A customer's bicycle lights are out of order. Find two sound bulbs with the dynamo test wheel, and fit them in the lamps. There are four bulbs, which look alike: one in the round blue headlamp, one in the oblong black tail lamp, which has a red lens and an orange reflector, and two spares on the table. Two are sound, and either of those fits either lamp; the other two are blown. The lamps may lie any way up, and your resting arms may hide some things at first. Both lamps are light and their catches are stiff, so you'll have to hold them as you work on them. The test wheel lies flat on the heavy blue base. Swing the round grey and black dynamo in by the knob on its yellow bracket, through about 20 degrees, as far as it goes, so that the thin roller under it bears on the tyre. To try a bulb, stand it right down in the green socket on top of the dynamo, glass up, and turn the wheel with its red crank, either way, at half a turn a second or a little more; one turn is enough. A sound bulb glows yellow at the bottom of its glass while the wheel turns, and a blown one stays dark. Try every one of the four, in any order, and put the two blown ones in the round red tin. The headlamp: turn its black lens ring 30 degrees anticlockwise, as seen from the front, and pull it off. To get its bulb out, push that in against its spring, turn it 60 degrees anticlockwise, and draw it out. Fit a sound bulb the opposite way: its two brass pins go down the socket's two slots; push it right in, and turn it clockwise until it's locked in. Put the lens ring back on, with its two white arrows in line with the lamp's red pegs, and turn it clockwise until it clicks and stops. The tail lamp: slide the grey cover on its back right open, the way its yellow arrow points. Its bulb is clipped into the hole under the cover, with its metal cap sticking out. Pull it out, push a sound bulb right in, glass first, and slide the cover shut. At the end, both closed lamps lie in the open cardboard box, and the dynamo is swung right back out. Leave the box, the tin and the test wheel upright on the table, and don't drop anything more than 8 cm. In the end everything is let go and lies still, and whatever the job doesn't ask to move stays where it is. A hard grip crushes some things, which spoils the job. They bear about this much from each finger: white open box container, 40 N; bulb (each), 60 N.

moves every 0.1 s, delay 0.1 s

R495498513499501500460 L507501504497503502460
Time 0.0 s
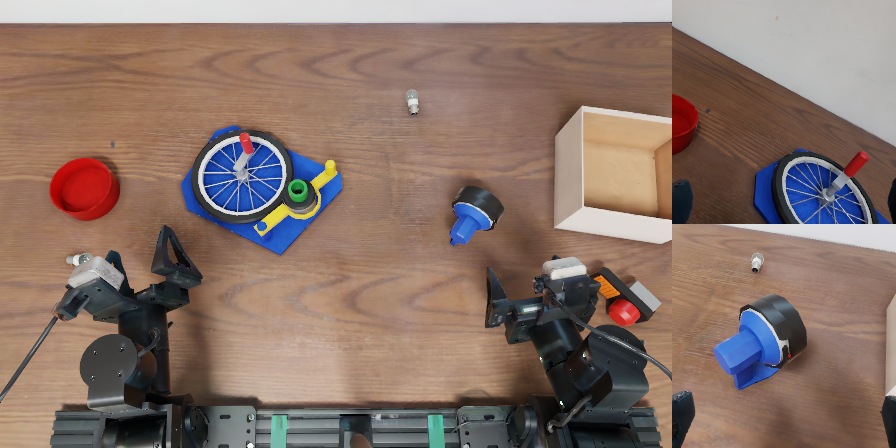C571 R566664291487536592598493517091 L436653297482512598589459521091

R491496526498501500460 L513503508493506504460
R488500535494503501470 L518502511491509506460
R491501537493506501488 L519494512492509508476
R491493539495507502494 L520485513495510508489
R496484530500507502500 L514480510499507507500
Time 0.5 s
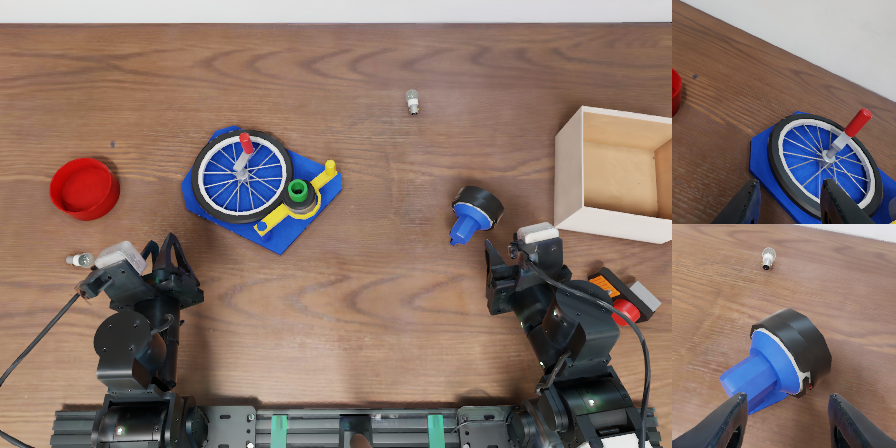C571 R560667303485543589598493520040 L442660300492528596592465518029

R494482533502506502500 L513482511498507507500
R491483538502506502500 L516482513497508507500
R487483545500505502500 L520483515495510508500
R490486533501504502500 L515482512499507506500
R490486534502504503500 L514481513499507506500
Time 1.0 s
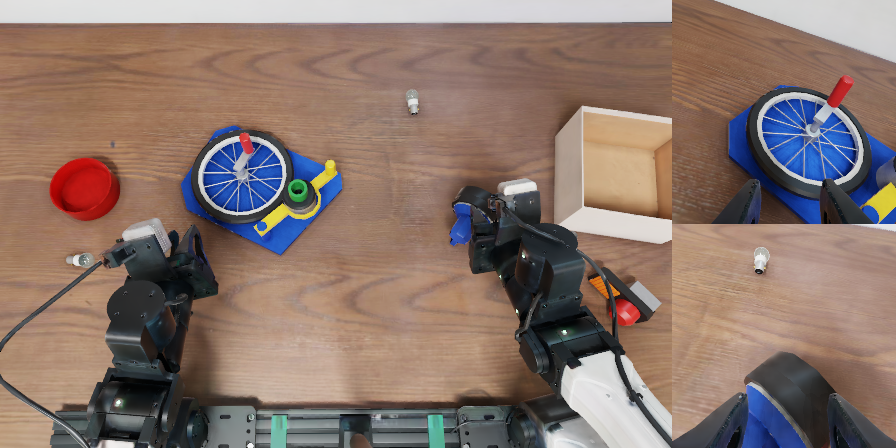C571 R557667316490549587599493516040 L449661303500539592596473511029

R487488539502504503500 L516483515498508506500
R484491546501504503500 L520483517496510507500
R487490535502504503500 L516484513498509506500
R488493535502504503500 L517484513498509506500
R486495539502504503500 L520486514496510506500
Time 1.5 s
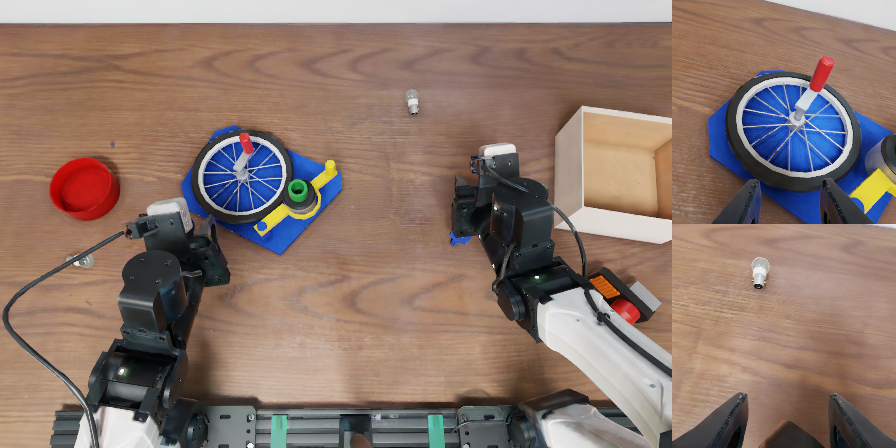C571 R553669328492552585599495513040 L454662307506548587598481505029

R483499545501504502500 L524487517494512506500
R487496534502503502500 L518486514497510504500
R487498534503503502500 L519485514498510504500
R486501538502503503500 L522487514496511505500
R483506544501503503500 L526485518495513505500
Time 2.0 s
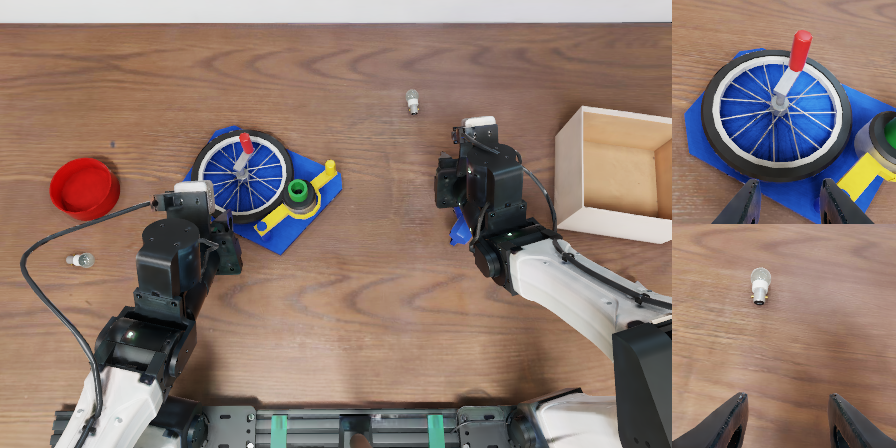C571 R549674341494555583599495510040 L460664311511560579599487496029

R486502533502503503500 L520485515498510504500
R486503533502503502500 L521486515498511504500
R485505536502503502500 L523487515496512504500
R483510542501503502500 L526488518494513505500
R486507531501503502500 L521487515498510503500
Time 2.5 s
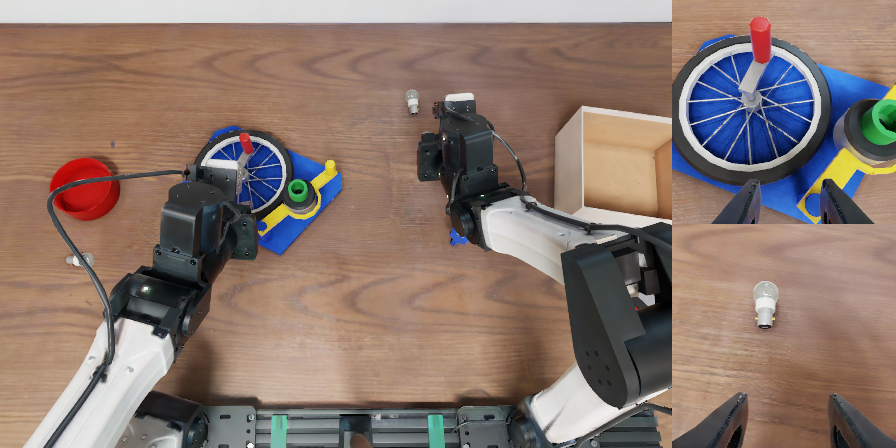C571 R544681354495558582600496508040 L467665315515571569599493486029

R486508531501503502500 L522487516498511503500
R485510534501503502500 L523489516496511504500
R483515539500503502500 L527489519494513504500
R487512528500503502500 L522488515497511502500
R491503518501502502500 L526488518496513503500
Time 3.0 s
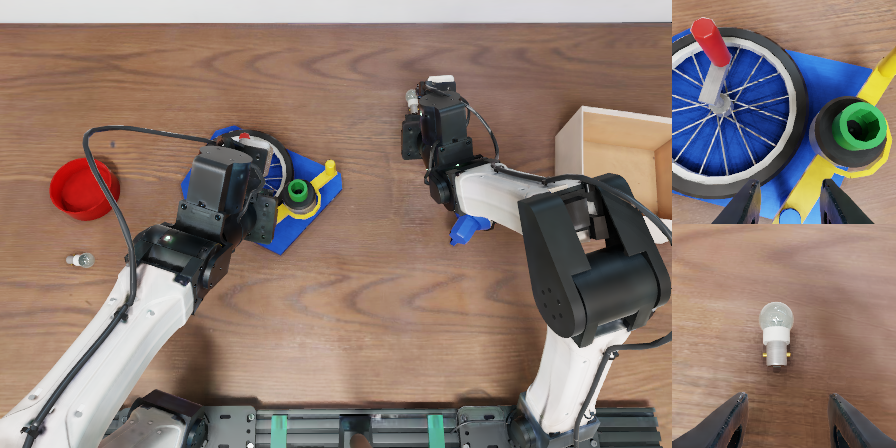C571 R540688366497560580600497506040 L474666319517580557597497475029

R493495510502502502500 L531491520492516505500
R494493509503501501500 L538492525489518507500
R494494508503501501500 L539493526489519507500
R494494508 L538492525490519506500
R494494508 L534492523492517504500
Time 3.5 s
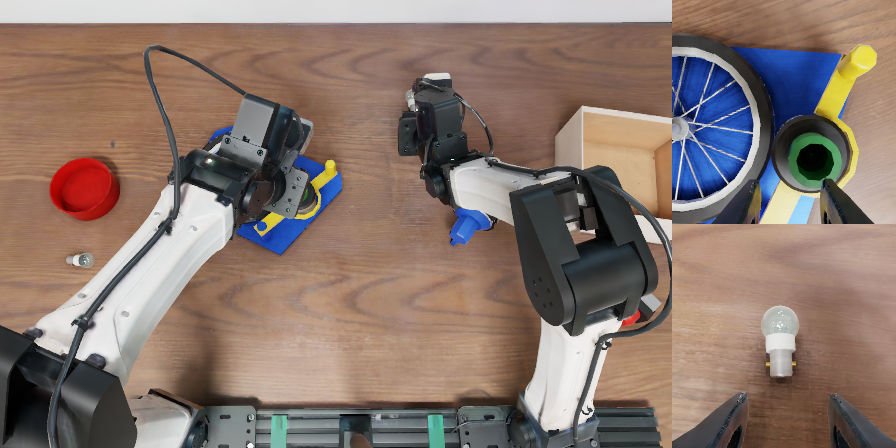C571 R539689367497561580600498505040 L484668325517592536591499459029

R495495506 L530493520494515503500
R497498503 L522492515498511501500
R499499502 L520493513499509500500
L518493512498508500500
R500498501 L519494512498508500500
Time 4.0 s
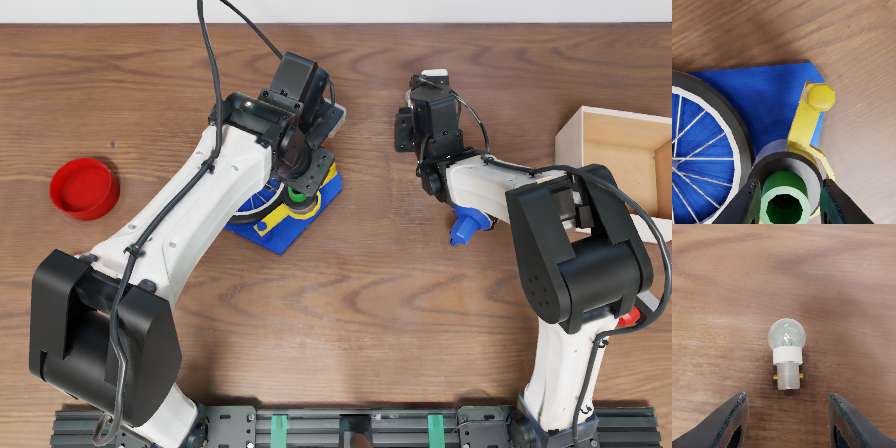C571 R538688369497559581600498505040 L491668330515596523585499447029

R500499501 L518495511498508500500
L517495510498508500500
L517495511499507500500
L516496510499507500500
L514496508499506499500
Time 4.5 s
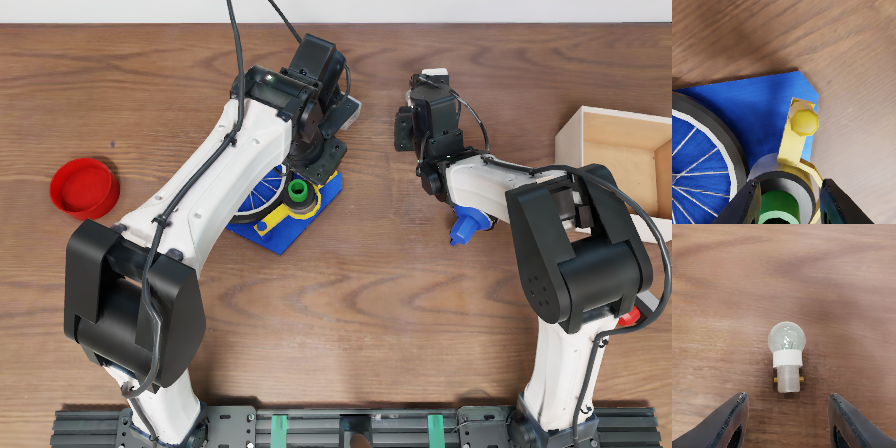C571 R538688369497559581600498504040 L494668332513598516581499442029

L512495507500505498500
L510495506501503498500
L509495505502503498500
L509495505501503498500
L509495505501503498500
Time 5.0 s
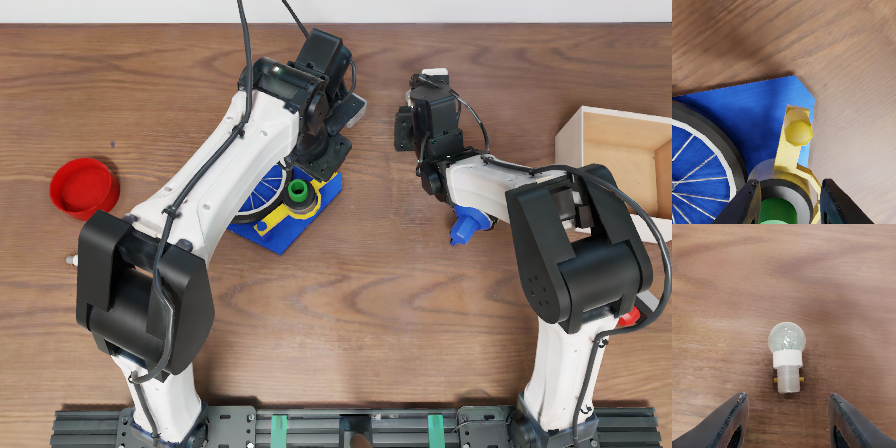C571 R538688369497559581600498504040 L496668333513598514580498440029

L507497503
L504499501
L502499501
hold
hold
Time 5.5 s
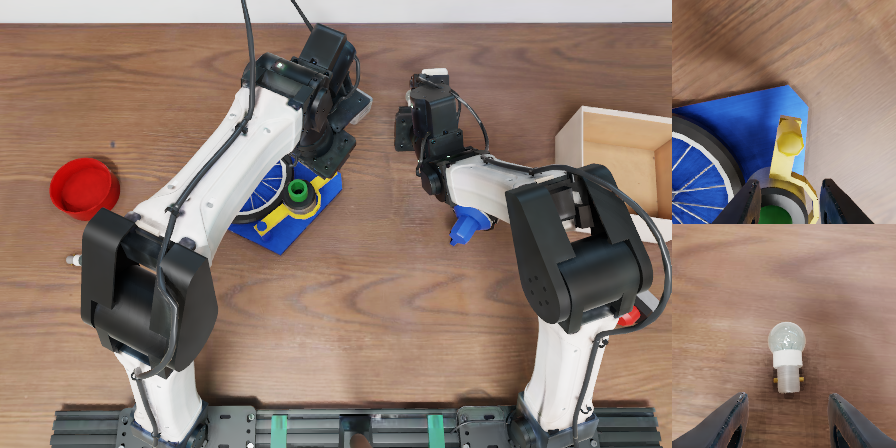C571 R538688369497559581600498504040 L498667334515598515578497438029

hold
hold
L503509503
L506517506
L506525507
L504529505
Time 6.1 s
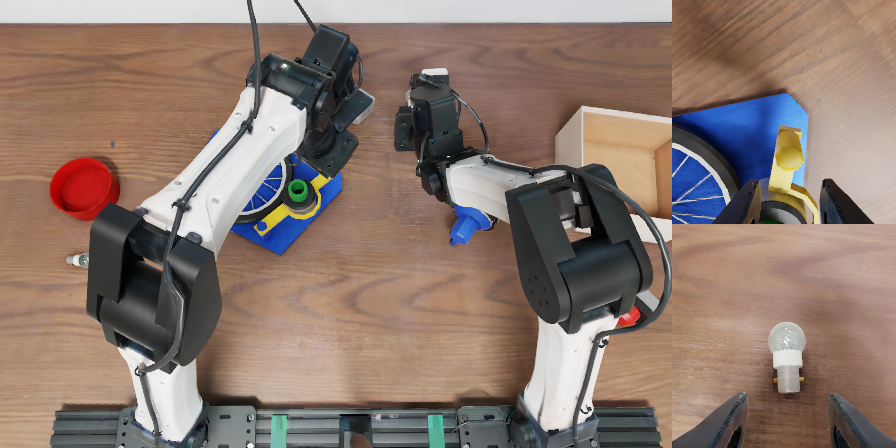C571 R538688369497559581600498504040 L499670336515598515578497438029

L499528502
L494530499497498501500
L487523502497499502500
L482516506497499501500
L477510510
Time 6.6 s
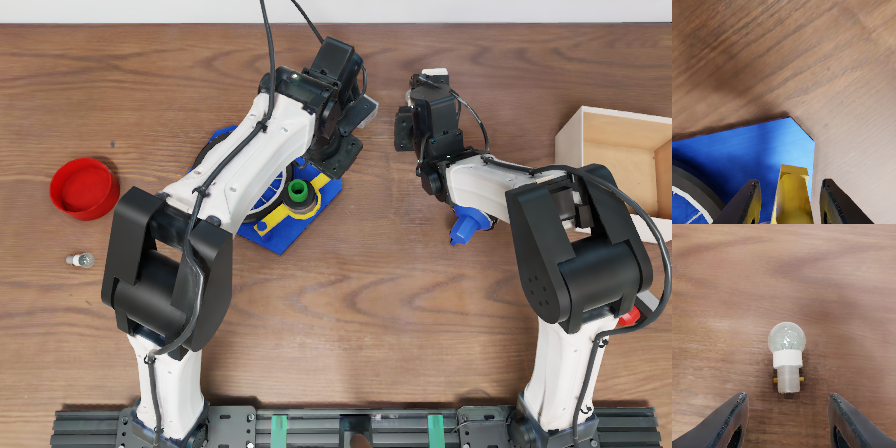C571 R538688369497559581600498504040 L500677338516598516577498437029

L473507514
L477504513
L472504515502497504500
L469504516502496505500
L467504516502496506500
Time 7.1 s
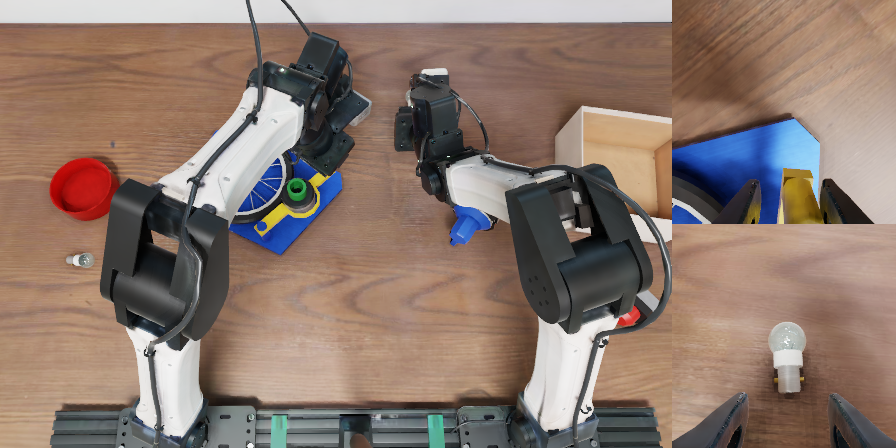C571 R538688369497559581600498505040 L499678339521597512575491435029

L468503516502495506500
L468503514502495506500
L468503512502496506500
L469504512502496506500
L467504512502495507500
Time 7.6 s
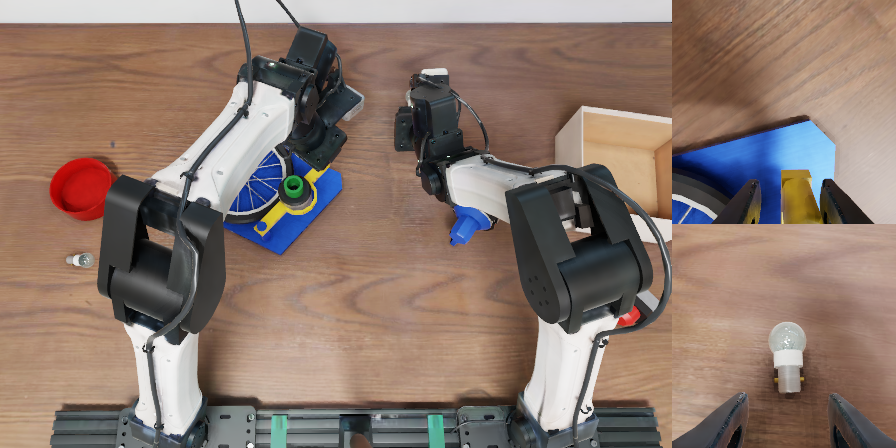C571 R538688369497559581600499505040 L497678342522597512575491434029

L466504513502495507500
L467504512502495507500
L469504511501495507500
L471503510501495507500
L473503509501495507500
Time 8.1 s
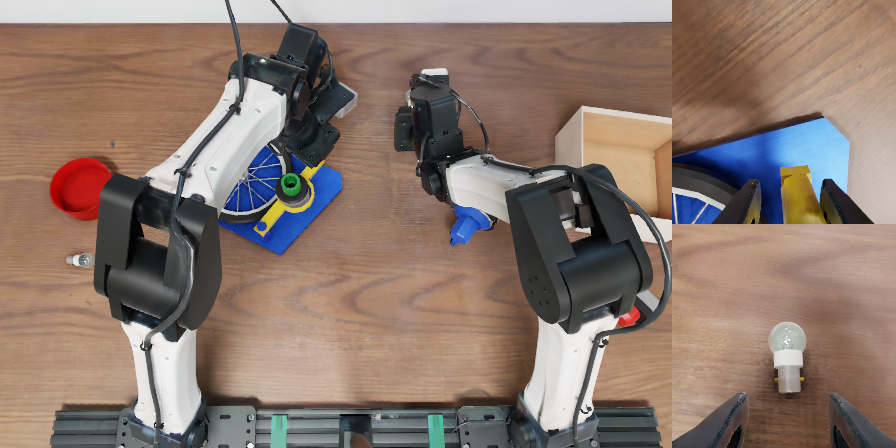C571 R538688369497559581600499505040 L494678343522597512575491434029

L474503508502495507500
L474503508502495507500
L474504508502495507500
L476503507501495506500
L479503506501496506500
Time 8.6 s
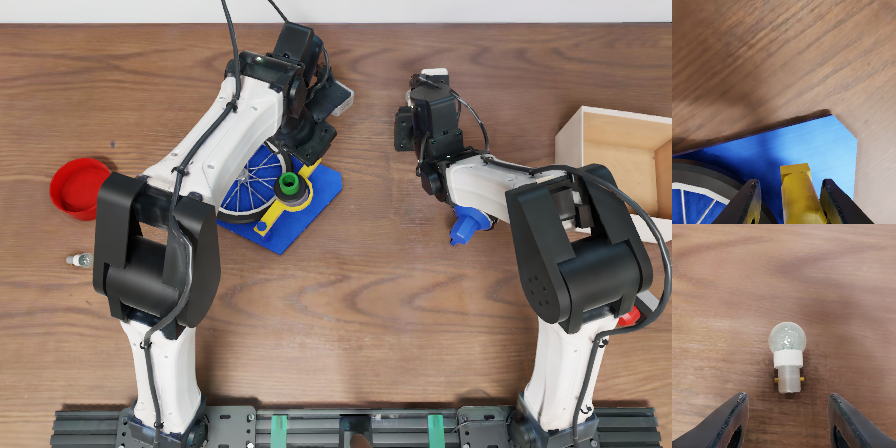C571 R538688369497559581600499505040 L492678344521597513576492435029

L483503505501496505500
L486503503501497505500
L489503502501498504500
L492503501500498503500
L494503500
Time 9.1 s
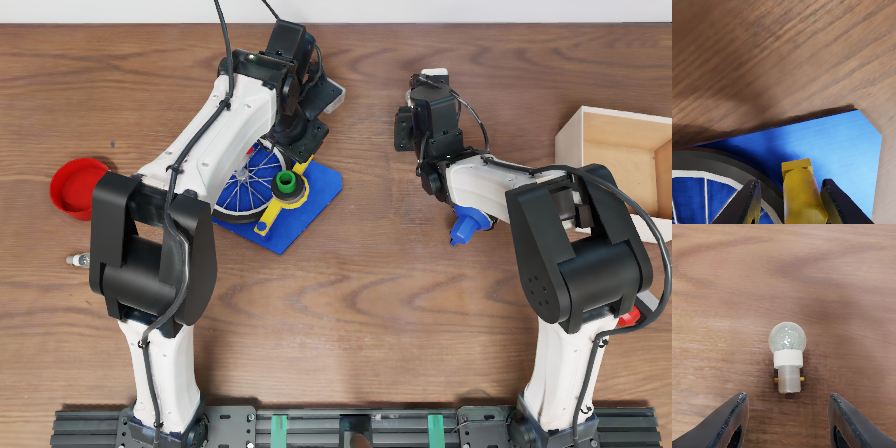C571 R538688369497559581600499505040 L489678345517597514577495437029

L497502499
L499502498
L500502498
L500502498
R500503504500498500500 L504501496
R500506509500497500500 L509499494
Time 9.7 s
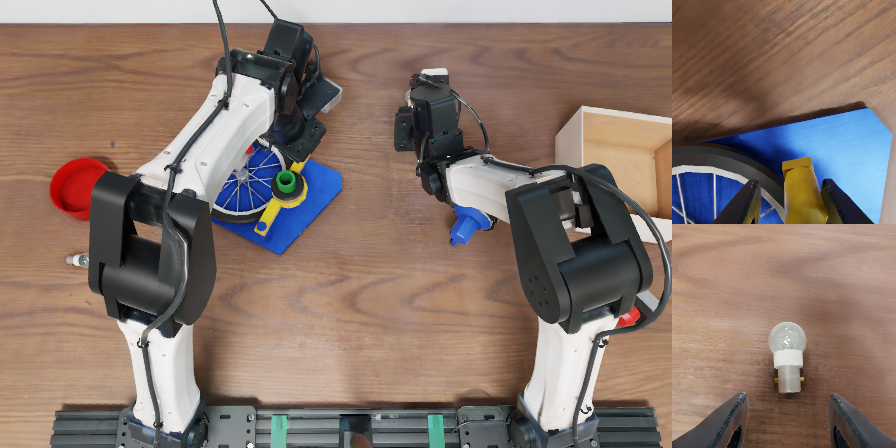C571 R538688369497559581600499505040 L488679346516598515578497437029

R500510513499494500500 L510485493
R502512516499493500500 L512470491499500499500
R502510513500494499500 L520459487498498494500
R500508508500496499500 L533450485499497486500
R498506504500497499500 L541448478497496482500
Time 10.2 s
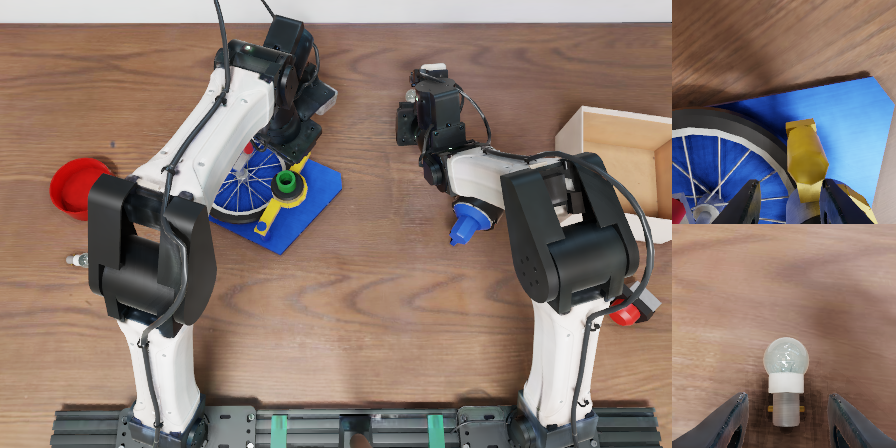C571 R538693374493559580600499510040 L484676342509599509580498440029

R498503503 L541452481499498482500
R498503503 L545447480500498479500
R498504503 L549445474498498478500
R499505504 L552442468496497477500
R499504502 L548450476499499479500
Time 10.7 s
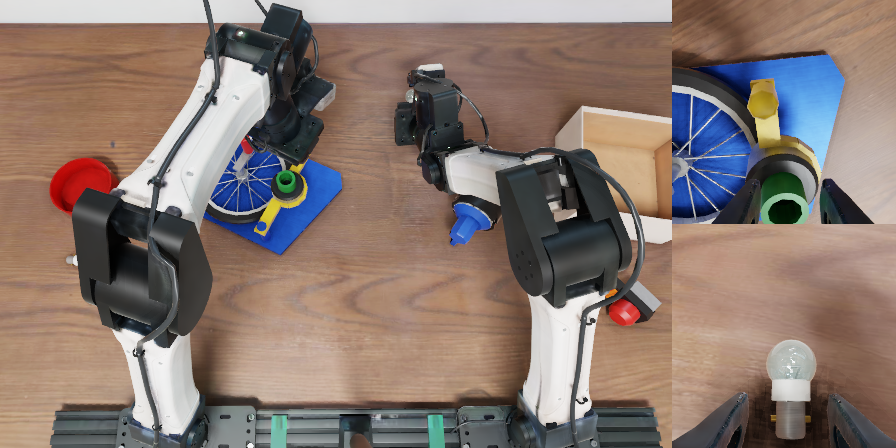C571 R537694375491559580599499511040 L487666335516599502585487449029

R499503502 L542458483501500481500
R500501501 L542457478498500481513
L545451469496499479513
L550443465496498477507
L545448472498499479500
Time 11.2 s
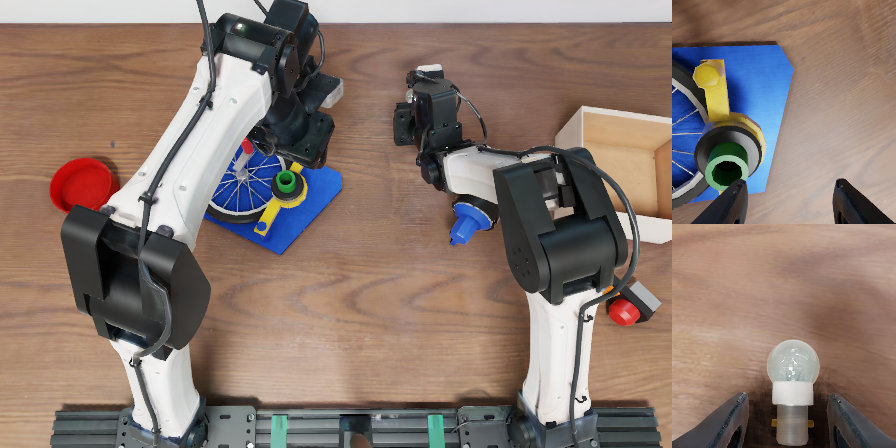C571 R537695376491559580599499511040 L493659329525597498586477455041

L539456479499500481500
L539456474497500481500
L542451466495499480500
L546444462495498478500
L542449469498499479500
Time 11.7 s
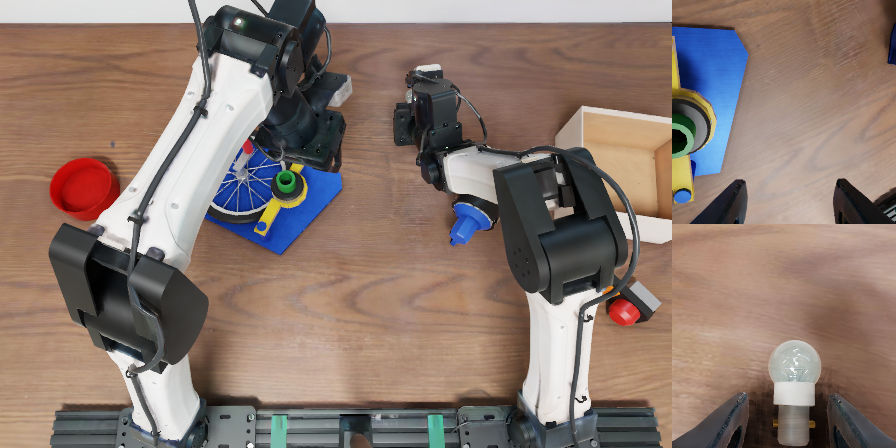C571 R537695376491559580599499512040 L498651323534594494586467463041

L536455474498500481500
L534458473497501482500
L535458471496501482500
L536456470497501482500
L535455471498501482500
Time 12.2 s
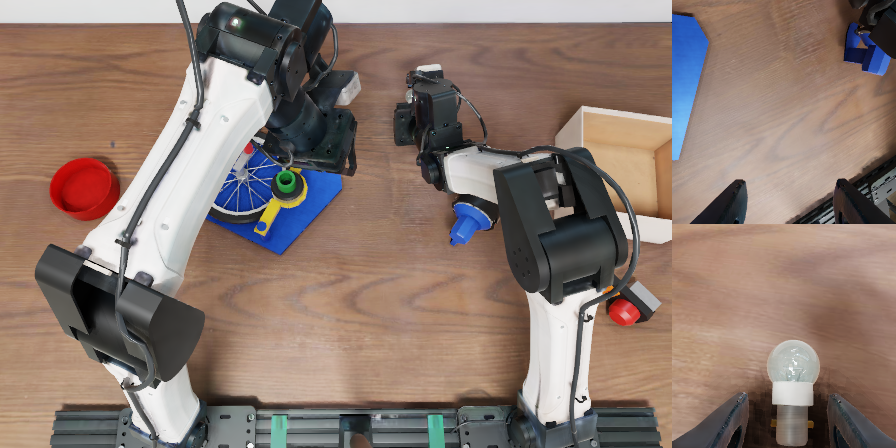C571 R537695376491559580599499512040 L503644318542591492585458469041

L532457472498502483500
L530460473498502484500
L529463475498503484500
L529463475498503485500
L528463474499503485500
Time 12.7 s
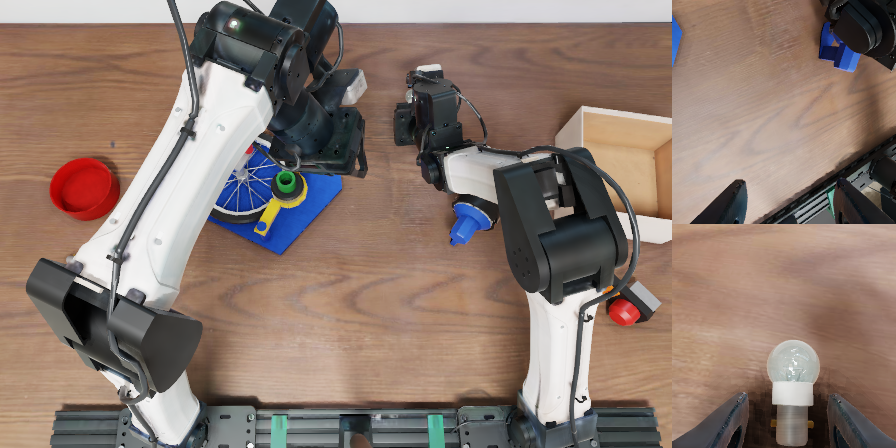C571 R537695376491559580599499512040 L506640315547588491584453474041

L528463474499504485500
L526465476499504485500
L525468478499504486500
L524470479500505487500
L523470479500505487500
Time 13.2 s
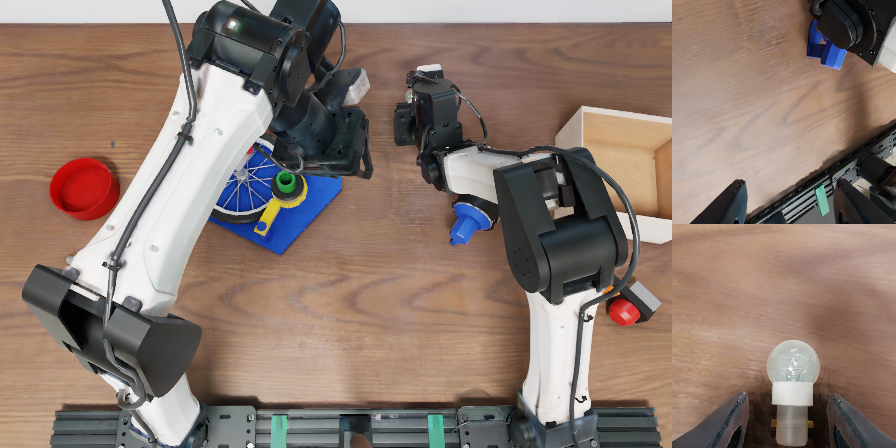C571 R537695376491559580599499512040 L507637314549587491583450476041

L523470479501505487500
L523470479501505487500
L520473482500505488500
L514482489499503491500
L509492494498502494500
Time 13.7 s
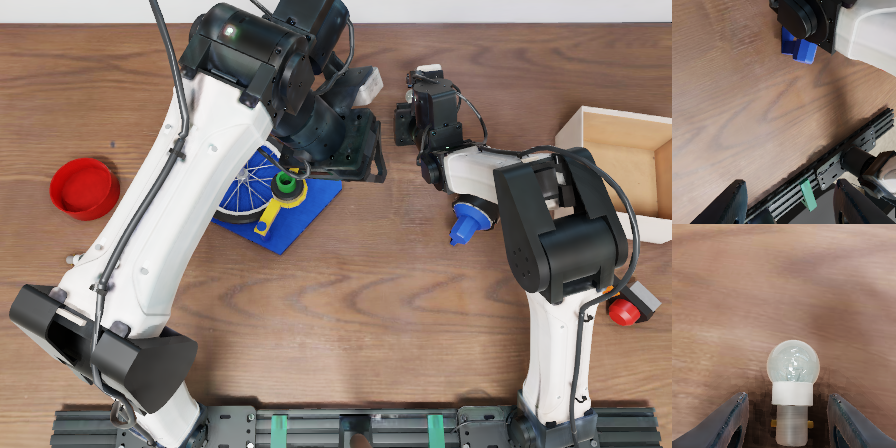C571 R537695376491559580599499512040 L511631310555583491579445472041

L505499496497501497500
L503501498
L501501499
L500502500
L500503500
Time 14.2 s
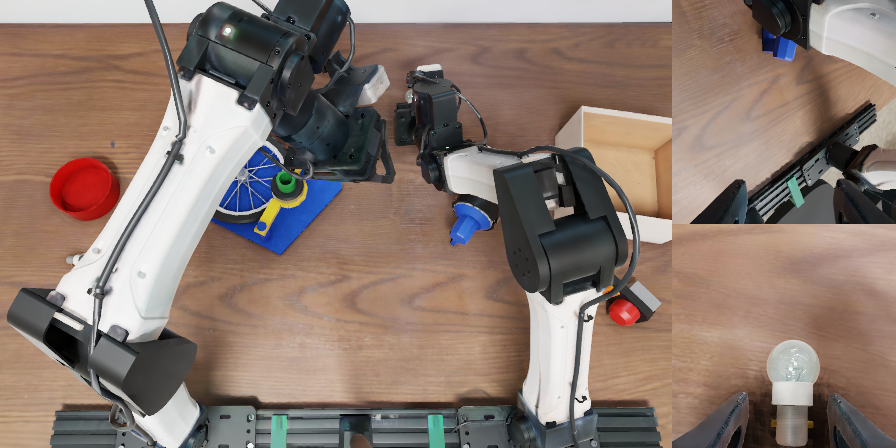C571 R537695376491559580599499512040 L513629309559580489576441472041

L500503501
L500503501
L499503501
L499503501
L499502501
L499502501
L500502501
L500502501
L500502501
L500502501
L500502501
L500502501
R500500500500500500494 L500502501
R500500500500500500494 L500502501
R500500500500500500488
R500500500500500500488
R500499500500500500488
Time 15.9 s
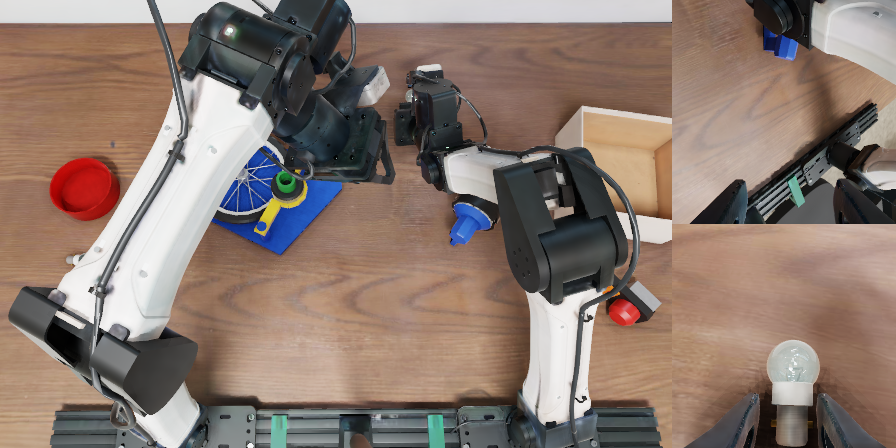C571 R537695376491559580599499512027 L513630309558581489576441472041

R500500500500500500488
R500500500500500500489
R500500500500500500490
R500500500500500500494
R500499500500500500494
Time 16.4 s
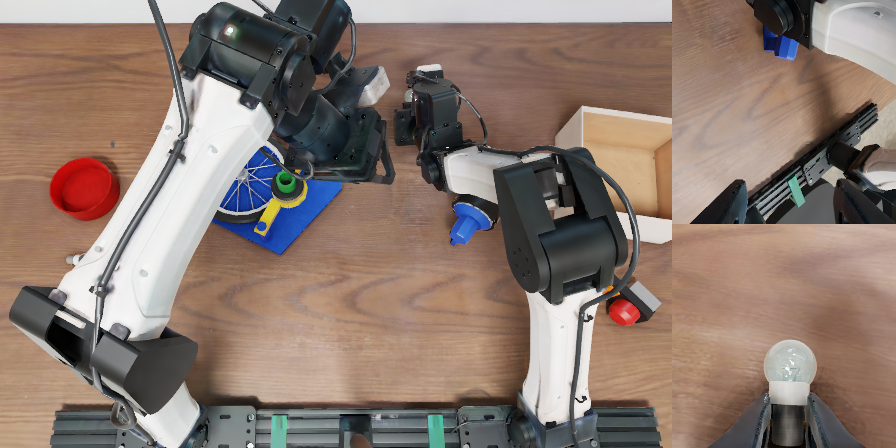C571 R537695376491559580599499512018 L513630309558581489576441473041

R500500500500500500494
R500500500500500500504
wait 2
R500491500
R500482500
R498468491503497501500
R495454482507494503500
R493449471511490504500
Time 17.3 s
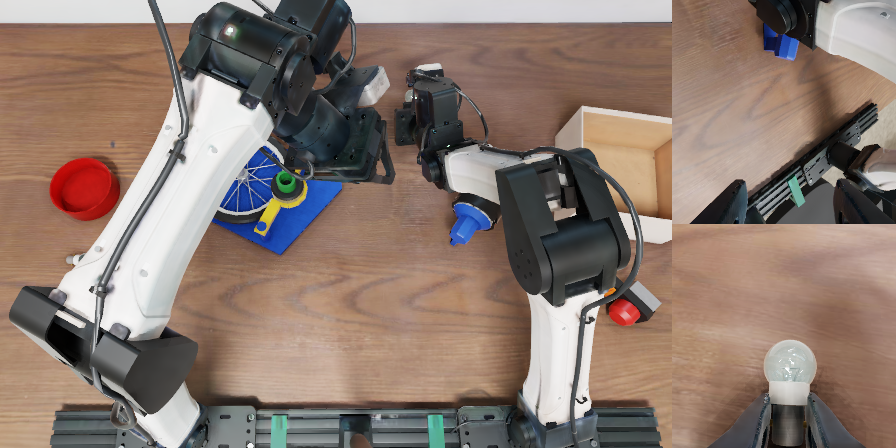C571 R537694375490560580599499513018 L513630309558581489576441473041

R490451466513488505500
R489463462511487504500
R488472459510486503500
R488473458510485503500
R488472459511485503500
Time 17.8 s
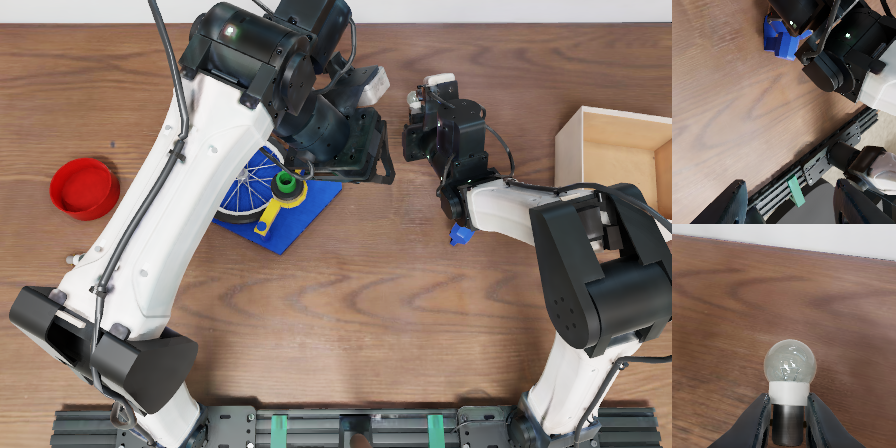C571 R536679363477545586597503525018 L513630309558581489576441473041

R487470458511485503500
R486470457511485503500
R487472458511486503500
R486472457512485504500
R485474455511485504500
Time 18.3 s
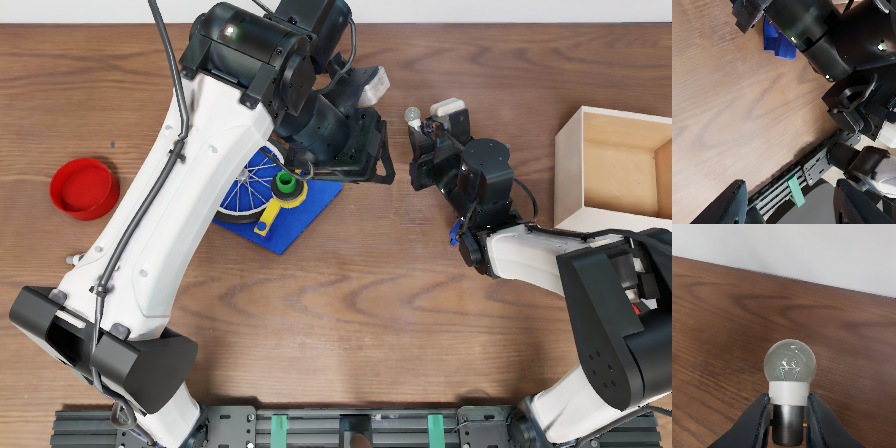C571 R533669348461528588592503540018 L513630309558581489576441473041

R485476456510485503500
R484475455511484503500
R483474454512484503500
R483477454511484503500
R484477454511484503500
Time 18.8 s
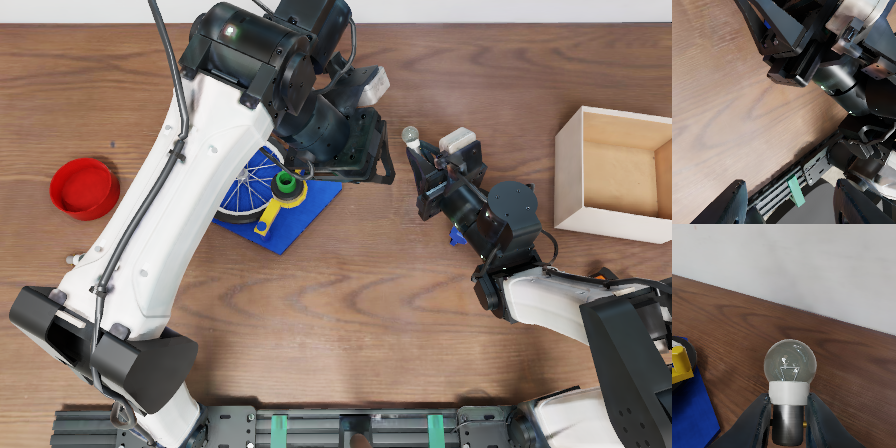C571 R530658334446511584584501554018 L513630309558581489576441473042

R484478453511484503500
R484479453511484503500
R485480454510485503500
R486483457509486502500
R488485462508487502500
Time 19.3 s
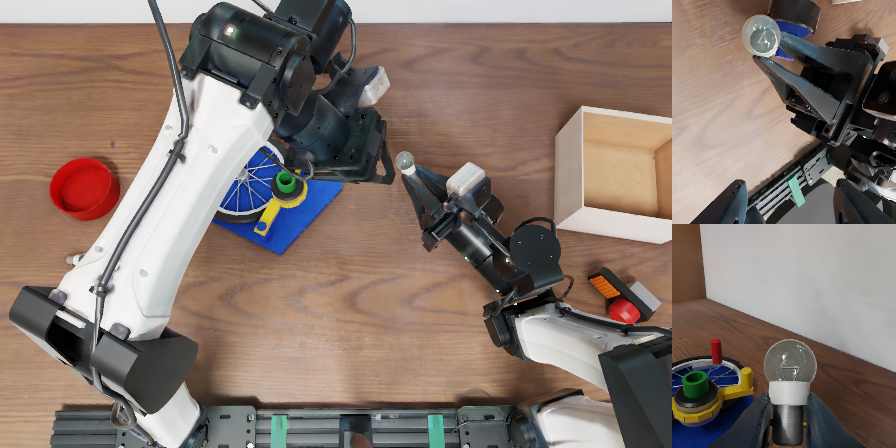C571 R526649319433495574574495567018 L513630309558581489576441473042

R490488467506489502500
R491493473504491501500
R488487474504492502500
R484480474505492502500
R488484479503494502500
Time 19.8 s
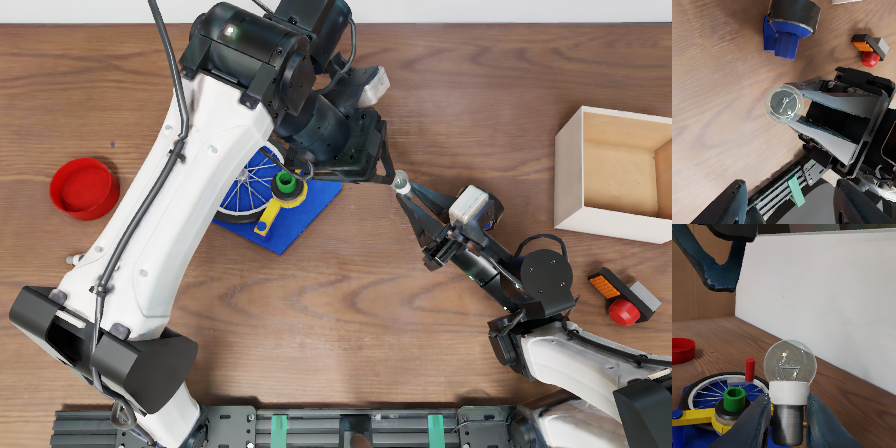C571 R523643310426487566567490574018 L513630309558581489576441473042

R494493486501496501500
R497500492
R497502493
R498500492
R498500492
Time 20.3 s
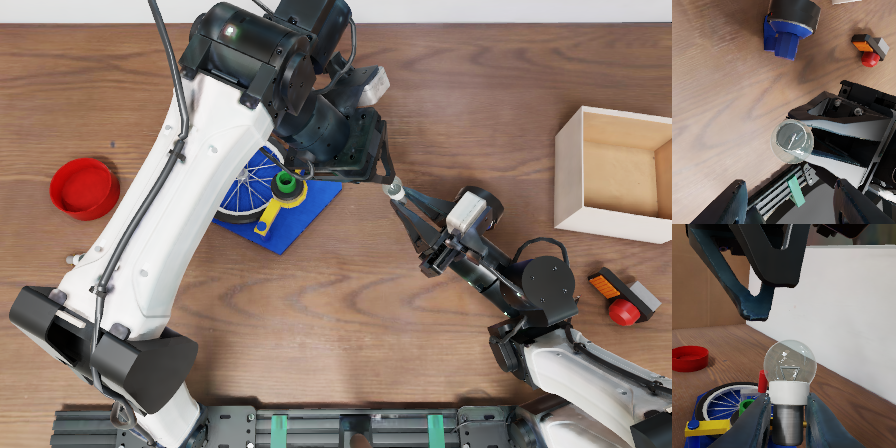C571 R521640307423485563564489576018 L513630309558581489576441473042

R498501493
R499504495
R500504498
R500501499
hold
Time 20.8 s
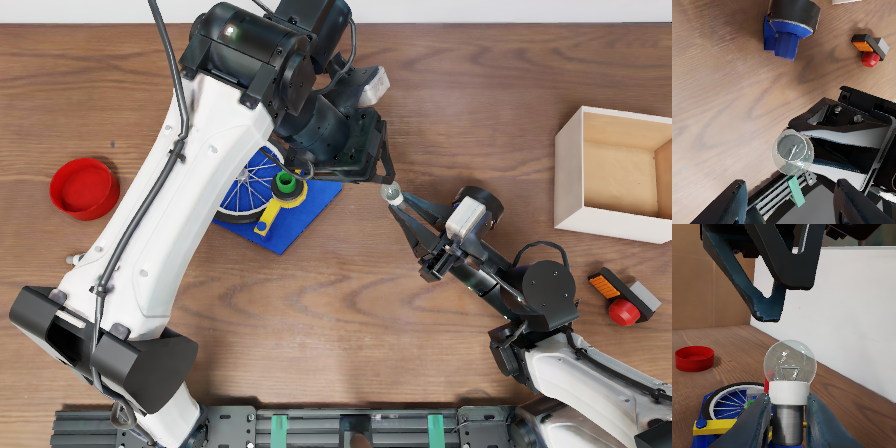C571 R520640306423485561563489577018 L513630309558581489576441473042

hold
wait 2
L502502498
L503505497
L505508495
L506509493
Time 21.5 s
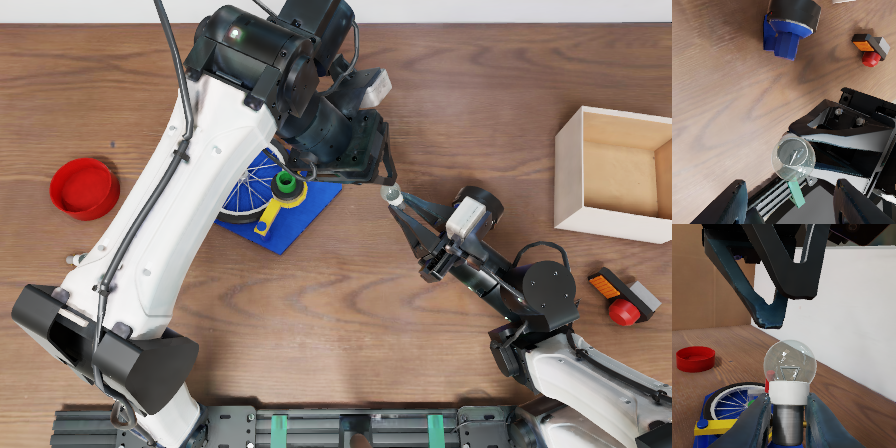C571 R520640306422485561563490577018 L514631309558581488576441473042

L506507492
L505503492
L502496493503499499500
L501494494504499499500
L501494495504499499500
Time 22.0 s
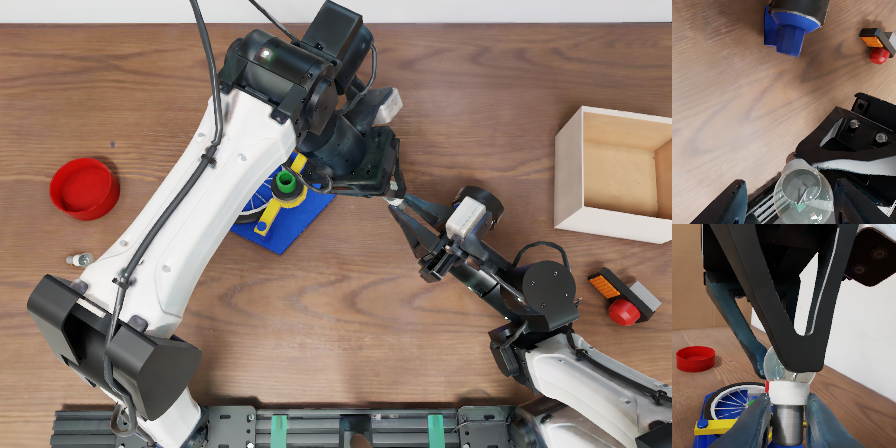C571 R520640306422485561563490577018 L518638307557581486577441474042

L501495496503500499500
L502496497503500499500
L503497498503500499500
L503498498
L501497498
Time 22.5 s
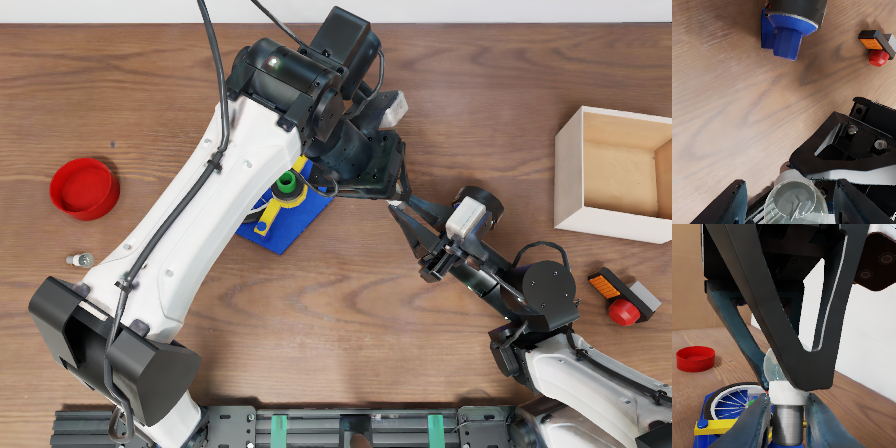C571 R520640306422485561563490577018 L519639307557581487576441473042

L499496498
L498496498
L498496498
L498495498
L499493498
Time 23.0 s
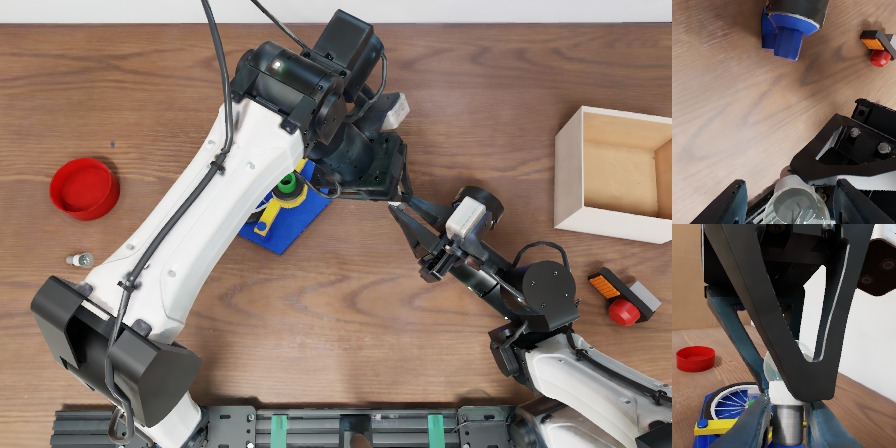C571 R520640306422485561563490577018 L520639307557581487577442473042

L499494499
L500496499
hold
hold
hold
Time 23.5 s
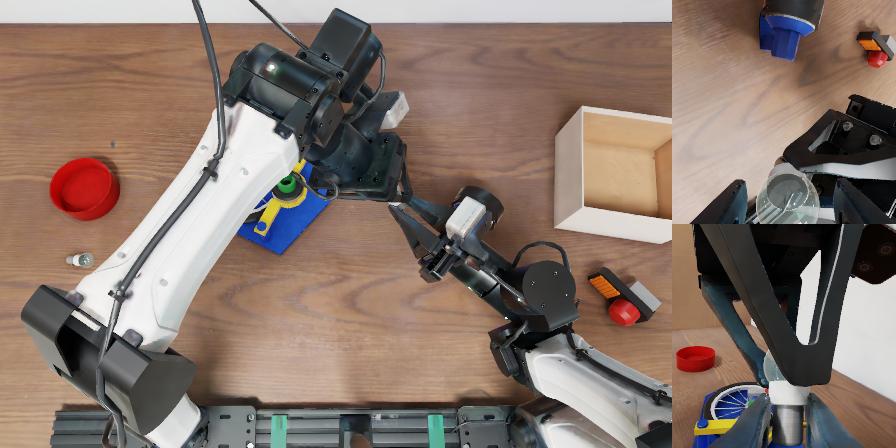C571 R520640306422485561563490577018 L519638306558581488576442472042

L500500501500500500494
L500500501500500500494
L500500501500500500489
L500500501500500500489
L500500501500500500489
L500500500500500500489
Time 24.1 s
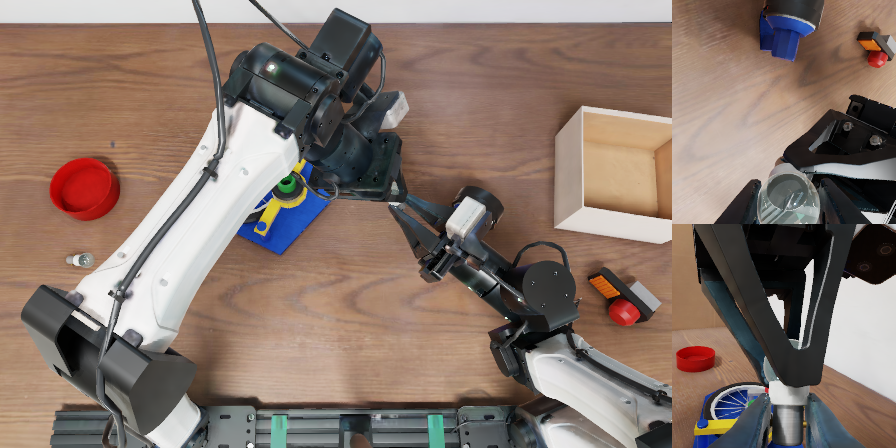C571 R520640306423485561563490577018 L519638306557581489577442472027

L501500500500500499489
L501500500500500499494
L501500500500500499494
L500500500500500499494
L500500500500500499504
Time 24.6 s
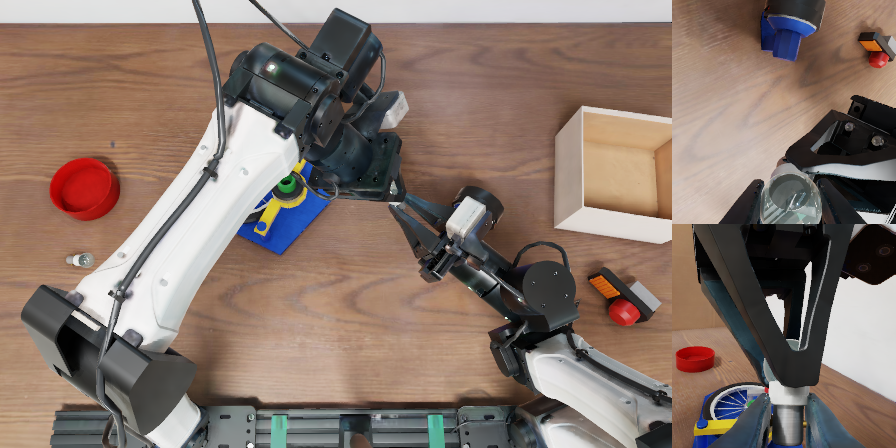C571 R520640306423485562563490577018 L519638306557581489577442472025

hold
hold
R500500500500500500540
R500500500500500500540
R500500500500500500525
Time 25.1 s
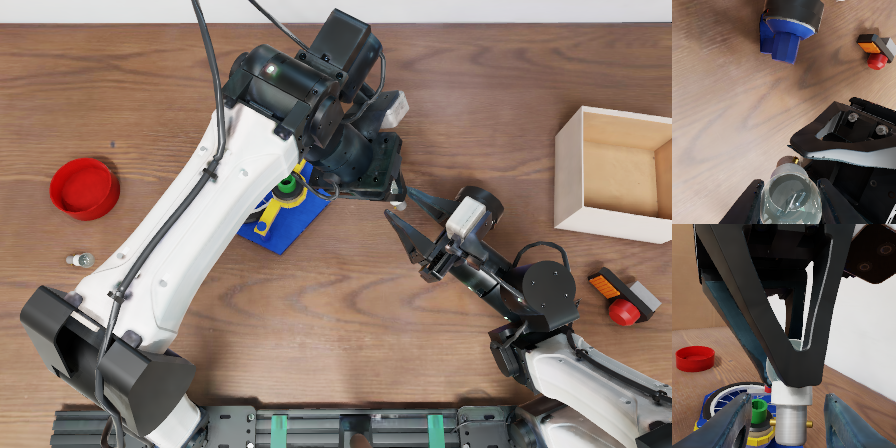C571 R520640306423485562563490577047 L519638307558581489576442472025

R500500500500500500506
hold
hold
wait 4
R504504497 L498496500
R508508495 L496493501
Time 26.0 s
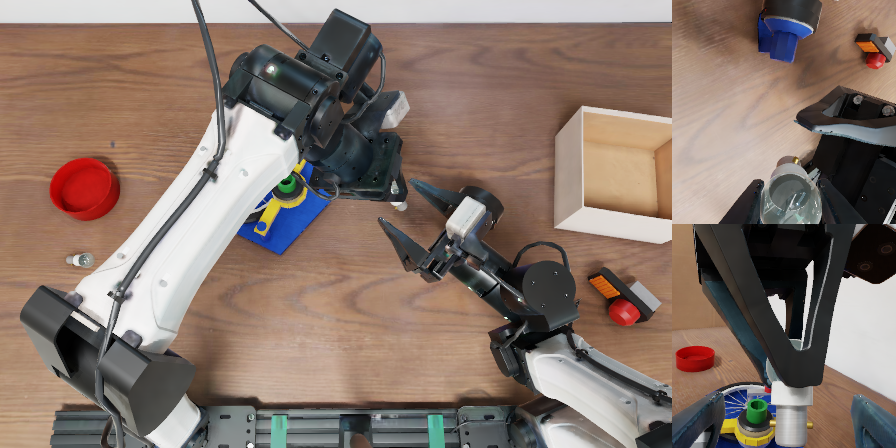C571 R520640306423485562563490577062 L520638306558581489576441472025

R514513493498503500500 L485499510503499505500
R517518494494505500500 L476505520507498509500
R516515496494506500500 L473508525509498510500
R516508500493508501500 L469514528510498513500
R517507504490511501500 L467519528510498515500
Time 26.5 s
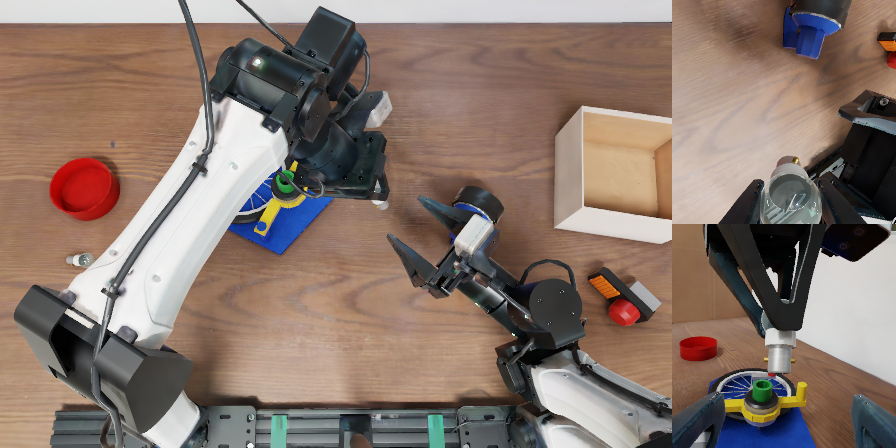C571 R524645302424489564564492576062 L513640308552585491581447473025

R519504505490514502500 L463524528510497517500
R520502506491515503500 L460529528509497519500
R520503507490516502500 L459531529509497519500
R518505505489515502500 L459529530510497519500
R518501505491515503500 L458530529509497520500
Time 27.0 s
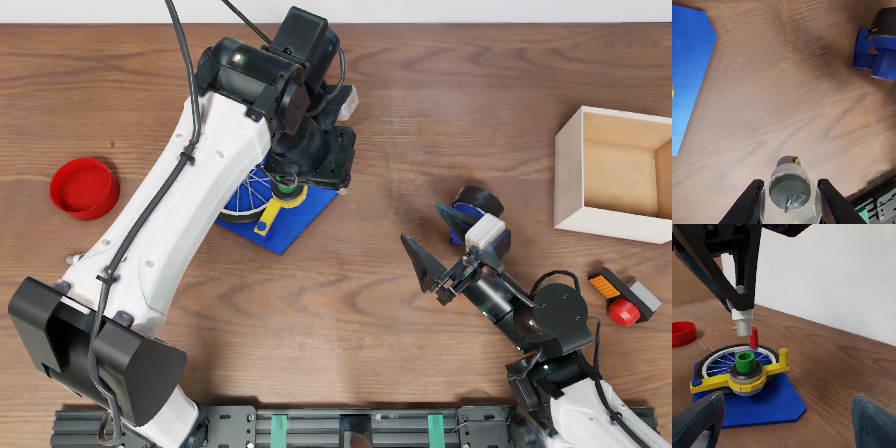C571 R529649302434501575575504566062 L501647316537593501589465472025

R519497506492516503500 L457529528509497520500
R519497507491516503500 L456529528509497521500
R521493507490518503500 L459534526507497519500
R524489508490519504500 L463538523506497518500
R527488506490521504500 L473530516504498514500
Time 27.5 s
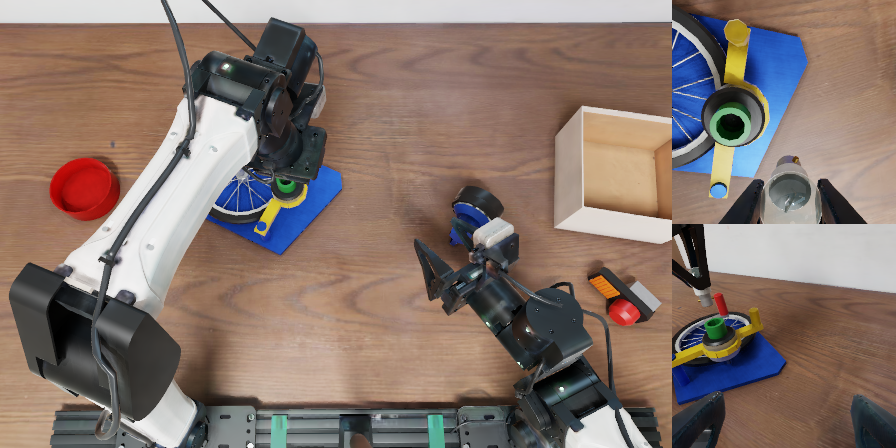C571 R536656301448519583585514550062 L488657325519597513595485473025

R529489505490522504500 L481520509501499510500
R530490504489522505500 L487511508501500507500
R532491503489522505500 L490509508501500505500
R533491502489522505500 L491509507500499505500
R535492501489522504500 L491509507500499505500
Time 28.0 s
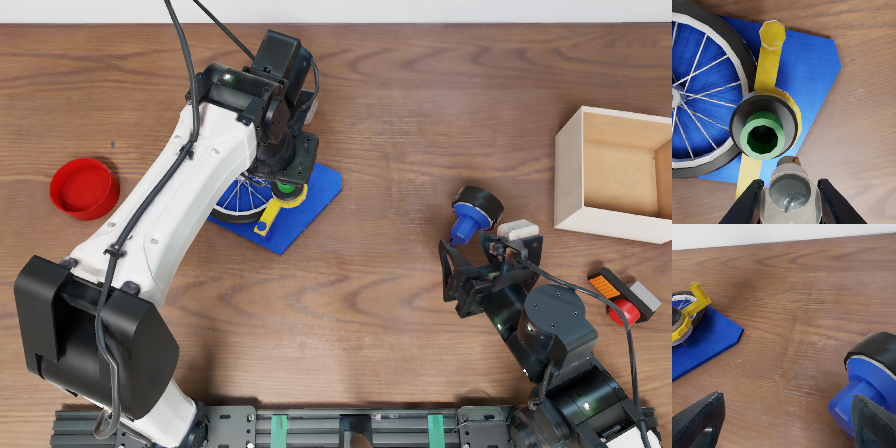C571 R546660299468539587594522525062 L485661326512598515596492473025

R537493499489522504500 L493508506500499504500
R538494498490522504500 L496507505
R539495496490522504500 L498503502
R539497495489521503500
R540498494489520503500
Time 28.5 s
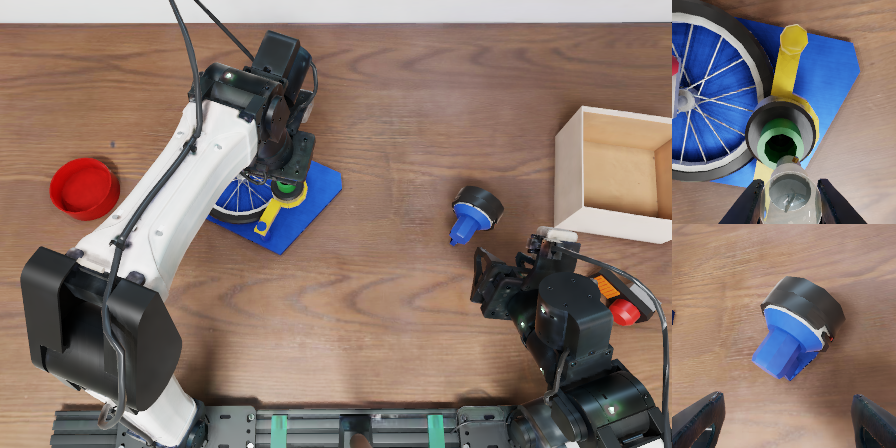C571 R560665295491559581597525493062 L483663328508598515596496474025

R539500493488519503500
R524497497493511503500
R522498496493510503500
R527501493491511502500
R524499495493509501500
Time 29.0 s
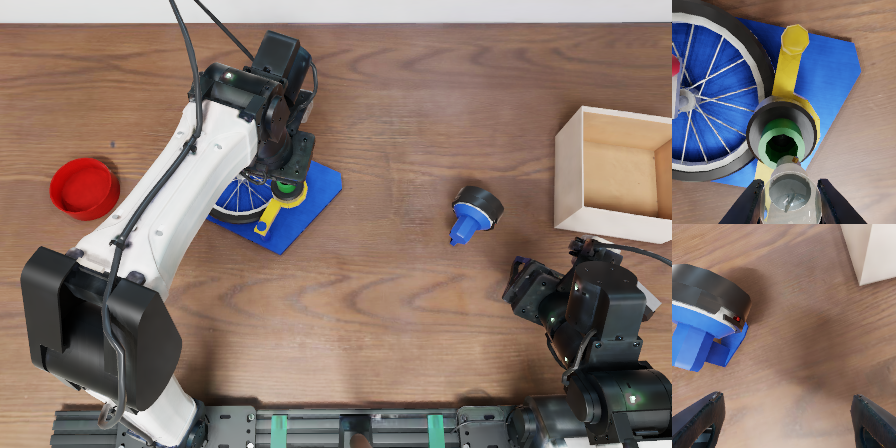C571 R574669290508572569591524465062 L482663328508598515596496474025

R525500495493508500500
R529501492491508500500
R527500494492507500500
R528501494492506500500
R531502492491507499500
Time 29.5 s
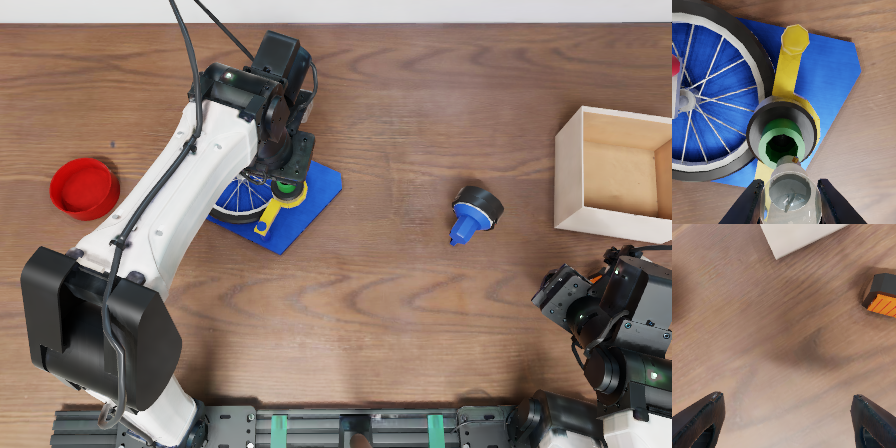C571 R586674285517582555582518447062 L482663328508598515596496474025

R528502493491506499500
R530502492491506499500
R532502492491507499500
R532502492491507499500
R522498497495503498500
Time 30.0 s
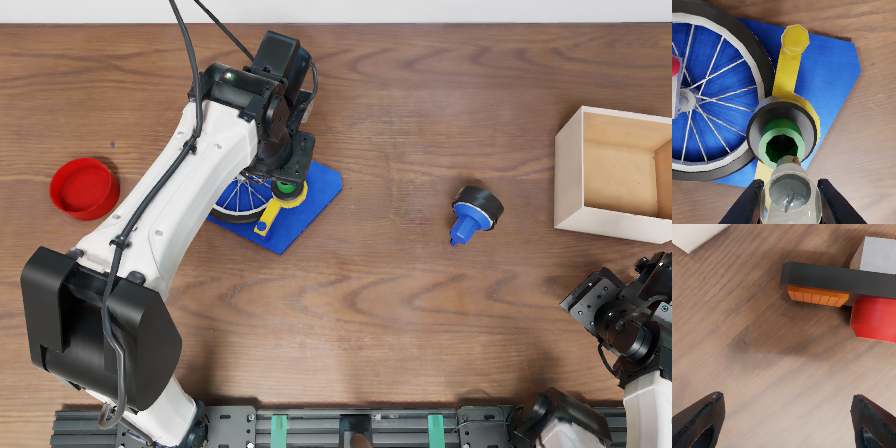C571 R598679280522590538573510433062 L482663328508598515596496474025

R520496499496502498500
R521495500497503497500
R523496499497504497500
R521496499497503496500
R520495500498502496500
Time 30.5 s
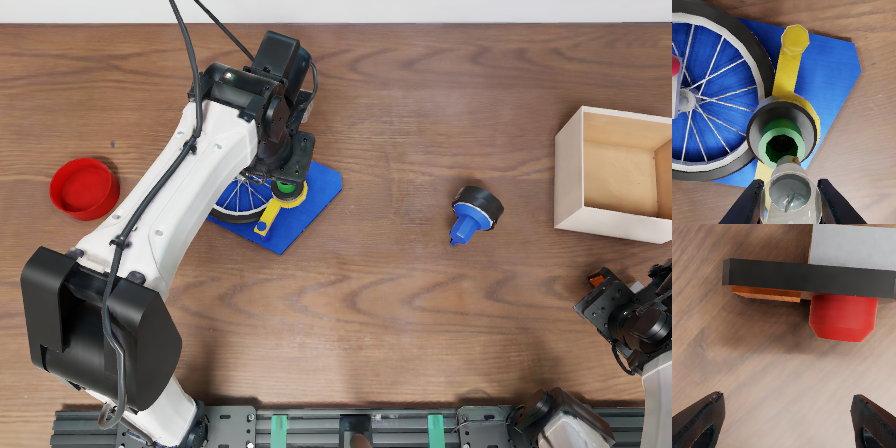C571 R603682277522593529569506428062 L482663328508598515596496474025

R519494501498502496500
R519494501498502497500
R518494501498503497500
R518495501498503496500
R516494502499502496500
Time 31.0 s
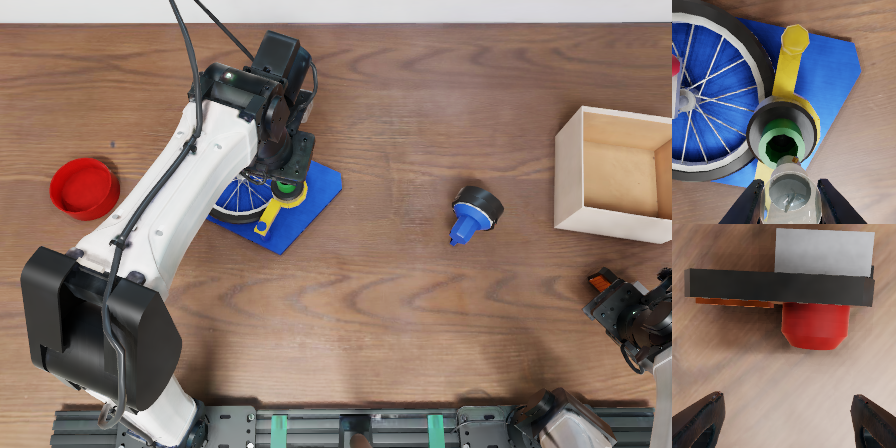C571 R606683275522594524567503425062 L482663328508598515596496474025

R514493503500501496500
R512492504501500497500
R512492504501500497500
R511492504501500497500
R510492505501500497500
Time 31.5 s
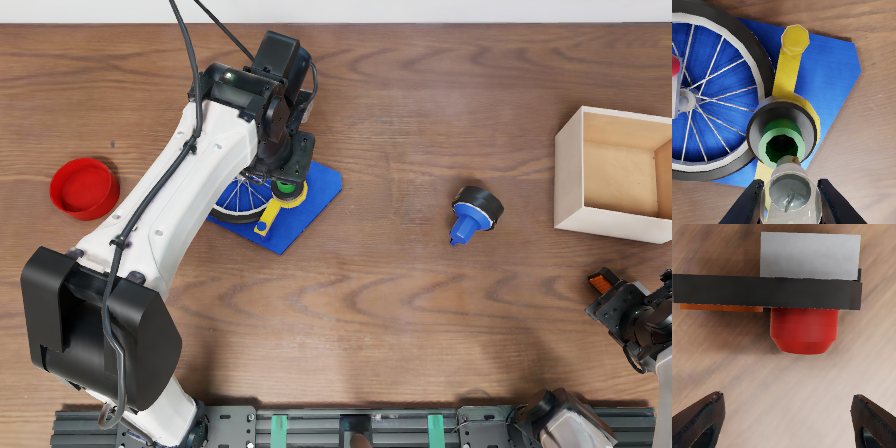C571 R608683275524595522566502425062 L482663328508598515596496474025

R508493504
R505496501
R503499500
hold
hold
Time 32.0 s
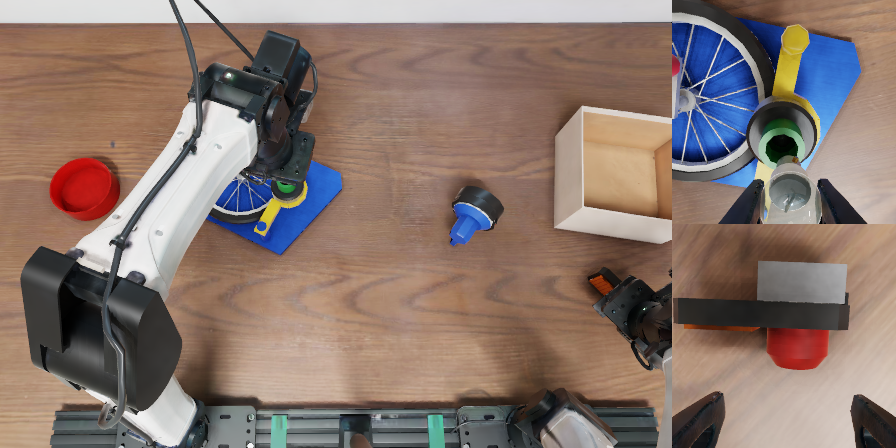C571 R610682276526594523566501425062 L482663328508598515596496474025

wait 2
L500502500
L499503500
L498506500
L497507500
L497507499
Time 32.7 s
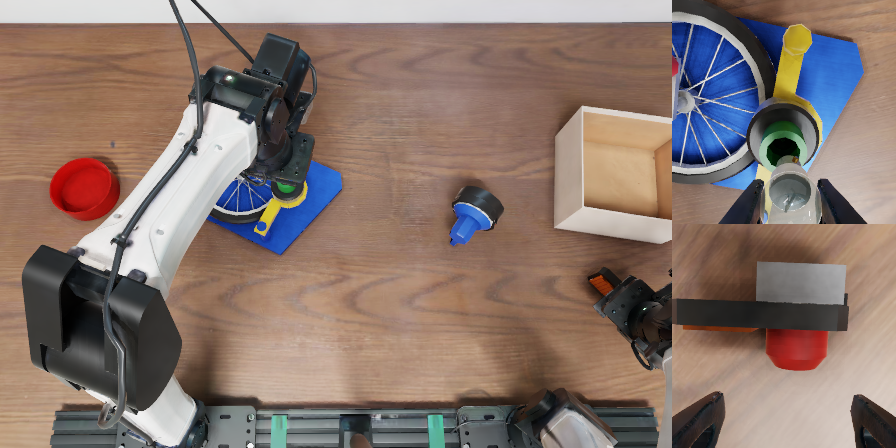C571 R610682276526594523566500425062 L482665328508598515597496474025

L498506499
L499505500
L500503500
L500503501
L500503500
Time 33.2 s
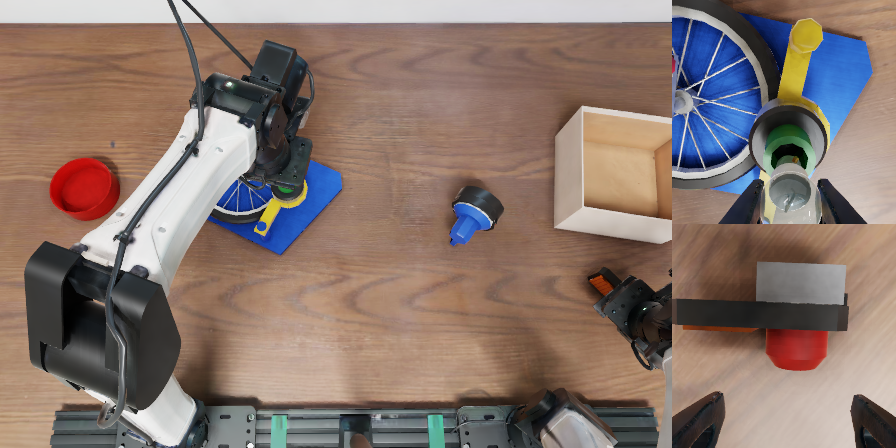C571 R610682276526594523566500425062 L481668328508599515597496475025

L500502500
hold
hold
hold
L500501501
L500502501
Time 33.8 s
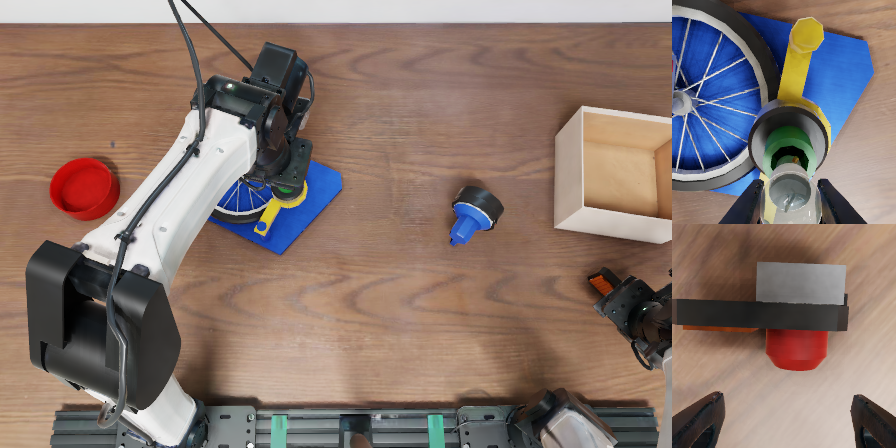C571 R610682276526594523566500425062 L481668328508598515597496475025

L500503500
L500503500499501500500
L501503500
L501503501
L501502501
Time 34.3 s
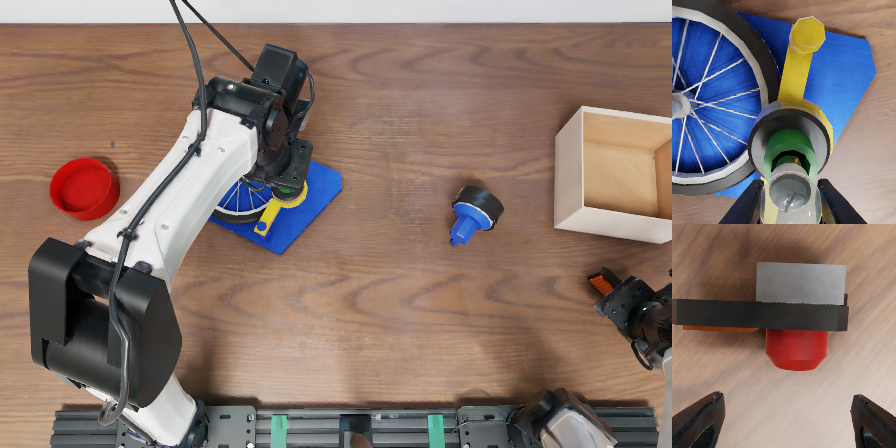C571 R610682276526594523566500425062 L481669328508599515596496474025

L501502501
L501502500
L501502500
L501502500
L501502500
L501502500
L501502500
L501502500
L501502500
L501501500
L501499500
L501497500
L501495501
L501495501
L501495501
L501495500
L501495500
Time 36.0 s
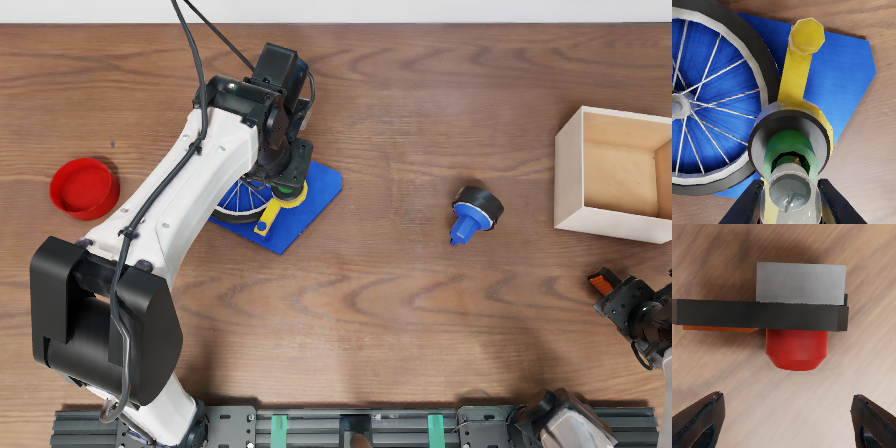C571 R610682276526594523566500425062 L481669328508599515596496474025

L501495500
L501495500
L501495501
L501495501
L501495502
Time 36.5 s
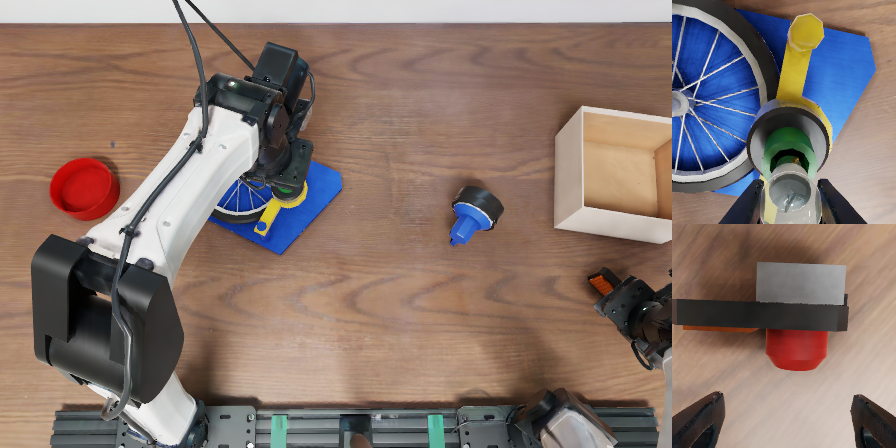C571 R610682276526594523566500425062 L482669328508599513596496474025

L500496502
L500496501
L500497501
L500497501
L500497501
L500498500
L500498500
L500498500
L500498500
L499498500
L500498500
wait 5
L500499500
L500500500
L500501500
L500502499
L500504499
L500505499
L499506499
L499506497
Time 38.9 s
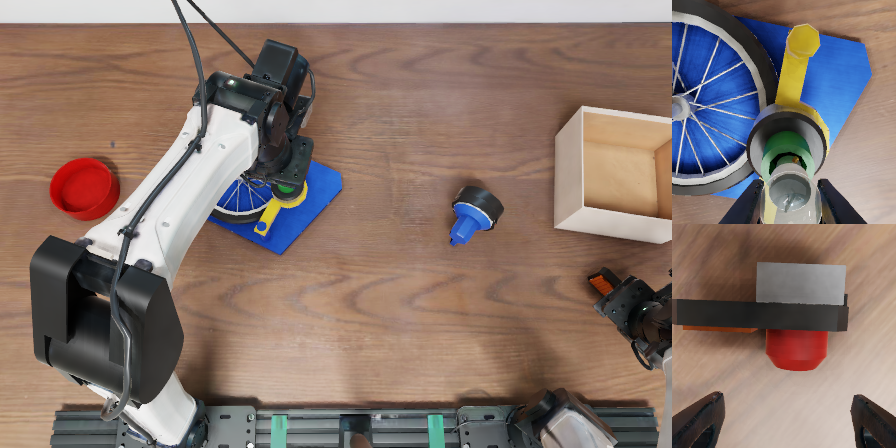C571 R610682276526594523566500425062 L482668329508599515596496473025

L499506497
L499506497
L499506497
L499506496
L499505497
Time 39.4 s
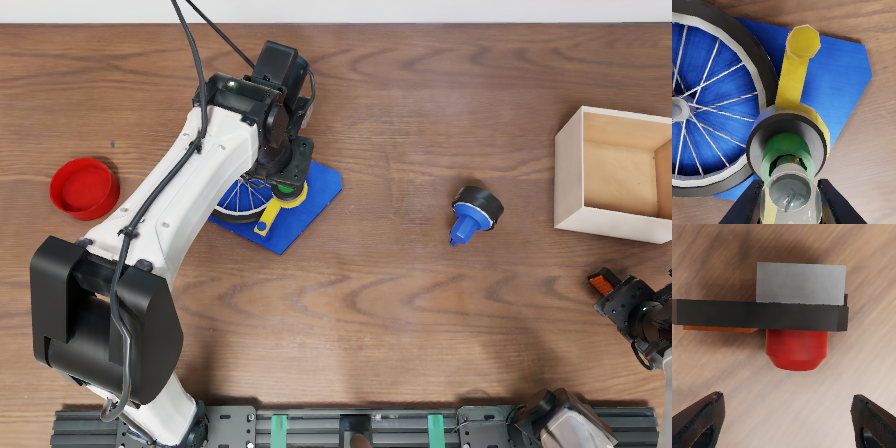C571 R610682276526594523566500425062 L482669329508599515596496473025

L500502499
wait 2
L500502499
L500503499
L500504499
L500505499
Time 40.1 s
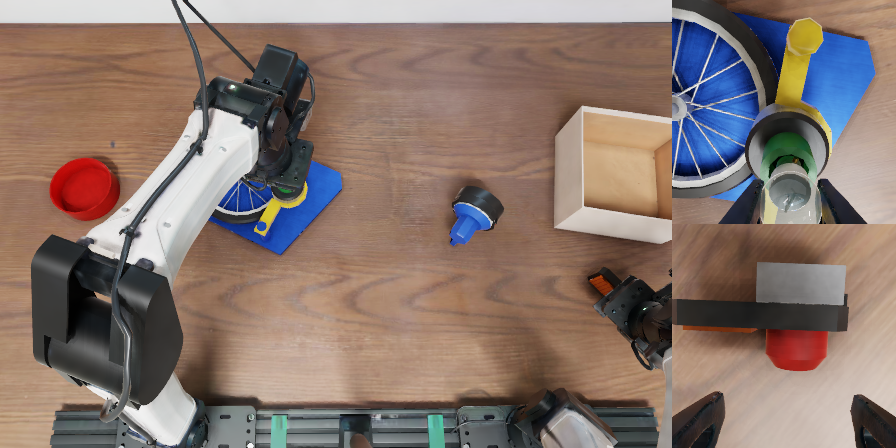C571 R610682276526594523566500425062 L482670328508599515596496473025

L500506499
L500507499
L500505499
L500503499
L500502499
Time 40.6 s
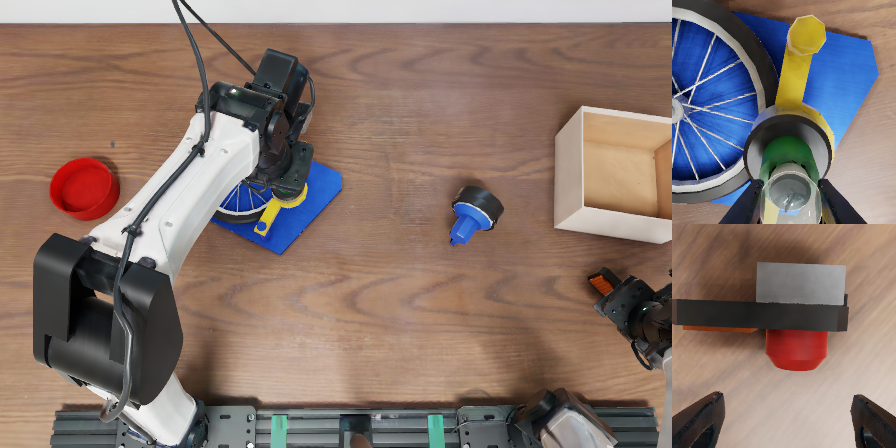C571 R610682276526594523566500425062 L482671328508599515596496473025

L500502499
L500502499
L500502499
L500502499
L500502499
L500502499
L500502499
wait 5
L500501499500501500514
L500501499500501500514
L500500500500501500508
L501497503
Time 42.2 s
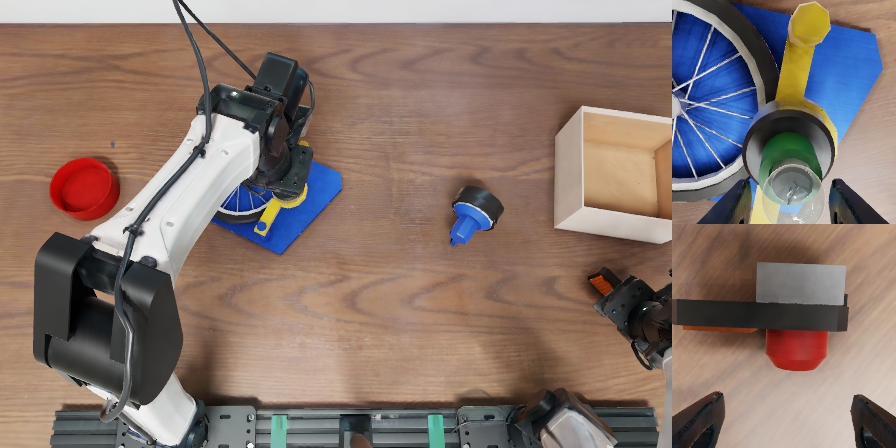C571 R610682276526594523566500425062 L481673327508599514596496474038

L501497503
L501497503
L501490502
L500482500
L496468505
L493455511504500499500
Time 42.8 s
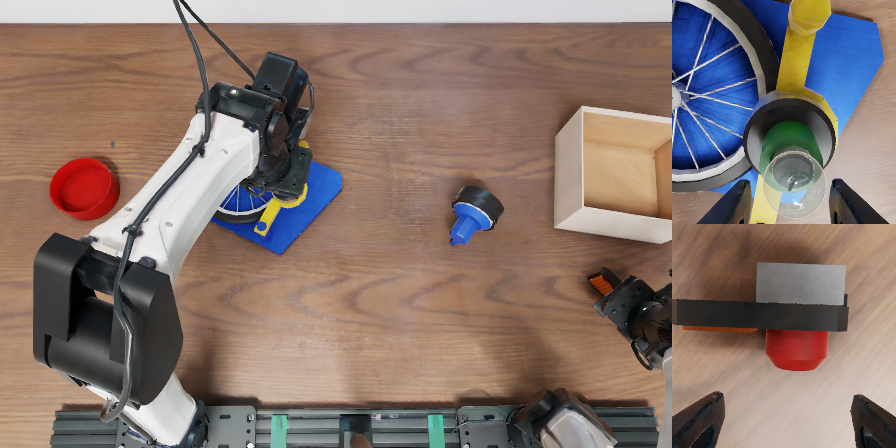C571 R610682276526594523566500425062 L481671326507599511596496473038

L483463524507500499500
L474478533507499499500
L470491532505500499500
L479499524
L485508519500502500508
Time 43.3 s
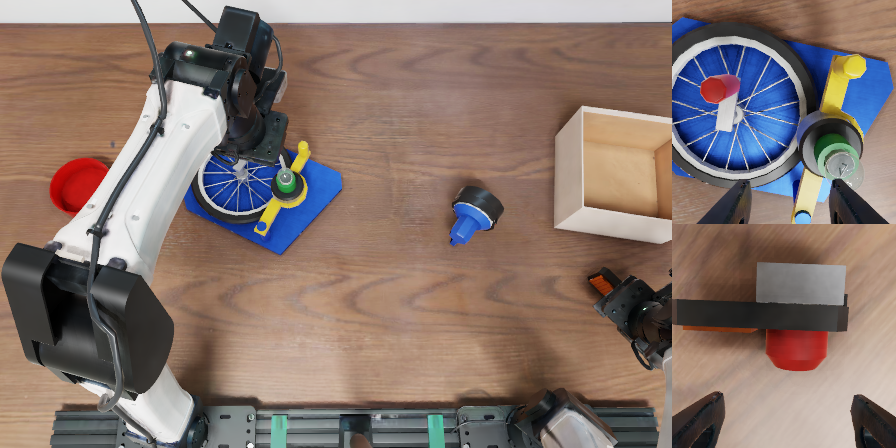C571 R610682276526594523566500425062 L473660334507598518597498474038

L489510519500502499508
L488509520501501499505
L488508519
L491506517
L493505516
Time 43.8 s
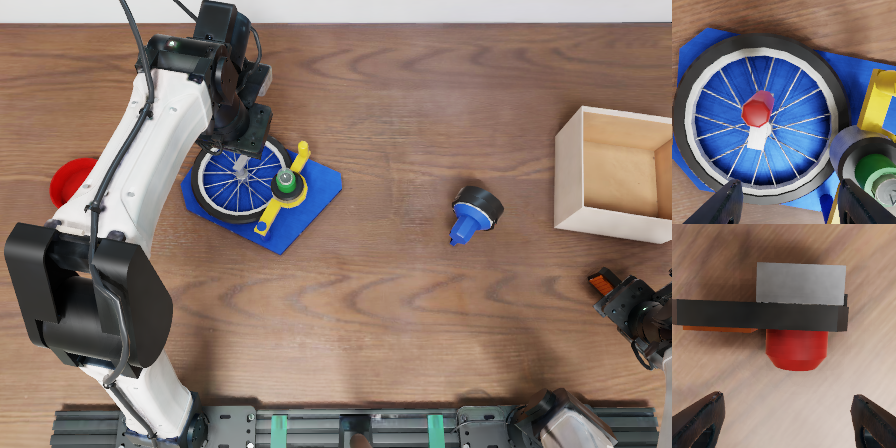C571 R610682276526594523566500425062 L467664339506598517596499473046

L494505515
L495505514502500498500
L495505514
L494505513
L495505511
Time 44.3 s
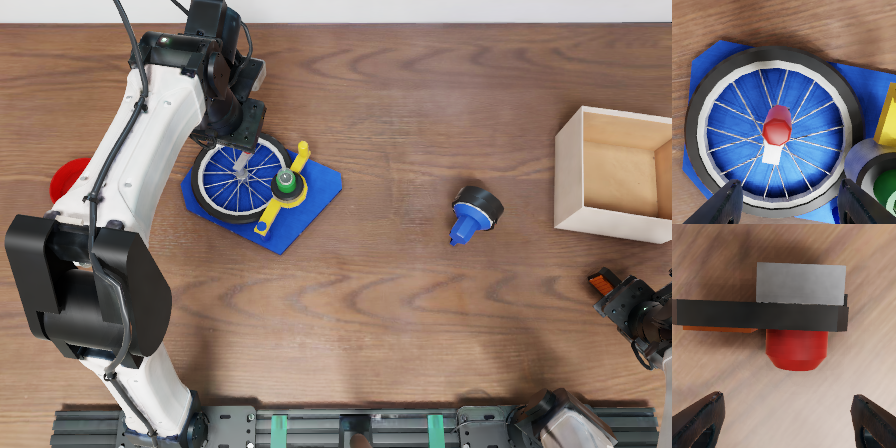C571 R610682276526594523566500425062 L465665342507598519596499473046

L498503510
L500501509
L500501509
L500501509
L500502509
L499502506
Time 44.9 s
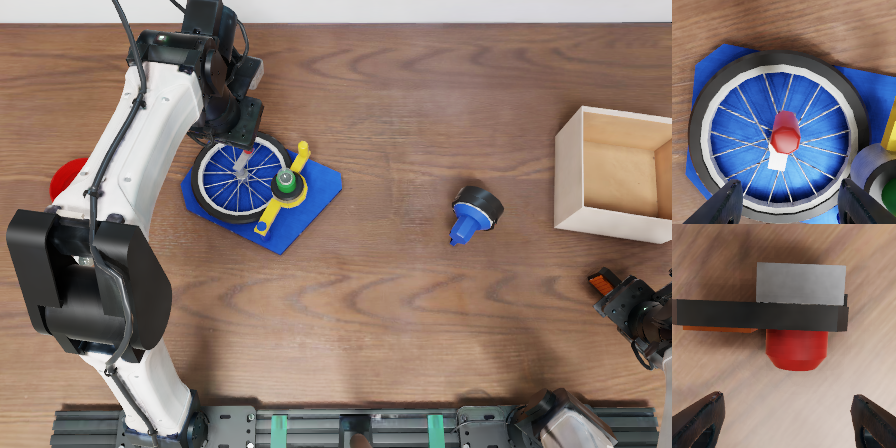C571 R610682276526594523566500425062 L464665343507598519596498473046

L499501503
hold
hold
hold
hold
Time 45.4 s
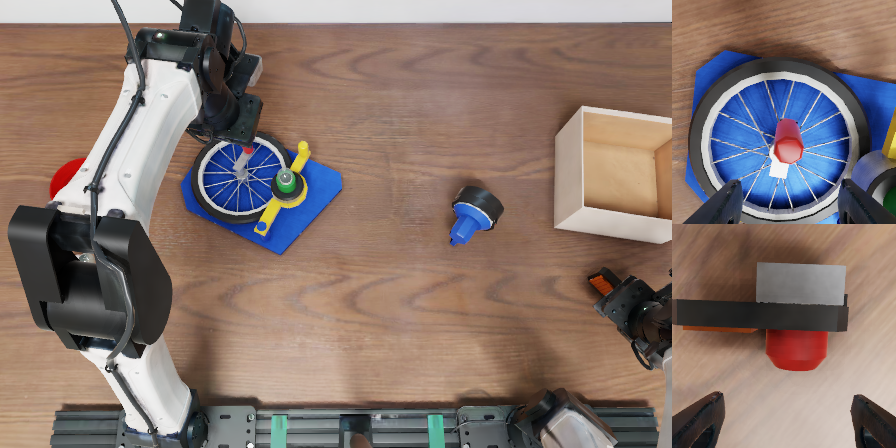C571 R610682276526594523566500425062 L464666345508598519596497473046

hold
L501505500
L501509501
L501516499
L501523495
L501523491496500501500
L501524490495500501500
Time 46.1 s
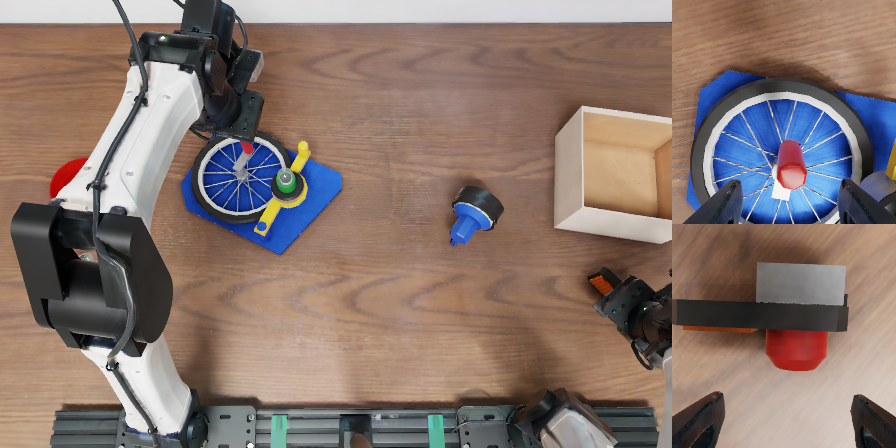C571 R610682276526594523566500425062 L464667348509597523596498473046

L501521492496500501500
L502521492496500501500
L502519490495500501500
L502518491495500501500
L502518493495500501500
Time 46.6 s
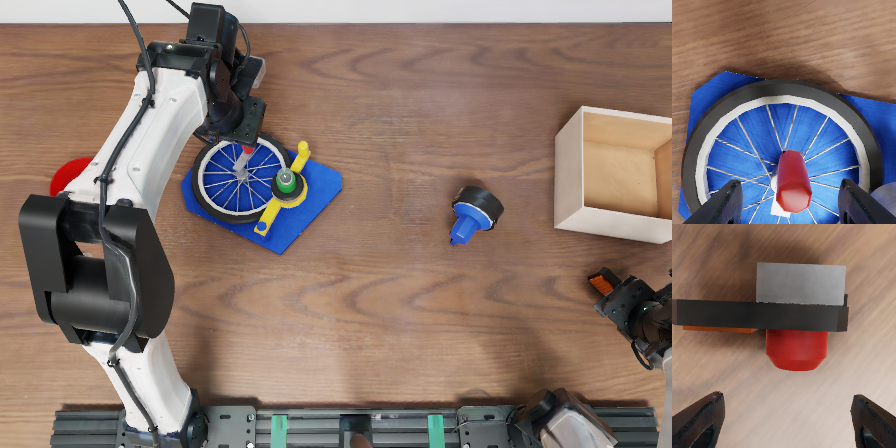C571 R610682276526594523566500425062 L464671348509597523596498473046

L502519494496500501500
L502518494496500501500
L502514492496500501500
L502512490496500501500
L502511491496500501500
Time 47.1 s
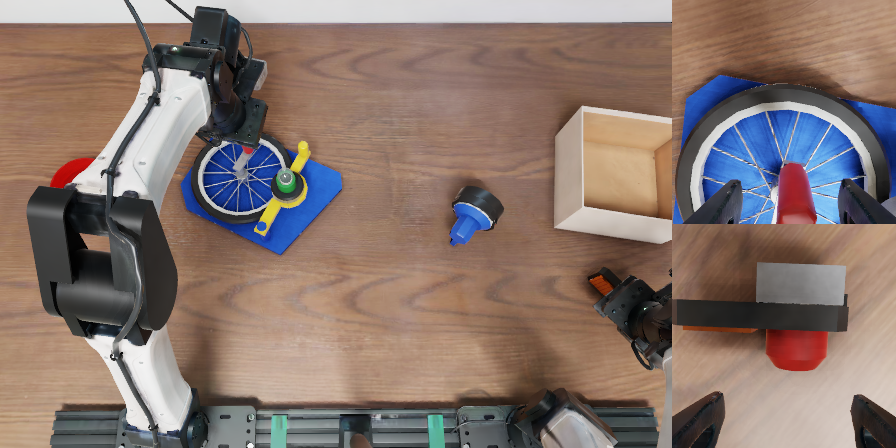C571 R610682276526594523566500425062 L464674349509597522596498473046

L502510490496500501500
L502510490496500501500
L502510490497500501500
L501509492497500501500
L500505495
hold
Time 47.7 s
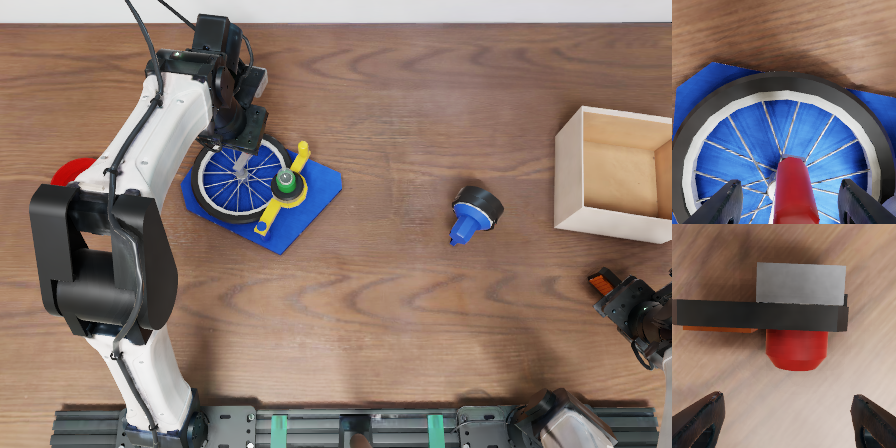C571 R610682276526594523566500425062 L464677347508598520596497473046

hold
hold
hold
L501499500500500500495
L501499500500500500495
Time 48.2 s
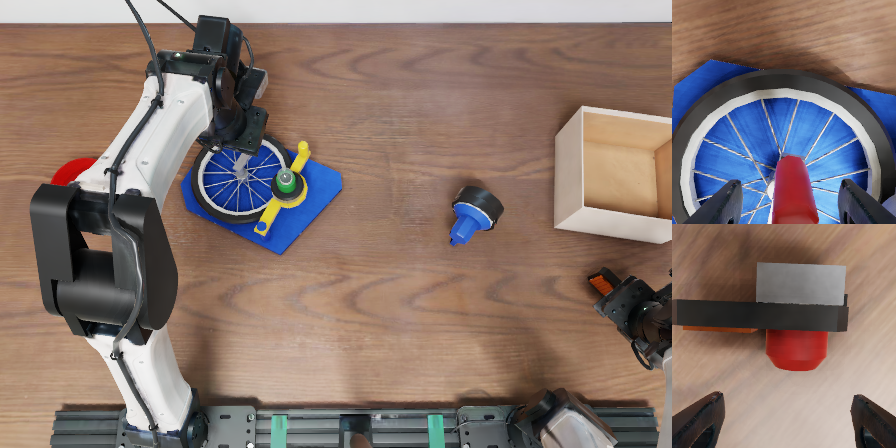C571 R610682276526594523566500425062 L464677347508598519596497473045

L501499500500500500494
L500499500500500500494
L500499500500500500494
L500499500500500500494
L500499500500500500494
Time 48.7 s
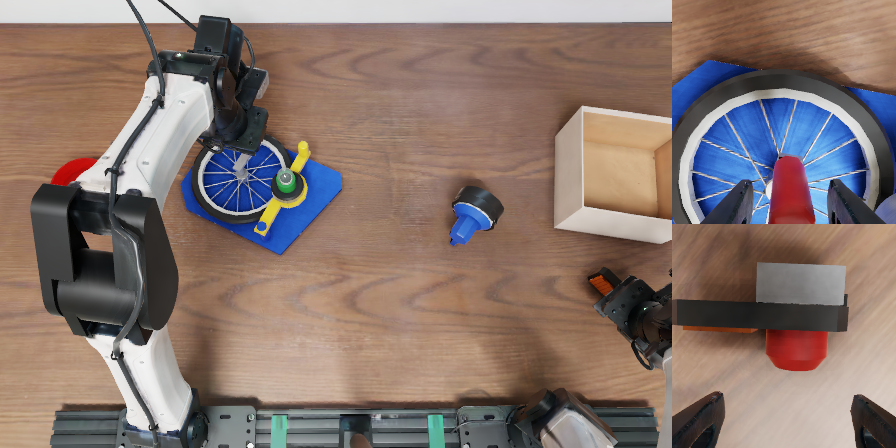C571 R610682276526594523566500425062 L464677347508598519596497473035

L500499500500500500494
L500499500500500500494
L500499500500500500494
L500499500500500500494
L500499500500500500494
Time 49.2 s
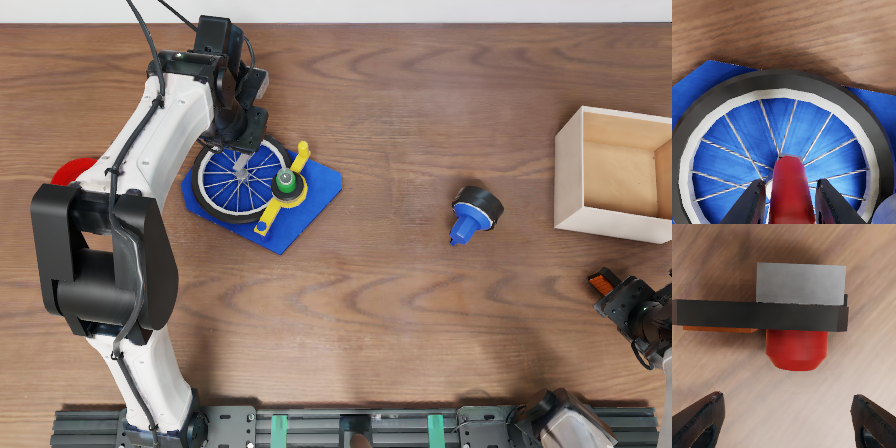C571 R610682276526594523566500425062 L464677347508598519596497473024

L500499500500500500494
L500499501500500500494
L500499501501500500494
L500499501501500500495
L500499501500500500495
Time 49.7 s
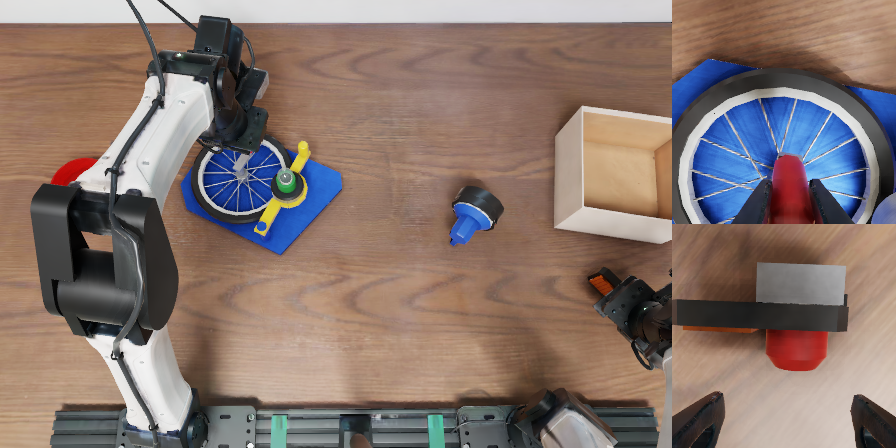C571 R610682276526594523566500425062 L464677347508598519596497473018

L500499501500500500507
hold
hold
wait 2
L494499503
L488499505
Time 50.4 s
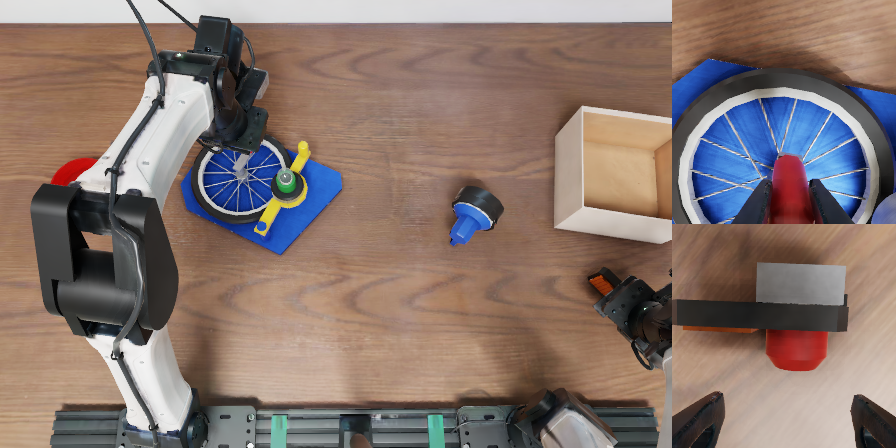C571 R610682276526594523566500425062 L464677347508598519596497473018

L479498504
L470499502
L462499492
L460499480
L473499465
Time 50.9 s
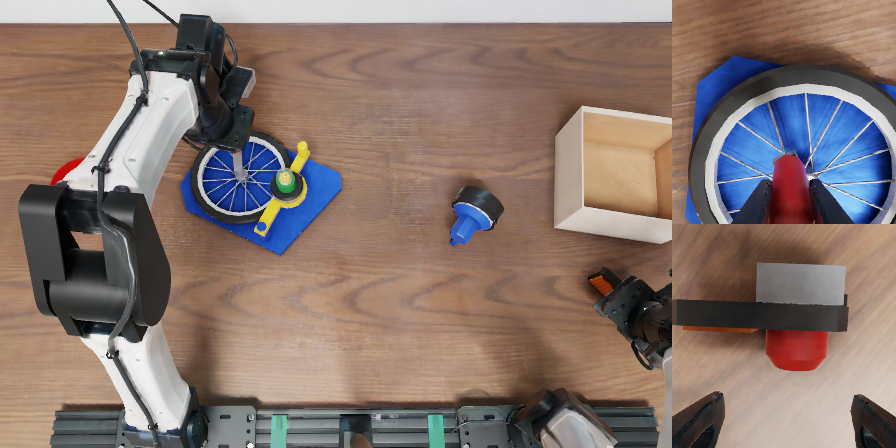C571 R610682276526594523566500425062 L458677347508598519596498473018

L488499456
L509499457
L523498461
L535498478
L543498492
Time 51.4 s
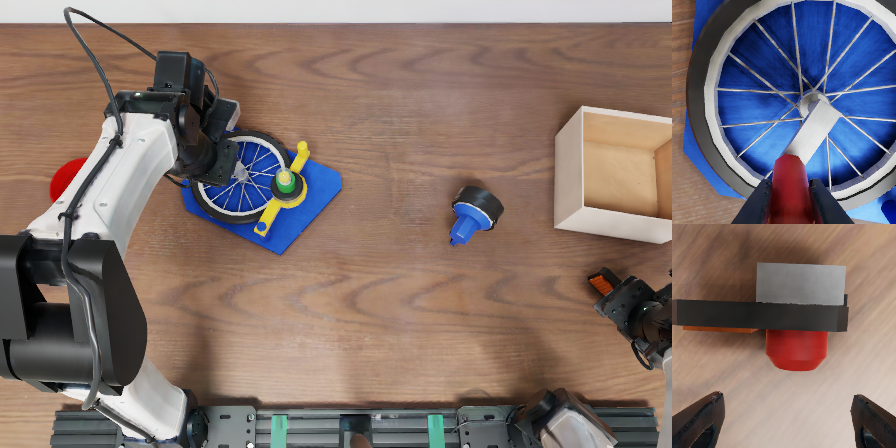C571 R610682276526594523566501425062 L456677332507598517596498473018

L538497513503500499500
L531497528503498499500
L517497525502498499500
L502498530502498499500
L492498534
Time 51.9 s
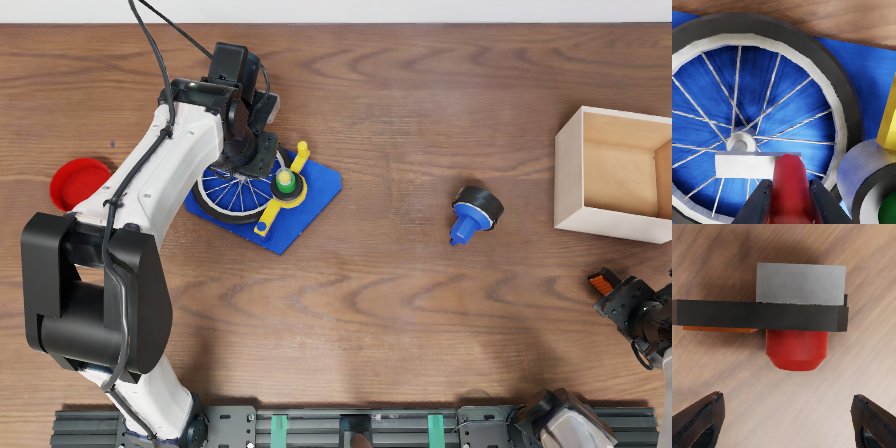C571 R610682276526594523566501425062 L469677337507598518596498472018

L493498528
L480498523
L470499518
L460498507
L453499494501500501500
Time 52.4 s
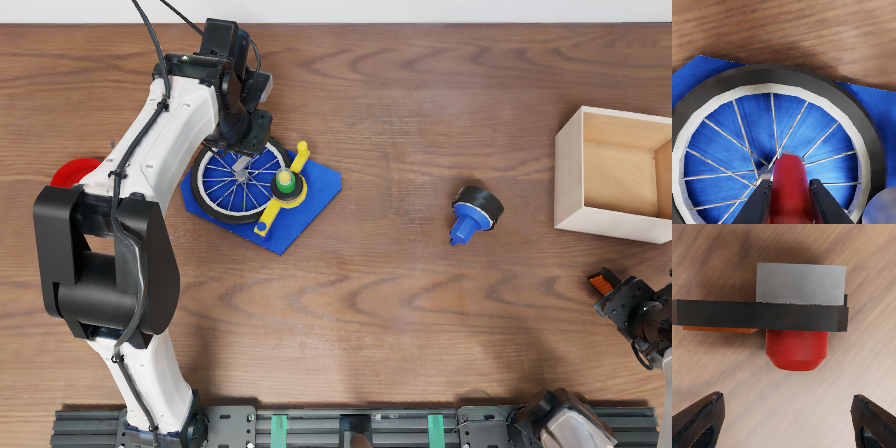C571 R610682276526594523566501425062 L465677346508598519596498473018

L461499475500500500500
L500500500500500500500
L500500500500500500500
L504499507
L501500502
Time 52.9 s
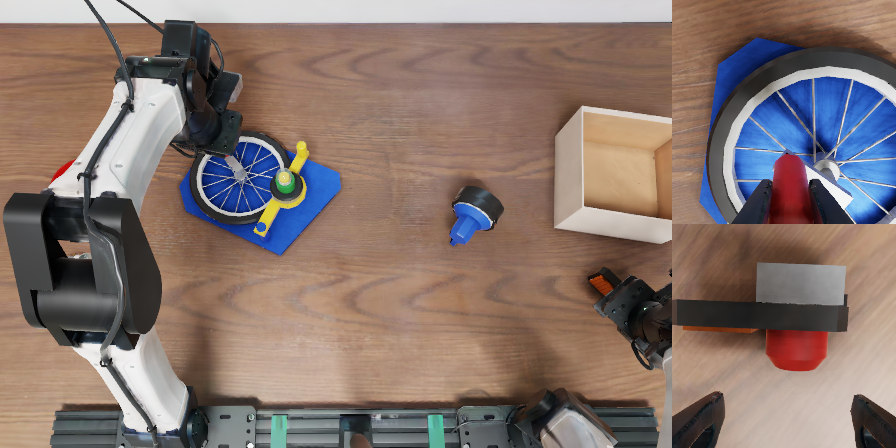C571 R610682276526594523566501425062 L455677345506598519597499476018

hold
hold
hold
hold
hold
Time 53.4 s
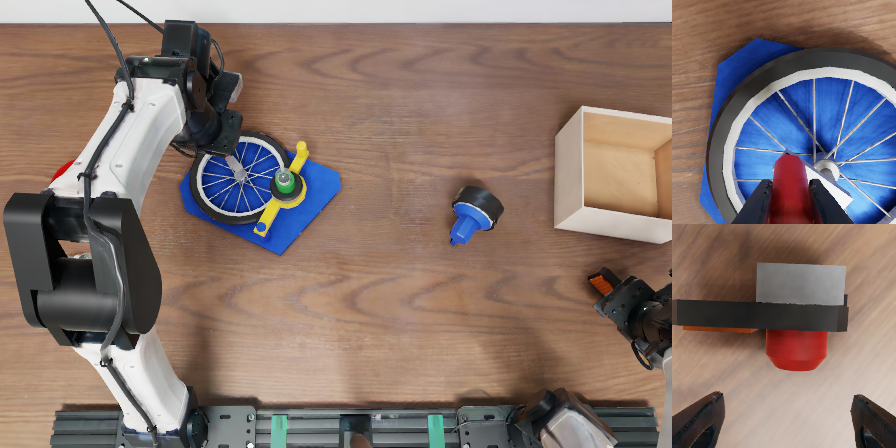C571 R610682276526594523566501425062 L455677345506598519597498476018

hold
hold
hold
L500500498
L499500498
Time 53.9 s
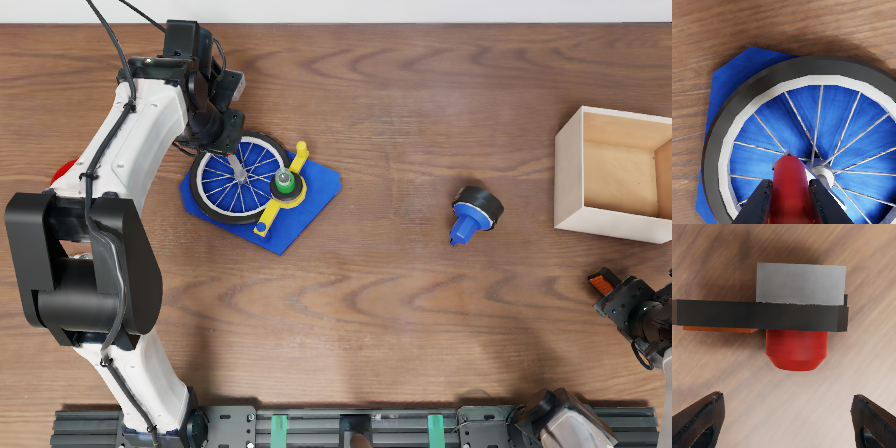C571 R610682276526594523566501425062 L456677346507598521597498475018

L499500498
L499500498
R502504500 L499500498499500500523
R504509501501500499500 L499500498499500500523
R506517501501501499500 L499499499500500500512
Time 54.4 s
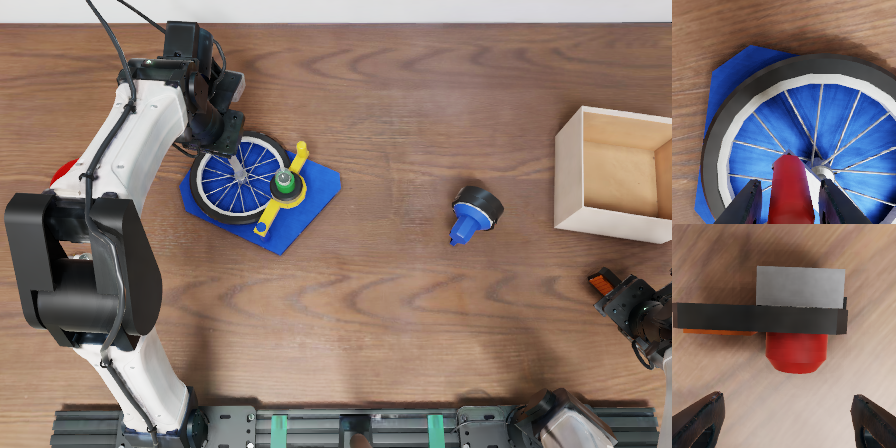C571 R611681277527593524566501425062 L456677346507598520597498475034

R504526498500500500500
R501530496
R499529497498499503500 L499498500
R499526499498499503500 L499492500
R498523499497499503500 L499488500
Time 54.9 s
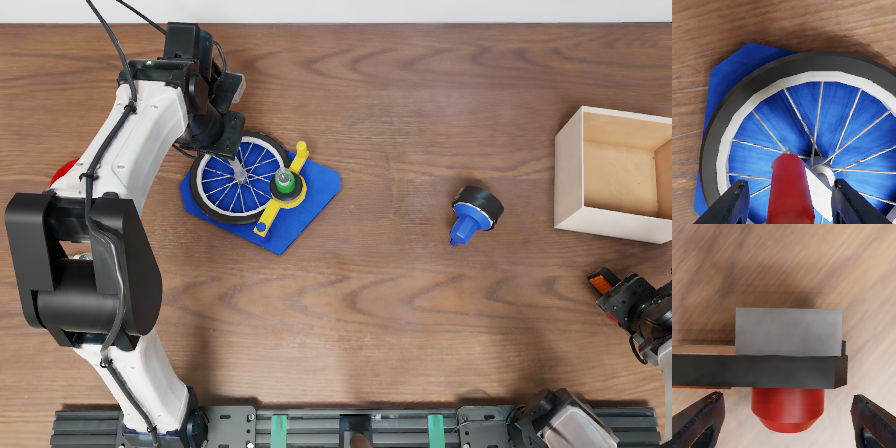C571 R616688279531591527564501423062 L456678345507598520597498475039

R497519497497499503500 L499486501
R496513496498499502500 L499482504
R494510495 L500478507504500500500
R494508495 L500476508505500500500
R494508495498499502500 L500475509505500500500
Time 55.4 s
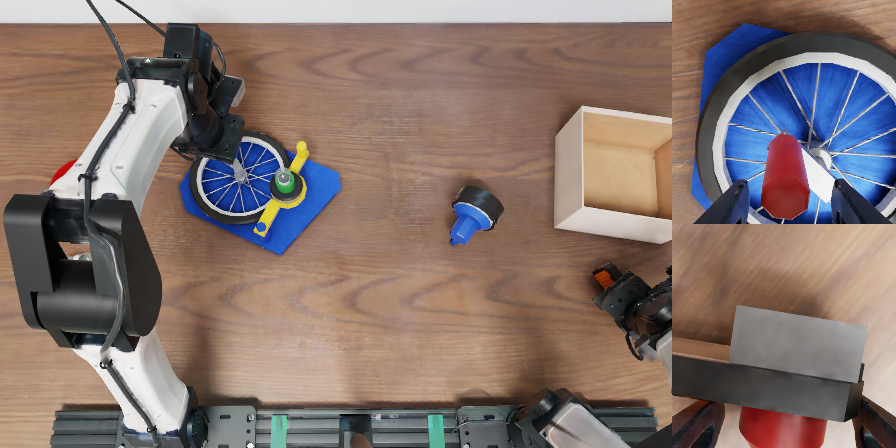C571 R617692280530592526564501423062 L456677343507598516597497475039

R494507495 L499476508504500500500
R494507495 L499477508504500500500
R495506496 L499481508505500500500
R497504497 L499484508505500500500
R498502498 L499485507504499500500
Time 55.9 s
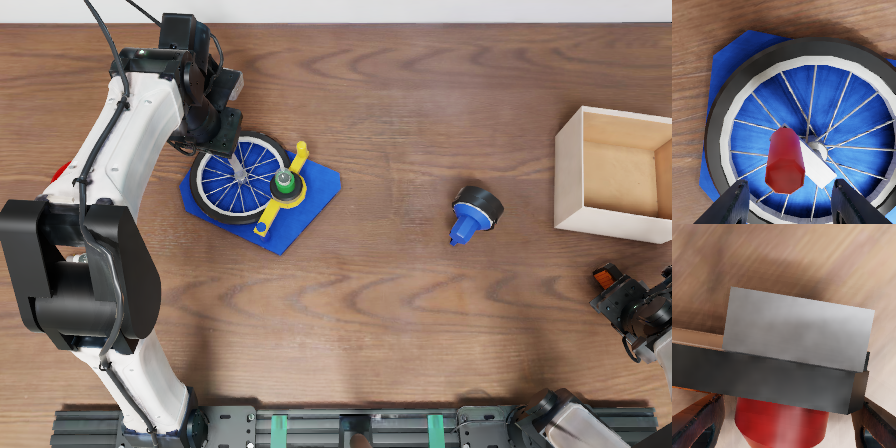C571 R616693279529592525565501424062 L456673343507598517597497474039

L499487507504499500500
L499487508504499500500
L499487507504499500500
L499489506503499500500
L499492504
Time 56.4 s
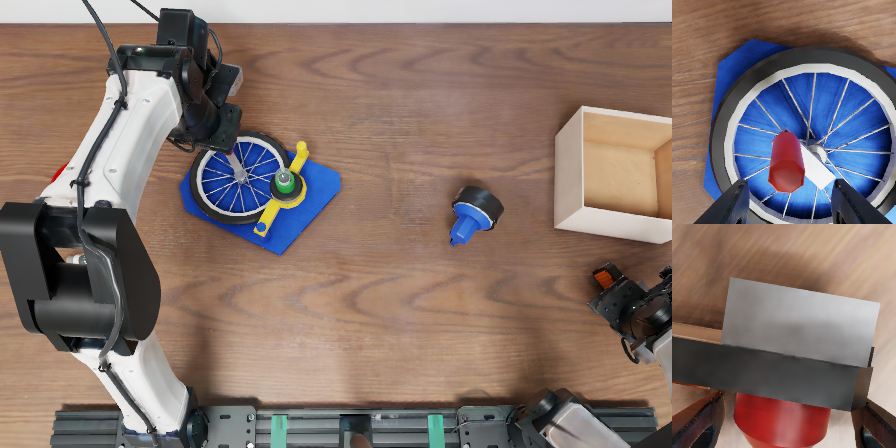C571 R615694279528593525565501424062 L456671345507598519597498474039

L499497502
hold
hold
hold
R499495499
R497490498
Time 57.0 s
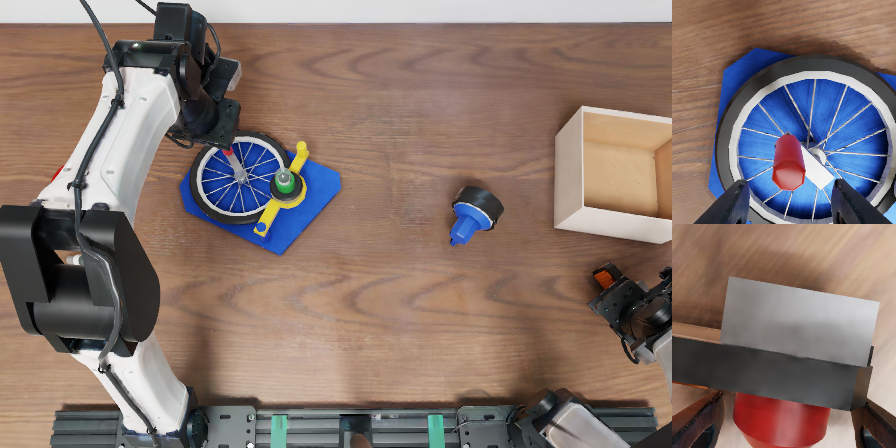C571 R615694279528593525565501424062 L456669345507598521597498474039

R496481497
R497474498
R499466500503500497500
R501459503504500496500
R505467507505500495500
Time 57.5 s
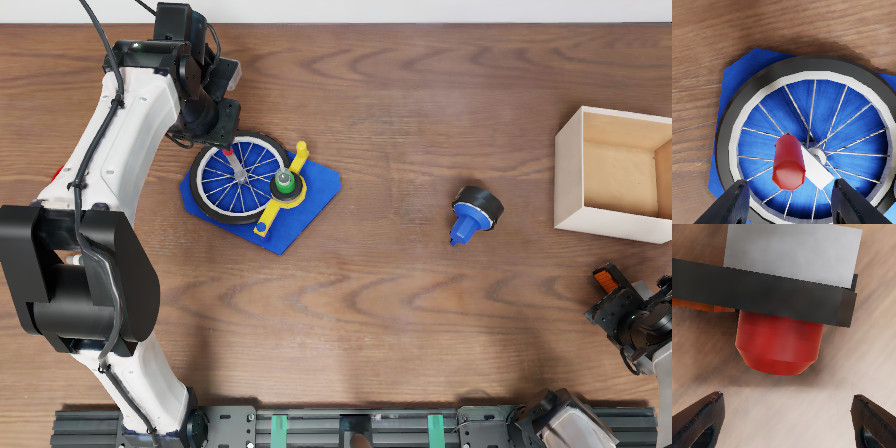C571 R610689274525595521565500424062 L456669345507598521597498475039

R508478509505500495500
R507487507503500497500
R506488507502500498500
R506488507502500498500
R506489507502500498500
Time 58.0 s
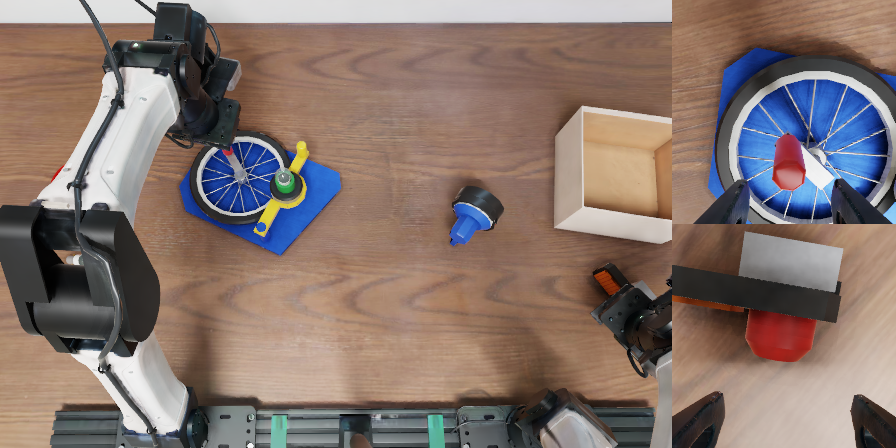C571 R611684274527593523565500424062 L456669345507598521597498475039

R505492505
R502496503
R501498501
hold
hold
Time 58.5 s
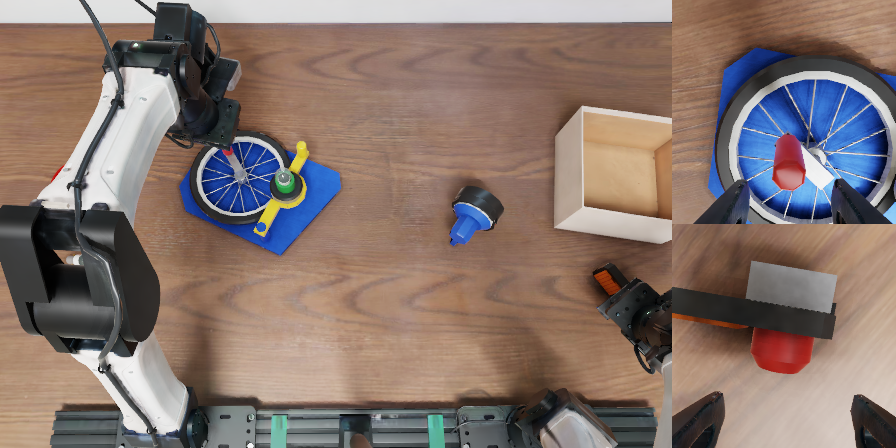C571 R612682276528593525565501424062 L456669345507598521597498475039

hold
R500500502500505500500
R499500504500510501500
R501509506500512501500
R504517506499513500500
R504517503499511500500
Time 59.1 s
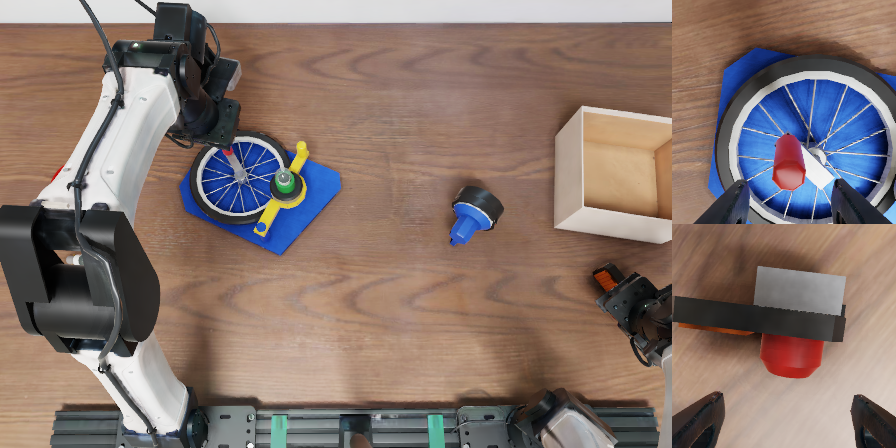C571 R612682278529593524560502420062 L456669345507598521597498475039

R502519498498508500500
R501521496498505500500
R499523494497503501500
R496521492496502502500
R497518493496501501500
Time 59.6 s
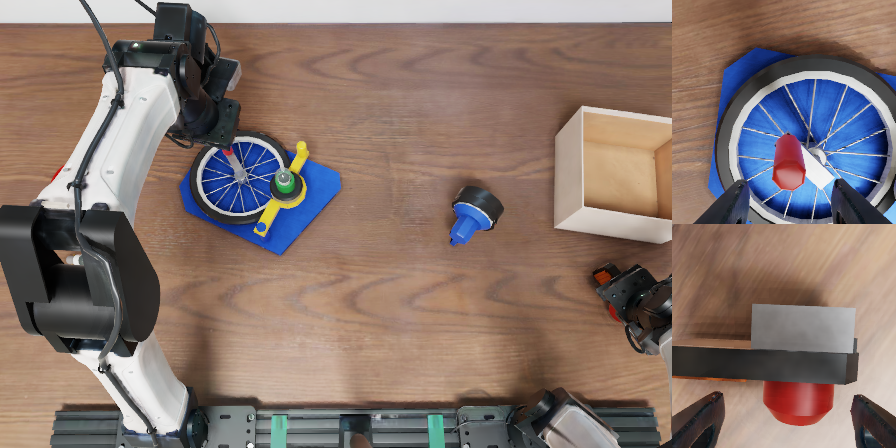C571 R615687281531592524555503416062 L456669345507598521597498475040

R498517493497501501500
R498518493497501501500
R498519493497501501500
R499518493497501501500
R498516491496501501500
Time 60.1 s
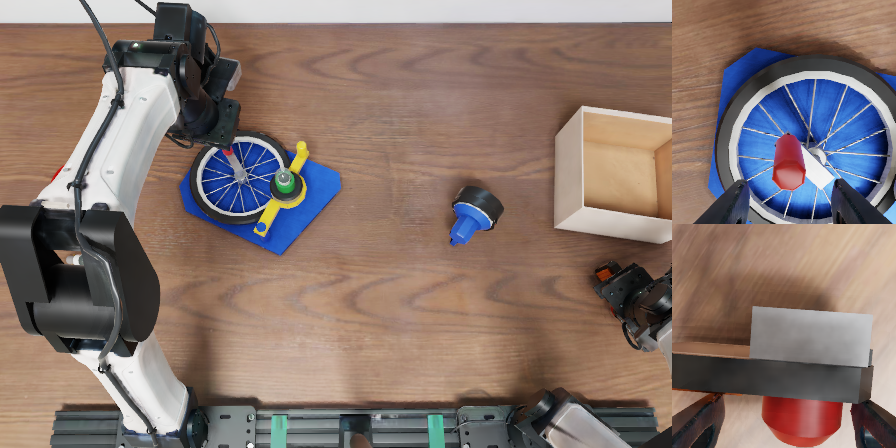C571 R616690283531592524555503416062 L456669345507598521597498475040

R496513491497501501500
R496511491497501501500
R496510490497501501500
R496510490497501501500
R495510491497501500500
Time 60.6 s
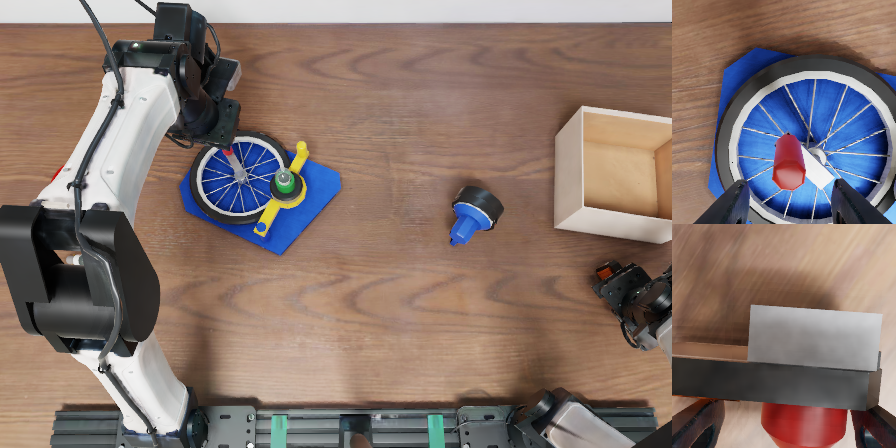C571 R616692283531592523555503416062 L456669345507598521597498475040

R496508492
R499505494
R500502497
hold
hold
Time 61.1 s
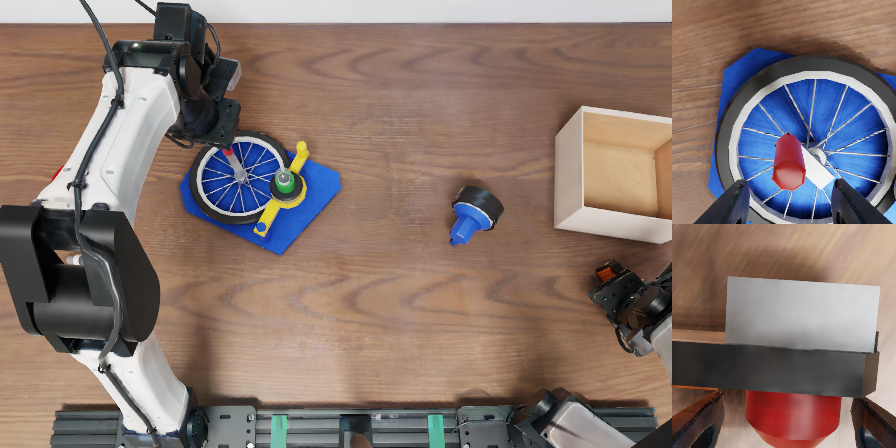C571 R615694280531593521554501416062 L456669345507598521597498475040

R500500500500500500460
R500500500500500501460
R500500500500500501460
R500499501501500500461
R499499501501500500461
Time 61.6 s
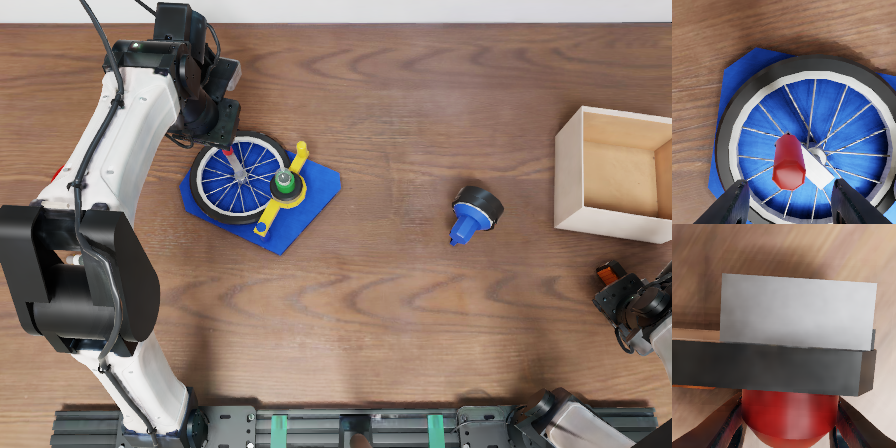C571 R615694280531593520554500416039 L456669345507598520597498475040

R499499501500500501461
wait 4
R500490501 L509493499501504497495
R500480501 L518486498502507494495
R499467505504496497490 L532474497503513490494
R501455513508492492490 L544462498506518486494
R501456520513486488490 L550456500508520484494
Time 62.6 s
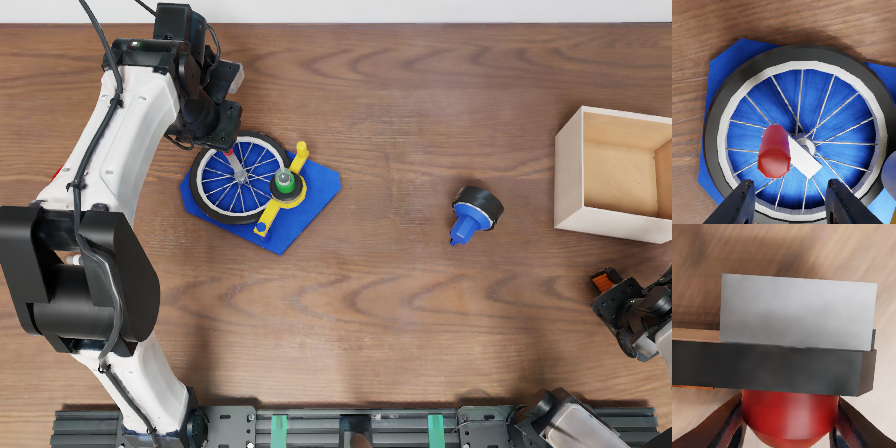C571 R612690277527595517554500416039 L458668344512598517596493472033

R497464522513482486490 L554455498509521483500
R494476518510483489490 L545460498509518486500
R489485514508481490490 L544460496509518486500
R486490512508480490490 L546460493509519485500
R487491510507482491490 L540464494508517487500
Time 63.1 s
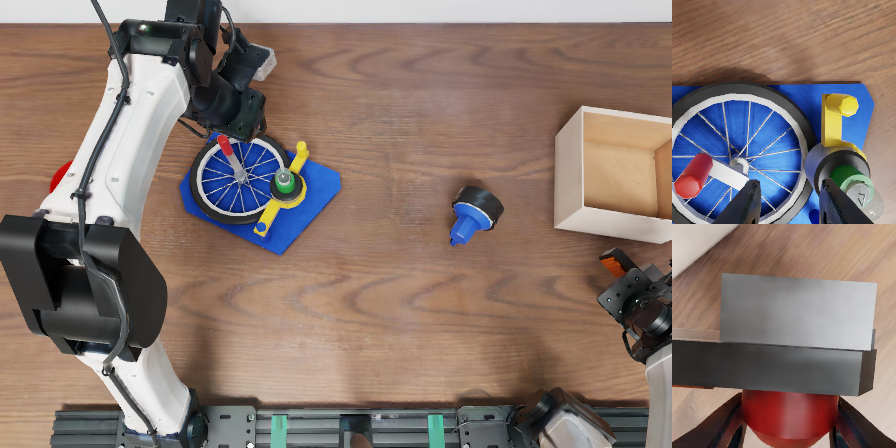C571 R610680282535587534566503425039 L472659343531594517587480454029

R486489512507481490490 L543463492509518485500
R484488514508479488490 L546462490509519484500
R487490512507483490490 L539466491508516487500
R486490512508482490490 L542465489509518485500
R483490514509479489490 L544465487509519484500
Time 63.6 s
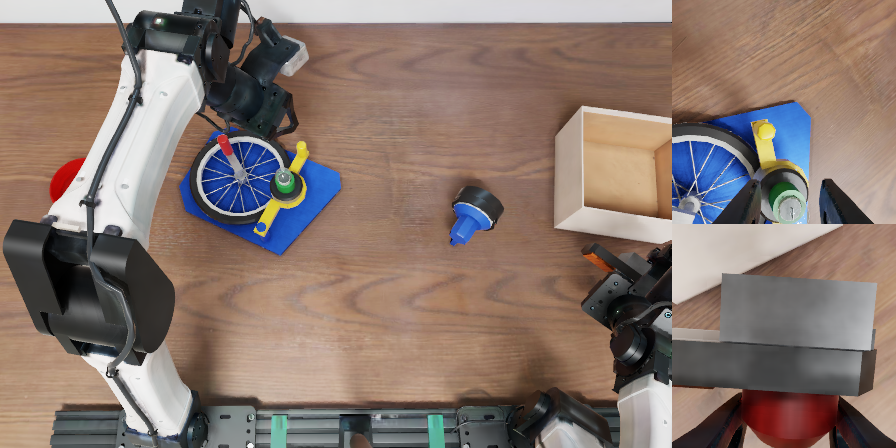C571 R605676285535579549580502440039 L485653341546588514574471439029

R478488516510476487490 L550464484510522482500
R475486517510475486490 L553462483511523480500
R474487517510475486490 L540467487510518484500
R475487517511475486490 L526471492509512488500
R474488517511475486490 L516475495508508492500
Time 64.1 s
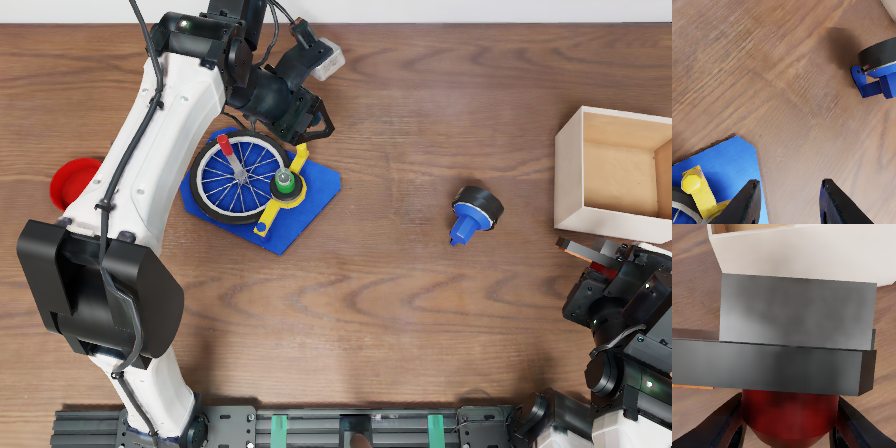C571 R597672290530567568593496463039 L498648337561579507556463426029

R472488518511475486490 L513477497508506494500
R469488518511475486490 L512478497507505495500
R469489518510475486490 L511478497507505495500
R468490518511476486490 L509480497506504496500
R467489518511476486490 L506486498504502497500
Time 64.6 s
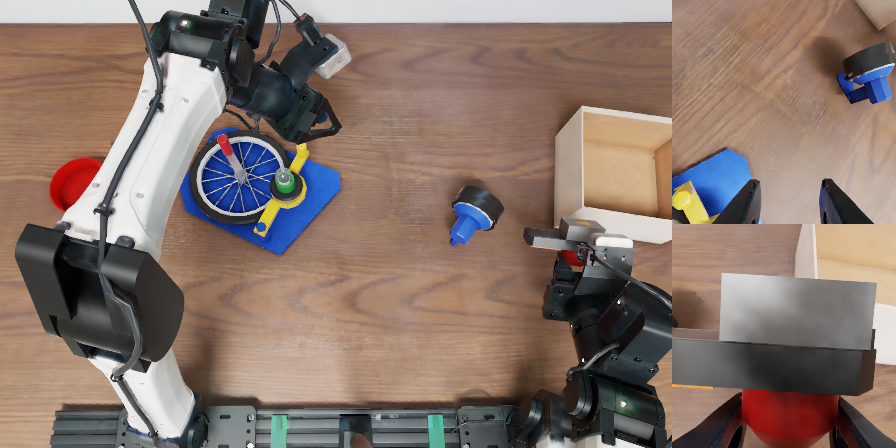C571 R586668296517551584598484490039 L501645336565576508551464422029

R466490518511476486490 L503494500
R466491518511477486490
R464494518510477485490 L500503501
R462497517509477485490 L500503501
R462497517509477485490 L500503501
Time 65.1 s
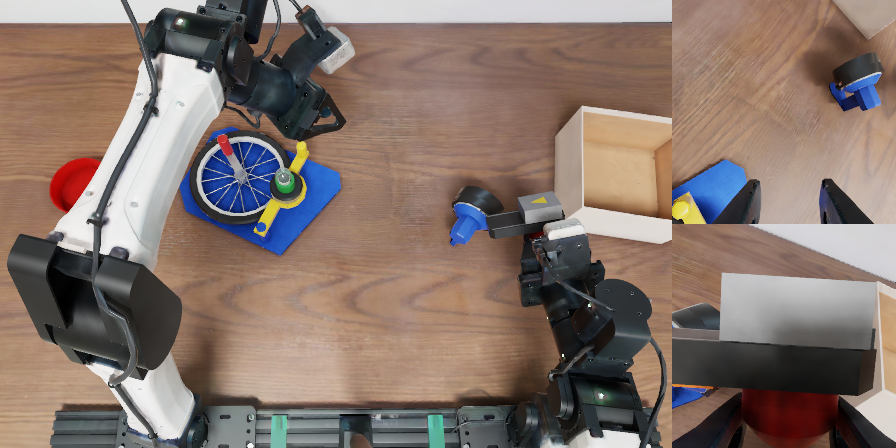C571 R573664305497536593594468515039 L502641336567574509549465420029

R462496517509477485490 L500503501
R460497517509477485490 L500503501
R458497517510477486490 L500503501
R457498517511477486490 L500503501
R456497517511477485490 L499503501
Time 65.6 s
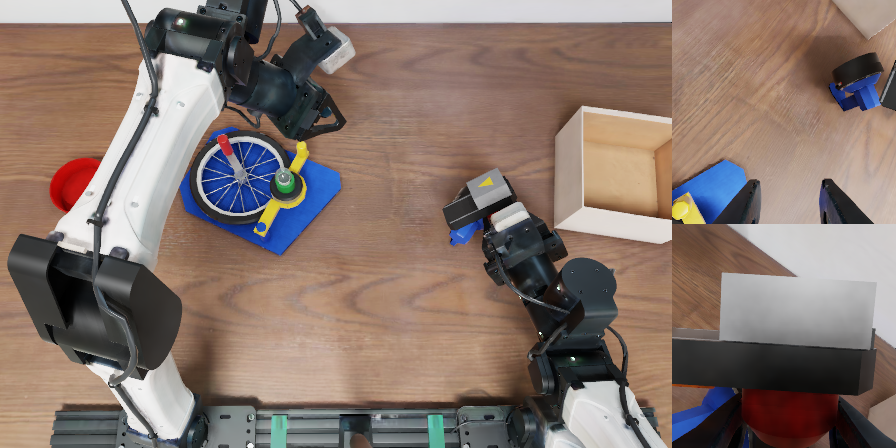C571 R559663313476526593580452534039 L502641336567574509549465420029

R455495518511476485490 L499503501
R455488521513476486490 L499503500
R466480518513482490490 L499503500
R465480518514482490490 L499503500
R461481519515481490490 L499503500
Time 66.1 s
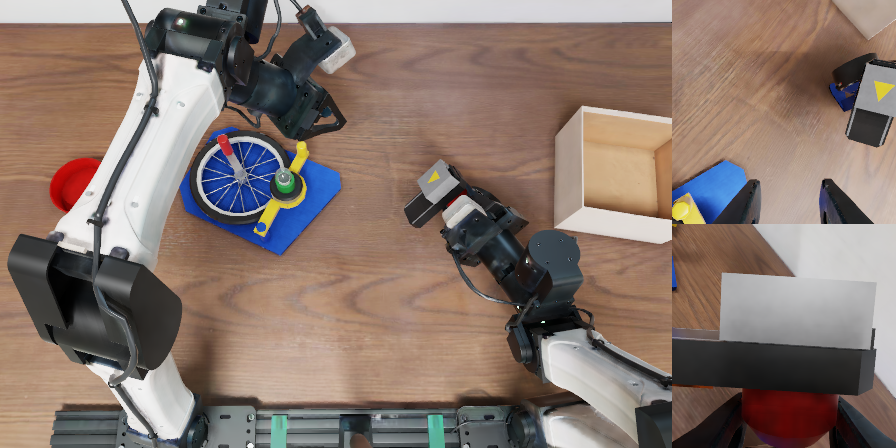C571 R545666320456525586561438549039 L502641336567574509549465420029

R466482517513484492490 L499503500
R465483517514483491490 L499503500
R461482519515481491490 L499503500
R466483517514483492490 L499503500
R465482516514483492490 L499503500
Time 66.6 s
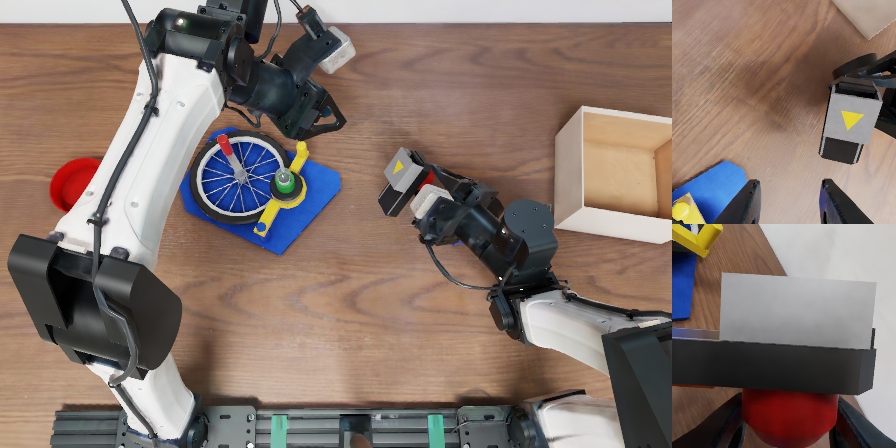C571 R533665327442523578545428553039 L502641336567574509549465420029

R465482515514483492490 L499503500
R464483516514483493490 L500503500
R474486509511487495490 L500503500
R478488507510489495490 L500502500
R478488507509489496490 L500502500
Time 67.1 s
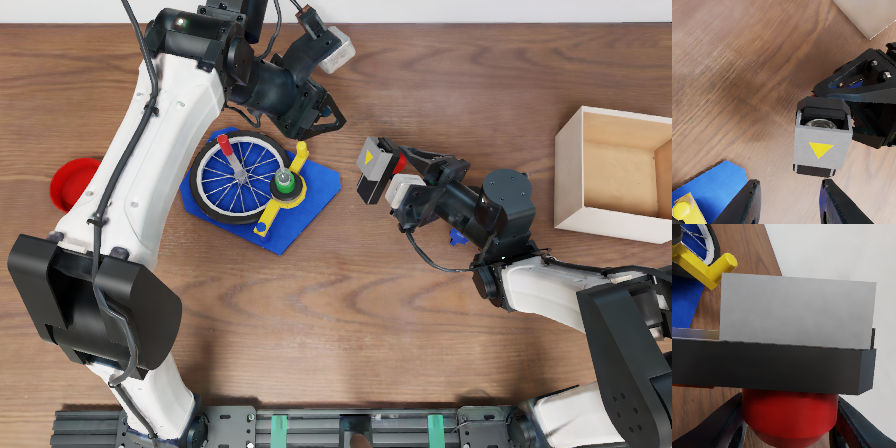C571 R524664333432521570530420553039 L502641336567574509549465420029

R478487508509490496490 L500502500
R480487507509491497490 L500502500
R482487506509491497490
R483487506508492497490
R483487505508492498490
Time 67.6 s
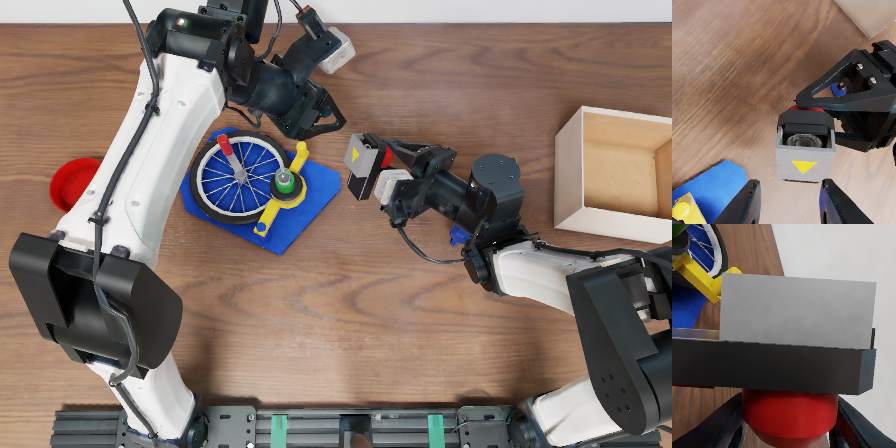C571 R519664335427521565522417552039 L502642336567574509549465420029

R483487505508492498490
R485488504507493498490
R487488503507495499490
R489487502507496500490
R491488501506496500490
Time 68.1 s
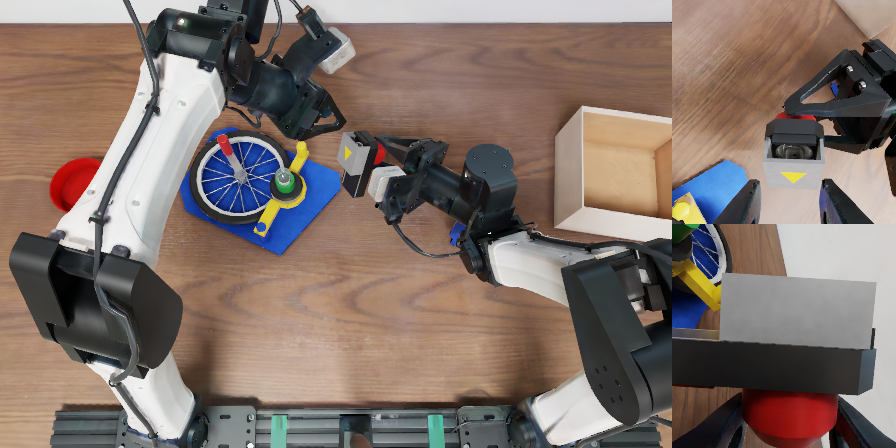C571 R516664337425522562518416551039 L502642336567574509549465420029

R492487502506497500490
R492486502507497500490
R492486502506497500490
R493488502505497501490
R496492501504498501490
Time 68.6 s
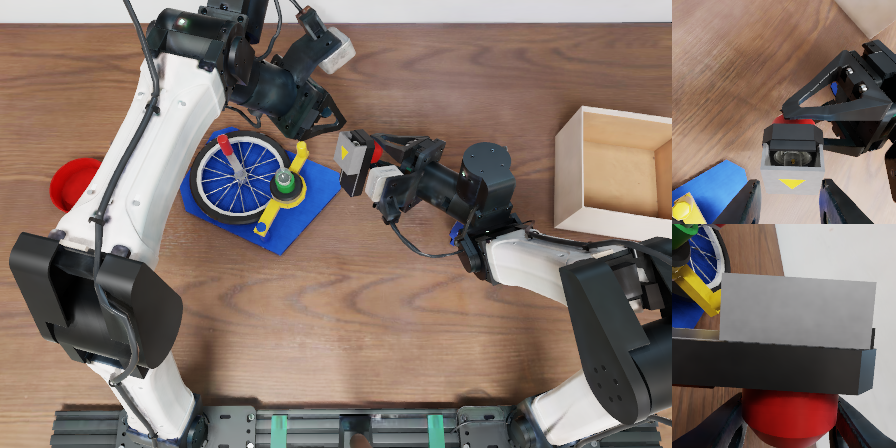C571 R515662337424520561516414549039 L502642336567574509549465420029

R498496500
hold
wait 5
L505506498500501500500
L510511496499502501500
L514518496
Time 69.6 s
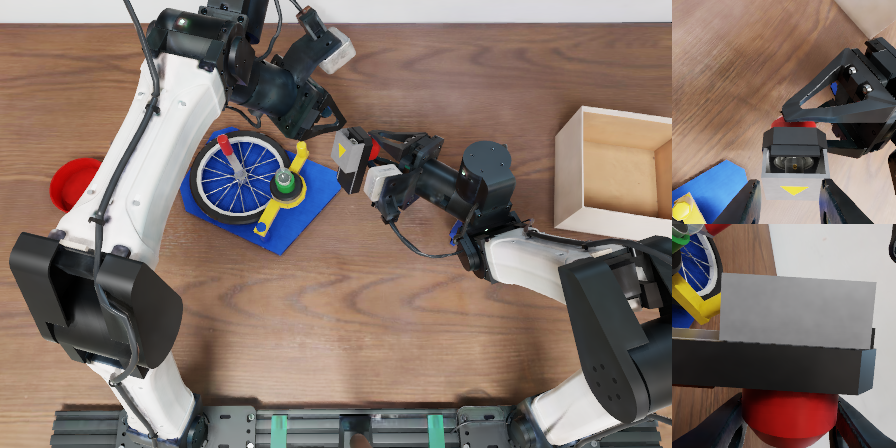C571 R514661337422518560516413547039 L502642336567574509549465420029

L516523496
L510525495
L504524493
L499521491
L497518489
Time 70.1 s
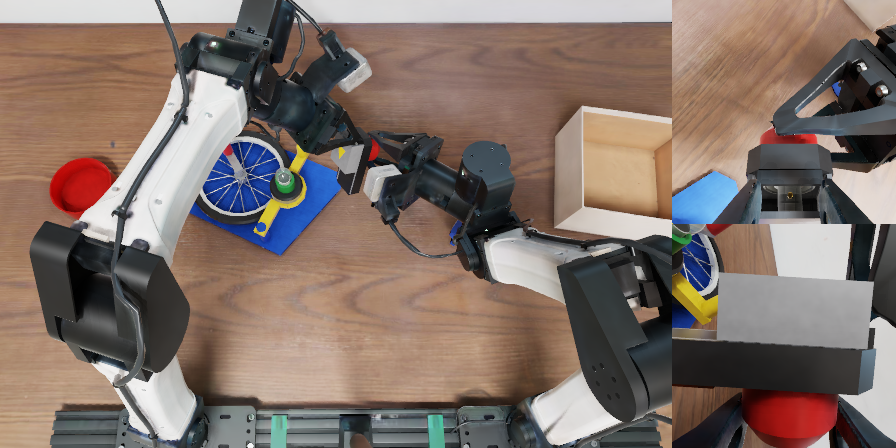C571 R514662337422519560516413547039 L507650335567574507548465419029

R500495500 L495517486
R500492500 L494518484
R501491501 L494523482497501502500
R501491501 L494526482497501502500
R501492501 L495526482497501502500
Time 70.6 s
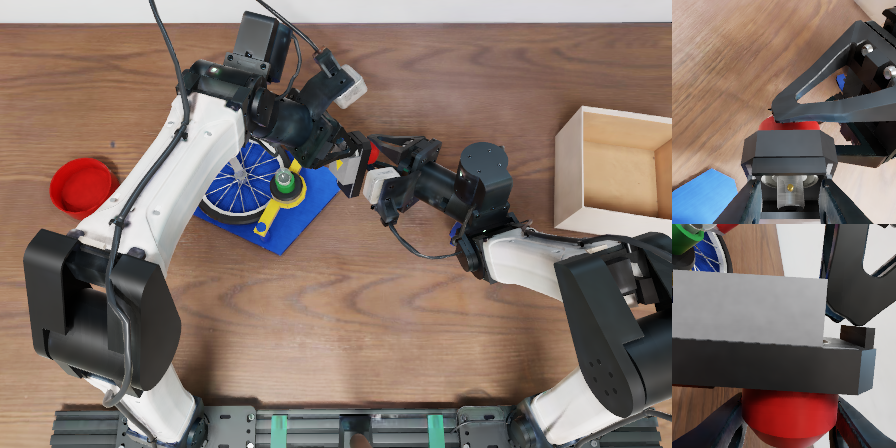C571 R514663337422520560515414548039 L506656332567574508548465420029

R501493501 L495518485
R500493501 L495514487
R500493500 L494513487
R501493501 L494513488
R501494501 L494512488499500503500
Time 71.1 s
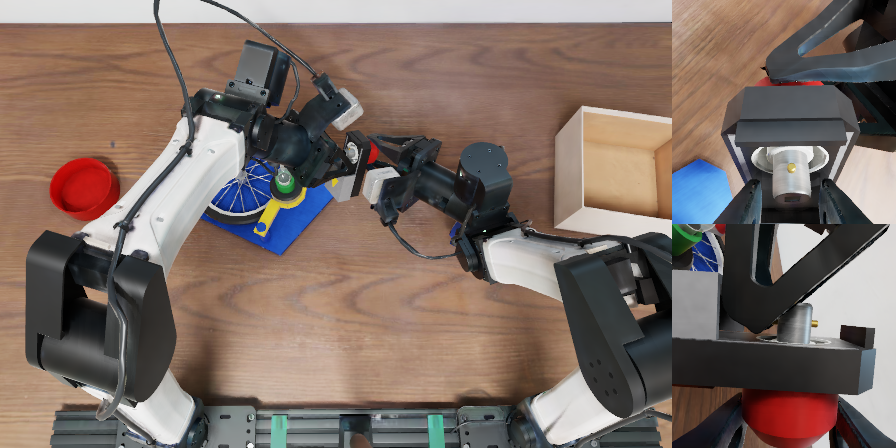C571 R513663336422520559515414548039 L505662329568573508547465419029

R502494502 L495513489498500503500
R502495502 L495513489497500503500
R502496502 L495514489497500504500
R502497502 L495515489496500504500
R502498502 L495511492496500504500
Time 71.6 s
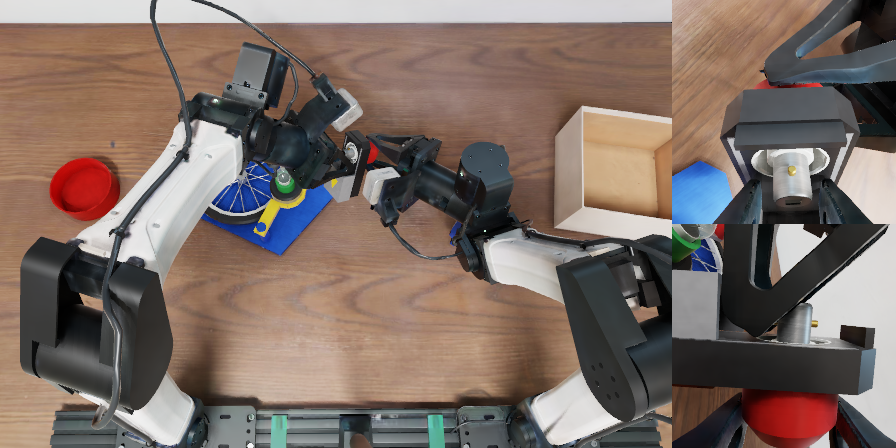C571 R513662336421519559515413548039 L505661329569572510547466419029

R502498502 L495507494496500504500
R501499502 L496499498497500504500
L497494501497500504500
R501504502 L497491504498500503500
R501508502 L497489507
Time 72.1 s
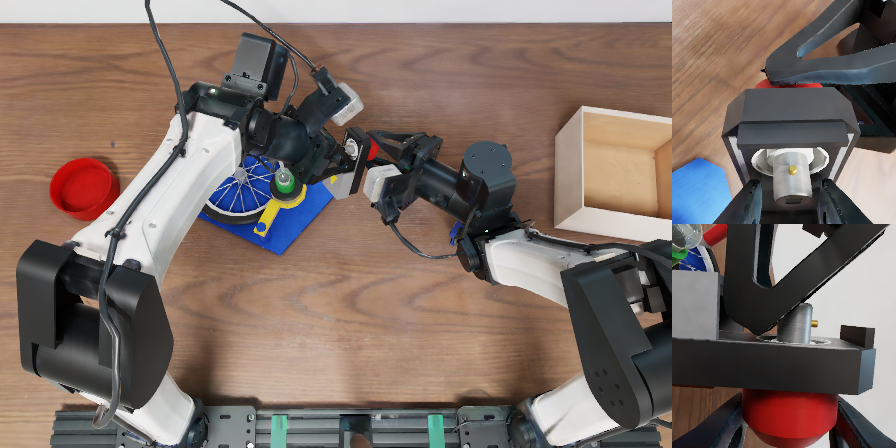C571 R513659336421516560517413547039 L505658329568573508548464420029

R500509501499500497490 L495486507
R499509500498499497490 L493482507
R499509498498498498490 L494484507504501500500
R499510497498498498490 L495489508504501500500
R498509496499498498490 L496493506504501500500
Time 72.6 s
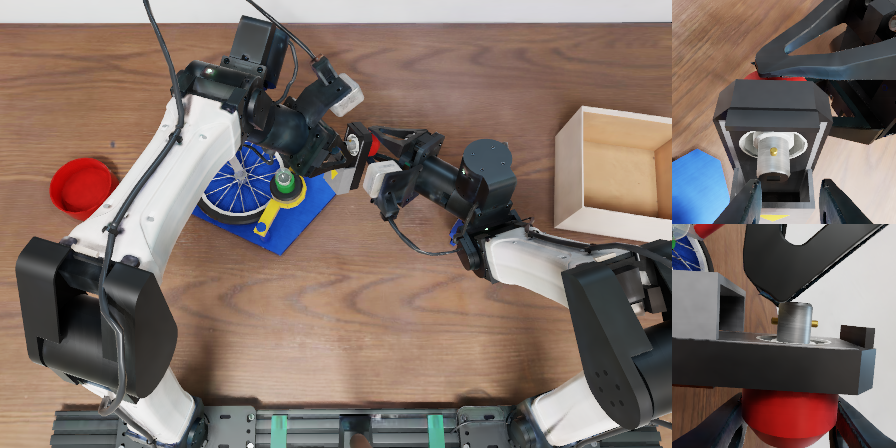C571 R514659338423517562518413546039 L504654329566575505548462421029

R498509497 L496494506504501500500
R499509497 L496494506504501500500
R500509497 L496494506504500500500
R500508497 L497495505
R499508497 L498497503
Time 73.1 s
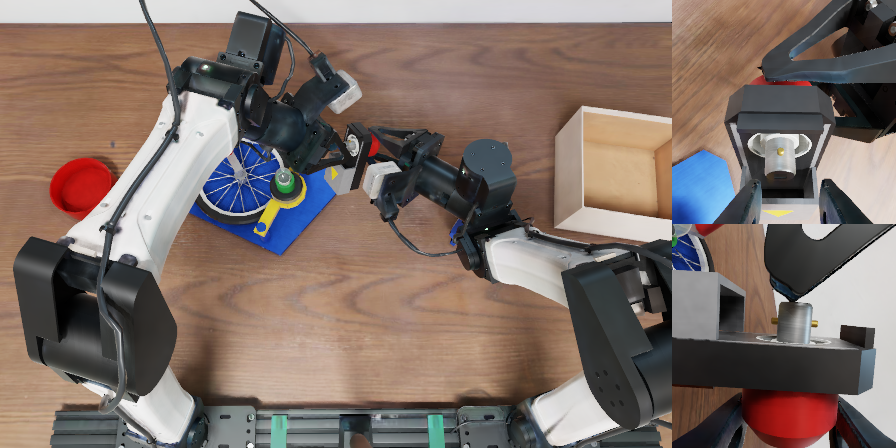C571 R514659337423517561517412545039 L504653330566575505548464420029

R499507497 L499497502
R500505498 L500497501
R501504498 L500498501
R500503498 L500498501
R500503498 L501498501
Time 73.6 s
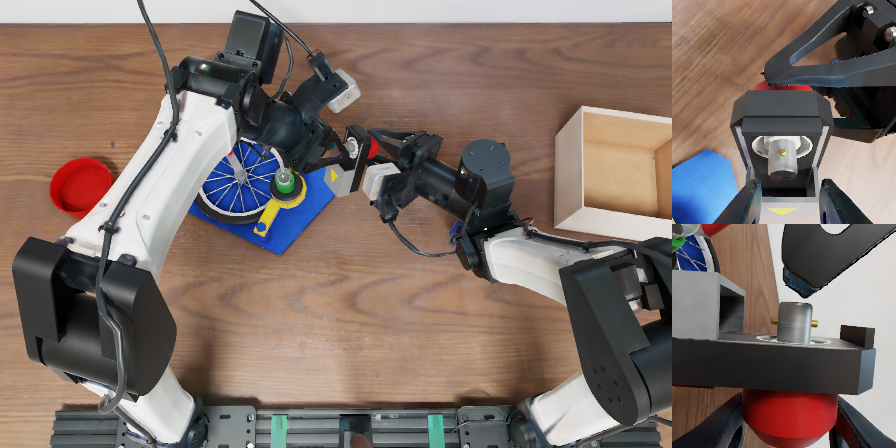C571 R513660337422518561516413546039 L503653330566575506548465420029

R500503499 L500498500
R501502499 L500498500
L500498500
hold
L500498500
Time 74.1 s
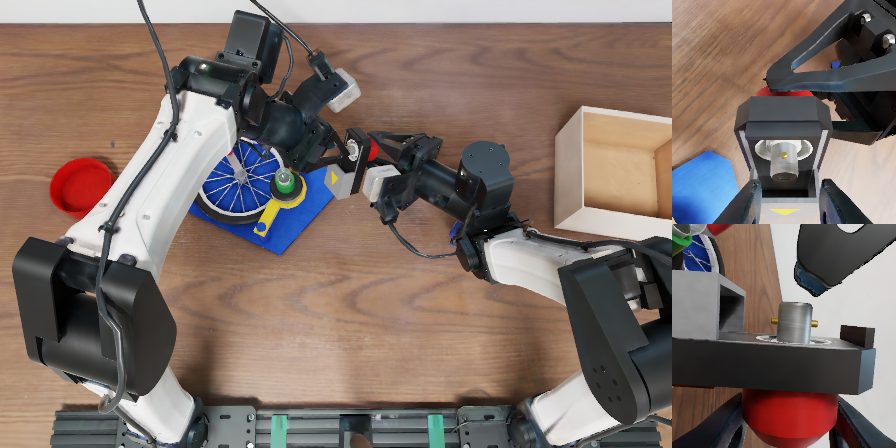C571 R514661337423519560516413547039 L503653330566575506548465420029

L500498500
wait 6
L502501500
L504503499
L505506499
L506510497
L507512495497500501500
L507515494495500501500
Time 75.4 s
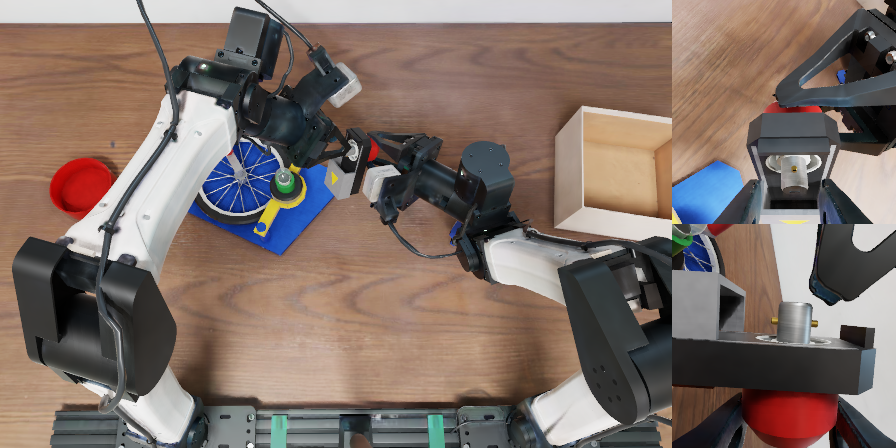C571 R514661337423519560516413547039 L504652333567574510548468418029

L508517494495501501500
L509518493495501501500
L508519493494501501500
L506520492493501502500
L505520492493501502500
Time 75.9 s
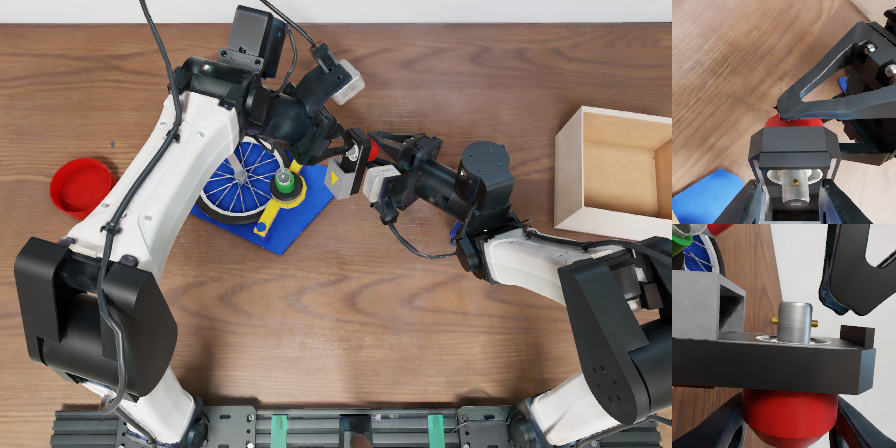C571 R514661337423519560516413547039 L505652334567573512548469418029

L505520492493501502500
L505520492493501502500
L505520492493501502500
L503518493494500502500
L501514494495500501500
L500509496497500501500
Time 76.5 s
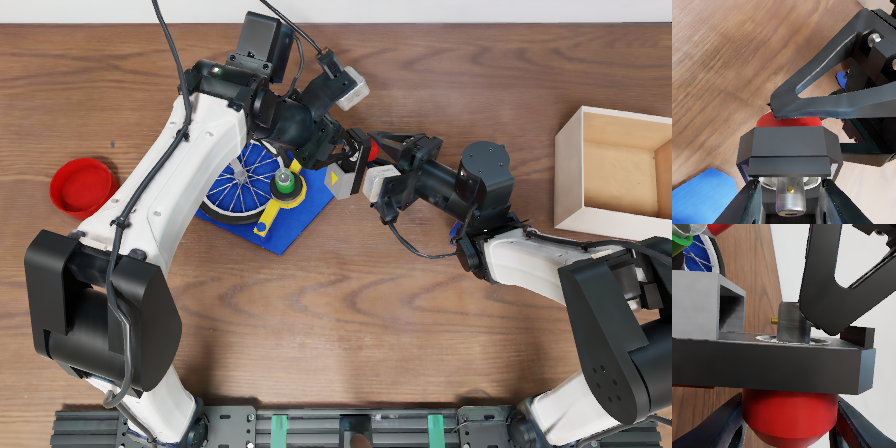C571 R514661337423519560516413547039 L506655332566574508548466419029

L500504498
L500502498
hold
hold
hold
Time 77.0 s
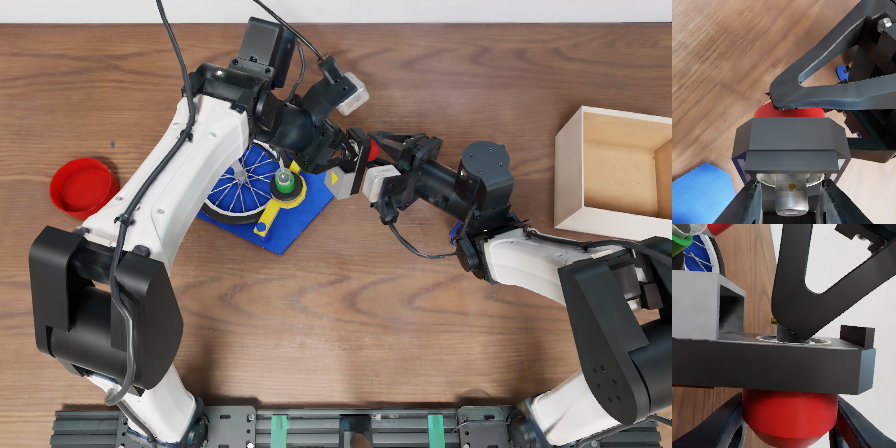C571 R514661337423519560516413547039 L506657332566575507548465420029

hold
L500499500500500500494
L500499500500500500494
L500499500500500500487
L500499500500500500487
L500499500500500500490
L500499501500500500492
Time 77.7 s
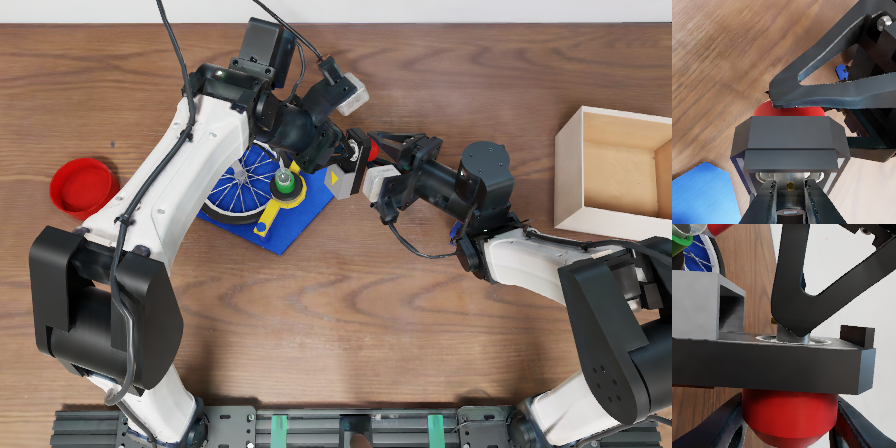C571 R514661337422519560516413547039 L506657331566575507548465420014

L500499501501500500495
L500499501501500500495
L500499501501500500504
hold
hold
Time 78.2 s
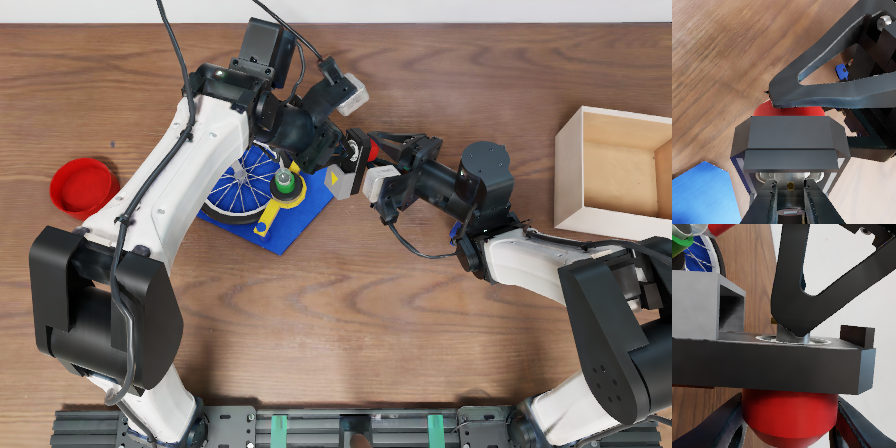C571 R514661337422519560516413547039 L506657331566575506548465420013

hold
L497498499
L494496498
L489494496
L485492493
L482489491
L479487491
R501499503 L481488493
R503499504 L482487494
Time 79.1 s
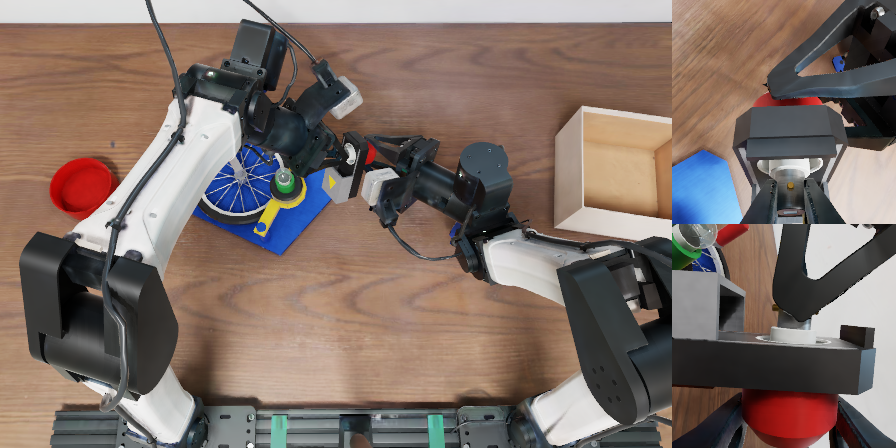C571 R512661335421518558515413548039 L504656329566575505548464420013

R503499504 L483488494
R502499503 L484489494
R501499502 L485489494
L487488495
R498499499 L487485496503500498500
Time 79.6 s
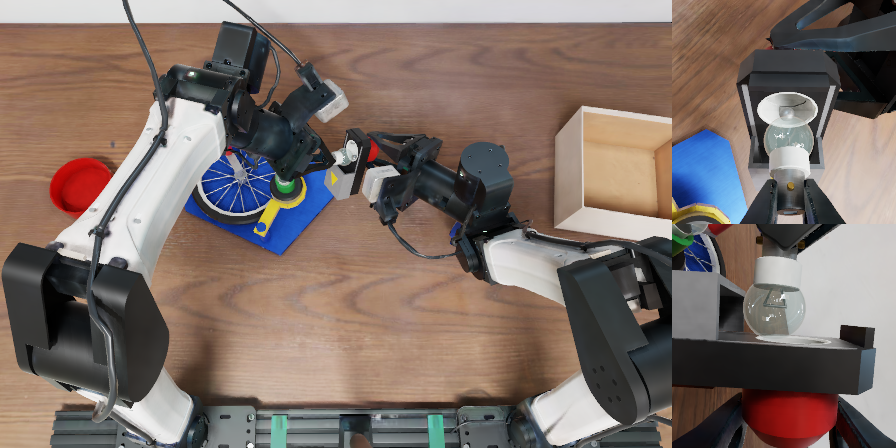C571 R514661337423519561516413547039 L499656327565576504549463421013

R498499499 L489485496504500498500
R498499499 L492485497504501498500
R498499499 L495486497504501498500
R499499500 L496487498504501497500
L496487499504500497500
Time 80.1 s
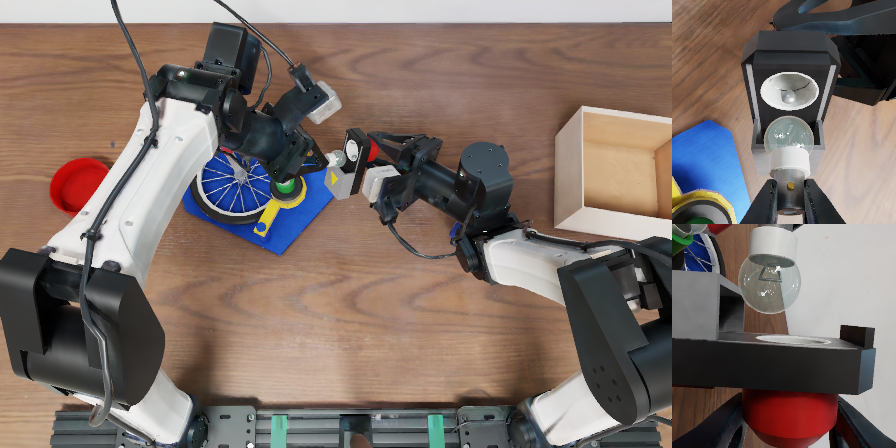C571 R514661337423519561516413547039 L497655326564576504549463421013

L496487499504500497500
L498488500503500497500
L500492500502501498500
L501497500
hold
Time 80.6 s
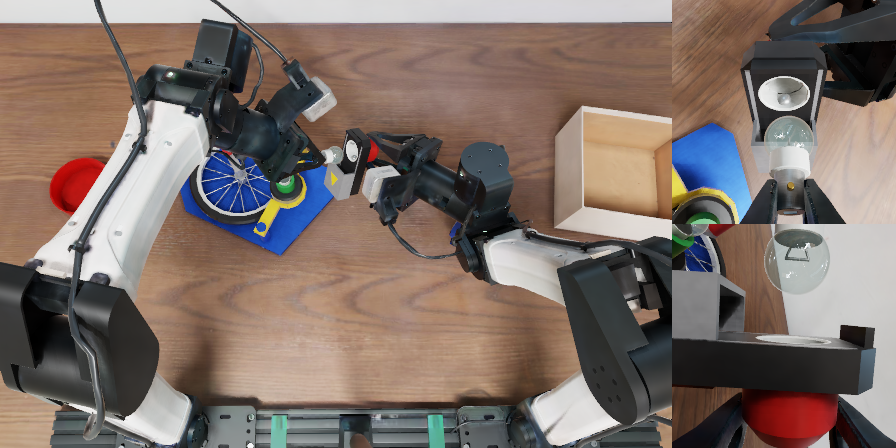C571 R513661337423519560516413547039 L496652326566575506548465420013

hold
hold
L496500487502500499500
L493501474504501499500
L493505463506501498500
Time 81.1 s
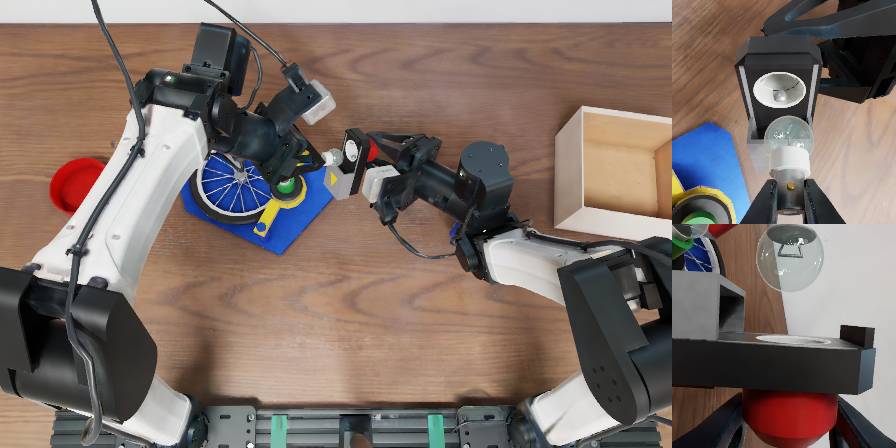C571 R513661337422518560516413547039 L495652324566574506547465419013

L496507461508502497500
L498513458507503497500
L500512471504502498500
L506517474504503498500
L511524474507503497500
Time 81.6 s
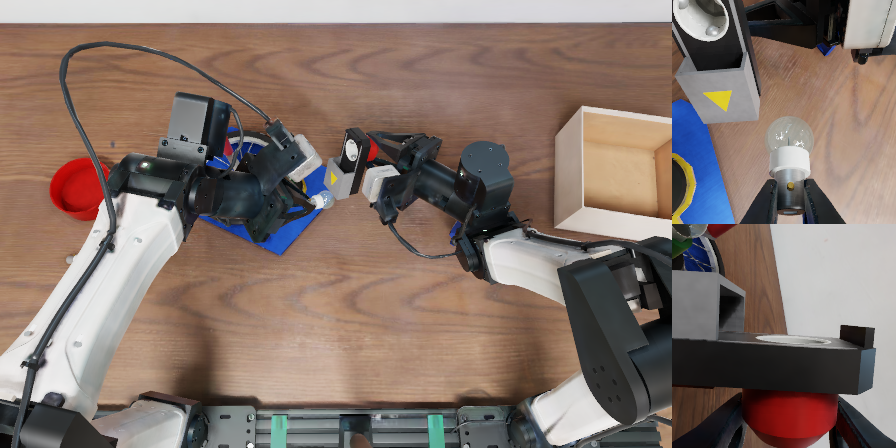C571 R513661337422518560516413547039 L493654310569571514545473415013

L513531465506503497500
L511523472502502498500
L512524475501501498500
L515529478504501497500
L517536471504501497500
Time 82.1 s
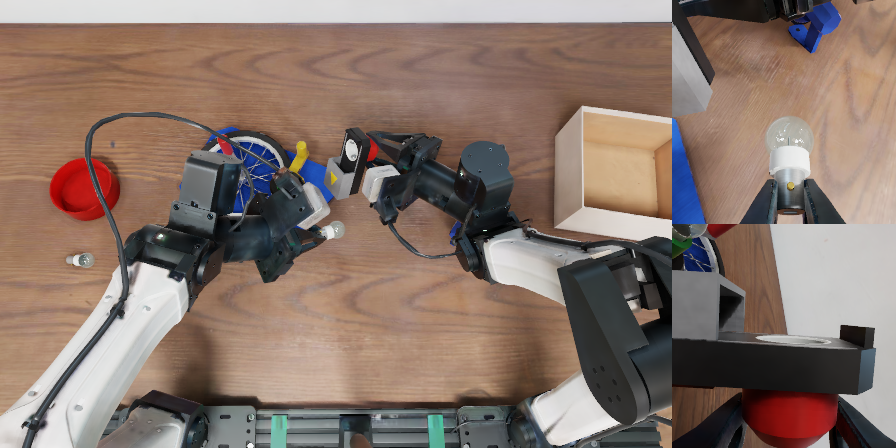C571 R513661337422518560516413547039 L497662300574564520539484409013

L511530478
L510531480499498500500
L513532483503498499500
L516539477503499499500
L509534482
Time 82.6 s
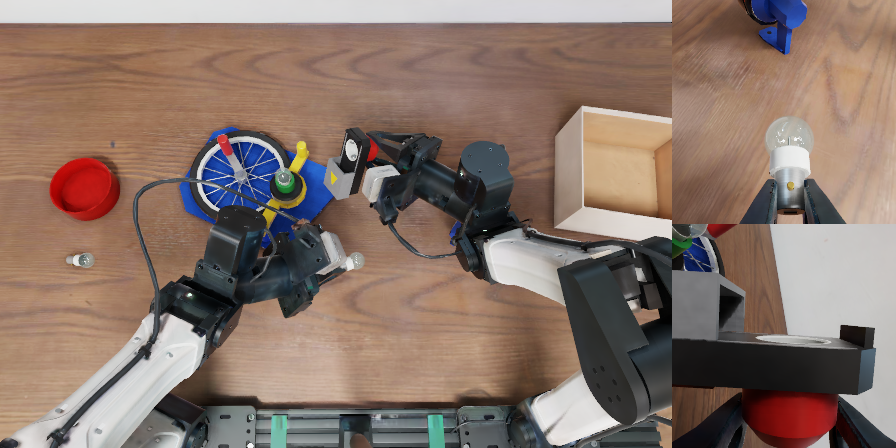C571 R513661337422518560516413547039 L504672291580555524533493406013

L507537484498497502500
L508536487500497502500
L508538484499497502500
L505537486498496503500
L502530490497496503500
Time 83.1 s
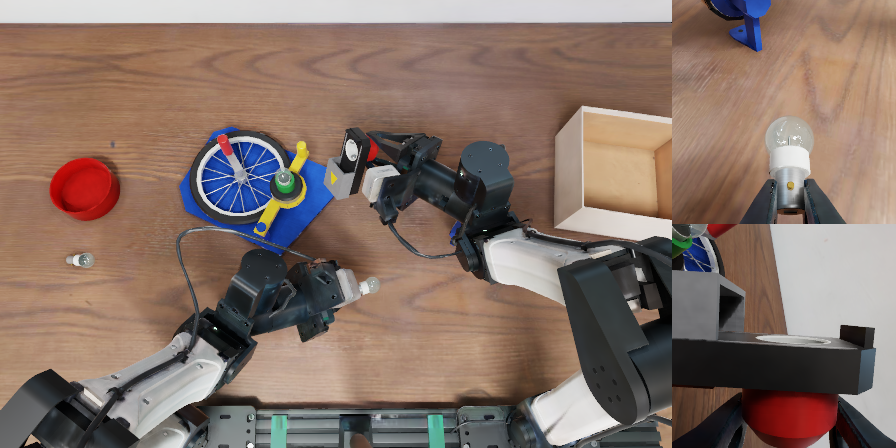C571 R513661337422518560516413547039 L510681285583550526530500405013

L499528493496495504500
L498524496497496504500
L498523497497496504500
L497519497496496503500
L497517497496497503500
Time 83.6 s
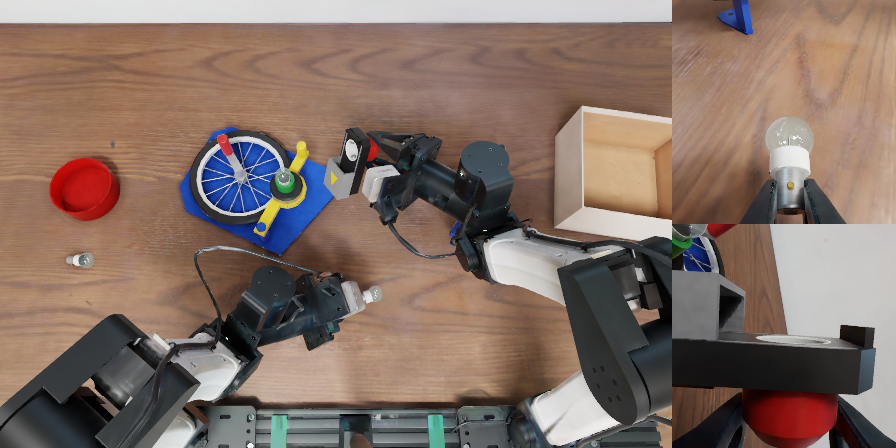C571 R513661337422518560516413547039 L511688283582550527531501405013

L497517497496497503500
L497518497497497503500
L496519497497497503500
L496517496496497503500
L496513496496497503500
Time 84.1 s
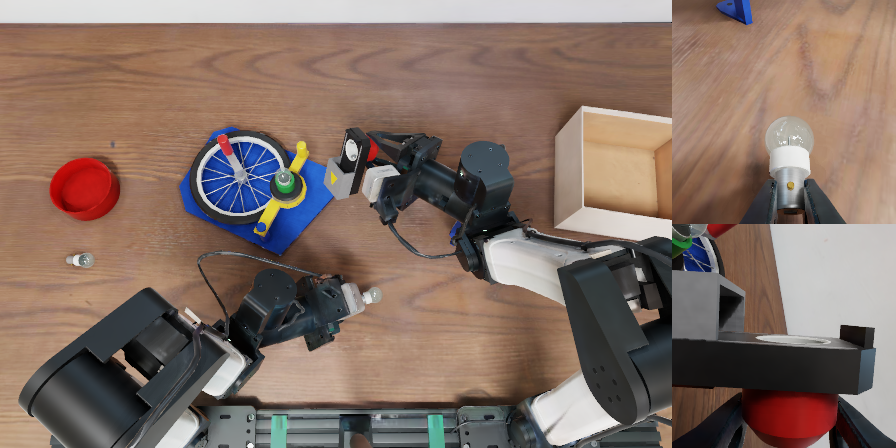C571 R513661337422518560516413547039 L511691283582550527531501405013

L497510497497497503500
L498509498497497503500
L498509498497497502530
L498508498497498502530
L497508498498498502516
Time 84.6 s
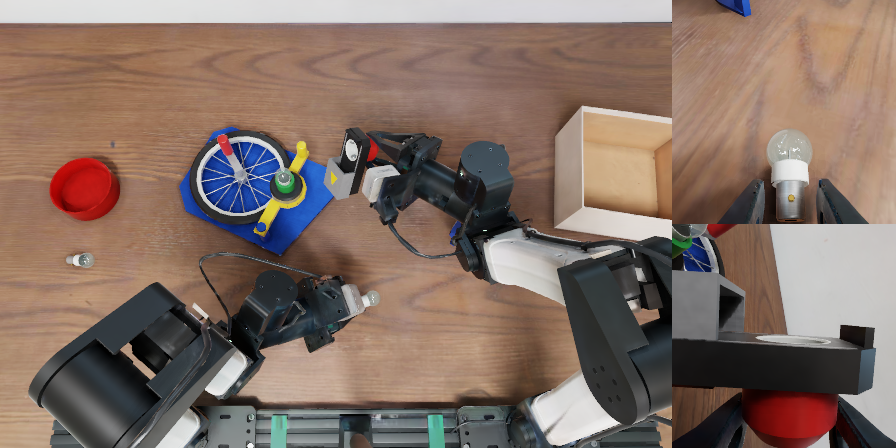C571 R513661337422518560516413547039 L511692283581551527532500405034

L498505498
L498504498
hold
hold
hold
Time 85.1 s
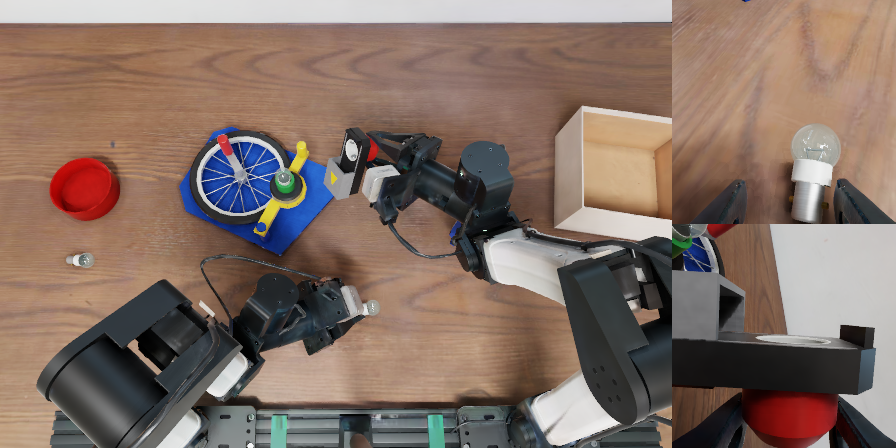C571 R513661337422518560516413547039 L510694282580553528534499406042

hold
hold
hold
L498493498
L496486496
L489473502502497498500
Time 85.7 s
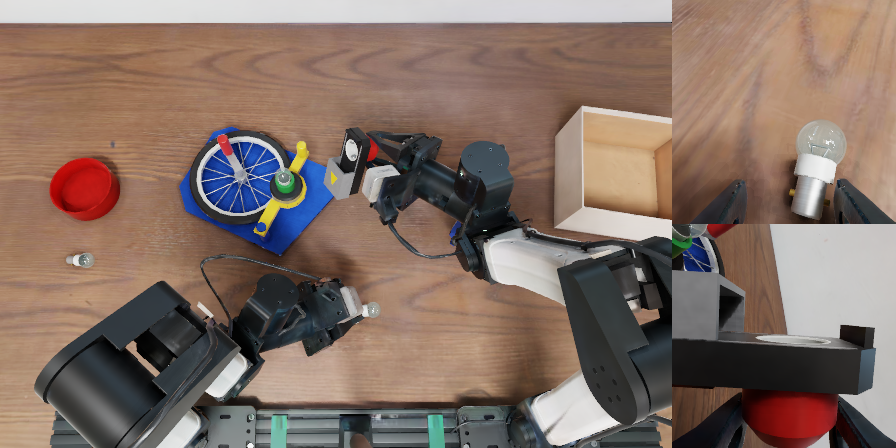C571 R513661337422518560516413547039 L510694281579555527534497406042

L484463511504493496500
L476465520505489494500
L473469525506487494500
L472479523503488495500
L472481522503488495500
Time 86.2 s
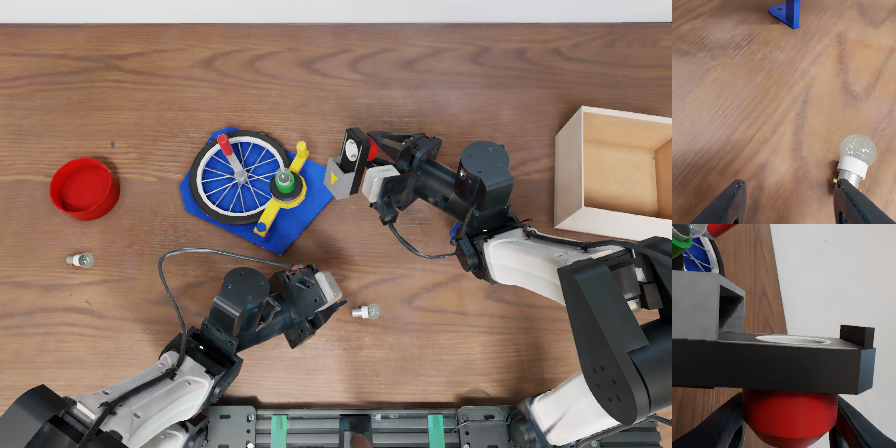C571 R513661337422518560516413547039 L501683287577550540546500411042

L471480523503488495500
L472480522503489495500
L473479524503489495500
L475477527504489495500
L476474530505490494500
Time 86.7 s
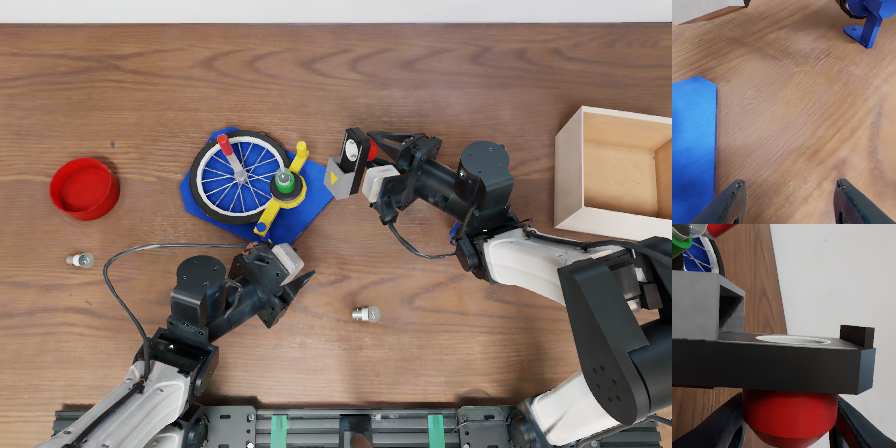C571 R513661337422518560516413547039 L488678297569546556563500422042

L480470536506490494500
L483469540506490495500
L486471539505491495500
L489477530505493496500
L492480528504494497500
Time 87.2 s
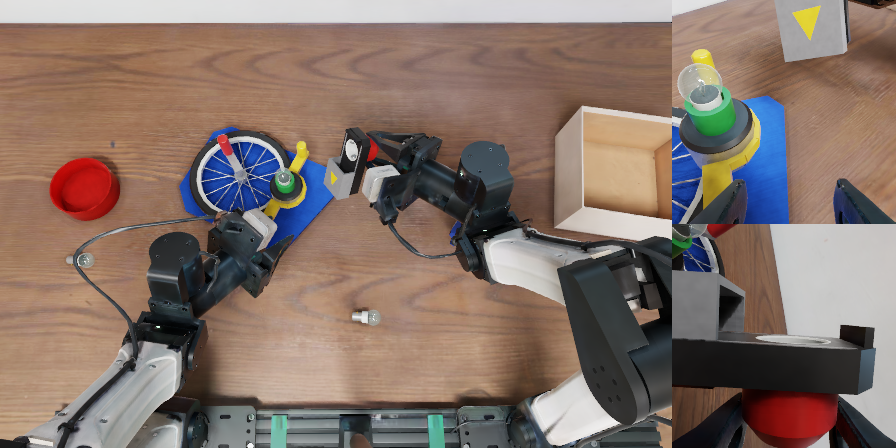C571 R513661337422518560516413547039 L481672309562540567573499432042

L494483527503494498500
L495482529504494498500
L495482526505494498500
L495484523504495499500
L495485520503496499500
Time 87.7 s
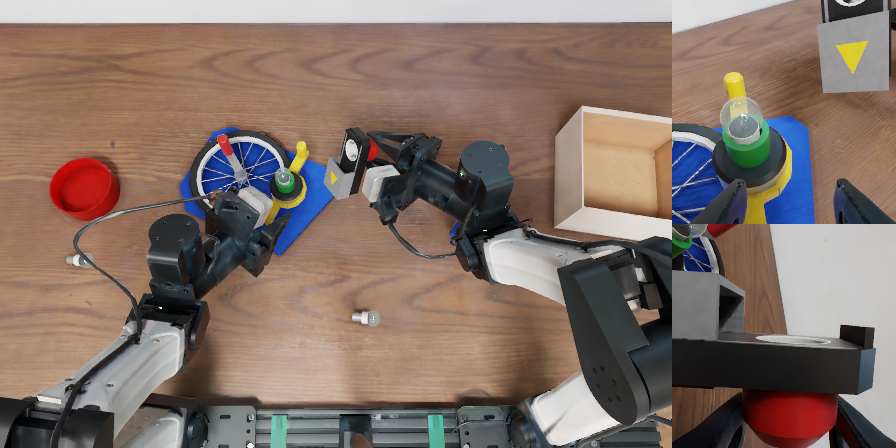C571 R513661337422518560516413547039 L480670316560539570577498436042

L496484520504496499500
L496485519504496499500
L496485519504496499500
L497485518504497499500
L497485515504497499500
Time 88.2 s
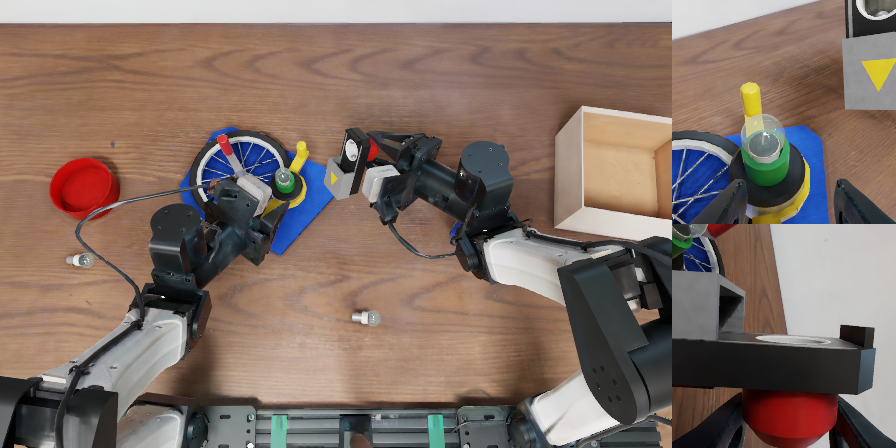C571 R513661337422518560516413547039 L479669320558538572579498439042

L497486512503498499500
L498486510503498499500
L498486510504499499500
L498487509504499500500
L498487509504499500500
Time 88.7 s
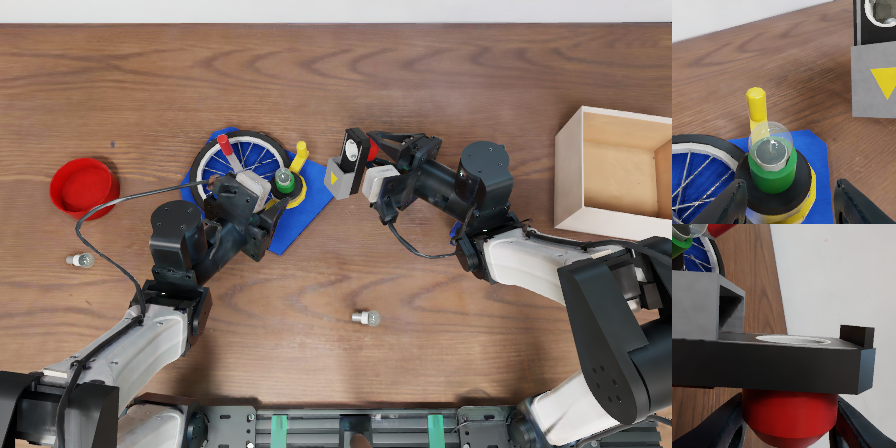C571 R513661337422518560516413547039 L479668321557537573580498439042

L498490508503499500500
L498494505
L498497502
L498499501
L499499501
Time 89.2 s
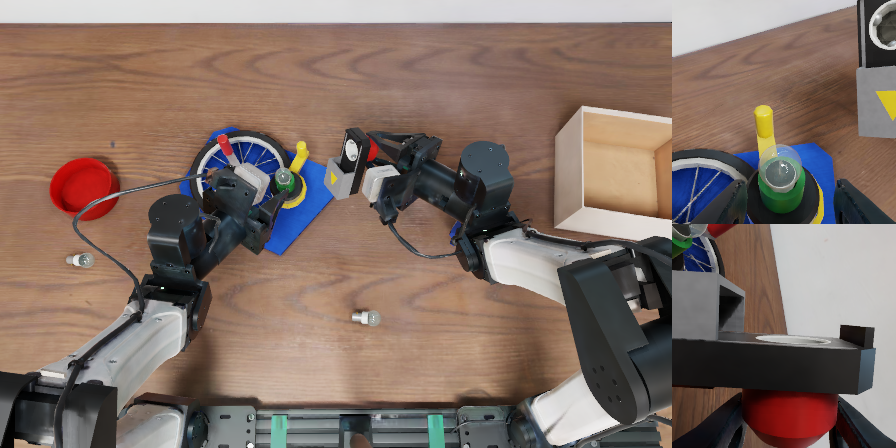C571 R513661337422518560516413547039 L479666323557535575580499440042

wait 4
L501502502
L502505504
L504509508
L506512510
L506510507
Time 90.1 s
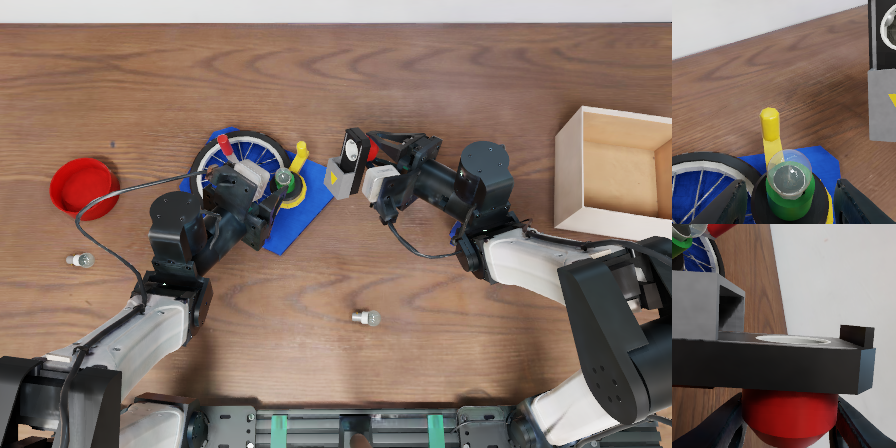C571 R513661337422518560516413547039 L479667325556535575580500441042

L507507506
L508505505
L510504506
L510505505
L510505505
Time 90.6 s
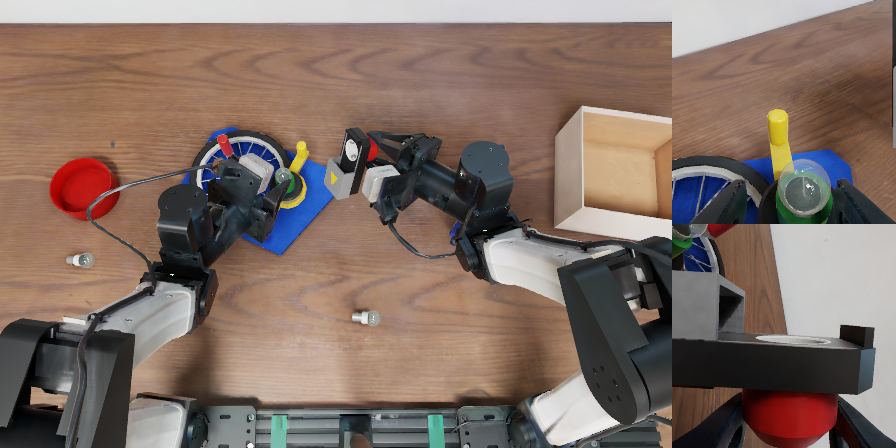C571 R513661337422518560516413547039 L479669328555535576581500441042

L510505506
L509505504
L507503501
L506503499
L506502498
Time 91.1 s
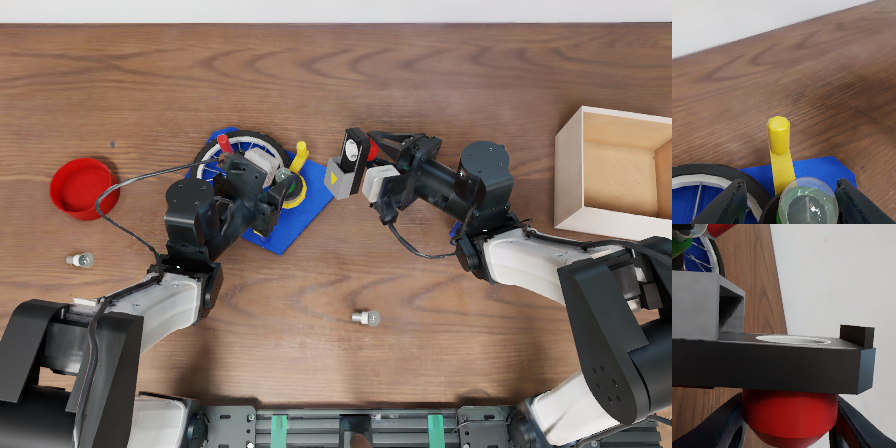C571 R513661337422518560516413547039 L480669331555535576581500442042

L506502498
L506502498
L505503499
L503503499
L501502499
hold
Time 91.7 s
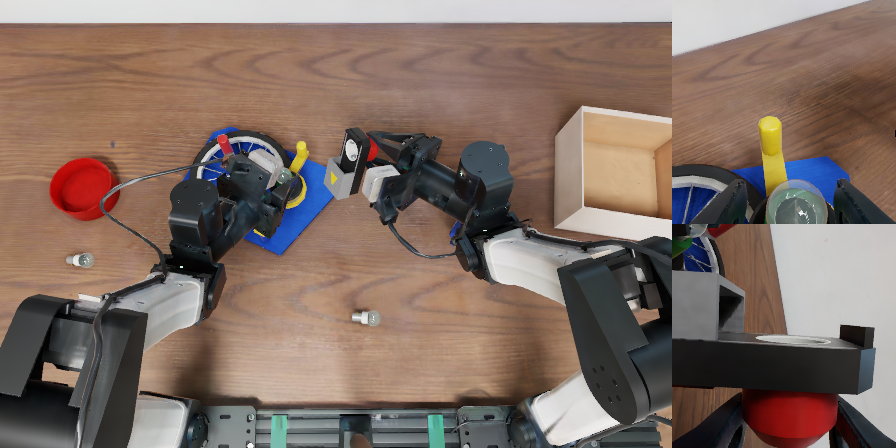C571 R513661337422518560516413547039 L482670330556535575580500441042

hold
L500500500500500500495
L500500499500500500495
L500500499500500500490
L500500500500500500490
L500500499500500500490
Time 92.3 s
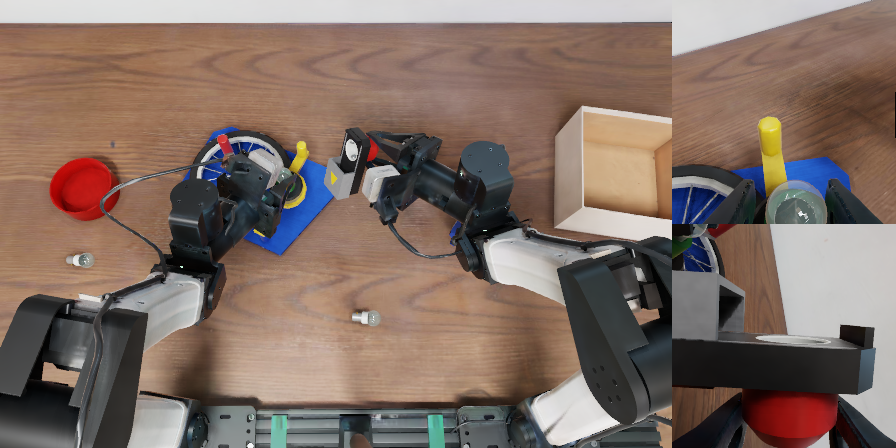C571 R513661337422518560516413547039 L482670330556535575580499441032

L500500500500500500490
L498500500500499500490
L498500500500499500490
L498501500500499500495
L499500500500500500495
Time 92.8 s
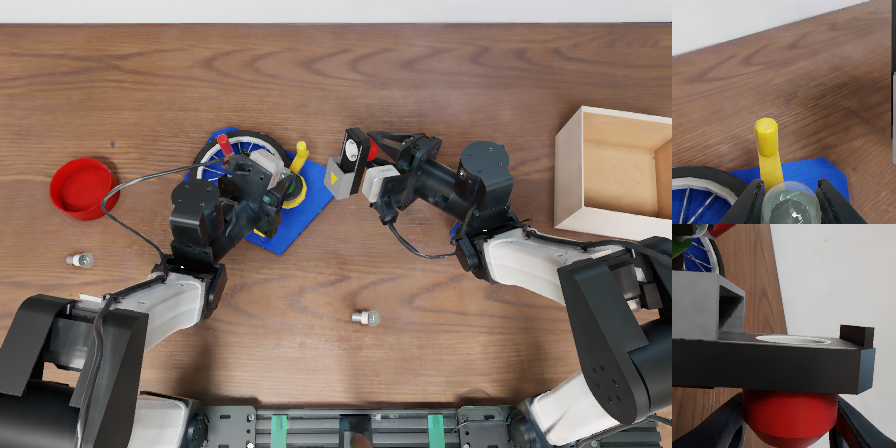C571 R513661337422518560516413547039 L483670330556535575580499440025

L499501500500500500495
L500500499500500500505
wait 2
L500500501
L501499502
L502497505
L502496507
L502492507
L502488507
L501485507
L501482507
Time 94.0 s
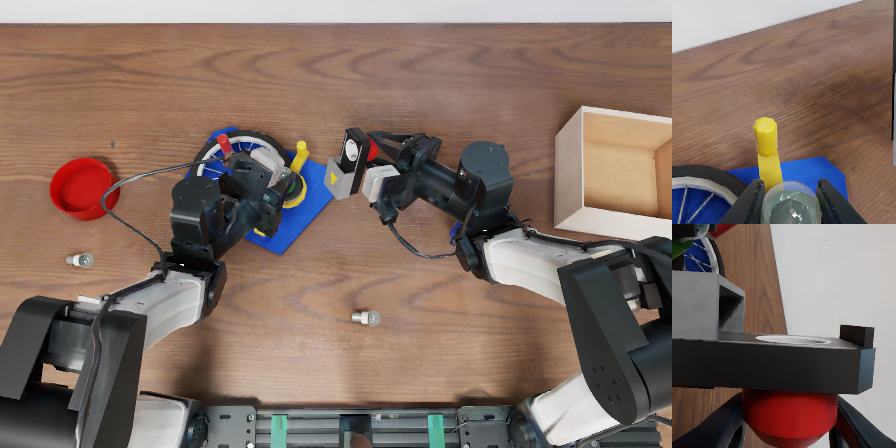C571 R513661337422518560516413547039 L483670330556537574580498440025

L501478506
L501474505504500500500
L499467502504500499500
L499463499504500499500
L500469499504500499500
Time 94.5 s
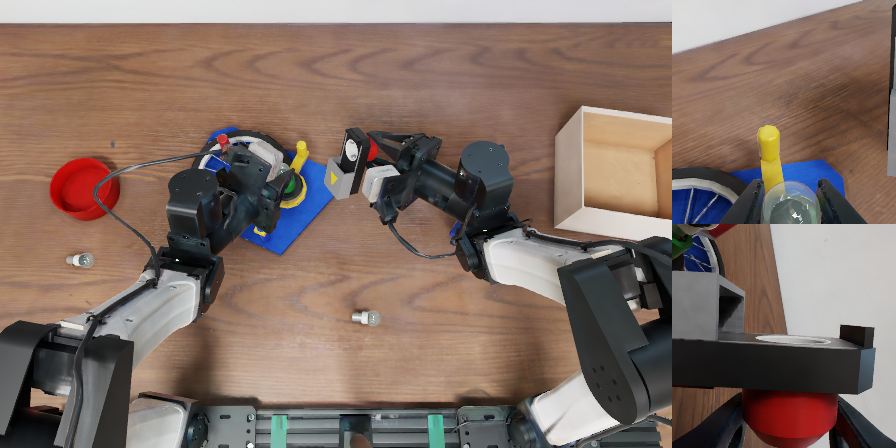C571 R513661337422518560516413547039 L482666330555539574581498441025

L501477501504501499500
L501486503
L502489502
L502488502
L502488503
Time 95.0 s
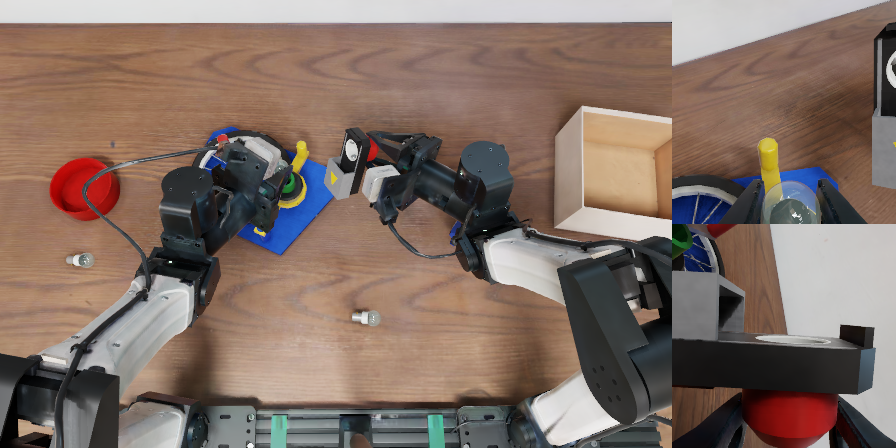C571 R513661337422518560516413547039 L482662330555537574581498441025

L502489502
L501493501
L501498499
hold
hold
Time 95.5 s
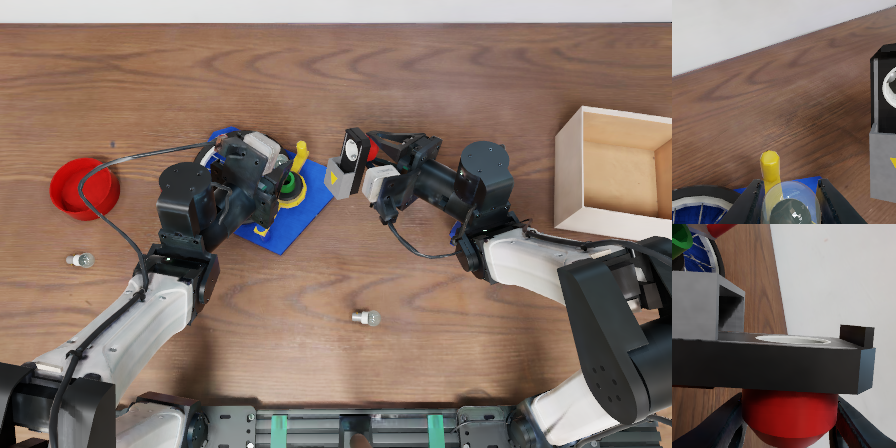C571 R513661337422518560516413547039 L482659330556536575580499441025

hold
hold
hold
L493500499496498502500
L485500498492496503500
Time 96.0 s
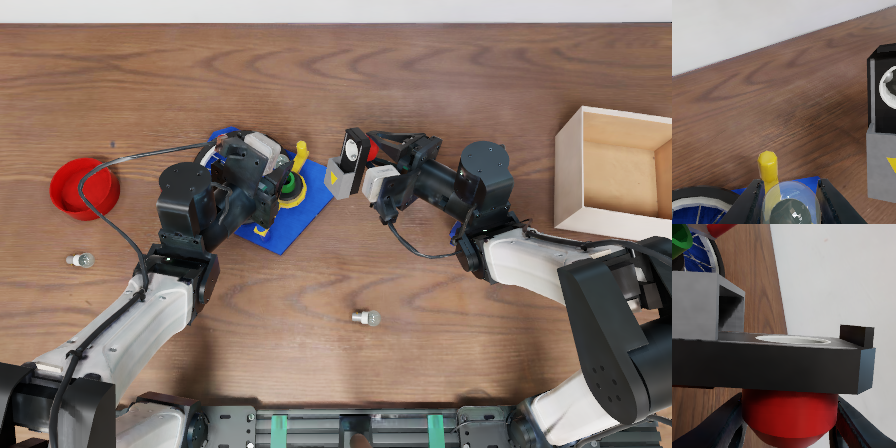C571 R513661337422518560516413547039 L483660330556537574580498440025

L474497498488493505500
L468496499486491506500
L465500499485491507500
L463504500485491508500
L462510499484490509500
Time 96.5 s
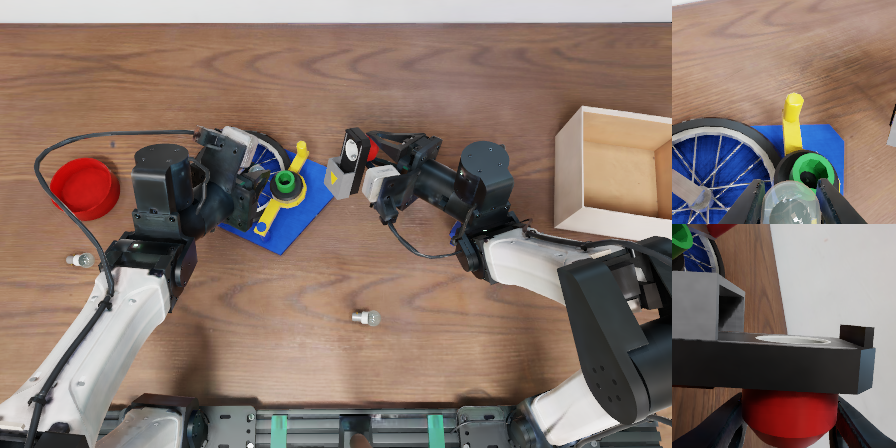C571 R513661337422518560516413547039 L472662326547559566586487450025

L461513499484491510500
L461518500483491511500
L460524500481491511500
L460527498480491511500
L459528497480491511500
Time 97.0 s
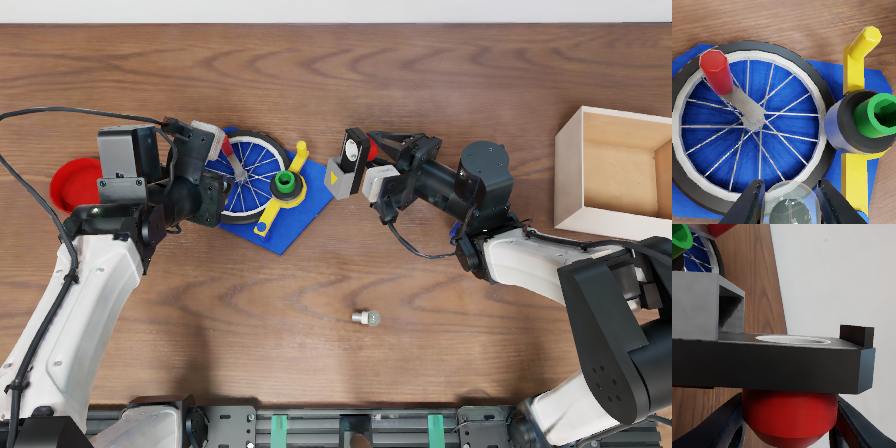C571 R513661337422518560516413547039 L458666324533579551592484465025

L458528497480491511500
L458529496479491511500
L458530495478491511500
L458531494478491511500
L457532494477491511500
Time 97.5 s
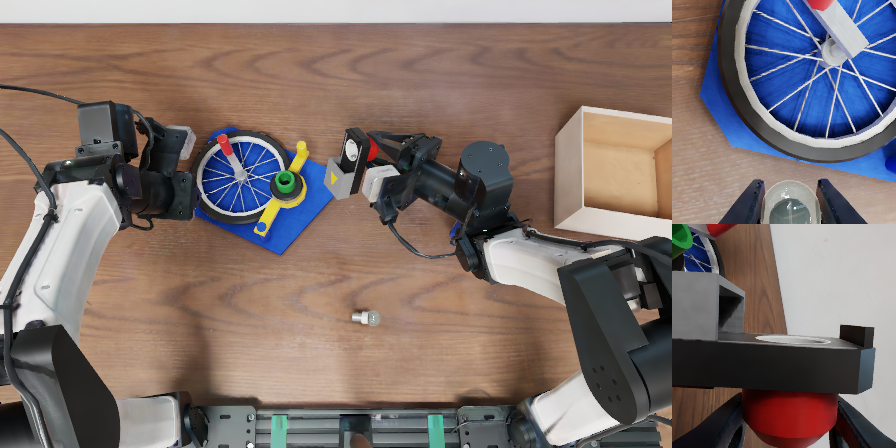C571 R513661337422518560516413547039 L444675321520594528597485482025

L458531492477491511500
L469524494484495509500
L472523494486495509500
L474522493486495508500
L473524492485495507500
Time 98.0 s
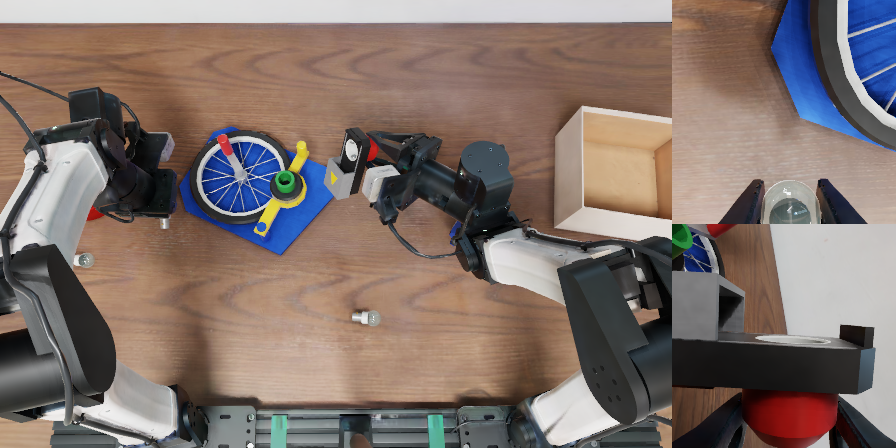C571 R513661337422518560516413547039 L432682320509599508599491494025

L477523491486495506500
L483522493490497505500
L488521494492498504500
L490520493493498503500
L492517494494498503500
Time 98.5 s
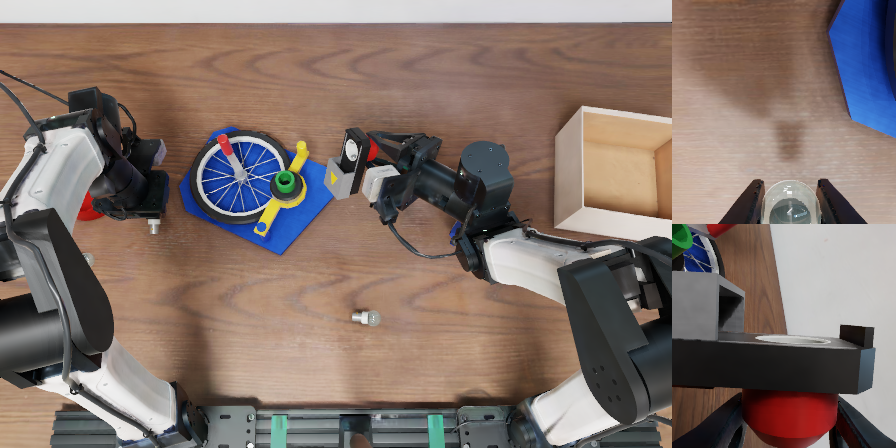C571 R513661337422518560516413547039 L427688319506600497600494498025

L493516495495498502500
L494518496496498502500
L494520496496498502500
L494521494496498502500
L495520492495498502500
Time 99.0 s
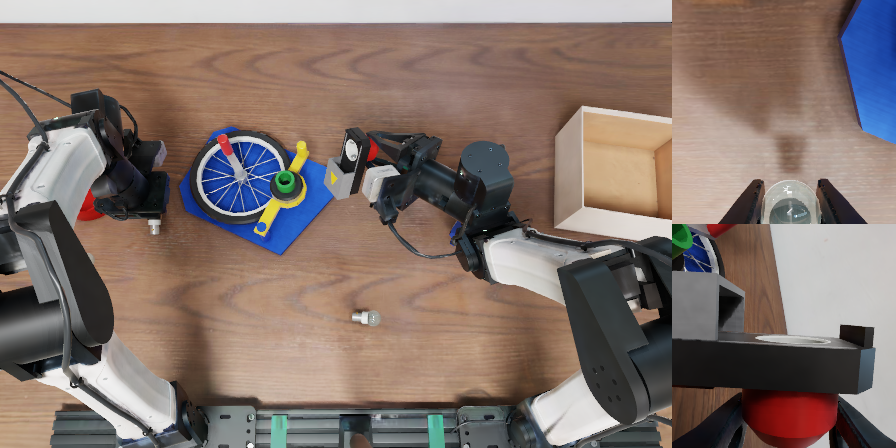C571 R513661337422518560516413547039 L426690320505600497600495499025

L496518490494499501500
L496518488494499501500
L496517488494499501500
L496517488494499501518
L497517488494499501518
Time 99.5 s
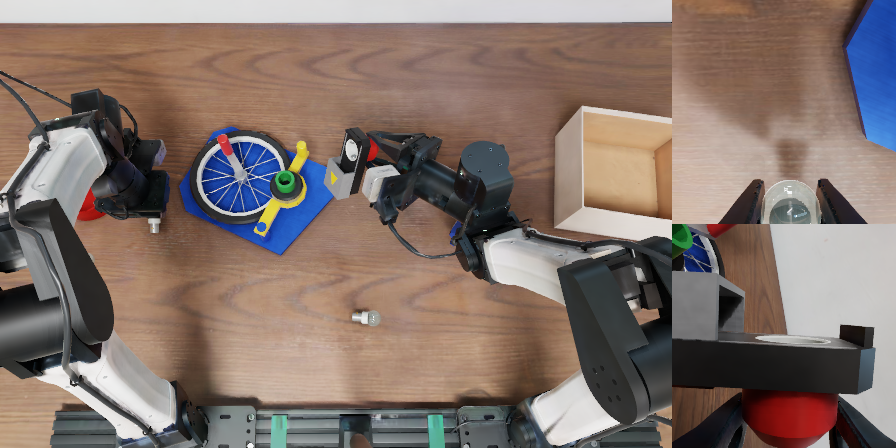C571 R513661337422518560516413547039 L426690320505600498600495499029

L498515489494499501510
L498510492496499501500
L499505496
L499502498
hold
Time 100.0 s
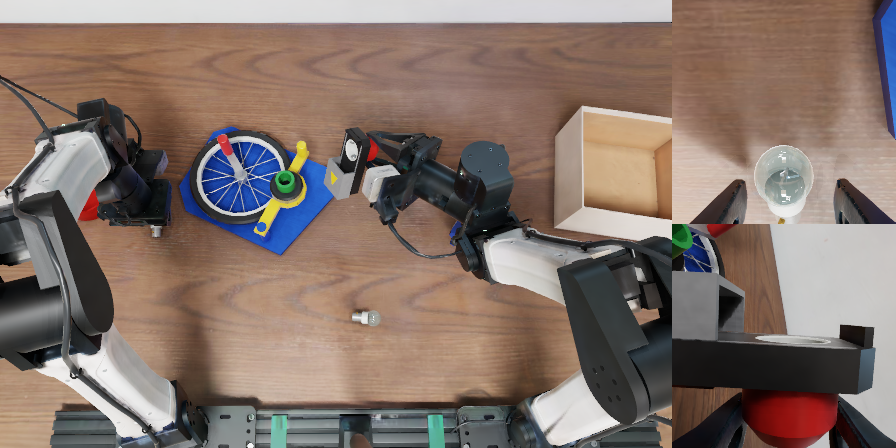C571 R513661337422518560516413547039 L425694317504600493600496500042

hold
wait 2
L501491500
L501483500
L499478502507499500500
L497473508516498502500
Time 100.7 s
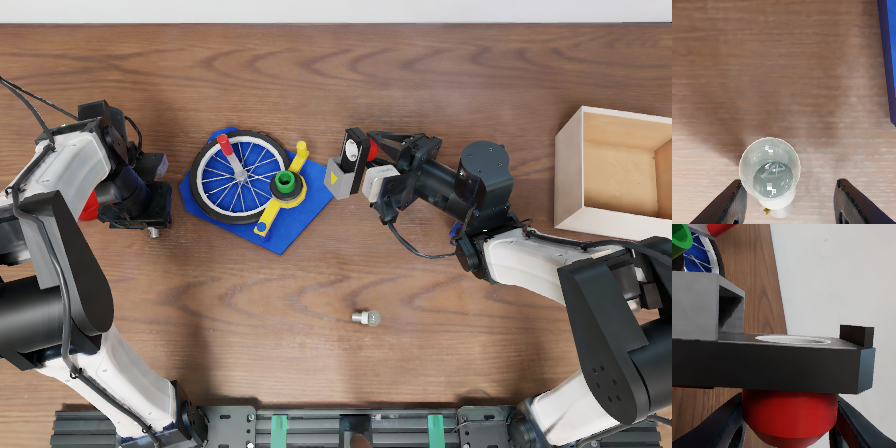C571 R513661337422518560516413547039 L425694316504599491600496501042

L496474508523497502500
L498479504525496502500
L501486499524496500500
L504489496523497499500
L504489496524497499500
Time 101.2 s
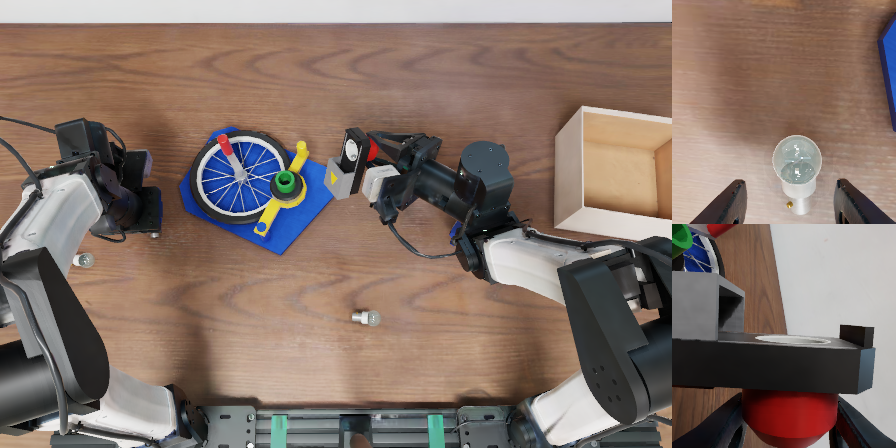C571 R513661337422518560516413547039 L422690317498598520600501506042

L505488496524498499500
L505489494524498499500
L506491493524499499500
L507492491523499499500
L508494490523499499500
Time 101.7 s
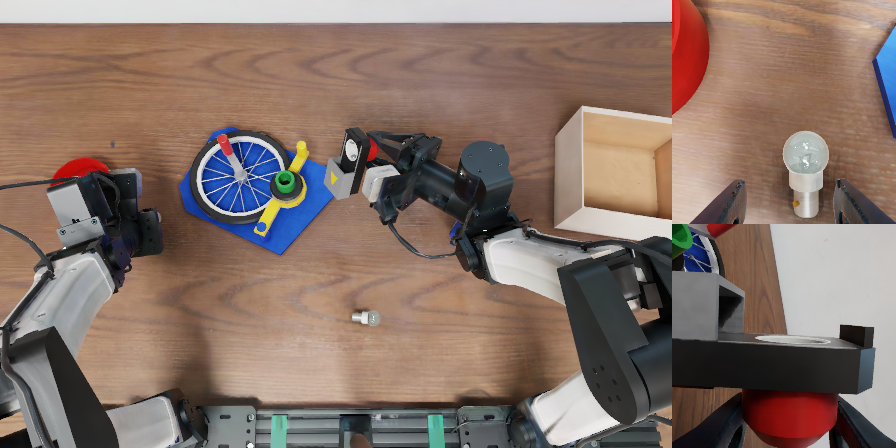C571 R513661337422518560516413547039 L421689315492585552599502512042

L509494490522500500500
L509495489519500499500
L508496491515501499500
L507495493513501499500
L507494494512502499500
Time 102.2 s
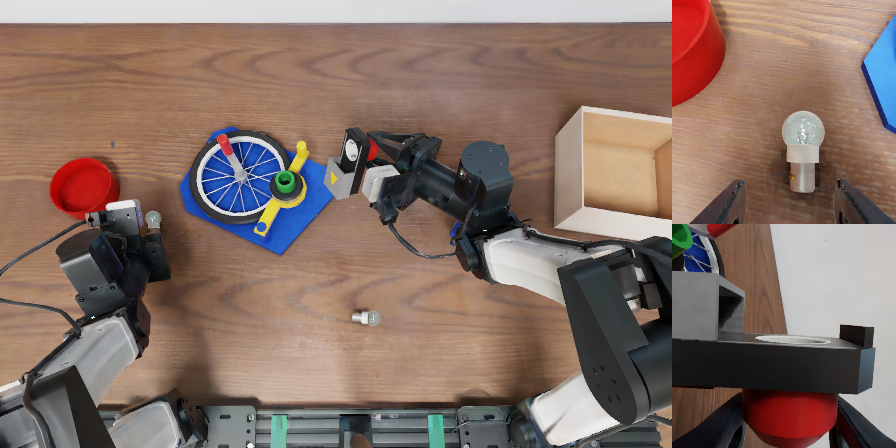C571 R513661337422518560516413547039 L423689310488567573599501515042

L508495494512502500500
L508495495512502500500
L507498495508502499500
L506502496503502498500
L505499500502502498500
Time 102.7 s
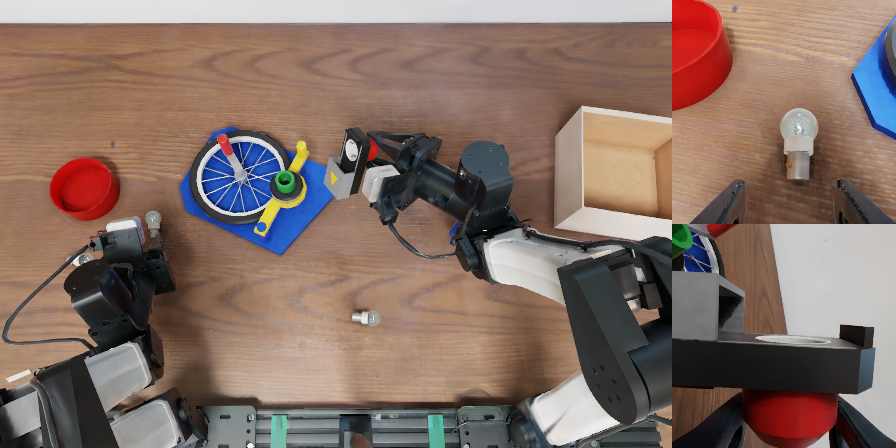C571 R513661337422518560516413547039 L424688307486555582599501517042

L504497502502503499500
L504497502502503499500
L504497502
L504498502
L502498501
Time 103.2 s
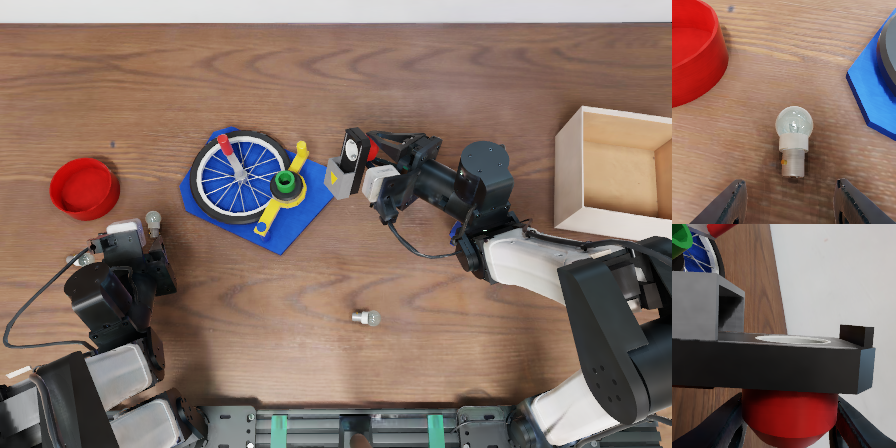C571 R513661337422518560516413547039 L424688307488554583599499515042

L501498501
hold
hold
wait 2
L499502504
L499505508500501501500
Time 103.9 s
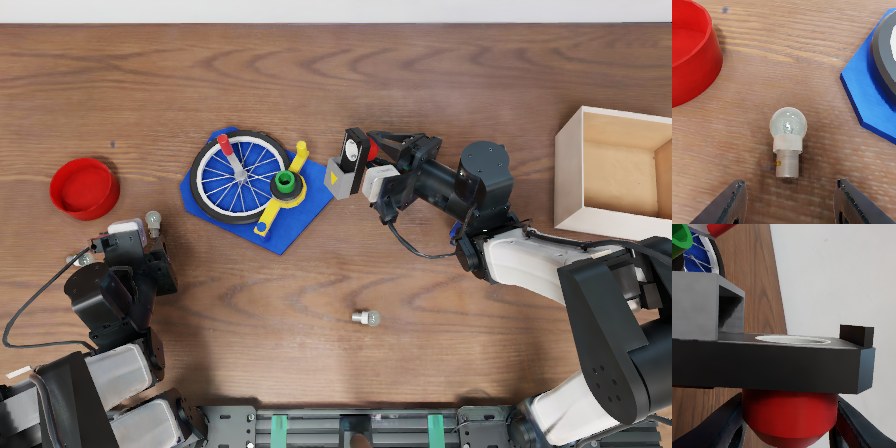C571 R513661337422518560516413547039 L425688308489554584599498514042

L499512510
L500513512499502500500
L499509514
L499504513
L499502512
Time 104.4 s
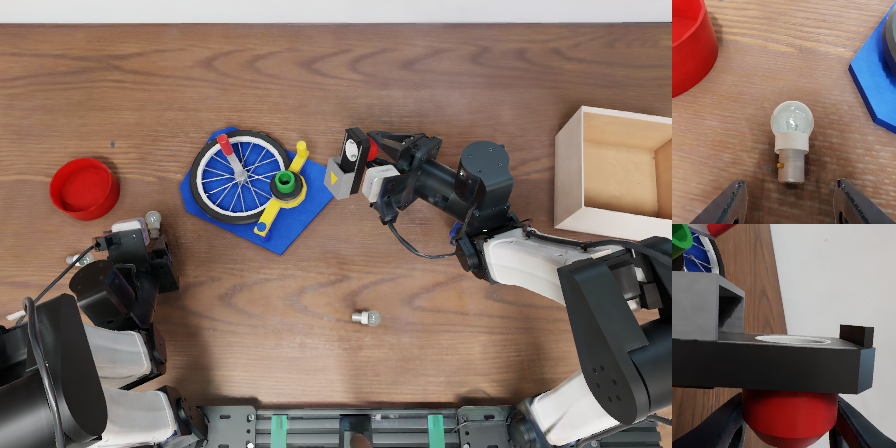C571 R513661337422518560516413547039 L424692309489555583599498514042

L499502513501502501500
L500503512
L500504512
L501504512
L501505511
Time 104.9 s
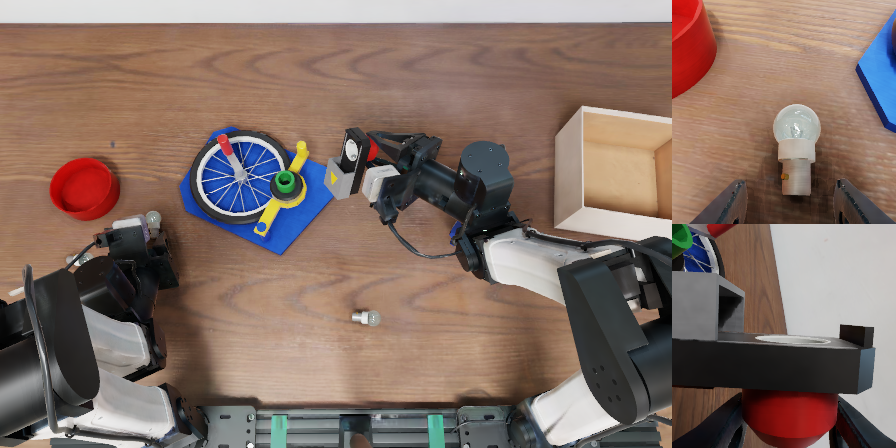C571 R513661337422518560516413547039 L423694311489555583599498514042

L502502510
L502500509
L501499508
L501499508
L501499508
L501499508
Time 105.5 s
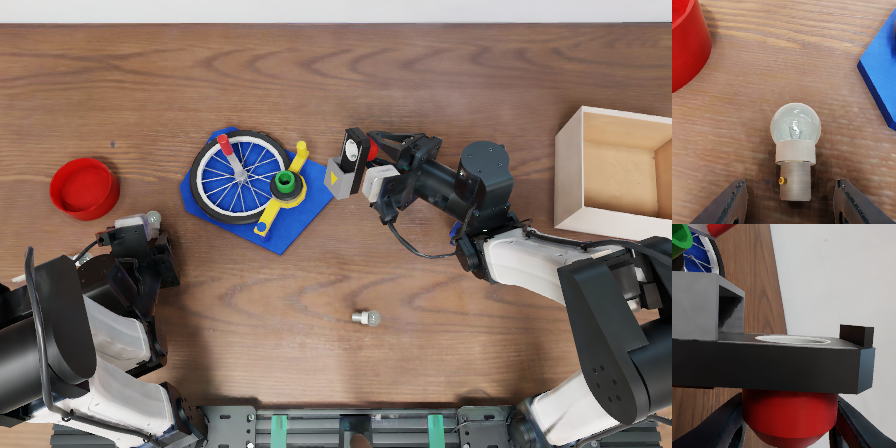C571 R513661337422518560516413547039 L423695312490555583599498513042

L501499506
L500499503
hold
hold
hold
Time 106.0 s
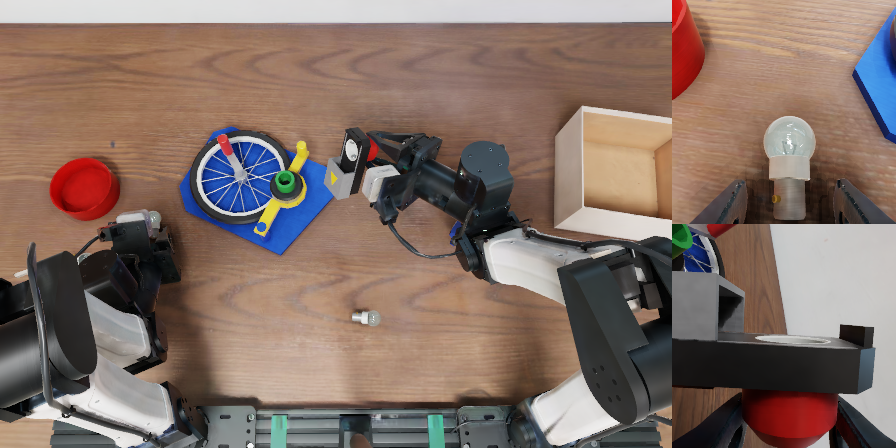C571 R513661337422518560516413547039 L424695314491554584599498512042

L499500500500500501494
L499500500500500501494
L499500500500500501488
L499500500500500501488
L500500500500500501488
L500500500500500500488
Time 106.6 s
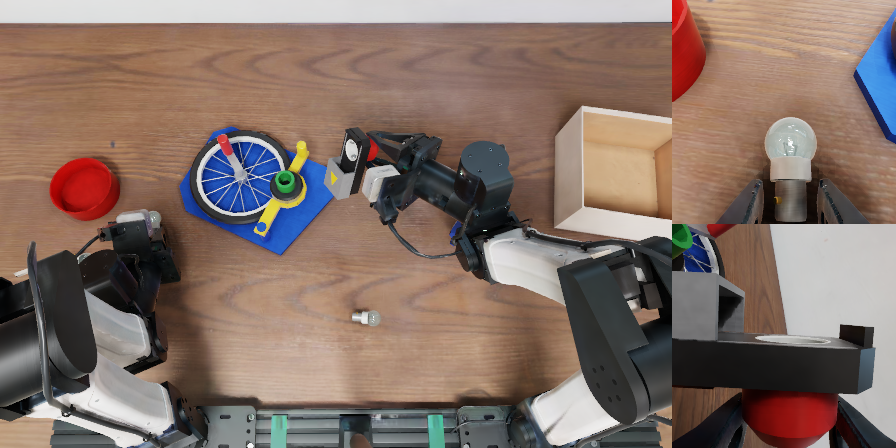C571 R513661337422518560516413547039 L424695314490554584599499512025

L500500500500500500488
L500500500500500500490
L500500500500500500491
L500500500500500500494
L500500500500500500504
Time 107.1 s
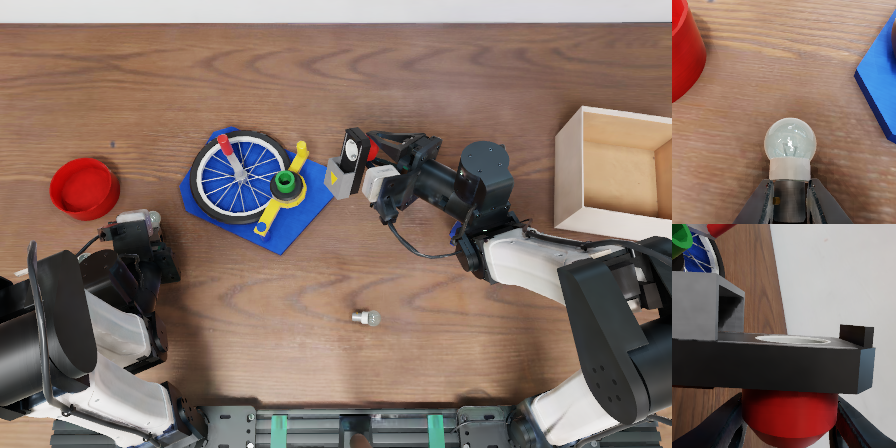C571 R513661337422518560516413547039 L424695314490554584599499512017

hold
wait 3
L500492500
L500483500
L508470501498504500500
L514458505499508501500
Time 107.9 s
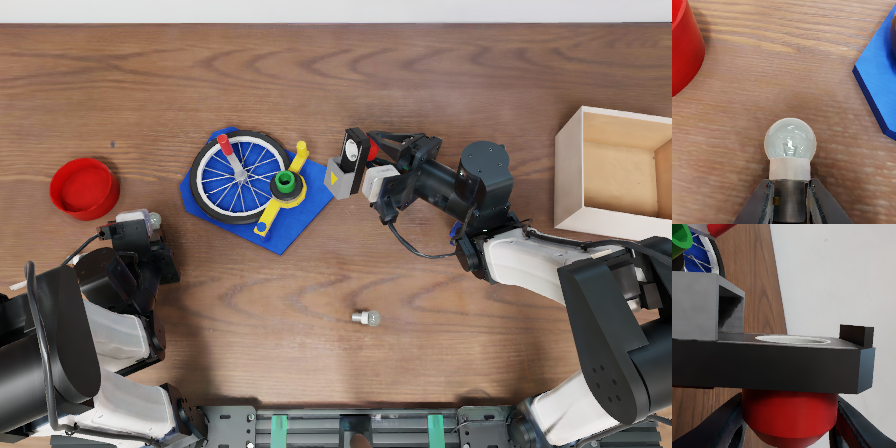C571 R513661337422518560516413547039 L424695313492558581599498512017

L524453513500514502500
L532457516499518502500
L526471512499515501500
L527473511498516500504
L532474509495517500500
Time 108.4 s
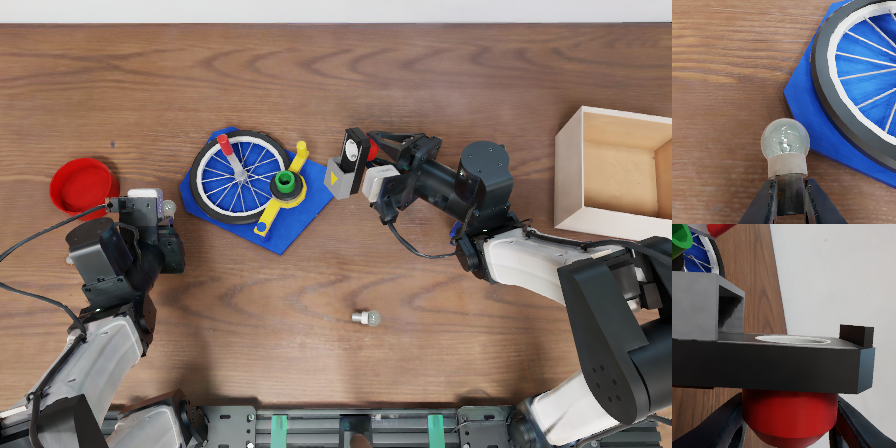C571 R513661337422518560516413547039 L434684315504566575600498496014

L527475510499515500500
L528470512500516500500
L533472508495518499500
L528475508498515499500
L529472511499516498500
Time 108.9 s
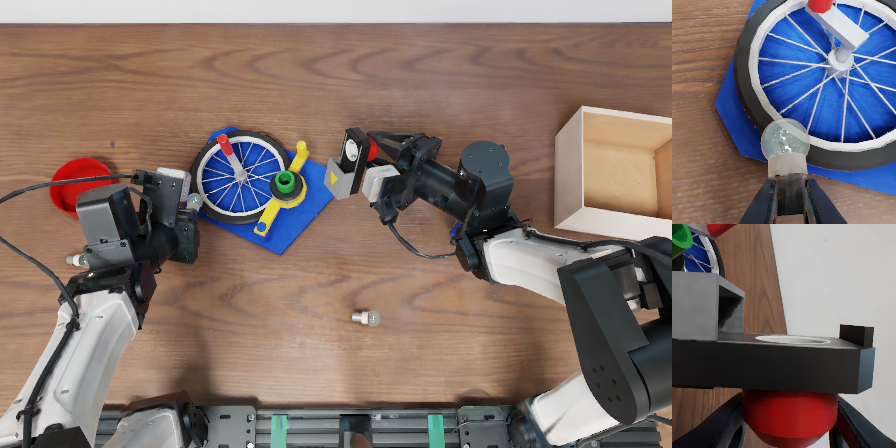C571 R513661337422518560516413547039 L445677317519575564597496477014

L534477507494517498500
L529480506496515498500
L530478508496516498500
L533479505493517497500
L529481506495515497500
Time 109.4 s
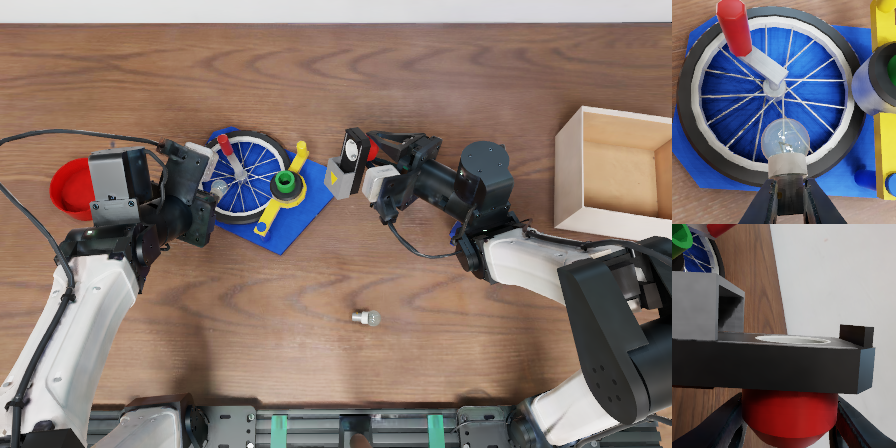C571 R513661337422518560516413547039 L456670319530580551591492459014

L530478507496515497500
L534478505493517497500
L529481505495515497500
L530479506495516496500
L534479504492517496500
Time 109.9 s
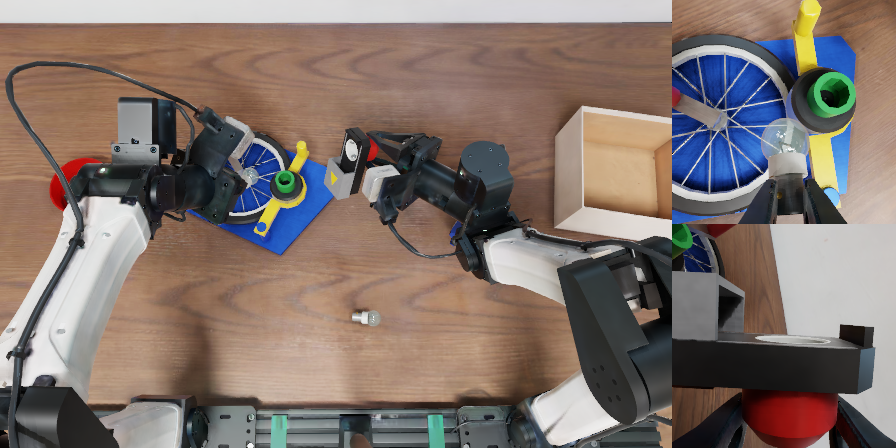C571 R513661337422518560516413547039 L467663322540585535581485444014

L530482505495514496500
L532480506495516496500
L534478503492517496500
L529481505495514496500
L530481504495515495500
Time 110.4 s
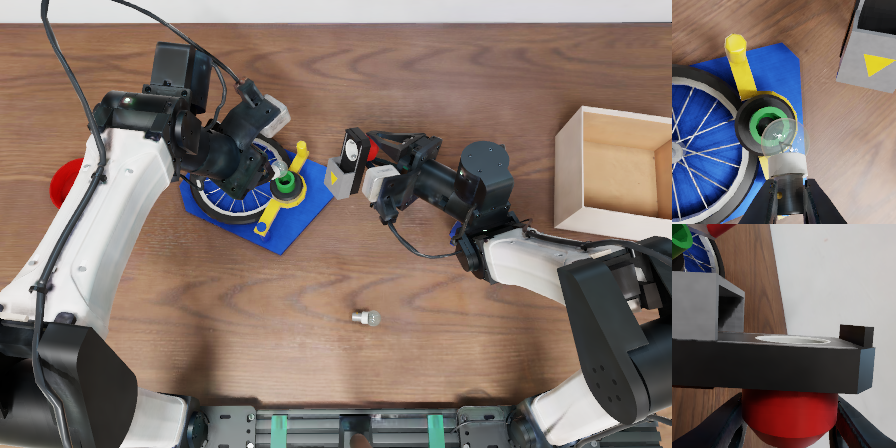C571 R513661337422518560516413547039 L478657324545588515569477431014

L529480501493515495500
L530482504495514495500
L528487504496512495500
L524491503496509496500
L522493503497507496500
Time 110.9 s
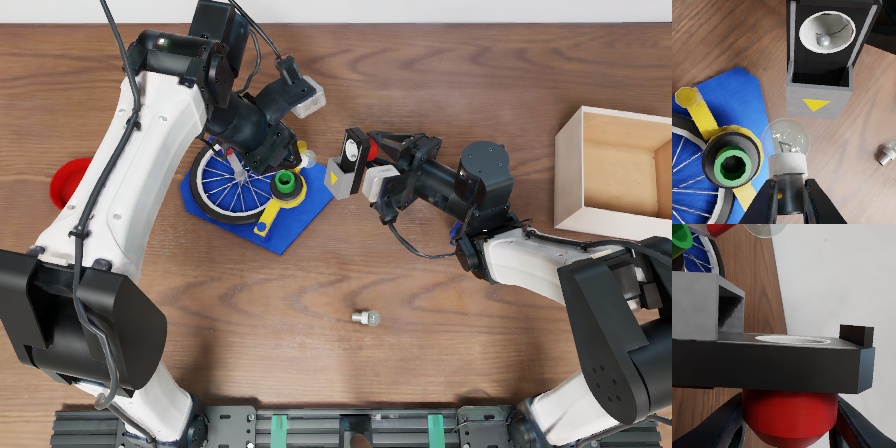C571 R513661337422518560516413547039 L488652326547588500556470423014

L518495501497505496500
L515496500497503496500
L513498500498502496500
L513499500498501496500
L513500500498501496500
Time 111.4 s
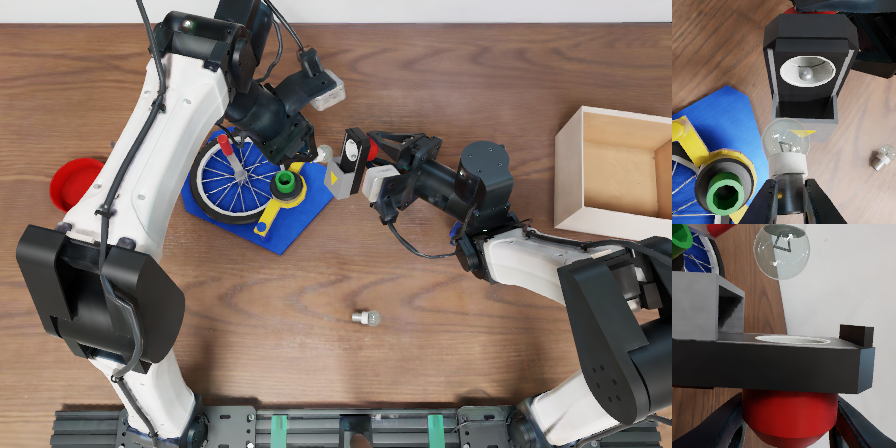C571 R513661337422518560516413547039 L493652328548588496552468420014

L513499502498500496500
L512499502498499496500
L510498502498499496500
L507497500498499497500
L506496500498499497500
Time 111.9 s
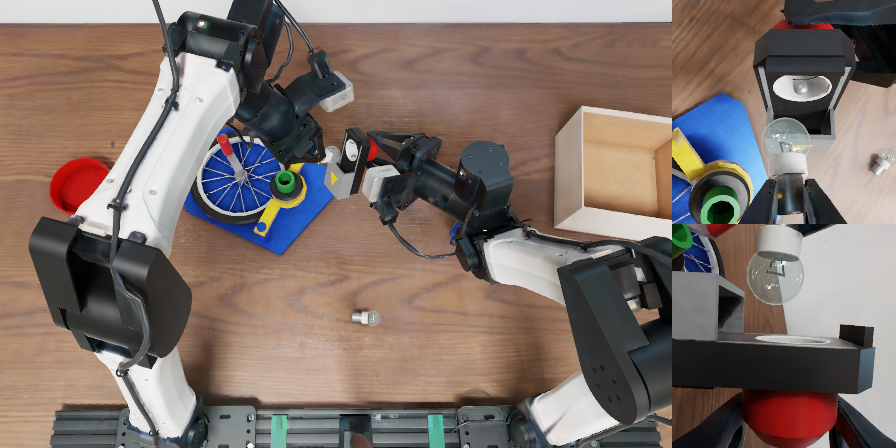C571 R513661337422518560516413547039 L496653328548588495550468420014

L505496499498499497500
L505496499498499497500
L505497498498499497500
L505498498498499497500
L503498498498499498500
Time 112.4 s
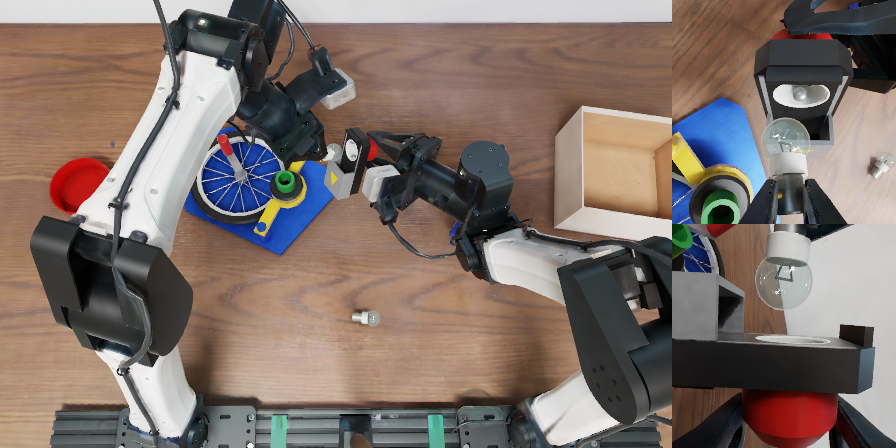C571 R513661337422518560516413547039 L497652329549587495550467420014

L502499499
hold
hold
hold
hold
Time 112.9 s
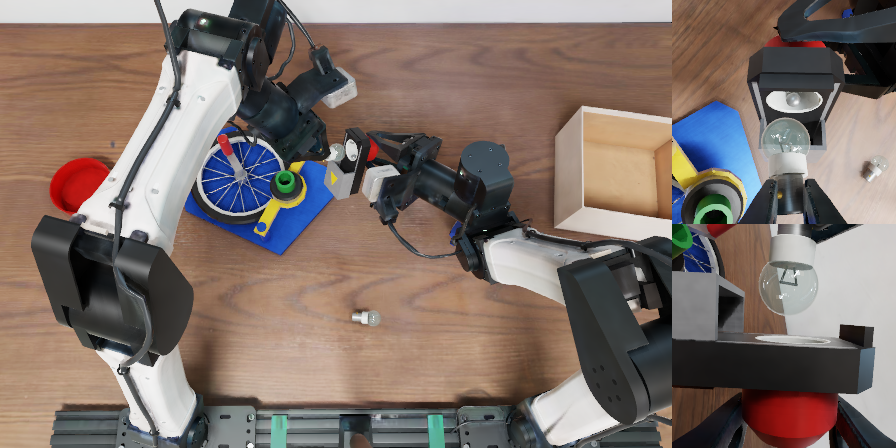C571 R513661337422518560516413547039 L497652329551586494550465421014

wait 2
L502501500
L504501501
L507501502501501500500
L508502503
L509502504502501499500
L510502506
L510503507
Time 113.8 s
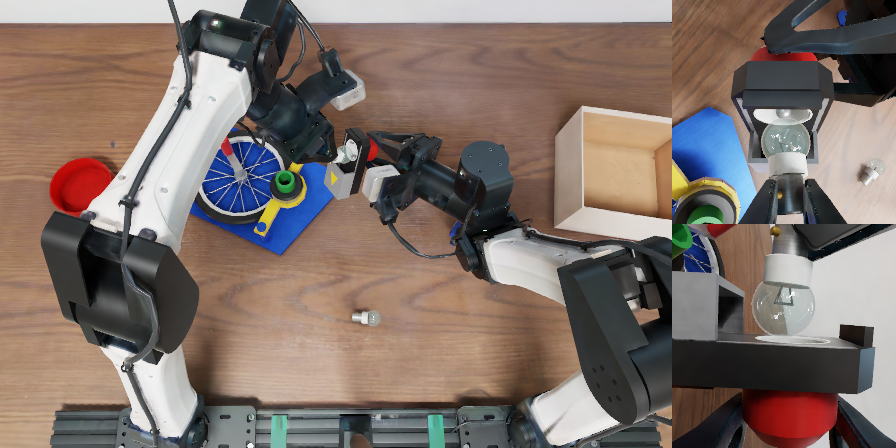C571 R513661337422518560516413547039 L500653328550586493549465420014

L510504507502500498500
L510505507502500497500
L511506505501500496500
L511507504501499496500
R498499498 L512509503500499496500
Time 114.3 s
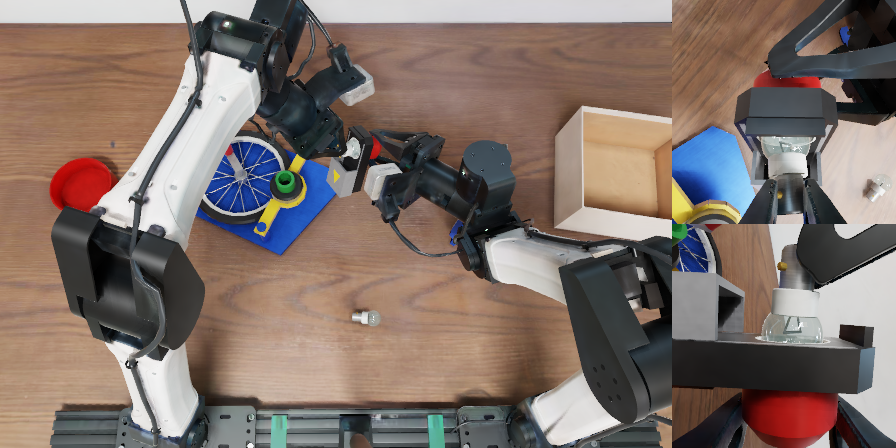C571 R515661338424519562517413546039 L504653331553585496548467419014

R495499496 L511510501499500497500
R494499495500496501490 L510510501499500497500
R494499495500496501490 L509509500499500497500
R495500496499497500490 L508509501499500497500
R496501497 L507509501499499497500
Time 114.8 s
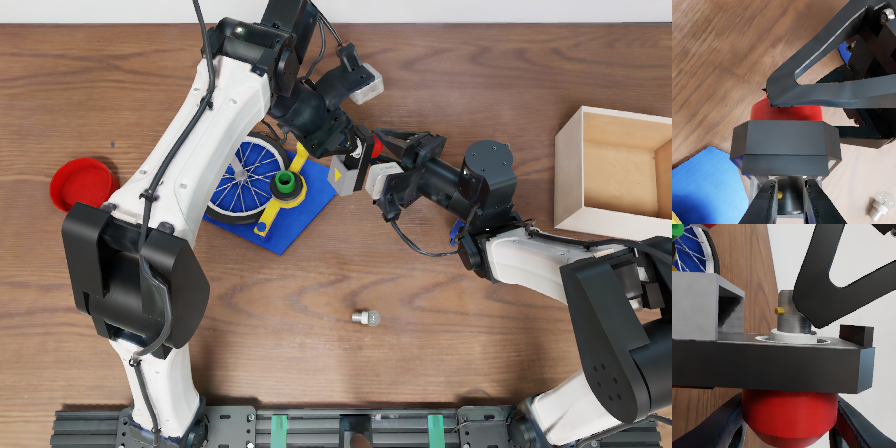C571 R515661338423518562517413546039 L507655333555583497548466419014

R498500499 L506509502
R498498499 L505507501
R497498498 L505505501
R497497498 L504505501
R497497498 L504505501
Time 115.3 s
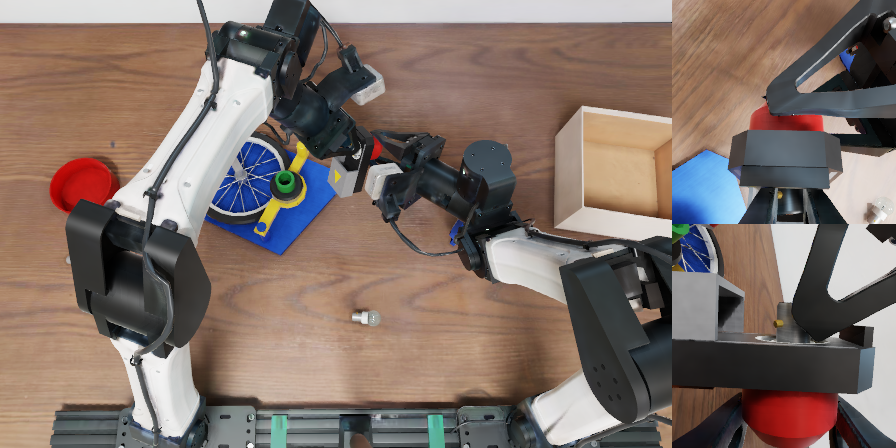C571 R515662338424519562516413547039 L508656333556583497548465420014

R497497498 L504505501
R497497498 L504504501
R497496498 L504503500
R496495498502498501490 L503503500
R496495497502497501490 L503503500
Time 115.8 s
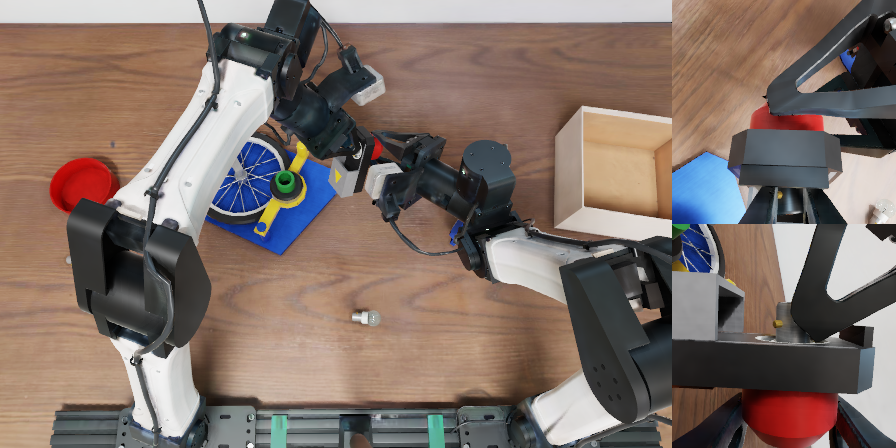C571 R515662338424520562516414548039 L508657333556582498548465420014

R496495497502497501490 L501502498
R496495497502497501490 L499501498
R496495497502497501490 L496500496
R496495497502497501490 L494498495
R496495497502497501490 L494498495
R496495497502497501490 L495497496
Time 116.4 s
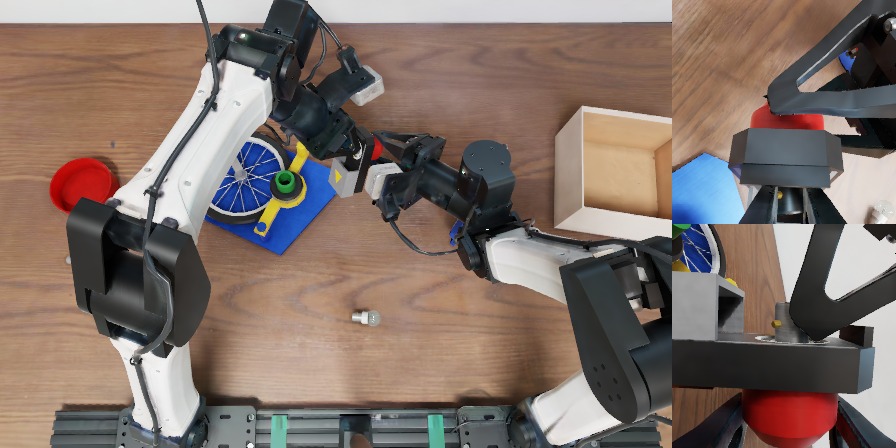C571 R515662338424521562516414548039 L508657333557582497548463420014

R496495498502498501490 L495497496
R497495498 L495497496
R497495498 L495497496501501500515
R497496498 L495498496501501500515
R497496499 L496497496501501500509
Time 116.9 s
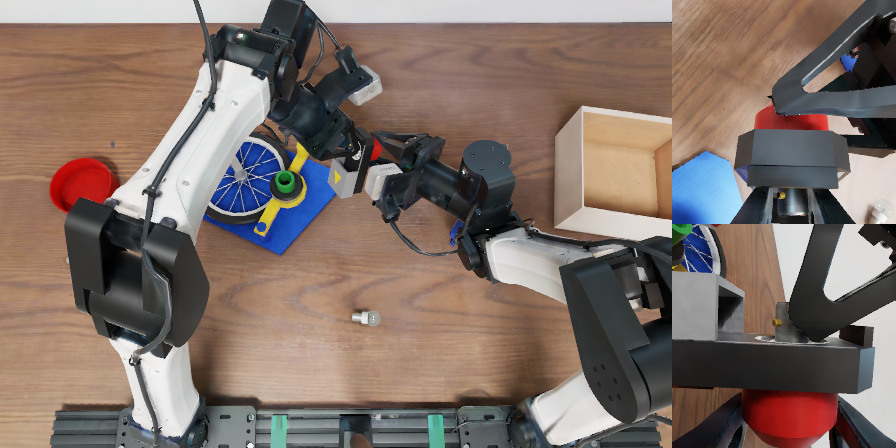C571 R515662337423520561516414548039 L507657333557582497549463421023

R499498500 L500497494
R499498500 L500497494
R499498500 L499497494
R499498500 L495495492503501497500
R499498500 L491493491504500495500
R499498500 L491492491504499496500
R501499502 L491490491504499496500
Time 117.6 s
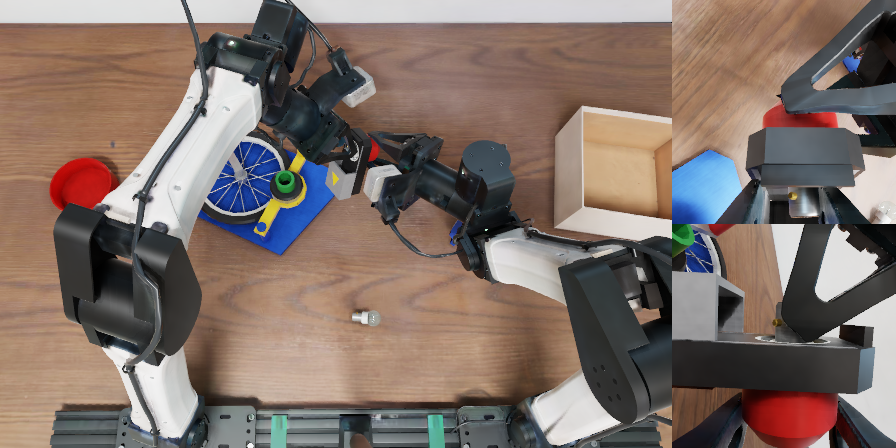C571 R514661337422519560516413548039 L506657333560580500549464420027

R504500503 L491490492504499495500
R504500503 L490488491503498495500
R505500504 L490487491503498494500
R506501505500503499490 L488486491503497494500
R507501505500504499490 L487486492503497495500
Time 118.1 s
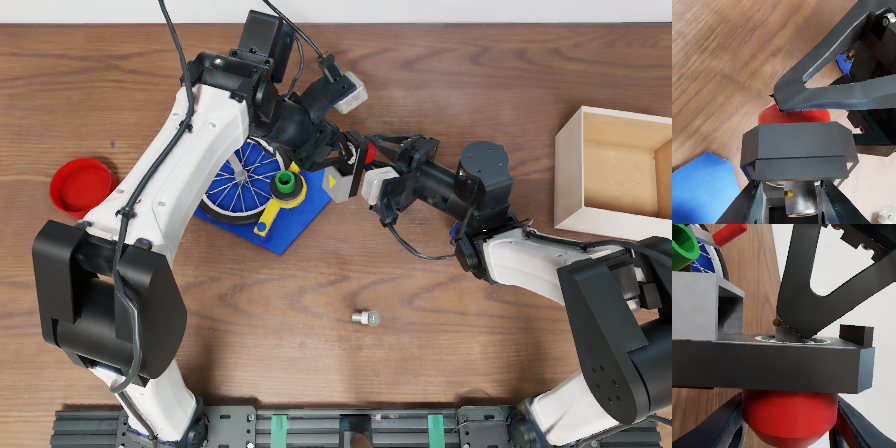C571 R512661336420518558515413548039 L505656331564577504547465419027

R507501506500504499490 L488487494503497497500
R507501506500504499490 L489489496503497499500
R507501506500504499490 L490491497
R506501505500504499490 L490492497
R505501504 L490491497
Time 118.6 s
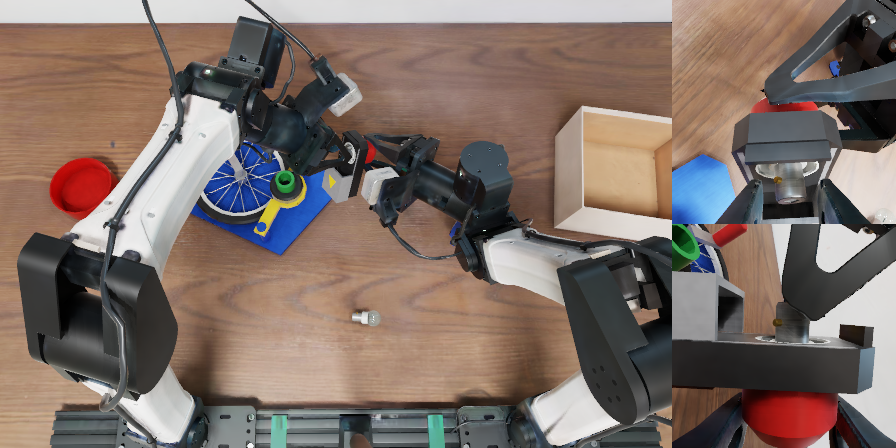C571 R512661336421518558515413547039 L504655330567574505546464419027

R504501503 L490491497
R502501501 L491492499
L494496499
L496502499
L498504499
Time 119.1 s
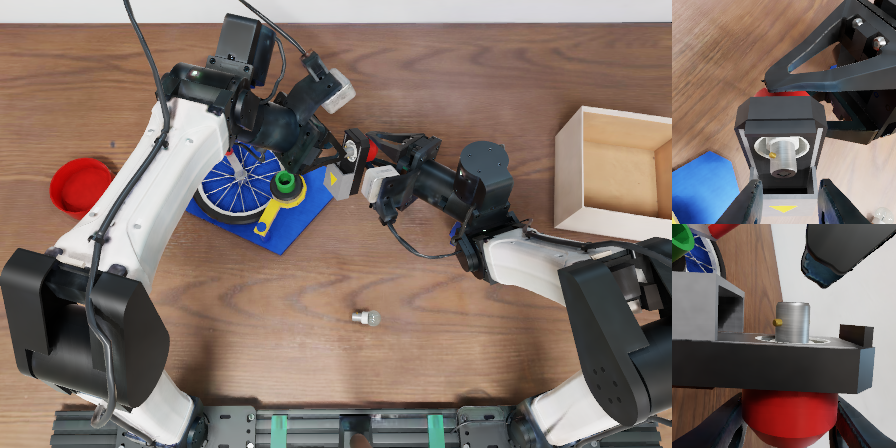C571 R513661336422519560515413547039 L502652330567573509548466419027

L498503499
L498502500
hold
hold
hold
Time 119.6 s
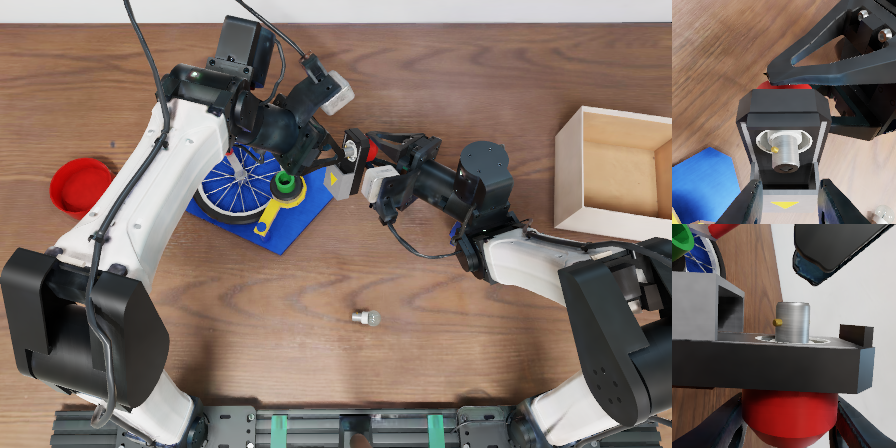C571 R513661336422519560515413547039 L502653329567574508548465420027

hold
L499503498500500499535
L497507496501500498535
L495511493502499496515
L495511491504499494500
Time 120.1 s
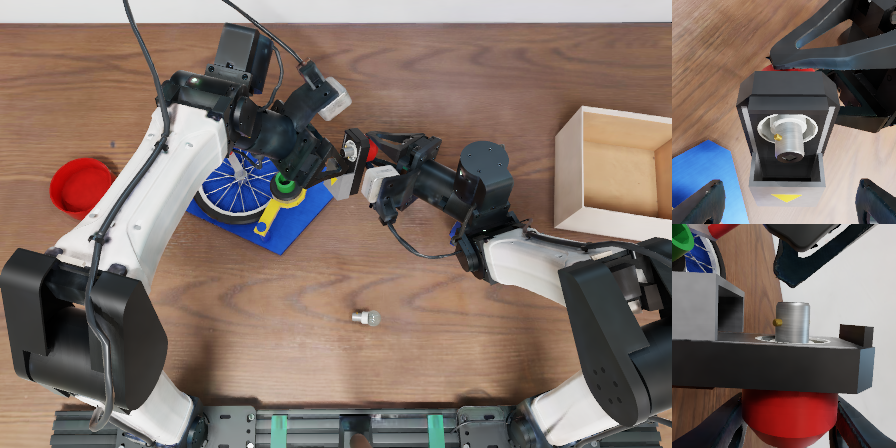C571 R513661336422519560515413547039 L500656328566574508549465420062

L495511489503499493500
L496511488503499493500
L501511491502499493500
L504510493501499494500
L506505496500500495500
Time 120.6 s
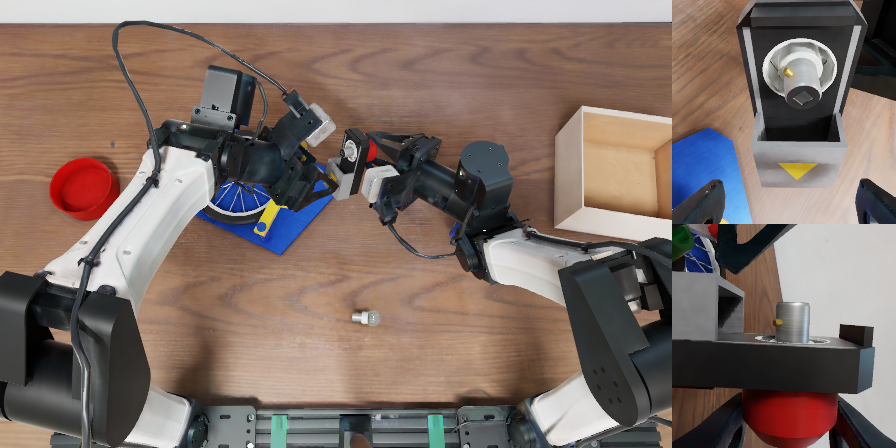C571 R513661336422519560515413547039 L497663325570570514550467420062

L509503498500500496500
L512500501501501496500
L513501501500501497500
L511501500
L513503499499502498500
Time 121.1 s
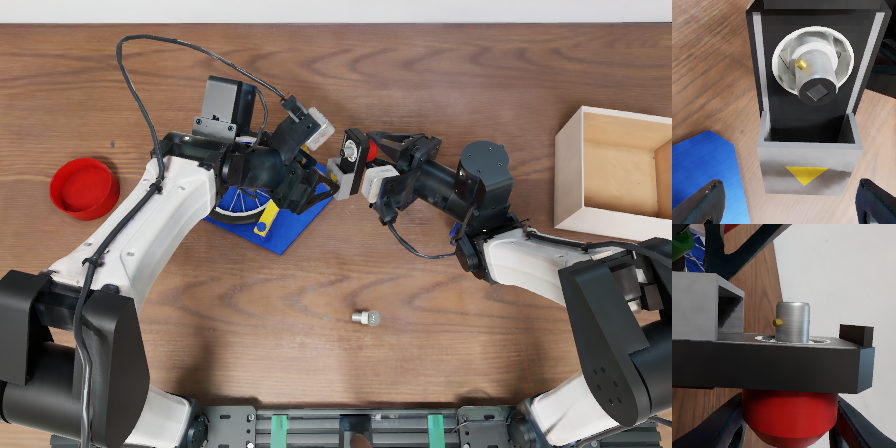C571 R513661336422519560515413547039 L498664325571568517551466421062

L514505500
L515507501
L514509501
L511510501
L509510500
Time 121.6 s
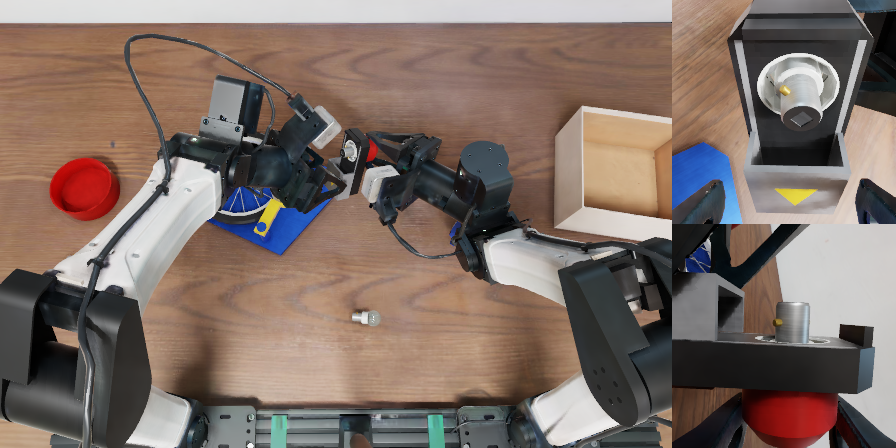C571 R513661336422519560515413547039 L500664326572567517550467420062

L508509500
L508509500
L508509500
L508509500
L506507500
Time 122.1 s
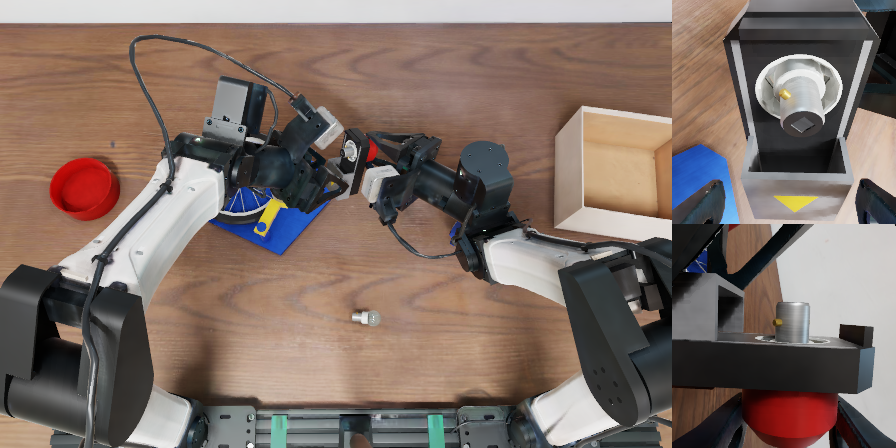C571 R513661336422519560515413547039 L501665326572567516550466420062

L503503500
hold
hold
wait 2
L501499501500500499495
L501499501500500499495
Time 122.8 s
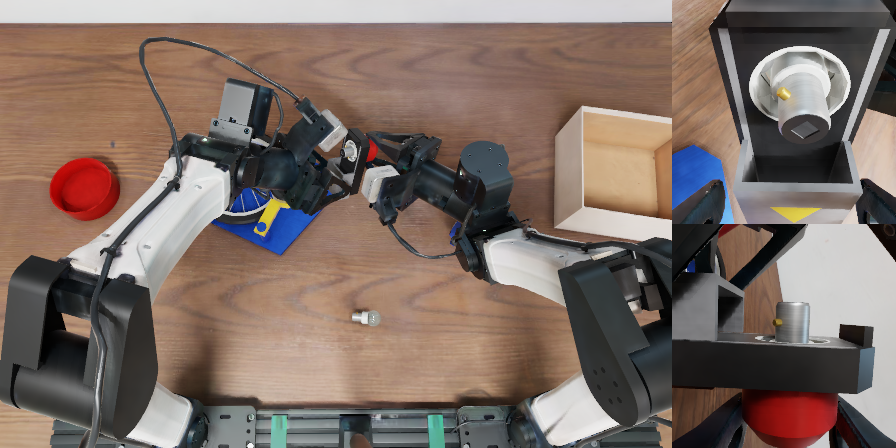C571 R513661336422519560515413547039 L502666325572568515549465420061

L500499500500500500491
L500499500500500500491
L500499500500500500491
L500499500500500500491
L500499500500500500491
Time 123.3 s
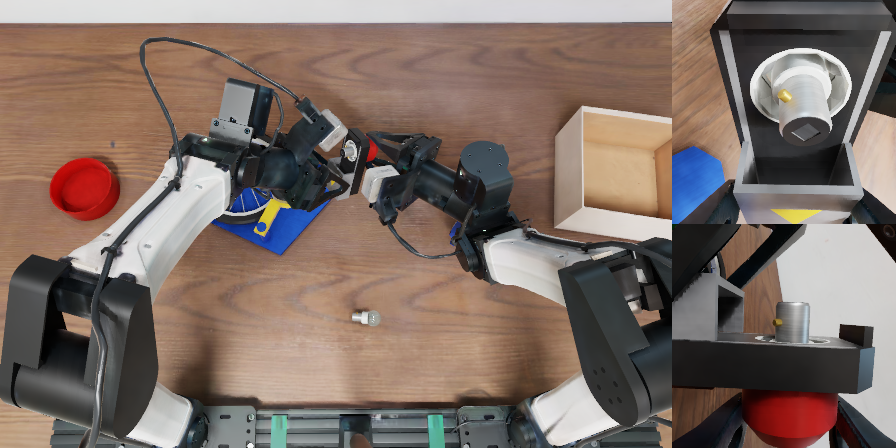C571 R513661337422519560515413547039 L503666325572567515549465420046

L499499501501500500491
L499500501501500500491
L499500501501500500495
L499499501500500500495
L499500500500500500495
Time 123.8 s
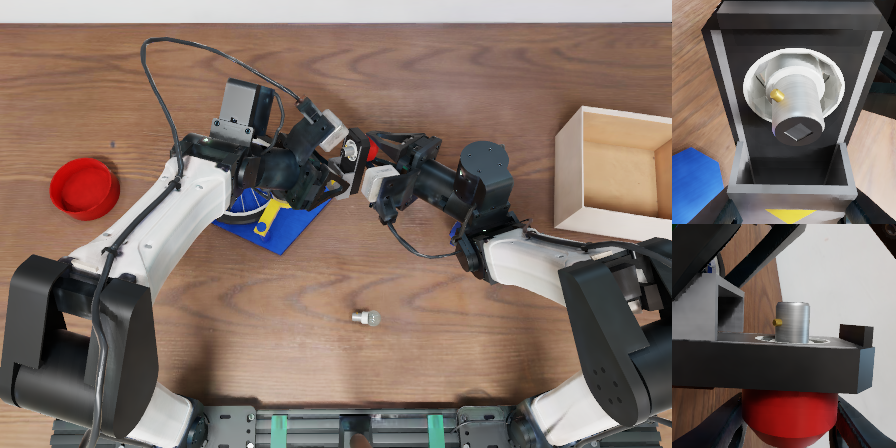C571 R513661337423519560516413547039 L503666325573567515549465420043

L500499500500500500506
L500500500
hold
L500496502
L501493503
L502488506
L503484509
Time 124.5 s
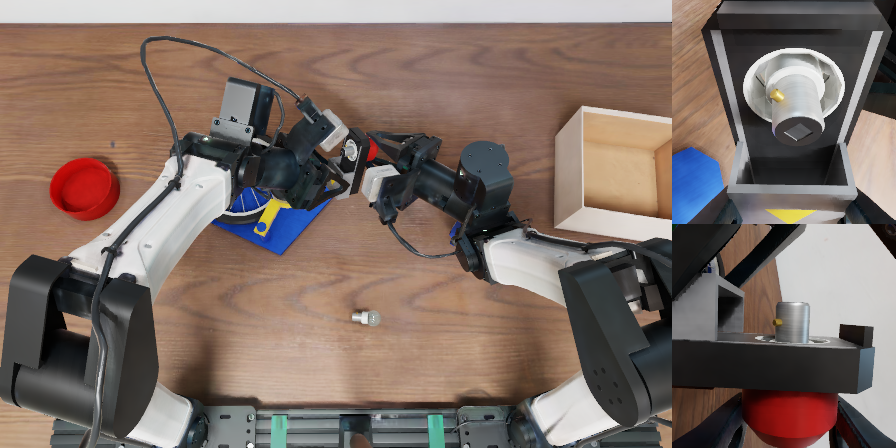C571 R513661337423518560516413547039 L503666325572568514549465420043

L505480512
R500502500 L506476513
R500502500 L505475513
R500502500 L505475513
R499503500 L505474513
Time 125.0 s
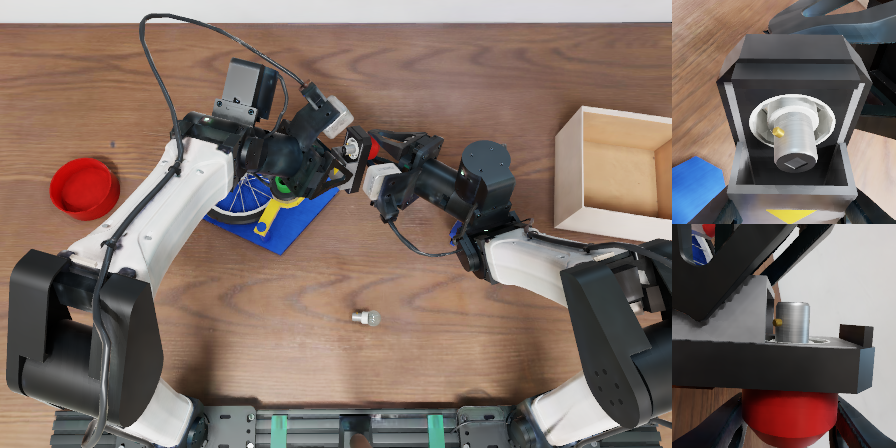C571 R514660337423518561517414548039 L504662328572569513548464420043

R499502499 L505474514
R499502500 L505474514502499498500
R500502500 L505475513
R500502500 L503480510
R499502500 L502485508
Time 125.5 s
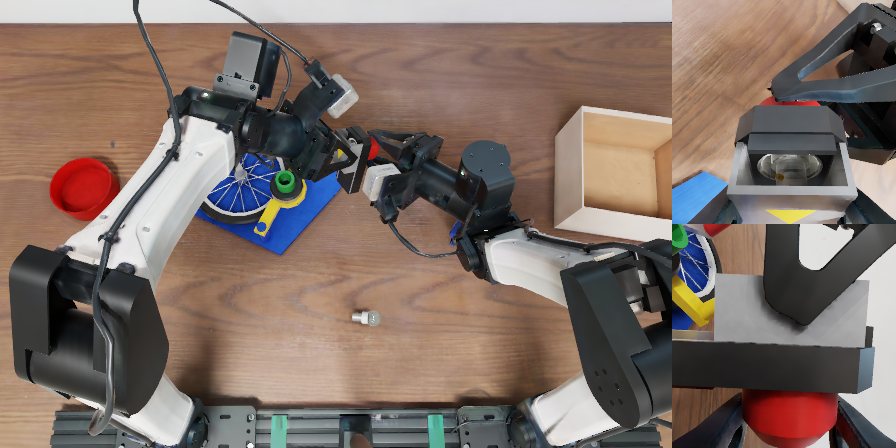C571 R514660337423518561516413547039 L505656331572568513548465420043

R499503500 L501487507
R500503500 L501487506502498498500
R500503500 L500490505502498498500
R500502500 L500493503502498498500
R499502500 L499498500
R499502500 L498503497
R499503499 L497503496
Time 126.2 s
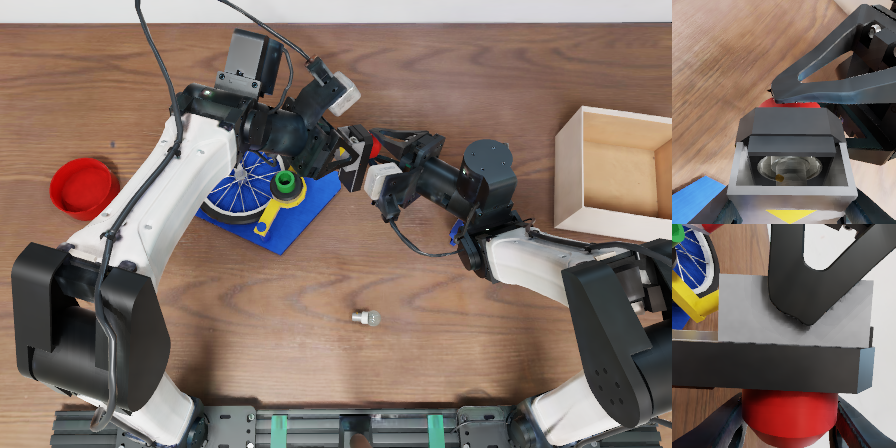C571 R514660337423518561516412545039 L506656332572568513547465419043

R497501498498499502490 L496501496
R497498498 L496498496
R498498498 L496498496
R498498498 L496498496501498500520
R498498498 L496498496501498501520
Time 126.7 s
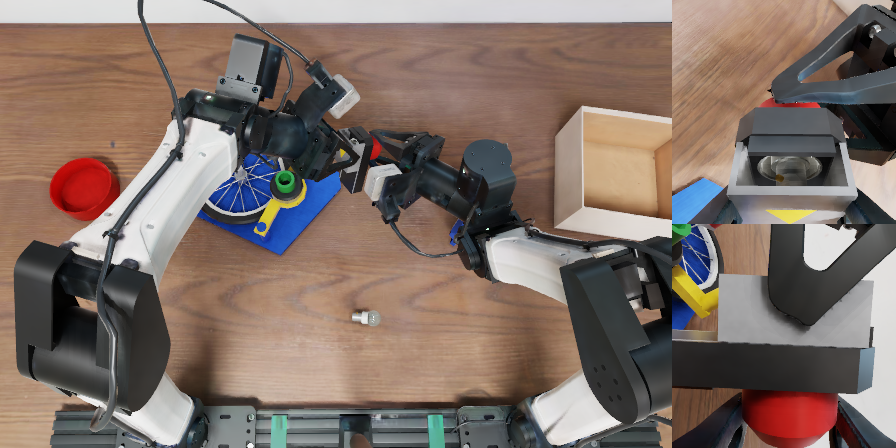C571 R514661337423519561515412546039 L506657332573567514547465419047

L496499496500499501511
L497500498
R502500502 L497502499
R502501502 L498502499
R502501502 L491498496
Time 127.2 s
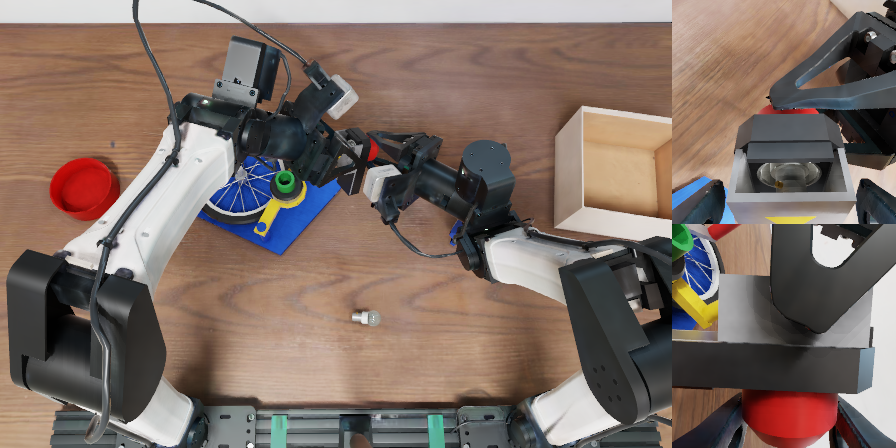C571 R513661337422518559516413547039 L506656331573567515548465420062

R502501502 L486494494
R502501501 L488493496
R502501501 L491491497502502499500
R501501501 L493493495502503499500
L493493495502503499500
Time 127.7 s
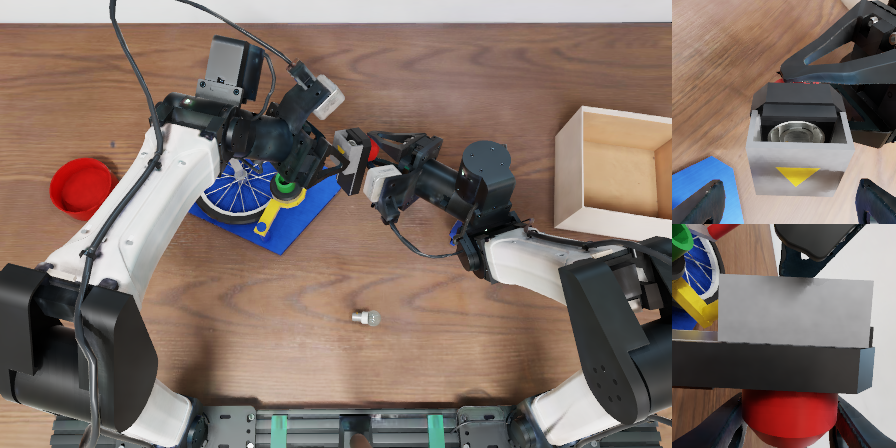C571 R514661337422518560516413547039 L501654330571568515551464422062

L494492495502503499500
L495493495501503498500
L495493496501503498500
L496493496501503498500
L497493496502503498500
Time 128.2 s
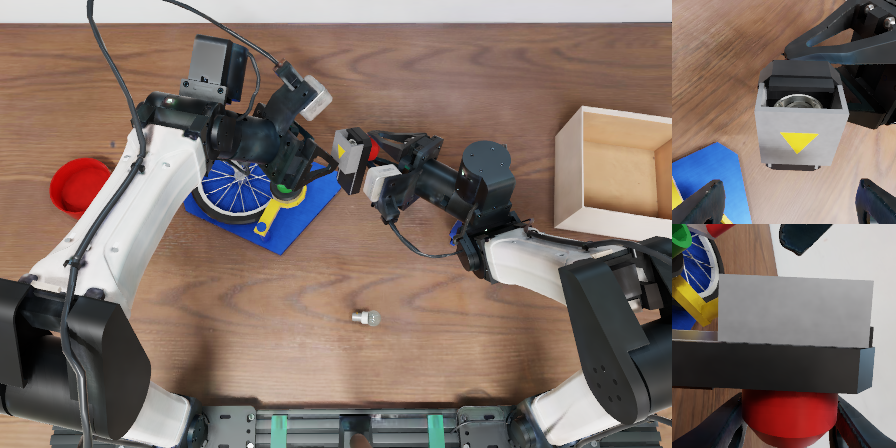C571 R514661337422518560516413547039 L497653328571569516552465422062

L500493498502503498500
L501495498502503498500
L503497498501503498500
L503497498501503498500
L503497499501503498500
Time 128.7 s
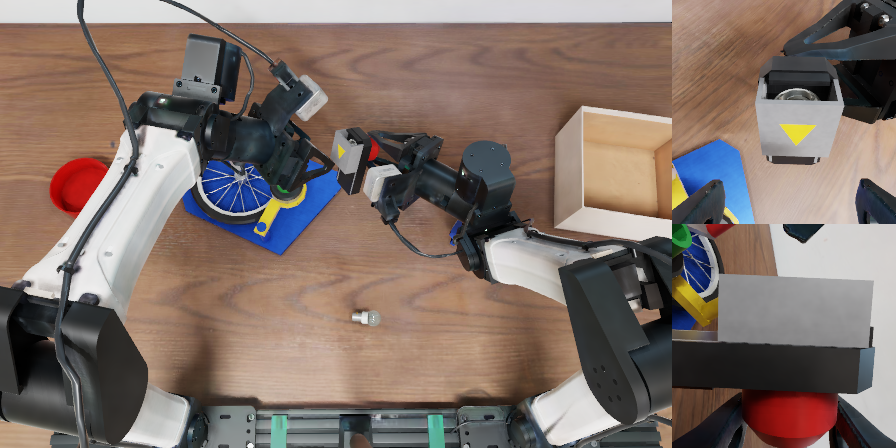C571 R514661337422518560516413547039 L496652328571569516551465421062

L503497499501503498500
L502497499
L501498500
hold
hold
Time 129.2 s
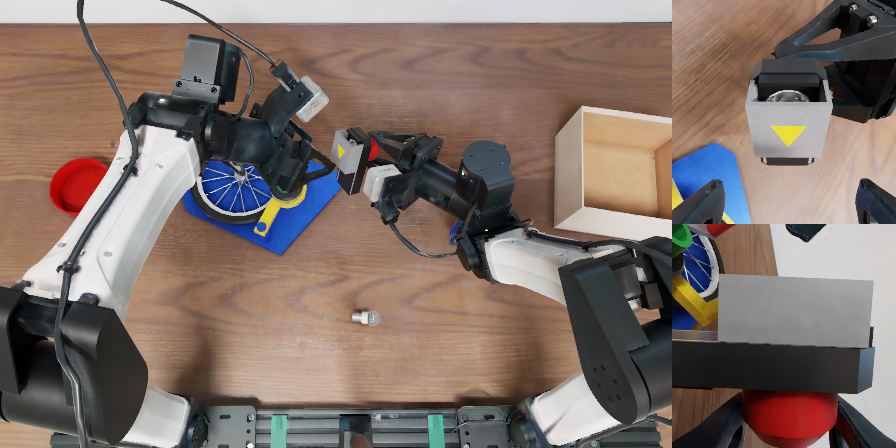C571 R514661337422518560516413547039 L496651327572567515549465420062

hold
hold
hold
hold
hold
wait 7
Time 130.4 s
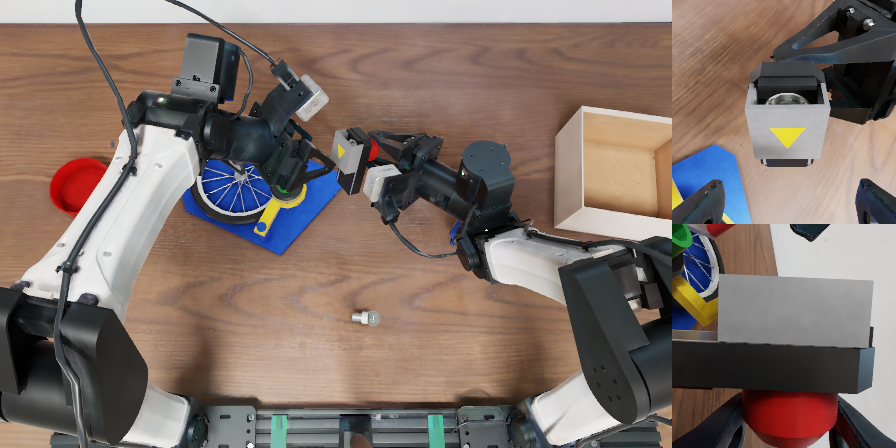C571 R514661337422518560516413547039 L496651328573567515548465420062

hold
R514499501496503499490
R527498502492506498490
R538491502490508498490
R546478504493510499490
R544476504494509499490
R542477504494507499490
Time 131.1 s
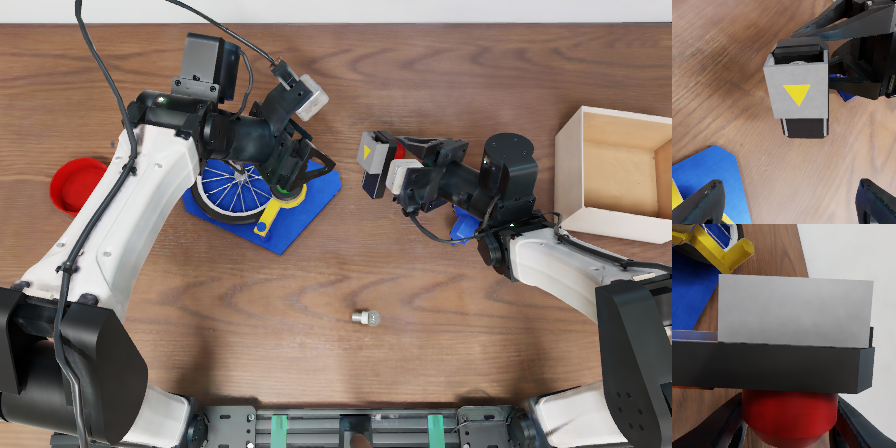C571 R526665337430534563518423562039 L496651328573567515548465420062

R541475505494507499490
R540471506495506499490
R539469507496506499490
R540470507496506499490
R539472506496506499490
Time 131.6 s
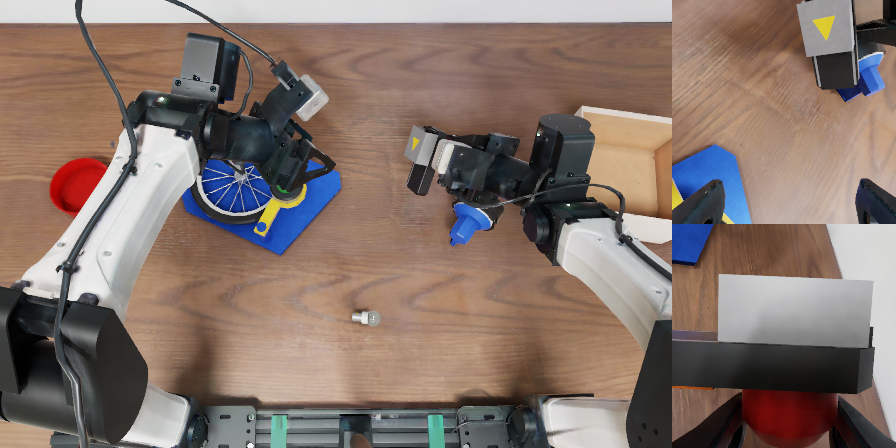C571 R544665337441551563524437574039 L496651328573567515548465420062

R540473506496505498490
R540473506496505498490
R540474507497505498490
R540478507495506498490
R542484506493506498490
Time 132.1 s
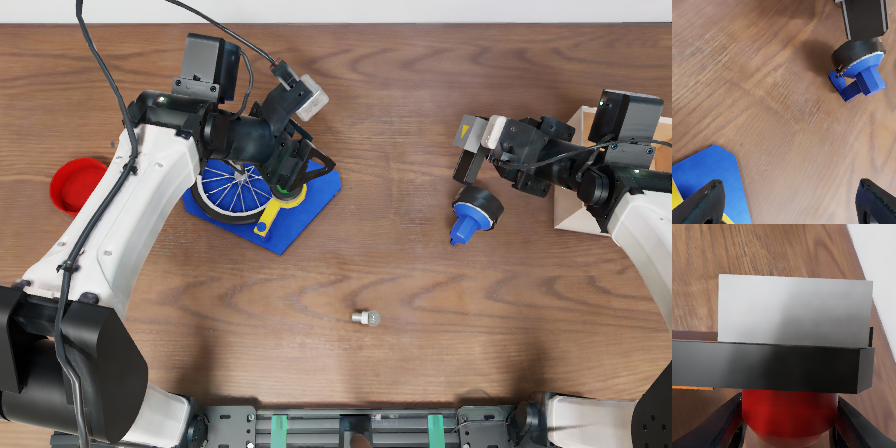C571 R562660338451563560532449580039 L496651328573567515548465420062

R542488506492506497490
R544490506492507496490
R545491507491507496490
R545491506491507496490
R546493506491508496490
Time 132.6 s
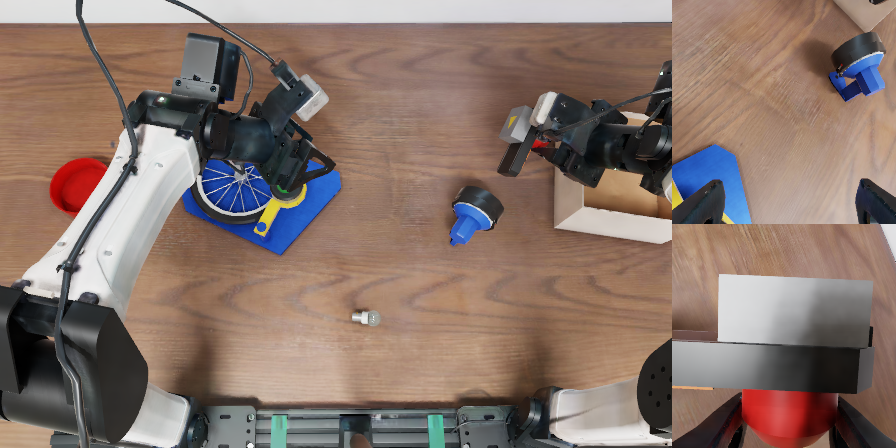C571 R579658338460576552540464584039 L496651328573567515548465420062

R546494505491508496490
R545495505491508496490
R545497505490508496490
R546499504490508496490
R544500504490508496490
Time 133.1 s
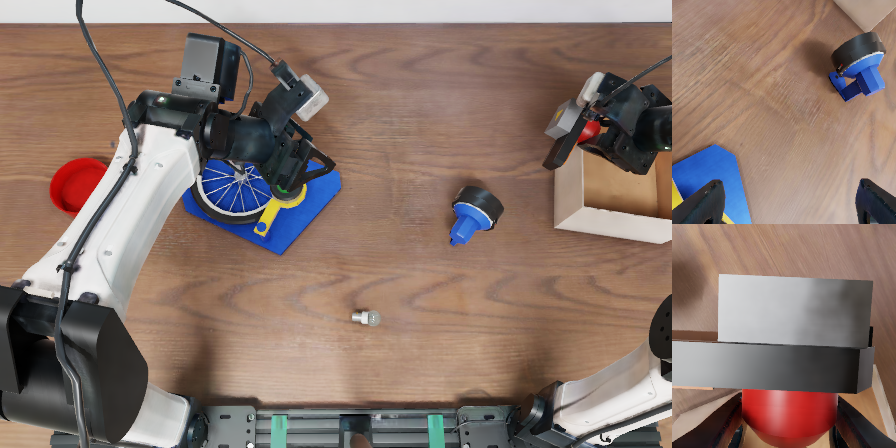C571 R597658340470586541549477584039 L496651328573567515548465420062

R532499502494505497490
R526500502495504498490
R523500500495504499490
R523501501496504499490
R521502500496504499490
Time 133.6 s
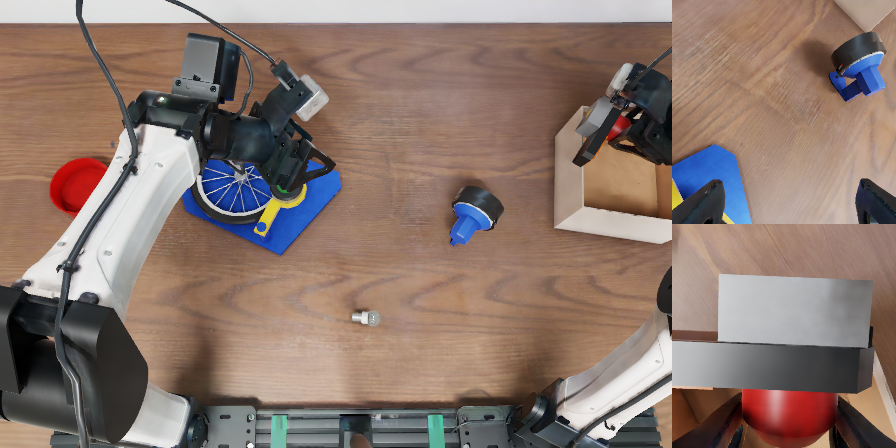C571 R609660341476591533555485582039 L496651328573567515548465420062

R517500499497503499490
R514499500498502500490
R512498499498502500490
R512499499498502500490
R512499499498502500490
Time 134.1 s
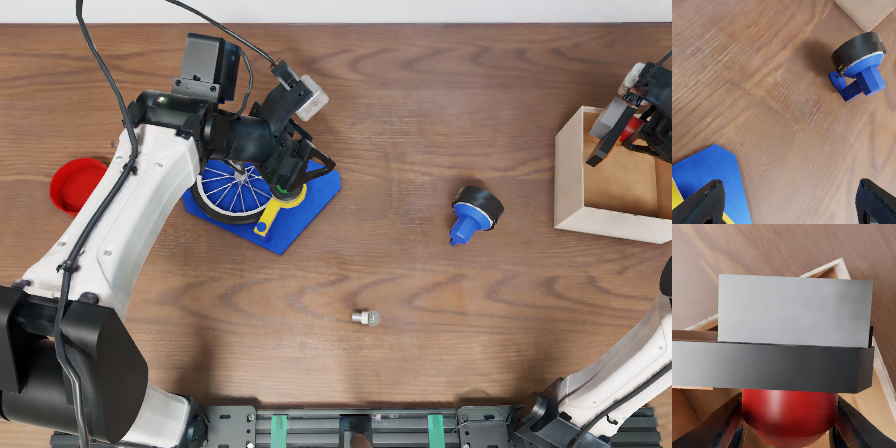C571 R614662341479593529557488581039 L496651328573567515548465420062

R512499499498503501490
R509499499
R506498498
R503497498
R502496498
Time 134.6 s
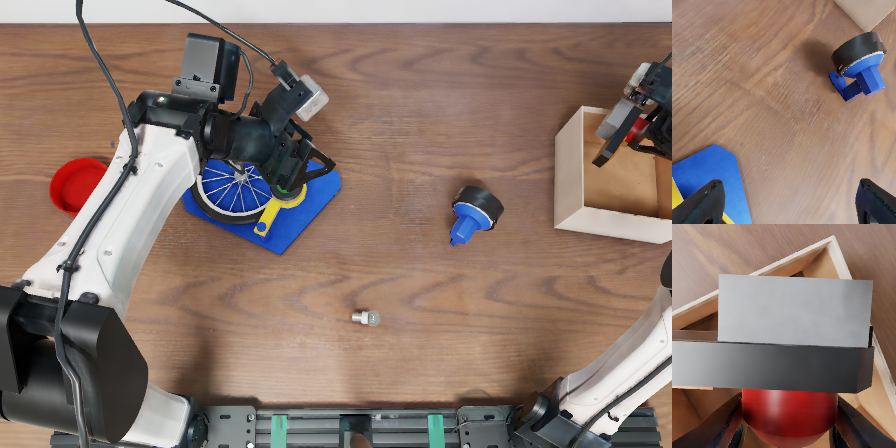C571 R617663341480594527558489581039 L496651328573567515548465420062

R502496499
R502496498
R502497500
hold
hold
R498500501
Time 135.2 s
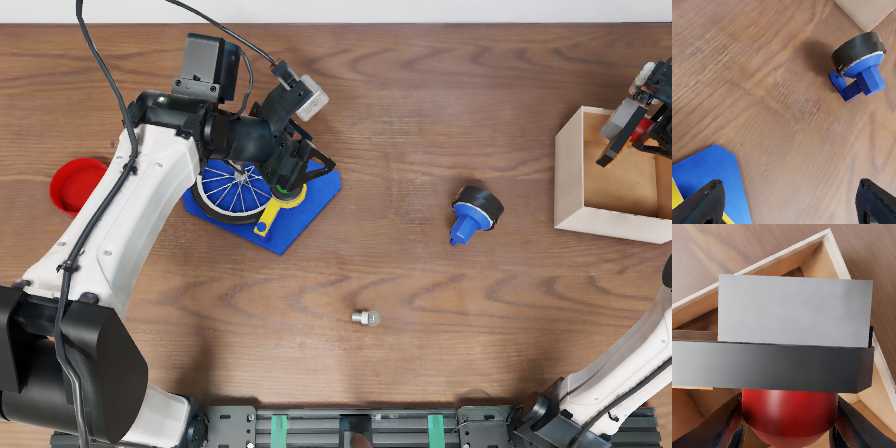C571 R618662341480594527559489580039 L496651328573567515548465420062

hold
hold
hold
hold
hold
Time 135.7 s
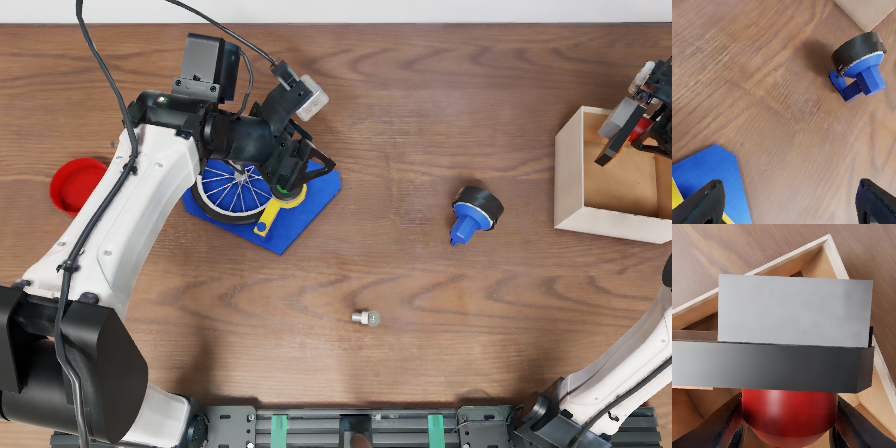C571 R618662341479594528559490580039 L496651328573567515548465420062

R501506498
R501512497
R501523495
R499530491
R498530491
R497526493
R497524494
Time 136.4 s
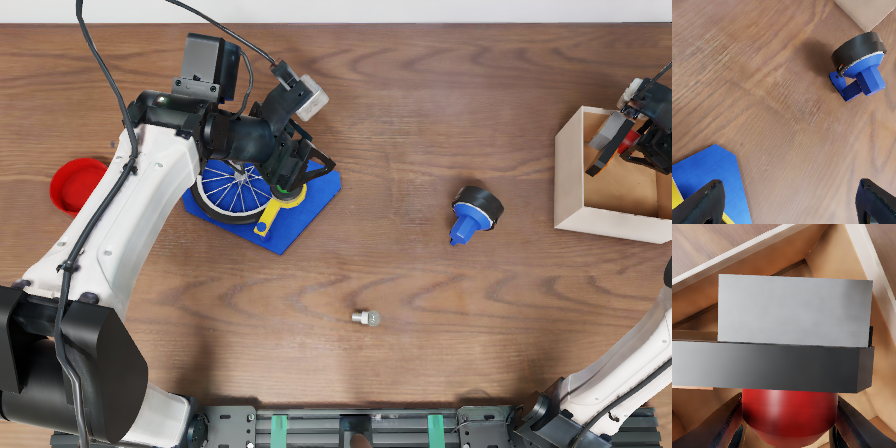C571 R619672341479594528560490579039 L496651328573567515548465420062

R497525494
R497524494
R497523494
R497521494
R497520494
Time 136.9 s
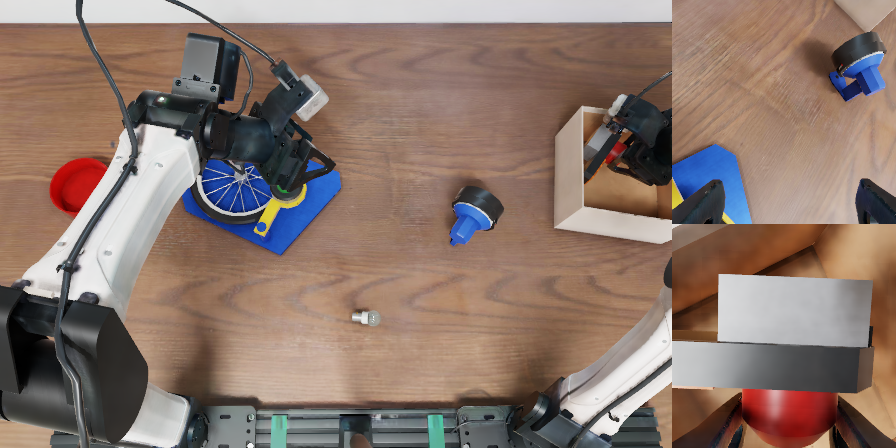C571 R619681341480594529560488579039 L496651328573567515548465420062

R497519494
R497519494
R497517494
R497516495
R497516496
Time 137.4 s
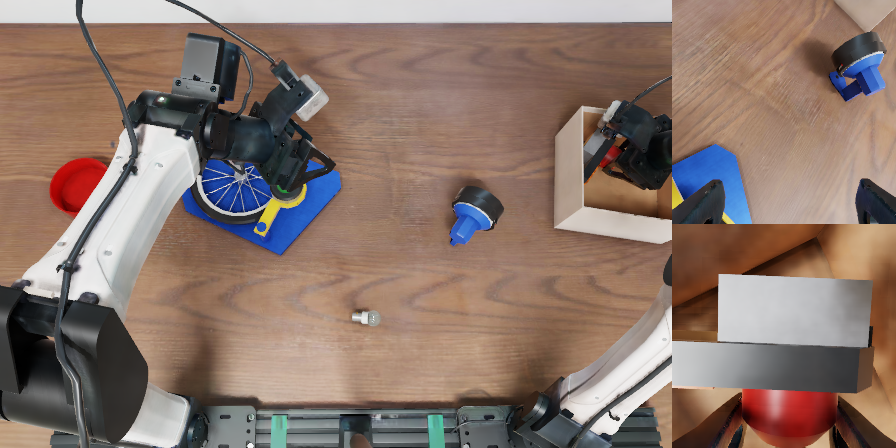C571 R619685341480593529560488579039 L496651328573567515548465420062

R498517496
R497516495
R496513494
R496510494
R496509494
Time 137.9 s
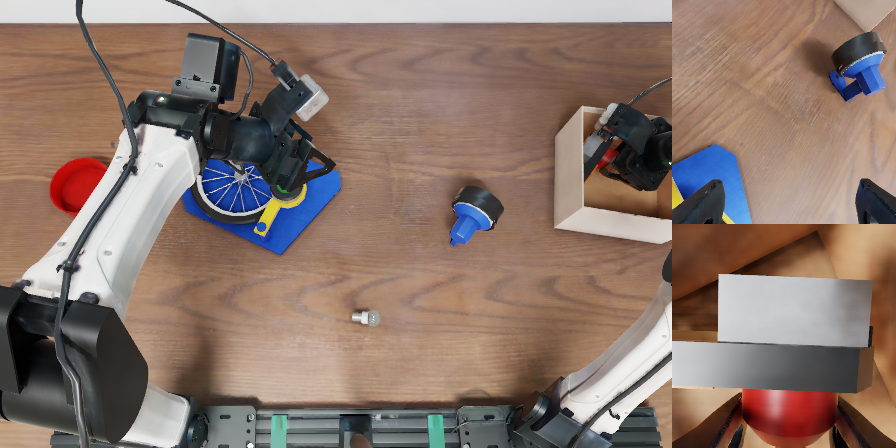C571 R619687342480594529560488579039 L496651328573567515548465420062

R496509494
R497507495
R499503498
hold
hold
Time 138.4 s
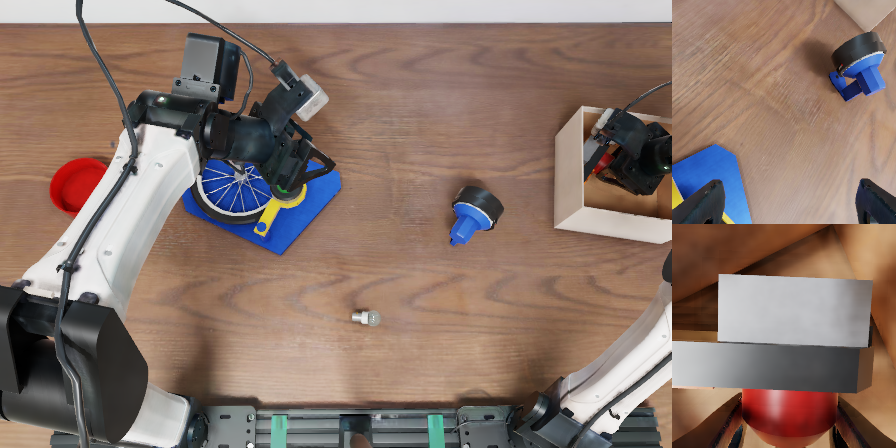C571 R618689340479594528560490579039 L496651328573567515548465420062

R500501500500499499522
R500500500500499499522
R500500499500499499519
hold
hold
hold
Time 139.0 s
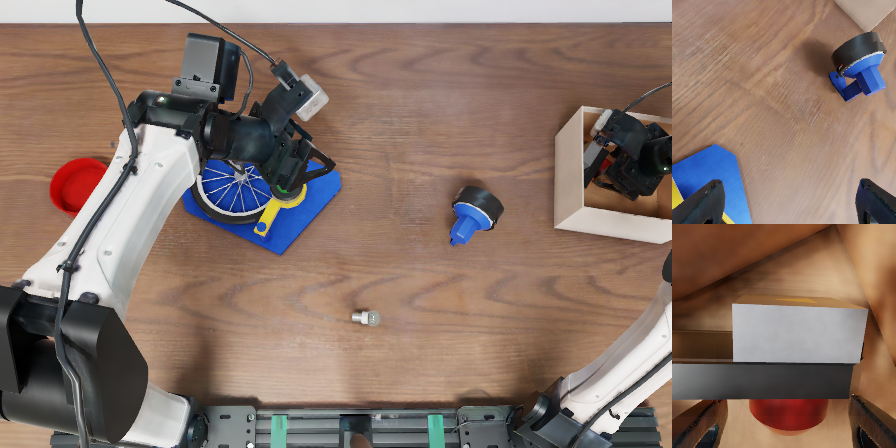C571 R618690340479594528559490580059 L496651328573567515548465420062

R501494500
R501489500
R501482500
R502474501
R505461505503501498500
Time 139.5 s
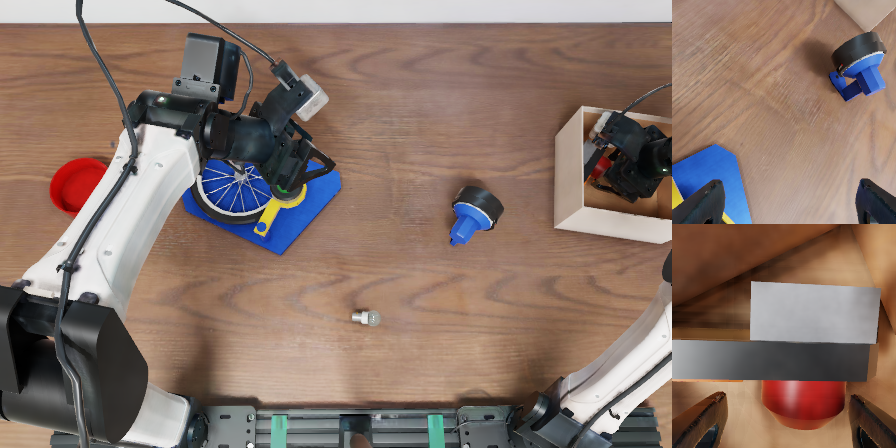C571 R617690339477594525559493580059 L496651328573567515548465420062

R507450508504501497500
R507434510505500496500
R508423510507500495500
R495431507508506495500
R482444502507511495500
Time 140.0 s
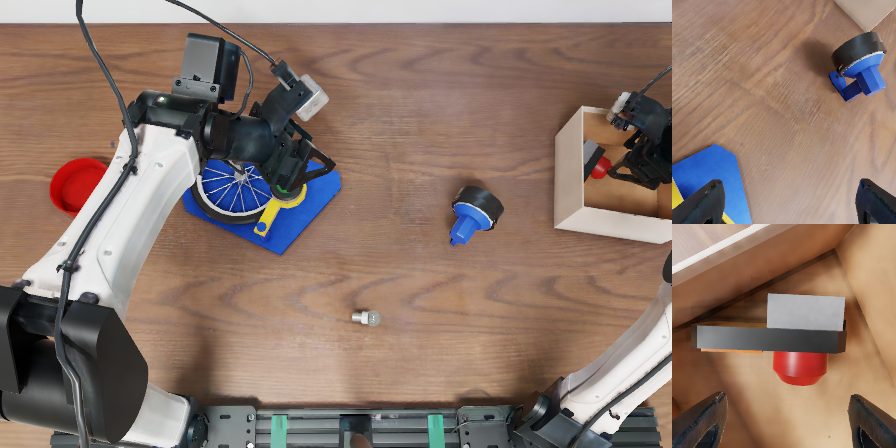C571 R617675339476594523559495580059 L496651328573567515548465420062

R476459496504513498500
R466475494501516500500
R462487491500519501500
R462490489499520501500
R461488488500522501495
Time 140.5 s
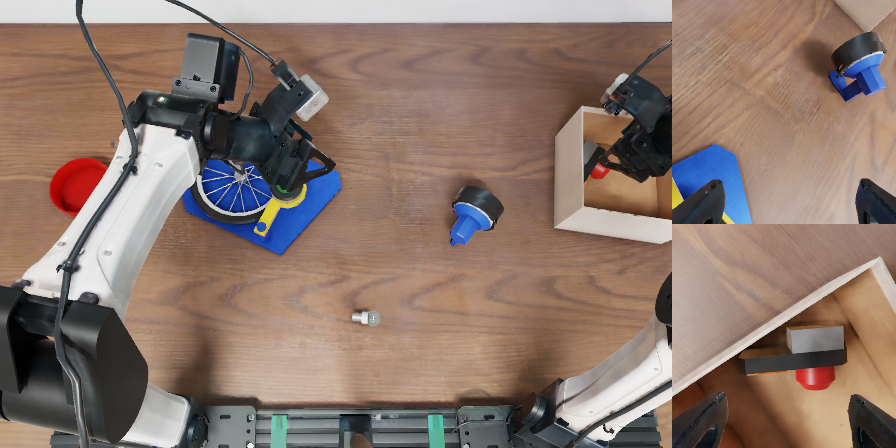C571 R606665337481594530570491571059 L496651328573567515548465420062

R462487488500524501495
R466488488500523501500
R466489488500524501500
R466491487500526501500
R470492488500524501500
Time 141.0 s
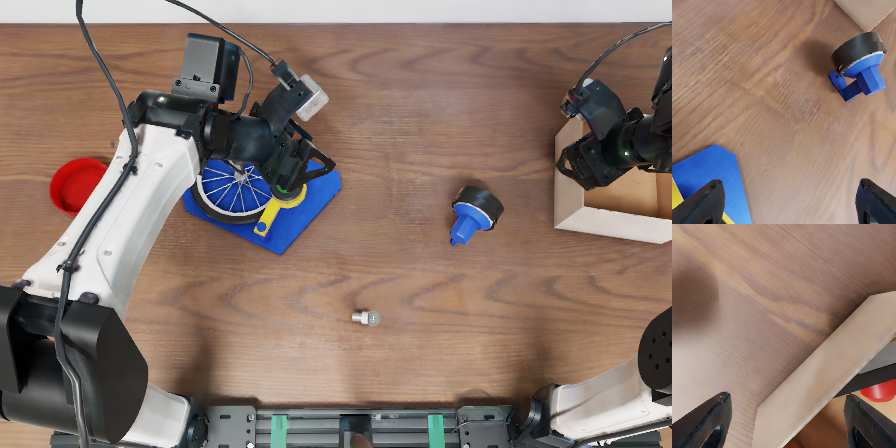C571 R589663332487594533584493555055 L496651328573567515548465420062

R471492487501525500500
R470494486501527500500
R476494488501523500500
R477494488502526501500
R475496486502529500500
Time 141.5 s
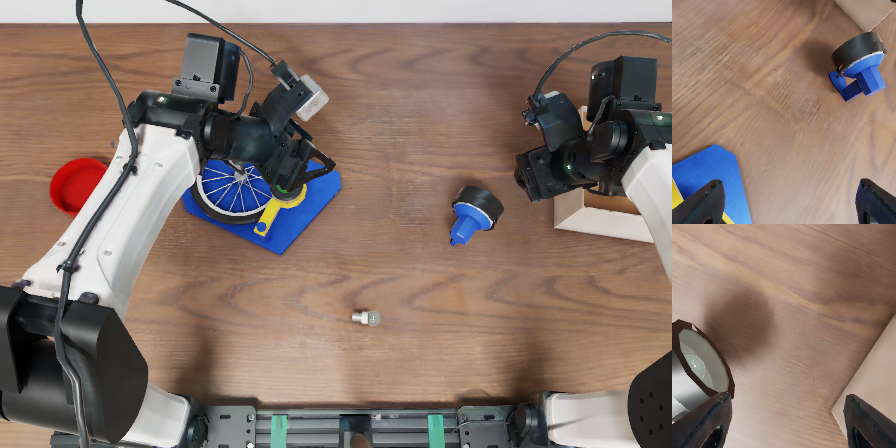C571 R575664327493594534594495534055 L496651328573567515548465420062

R470497482502531501500
R471497482503533501500
R477499482503535501500
R479501482504536501500
R482502481504536500500
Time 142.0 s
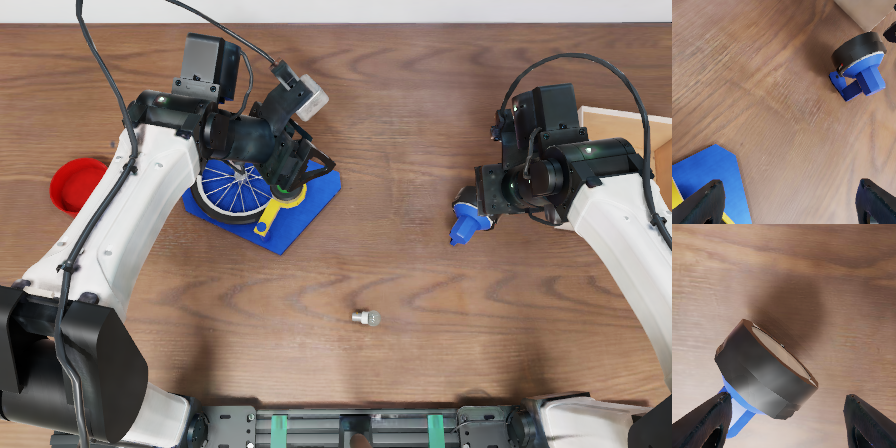C571 R560666319501595532600497505055 L496651328573567515548465420062

R485502482504536500500
R494498489505528500500
R497499489505526500500
R496499488504524499500
R493499487504522499500
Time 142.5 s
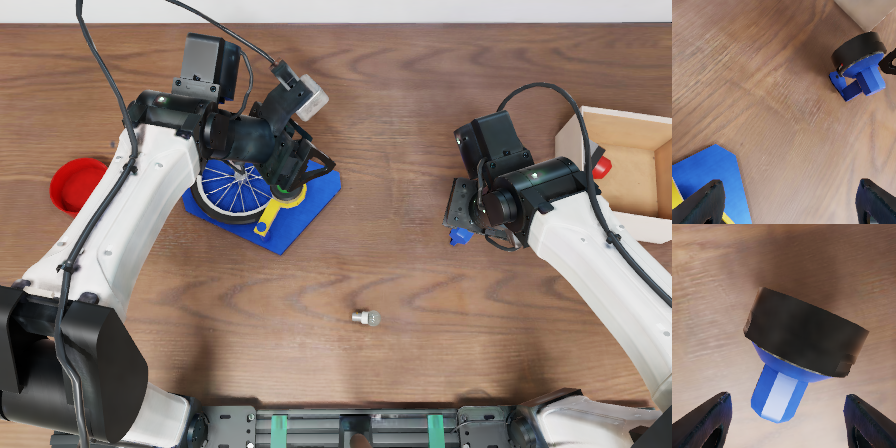C571 R553670312510595530596498474055 L496651328573567515548465420062

R498497492504517499500
R500498493504516499500
R501498493504514498500
R499499492503513498500
R500498493503512498500
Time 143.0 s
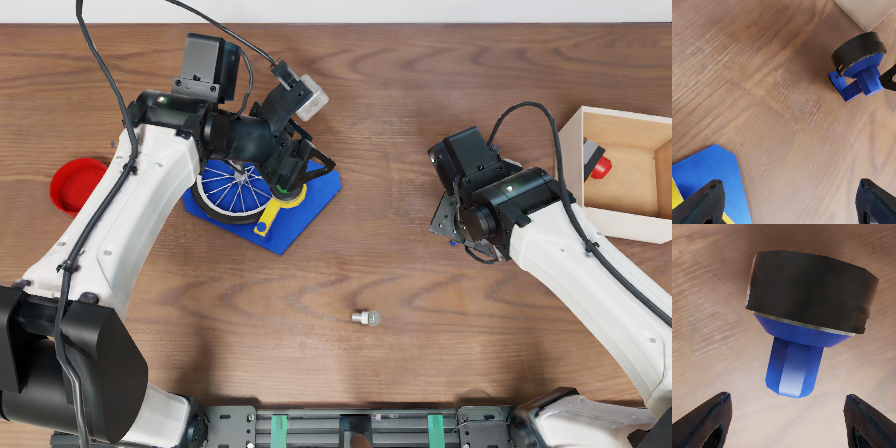C571 R550671308514595529591499458055 L496651328573567515548465420062

R500498494503512498500
R500499494503511498500
R500500495503510498500
R502499497503508497500
R504498498502506497500
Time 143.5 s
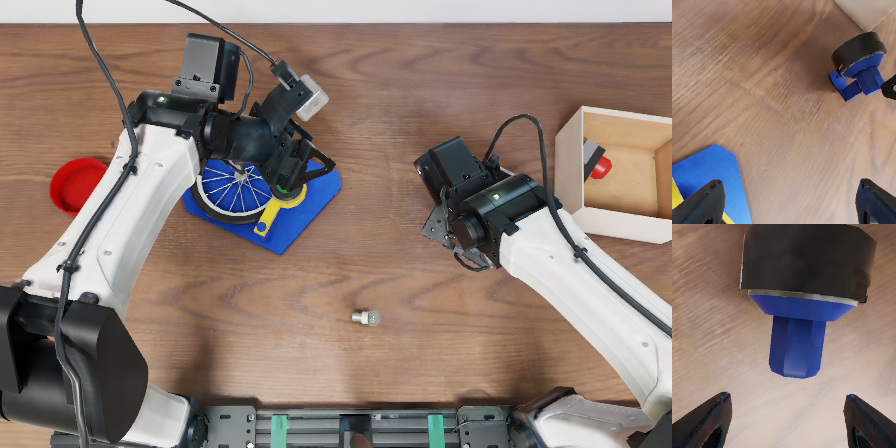C571 R548672306516595528586501449055 L496651328573567515548465420062

R505498499502504497500
R505498500502503497500
R505498500502503497500
R504497500502503497500
R503497500502502497500
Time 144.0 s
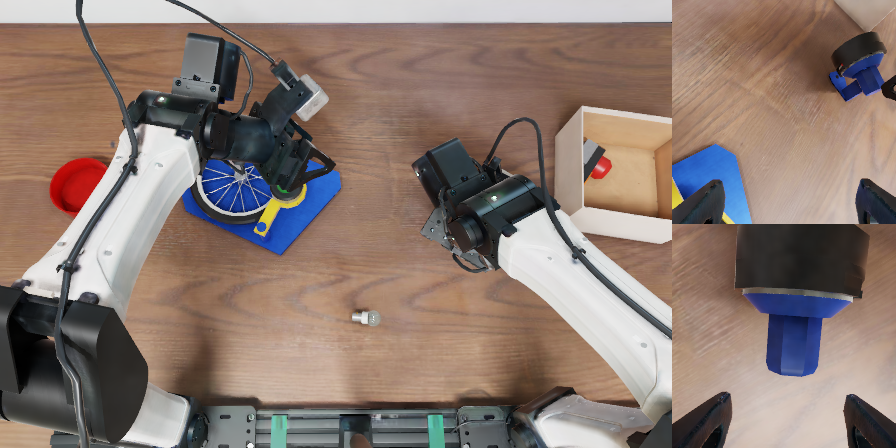C571 R548672306517594528584501446055 L496651328573567515548465420062

R502498500
R501498501
hold
hold
hold
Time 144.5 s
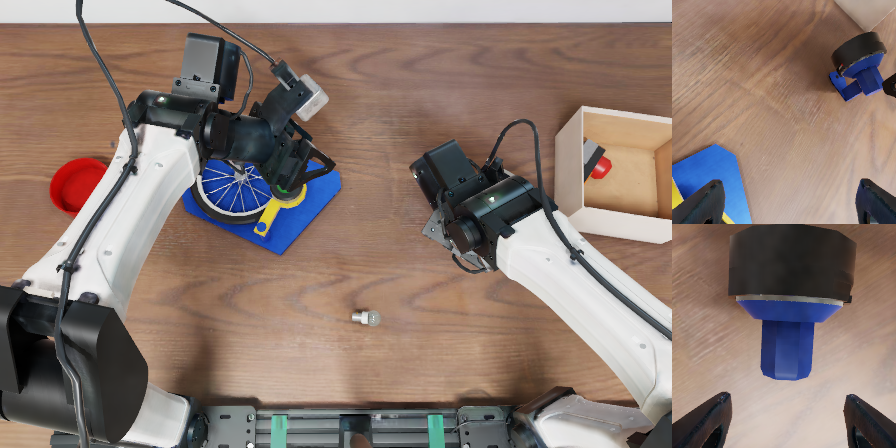C571 R549672306520594529583499445055 L496651328573567515548465420062

hold
R500502501
R501505502
R503510503500501500500
R504514505
R506516506500502500500
R507519506
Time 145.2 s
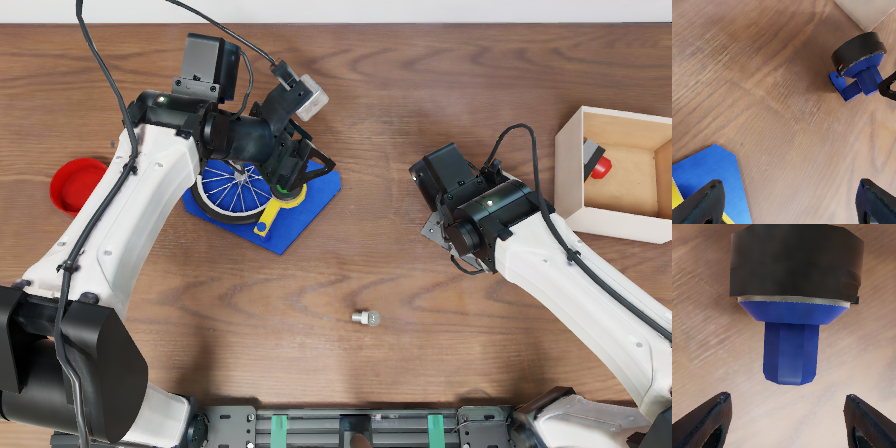C571 R549674306519593530583501445055 L496651328573567515548465420062

R507519505
R507518505
R505513503
R505512503
R505512504
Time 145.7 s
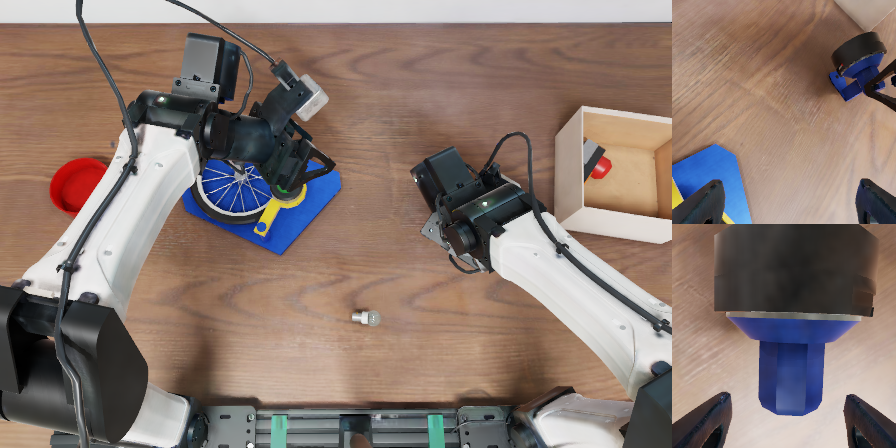C571 R550679308520593530582501443055 L496651328573567515548465420062

R505512504
R505513504
R505513505
R505513505
R504510503
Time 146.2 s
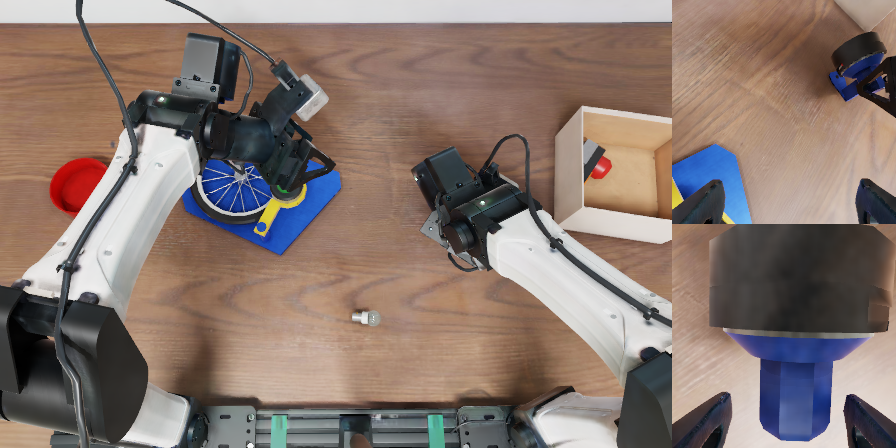C571 R550681309520593531582501443055 L496651328573567515548465420062

R503508502
R503506501
R503506501
R503506502
R503506502
R502505501
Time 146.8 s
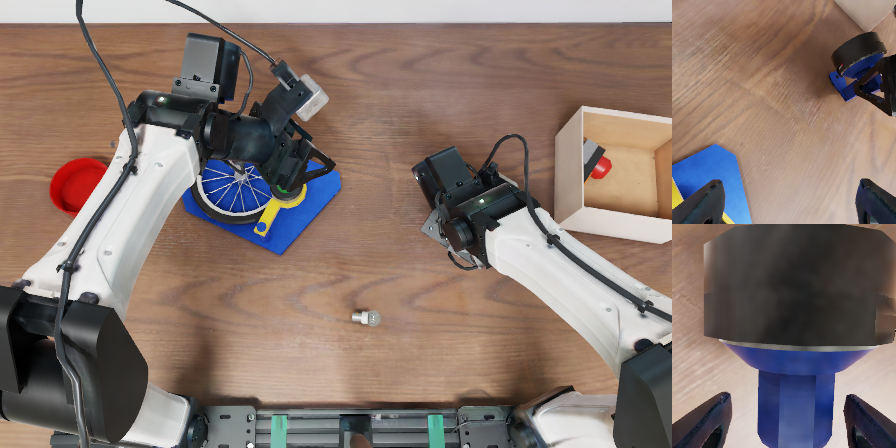C571 R551683310520593530582500443055 L496651328573567515548465420062

R501503500
hold
hold
hold
hold
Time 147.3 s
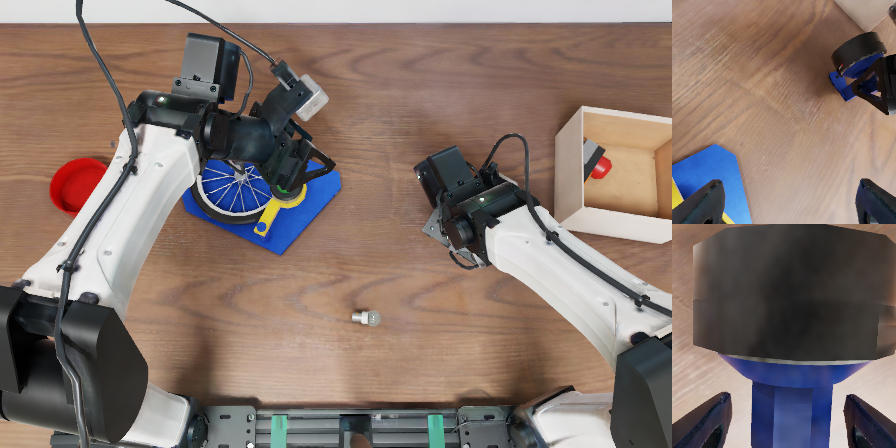C571 R552683310521593529583499444055 L496651328573567515548465420062

R500500500500501500460
R500500500500501500460
R500500500500501500466
R500500500500501500468
R500500500500501500468
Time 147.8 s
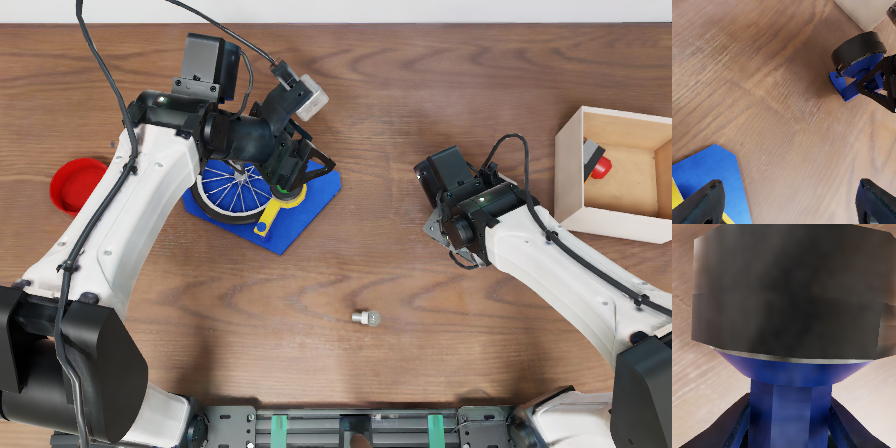C571 R551684310520593529583500444032 L496651328573567515548465420062

R500500500500500500468
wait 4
R500491500 L505503498498496502529
R500481500 L509506497497493505529
R496470505504497500490 L515510494495487509513
R491459514509493502490 L520514488493484512500
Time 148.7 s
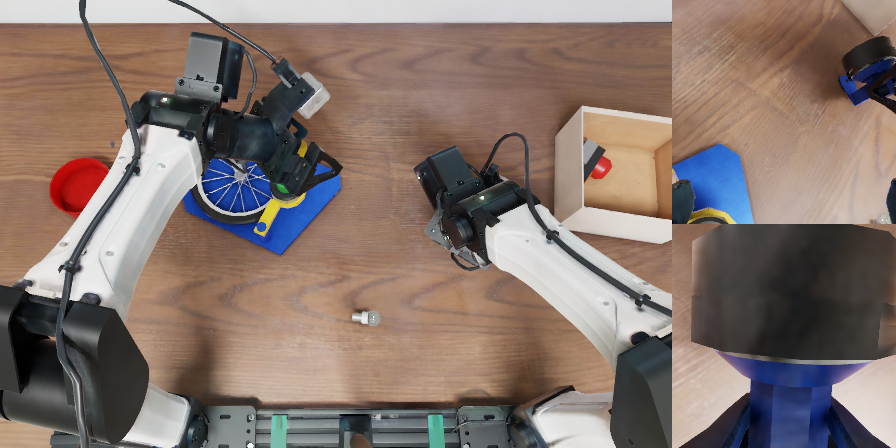C571 R552683308522594525583496444032 L498652329570569517553466422090

R485460524516487504490 L520515486492480514500
R481466528520482504490 L517513489493477514500
R480476526520478503490 L515512491494476515500
R483487517517476500490 L514513491494475515500
R484492512515475498490 L506508496497481511500
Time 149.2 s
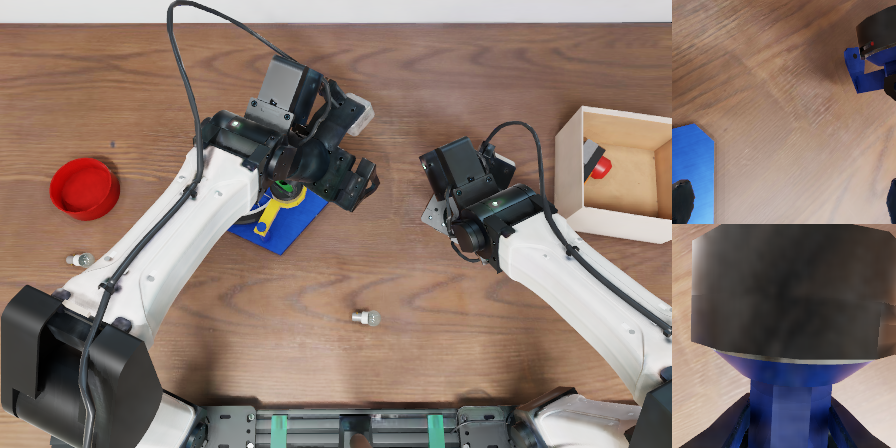C571 R548676317512589545590510457032 L508658324553582521572469437090

R482491512515475498490 L499503501499486507500
R481490513516474499490 L496500504500492504500
R481489513517474499490 L497498503501495502500
R481489511516474499490 L500497502501497501500
R482489511516475499490 L501497502
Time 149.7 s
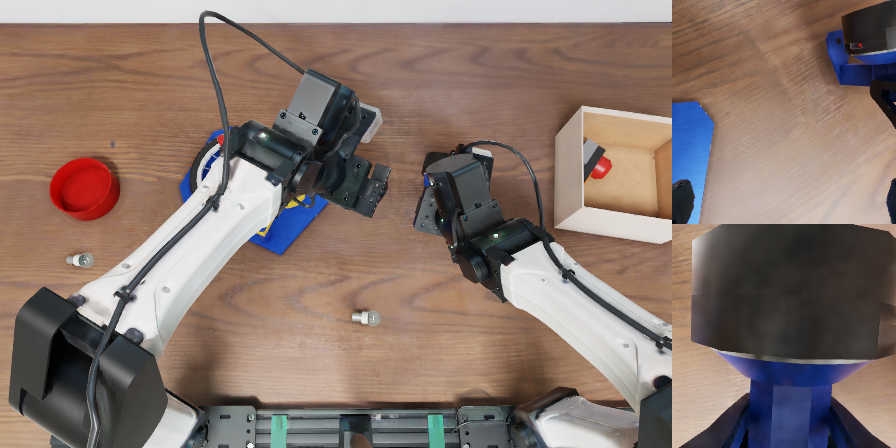C571 R541677322495577563598517487032 L509660322544586525581473448090

R482489511517475499490 L500497502
R483489511517475499490 L500498501
R483492509516475499490
R482495508515475499490
R482498506515474498490
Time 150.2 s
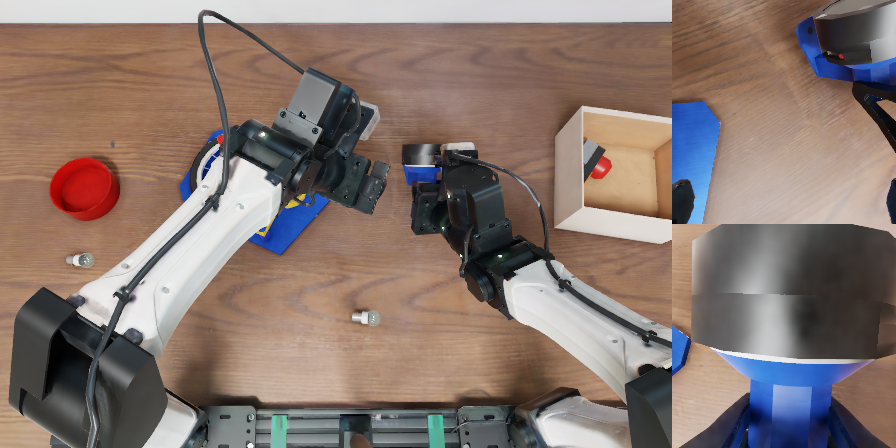C571 R536676328475561575597518518032 L509660323543586526582474450090

R481499504515474498490 L501498499
R481497503515474499490
R480497502515473499490 L501498499
R480496501516473500490 L501499499
R479495500517473500490
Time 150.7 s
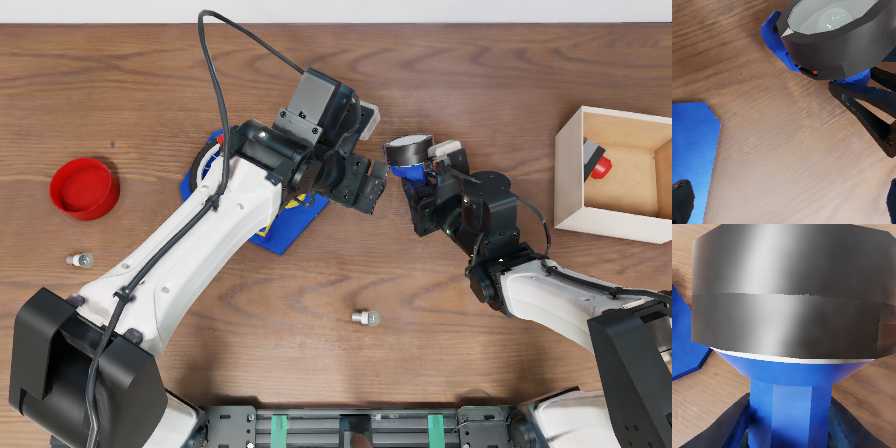C571 R532678331455546576588512545032 L509660323543586526582474450090

R479495497517473500490
R480495496516472500490
R481495495517472500490
R480493495518472501490
R479489496520472501490
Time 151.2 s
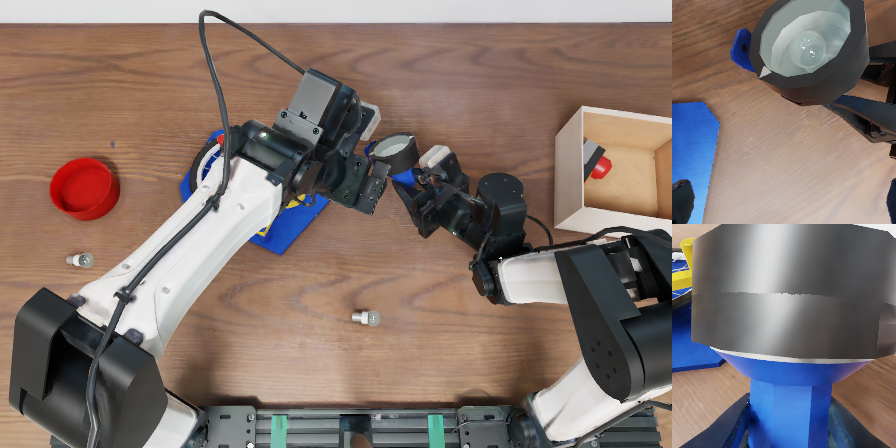C571 R528680332434533568572503569032 L509660323543586526582474450090

R479486498520472502490
R481483500522472502490
R482484498522473502490
R483486496522473502490
R484487494521473502490
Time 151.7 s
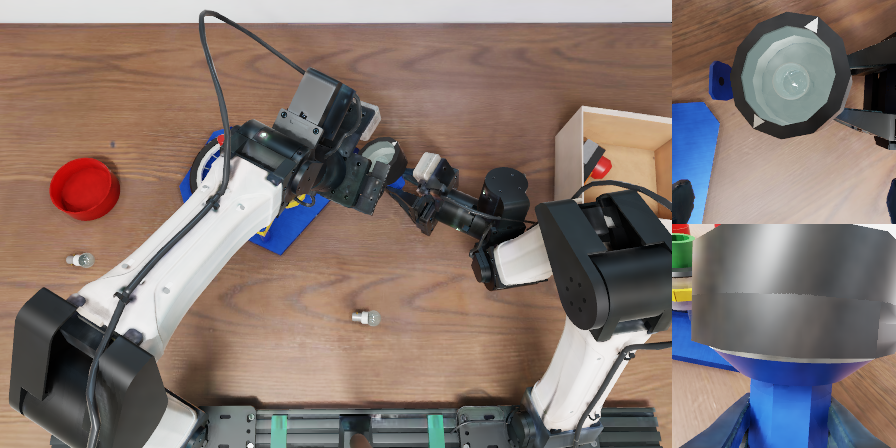C571 R523681332416519551550489586032 L509660323543586526582474450090

R485487494521472503490
R486487493522473503490
R487488492522473503490
R488490490521473502490
R491490492517480502490
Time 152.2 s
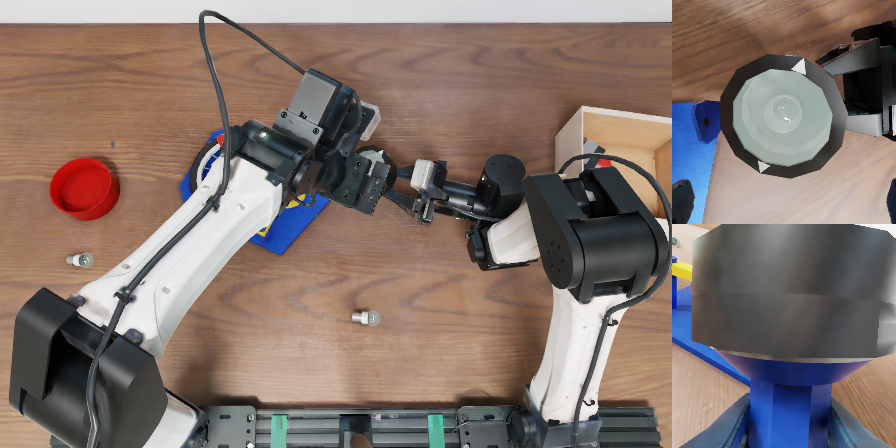C571 R519681331404508528525472593032 L509660323543586526582474450090

R495489493512486501490
R497491495508491501490
R498490499507494501490
R499490501506496501490
R499490502506497501490
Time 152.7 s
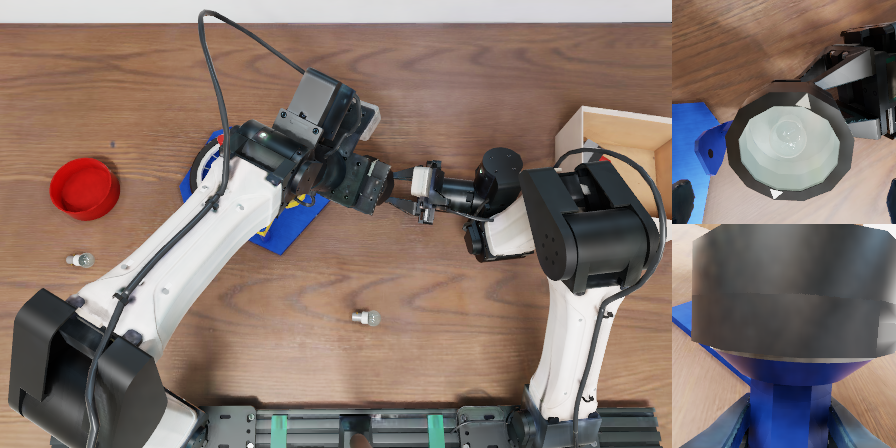C571 R518681329401505516513464592032 L509660323543586526582474449090

R499492502504498500490
R499494501503499500490
R500496501
R500495501
R500495501
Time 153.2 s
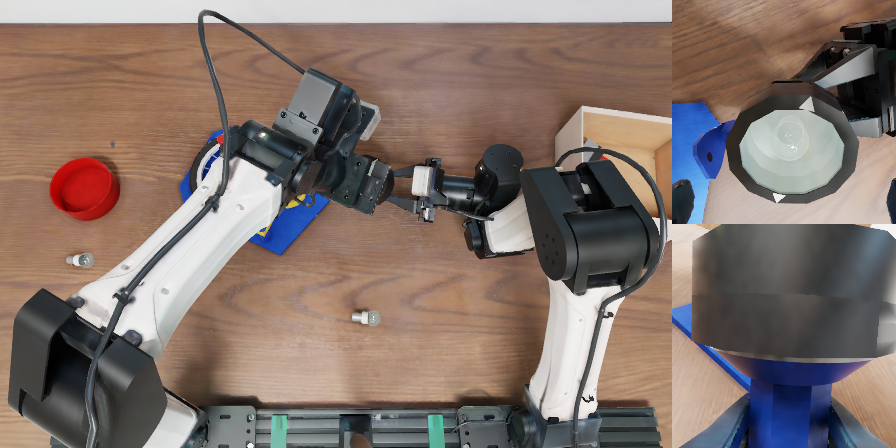C571 R517680329401504514511461592032 L509660323543586526582474449090

R500496502
R500496501
R500496501
R500496501
R500496501
R500498501
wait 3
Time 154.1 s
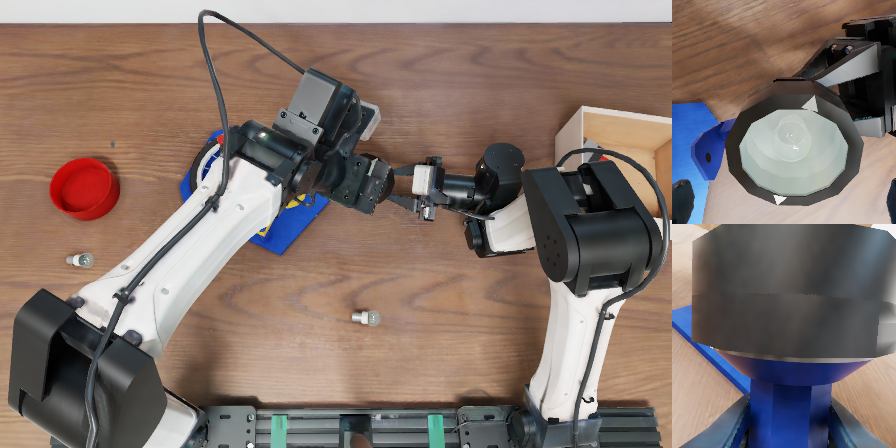C571 R517679329401504514511460591032 L509660323543586526582474449090

L502503500
L503507500499500499500
L505512501498500498500
L505517500496500498500
L506520500496499500500
L506524501496499501500
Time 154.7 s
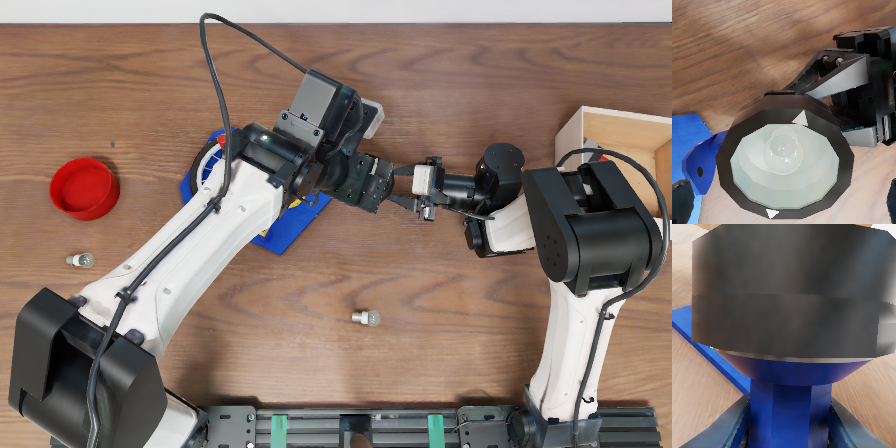C571 R517679329401504514511460591032 L511659324546584528581472448090

L504524500495499502500
L501527501494499503500
L501526502495499503500
L502526502495499503500
L503525502495499503500
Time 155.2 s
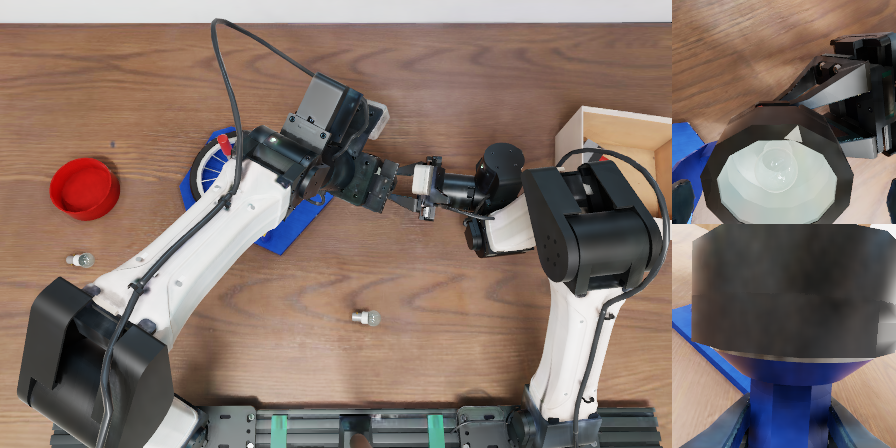C571 R517679329401504514512460591032 L513662325547583528581472448090

L503525502495499503500
L503524503496499503500
L501521503497499502500
L500519502497499502500
L498518500496499503500
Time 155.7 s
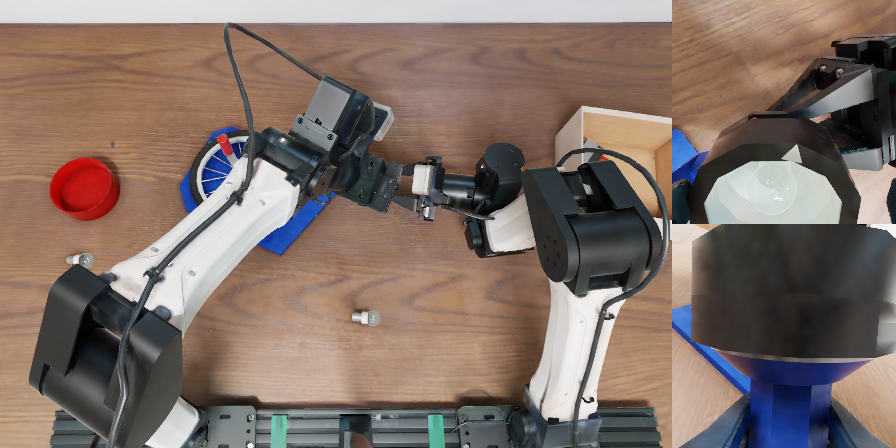C571 R517679329401504515512460591032 L515664326548583528580471448090

L498519500495499503500
L498519500496499503500
L498518500496499503500
L498514500497499503500
L498508500
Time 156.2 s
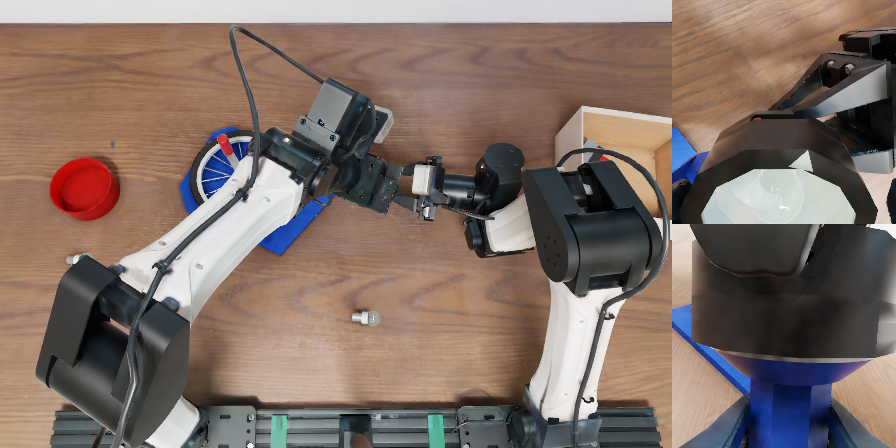C571 R517679329401504515512460591032 L515667326547585526581471449090

L498504500
L498502500
L498502500
L499502500
L499501499
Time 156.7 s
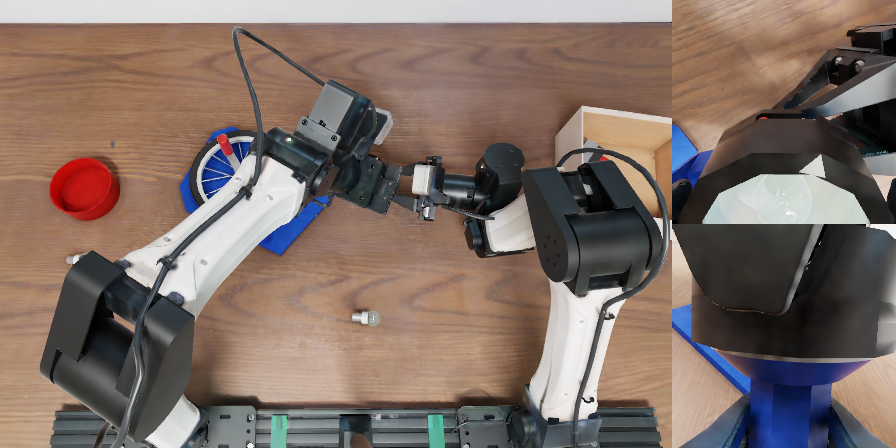C571 R517679329401504515512460591032 L515669326546585526582472450090

hold
hold
L500501499499500500493
L500501499499500500493
L500500499500500500486
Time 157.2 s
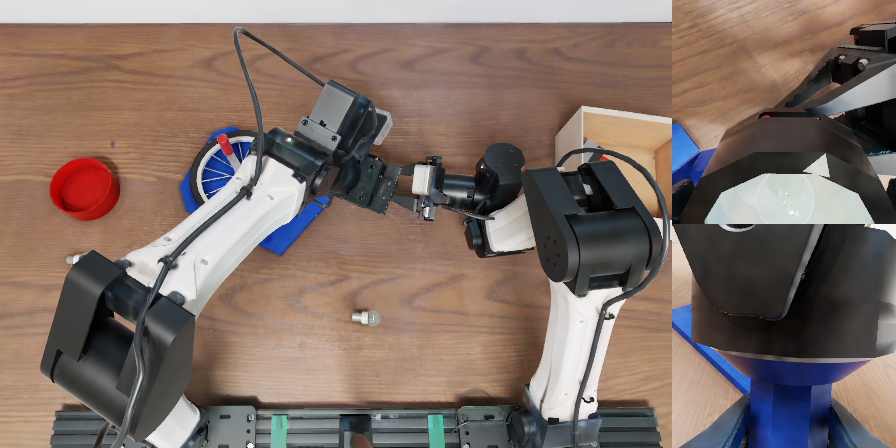C571 R517679329401504515512460591032 L514669326545586525582472450086

L500500500500500499486
L500500500500500499486
L501499500500501499486
L501499500500501499493
L501499500500500499493
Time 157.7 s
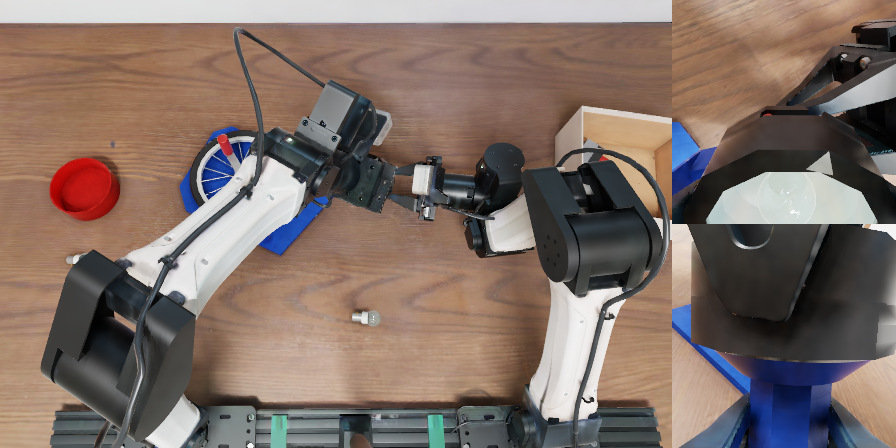C571 R517679329401504515512460591032 L514669326545586525582472450075

L501499500500500499493
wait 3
L500500500498497498490
L500500499495493497490
L500500499492486495490
L501499499489482493490
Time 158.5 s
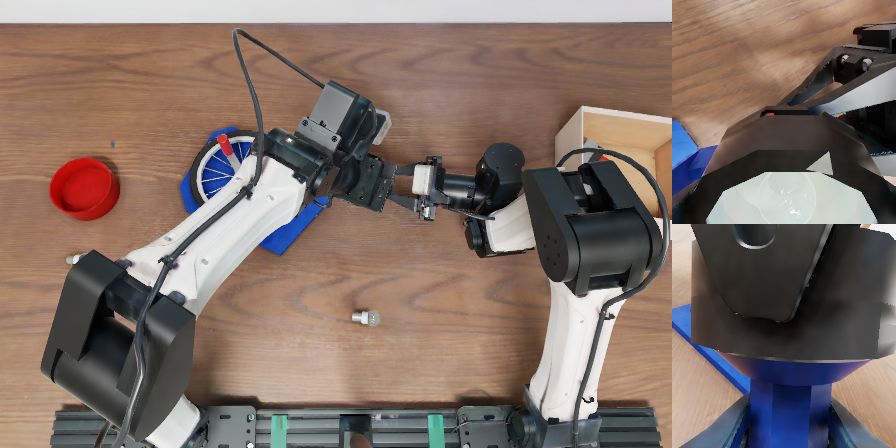C571 R518679329401504515512460591032 L514669326545586525583470453075

L500499499488479492490
L500499500487477492490
L500499499487476491490
L500499500487476491490
L500499500488479493490
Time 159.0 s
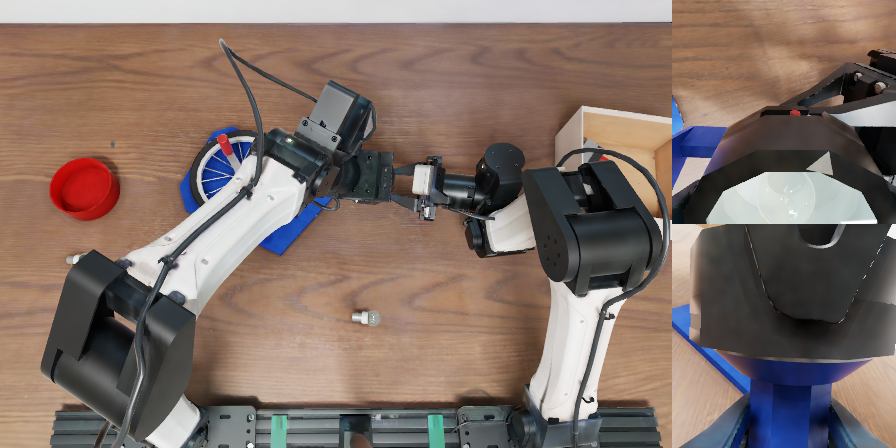C571 R518679329401504515512460591032 L514669326546585526589458480075

L500499500490483494490
L498497499494489496490
L497494498497495498490
L494488495
L491482493
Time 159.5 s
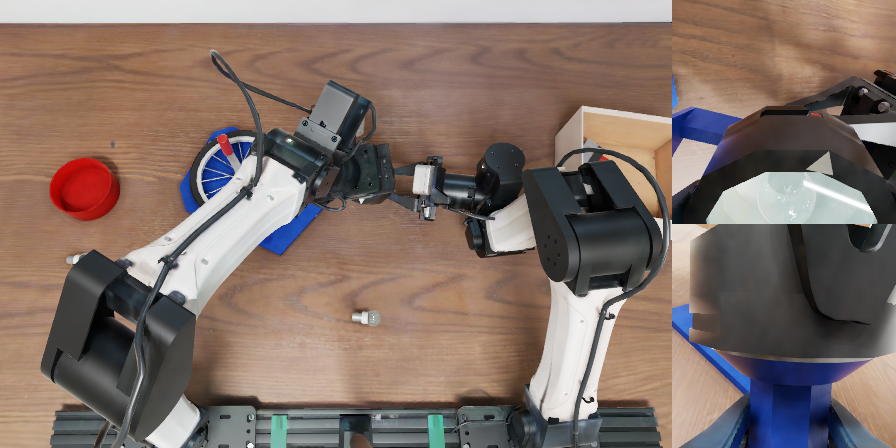C571 R518679329401504515512460591032 L514669326547585526588452498075

L490475492
L488470492
R502501505 L490472497
R503501506499504500490 L493476500503500499490
R503501506499503500490 L496481501503500499490
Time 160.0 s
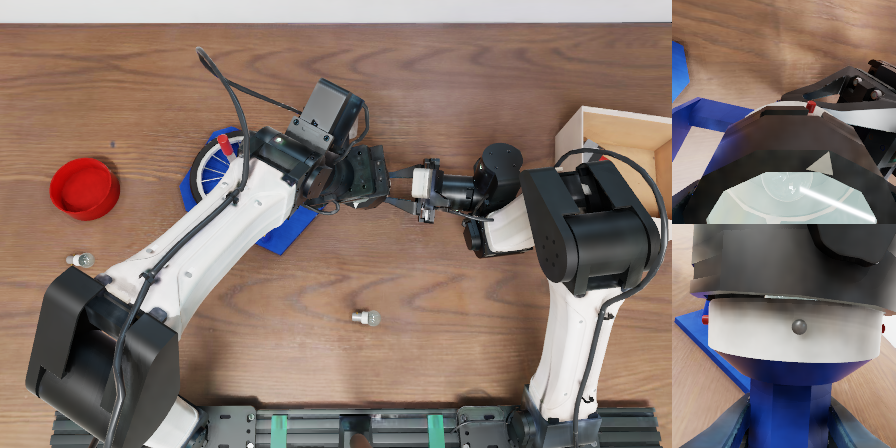C571 R517678328401504511509459591032 L511666323546586523588453500075

R502501503 L498482503504500499490
R499501497 L499481506505500498490
R498501495499497500490 L499481506505500498490
R498501495499497500490 L499482506505500498490
R498501495499497500490 L500484506505500499490
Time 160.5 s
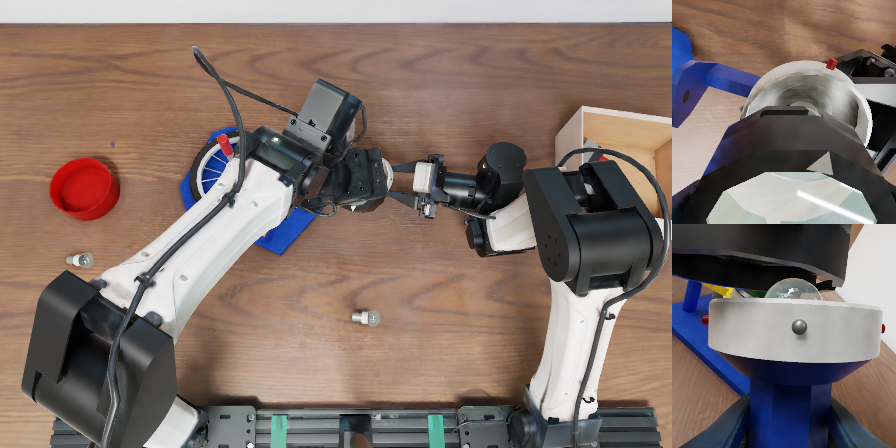C571 R518679331401504517514460591032 L511665322546586522588453501075

R498500495 L500488505503500499490
R499500496 L500494503
R499500497 L499499502
hold
hold
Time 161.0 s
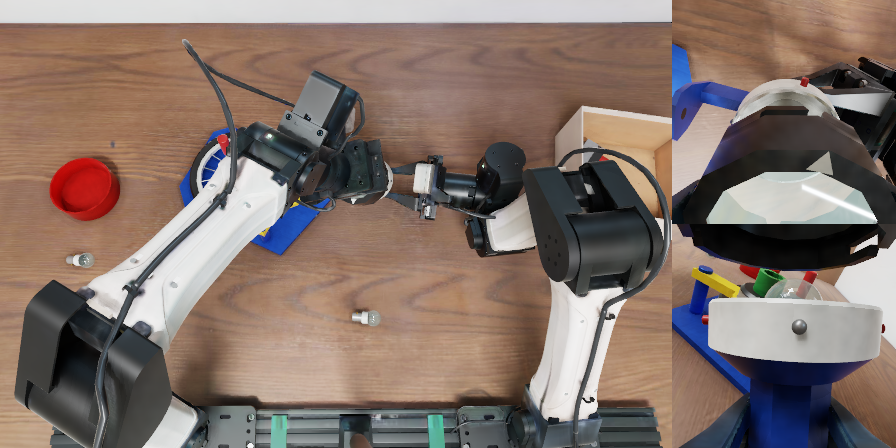C571 R518679330401504515512461591032 L511661323547585525587451499075

hold
hold
L492505489499500502490
L484508478498501504490
L476514468497501506490
L471521463496501508490
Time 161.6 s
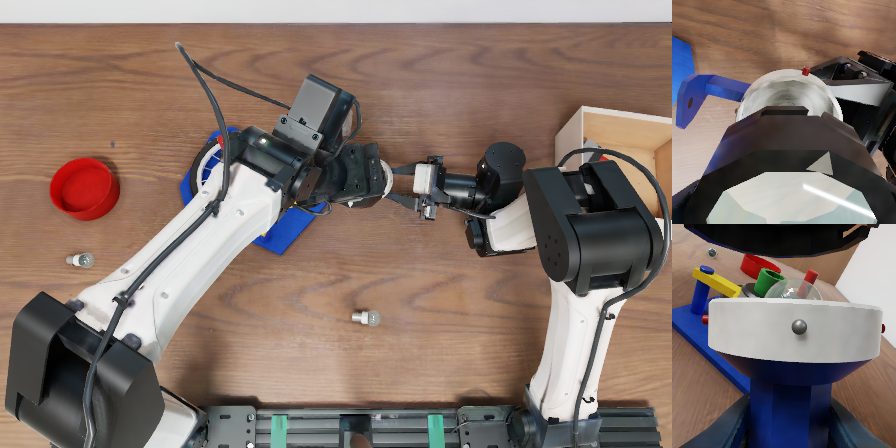C571 R518679330401504514512461591032 L509660320547585525588452498075

L470526461495501509490
L477523472495500507490
L478525473495500508490
L475528471494501510490
L471533463492502512490
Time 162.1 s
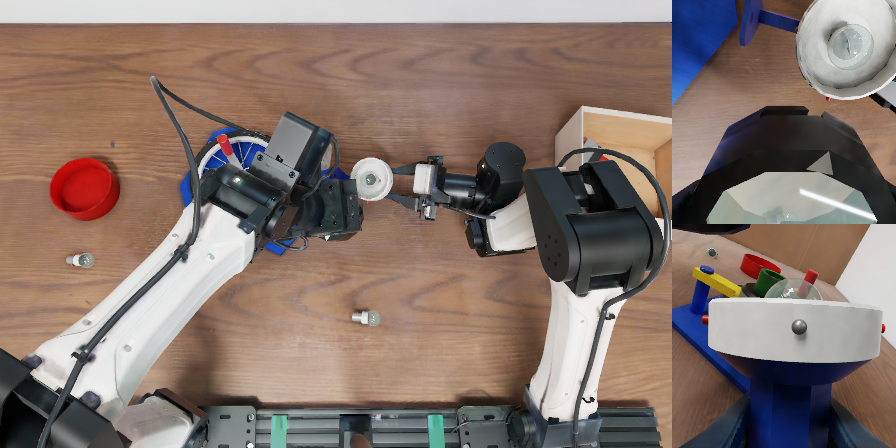C571 R518679330401504514512460591032 L501664308542588521591458499075

L478526473494501510490
L478527474495502510490
L476530471494502512490
L471536464492503514490
L479529472493502511490
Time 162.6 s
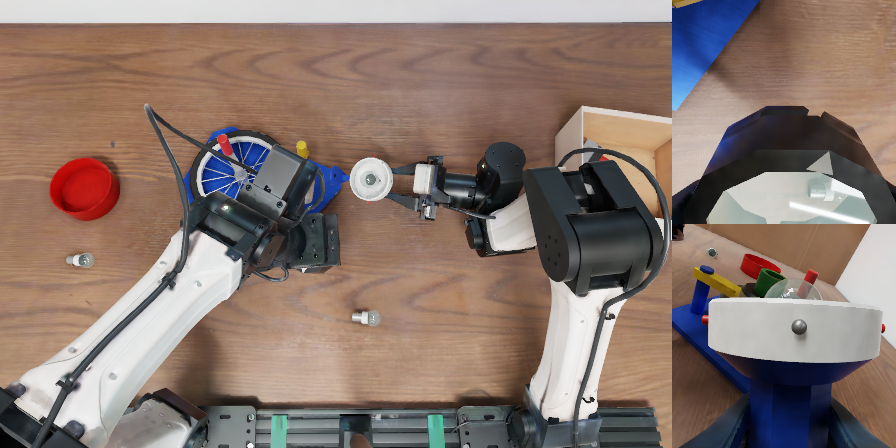C571 R518679330401504514512460591032 L492671298532594515595468499075

L478529472493503512490
L476531470492504514490
L471536463491504516490
L479529472493504513490
L479527473493504513490
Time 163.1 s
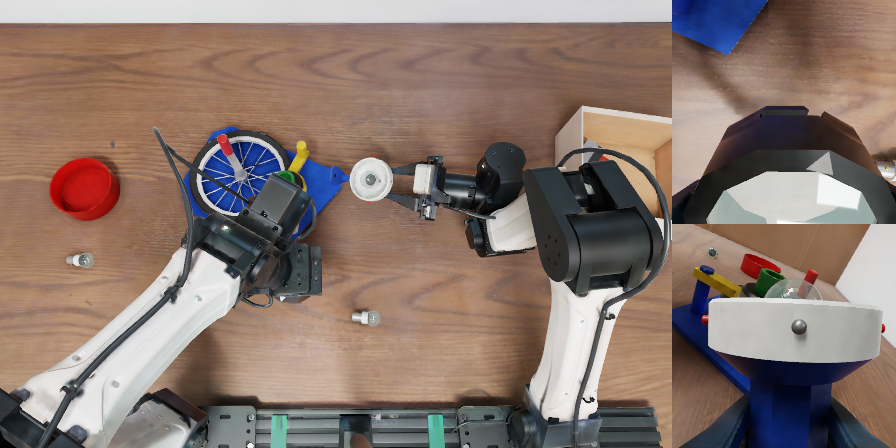C571 R518679330401504514512460591032 L484680289519598506598481499075

L479527474493504513490
L477530471492504513490
L479528473493504512490
L481524475493504511490
L485519480494503509490
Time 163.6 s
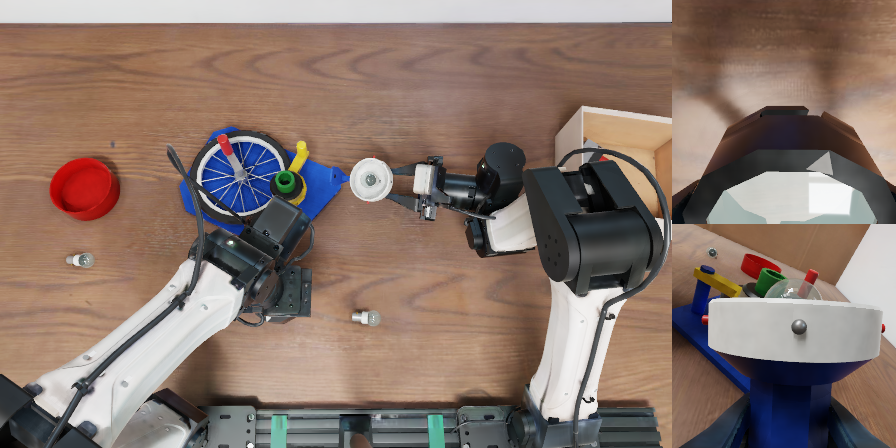C571 R518679329401504514512461591032 L479686283509600501599491496075

L488520484495502507490
L490521485495502507490
L490523484495502507490
L492523487496502506490
L491523487496501505490
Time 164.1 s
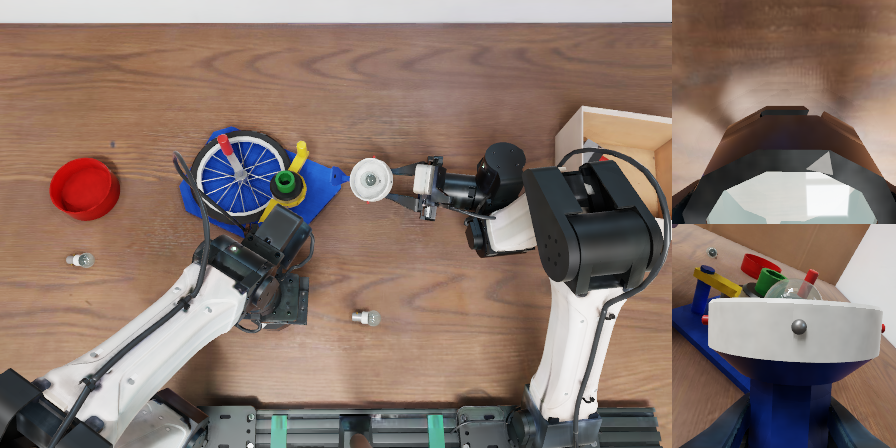C571 R518679329401504514512461591032 L477689281506600499600494495075

L492523487495501505490
L492522487495501505490
L492519487495501505490
L492516487495501505490
L492515487496501505490
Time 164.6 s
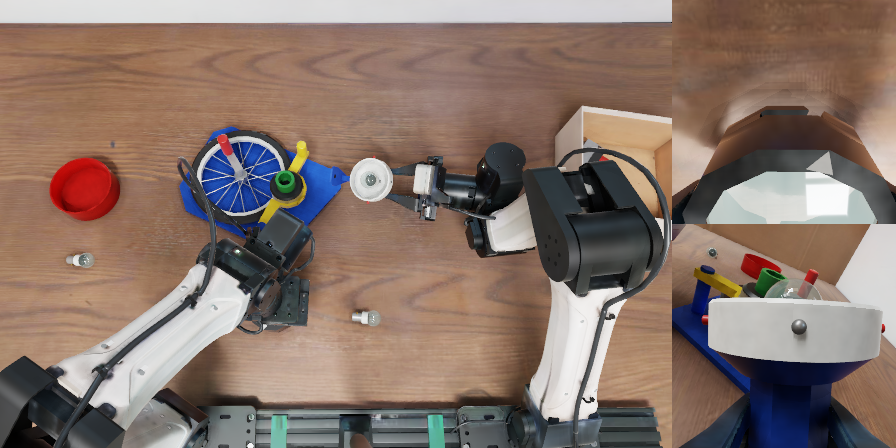C571 R518679329401504514512461591032 L477692281506600499600494495075

L492515488496501505490
L492515487496501505517
L493511490496501504517
L496506495498500502512
L498503498
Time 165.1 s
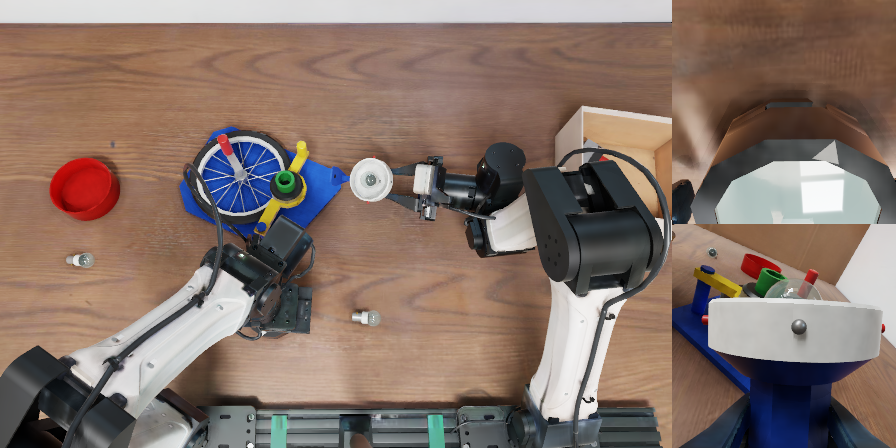C571 R518679329401504514512461591032 L475695278502600496600497494090

L499502499
hold
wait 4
L500490499
L500480499
L505466506503502498500
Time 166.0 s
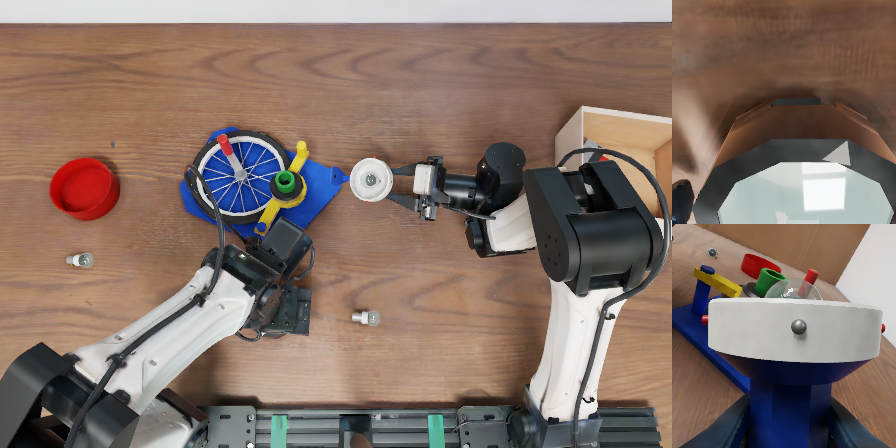C571 R518679329401504514512461591032 L474695276500600493600499494090

L514453519508505495500
L523455532513510492500
L527463537515515490500
L521474528511514493500
L522475529512516493500
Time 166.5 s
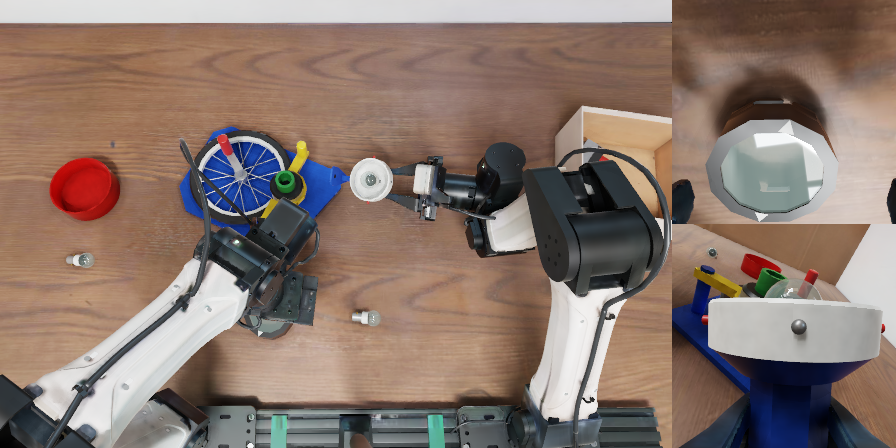C571 R518679329401504514512461591032 L478684282505600500599495486090

L526473533513517491500
L523476529512515492500
L524477529511516492493
L525476531512518492493
L523477527510515492486
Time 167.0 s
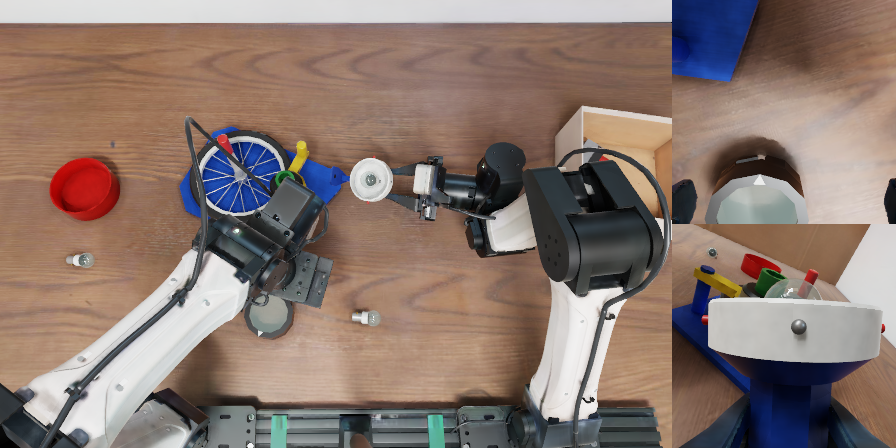C571 R518679329401504514512461591032 L485678292513598513594492468086

L524475527510516492486
L527474531511518491486
L523476528510515492486
L523475528511516491486
L525473531512517490486
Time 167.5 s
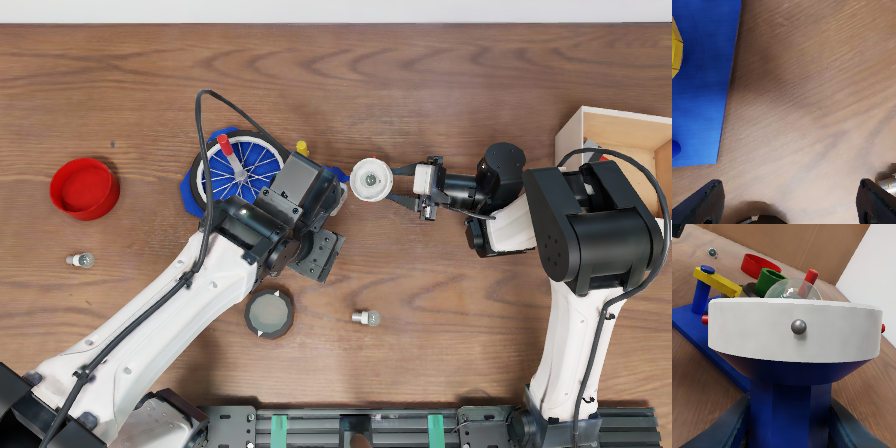C571 R518679329401504514512461591032 L494672302524595521585490449060

L521475528510514491486
L522474528510516491486
L525472531512517491490
L522474528511515491495
L520475525510515492500
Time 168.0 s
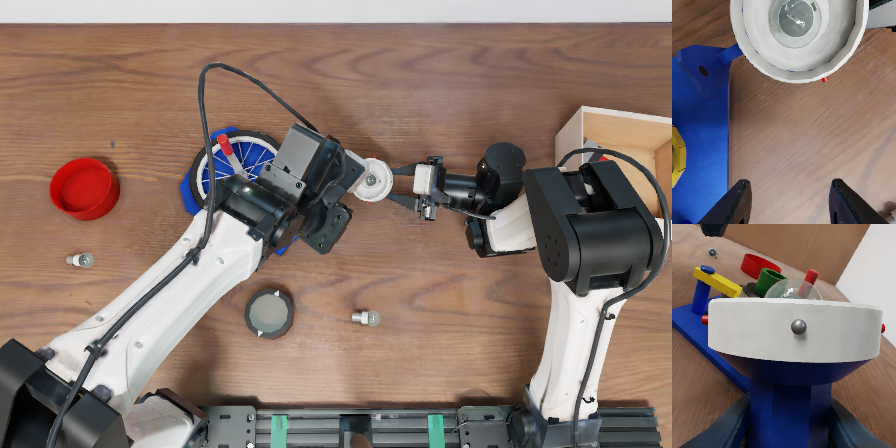C571 R518679329401504514512461591032 L502667312536589527574490434037

L519476523509514492500
L520476524509513492500
L517477521508512492500
L512480516507509494500
L510485513505506495500
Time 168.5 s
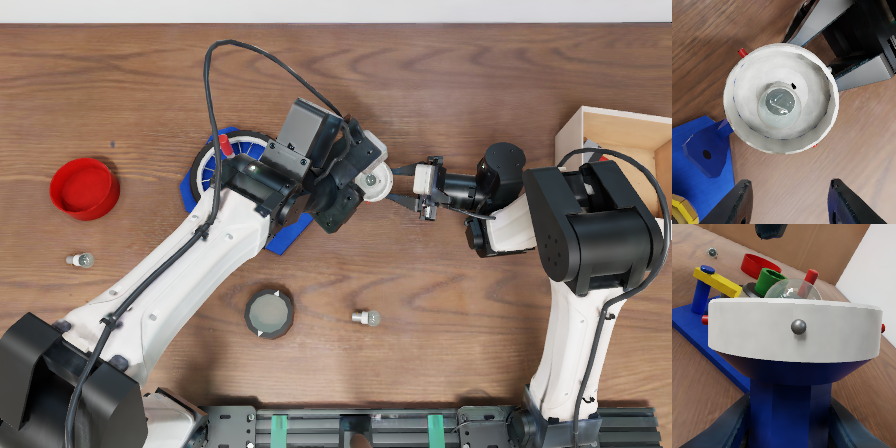C571 R518679329401504514512461591032 L507664319545585529564492423036

L510489512504504495500
L511491512504503495500
L510492511503503496500
L510493510503503496500
L511493510503503496500
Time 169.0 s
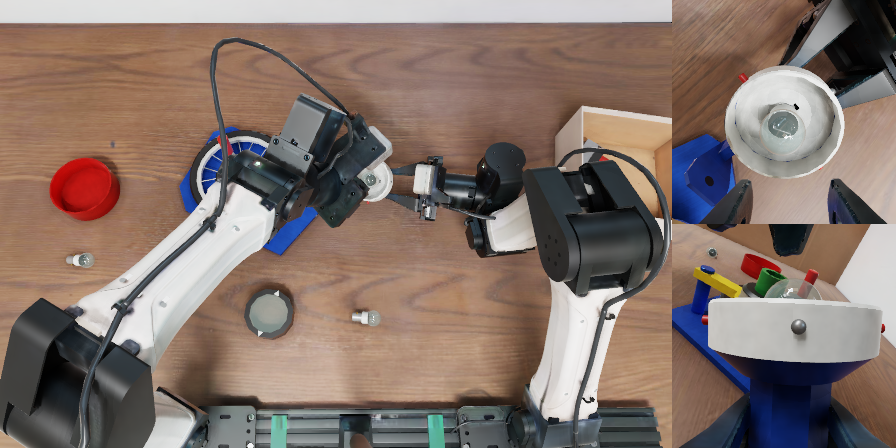C571 R518679329401504514512461591032 L509665321547583529561493421036

L510492509503503496500
L508490506502503496500
L507488505502503496500
L507488505502503496500
L507488505502503496500
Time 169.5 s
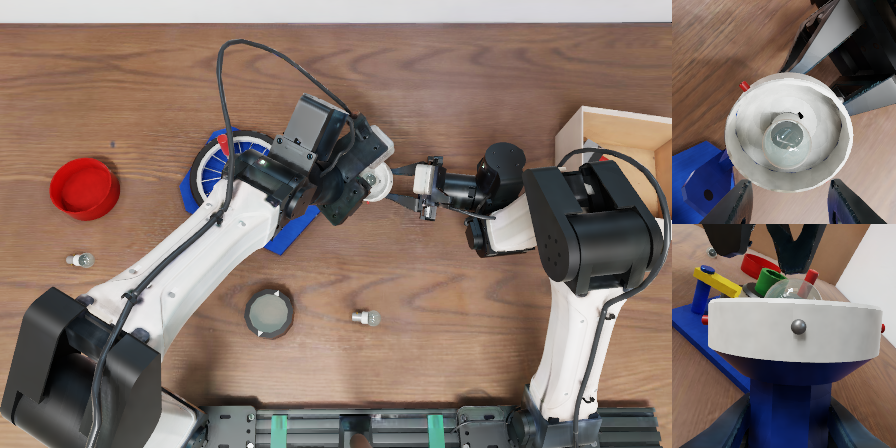C571 R518679329401504514512461591032 L510666322548583530561493421036

L507488505502503497500
L506489505502502497500
L504492503
L501496501
L500498501
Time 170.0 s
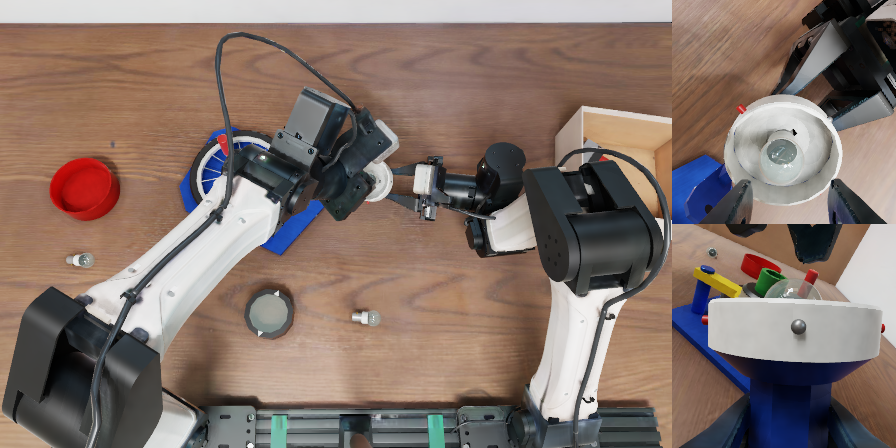C571 R518679329401504514512461591032 L512664323551581530559493420036

hold
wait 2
L499502501
L499505502
L500509503
L500513503
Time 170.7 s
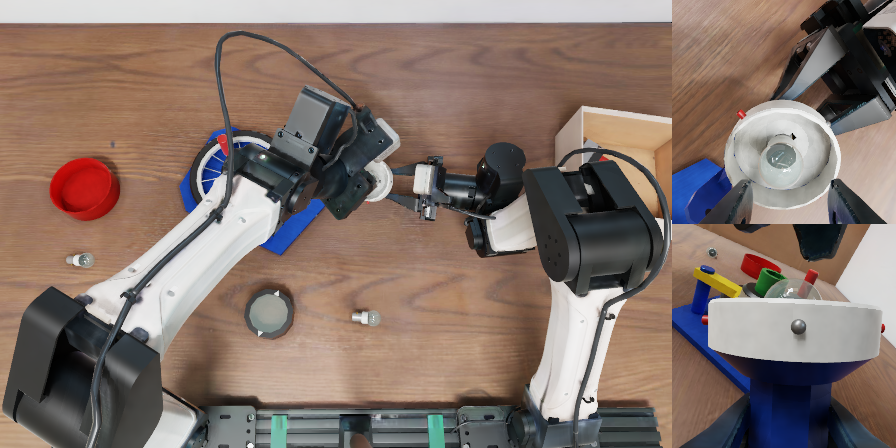C571 R518679329401504514512461591032 L513663324551580530559493419036

L501515502
L501516501
L499514498
L500514498
L501514498
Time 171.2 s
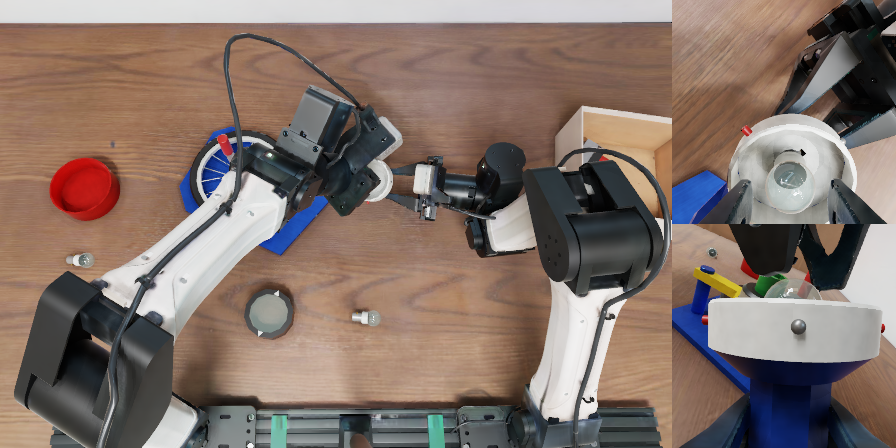C571 R518679329401504515512461591032 L514665326552580531559493419036

L501514498
L502514498
L503513499
L502511499
L501508498
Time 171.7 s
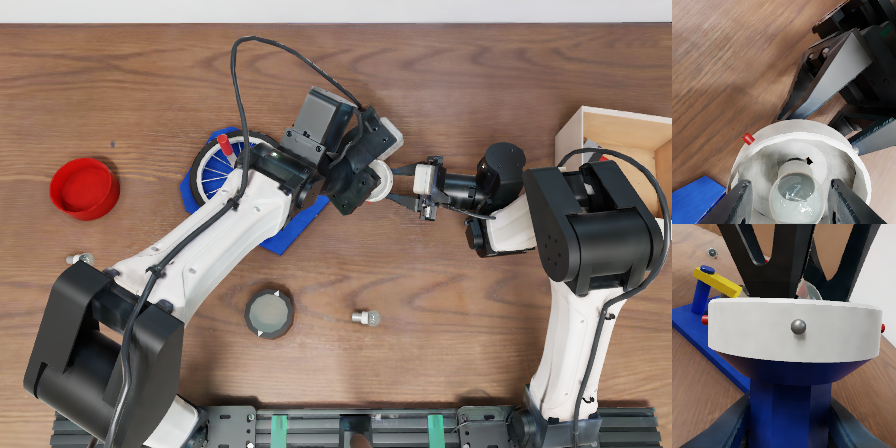C571 R518679329401504515512461591032 L515668327552580530559493419036

L500505498
L500505498
L500505498
L500505498
L500505497
L500505497
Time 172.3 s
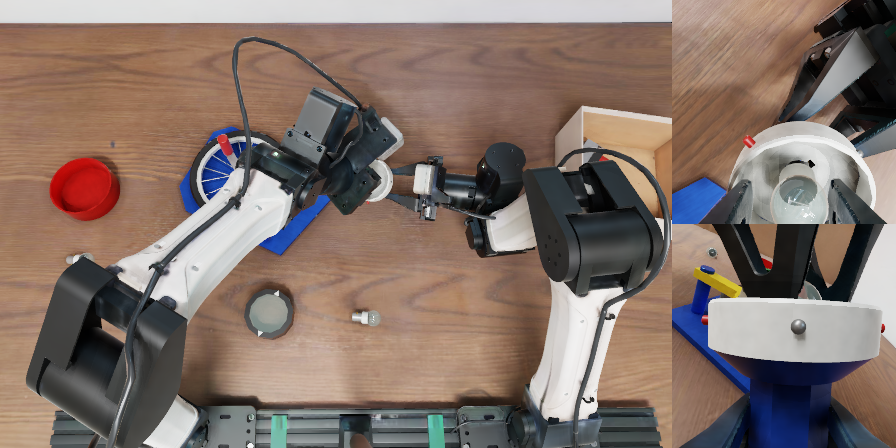C571 R518679329401504515512461591032 L515669327552580531559493419036

L499505498
L498505498
L498504498
L498504498
L499503498
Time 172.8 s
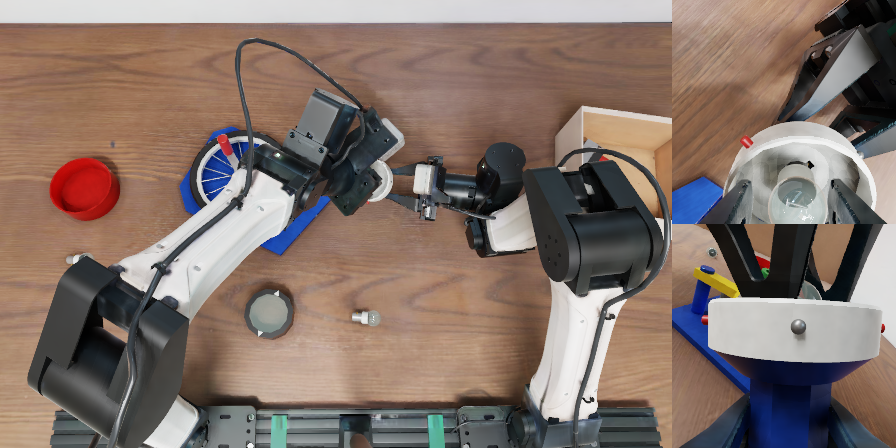C571 R518679329401504515512461591032 L515669327551580531559493420036

L499502499
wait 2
L500501499500500500495
L500500499500500500495
L500500500500500500490
L501499500501500500490
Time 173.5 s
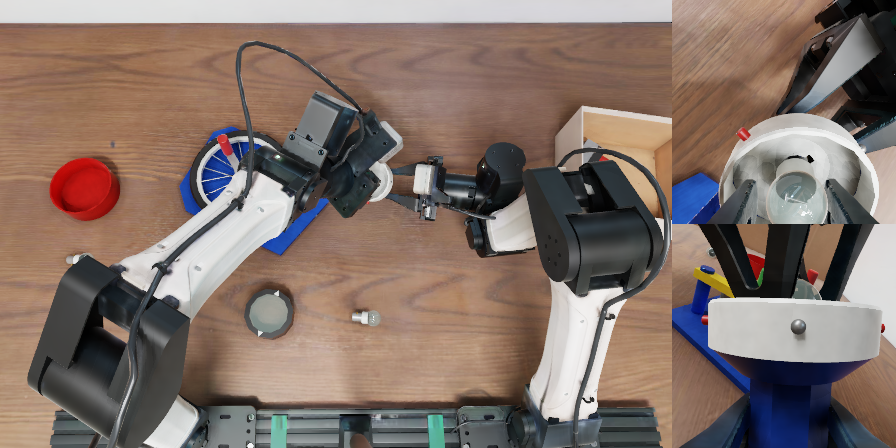C571 R518679330401504515512461591032 L515670327551581530559493420030

L500499501501500500490
L500499501500500500490
L500499501500500500495
L500499501500500500495
L500499501500500500495
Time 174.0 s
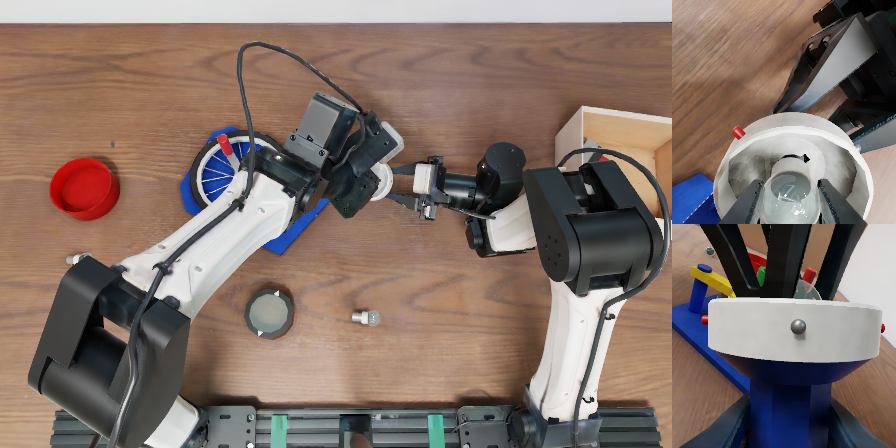C571 R518679330401504515512461591032 L515670327551581530559493420025

L500499501500500500505
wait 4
L502501501
L503503502
L504507504
L506511505
L505509504
R498499498 L503508503
R497498497 L502508502
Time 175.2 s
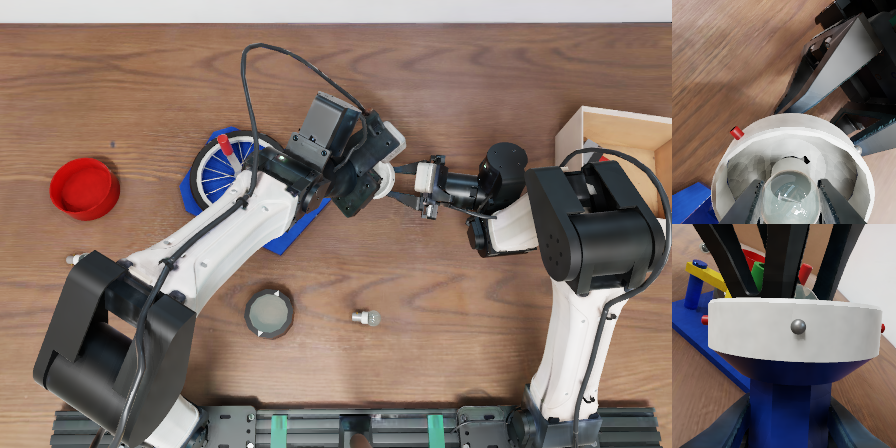C571 R519679331402505517514461591032 L516671328551580531559493419025

R497498497 L502508502
R497498497 L502508501497496499500
R497498497 L502508501495492498500
R497498497 L502508501492486496500
R497498497 L502508501490482495500
R497498497 L502508501489479494500
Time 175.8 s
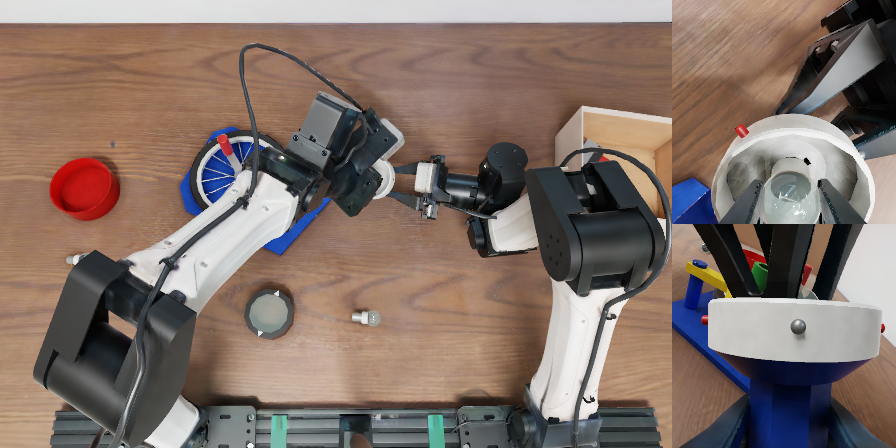C571 R519679331402505517514461591032 L516671328551580531564488424025

R497498497 L502508501488478493500
R497498497 L502507501488477493500
R497498497 L501507500488477493500
R497498497 L501507500488476493500
R497498497 L501507500487476493500
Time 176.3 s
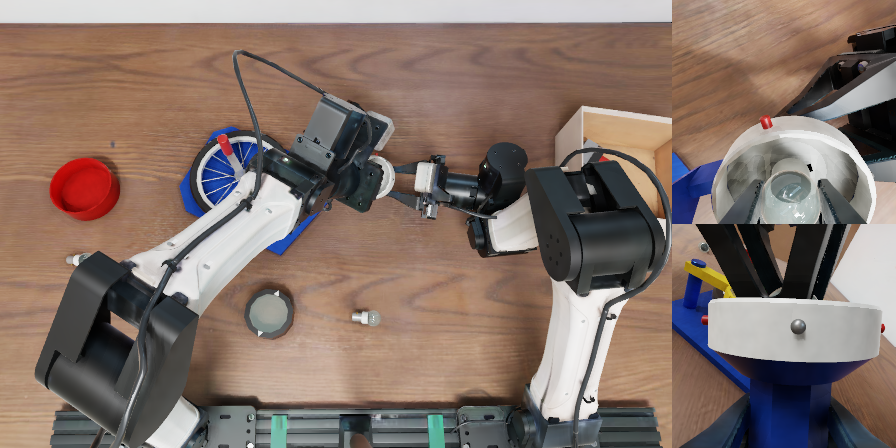C571 R519679331402505518514461591032 L516671328550580533579472446025

R497498496501497501490 L501507500487476493500
R497498496501497501490 L501507500488476493500
R497498496501497501490 L501507500488476493500
R497499496500497501490 L501507500487476493500
R497499496500497501490 L501507500487476493500
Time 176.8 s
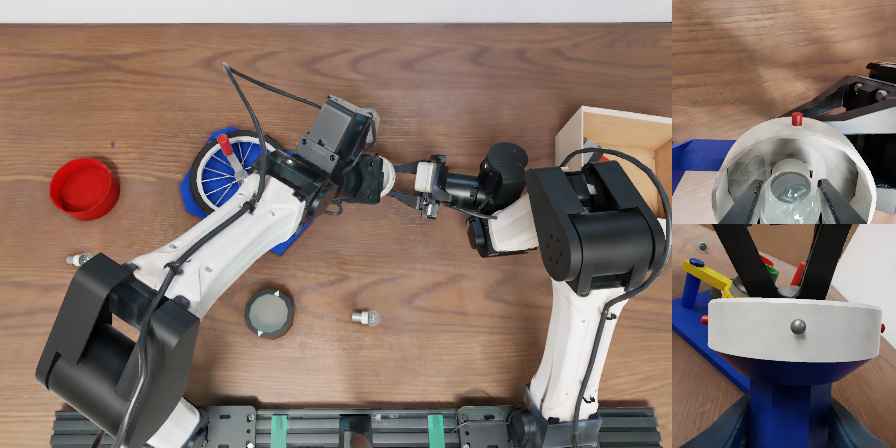C571 R519679331402505518515460591032 L516671328549580535587458474025

R497499495500497501490 L501507500487476494500
R497500495500497500490 L500508500487476494500
R497500495499497500490 L500508500487476494500
R497500496499497500490 L500509500490483496500
R497499497 L501508502494489498500
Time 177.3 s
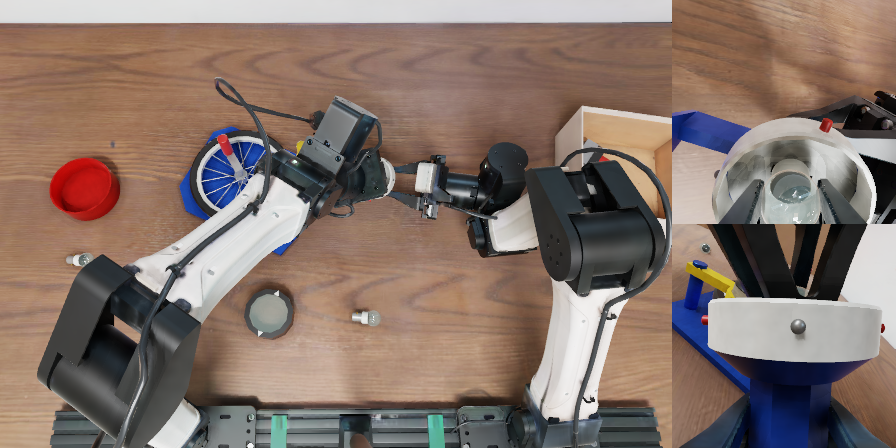C571 R519679330402505517514460591032 L516671328547581536586448505025

R497499498 L499506501498495500500
R497499498 L498503501499498501500
R497499498 L496499499501500502500
R497499498 L495496498502502503500
R498499499 L492492497502502503500
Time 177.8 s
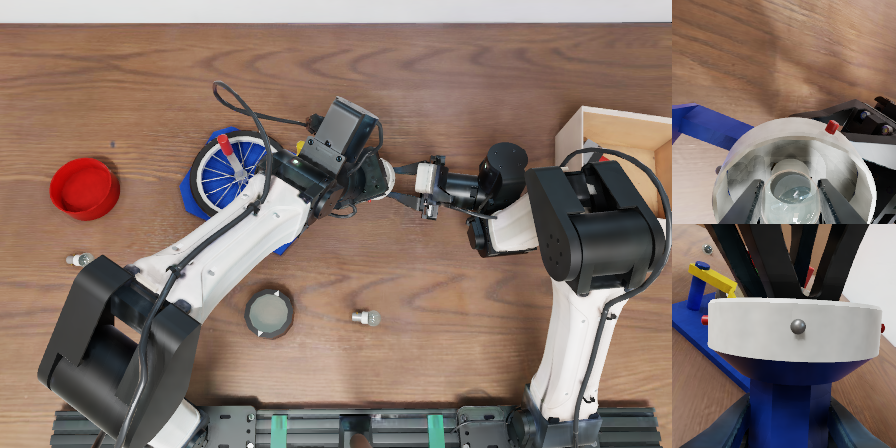C571 R519679330401504516513461591032 L516671327546581536585448510025

L491487497502502502500
R500499502 L492484497503502501500
R502499506 L492480497504502501500
R504500508501504500490 L494481500504501500500
R505500509501505500490 L495482502504501499500
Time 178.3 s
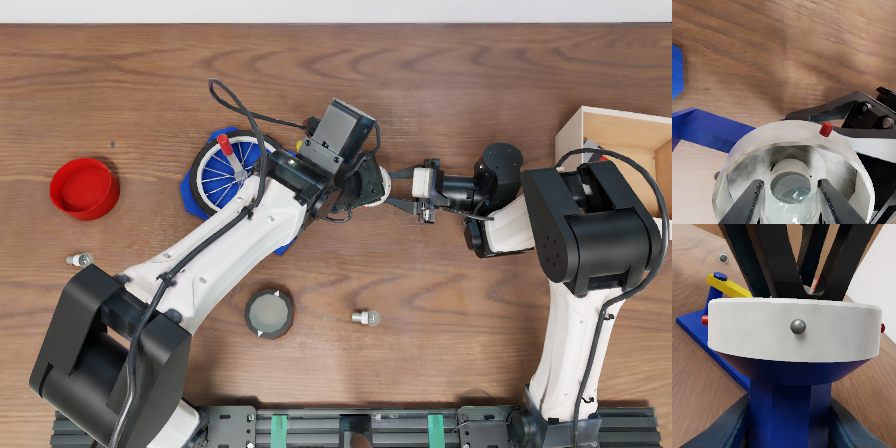C571 R517679327401504510508461592032 L514670324544583533586450509025

R505501510500506499490 L497484503504501499500
R505502510499506499490 L497485503504501499500
R505502509500505499490 L496485503504500499500
R504502508500505500490 L496485503504500499500
R503501507500504500490 L497486503504500499500
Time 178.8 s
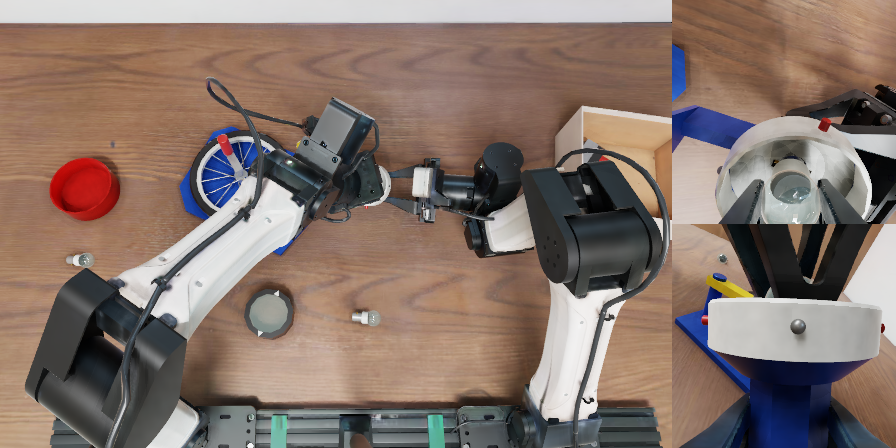C571 R517678328401504511509460591032 L513669324544583534586450509025

R502502504 L499489502503500499500
R502504502 L500494501
R502504500 L501497501
R501503499 L501498501
R500503498 L501498501
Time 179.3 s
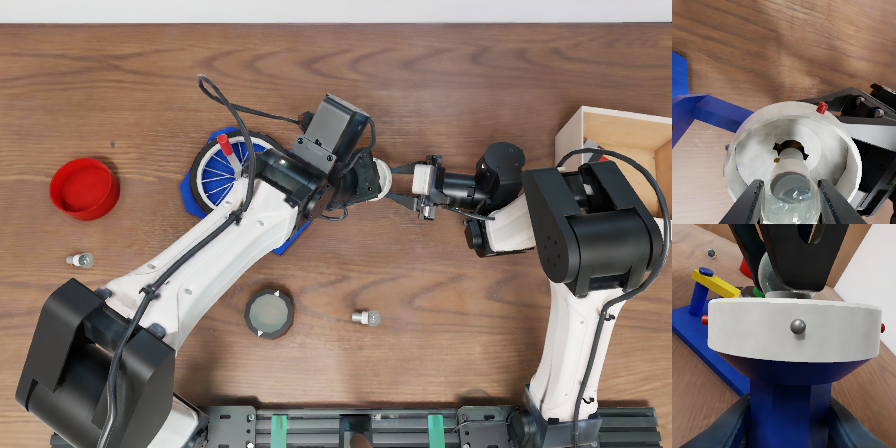C571 R517678330401504515512459590032 L513667325545582536586450507025

R500503498 L501498501
R500503498 L501498501
R500503498 L501498501
R500503499 L501498501
R500503499
R500503499
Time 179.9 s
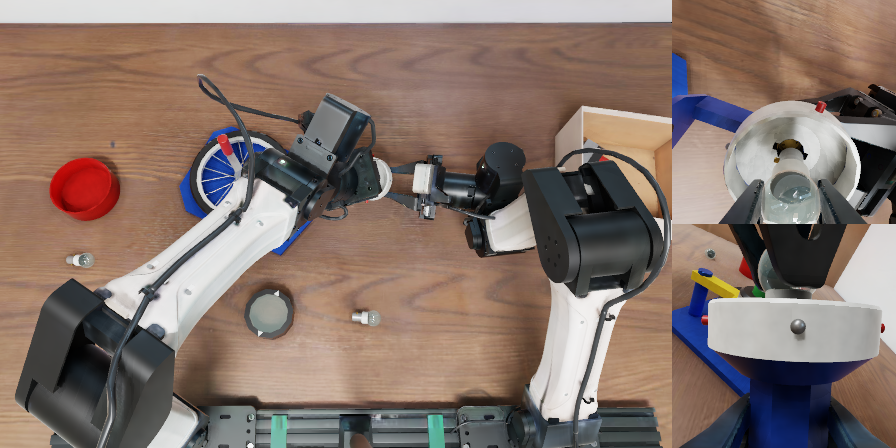C571 R517678330401504515512459591032 L513666325545582536586450507025

R500503499
R500502499
hold
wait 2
L496493498
L492486495
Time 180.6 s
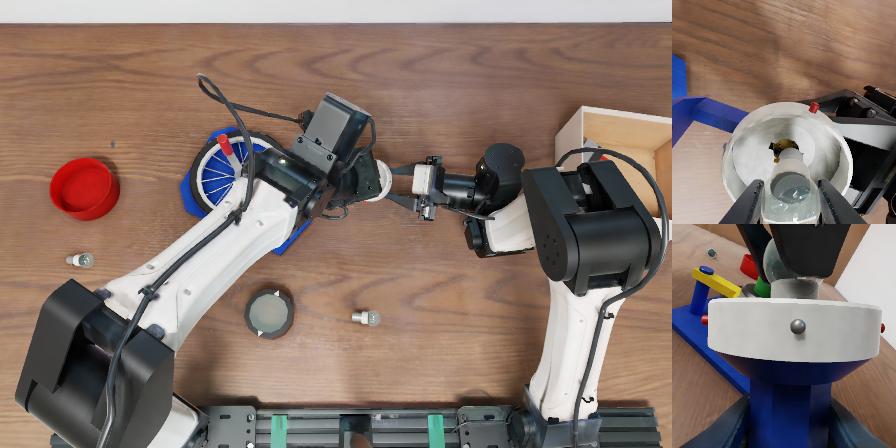C571 R517679330401504515512460591032 L513666325545582536586449507025

L483478495498501504500
L476473497496502507500
L471476504495504511500
L470483508493505514500
L469492511492506517500
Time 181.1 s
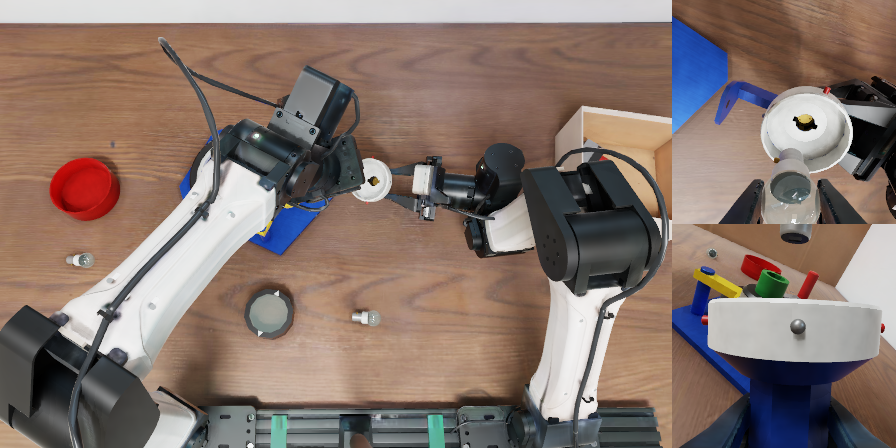C571 R517679329401504514512460591032 L504655322538588530590458510025

L469506512490507520500
L467519511488507521500
L466522512488507521500
L467524511489507520500
L471524510491506518500
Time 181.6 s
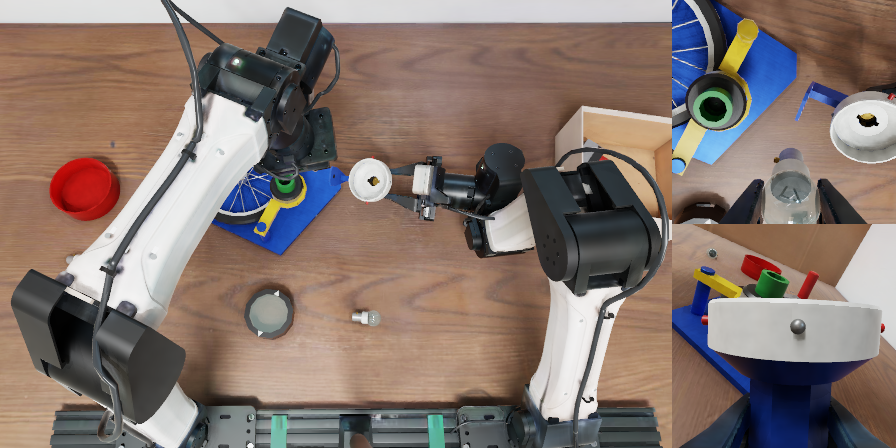C571 R517679329401504514512460591032 L491652325518597516598481508025

L476524508492505515500
L482521505493504512500
L486522504493503509500
L489524502494502507500
L490525501494501506500
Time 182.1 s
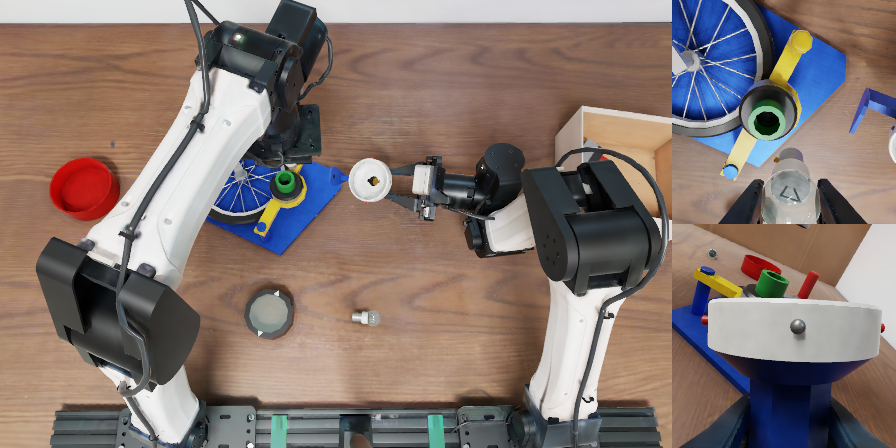C571 R517679329401504514512460591032 L485654328505599511600495504025

L490526500493501506500
L491528499492501506500
L491530499492500506500
L491529498492500506500
L492526498493500505500
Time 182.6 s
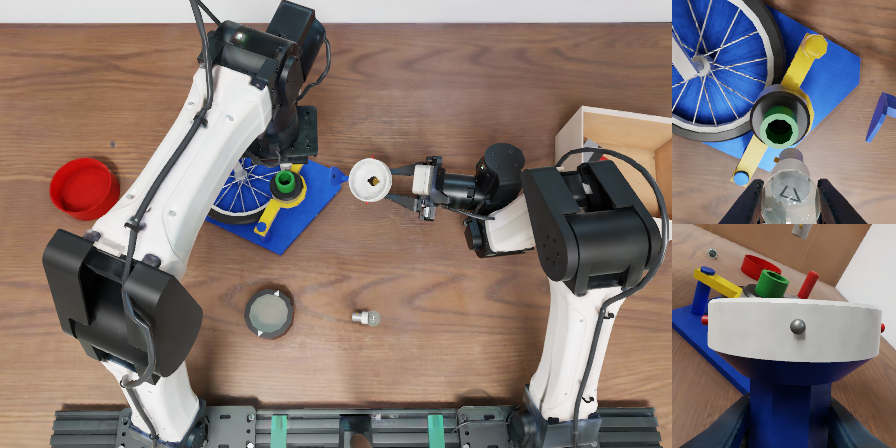C571 R517679329401504514512460591032 L483656329502600509600498503025

L493525497493500505500
L494525497493500504500
L495525497493500504500
L495525497493500504500
L495525496493500504500
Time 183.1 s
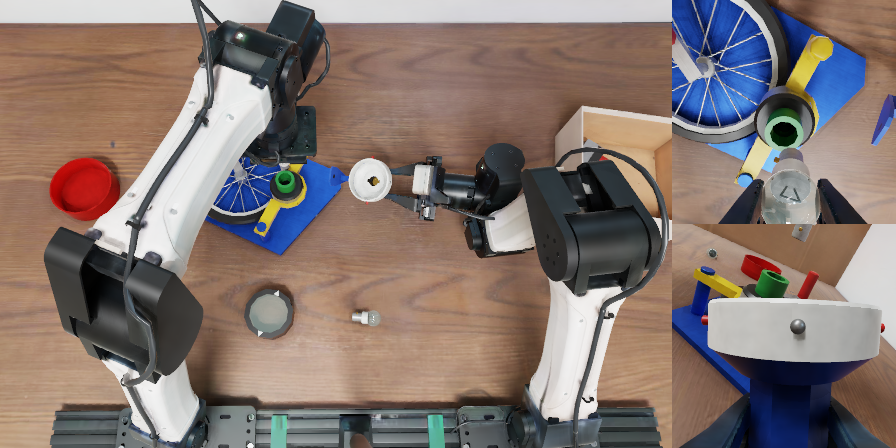C571 R517679329401504514512460591032 L482657329500600509600499503025

L495521496494500503500
L497512497496500502500
L499503499
hold
hold
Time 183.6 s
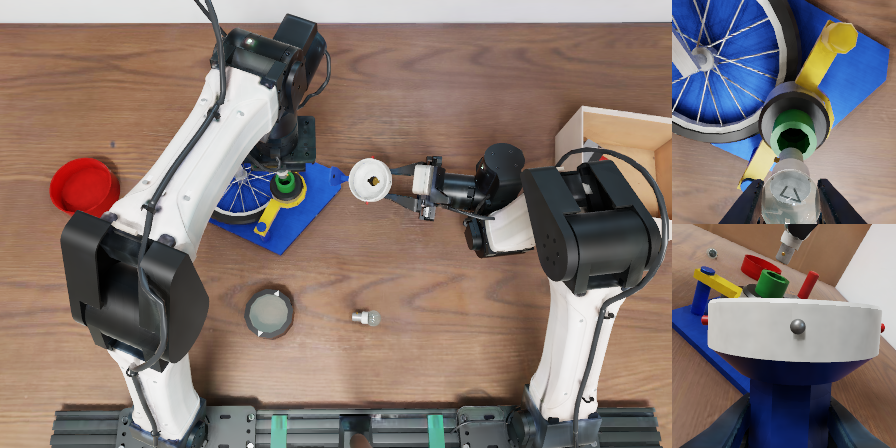C571 R517679329401504514512460591032 L481663328497600503600503502025

hold
L500501500
L500503500
L500506499
L500508499
L500509498
L500507499
L500506499
L500504500
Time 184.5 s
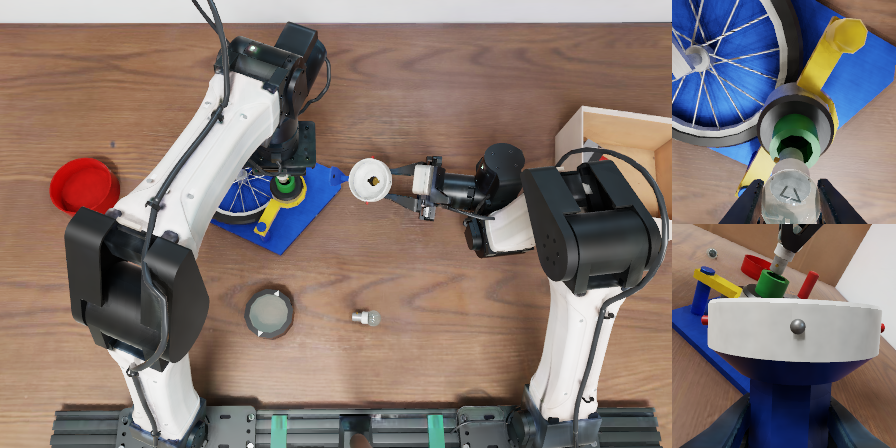C571 R517679329401504514512460591032 L481666328497600503600503502025

L501504500
L501504501
L500503500
L500502500
hold
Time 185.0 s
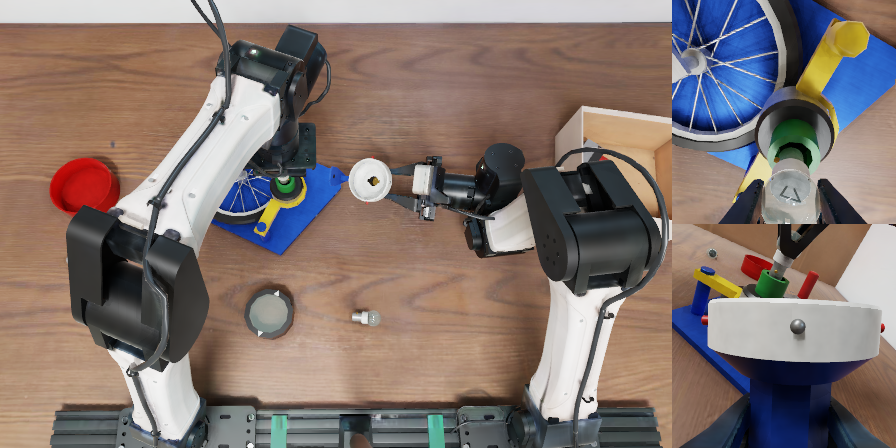C571 R517679329401504514512460591032 L481667328497600503600503502025

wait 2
L501502500
L501502500
L501503500
L501503500
L501504499
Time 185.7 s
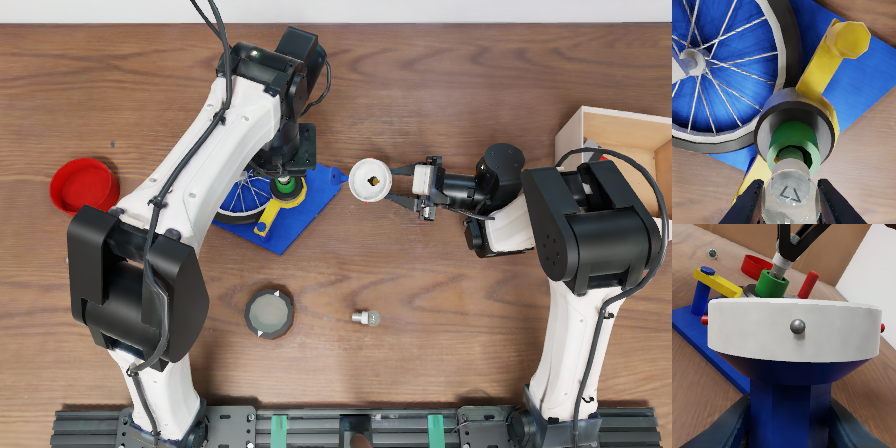C571 R517679329401504514512460591032 L481668328497600503600503502025

L501504500
L501503500
L501503499
L501503499
L501503499
L501503499
L501503499
L501503499
L501503499
L501502499
L501501499
L501500499
L501498499
L501497500
L501495500
L501495500
L501495500
L502495501
L502495501
L502495501
L502495501
L502495501
L502495502
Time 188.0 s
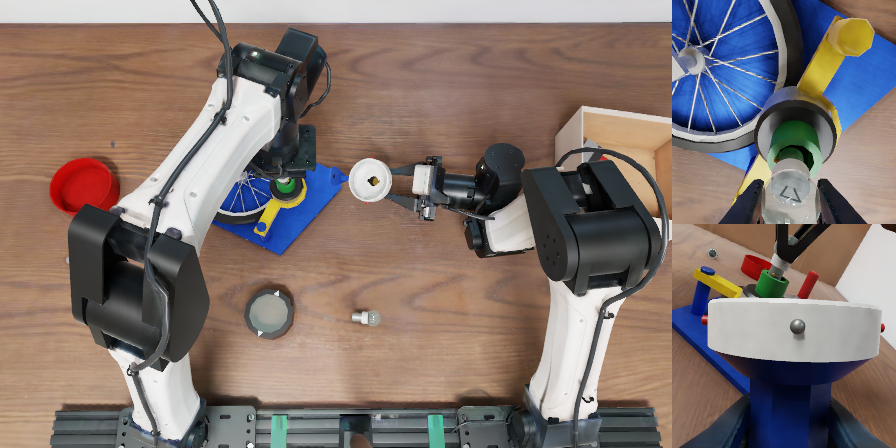C571 R517679329401504514512460591032 L481668328497600503600503502025

L502496502
L502497501
hold
hold
hold
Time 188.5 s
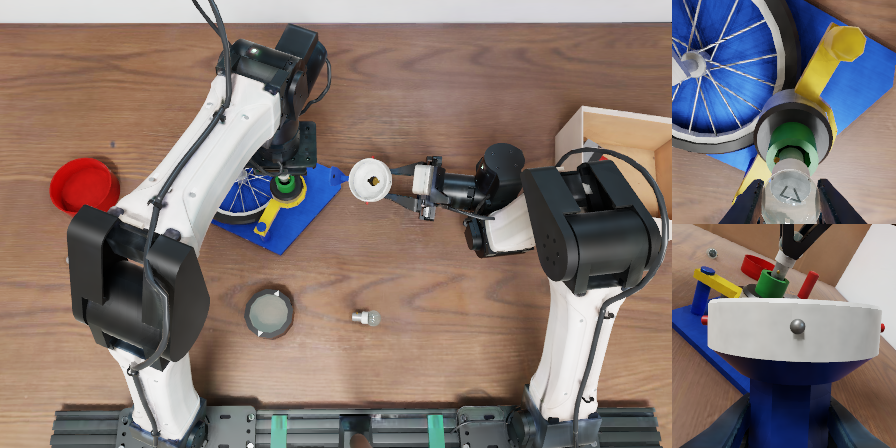C571 R517679329401504514512460591032 L481667329497600504600503502025

hold
L500501500
hold
L500502499
L500504498
L500505498
L499506497
L499507497
L499508497500499500500
L499508496
L498507495
L499505496
L499504496
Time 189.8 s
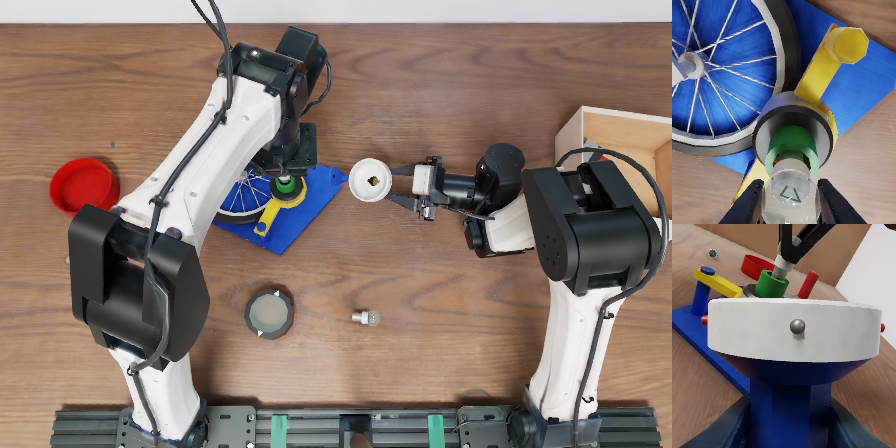C571 R517679329401504514512460591032 L481668329497600504600502503025

L499504496
L499504496
L499504496
L499504496
L499503496
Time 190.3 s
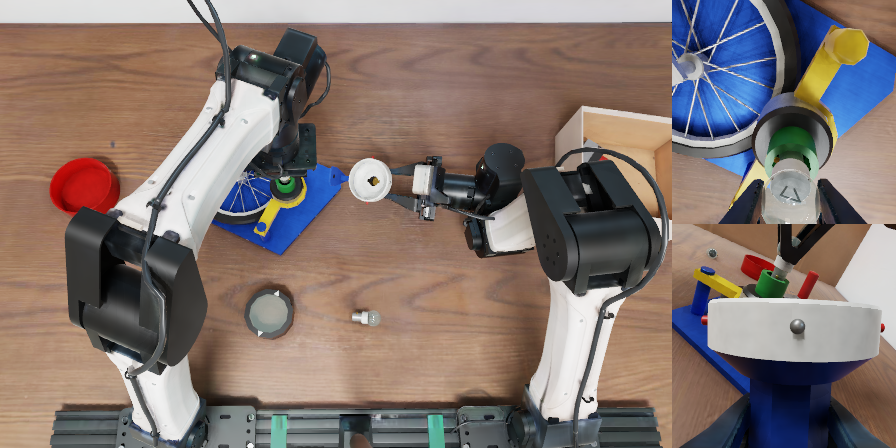C571 R517679329401504514512460591032 L481668329498600505600502504025

L499503496
L499502497
L499500497
L499498497
L499497497
L499495498
L499495498
L500495499
L500495499
L500495500
L501495500
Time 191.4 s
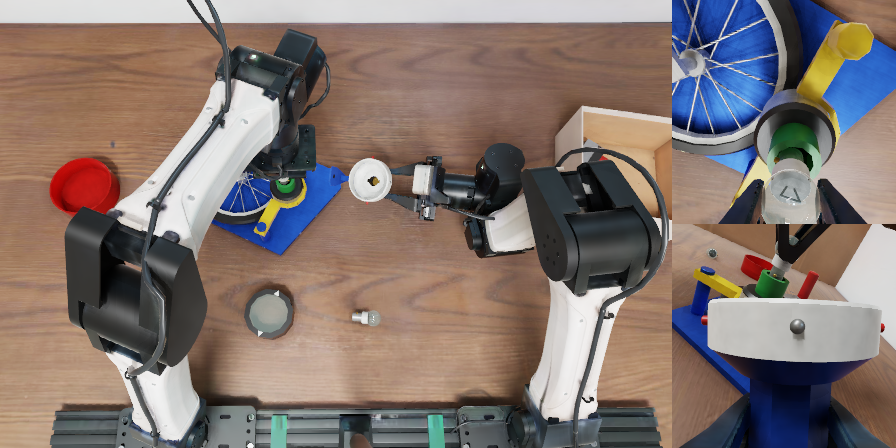C571 R517679329401504514512460591032 L481668328497600504600502504025

L501495500
L501495502
L501495502
L501497502
L501498502
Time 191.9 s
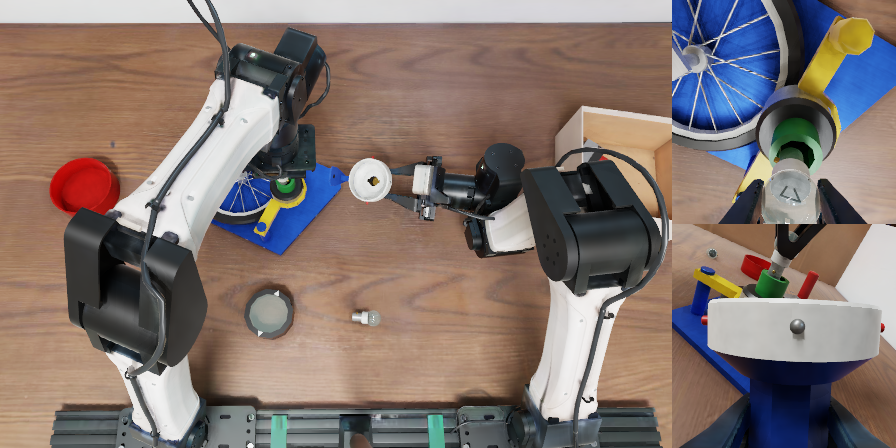C571 R517679329401504514512460591032 L481668328497600504600503504025

L501499502
L501499502
L501500502
L501500502
hold
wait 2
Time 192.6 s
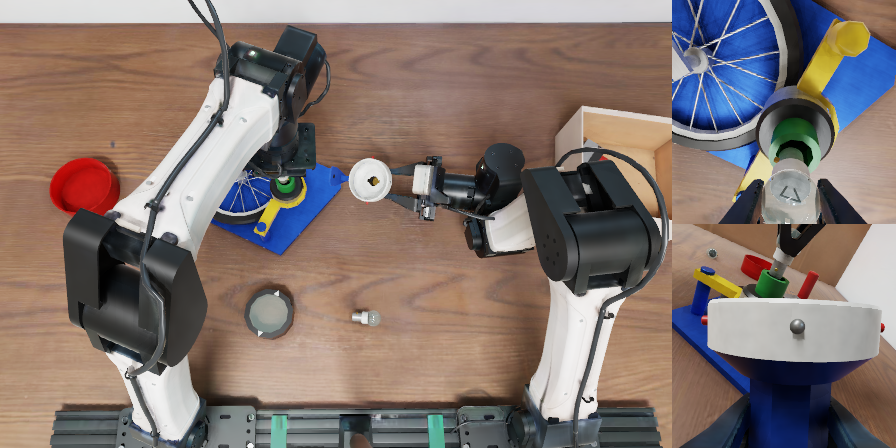C571 R517679329401504514512460591032 L481667328497600504600503504025

hold
L500499500
L500497500
L501497500
L501499499
L501502498
L501504499
L500506498
L500507498
L500507498
L500507498
L500507498
L500507498
L500507498
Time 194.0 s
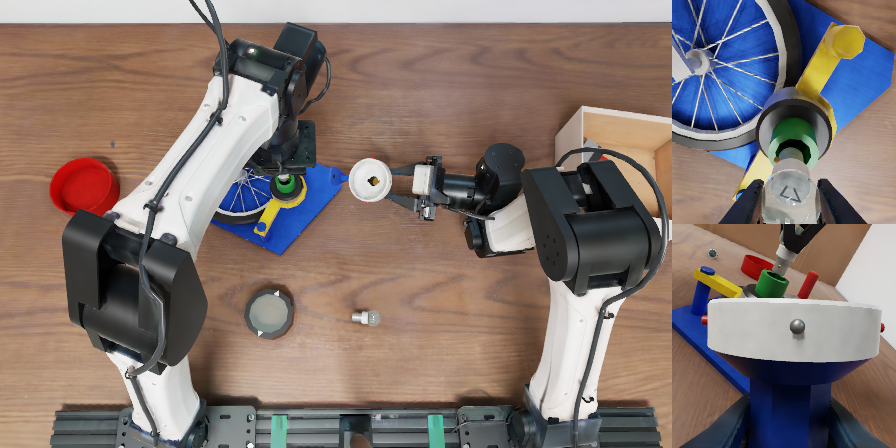C571 R518679329401504514512460591032 L481666329498600505600502504025

L500507497
L500506496
L500504497
L500501499
hold
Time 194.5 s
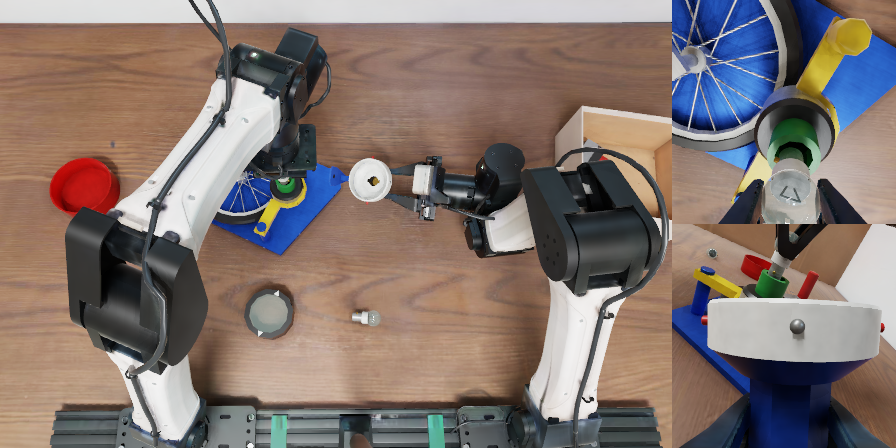C571 R518679329401504514512460591032 L481668328497600504600503503025

hold
L500500500
L500501500
L500502501
L500503501
L499504501
L499505500
L499504500
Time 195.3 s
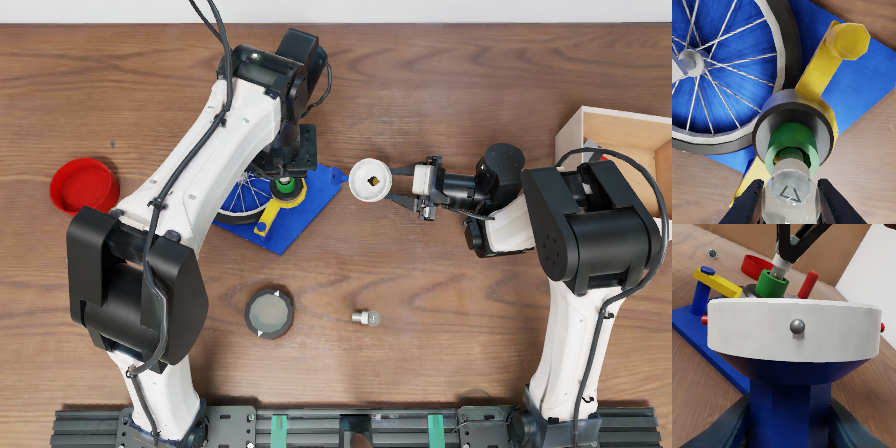C571 R518679329401504514512460591032 L481668328497600504600503503025

L499503500
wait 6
L499501500
L500502500
L500503500
L500504500
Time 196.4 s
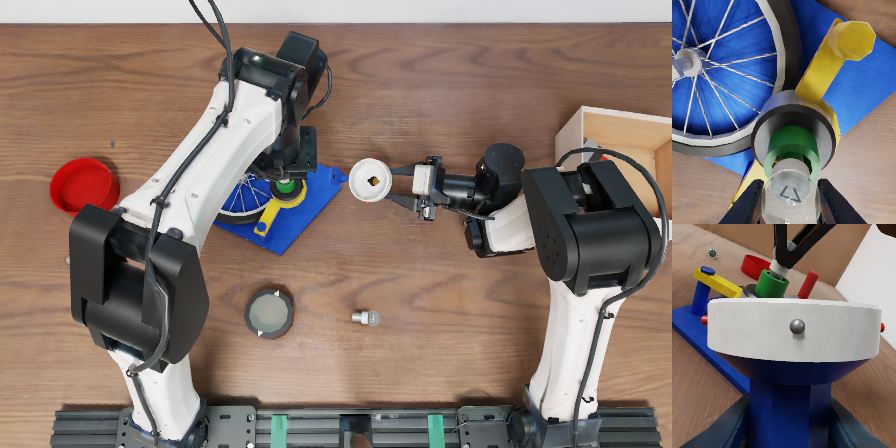C571 R518679329401504514512460591032 L481670328497600504600503503025

L500505499
L501505499
L501503499
hold
hold
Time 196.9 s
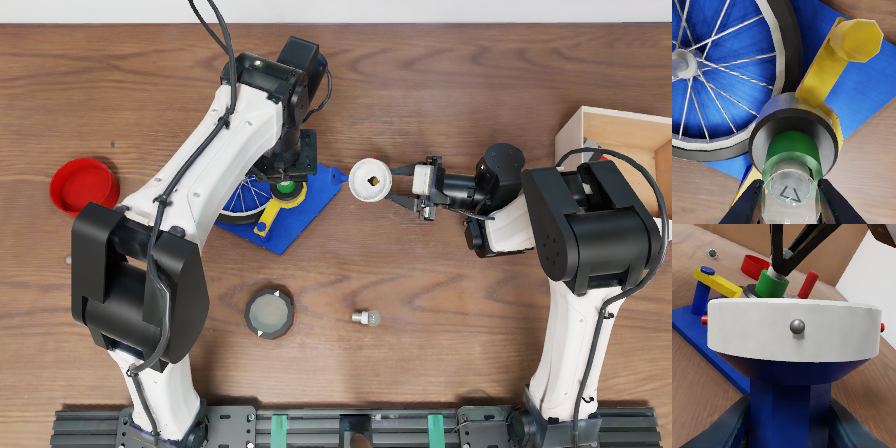C571 R518679329401504514512460591032 L481671328497600504600503503025

hold
L500500500500500500514
L500500500500499500514
L500500500500500500508
hold
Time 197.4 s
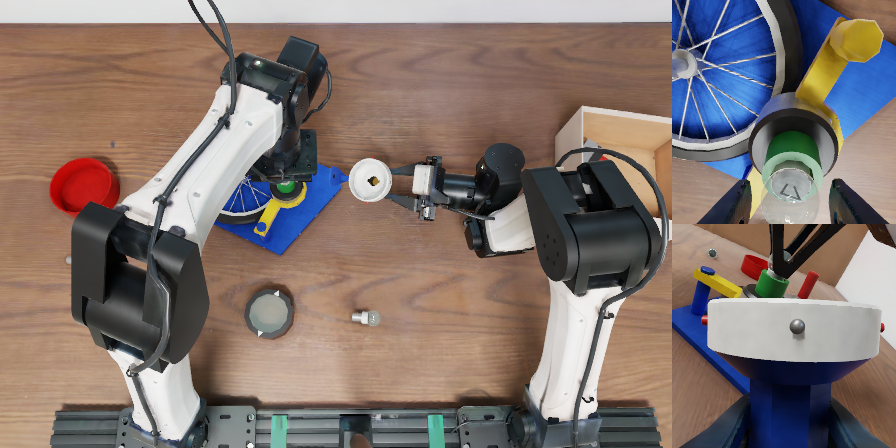C571 R518679329401504514512460591032 L481671328497600504600503503038

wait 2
L500494500
L501487499
L498475501
L497463506503501498500
L487465518507503497500
L476472523508506496500
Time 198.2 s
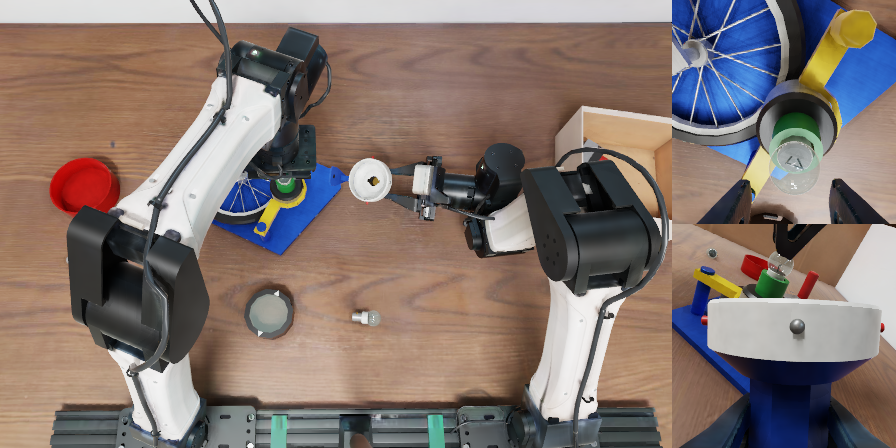C571 R518679329401504514512460591032 L481667328497600503600503503038

L468477523508507497500
L465483524509509497500
L468488526511510496500
L469491521510510496500
L476492510506509498500
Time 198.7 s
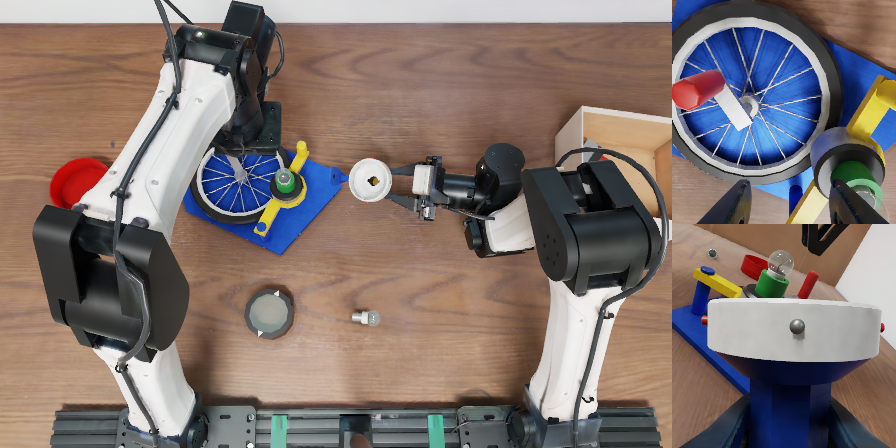C571 R518679329401504514512460591032 L468666337500599510600500498038

L481491506506508498508
L484489507507508498508
L482490506507507498505
L483488506507505499500
L486486505506505499500
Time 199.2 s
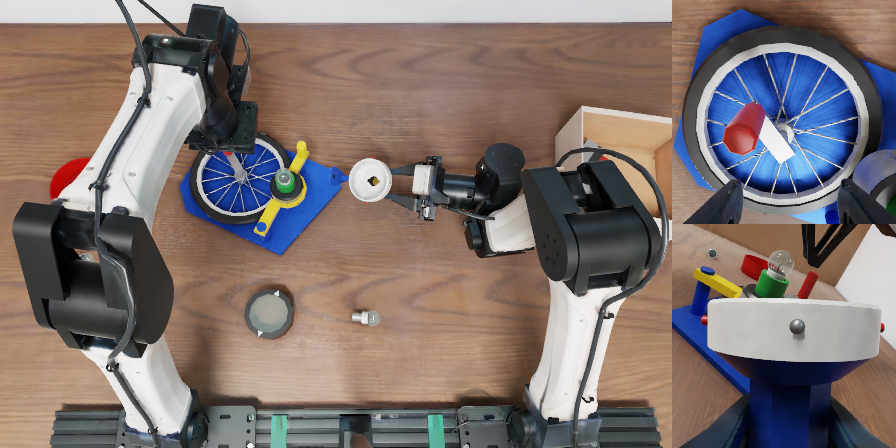C571 R518679329401504514512460591032 L461669341503599514600498492046

L489485504506504499500
L489485504506504499500
L489486503506503499500
L489486504506503499500
L490485503506503499500
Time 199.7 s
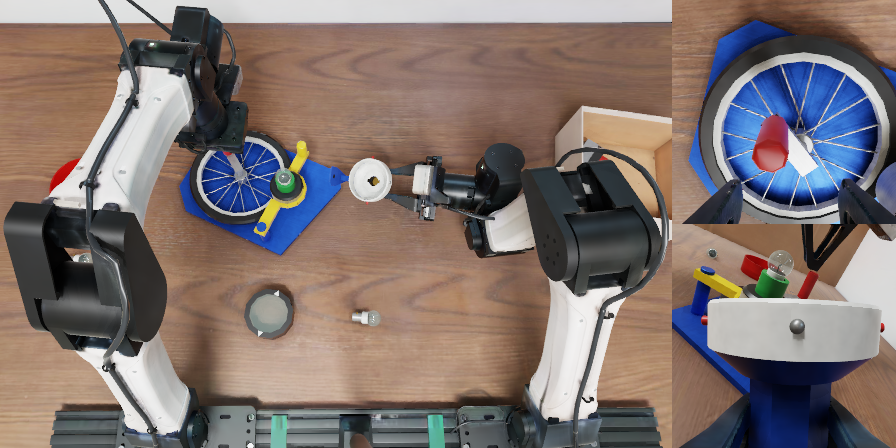C571 R518679329401504514512460591032 L457671342503599516599498489046

L493484502505503499500
L495483501505502499500
L496482501505502499500
L496483501505501499500
L496482501505501499500
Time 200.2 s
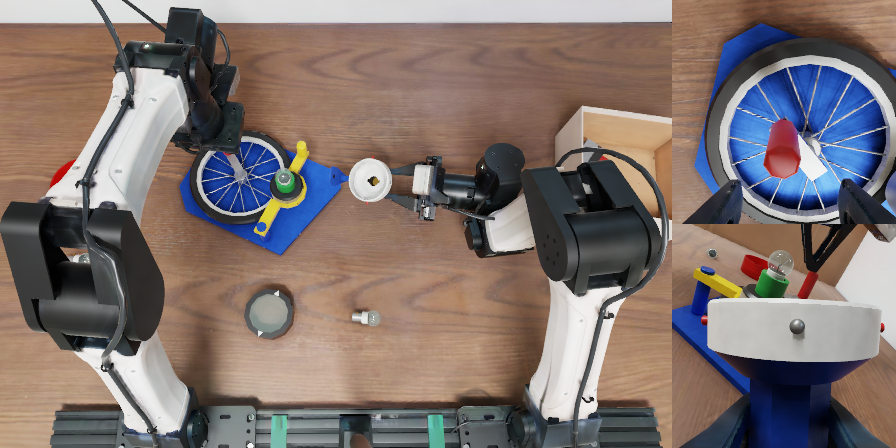C571 R518679329401504514512460591032 L456671343504599517599498487046

L497485501504501499500
L498491501
L500497501
hold
hold
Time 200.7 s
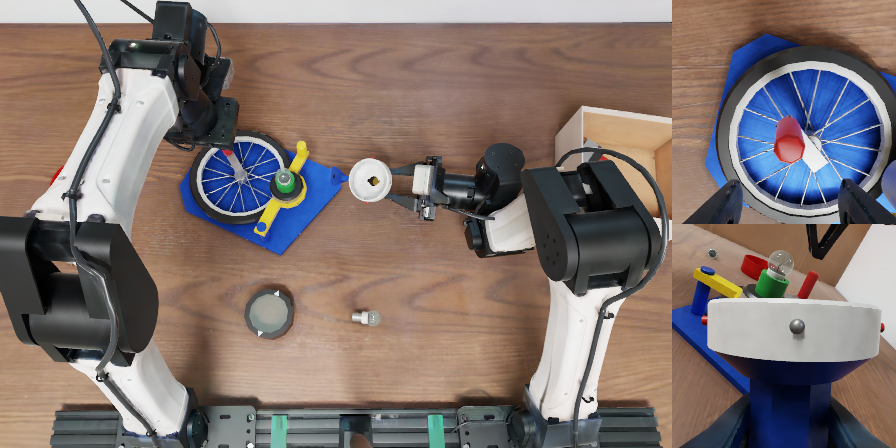C571 R518679329401504514512460591032 L455667343505598520599498486046

hold
L500504502
L501508502
L502514503
L502520502
L502521499
L502522499496499500500
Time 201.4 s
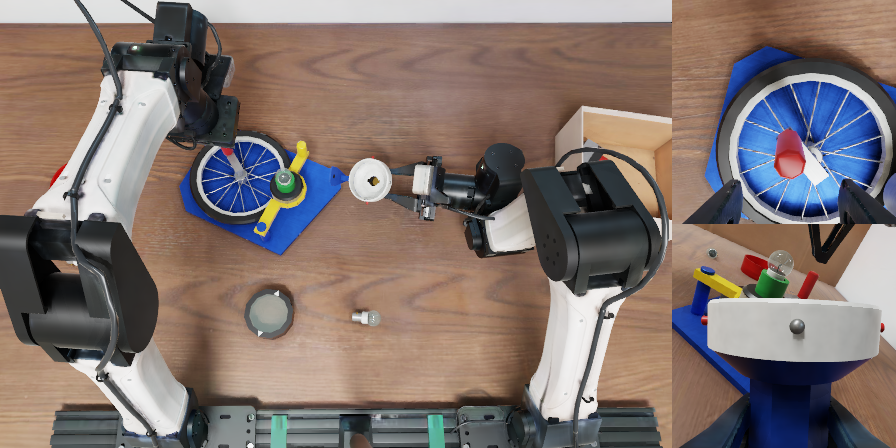C571 R518679329401504514512460591032 L455668345505597523599498485046

L502523500496499500500
L502526500496499500500
L502527498495499500500
L502527497494499500500
L503526499495500500500
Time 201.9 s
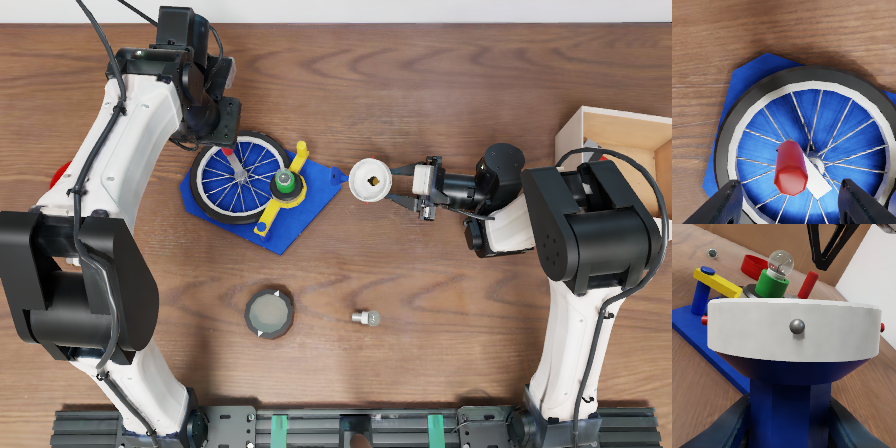C571 R518679329401504514512460591032 L456670346505597525599498485046

L503526500495500500500
L503526499494499500500
L502524498494499500500
L502521498495499500500
L503518498496500500500
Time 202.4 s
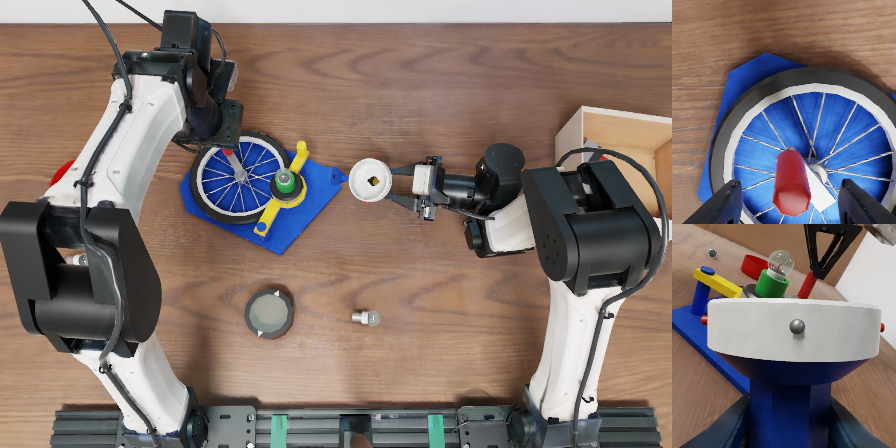C571 R518679329401504514512460591032 L456673347505597524599498485046

L502517498496500500500
L502517498496499500500
L502517497496499500500
L502515497496499500500
L502510497
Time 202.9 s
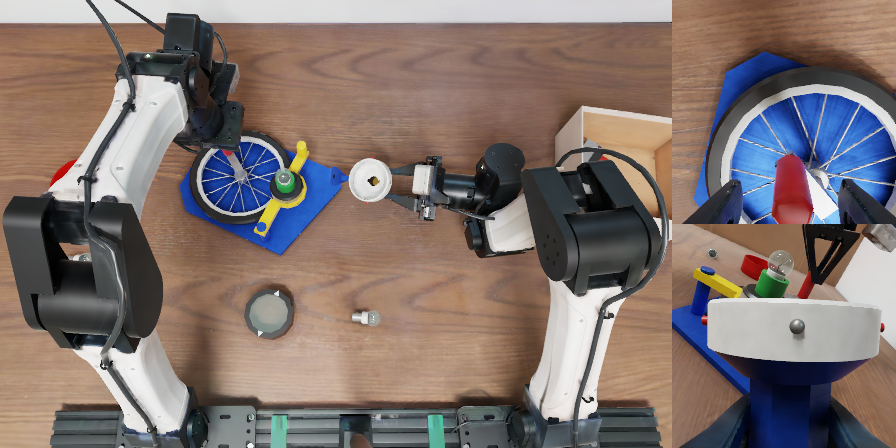C571 R518679329401504514512460591032 L456675347505597522599498486046

L502504499
hold
hold
hold
L500500499500500501495
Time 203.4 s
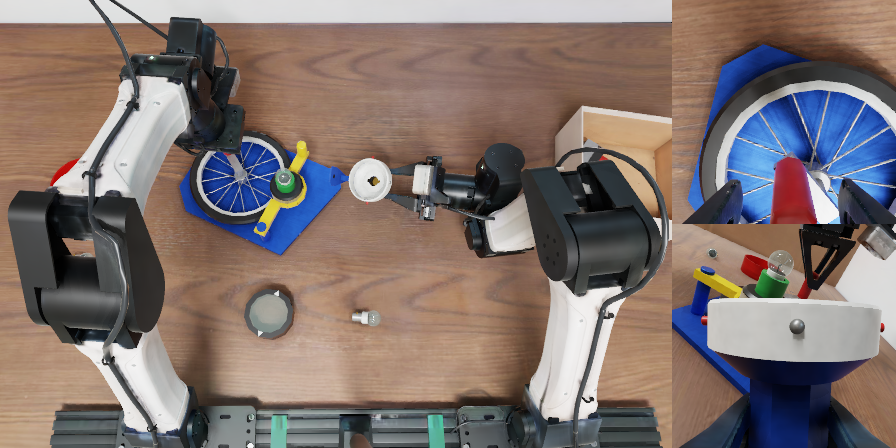C571 R518679329401504514512460591032 L456677347505598521599497487046

L500500499500501501495
L500500499500501501494
L500500499500501501494
L500500499500501501494
L500500500500501501494
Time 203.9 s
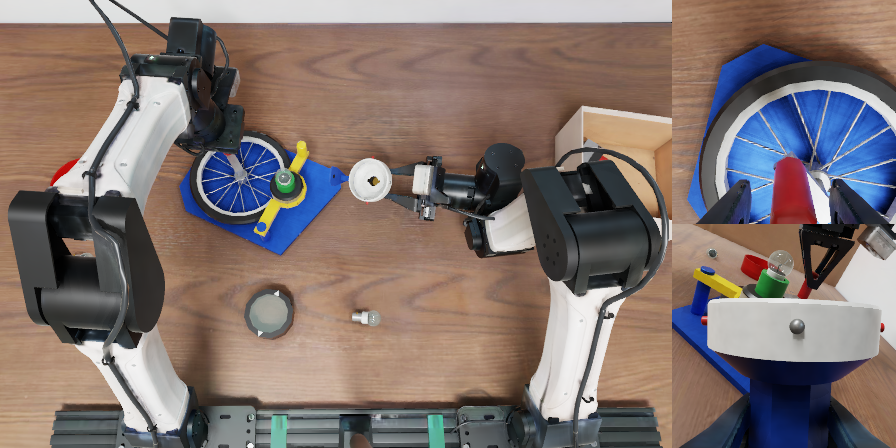C571 R518679329401504514512460591032 L456677347505598520599497487037

L500500500500500500494
L500500500500500500494
L500500500500500500494
L500500500500500500494
L500500500500500500494
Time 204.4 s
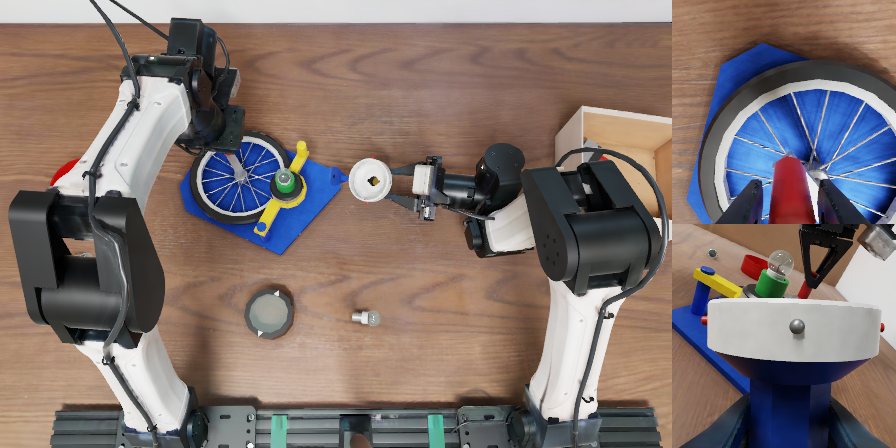C571 R518679329401504514512460591032 L456677346505598520599497487026

L500500500500500500494
L500500500500500500494
L500500500500500500494
L500500500500500500494
L500500500500500500495
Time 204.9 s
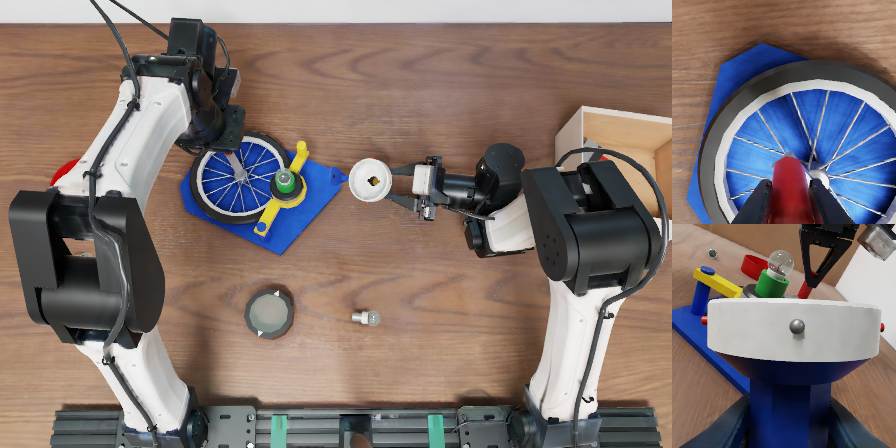C571 R518679329401504514512460591032 L456677346505598520599497487018

L500500500500500500495
L500500500500500500507
hold
hold
hold
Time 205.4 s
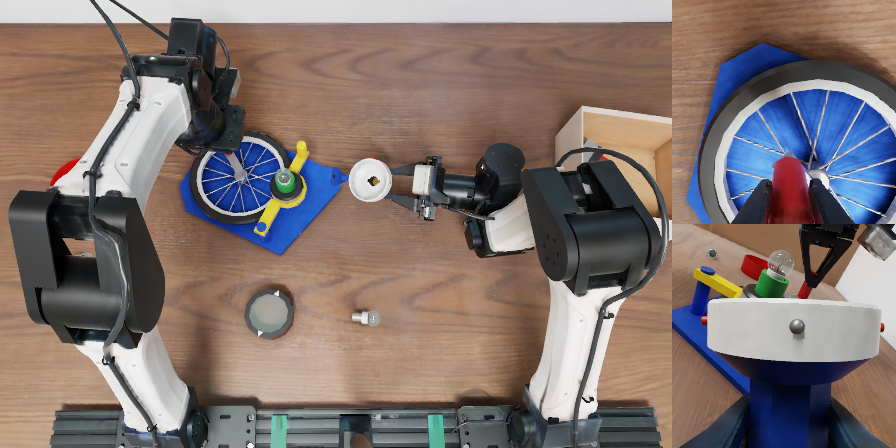C571 R518679329401504514512460591032 L456677346505598520599497487018

L494500496
L488500493
L484500482
L482500471
L490500460
L504499455
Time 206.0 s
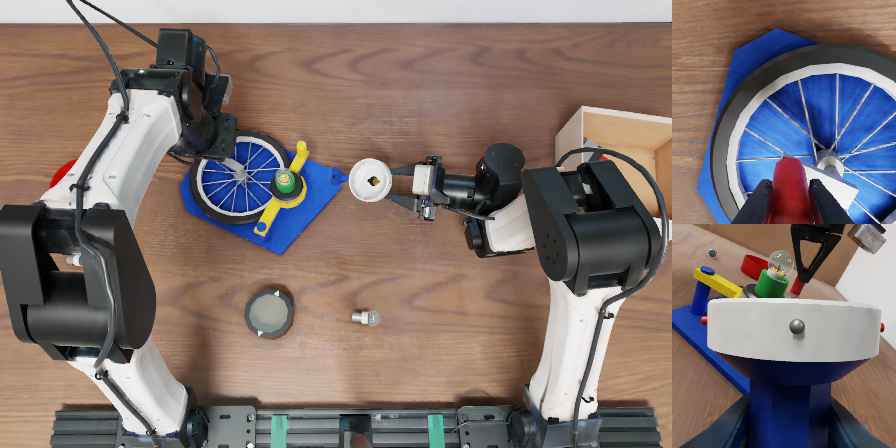C571 R518679329401504514512460591032 L452677342505597522599498488018

L521499464
L533499474
L538498493
L541498507
L531498525
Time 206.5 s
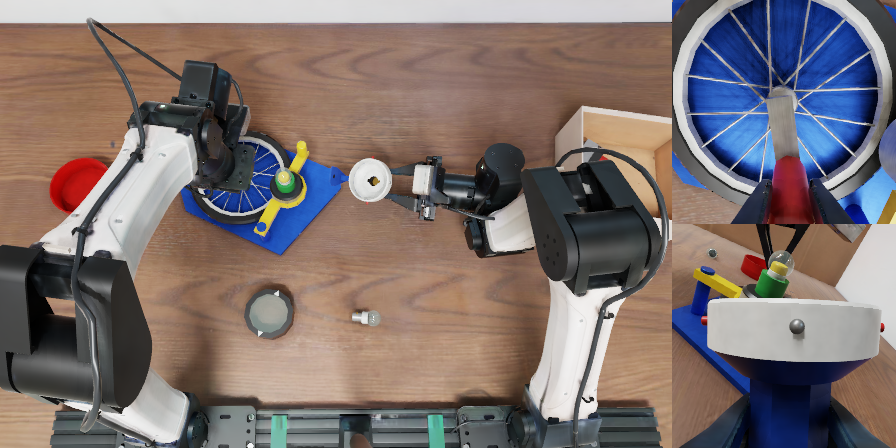C571 R518679329401504514512460591032 L462677331505598520599498484018

L520498537501497500500
L501498541501497500500
L487498541
L472499530
L462499521
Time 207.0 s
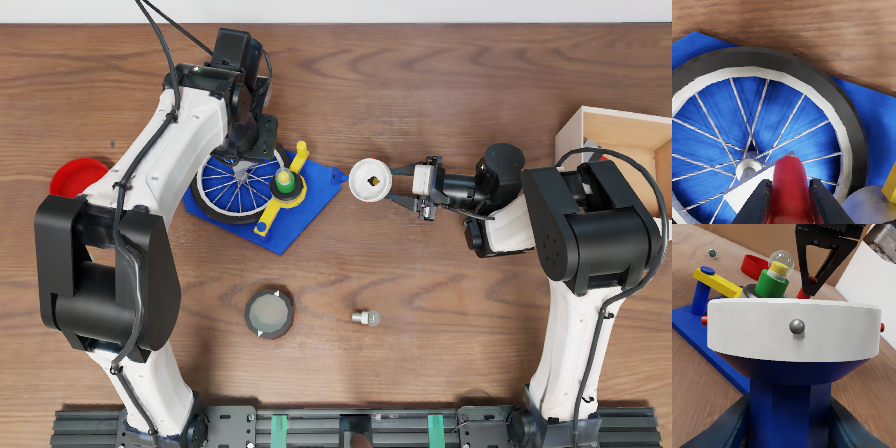C571 R518679329401504514512460591032 L467677344505598521599498486018

L457499503
L454499488
L465500470
L479500457
L501499456
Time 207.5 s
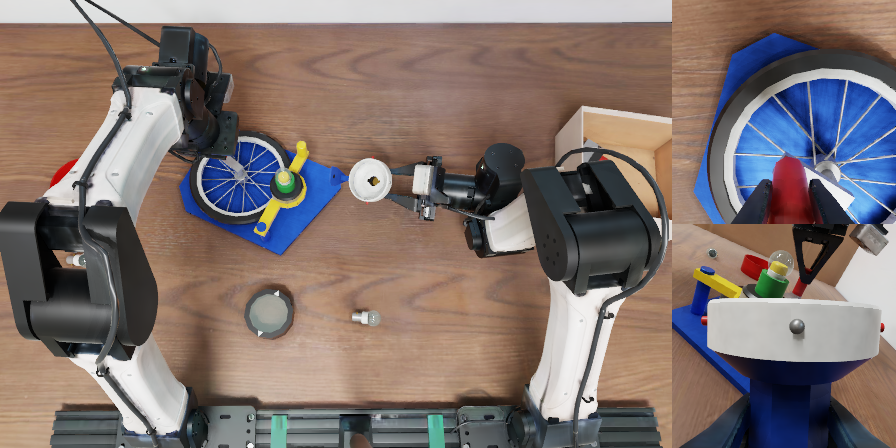C571 R518679329401504514512460591032 L453677343505597522599498488018

L516499460
L530499476
L539498488
L538498508
L534498523
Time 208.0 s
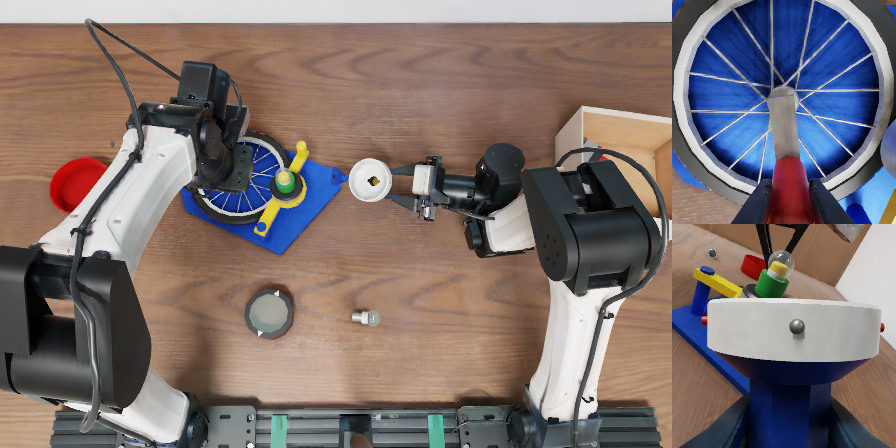C571 R518679329401504514512460591032 L462677331505598520599498484018

L519498521500497499500
L505498528500497499500
L496498534
L496498529
L483498526
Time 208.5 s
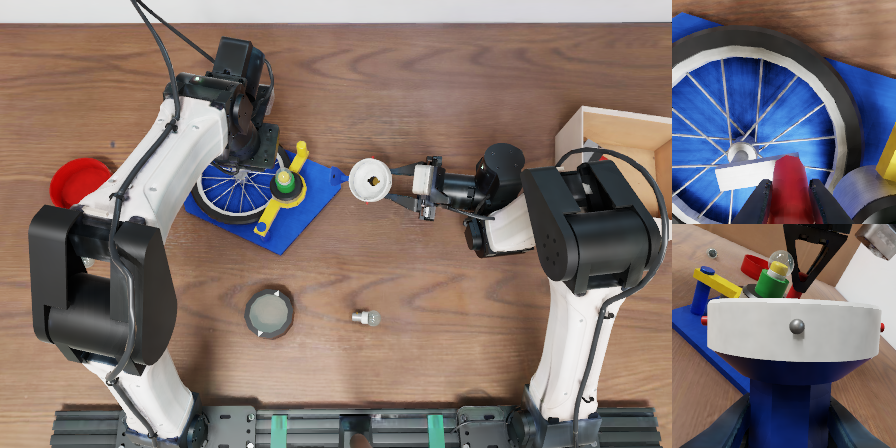C571 R518679329401504514512460591032 L468677341505598520599498485018

L472499523
L461499514500499501500
L452499502
L457499482
L500500500500500500500
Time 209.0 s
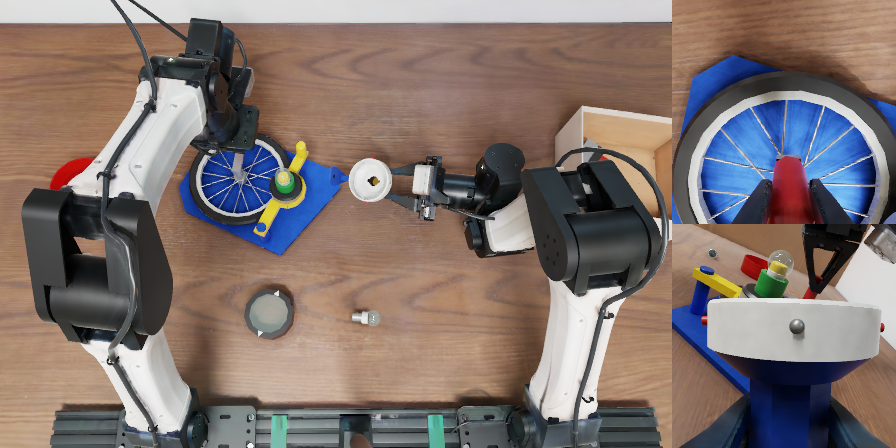C571 R518679329401504514512460591032 L459677347505597522599498486018

L500500500500500500500
L505500505
L502500501
hold
hold
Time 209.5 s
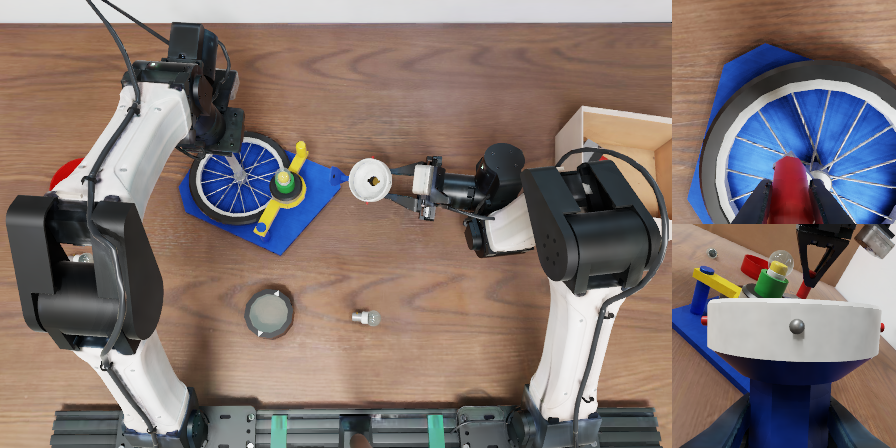C571 R518679329401504514512460591032 L455677346504597522599499488018

hold
L502500501
hold
L502500501
L502500501500501499523
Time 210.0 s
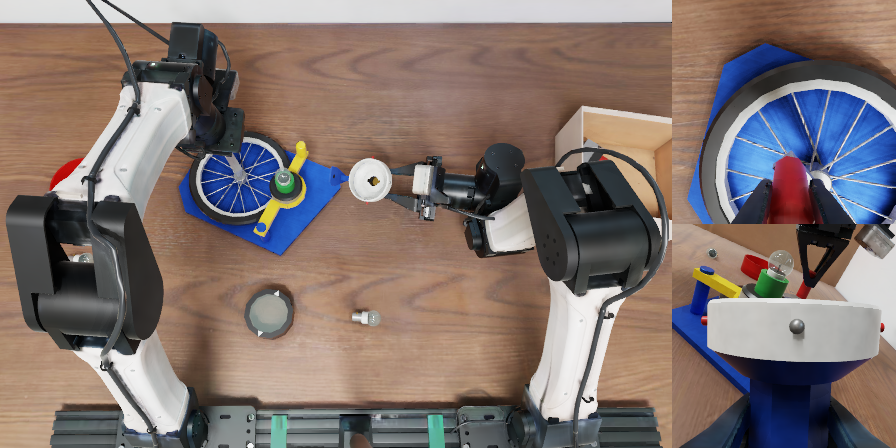C571 R518679329401504514512460591032 L455677346504597522599499488018

L502500501500501499523
L501499501500501500512
L500498501
L500497501
L499497501
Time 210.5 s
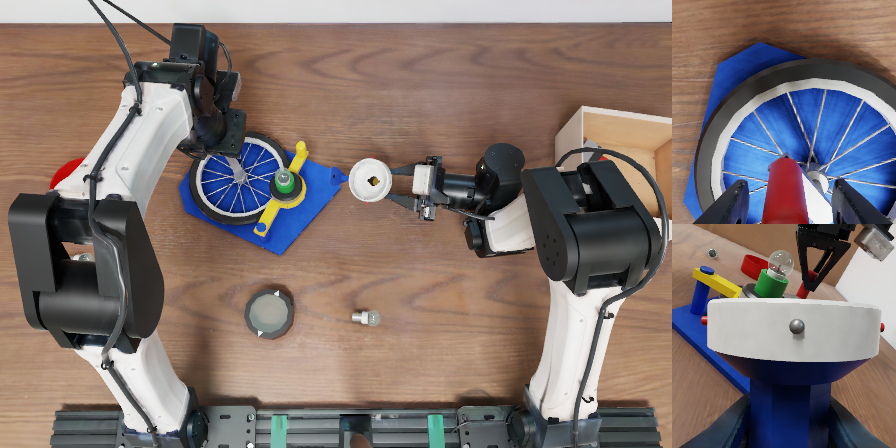C571 R518679329401504514512460591032 L456678346504598522599498487040

L499490501
L499482500
L508469499500496499500
L516459497499492498500
L527460494499487497500
L531465491498482497500
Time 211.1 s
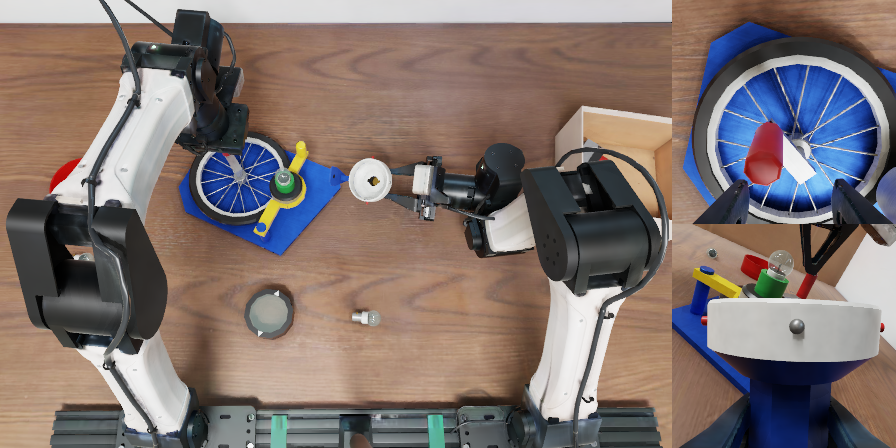C571 R518679329401504514512460591032 L459670342505599515599497489040

L529473489497481497500
L528479488497478498500
L525486486496477499500
L523492486495478500500
L513495493498483500500
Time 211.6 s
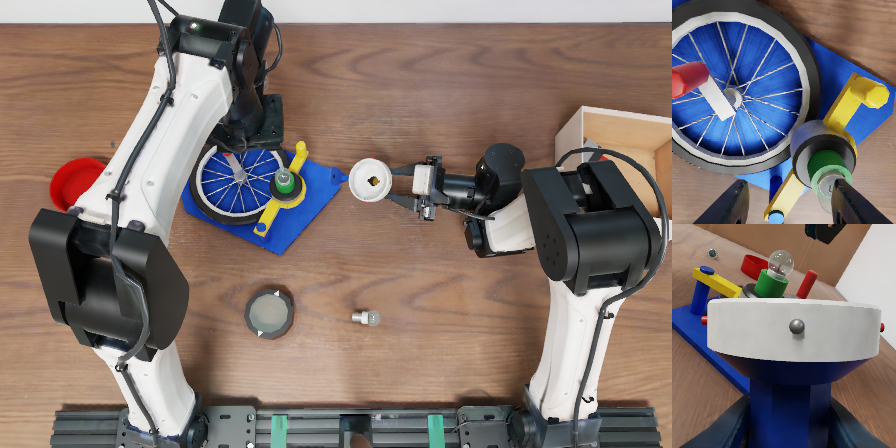C571 R518679329401504514512460591032 L473662335506600507600494507040

L509498495499484501500
L506499494499486502500
L507500493498487502500
L506500494499489502500
L504500495499490503500
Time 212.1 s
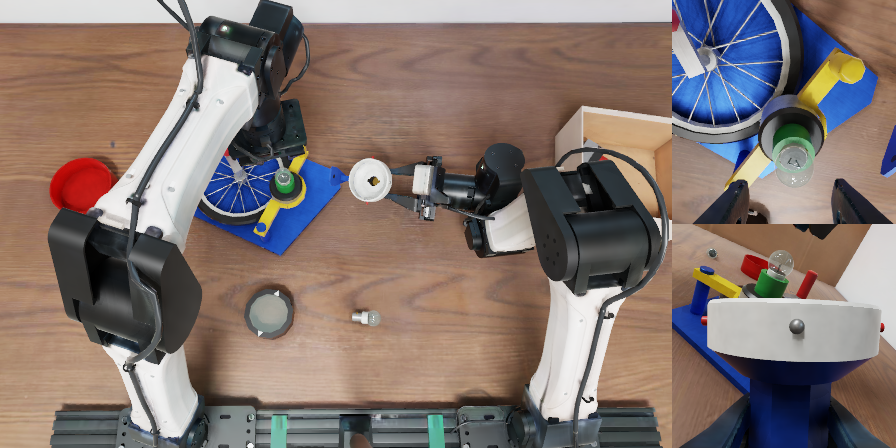C571 R518679329401504514512460591032 L479662331505600504598494521040

L503500496499491503500
L502500496499491503500
L502500498500492502500
L502499498501492502500
L500499499501494502500
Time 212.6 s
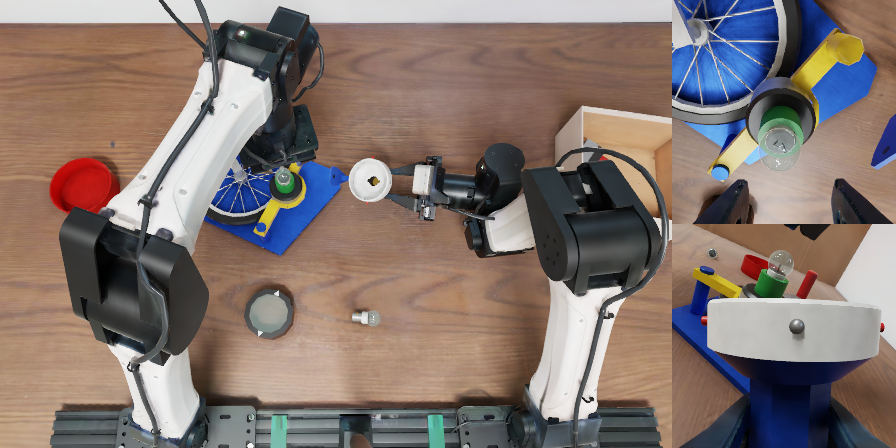C571 R518679329401504514512460591032 L482662328504600501596496528040

L498499500501495503500
L496499500501496503500
L496499501501496503500
L496499501501497502500
L495499501501497502500
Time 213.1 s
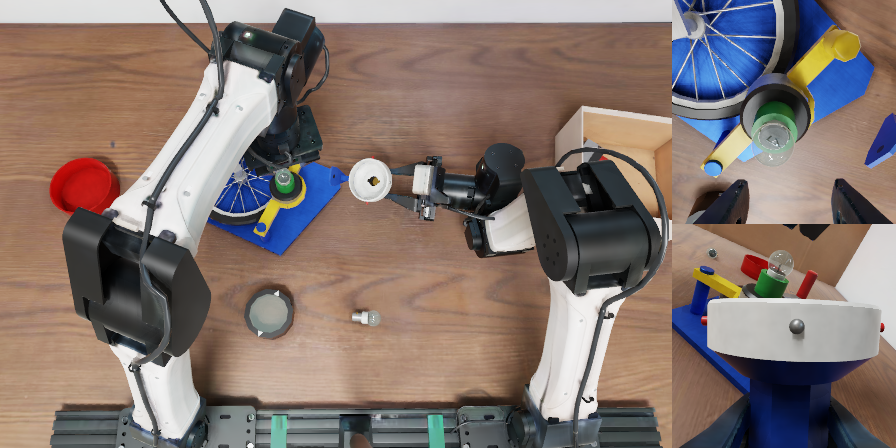C571 R518679329401504514512460591032 L483662328504600501595496530040

L496499501501498502500
L497499501
L498499500
hold
hold
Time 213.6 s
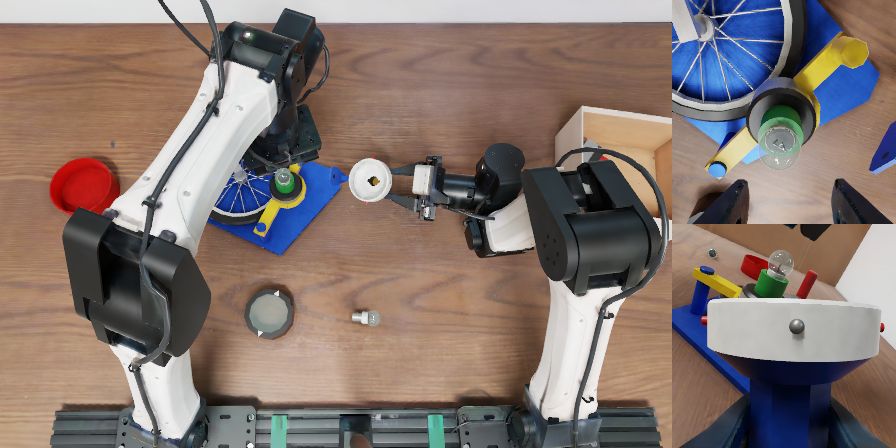C571 R518679329401504514512460591032 L482662328502600502595498532040

hold
L499503499
L497506498
L495513496499499500500
L495515496
L496510496
L497507498
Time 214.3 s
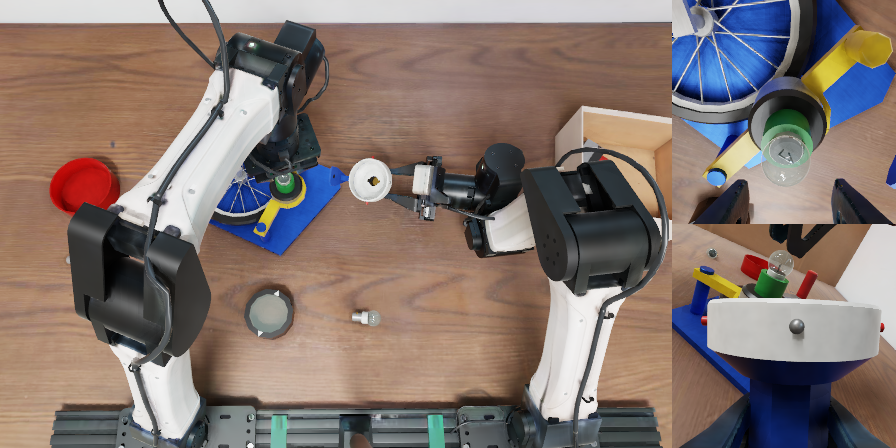C571 R518679329401504514512460591032 L482667327501600500595500533040

L497504500501500500500
L498504500
L498502500
L498505501
L498506502
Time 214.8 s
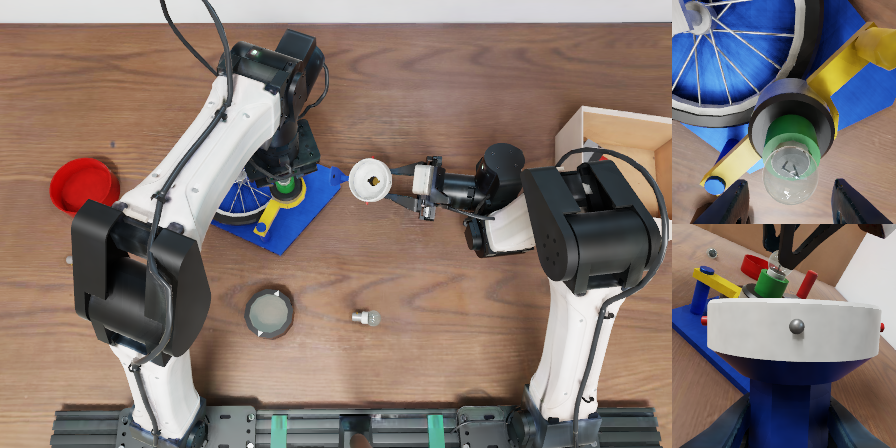C571 R518679329401504514512460591032 L481669327500600499595500533040

L498508502
L498508501
L498507500
L498506500
L498505500
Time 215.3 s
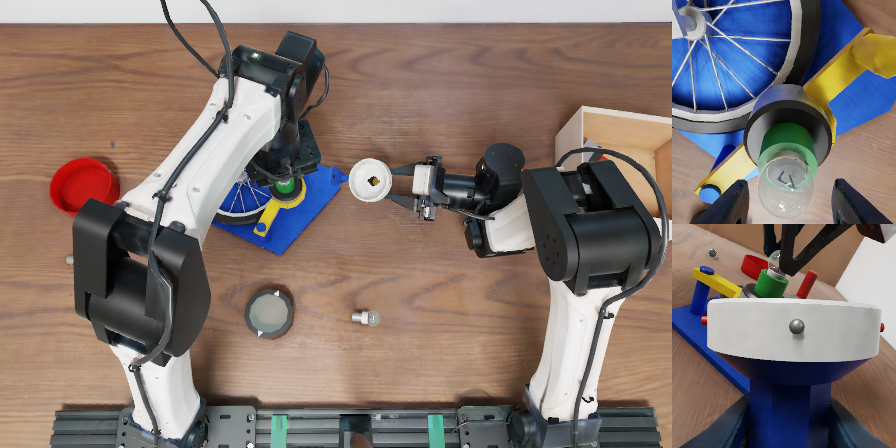C571 R518679329401504514512460591032 L481671328501600500595499532040

L498505500
L498505500
L498505500
L498504500
L498502500
L498501500
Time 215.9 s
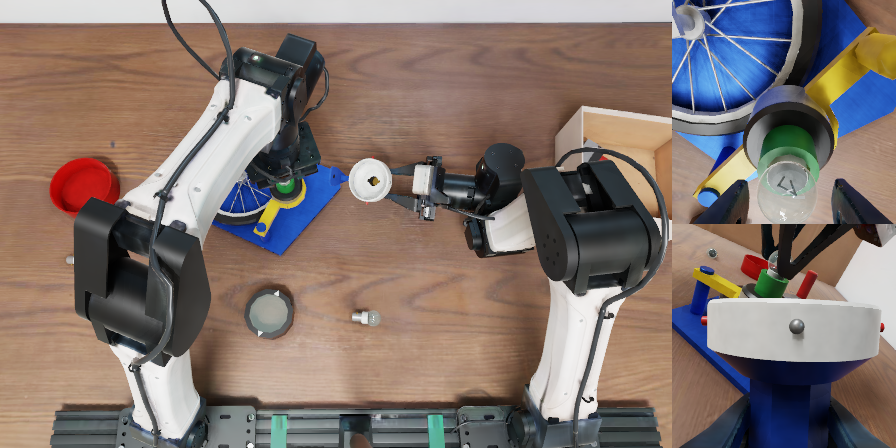C571 R518679329401504514512460591032 L481672327501600500595499533040

hold
hold
hold
hold
hold
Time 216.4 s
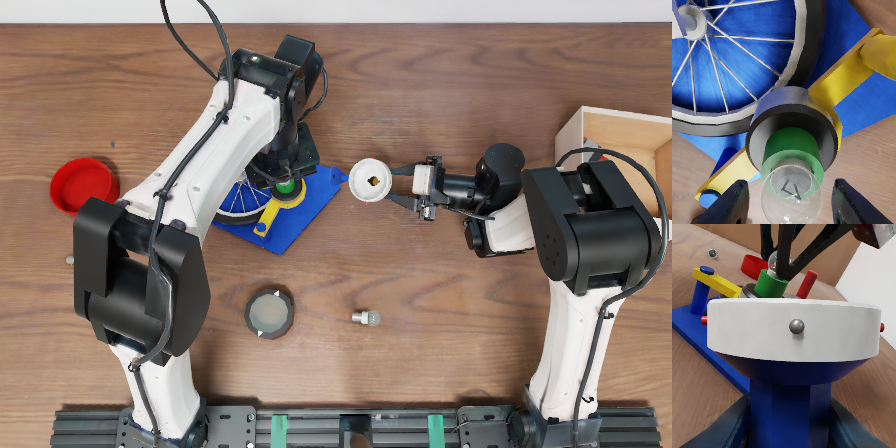C571 R518679329401504514512460591032 L481672327500600500594500533040

L500499500501500499495
L500499500501500499495
L500498500500500500490
L501497500501500499490
L501497501501500499490
L501497500501500500490
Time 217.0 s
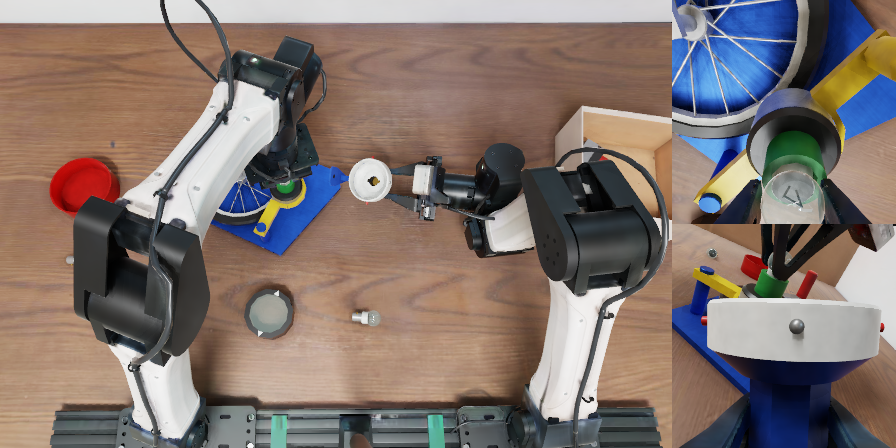C571 R518679329401504514512460591032 L481673327501600500594499533027

L500497500501500500490
L500497500501500500495
L500497500501500500495
L500497500501500500495
L500497500501500500505
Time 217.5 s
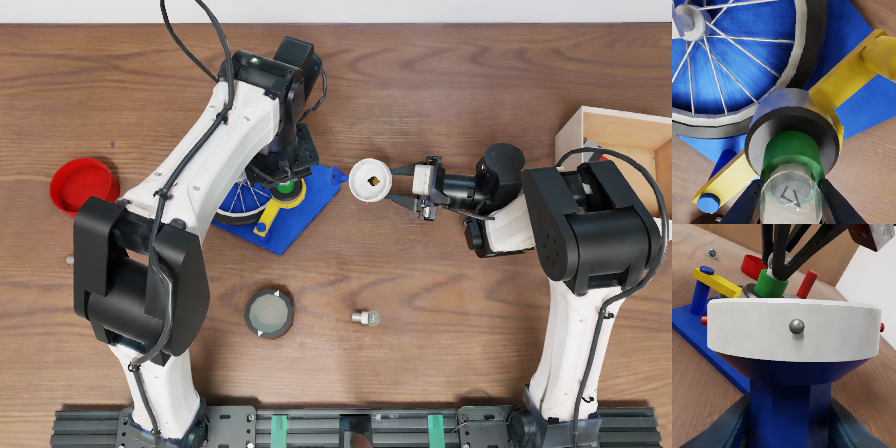C571 R518679329401504514512460591032 L481673327501600500594499533025

L500497500
L500498500
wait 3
L500499501
L501497502
L501494502
L501490503
L502487504
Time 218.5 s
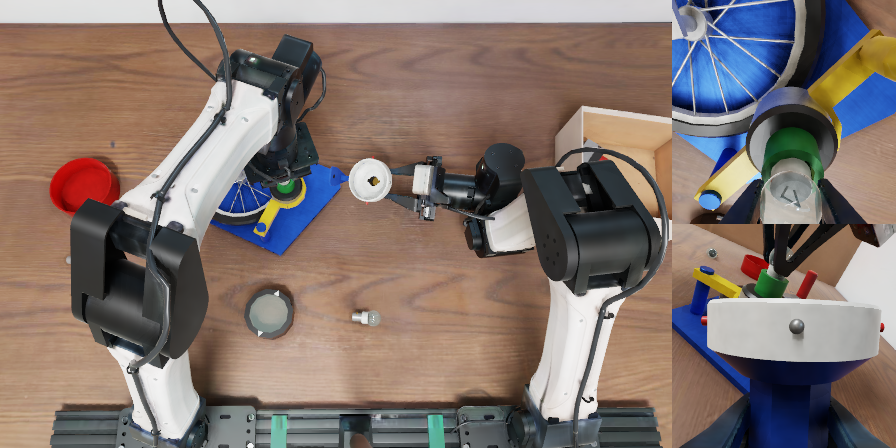C571 R518679329401504514512460591032 L481672327501600501594499533025

L502485505
L502485505
L502485505
L502479504
L503473504
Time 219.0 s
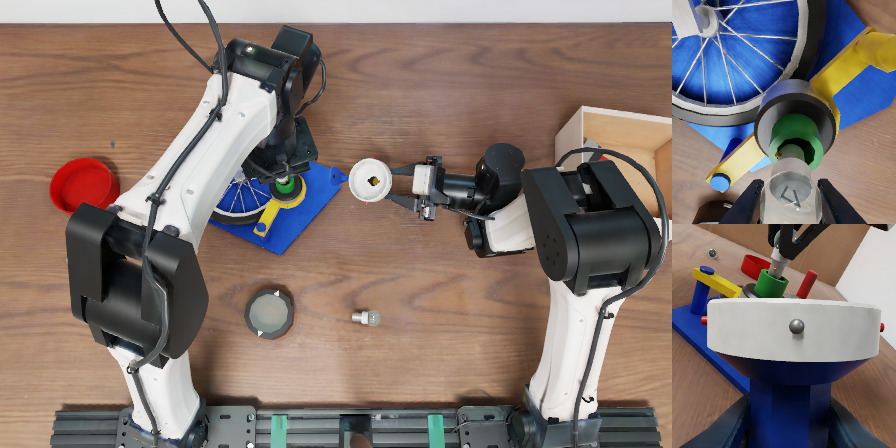C571 R518679329401504514512460591032 L480667327500600500594500533025

L503478505
L503488506
L503495504
L502496503
L502496503
L502496503
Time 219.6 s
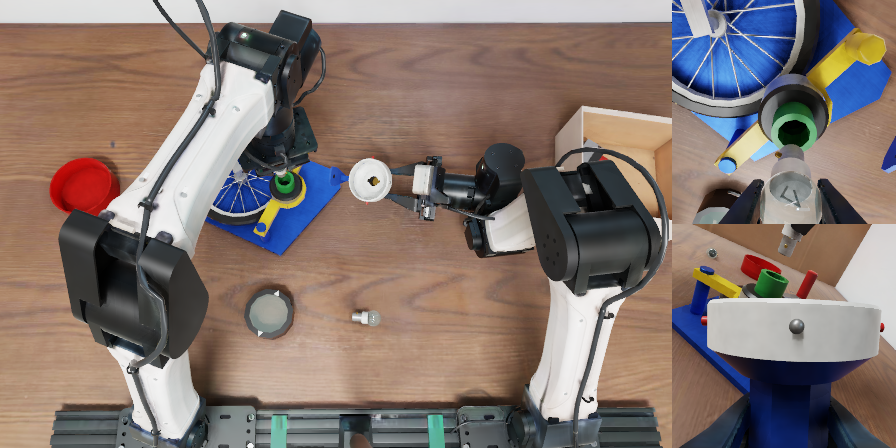C571 R518679329401504514512460591032 L481662327500600501594499533025

L502497503
L502499502
hold
L501503500
L501503500
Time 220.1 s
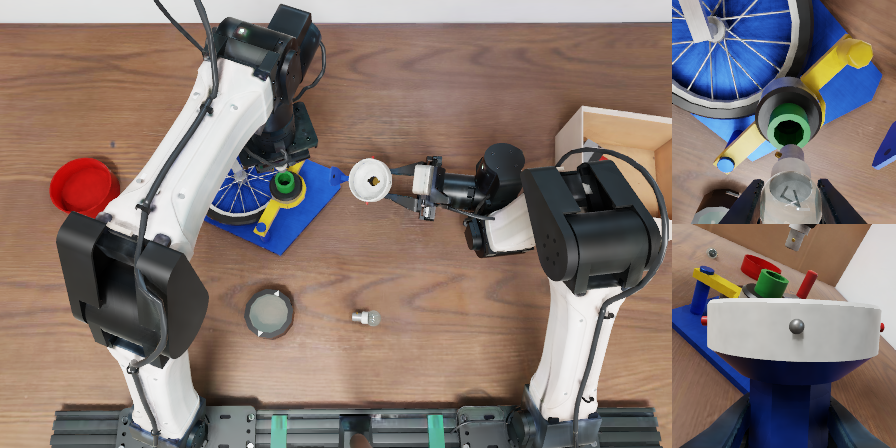C571 R518679329401504514512460591032 L481660328501600502594498533025

L501503500
L501503500
L501503500
L501503500
L501503500
L501503500
L500502500
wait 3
L507496501503499496500
L514492502506498492500
L525487501510497487500
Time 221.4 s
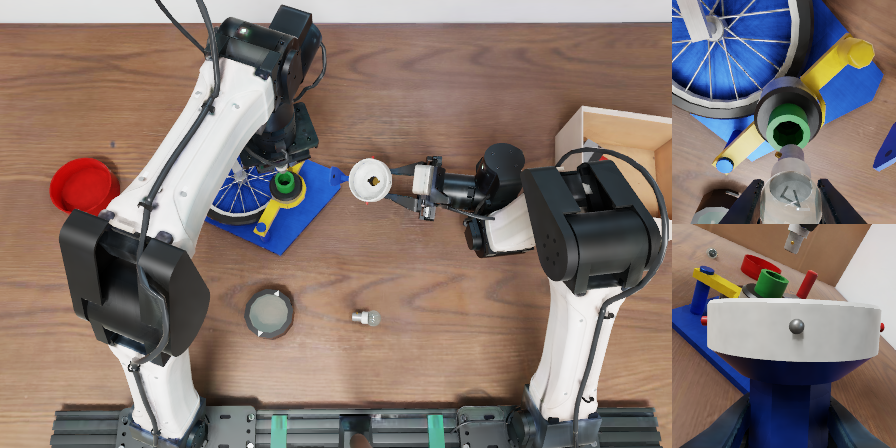C571 R518679329401504514512460591032 L482661329502600503594497533025

L531481497513496483500
L535476492515496479500
L538475490515496477500
L537480487513496477500
L536487484511496477500
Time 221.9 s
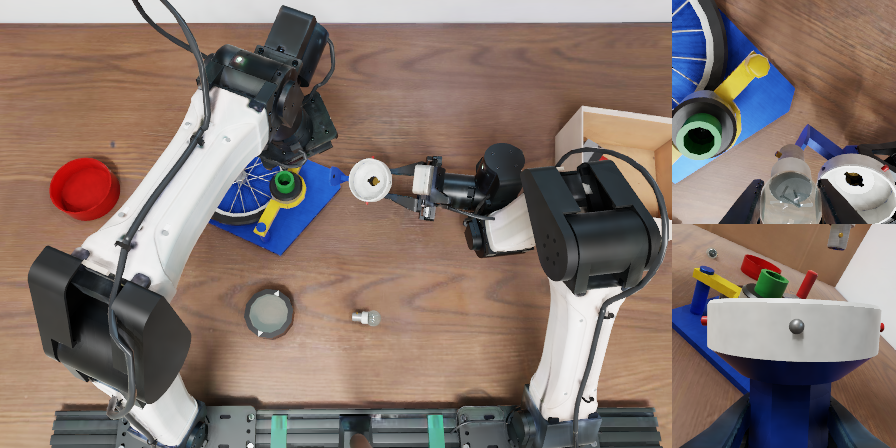C571 R518679329401504514512460591032 L493655333524594525589468533025

L535493482510497477500
L534496480509497477500
L531500479508498478500
L527504478506499480500
L517504481502499486500
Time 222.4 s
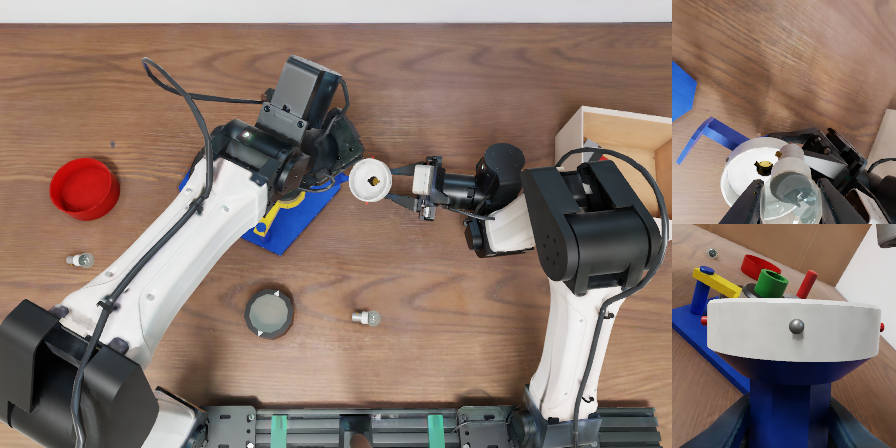C571 R518679329401504514512460591032 L507654331548576544574438526025

L509507483499499492500
L505507488500500495500
L504507489500501497500
L503504490
L503503490
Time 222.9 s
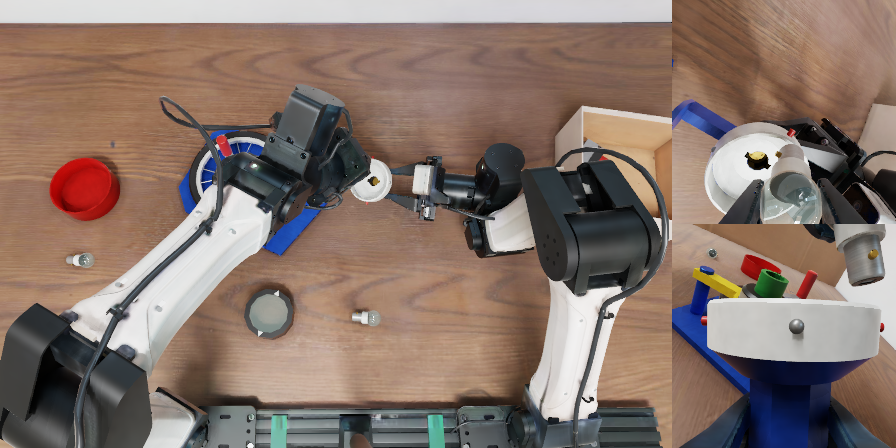C571 R518679329401504514512460591032 L510659328553572544569433528025

L503505491
L503507490
L504508491
L504509490
L503508491
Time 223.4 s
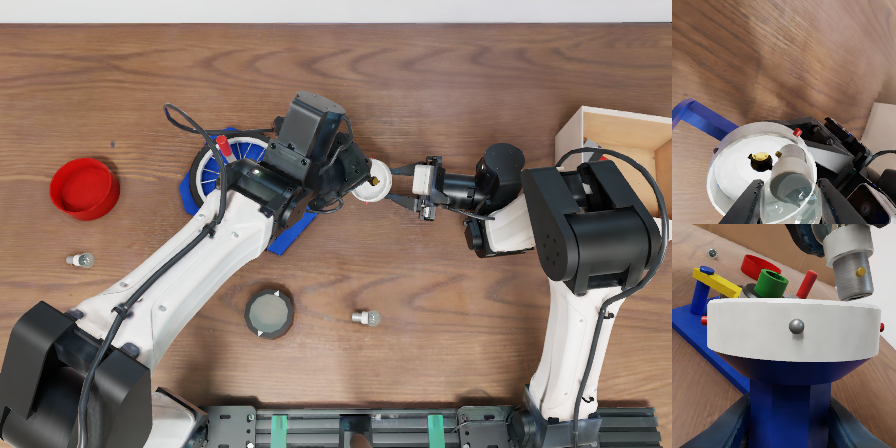C571 R518679329401504514512460591032 L511661328554572545568432527025

L502507491
L502505492
L502504492
L502504492
L502504493
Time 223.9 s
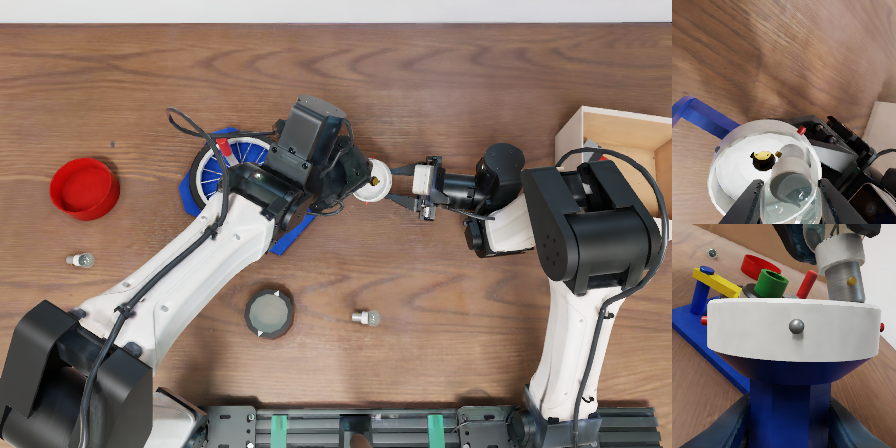C571 R518679329401504514512460591032 L511662327554571544568432527025

L501502494
L501498497
L500496498
L501495499
L501495499
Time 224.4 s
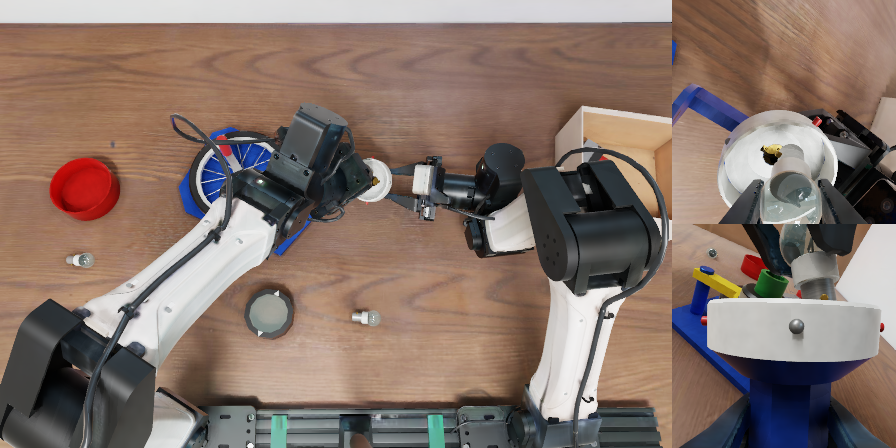C571 R518679329401504514512460591032 L511664326554572543568432527025

L500496500
hold
hold
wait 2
L500501500500499499500
L501503499
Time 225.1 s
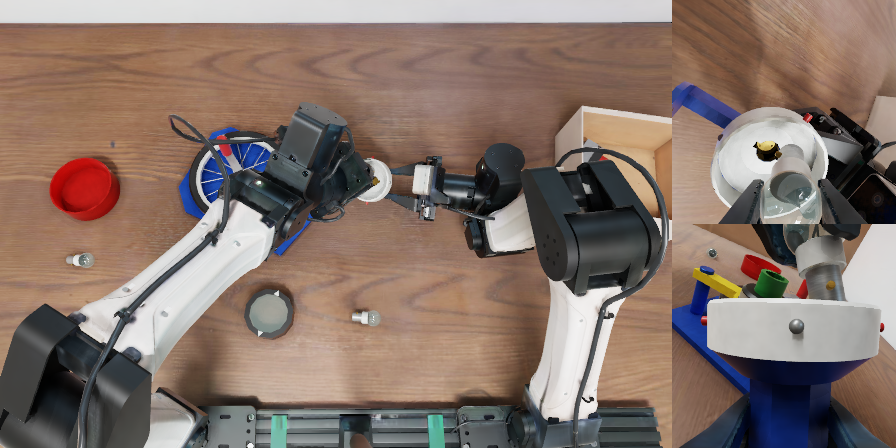C571 R518679329401504514512460591032 L512663326555571544568431526025

L501506498499497499500
L502507498498497499500
L503508498497496499500
L502508499497496499500
L501508500498496499500
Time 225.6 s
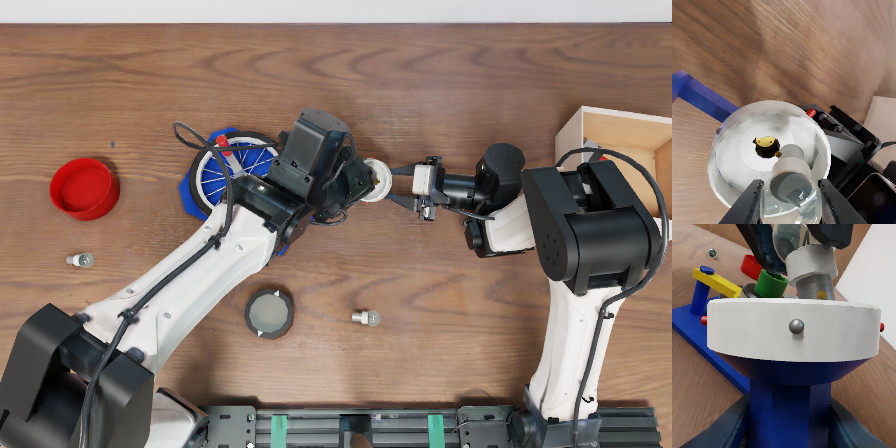C571 R518679329401504514512460591032 L513664325556570544565430529025

L499508500498497500500
L498507500
L498506501
L498506501
L498506501
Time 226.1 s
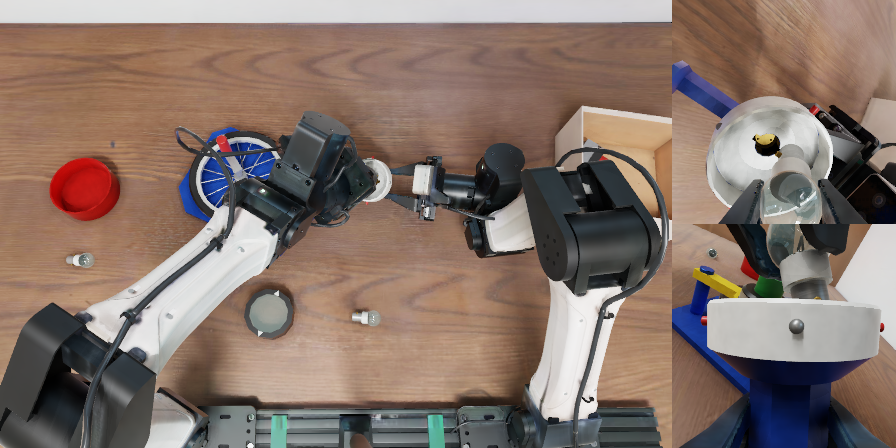C571 R518679329401504514512460591032 L513665324556570544563429531025

L499506501
L499505501
L499505501
L500505500
L500504500
L500504500
L500503500
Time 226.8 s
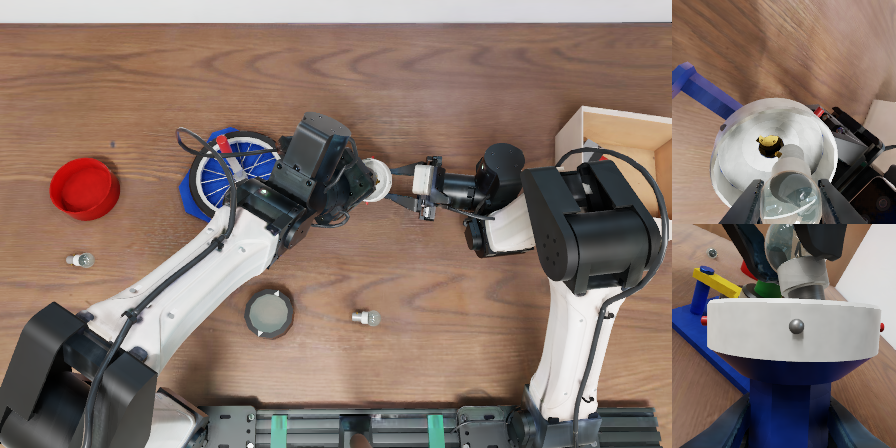C571 R518679329401504514512460591032 L513665324556570545564430532025

hold
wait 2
L500502500501502501500
L500504500503503502500
L500506500503503502500
L500507499503504503500
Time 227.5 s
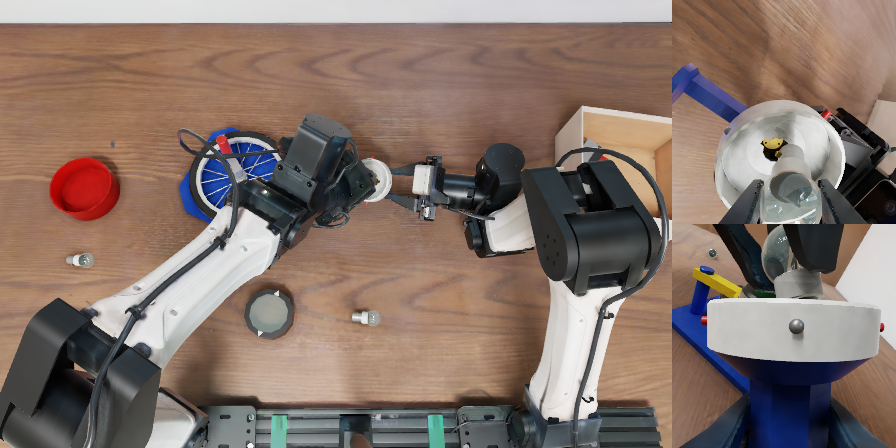C571 R518679329401504514512460591032 L513666324555570545564430531025

L500505499502503502500
L501502500502502502500
hold
hold
hold
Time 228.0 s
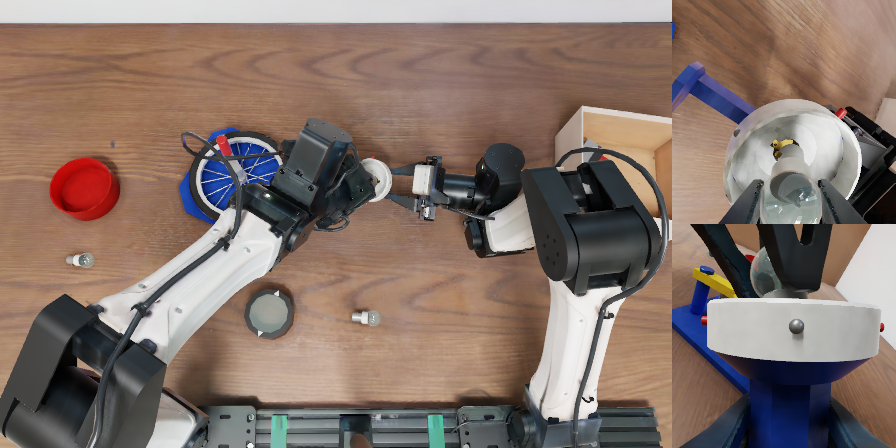C571 R518679329401504514512460591032 L513668324555571544566431530025

hold
L500499501
L501500501
L501501500
L500503500
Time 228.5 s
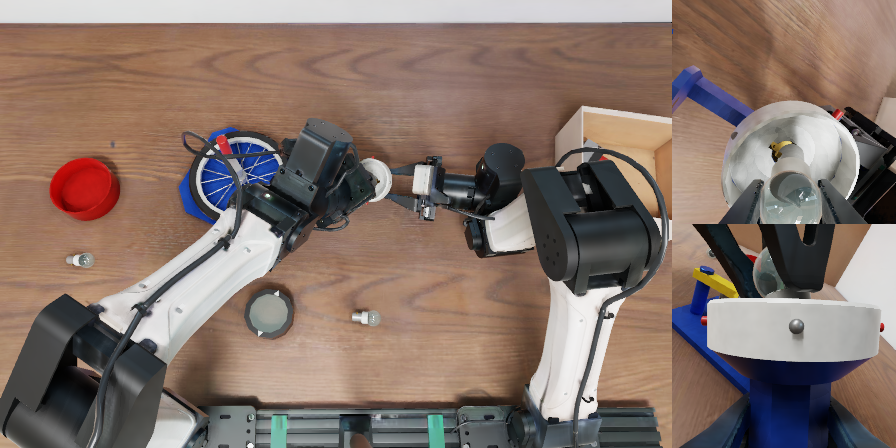C571 R518679329401504514512460591032 L513668324555571545566431528025

L500504499
L500505499
L500506498
L500506498
L499506498
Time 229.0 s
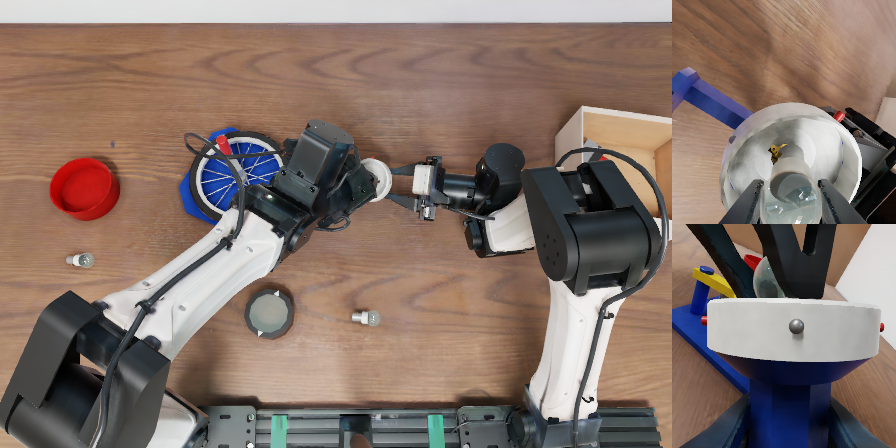C571 R518679329401504514512460591032 L513669325555570545566430527025

L499507498
L499507498
L499507498
L499506497
L499506497
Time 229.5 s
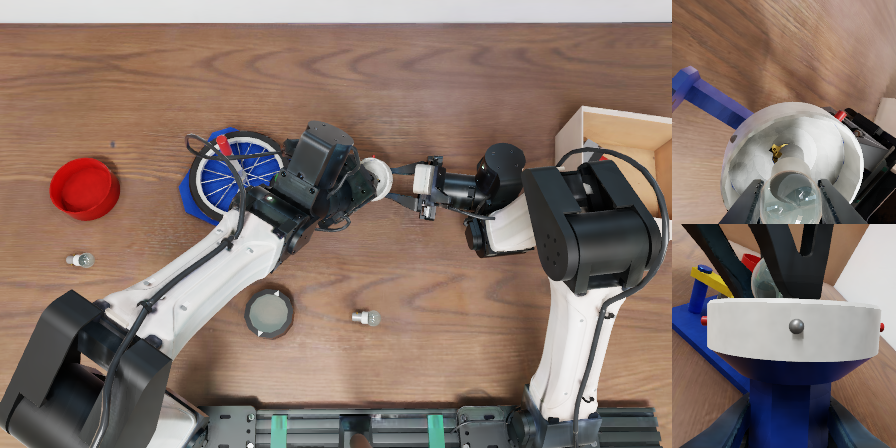C571 R518679330401504515512460591032 L514669325555570546566430527025

L499506497
L499505498
L499503498
L499503499
L499503499
L499503499
L499502499
L499502499
L499502499
L499502499
L499502499
L499502499
L499502499
L499502499
L499502499
L499502499
L499502499
L499502499
L499502499
L499502499
hold
L500502500497501502500
L501502501495501503500
L503500503493502506500
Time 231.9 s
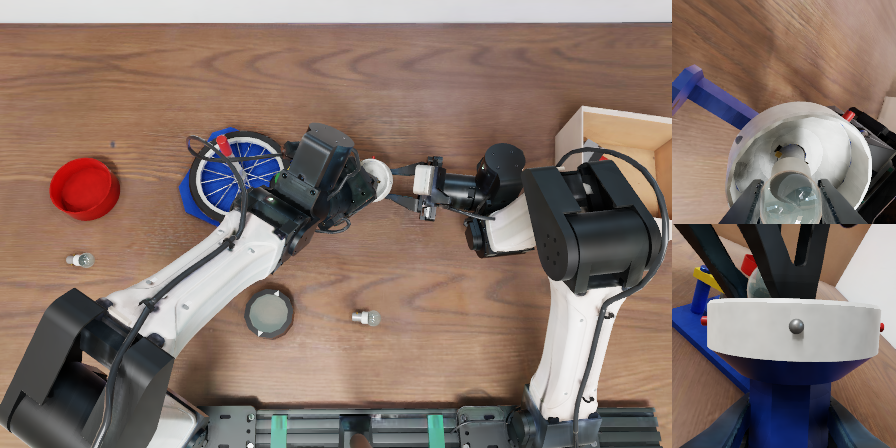C571 R518679329401504514511460591032 L514670324555571544567431528025

R500498502 L504500505492502507500
R500498502 L505500506492503508500
R500498502 L505500507492503508500
R500498502 L505500508494504508500
R500498502 L506499508495504508500
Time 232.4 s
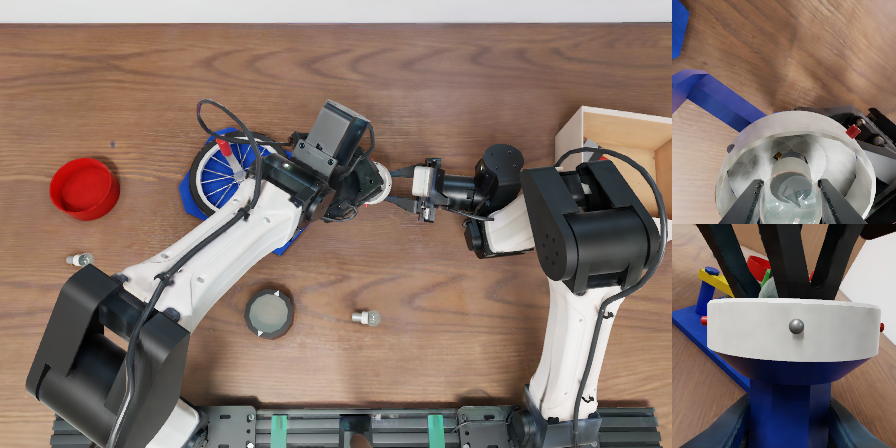C571 R517679329401504513511461591032 L514671325548581533573442536025

R500498502 L506501508498505506500
R500498502 L507504508501505504500
R500498500 L508506507503506503500
R500497499 L508508506503506503500
R499498500 L506505505503505502500
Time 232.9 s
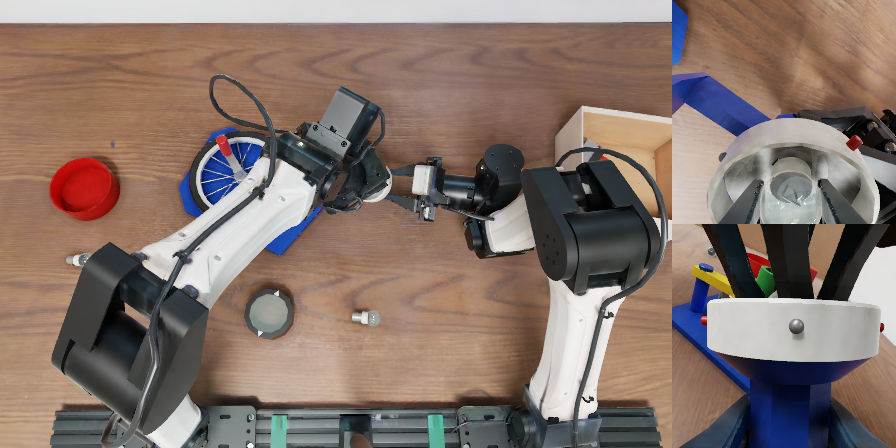C571 R518679330401504515512461591032 L515672326544585528578448535025

R499497499 L505505504502504502500
R499497498 L505505503503507503500
R500497498 L505505503505511504500
R500497498 L505505503508516506500
R500497498 L504505503510520508500
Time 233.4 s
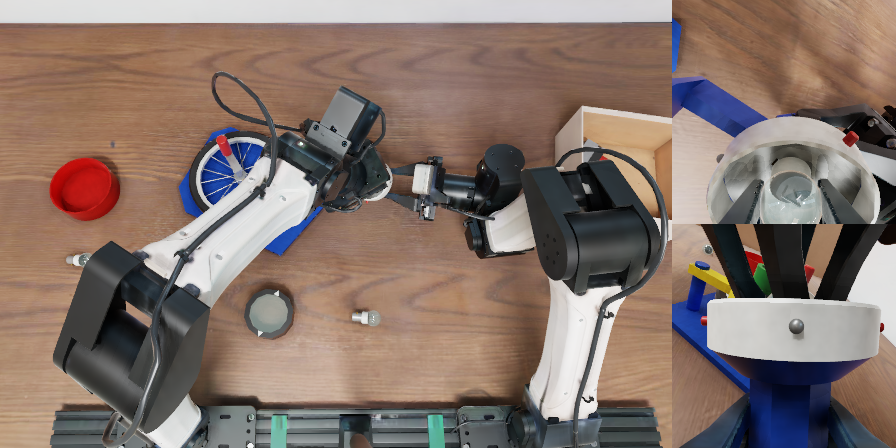C571 R518680330401504516513461591032 L516672327544585528581449528025

R499497498 L504505503512523509500
R499498498 L504505503513524510500
R499498498 L503505503513525510500
R499498498 L503505503514525510500
R499498498 L503505503514526510500
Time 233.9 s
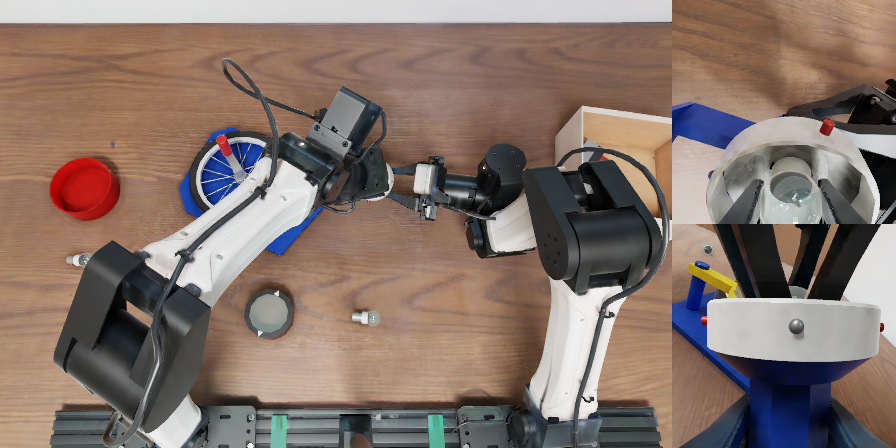C571 R518679330401504516513461591032 L516672327544586527589454501025

R498498498 L502505502514526510500
R498498498 L502505502514526510500
R497498498 L502505502514525510500
R497498497 L501505501513525510500
R497498497 L501505501513525511500
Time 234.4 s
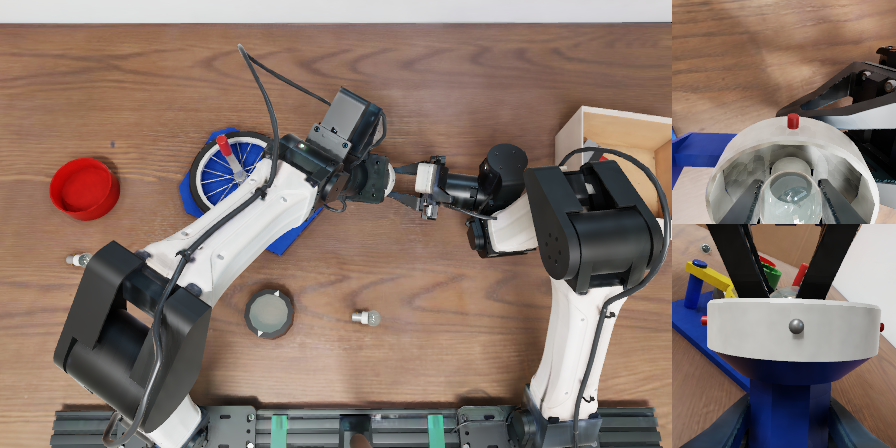C571 R519679330402504517514461591032 L516672327544586528588465469025

R497498497 L501505501514526510500
R497498497 L501505501514526510500
R497498498 L501505501513526510500
R497498498 L501505501513525510500
R497498498 L500503501511522509500
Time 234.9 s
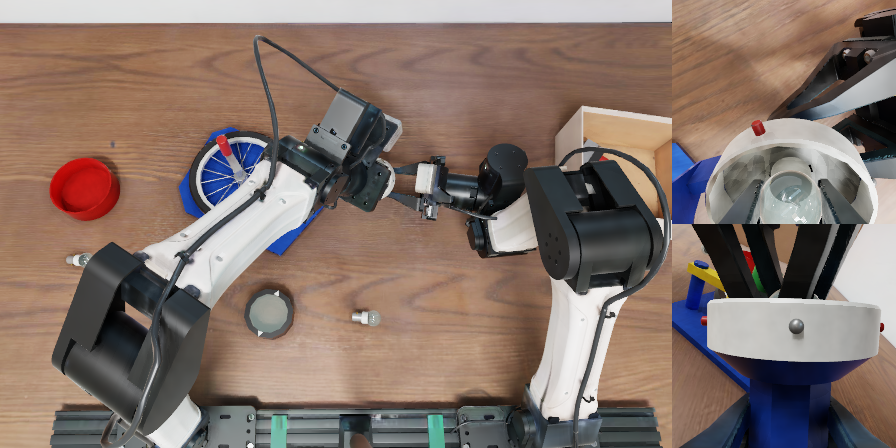C571 R519679330401504517514461591032 L516672327543586528578481440025

R497498498 L499501500509518507500
R497498498 L497496498505510504500
R498499498 L495491496503506502500
R499499498 L494486495501502501500
L494481496501500499500
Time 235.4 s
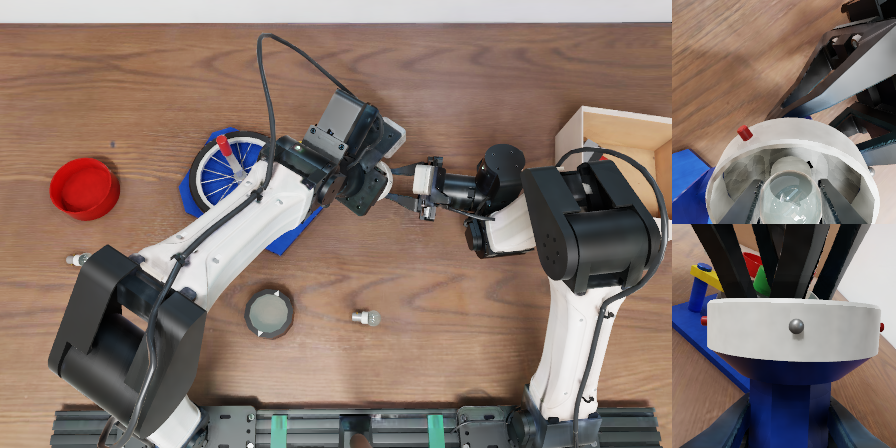C571 R518679329401504515512460591032 L515672326541587527572487432025

R503500503 L497481499
R505501506500503499490 L500483501503501498500
R506503507499504499490 L501485502504502499500
R506503507499504499490 L501485502504502499500
R506503507499504499490 L501485502504502499500
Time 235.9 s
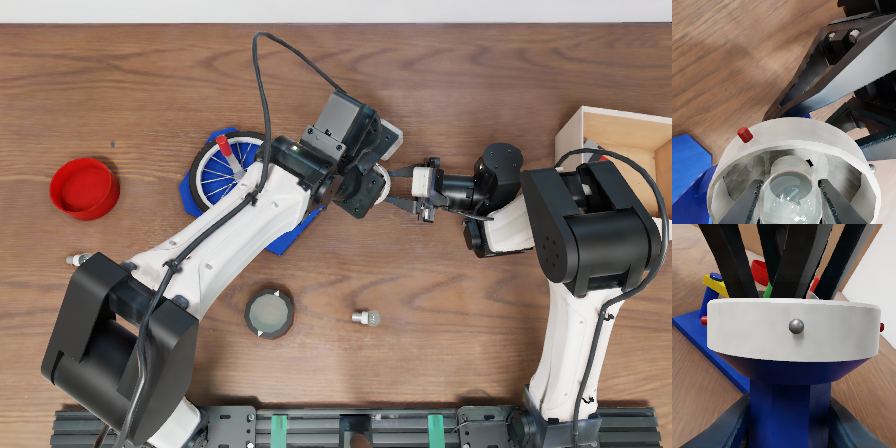C571 R517678328401503511509460591032 L514671324541588526573486434025

R504503506499504499490 L501485503504502499500
R503503506500504500490 L501485503504502498500
R503504506499504500490 L501486503504502498500
R503505505498504500490 L502488503504502499500
R503508504496503499490 L502491502503502499500
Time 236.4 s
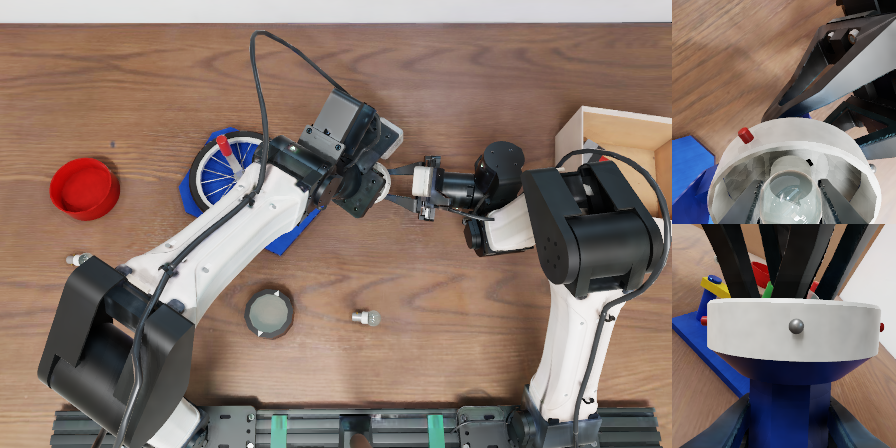C571 R517677328401503511509457590032 L514670325541587527573487433025

R503508504496503499490 L502491503502501499500
R503507503497503499490 L502491502
R503507503497504499490 L502491503502501498500
R503507504497504499490 L502491503503501498500
R503507504497504499490 L503492503
R503507504497504499490 L503494503
R503506504498504500490 L504497504501500498500
R503506504498504500490 L506500505501499498500
R503507504497504499490 L507503505500498498500
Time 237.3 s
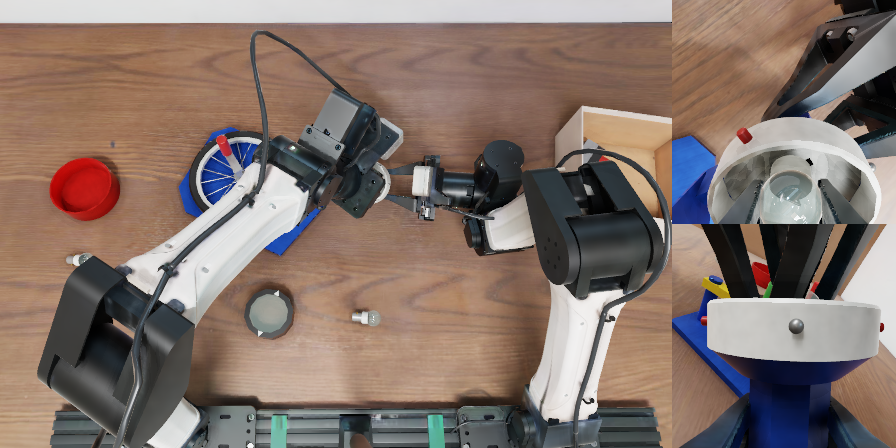C571 R517677328401503511508457590032 L514670325541587527573487433025

R503508502497503499490 L508506505500497498500
R503507502497503499490 L508506505499498498500
R503507502498503500490 L507506505499497498500
R502506501 L507505505499498498500
R502507501498502500490 L507505505499498498500
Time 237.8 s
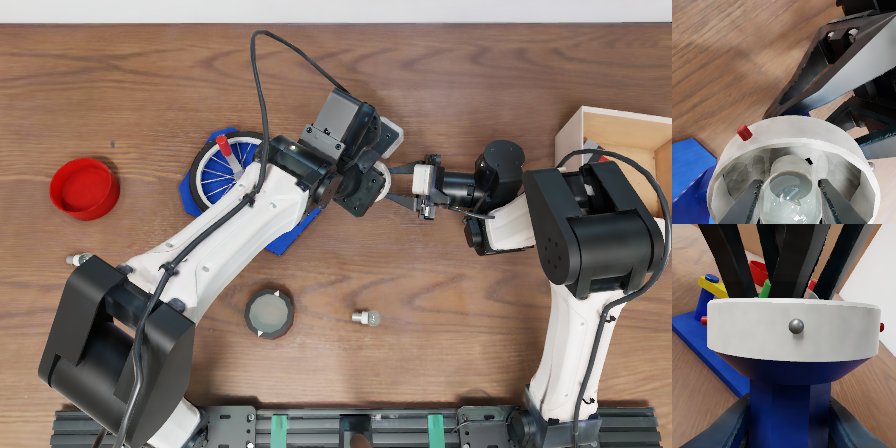C571 R517677329401503512510458590032 L514670325541587528573487433025

R501507499 L506506503499498498514
R500506498 L506507503498497498512
R499505496 L505507503498497498506
R494499491500496500490 L504507502498497499500
R494497491501495500490 L503507501
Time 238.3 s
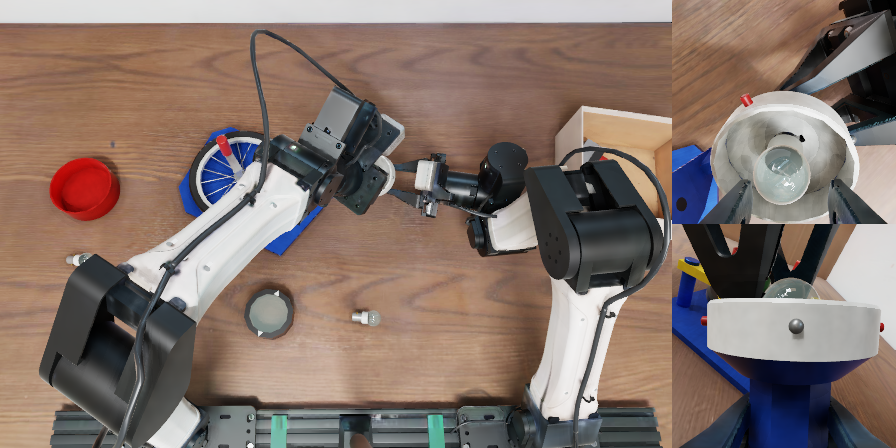C571 R519679332402504519515461591032 L515670326542586529573487433037

R495497492501495500490 L502505501
R495496493502495500490 L498496498
R496495494503496500490 L494487495
R496495496503497500490 L487477489
R497495498503498500490 L482467485500500500500
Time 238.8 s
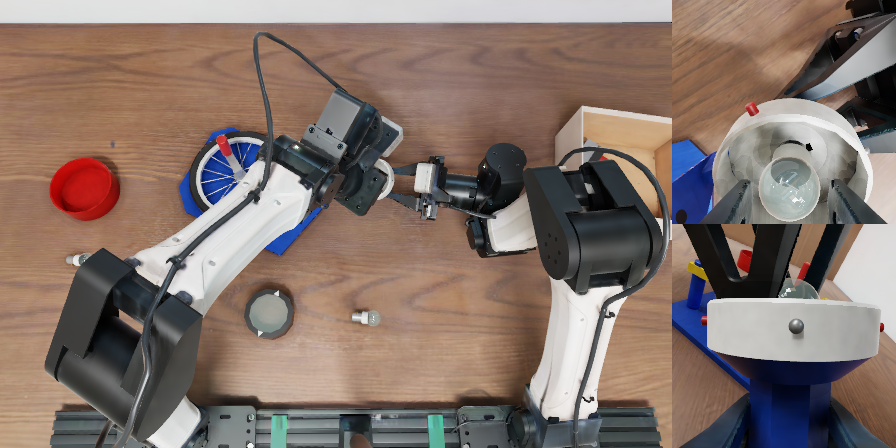C571 R519680330401505516513462592032 L514671325540587527575485435037

R499495500 L477469477499500503500
R500495501 L473478473498499505500
R500495501 L469488471497499507500
R500497501 L473496477498499507500
L470504474497498509500
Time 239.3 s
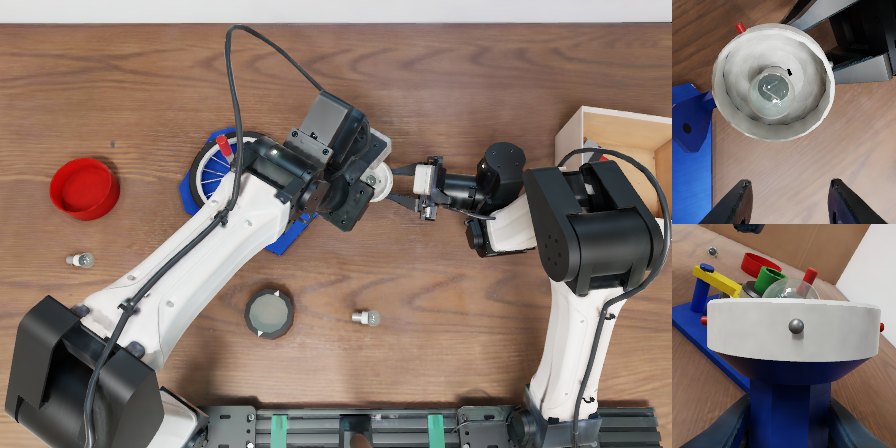C571 R518679330401504515512460591032 L508664315537591521575484436037

L466510470495498511500
L461512464493498512500
L469507473496498509500
L470509474497498509540
L468514470496498510540
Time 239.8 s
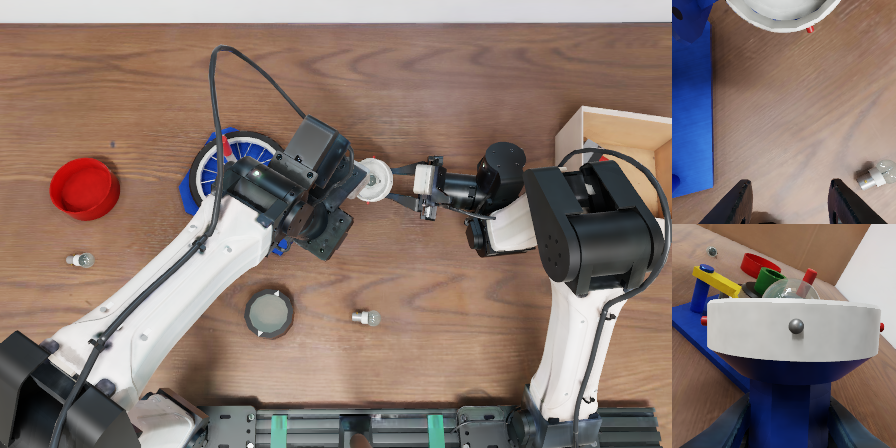C571 R518679330401504515512460591032 L499667305527595513578487439047

L463518464493498512534
L470513472495498510516
L472514474496498509507
L470518471496498510500
L466521465494498511500
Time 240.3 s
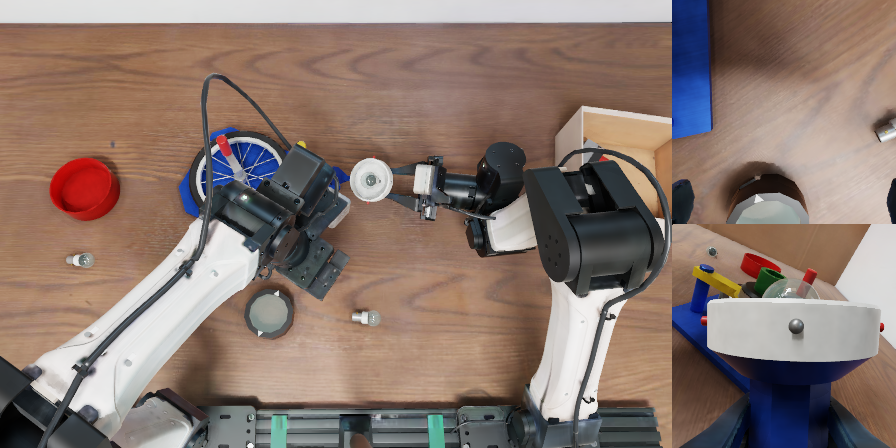C571 R518679330401504515512460591032 L490672294518598506580489441090

L471517472495498510500
L474515476496498509500
L477514479497498508500
L477514478497499508500
L479511480497499507500
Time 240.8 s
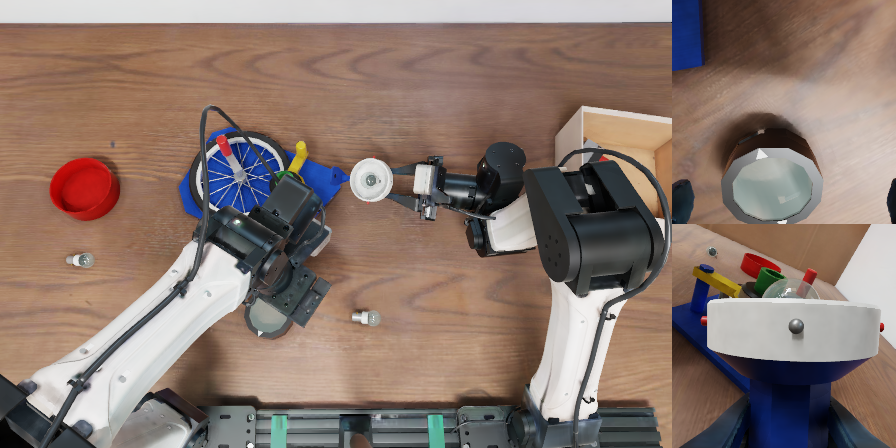C571 R518679330401504515512460591032 L483679286509600499582492444090

L481510482498499506500
L483508484498500506500
L484508485498500506500
L485507486498500505500
L485507486498500505500
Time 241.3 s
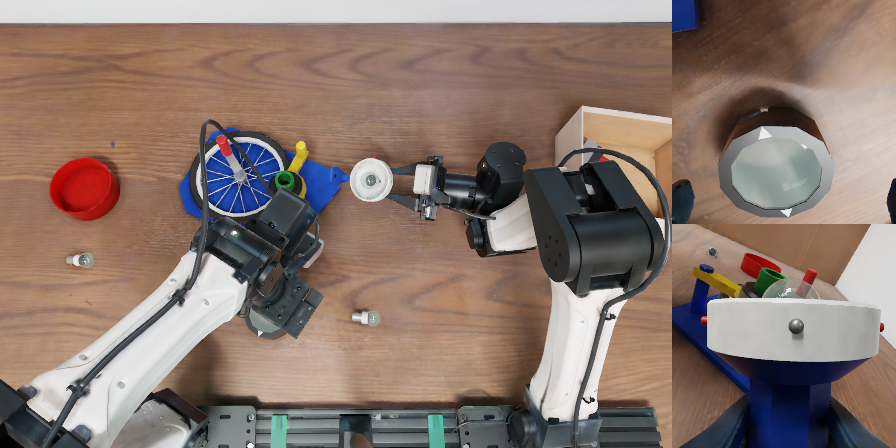C571 R518679330401504515512460591032 L480681282506600497583493445090

L485507486498500505500
L486506487499500505500
L487504489499500504500
L489503491500500504500
L490503492500500504500
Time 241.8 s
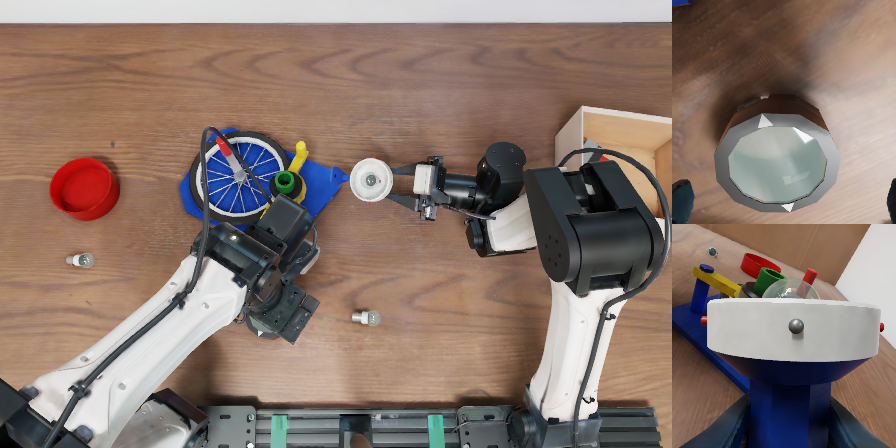C571 R518679330401504515512460591032 L478683280504600495583494445090

L489503491500500504500
L489503491499501504500
L492501494
L496501497
L497501498
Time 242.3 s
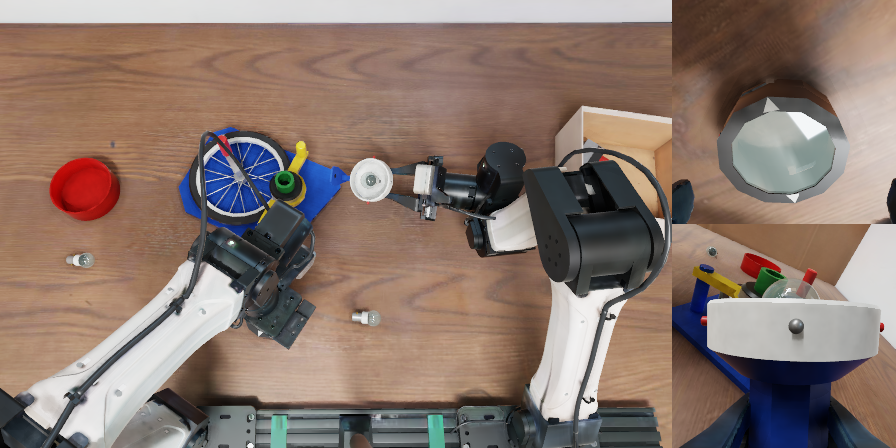C571 R518679330401504515512460591032 L476683279501600495584496445090

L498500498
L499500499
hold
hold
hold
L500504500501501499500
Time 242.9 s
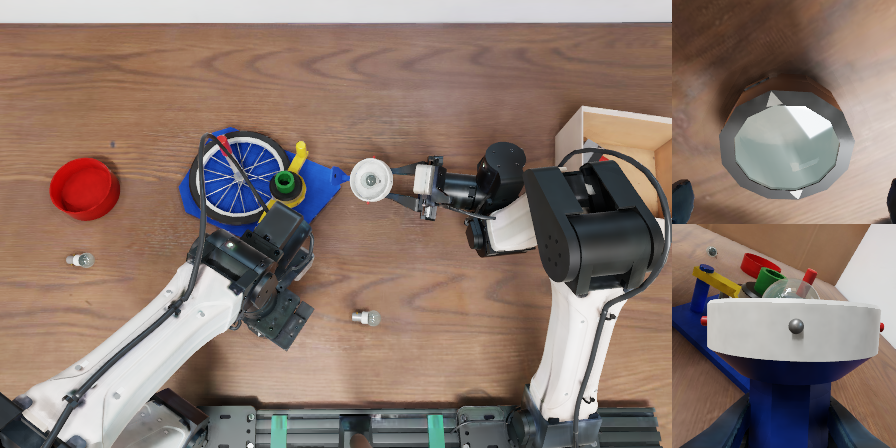C571 R518679330401504515512460591032 L475683278500600495584497445090

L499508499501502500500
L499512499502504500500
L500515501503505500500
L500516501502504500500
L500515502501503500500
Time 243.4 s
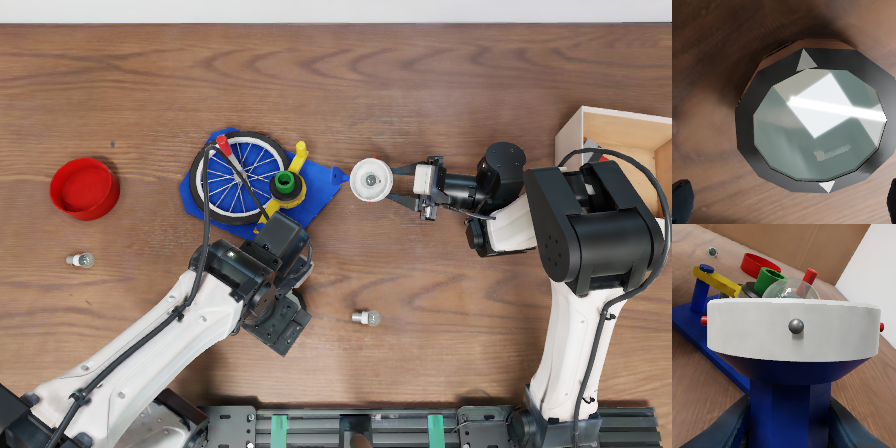C571 R518679330401504515512460591032 L474688277500600495582498442090

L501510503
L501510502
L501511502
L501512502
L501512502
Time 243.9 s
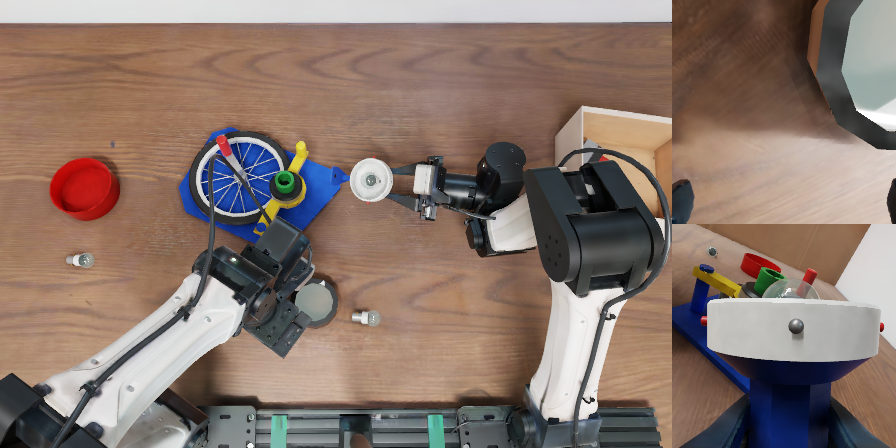C571 R518679330401504515512460591032 L475691277500600497580498440090

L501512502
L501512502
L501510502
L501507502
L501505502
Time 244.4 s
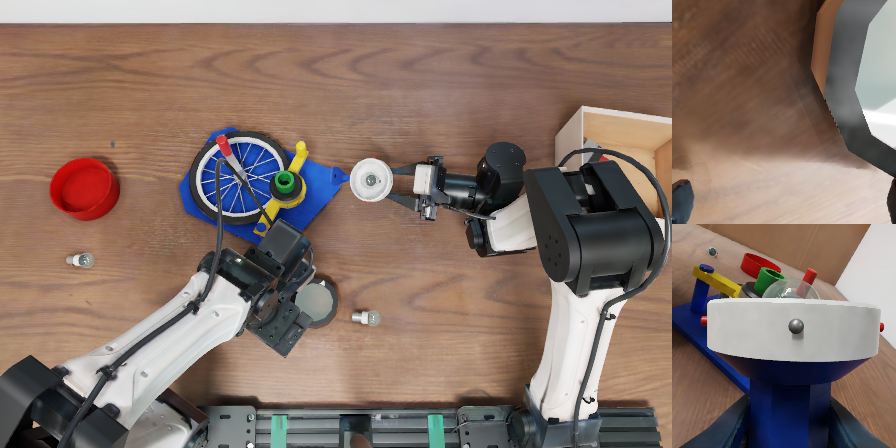C571 R518679330401504515512460591032 L475694278500600497580498440090

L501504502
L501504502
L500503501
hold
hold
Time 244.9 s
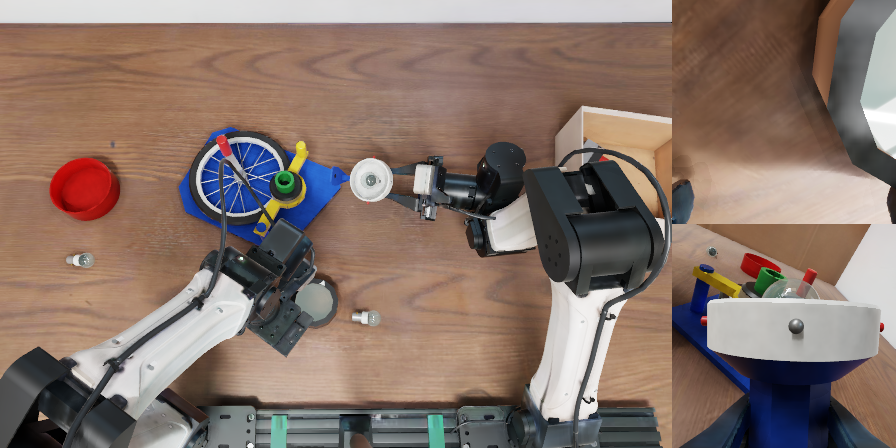C571 R518679330401504515512460591032 L475695278500600496580498440090

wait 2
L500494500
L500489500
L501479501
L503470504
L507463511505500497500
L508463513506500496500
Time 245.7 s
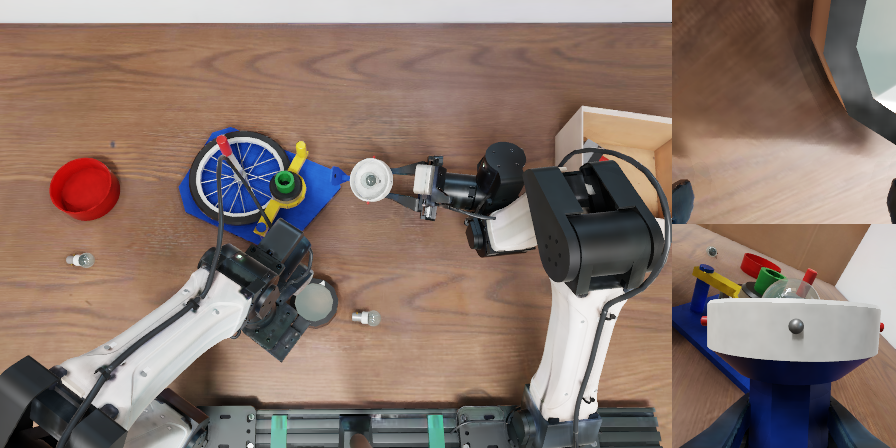C571 R518679330401504515512460591032 L473692275497600492580498440090

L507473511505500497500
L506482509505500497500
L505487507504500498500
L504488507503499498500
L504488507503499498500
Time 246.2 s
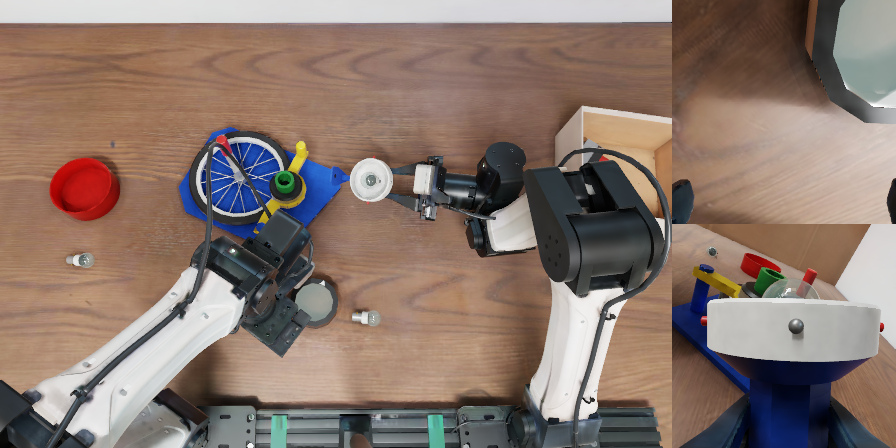C571 R518679330401504515512460591032 L474686277498600494580498440090

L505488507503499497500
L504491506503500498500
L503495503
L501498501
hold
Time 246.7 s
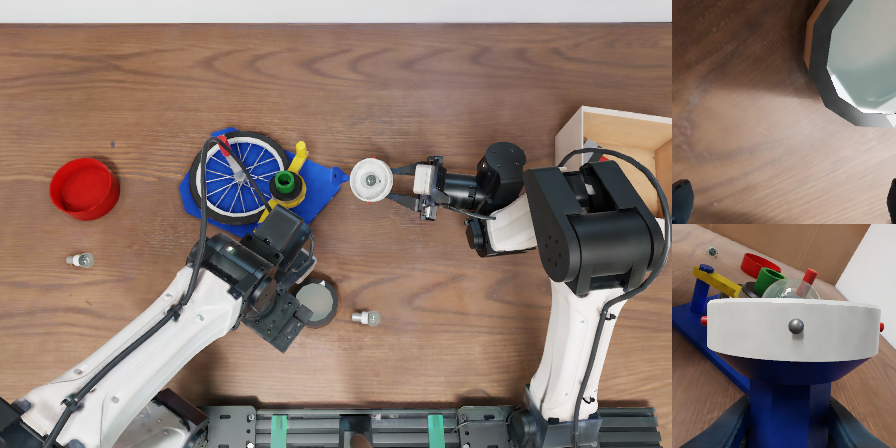C571 R518679330401504515512460591032 L475684278500600497580498440090

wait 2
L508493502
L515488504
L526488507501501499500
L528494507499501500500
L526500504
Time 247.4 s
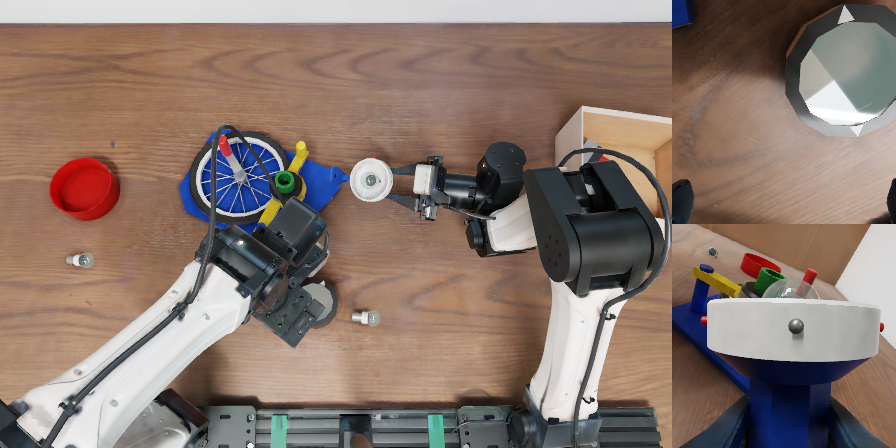C571 R518679330401504515512460591032 L481679281501600499578498438090

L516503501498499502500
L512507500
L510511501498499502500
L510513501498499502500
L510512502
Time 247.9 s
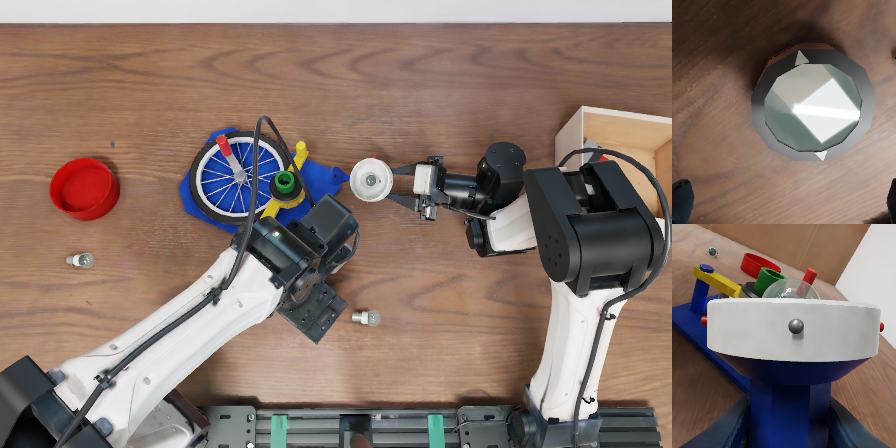C571 R518679330401504515512460591032 L488679281500600497578498437090

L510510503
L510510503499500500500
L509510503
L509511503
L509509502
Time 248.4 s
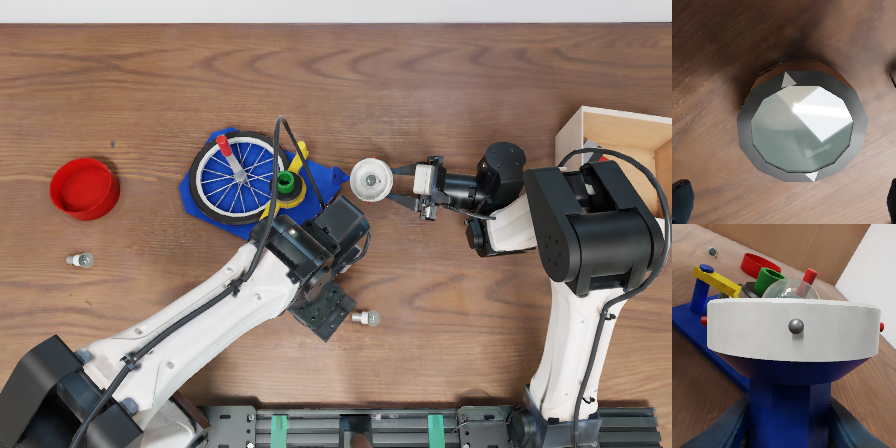C571 R518679330401504515512460591032 L490682282500600497577498436090

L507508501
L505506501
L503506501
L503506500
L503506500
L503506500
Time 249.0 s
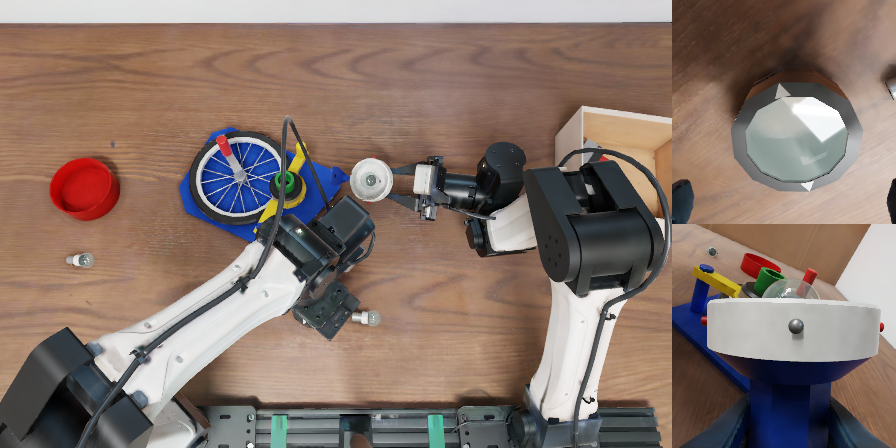C571 R518679330401504515512460591032 L492682283500600497577498436090

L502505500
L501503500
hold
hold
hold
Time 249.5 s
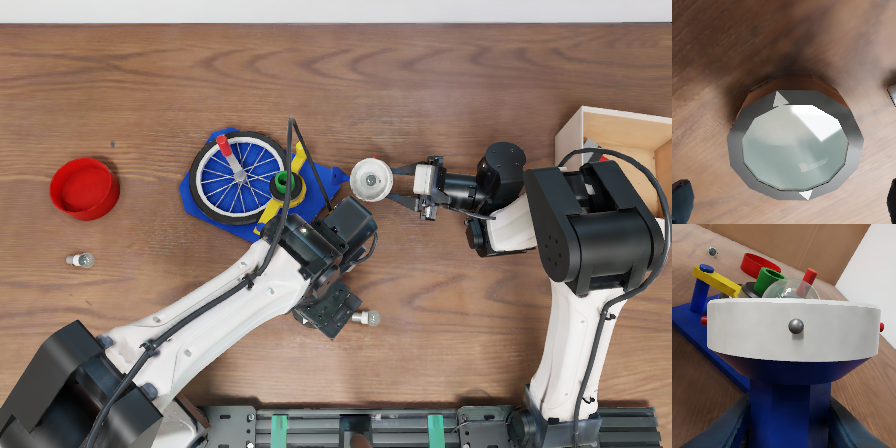C571 R518679330401504515512460591032 L492684283499600497578498437090

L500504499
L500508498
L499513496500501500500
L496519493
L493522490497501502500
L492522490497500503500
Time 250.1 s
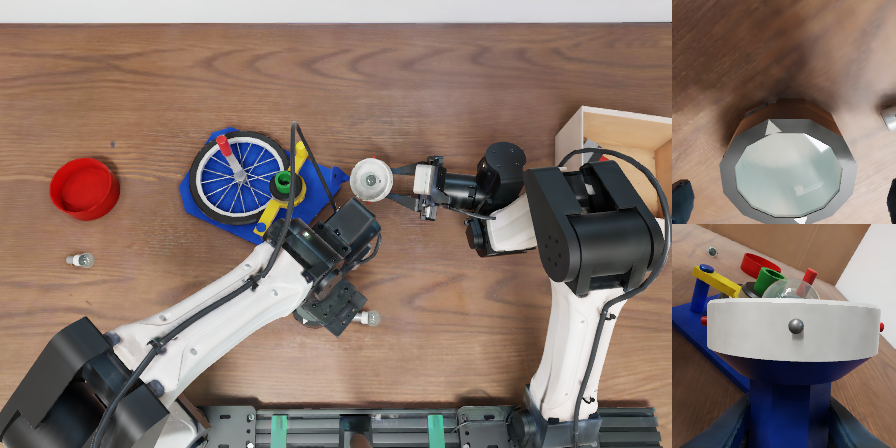C571 R518679330401504515512460591032 L495686285503600500577498436090

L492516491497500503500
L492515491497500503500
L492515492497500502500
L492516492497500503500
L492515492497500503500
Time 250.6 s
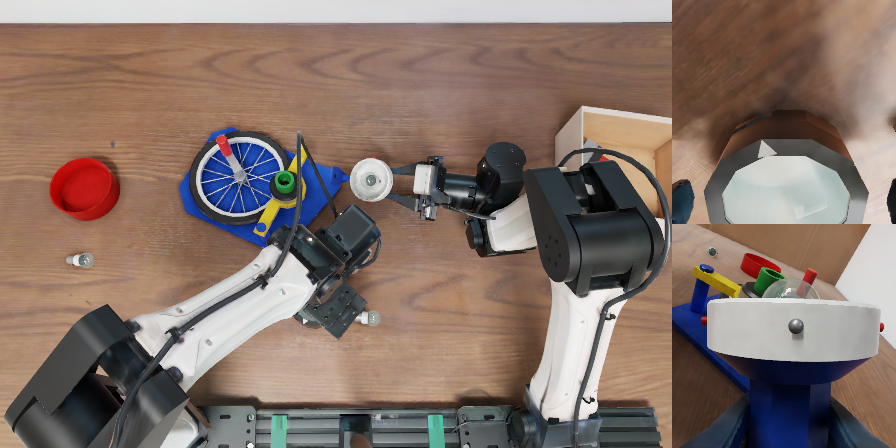C571 R518679330401504515512460591032 L495690284502600500577498436090

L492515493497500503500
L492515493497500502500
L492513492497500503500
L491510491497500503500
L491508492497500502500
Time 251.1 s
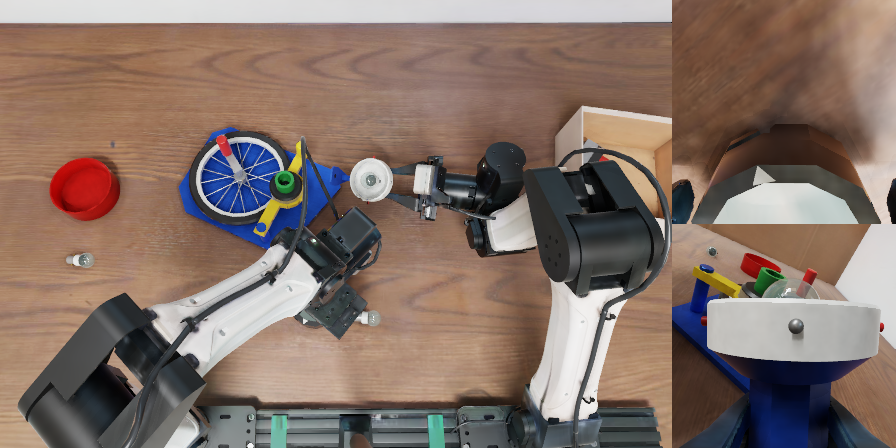C571 R518679330401504515512460591032 L495694285502600499577498436090

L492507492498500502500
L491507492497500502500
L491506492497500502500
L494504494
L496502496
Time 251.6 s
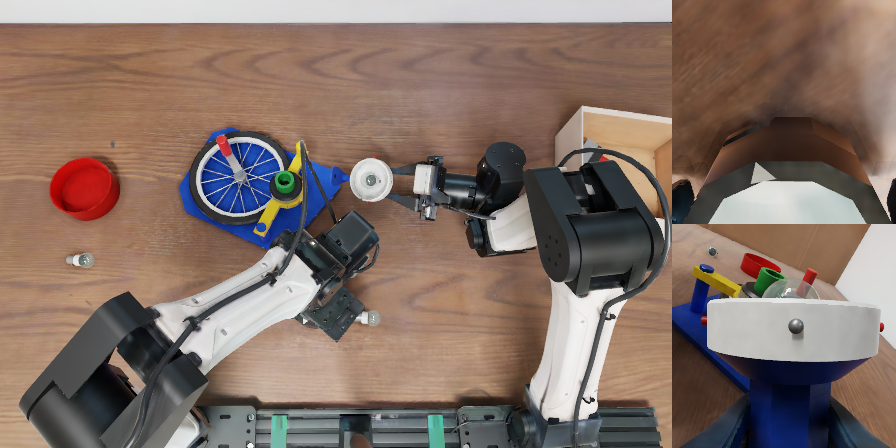C571 R518679330401504515512460591032 L494695284501600498577498436090

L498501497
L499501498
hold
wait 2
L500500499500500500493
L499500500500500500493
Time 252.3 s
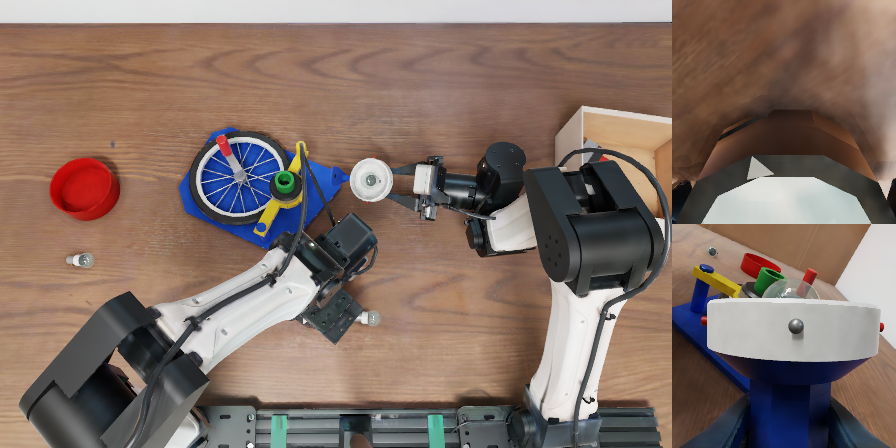C571 R518679330401504515512460591032 L494696283501600497577498436089

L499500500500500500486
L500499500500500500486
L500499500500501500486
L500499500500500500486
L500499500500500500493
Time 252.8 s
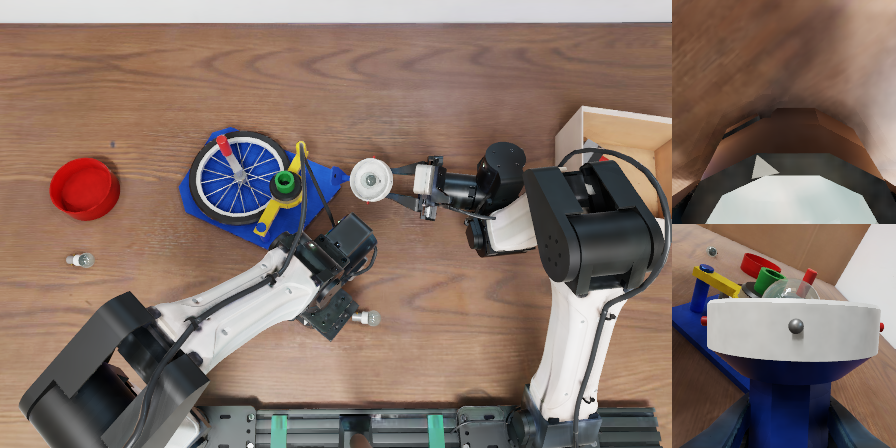C571 R518679330401504515512460591032 L493696283500600497577498436075

L500499500501500500493
L501499501501500500493
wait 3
L500489501
L500480501
L505463510502499497490
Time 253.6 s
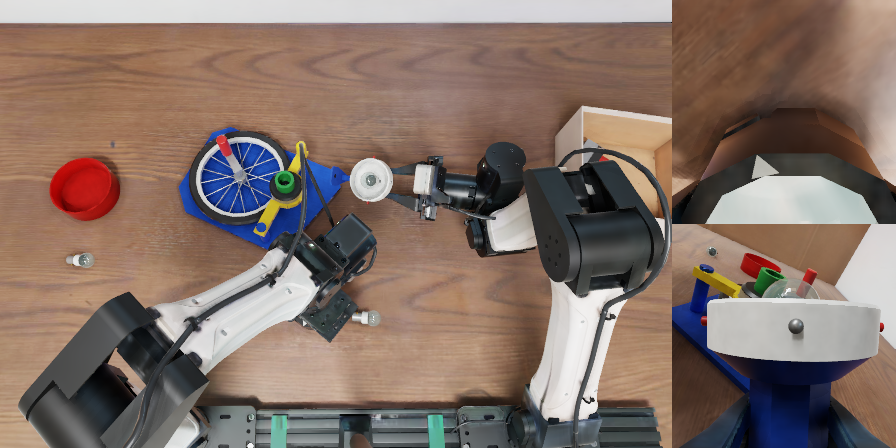C571 R518679330401504515512460591032 L492695281499600495577498436075

L515448524506499493490
L525440541509497488490
L527441550509495485490
L527444554509495484490
L527448553507495484490
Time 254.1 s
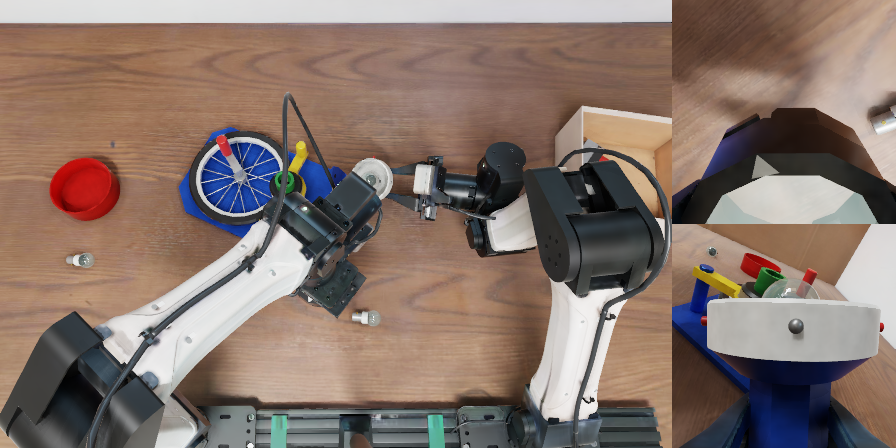C571 R518679330401504515512460591032 L497677291506600500580495440075

L527454554506495484490
L527459555505495484490
L525466550505495485490
L523471544504496486490
L522475541504496487490
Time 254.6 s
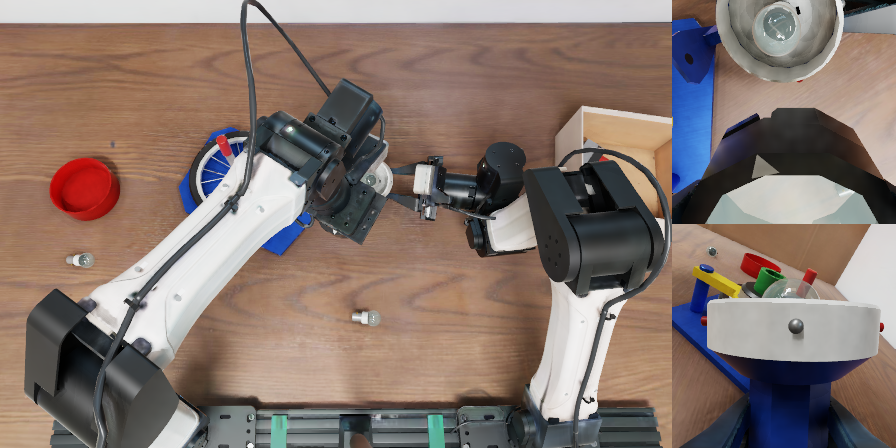C571 R518679330401504515512460591032 L506660312524597510583485446075

L517482530503497490490
L516487529503497490490
L516490530503496490490
L515491531503495490490
L511499521502496493490
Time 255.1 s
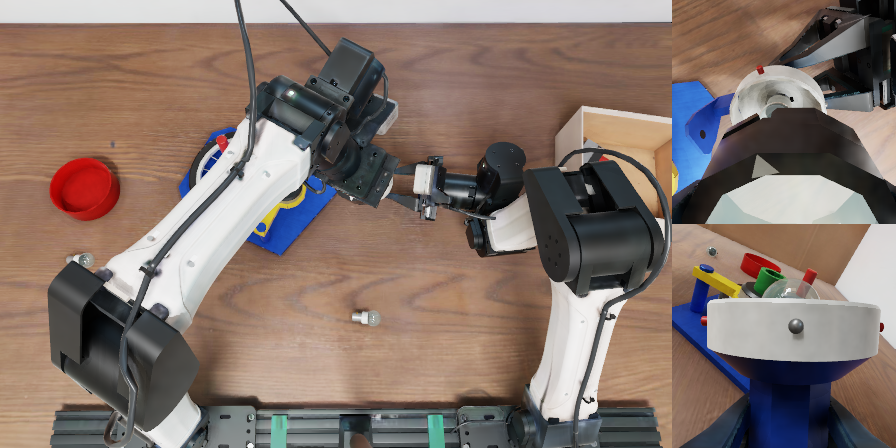C571 R518679330401504515512460591032 L511656322533593514582478448075

L509504513502498495490
L507508508501498496490
L504510504
L502512501
L503510502
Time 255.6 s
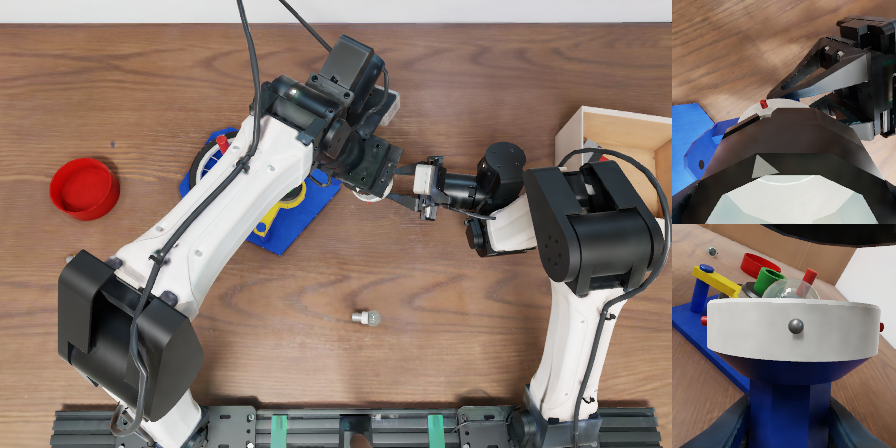C571 R518679330401504515512460591032 L513658325537592517583476449075

L503511501
L504511501
L504510501
L504508501
L504505501
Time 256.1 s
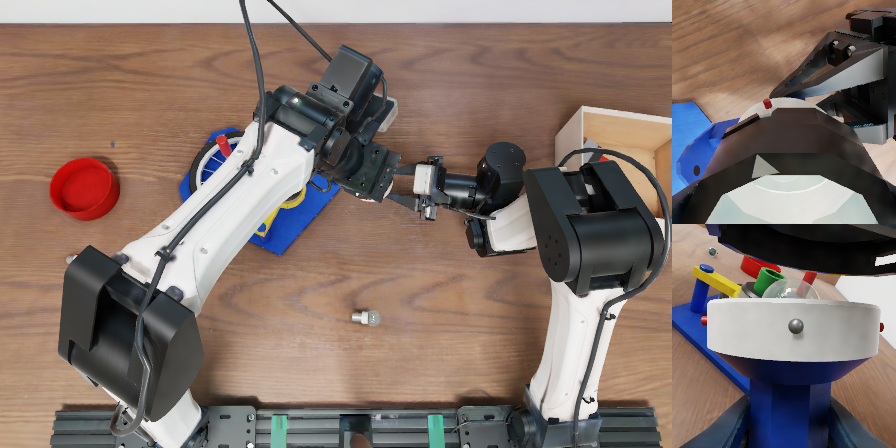C571 R518679330401504515512460591032 L513662325536592517583476450075

L504503501
L504501502
L504501502
L504500502
L504500502
L503501501
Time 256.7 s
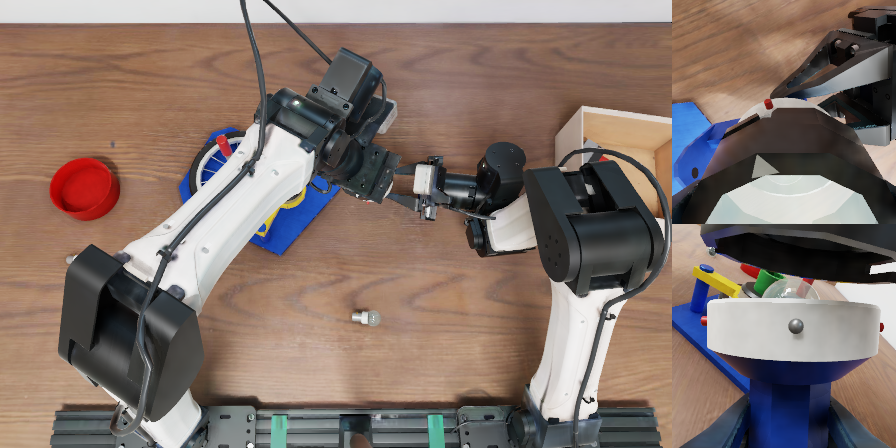C571 R518679330401504515512460591032 L513662325537591517583476450075

L502501501
L501502500
hold
L500502500
L500502500
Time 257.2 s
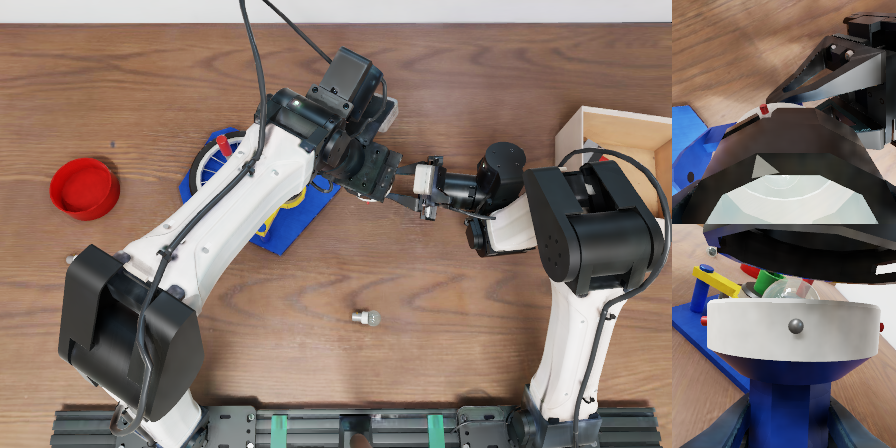C571 R518679330401504515512460591032 L513662325538591517583475450075

hold
hold
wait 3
L500502500
L500503500
L500506500
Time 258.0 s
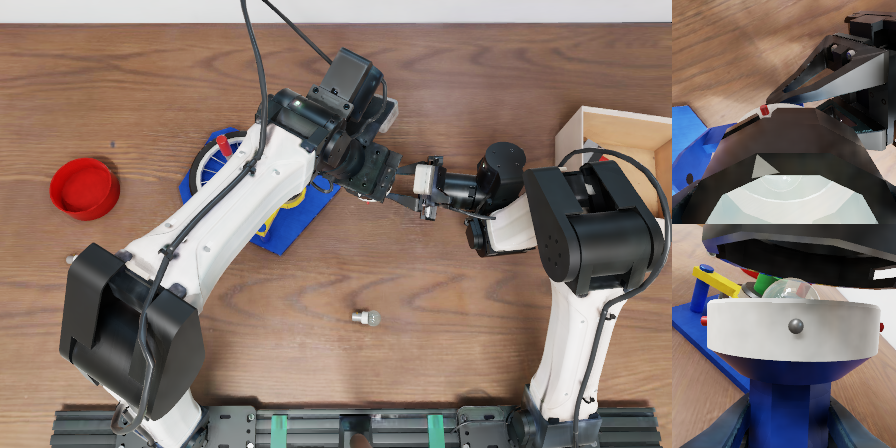C571 R518679330401504515512460591032 L514663325538591517583475450075

L500508500
L500509499
L499510499
L499509499
L499509499
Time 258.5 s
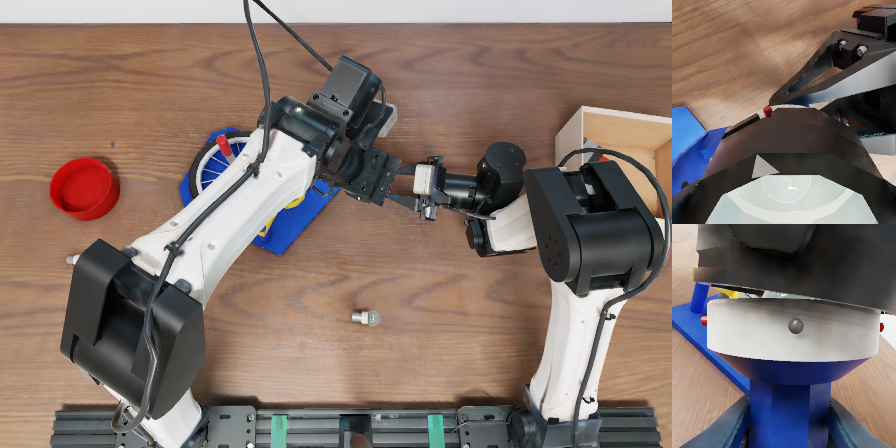C571 R518679330401504515512460591032 L514666326538591517583475450075

L500508499
L500509499
L499508498
L498507498
L497505498
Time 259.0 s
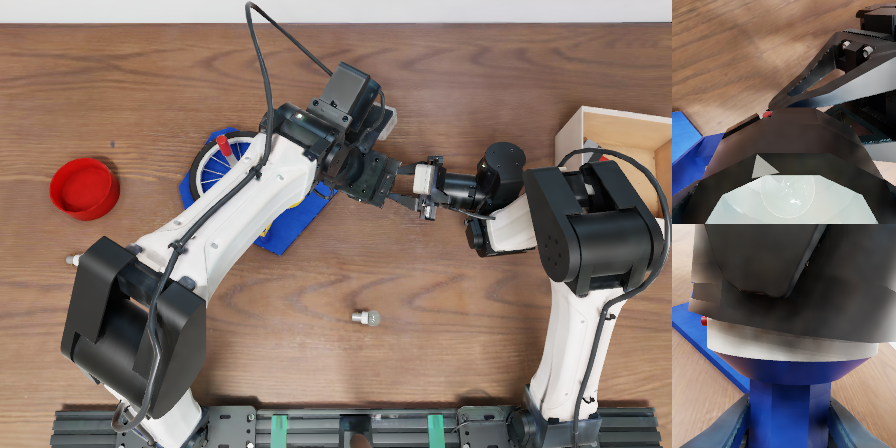C571 R518679330401504515512460591032 L514668326539590518582474450075

L497505498
L497505498
L497505498
L498505498
L497505498
L498504498
L498504498
L498504498
L498504498
L499503498
R501499501 L499502499
R501499502 L499502499
R501499502 L499502499
L499502499
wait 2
L500503501501500499490
L501504502503500498490
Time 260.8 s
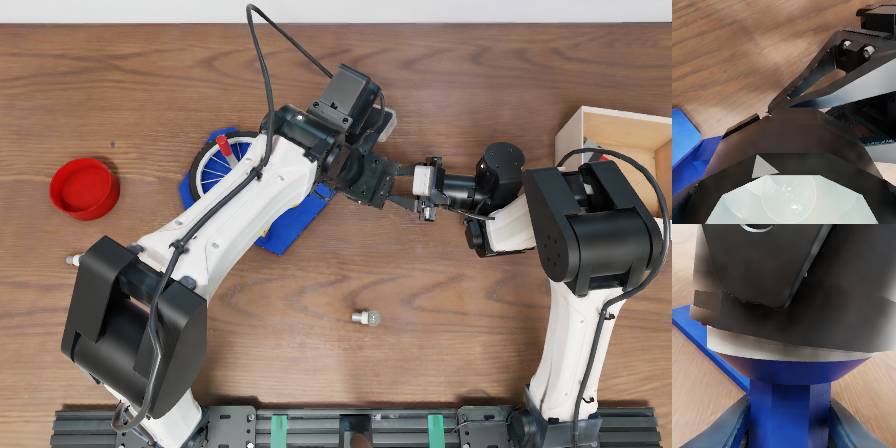C571 R518679329401504513511460591032 L514669325539590517583474450075

L502505502504499497490
R500496500 L503505501504499496490
R500495498 L504505500505499495490
R499495497502498501490 L505506500504499495490
R498495496502497501490 L503505498502499497490
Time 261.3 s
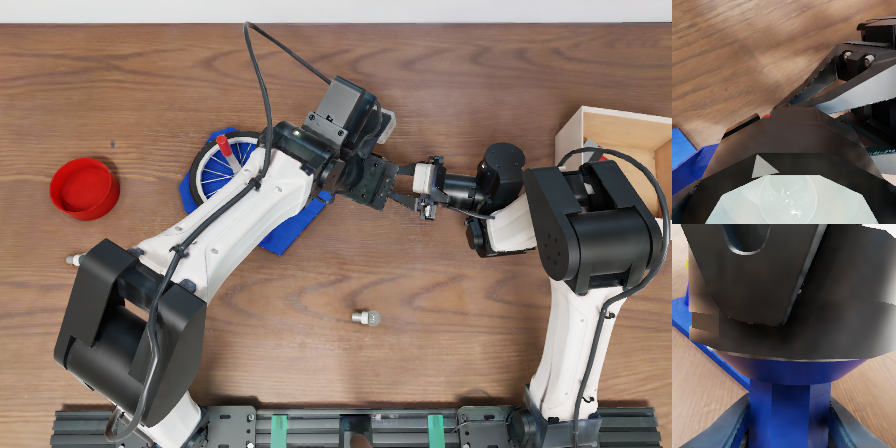C571 R519680331402505517514461591032 L515670327543587525582474448075

R497495496501497501490 L502505498
R497496496500497501490 L501506498500502500490
R497496496500497501490 L501506498502505502490
R497497496 L501506498505511504490
R497498496 L501507498507516506490
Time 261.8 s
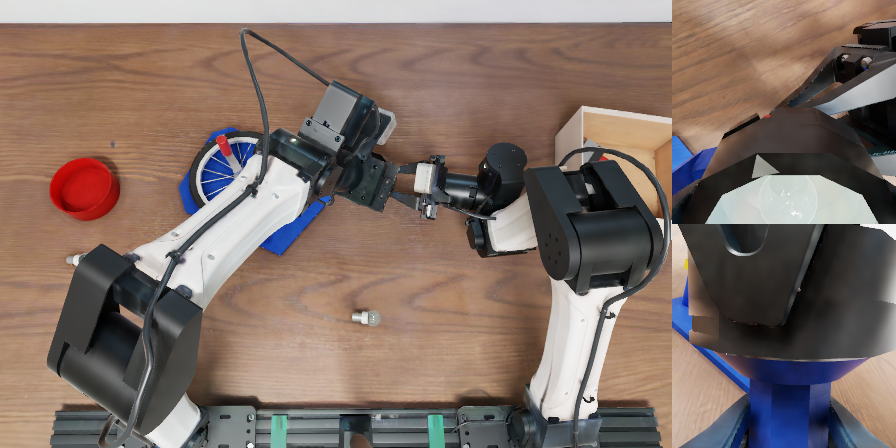C571 R519680331402505517514460590032 L515670328545585527581474447075

R497498496 L501508498509520507490
R497499496 L501508498510523508490
R498499496 L501508497511524509490
R497499496 L501508498511525509490
R497499497 L501508498512525509490
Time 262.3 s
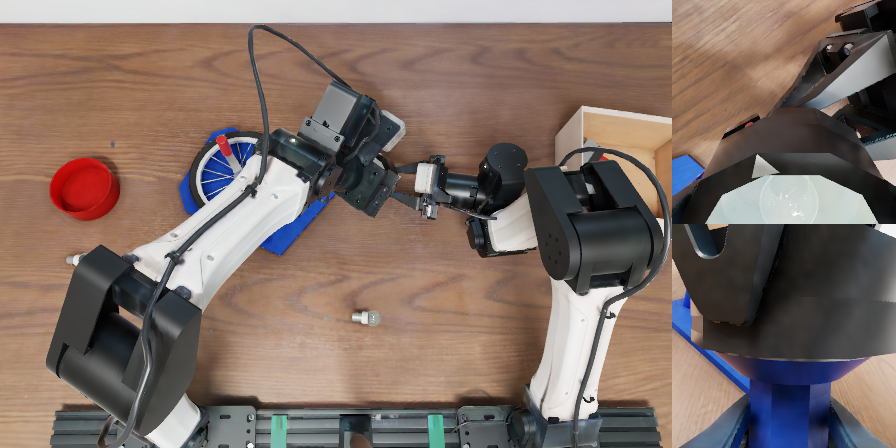C571 R519679331402504517514460591032 L516670327545585527570485430075

R497499497 L501508498512525510490
R497499497 L501508498512525510490
R497499497 L501508499512525510490
R497499498 L501508499509519508490
R497499498 L501508499505513505490
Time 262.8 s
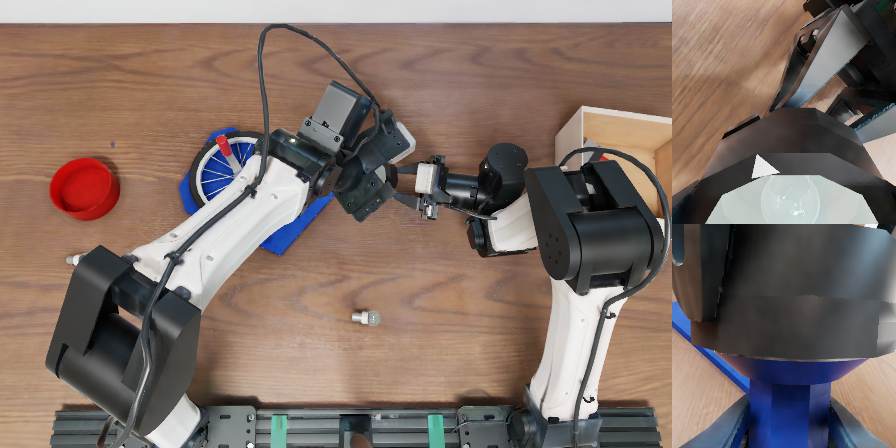C571 R519679330401504516513460591032 L516670327544586526552500414075

R497499498 L500506498504509504490
R498499498 L499504497503509504490
R498499498 L497501496503508504490
R498499498 L496498495502507503490
R498499498 L495494495502506502490
L495491495502506502490
L497491496503506502490
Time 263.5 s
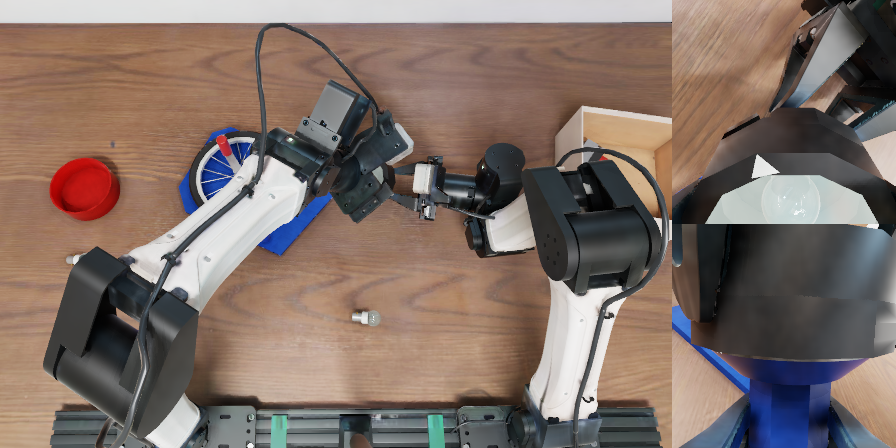C571 R518679330401504515512461591032 L515670326543586526552499414075

R503500501 L498492498504507501490
R504500503 L499492499505508501490
R504500503 L499492498505508501490
R504500502 L499492498505508502490
R504500502 L499492499505508502490
R504500502 L499492499505508501490
R503500502 L499492499505508501490
R502500501 L499492499505508501490
L500493499505507502490
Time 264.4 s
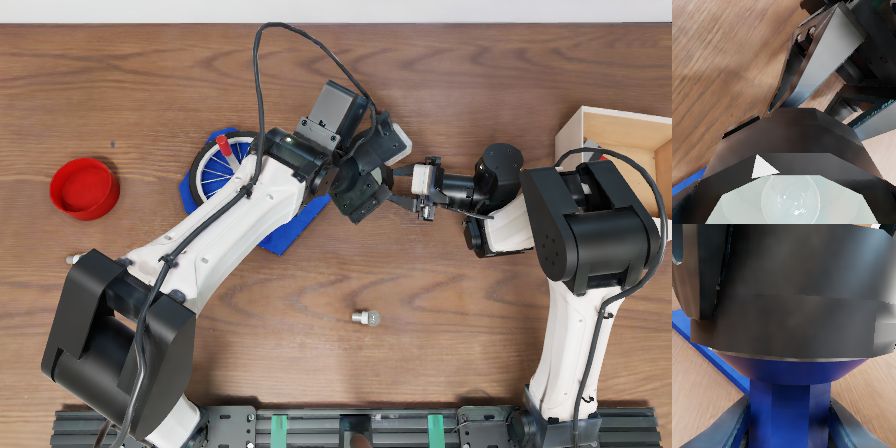C571 R517679329401504514511461591032 L514669326543587525552499415075

L500493499505507502490
R501502501 L500495499504506502490
R501503500 L499496499504506501490
R501503500 L500496499503505501490
R501503500 L500496499503505501490
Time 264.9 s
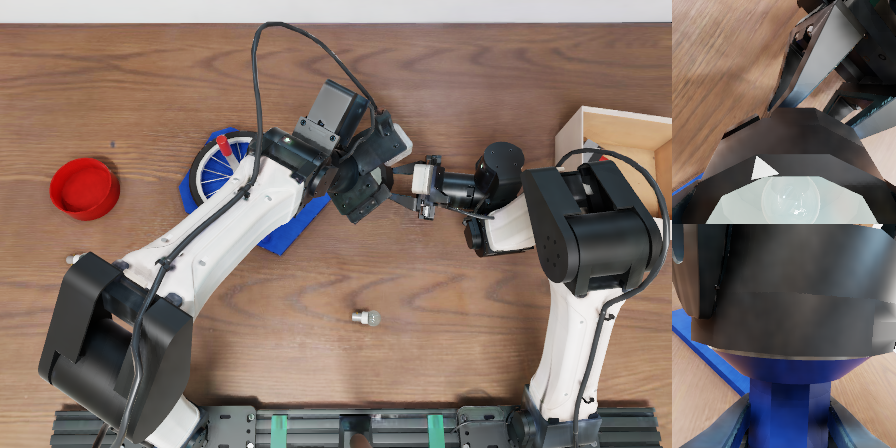C571 R517678329401504514511459591032 L514668326543586526551501414075

R501504500 L501497499502505501490
R501504500 L501497499502504501490
R501504500 L501496499502503500490
R501504500 L501496500502503500490
R501504500497501500490 L501496500502503500490
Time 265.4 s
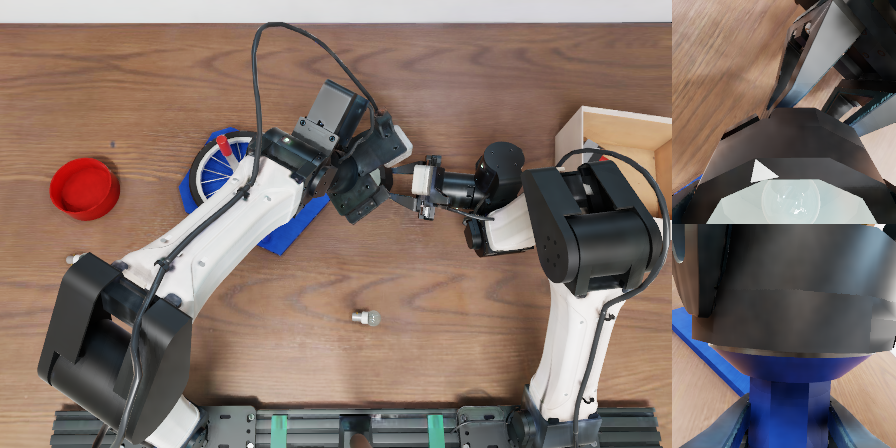C571 R517678329401504514511458590032 L514669326543587526549502413075

R501504500497501500490 L501496500502503500490
R501504500497501500490 L501497499502503500490
R501504500497501500490 L501497500
R501504500497501500490 L501497500
R501505500497501500490 L501497500
R501505500497501500490 L501497500
R501505500496501500490 L501497500
R501505500496501500490 L501497499
R501505500496501500490 L501497500
R501505500496501500490 L501497500
R501505500496501500490 L501497500
R501505500496501500490 L501497500
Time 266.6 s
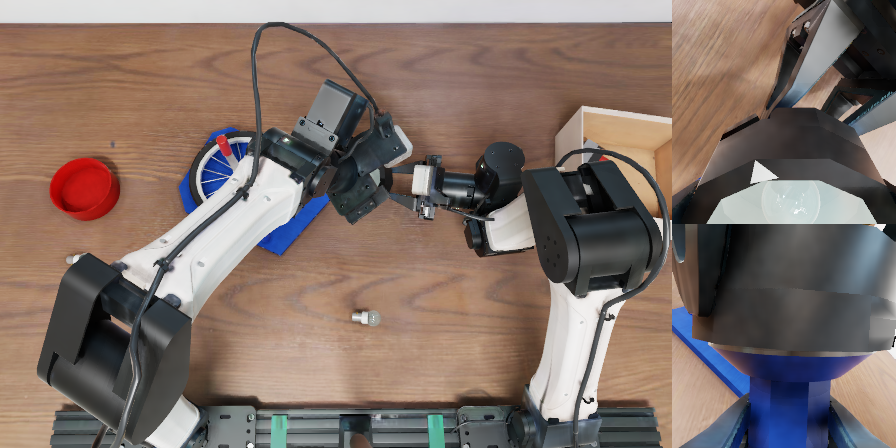C571 R517678329401503514511457590032 L514668326543587526548502412075

R501505500496501500490 L501497500
R509500500493505499490 L502499500500500499490
R517496501490508499490 L503502501499499499490
R529490501486515498490 L505506503498497499490
R539486504482521498490 L505512505497494500490
R547481508478525499490 L501514508498492502490
R550479513476528499490 L494518510498491505490
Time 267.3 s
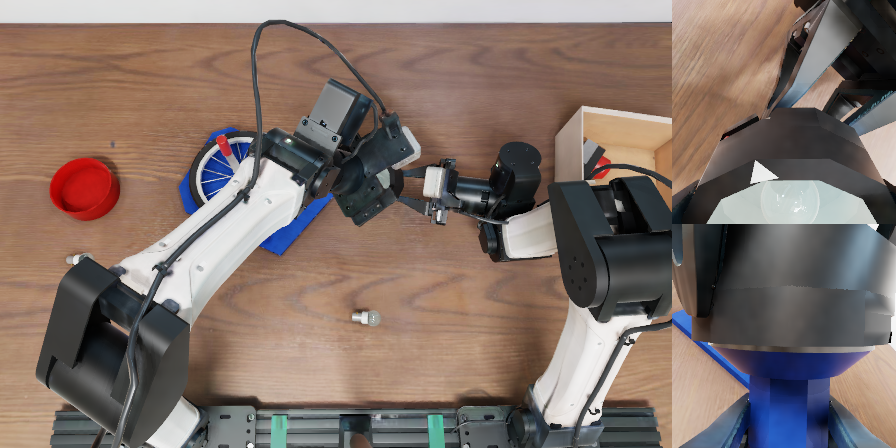C571 R523674326402508520515461591032 L519665323551583522543498410075

R552479518473532500490 L486523512498488508490
R556480521470536501490 L478530515498486512490
R560483524467539501490 L472538517498483515517
R565485528465542502490 L466545520497481519517
R566487528471542499490 L462537519496480517511
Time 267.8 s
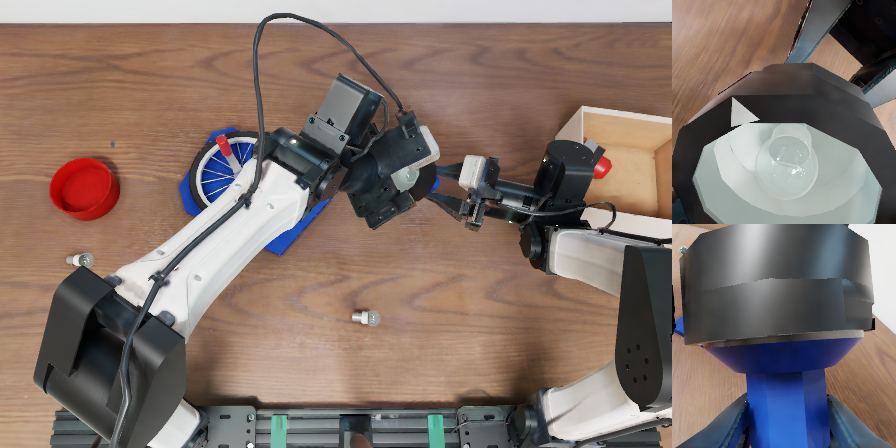C571 R538664325409517539535479591033 L522663320555581518536497407085

R552493519477533497490 L478501519499482505500
R546497515480529495490 L486479509499484498500
R548496516482529494490 L487466502499485495500
R546497515485527493490 L489465491499488495500
R543499514486525492490 L492473482498490497500
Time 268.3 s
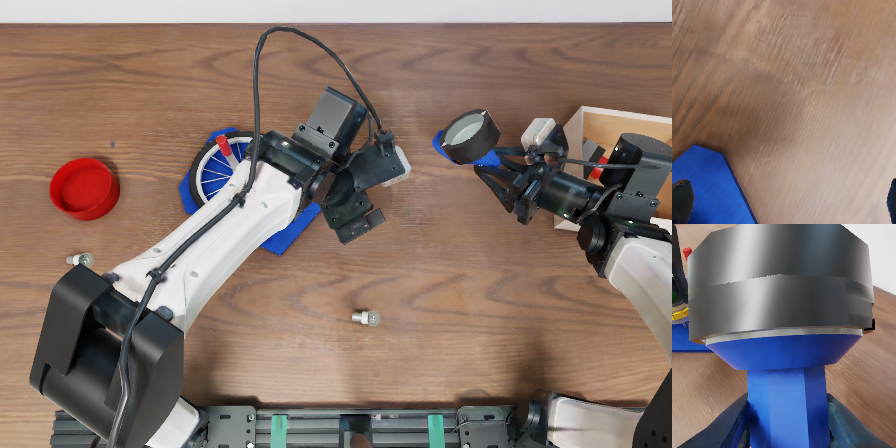C571 R556656329427532560565504576033 L511668318539590518539502408090

R538502512487522493490 L494485477496491498500
R538503511487521493490 L501497475495492501500
R539503510487522493490 L509504472494494503500
R538503509488521493490 L512505475495494503500
R540502508487522493490 L514509477495495505493
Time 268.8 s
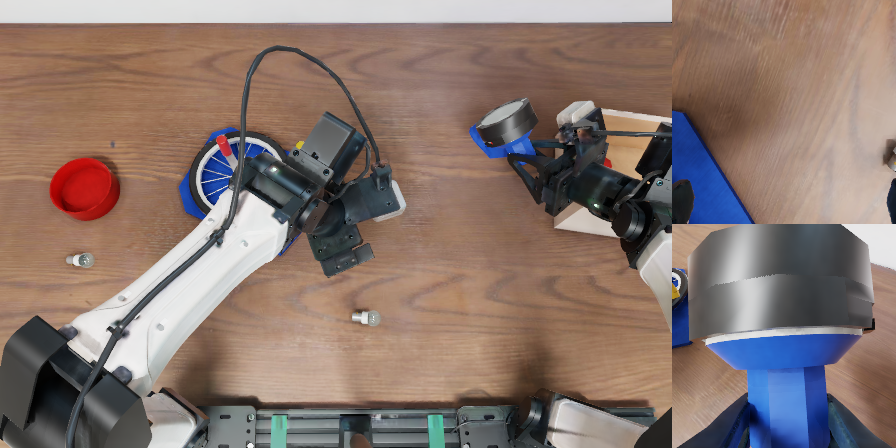C571 R567653330442545568579512560033 L507667304531594511531500405090

R543503507485522493490 L516512479496495506493
R539504507488520493490 L517510485497493505486
R541504508487521492490 L517517485496494507486
R543508505484523493490 L517524483495494509486
R538509506486520494490 L516521489496492507486
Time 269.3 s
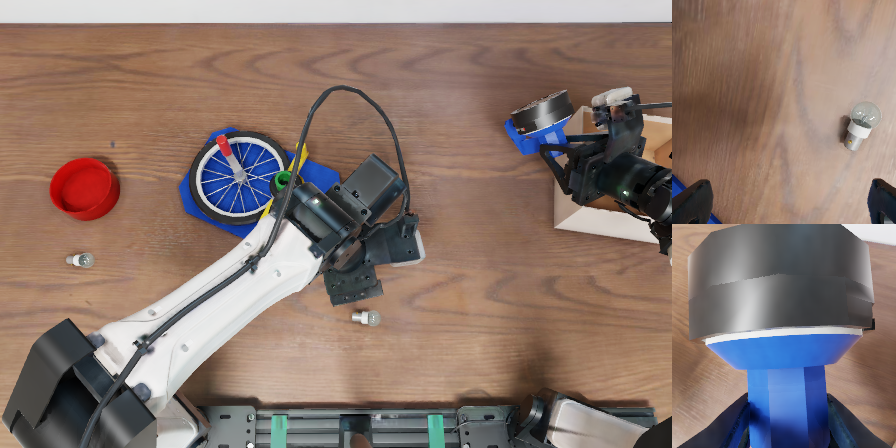C571 R578650331457556570589516542033 L511672291519598503516500401070

R543512506485522493490 L516521489497493508486
R546517504481523494490 L517524487497495511486
R553517504479526493490 L519527483497498513488
R556516505479527493490 L522525486500498512493
R557516503479528492490 L522512499503493505500
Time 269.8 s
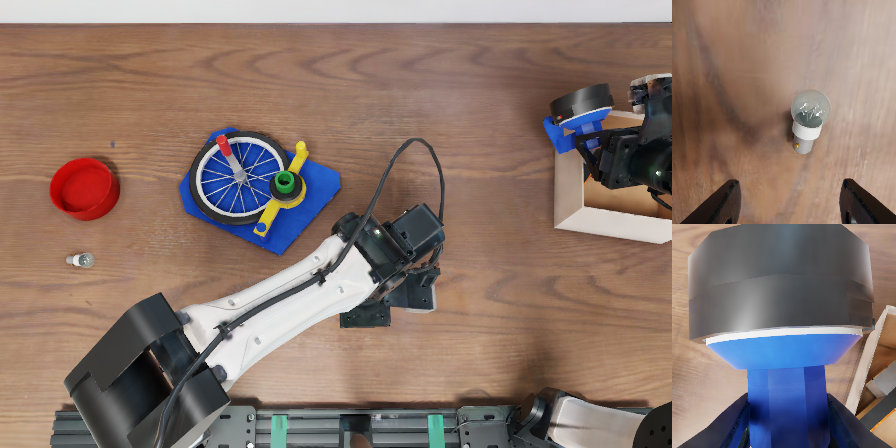C571 R590648332473569567596518520033 L512683280498600494499494400046

R557517502479528492490 L521503508505488500500
R557518500479528491490 L518497513505485497500
R558519500478528491490 L518497513504484496500
R556519498479527491490 L518497512504484496500
R551519498481525491490 L518497512503484496500
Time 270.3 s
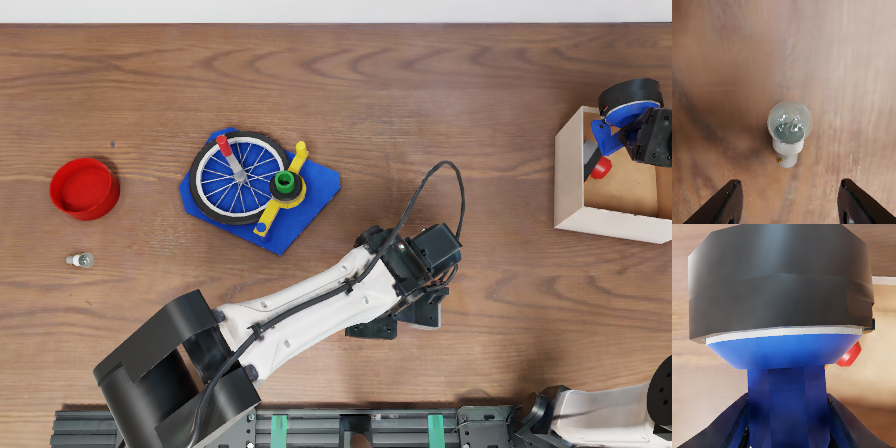C571 R606648334492583555598516490033 L514686278493600495493494400045

R545518496483522492490 L513499509503484497500
R534517496486517493490 L509500506502485498500
R531517495487515493490 L505501503501486498500
R529517495487513493490 L504500502501488499500
R529517495488513493490 L502500501500490499500
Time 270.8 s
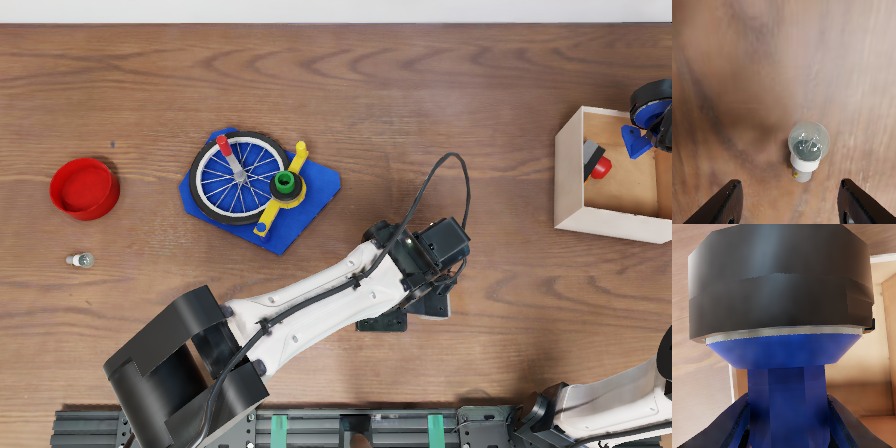C571 R616649335502589545595512472033 L517685280495600497499497400045

R528517495488512493490 L501500500500492500500
R526517494488512493490 L501500500500494500500
R526516494488512493490 L501500500500497500500
R526516494488512493490
R524516494489510493490
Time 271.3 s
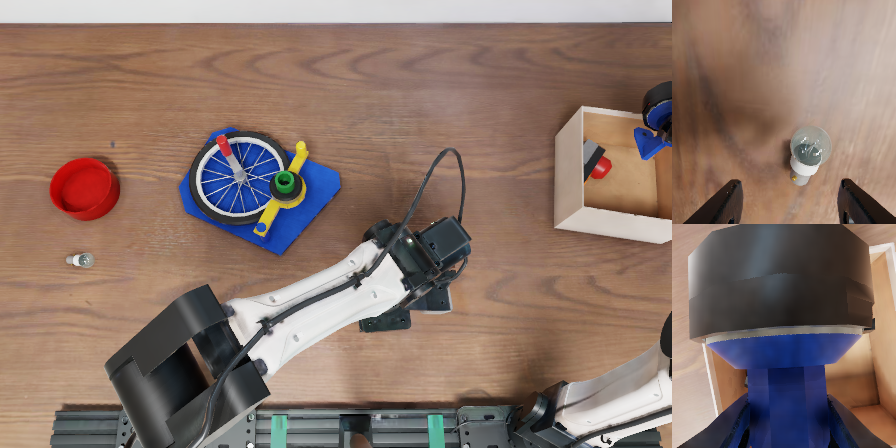C571 R620650335506591540593509464033 L517685280496600497507497400045

R521516494490509493490
R518516493491507494490
R517516493491507494490
R516516494491506494490
R515516494491506494490
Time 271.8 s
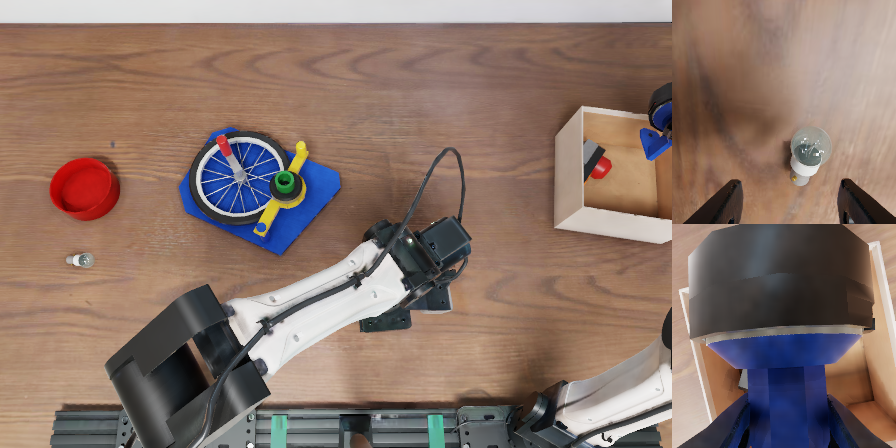C571 R622650335508592538592508461033 L517685280496600497508497400045

R513514494492505495490
R511508494495504495490
R508502496497503495490
R506500497498502496490
R504500498
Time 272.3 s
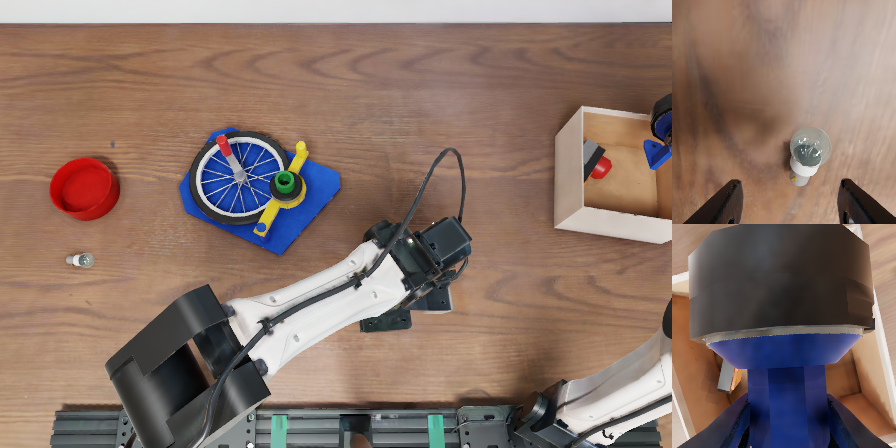C571 R625654334513594531590502457033 L517685280496600497508497400045

R502500500
hold
hold
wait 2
R499506500
R498512500
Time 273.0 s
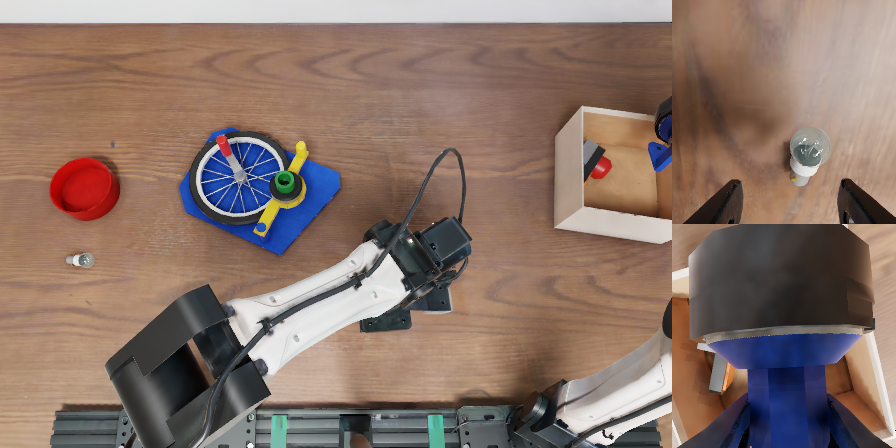C571 R626654333515594531590500456033 L517685280496600497507497400045

R495523497
R492533492497499502490
R492534491497499502490
R492531492
R493529493
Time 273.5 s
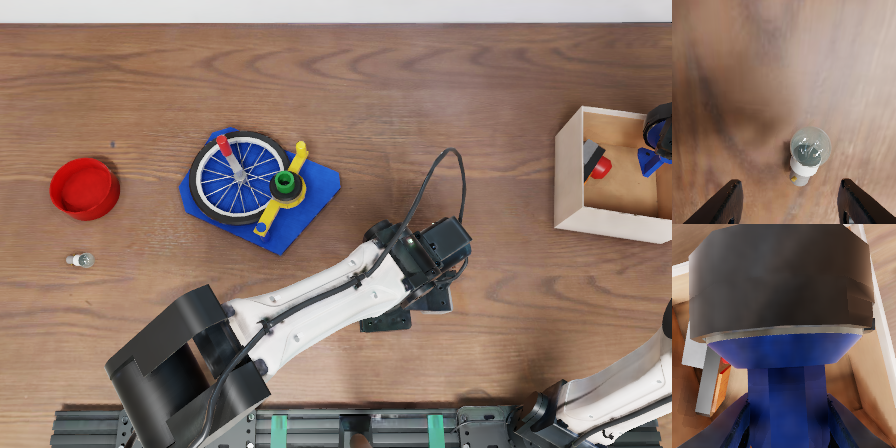C571 R627663334516594532590500456033 L517685280496600497507497400045

R493529493
R493529492
R492528492
R492525492498500502490
R493523493497499502490
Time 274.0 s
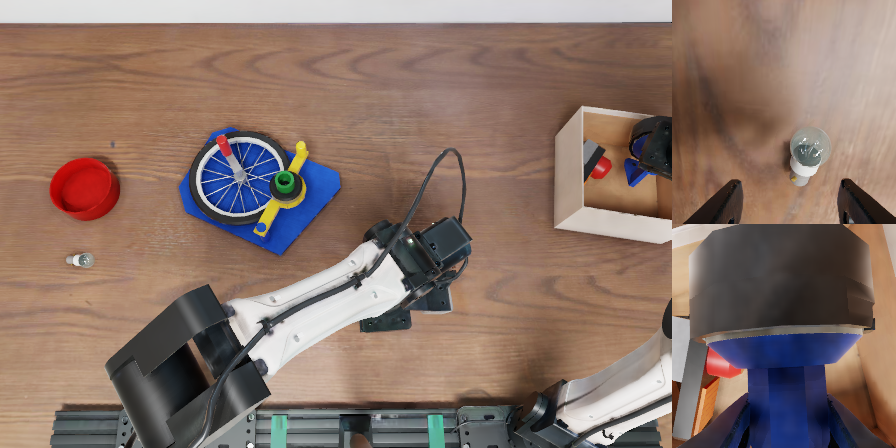C571 R627672334517593533590500456033 L517685280496600497507497400045

R493521494497499502490
R494520495497499502490
R493520494496499503490
R493521494496499503490
R494520495497499503490
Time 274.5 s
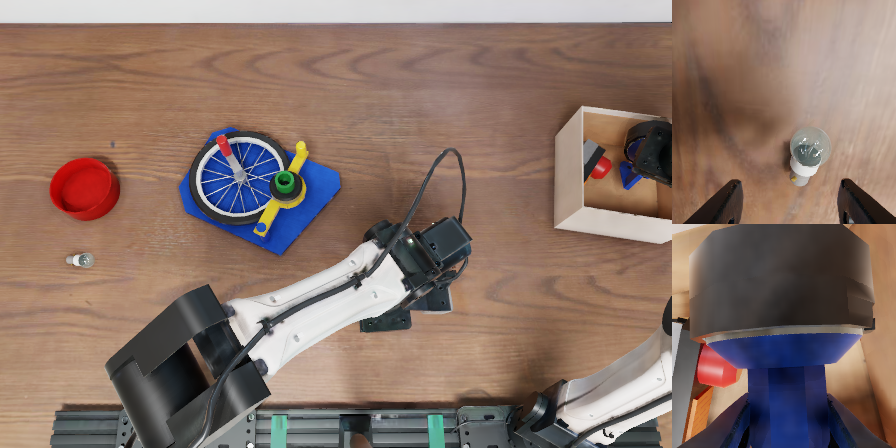C571 R627676335517593533590500455033 L517685280496600497507497400045

R494520495497499502490
R493519494497499503490
R493516493496499503490
R493514492496499503490
R493512493497499503490
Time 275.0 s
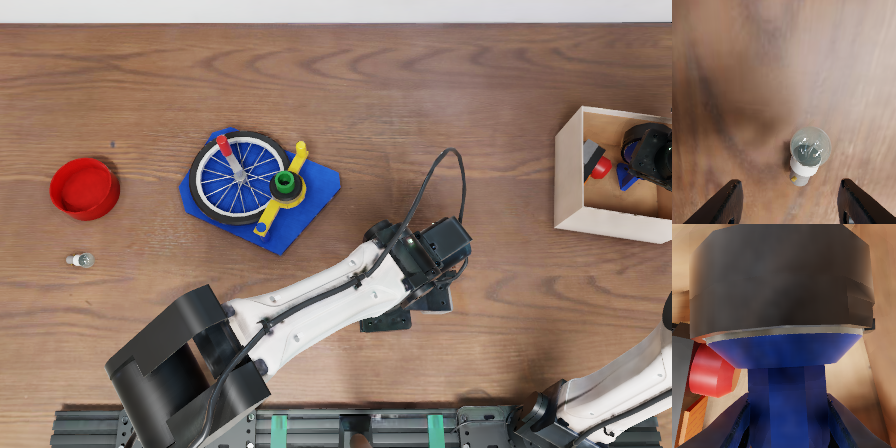C571 R627679335517593533590500455033 L517685280496600497507497400045

R493511493497499502490
R493511493497499502490
R494509494497499502490
R496506497
R496505498
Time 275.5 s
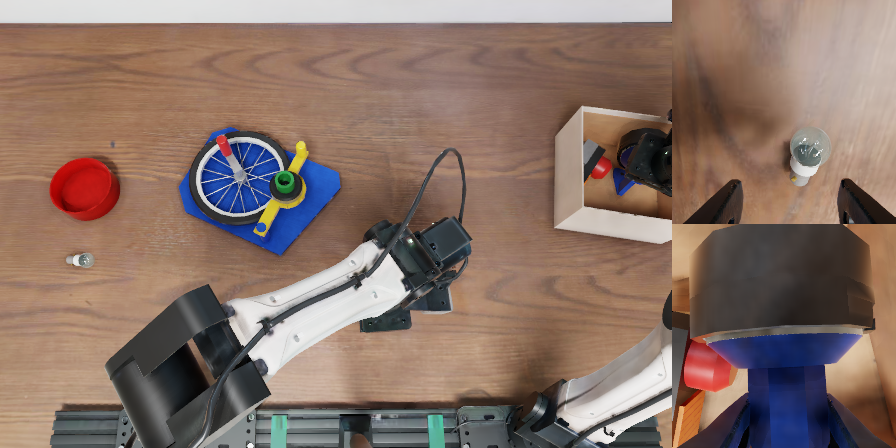C571 R627680334516594532590500455033 L517685280496600497507497400045

R496505498
R497505497
R497505498
R497505498
R497504498
R497504498
R497504498
R497504497501500500490
R497504496503500499490
R497505495506500498490
R497504495508500497490
R498504495509500497490
R498503495509500497490
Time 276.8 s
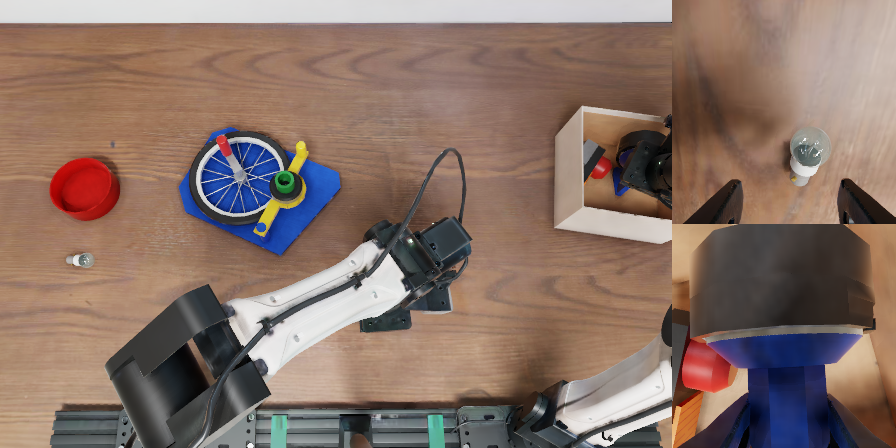C571 R626682333520590539590499456033 L517685280496600497507497400045

R498501496505500498490
R499500496
R500499497
R500499497
R500499497
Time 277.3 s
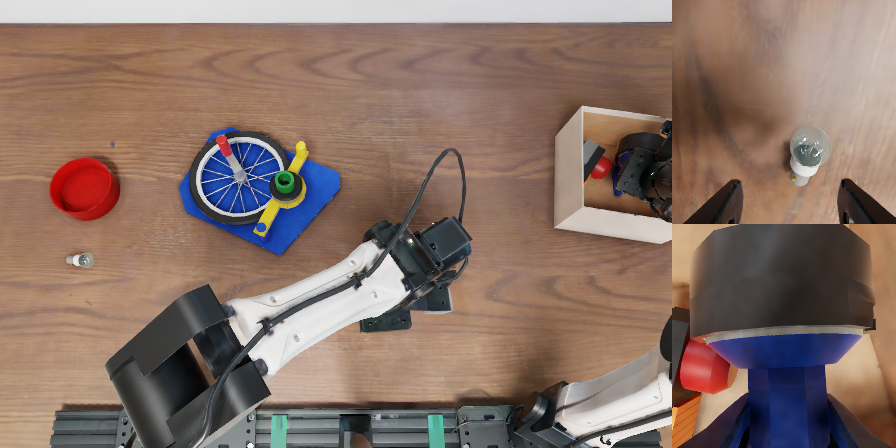C571 R626682333523587545590499456033 L517685280496600497507497400045

R500499497
R500499497
R500499497
R500498498 L500500497500504500500
R500497498 L500500495500508500500
R500496498 L499502491500514500500
R501495499 L498505488500518500500
R501495499 L495510489500515500500
R501495499 L492515490499511500500
R501495499 L491516494499506500500
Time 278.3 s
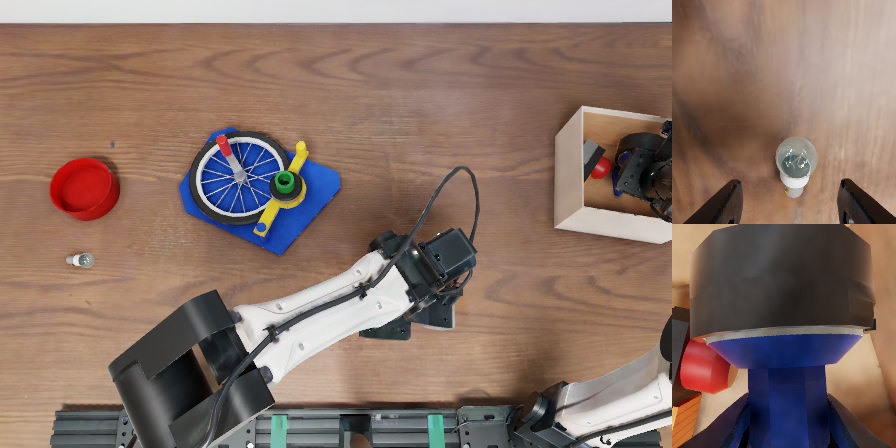C571 R626682333523587545590499456033 L519687278496600497492497400045

R501495499 L492517495499503501500
R501494500501500501521 L493517495
R502494501501500500521 L493518495
R504493502502500499518 L493520495
R506491506504500498500 L493521495
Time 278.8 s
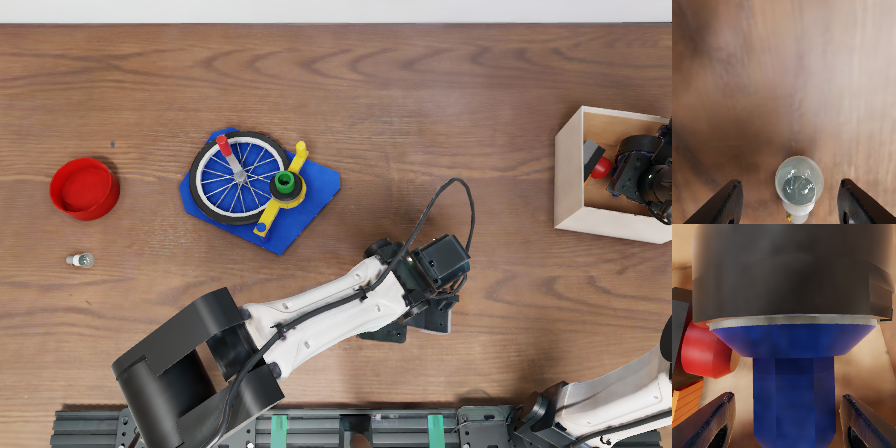C571 R624684331520588542590500456052 L519692278497600498489498401045

R505491506504500498500 L493516495
R504492506503500498500 L492511494
R503489504 L492508494
R503485504 L492507495
R503479504 L492507495
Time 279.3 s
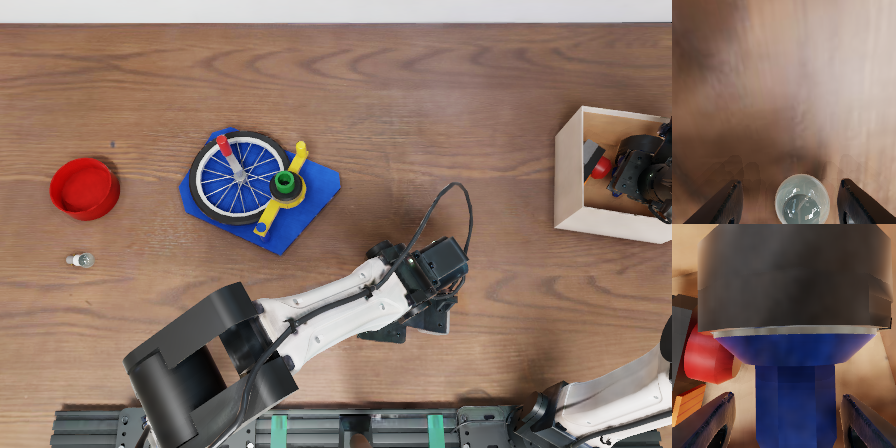C571 R624683332521588543590501456052 L519695278496600498489498401045

R503473504 L494505496
R504466505503500498500 L497503497
R504462505503500498500 L499502498
R504469505503500498500
R503472504503500498500
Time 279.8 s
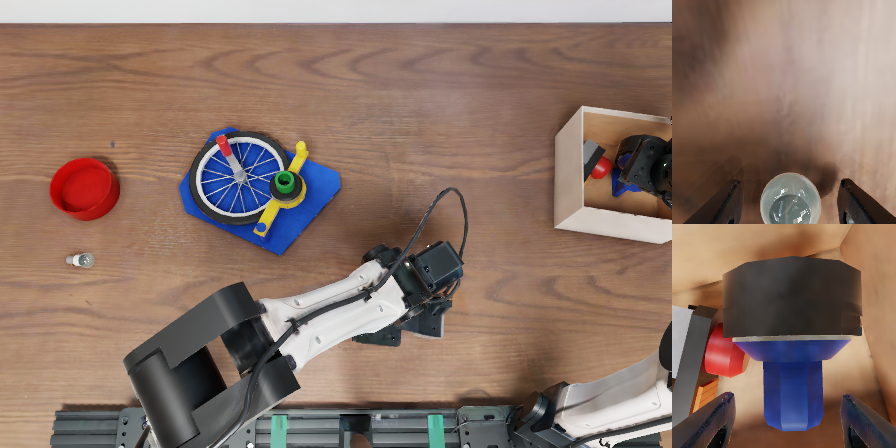C571 R625675332521588543590501456052 L517696277495600497488496401045

R502475502
R502476501
R503475503
R502478503
R502480502
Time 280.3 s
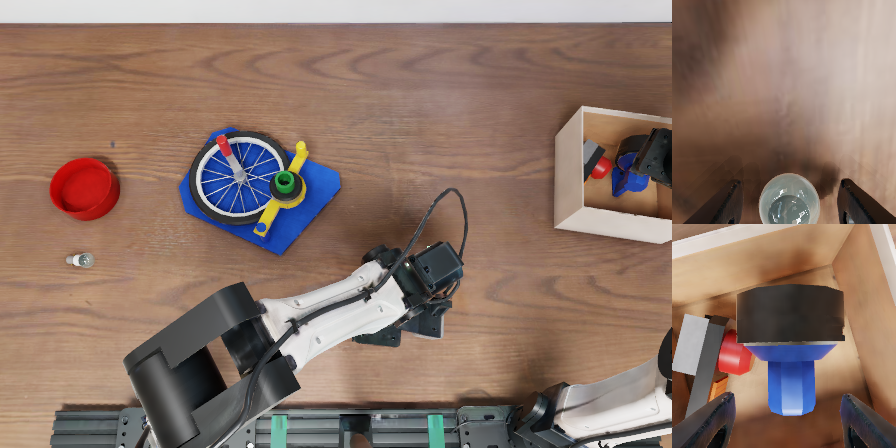C571 R625668333521588543590501456052 L517696276495600497488496401045

R502482501
R502481502
R502481502
R502483502
R502486501
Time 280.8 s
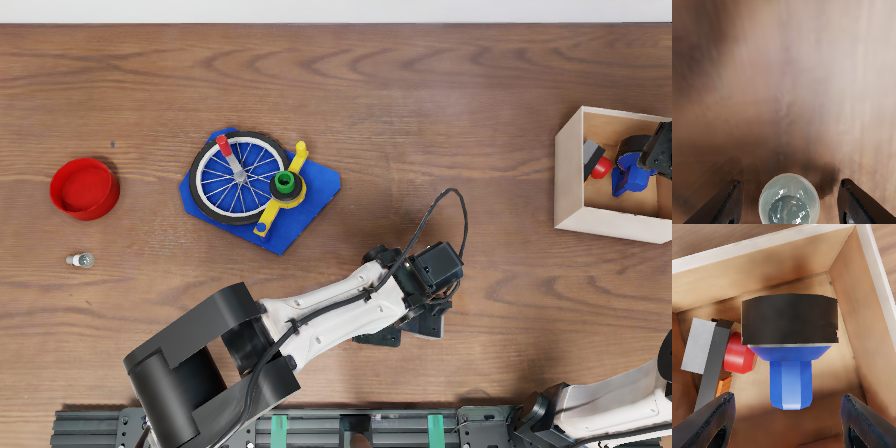C571 R625665333521588543590501456052 L517696276495600497488496401045

R502489501
R501490501
R501490501
R501490501
R502491501
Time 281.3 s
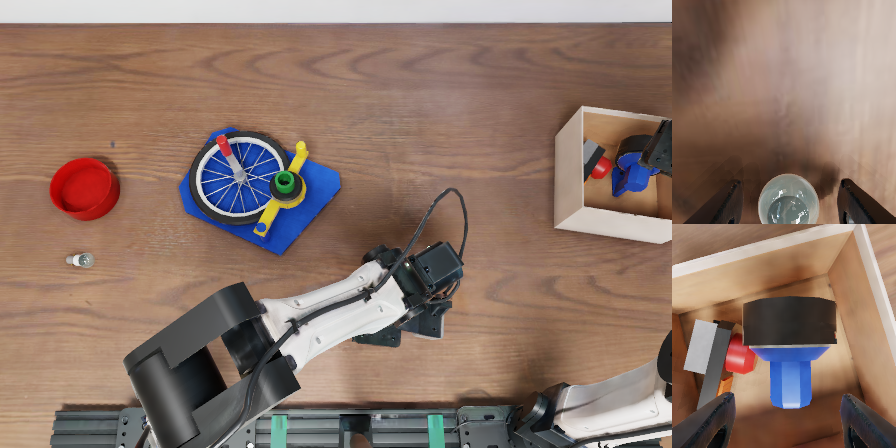C571 R625663333521587544590500456052 L517696276495600497488496401045

R501494501
hold
hold
hold
L500500501500500500494
L500499500500500499494
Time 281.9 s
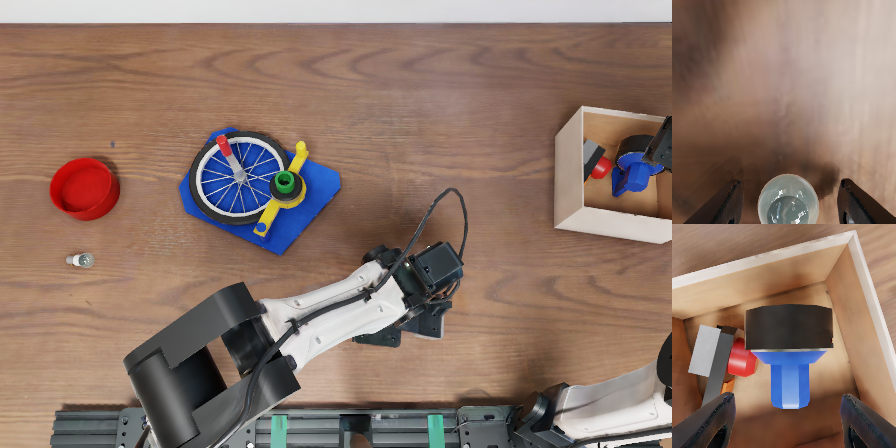C571 R625661333522587545590500456052 L517696276495600497488496401044

L500499501500500499488
L500499500500500500488
L500499501501500500488
L500499501501500500488
L500498501501500500488
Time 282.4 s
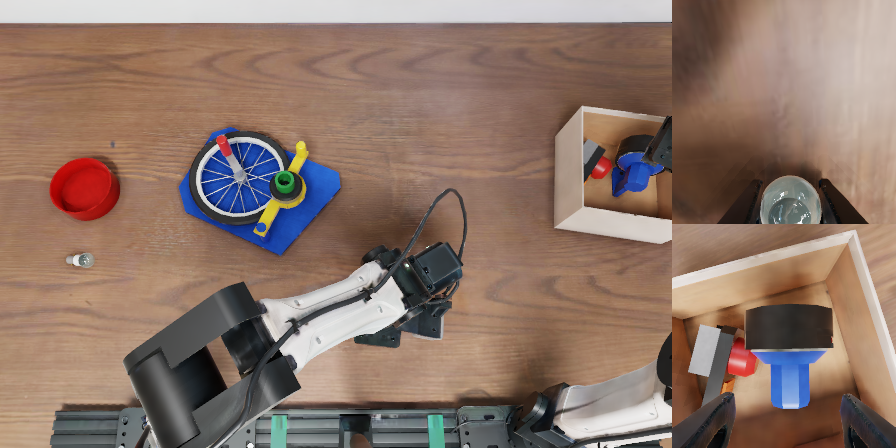C571 R625661333522587545590500456052 L517697276495600497488496401026

L500498501501500500488
L500499501501500500494
L500499501501500500494
L500499501501500500494
L500499501500500500504
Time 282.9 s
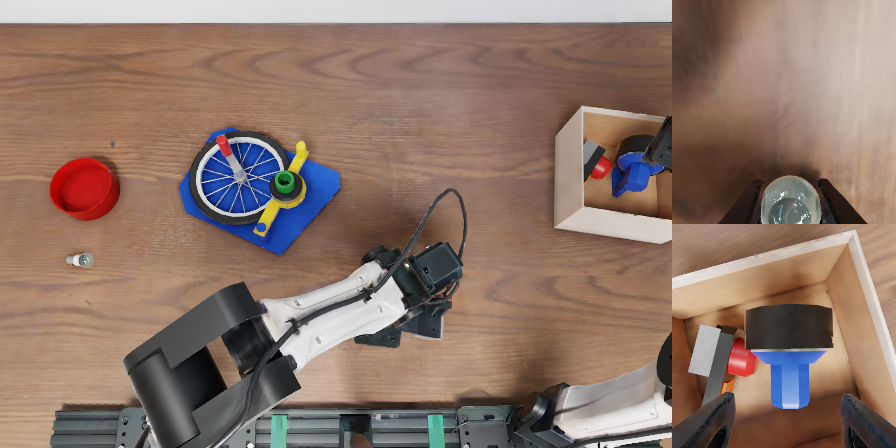C571 R625661333522587545590500456052 L517697276495600497488496401025

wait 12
L501499501
hold
L502499501
hold
L502499501
L502499501
L502499501
hold
hold
hold
hold
R488500496503496500538 L499491500
R476499492506492501538 L499481500
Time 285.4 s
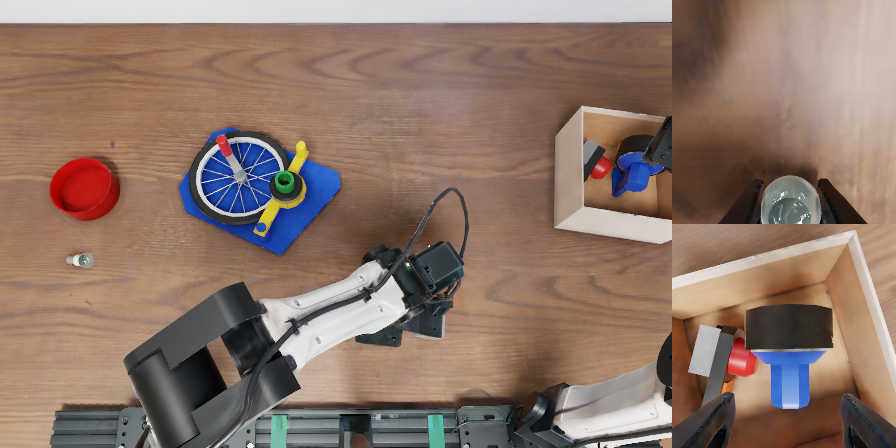C571 R625661333522586546590500456062 L517696276495600497488496401025

R463500486508488502517 L498474503502498496500
R454502484508485503500 L497468507504497492500
R451505486508484503500 L494467508505496490500
R448507486508483503500 L486476510504493489500
R448507485508483503500 L479487509504491489500
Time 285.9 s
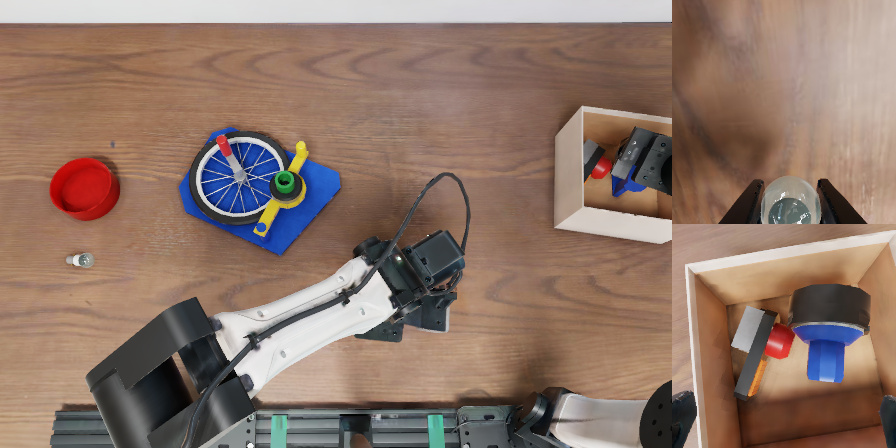C571 R614658328516579559595504468089 L517686279502600501490501401025

R449507485508483504500 L477494507503491489500
R449507486508483504500 L478495506502491488500
R448508485508483504500 L479494507502491486500
R449509485507483504500 L480494506502491486500
R450509484507483503500 L480495505502492486500
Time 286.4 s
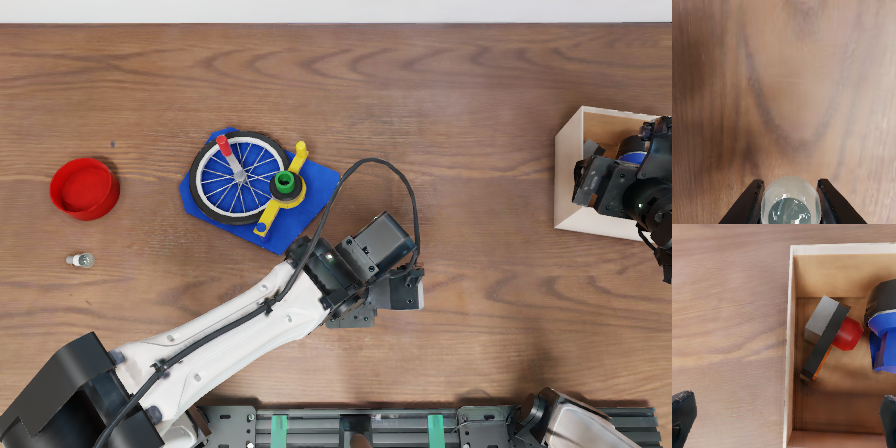C571 R597656323503570572599508488089 L510681285519598511503511401025

R449509484508483503500 L481495504502492486500
R450510484507483503500 L481496504501493487500
R451510483507483504500 L481496504502493486500
R451510483507484504500 L482497505502493485500
R452511482506484504500 L483497503502493486500
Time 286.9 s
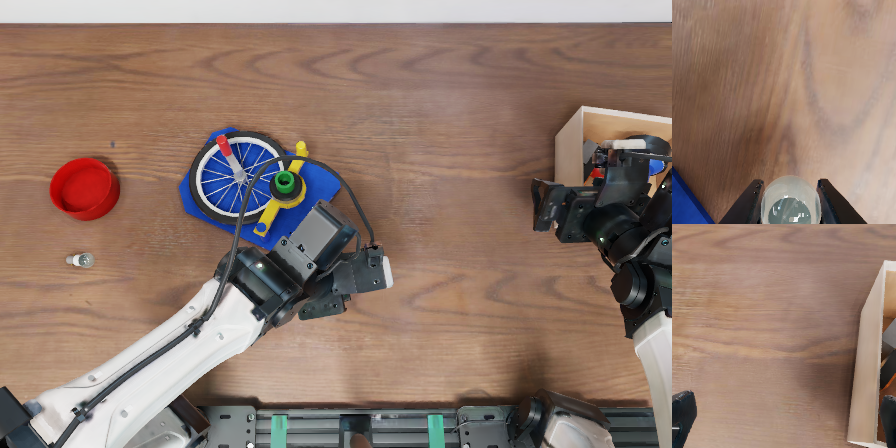C571 R580654318487558580599509510089 L503676290535591522518517403025

R452511482506484503500 L483497503502494486500
R452512482506484504500 L483497503502494485500
R454512482505485504500 L483497503501494486500
R455513481504486504500 L485497502501494485500
R455513481505486504500 L486497503502494485500
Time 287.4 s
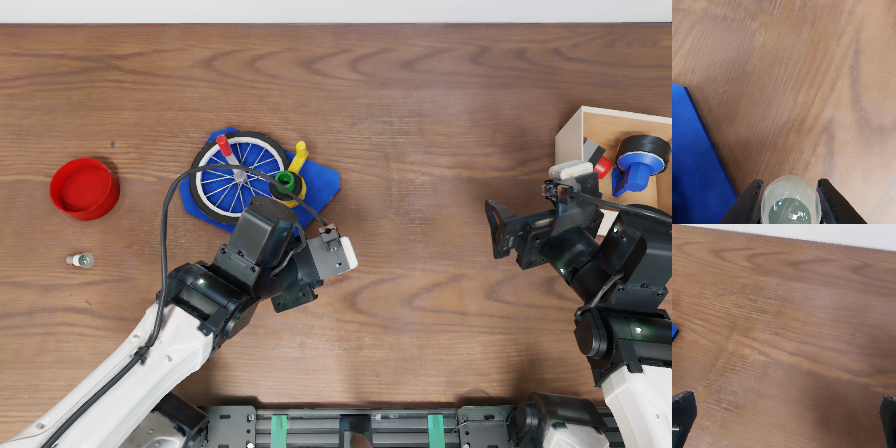C571 R562653312469546583595505532089 L495672296547581534534520408025

R457514481504487504500 L486498502502494485500
R459515481503488503500 L486498502501494484500
R460515482503489503500 L485498502501494484500
R463515483503490502500 L486498502501494484500
R464516483503490502500 L487498501501494483500
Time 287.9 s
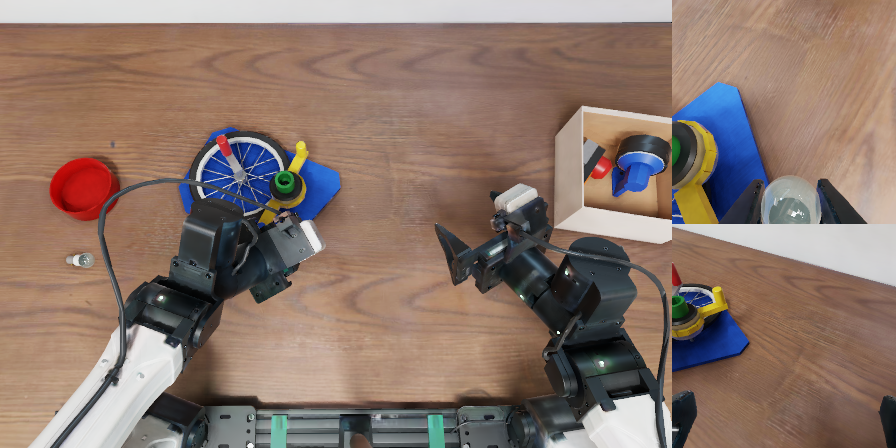C571 R543651306449532580585501553089 L488668301556568547547521414025

R463516484504490502500 L487498502501494483500
R465517484503490501500 L488498501500495483500
R479520489498495500500 L485497503501494481500
R493523494495500499500 L483495504502492478500
R501521497495502499500 L482496503501492478500
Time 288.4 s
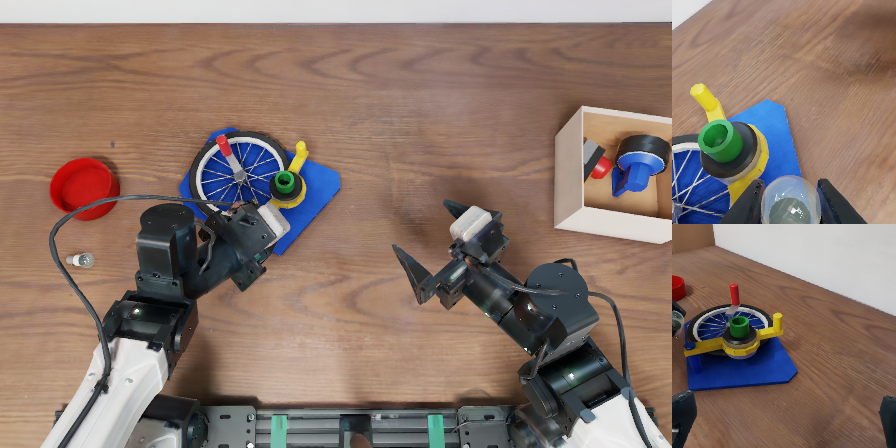C571 R529649301436521574575496566089 L480663308561550561561519423025

R501519497495502500500 L486499501499494479500
R501519497495501500500 L489502499498496481500
R500519496495501500500 L495508495494498486500
R500515497496500500500 L496510493493499488500
R500508498 L496507496496498489500
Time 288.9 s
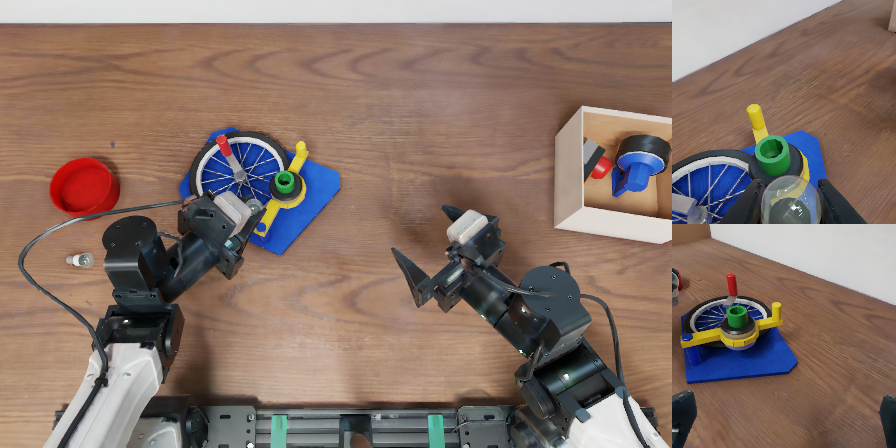C571 R529652300438524574576497565089 L474659312563532571572511431025

R500503499 L494508497497498490500
L494510496495498490500
L495510496495498491500
L495508496496498491500
L495509496496498491500
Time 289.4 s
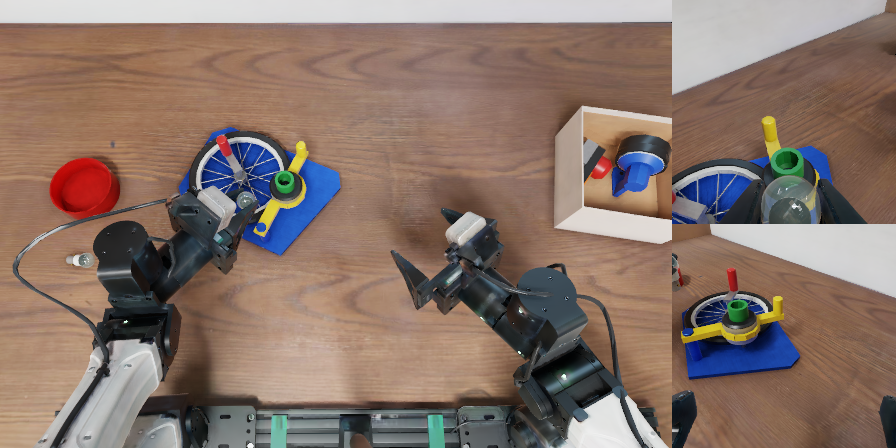C571 R529654300438525574576499565089 L471657314562524575576507435025

L497511494496499493500
L499512492495500495500
L500512492495501496500
L500510492496501497500
L500510492496501498500
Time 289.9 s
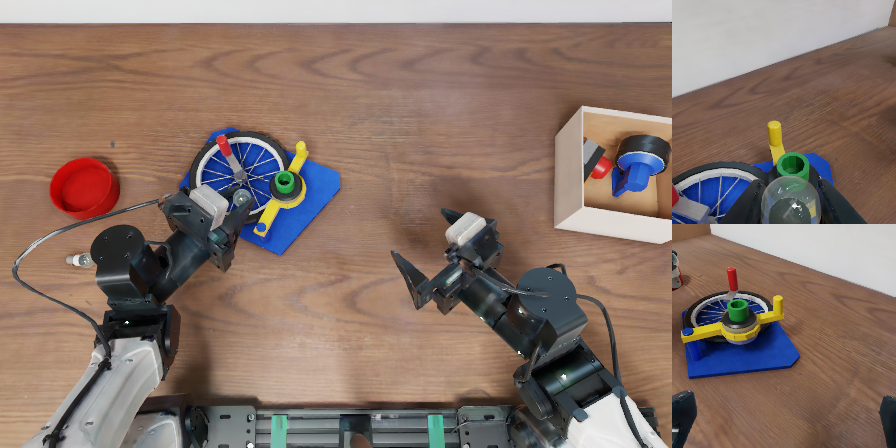C571 R529654300438525574576499565089 L470657315562521576577503436025

L500510493496501498500
L501507494497501498500
L501505496
L501503498
L500500500
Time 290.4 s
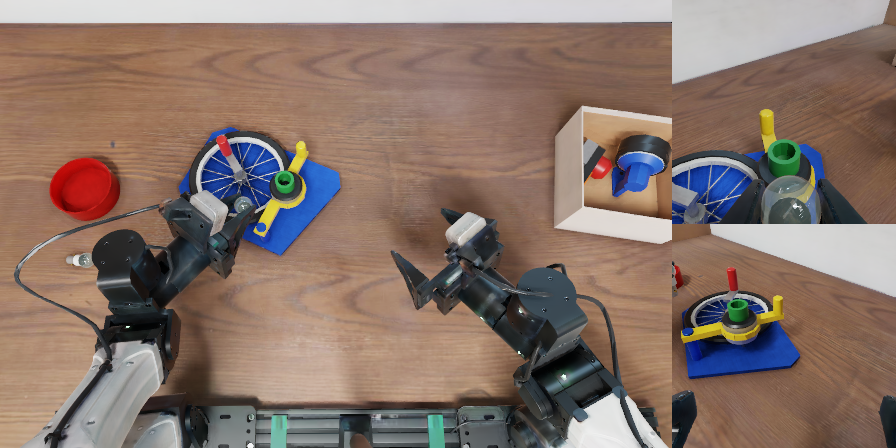C571 R529654300438525574576499565089 L470659313563523574577499436025

hold
hold
L504500507
L509499513
L516498523
L521492531
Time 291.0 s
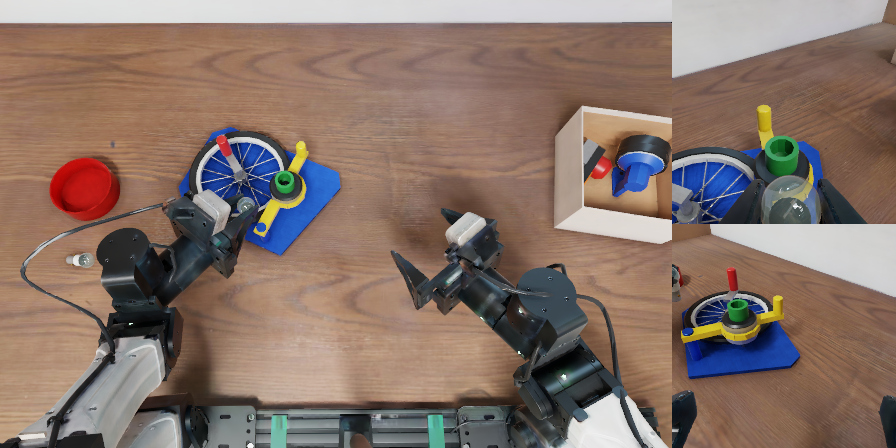C571 R529654300438525574576499565089 L472661314564524573576497435025

L514488528503497501500
L512488527503496501500
L512488527503496500500
L513488528503497500500
L509488523503497500500
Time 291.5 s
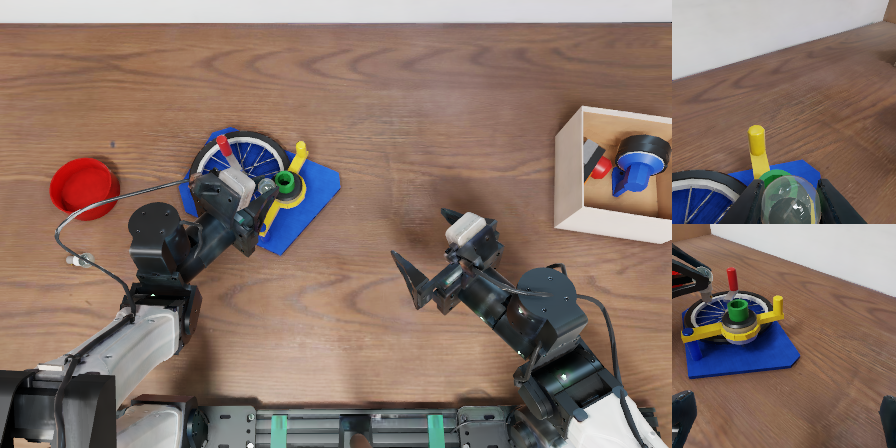C571 R529654300438525574576499565089 L478661322564525573576497435025

L508491519503497500500
L508493517504498500500
L508495516503498501500
L506495514503499501500
L505494513504499500500
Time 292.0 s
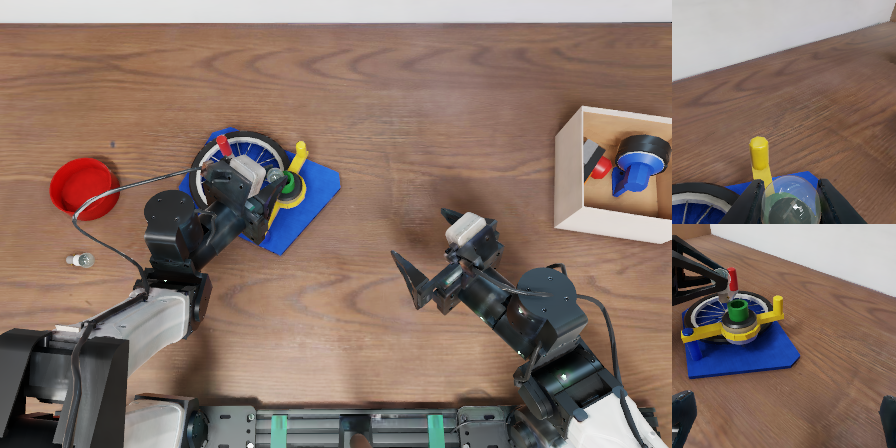C571 R529654300438525574576499565089 L480663326563525574577497436025

L504496511504499500500
L504499510
L504498508
L504497507
L504495506
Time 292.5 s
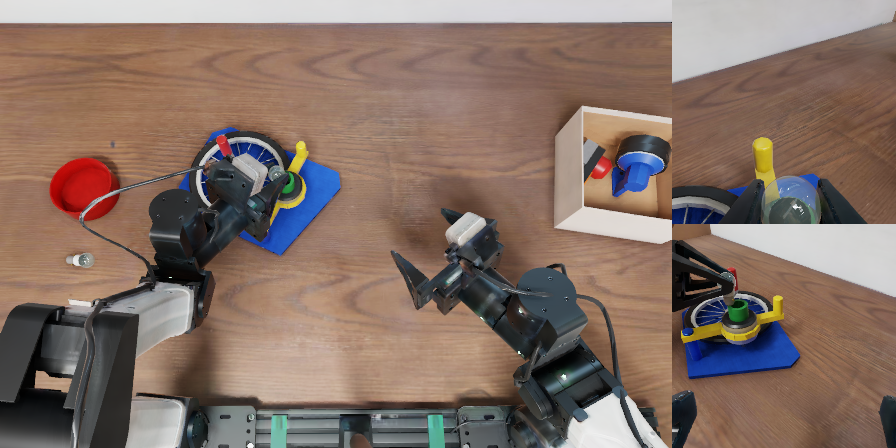C571 R529654300438525574576499565089 L481664328563524574577497436025

L504494506
L504494506
L504494506
L504494506
L503494506
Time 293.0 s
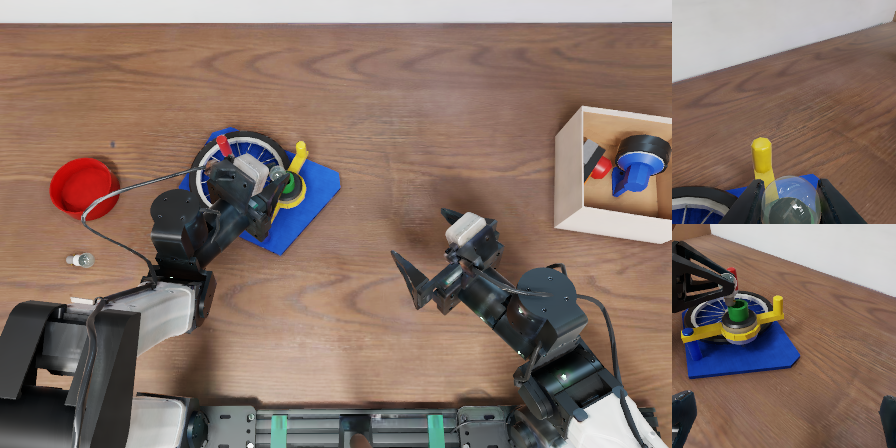C571 R529654300438525574576499565089 L481664328563524574577498436025

L501494505
L501496503
L500498502
hold
hold
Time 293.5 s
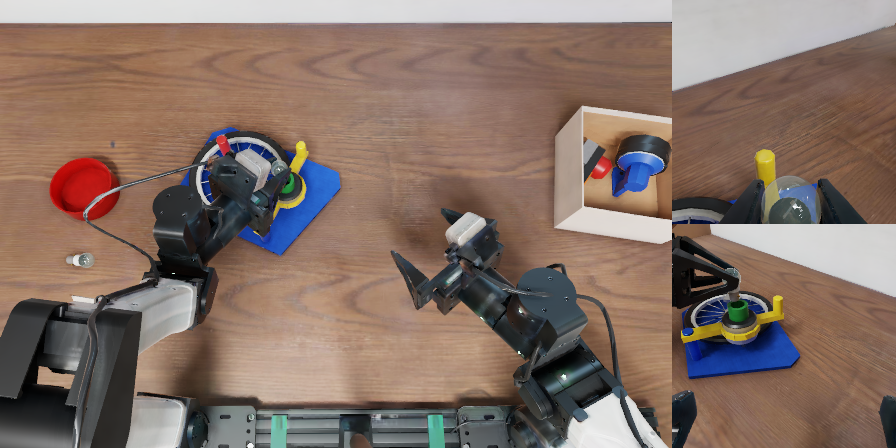C571 R529654300438525574576499565089 L482663329562523575577499437025

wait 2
L501502499
L501504499
L501506499
L501508499
L501509499
L501509499
L500507498
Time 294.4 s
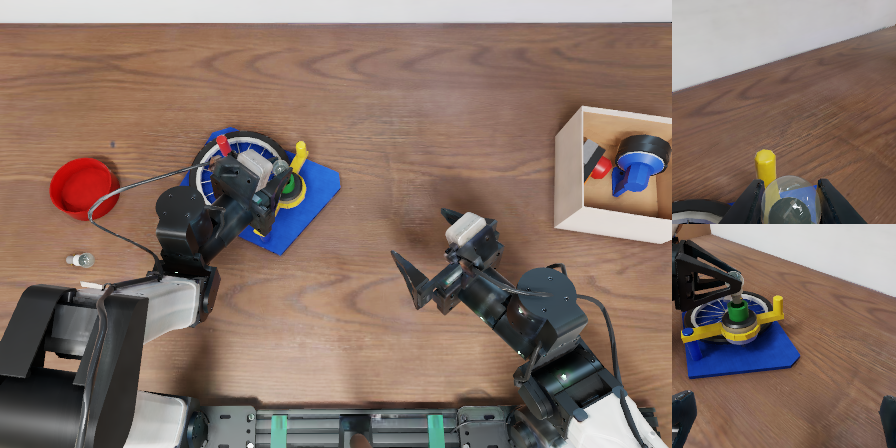C571 R529654300438525574576499565089 L482664330562522575577500436025

L500504497
L500503497
L500503497
L500503497
L500503497
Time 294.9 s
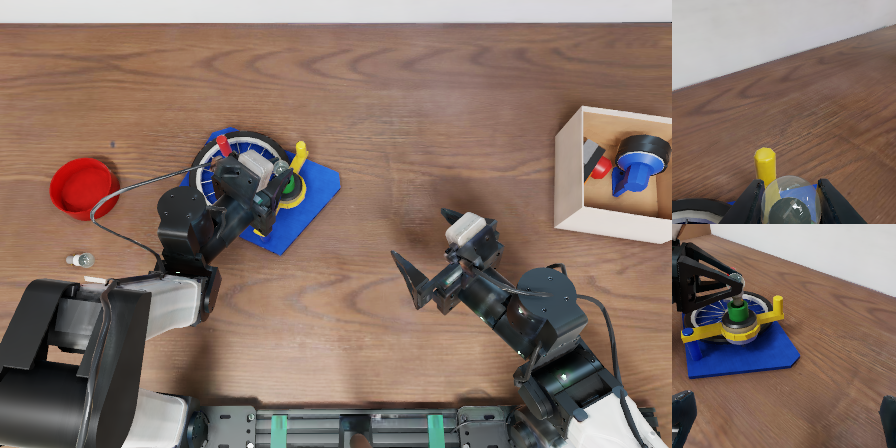C571 R529654300438525574576499565089 L482665330562522575577500436025

L500504497
L500503497
L499504497
L499503497
L500502498
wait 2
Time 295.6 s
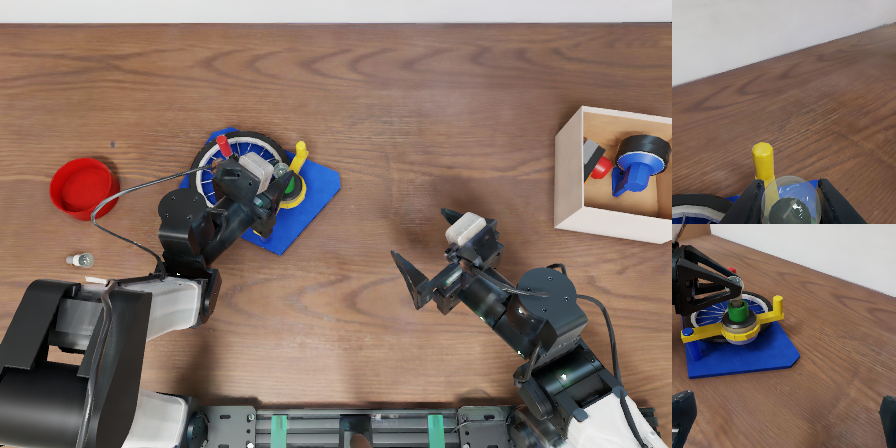C571 R529654300438525574576499565089 L482666329562523575577499436025

hold
L500500500499500499500
L500501500
L500502500
L501504500498500499500
L501506500
L501507500498499498500
L501505500
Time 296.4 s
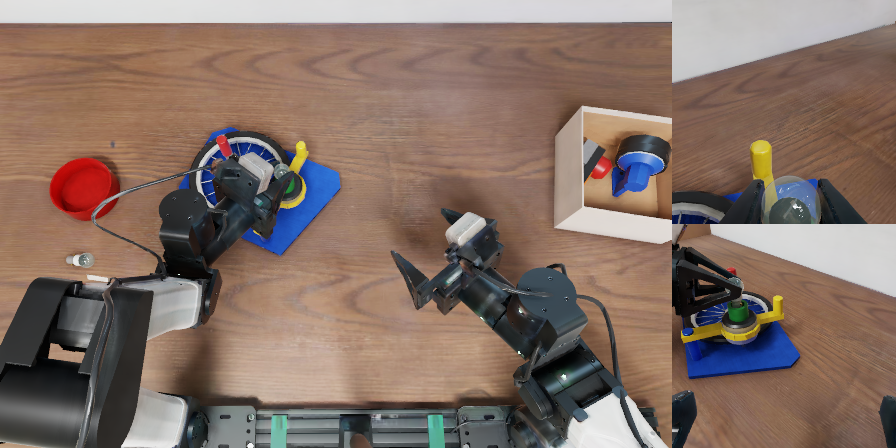C571 R529654300438525574576499565089 L482666329562523575577497437025

L500505500
L500503501
L500502501
L500502501
hold
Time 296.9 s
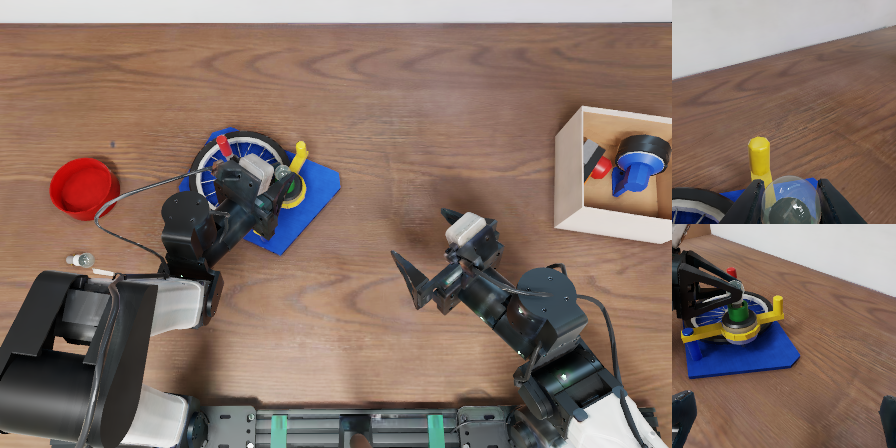C571 R529654300438525574576499565089 L483667329562523575578496437025

L500502501
L500502500
L499503500
L499504500
L499506500
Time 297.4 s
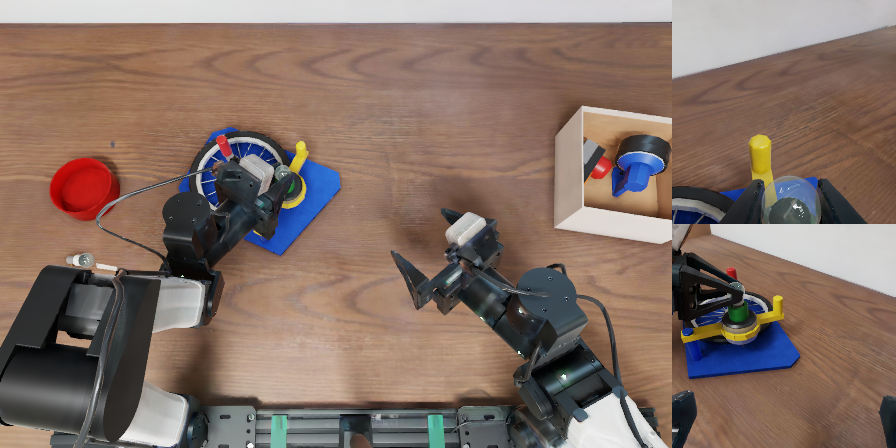C571 R529654300438525574576499565089 L482668330562522575578496437025

L499507499
L499505499
L499503499
hold
hold
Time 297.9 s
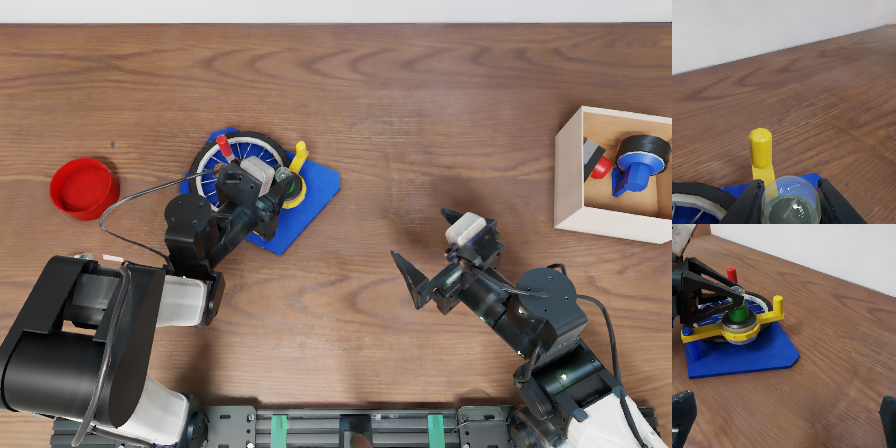C571 R529654300438525574576499565089 L482670330562523575578496438025

L499501499500501500514
L499501499500501500514
L500501499500501500509
L501501499
hold
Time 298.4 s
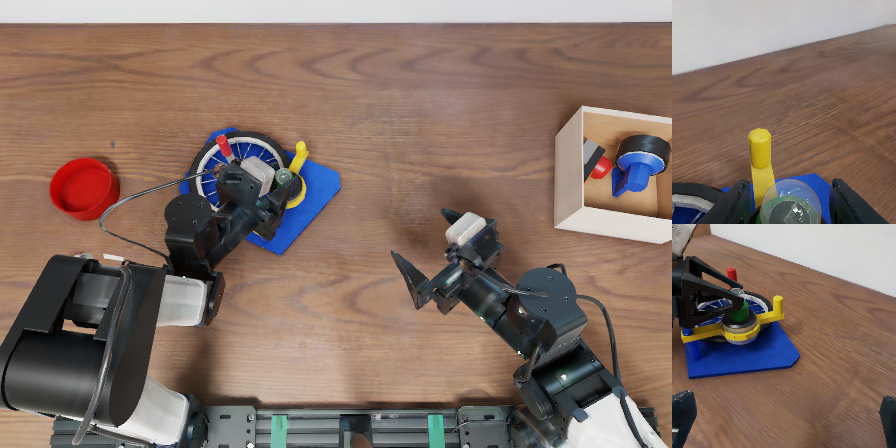C571 R529654300438525574576499565089 L483670330562522575578496437038

hold
L496497494
L492493489
L483486485496498503500
L477479484493496505500
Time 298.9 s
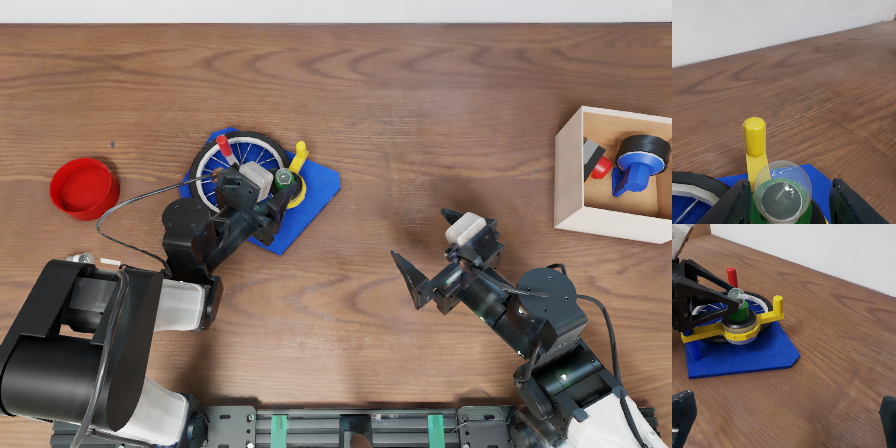C571 R529654300438525574576499565089 L481671327562526574577493437038

L474472488493494508500
L474469495493493510500
L474469505493492512508
L472464515495491514508
L471468521494490515500
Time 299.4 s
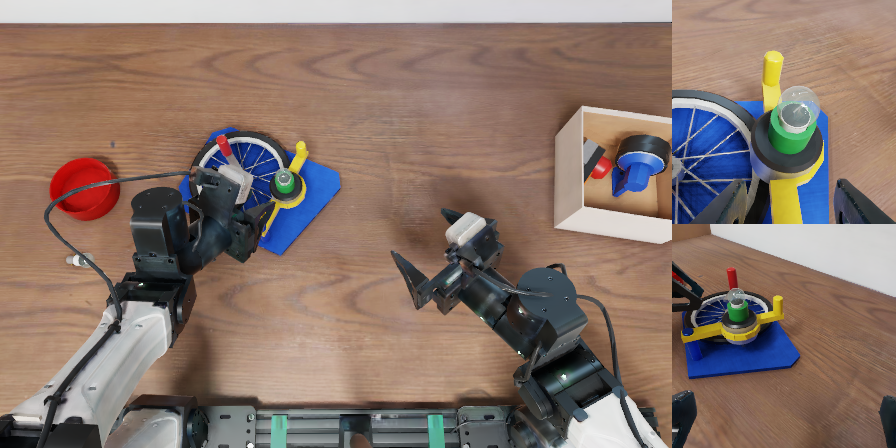C571 R529654300438525574576499565089 L473669319554552566583484446043

L470473525493490516500
L471479531492489516500
L471487535490489516500
L472493538489489515500
L475494537490490514500
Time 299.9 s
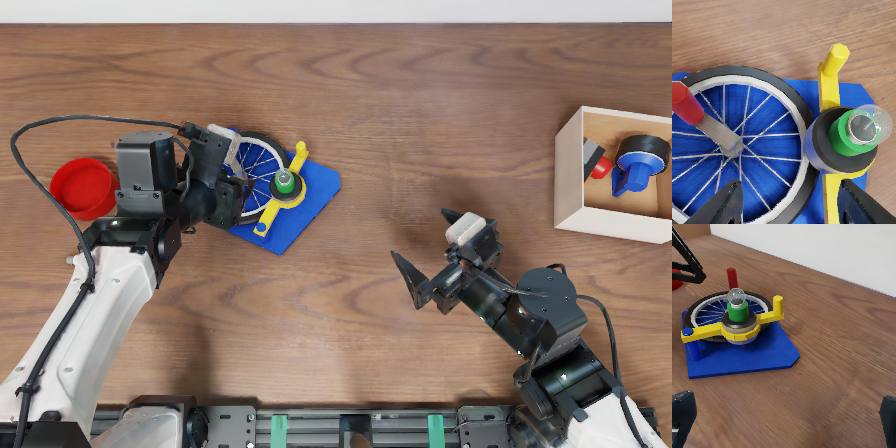C571 R529654300438525574576499565089 L465666326537574557590487458045

L478493533493492513500
L481492528495493511500
L485492524497495509500
L488492521498496508500
L490492518498496507500
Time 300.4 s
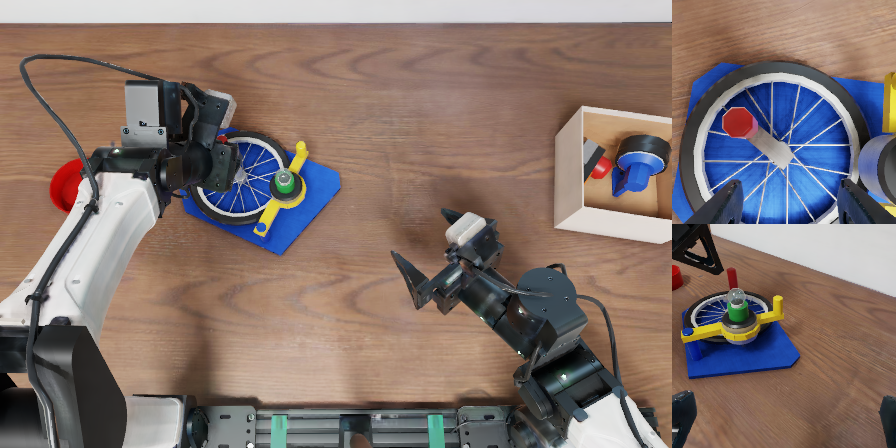C571 R529654300438525574576499565089 L459668336524585547594492467045

L491492516499497506500
L492491516499497505500
L492492515499497505500
L493492515499497505500
L494492512500497504500
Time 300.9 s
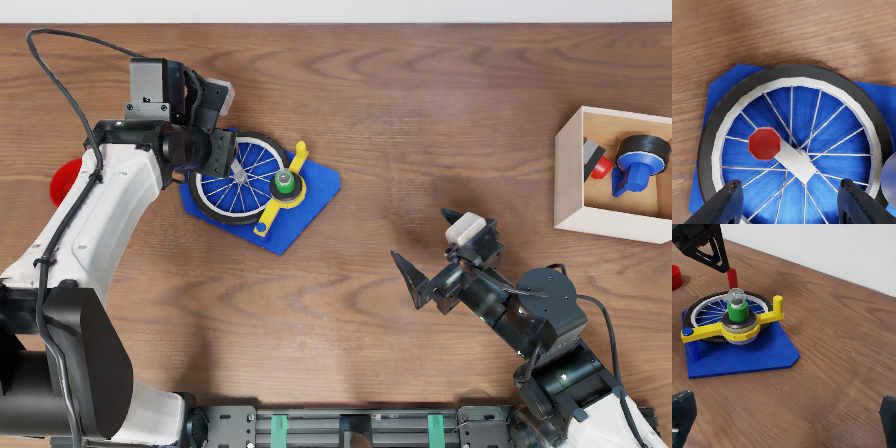C571 R529654300438525574576499565089 L457669340519589543595495470045

L495491510501498504500
L496490507502498503500
L496490507502498502500
L496490506502498502500
L497490506502498502500
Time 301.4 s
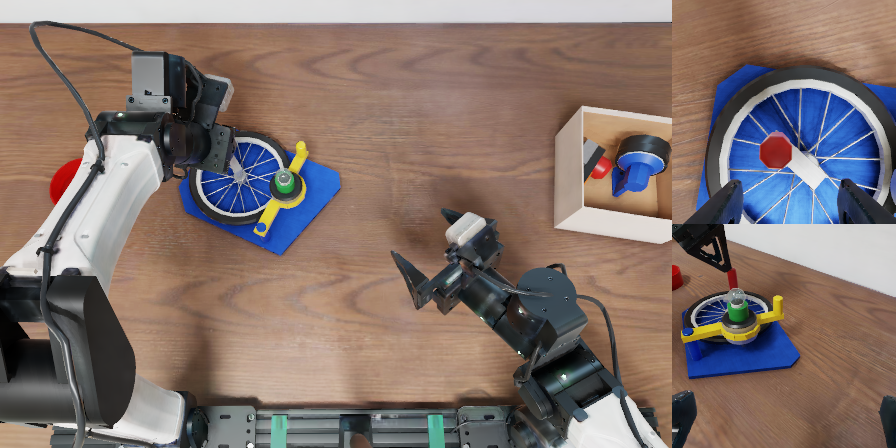C571 R529654300438525574576499565089 L456669341516589542596496471045

L498492505
L498495503
L499498501
hold
hold
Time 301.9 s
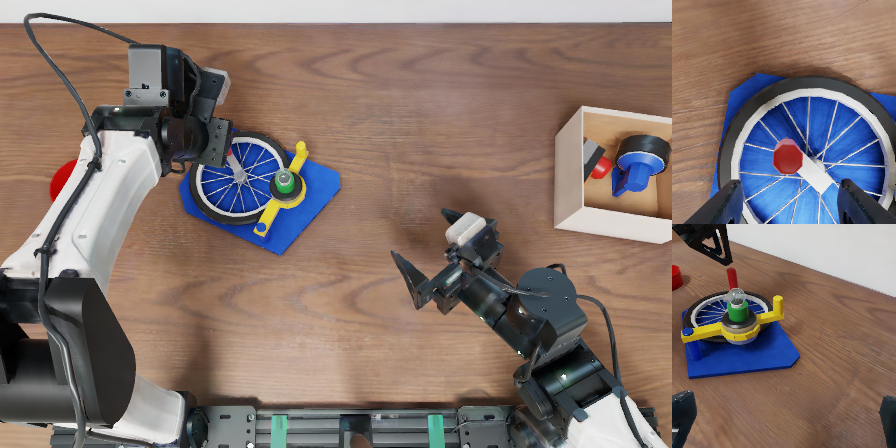C571 R529654300438525574576499565089 L455667343514589544596498473045

hold
L501503501
L501508501
L501514502
L501519502
L501520499
L501523496497501500500
L502522496497501500500
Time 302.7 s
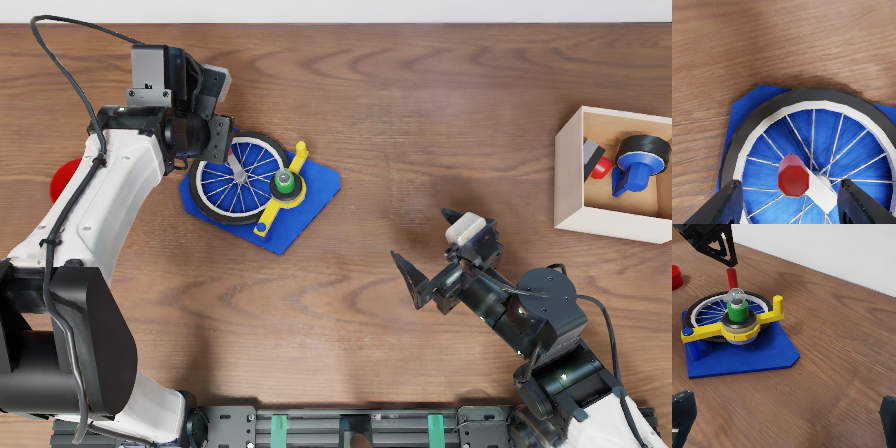C571 R529654300438525574576499565089 L455669346514588546596499473045

L502522496497501500500
L502519495497501500500
L502519495497501500500
L503518497
L503519498497501500500
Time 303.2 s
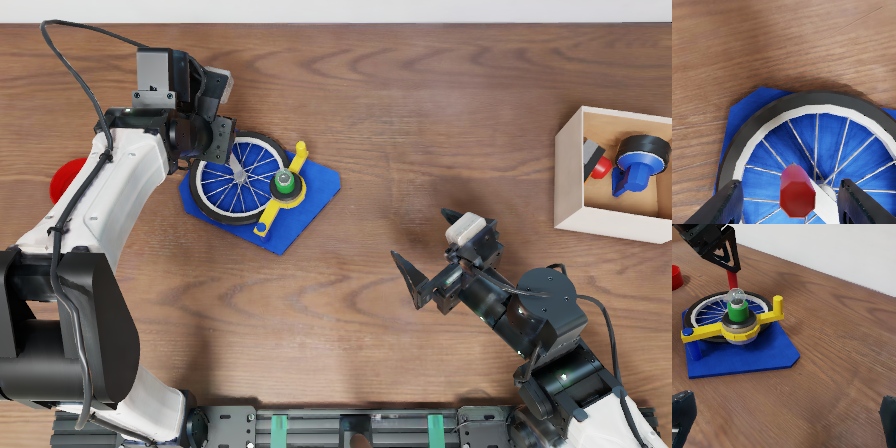C571 R529654300438525574576499565089 L455672347514588546596499473045

L503518497
L502514497
L502510497
L502509496
L502509496
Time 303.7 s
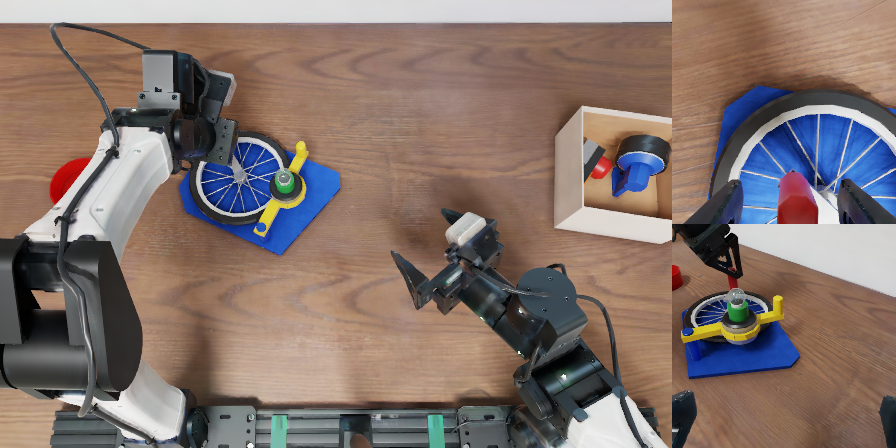C571 R529654300438525574576499565089 L455675347514589544596498473045

L502509496
L501509494
L501508495
L500504497
hold
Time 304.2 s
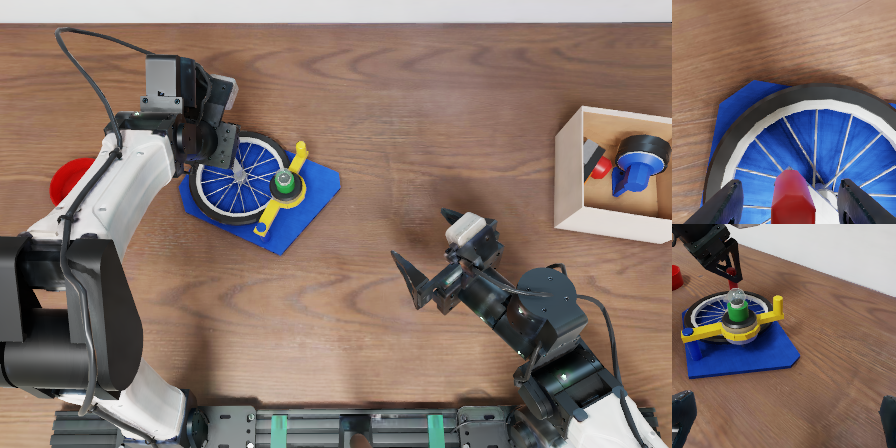C571 R529654300438525574576499565089 L455676347514589543596498472045

hold
hold
L500500500500500500495
L500500500500500500495
L500499500500500500494
L500500500500500500494
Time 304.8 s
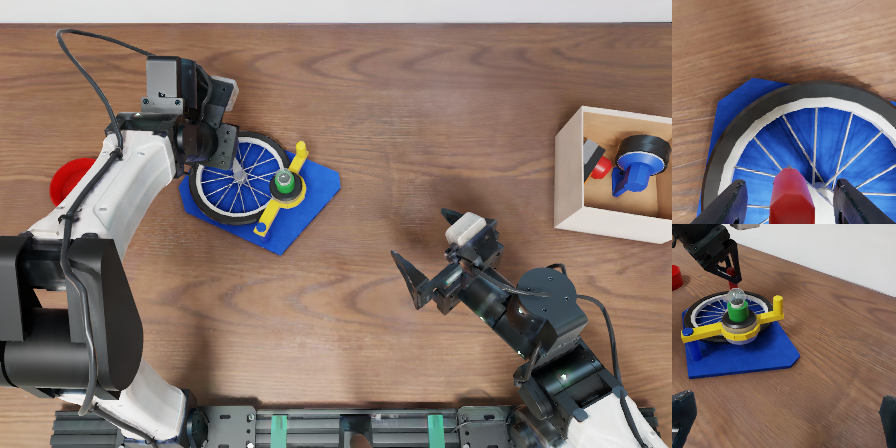C571 R529654300438525574576499565090 L455677346514589543596498472041

L500499500500500500494
L500499500500500500494
L500500500500500500494
L500500500500500500494
L500499500500500500494
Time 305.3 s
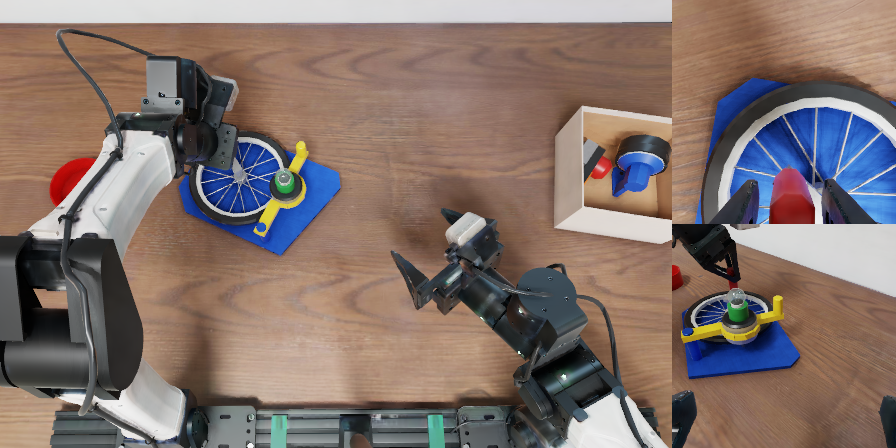C571 R529654300438525574576499565090 L455677346514589543596498472030

L500500500500500500494
L500499500500500500494
L500499500500500500494
L500499500500500500494
L501499501500500500494
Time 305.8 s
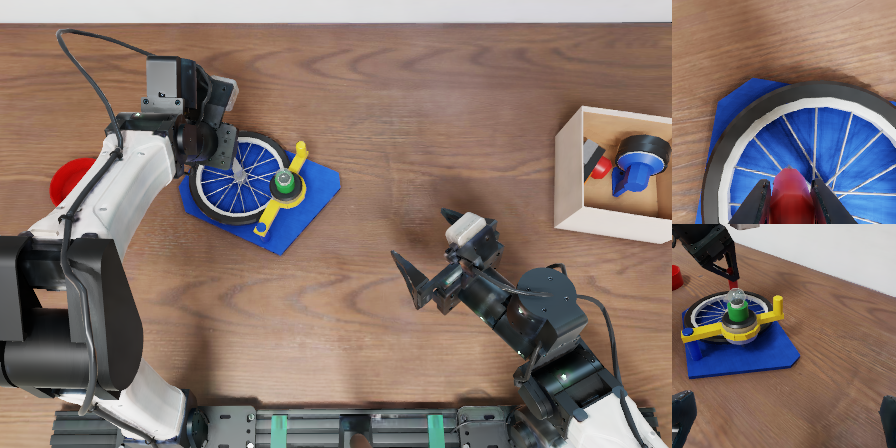C571 R529654300438525574576499565090 L455677346514589543596498472019

L500500500500500500494
L500499501500500500495
L500499500500500500495
L500499501500500500507
hold
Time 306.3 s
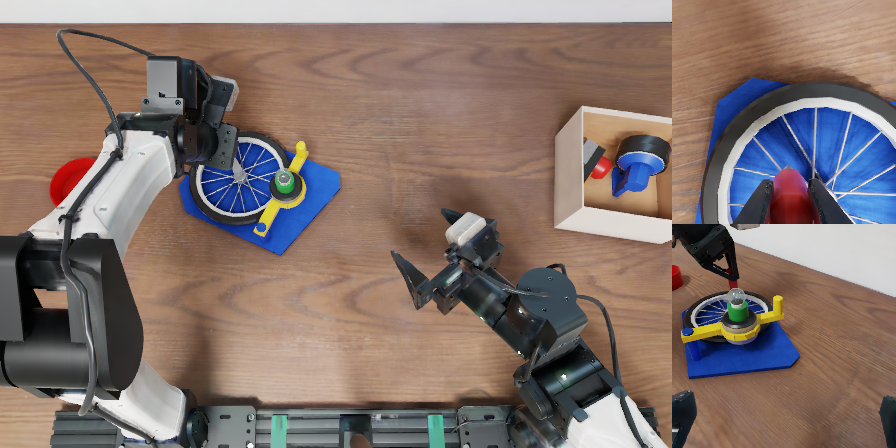C571 R529654300438525574576499565090 L456677346514589543596498472017

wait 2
L494499496
L489499491
L487499479
L485500468
L496499458
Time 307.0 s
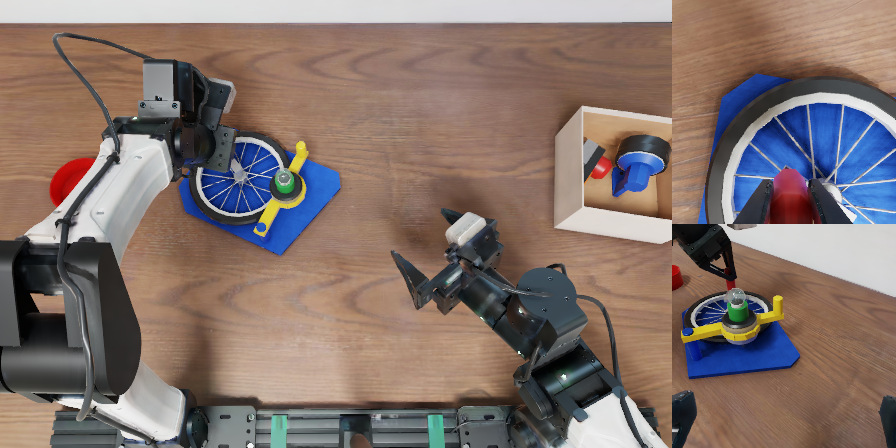C571 R529654300438525574576499565090 L453677344514589544596498473017

L511499456
L526499466
L538499476
L542499496
L544498510
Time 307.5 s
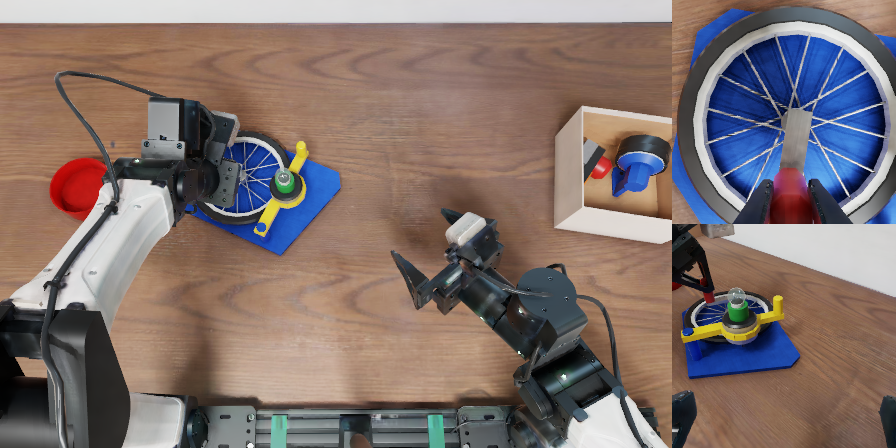C571 R529654300438525574576499565090 L459677331513590542596499473017

L530498528
L517498537
L498498540
L484499538
L472499525
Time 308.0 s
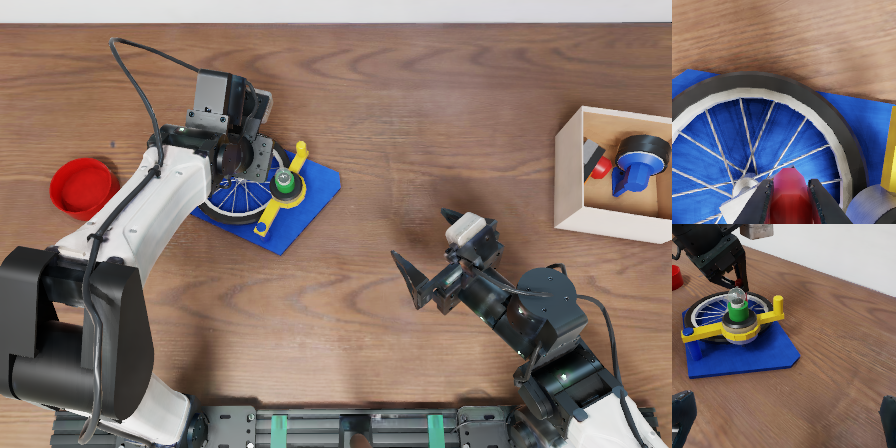C571 R529654300438525574576499565090 L468677343513589543596498473017

L463499515
L461499496
L460499482
L472500466
L486499456
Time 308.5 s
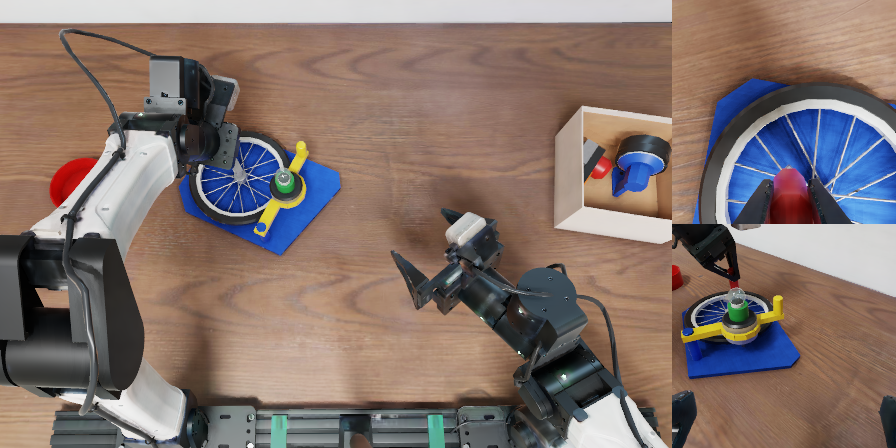C571 R529654300438525574576499565090 L454677345513589543597498474017

L508499456
L523499461501503499500
L535499477
L542498490
L538498511
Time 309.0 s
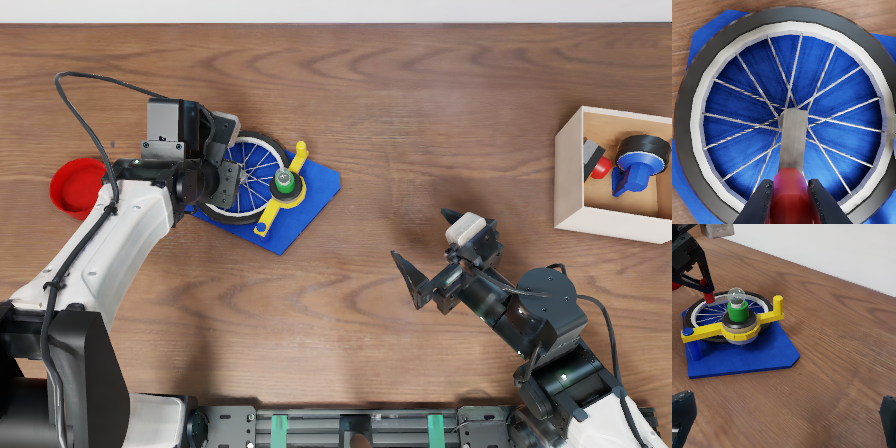C571 R529654300438525574576499565090 L459677331514590542596498472017

L531498526
L518498522
L503498527
L494498533
L494498527
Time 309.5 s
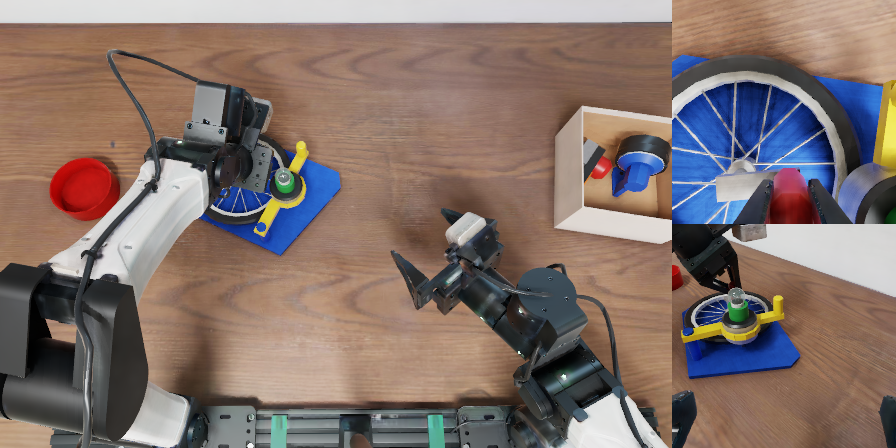C571 R529654300438525574576499565090 L468677339514589543596498472017

L483498522
L473499518
L463499508
L455499496500500501500
L462499477
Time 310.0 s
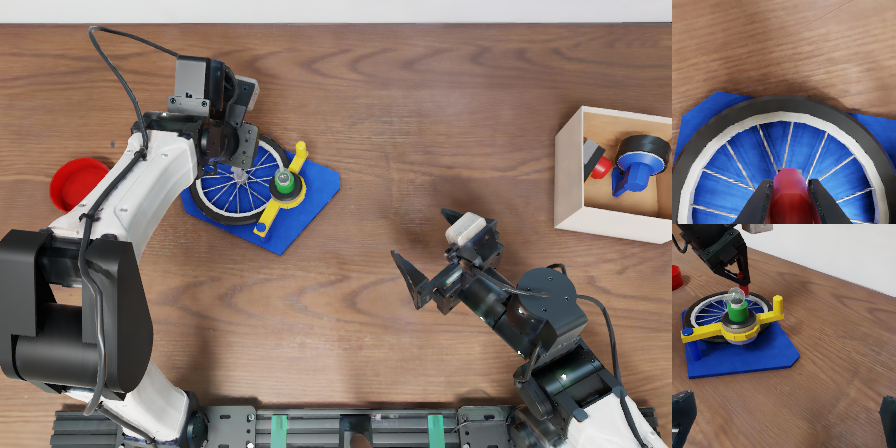C571 R529654300438525574576499565090 L461677347514589544596498472017

L500500500500500500500
L500500500500500500500
L503499505
hold
hold
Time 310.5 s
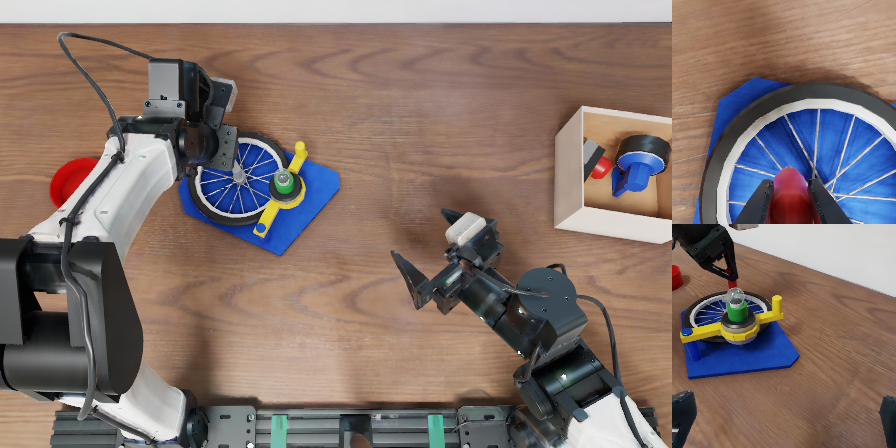C571 R529654300438525574576499565090 L455677346512589544597498476017

hold
hold
hold
hold
hold
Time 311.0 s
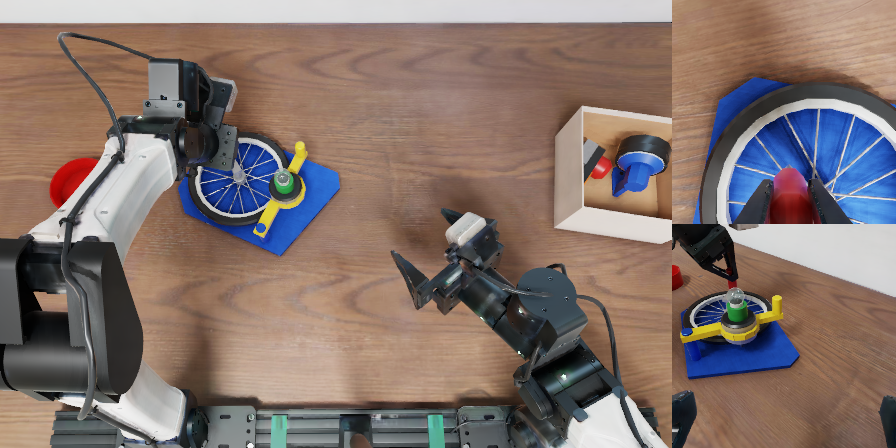C571 R529654300438525574576499565090 L455677346512589544597498476017

L501500500500501500524
L502500500500501500524
L501500500500501500512
hold
hold
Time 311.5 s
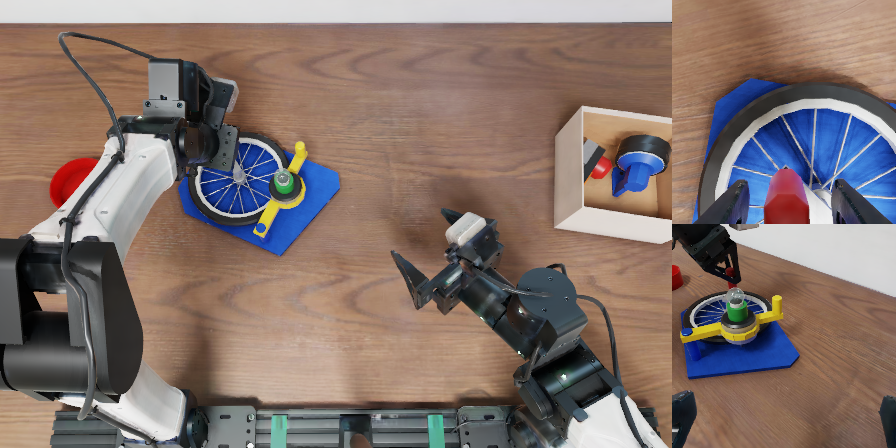C571 R529654300438525574576499565090 L456677346513589544596498474040

hold
L499493499
L499485498
L505470496498498499500
L511453498499498499500
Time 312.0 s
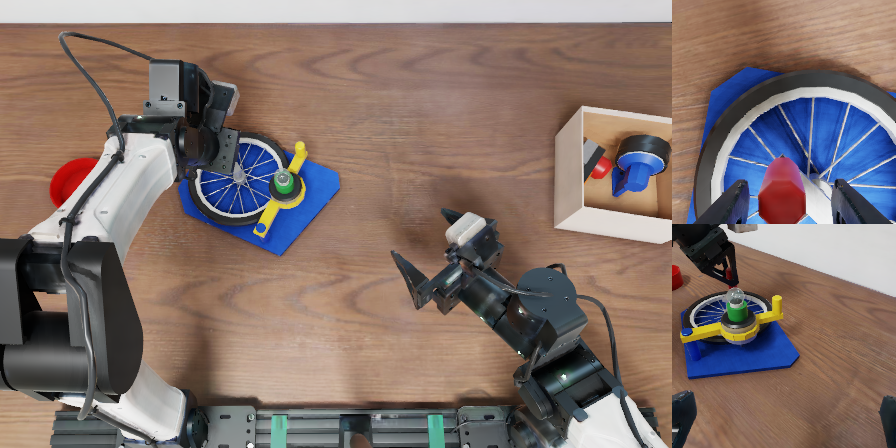C571 R529654300438525574576499565090 L456677344513591540596497474040

L524440497497495499500
L537435492494494499500
L540447489494491500500
L535466487494489502500
L528485484491488503500
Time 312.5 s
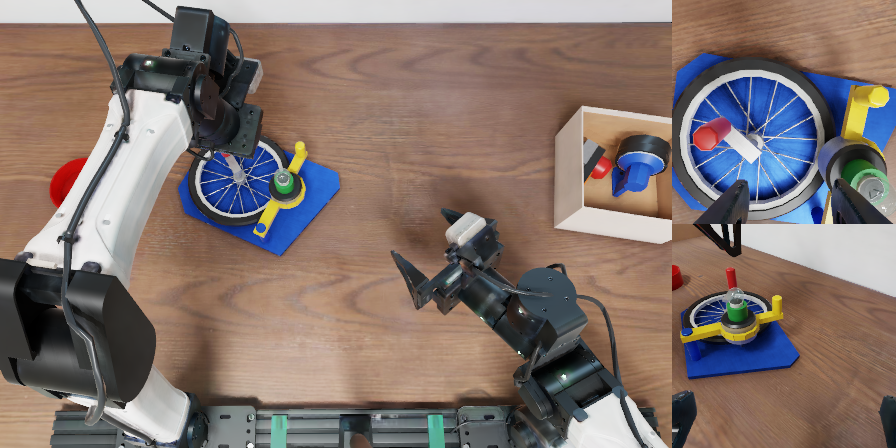C571 R529654300438525574576499565090 L469659338514595526596492475040

L516493491493490503500
L511501494496490504500
L508505493497492504500
L508507490496493505500
L507508490496494504500
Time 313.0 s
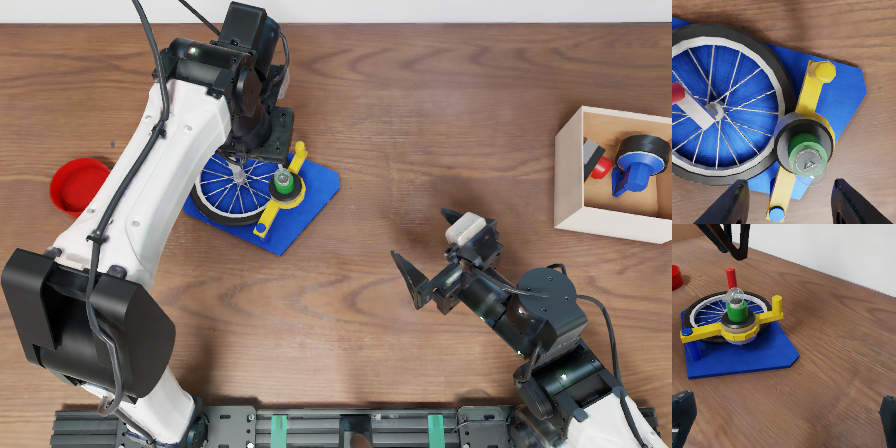C571 R529654300438525574576499565090 L477658332510598518598493482040

L504508492496494504500
L502507493497494504500
L501508493497495504500
L501507493497495504500
L501508492496496504500
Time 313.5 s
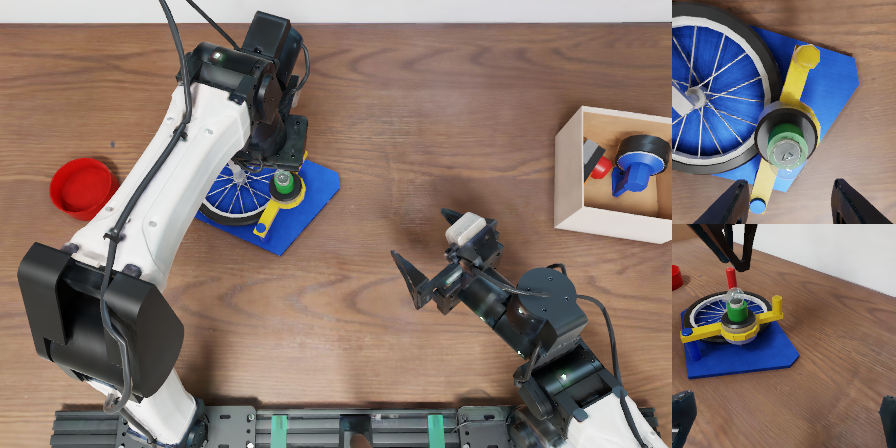C571 R529654300438525574576499565090 L481659330508599514599494485040

L501509491496496505500
L499507494497496504500
L497505496498497504500
L495504497499497503500
L496504498499497503500
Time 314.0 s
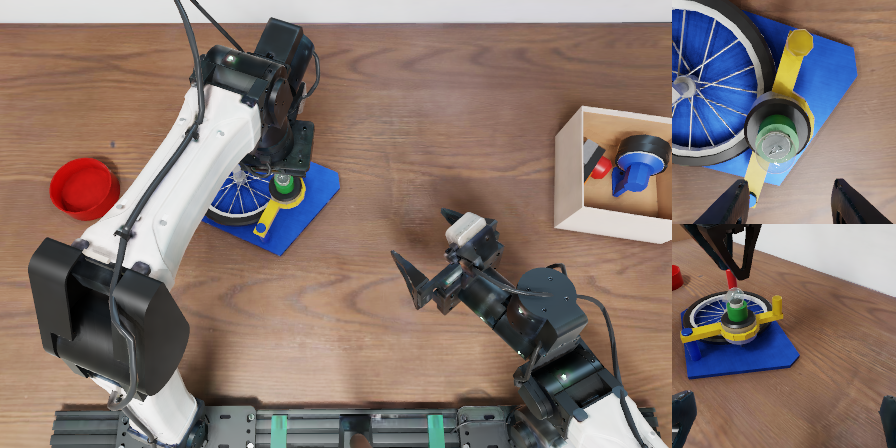C571 R529654300438525574576499565090 L482661328507599512599495487040

L496503497499497503500
L496503497499497503500
L496503497499498503500
L497503498
L498503498
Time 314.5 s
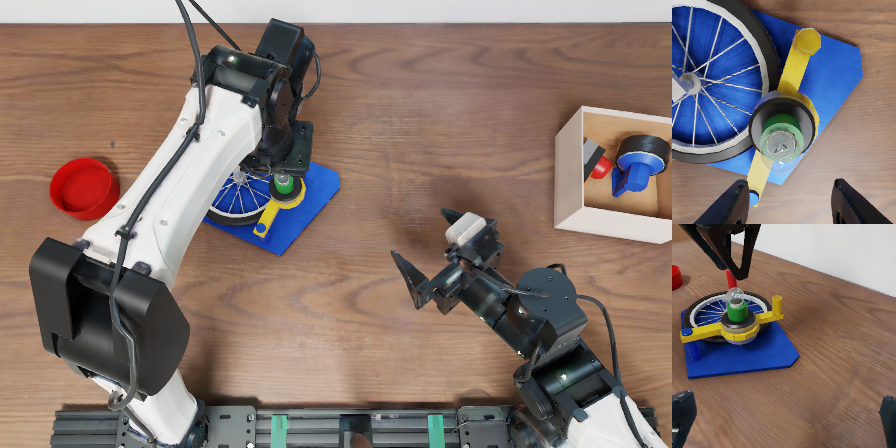C571 R529654300438525574576499565090 L482661328505599512599497489040

L499503498
L500502498
hold
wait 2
L499505500
L499508499
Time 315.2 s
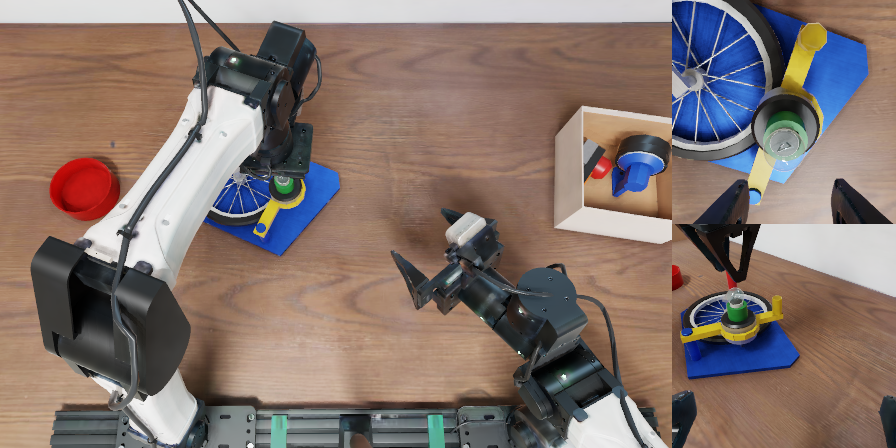C571 R529654300438525574576499565090 L481662327503599511599498490040

L498513500
L498513503
L498508503
L499506504
L500505506
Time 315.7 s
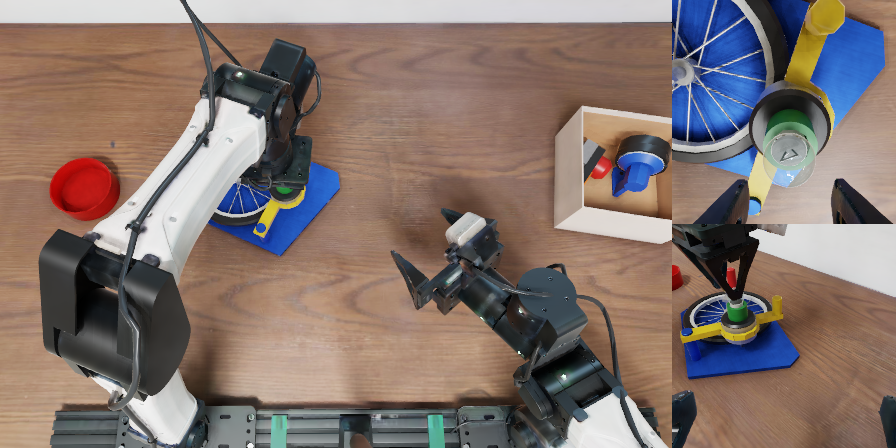C571 R529654300438525574576499565090 L481668326502600508599499490040

L500505506
L499503505
L500504506
L501505507
L501506507
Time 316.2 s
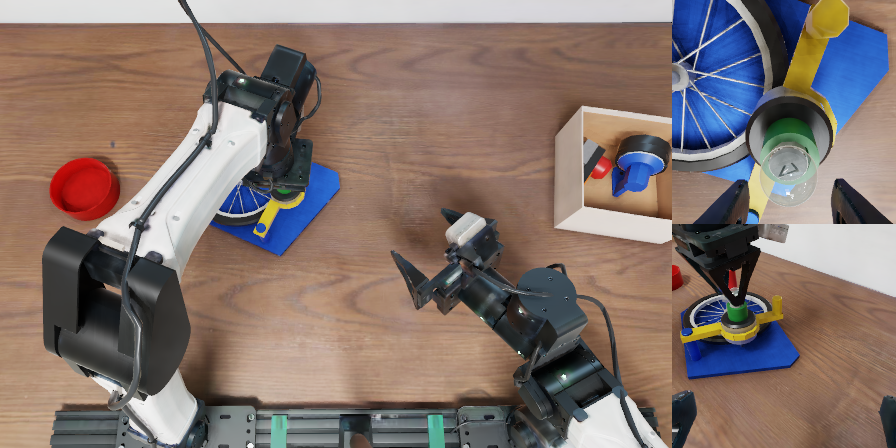C571 R529654300438525574576499565090 L481670326503600509599498490040

L500506506
L500503506
L500500505
L500499505
L500498505
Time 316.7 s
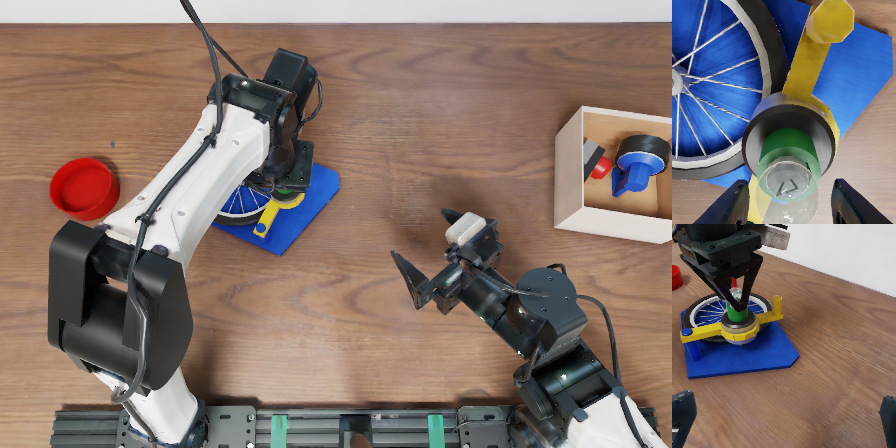C571 R529654300438525574576499565090 L481673327503600509599498490040

L500498505
L500498504
L500499503
L499499502
L499499502
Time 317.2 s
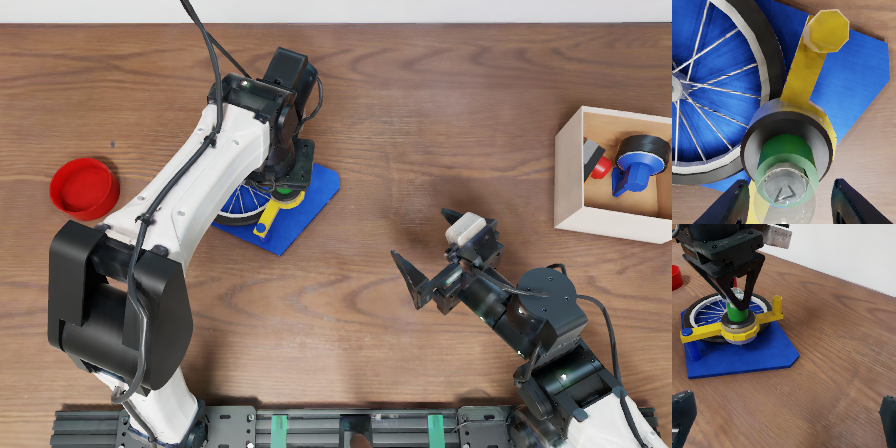C571 R529654300438525574576499565090 L481672328503599510599498489040

hold
hold
hold
L500499501500499500495
L501499500500500500495
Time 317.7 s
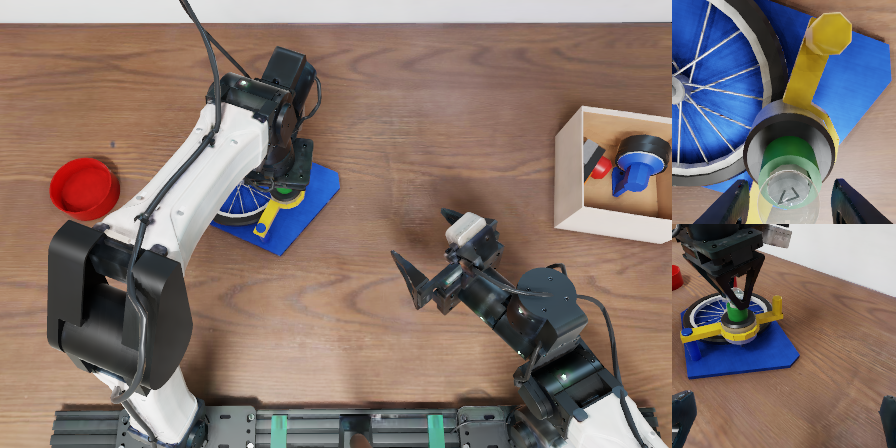C571 R529654300438525574576499565090 L481672328503599511599498489039

L501499501500500500490
L501499501500500500490
L501499501500500500490
L501499501500500500490
L501499501500500500490
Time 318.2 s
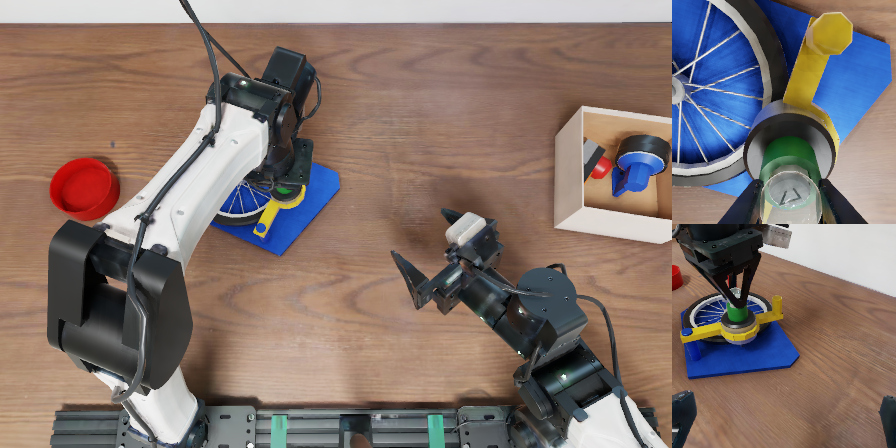C571 R529654300438525574576499565090 L481673328503599510599498489026

L501499501500500500495
L501499501500500500495
L501499500500500500495
L501499500500500500505
hold
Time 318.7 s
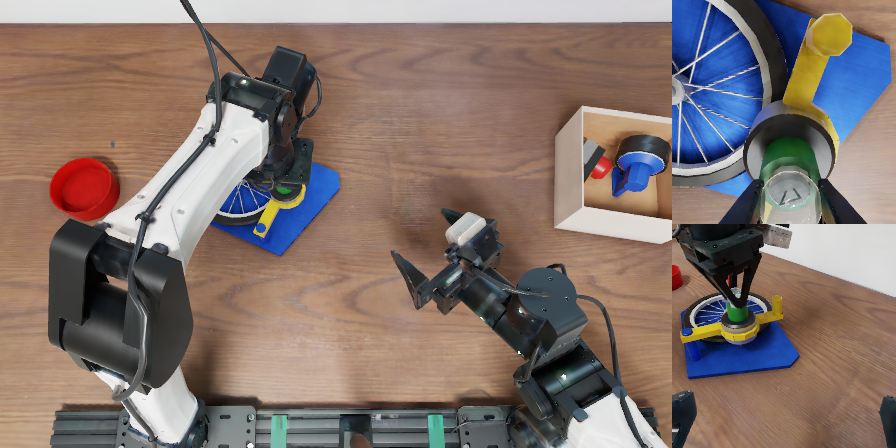C571 R529654300438525574576499565090 L481673328503599510599498489025

hold
L501497501
L501495502
L501492502
L501490502
L501488502
L501487502
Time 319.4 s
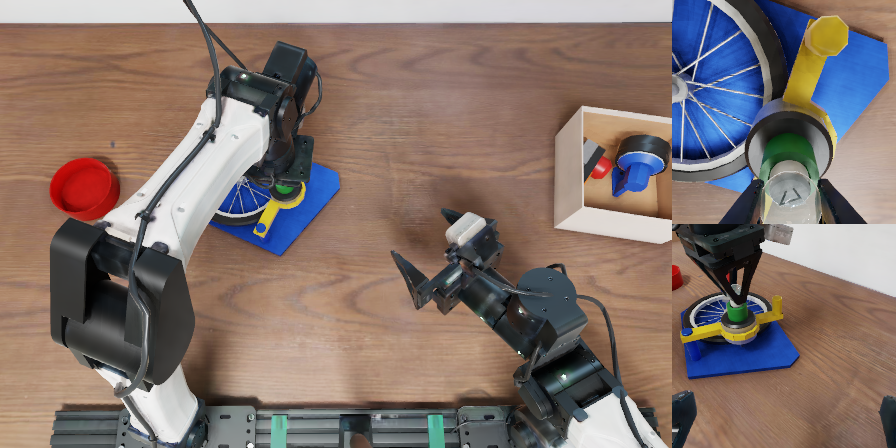C571 R529654300438525574576499565090 L481671328503600509599498489025

L501487501
L501487501
L500481500
L499475498
L500480499
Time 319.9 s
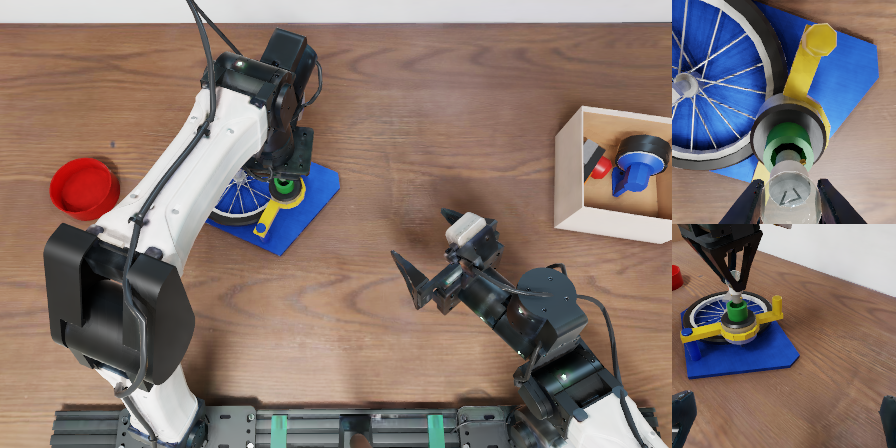C571 R529654300438525574576499565090 L481665328502600509599499489025

L500489501
L500494499
L499496499
L499496499
L500495499
L499496499
L500496499
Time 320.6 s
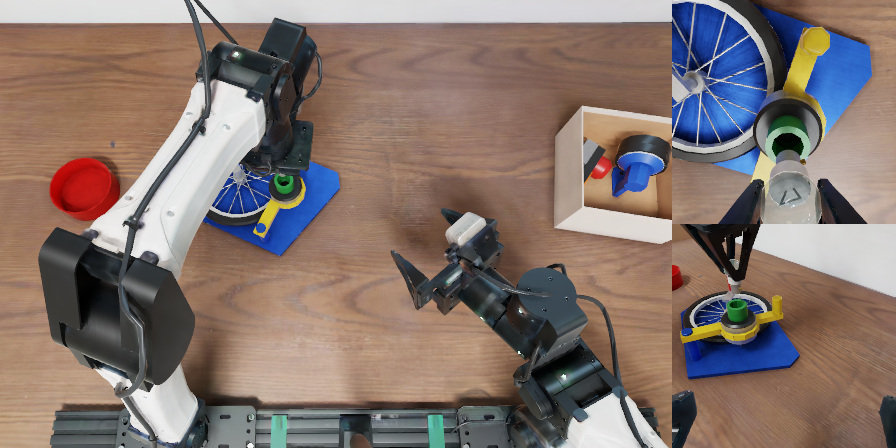C571 R529654300438525574576499565090 L481662328502600509599499489025

L500496500
L500496500
L500496500
L500496500
L500496500
L500496500
L500497500
L500498500
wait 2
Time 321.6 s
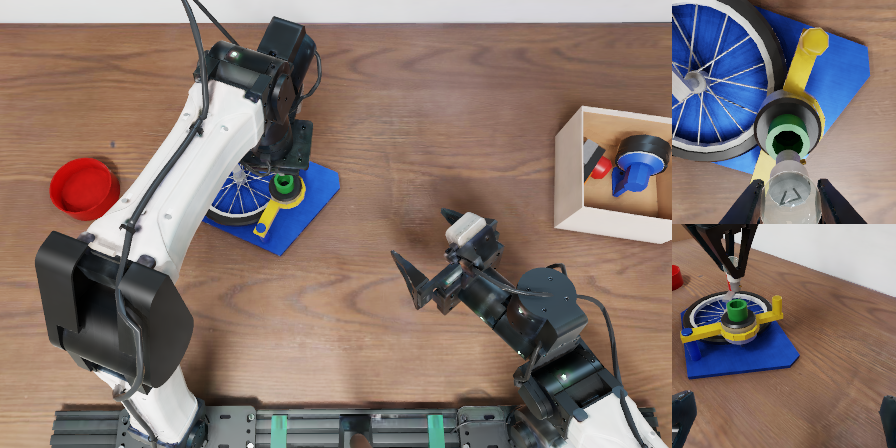C571 R529654300438525574576499565090 L481661328503599510599498489025

hold
L486502499501498500500
L472503499503497500500
L459506497503496501500
L454511495502496502500
L455515494501497502500
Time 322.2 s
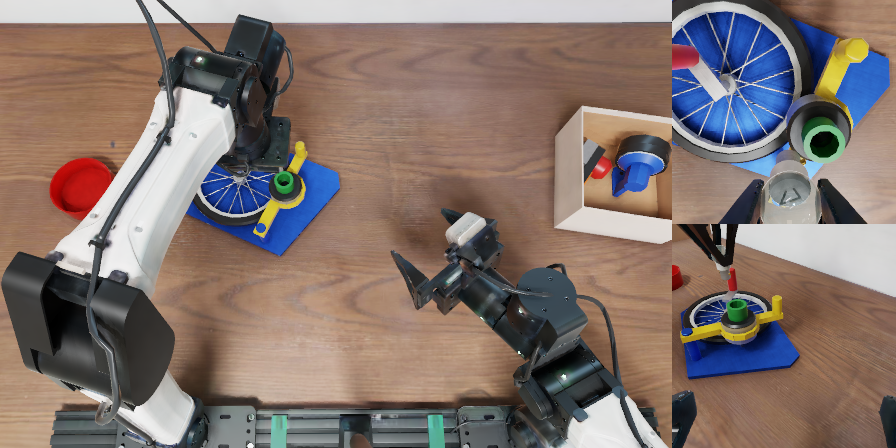C571 R529654300438525574576499565090 L472660329503599516600498494025

L468515494
L469515494500498502500
L466516495502497502500
L457518493503496503500
L468515493501497502500
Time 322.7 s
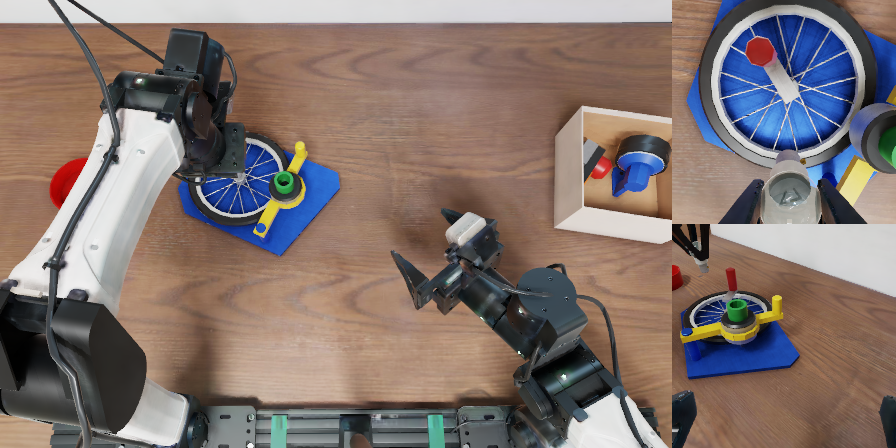C571 R529654300438525574576499565090 L457662329501598522600498501025

L469516493501497503500
L466518495502496503500
L457520494503494503500
L467517493501496502500
L469518493501496502500
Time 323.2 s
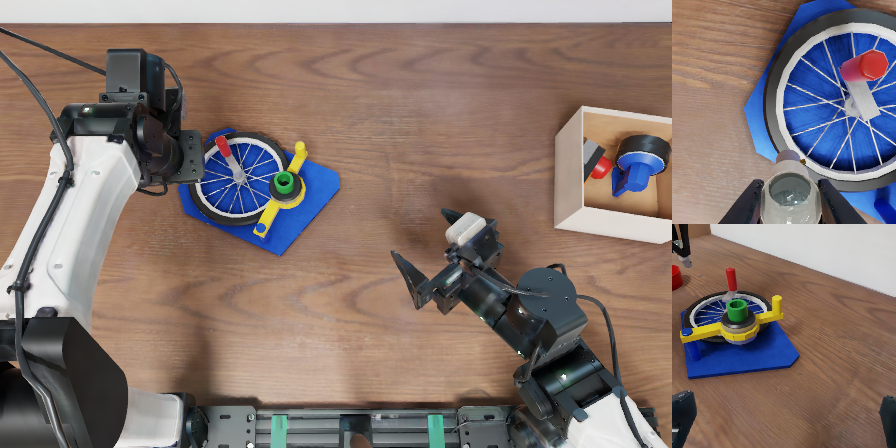C571 R529654300438525574576499565090 L443664329498595530600500509025

L466519495503495502500
L459522494504492502500
L471520492501495502500
L473520492502495502500
L468520494504494502500
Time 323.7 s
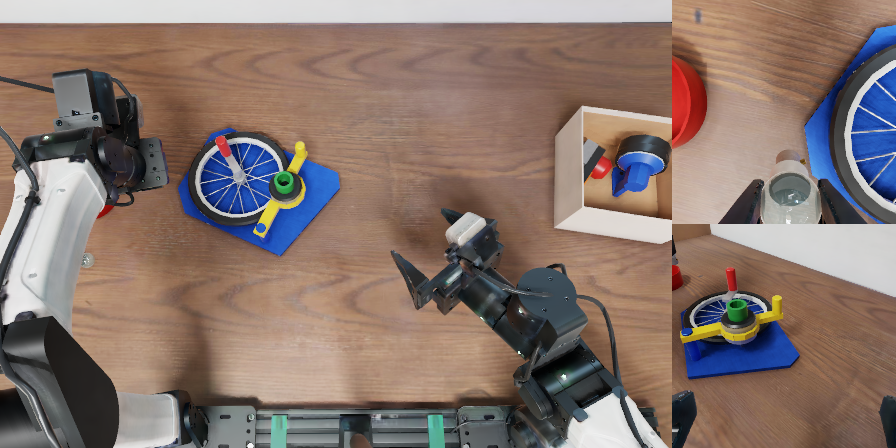C571 R529654300438525574576499565090 L428667329492592538598501519025

L460522493505491502500
L472521491502494501500
L475522491502494500500
L471523494504493500500
L465524494505491500500
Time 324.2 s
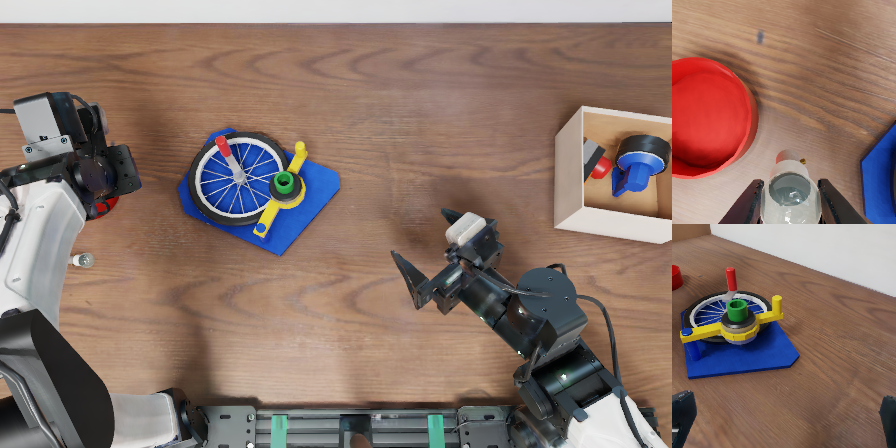C571 R529654300438525574576499565090 L414670330483587547595502530025

L475524492502494499500
L482527492500495498500
L486529493500496498500
L486531493499496497500
L488533491498496497500
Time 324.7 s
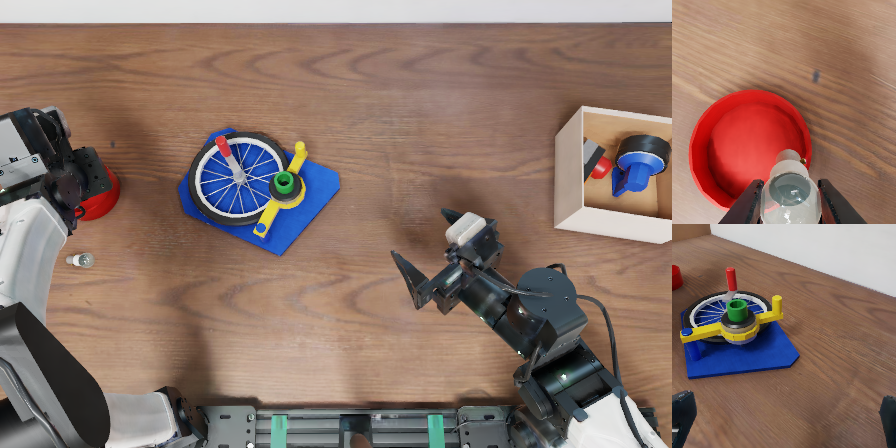C571 R529654300438525574576499565090 L402670331475580555591501540025

L491531492497497496500
L494530492497497496500
L495529493497498496500
L496529493497498496500
L496529492497498496500
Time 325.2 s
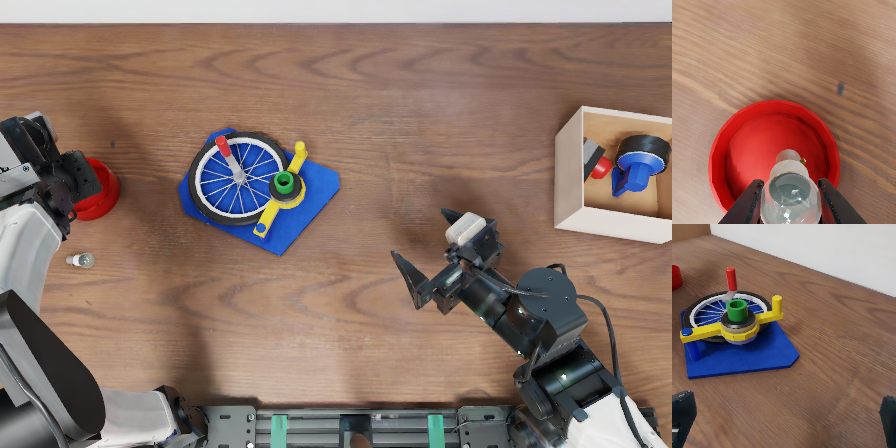C571 R529654300438525574576499565090 L396672331471578556590501544025

L496529492497498496500
L499528492496498496500
L502528492496499495500
L504527492496499495500
L504526492495499495500
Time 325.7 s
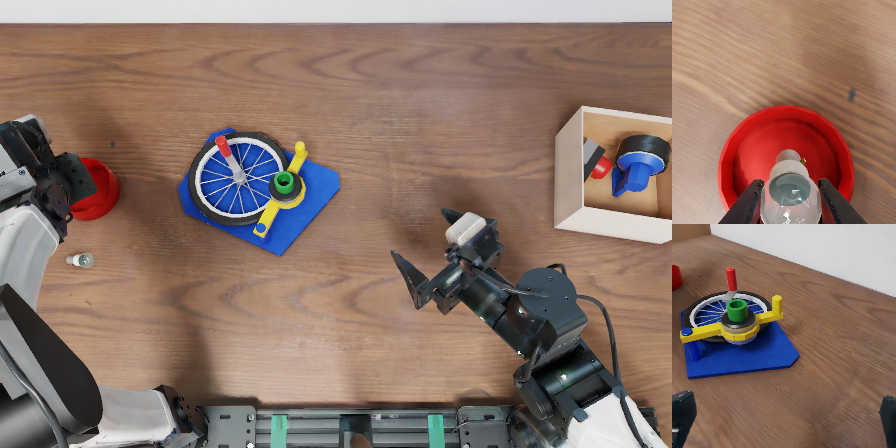C571 R529654300438525574576499565090 L394673331470577557589500546025

L504526492495499496500
L504526493495499496500
L503521493496499496500
L502512496
L500503499
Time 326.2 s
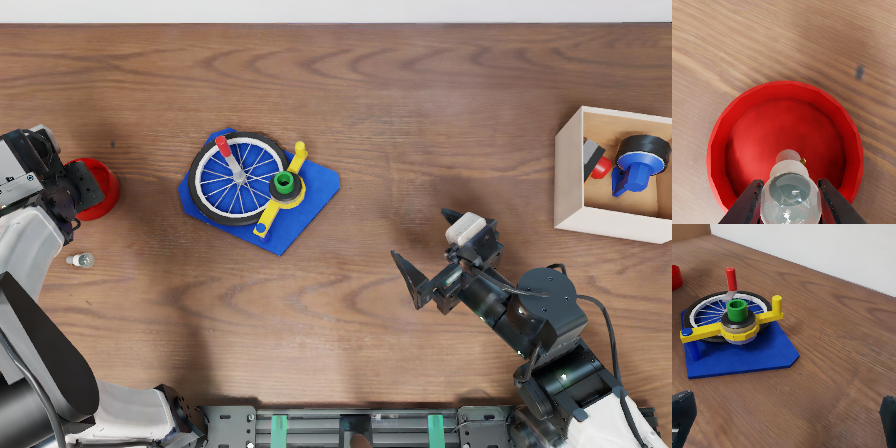C571 R529654300438525574576499565090 L395679329472580554589499546025

hold
hold
L499507500
L498513501
L499519500
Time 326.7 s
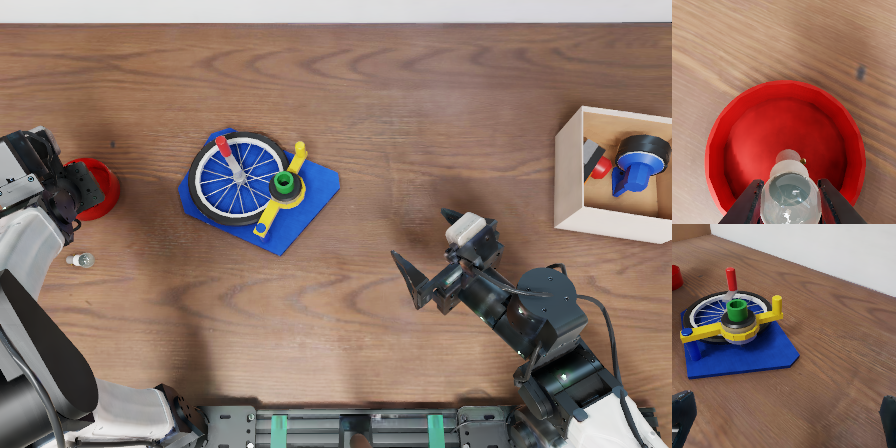C571 R529654300438525574576499565090 L395680329472579554588499547025

L500519499
L500515499
L499510499
L500509499
L500508499
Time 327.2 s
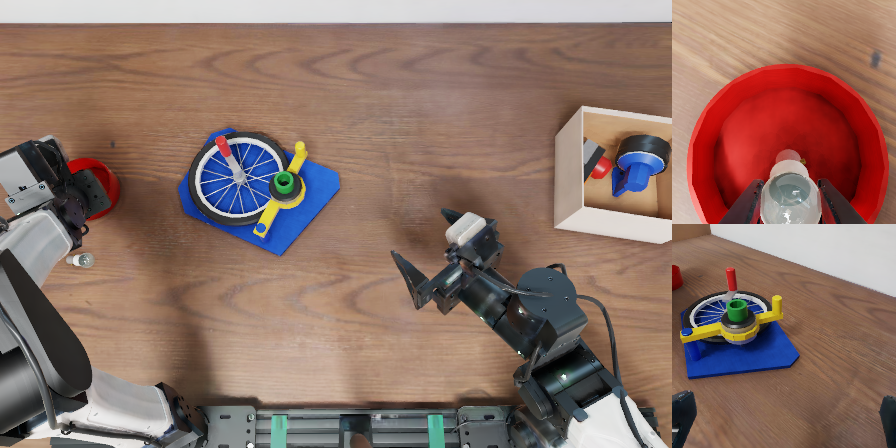C571 R529654300438525574576499565090 L394686329473580554588498547025

L501509499
L500510499
L500508499
L501505499
hold
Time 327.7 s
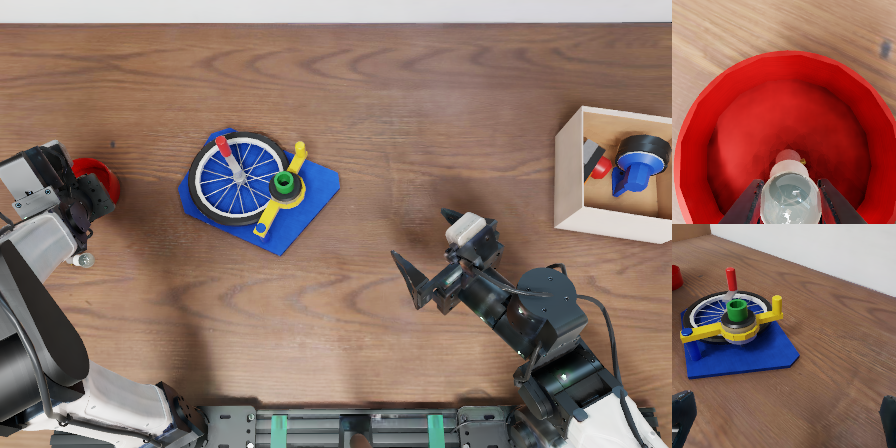C571 R529654300438525574576499565090 L394690329473580553588498547025

hold
hold
L500500500500501501514
L500500500500501501514
L501500500500501500508
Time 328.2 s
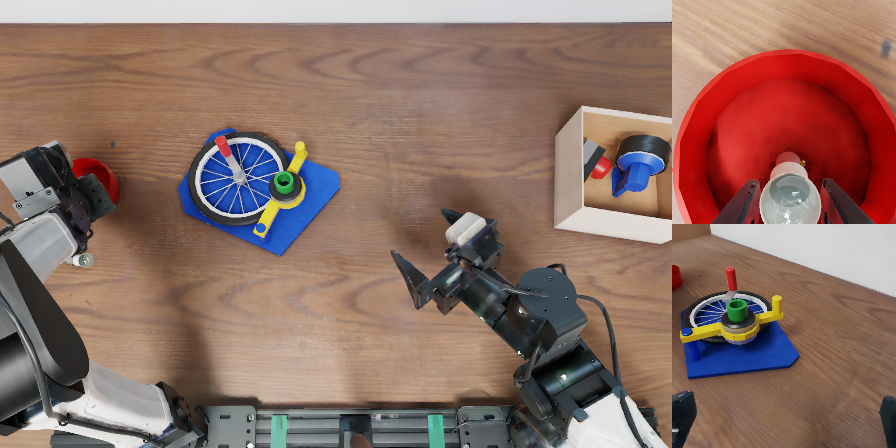C571 R529654300438525574576499565090 L394690329473580554588498547034

hold
hold
hold
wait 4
L500491499
L500481499
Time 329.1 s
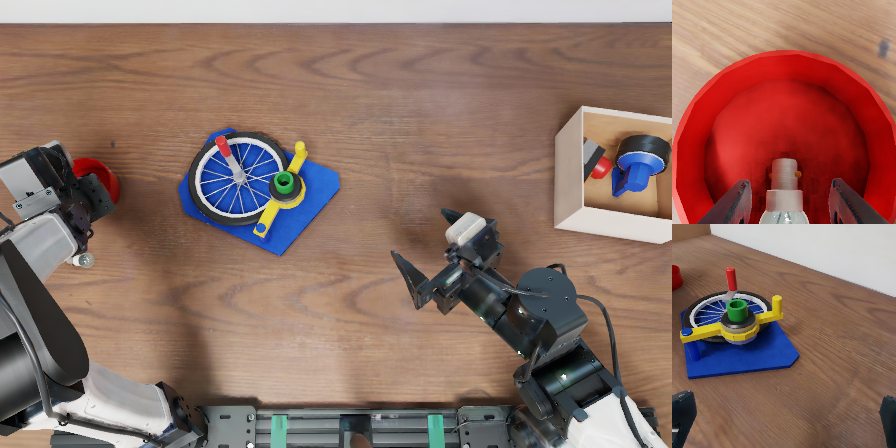C571 R529654300438525574576499565090 L395690329473580554588498547038

L500469497500496501500
L499457497502493502500
L498461496505486504500
L498468495507479505500
L501481488505475504500
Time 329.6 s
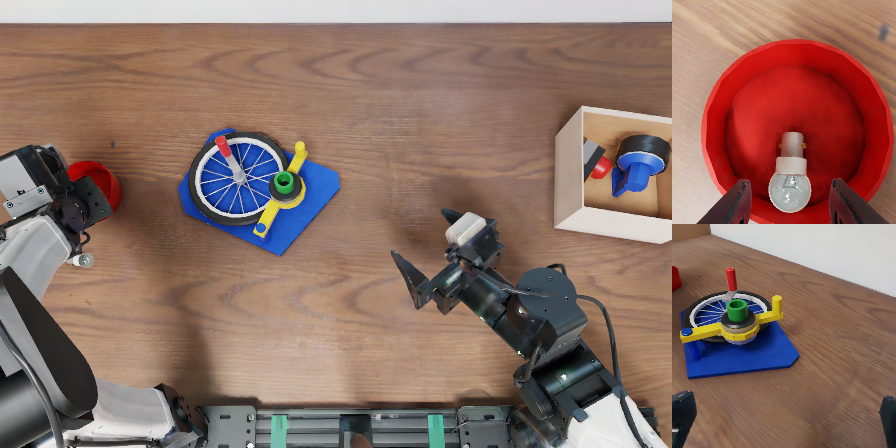C571 R529654300438525574576499565090 L396684324472582549585498552038

L504493479502472502500
L504497475502471502516
L503495476503470503516
L502493476503470503508
L502493476504469504500
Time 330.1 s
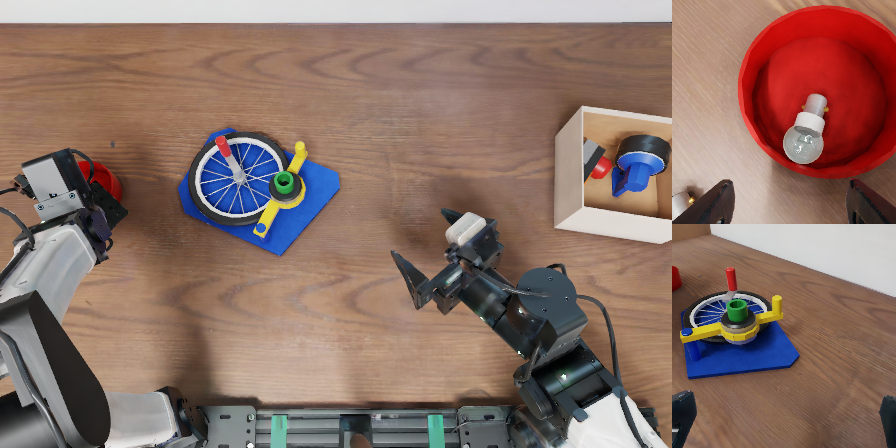C571 R529654300438525574576499565090 L400685316458583538567500574053

L502493476505469505500
L502493475505469505500
L501492477505471505500
L500490481506474505500
L500490485506477506500
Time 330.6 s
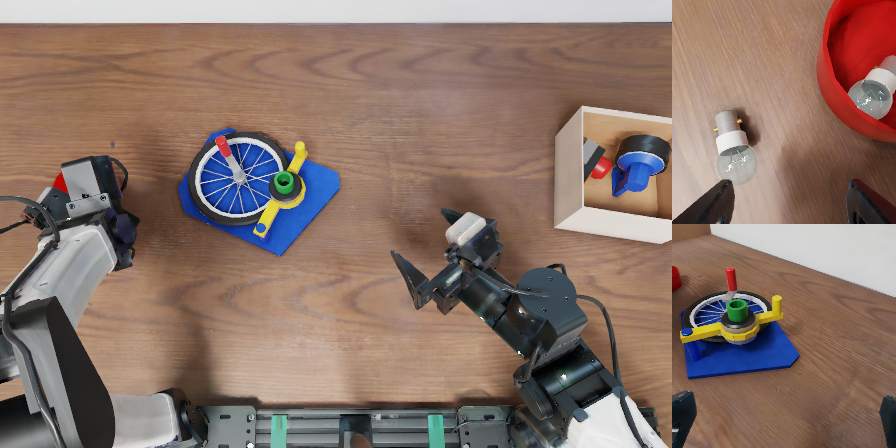C571 R529654300438525574576499565090 L403687306448583520540504591053

L498489492506483506500
L498489495506486506500
L499490495505488505500
L500491494504488504500
L500492495503488504500
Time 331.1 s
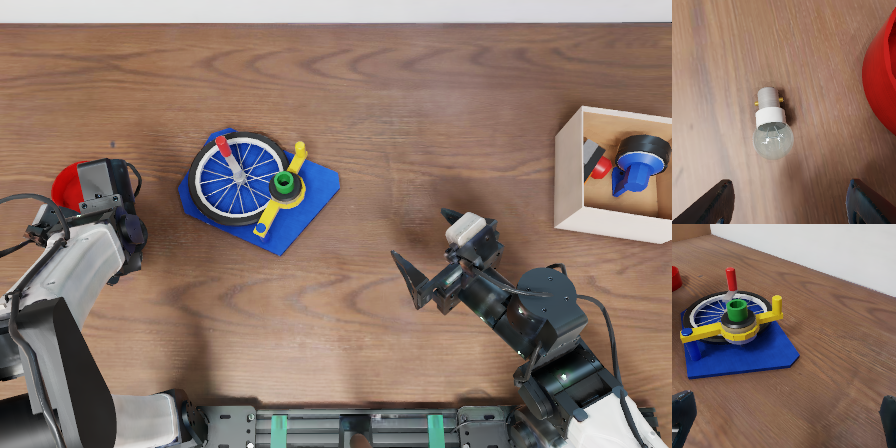C571 R529654300438525574576499565090 L404687301444582511523503597053

L500492496503488505500
L499491500504490505500
L497490504504493505500
L496489506504496505500
L496489507503497505500
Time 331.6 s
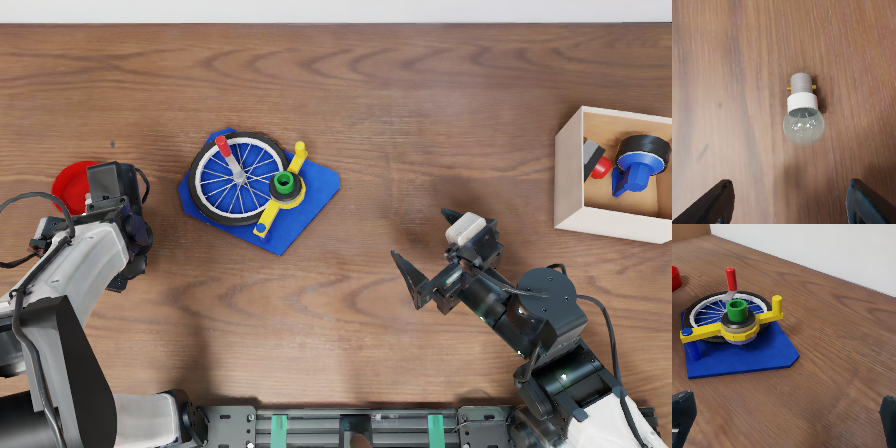C571 R529654300438525574576499565090 L405688297443582505513503599053

L497490507503498505500
L497490508503498505500
L497490507502499504500
L497491507502499504500
L498494504501499503500
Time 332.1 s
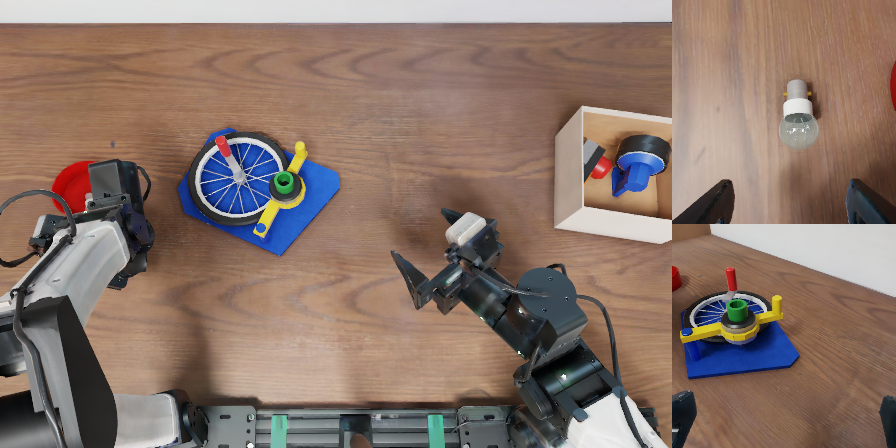C571 R529654300438525574576499565090 L405686299440580506512501599053

L499497502
hold
hold
hold
hold
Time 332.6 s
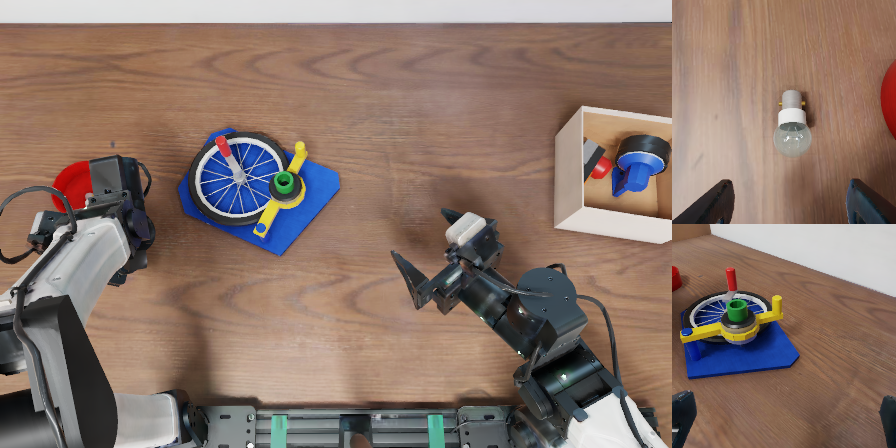C571 R529654300438525574576499565090 L404685299438579506511501599053

L499502500
L498504500
L496507500
L494510501
L493512499
L492514496
L492515493
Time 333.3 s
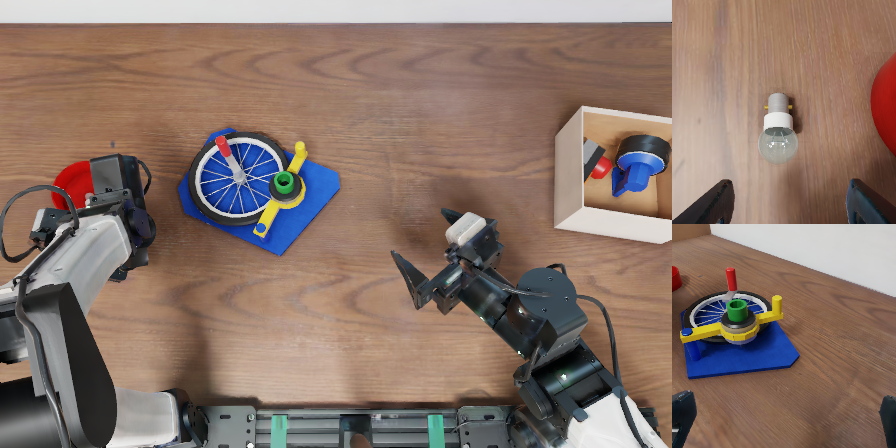C571 R529654300438525574576499565090 L403687302438578508511498599053

L493517491497501498500
L493517490497501498500
L494518489496501497500
L495517490496501497500
L496517490496501497500
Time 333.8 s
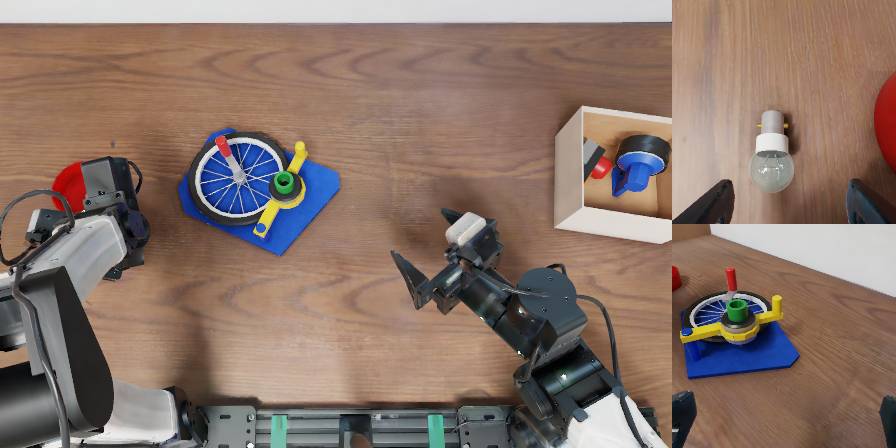C571 R529654300438525574576499565090 L400689303437577508510498599053

L498515490497501497500
L498515490497501497500
L497515490497501497500
L497514490497501497500
L497514490496501497500
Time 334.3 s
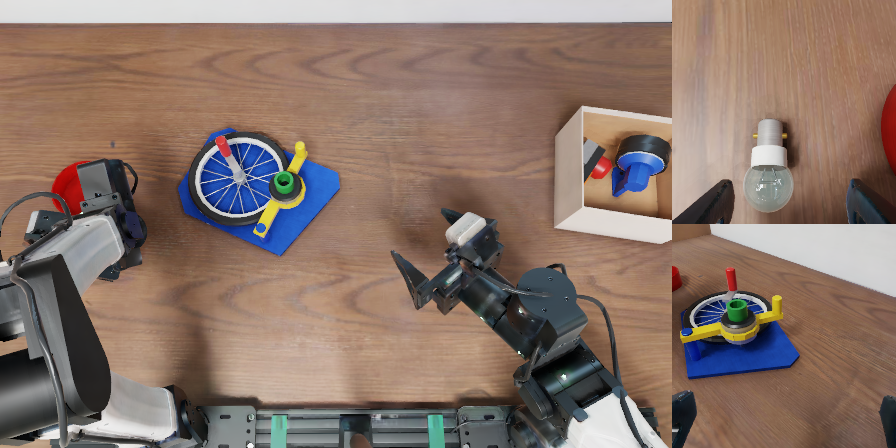C571 R529654300438525574576499565090 L398692303437577508510498599053

L497514492497501497500
L498513492497501497500
L499510492498502497500
L500508492498502498500
L500508492498501498500
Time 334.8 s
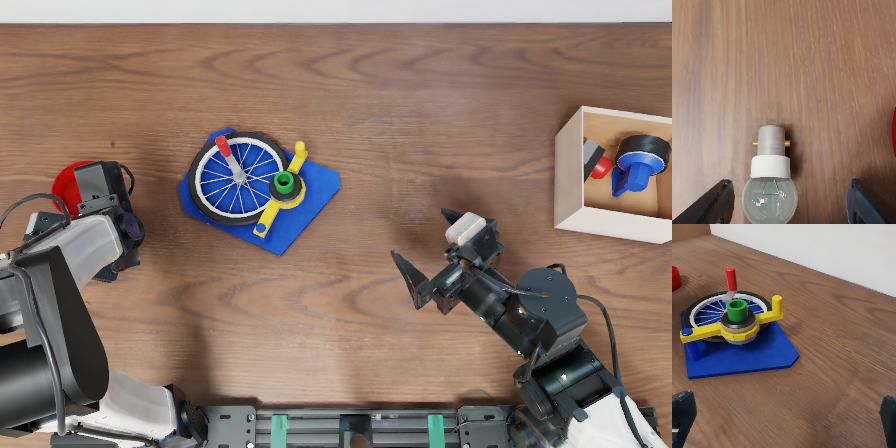C571 R529654300438525574576499565090 L397693303438578508510499599053

L501509491497501497500
L501509491498501497500
L501507492498501498500
L501505495
hold
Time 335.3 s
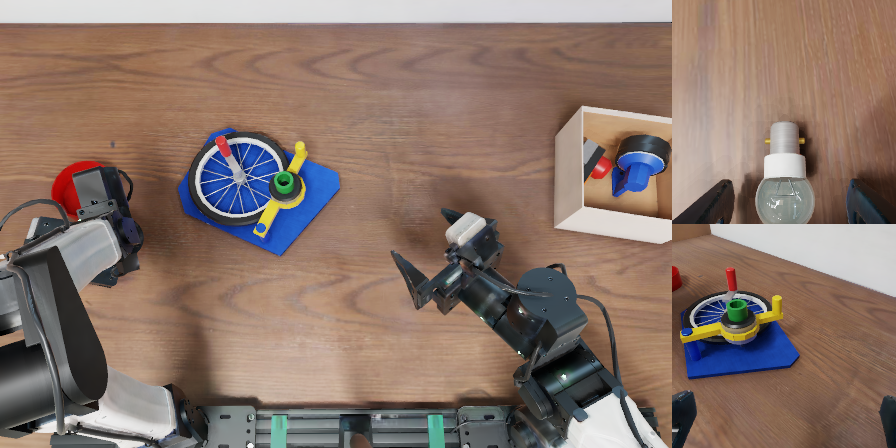C571 R529654300438525574576499565090 L397695301439579507511500599053

hold
hold
hold
L500500500500499500494
L500500500500499500494
L500499500500499500488
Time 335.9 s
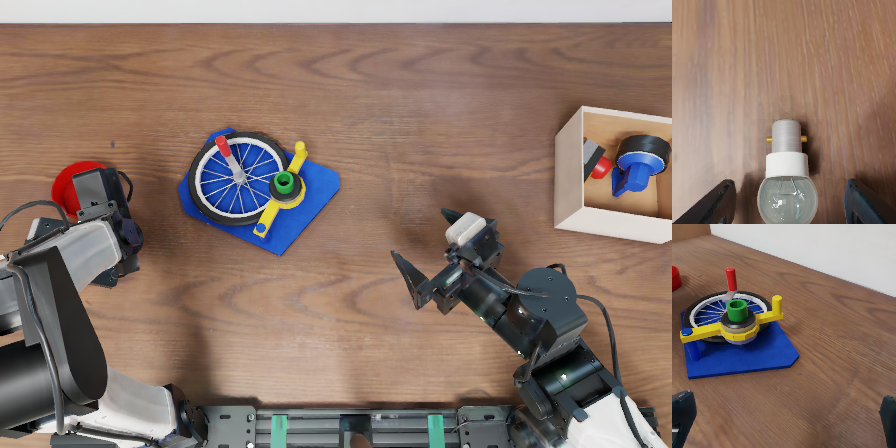C571 R529654300438525574576499565090 L397696301439579507512501599050

L500499500500499500488
L500499500500500500488
L500499500500500500488
L500500500500500500488
L500499500500500500488
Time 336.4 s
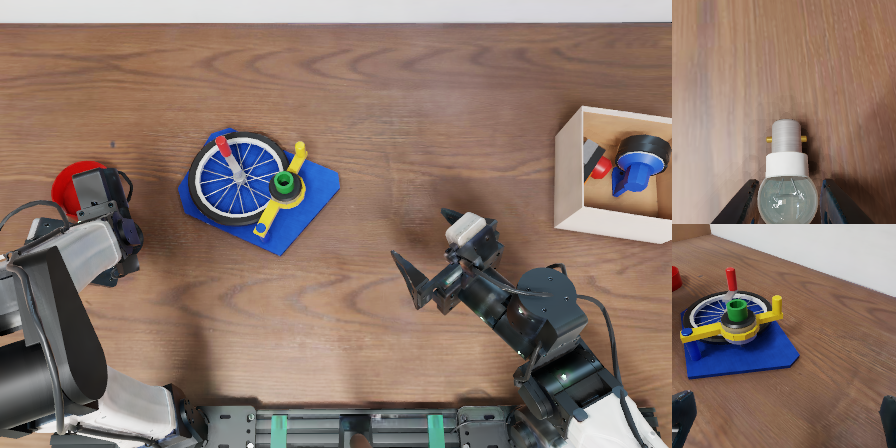C571 R529654300438525574576499565090 L397696301439579507512501599028

L500499500500500500488
L500499501500500500494
L500499500500500500494
L500499501500500500494
L500499501501500500504
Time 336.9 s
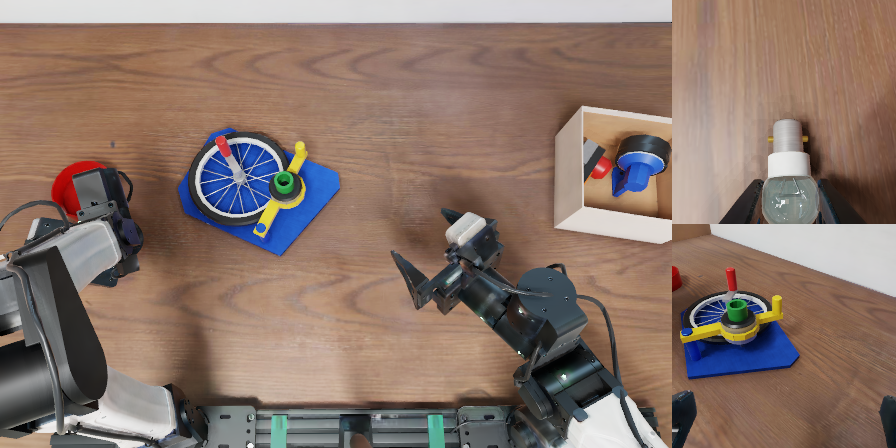C571 R529654300438525574576499565090 L397696301439579507512501599025

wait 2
L500490500
L500481500
L507467506501500497500
L512454516504500494500
L522453526508500490500
L531462529510500487500
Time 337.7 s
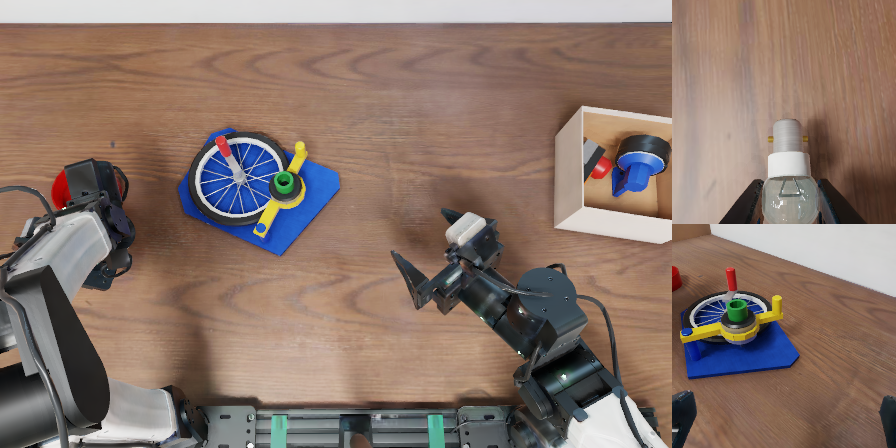C571 R529654300438525574576499565090 L400688297445584498511510599025

L533474527509500486500
L536478525508499484500
L539477525507499483500
L537479525507500484500
L539482525506500483500
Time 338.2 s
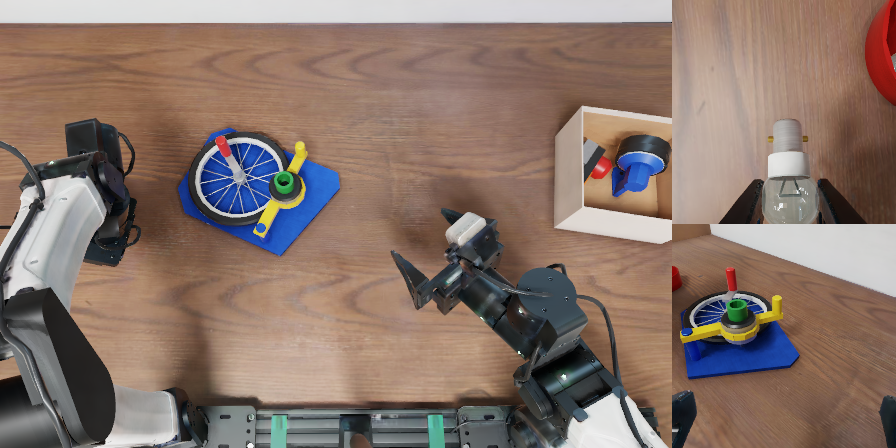C571 R529654300438525574576499565090 L412678303463593499512506599025

L542483522504500481500
L539487521503500482500
L541488522503500481500
L544487521502500480500
L540488520502500482500
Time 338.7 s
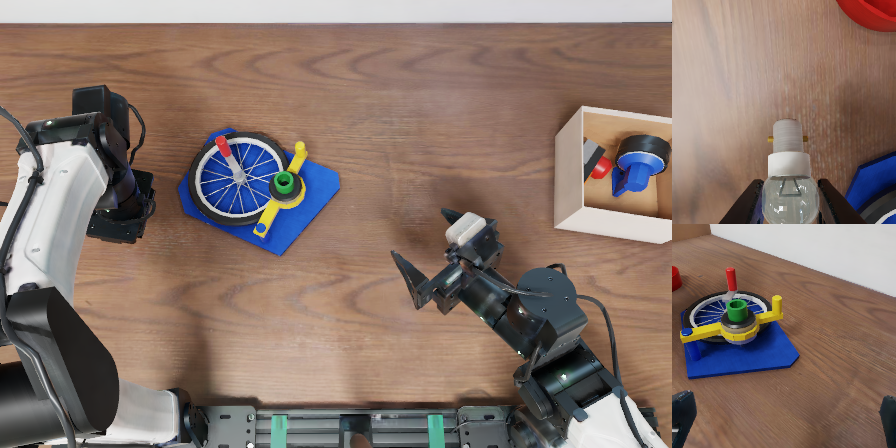C571 R529654300438525574576499565090 L426672308484599499512504599025

L542488520502500481500
L545488519501500479500
L542490518501500481500
L544490519502500480500
L547489518501500478500
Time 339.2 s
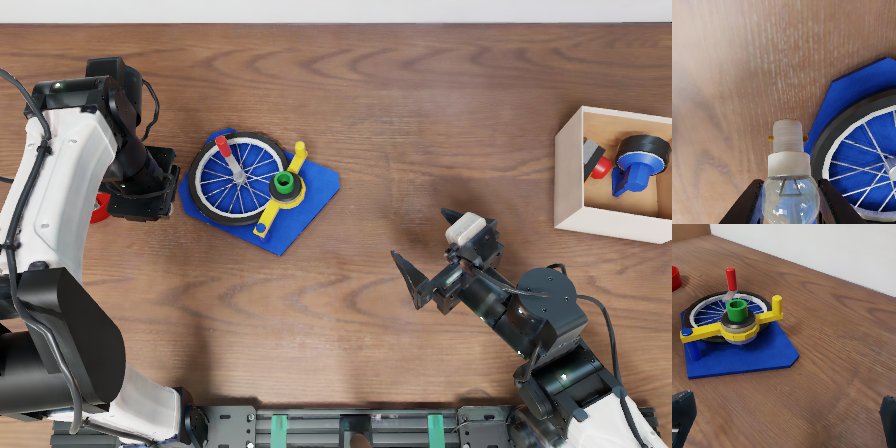C571 R529654300438525574576499565090 L439667313506600497512502599025

L543490517501500480500
L546490517501501479500
L549490517500501478500
L544491515500501480500
L546490515500500479500
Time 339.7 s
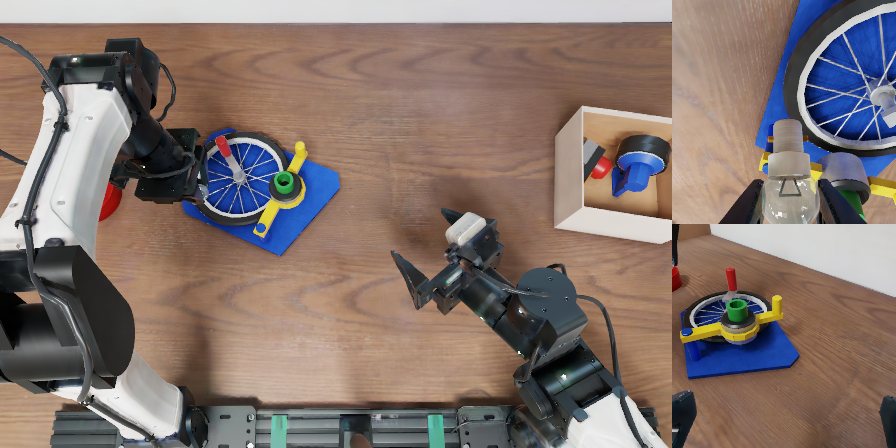C571 R529654300438525574576499565090 L453665318528596496513501599025

L548489515499500478500
L544490514499500480500
L543491513499500480500
L539491512499500481500
L538490512500500482500
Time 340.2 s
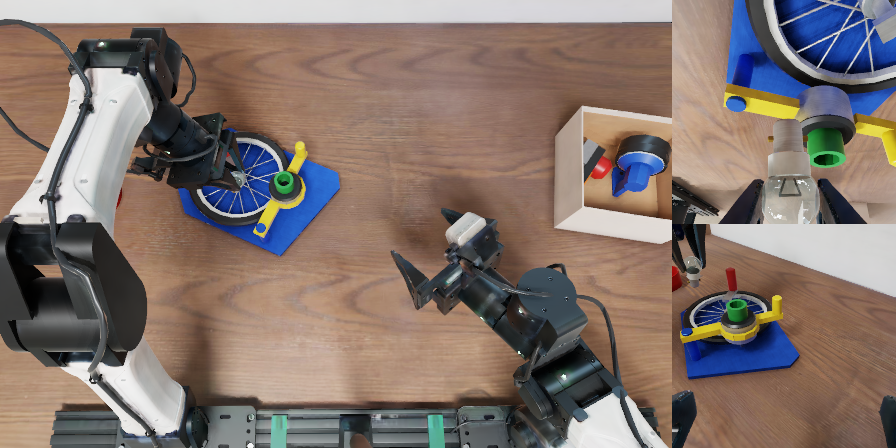C571 R529654300438525574576499565090 L467663322548588494513500599025

L534491510500501484500
L527492508500501488500
L523496508501500489500
L520499508501500491500
L520501507500500491500
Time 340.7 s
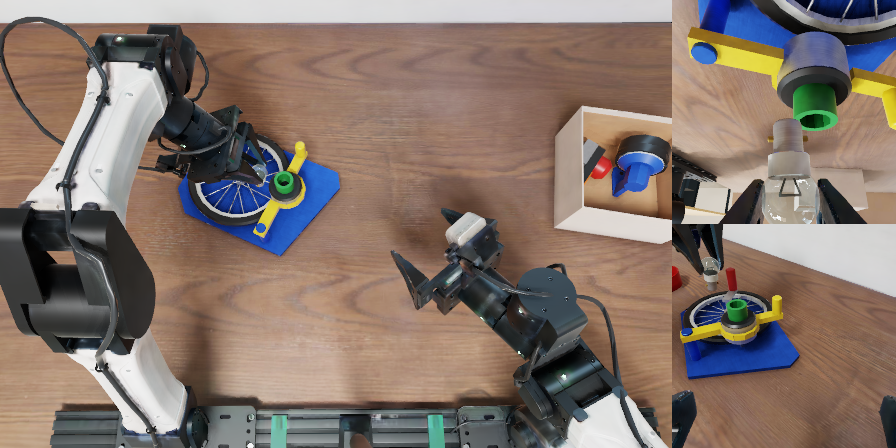C571 R529654300438525574576499565090 L474662324559581493513500599025

L519503505499501492500
L519504505500501492500
L518504505500501492500
L517504504500501493500
L514504502499501494500
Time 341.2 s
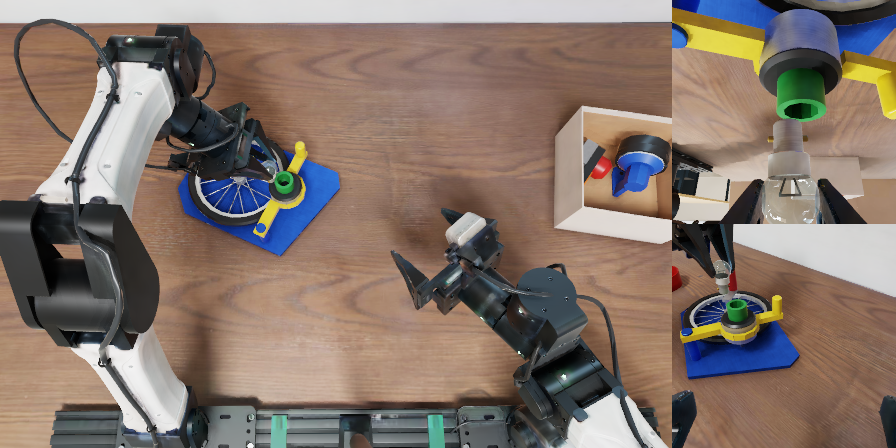C571 R529654300438525574576499565090 L478662326563577493513498599025

L512503501499500495500
L511503500499500496500
L510503500499501496500
L510503499499501496500
L510503499499501496500
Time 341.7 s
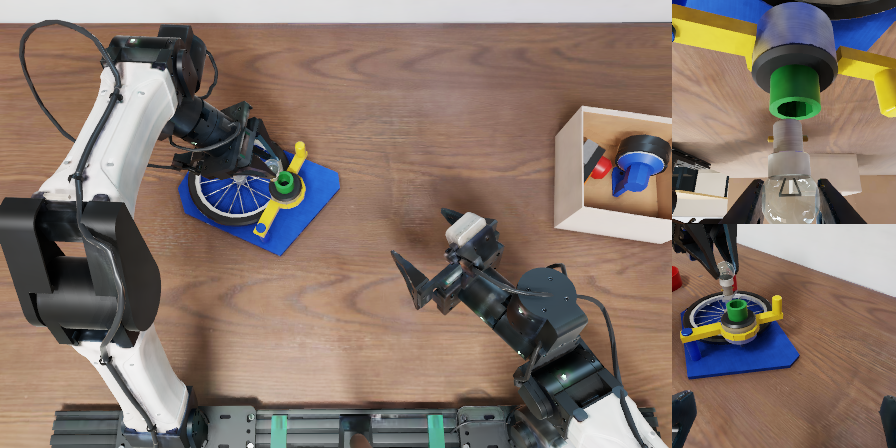C571 R529654300438525574576499565090 L479663327564576493512498599025

L508503499499501497500
L505502499
L502501500
hold
hold
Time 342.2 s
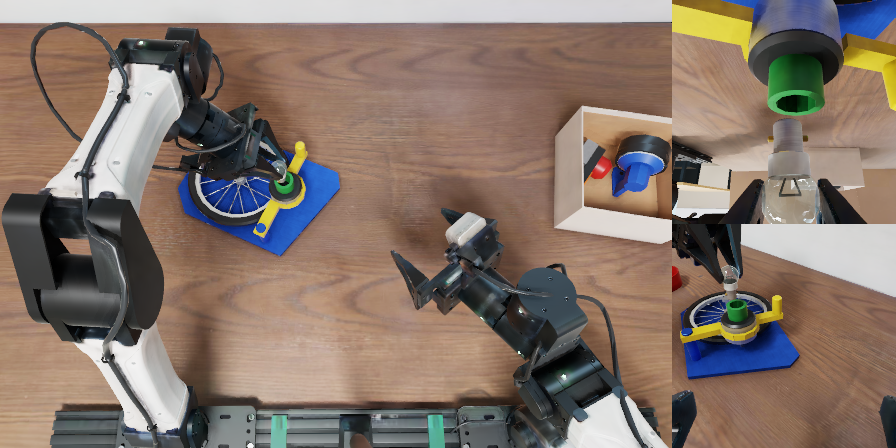C571 R529654300438525574576499565090 L481663327567574492513499599025

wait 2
L500502500
L500504500
L501506501
L501507501500501500500
L501507501
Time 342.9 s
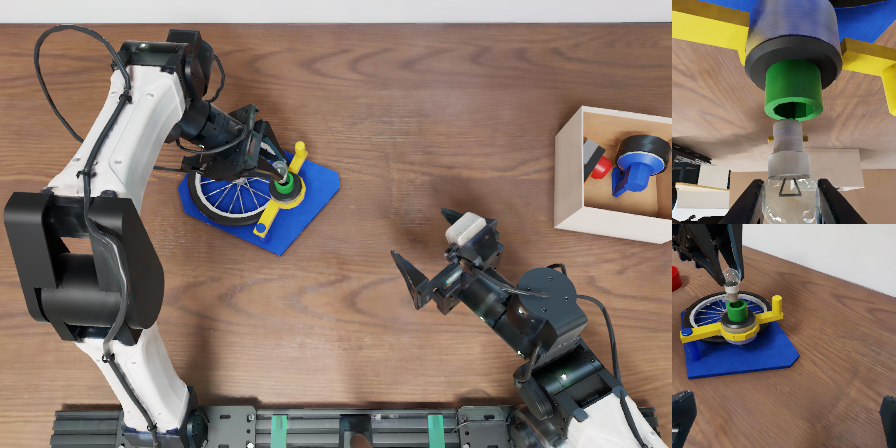C571 R529654300438525574576499565090 L481665327567574492513498599025

L500506500
L500504500
L500503500
L500502501
hold
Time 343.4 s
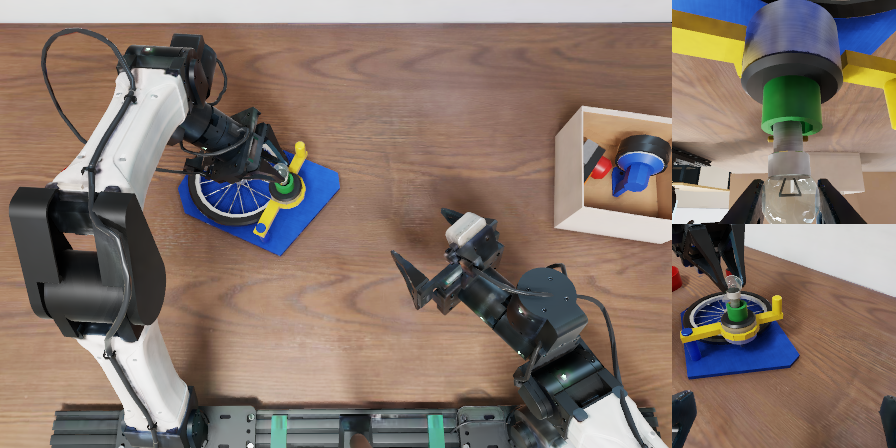C571 R529654300438525574576499565090 L481667327567574492513499599025

hold
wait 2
L500500500
L500501500
L501502500
L501504500501501500500
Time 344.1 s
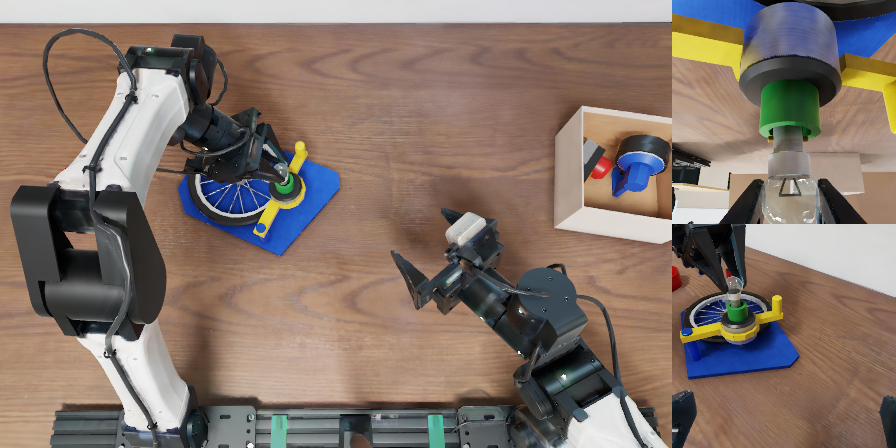C571 R529654300438525574576499565090 L481667328567574492513499599025

L501504499
L500504499
L500503499
L500502499
hold
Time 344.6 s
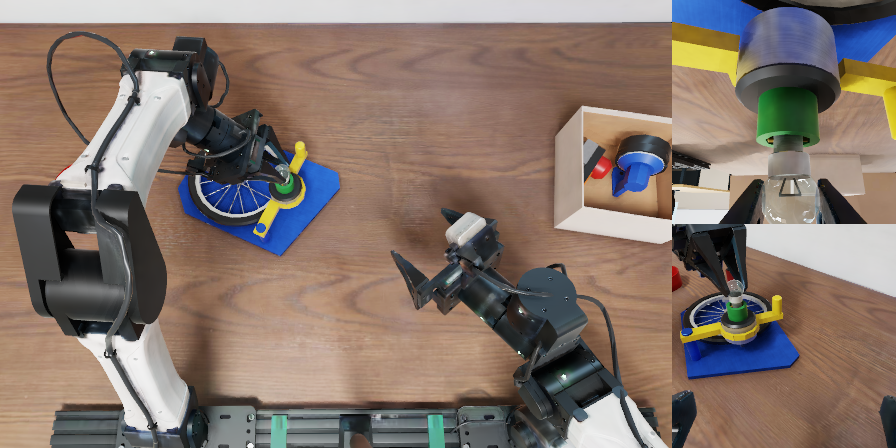C571 R529654300438525574576499565090 L482668328567574492514498599025

hold
hold
L500502500
L500502500
L500504500
L499505499
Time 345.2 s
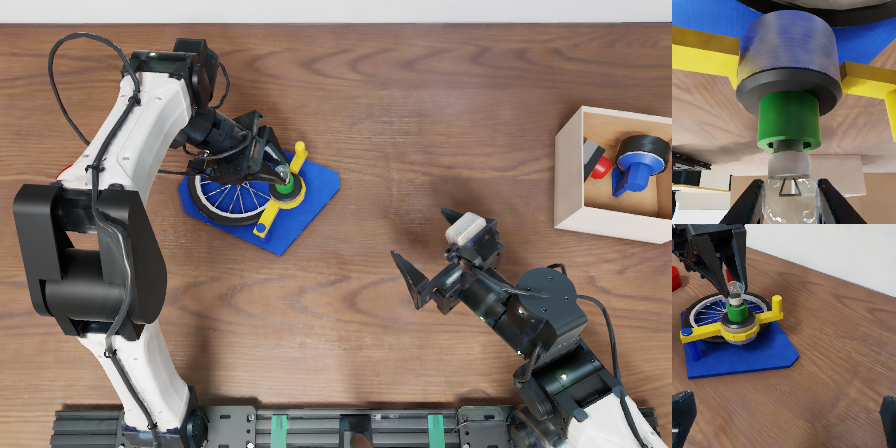C571 R529654300438525574576499565090 L482669327567574492514498599025

L499506499
L499505500
L500503500
L499502500
hold
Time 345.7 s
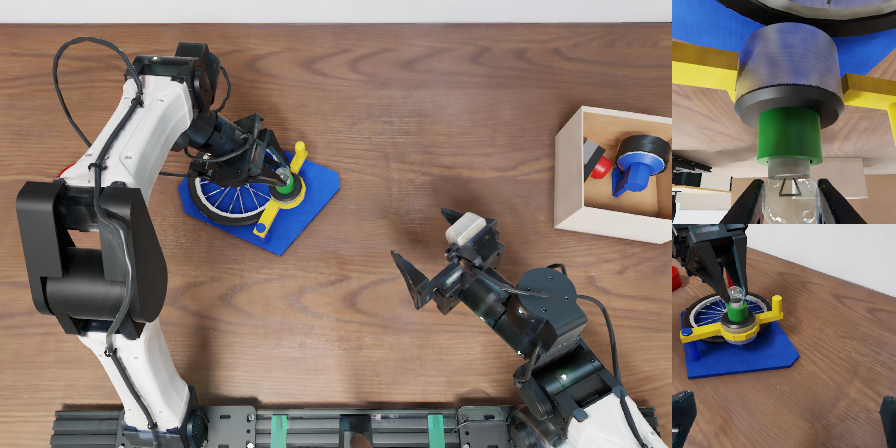C571 R529654300438525574576499565090 L482671327567574492514498599025

hold
hold
L499500500500500500514
L500500500500500500514
L500500500500500500509
hold
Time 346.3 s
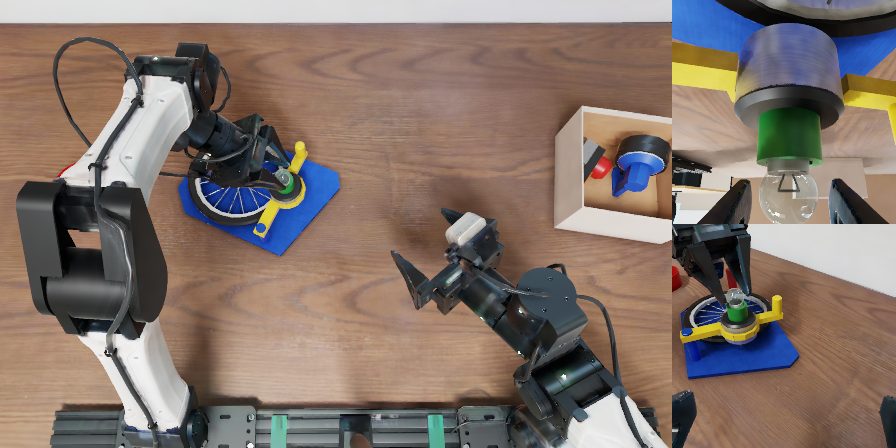C571 R529654300438525574576499565090 L482671327567574492515497599038

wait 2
L496494500
L492488501
L487481504504504502500
L483474510509507503500
L480479515515511506500
L480487515517514509500
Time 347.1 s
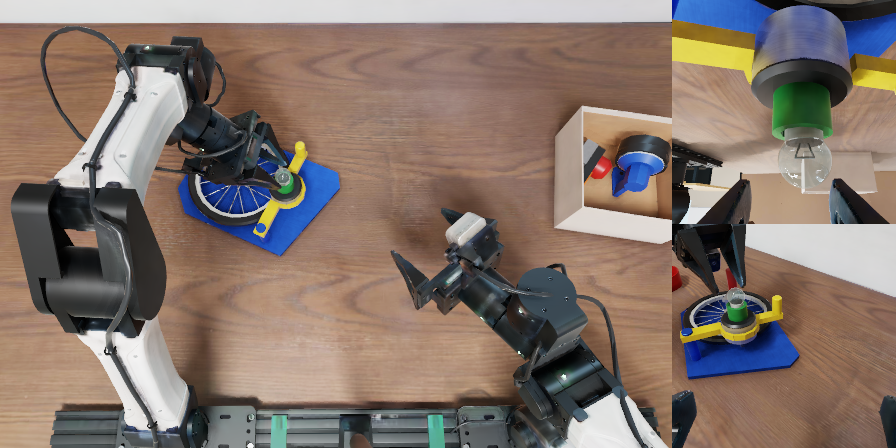C571 R529654300438525574576499565090 L480666327566574489519497598038

L481493513517517511500
L481495512517519512500
L481495513518520512508
L481495513518520512508
L481495512517521513500
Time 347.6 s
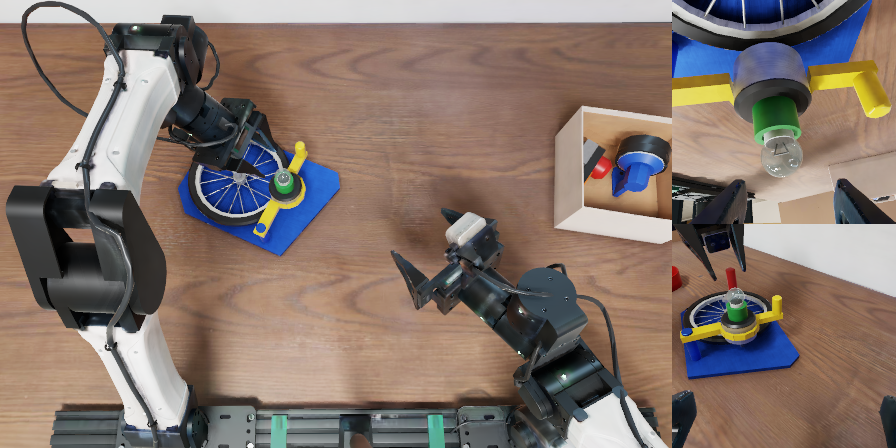C571 R529654300438525574576499565090 L475664330557582491541481589043

L481495512516521513500
L480495513516522514500
L480496513515522514500
L480496513515522514500
L480496512514523514500
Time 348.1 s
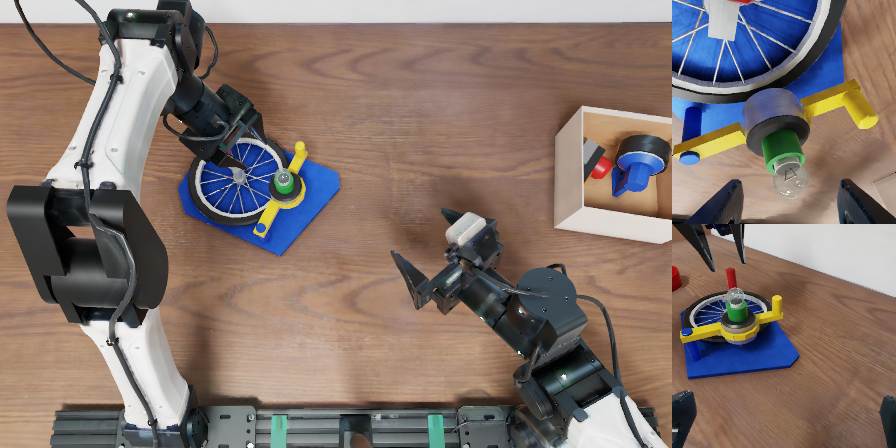C571 R529654300438525574576499565090 L470664334544589494564473572045

L480496512513523515500
L480496513513523515500
L481497513512524515500
L481497513512524516500
L481497514512524516500
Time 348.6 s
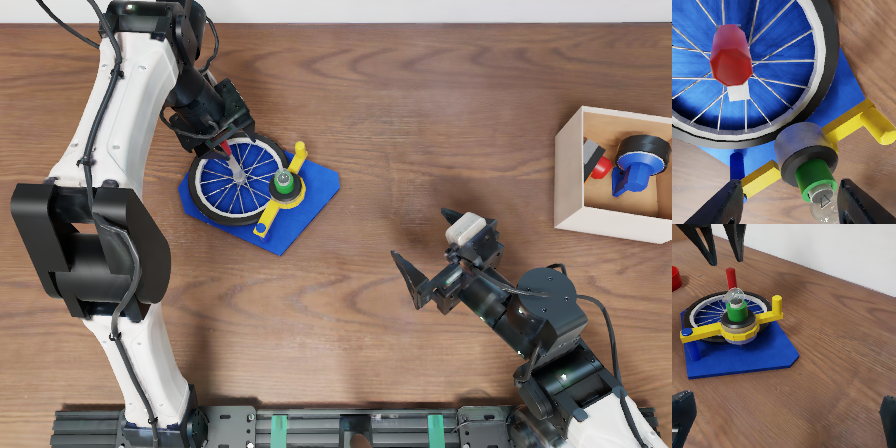C571 R529654300438525574576499565090 L464665337530595495584476548045

L481497514511524516500
L481496516511523515500
L482496516510520514500
L484495515509518513500
L486494514508516512500
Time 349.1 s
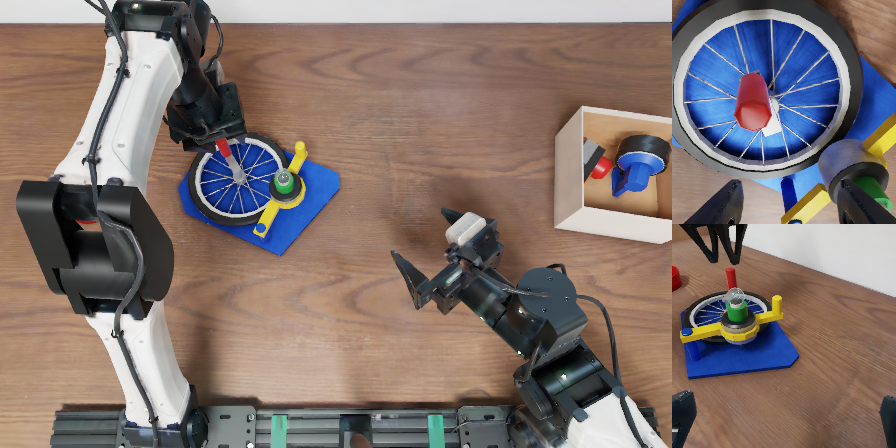C571 R529654300438525574576499565090 L459667340517599497596484522045

L487494514508515512500
L487493514508515512500
L488493513507512510500
L490493510505508508500
L493493509504505506500
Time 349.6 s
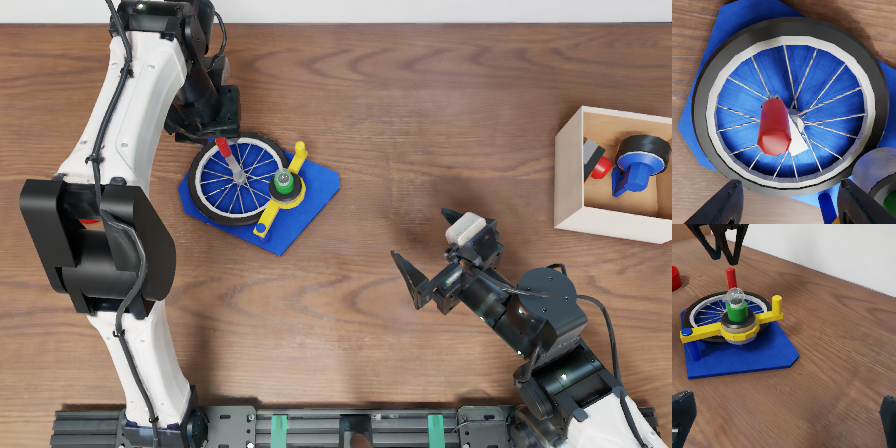C571 R529654300438525574576499565090 L457668342507600500600493504045

L494492508504503505500
L495492508504502504500
L496491508504501504500
L496491508504501503500
L497492506504500503500
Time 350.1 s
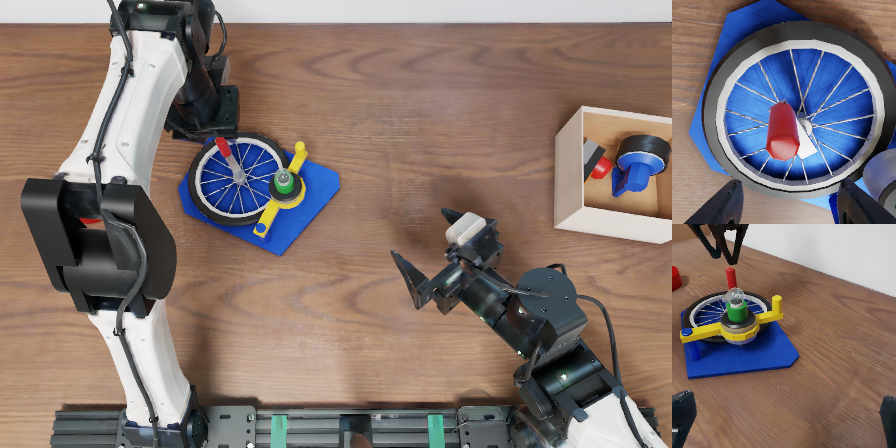C571 R529654300438525574576499565090 L456667343505600501600495501045

L498496503
L499497502
L500497501
L500497501
L500497501
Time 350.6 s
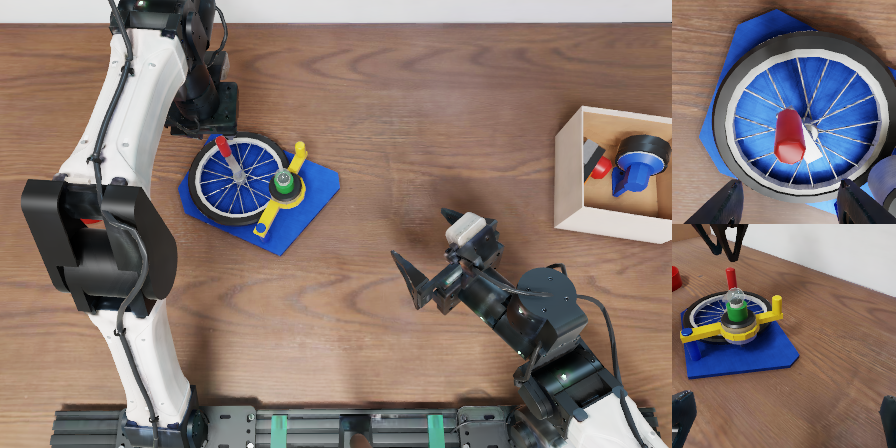C571 R529654300438525574576499565090 L455667344502600503600498500045

L500497501
L500497500
L500497501
L500497500
L500497500
L500497500
L500498500
L500498500
L500498500
L500498500
L500498500
L500498500
L500498500
L500502500
L500506500
L500513499
L500520495
L500520492496500500500
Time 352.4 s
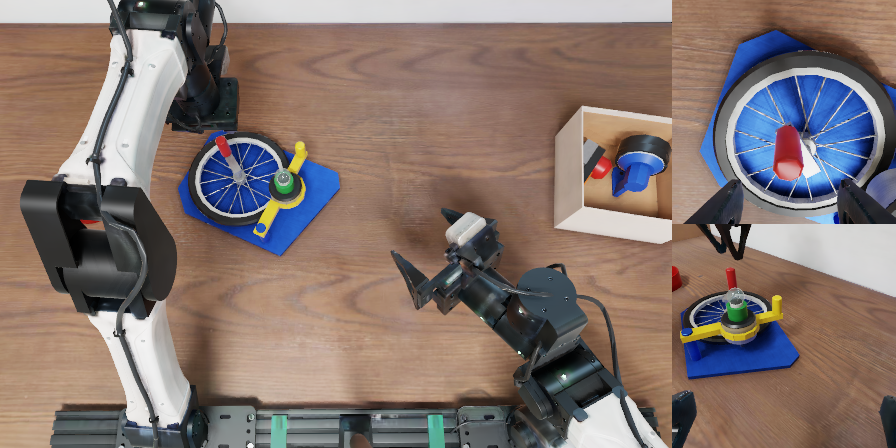C571 R529654300438525574576499565090 L455667347502600507600498500045

L500519491495500500500
L500518493496500500500
L499519493496500500500
L499518492495500500500
L499517492495500500500
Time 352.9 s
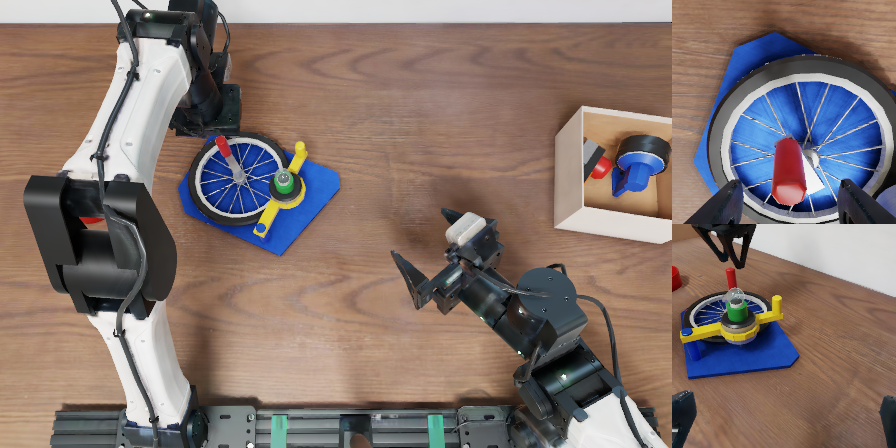C571 R529654300438525574576499565090 L455671347502600508600498500045

L500518494495500500500
L500521494495500500500
L500522493495500500500
L499522492494500500500
L499520490493500500500
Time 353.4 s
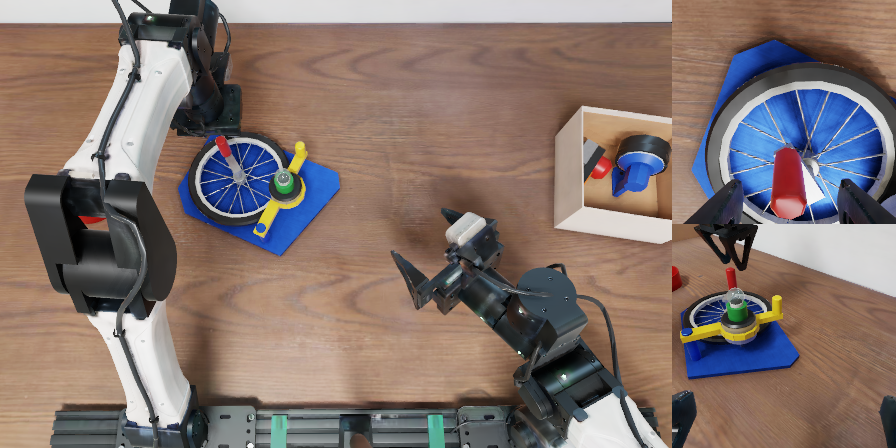C571 R529654300438525574576499565090 L455672348502600509600497500045

L500518491494500500500
L500518491494500500500
L499518491494500500500
L499518491494500500500
L500515493495500500500
L500512496496500500500
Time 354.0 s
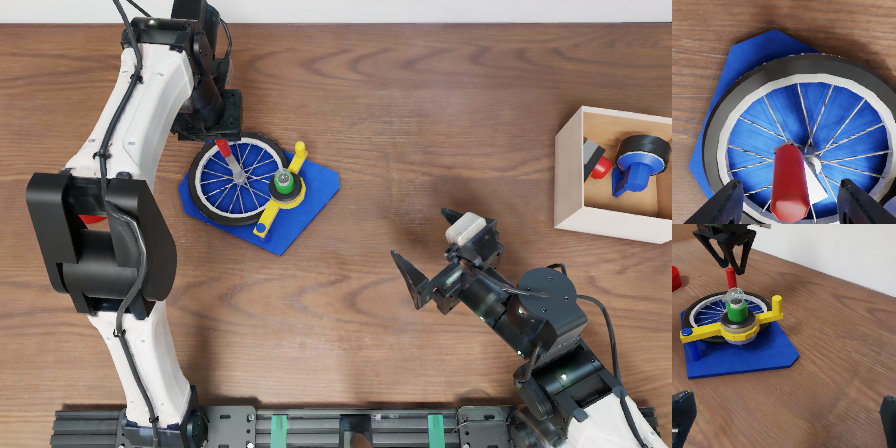C571 R529654300438525574576499565090 L455674346502600507600498500045

L500510497497500500500
L500508498
L501505499
hold
hold
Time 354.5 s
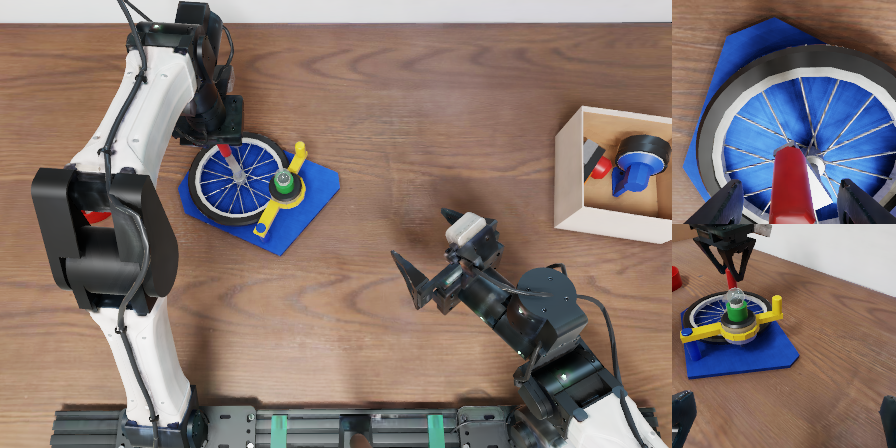C571 R529654300438525574576499565090 L455677345502600504600498500045

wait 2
L500499500500500500495
L500499500500500500495
L500499500500500500494
L500499500500500500494
L500499500500500500494
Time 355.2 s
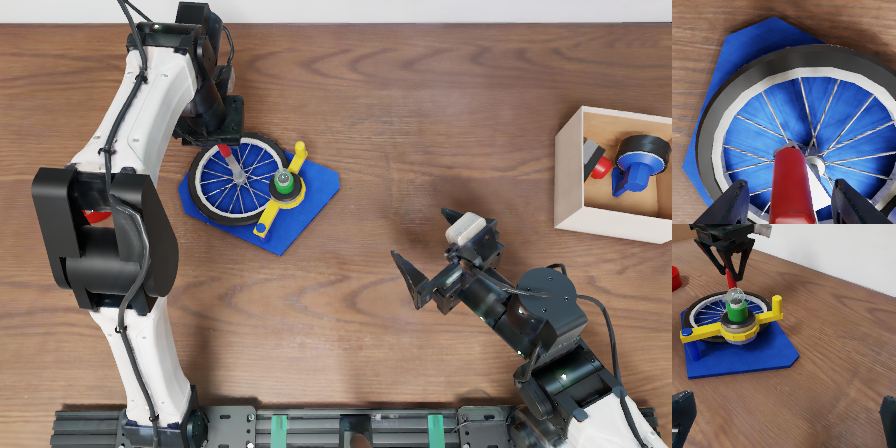C571 R529654300438525574576499565090 L455677345502600504600498500038

L500499500500500500494
L500499500500500500494
L500499500500500500494
L500499501500500500494
L500499501500500500494
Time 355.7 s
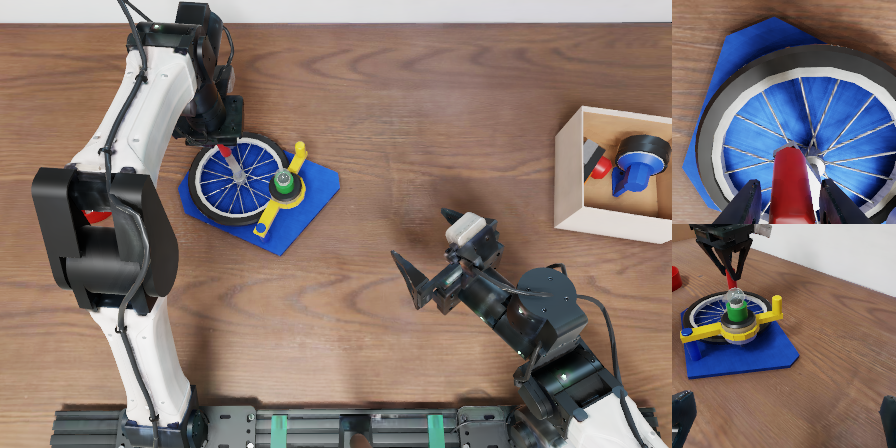C571 R529654300438525574576499565090 L455677345502600504600498500028

L500499501500500500494
L500498502501500500494
L500497502501500500494
L500498501501500500494
L500498502501500500494
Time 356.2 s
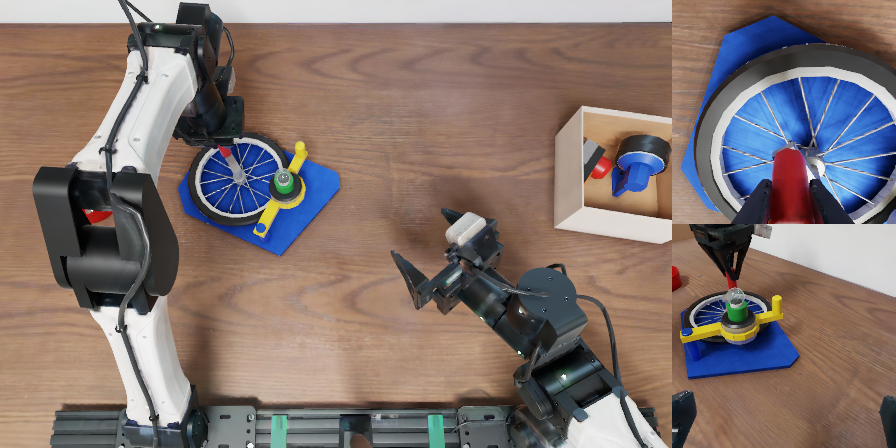C571 R529654300438525574576499565090 L455677345502600503600498500018

L500498501501500500495
L500498501500500500495
L500498501500500500507
L500498502
L500498502
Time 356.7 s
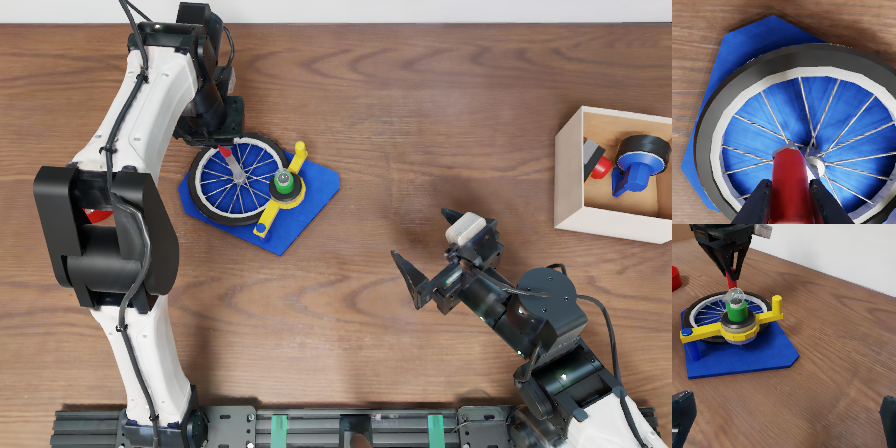C571 R529654300438525574576499565090 L455677345502600503600498500018

L500498501
L500498501
L500498501
L500498501
L500498501
L500498501
L500498501
L500498500
L500498501
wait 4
L494498496
L489498491
L487498479
L484499468
L492499456
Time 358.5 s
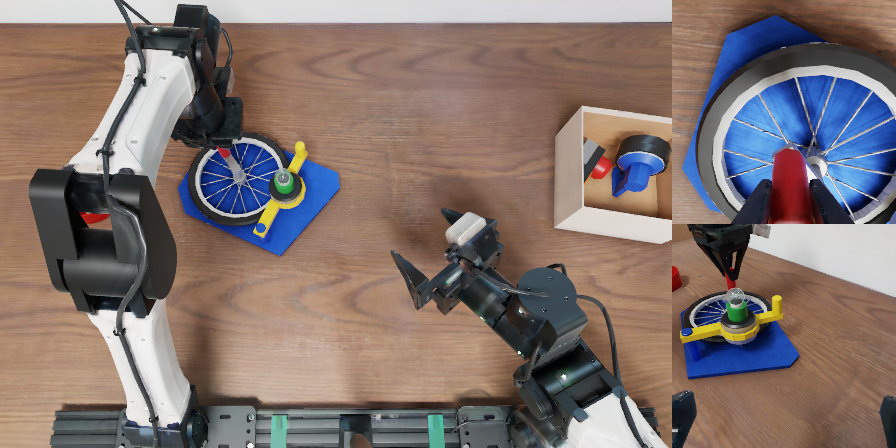C571 R529654300438525574576499565090 L454677344502600505600498501018

L505499450
L523498458
L538498468
L545498489
L548498504
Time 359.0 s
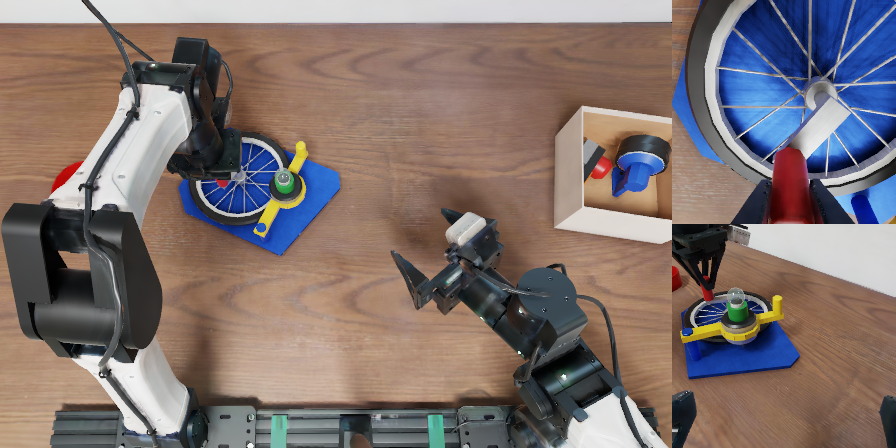C571 R529654300438525574576499565090 L457677331501600502600499501018

L536497523
L521497536502498499500
L500498539502498499500
L486498538
L471498526
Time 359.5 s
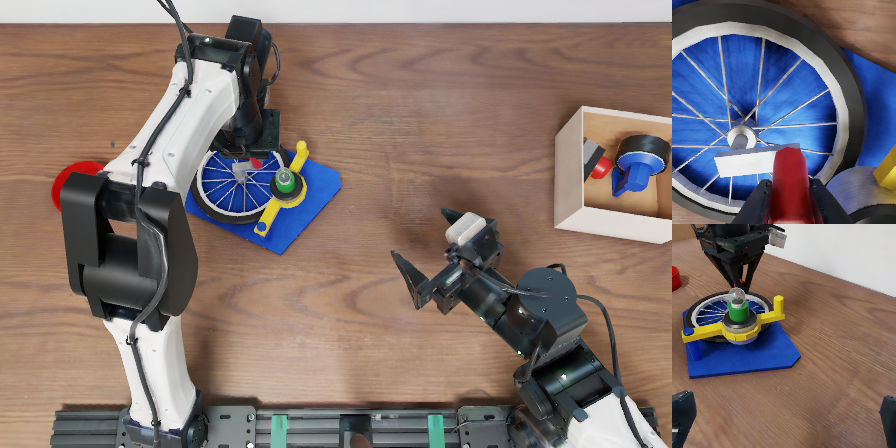C571 R529654300438525574576499565090 L468677341502600502600498500018

L460499516
L457499496
L456499482
L469500465
L483499453
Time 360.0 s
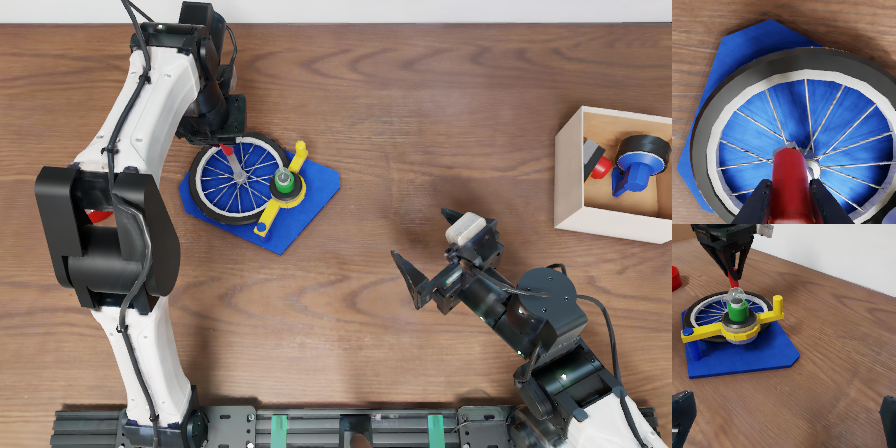C571 R529654300438525574576499565090 L454677345502600505600498502018

L505499453
L520499456
L534498471
L543498484
L542498505
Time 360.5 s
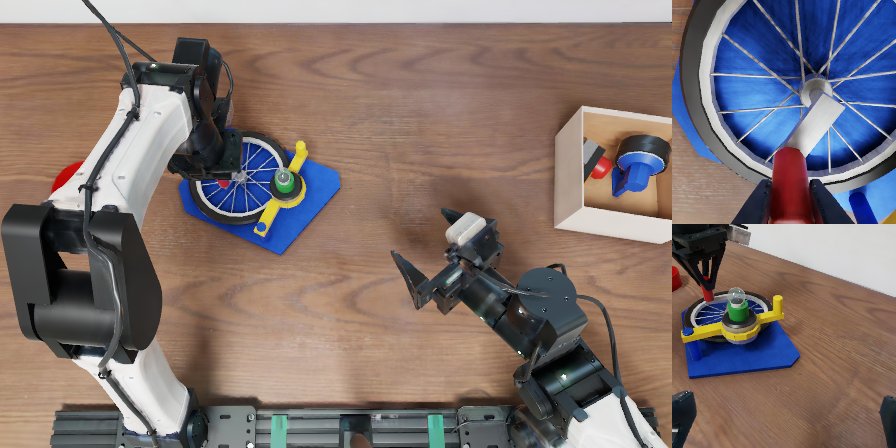C571 R529654300438525574576499565090 L457677331502600502600498500018

L536498521
L520498519
L504498525501497500500
L494498531
L495498526
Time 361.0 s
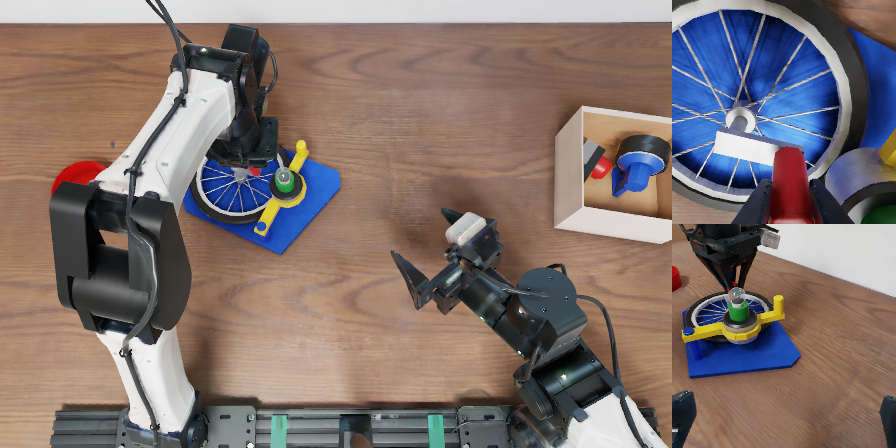C571 R529654300438525574576499565090 L468677338502600502600498499018

L482499522
L471499518
L460499508
L452499496501500502500
L458500476
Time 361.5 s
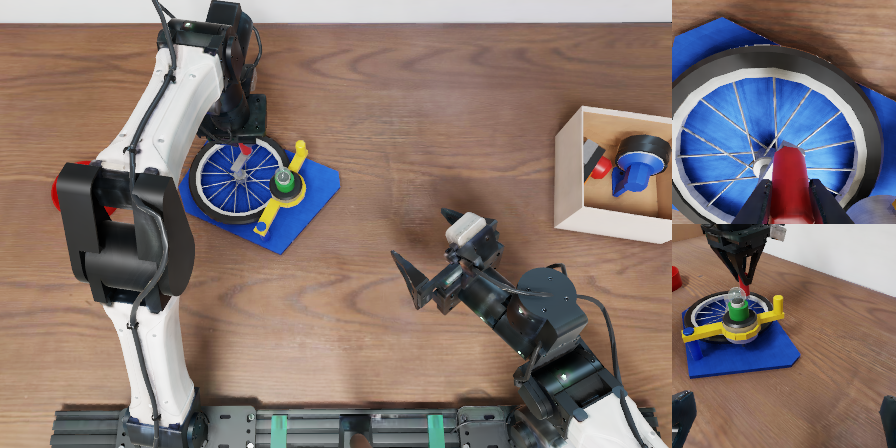C571 R529654300438525574576499565090 L462677346503600504600497501018

L500500500500500500500
L500500500500500500500
L504499506
hold
hold
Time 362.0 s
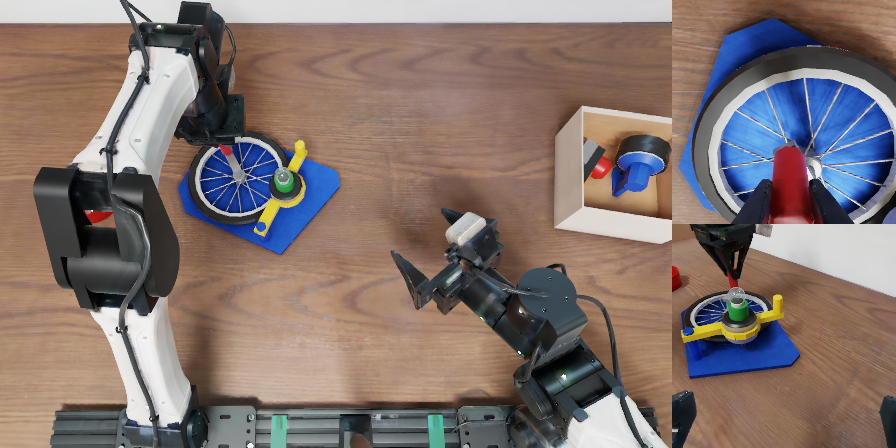C571 R529654300438525574576499565090 L455677346502600505600498503018

hold
hold
hold
hold
hold
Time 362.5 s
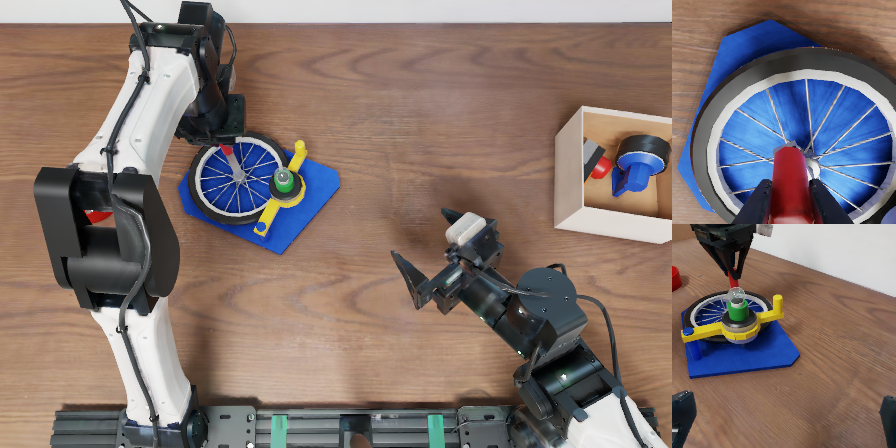C571 R529654300438525574576499565090 L456677346502600505600498502018

hold
L499500498
L499500498
L499500498
hold
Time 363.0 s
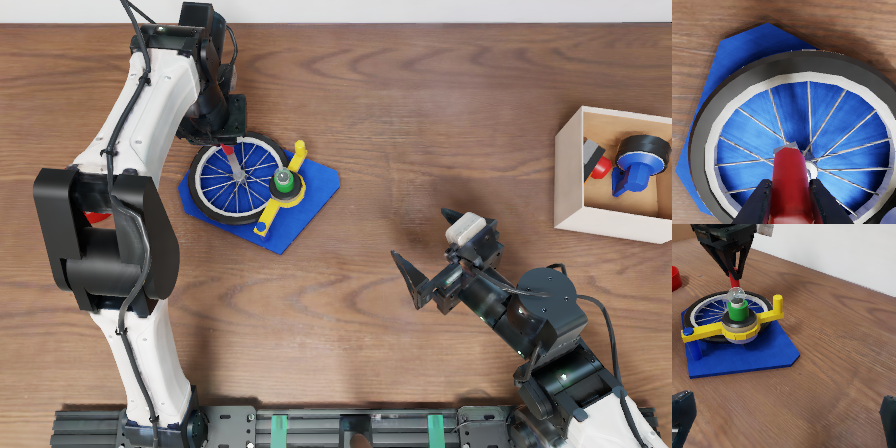C571 R529654300438525574576499565090 L456677346502600506600498502018

hold
L499500498499500500523
L499500499499500500523
L499501498499500500512
L499501498
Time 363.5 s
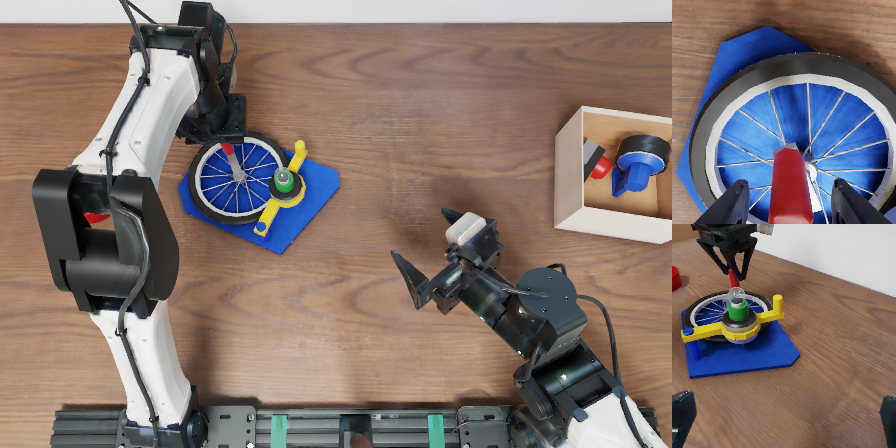C571 R529654300438525574576499565090 L456676347502600507600497502039

L499502498
L499502498
L499495498
L499488498
L505476496
L511465498502498500500
L521463494503497500500
L530466489503495500500
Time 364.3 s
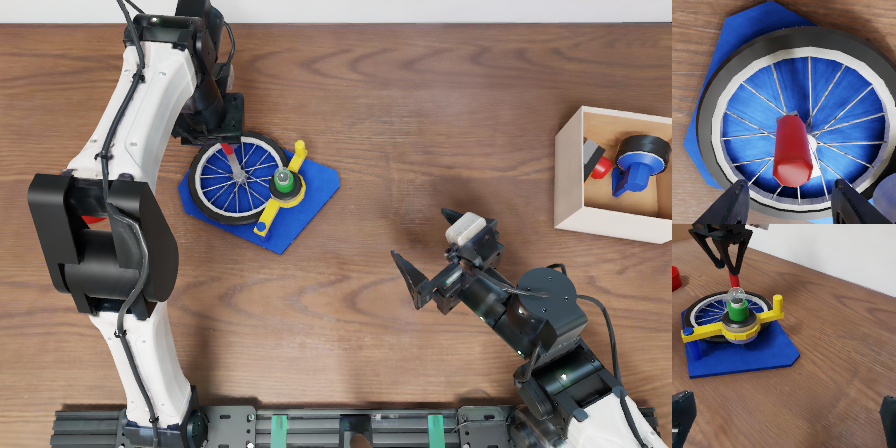C571 R529654300438525574576499565090 L456671343502600503600498503040

L535472486502495499500
L536477485501494500500
L534479485501492500500
L532481486502492500500
L524484491502493500500
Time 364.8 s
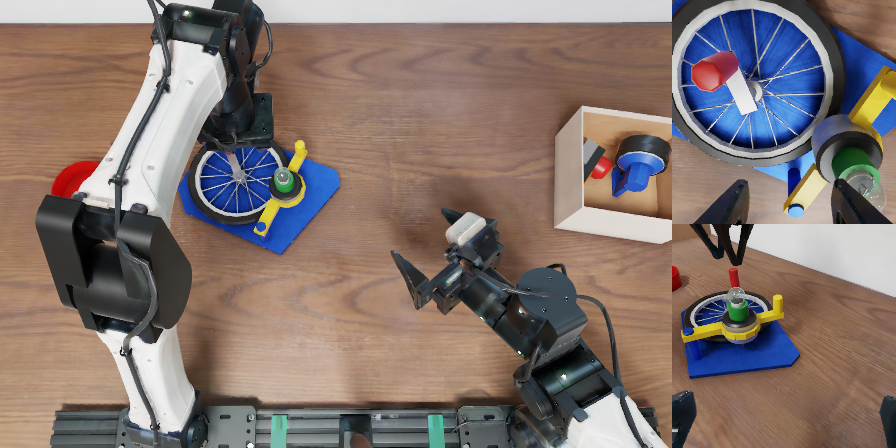C571 R529654300438525574576499565090 L469662335502600501600498506040

L519491492502493500500
L517497493501494500500
L516501491500495501500
L515504490500496501500
L512506492499496501500
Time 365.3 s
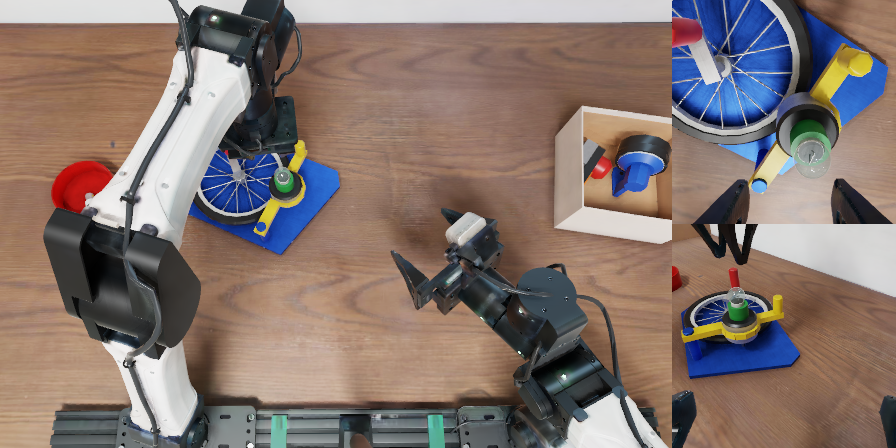C571 R529654300438525574576499565090 L477659331503600502599497512040

L510505494500497501500
L510505495500497501500
L510505494
L510504494
L508504496
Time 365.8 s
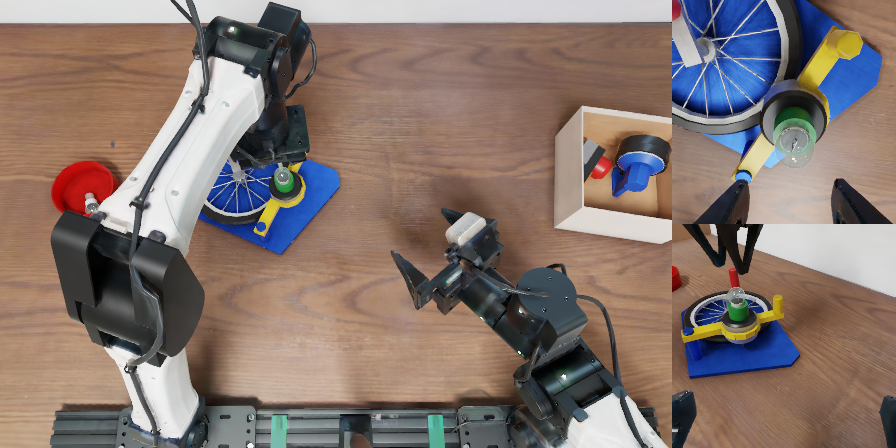C571 R529654300438525574576499565090 L480661329503600502599497514040

L506503498
L504503499
L503502499
L503502499
L503502499
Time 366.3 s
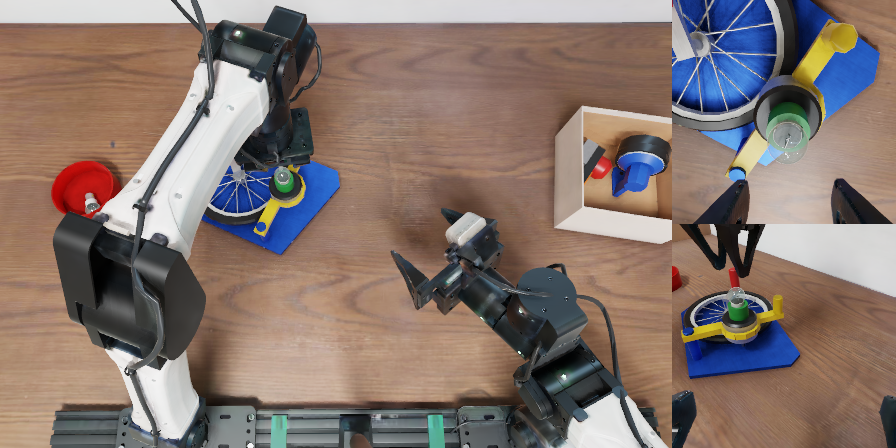C571 R529654300438525574576499565090 L481661328503600502599497515040

L503502499
L503502499
hold
hold
hold
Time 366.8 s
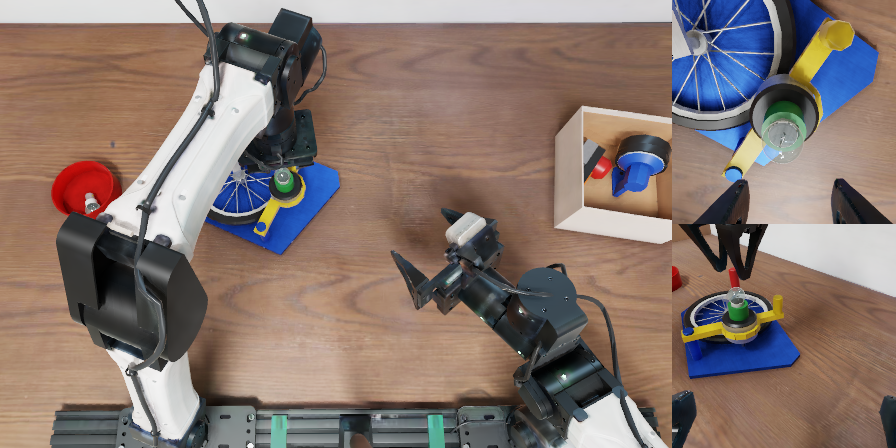C571 R529654300438525574576499565090 L482661328502600502599498515040

hold
L499504500499499500500
L498508500
L497514500
L495517499498499501500
L495513499
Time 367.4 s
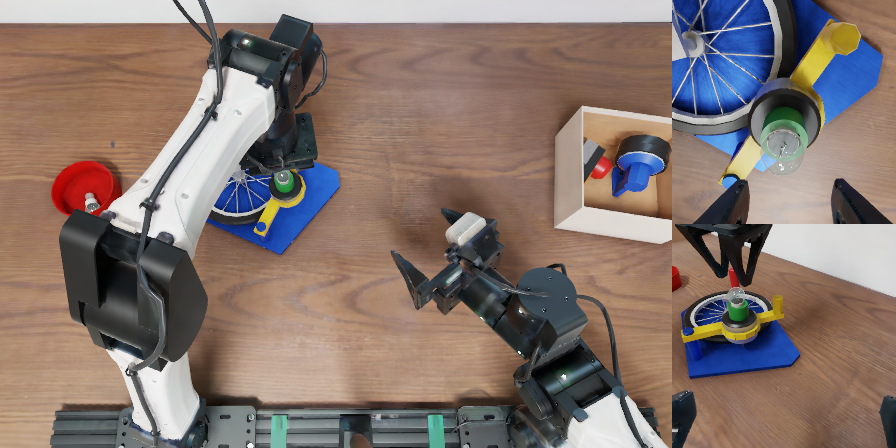C571 R529654300438525574576499565090 L482665328501600502599498516040

L497511500
L498511502
L497512501
L497509501
L498509501
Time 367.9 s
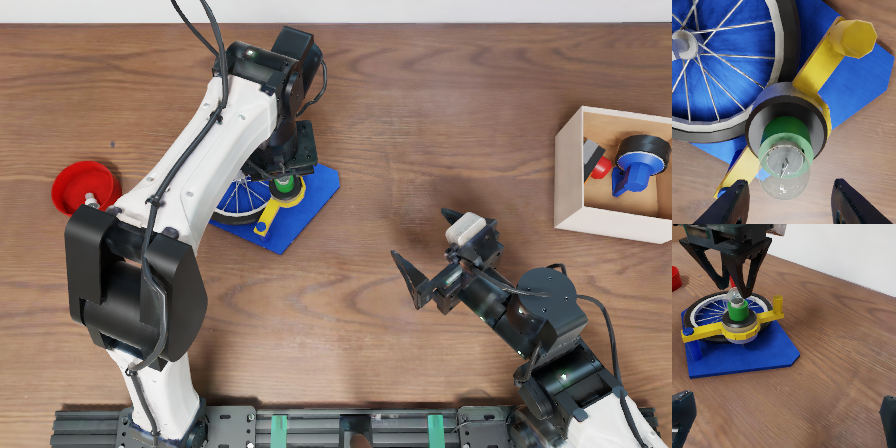C571 R529654300438525574576499565090 L481668328501600502599499516040

L498510502
L498512502
L498512502
L498510501
L498510501497499500500
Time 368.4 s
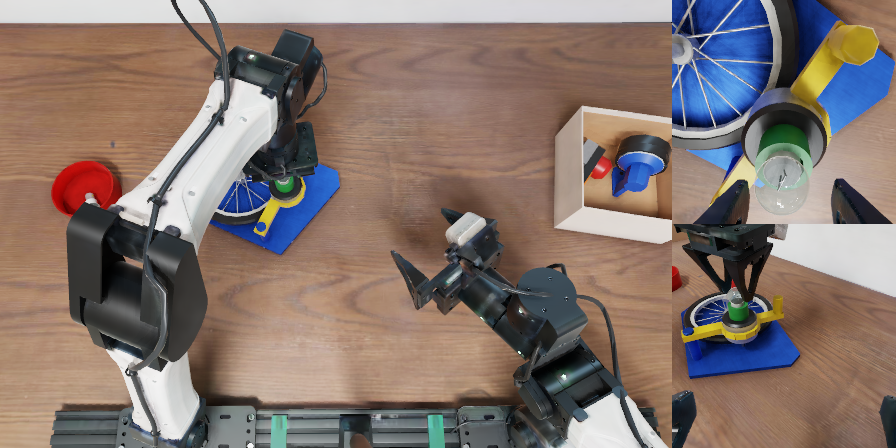C571 R529654300438525574576499565090 L482670328501600503599498516040

L497509500497499500500
L497509500497499501500
L498509500497499500500
L498509500497499500500
L498509500497499501500
L498509500497499500500
L498507500
L498503501
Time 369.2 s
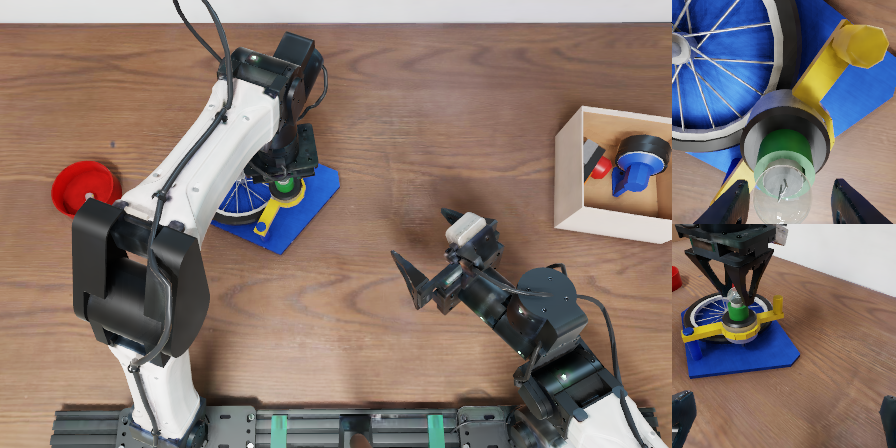C571 R529654300438525574576499565090 L481672328501600501599499516040

hold
hold
hold
L501499500500501500495
L501499500500501500495
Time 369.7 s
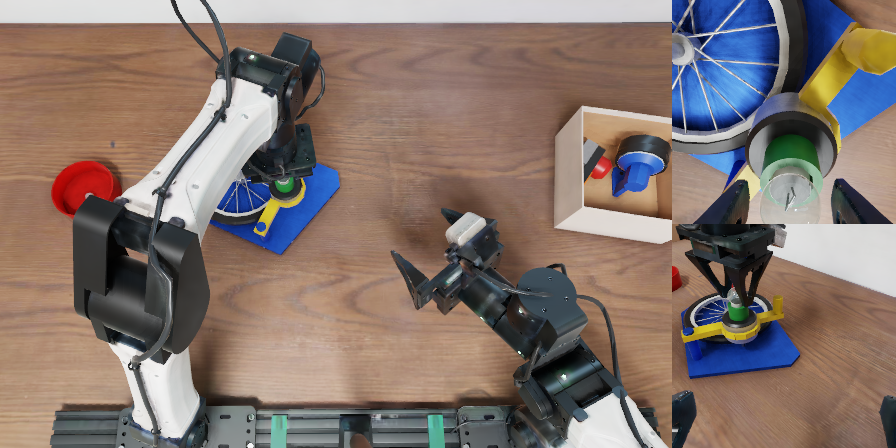C571 R529654300438525574576499565090 L481672329501600500599499517039

L501499500500501500490
L501499500500501500490
L501499500500501500490
L501499500500500500490
L501499500500500500490
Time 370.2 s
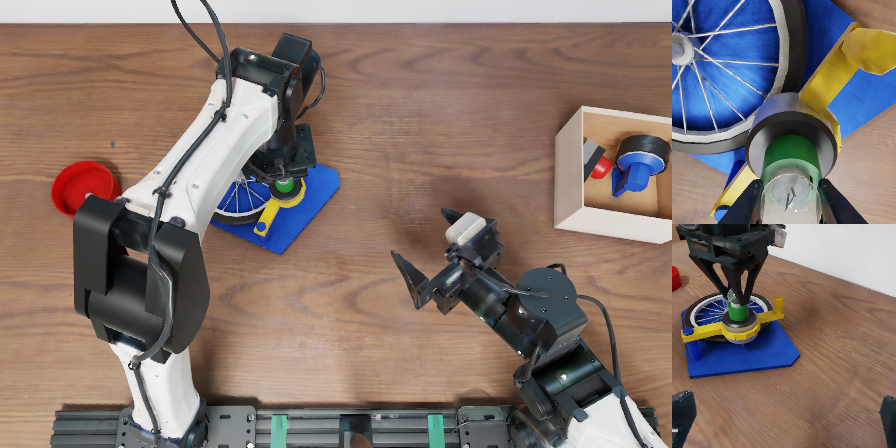C571 R529654300438525574576499565090 L481672329500600500599499517026

L501499500500500500495
L501499501500500500495
L501499501501500500495
L501499501501500500505
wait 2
L501497501
L501496502
L501492503
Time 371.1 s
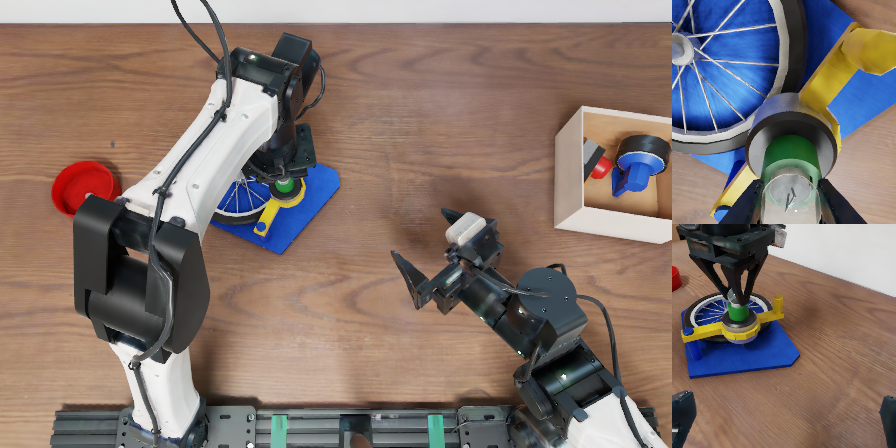C571 R529654300438525574576499565090 L481672329500600500599500517025

L501489503
L501487503
L501487503
L501487503
L501486503
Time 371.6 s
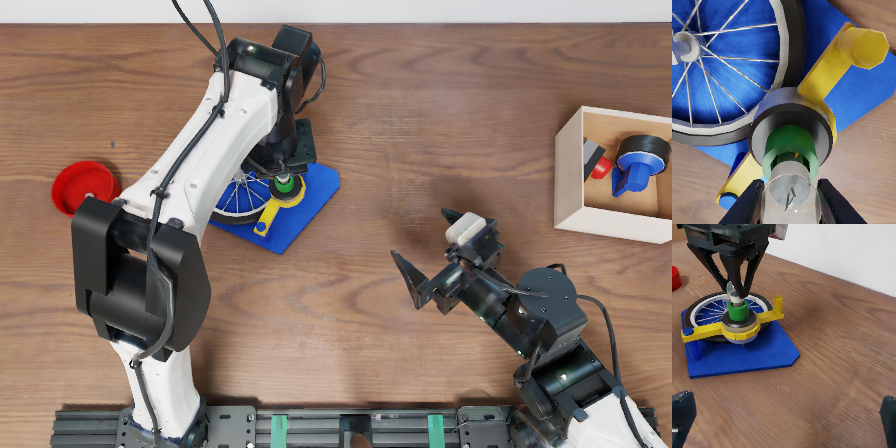C571 R529654300438525574576499565090 L481669329500600500599500517025

L501480502
L501475501
L501481502
L501490503
L500496501
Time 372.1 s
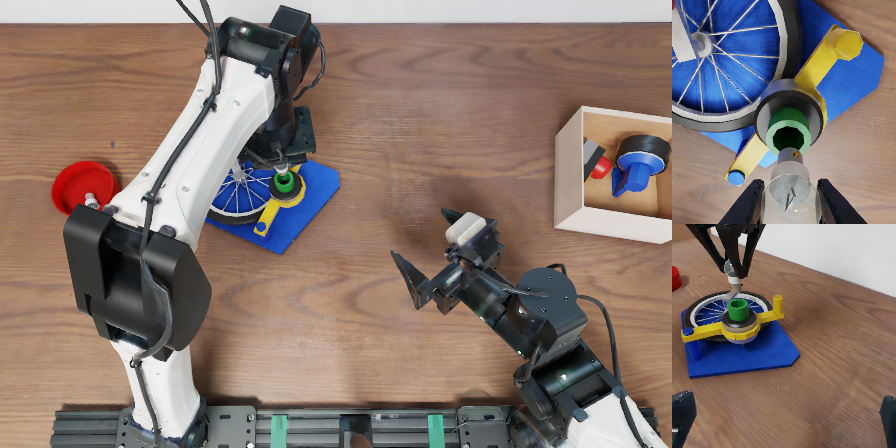C571 R529654300438525574576499565090 L481662329501600500599499517025

L500497500
L500497501
L500497501
L500497501
hold
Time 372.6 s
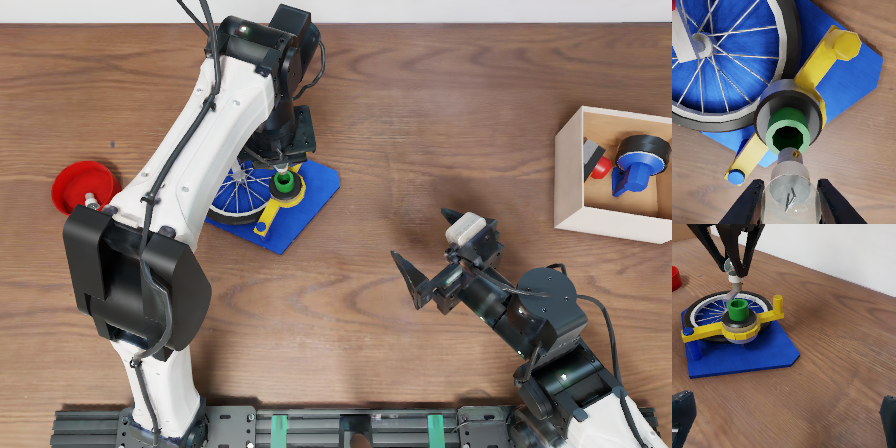C571 R529654300438525574576499565090 L481662329501600501599499517025

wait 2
L486498500502500500500
L472497500504500500500
L458496498505500501500
L451493497507501501500
L451491497509502502500
L464493496507503502500
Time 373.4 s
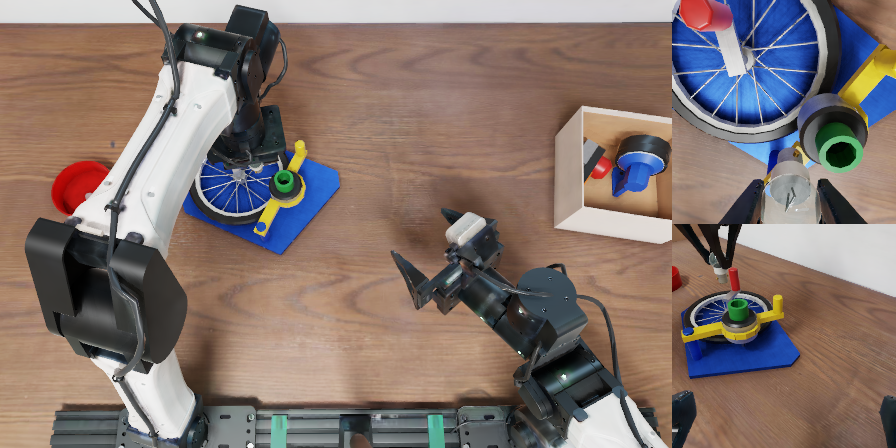C571 R529654300438525574576499565090 L469662330501600505598498519025

L463497495507503503500
L460500496508503503500
L452501496508502504500
L463499495506502504500
L465501496507503504500
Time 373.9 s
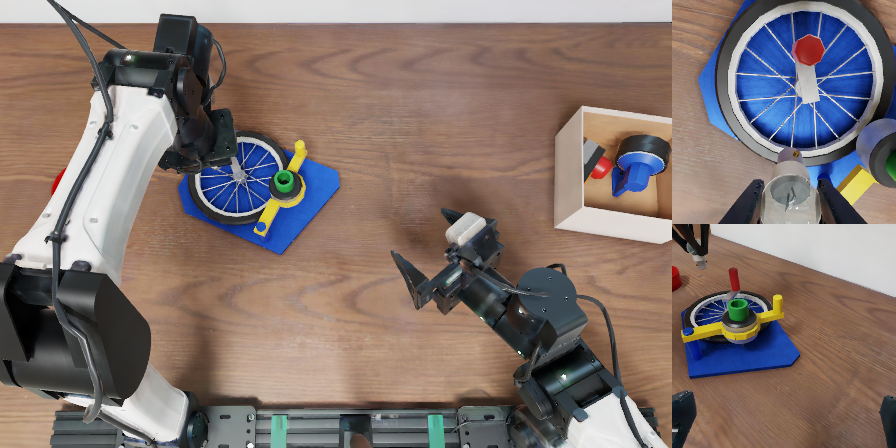C571 R529654300438525574576499565090 L454661330500599515598497519025

L462505497510503504500
L454506496511502504500
L465504493507503503500
L468506494508504503500
L466509497510504503500
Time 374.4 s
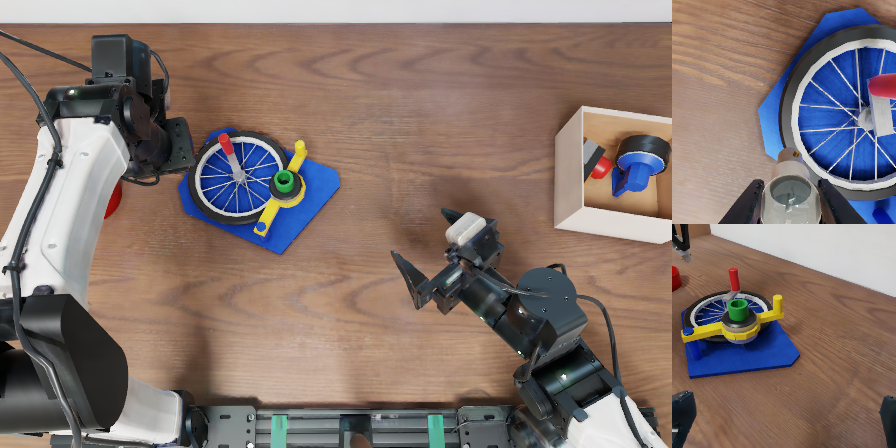C571 R529654300438525574576499565090 L439663331497596528598498519025

L460512495511503503500
L471508493508503502500
L474510494508504502500
L471511497511504502500
L464514496513503502500
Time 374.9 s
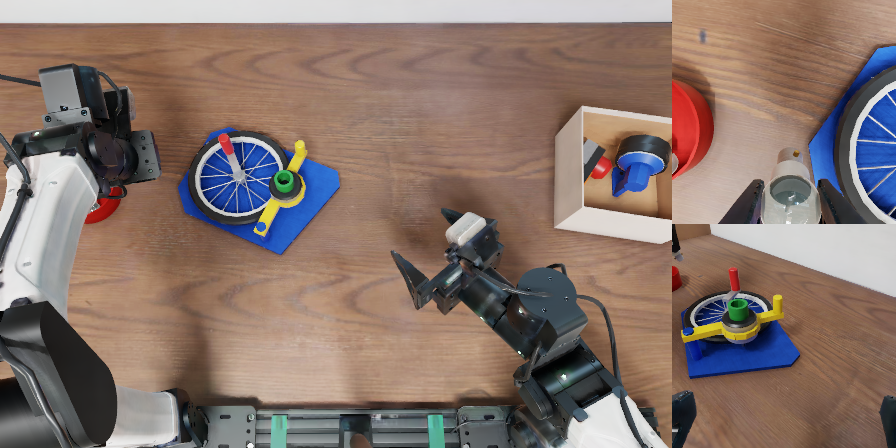C571 R529654300438525574576499565090 L425667333493590542598499518025

L474512493508503501500
L477512494509504501500
L474512499512505501500
L469517497513504501500
L479518494508504500500
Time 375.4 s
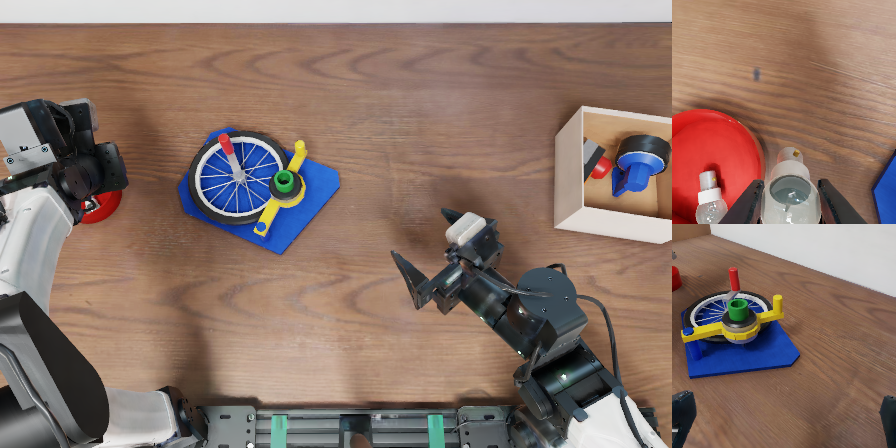C571 R529654300438525574576499565090 L410671335489581558598499519025

L486522494505505499500
L489522495505505499500
L487521495505504499500
L490520493504503499500
L494518494503503499500
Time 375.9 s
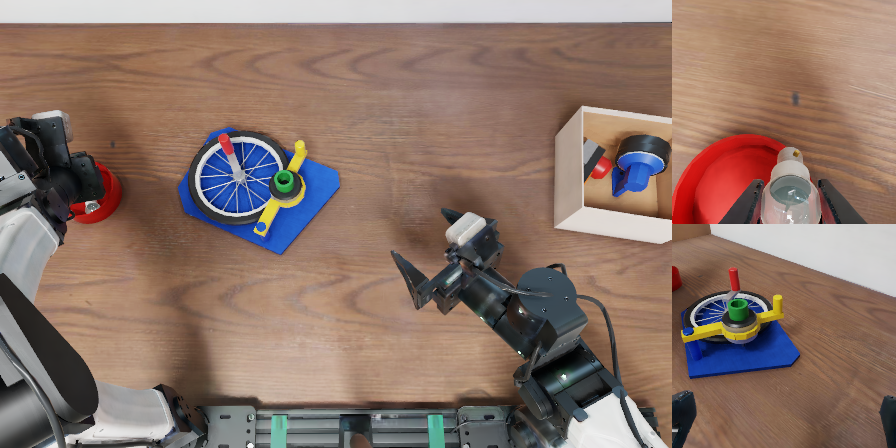C571 R529654300438525574576499565090 L400674336488573568598499518025

L496517494502503499500
L497516494501503499500
L496515493501502499500
L497515493502502498500
L496515494
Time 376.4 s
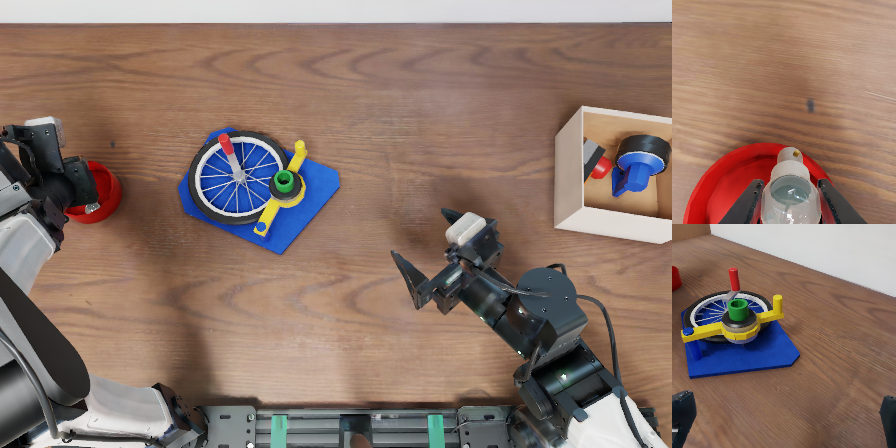C571 R529654300438525574576499565090 L396676336488569572599500517025

L499515493
L502512493
L503508494
L502508494
L502508494
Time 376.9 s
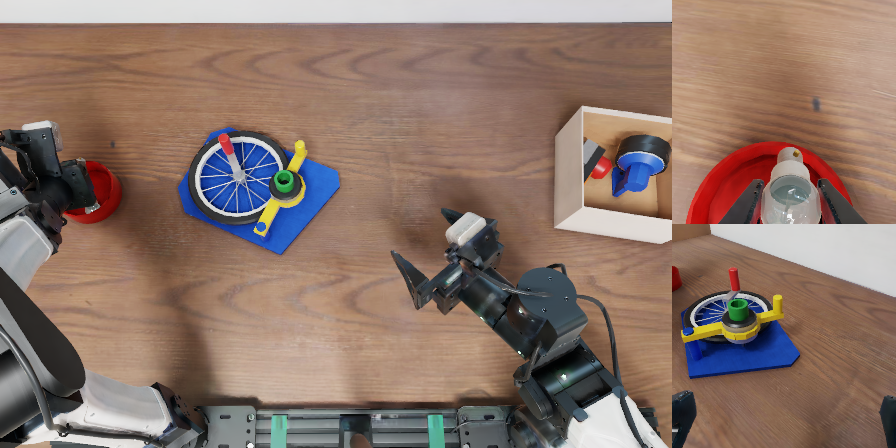C571 R529654300438525574576499565090 L395678336490569572599498516025

L502508494
L502508495
L502505497
L501503498
hold
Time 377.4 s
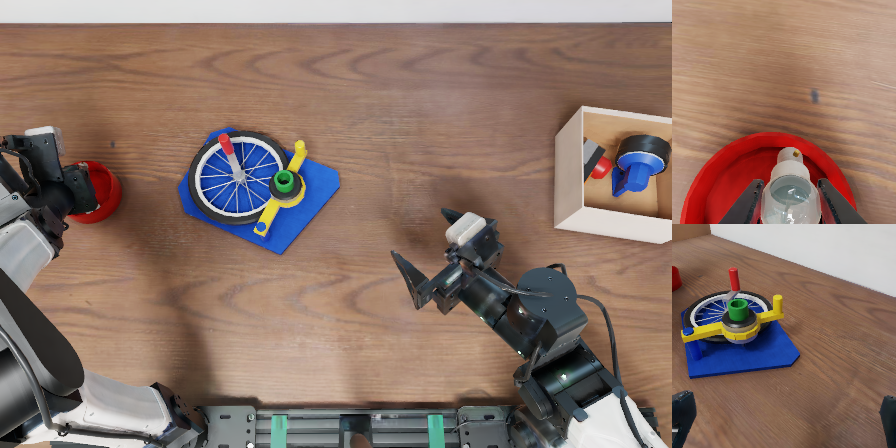C571 R529654300438525574576499565090 L396680335491569572599497515025

hold
hold
hold
L500505500
L500510500
L500517499
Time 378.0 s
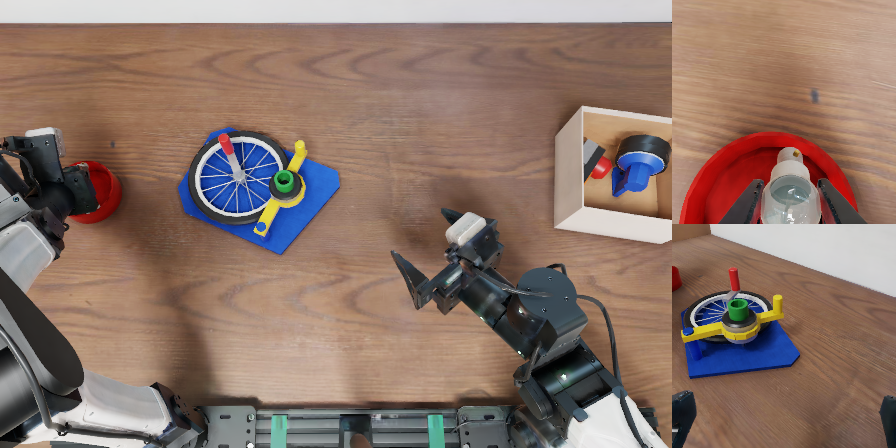C571 R529654300438525574576499565090 L396680335491568573599498515025

L501518498
L501515498
L500512499
L500510500
L500509499
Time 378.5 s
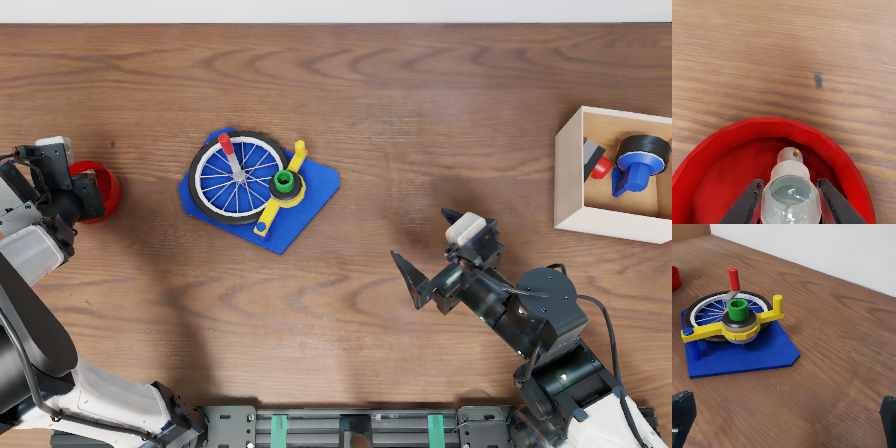C571 R529654300438525574576499565090 L396686334491568572599498515025

L501509499
L500509500
L500509500
L501507499
L501503499
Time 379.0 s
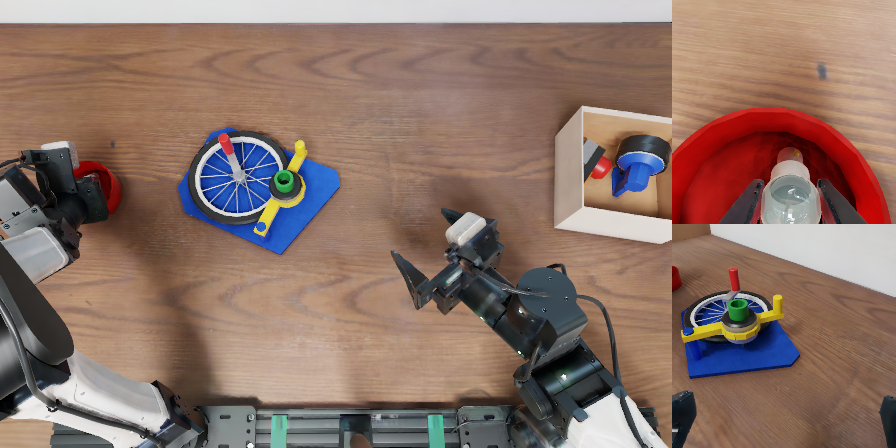C571 R529654300438525574576499565090 L396690334491568572599497515025

hold
hold
L500500500501500501514
L500500500501500501512
L500501500500500500506
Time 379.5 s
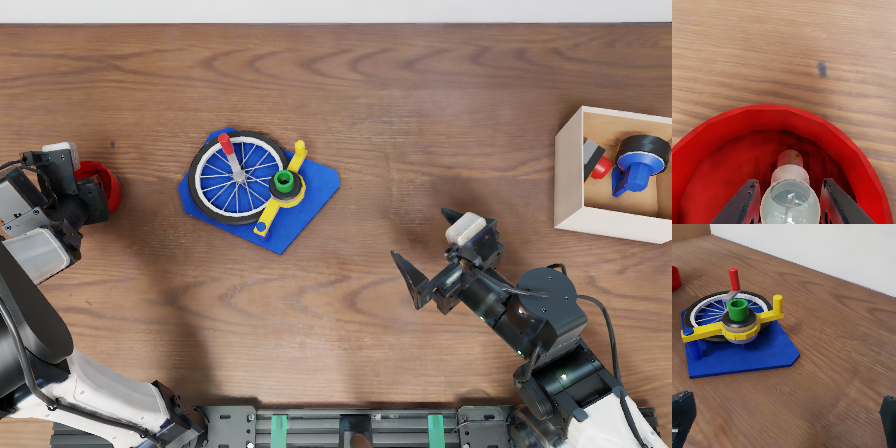C571 R529654300438525574576499565090 L396690334491568573599498515033

hold
hold
hold
hold
hold
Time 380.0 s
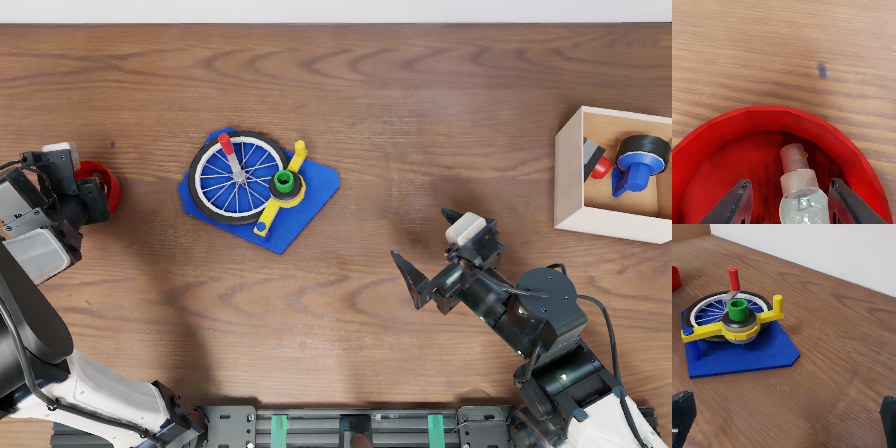C571 R529654300438525574576499565090 L396690334491568573599498515037

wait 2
L500496500
L499491501
L499481502
L498471504
L508458506500502502500
L517446511500505505500
L525444516501508508500
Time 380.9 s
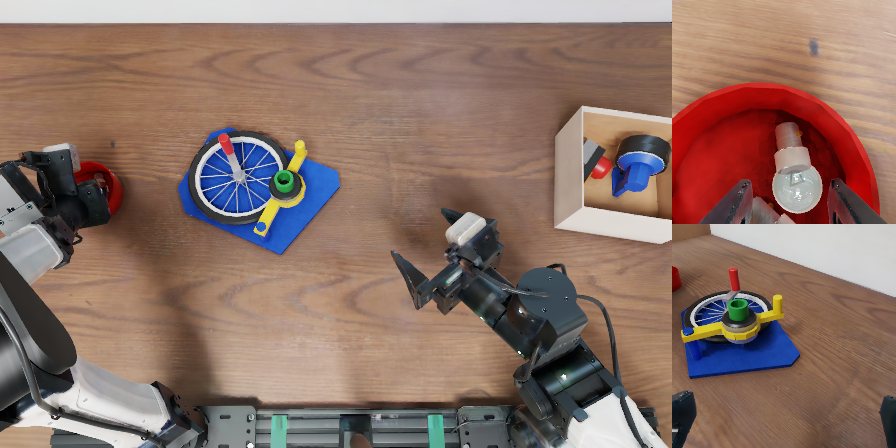C571 R529654300438525574576499565090 L398689331495575566599493515037

L532448520501510510500
L534459517499510509500
L535465515498510508500
L534464515498510508500
L534463515499509508500
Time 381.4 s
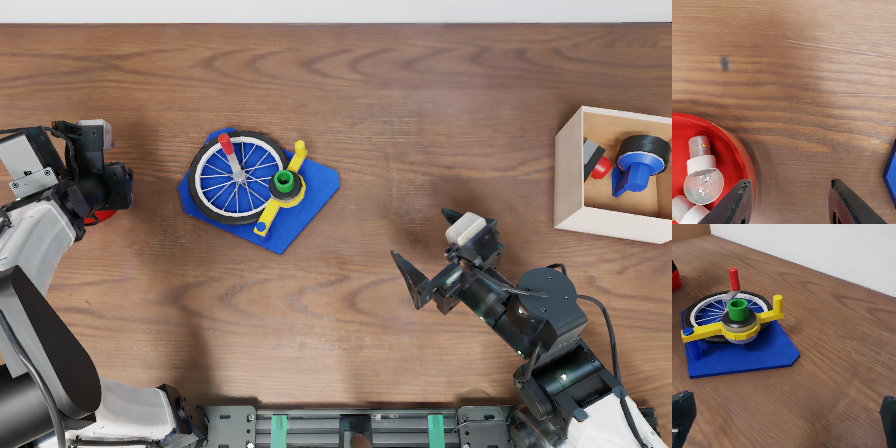C571 R529654300438525574576499565090 L415680334503582558600496500037

L535462516500509509495
L536463516499509508495
L536465515499509508494
L536467515500509507500
L537470514499509507500
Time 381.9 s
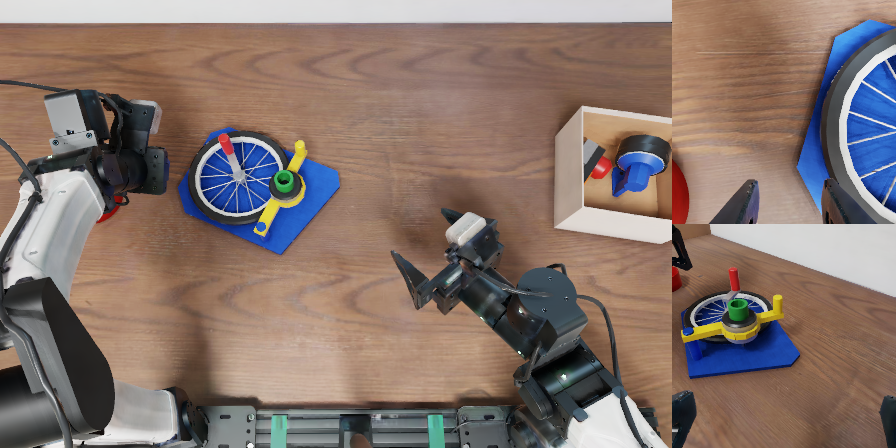C571 R529654300438525574576499565090 L432674336508588547599500485030

L537474513498509506500
L538478515497509505500
L539483513496508505500
L540485513495508505500
L541485513496508505500
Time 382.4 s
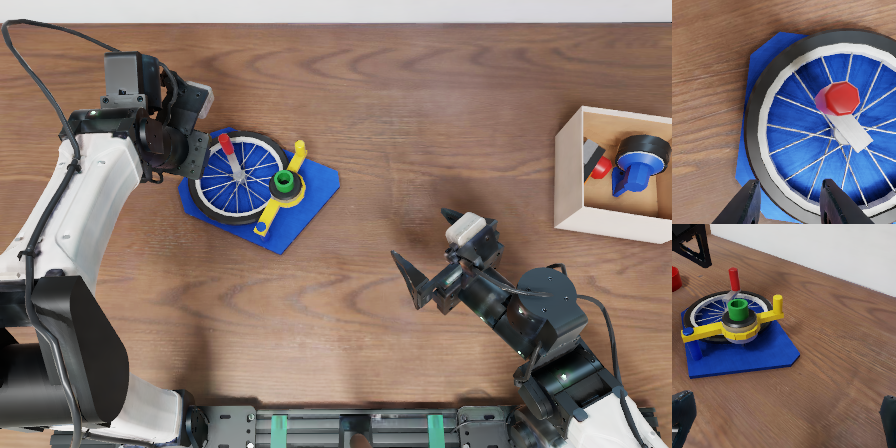C571 R529654300438525574576499565090 L449670338510593535595501468029

L541486514496508504500
L541487512496507504500
L542488512496508503500
L542489512496508503500
L540490512497507503500
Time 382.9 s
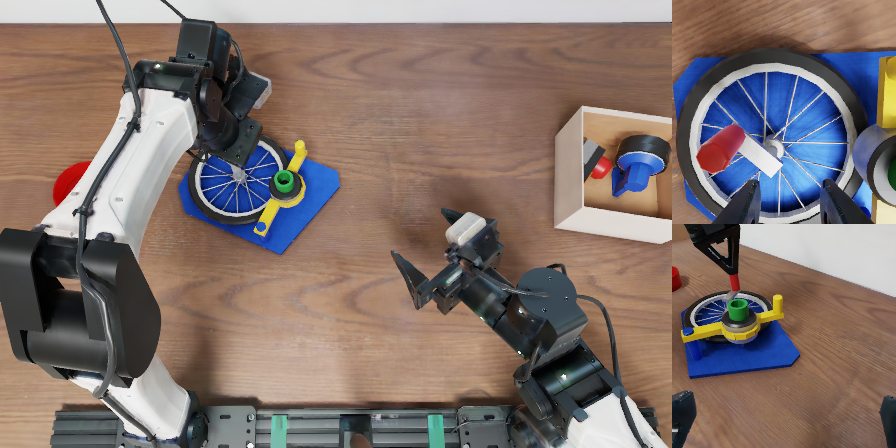C571 R529654300438525574576499565090 L466668340511597521589500454029

L529490510499504502500
L524490509500503502500
L522490508500503502500
L522491509500503502500
L521493507500503502500
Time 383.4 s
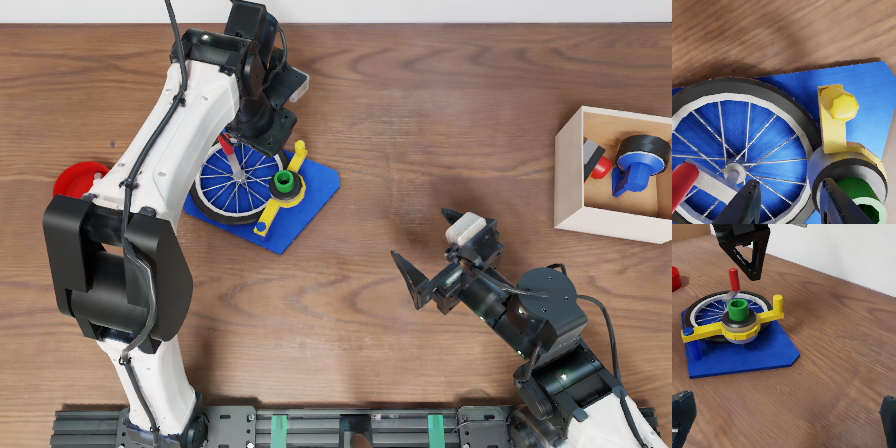C571 R529654300438525574576499565090 L477668342511599512584498447029

L517492507501502502500
L514492506501501501500
L514491506502501501500
L514492505502501501500
L514492505501501501500
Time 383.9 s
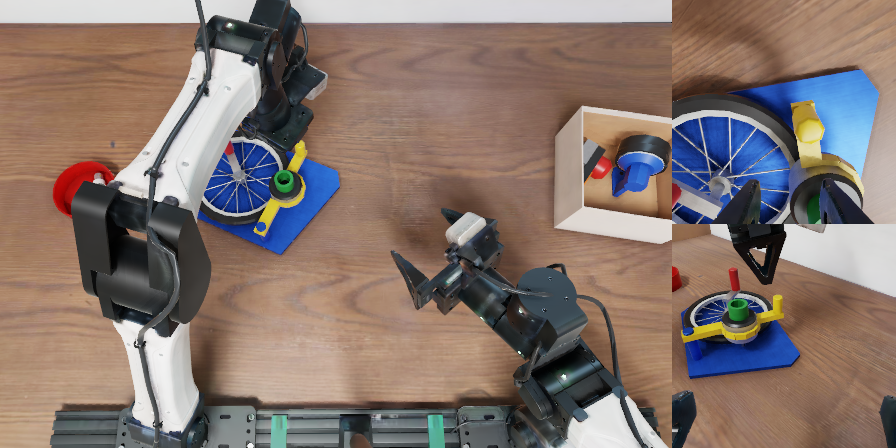C571 R529654300438525574576499565090 L482668343510599508582496443029

L513493505
L510493505
L507493504
L506492503
L506492503
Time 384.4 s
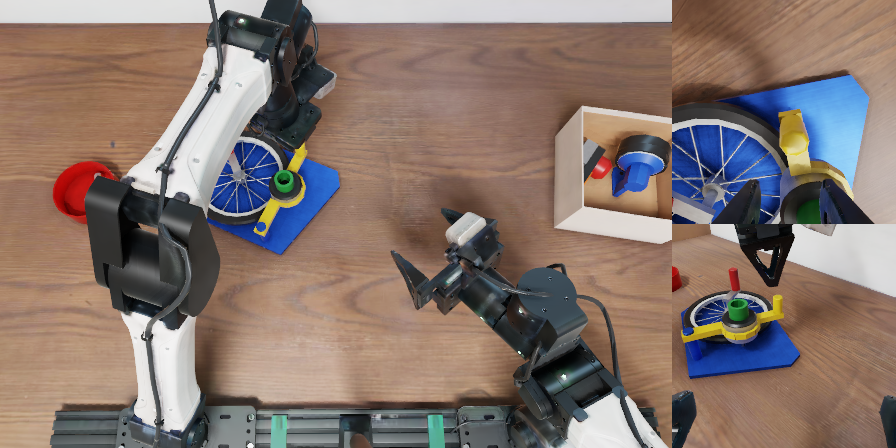C571 R529654300438525574576499565090 L485668343510599507581496442029

L506492503
L505492503
L504494503
L501497502
L500498501
hold
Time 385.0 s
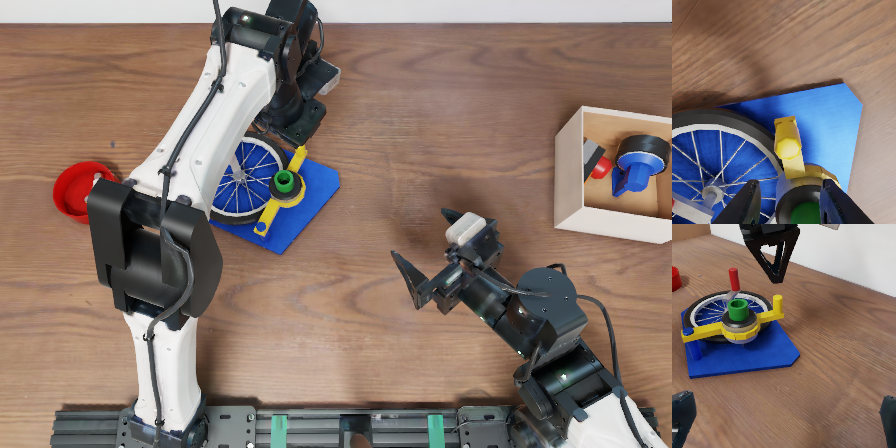C571 R529654300438525574576499565090 L486666344510599509582497443029

hold
hold
L501509502
L502518503
L503528503
L501537498497501501500
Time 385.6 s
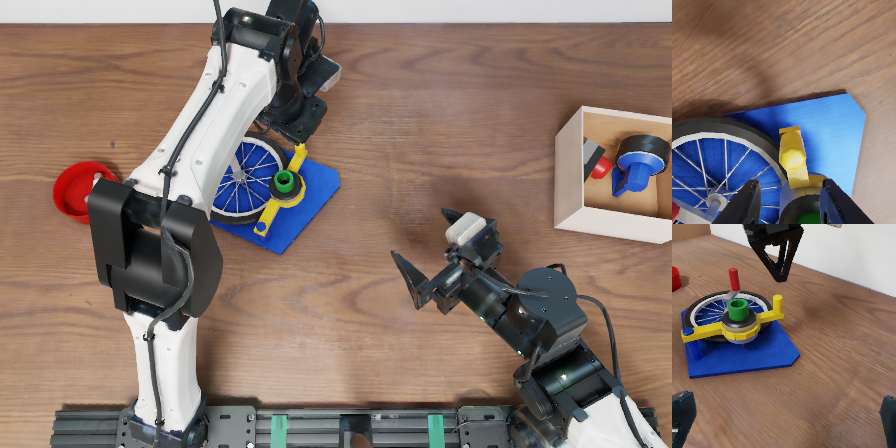C571 R529654300438525574576499565090 L487667346511599512582498443029

L501538494496501502500
L502534492496501501500
L509524488497500501500
L514516486497500501500
L517511483
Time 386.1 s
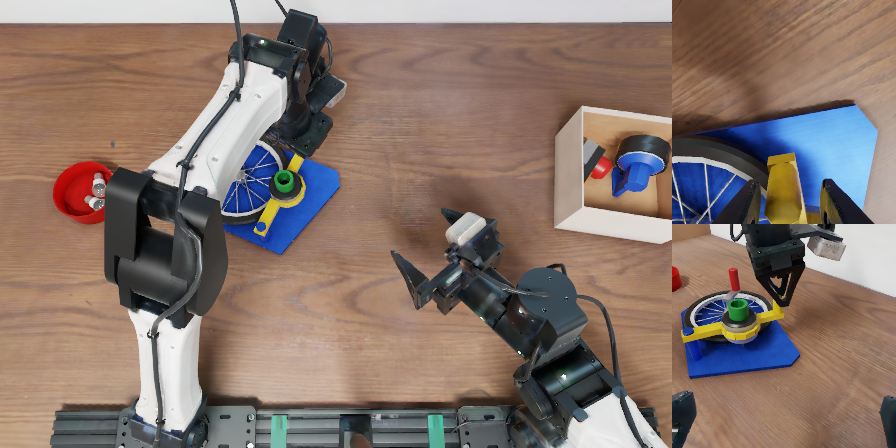C571 R529654300438525574576499565090 L489677345509599511581499442029

L520509481
L519509481497501498500
L521507478496501496500
L519504478496501496500
L520502477496501495500
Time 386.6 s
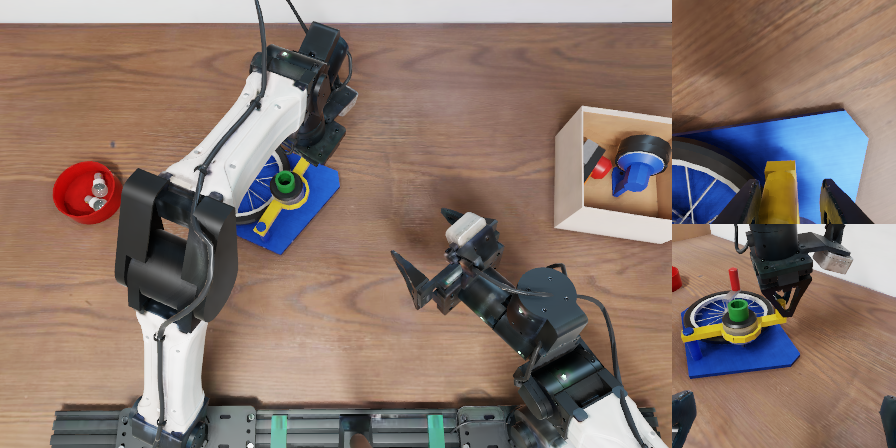C571 R529654300438525574576499565090 L492679343504599513582504443029

L519500479496502495500
L518500479496502495500
L517499479497502495500
L516499479497502495500
L516498478496503495500
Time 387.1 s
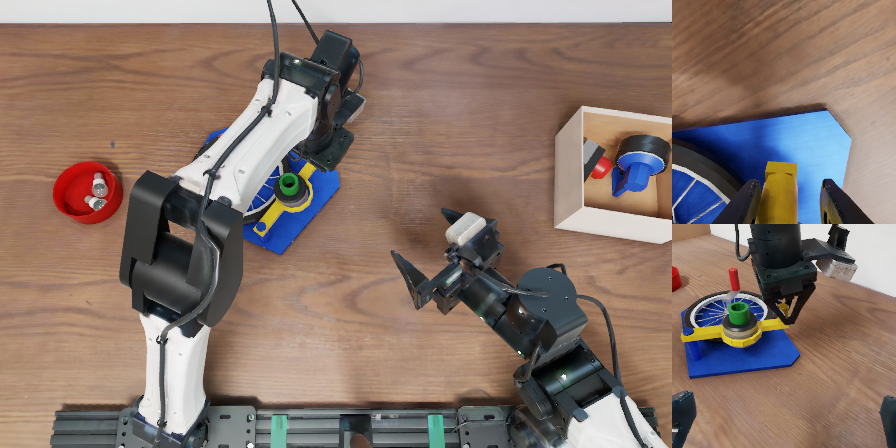C571 R529654300438525574576499565090 L495680341504599512583504444029

L516498478496502495500
L515498479497502495500
L514498480497502495500
L512497482497502495500
L510497484497502495500
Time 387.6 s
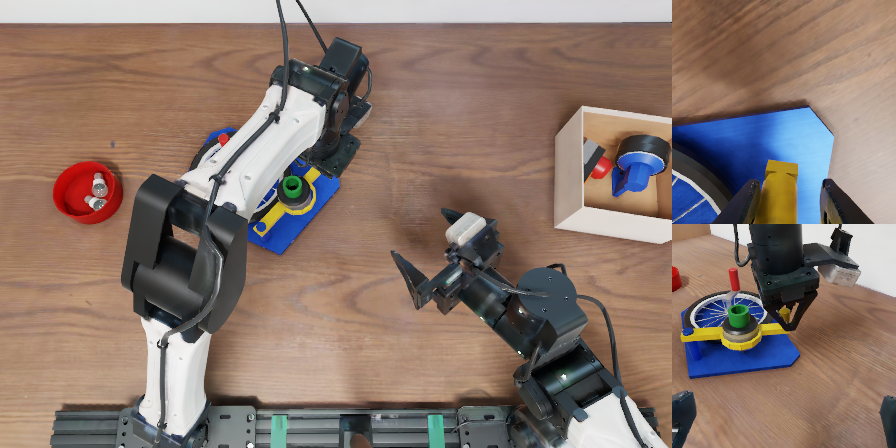C571 R529654300438525574576499565090 L497680339504599512583504444029

L509497485497502495500
L509497485497503495500
L510497485497503495500
L509496487497502495500
L508496491498502496500
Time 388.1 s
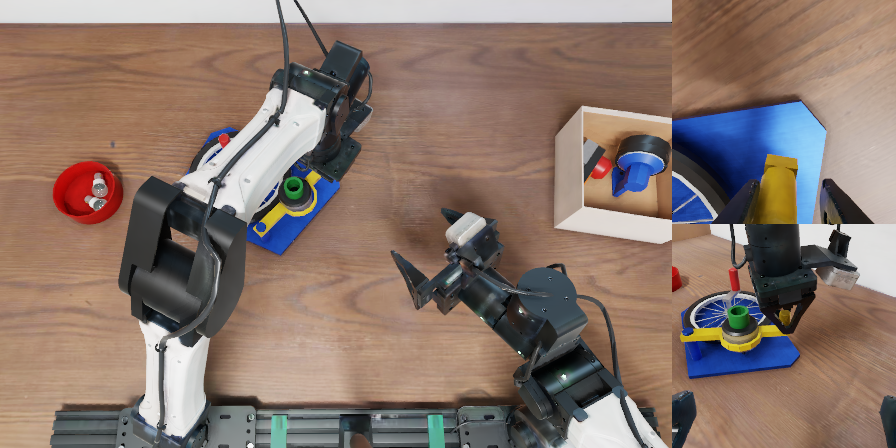C571 R529654300438525574576499565090 L498680337505599511582502443029

L505496495499501497500
L502497498
L501497500
L500497501
L500497501
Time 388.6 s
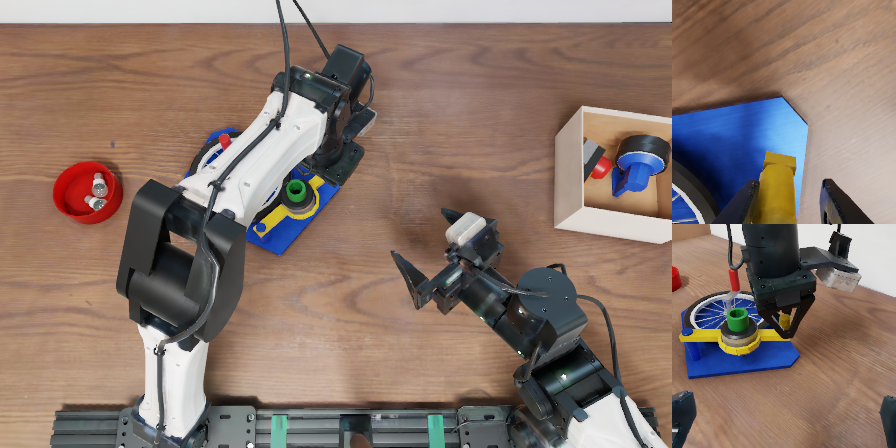C571 R529654300438525574576499565090 L499680335508599509582498442029

L501497501
L498496505
L495494508
L493480508502499499500
L490466507504498498500
L482466504511493495500
L474469501518489493500
L465480493520485493500
L455494491517481495500
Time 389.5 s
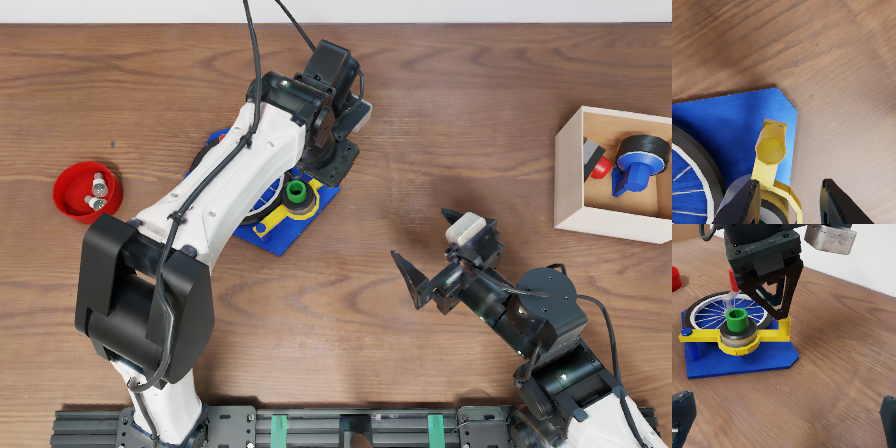C571 R529654300438525574576499565090 L498669331518596520583496444029

L450502491514479497540
L450504491514478497540
L450501492515477497540
L449499493516477498523
L448499493516476498511
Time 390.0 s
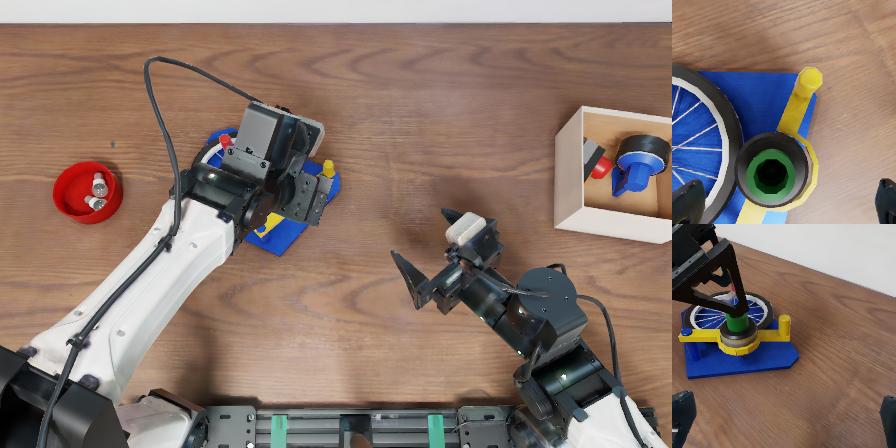C571 R529654300438525574576499565090 L487665322527585545591493459085

L448500493516475498500
L447500492515475497500
L447500492515474497500
L447499492515474497500
L447499491515474496500
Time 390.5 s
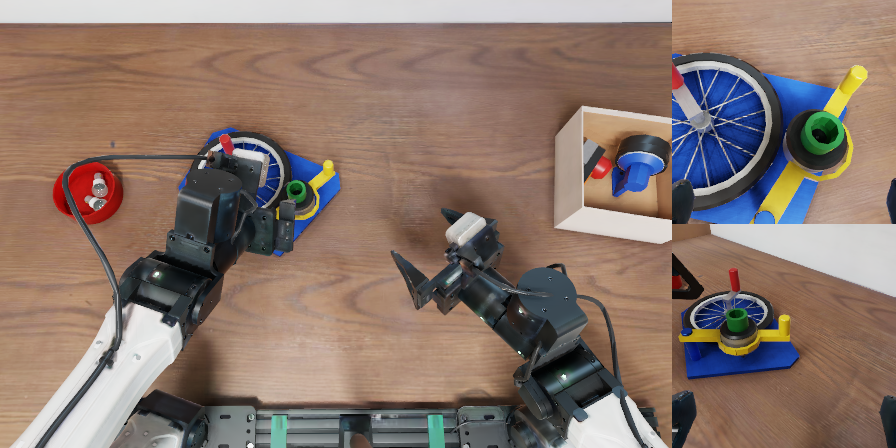C571 R529654300438525574576499565090 L474661315525568569596488476090

L446499491515474496500
L447499490514474496500
L448499489514474495500
L448498489514474494500
L447498488514474494500
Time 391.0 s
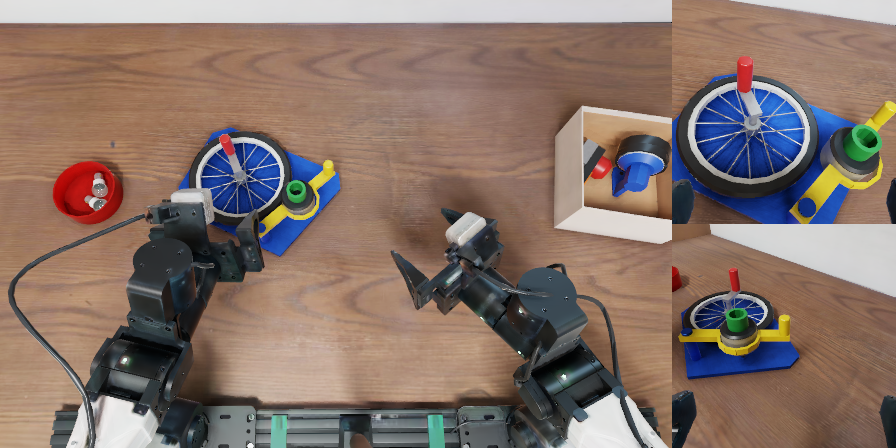C571 R529654300438525574576499565090 L461658308517546587598479493090

L448498487514474494500
L451497487513475494500
L455499489511477494500
L459499491509479495500
L467503494504482497500
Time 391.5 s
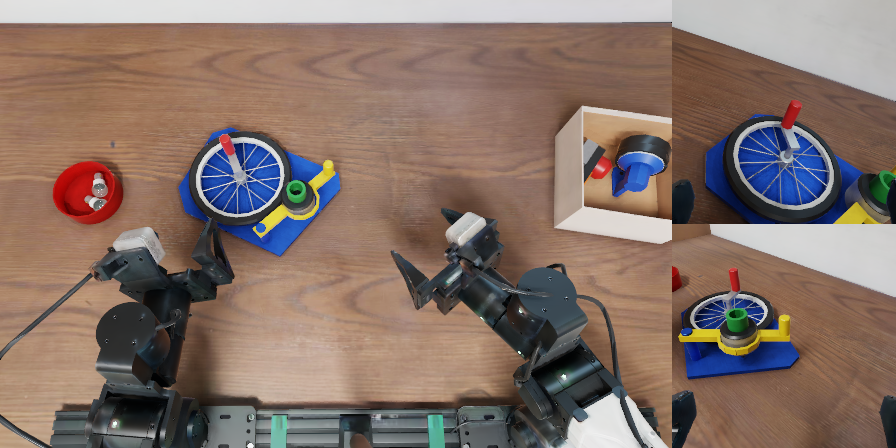C571 R529654300438525574576499565090 L449654301503523597594467505090

L470504495502484498500
L470506495501484498500
L470506494501484498500
L472506494501485498500
L473505495501486498500
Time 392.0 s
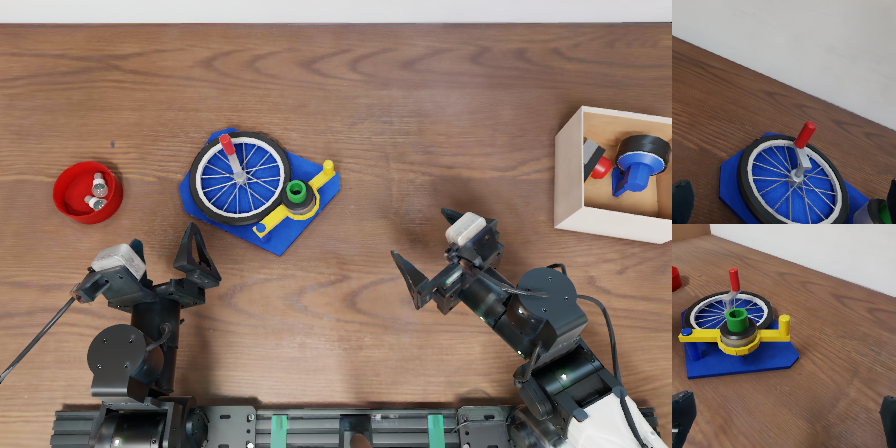C571 R529654300438525574576499565090 L444652299496515599592462510090

L473505495501486498500
L474505495500486498500
L477506496499488499500
L480506497498489500500
L482507498497490500500
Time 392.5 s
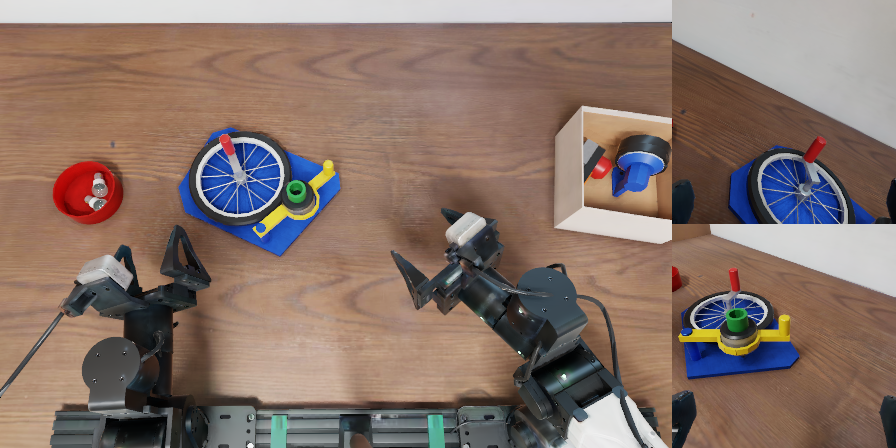C571 R529654300438525574576499565090 L440652297490511599590459513090

L483505499498491500500
L483504499498491501500
L483504499498491501500
L487504499498492501500
L490504499498494500500
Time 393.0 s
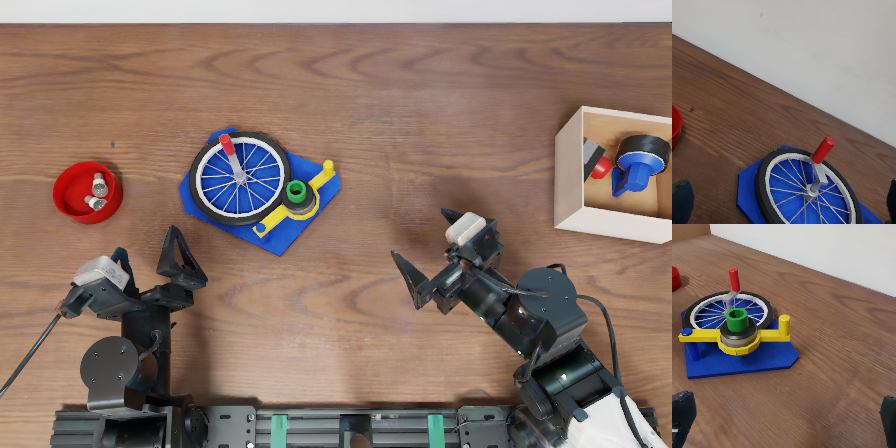C571 R529654300438525574576499565090 L438652297487511599589458517090

L492504500498495500500
L495503500499497500500
L498502500
hold
hold
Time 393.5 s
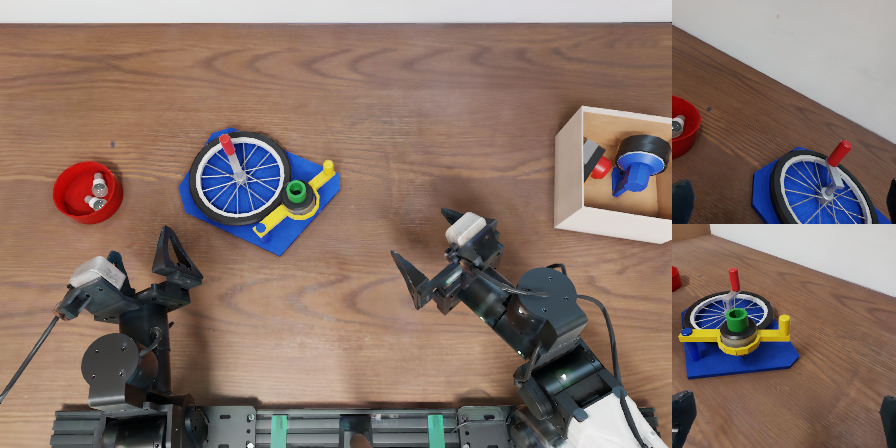C571 R529654300438525574576499565090 L436654297482513597589459522090

L501498500
L502498500
L502498500
L502498500
L502498500
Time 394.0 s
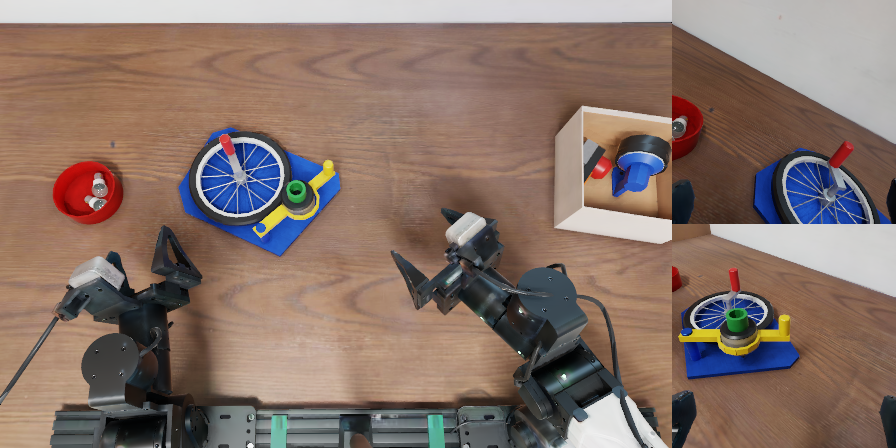C571 R529654300438525574576499565090 L436654297481513597588459523090

hold
hold
hold
hold
hold
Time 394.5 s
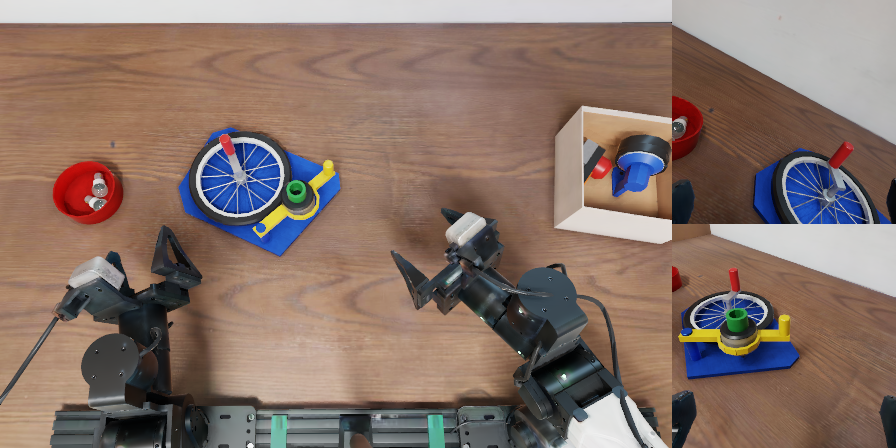C571 R529654300438525574576499565090 L436654297481513597588459523090

hold
hold
hold
hold
hold
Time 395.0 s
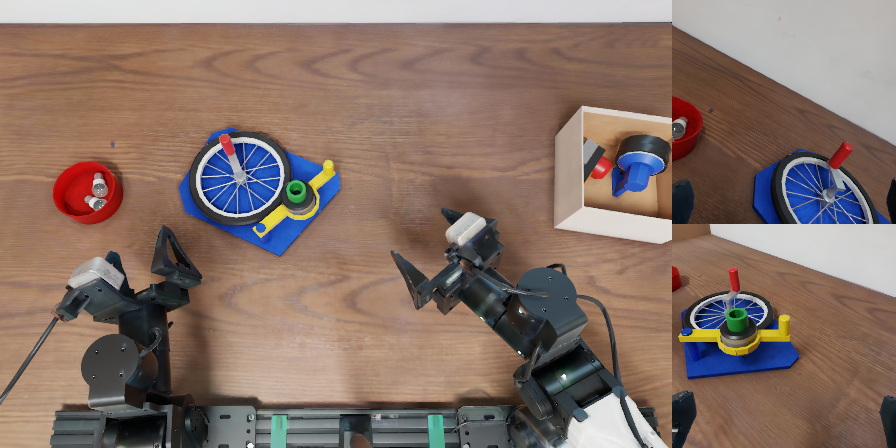C571 R529654300438525574576499565090 L436653297481513597588459522090

done
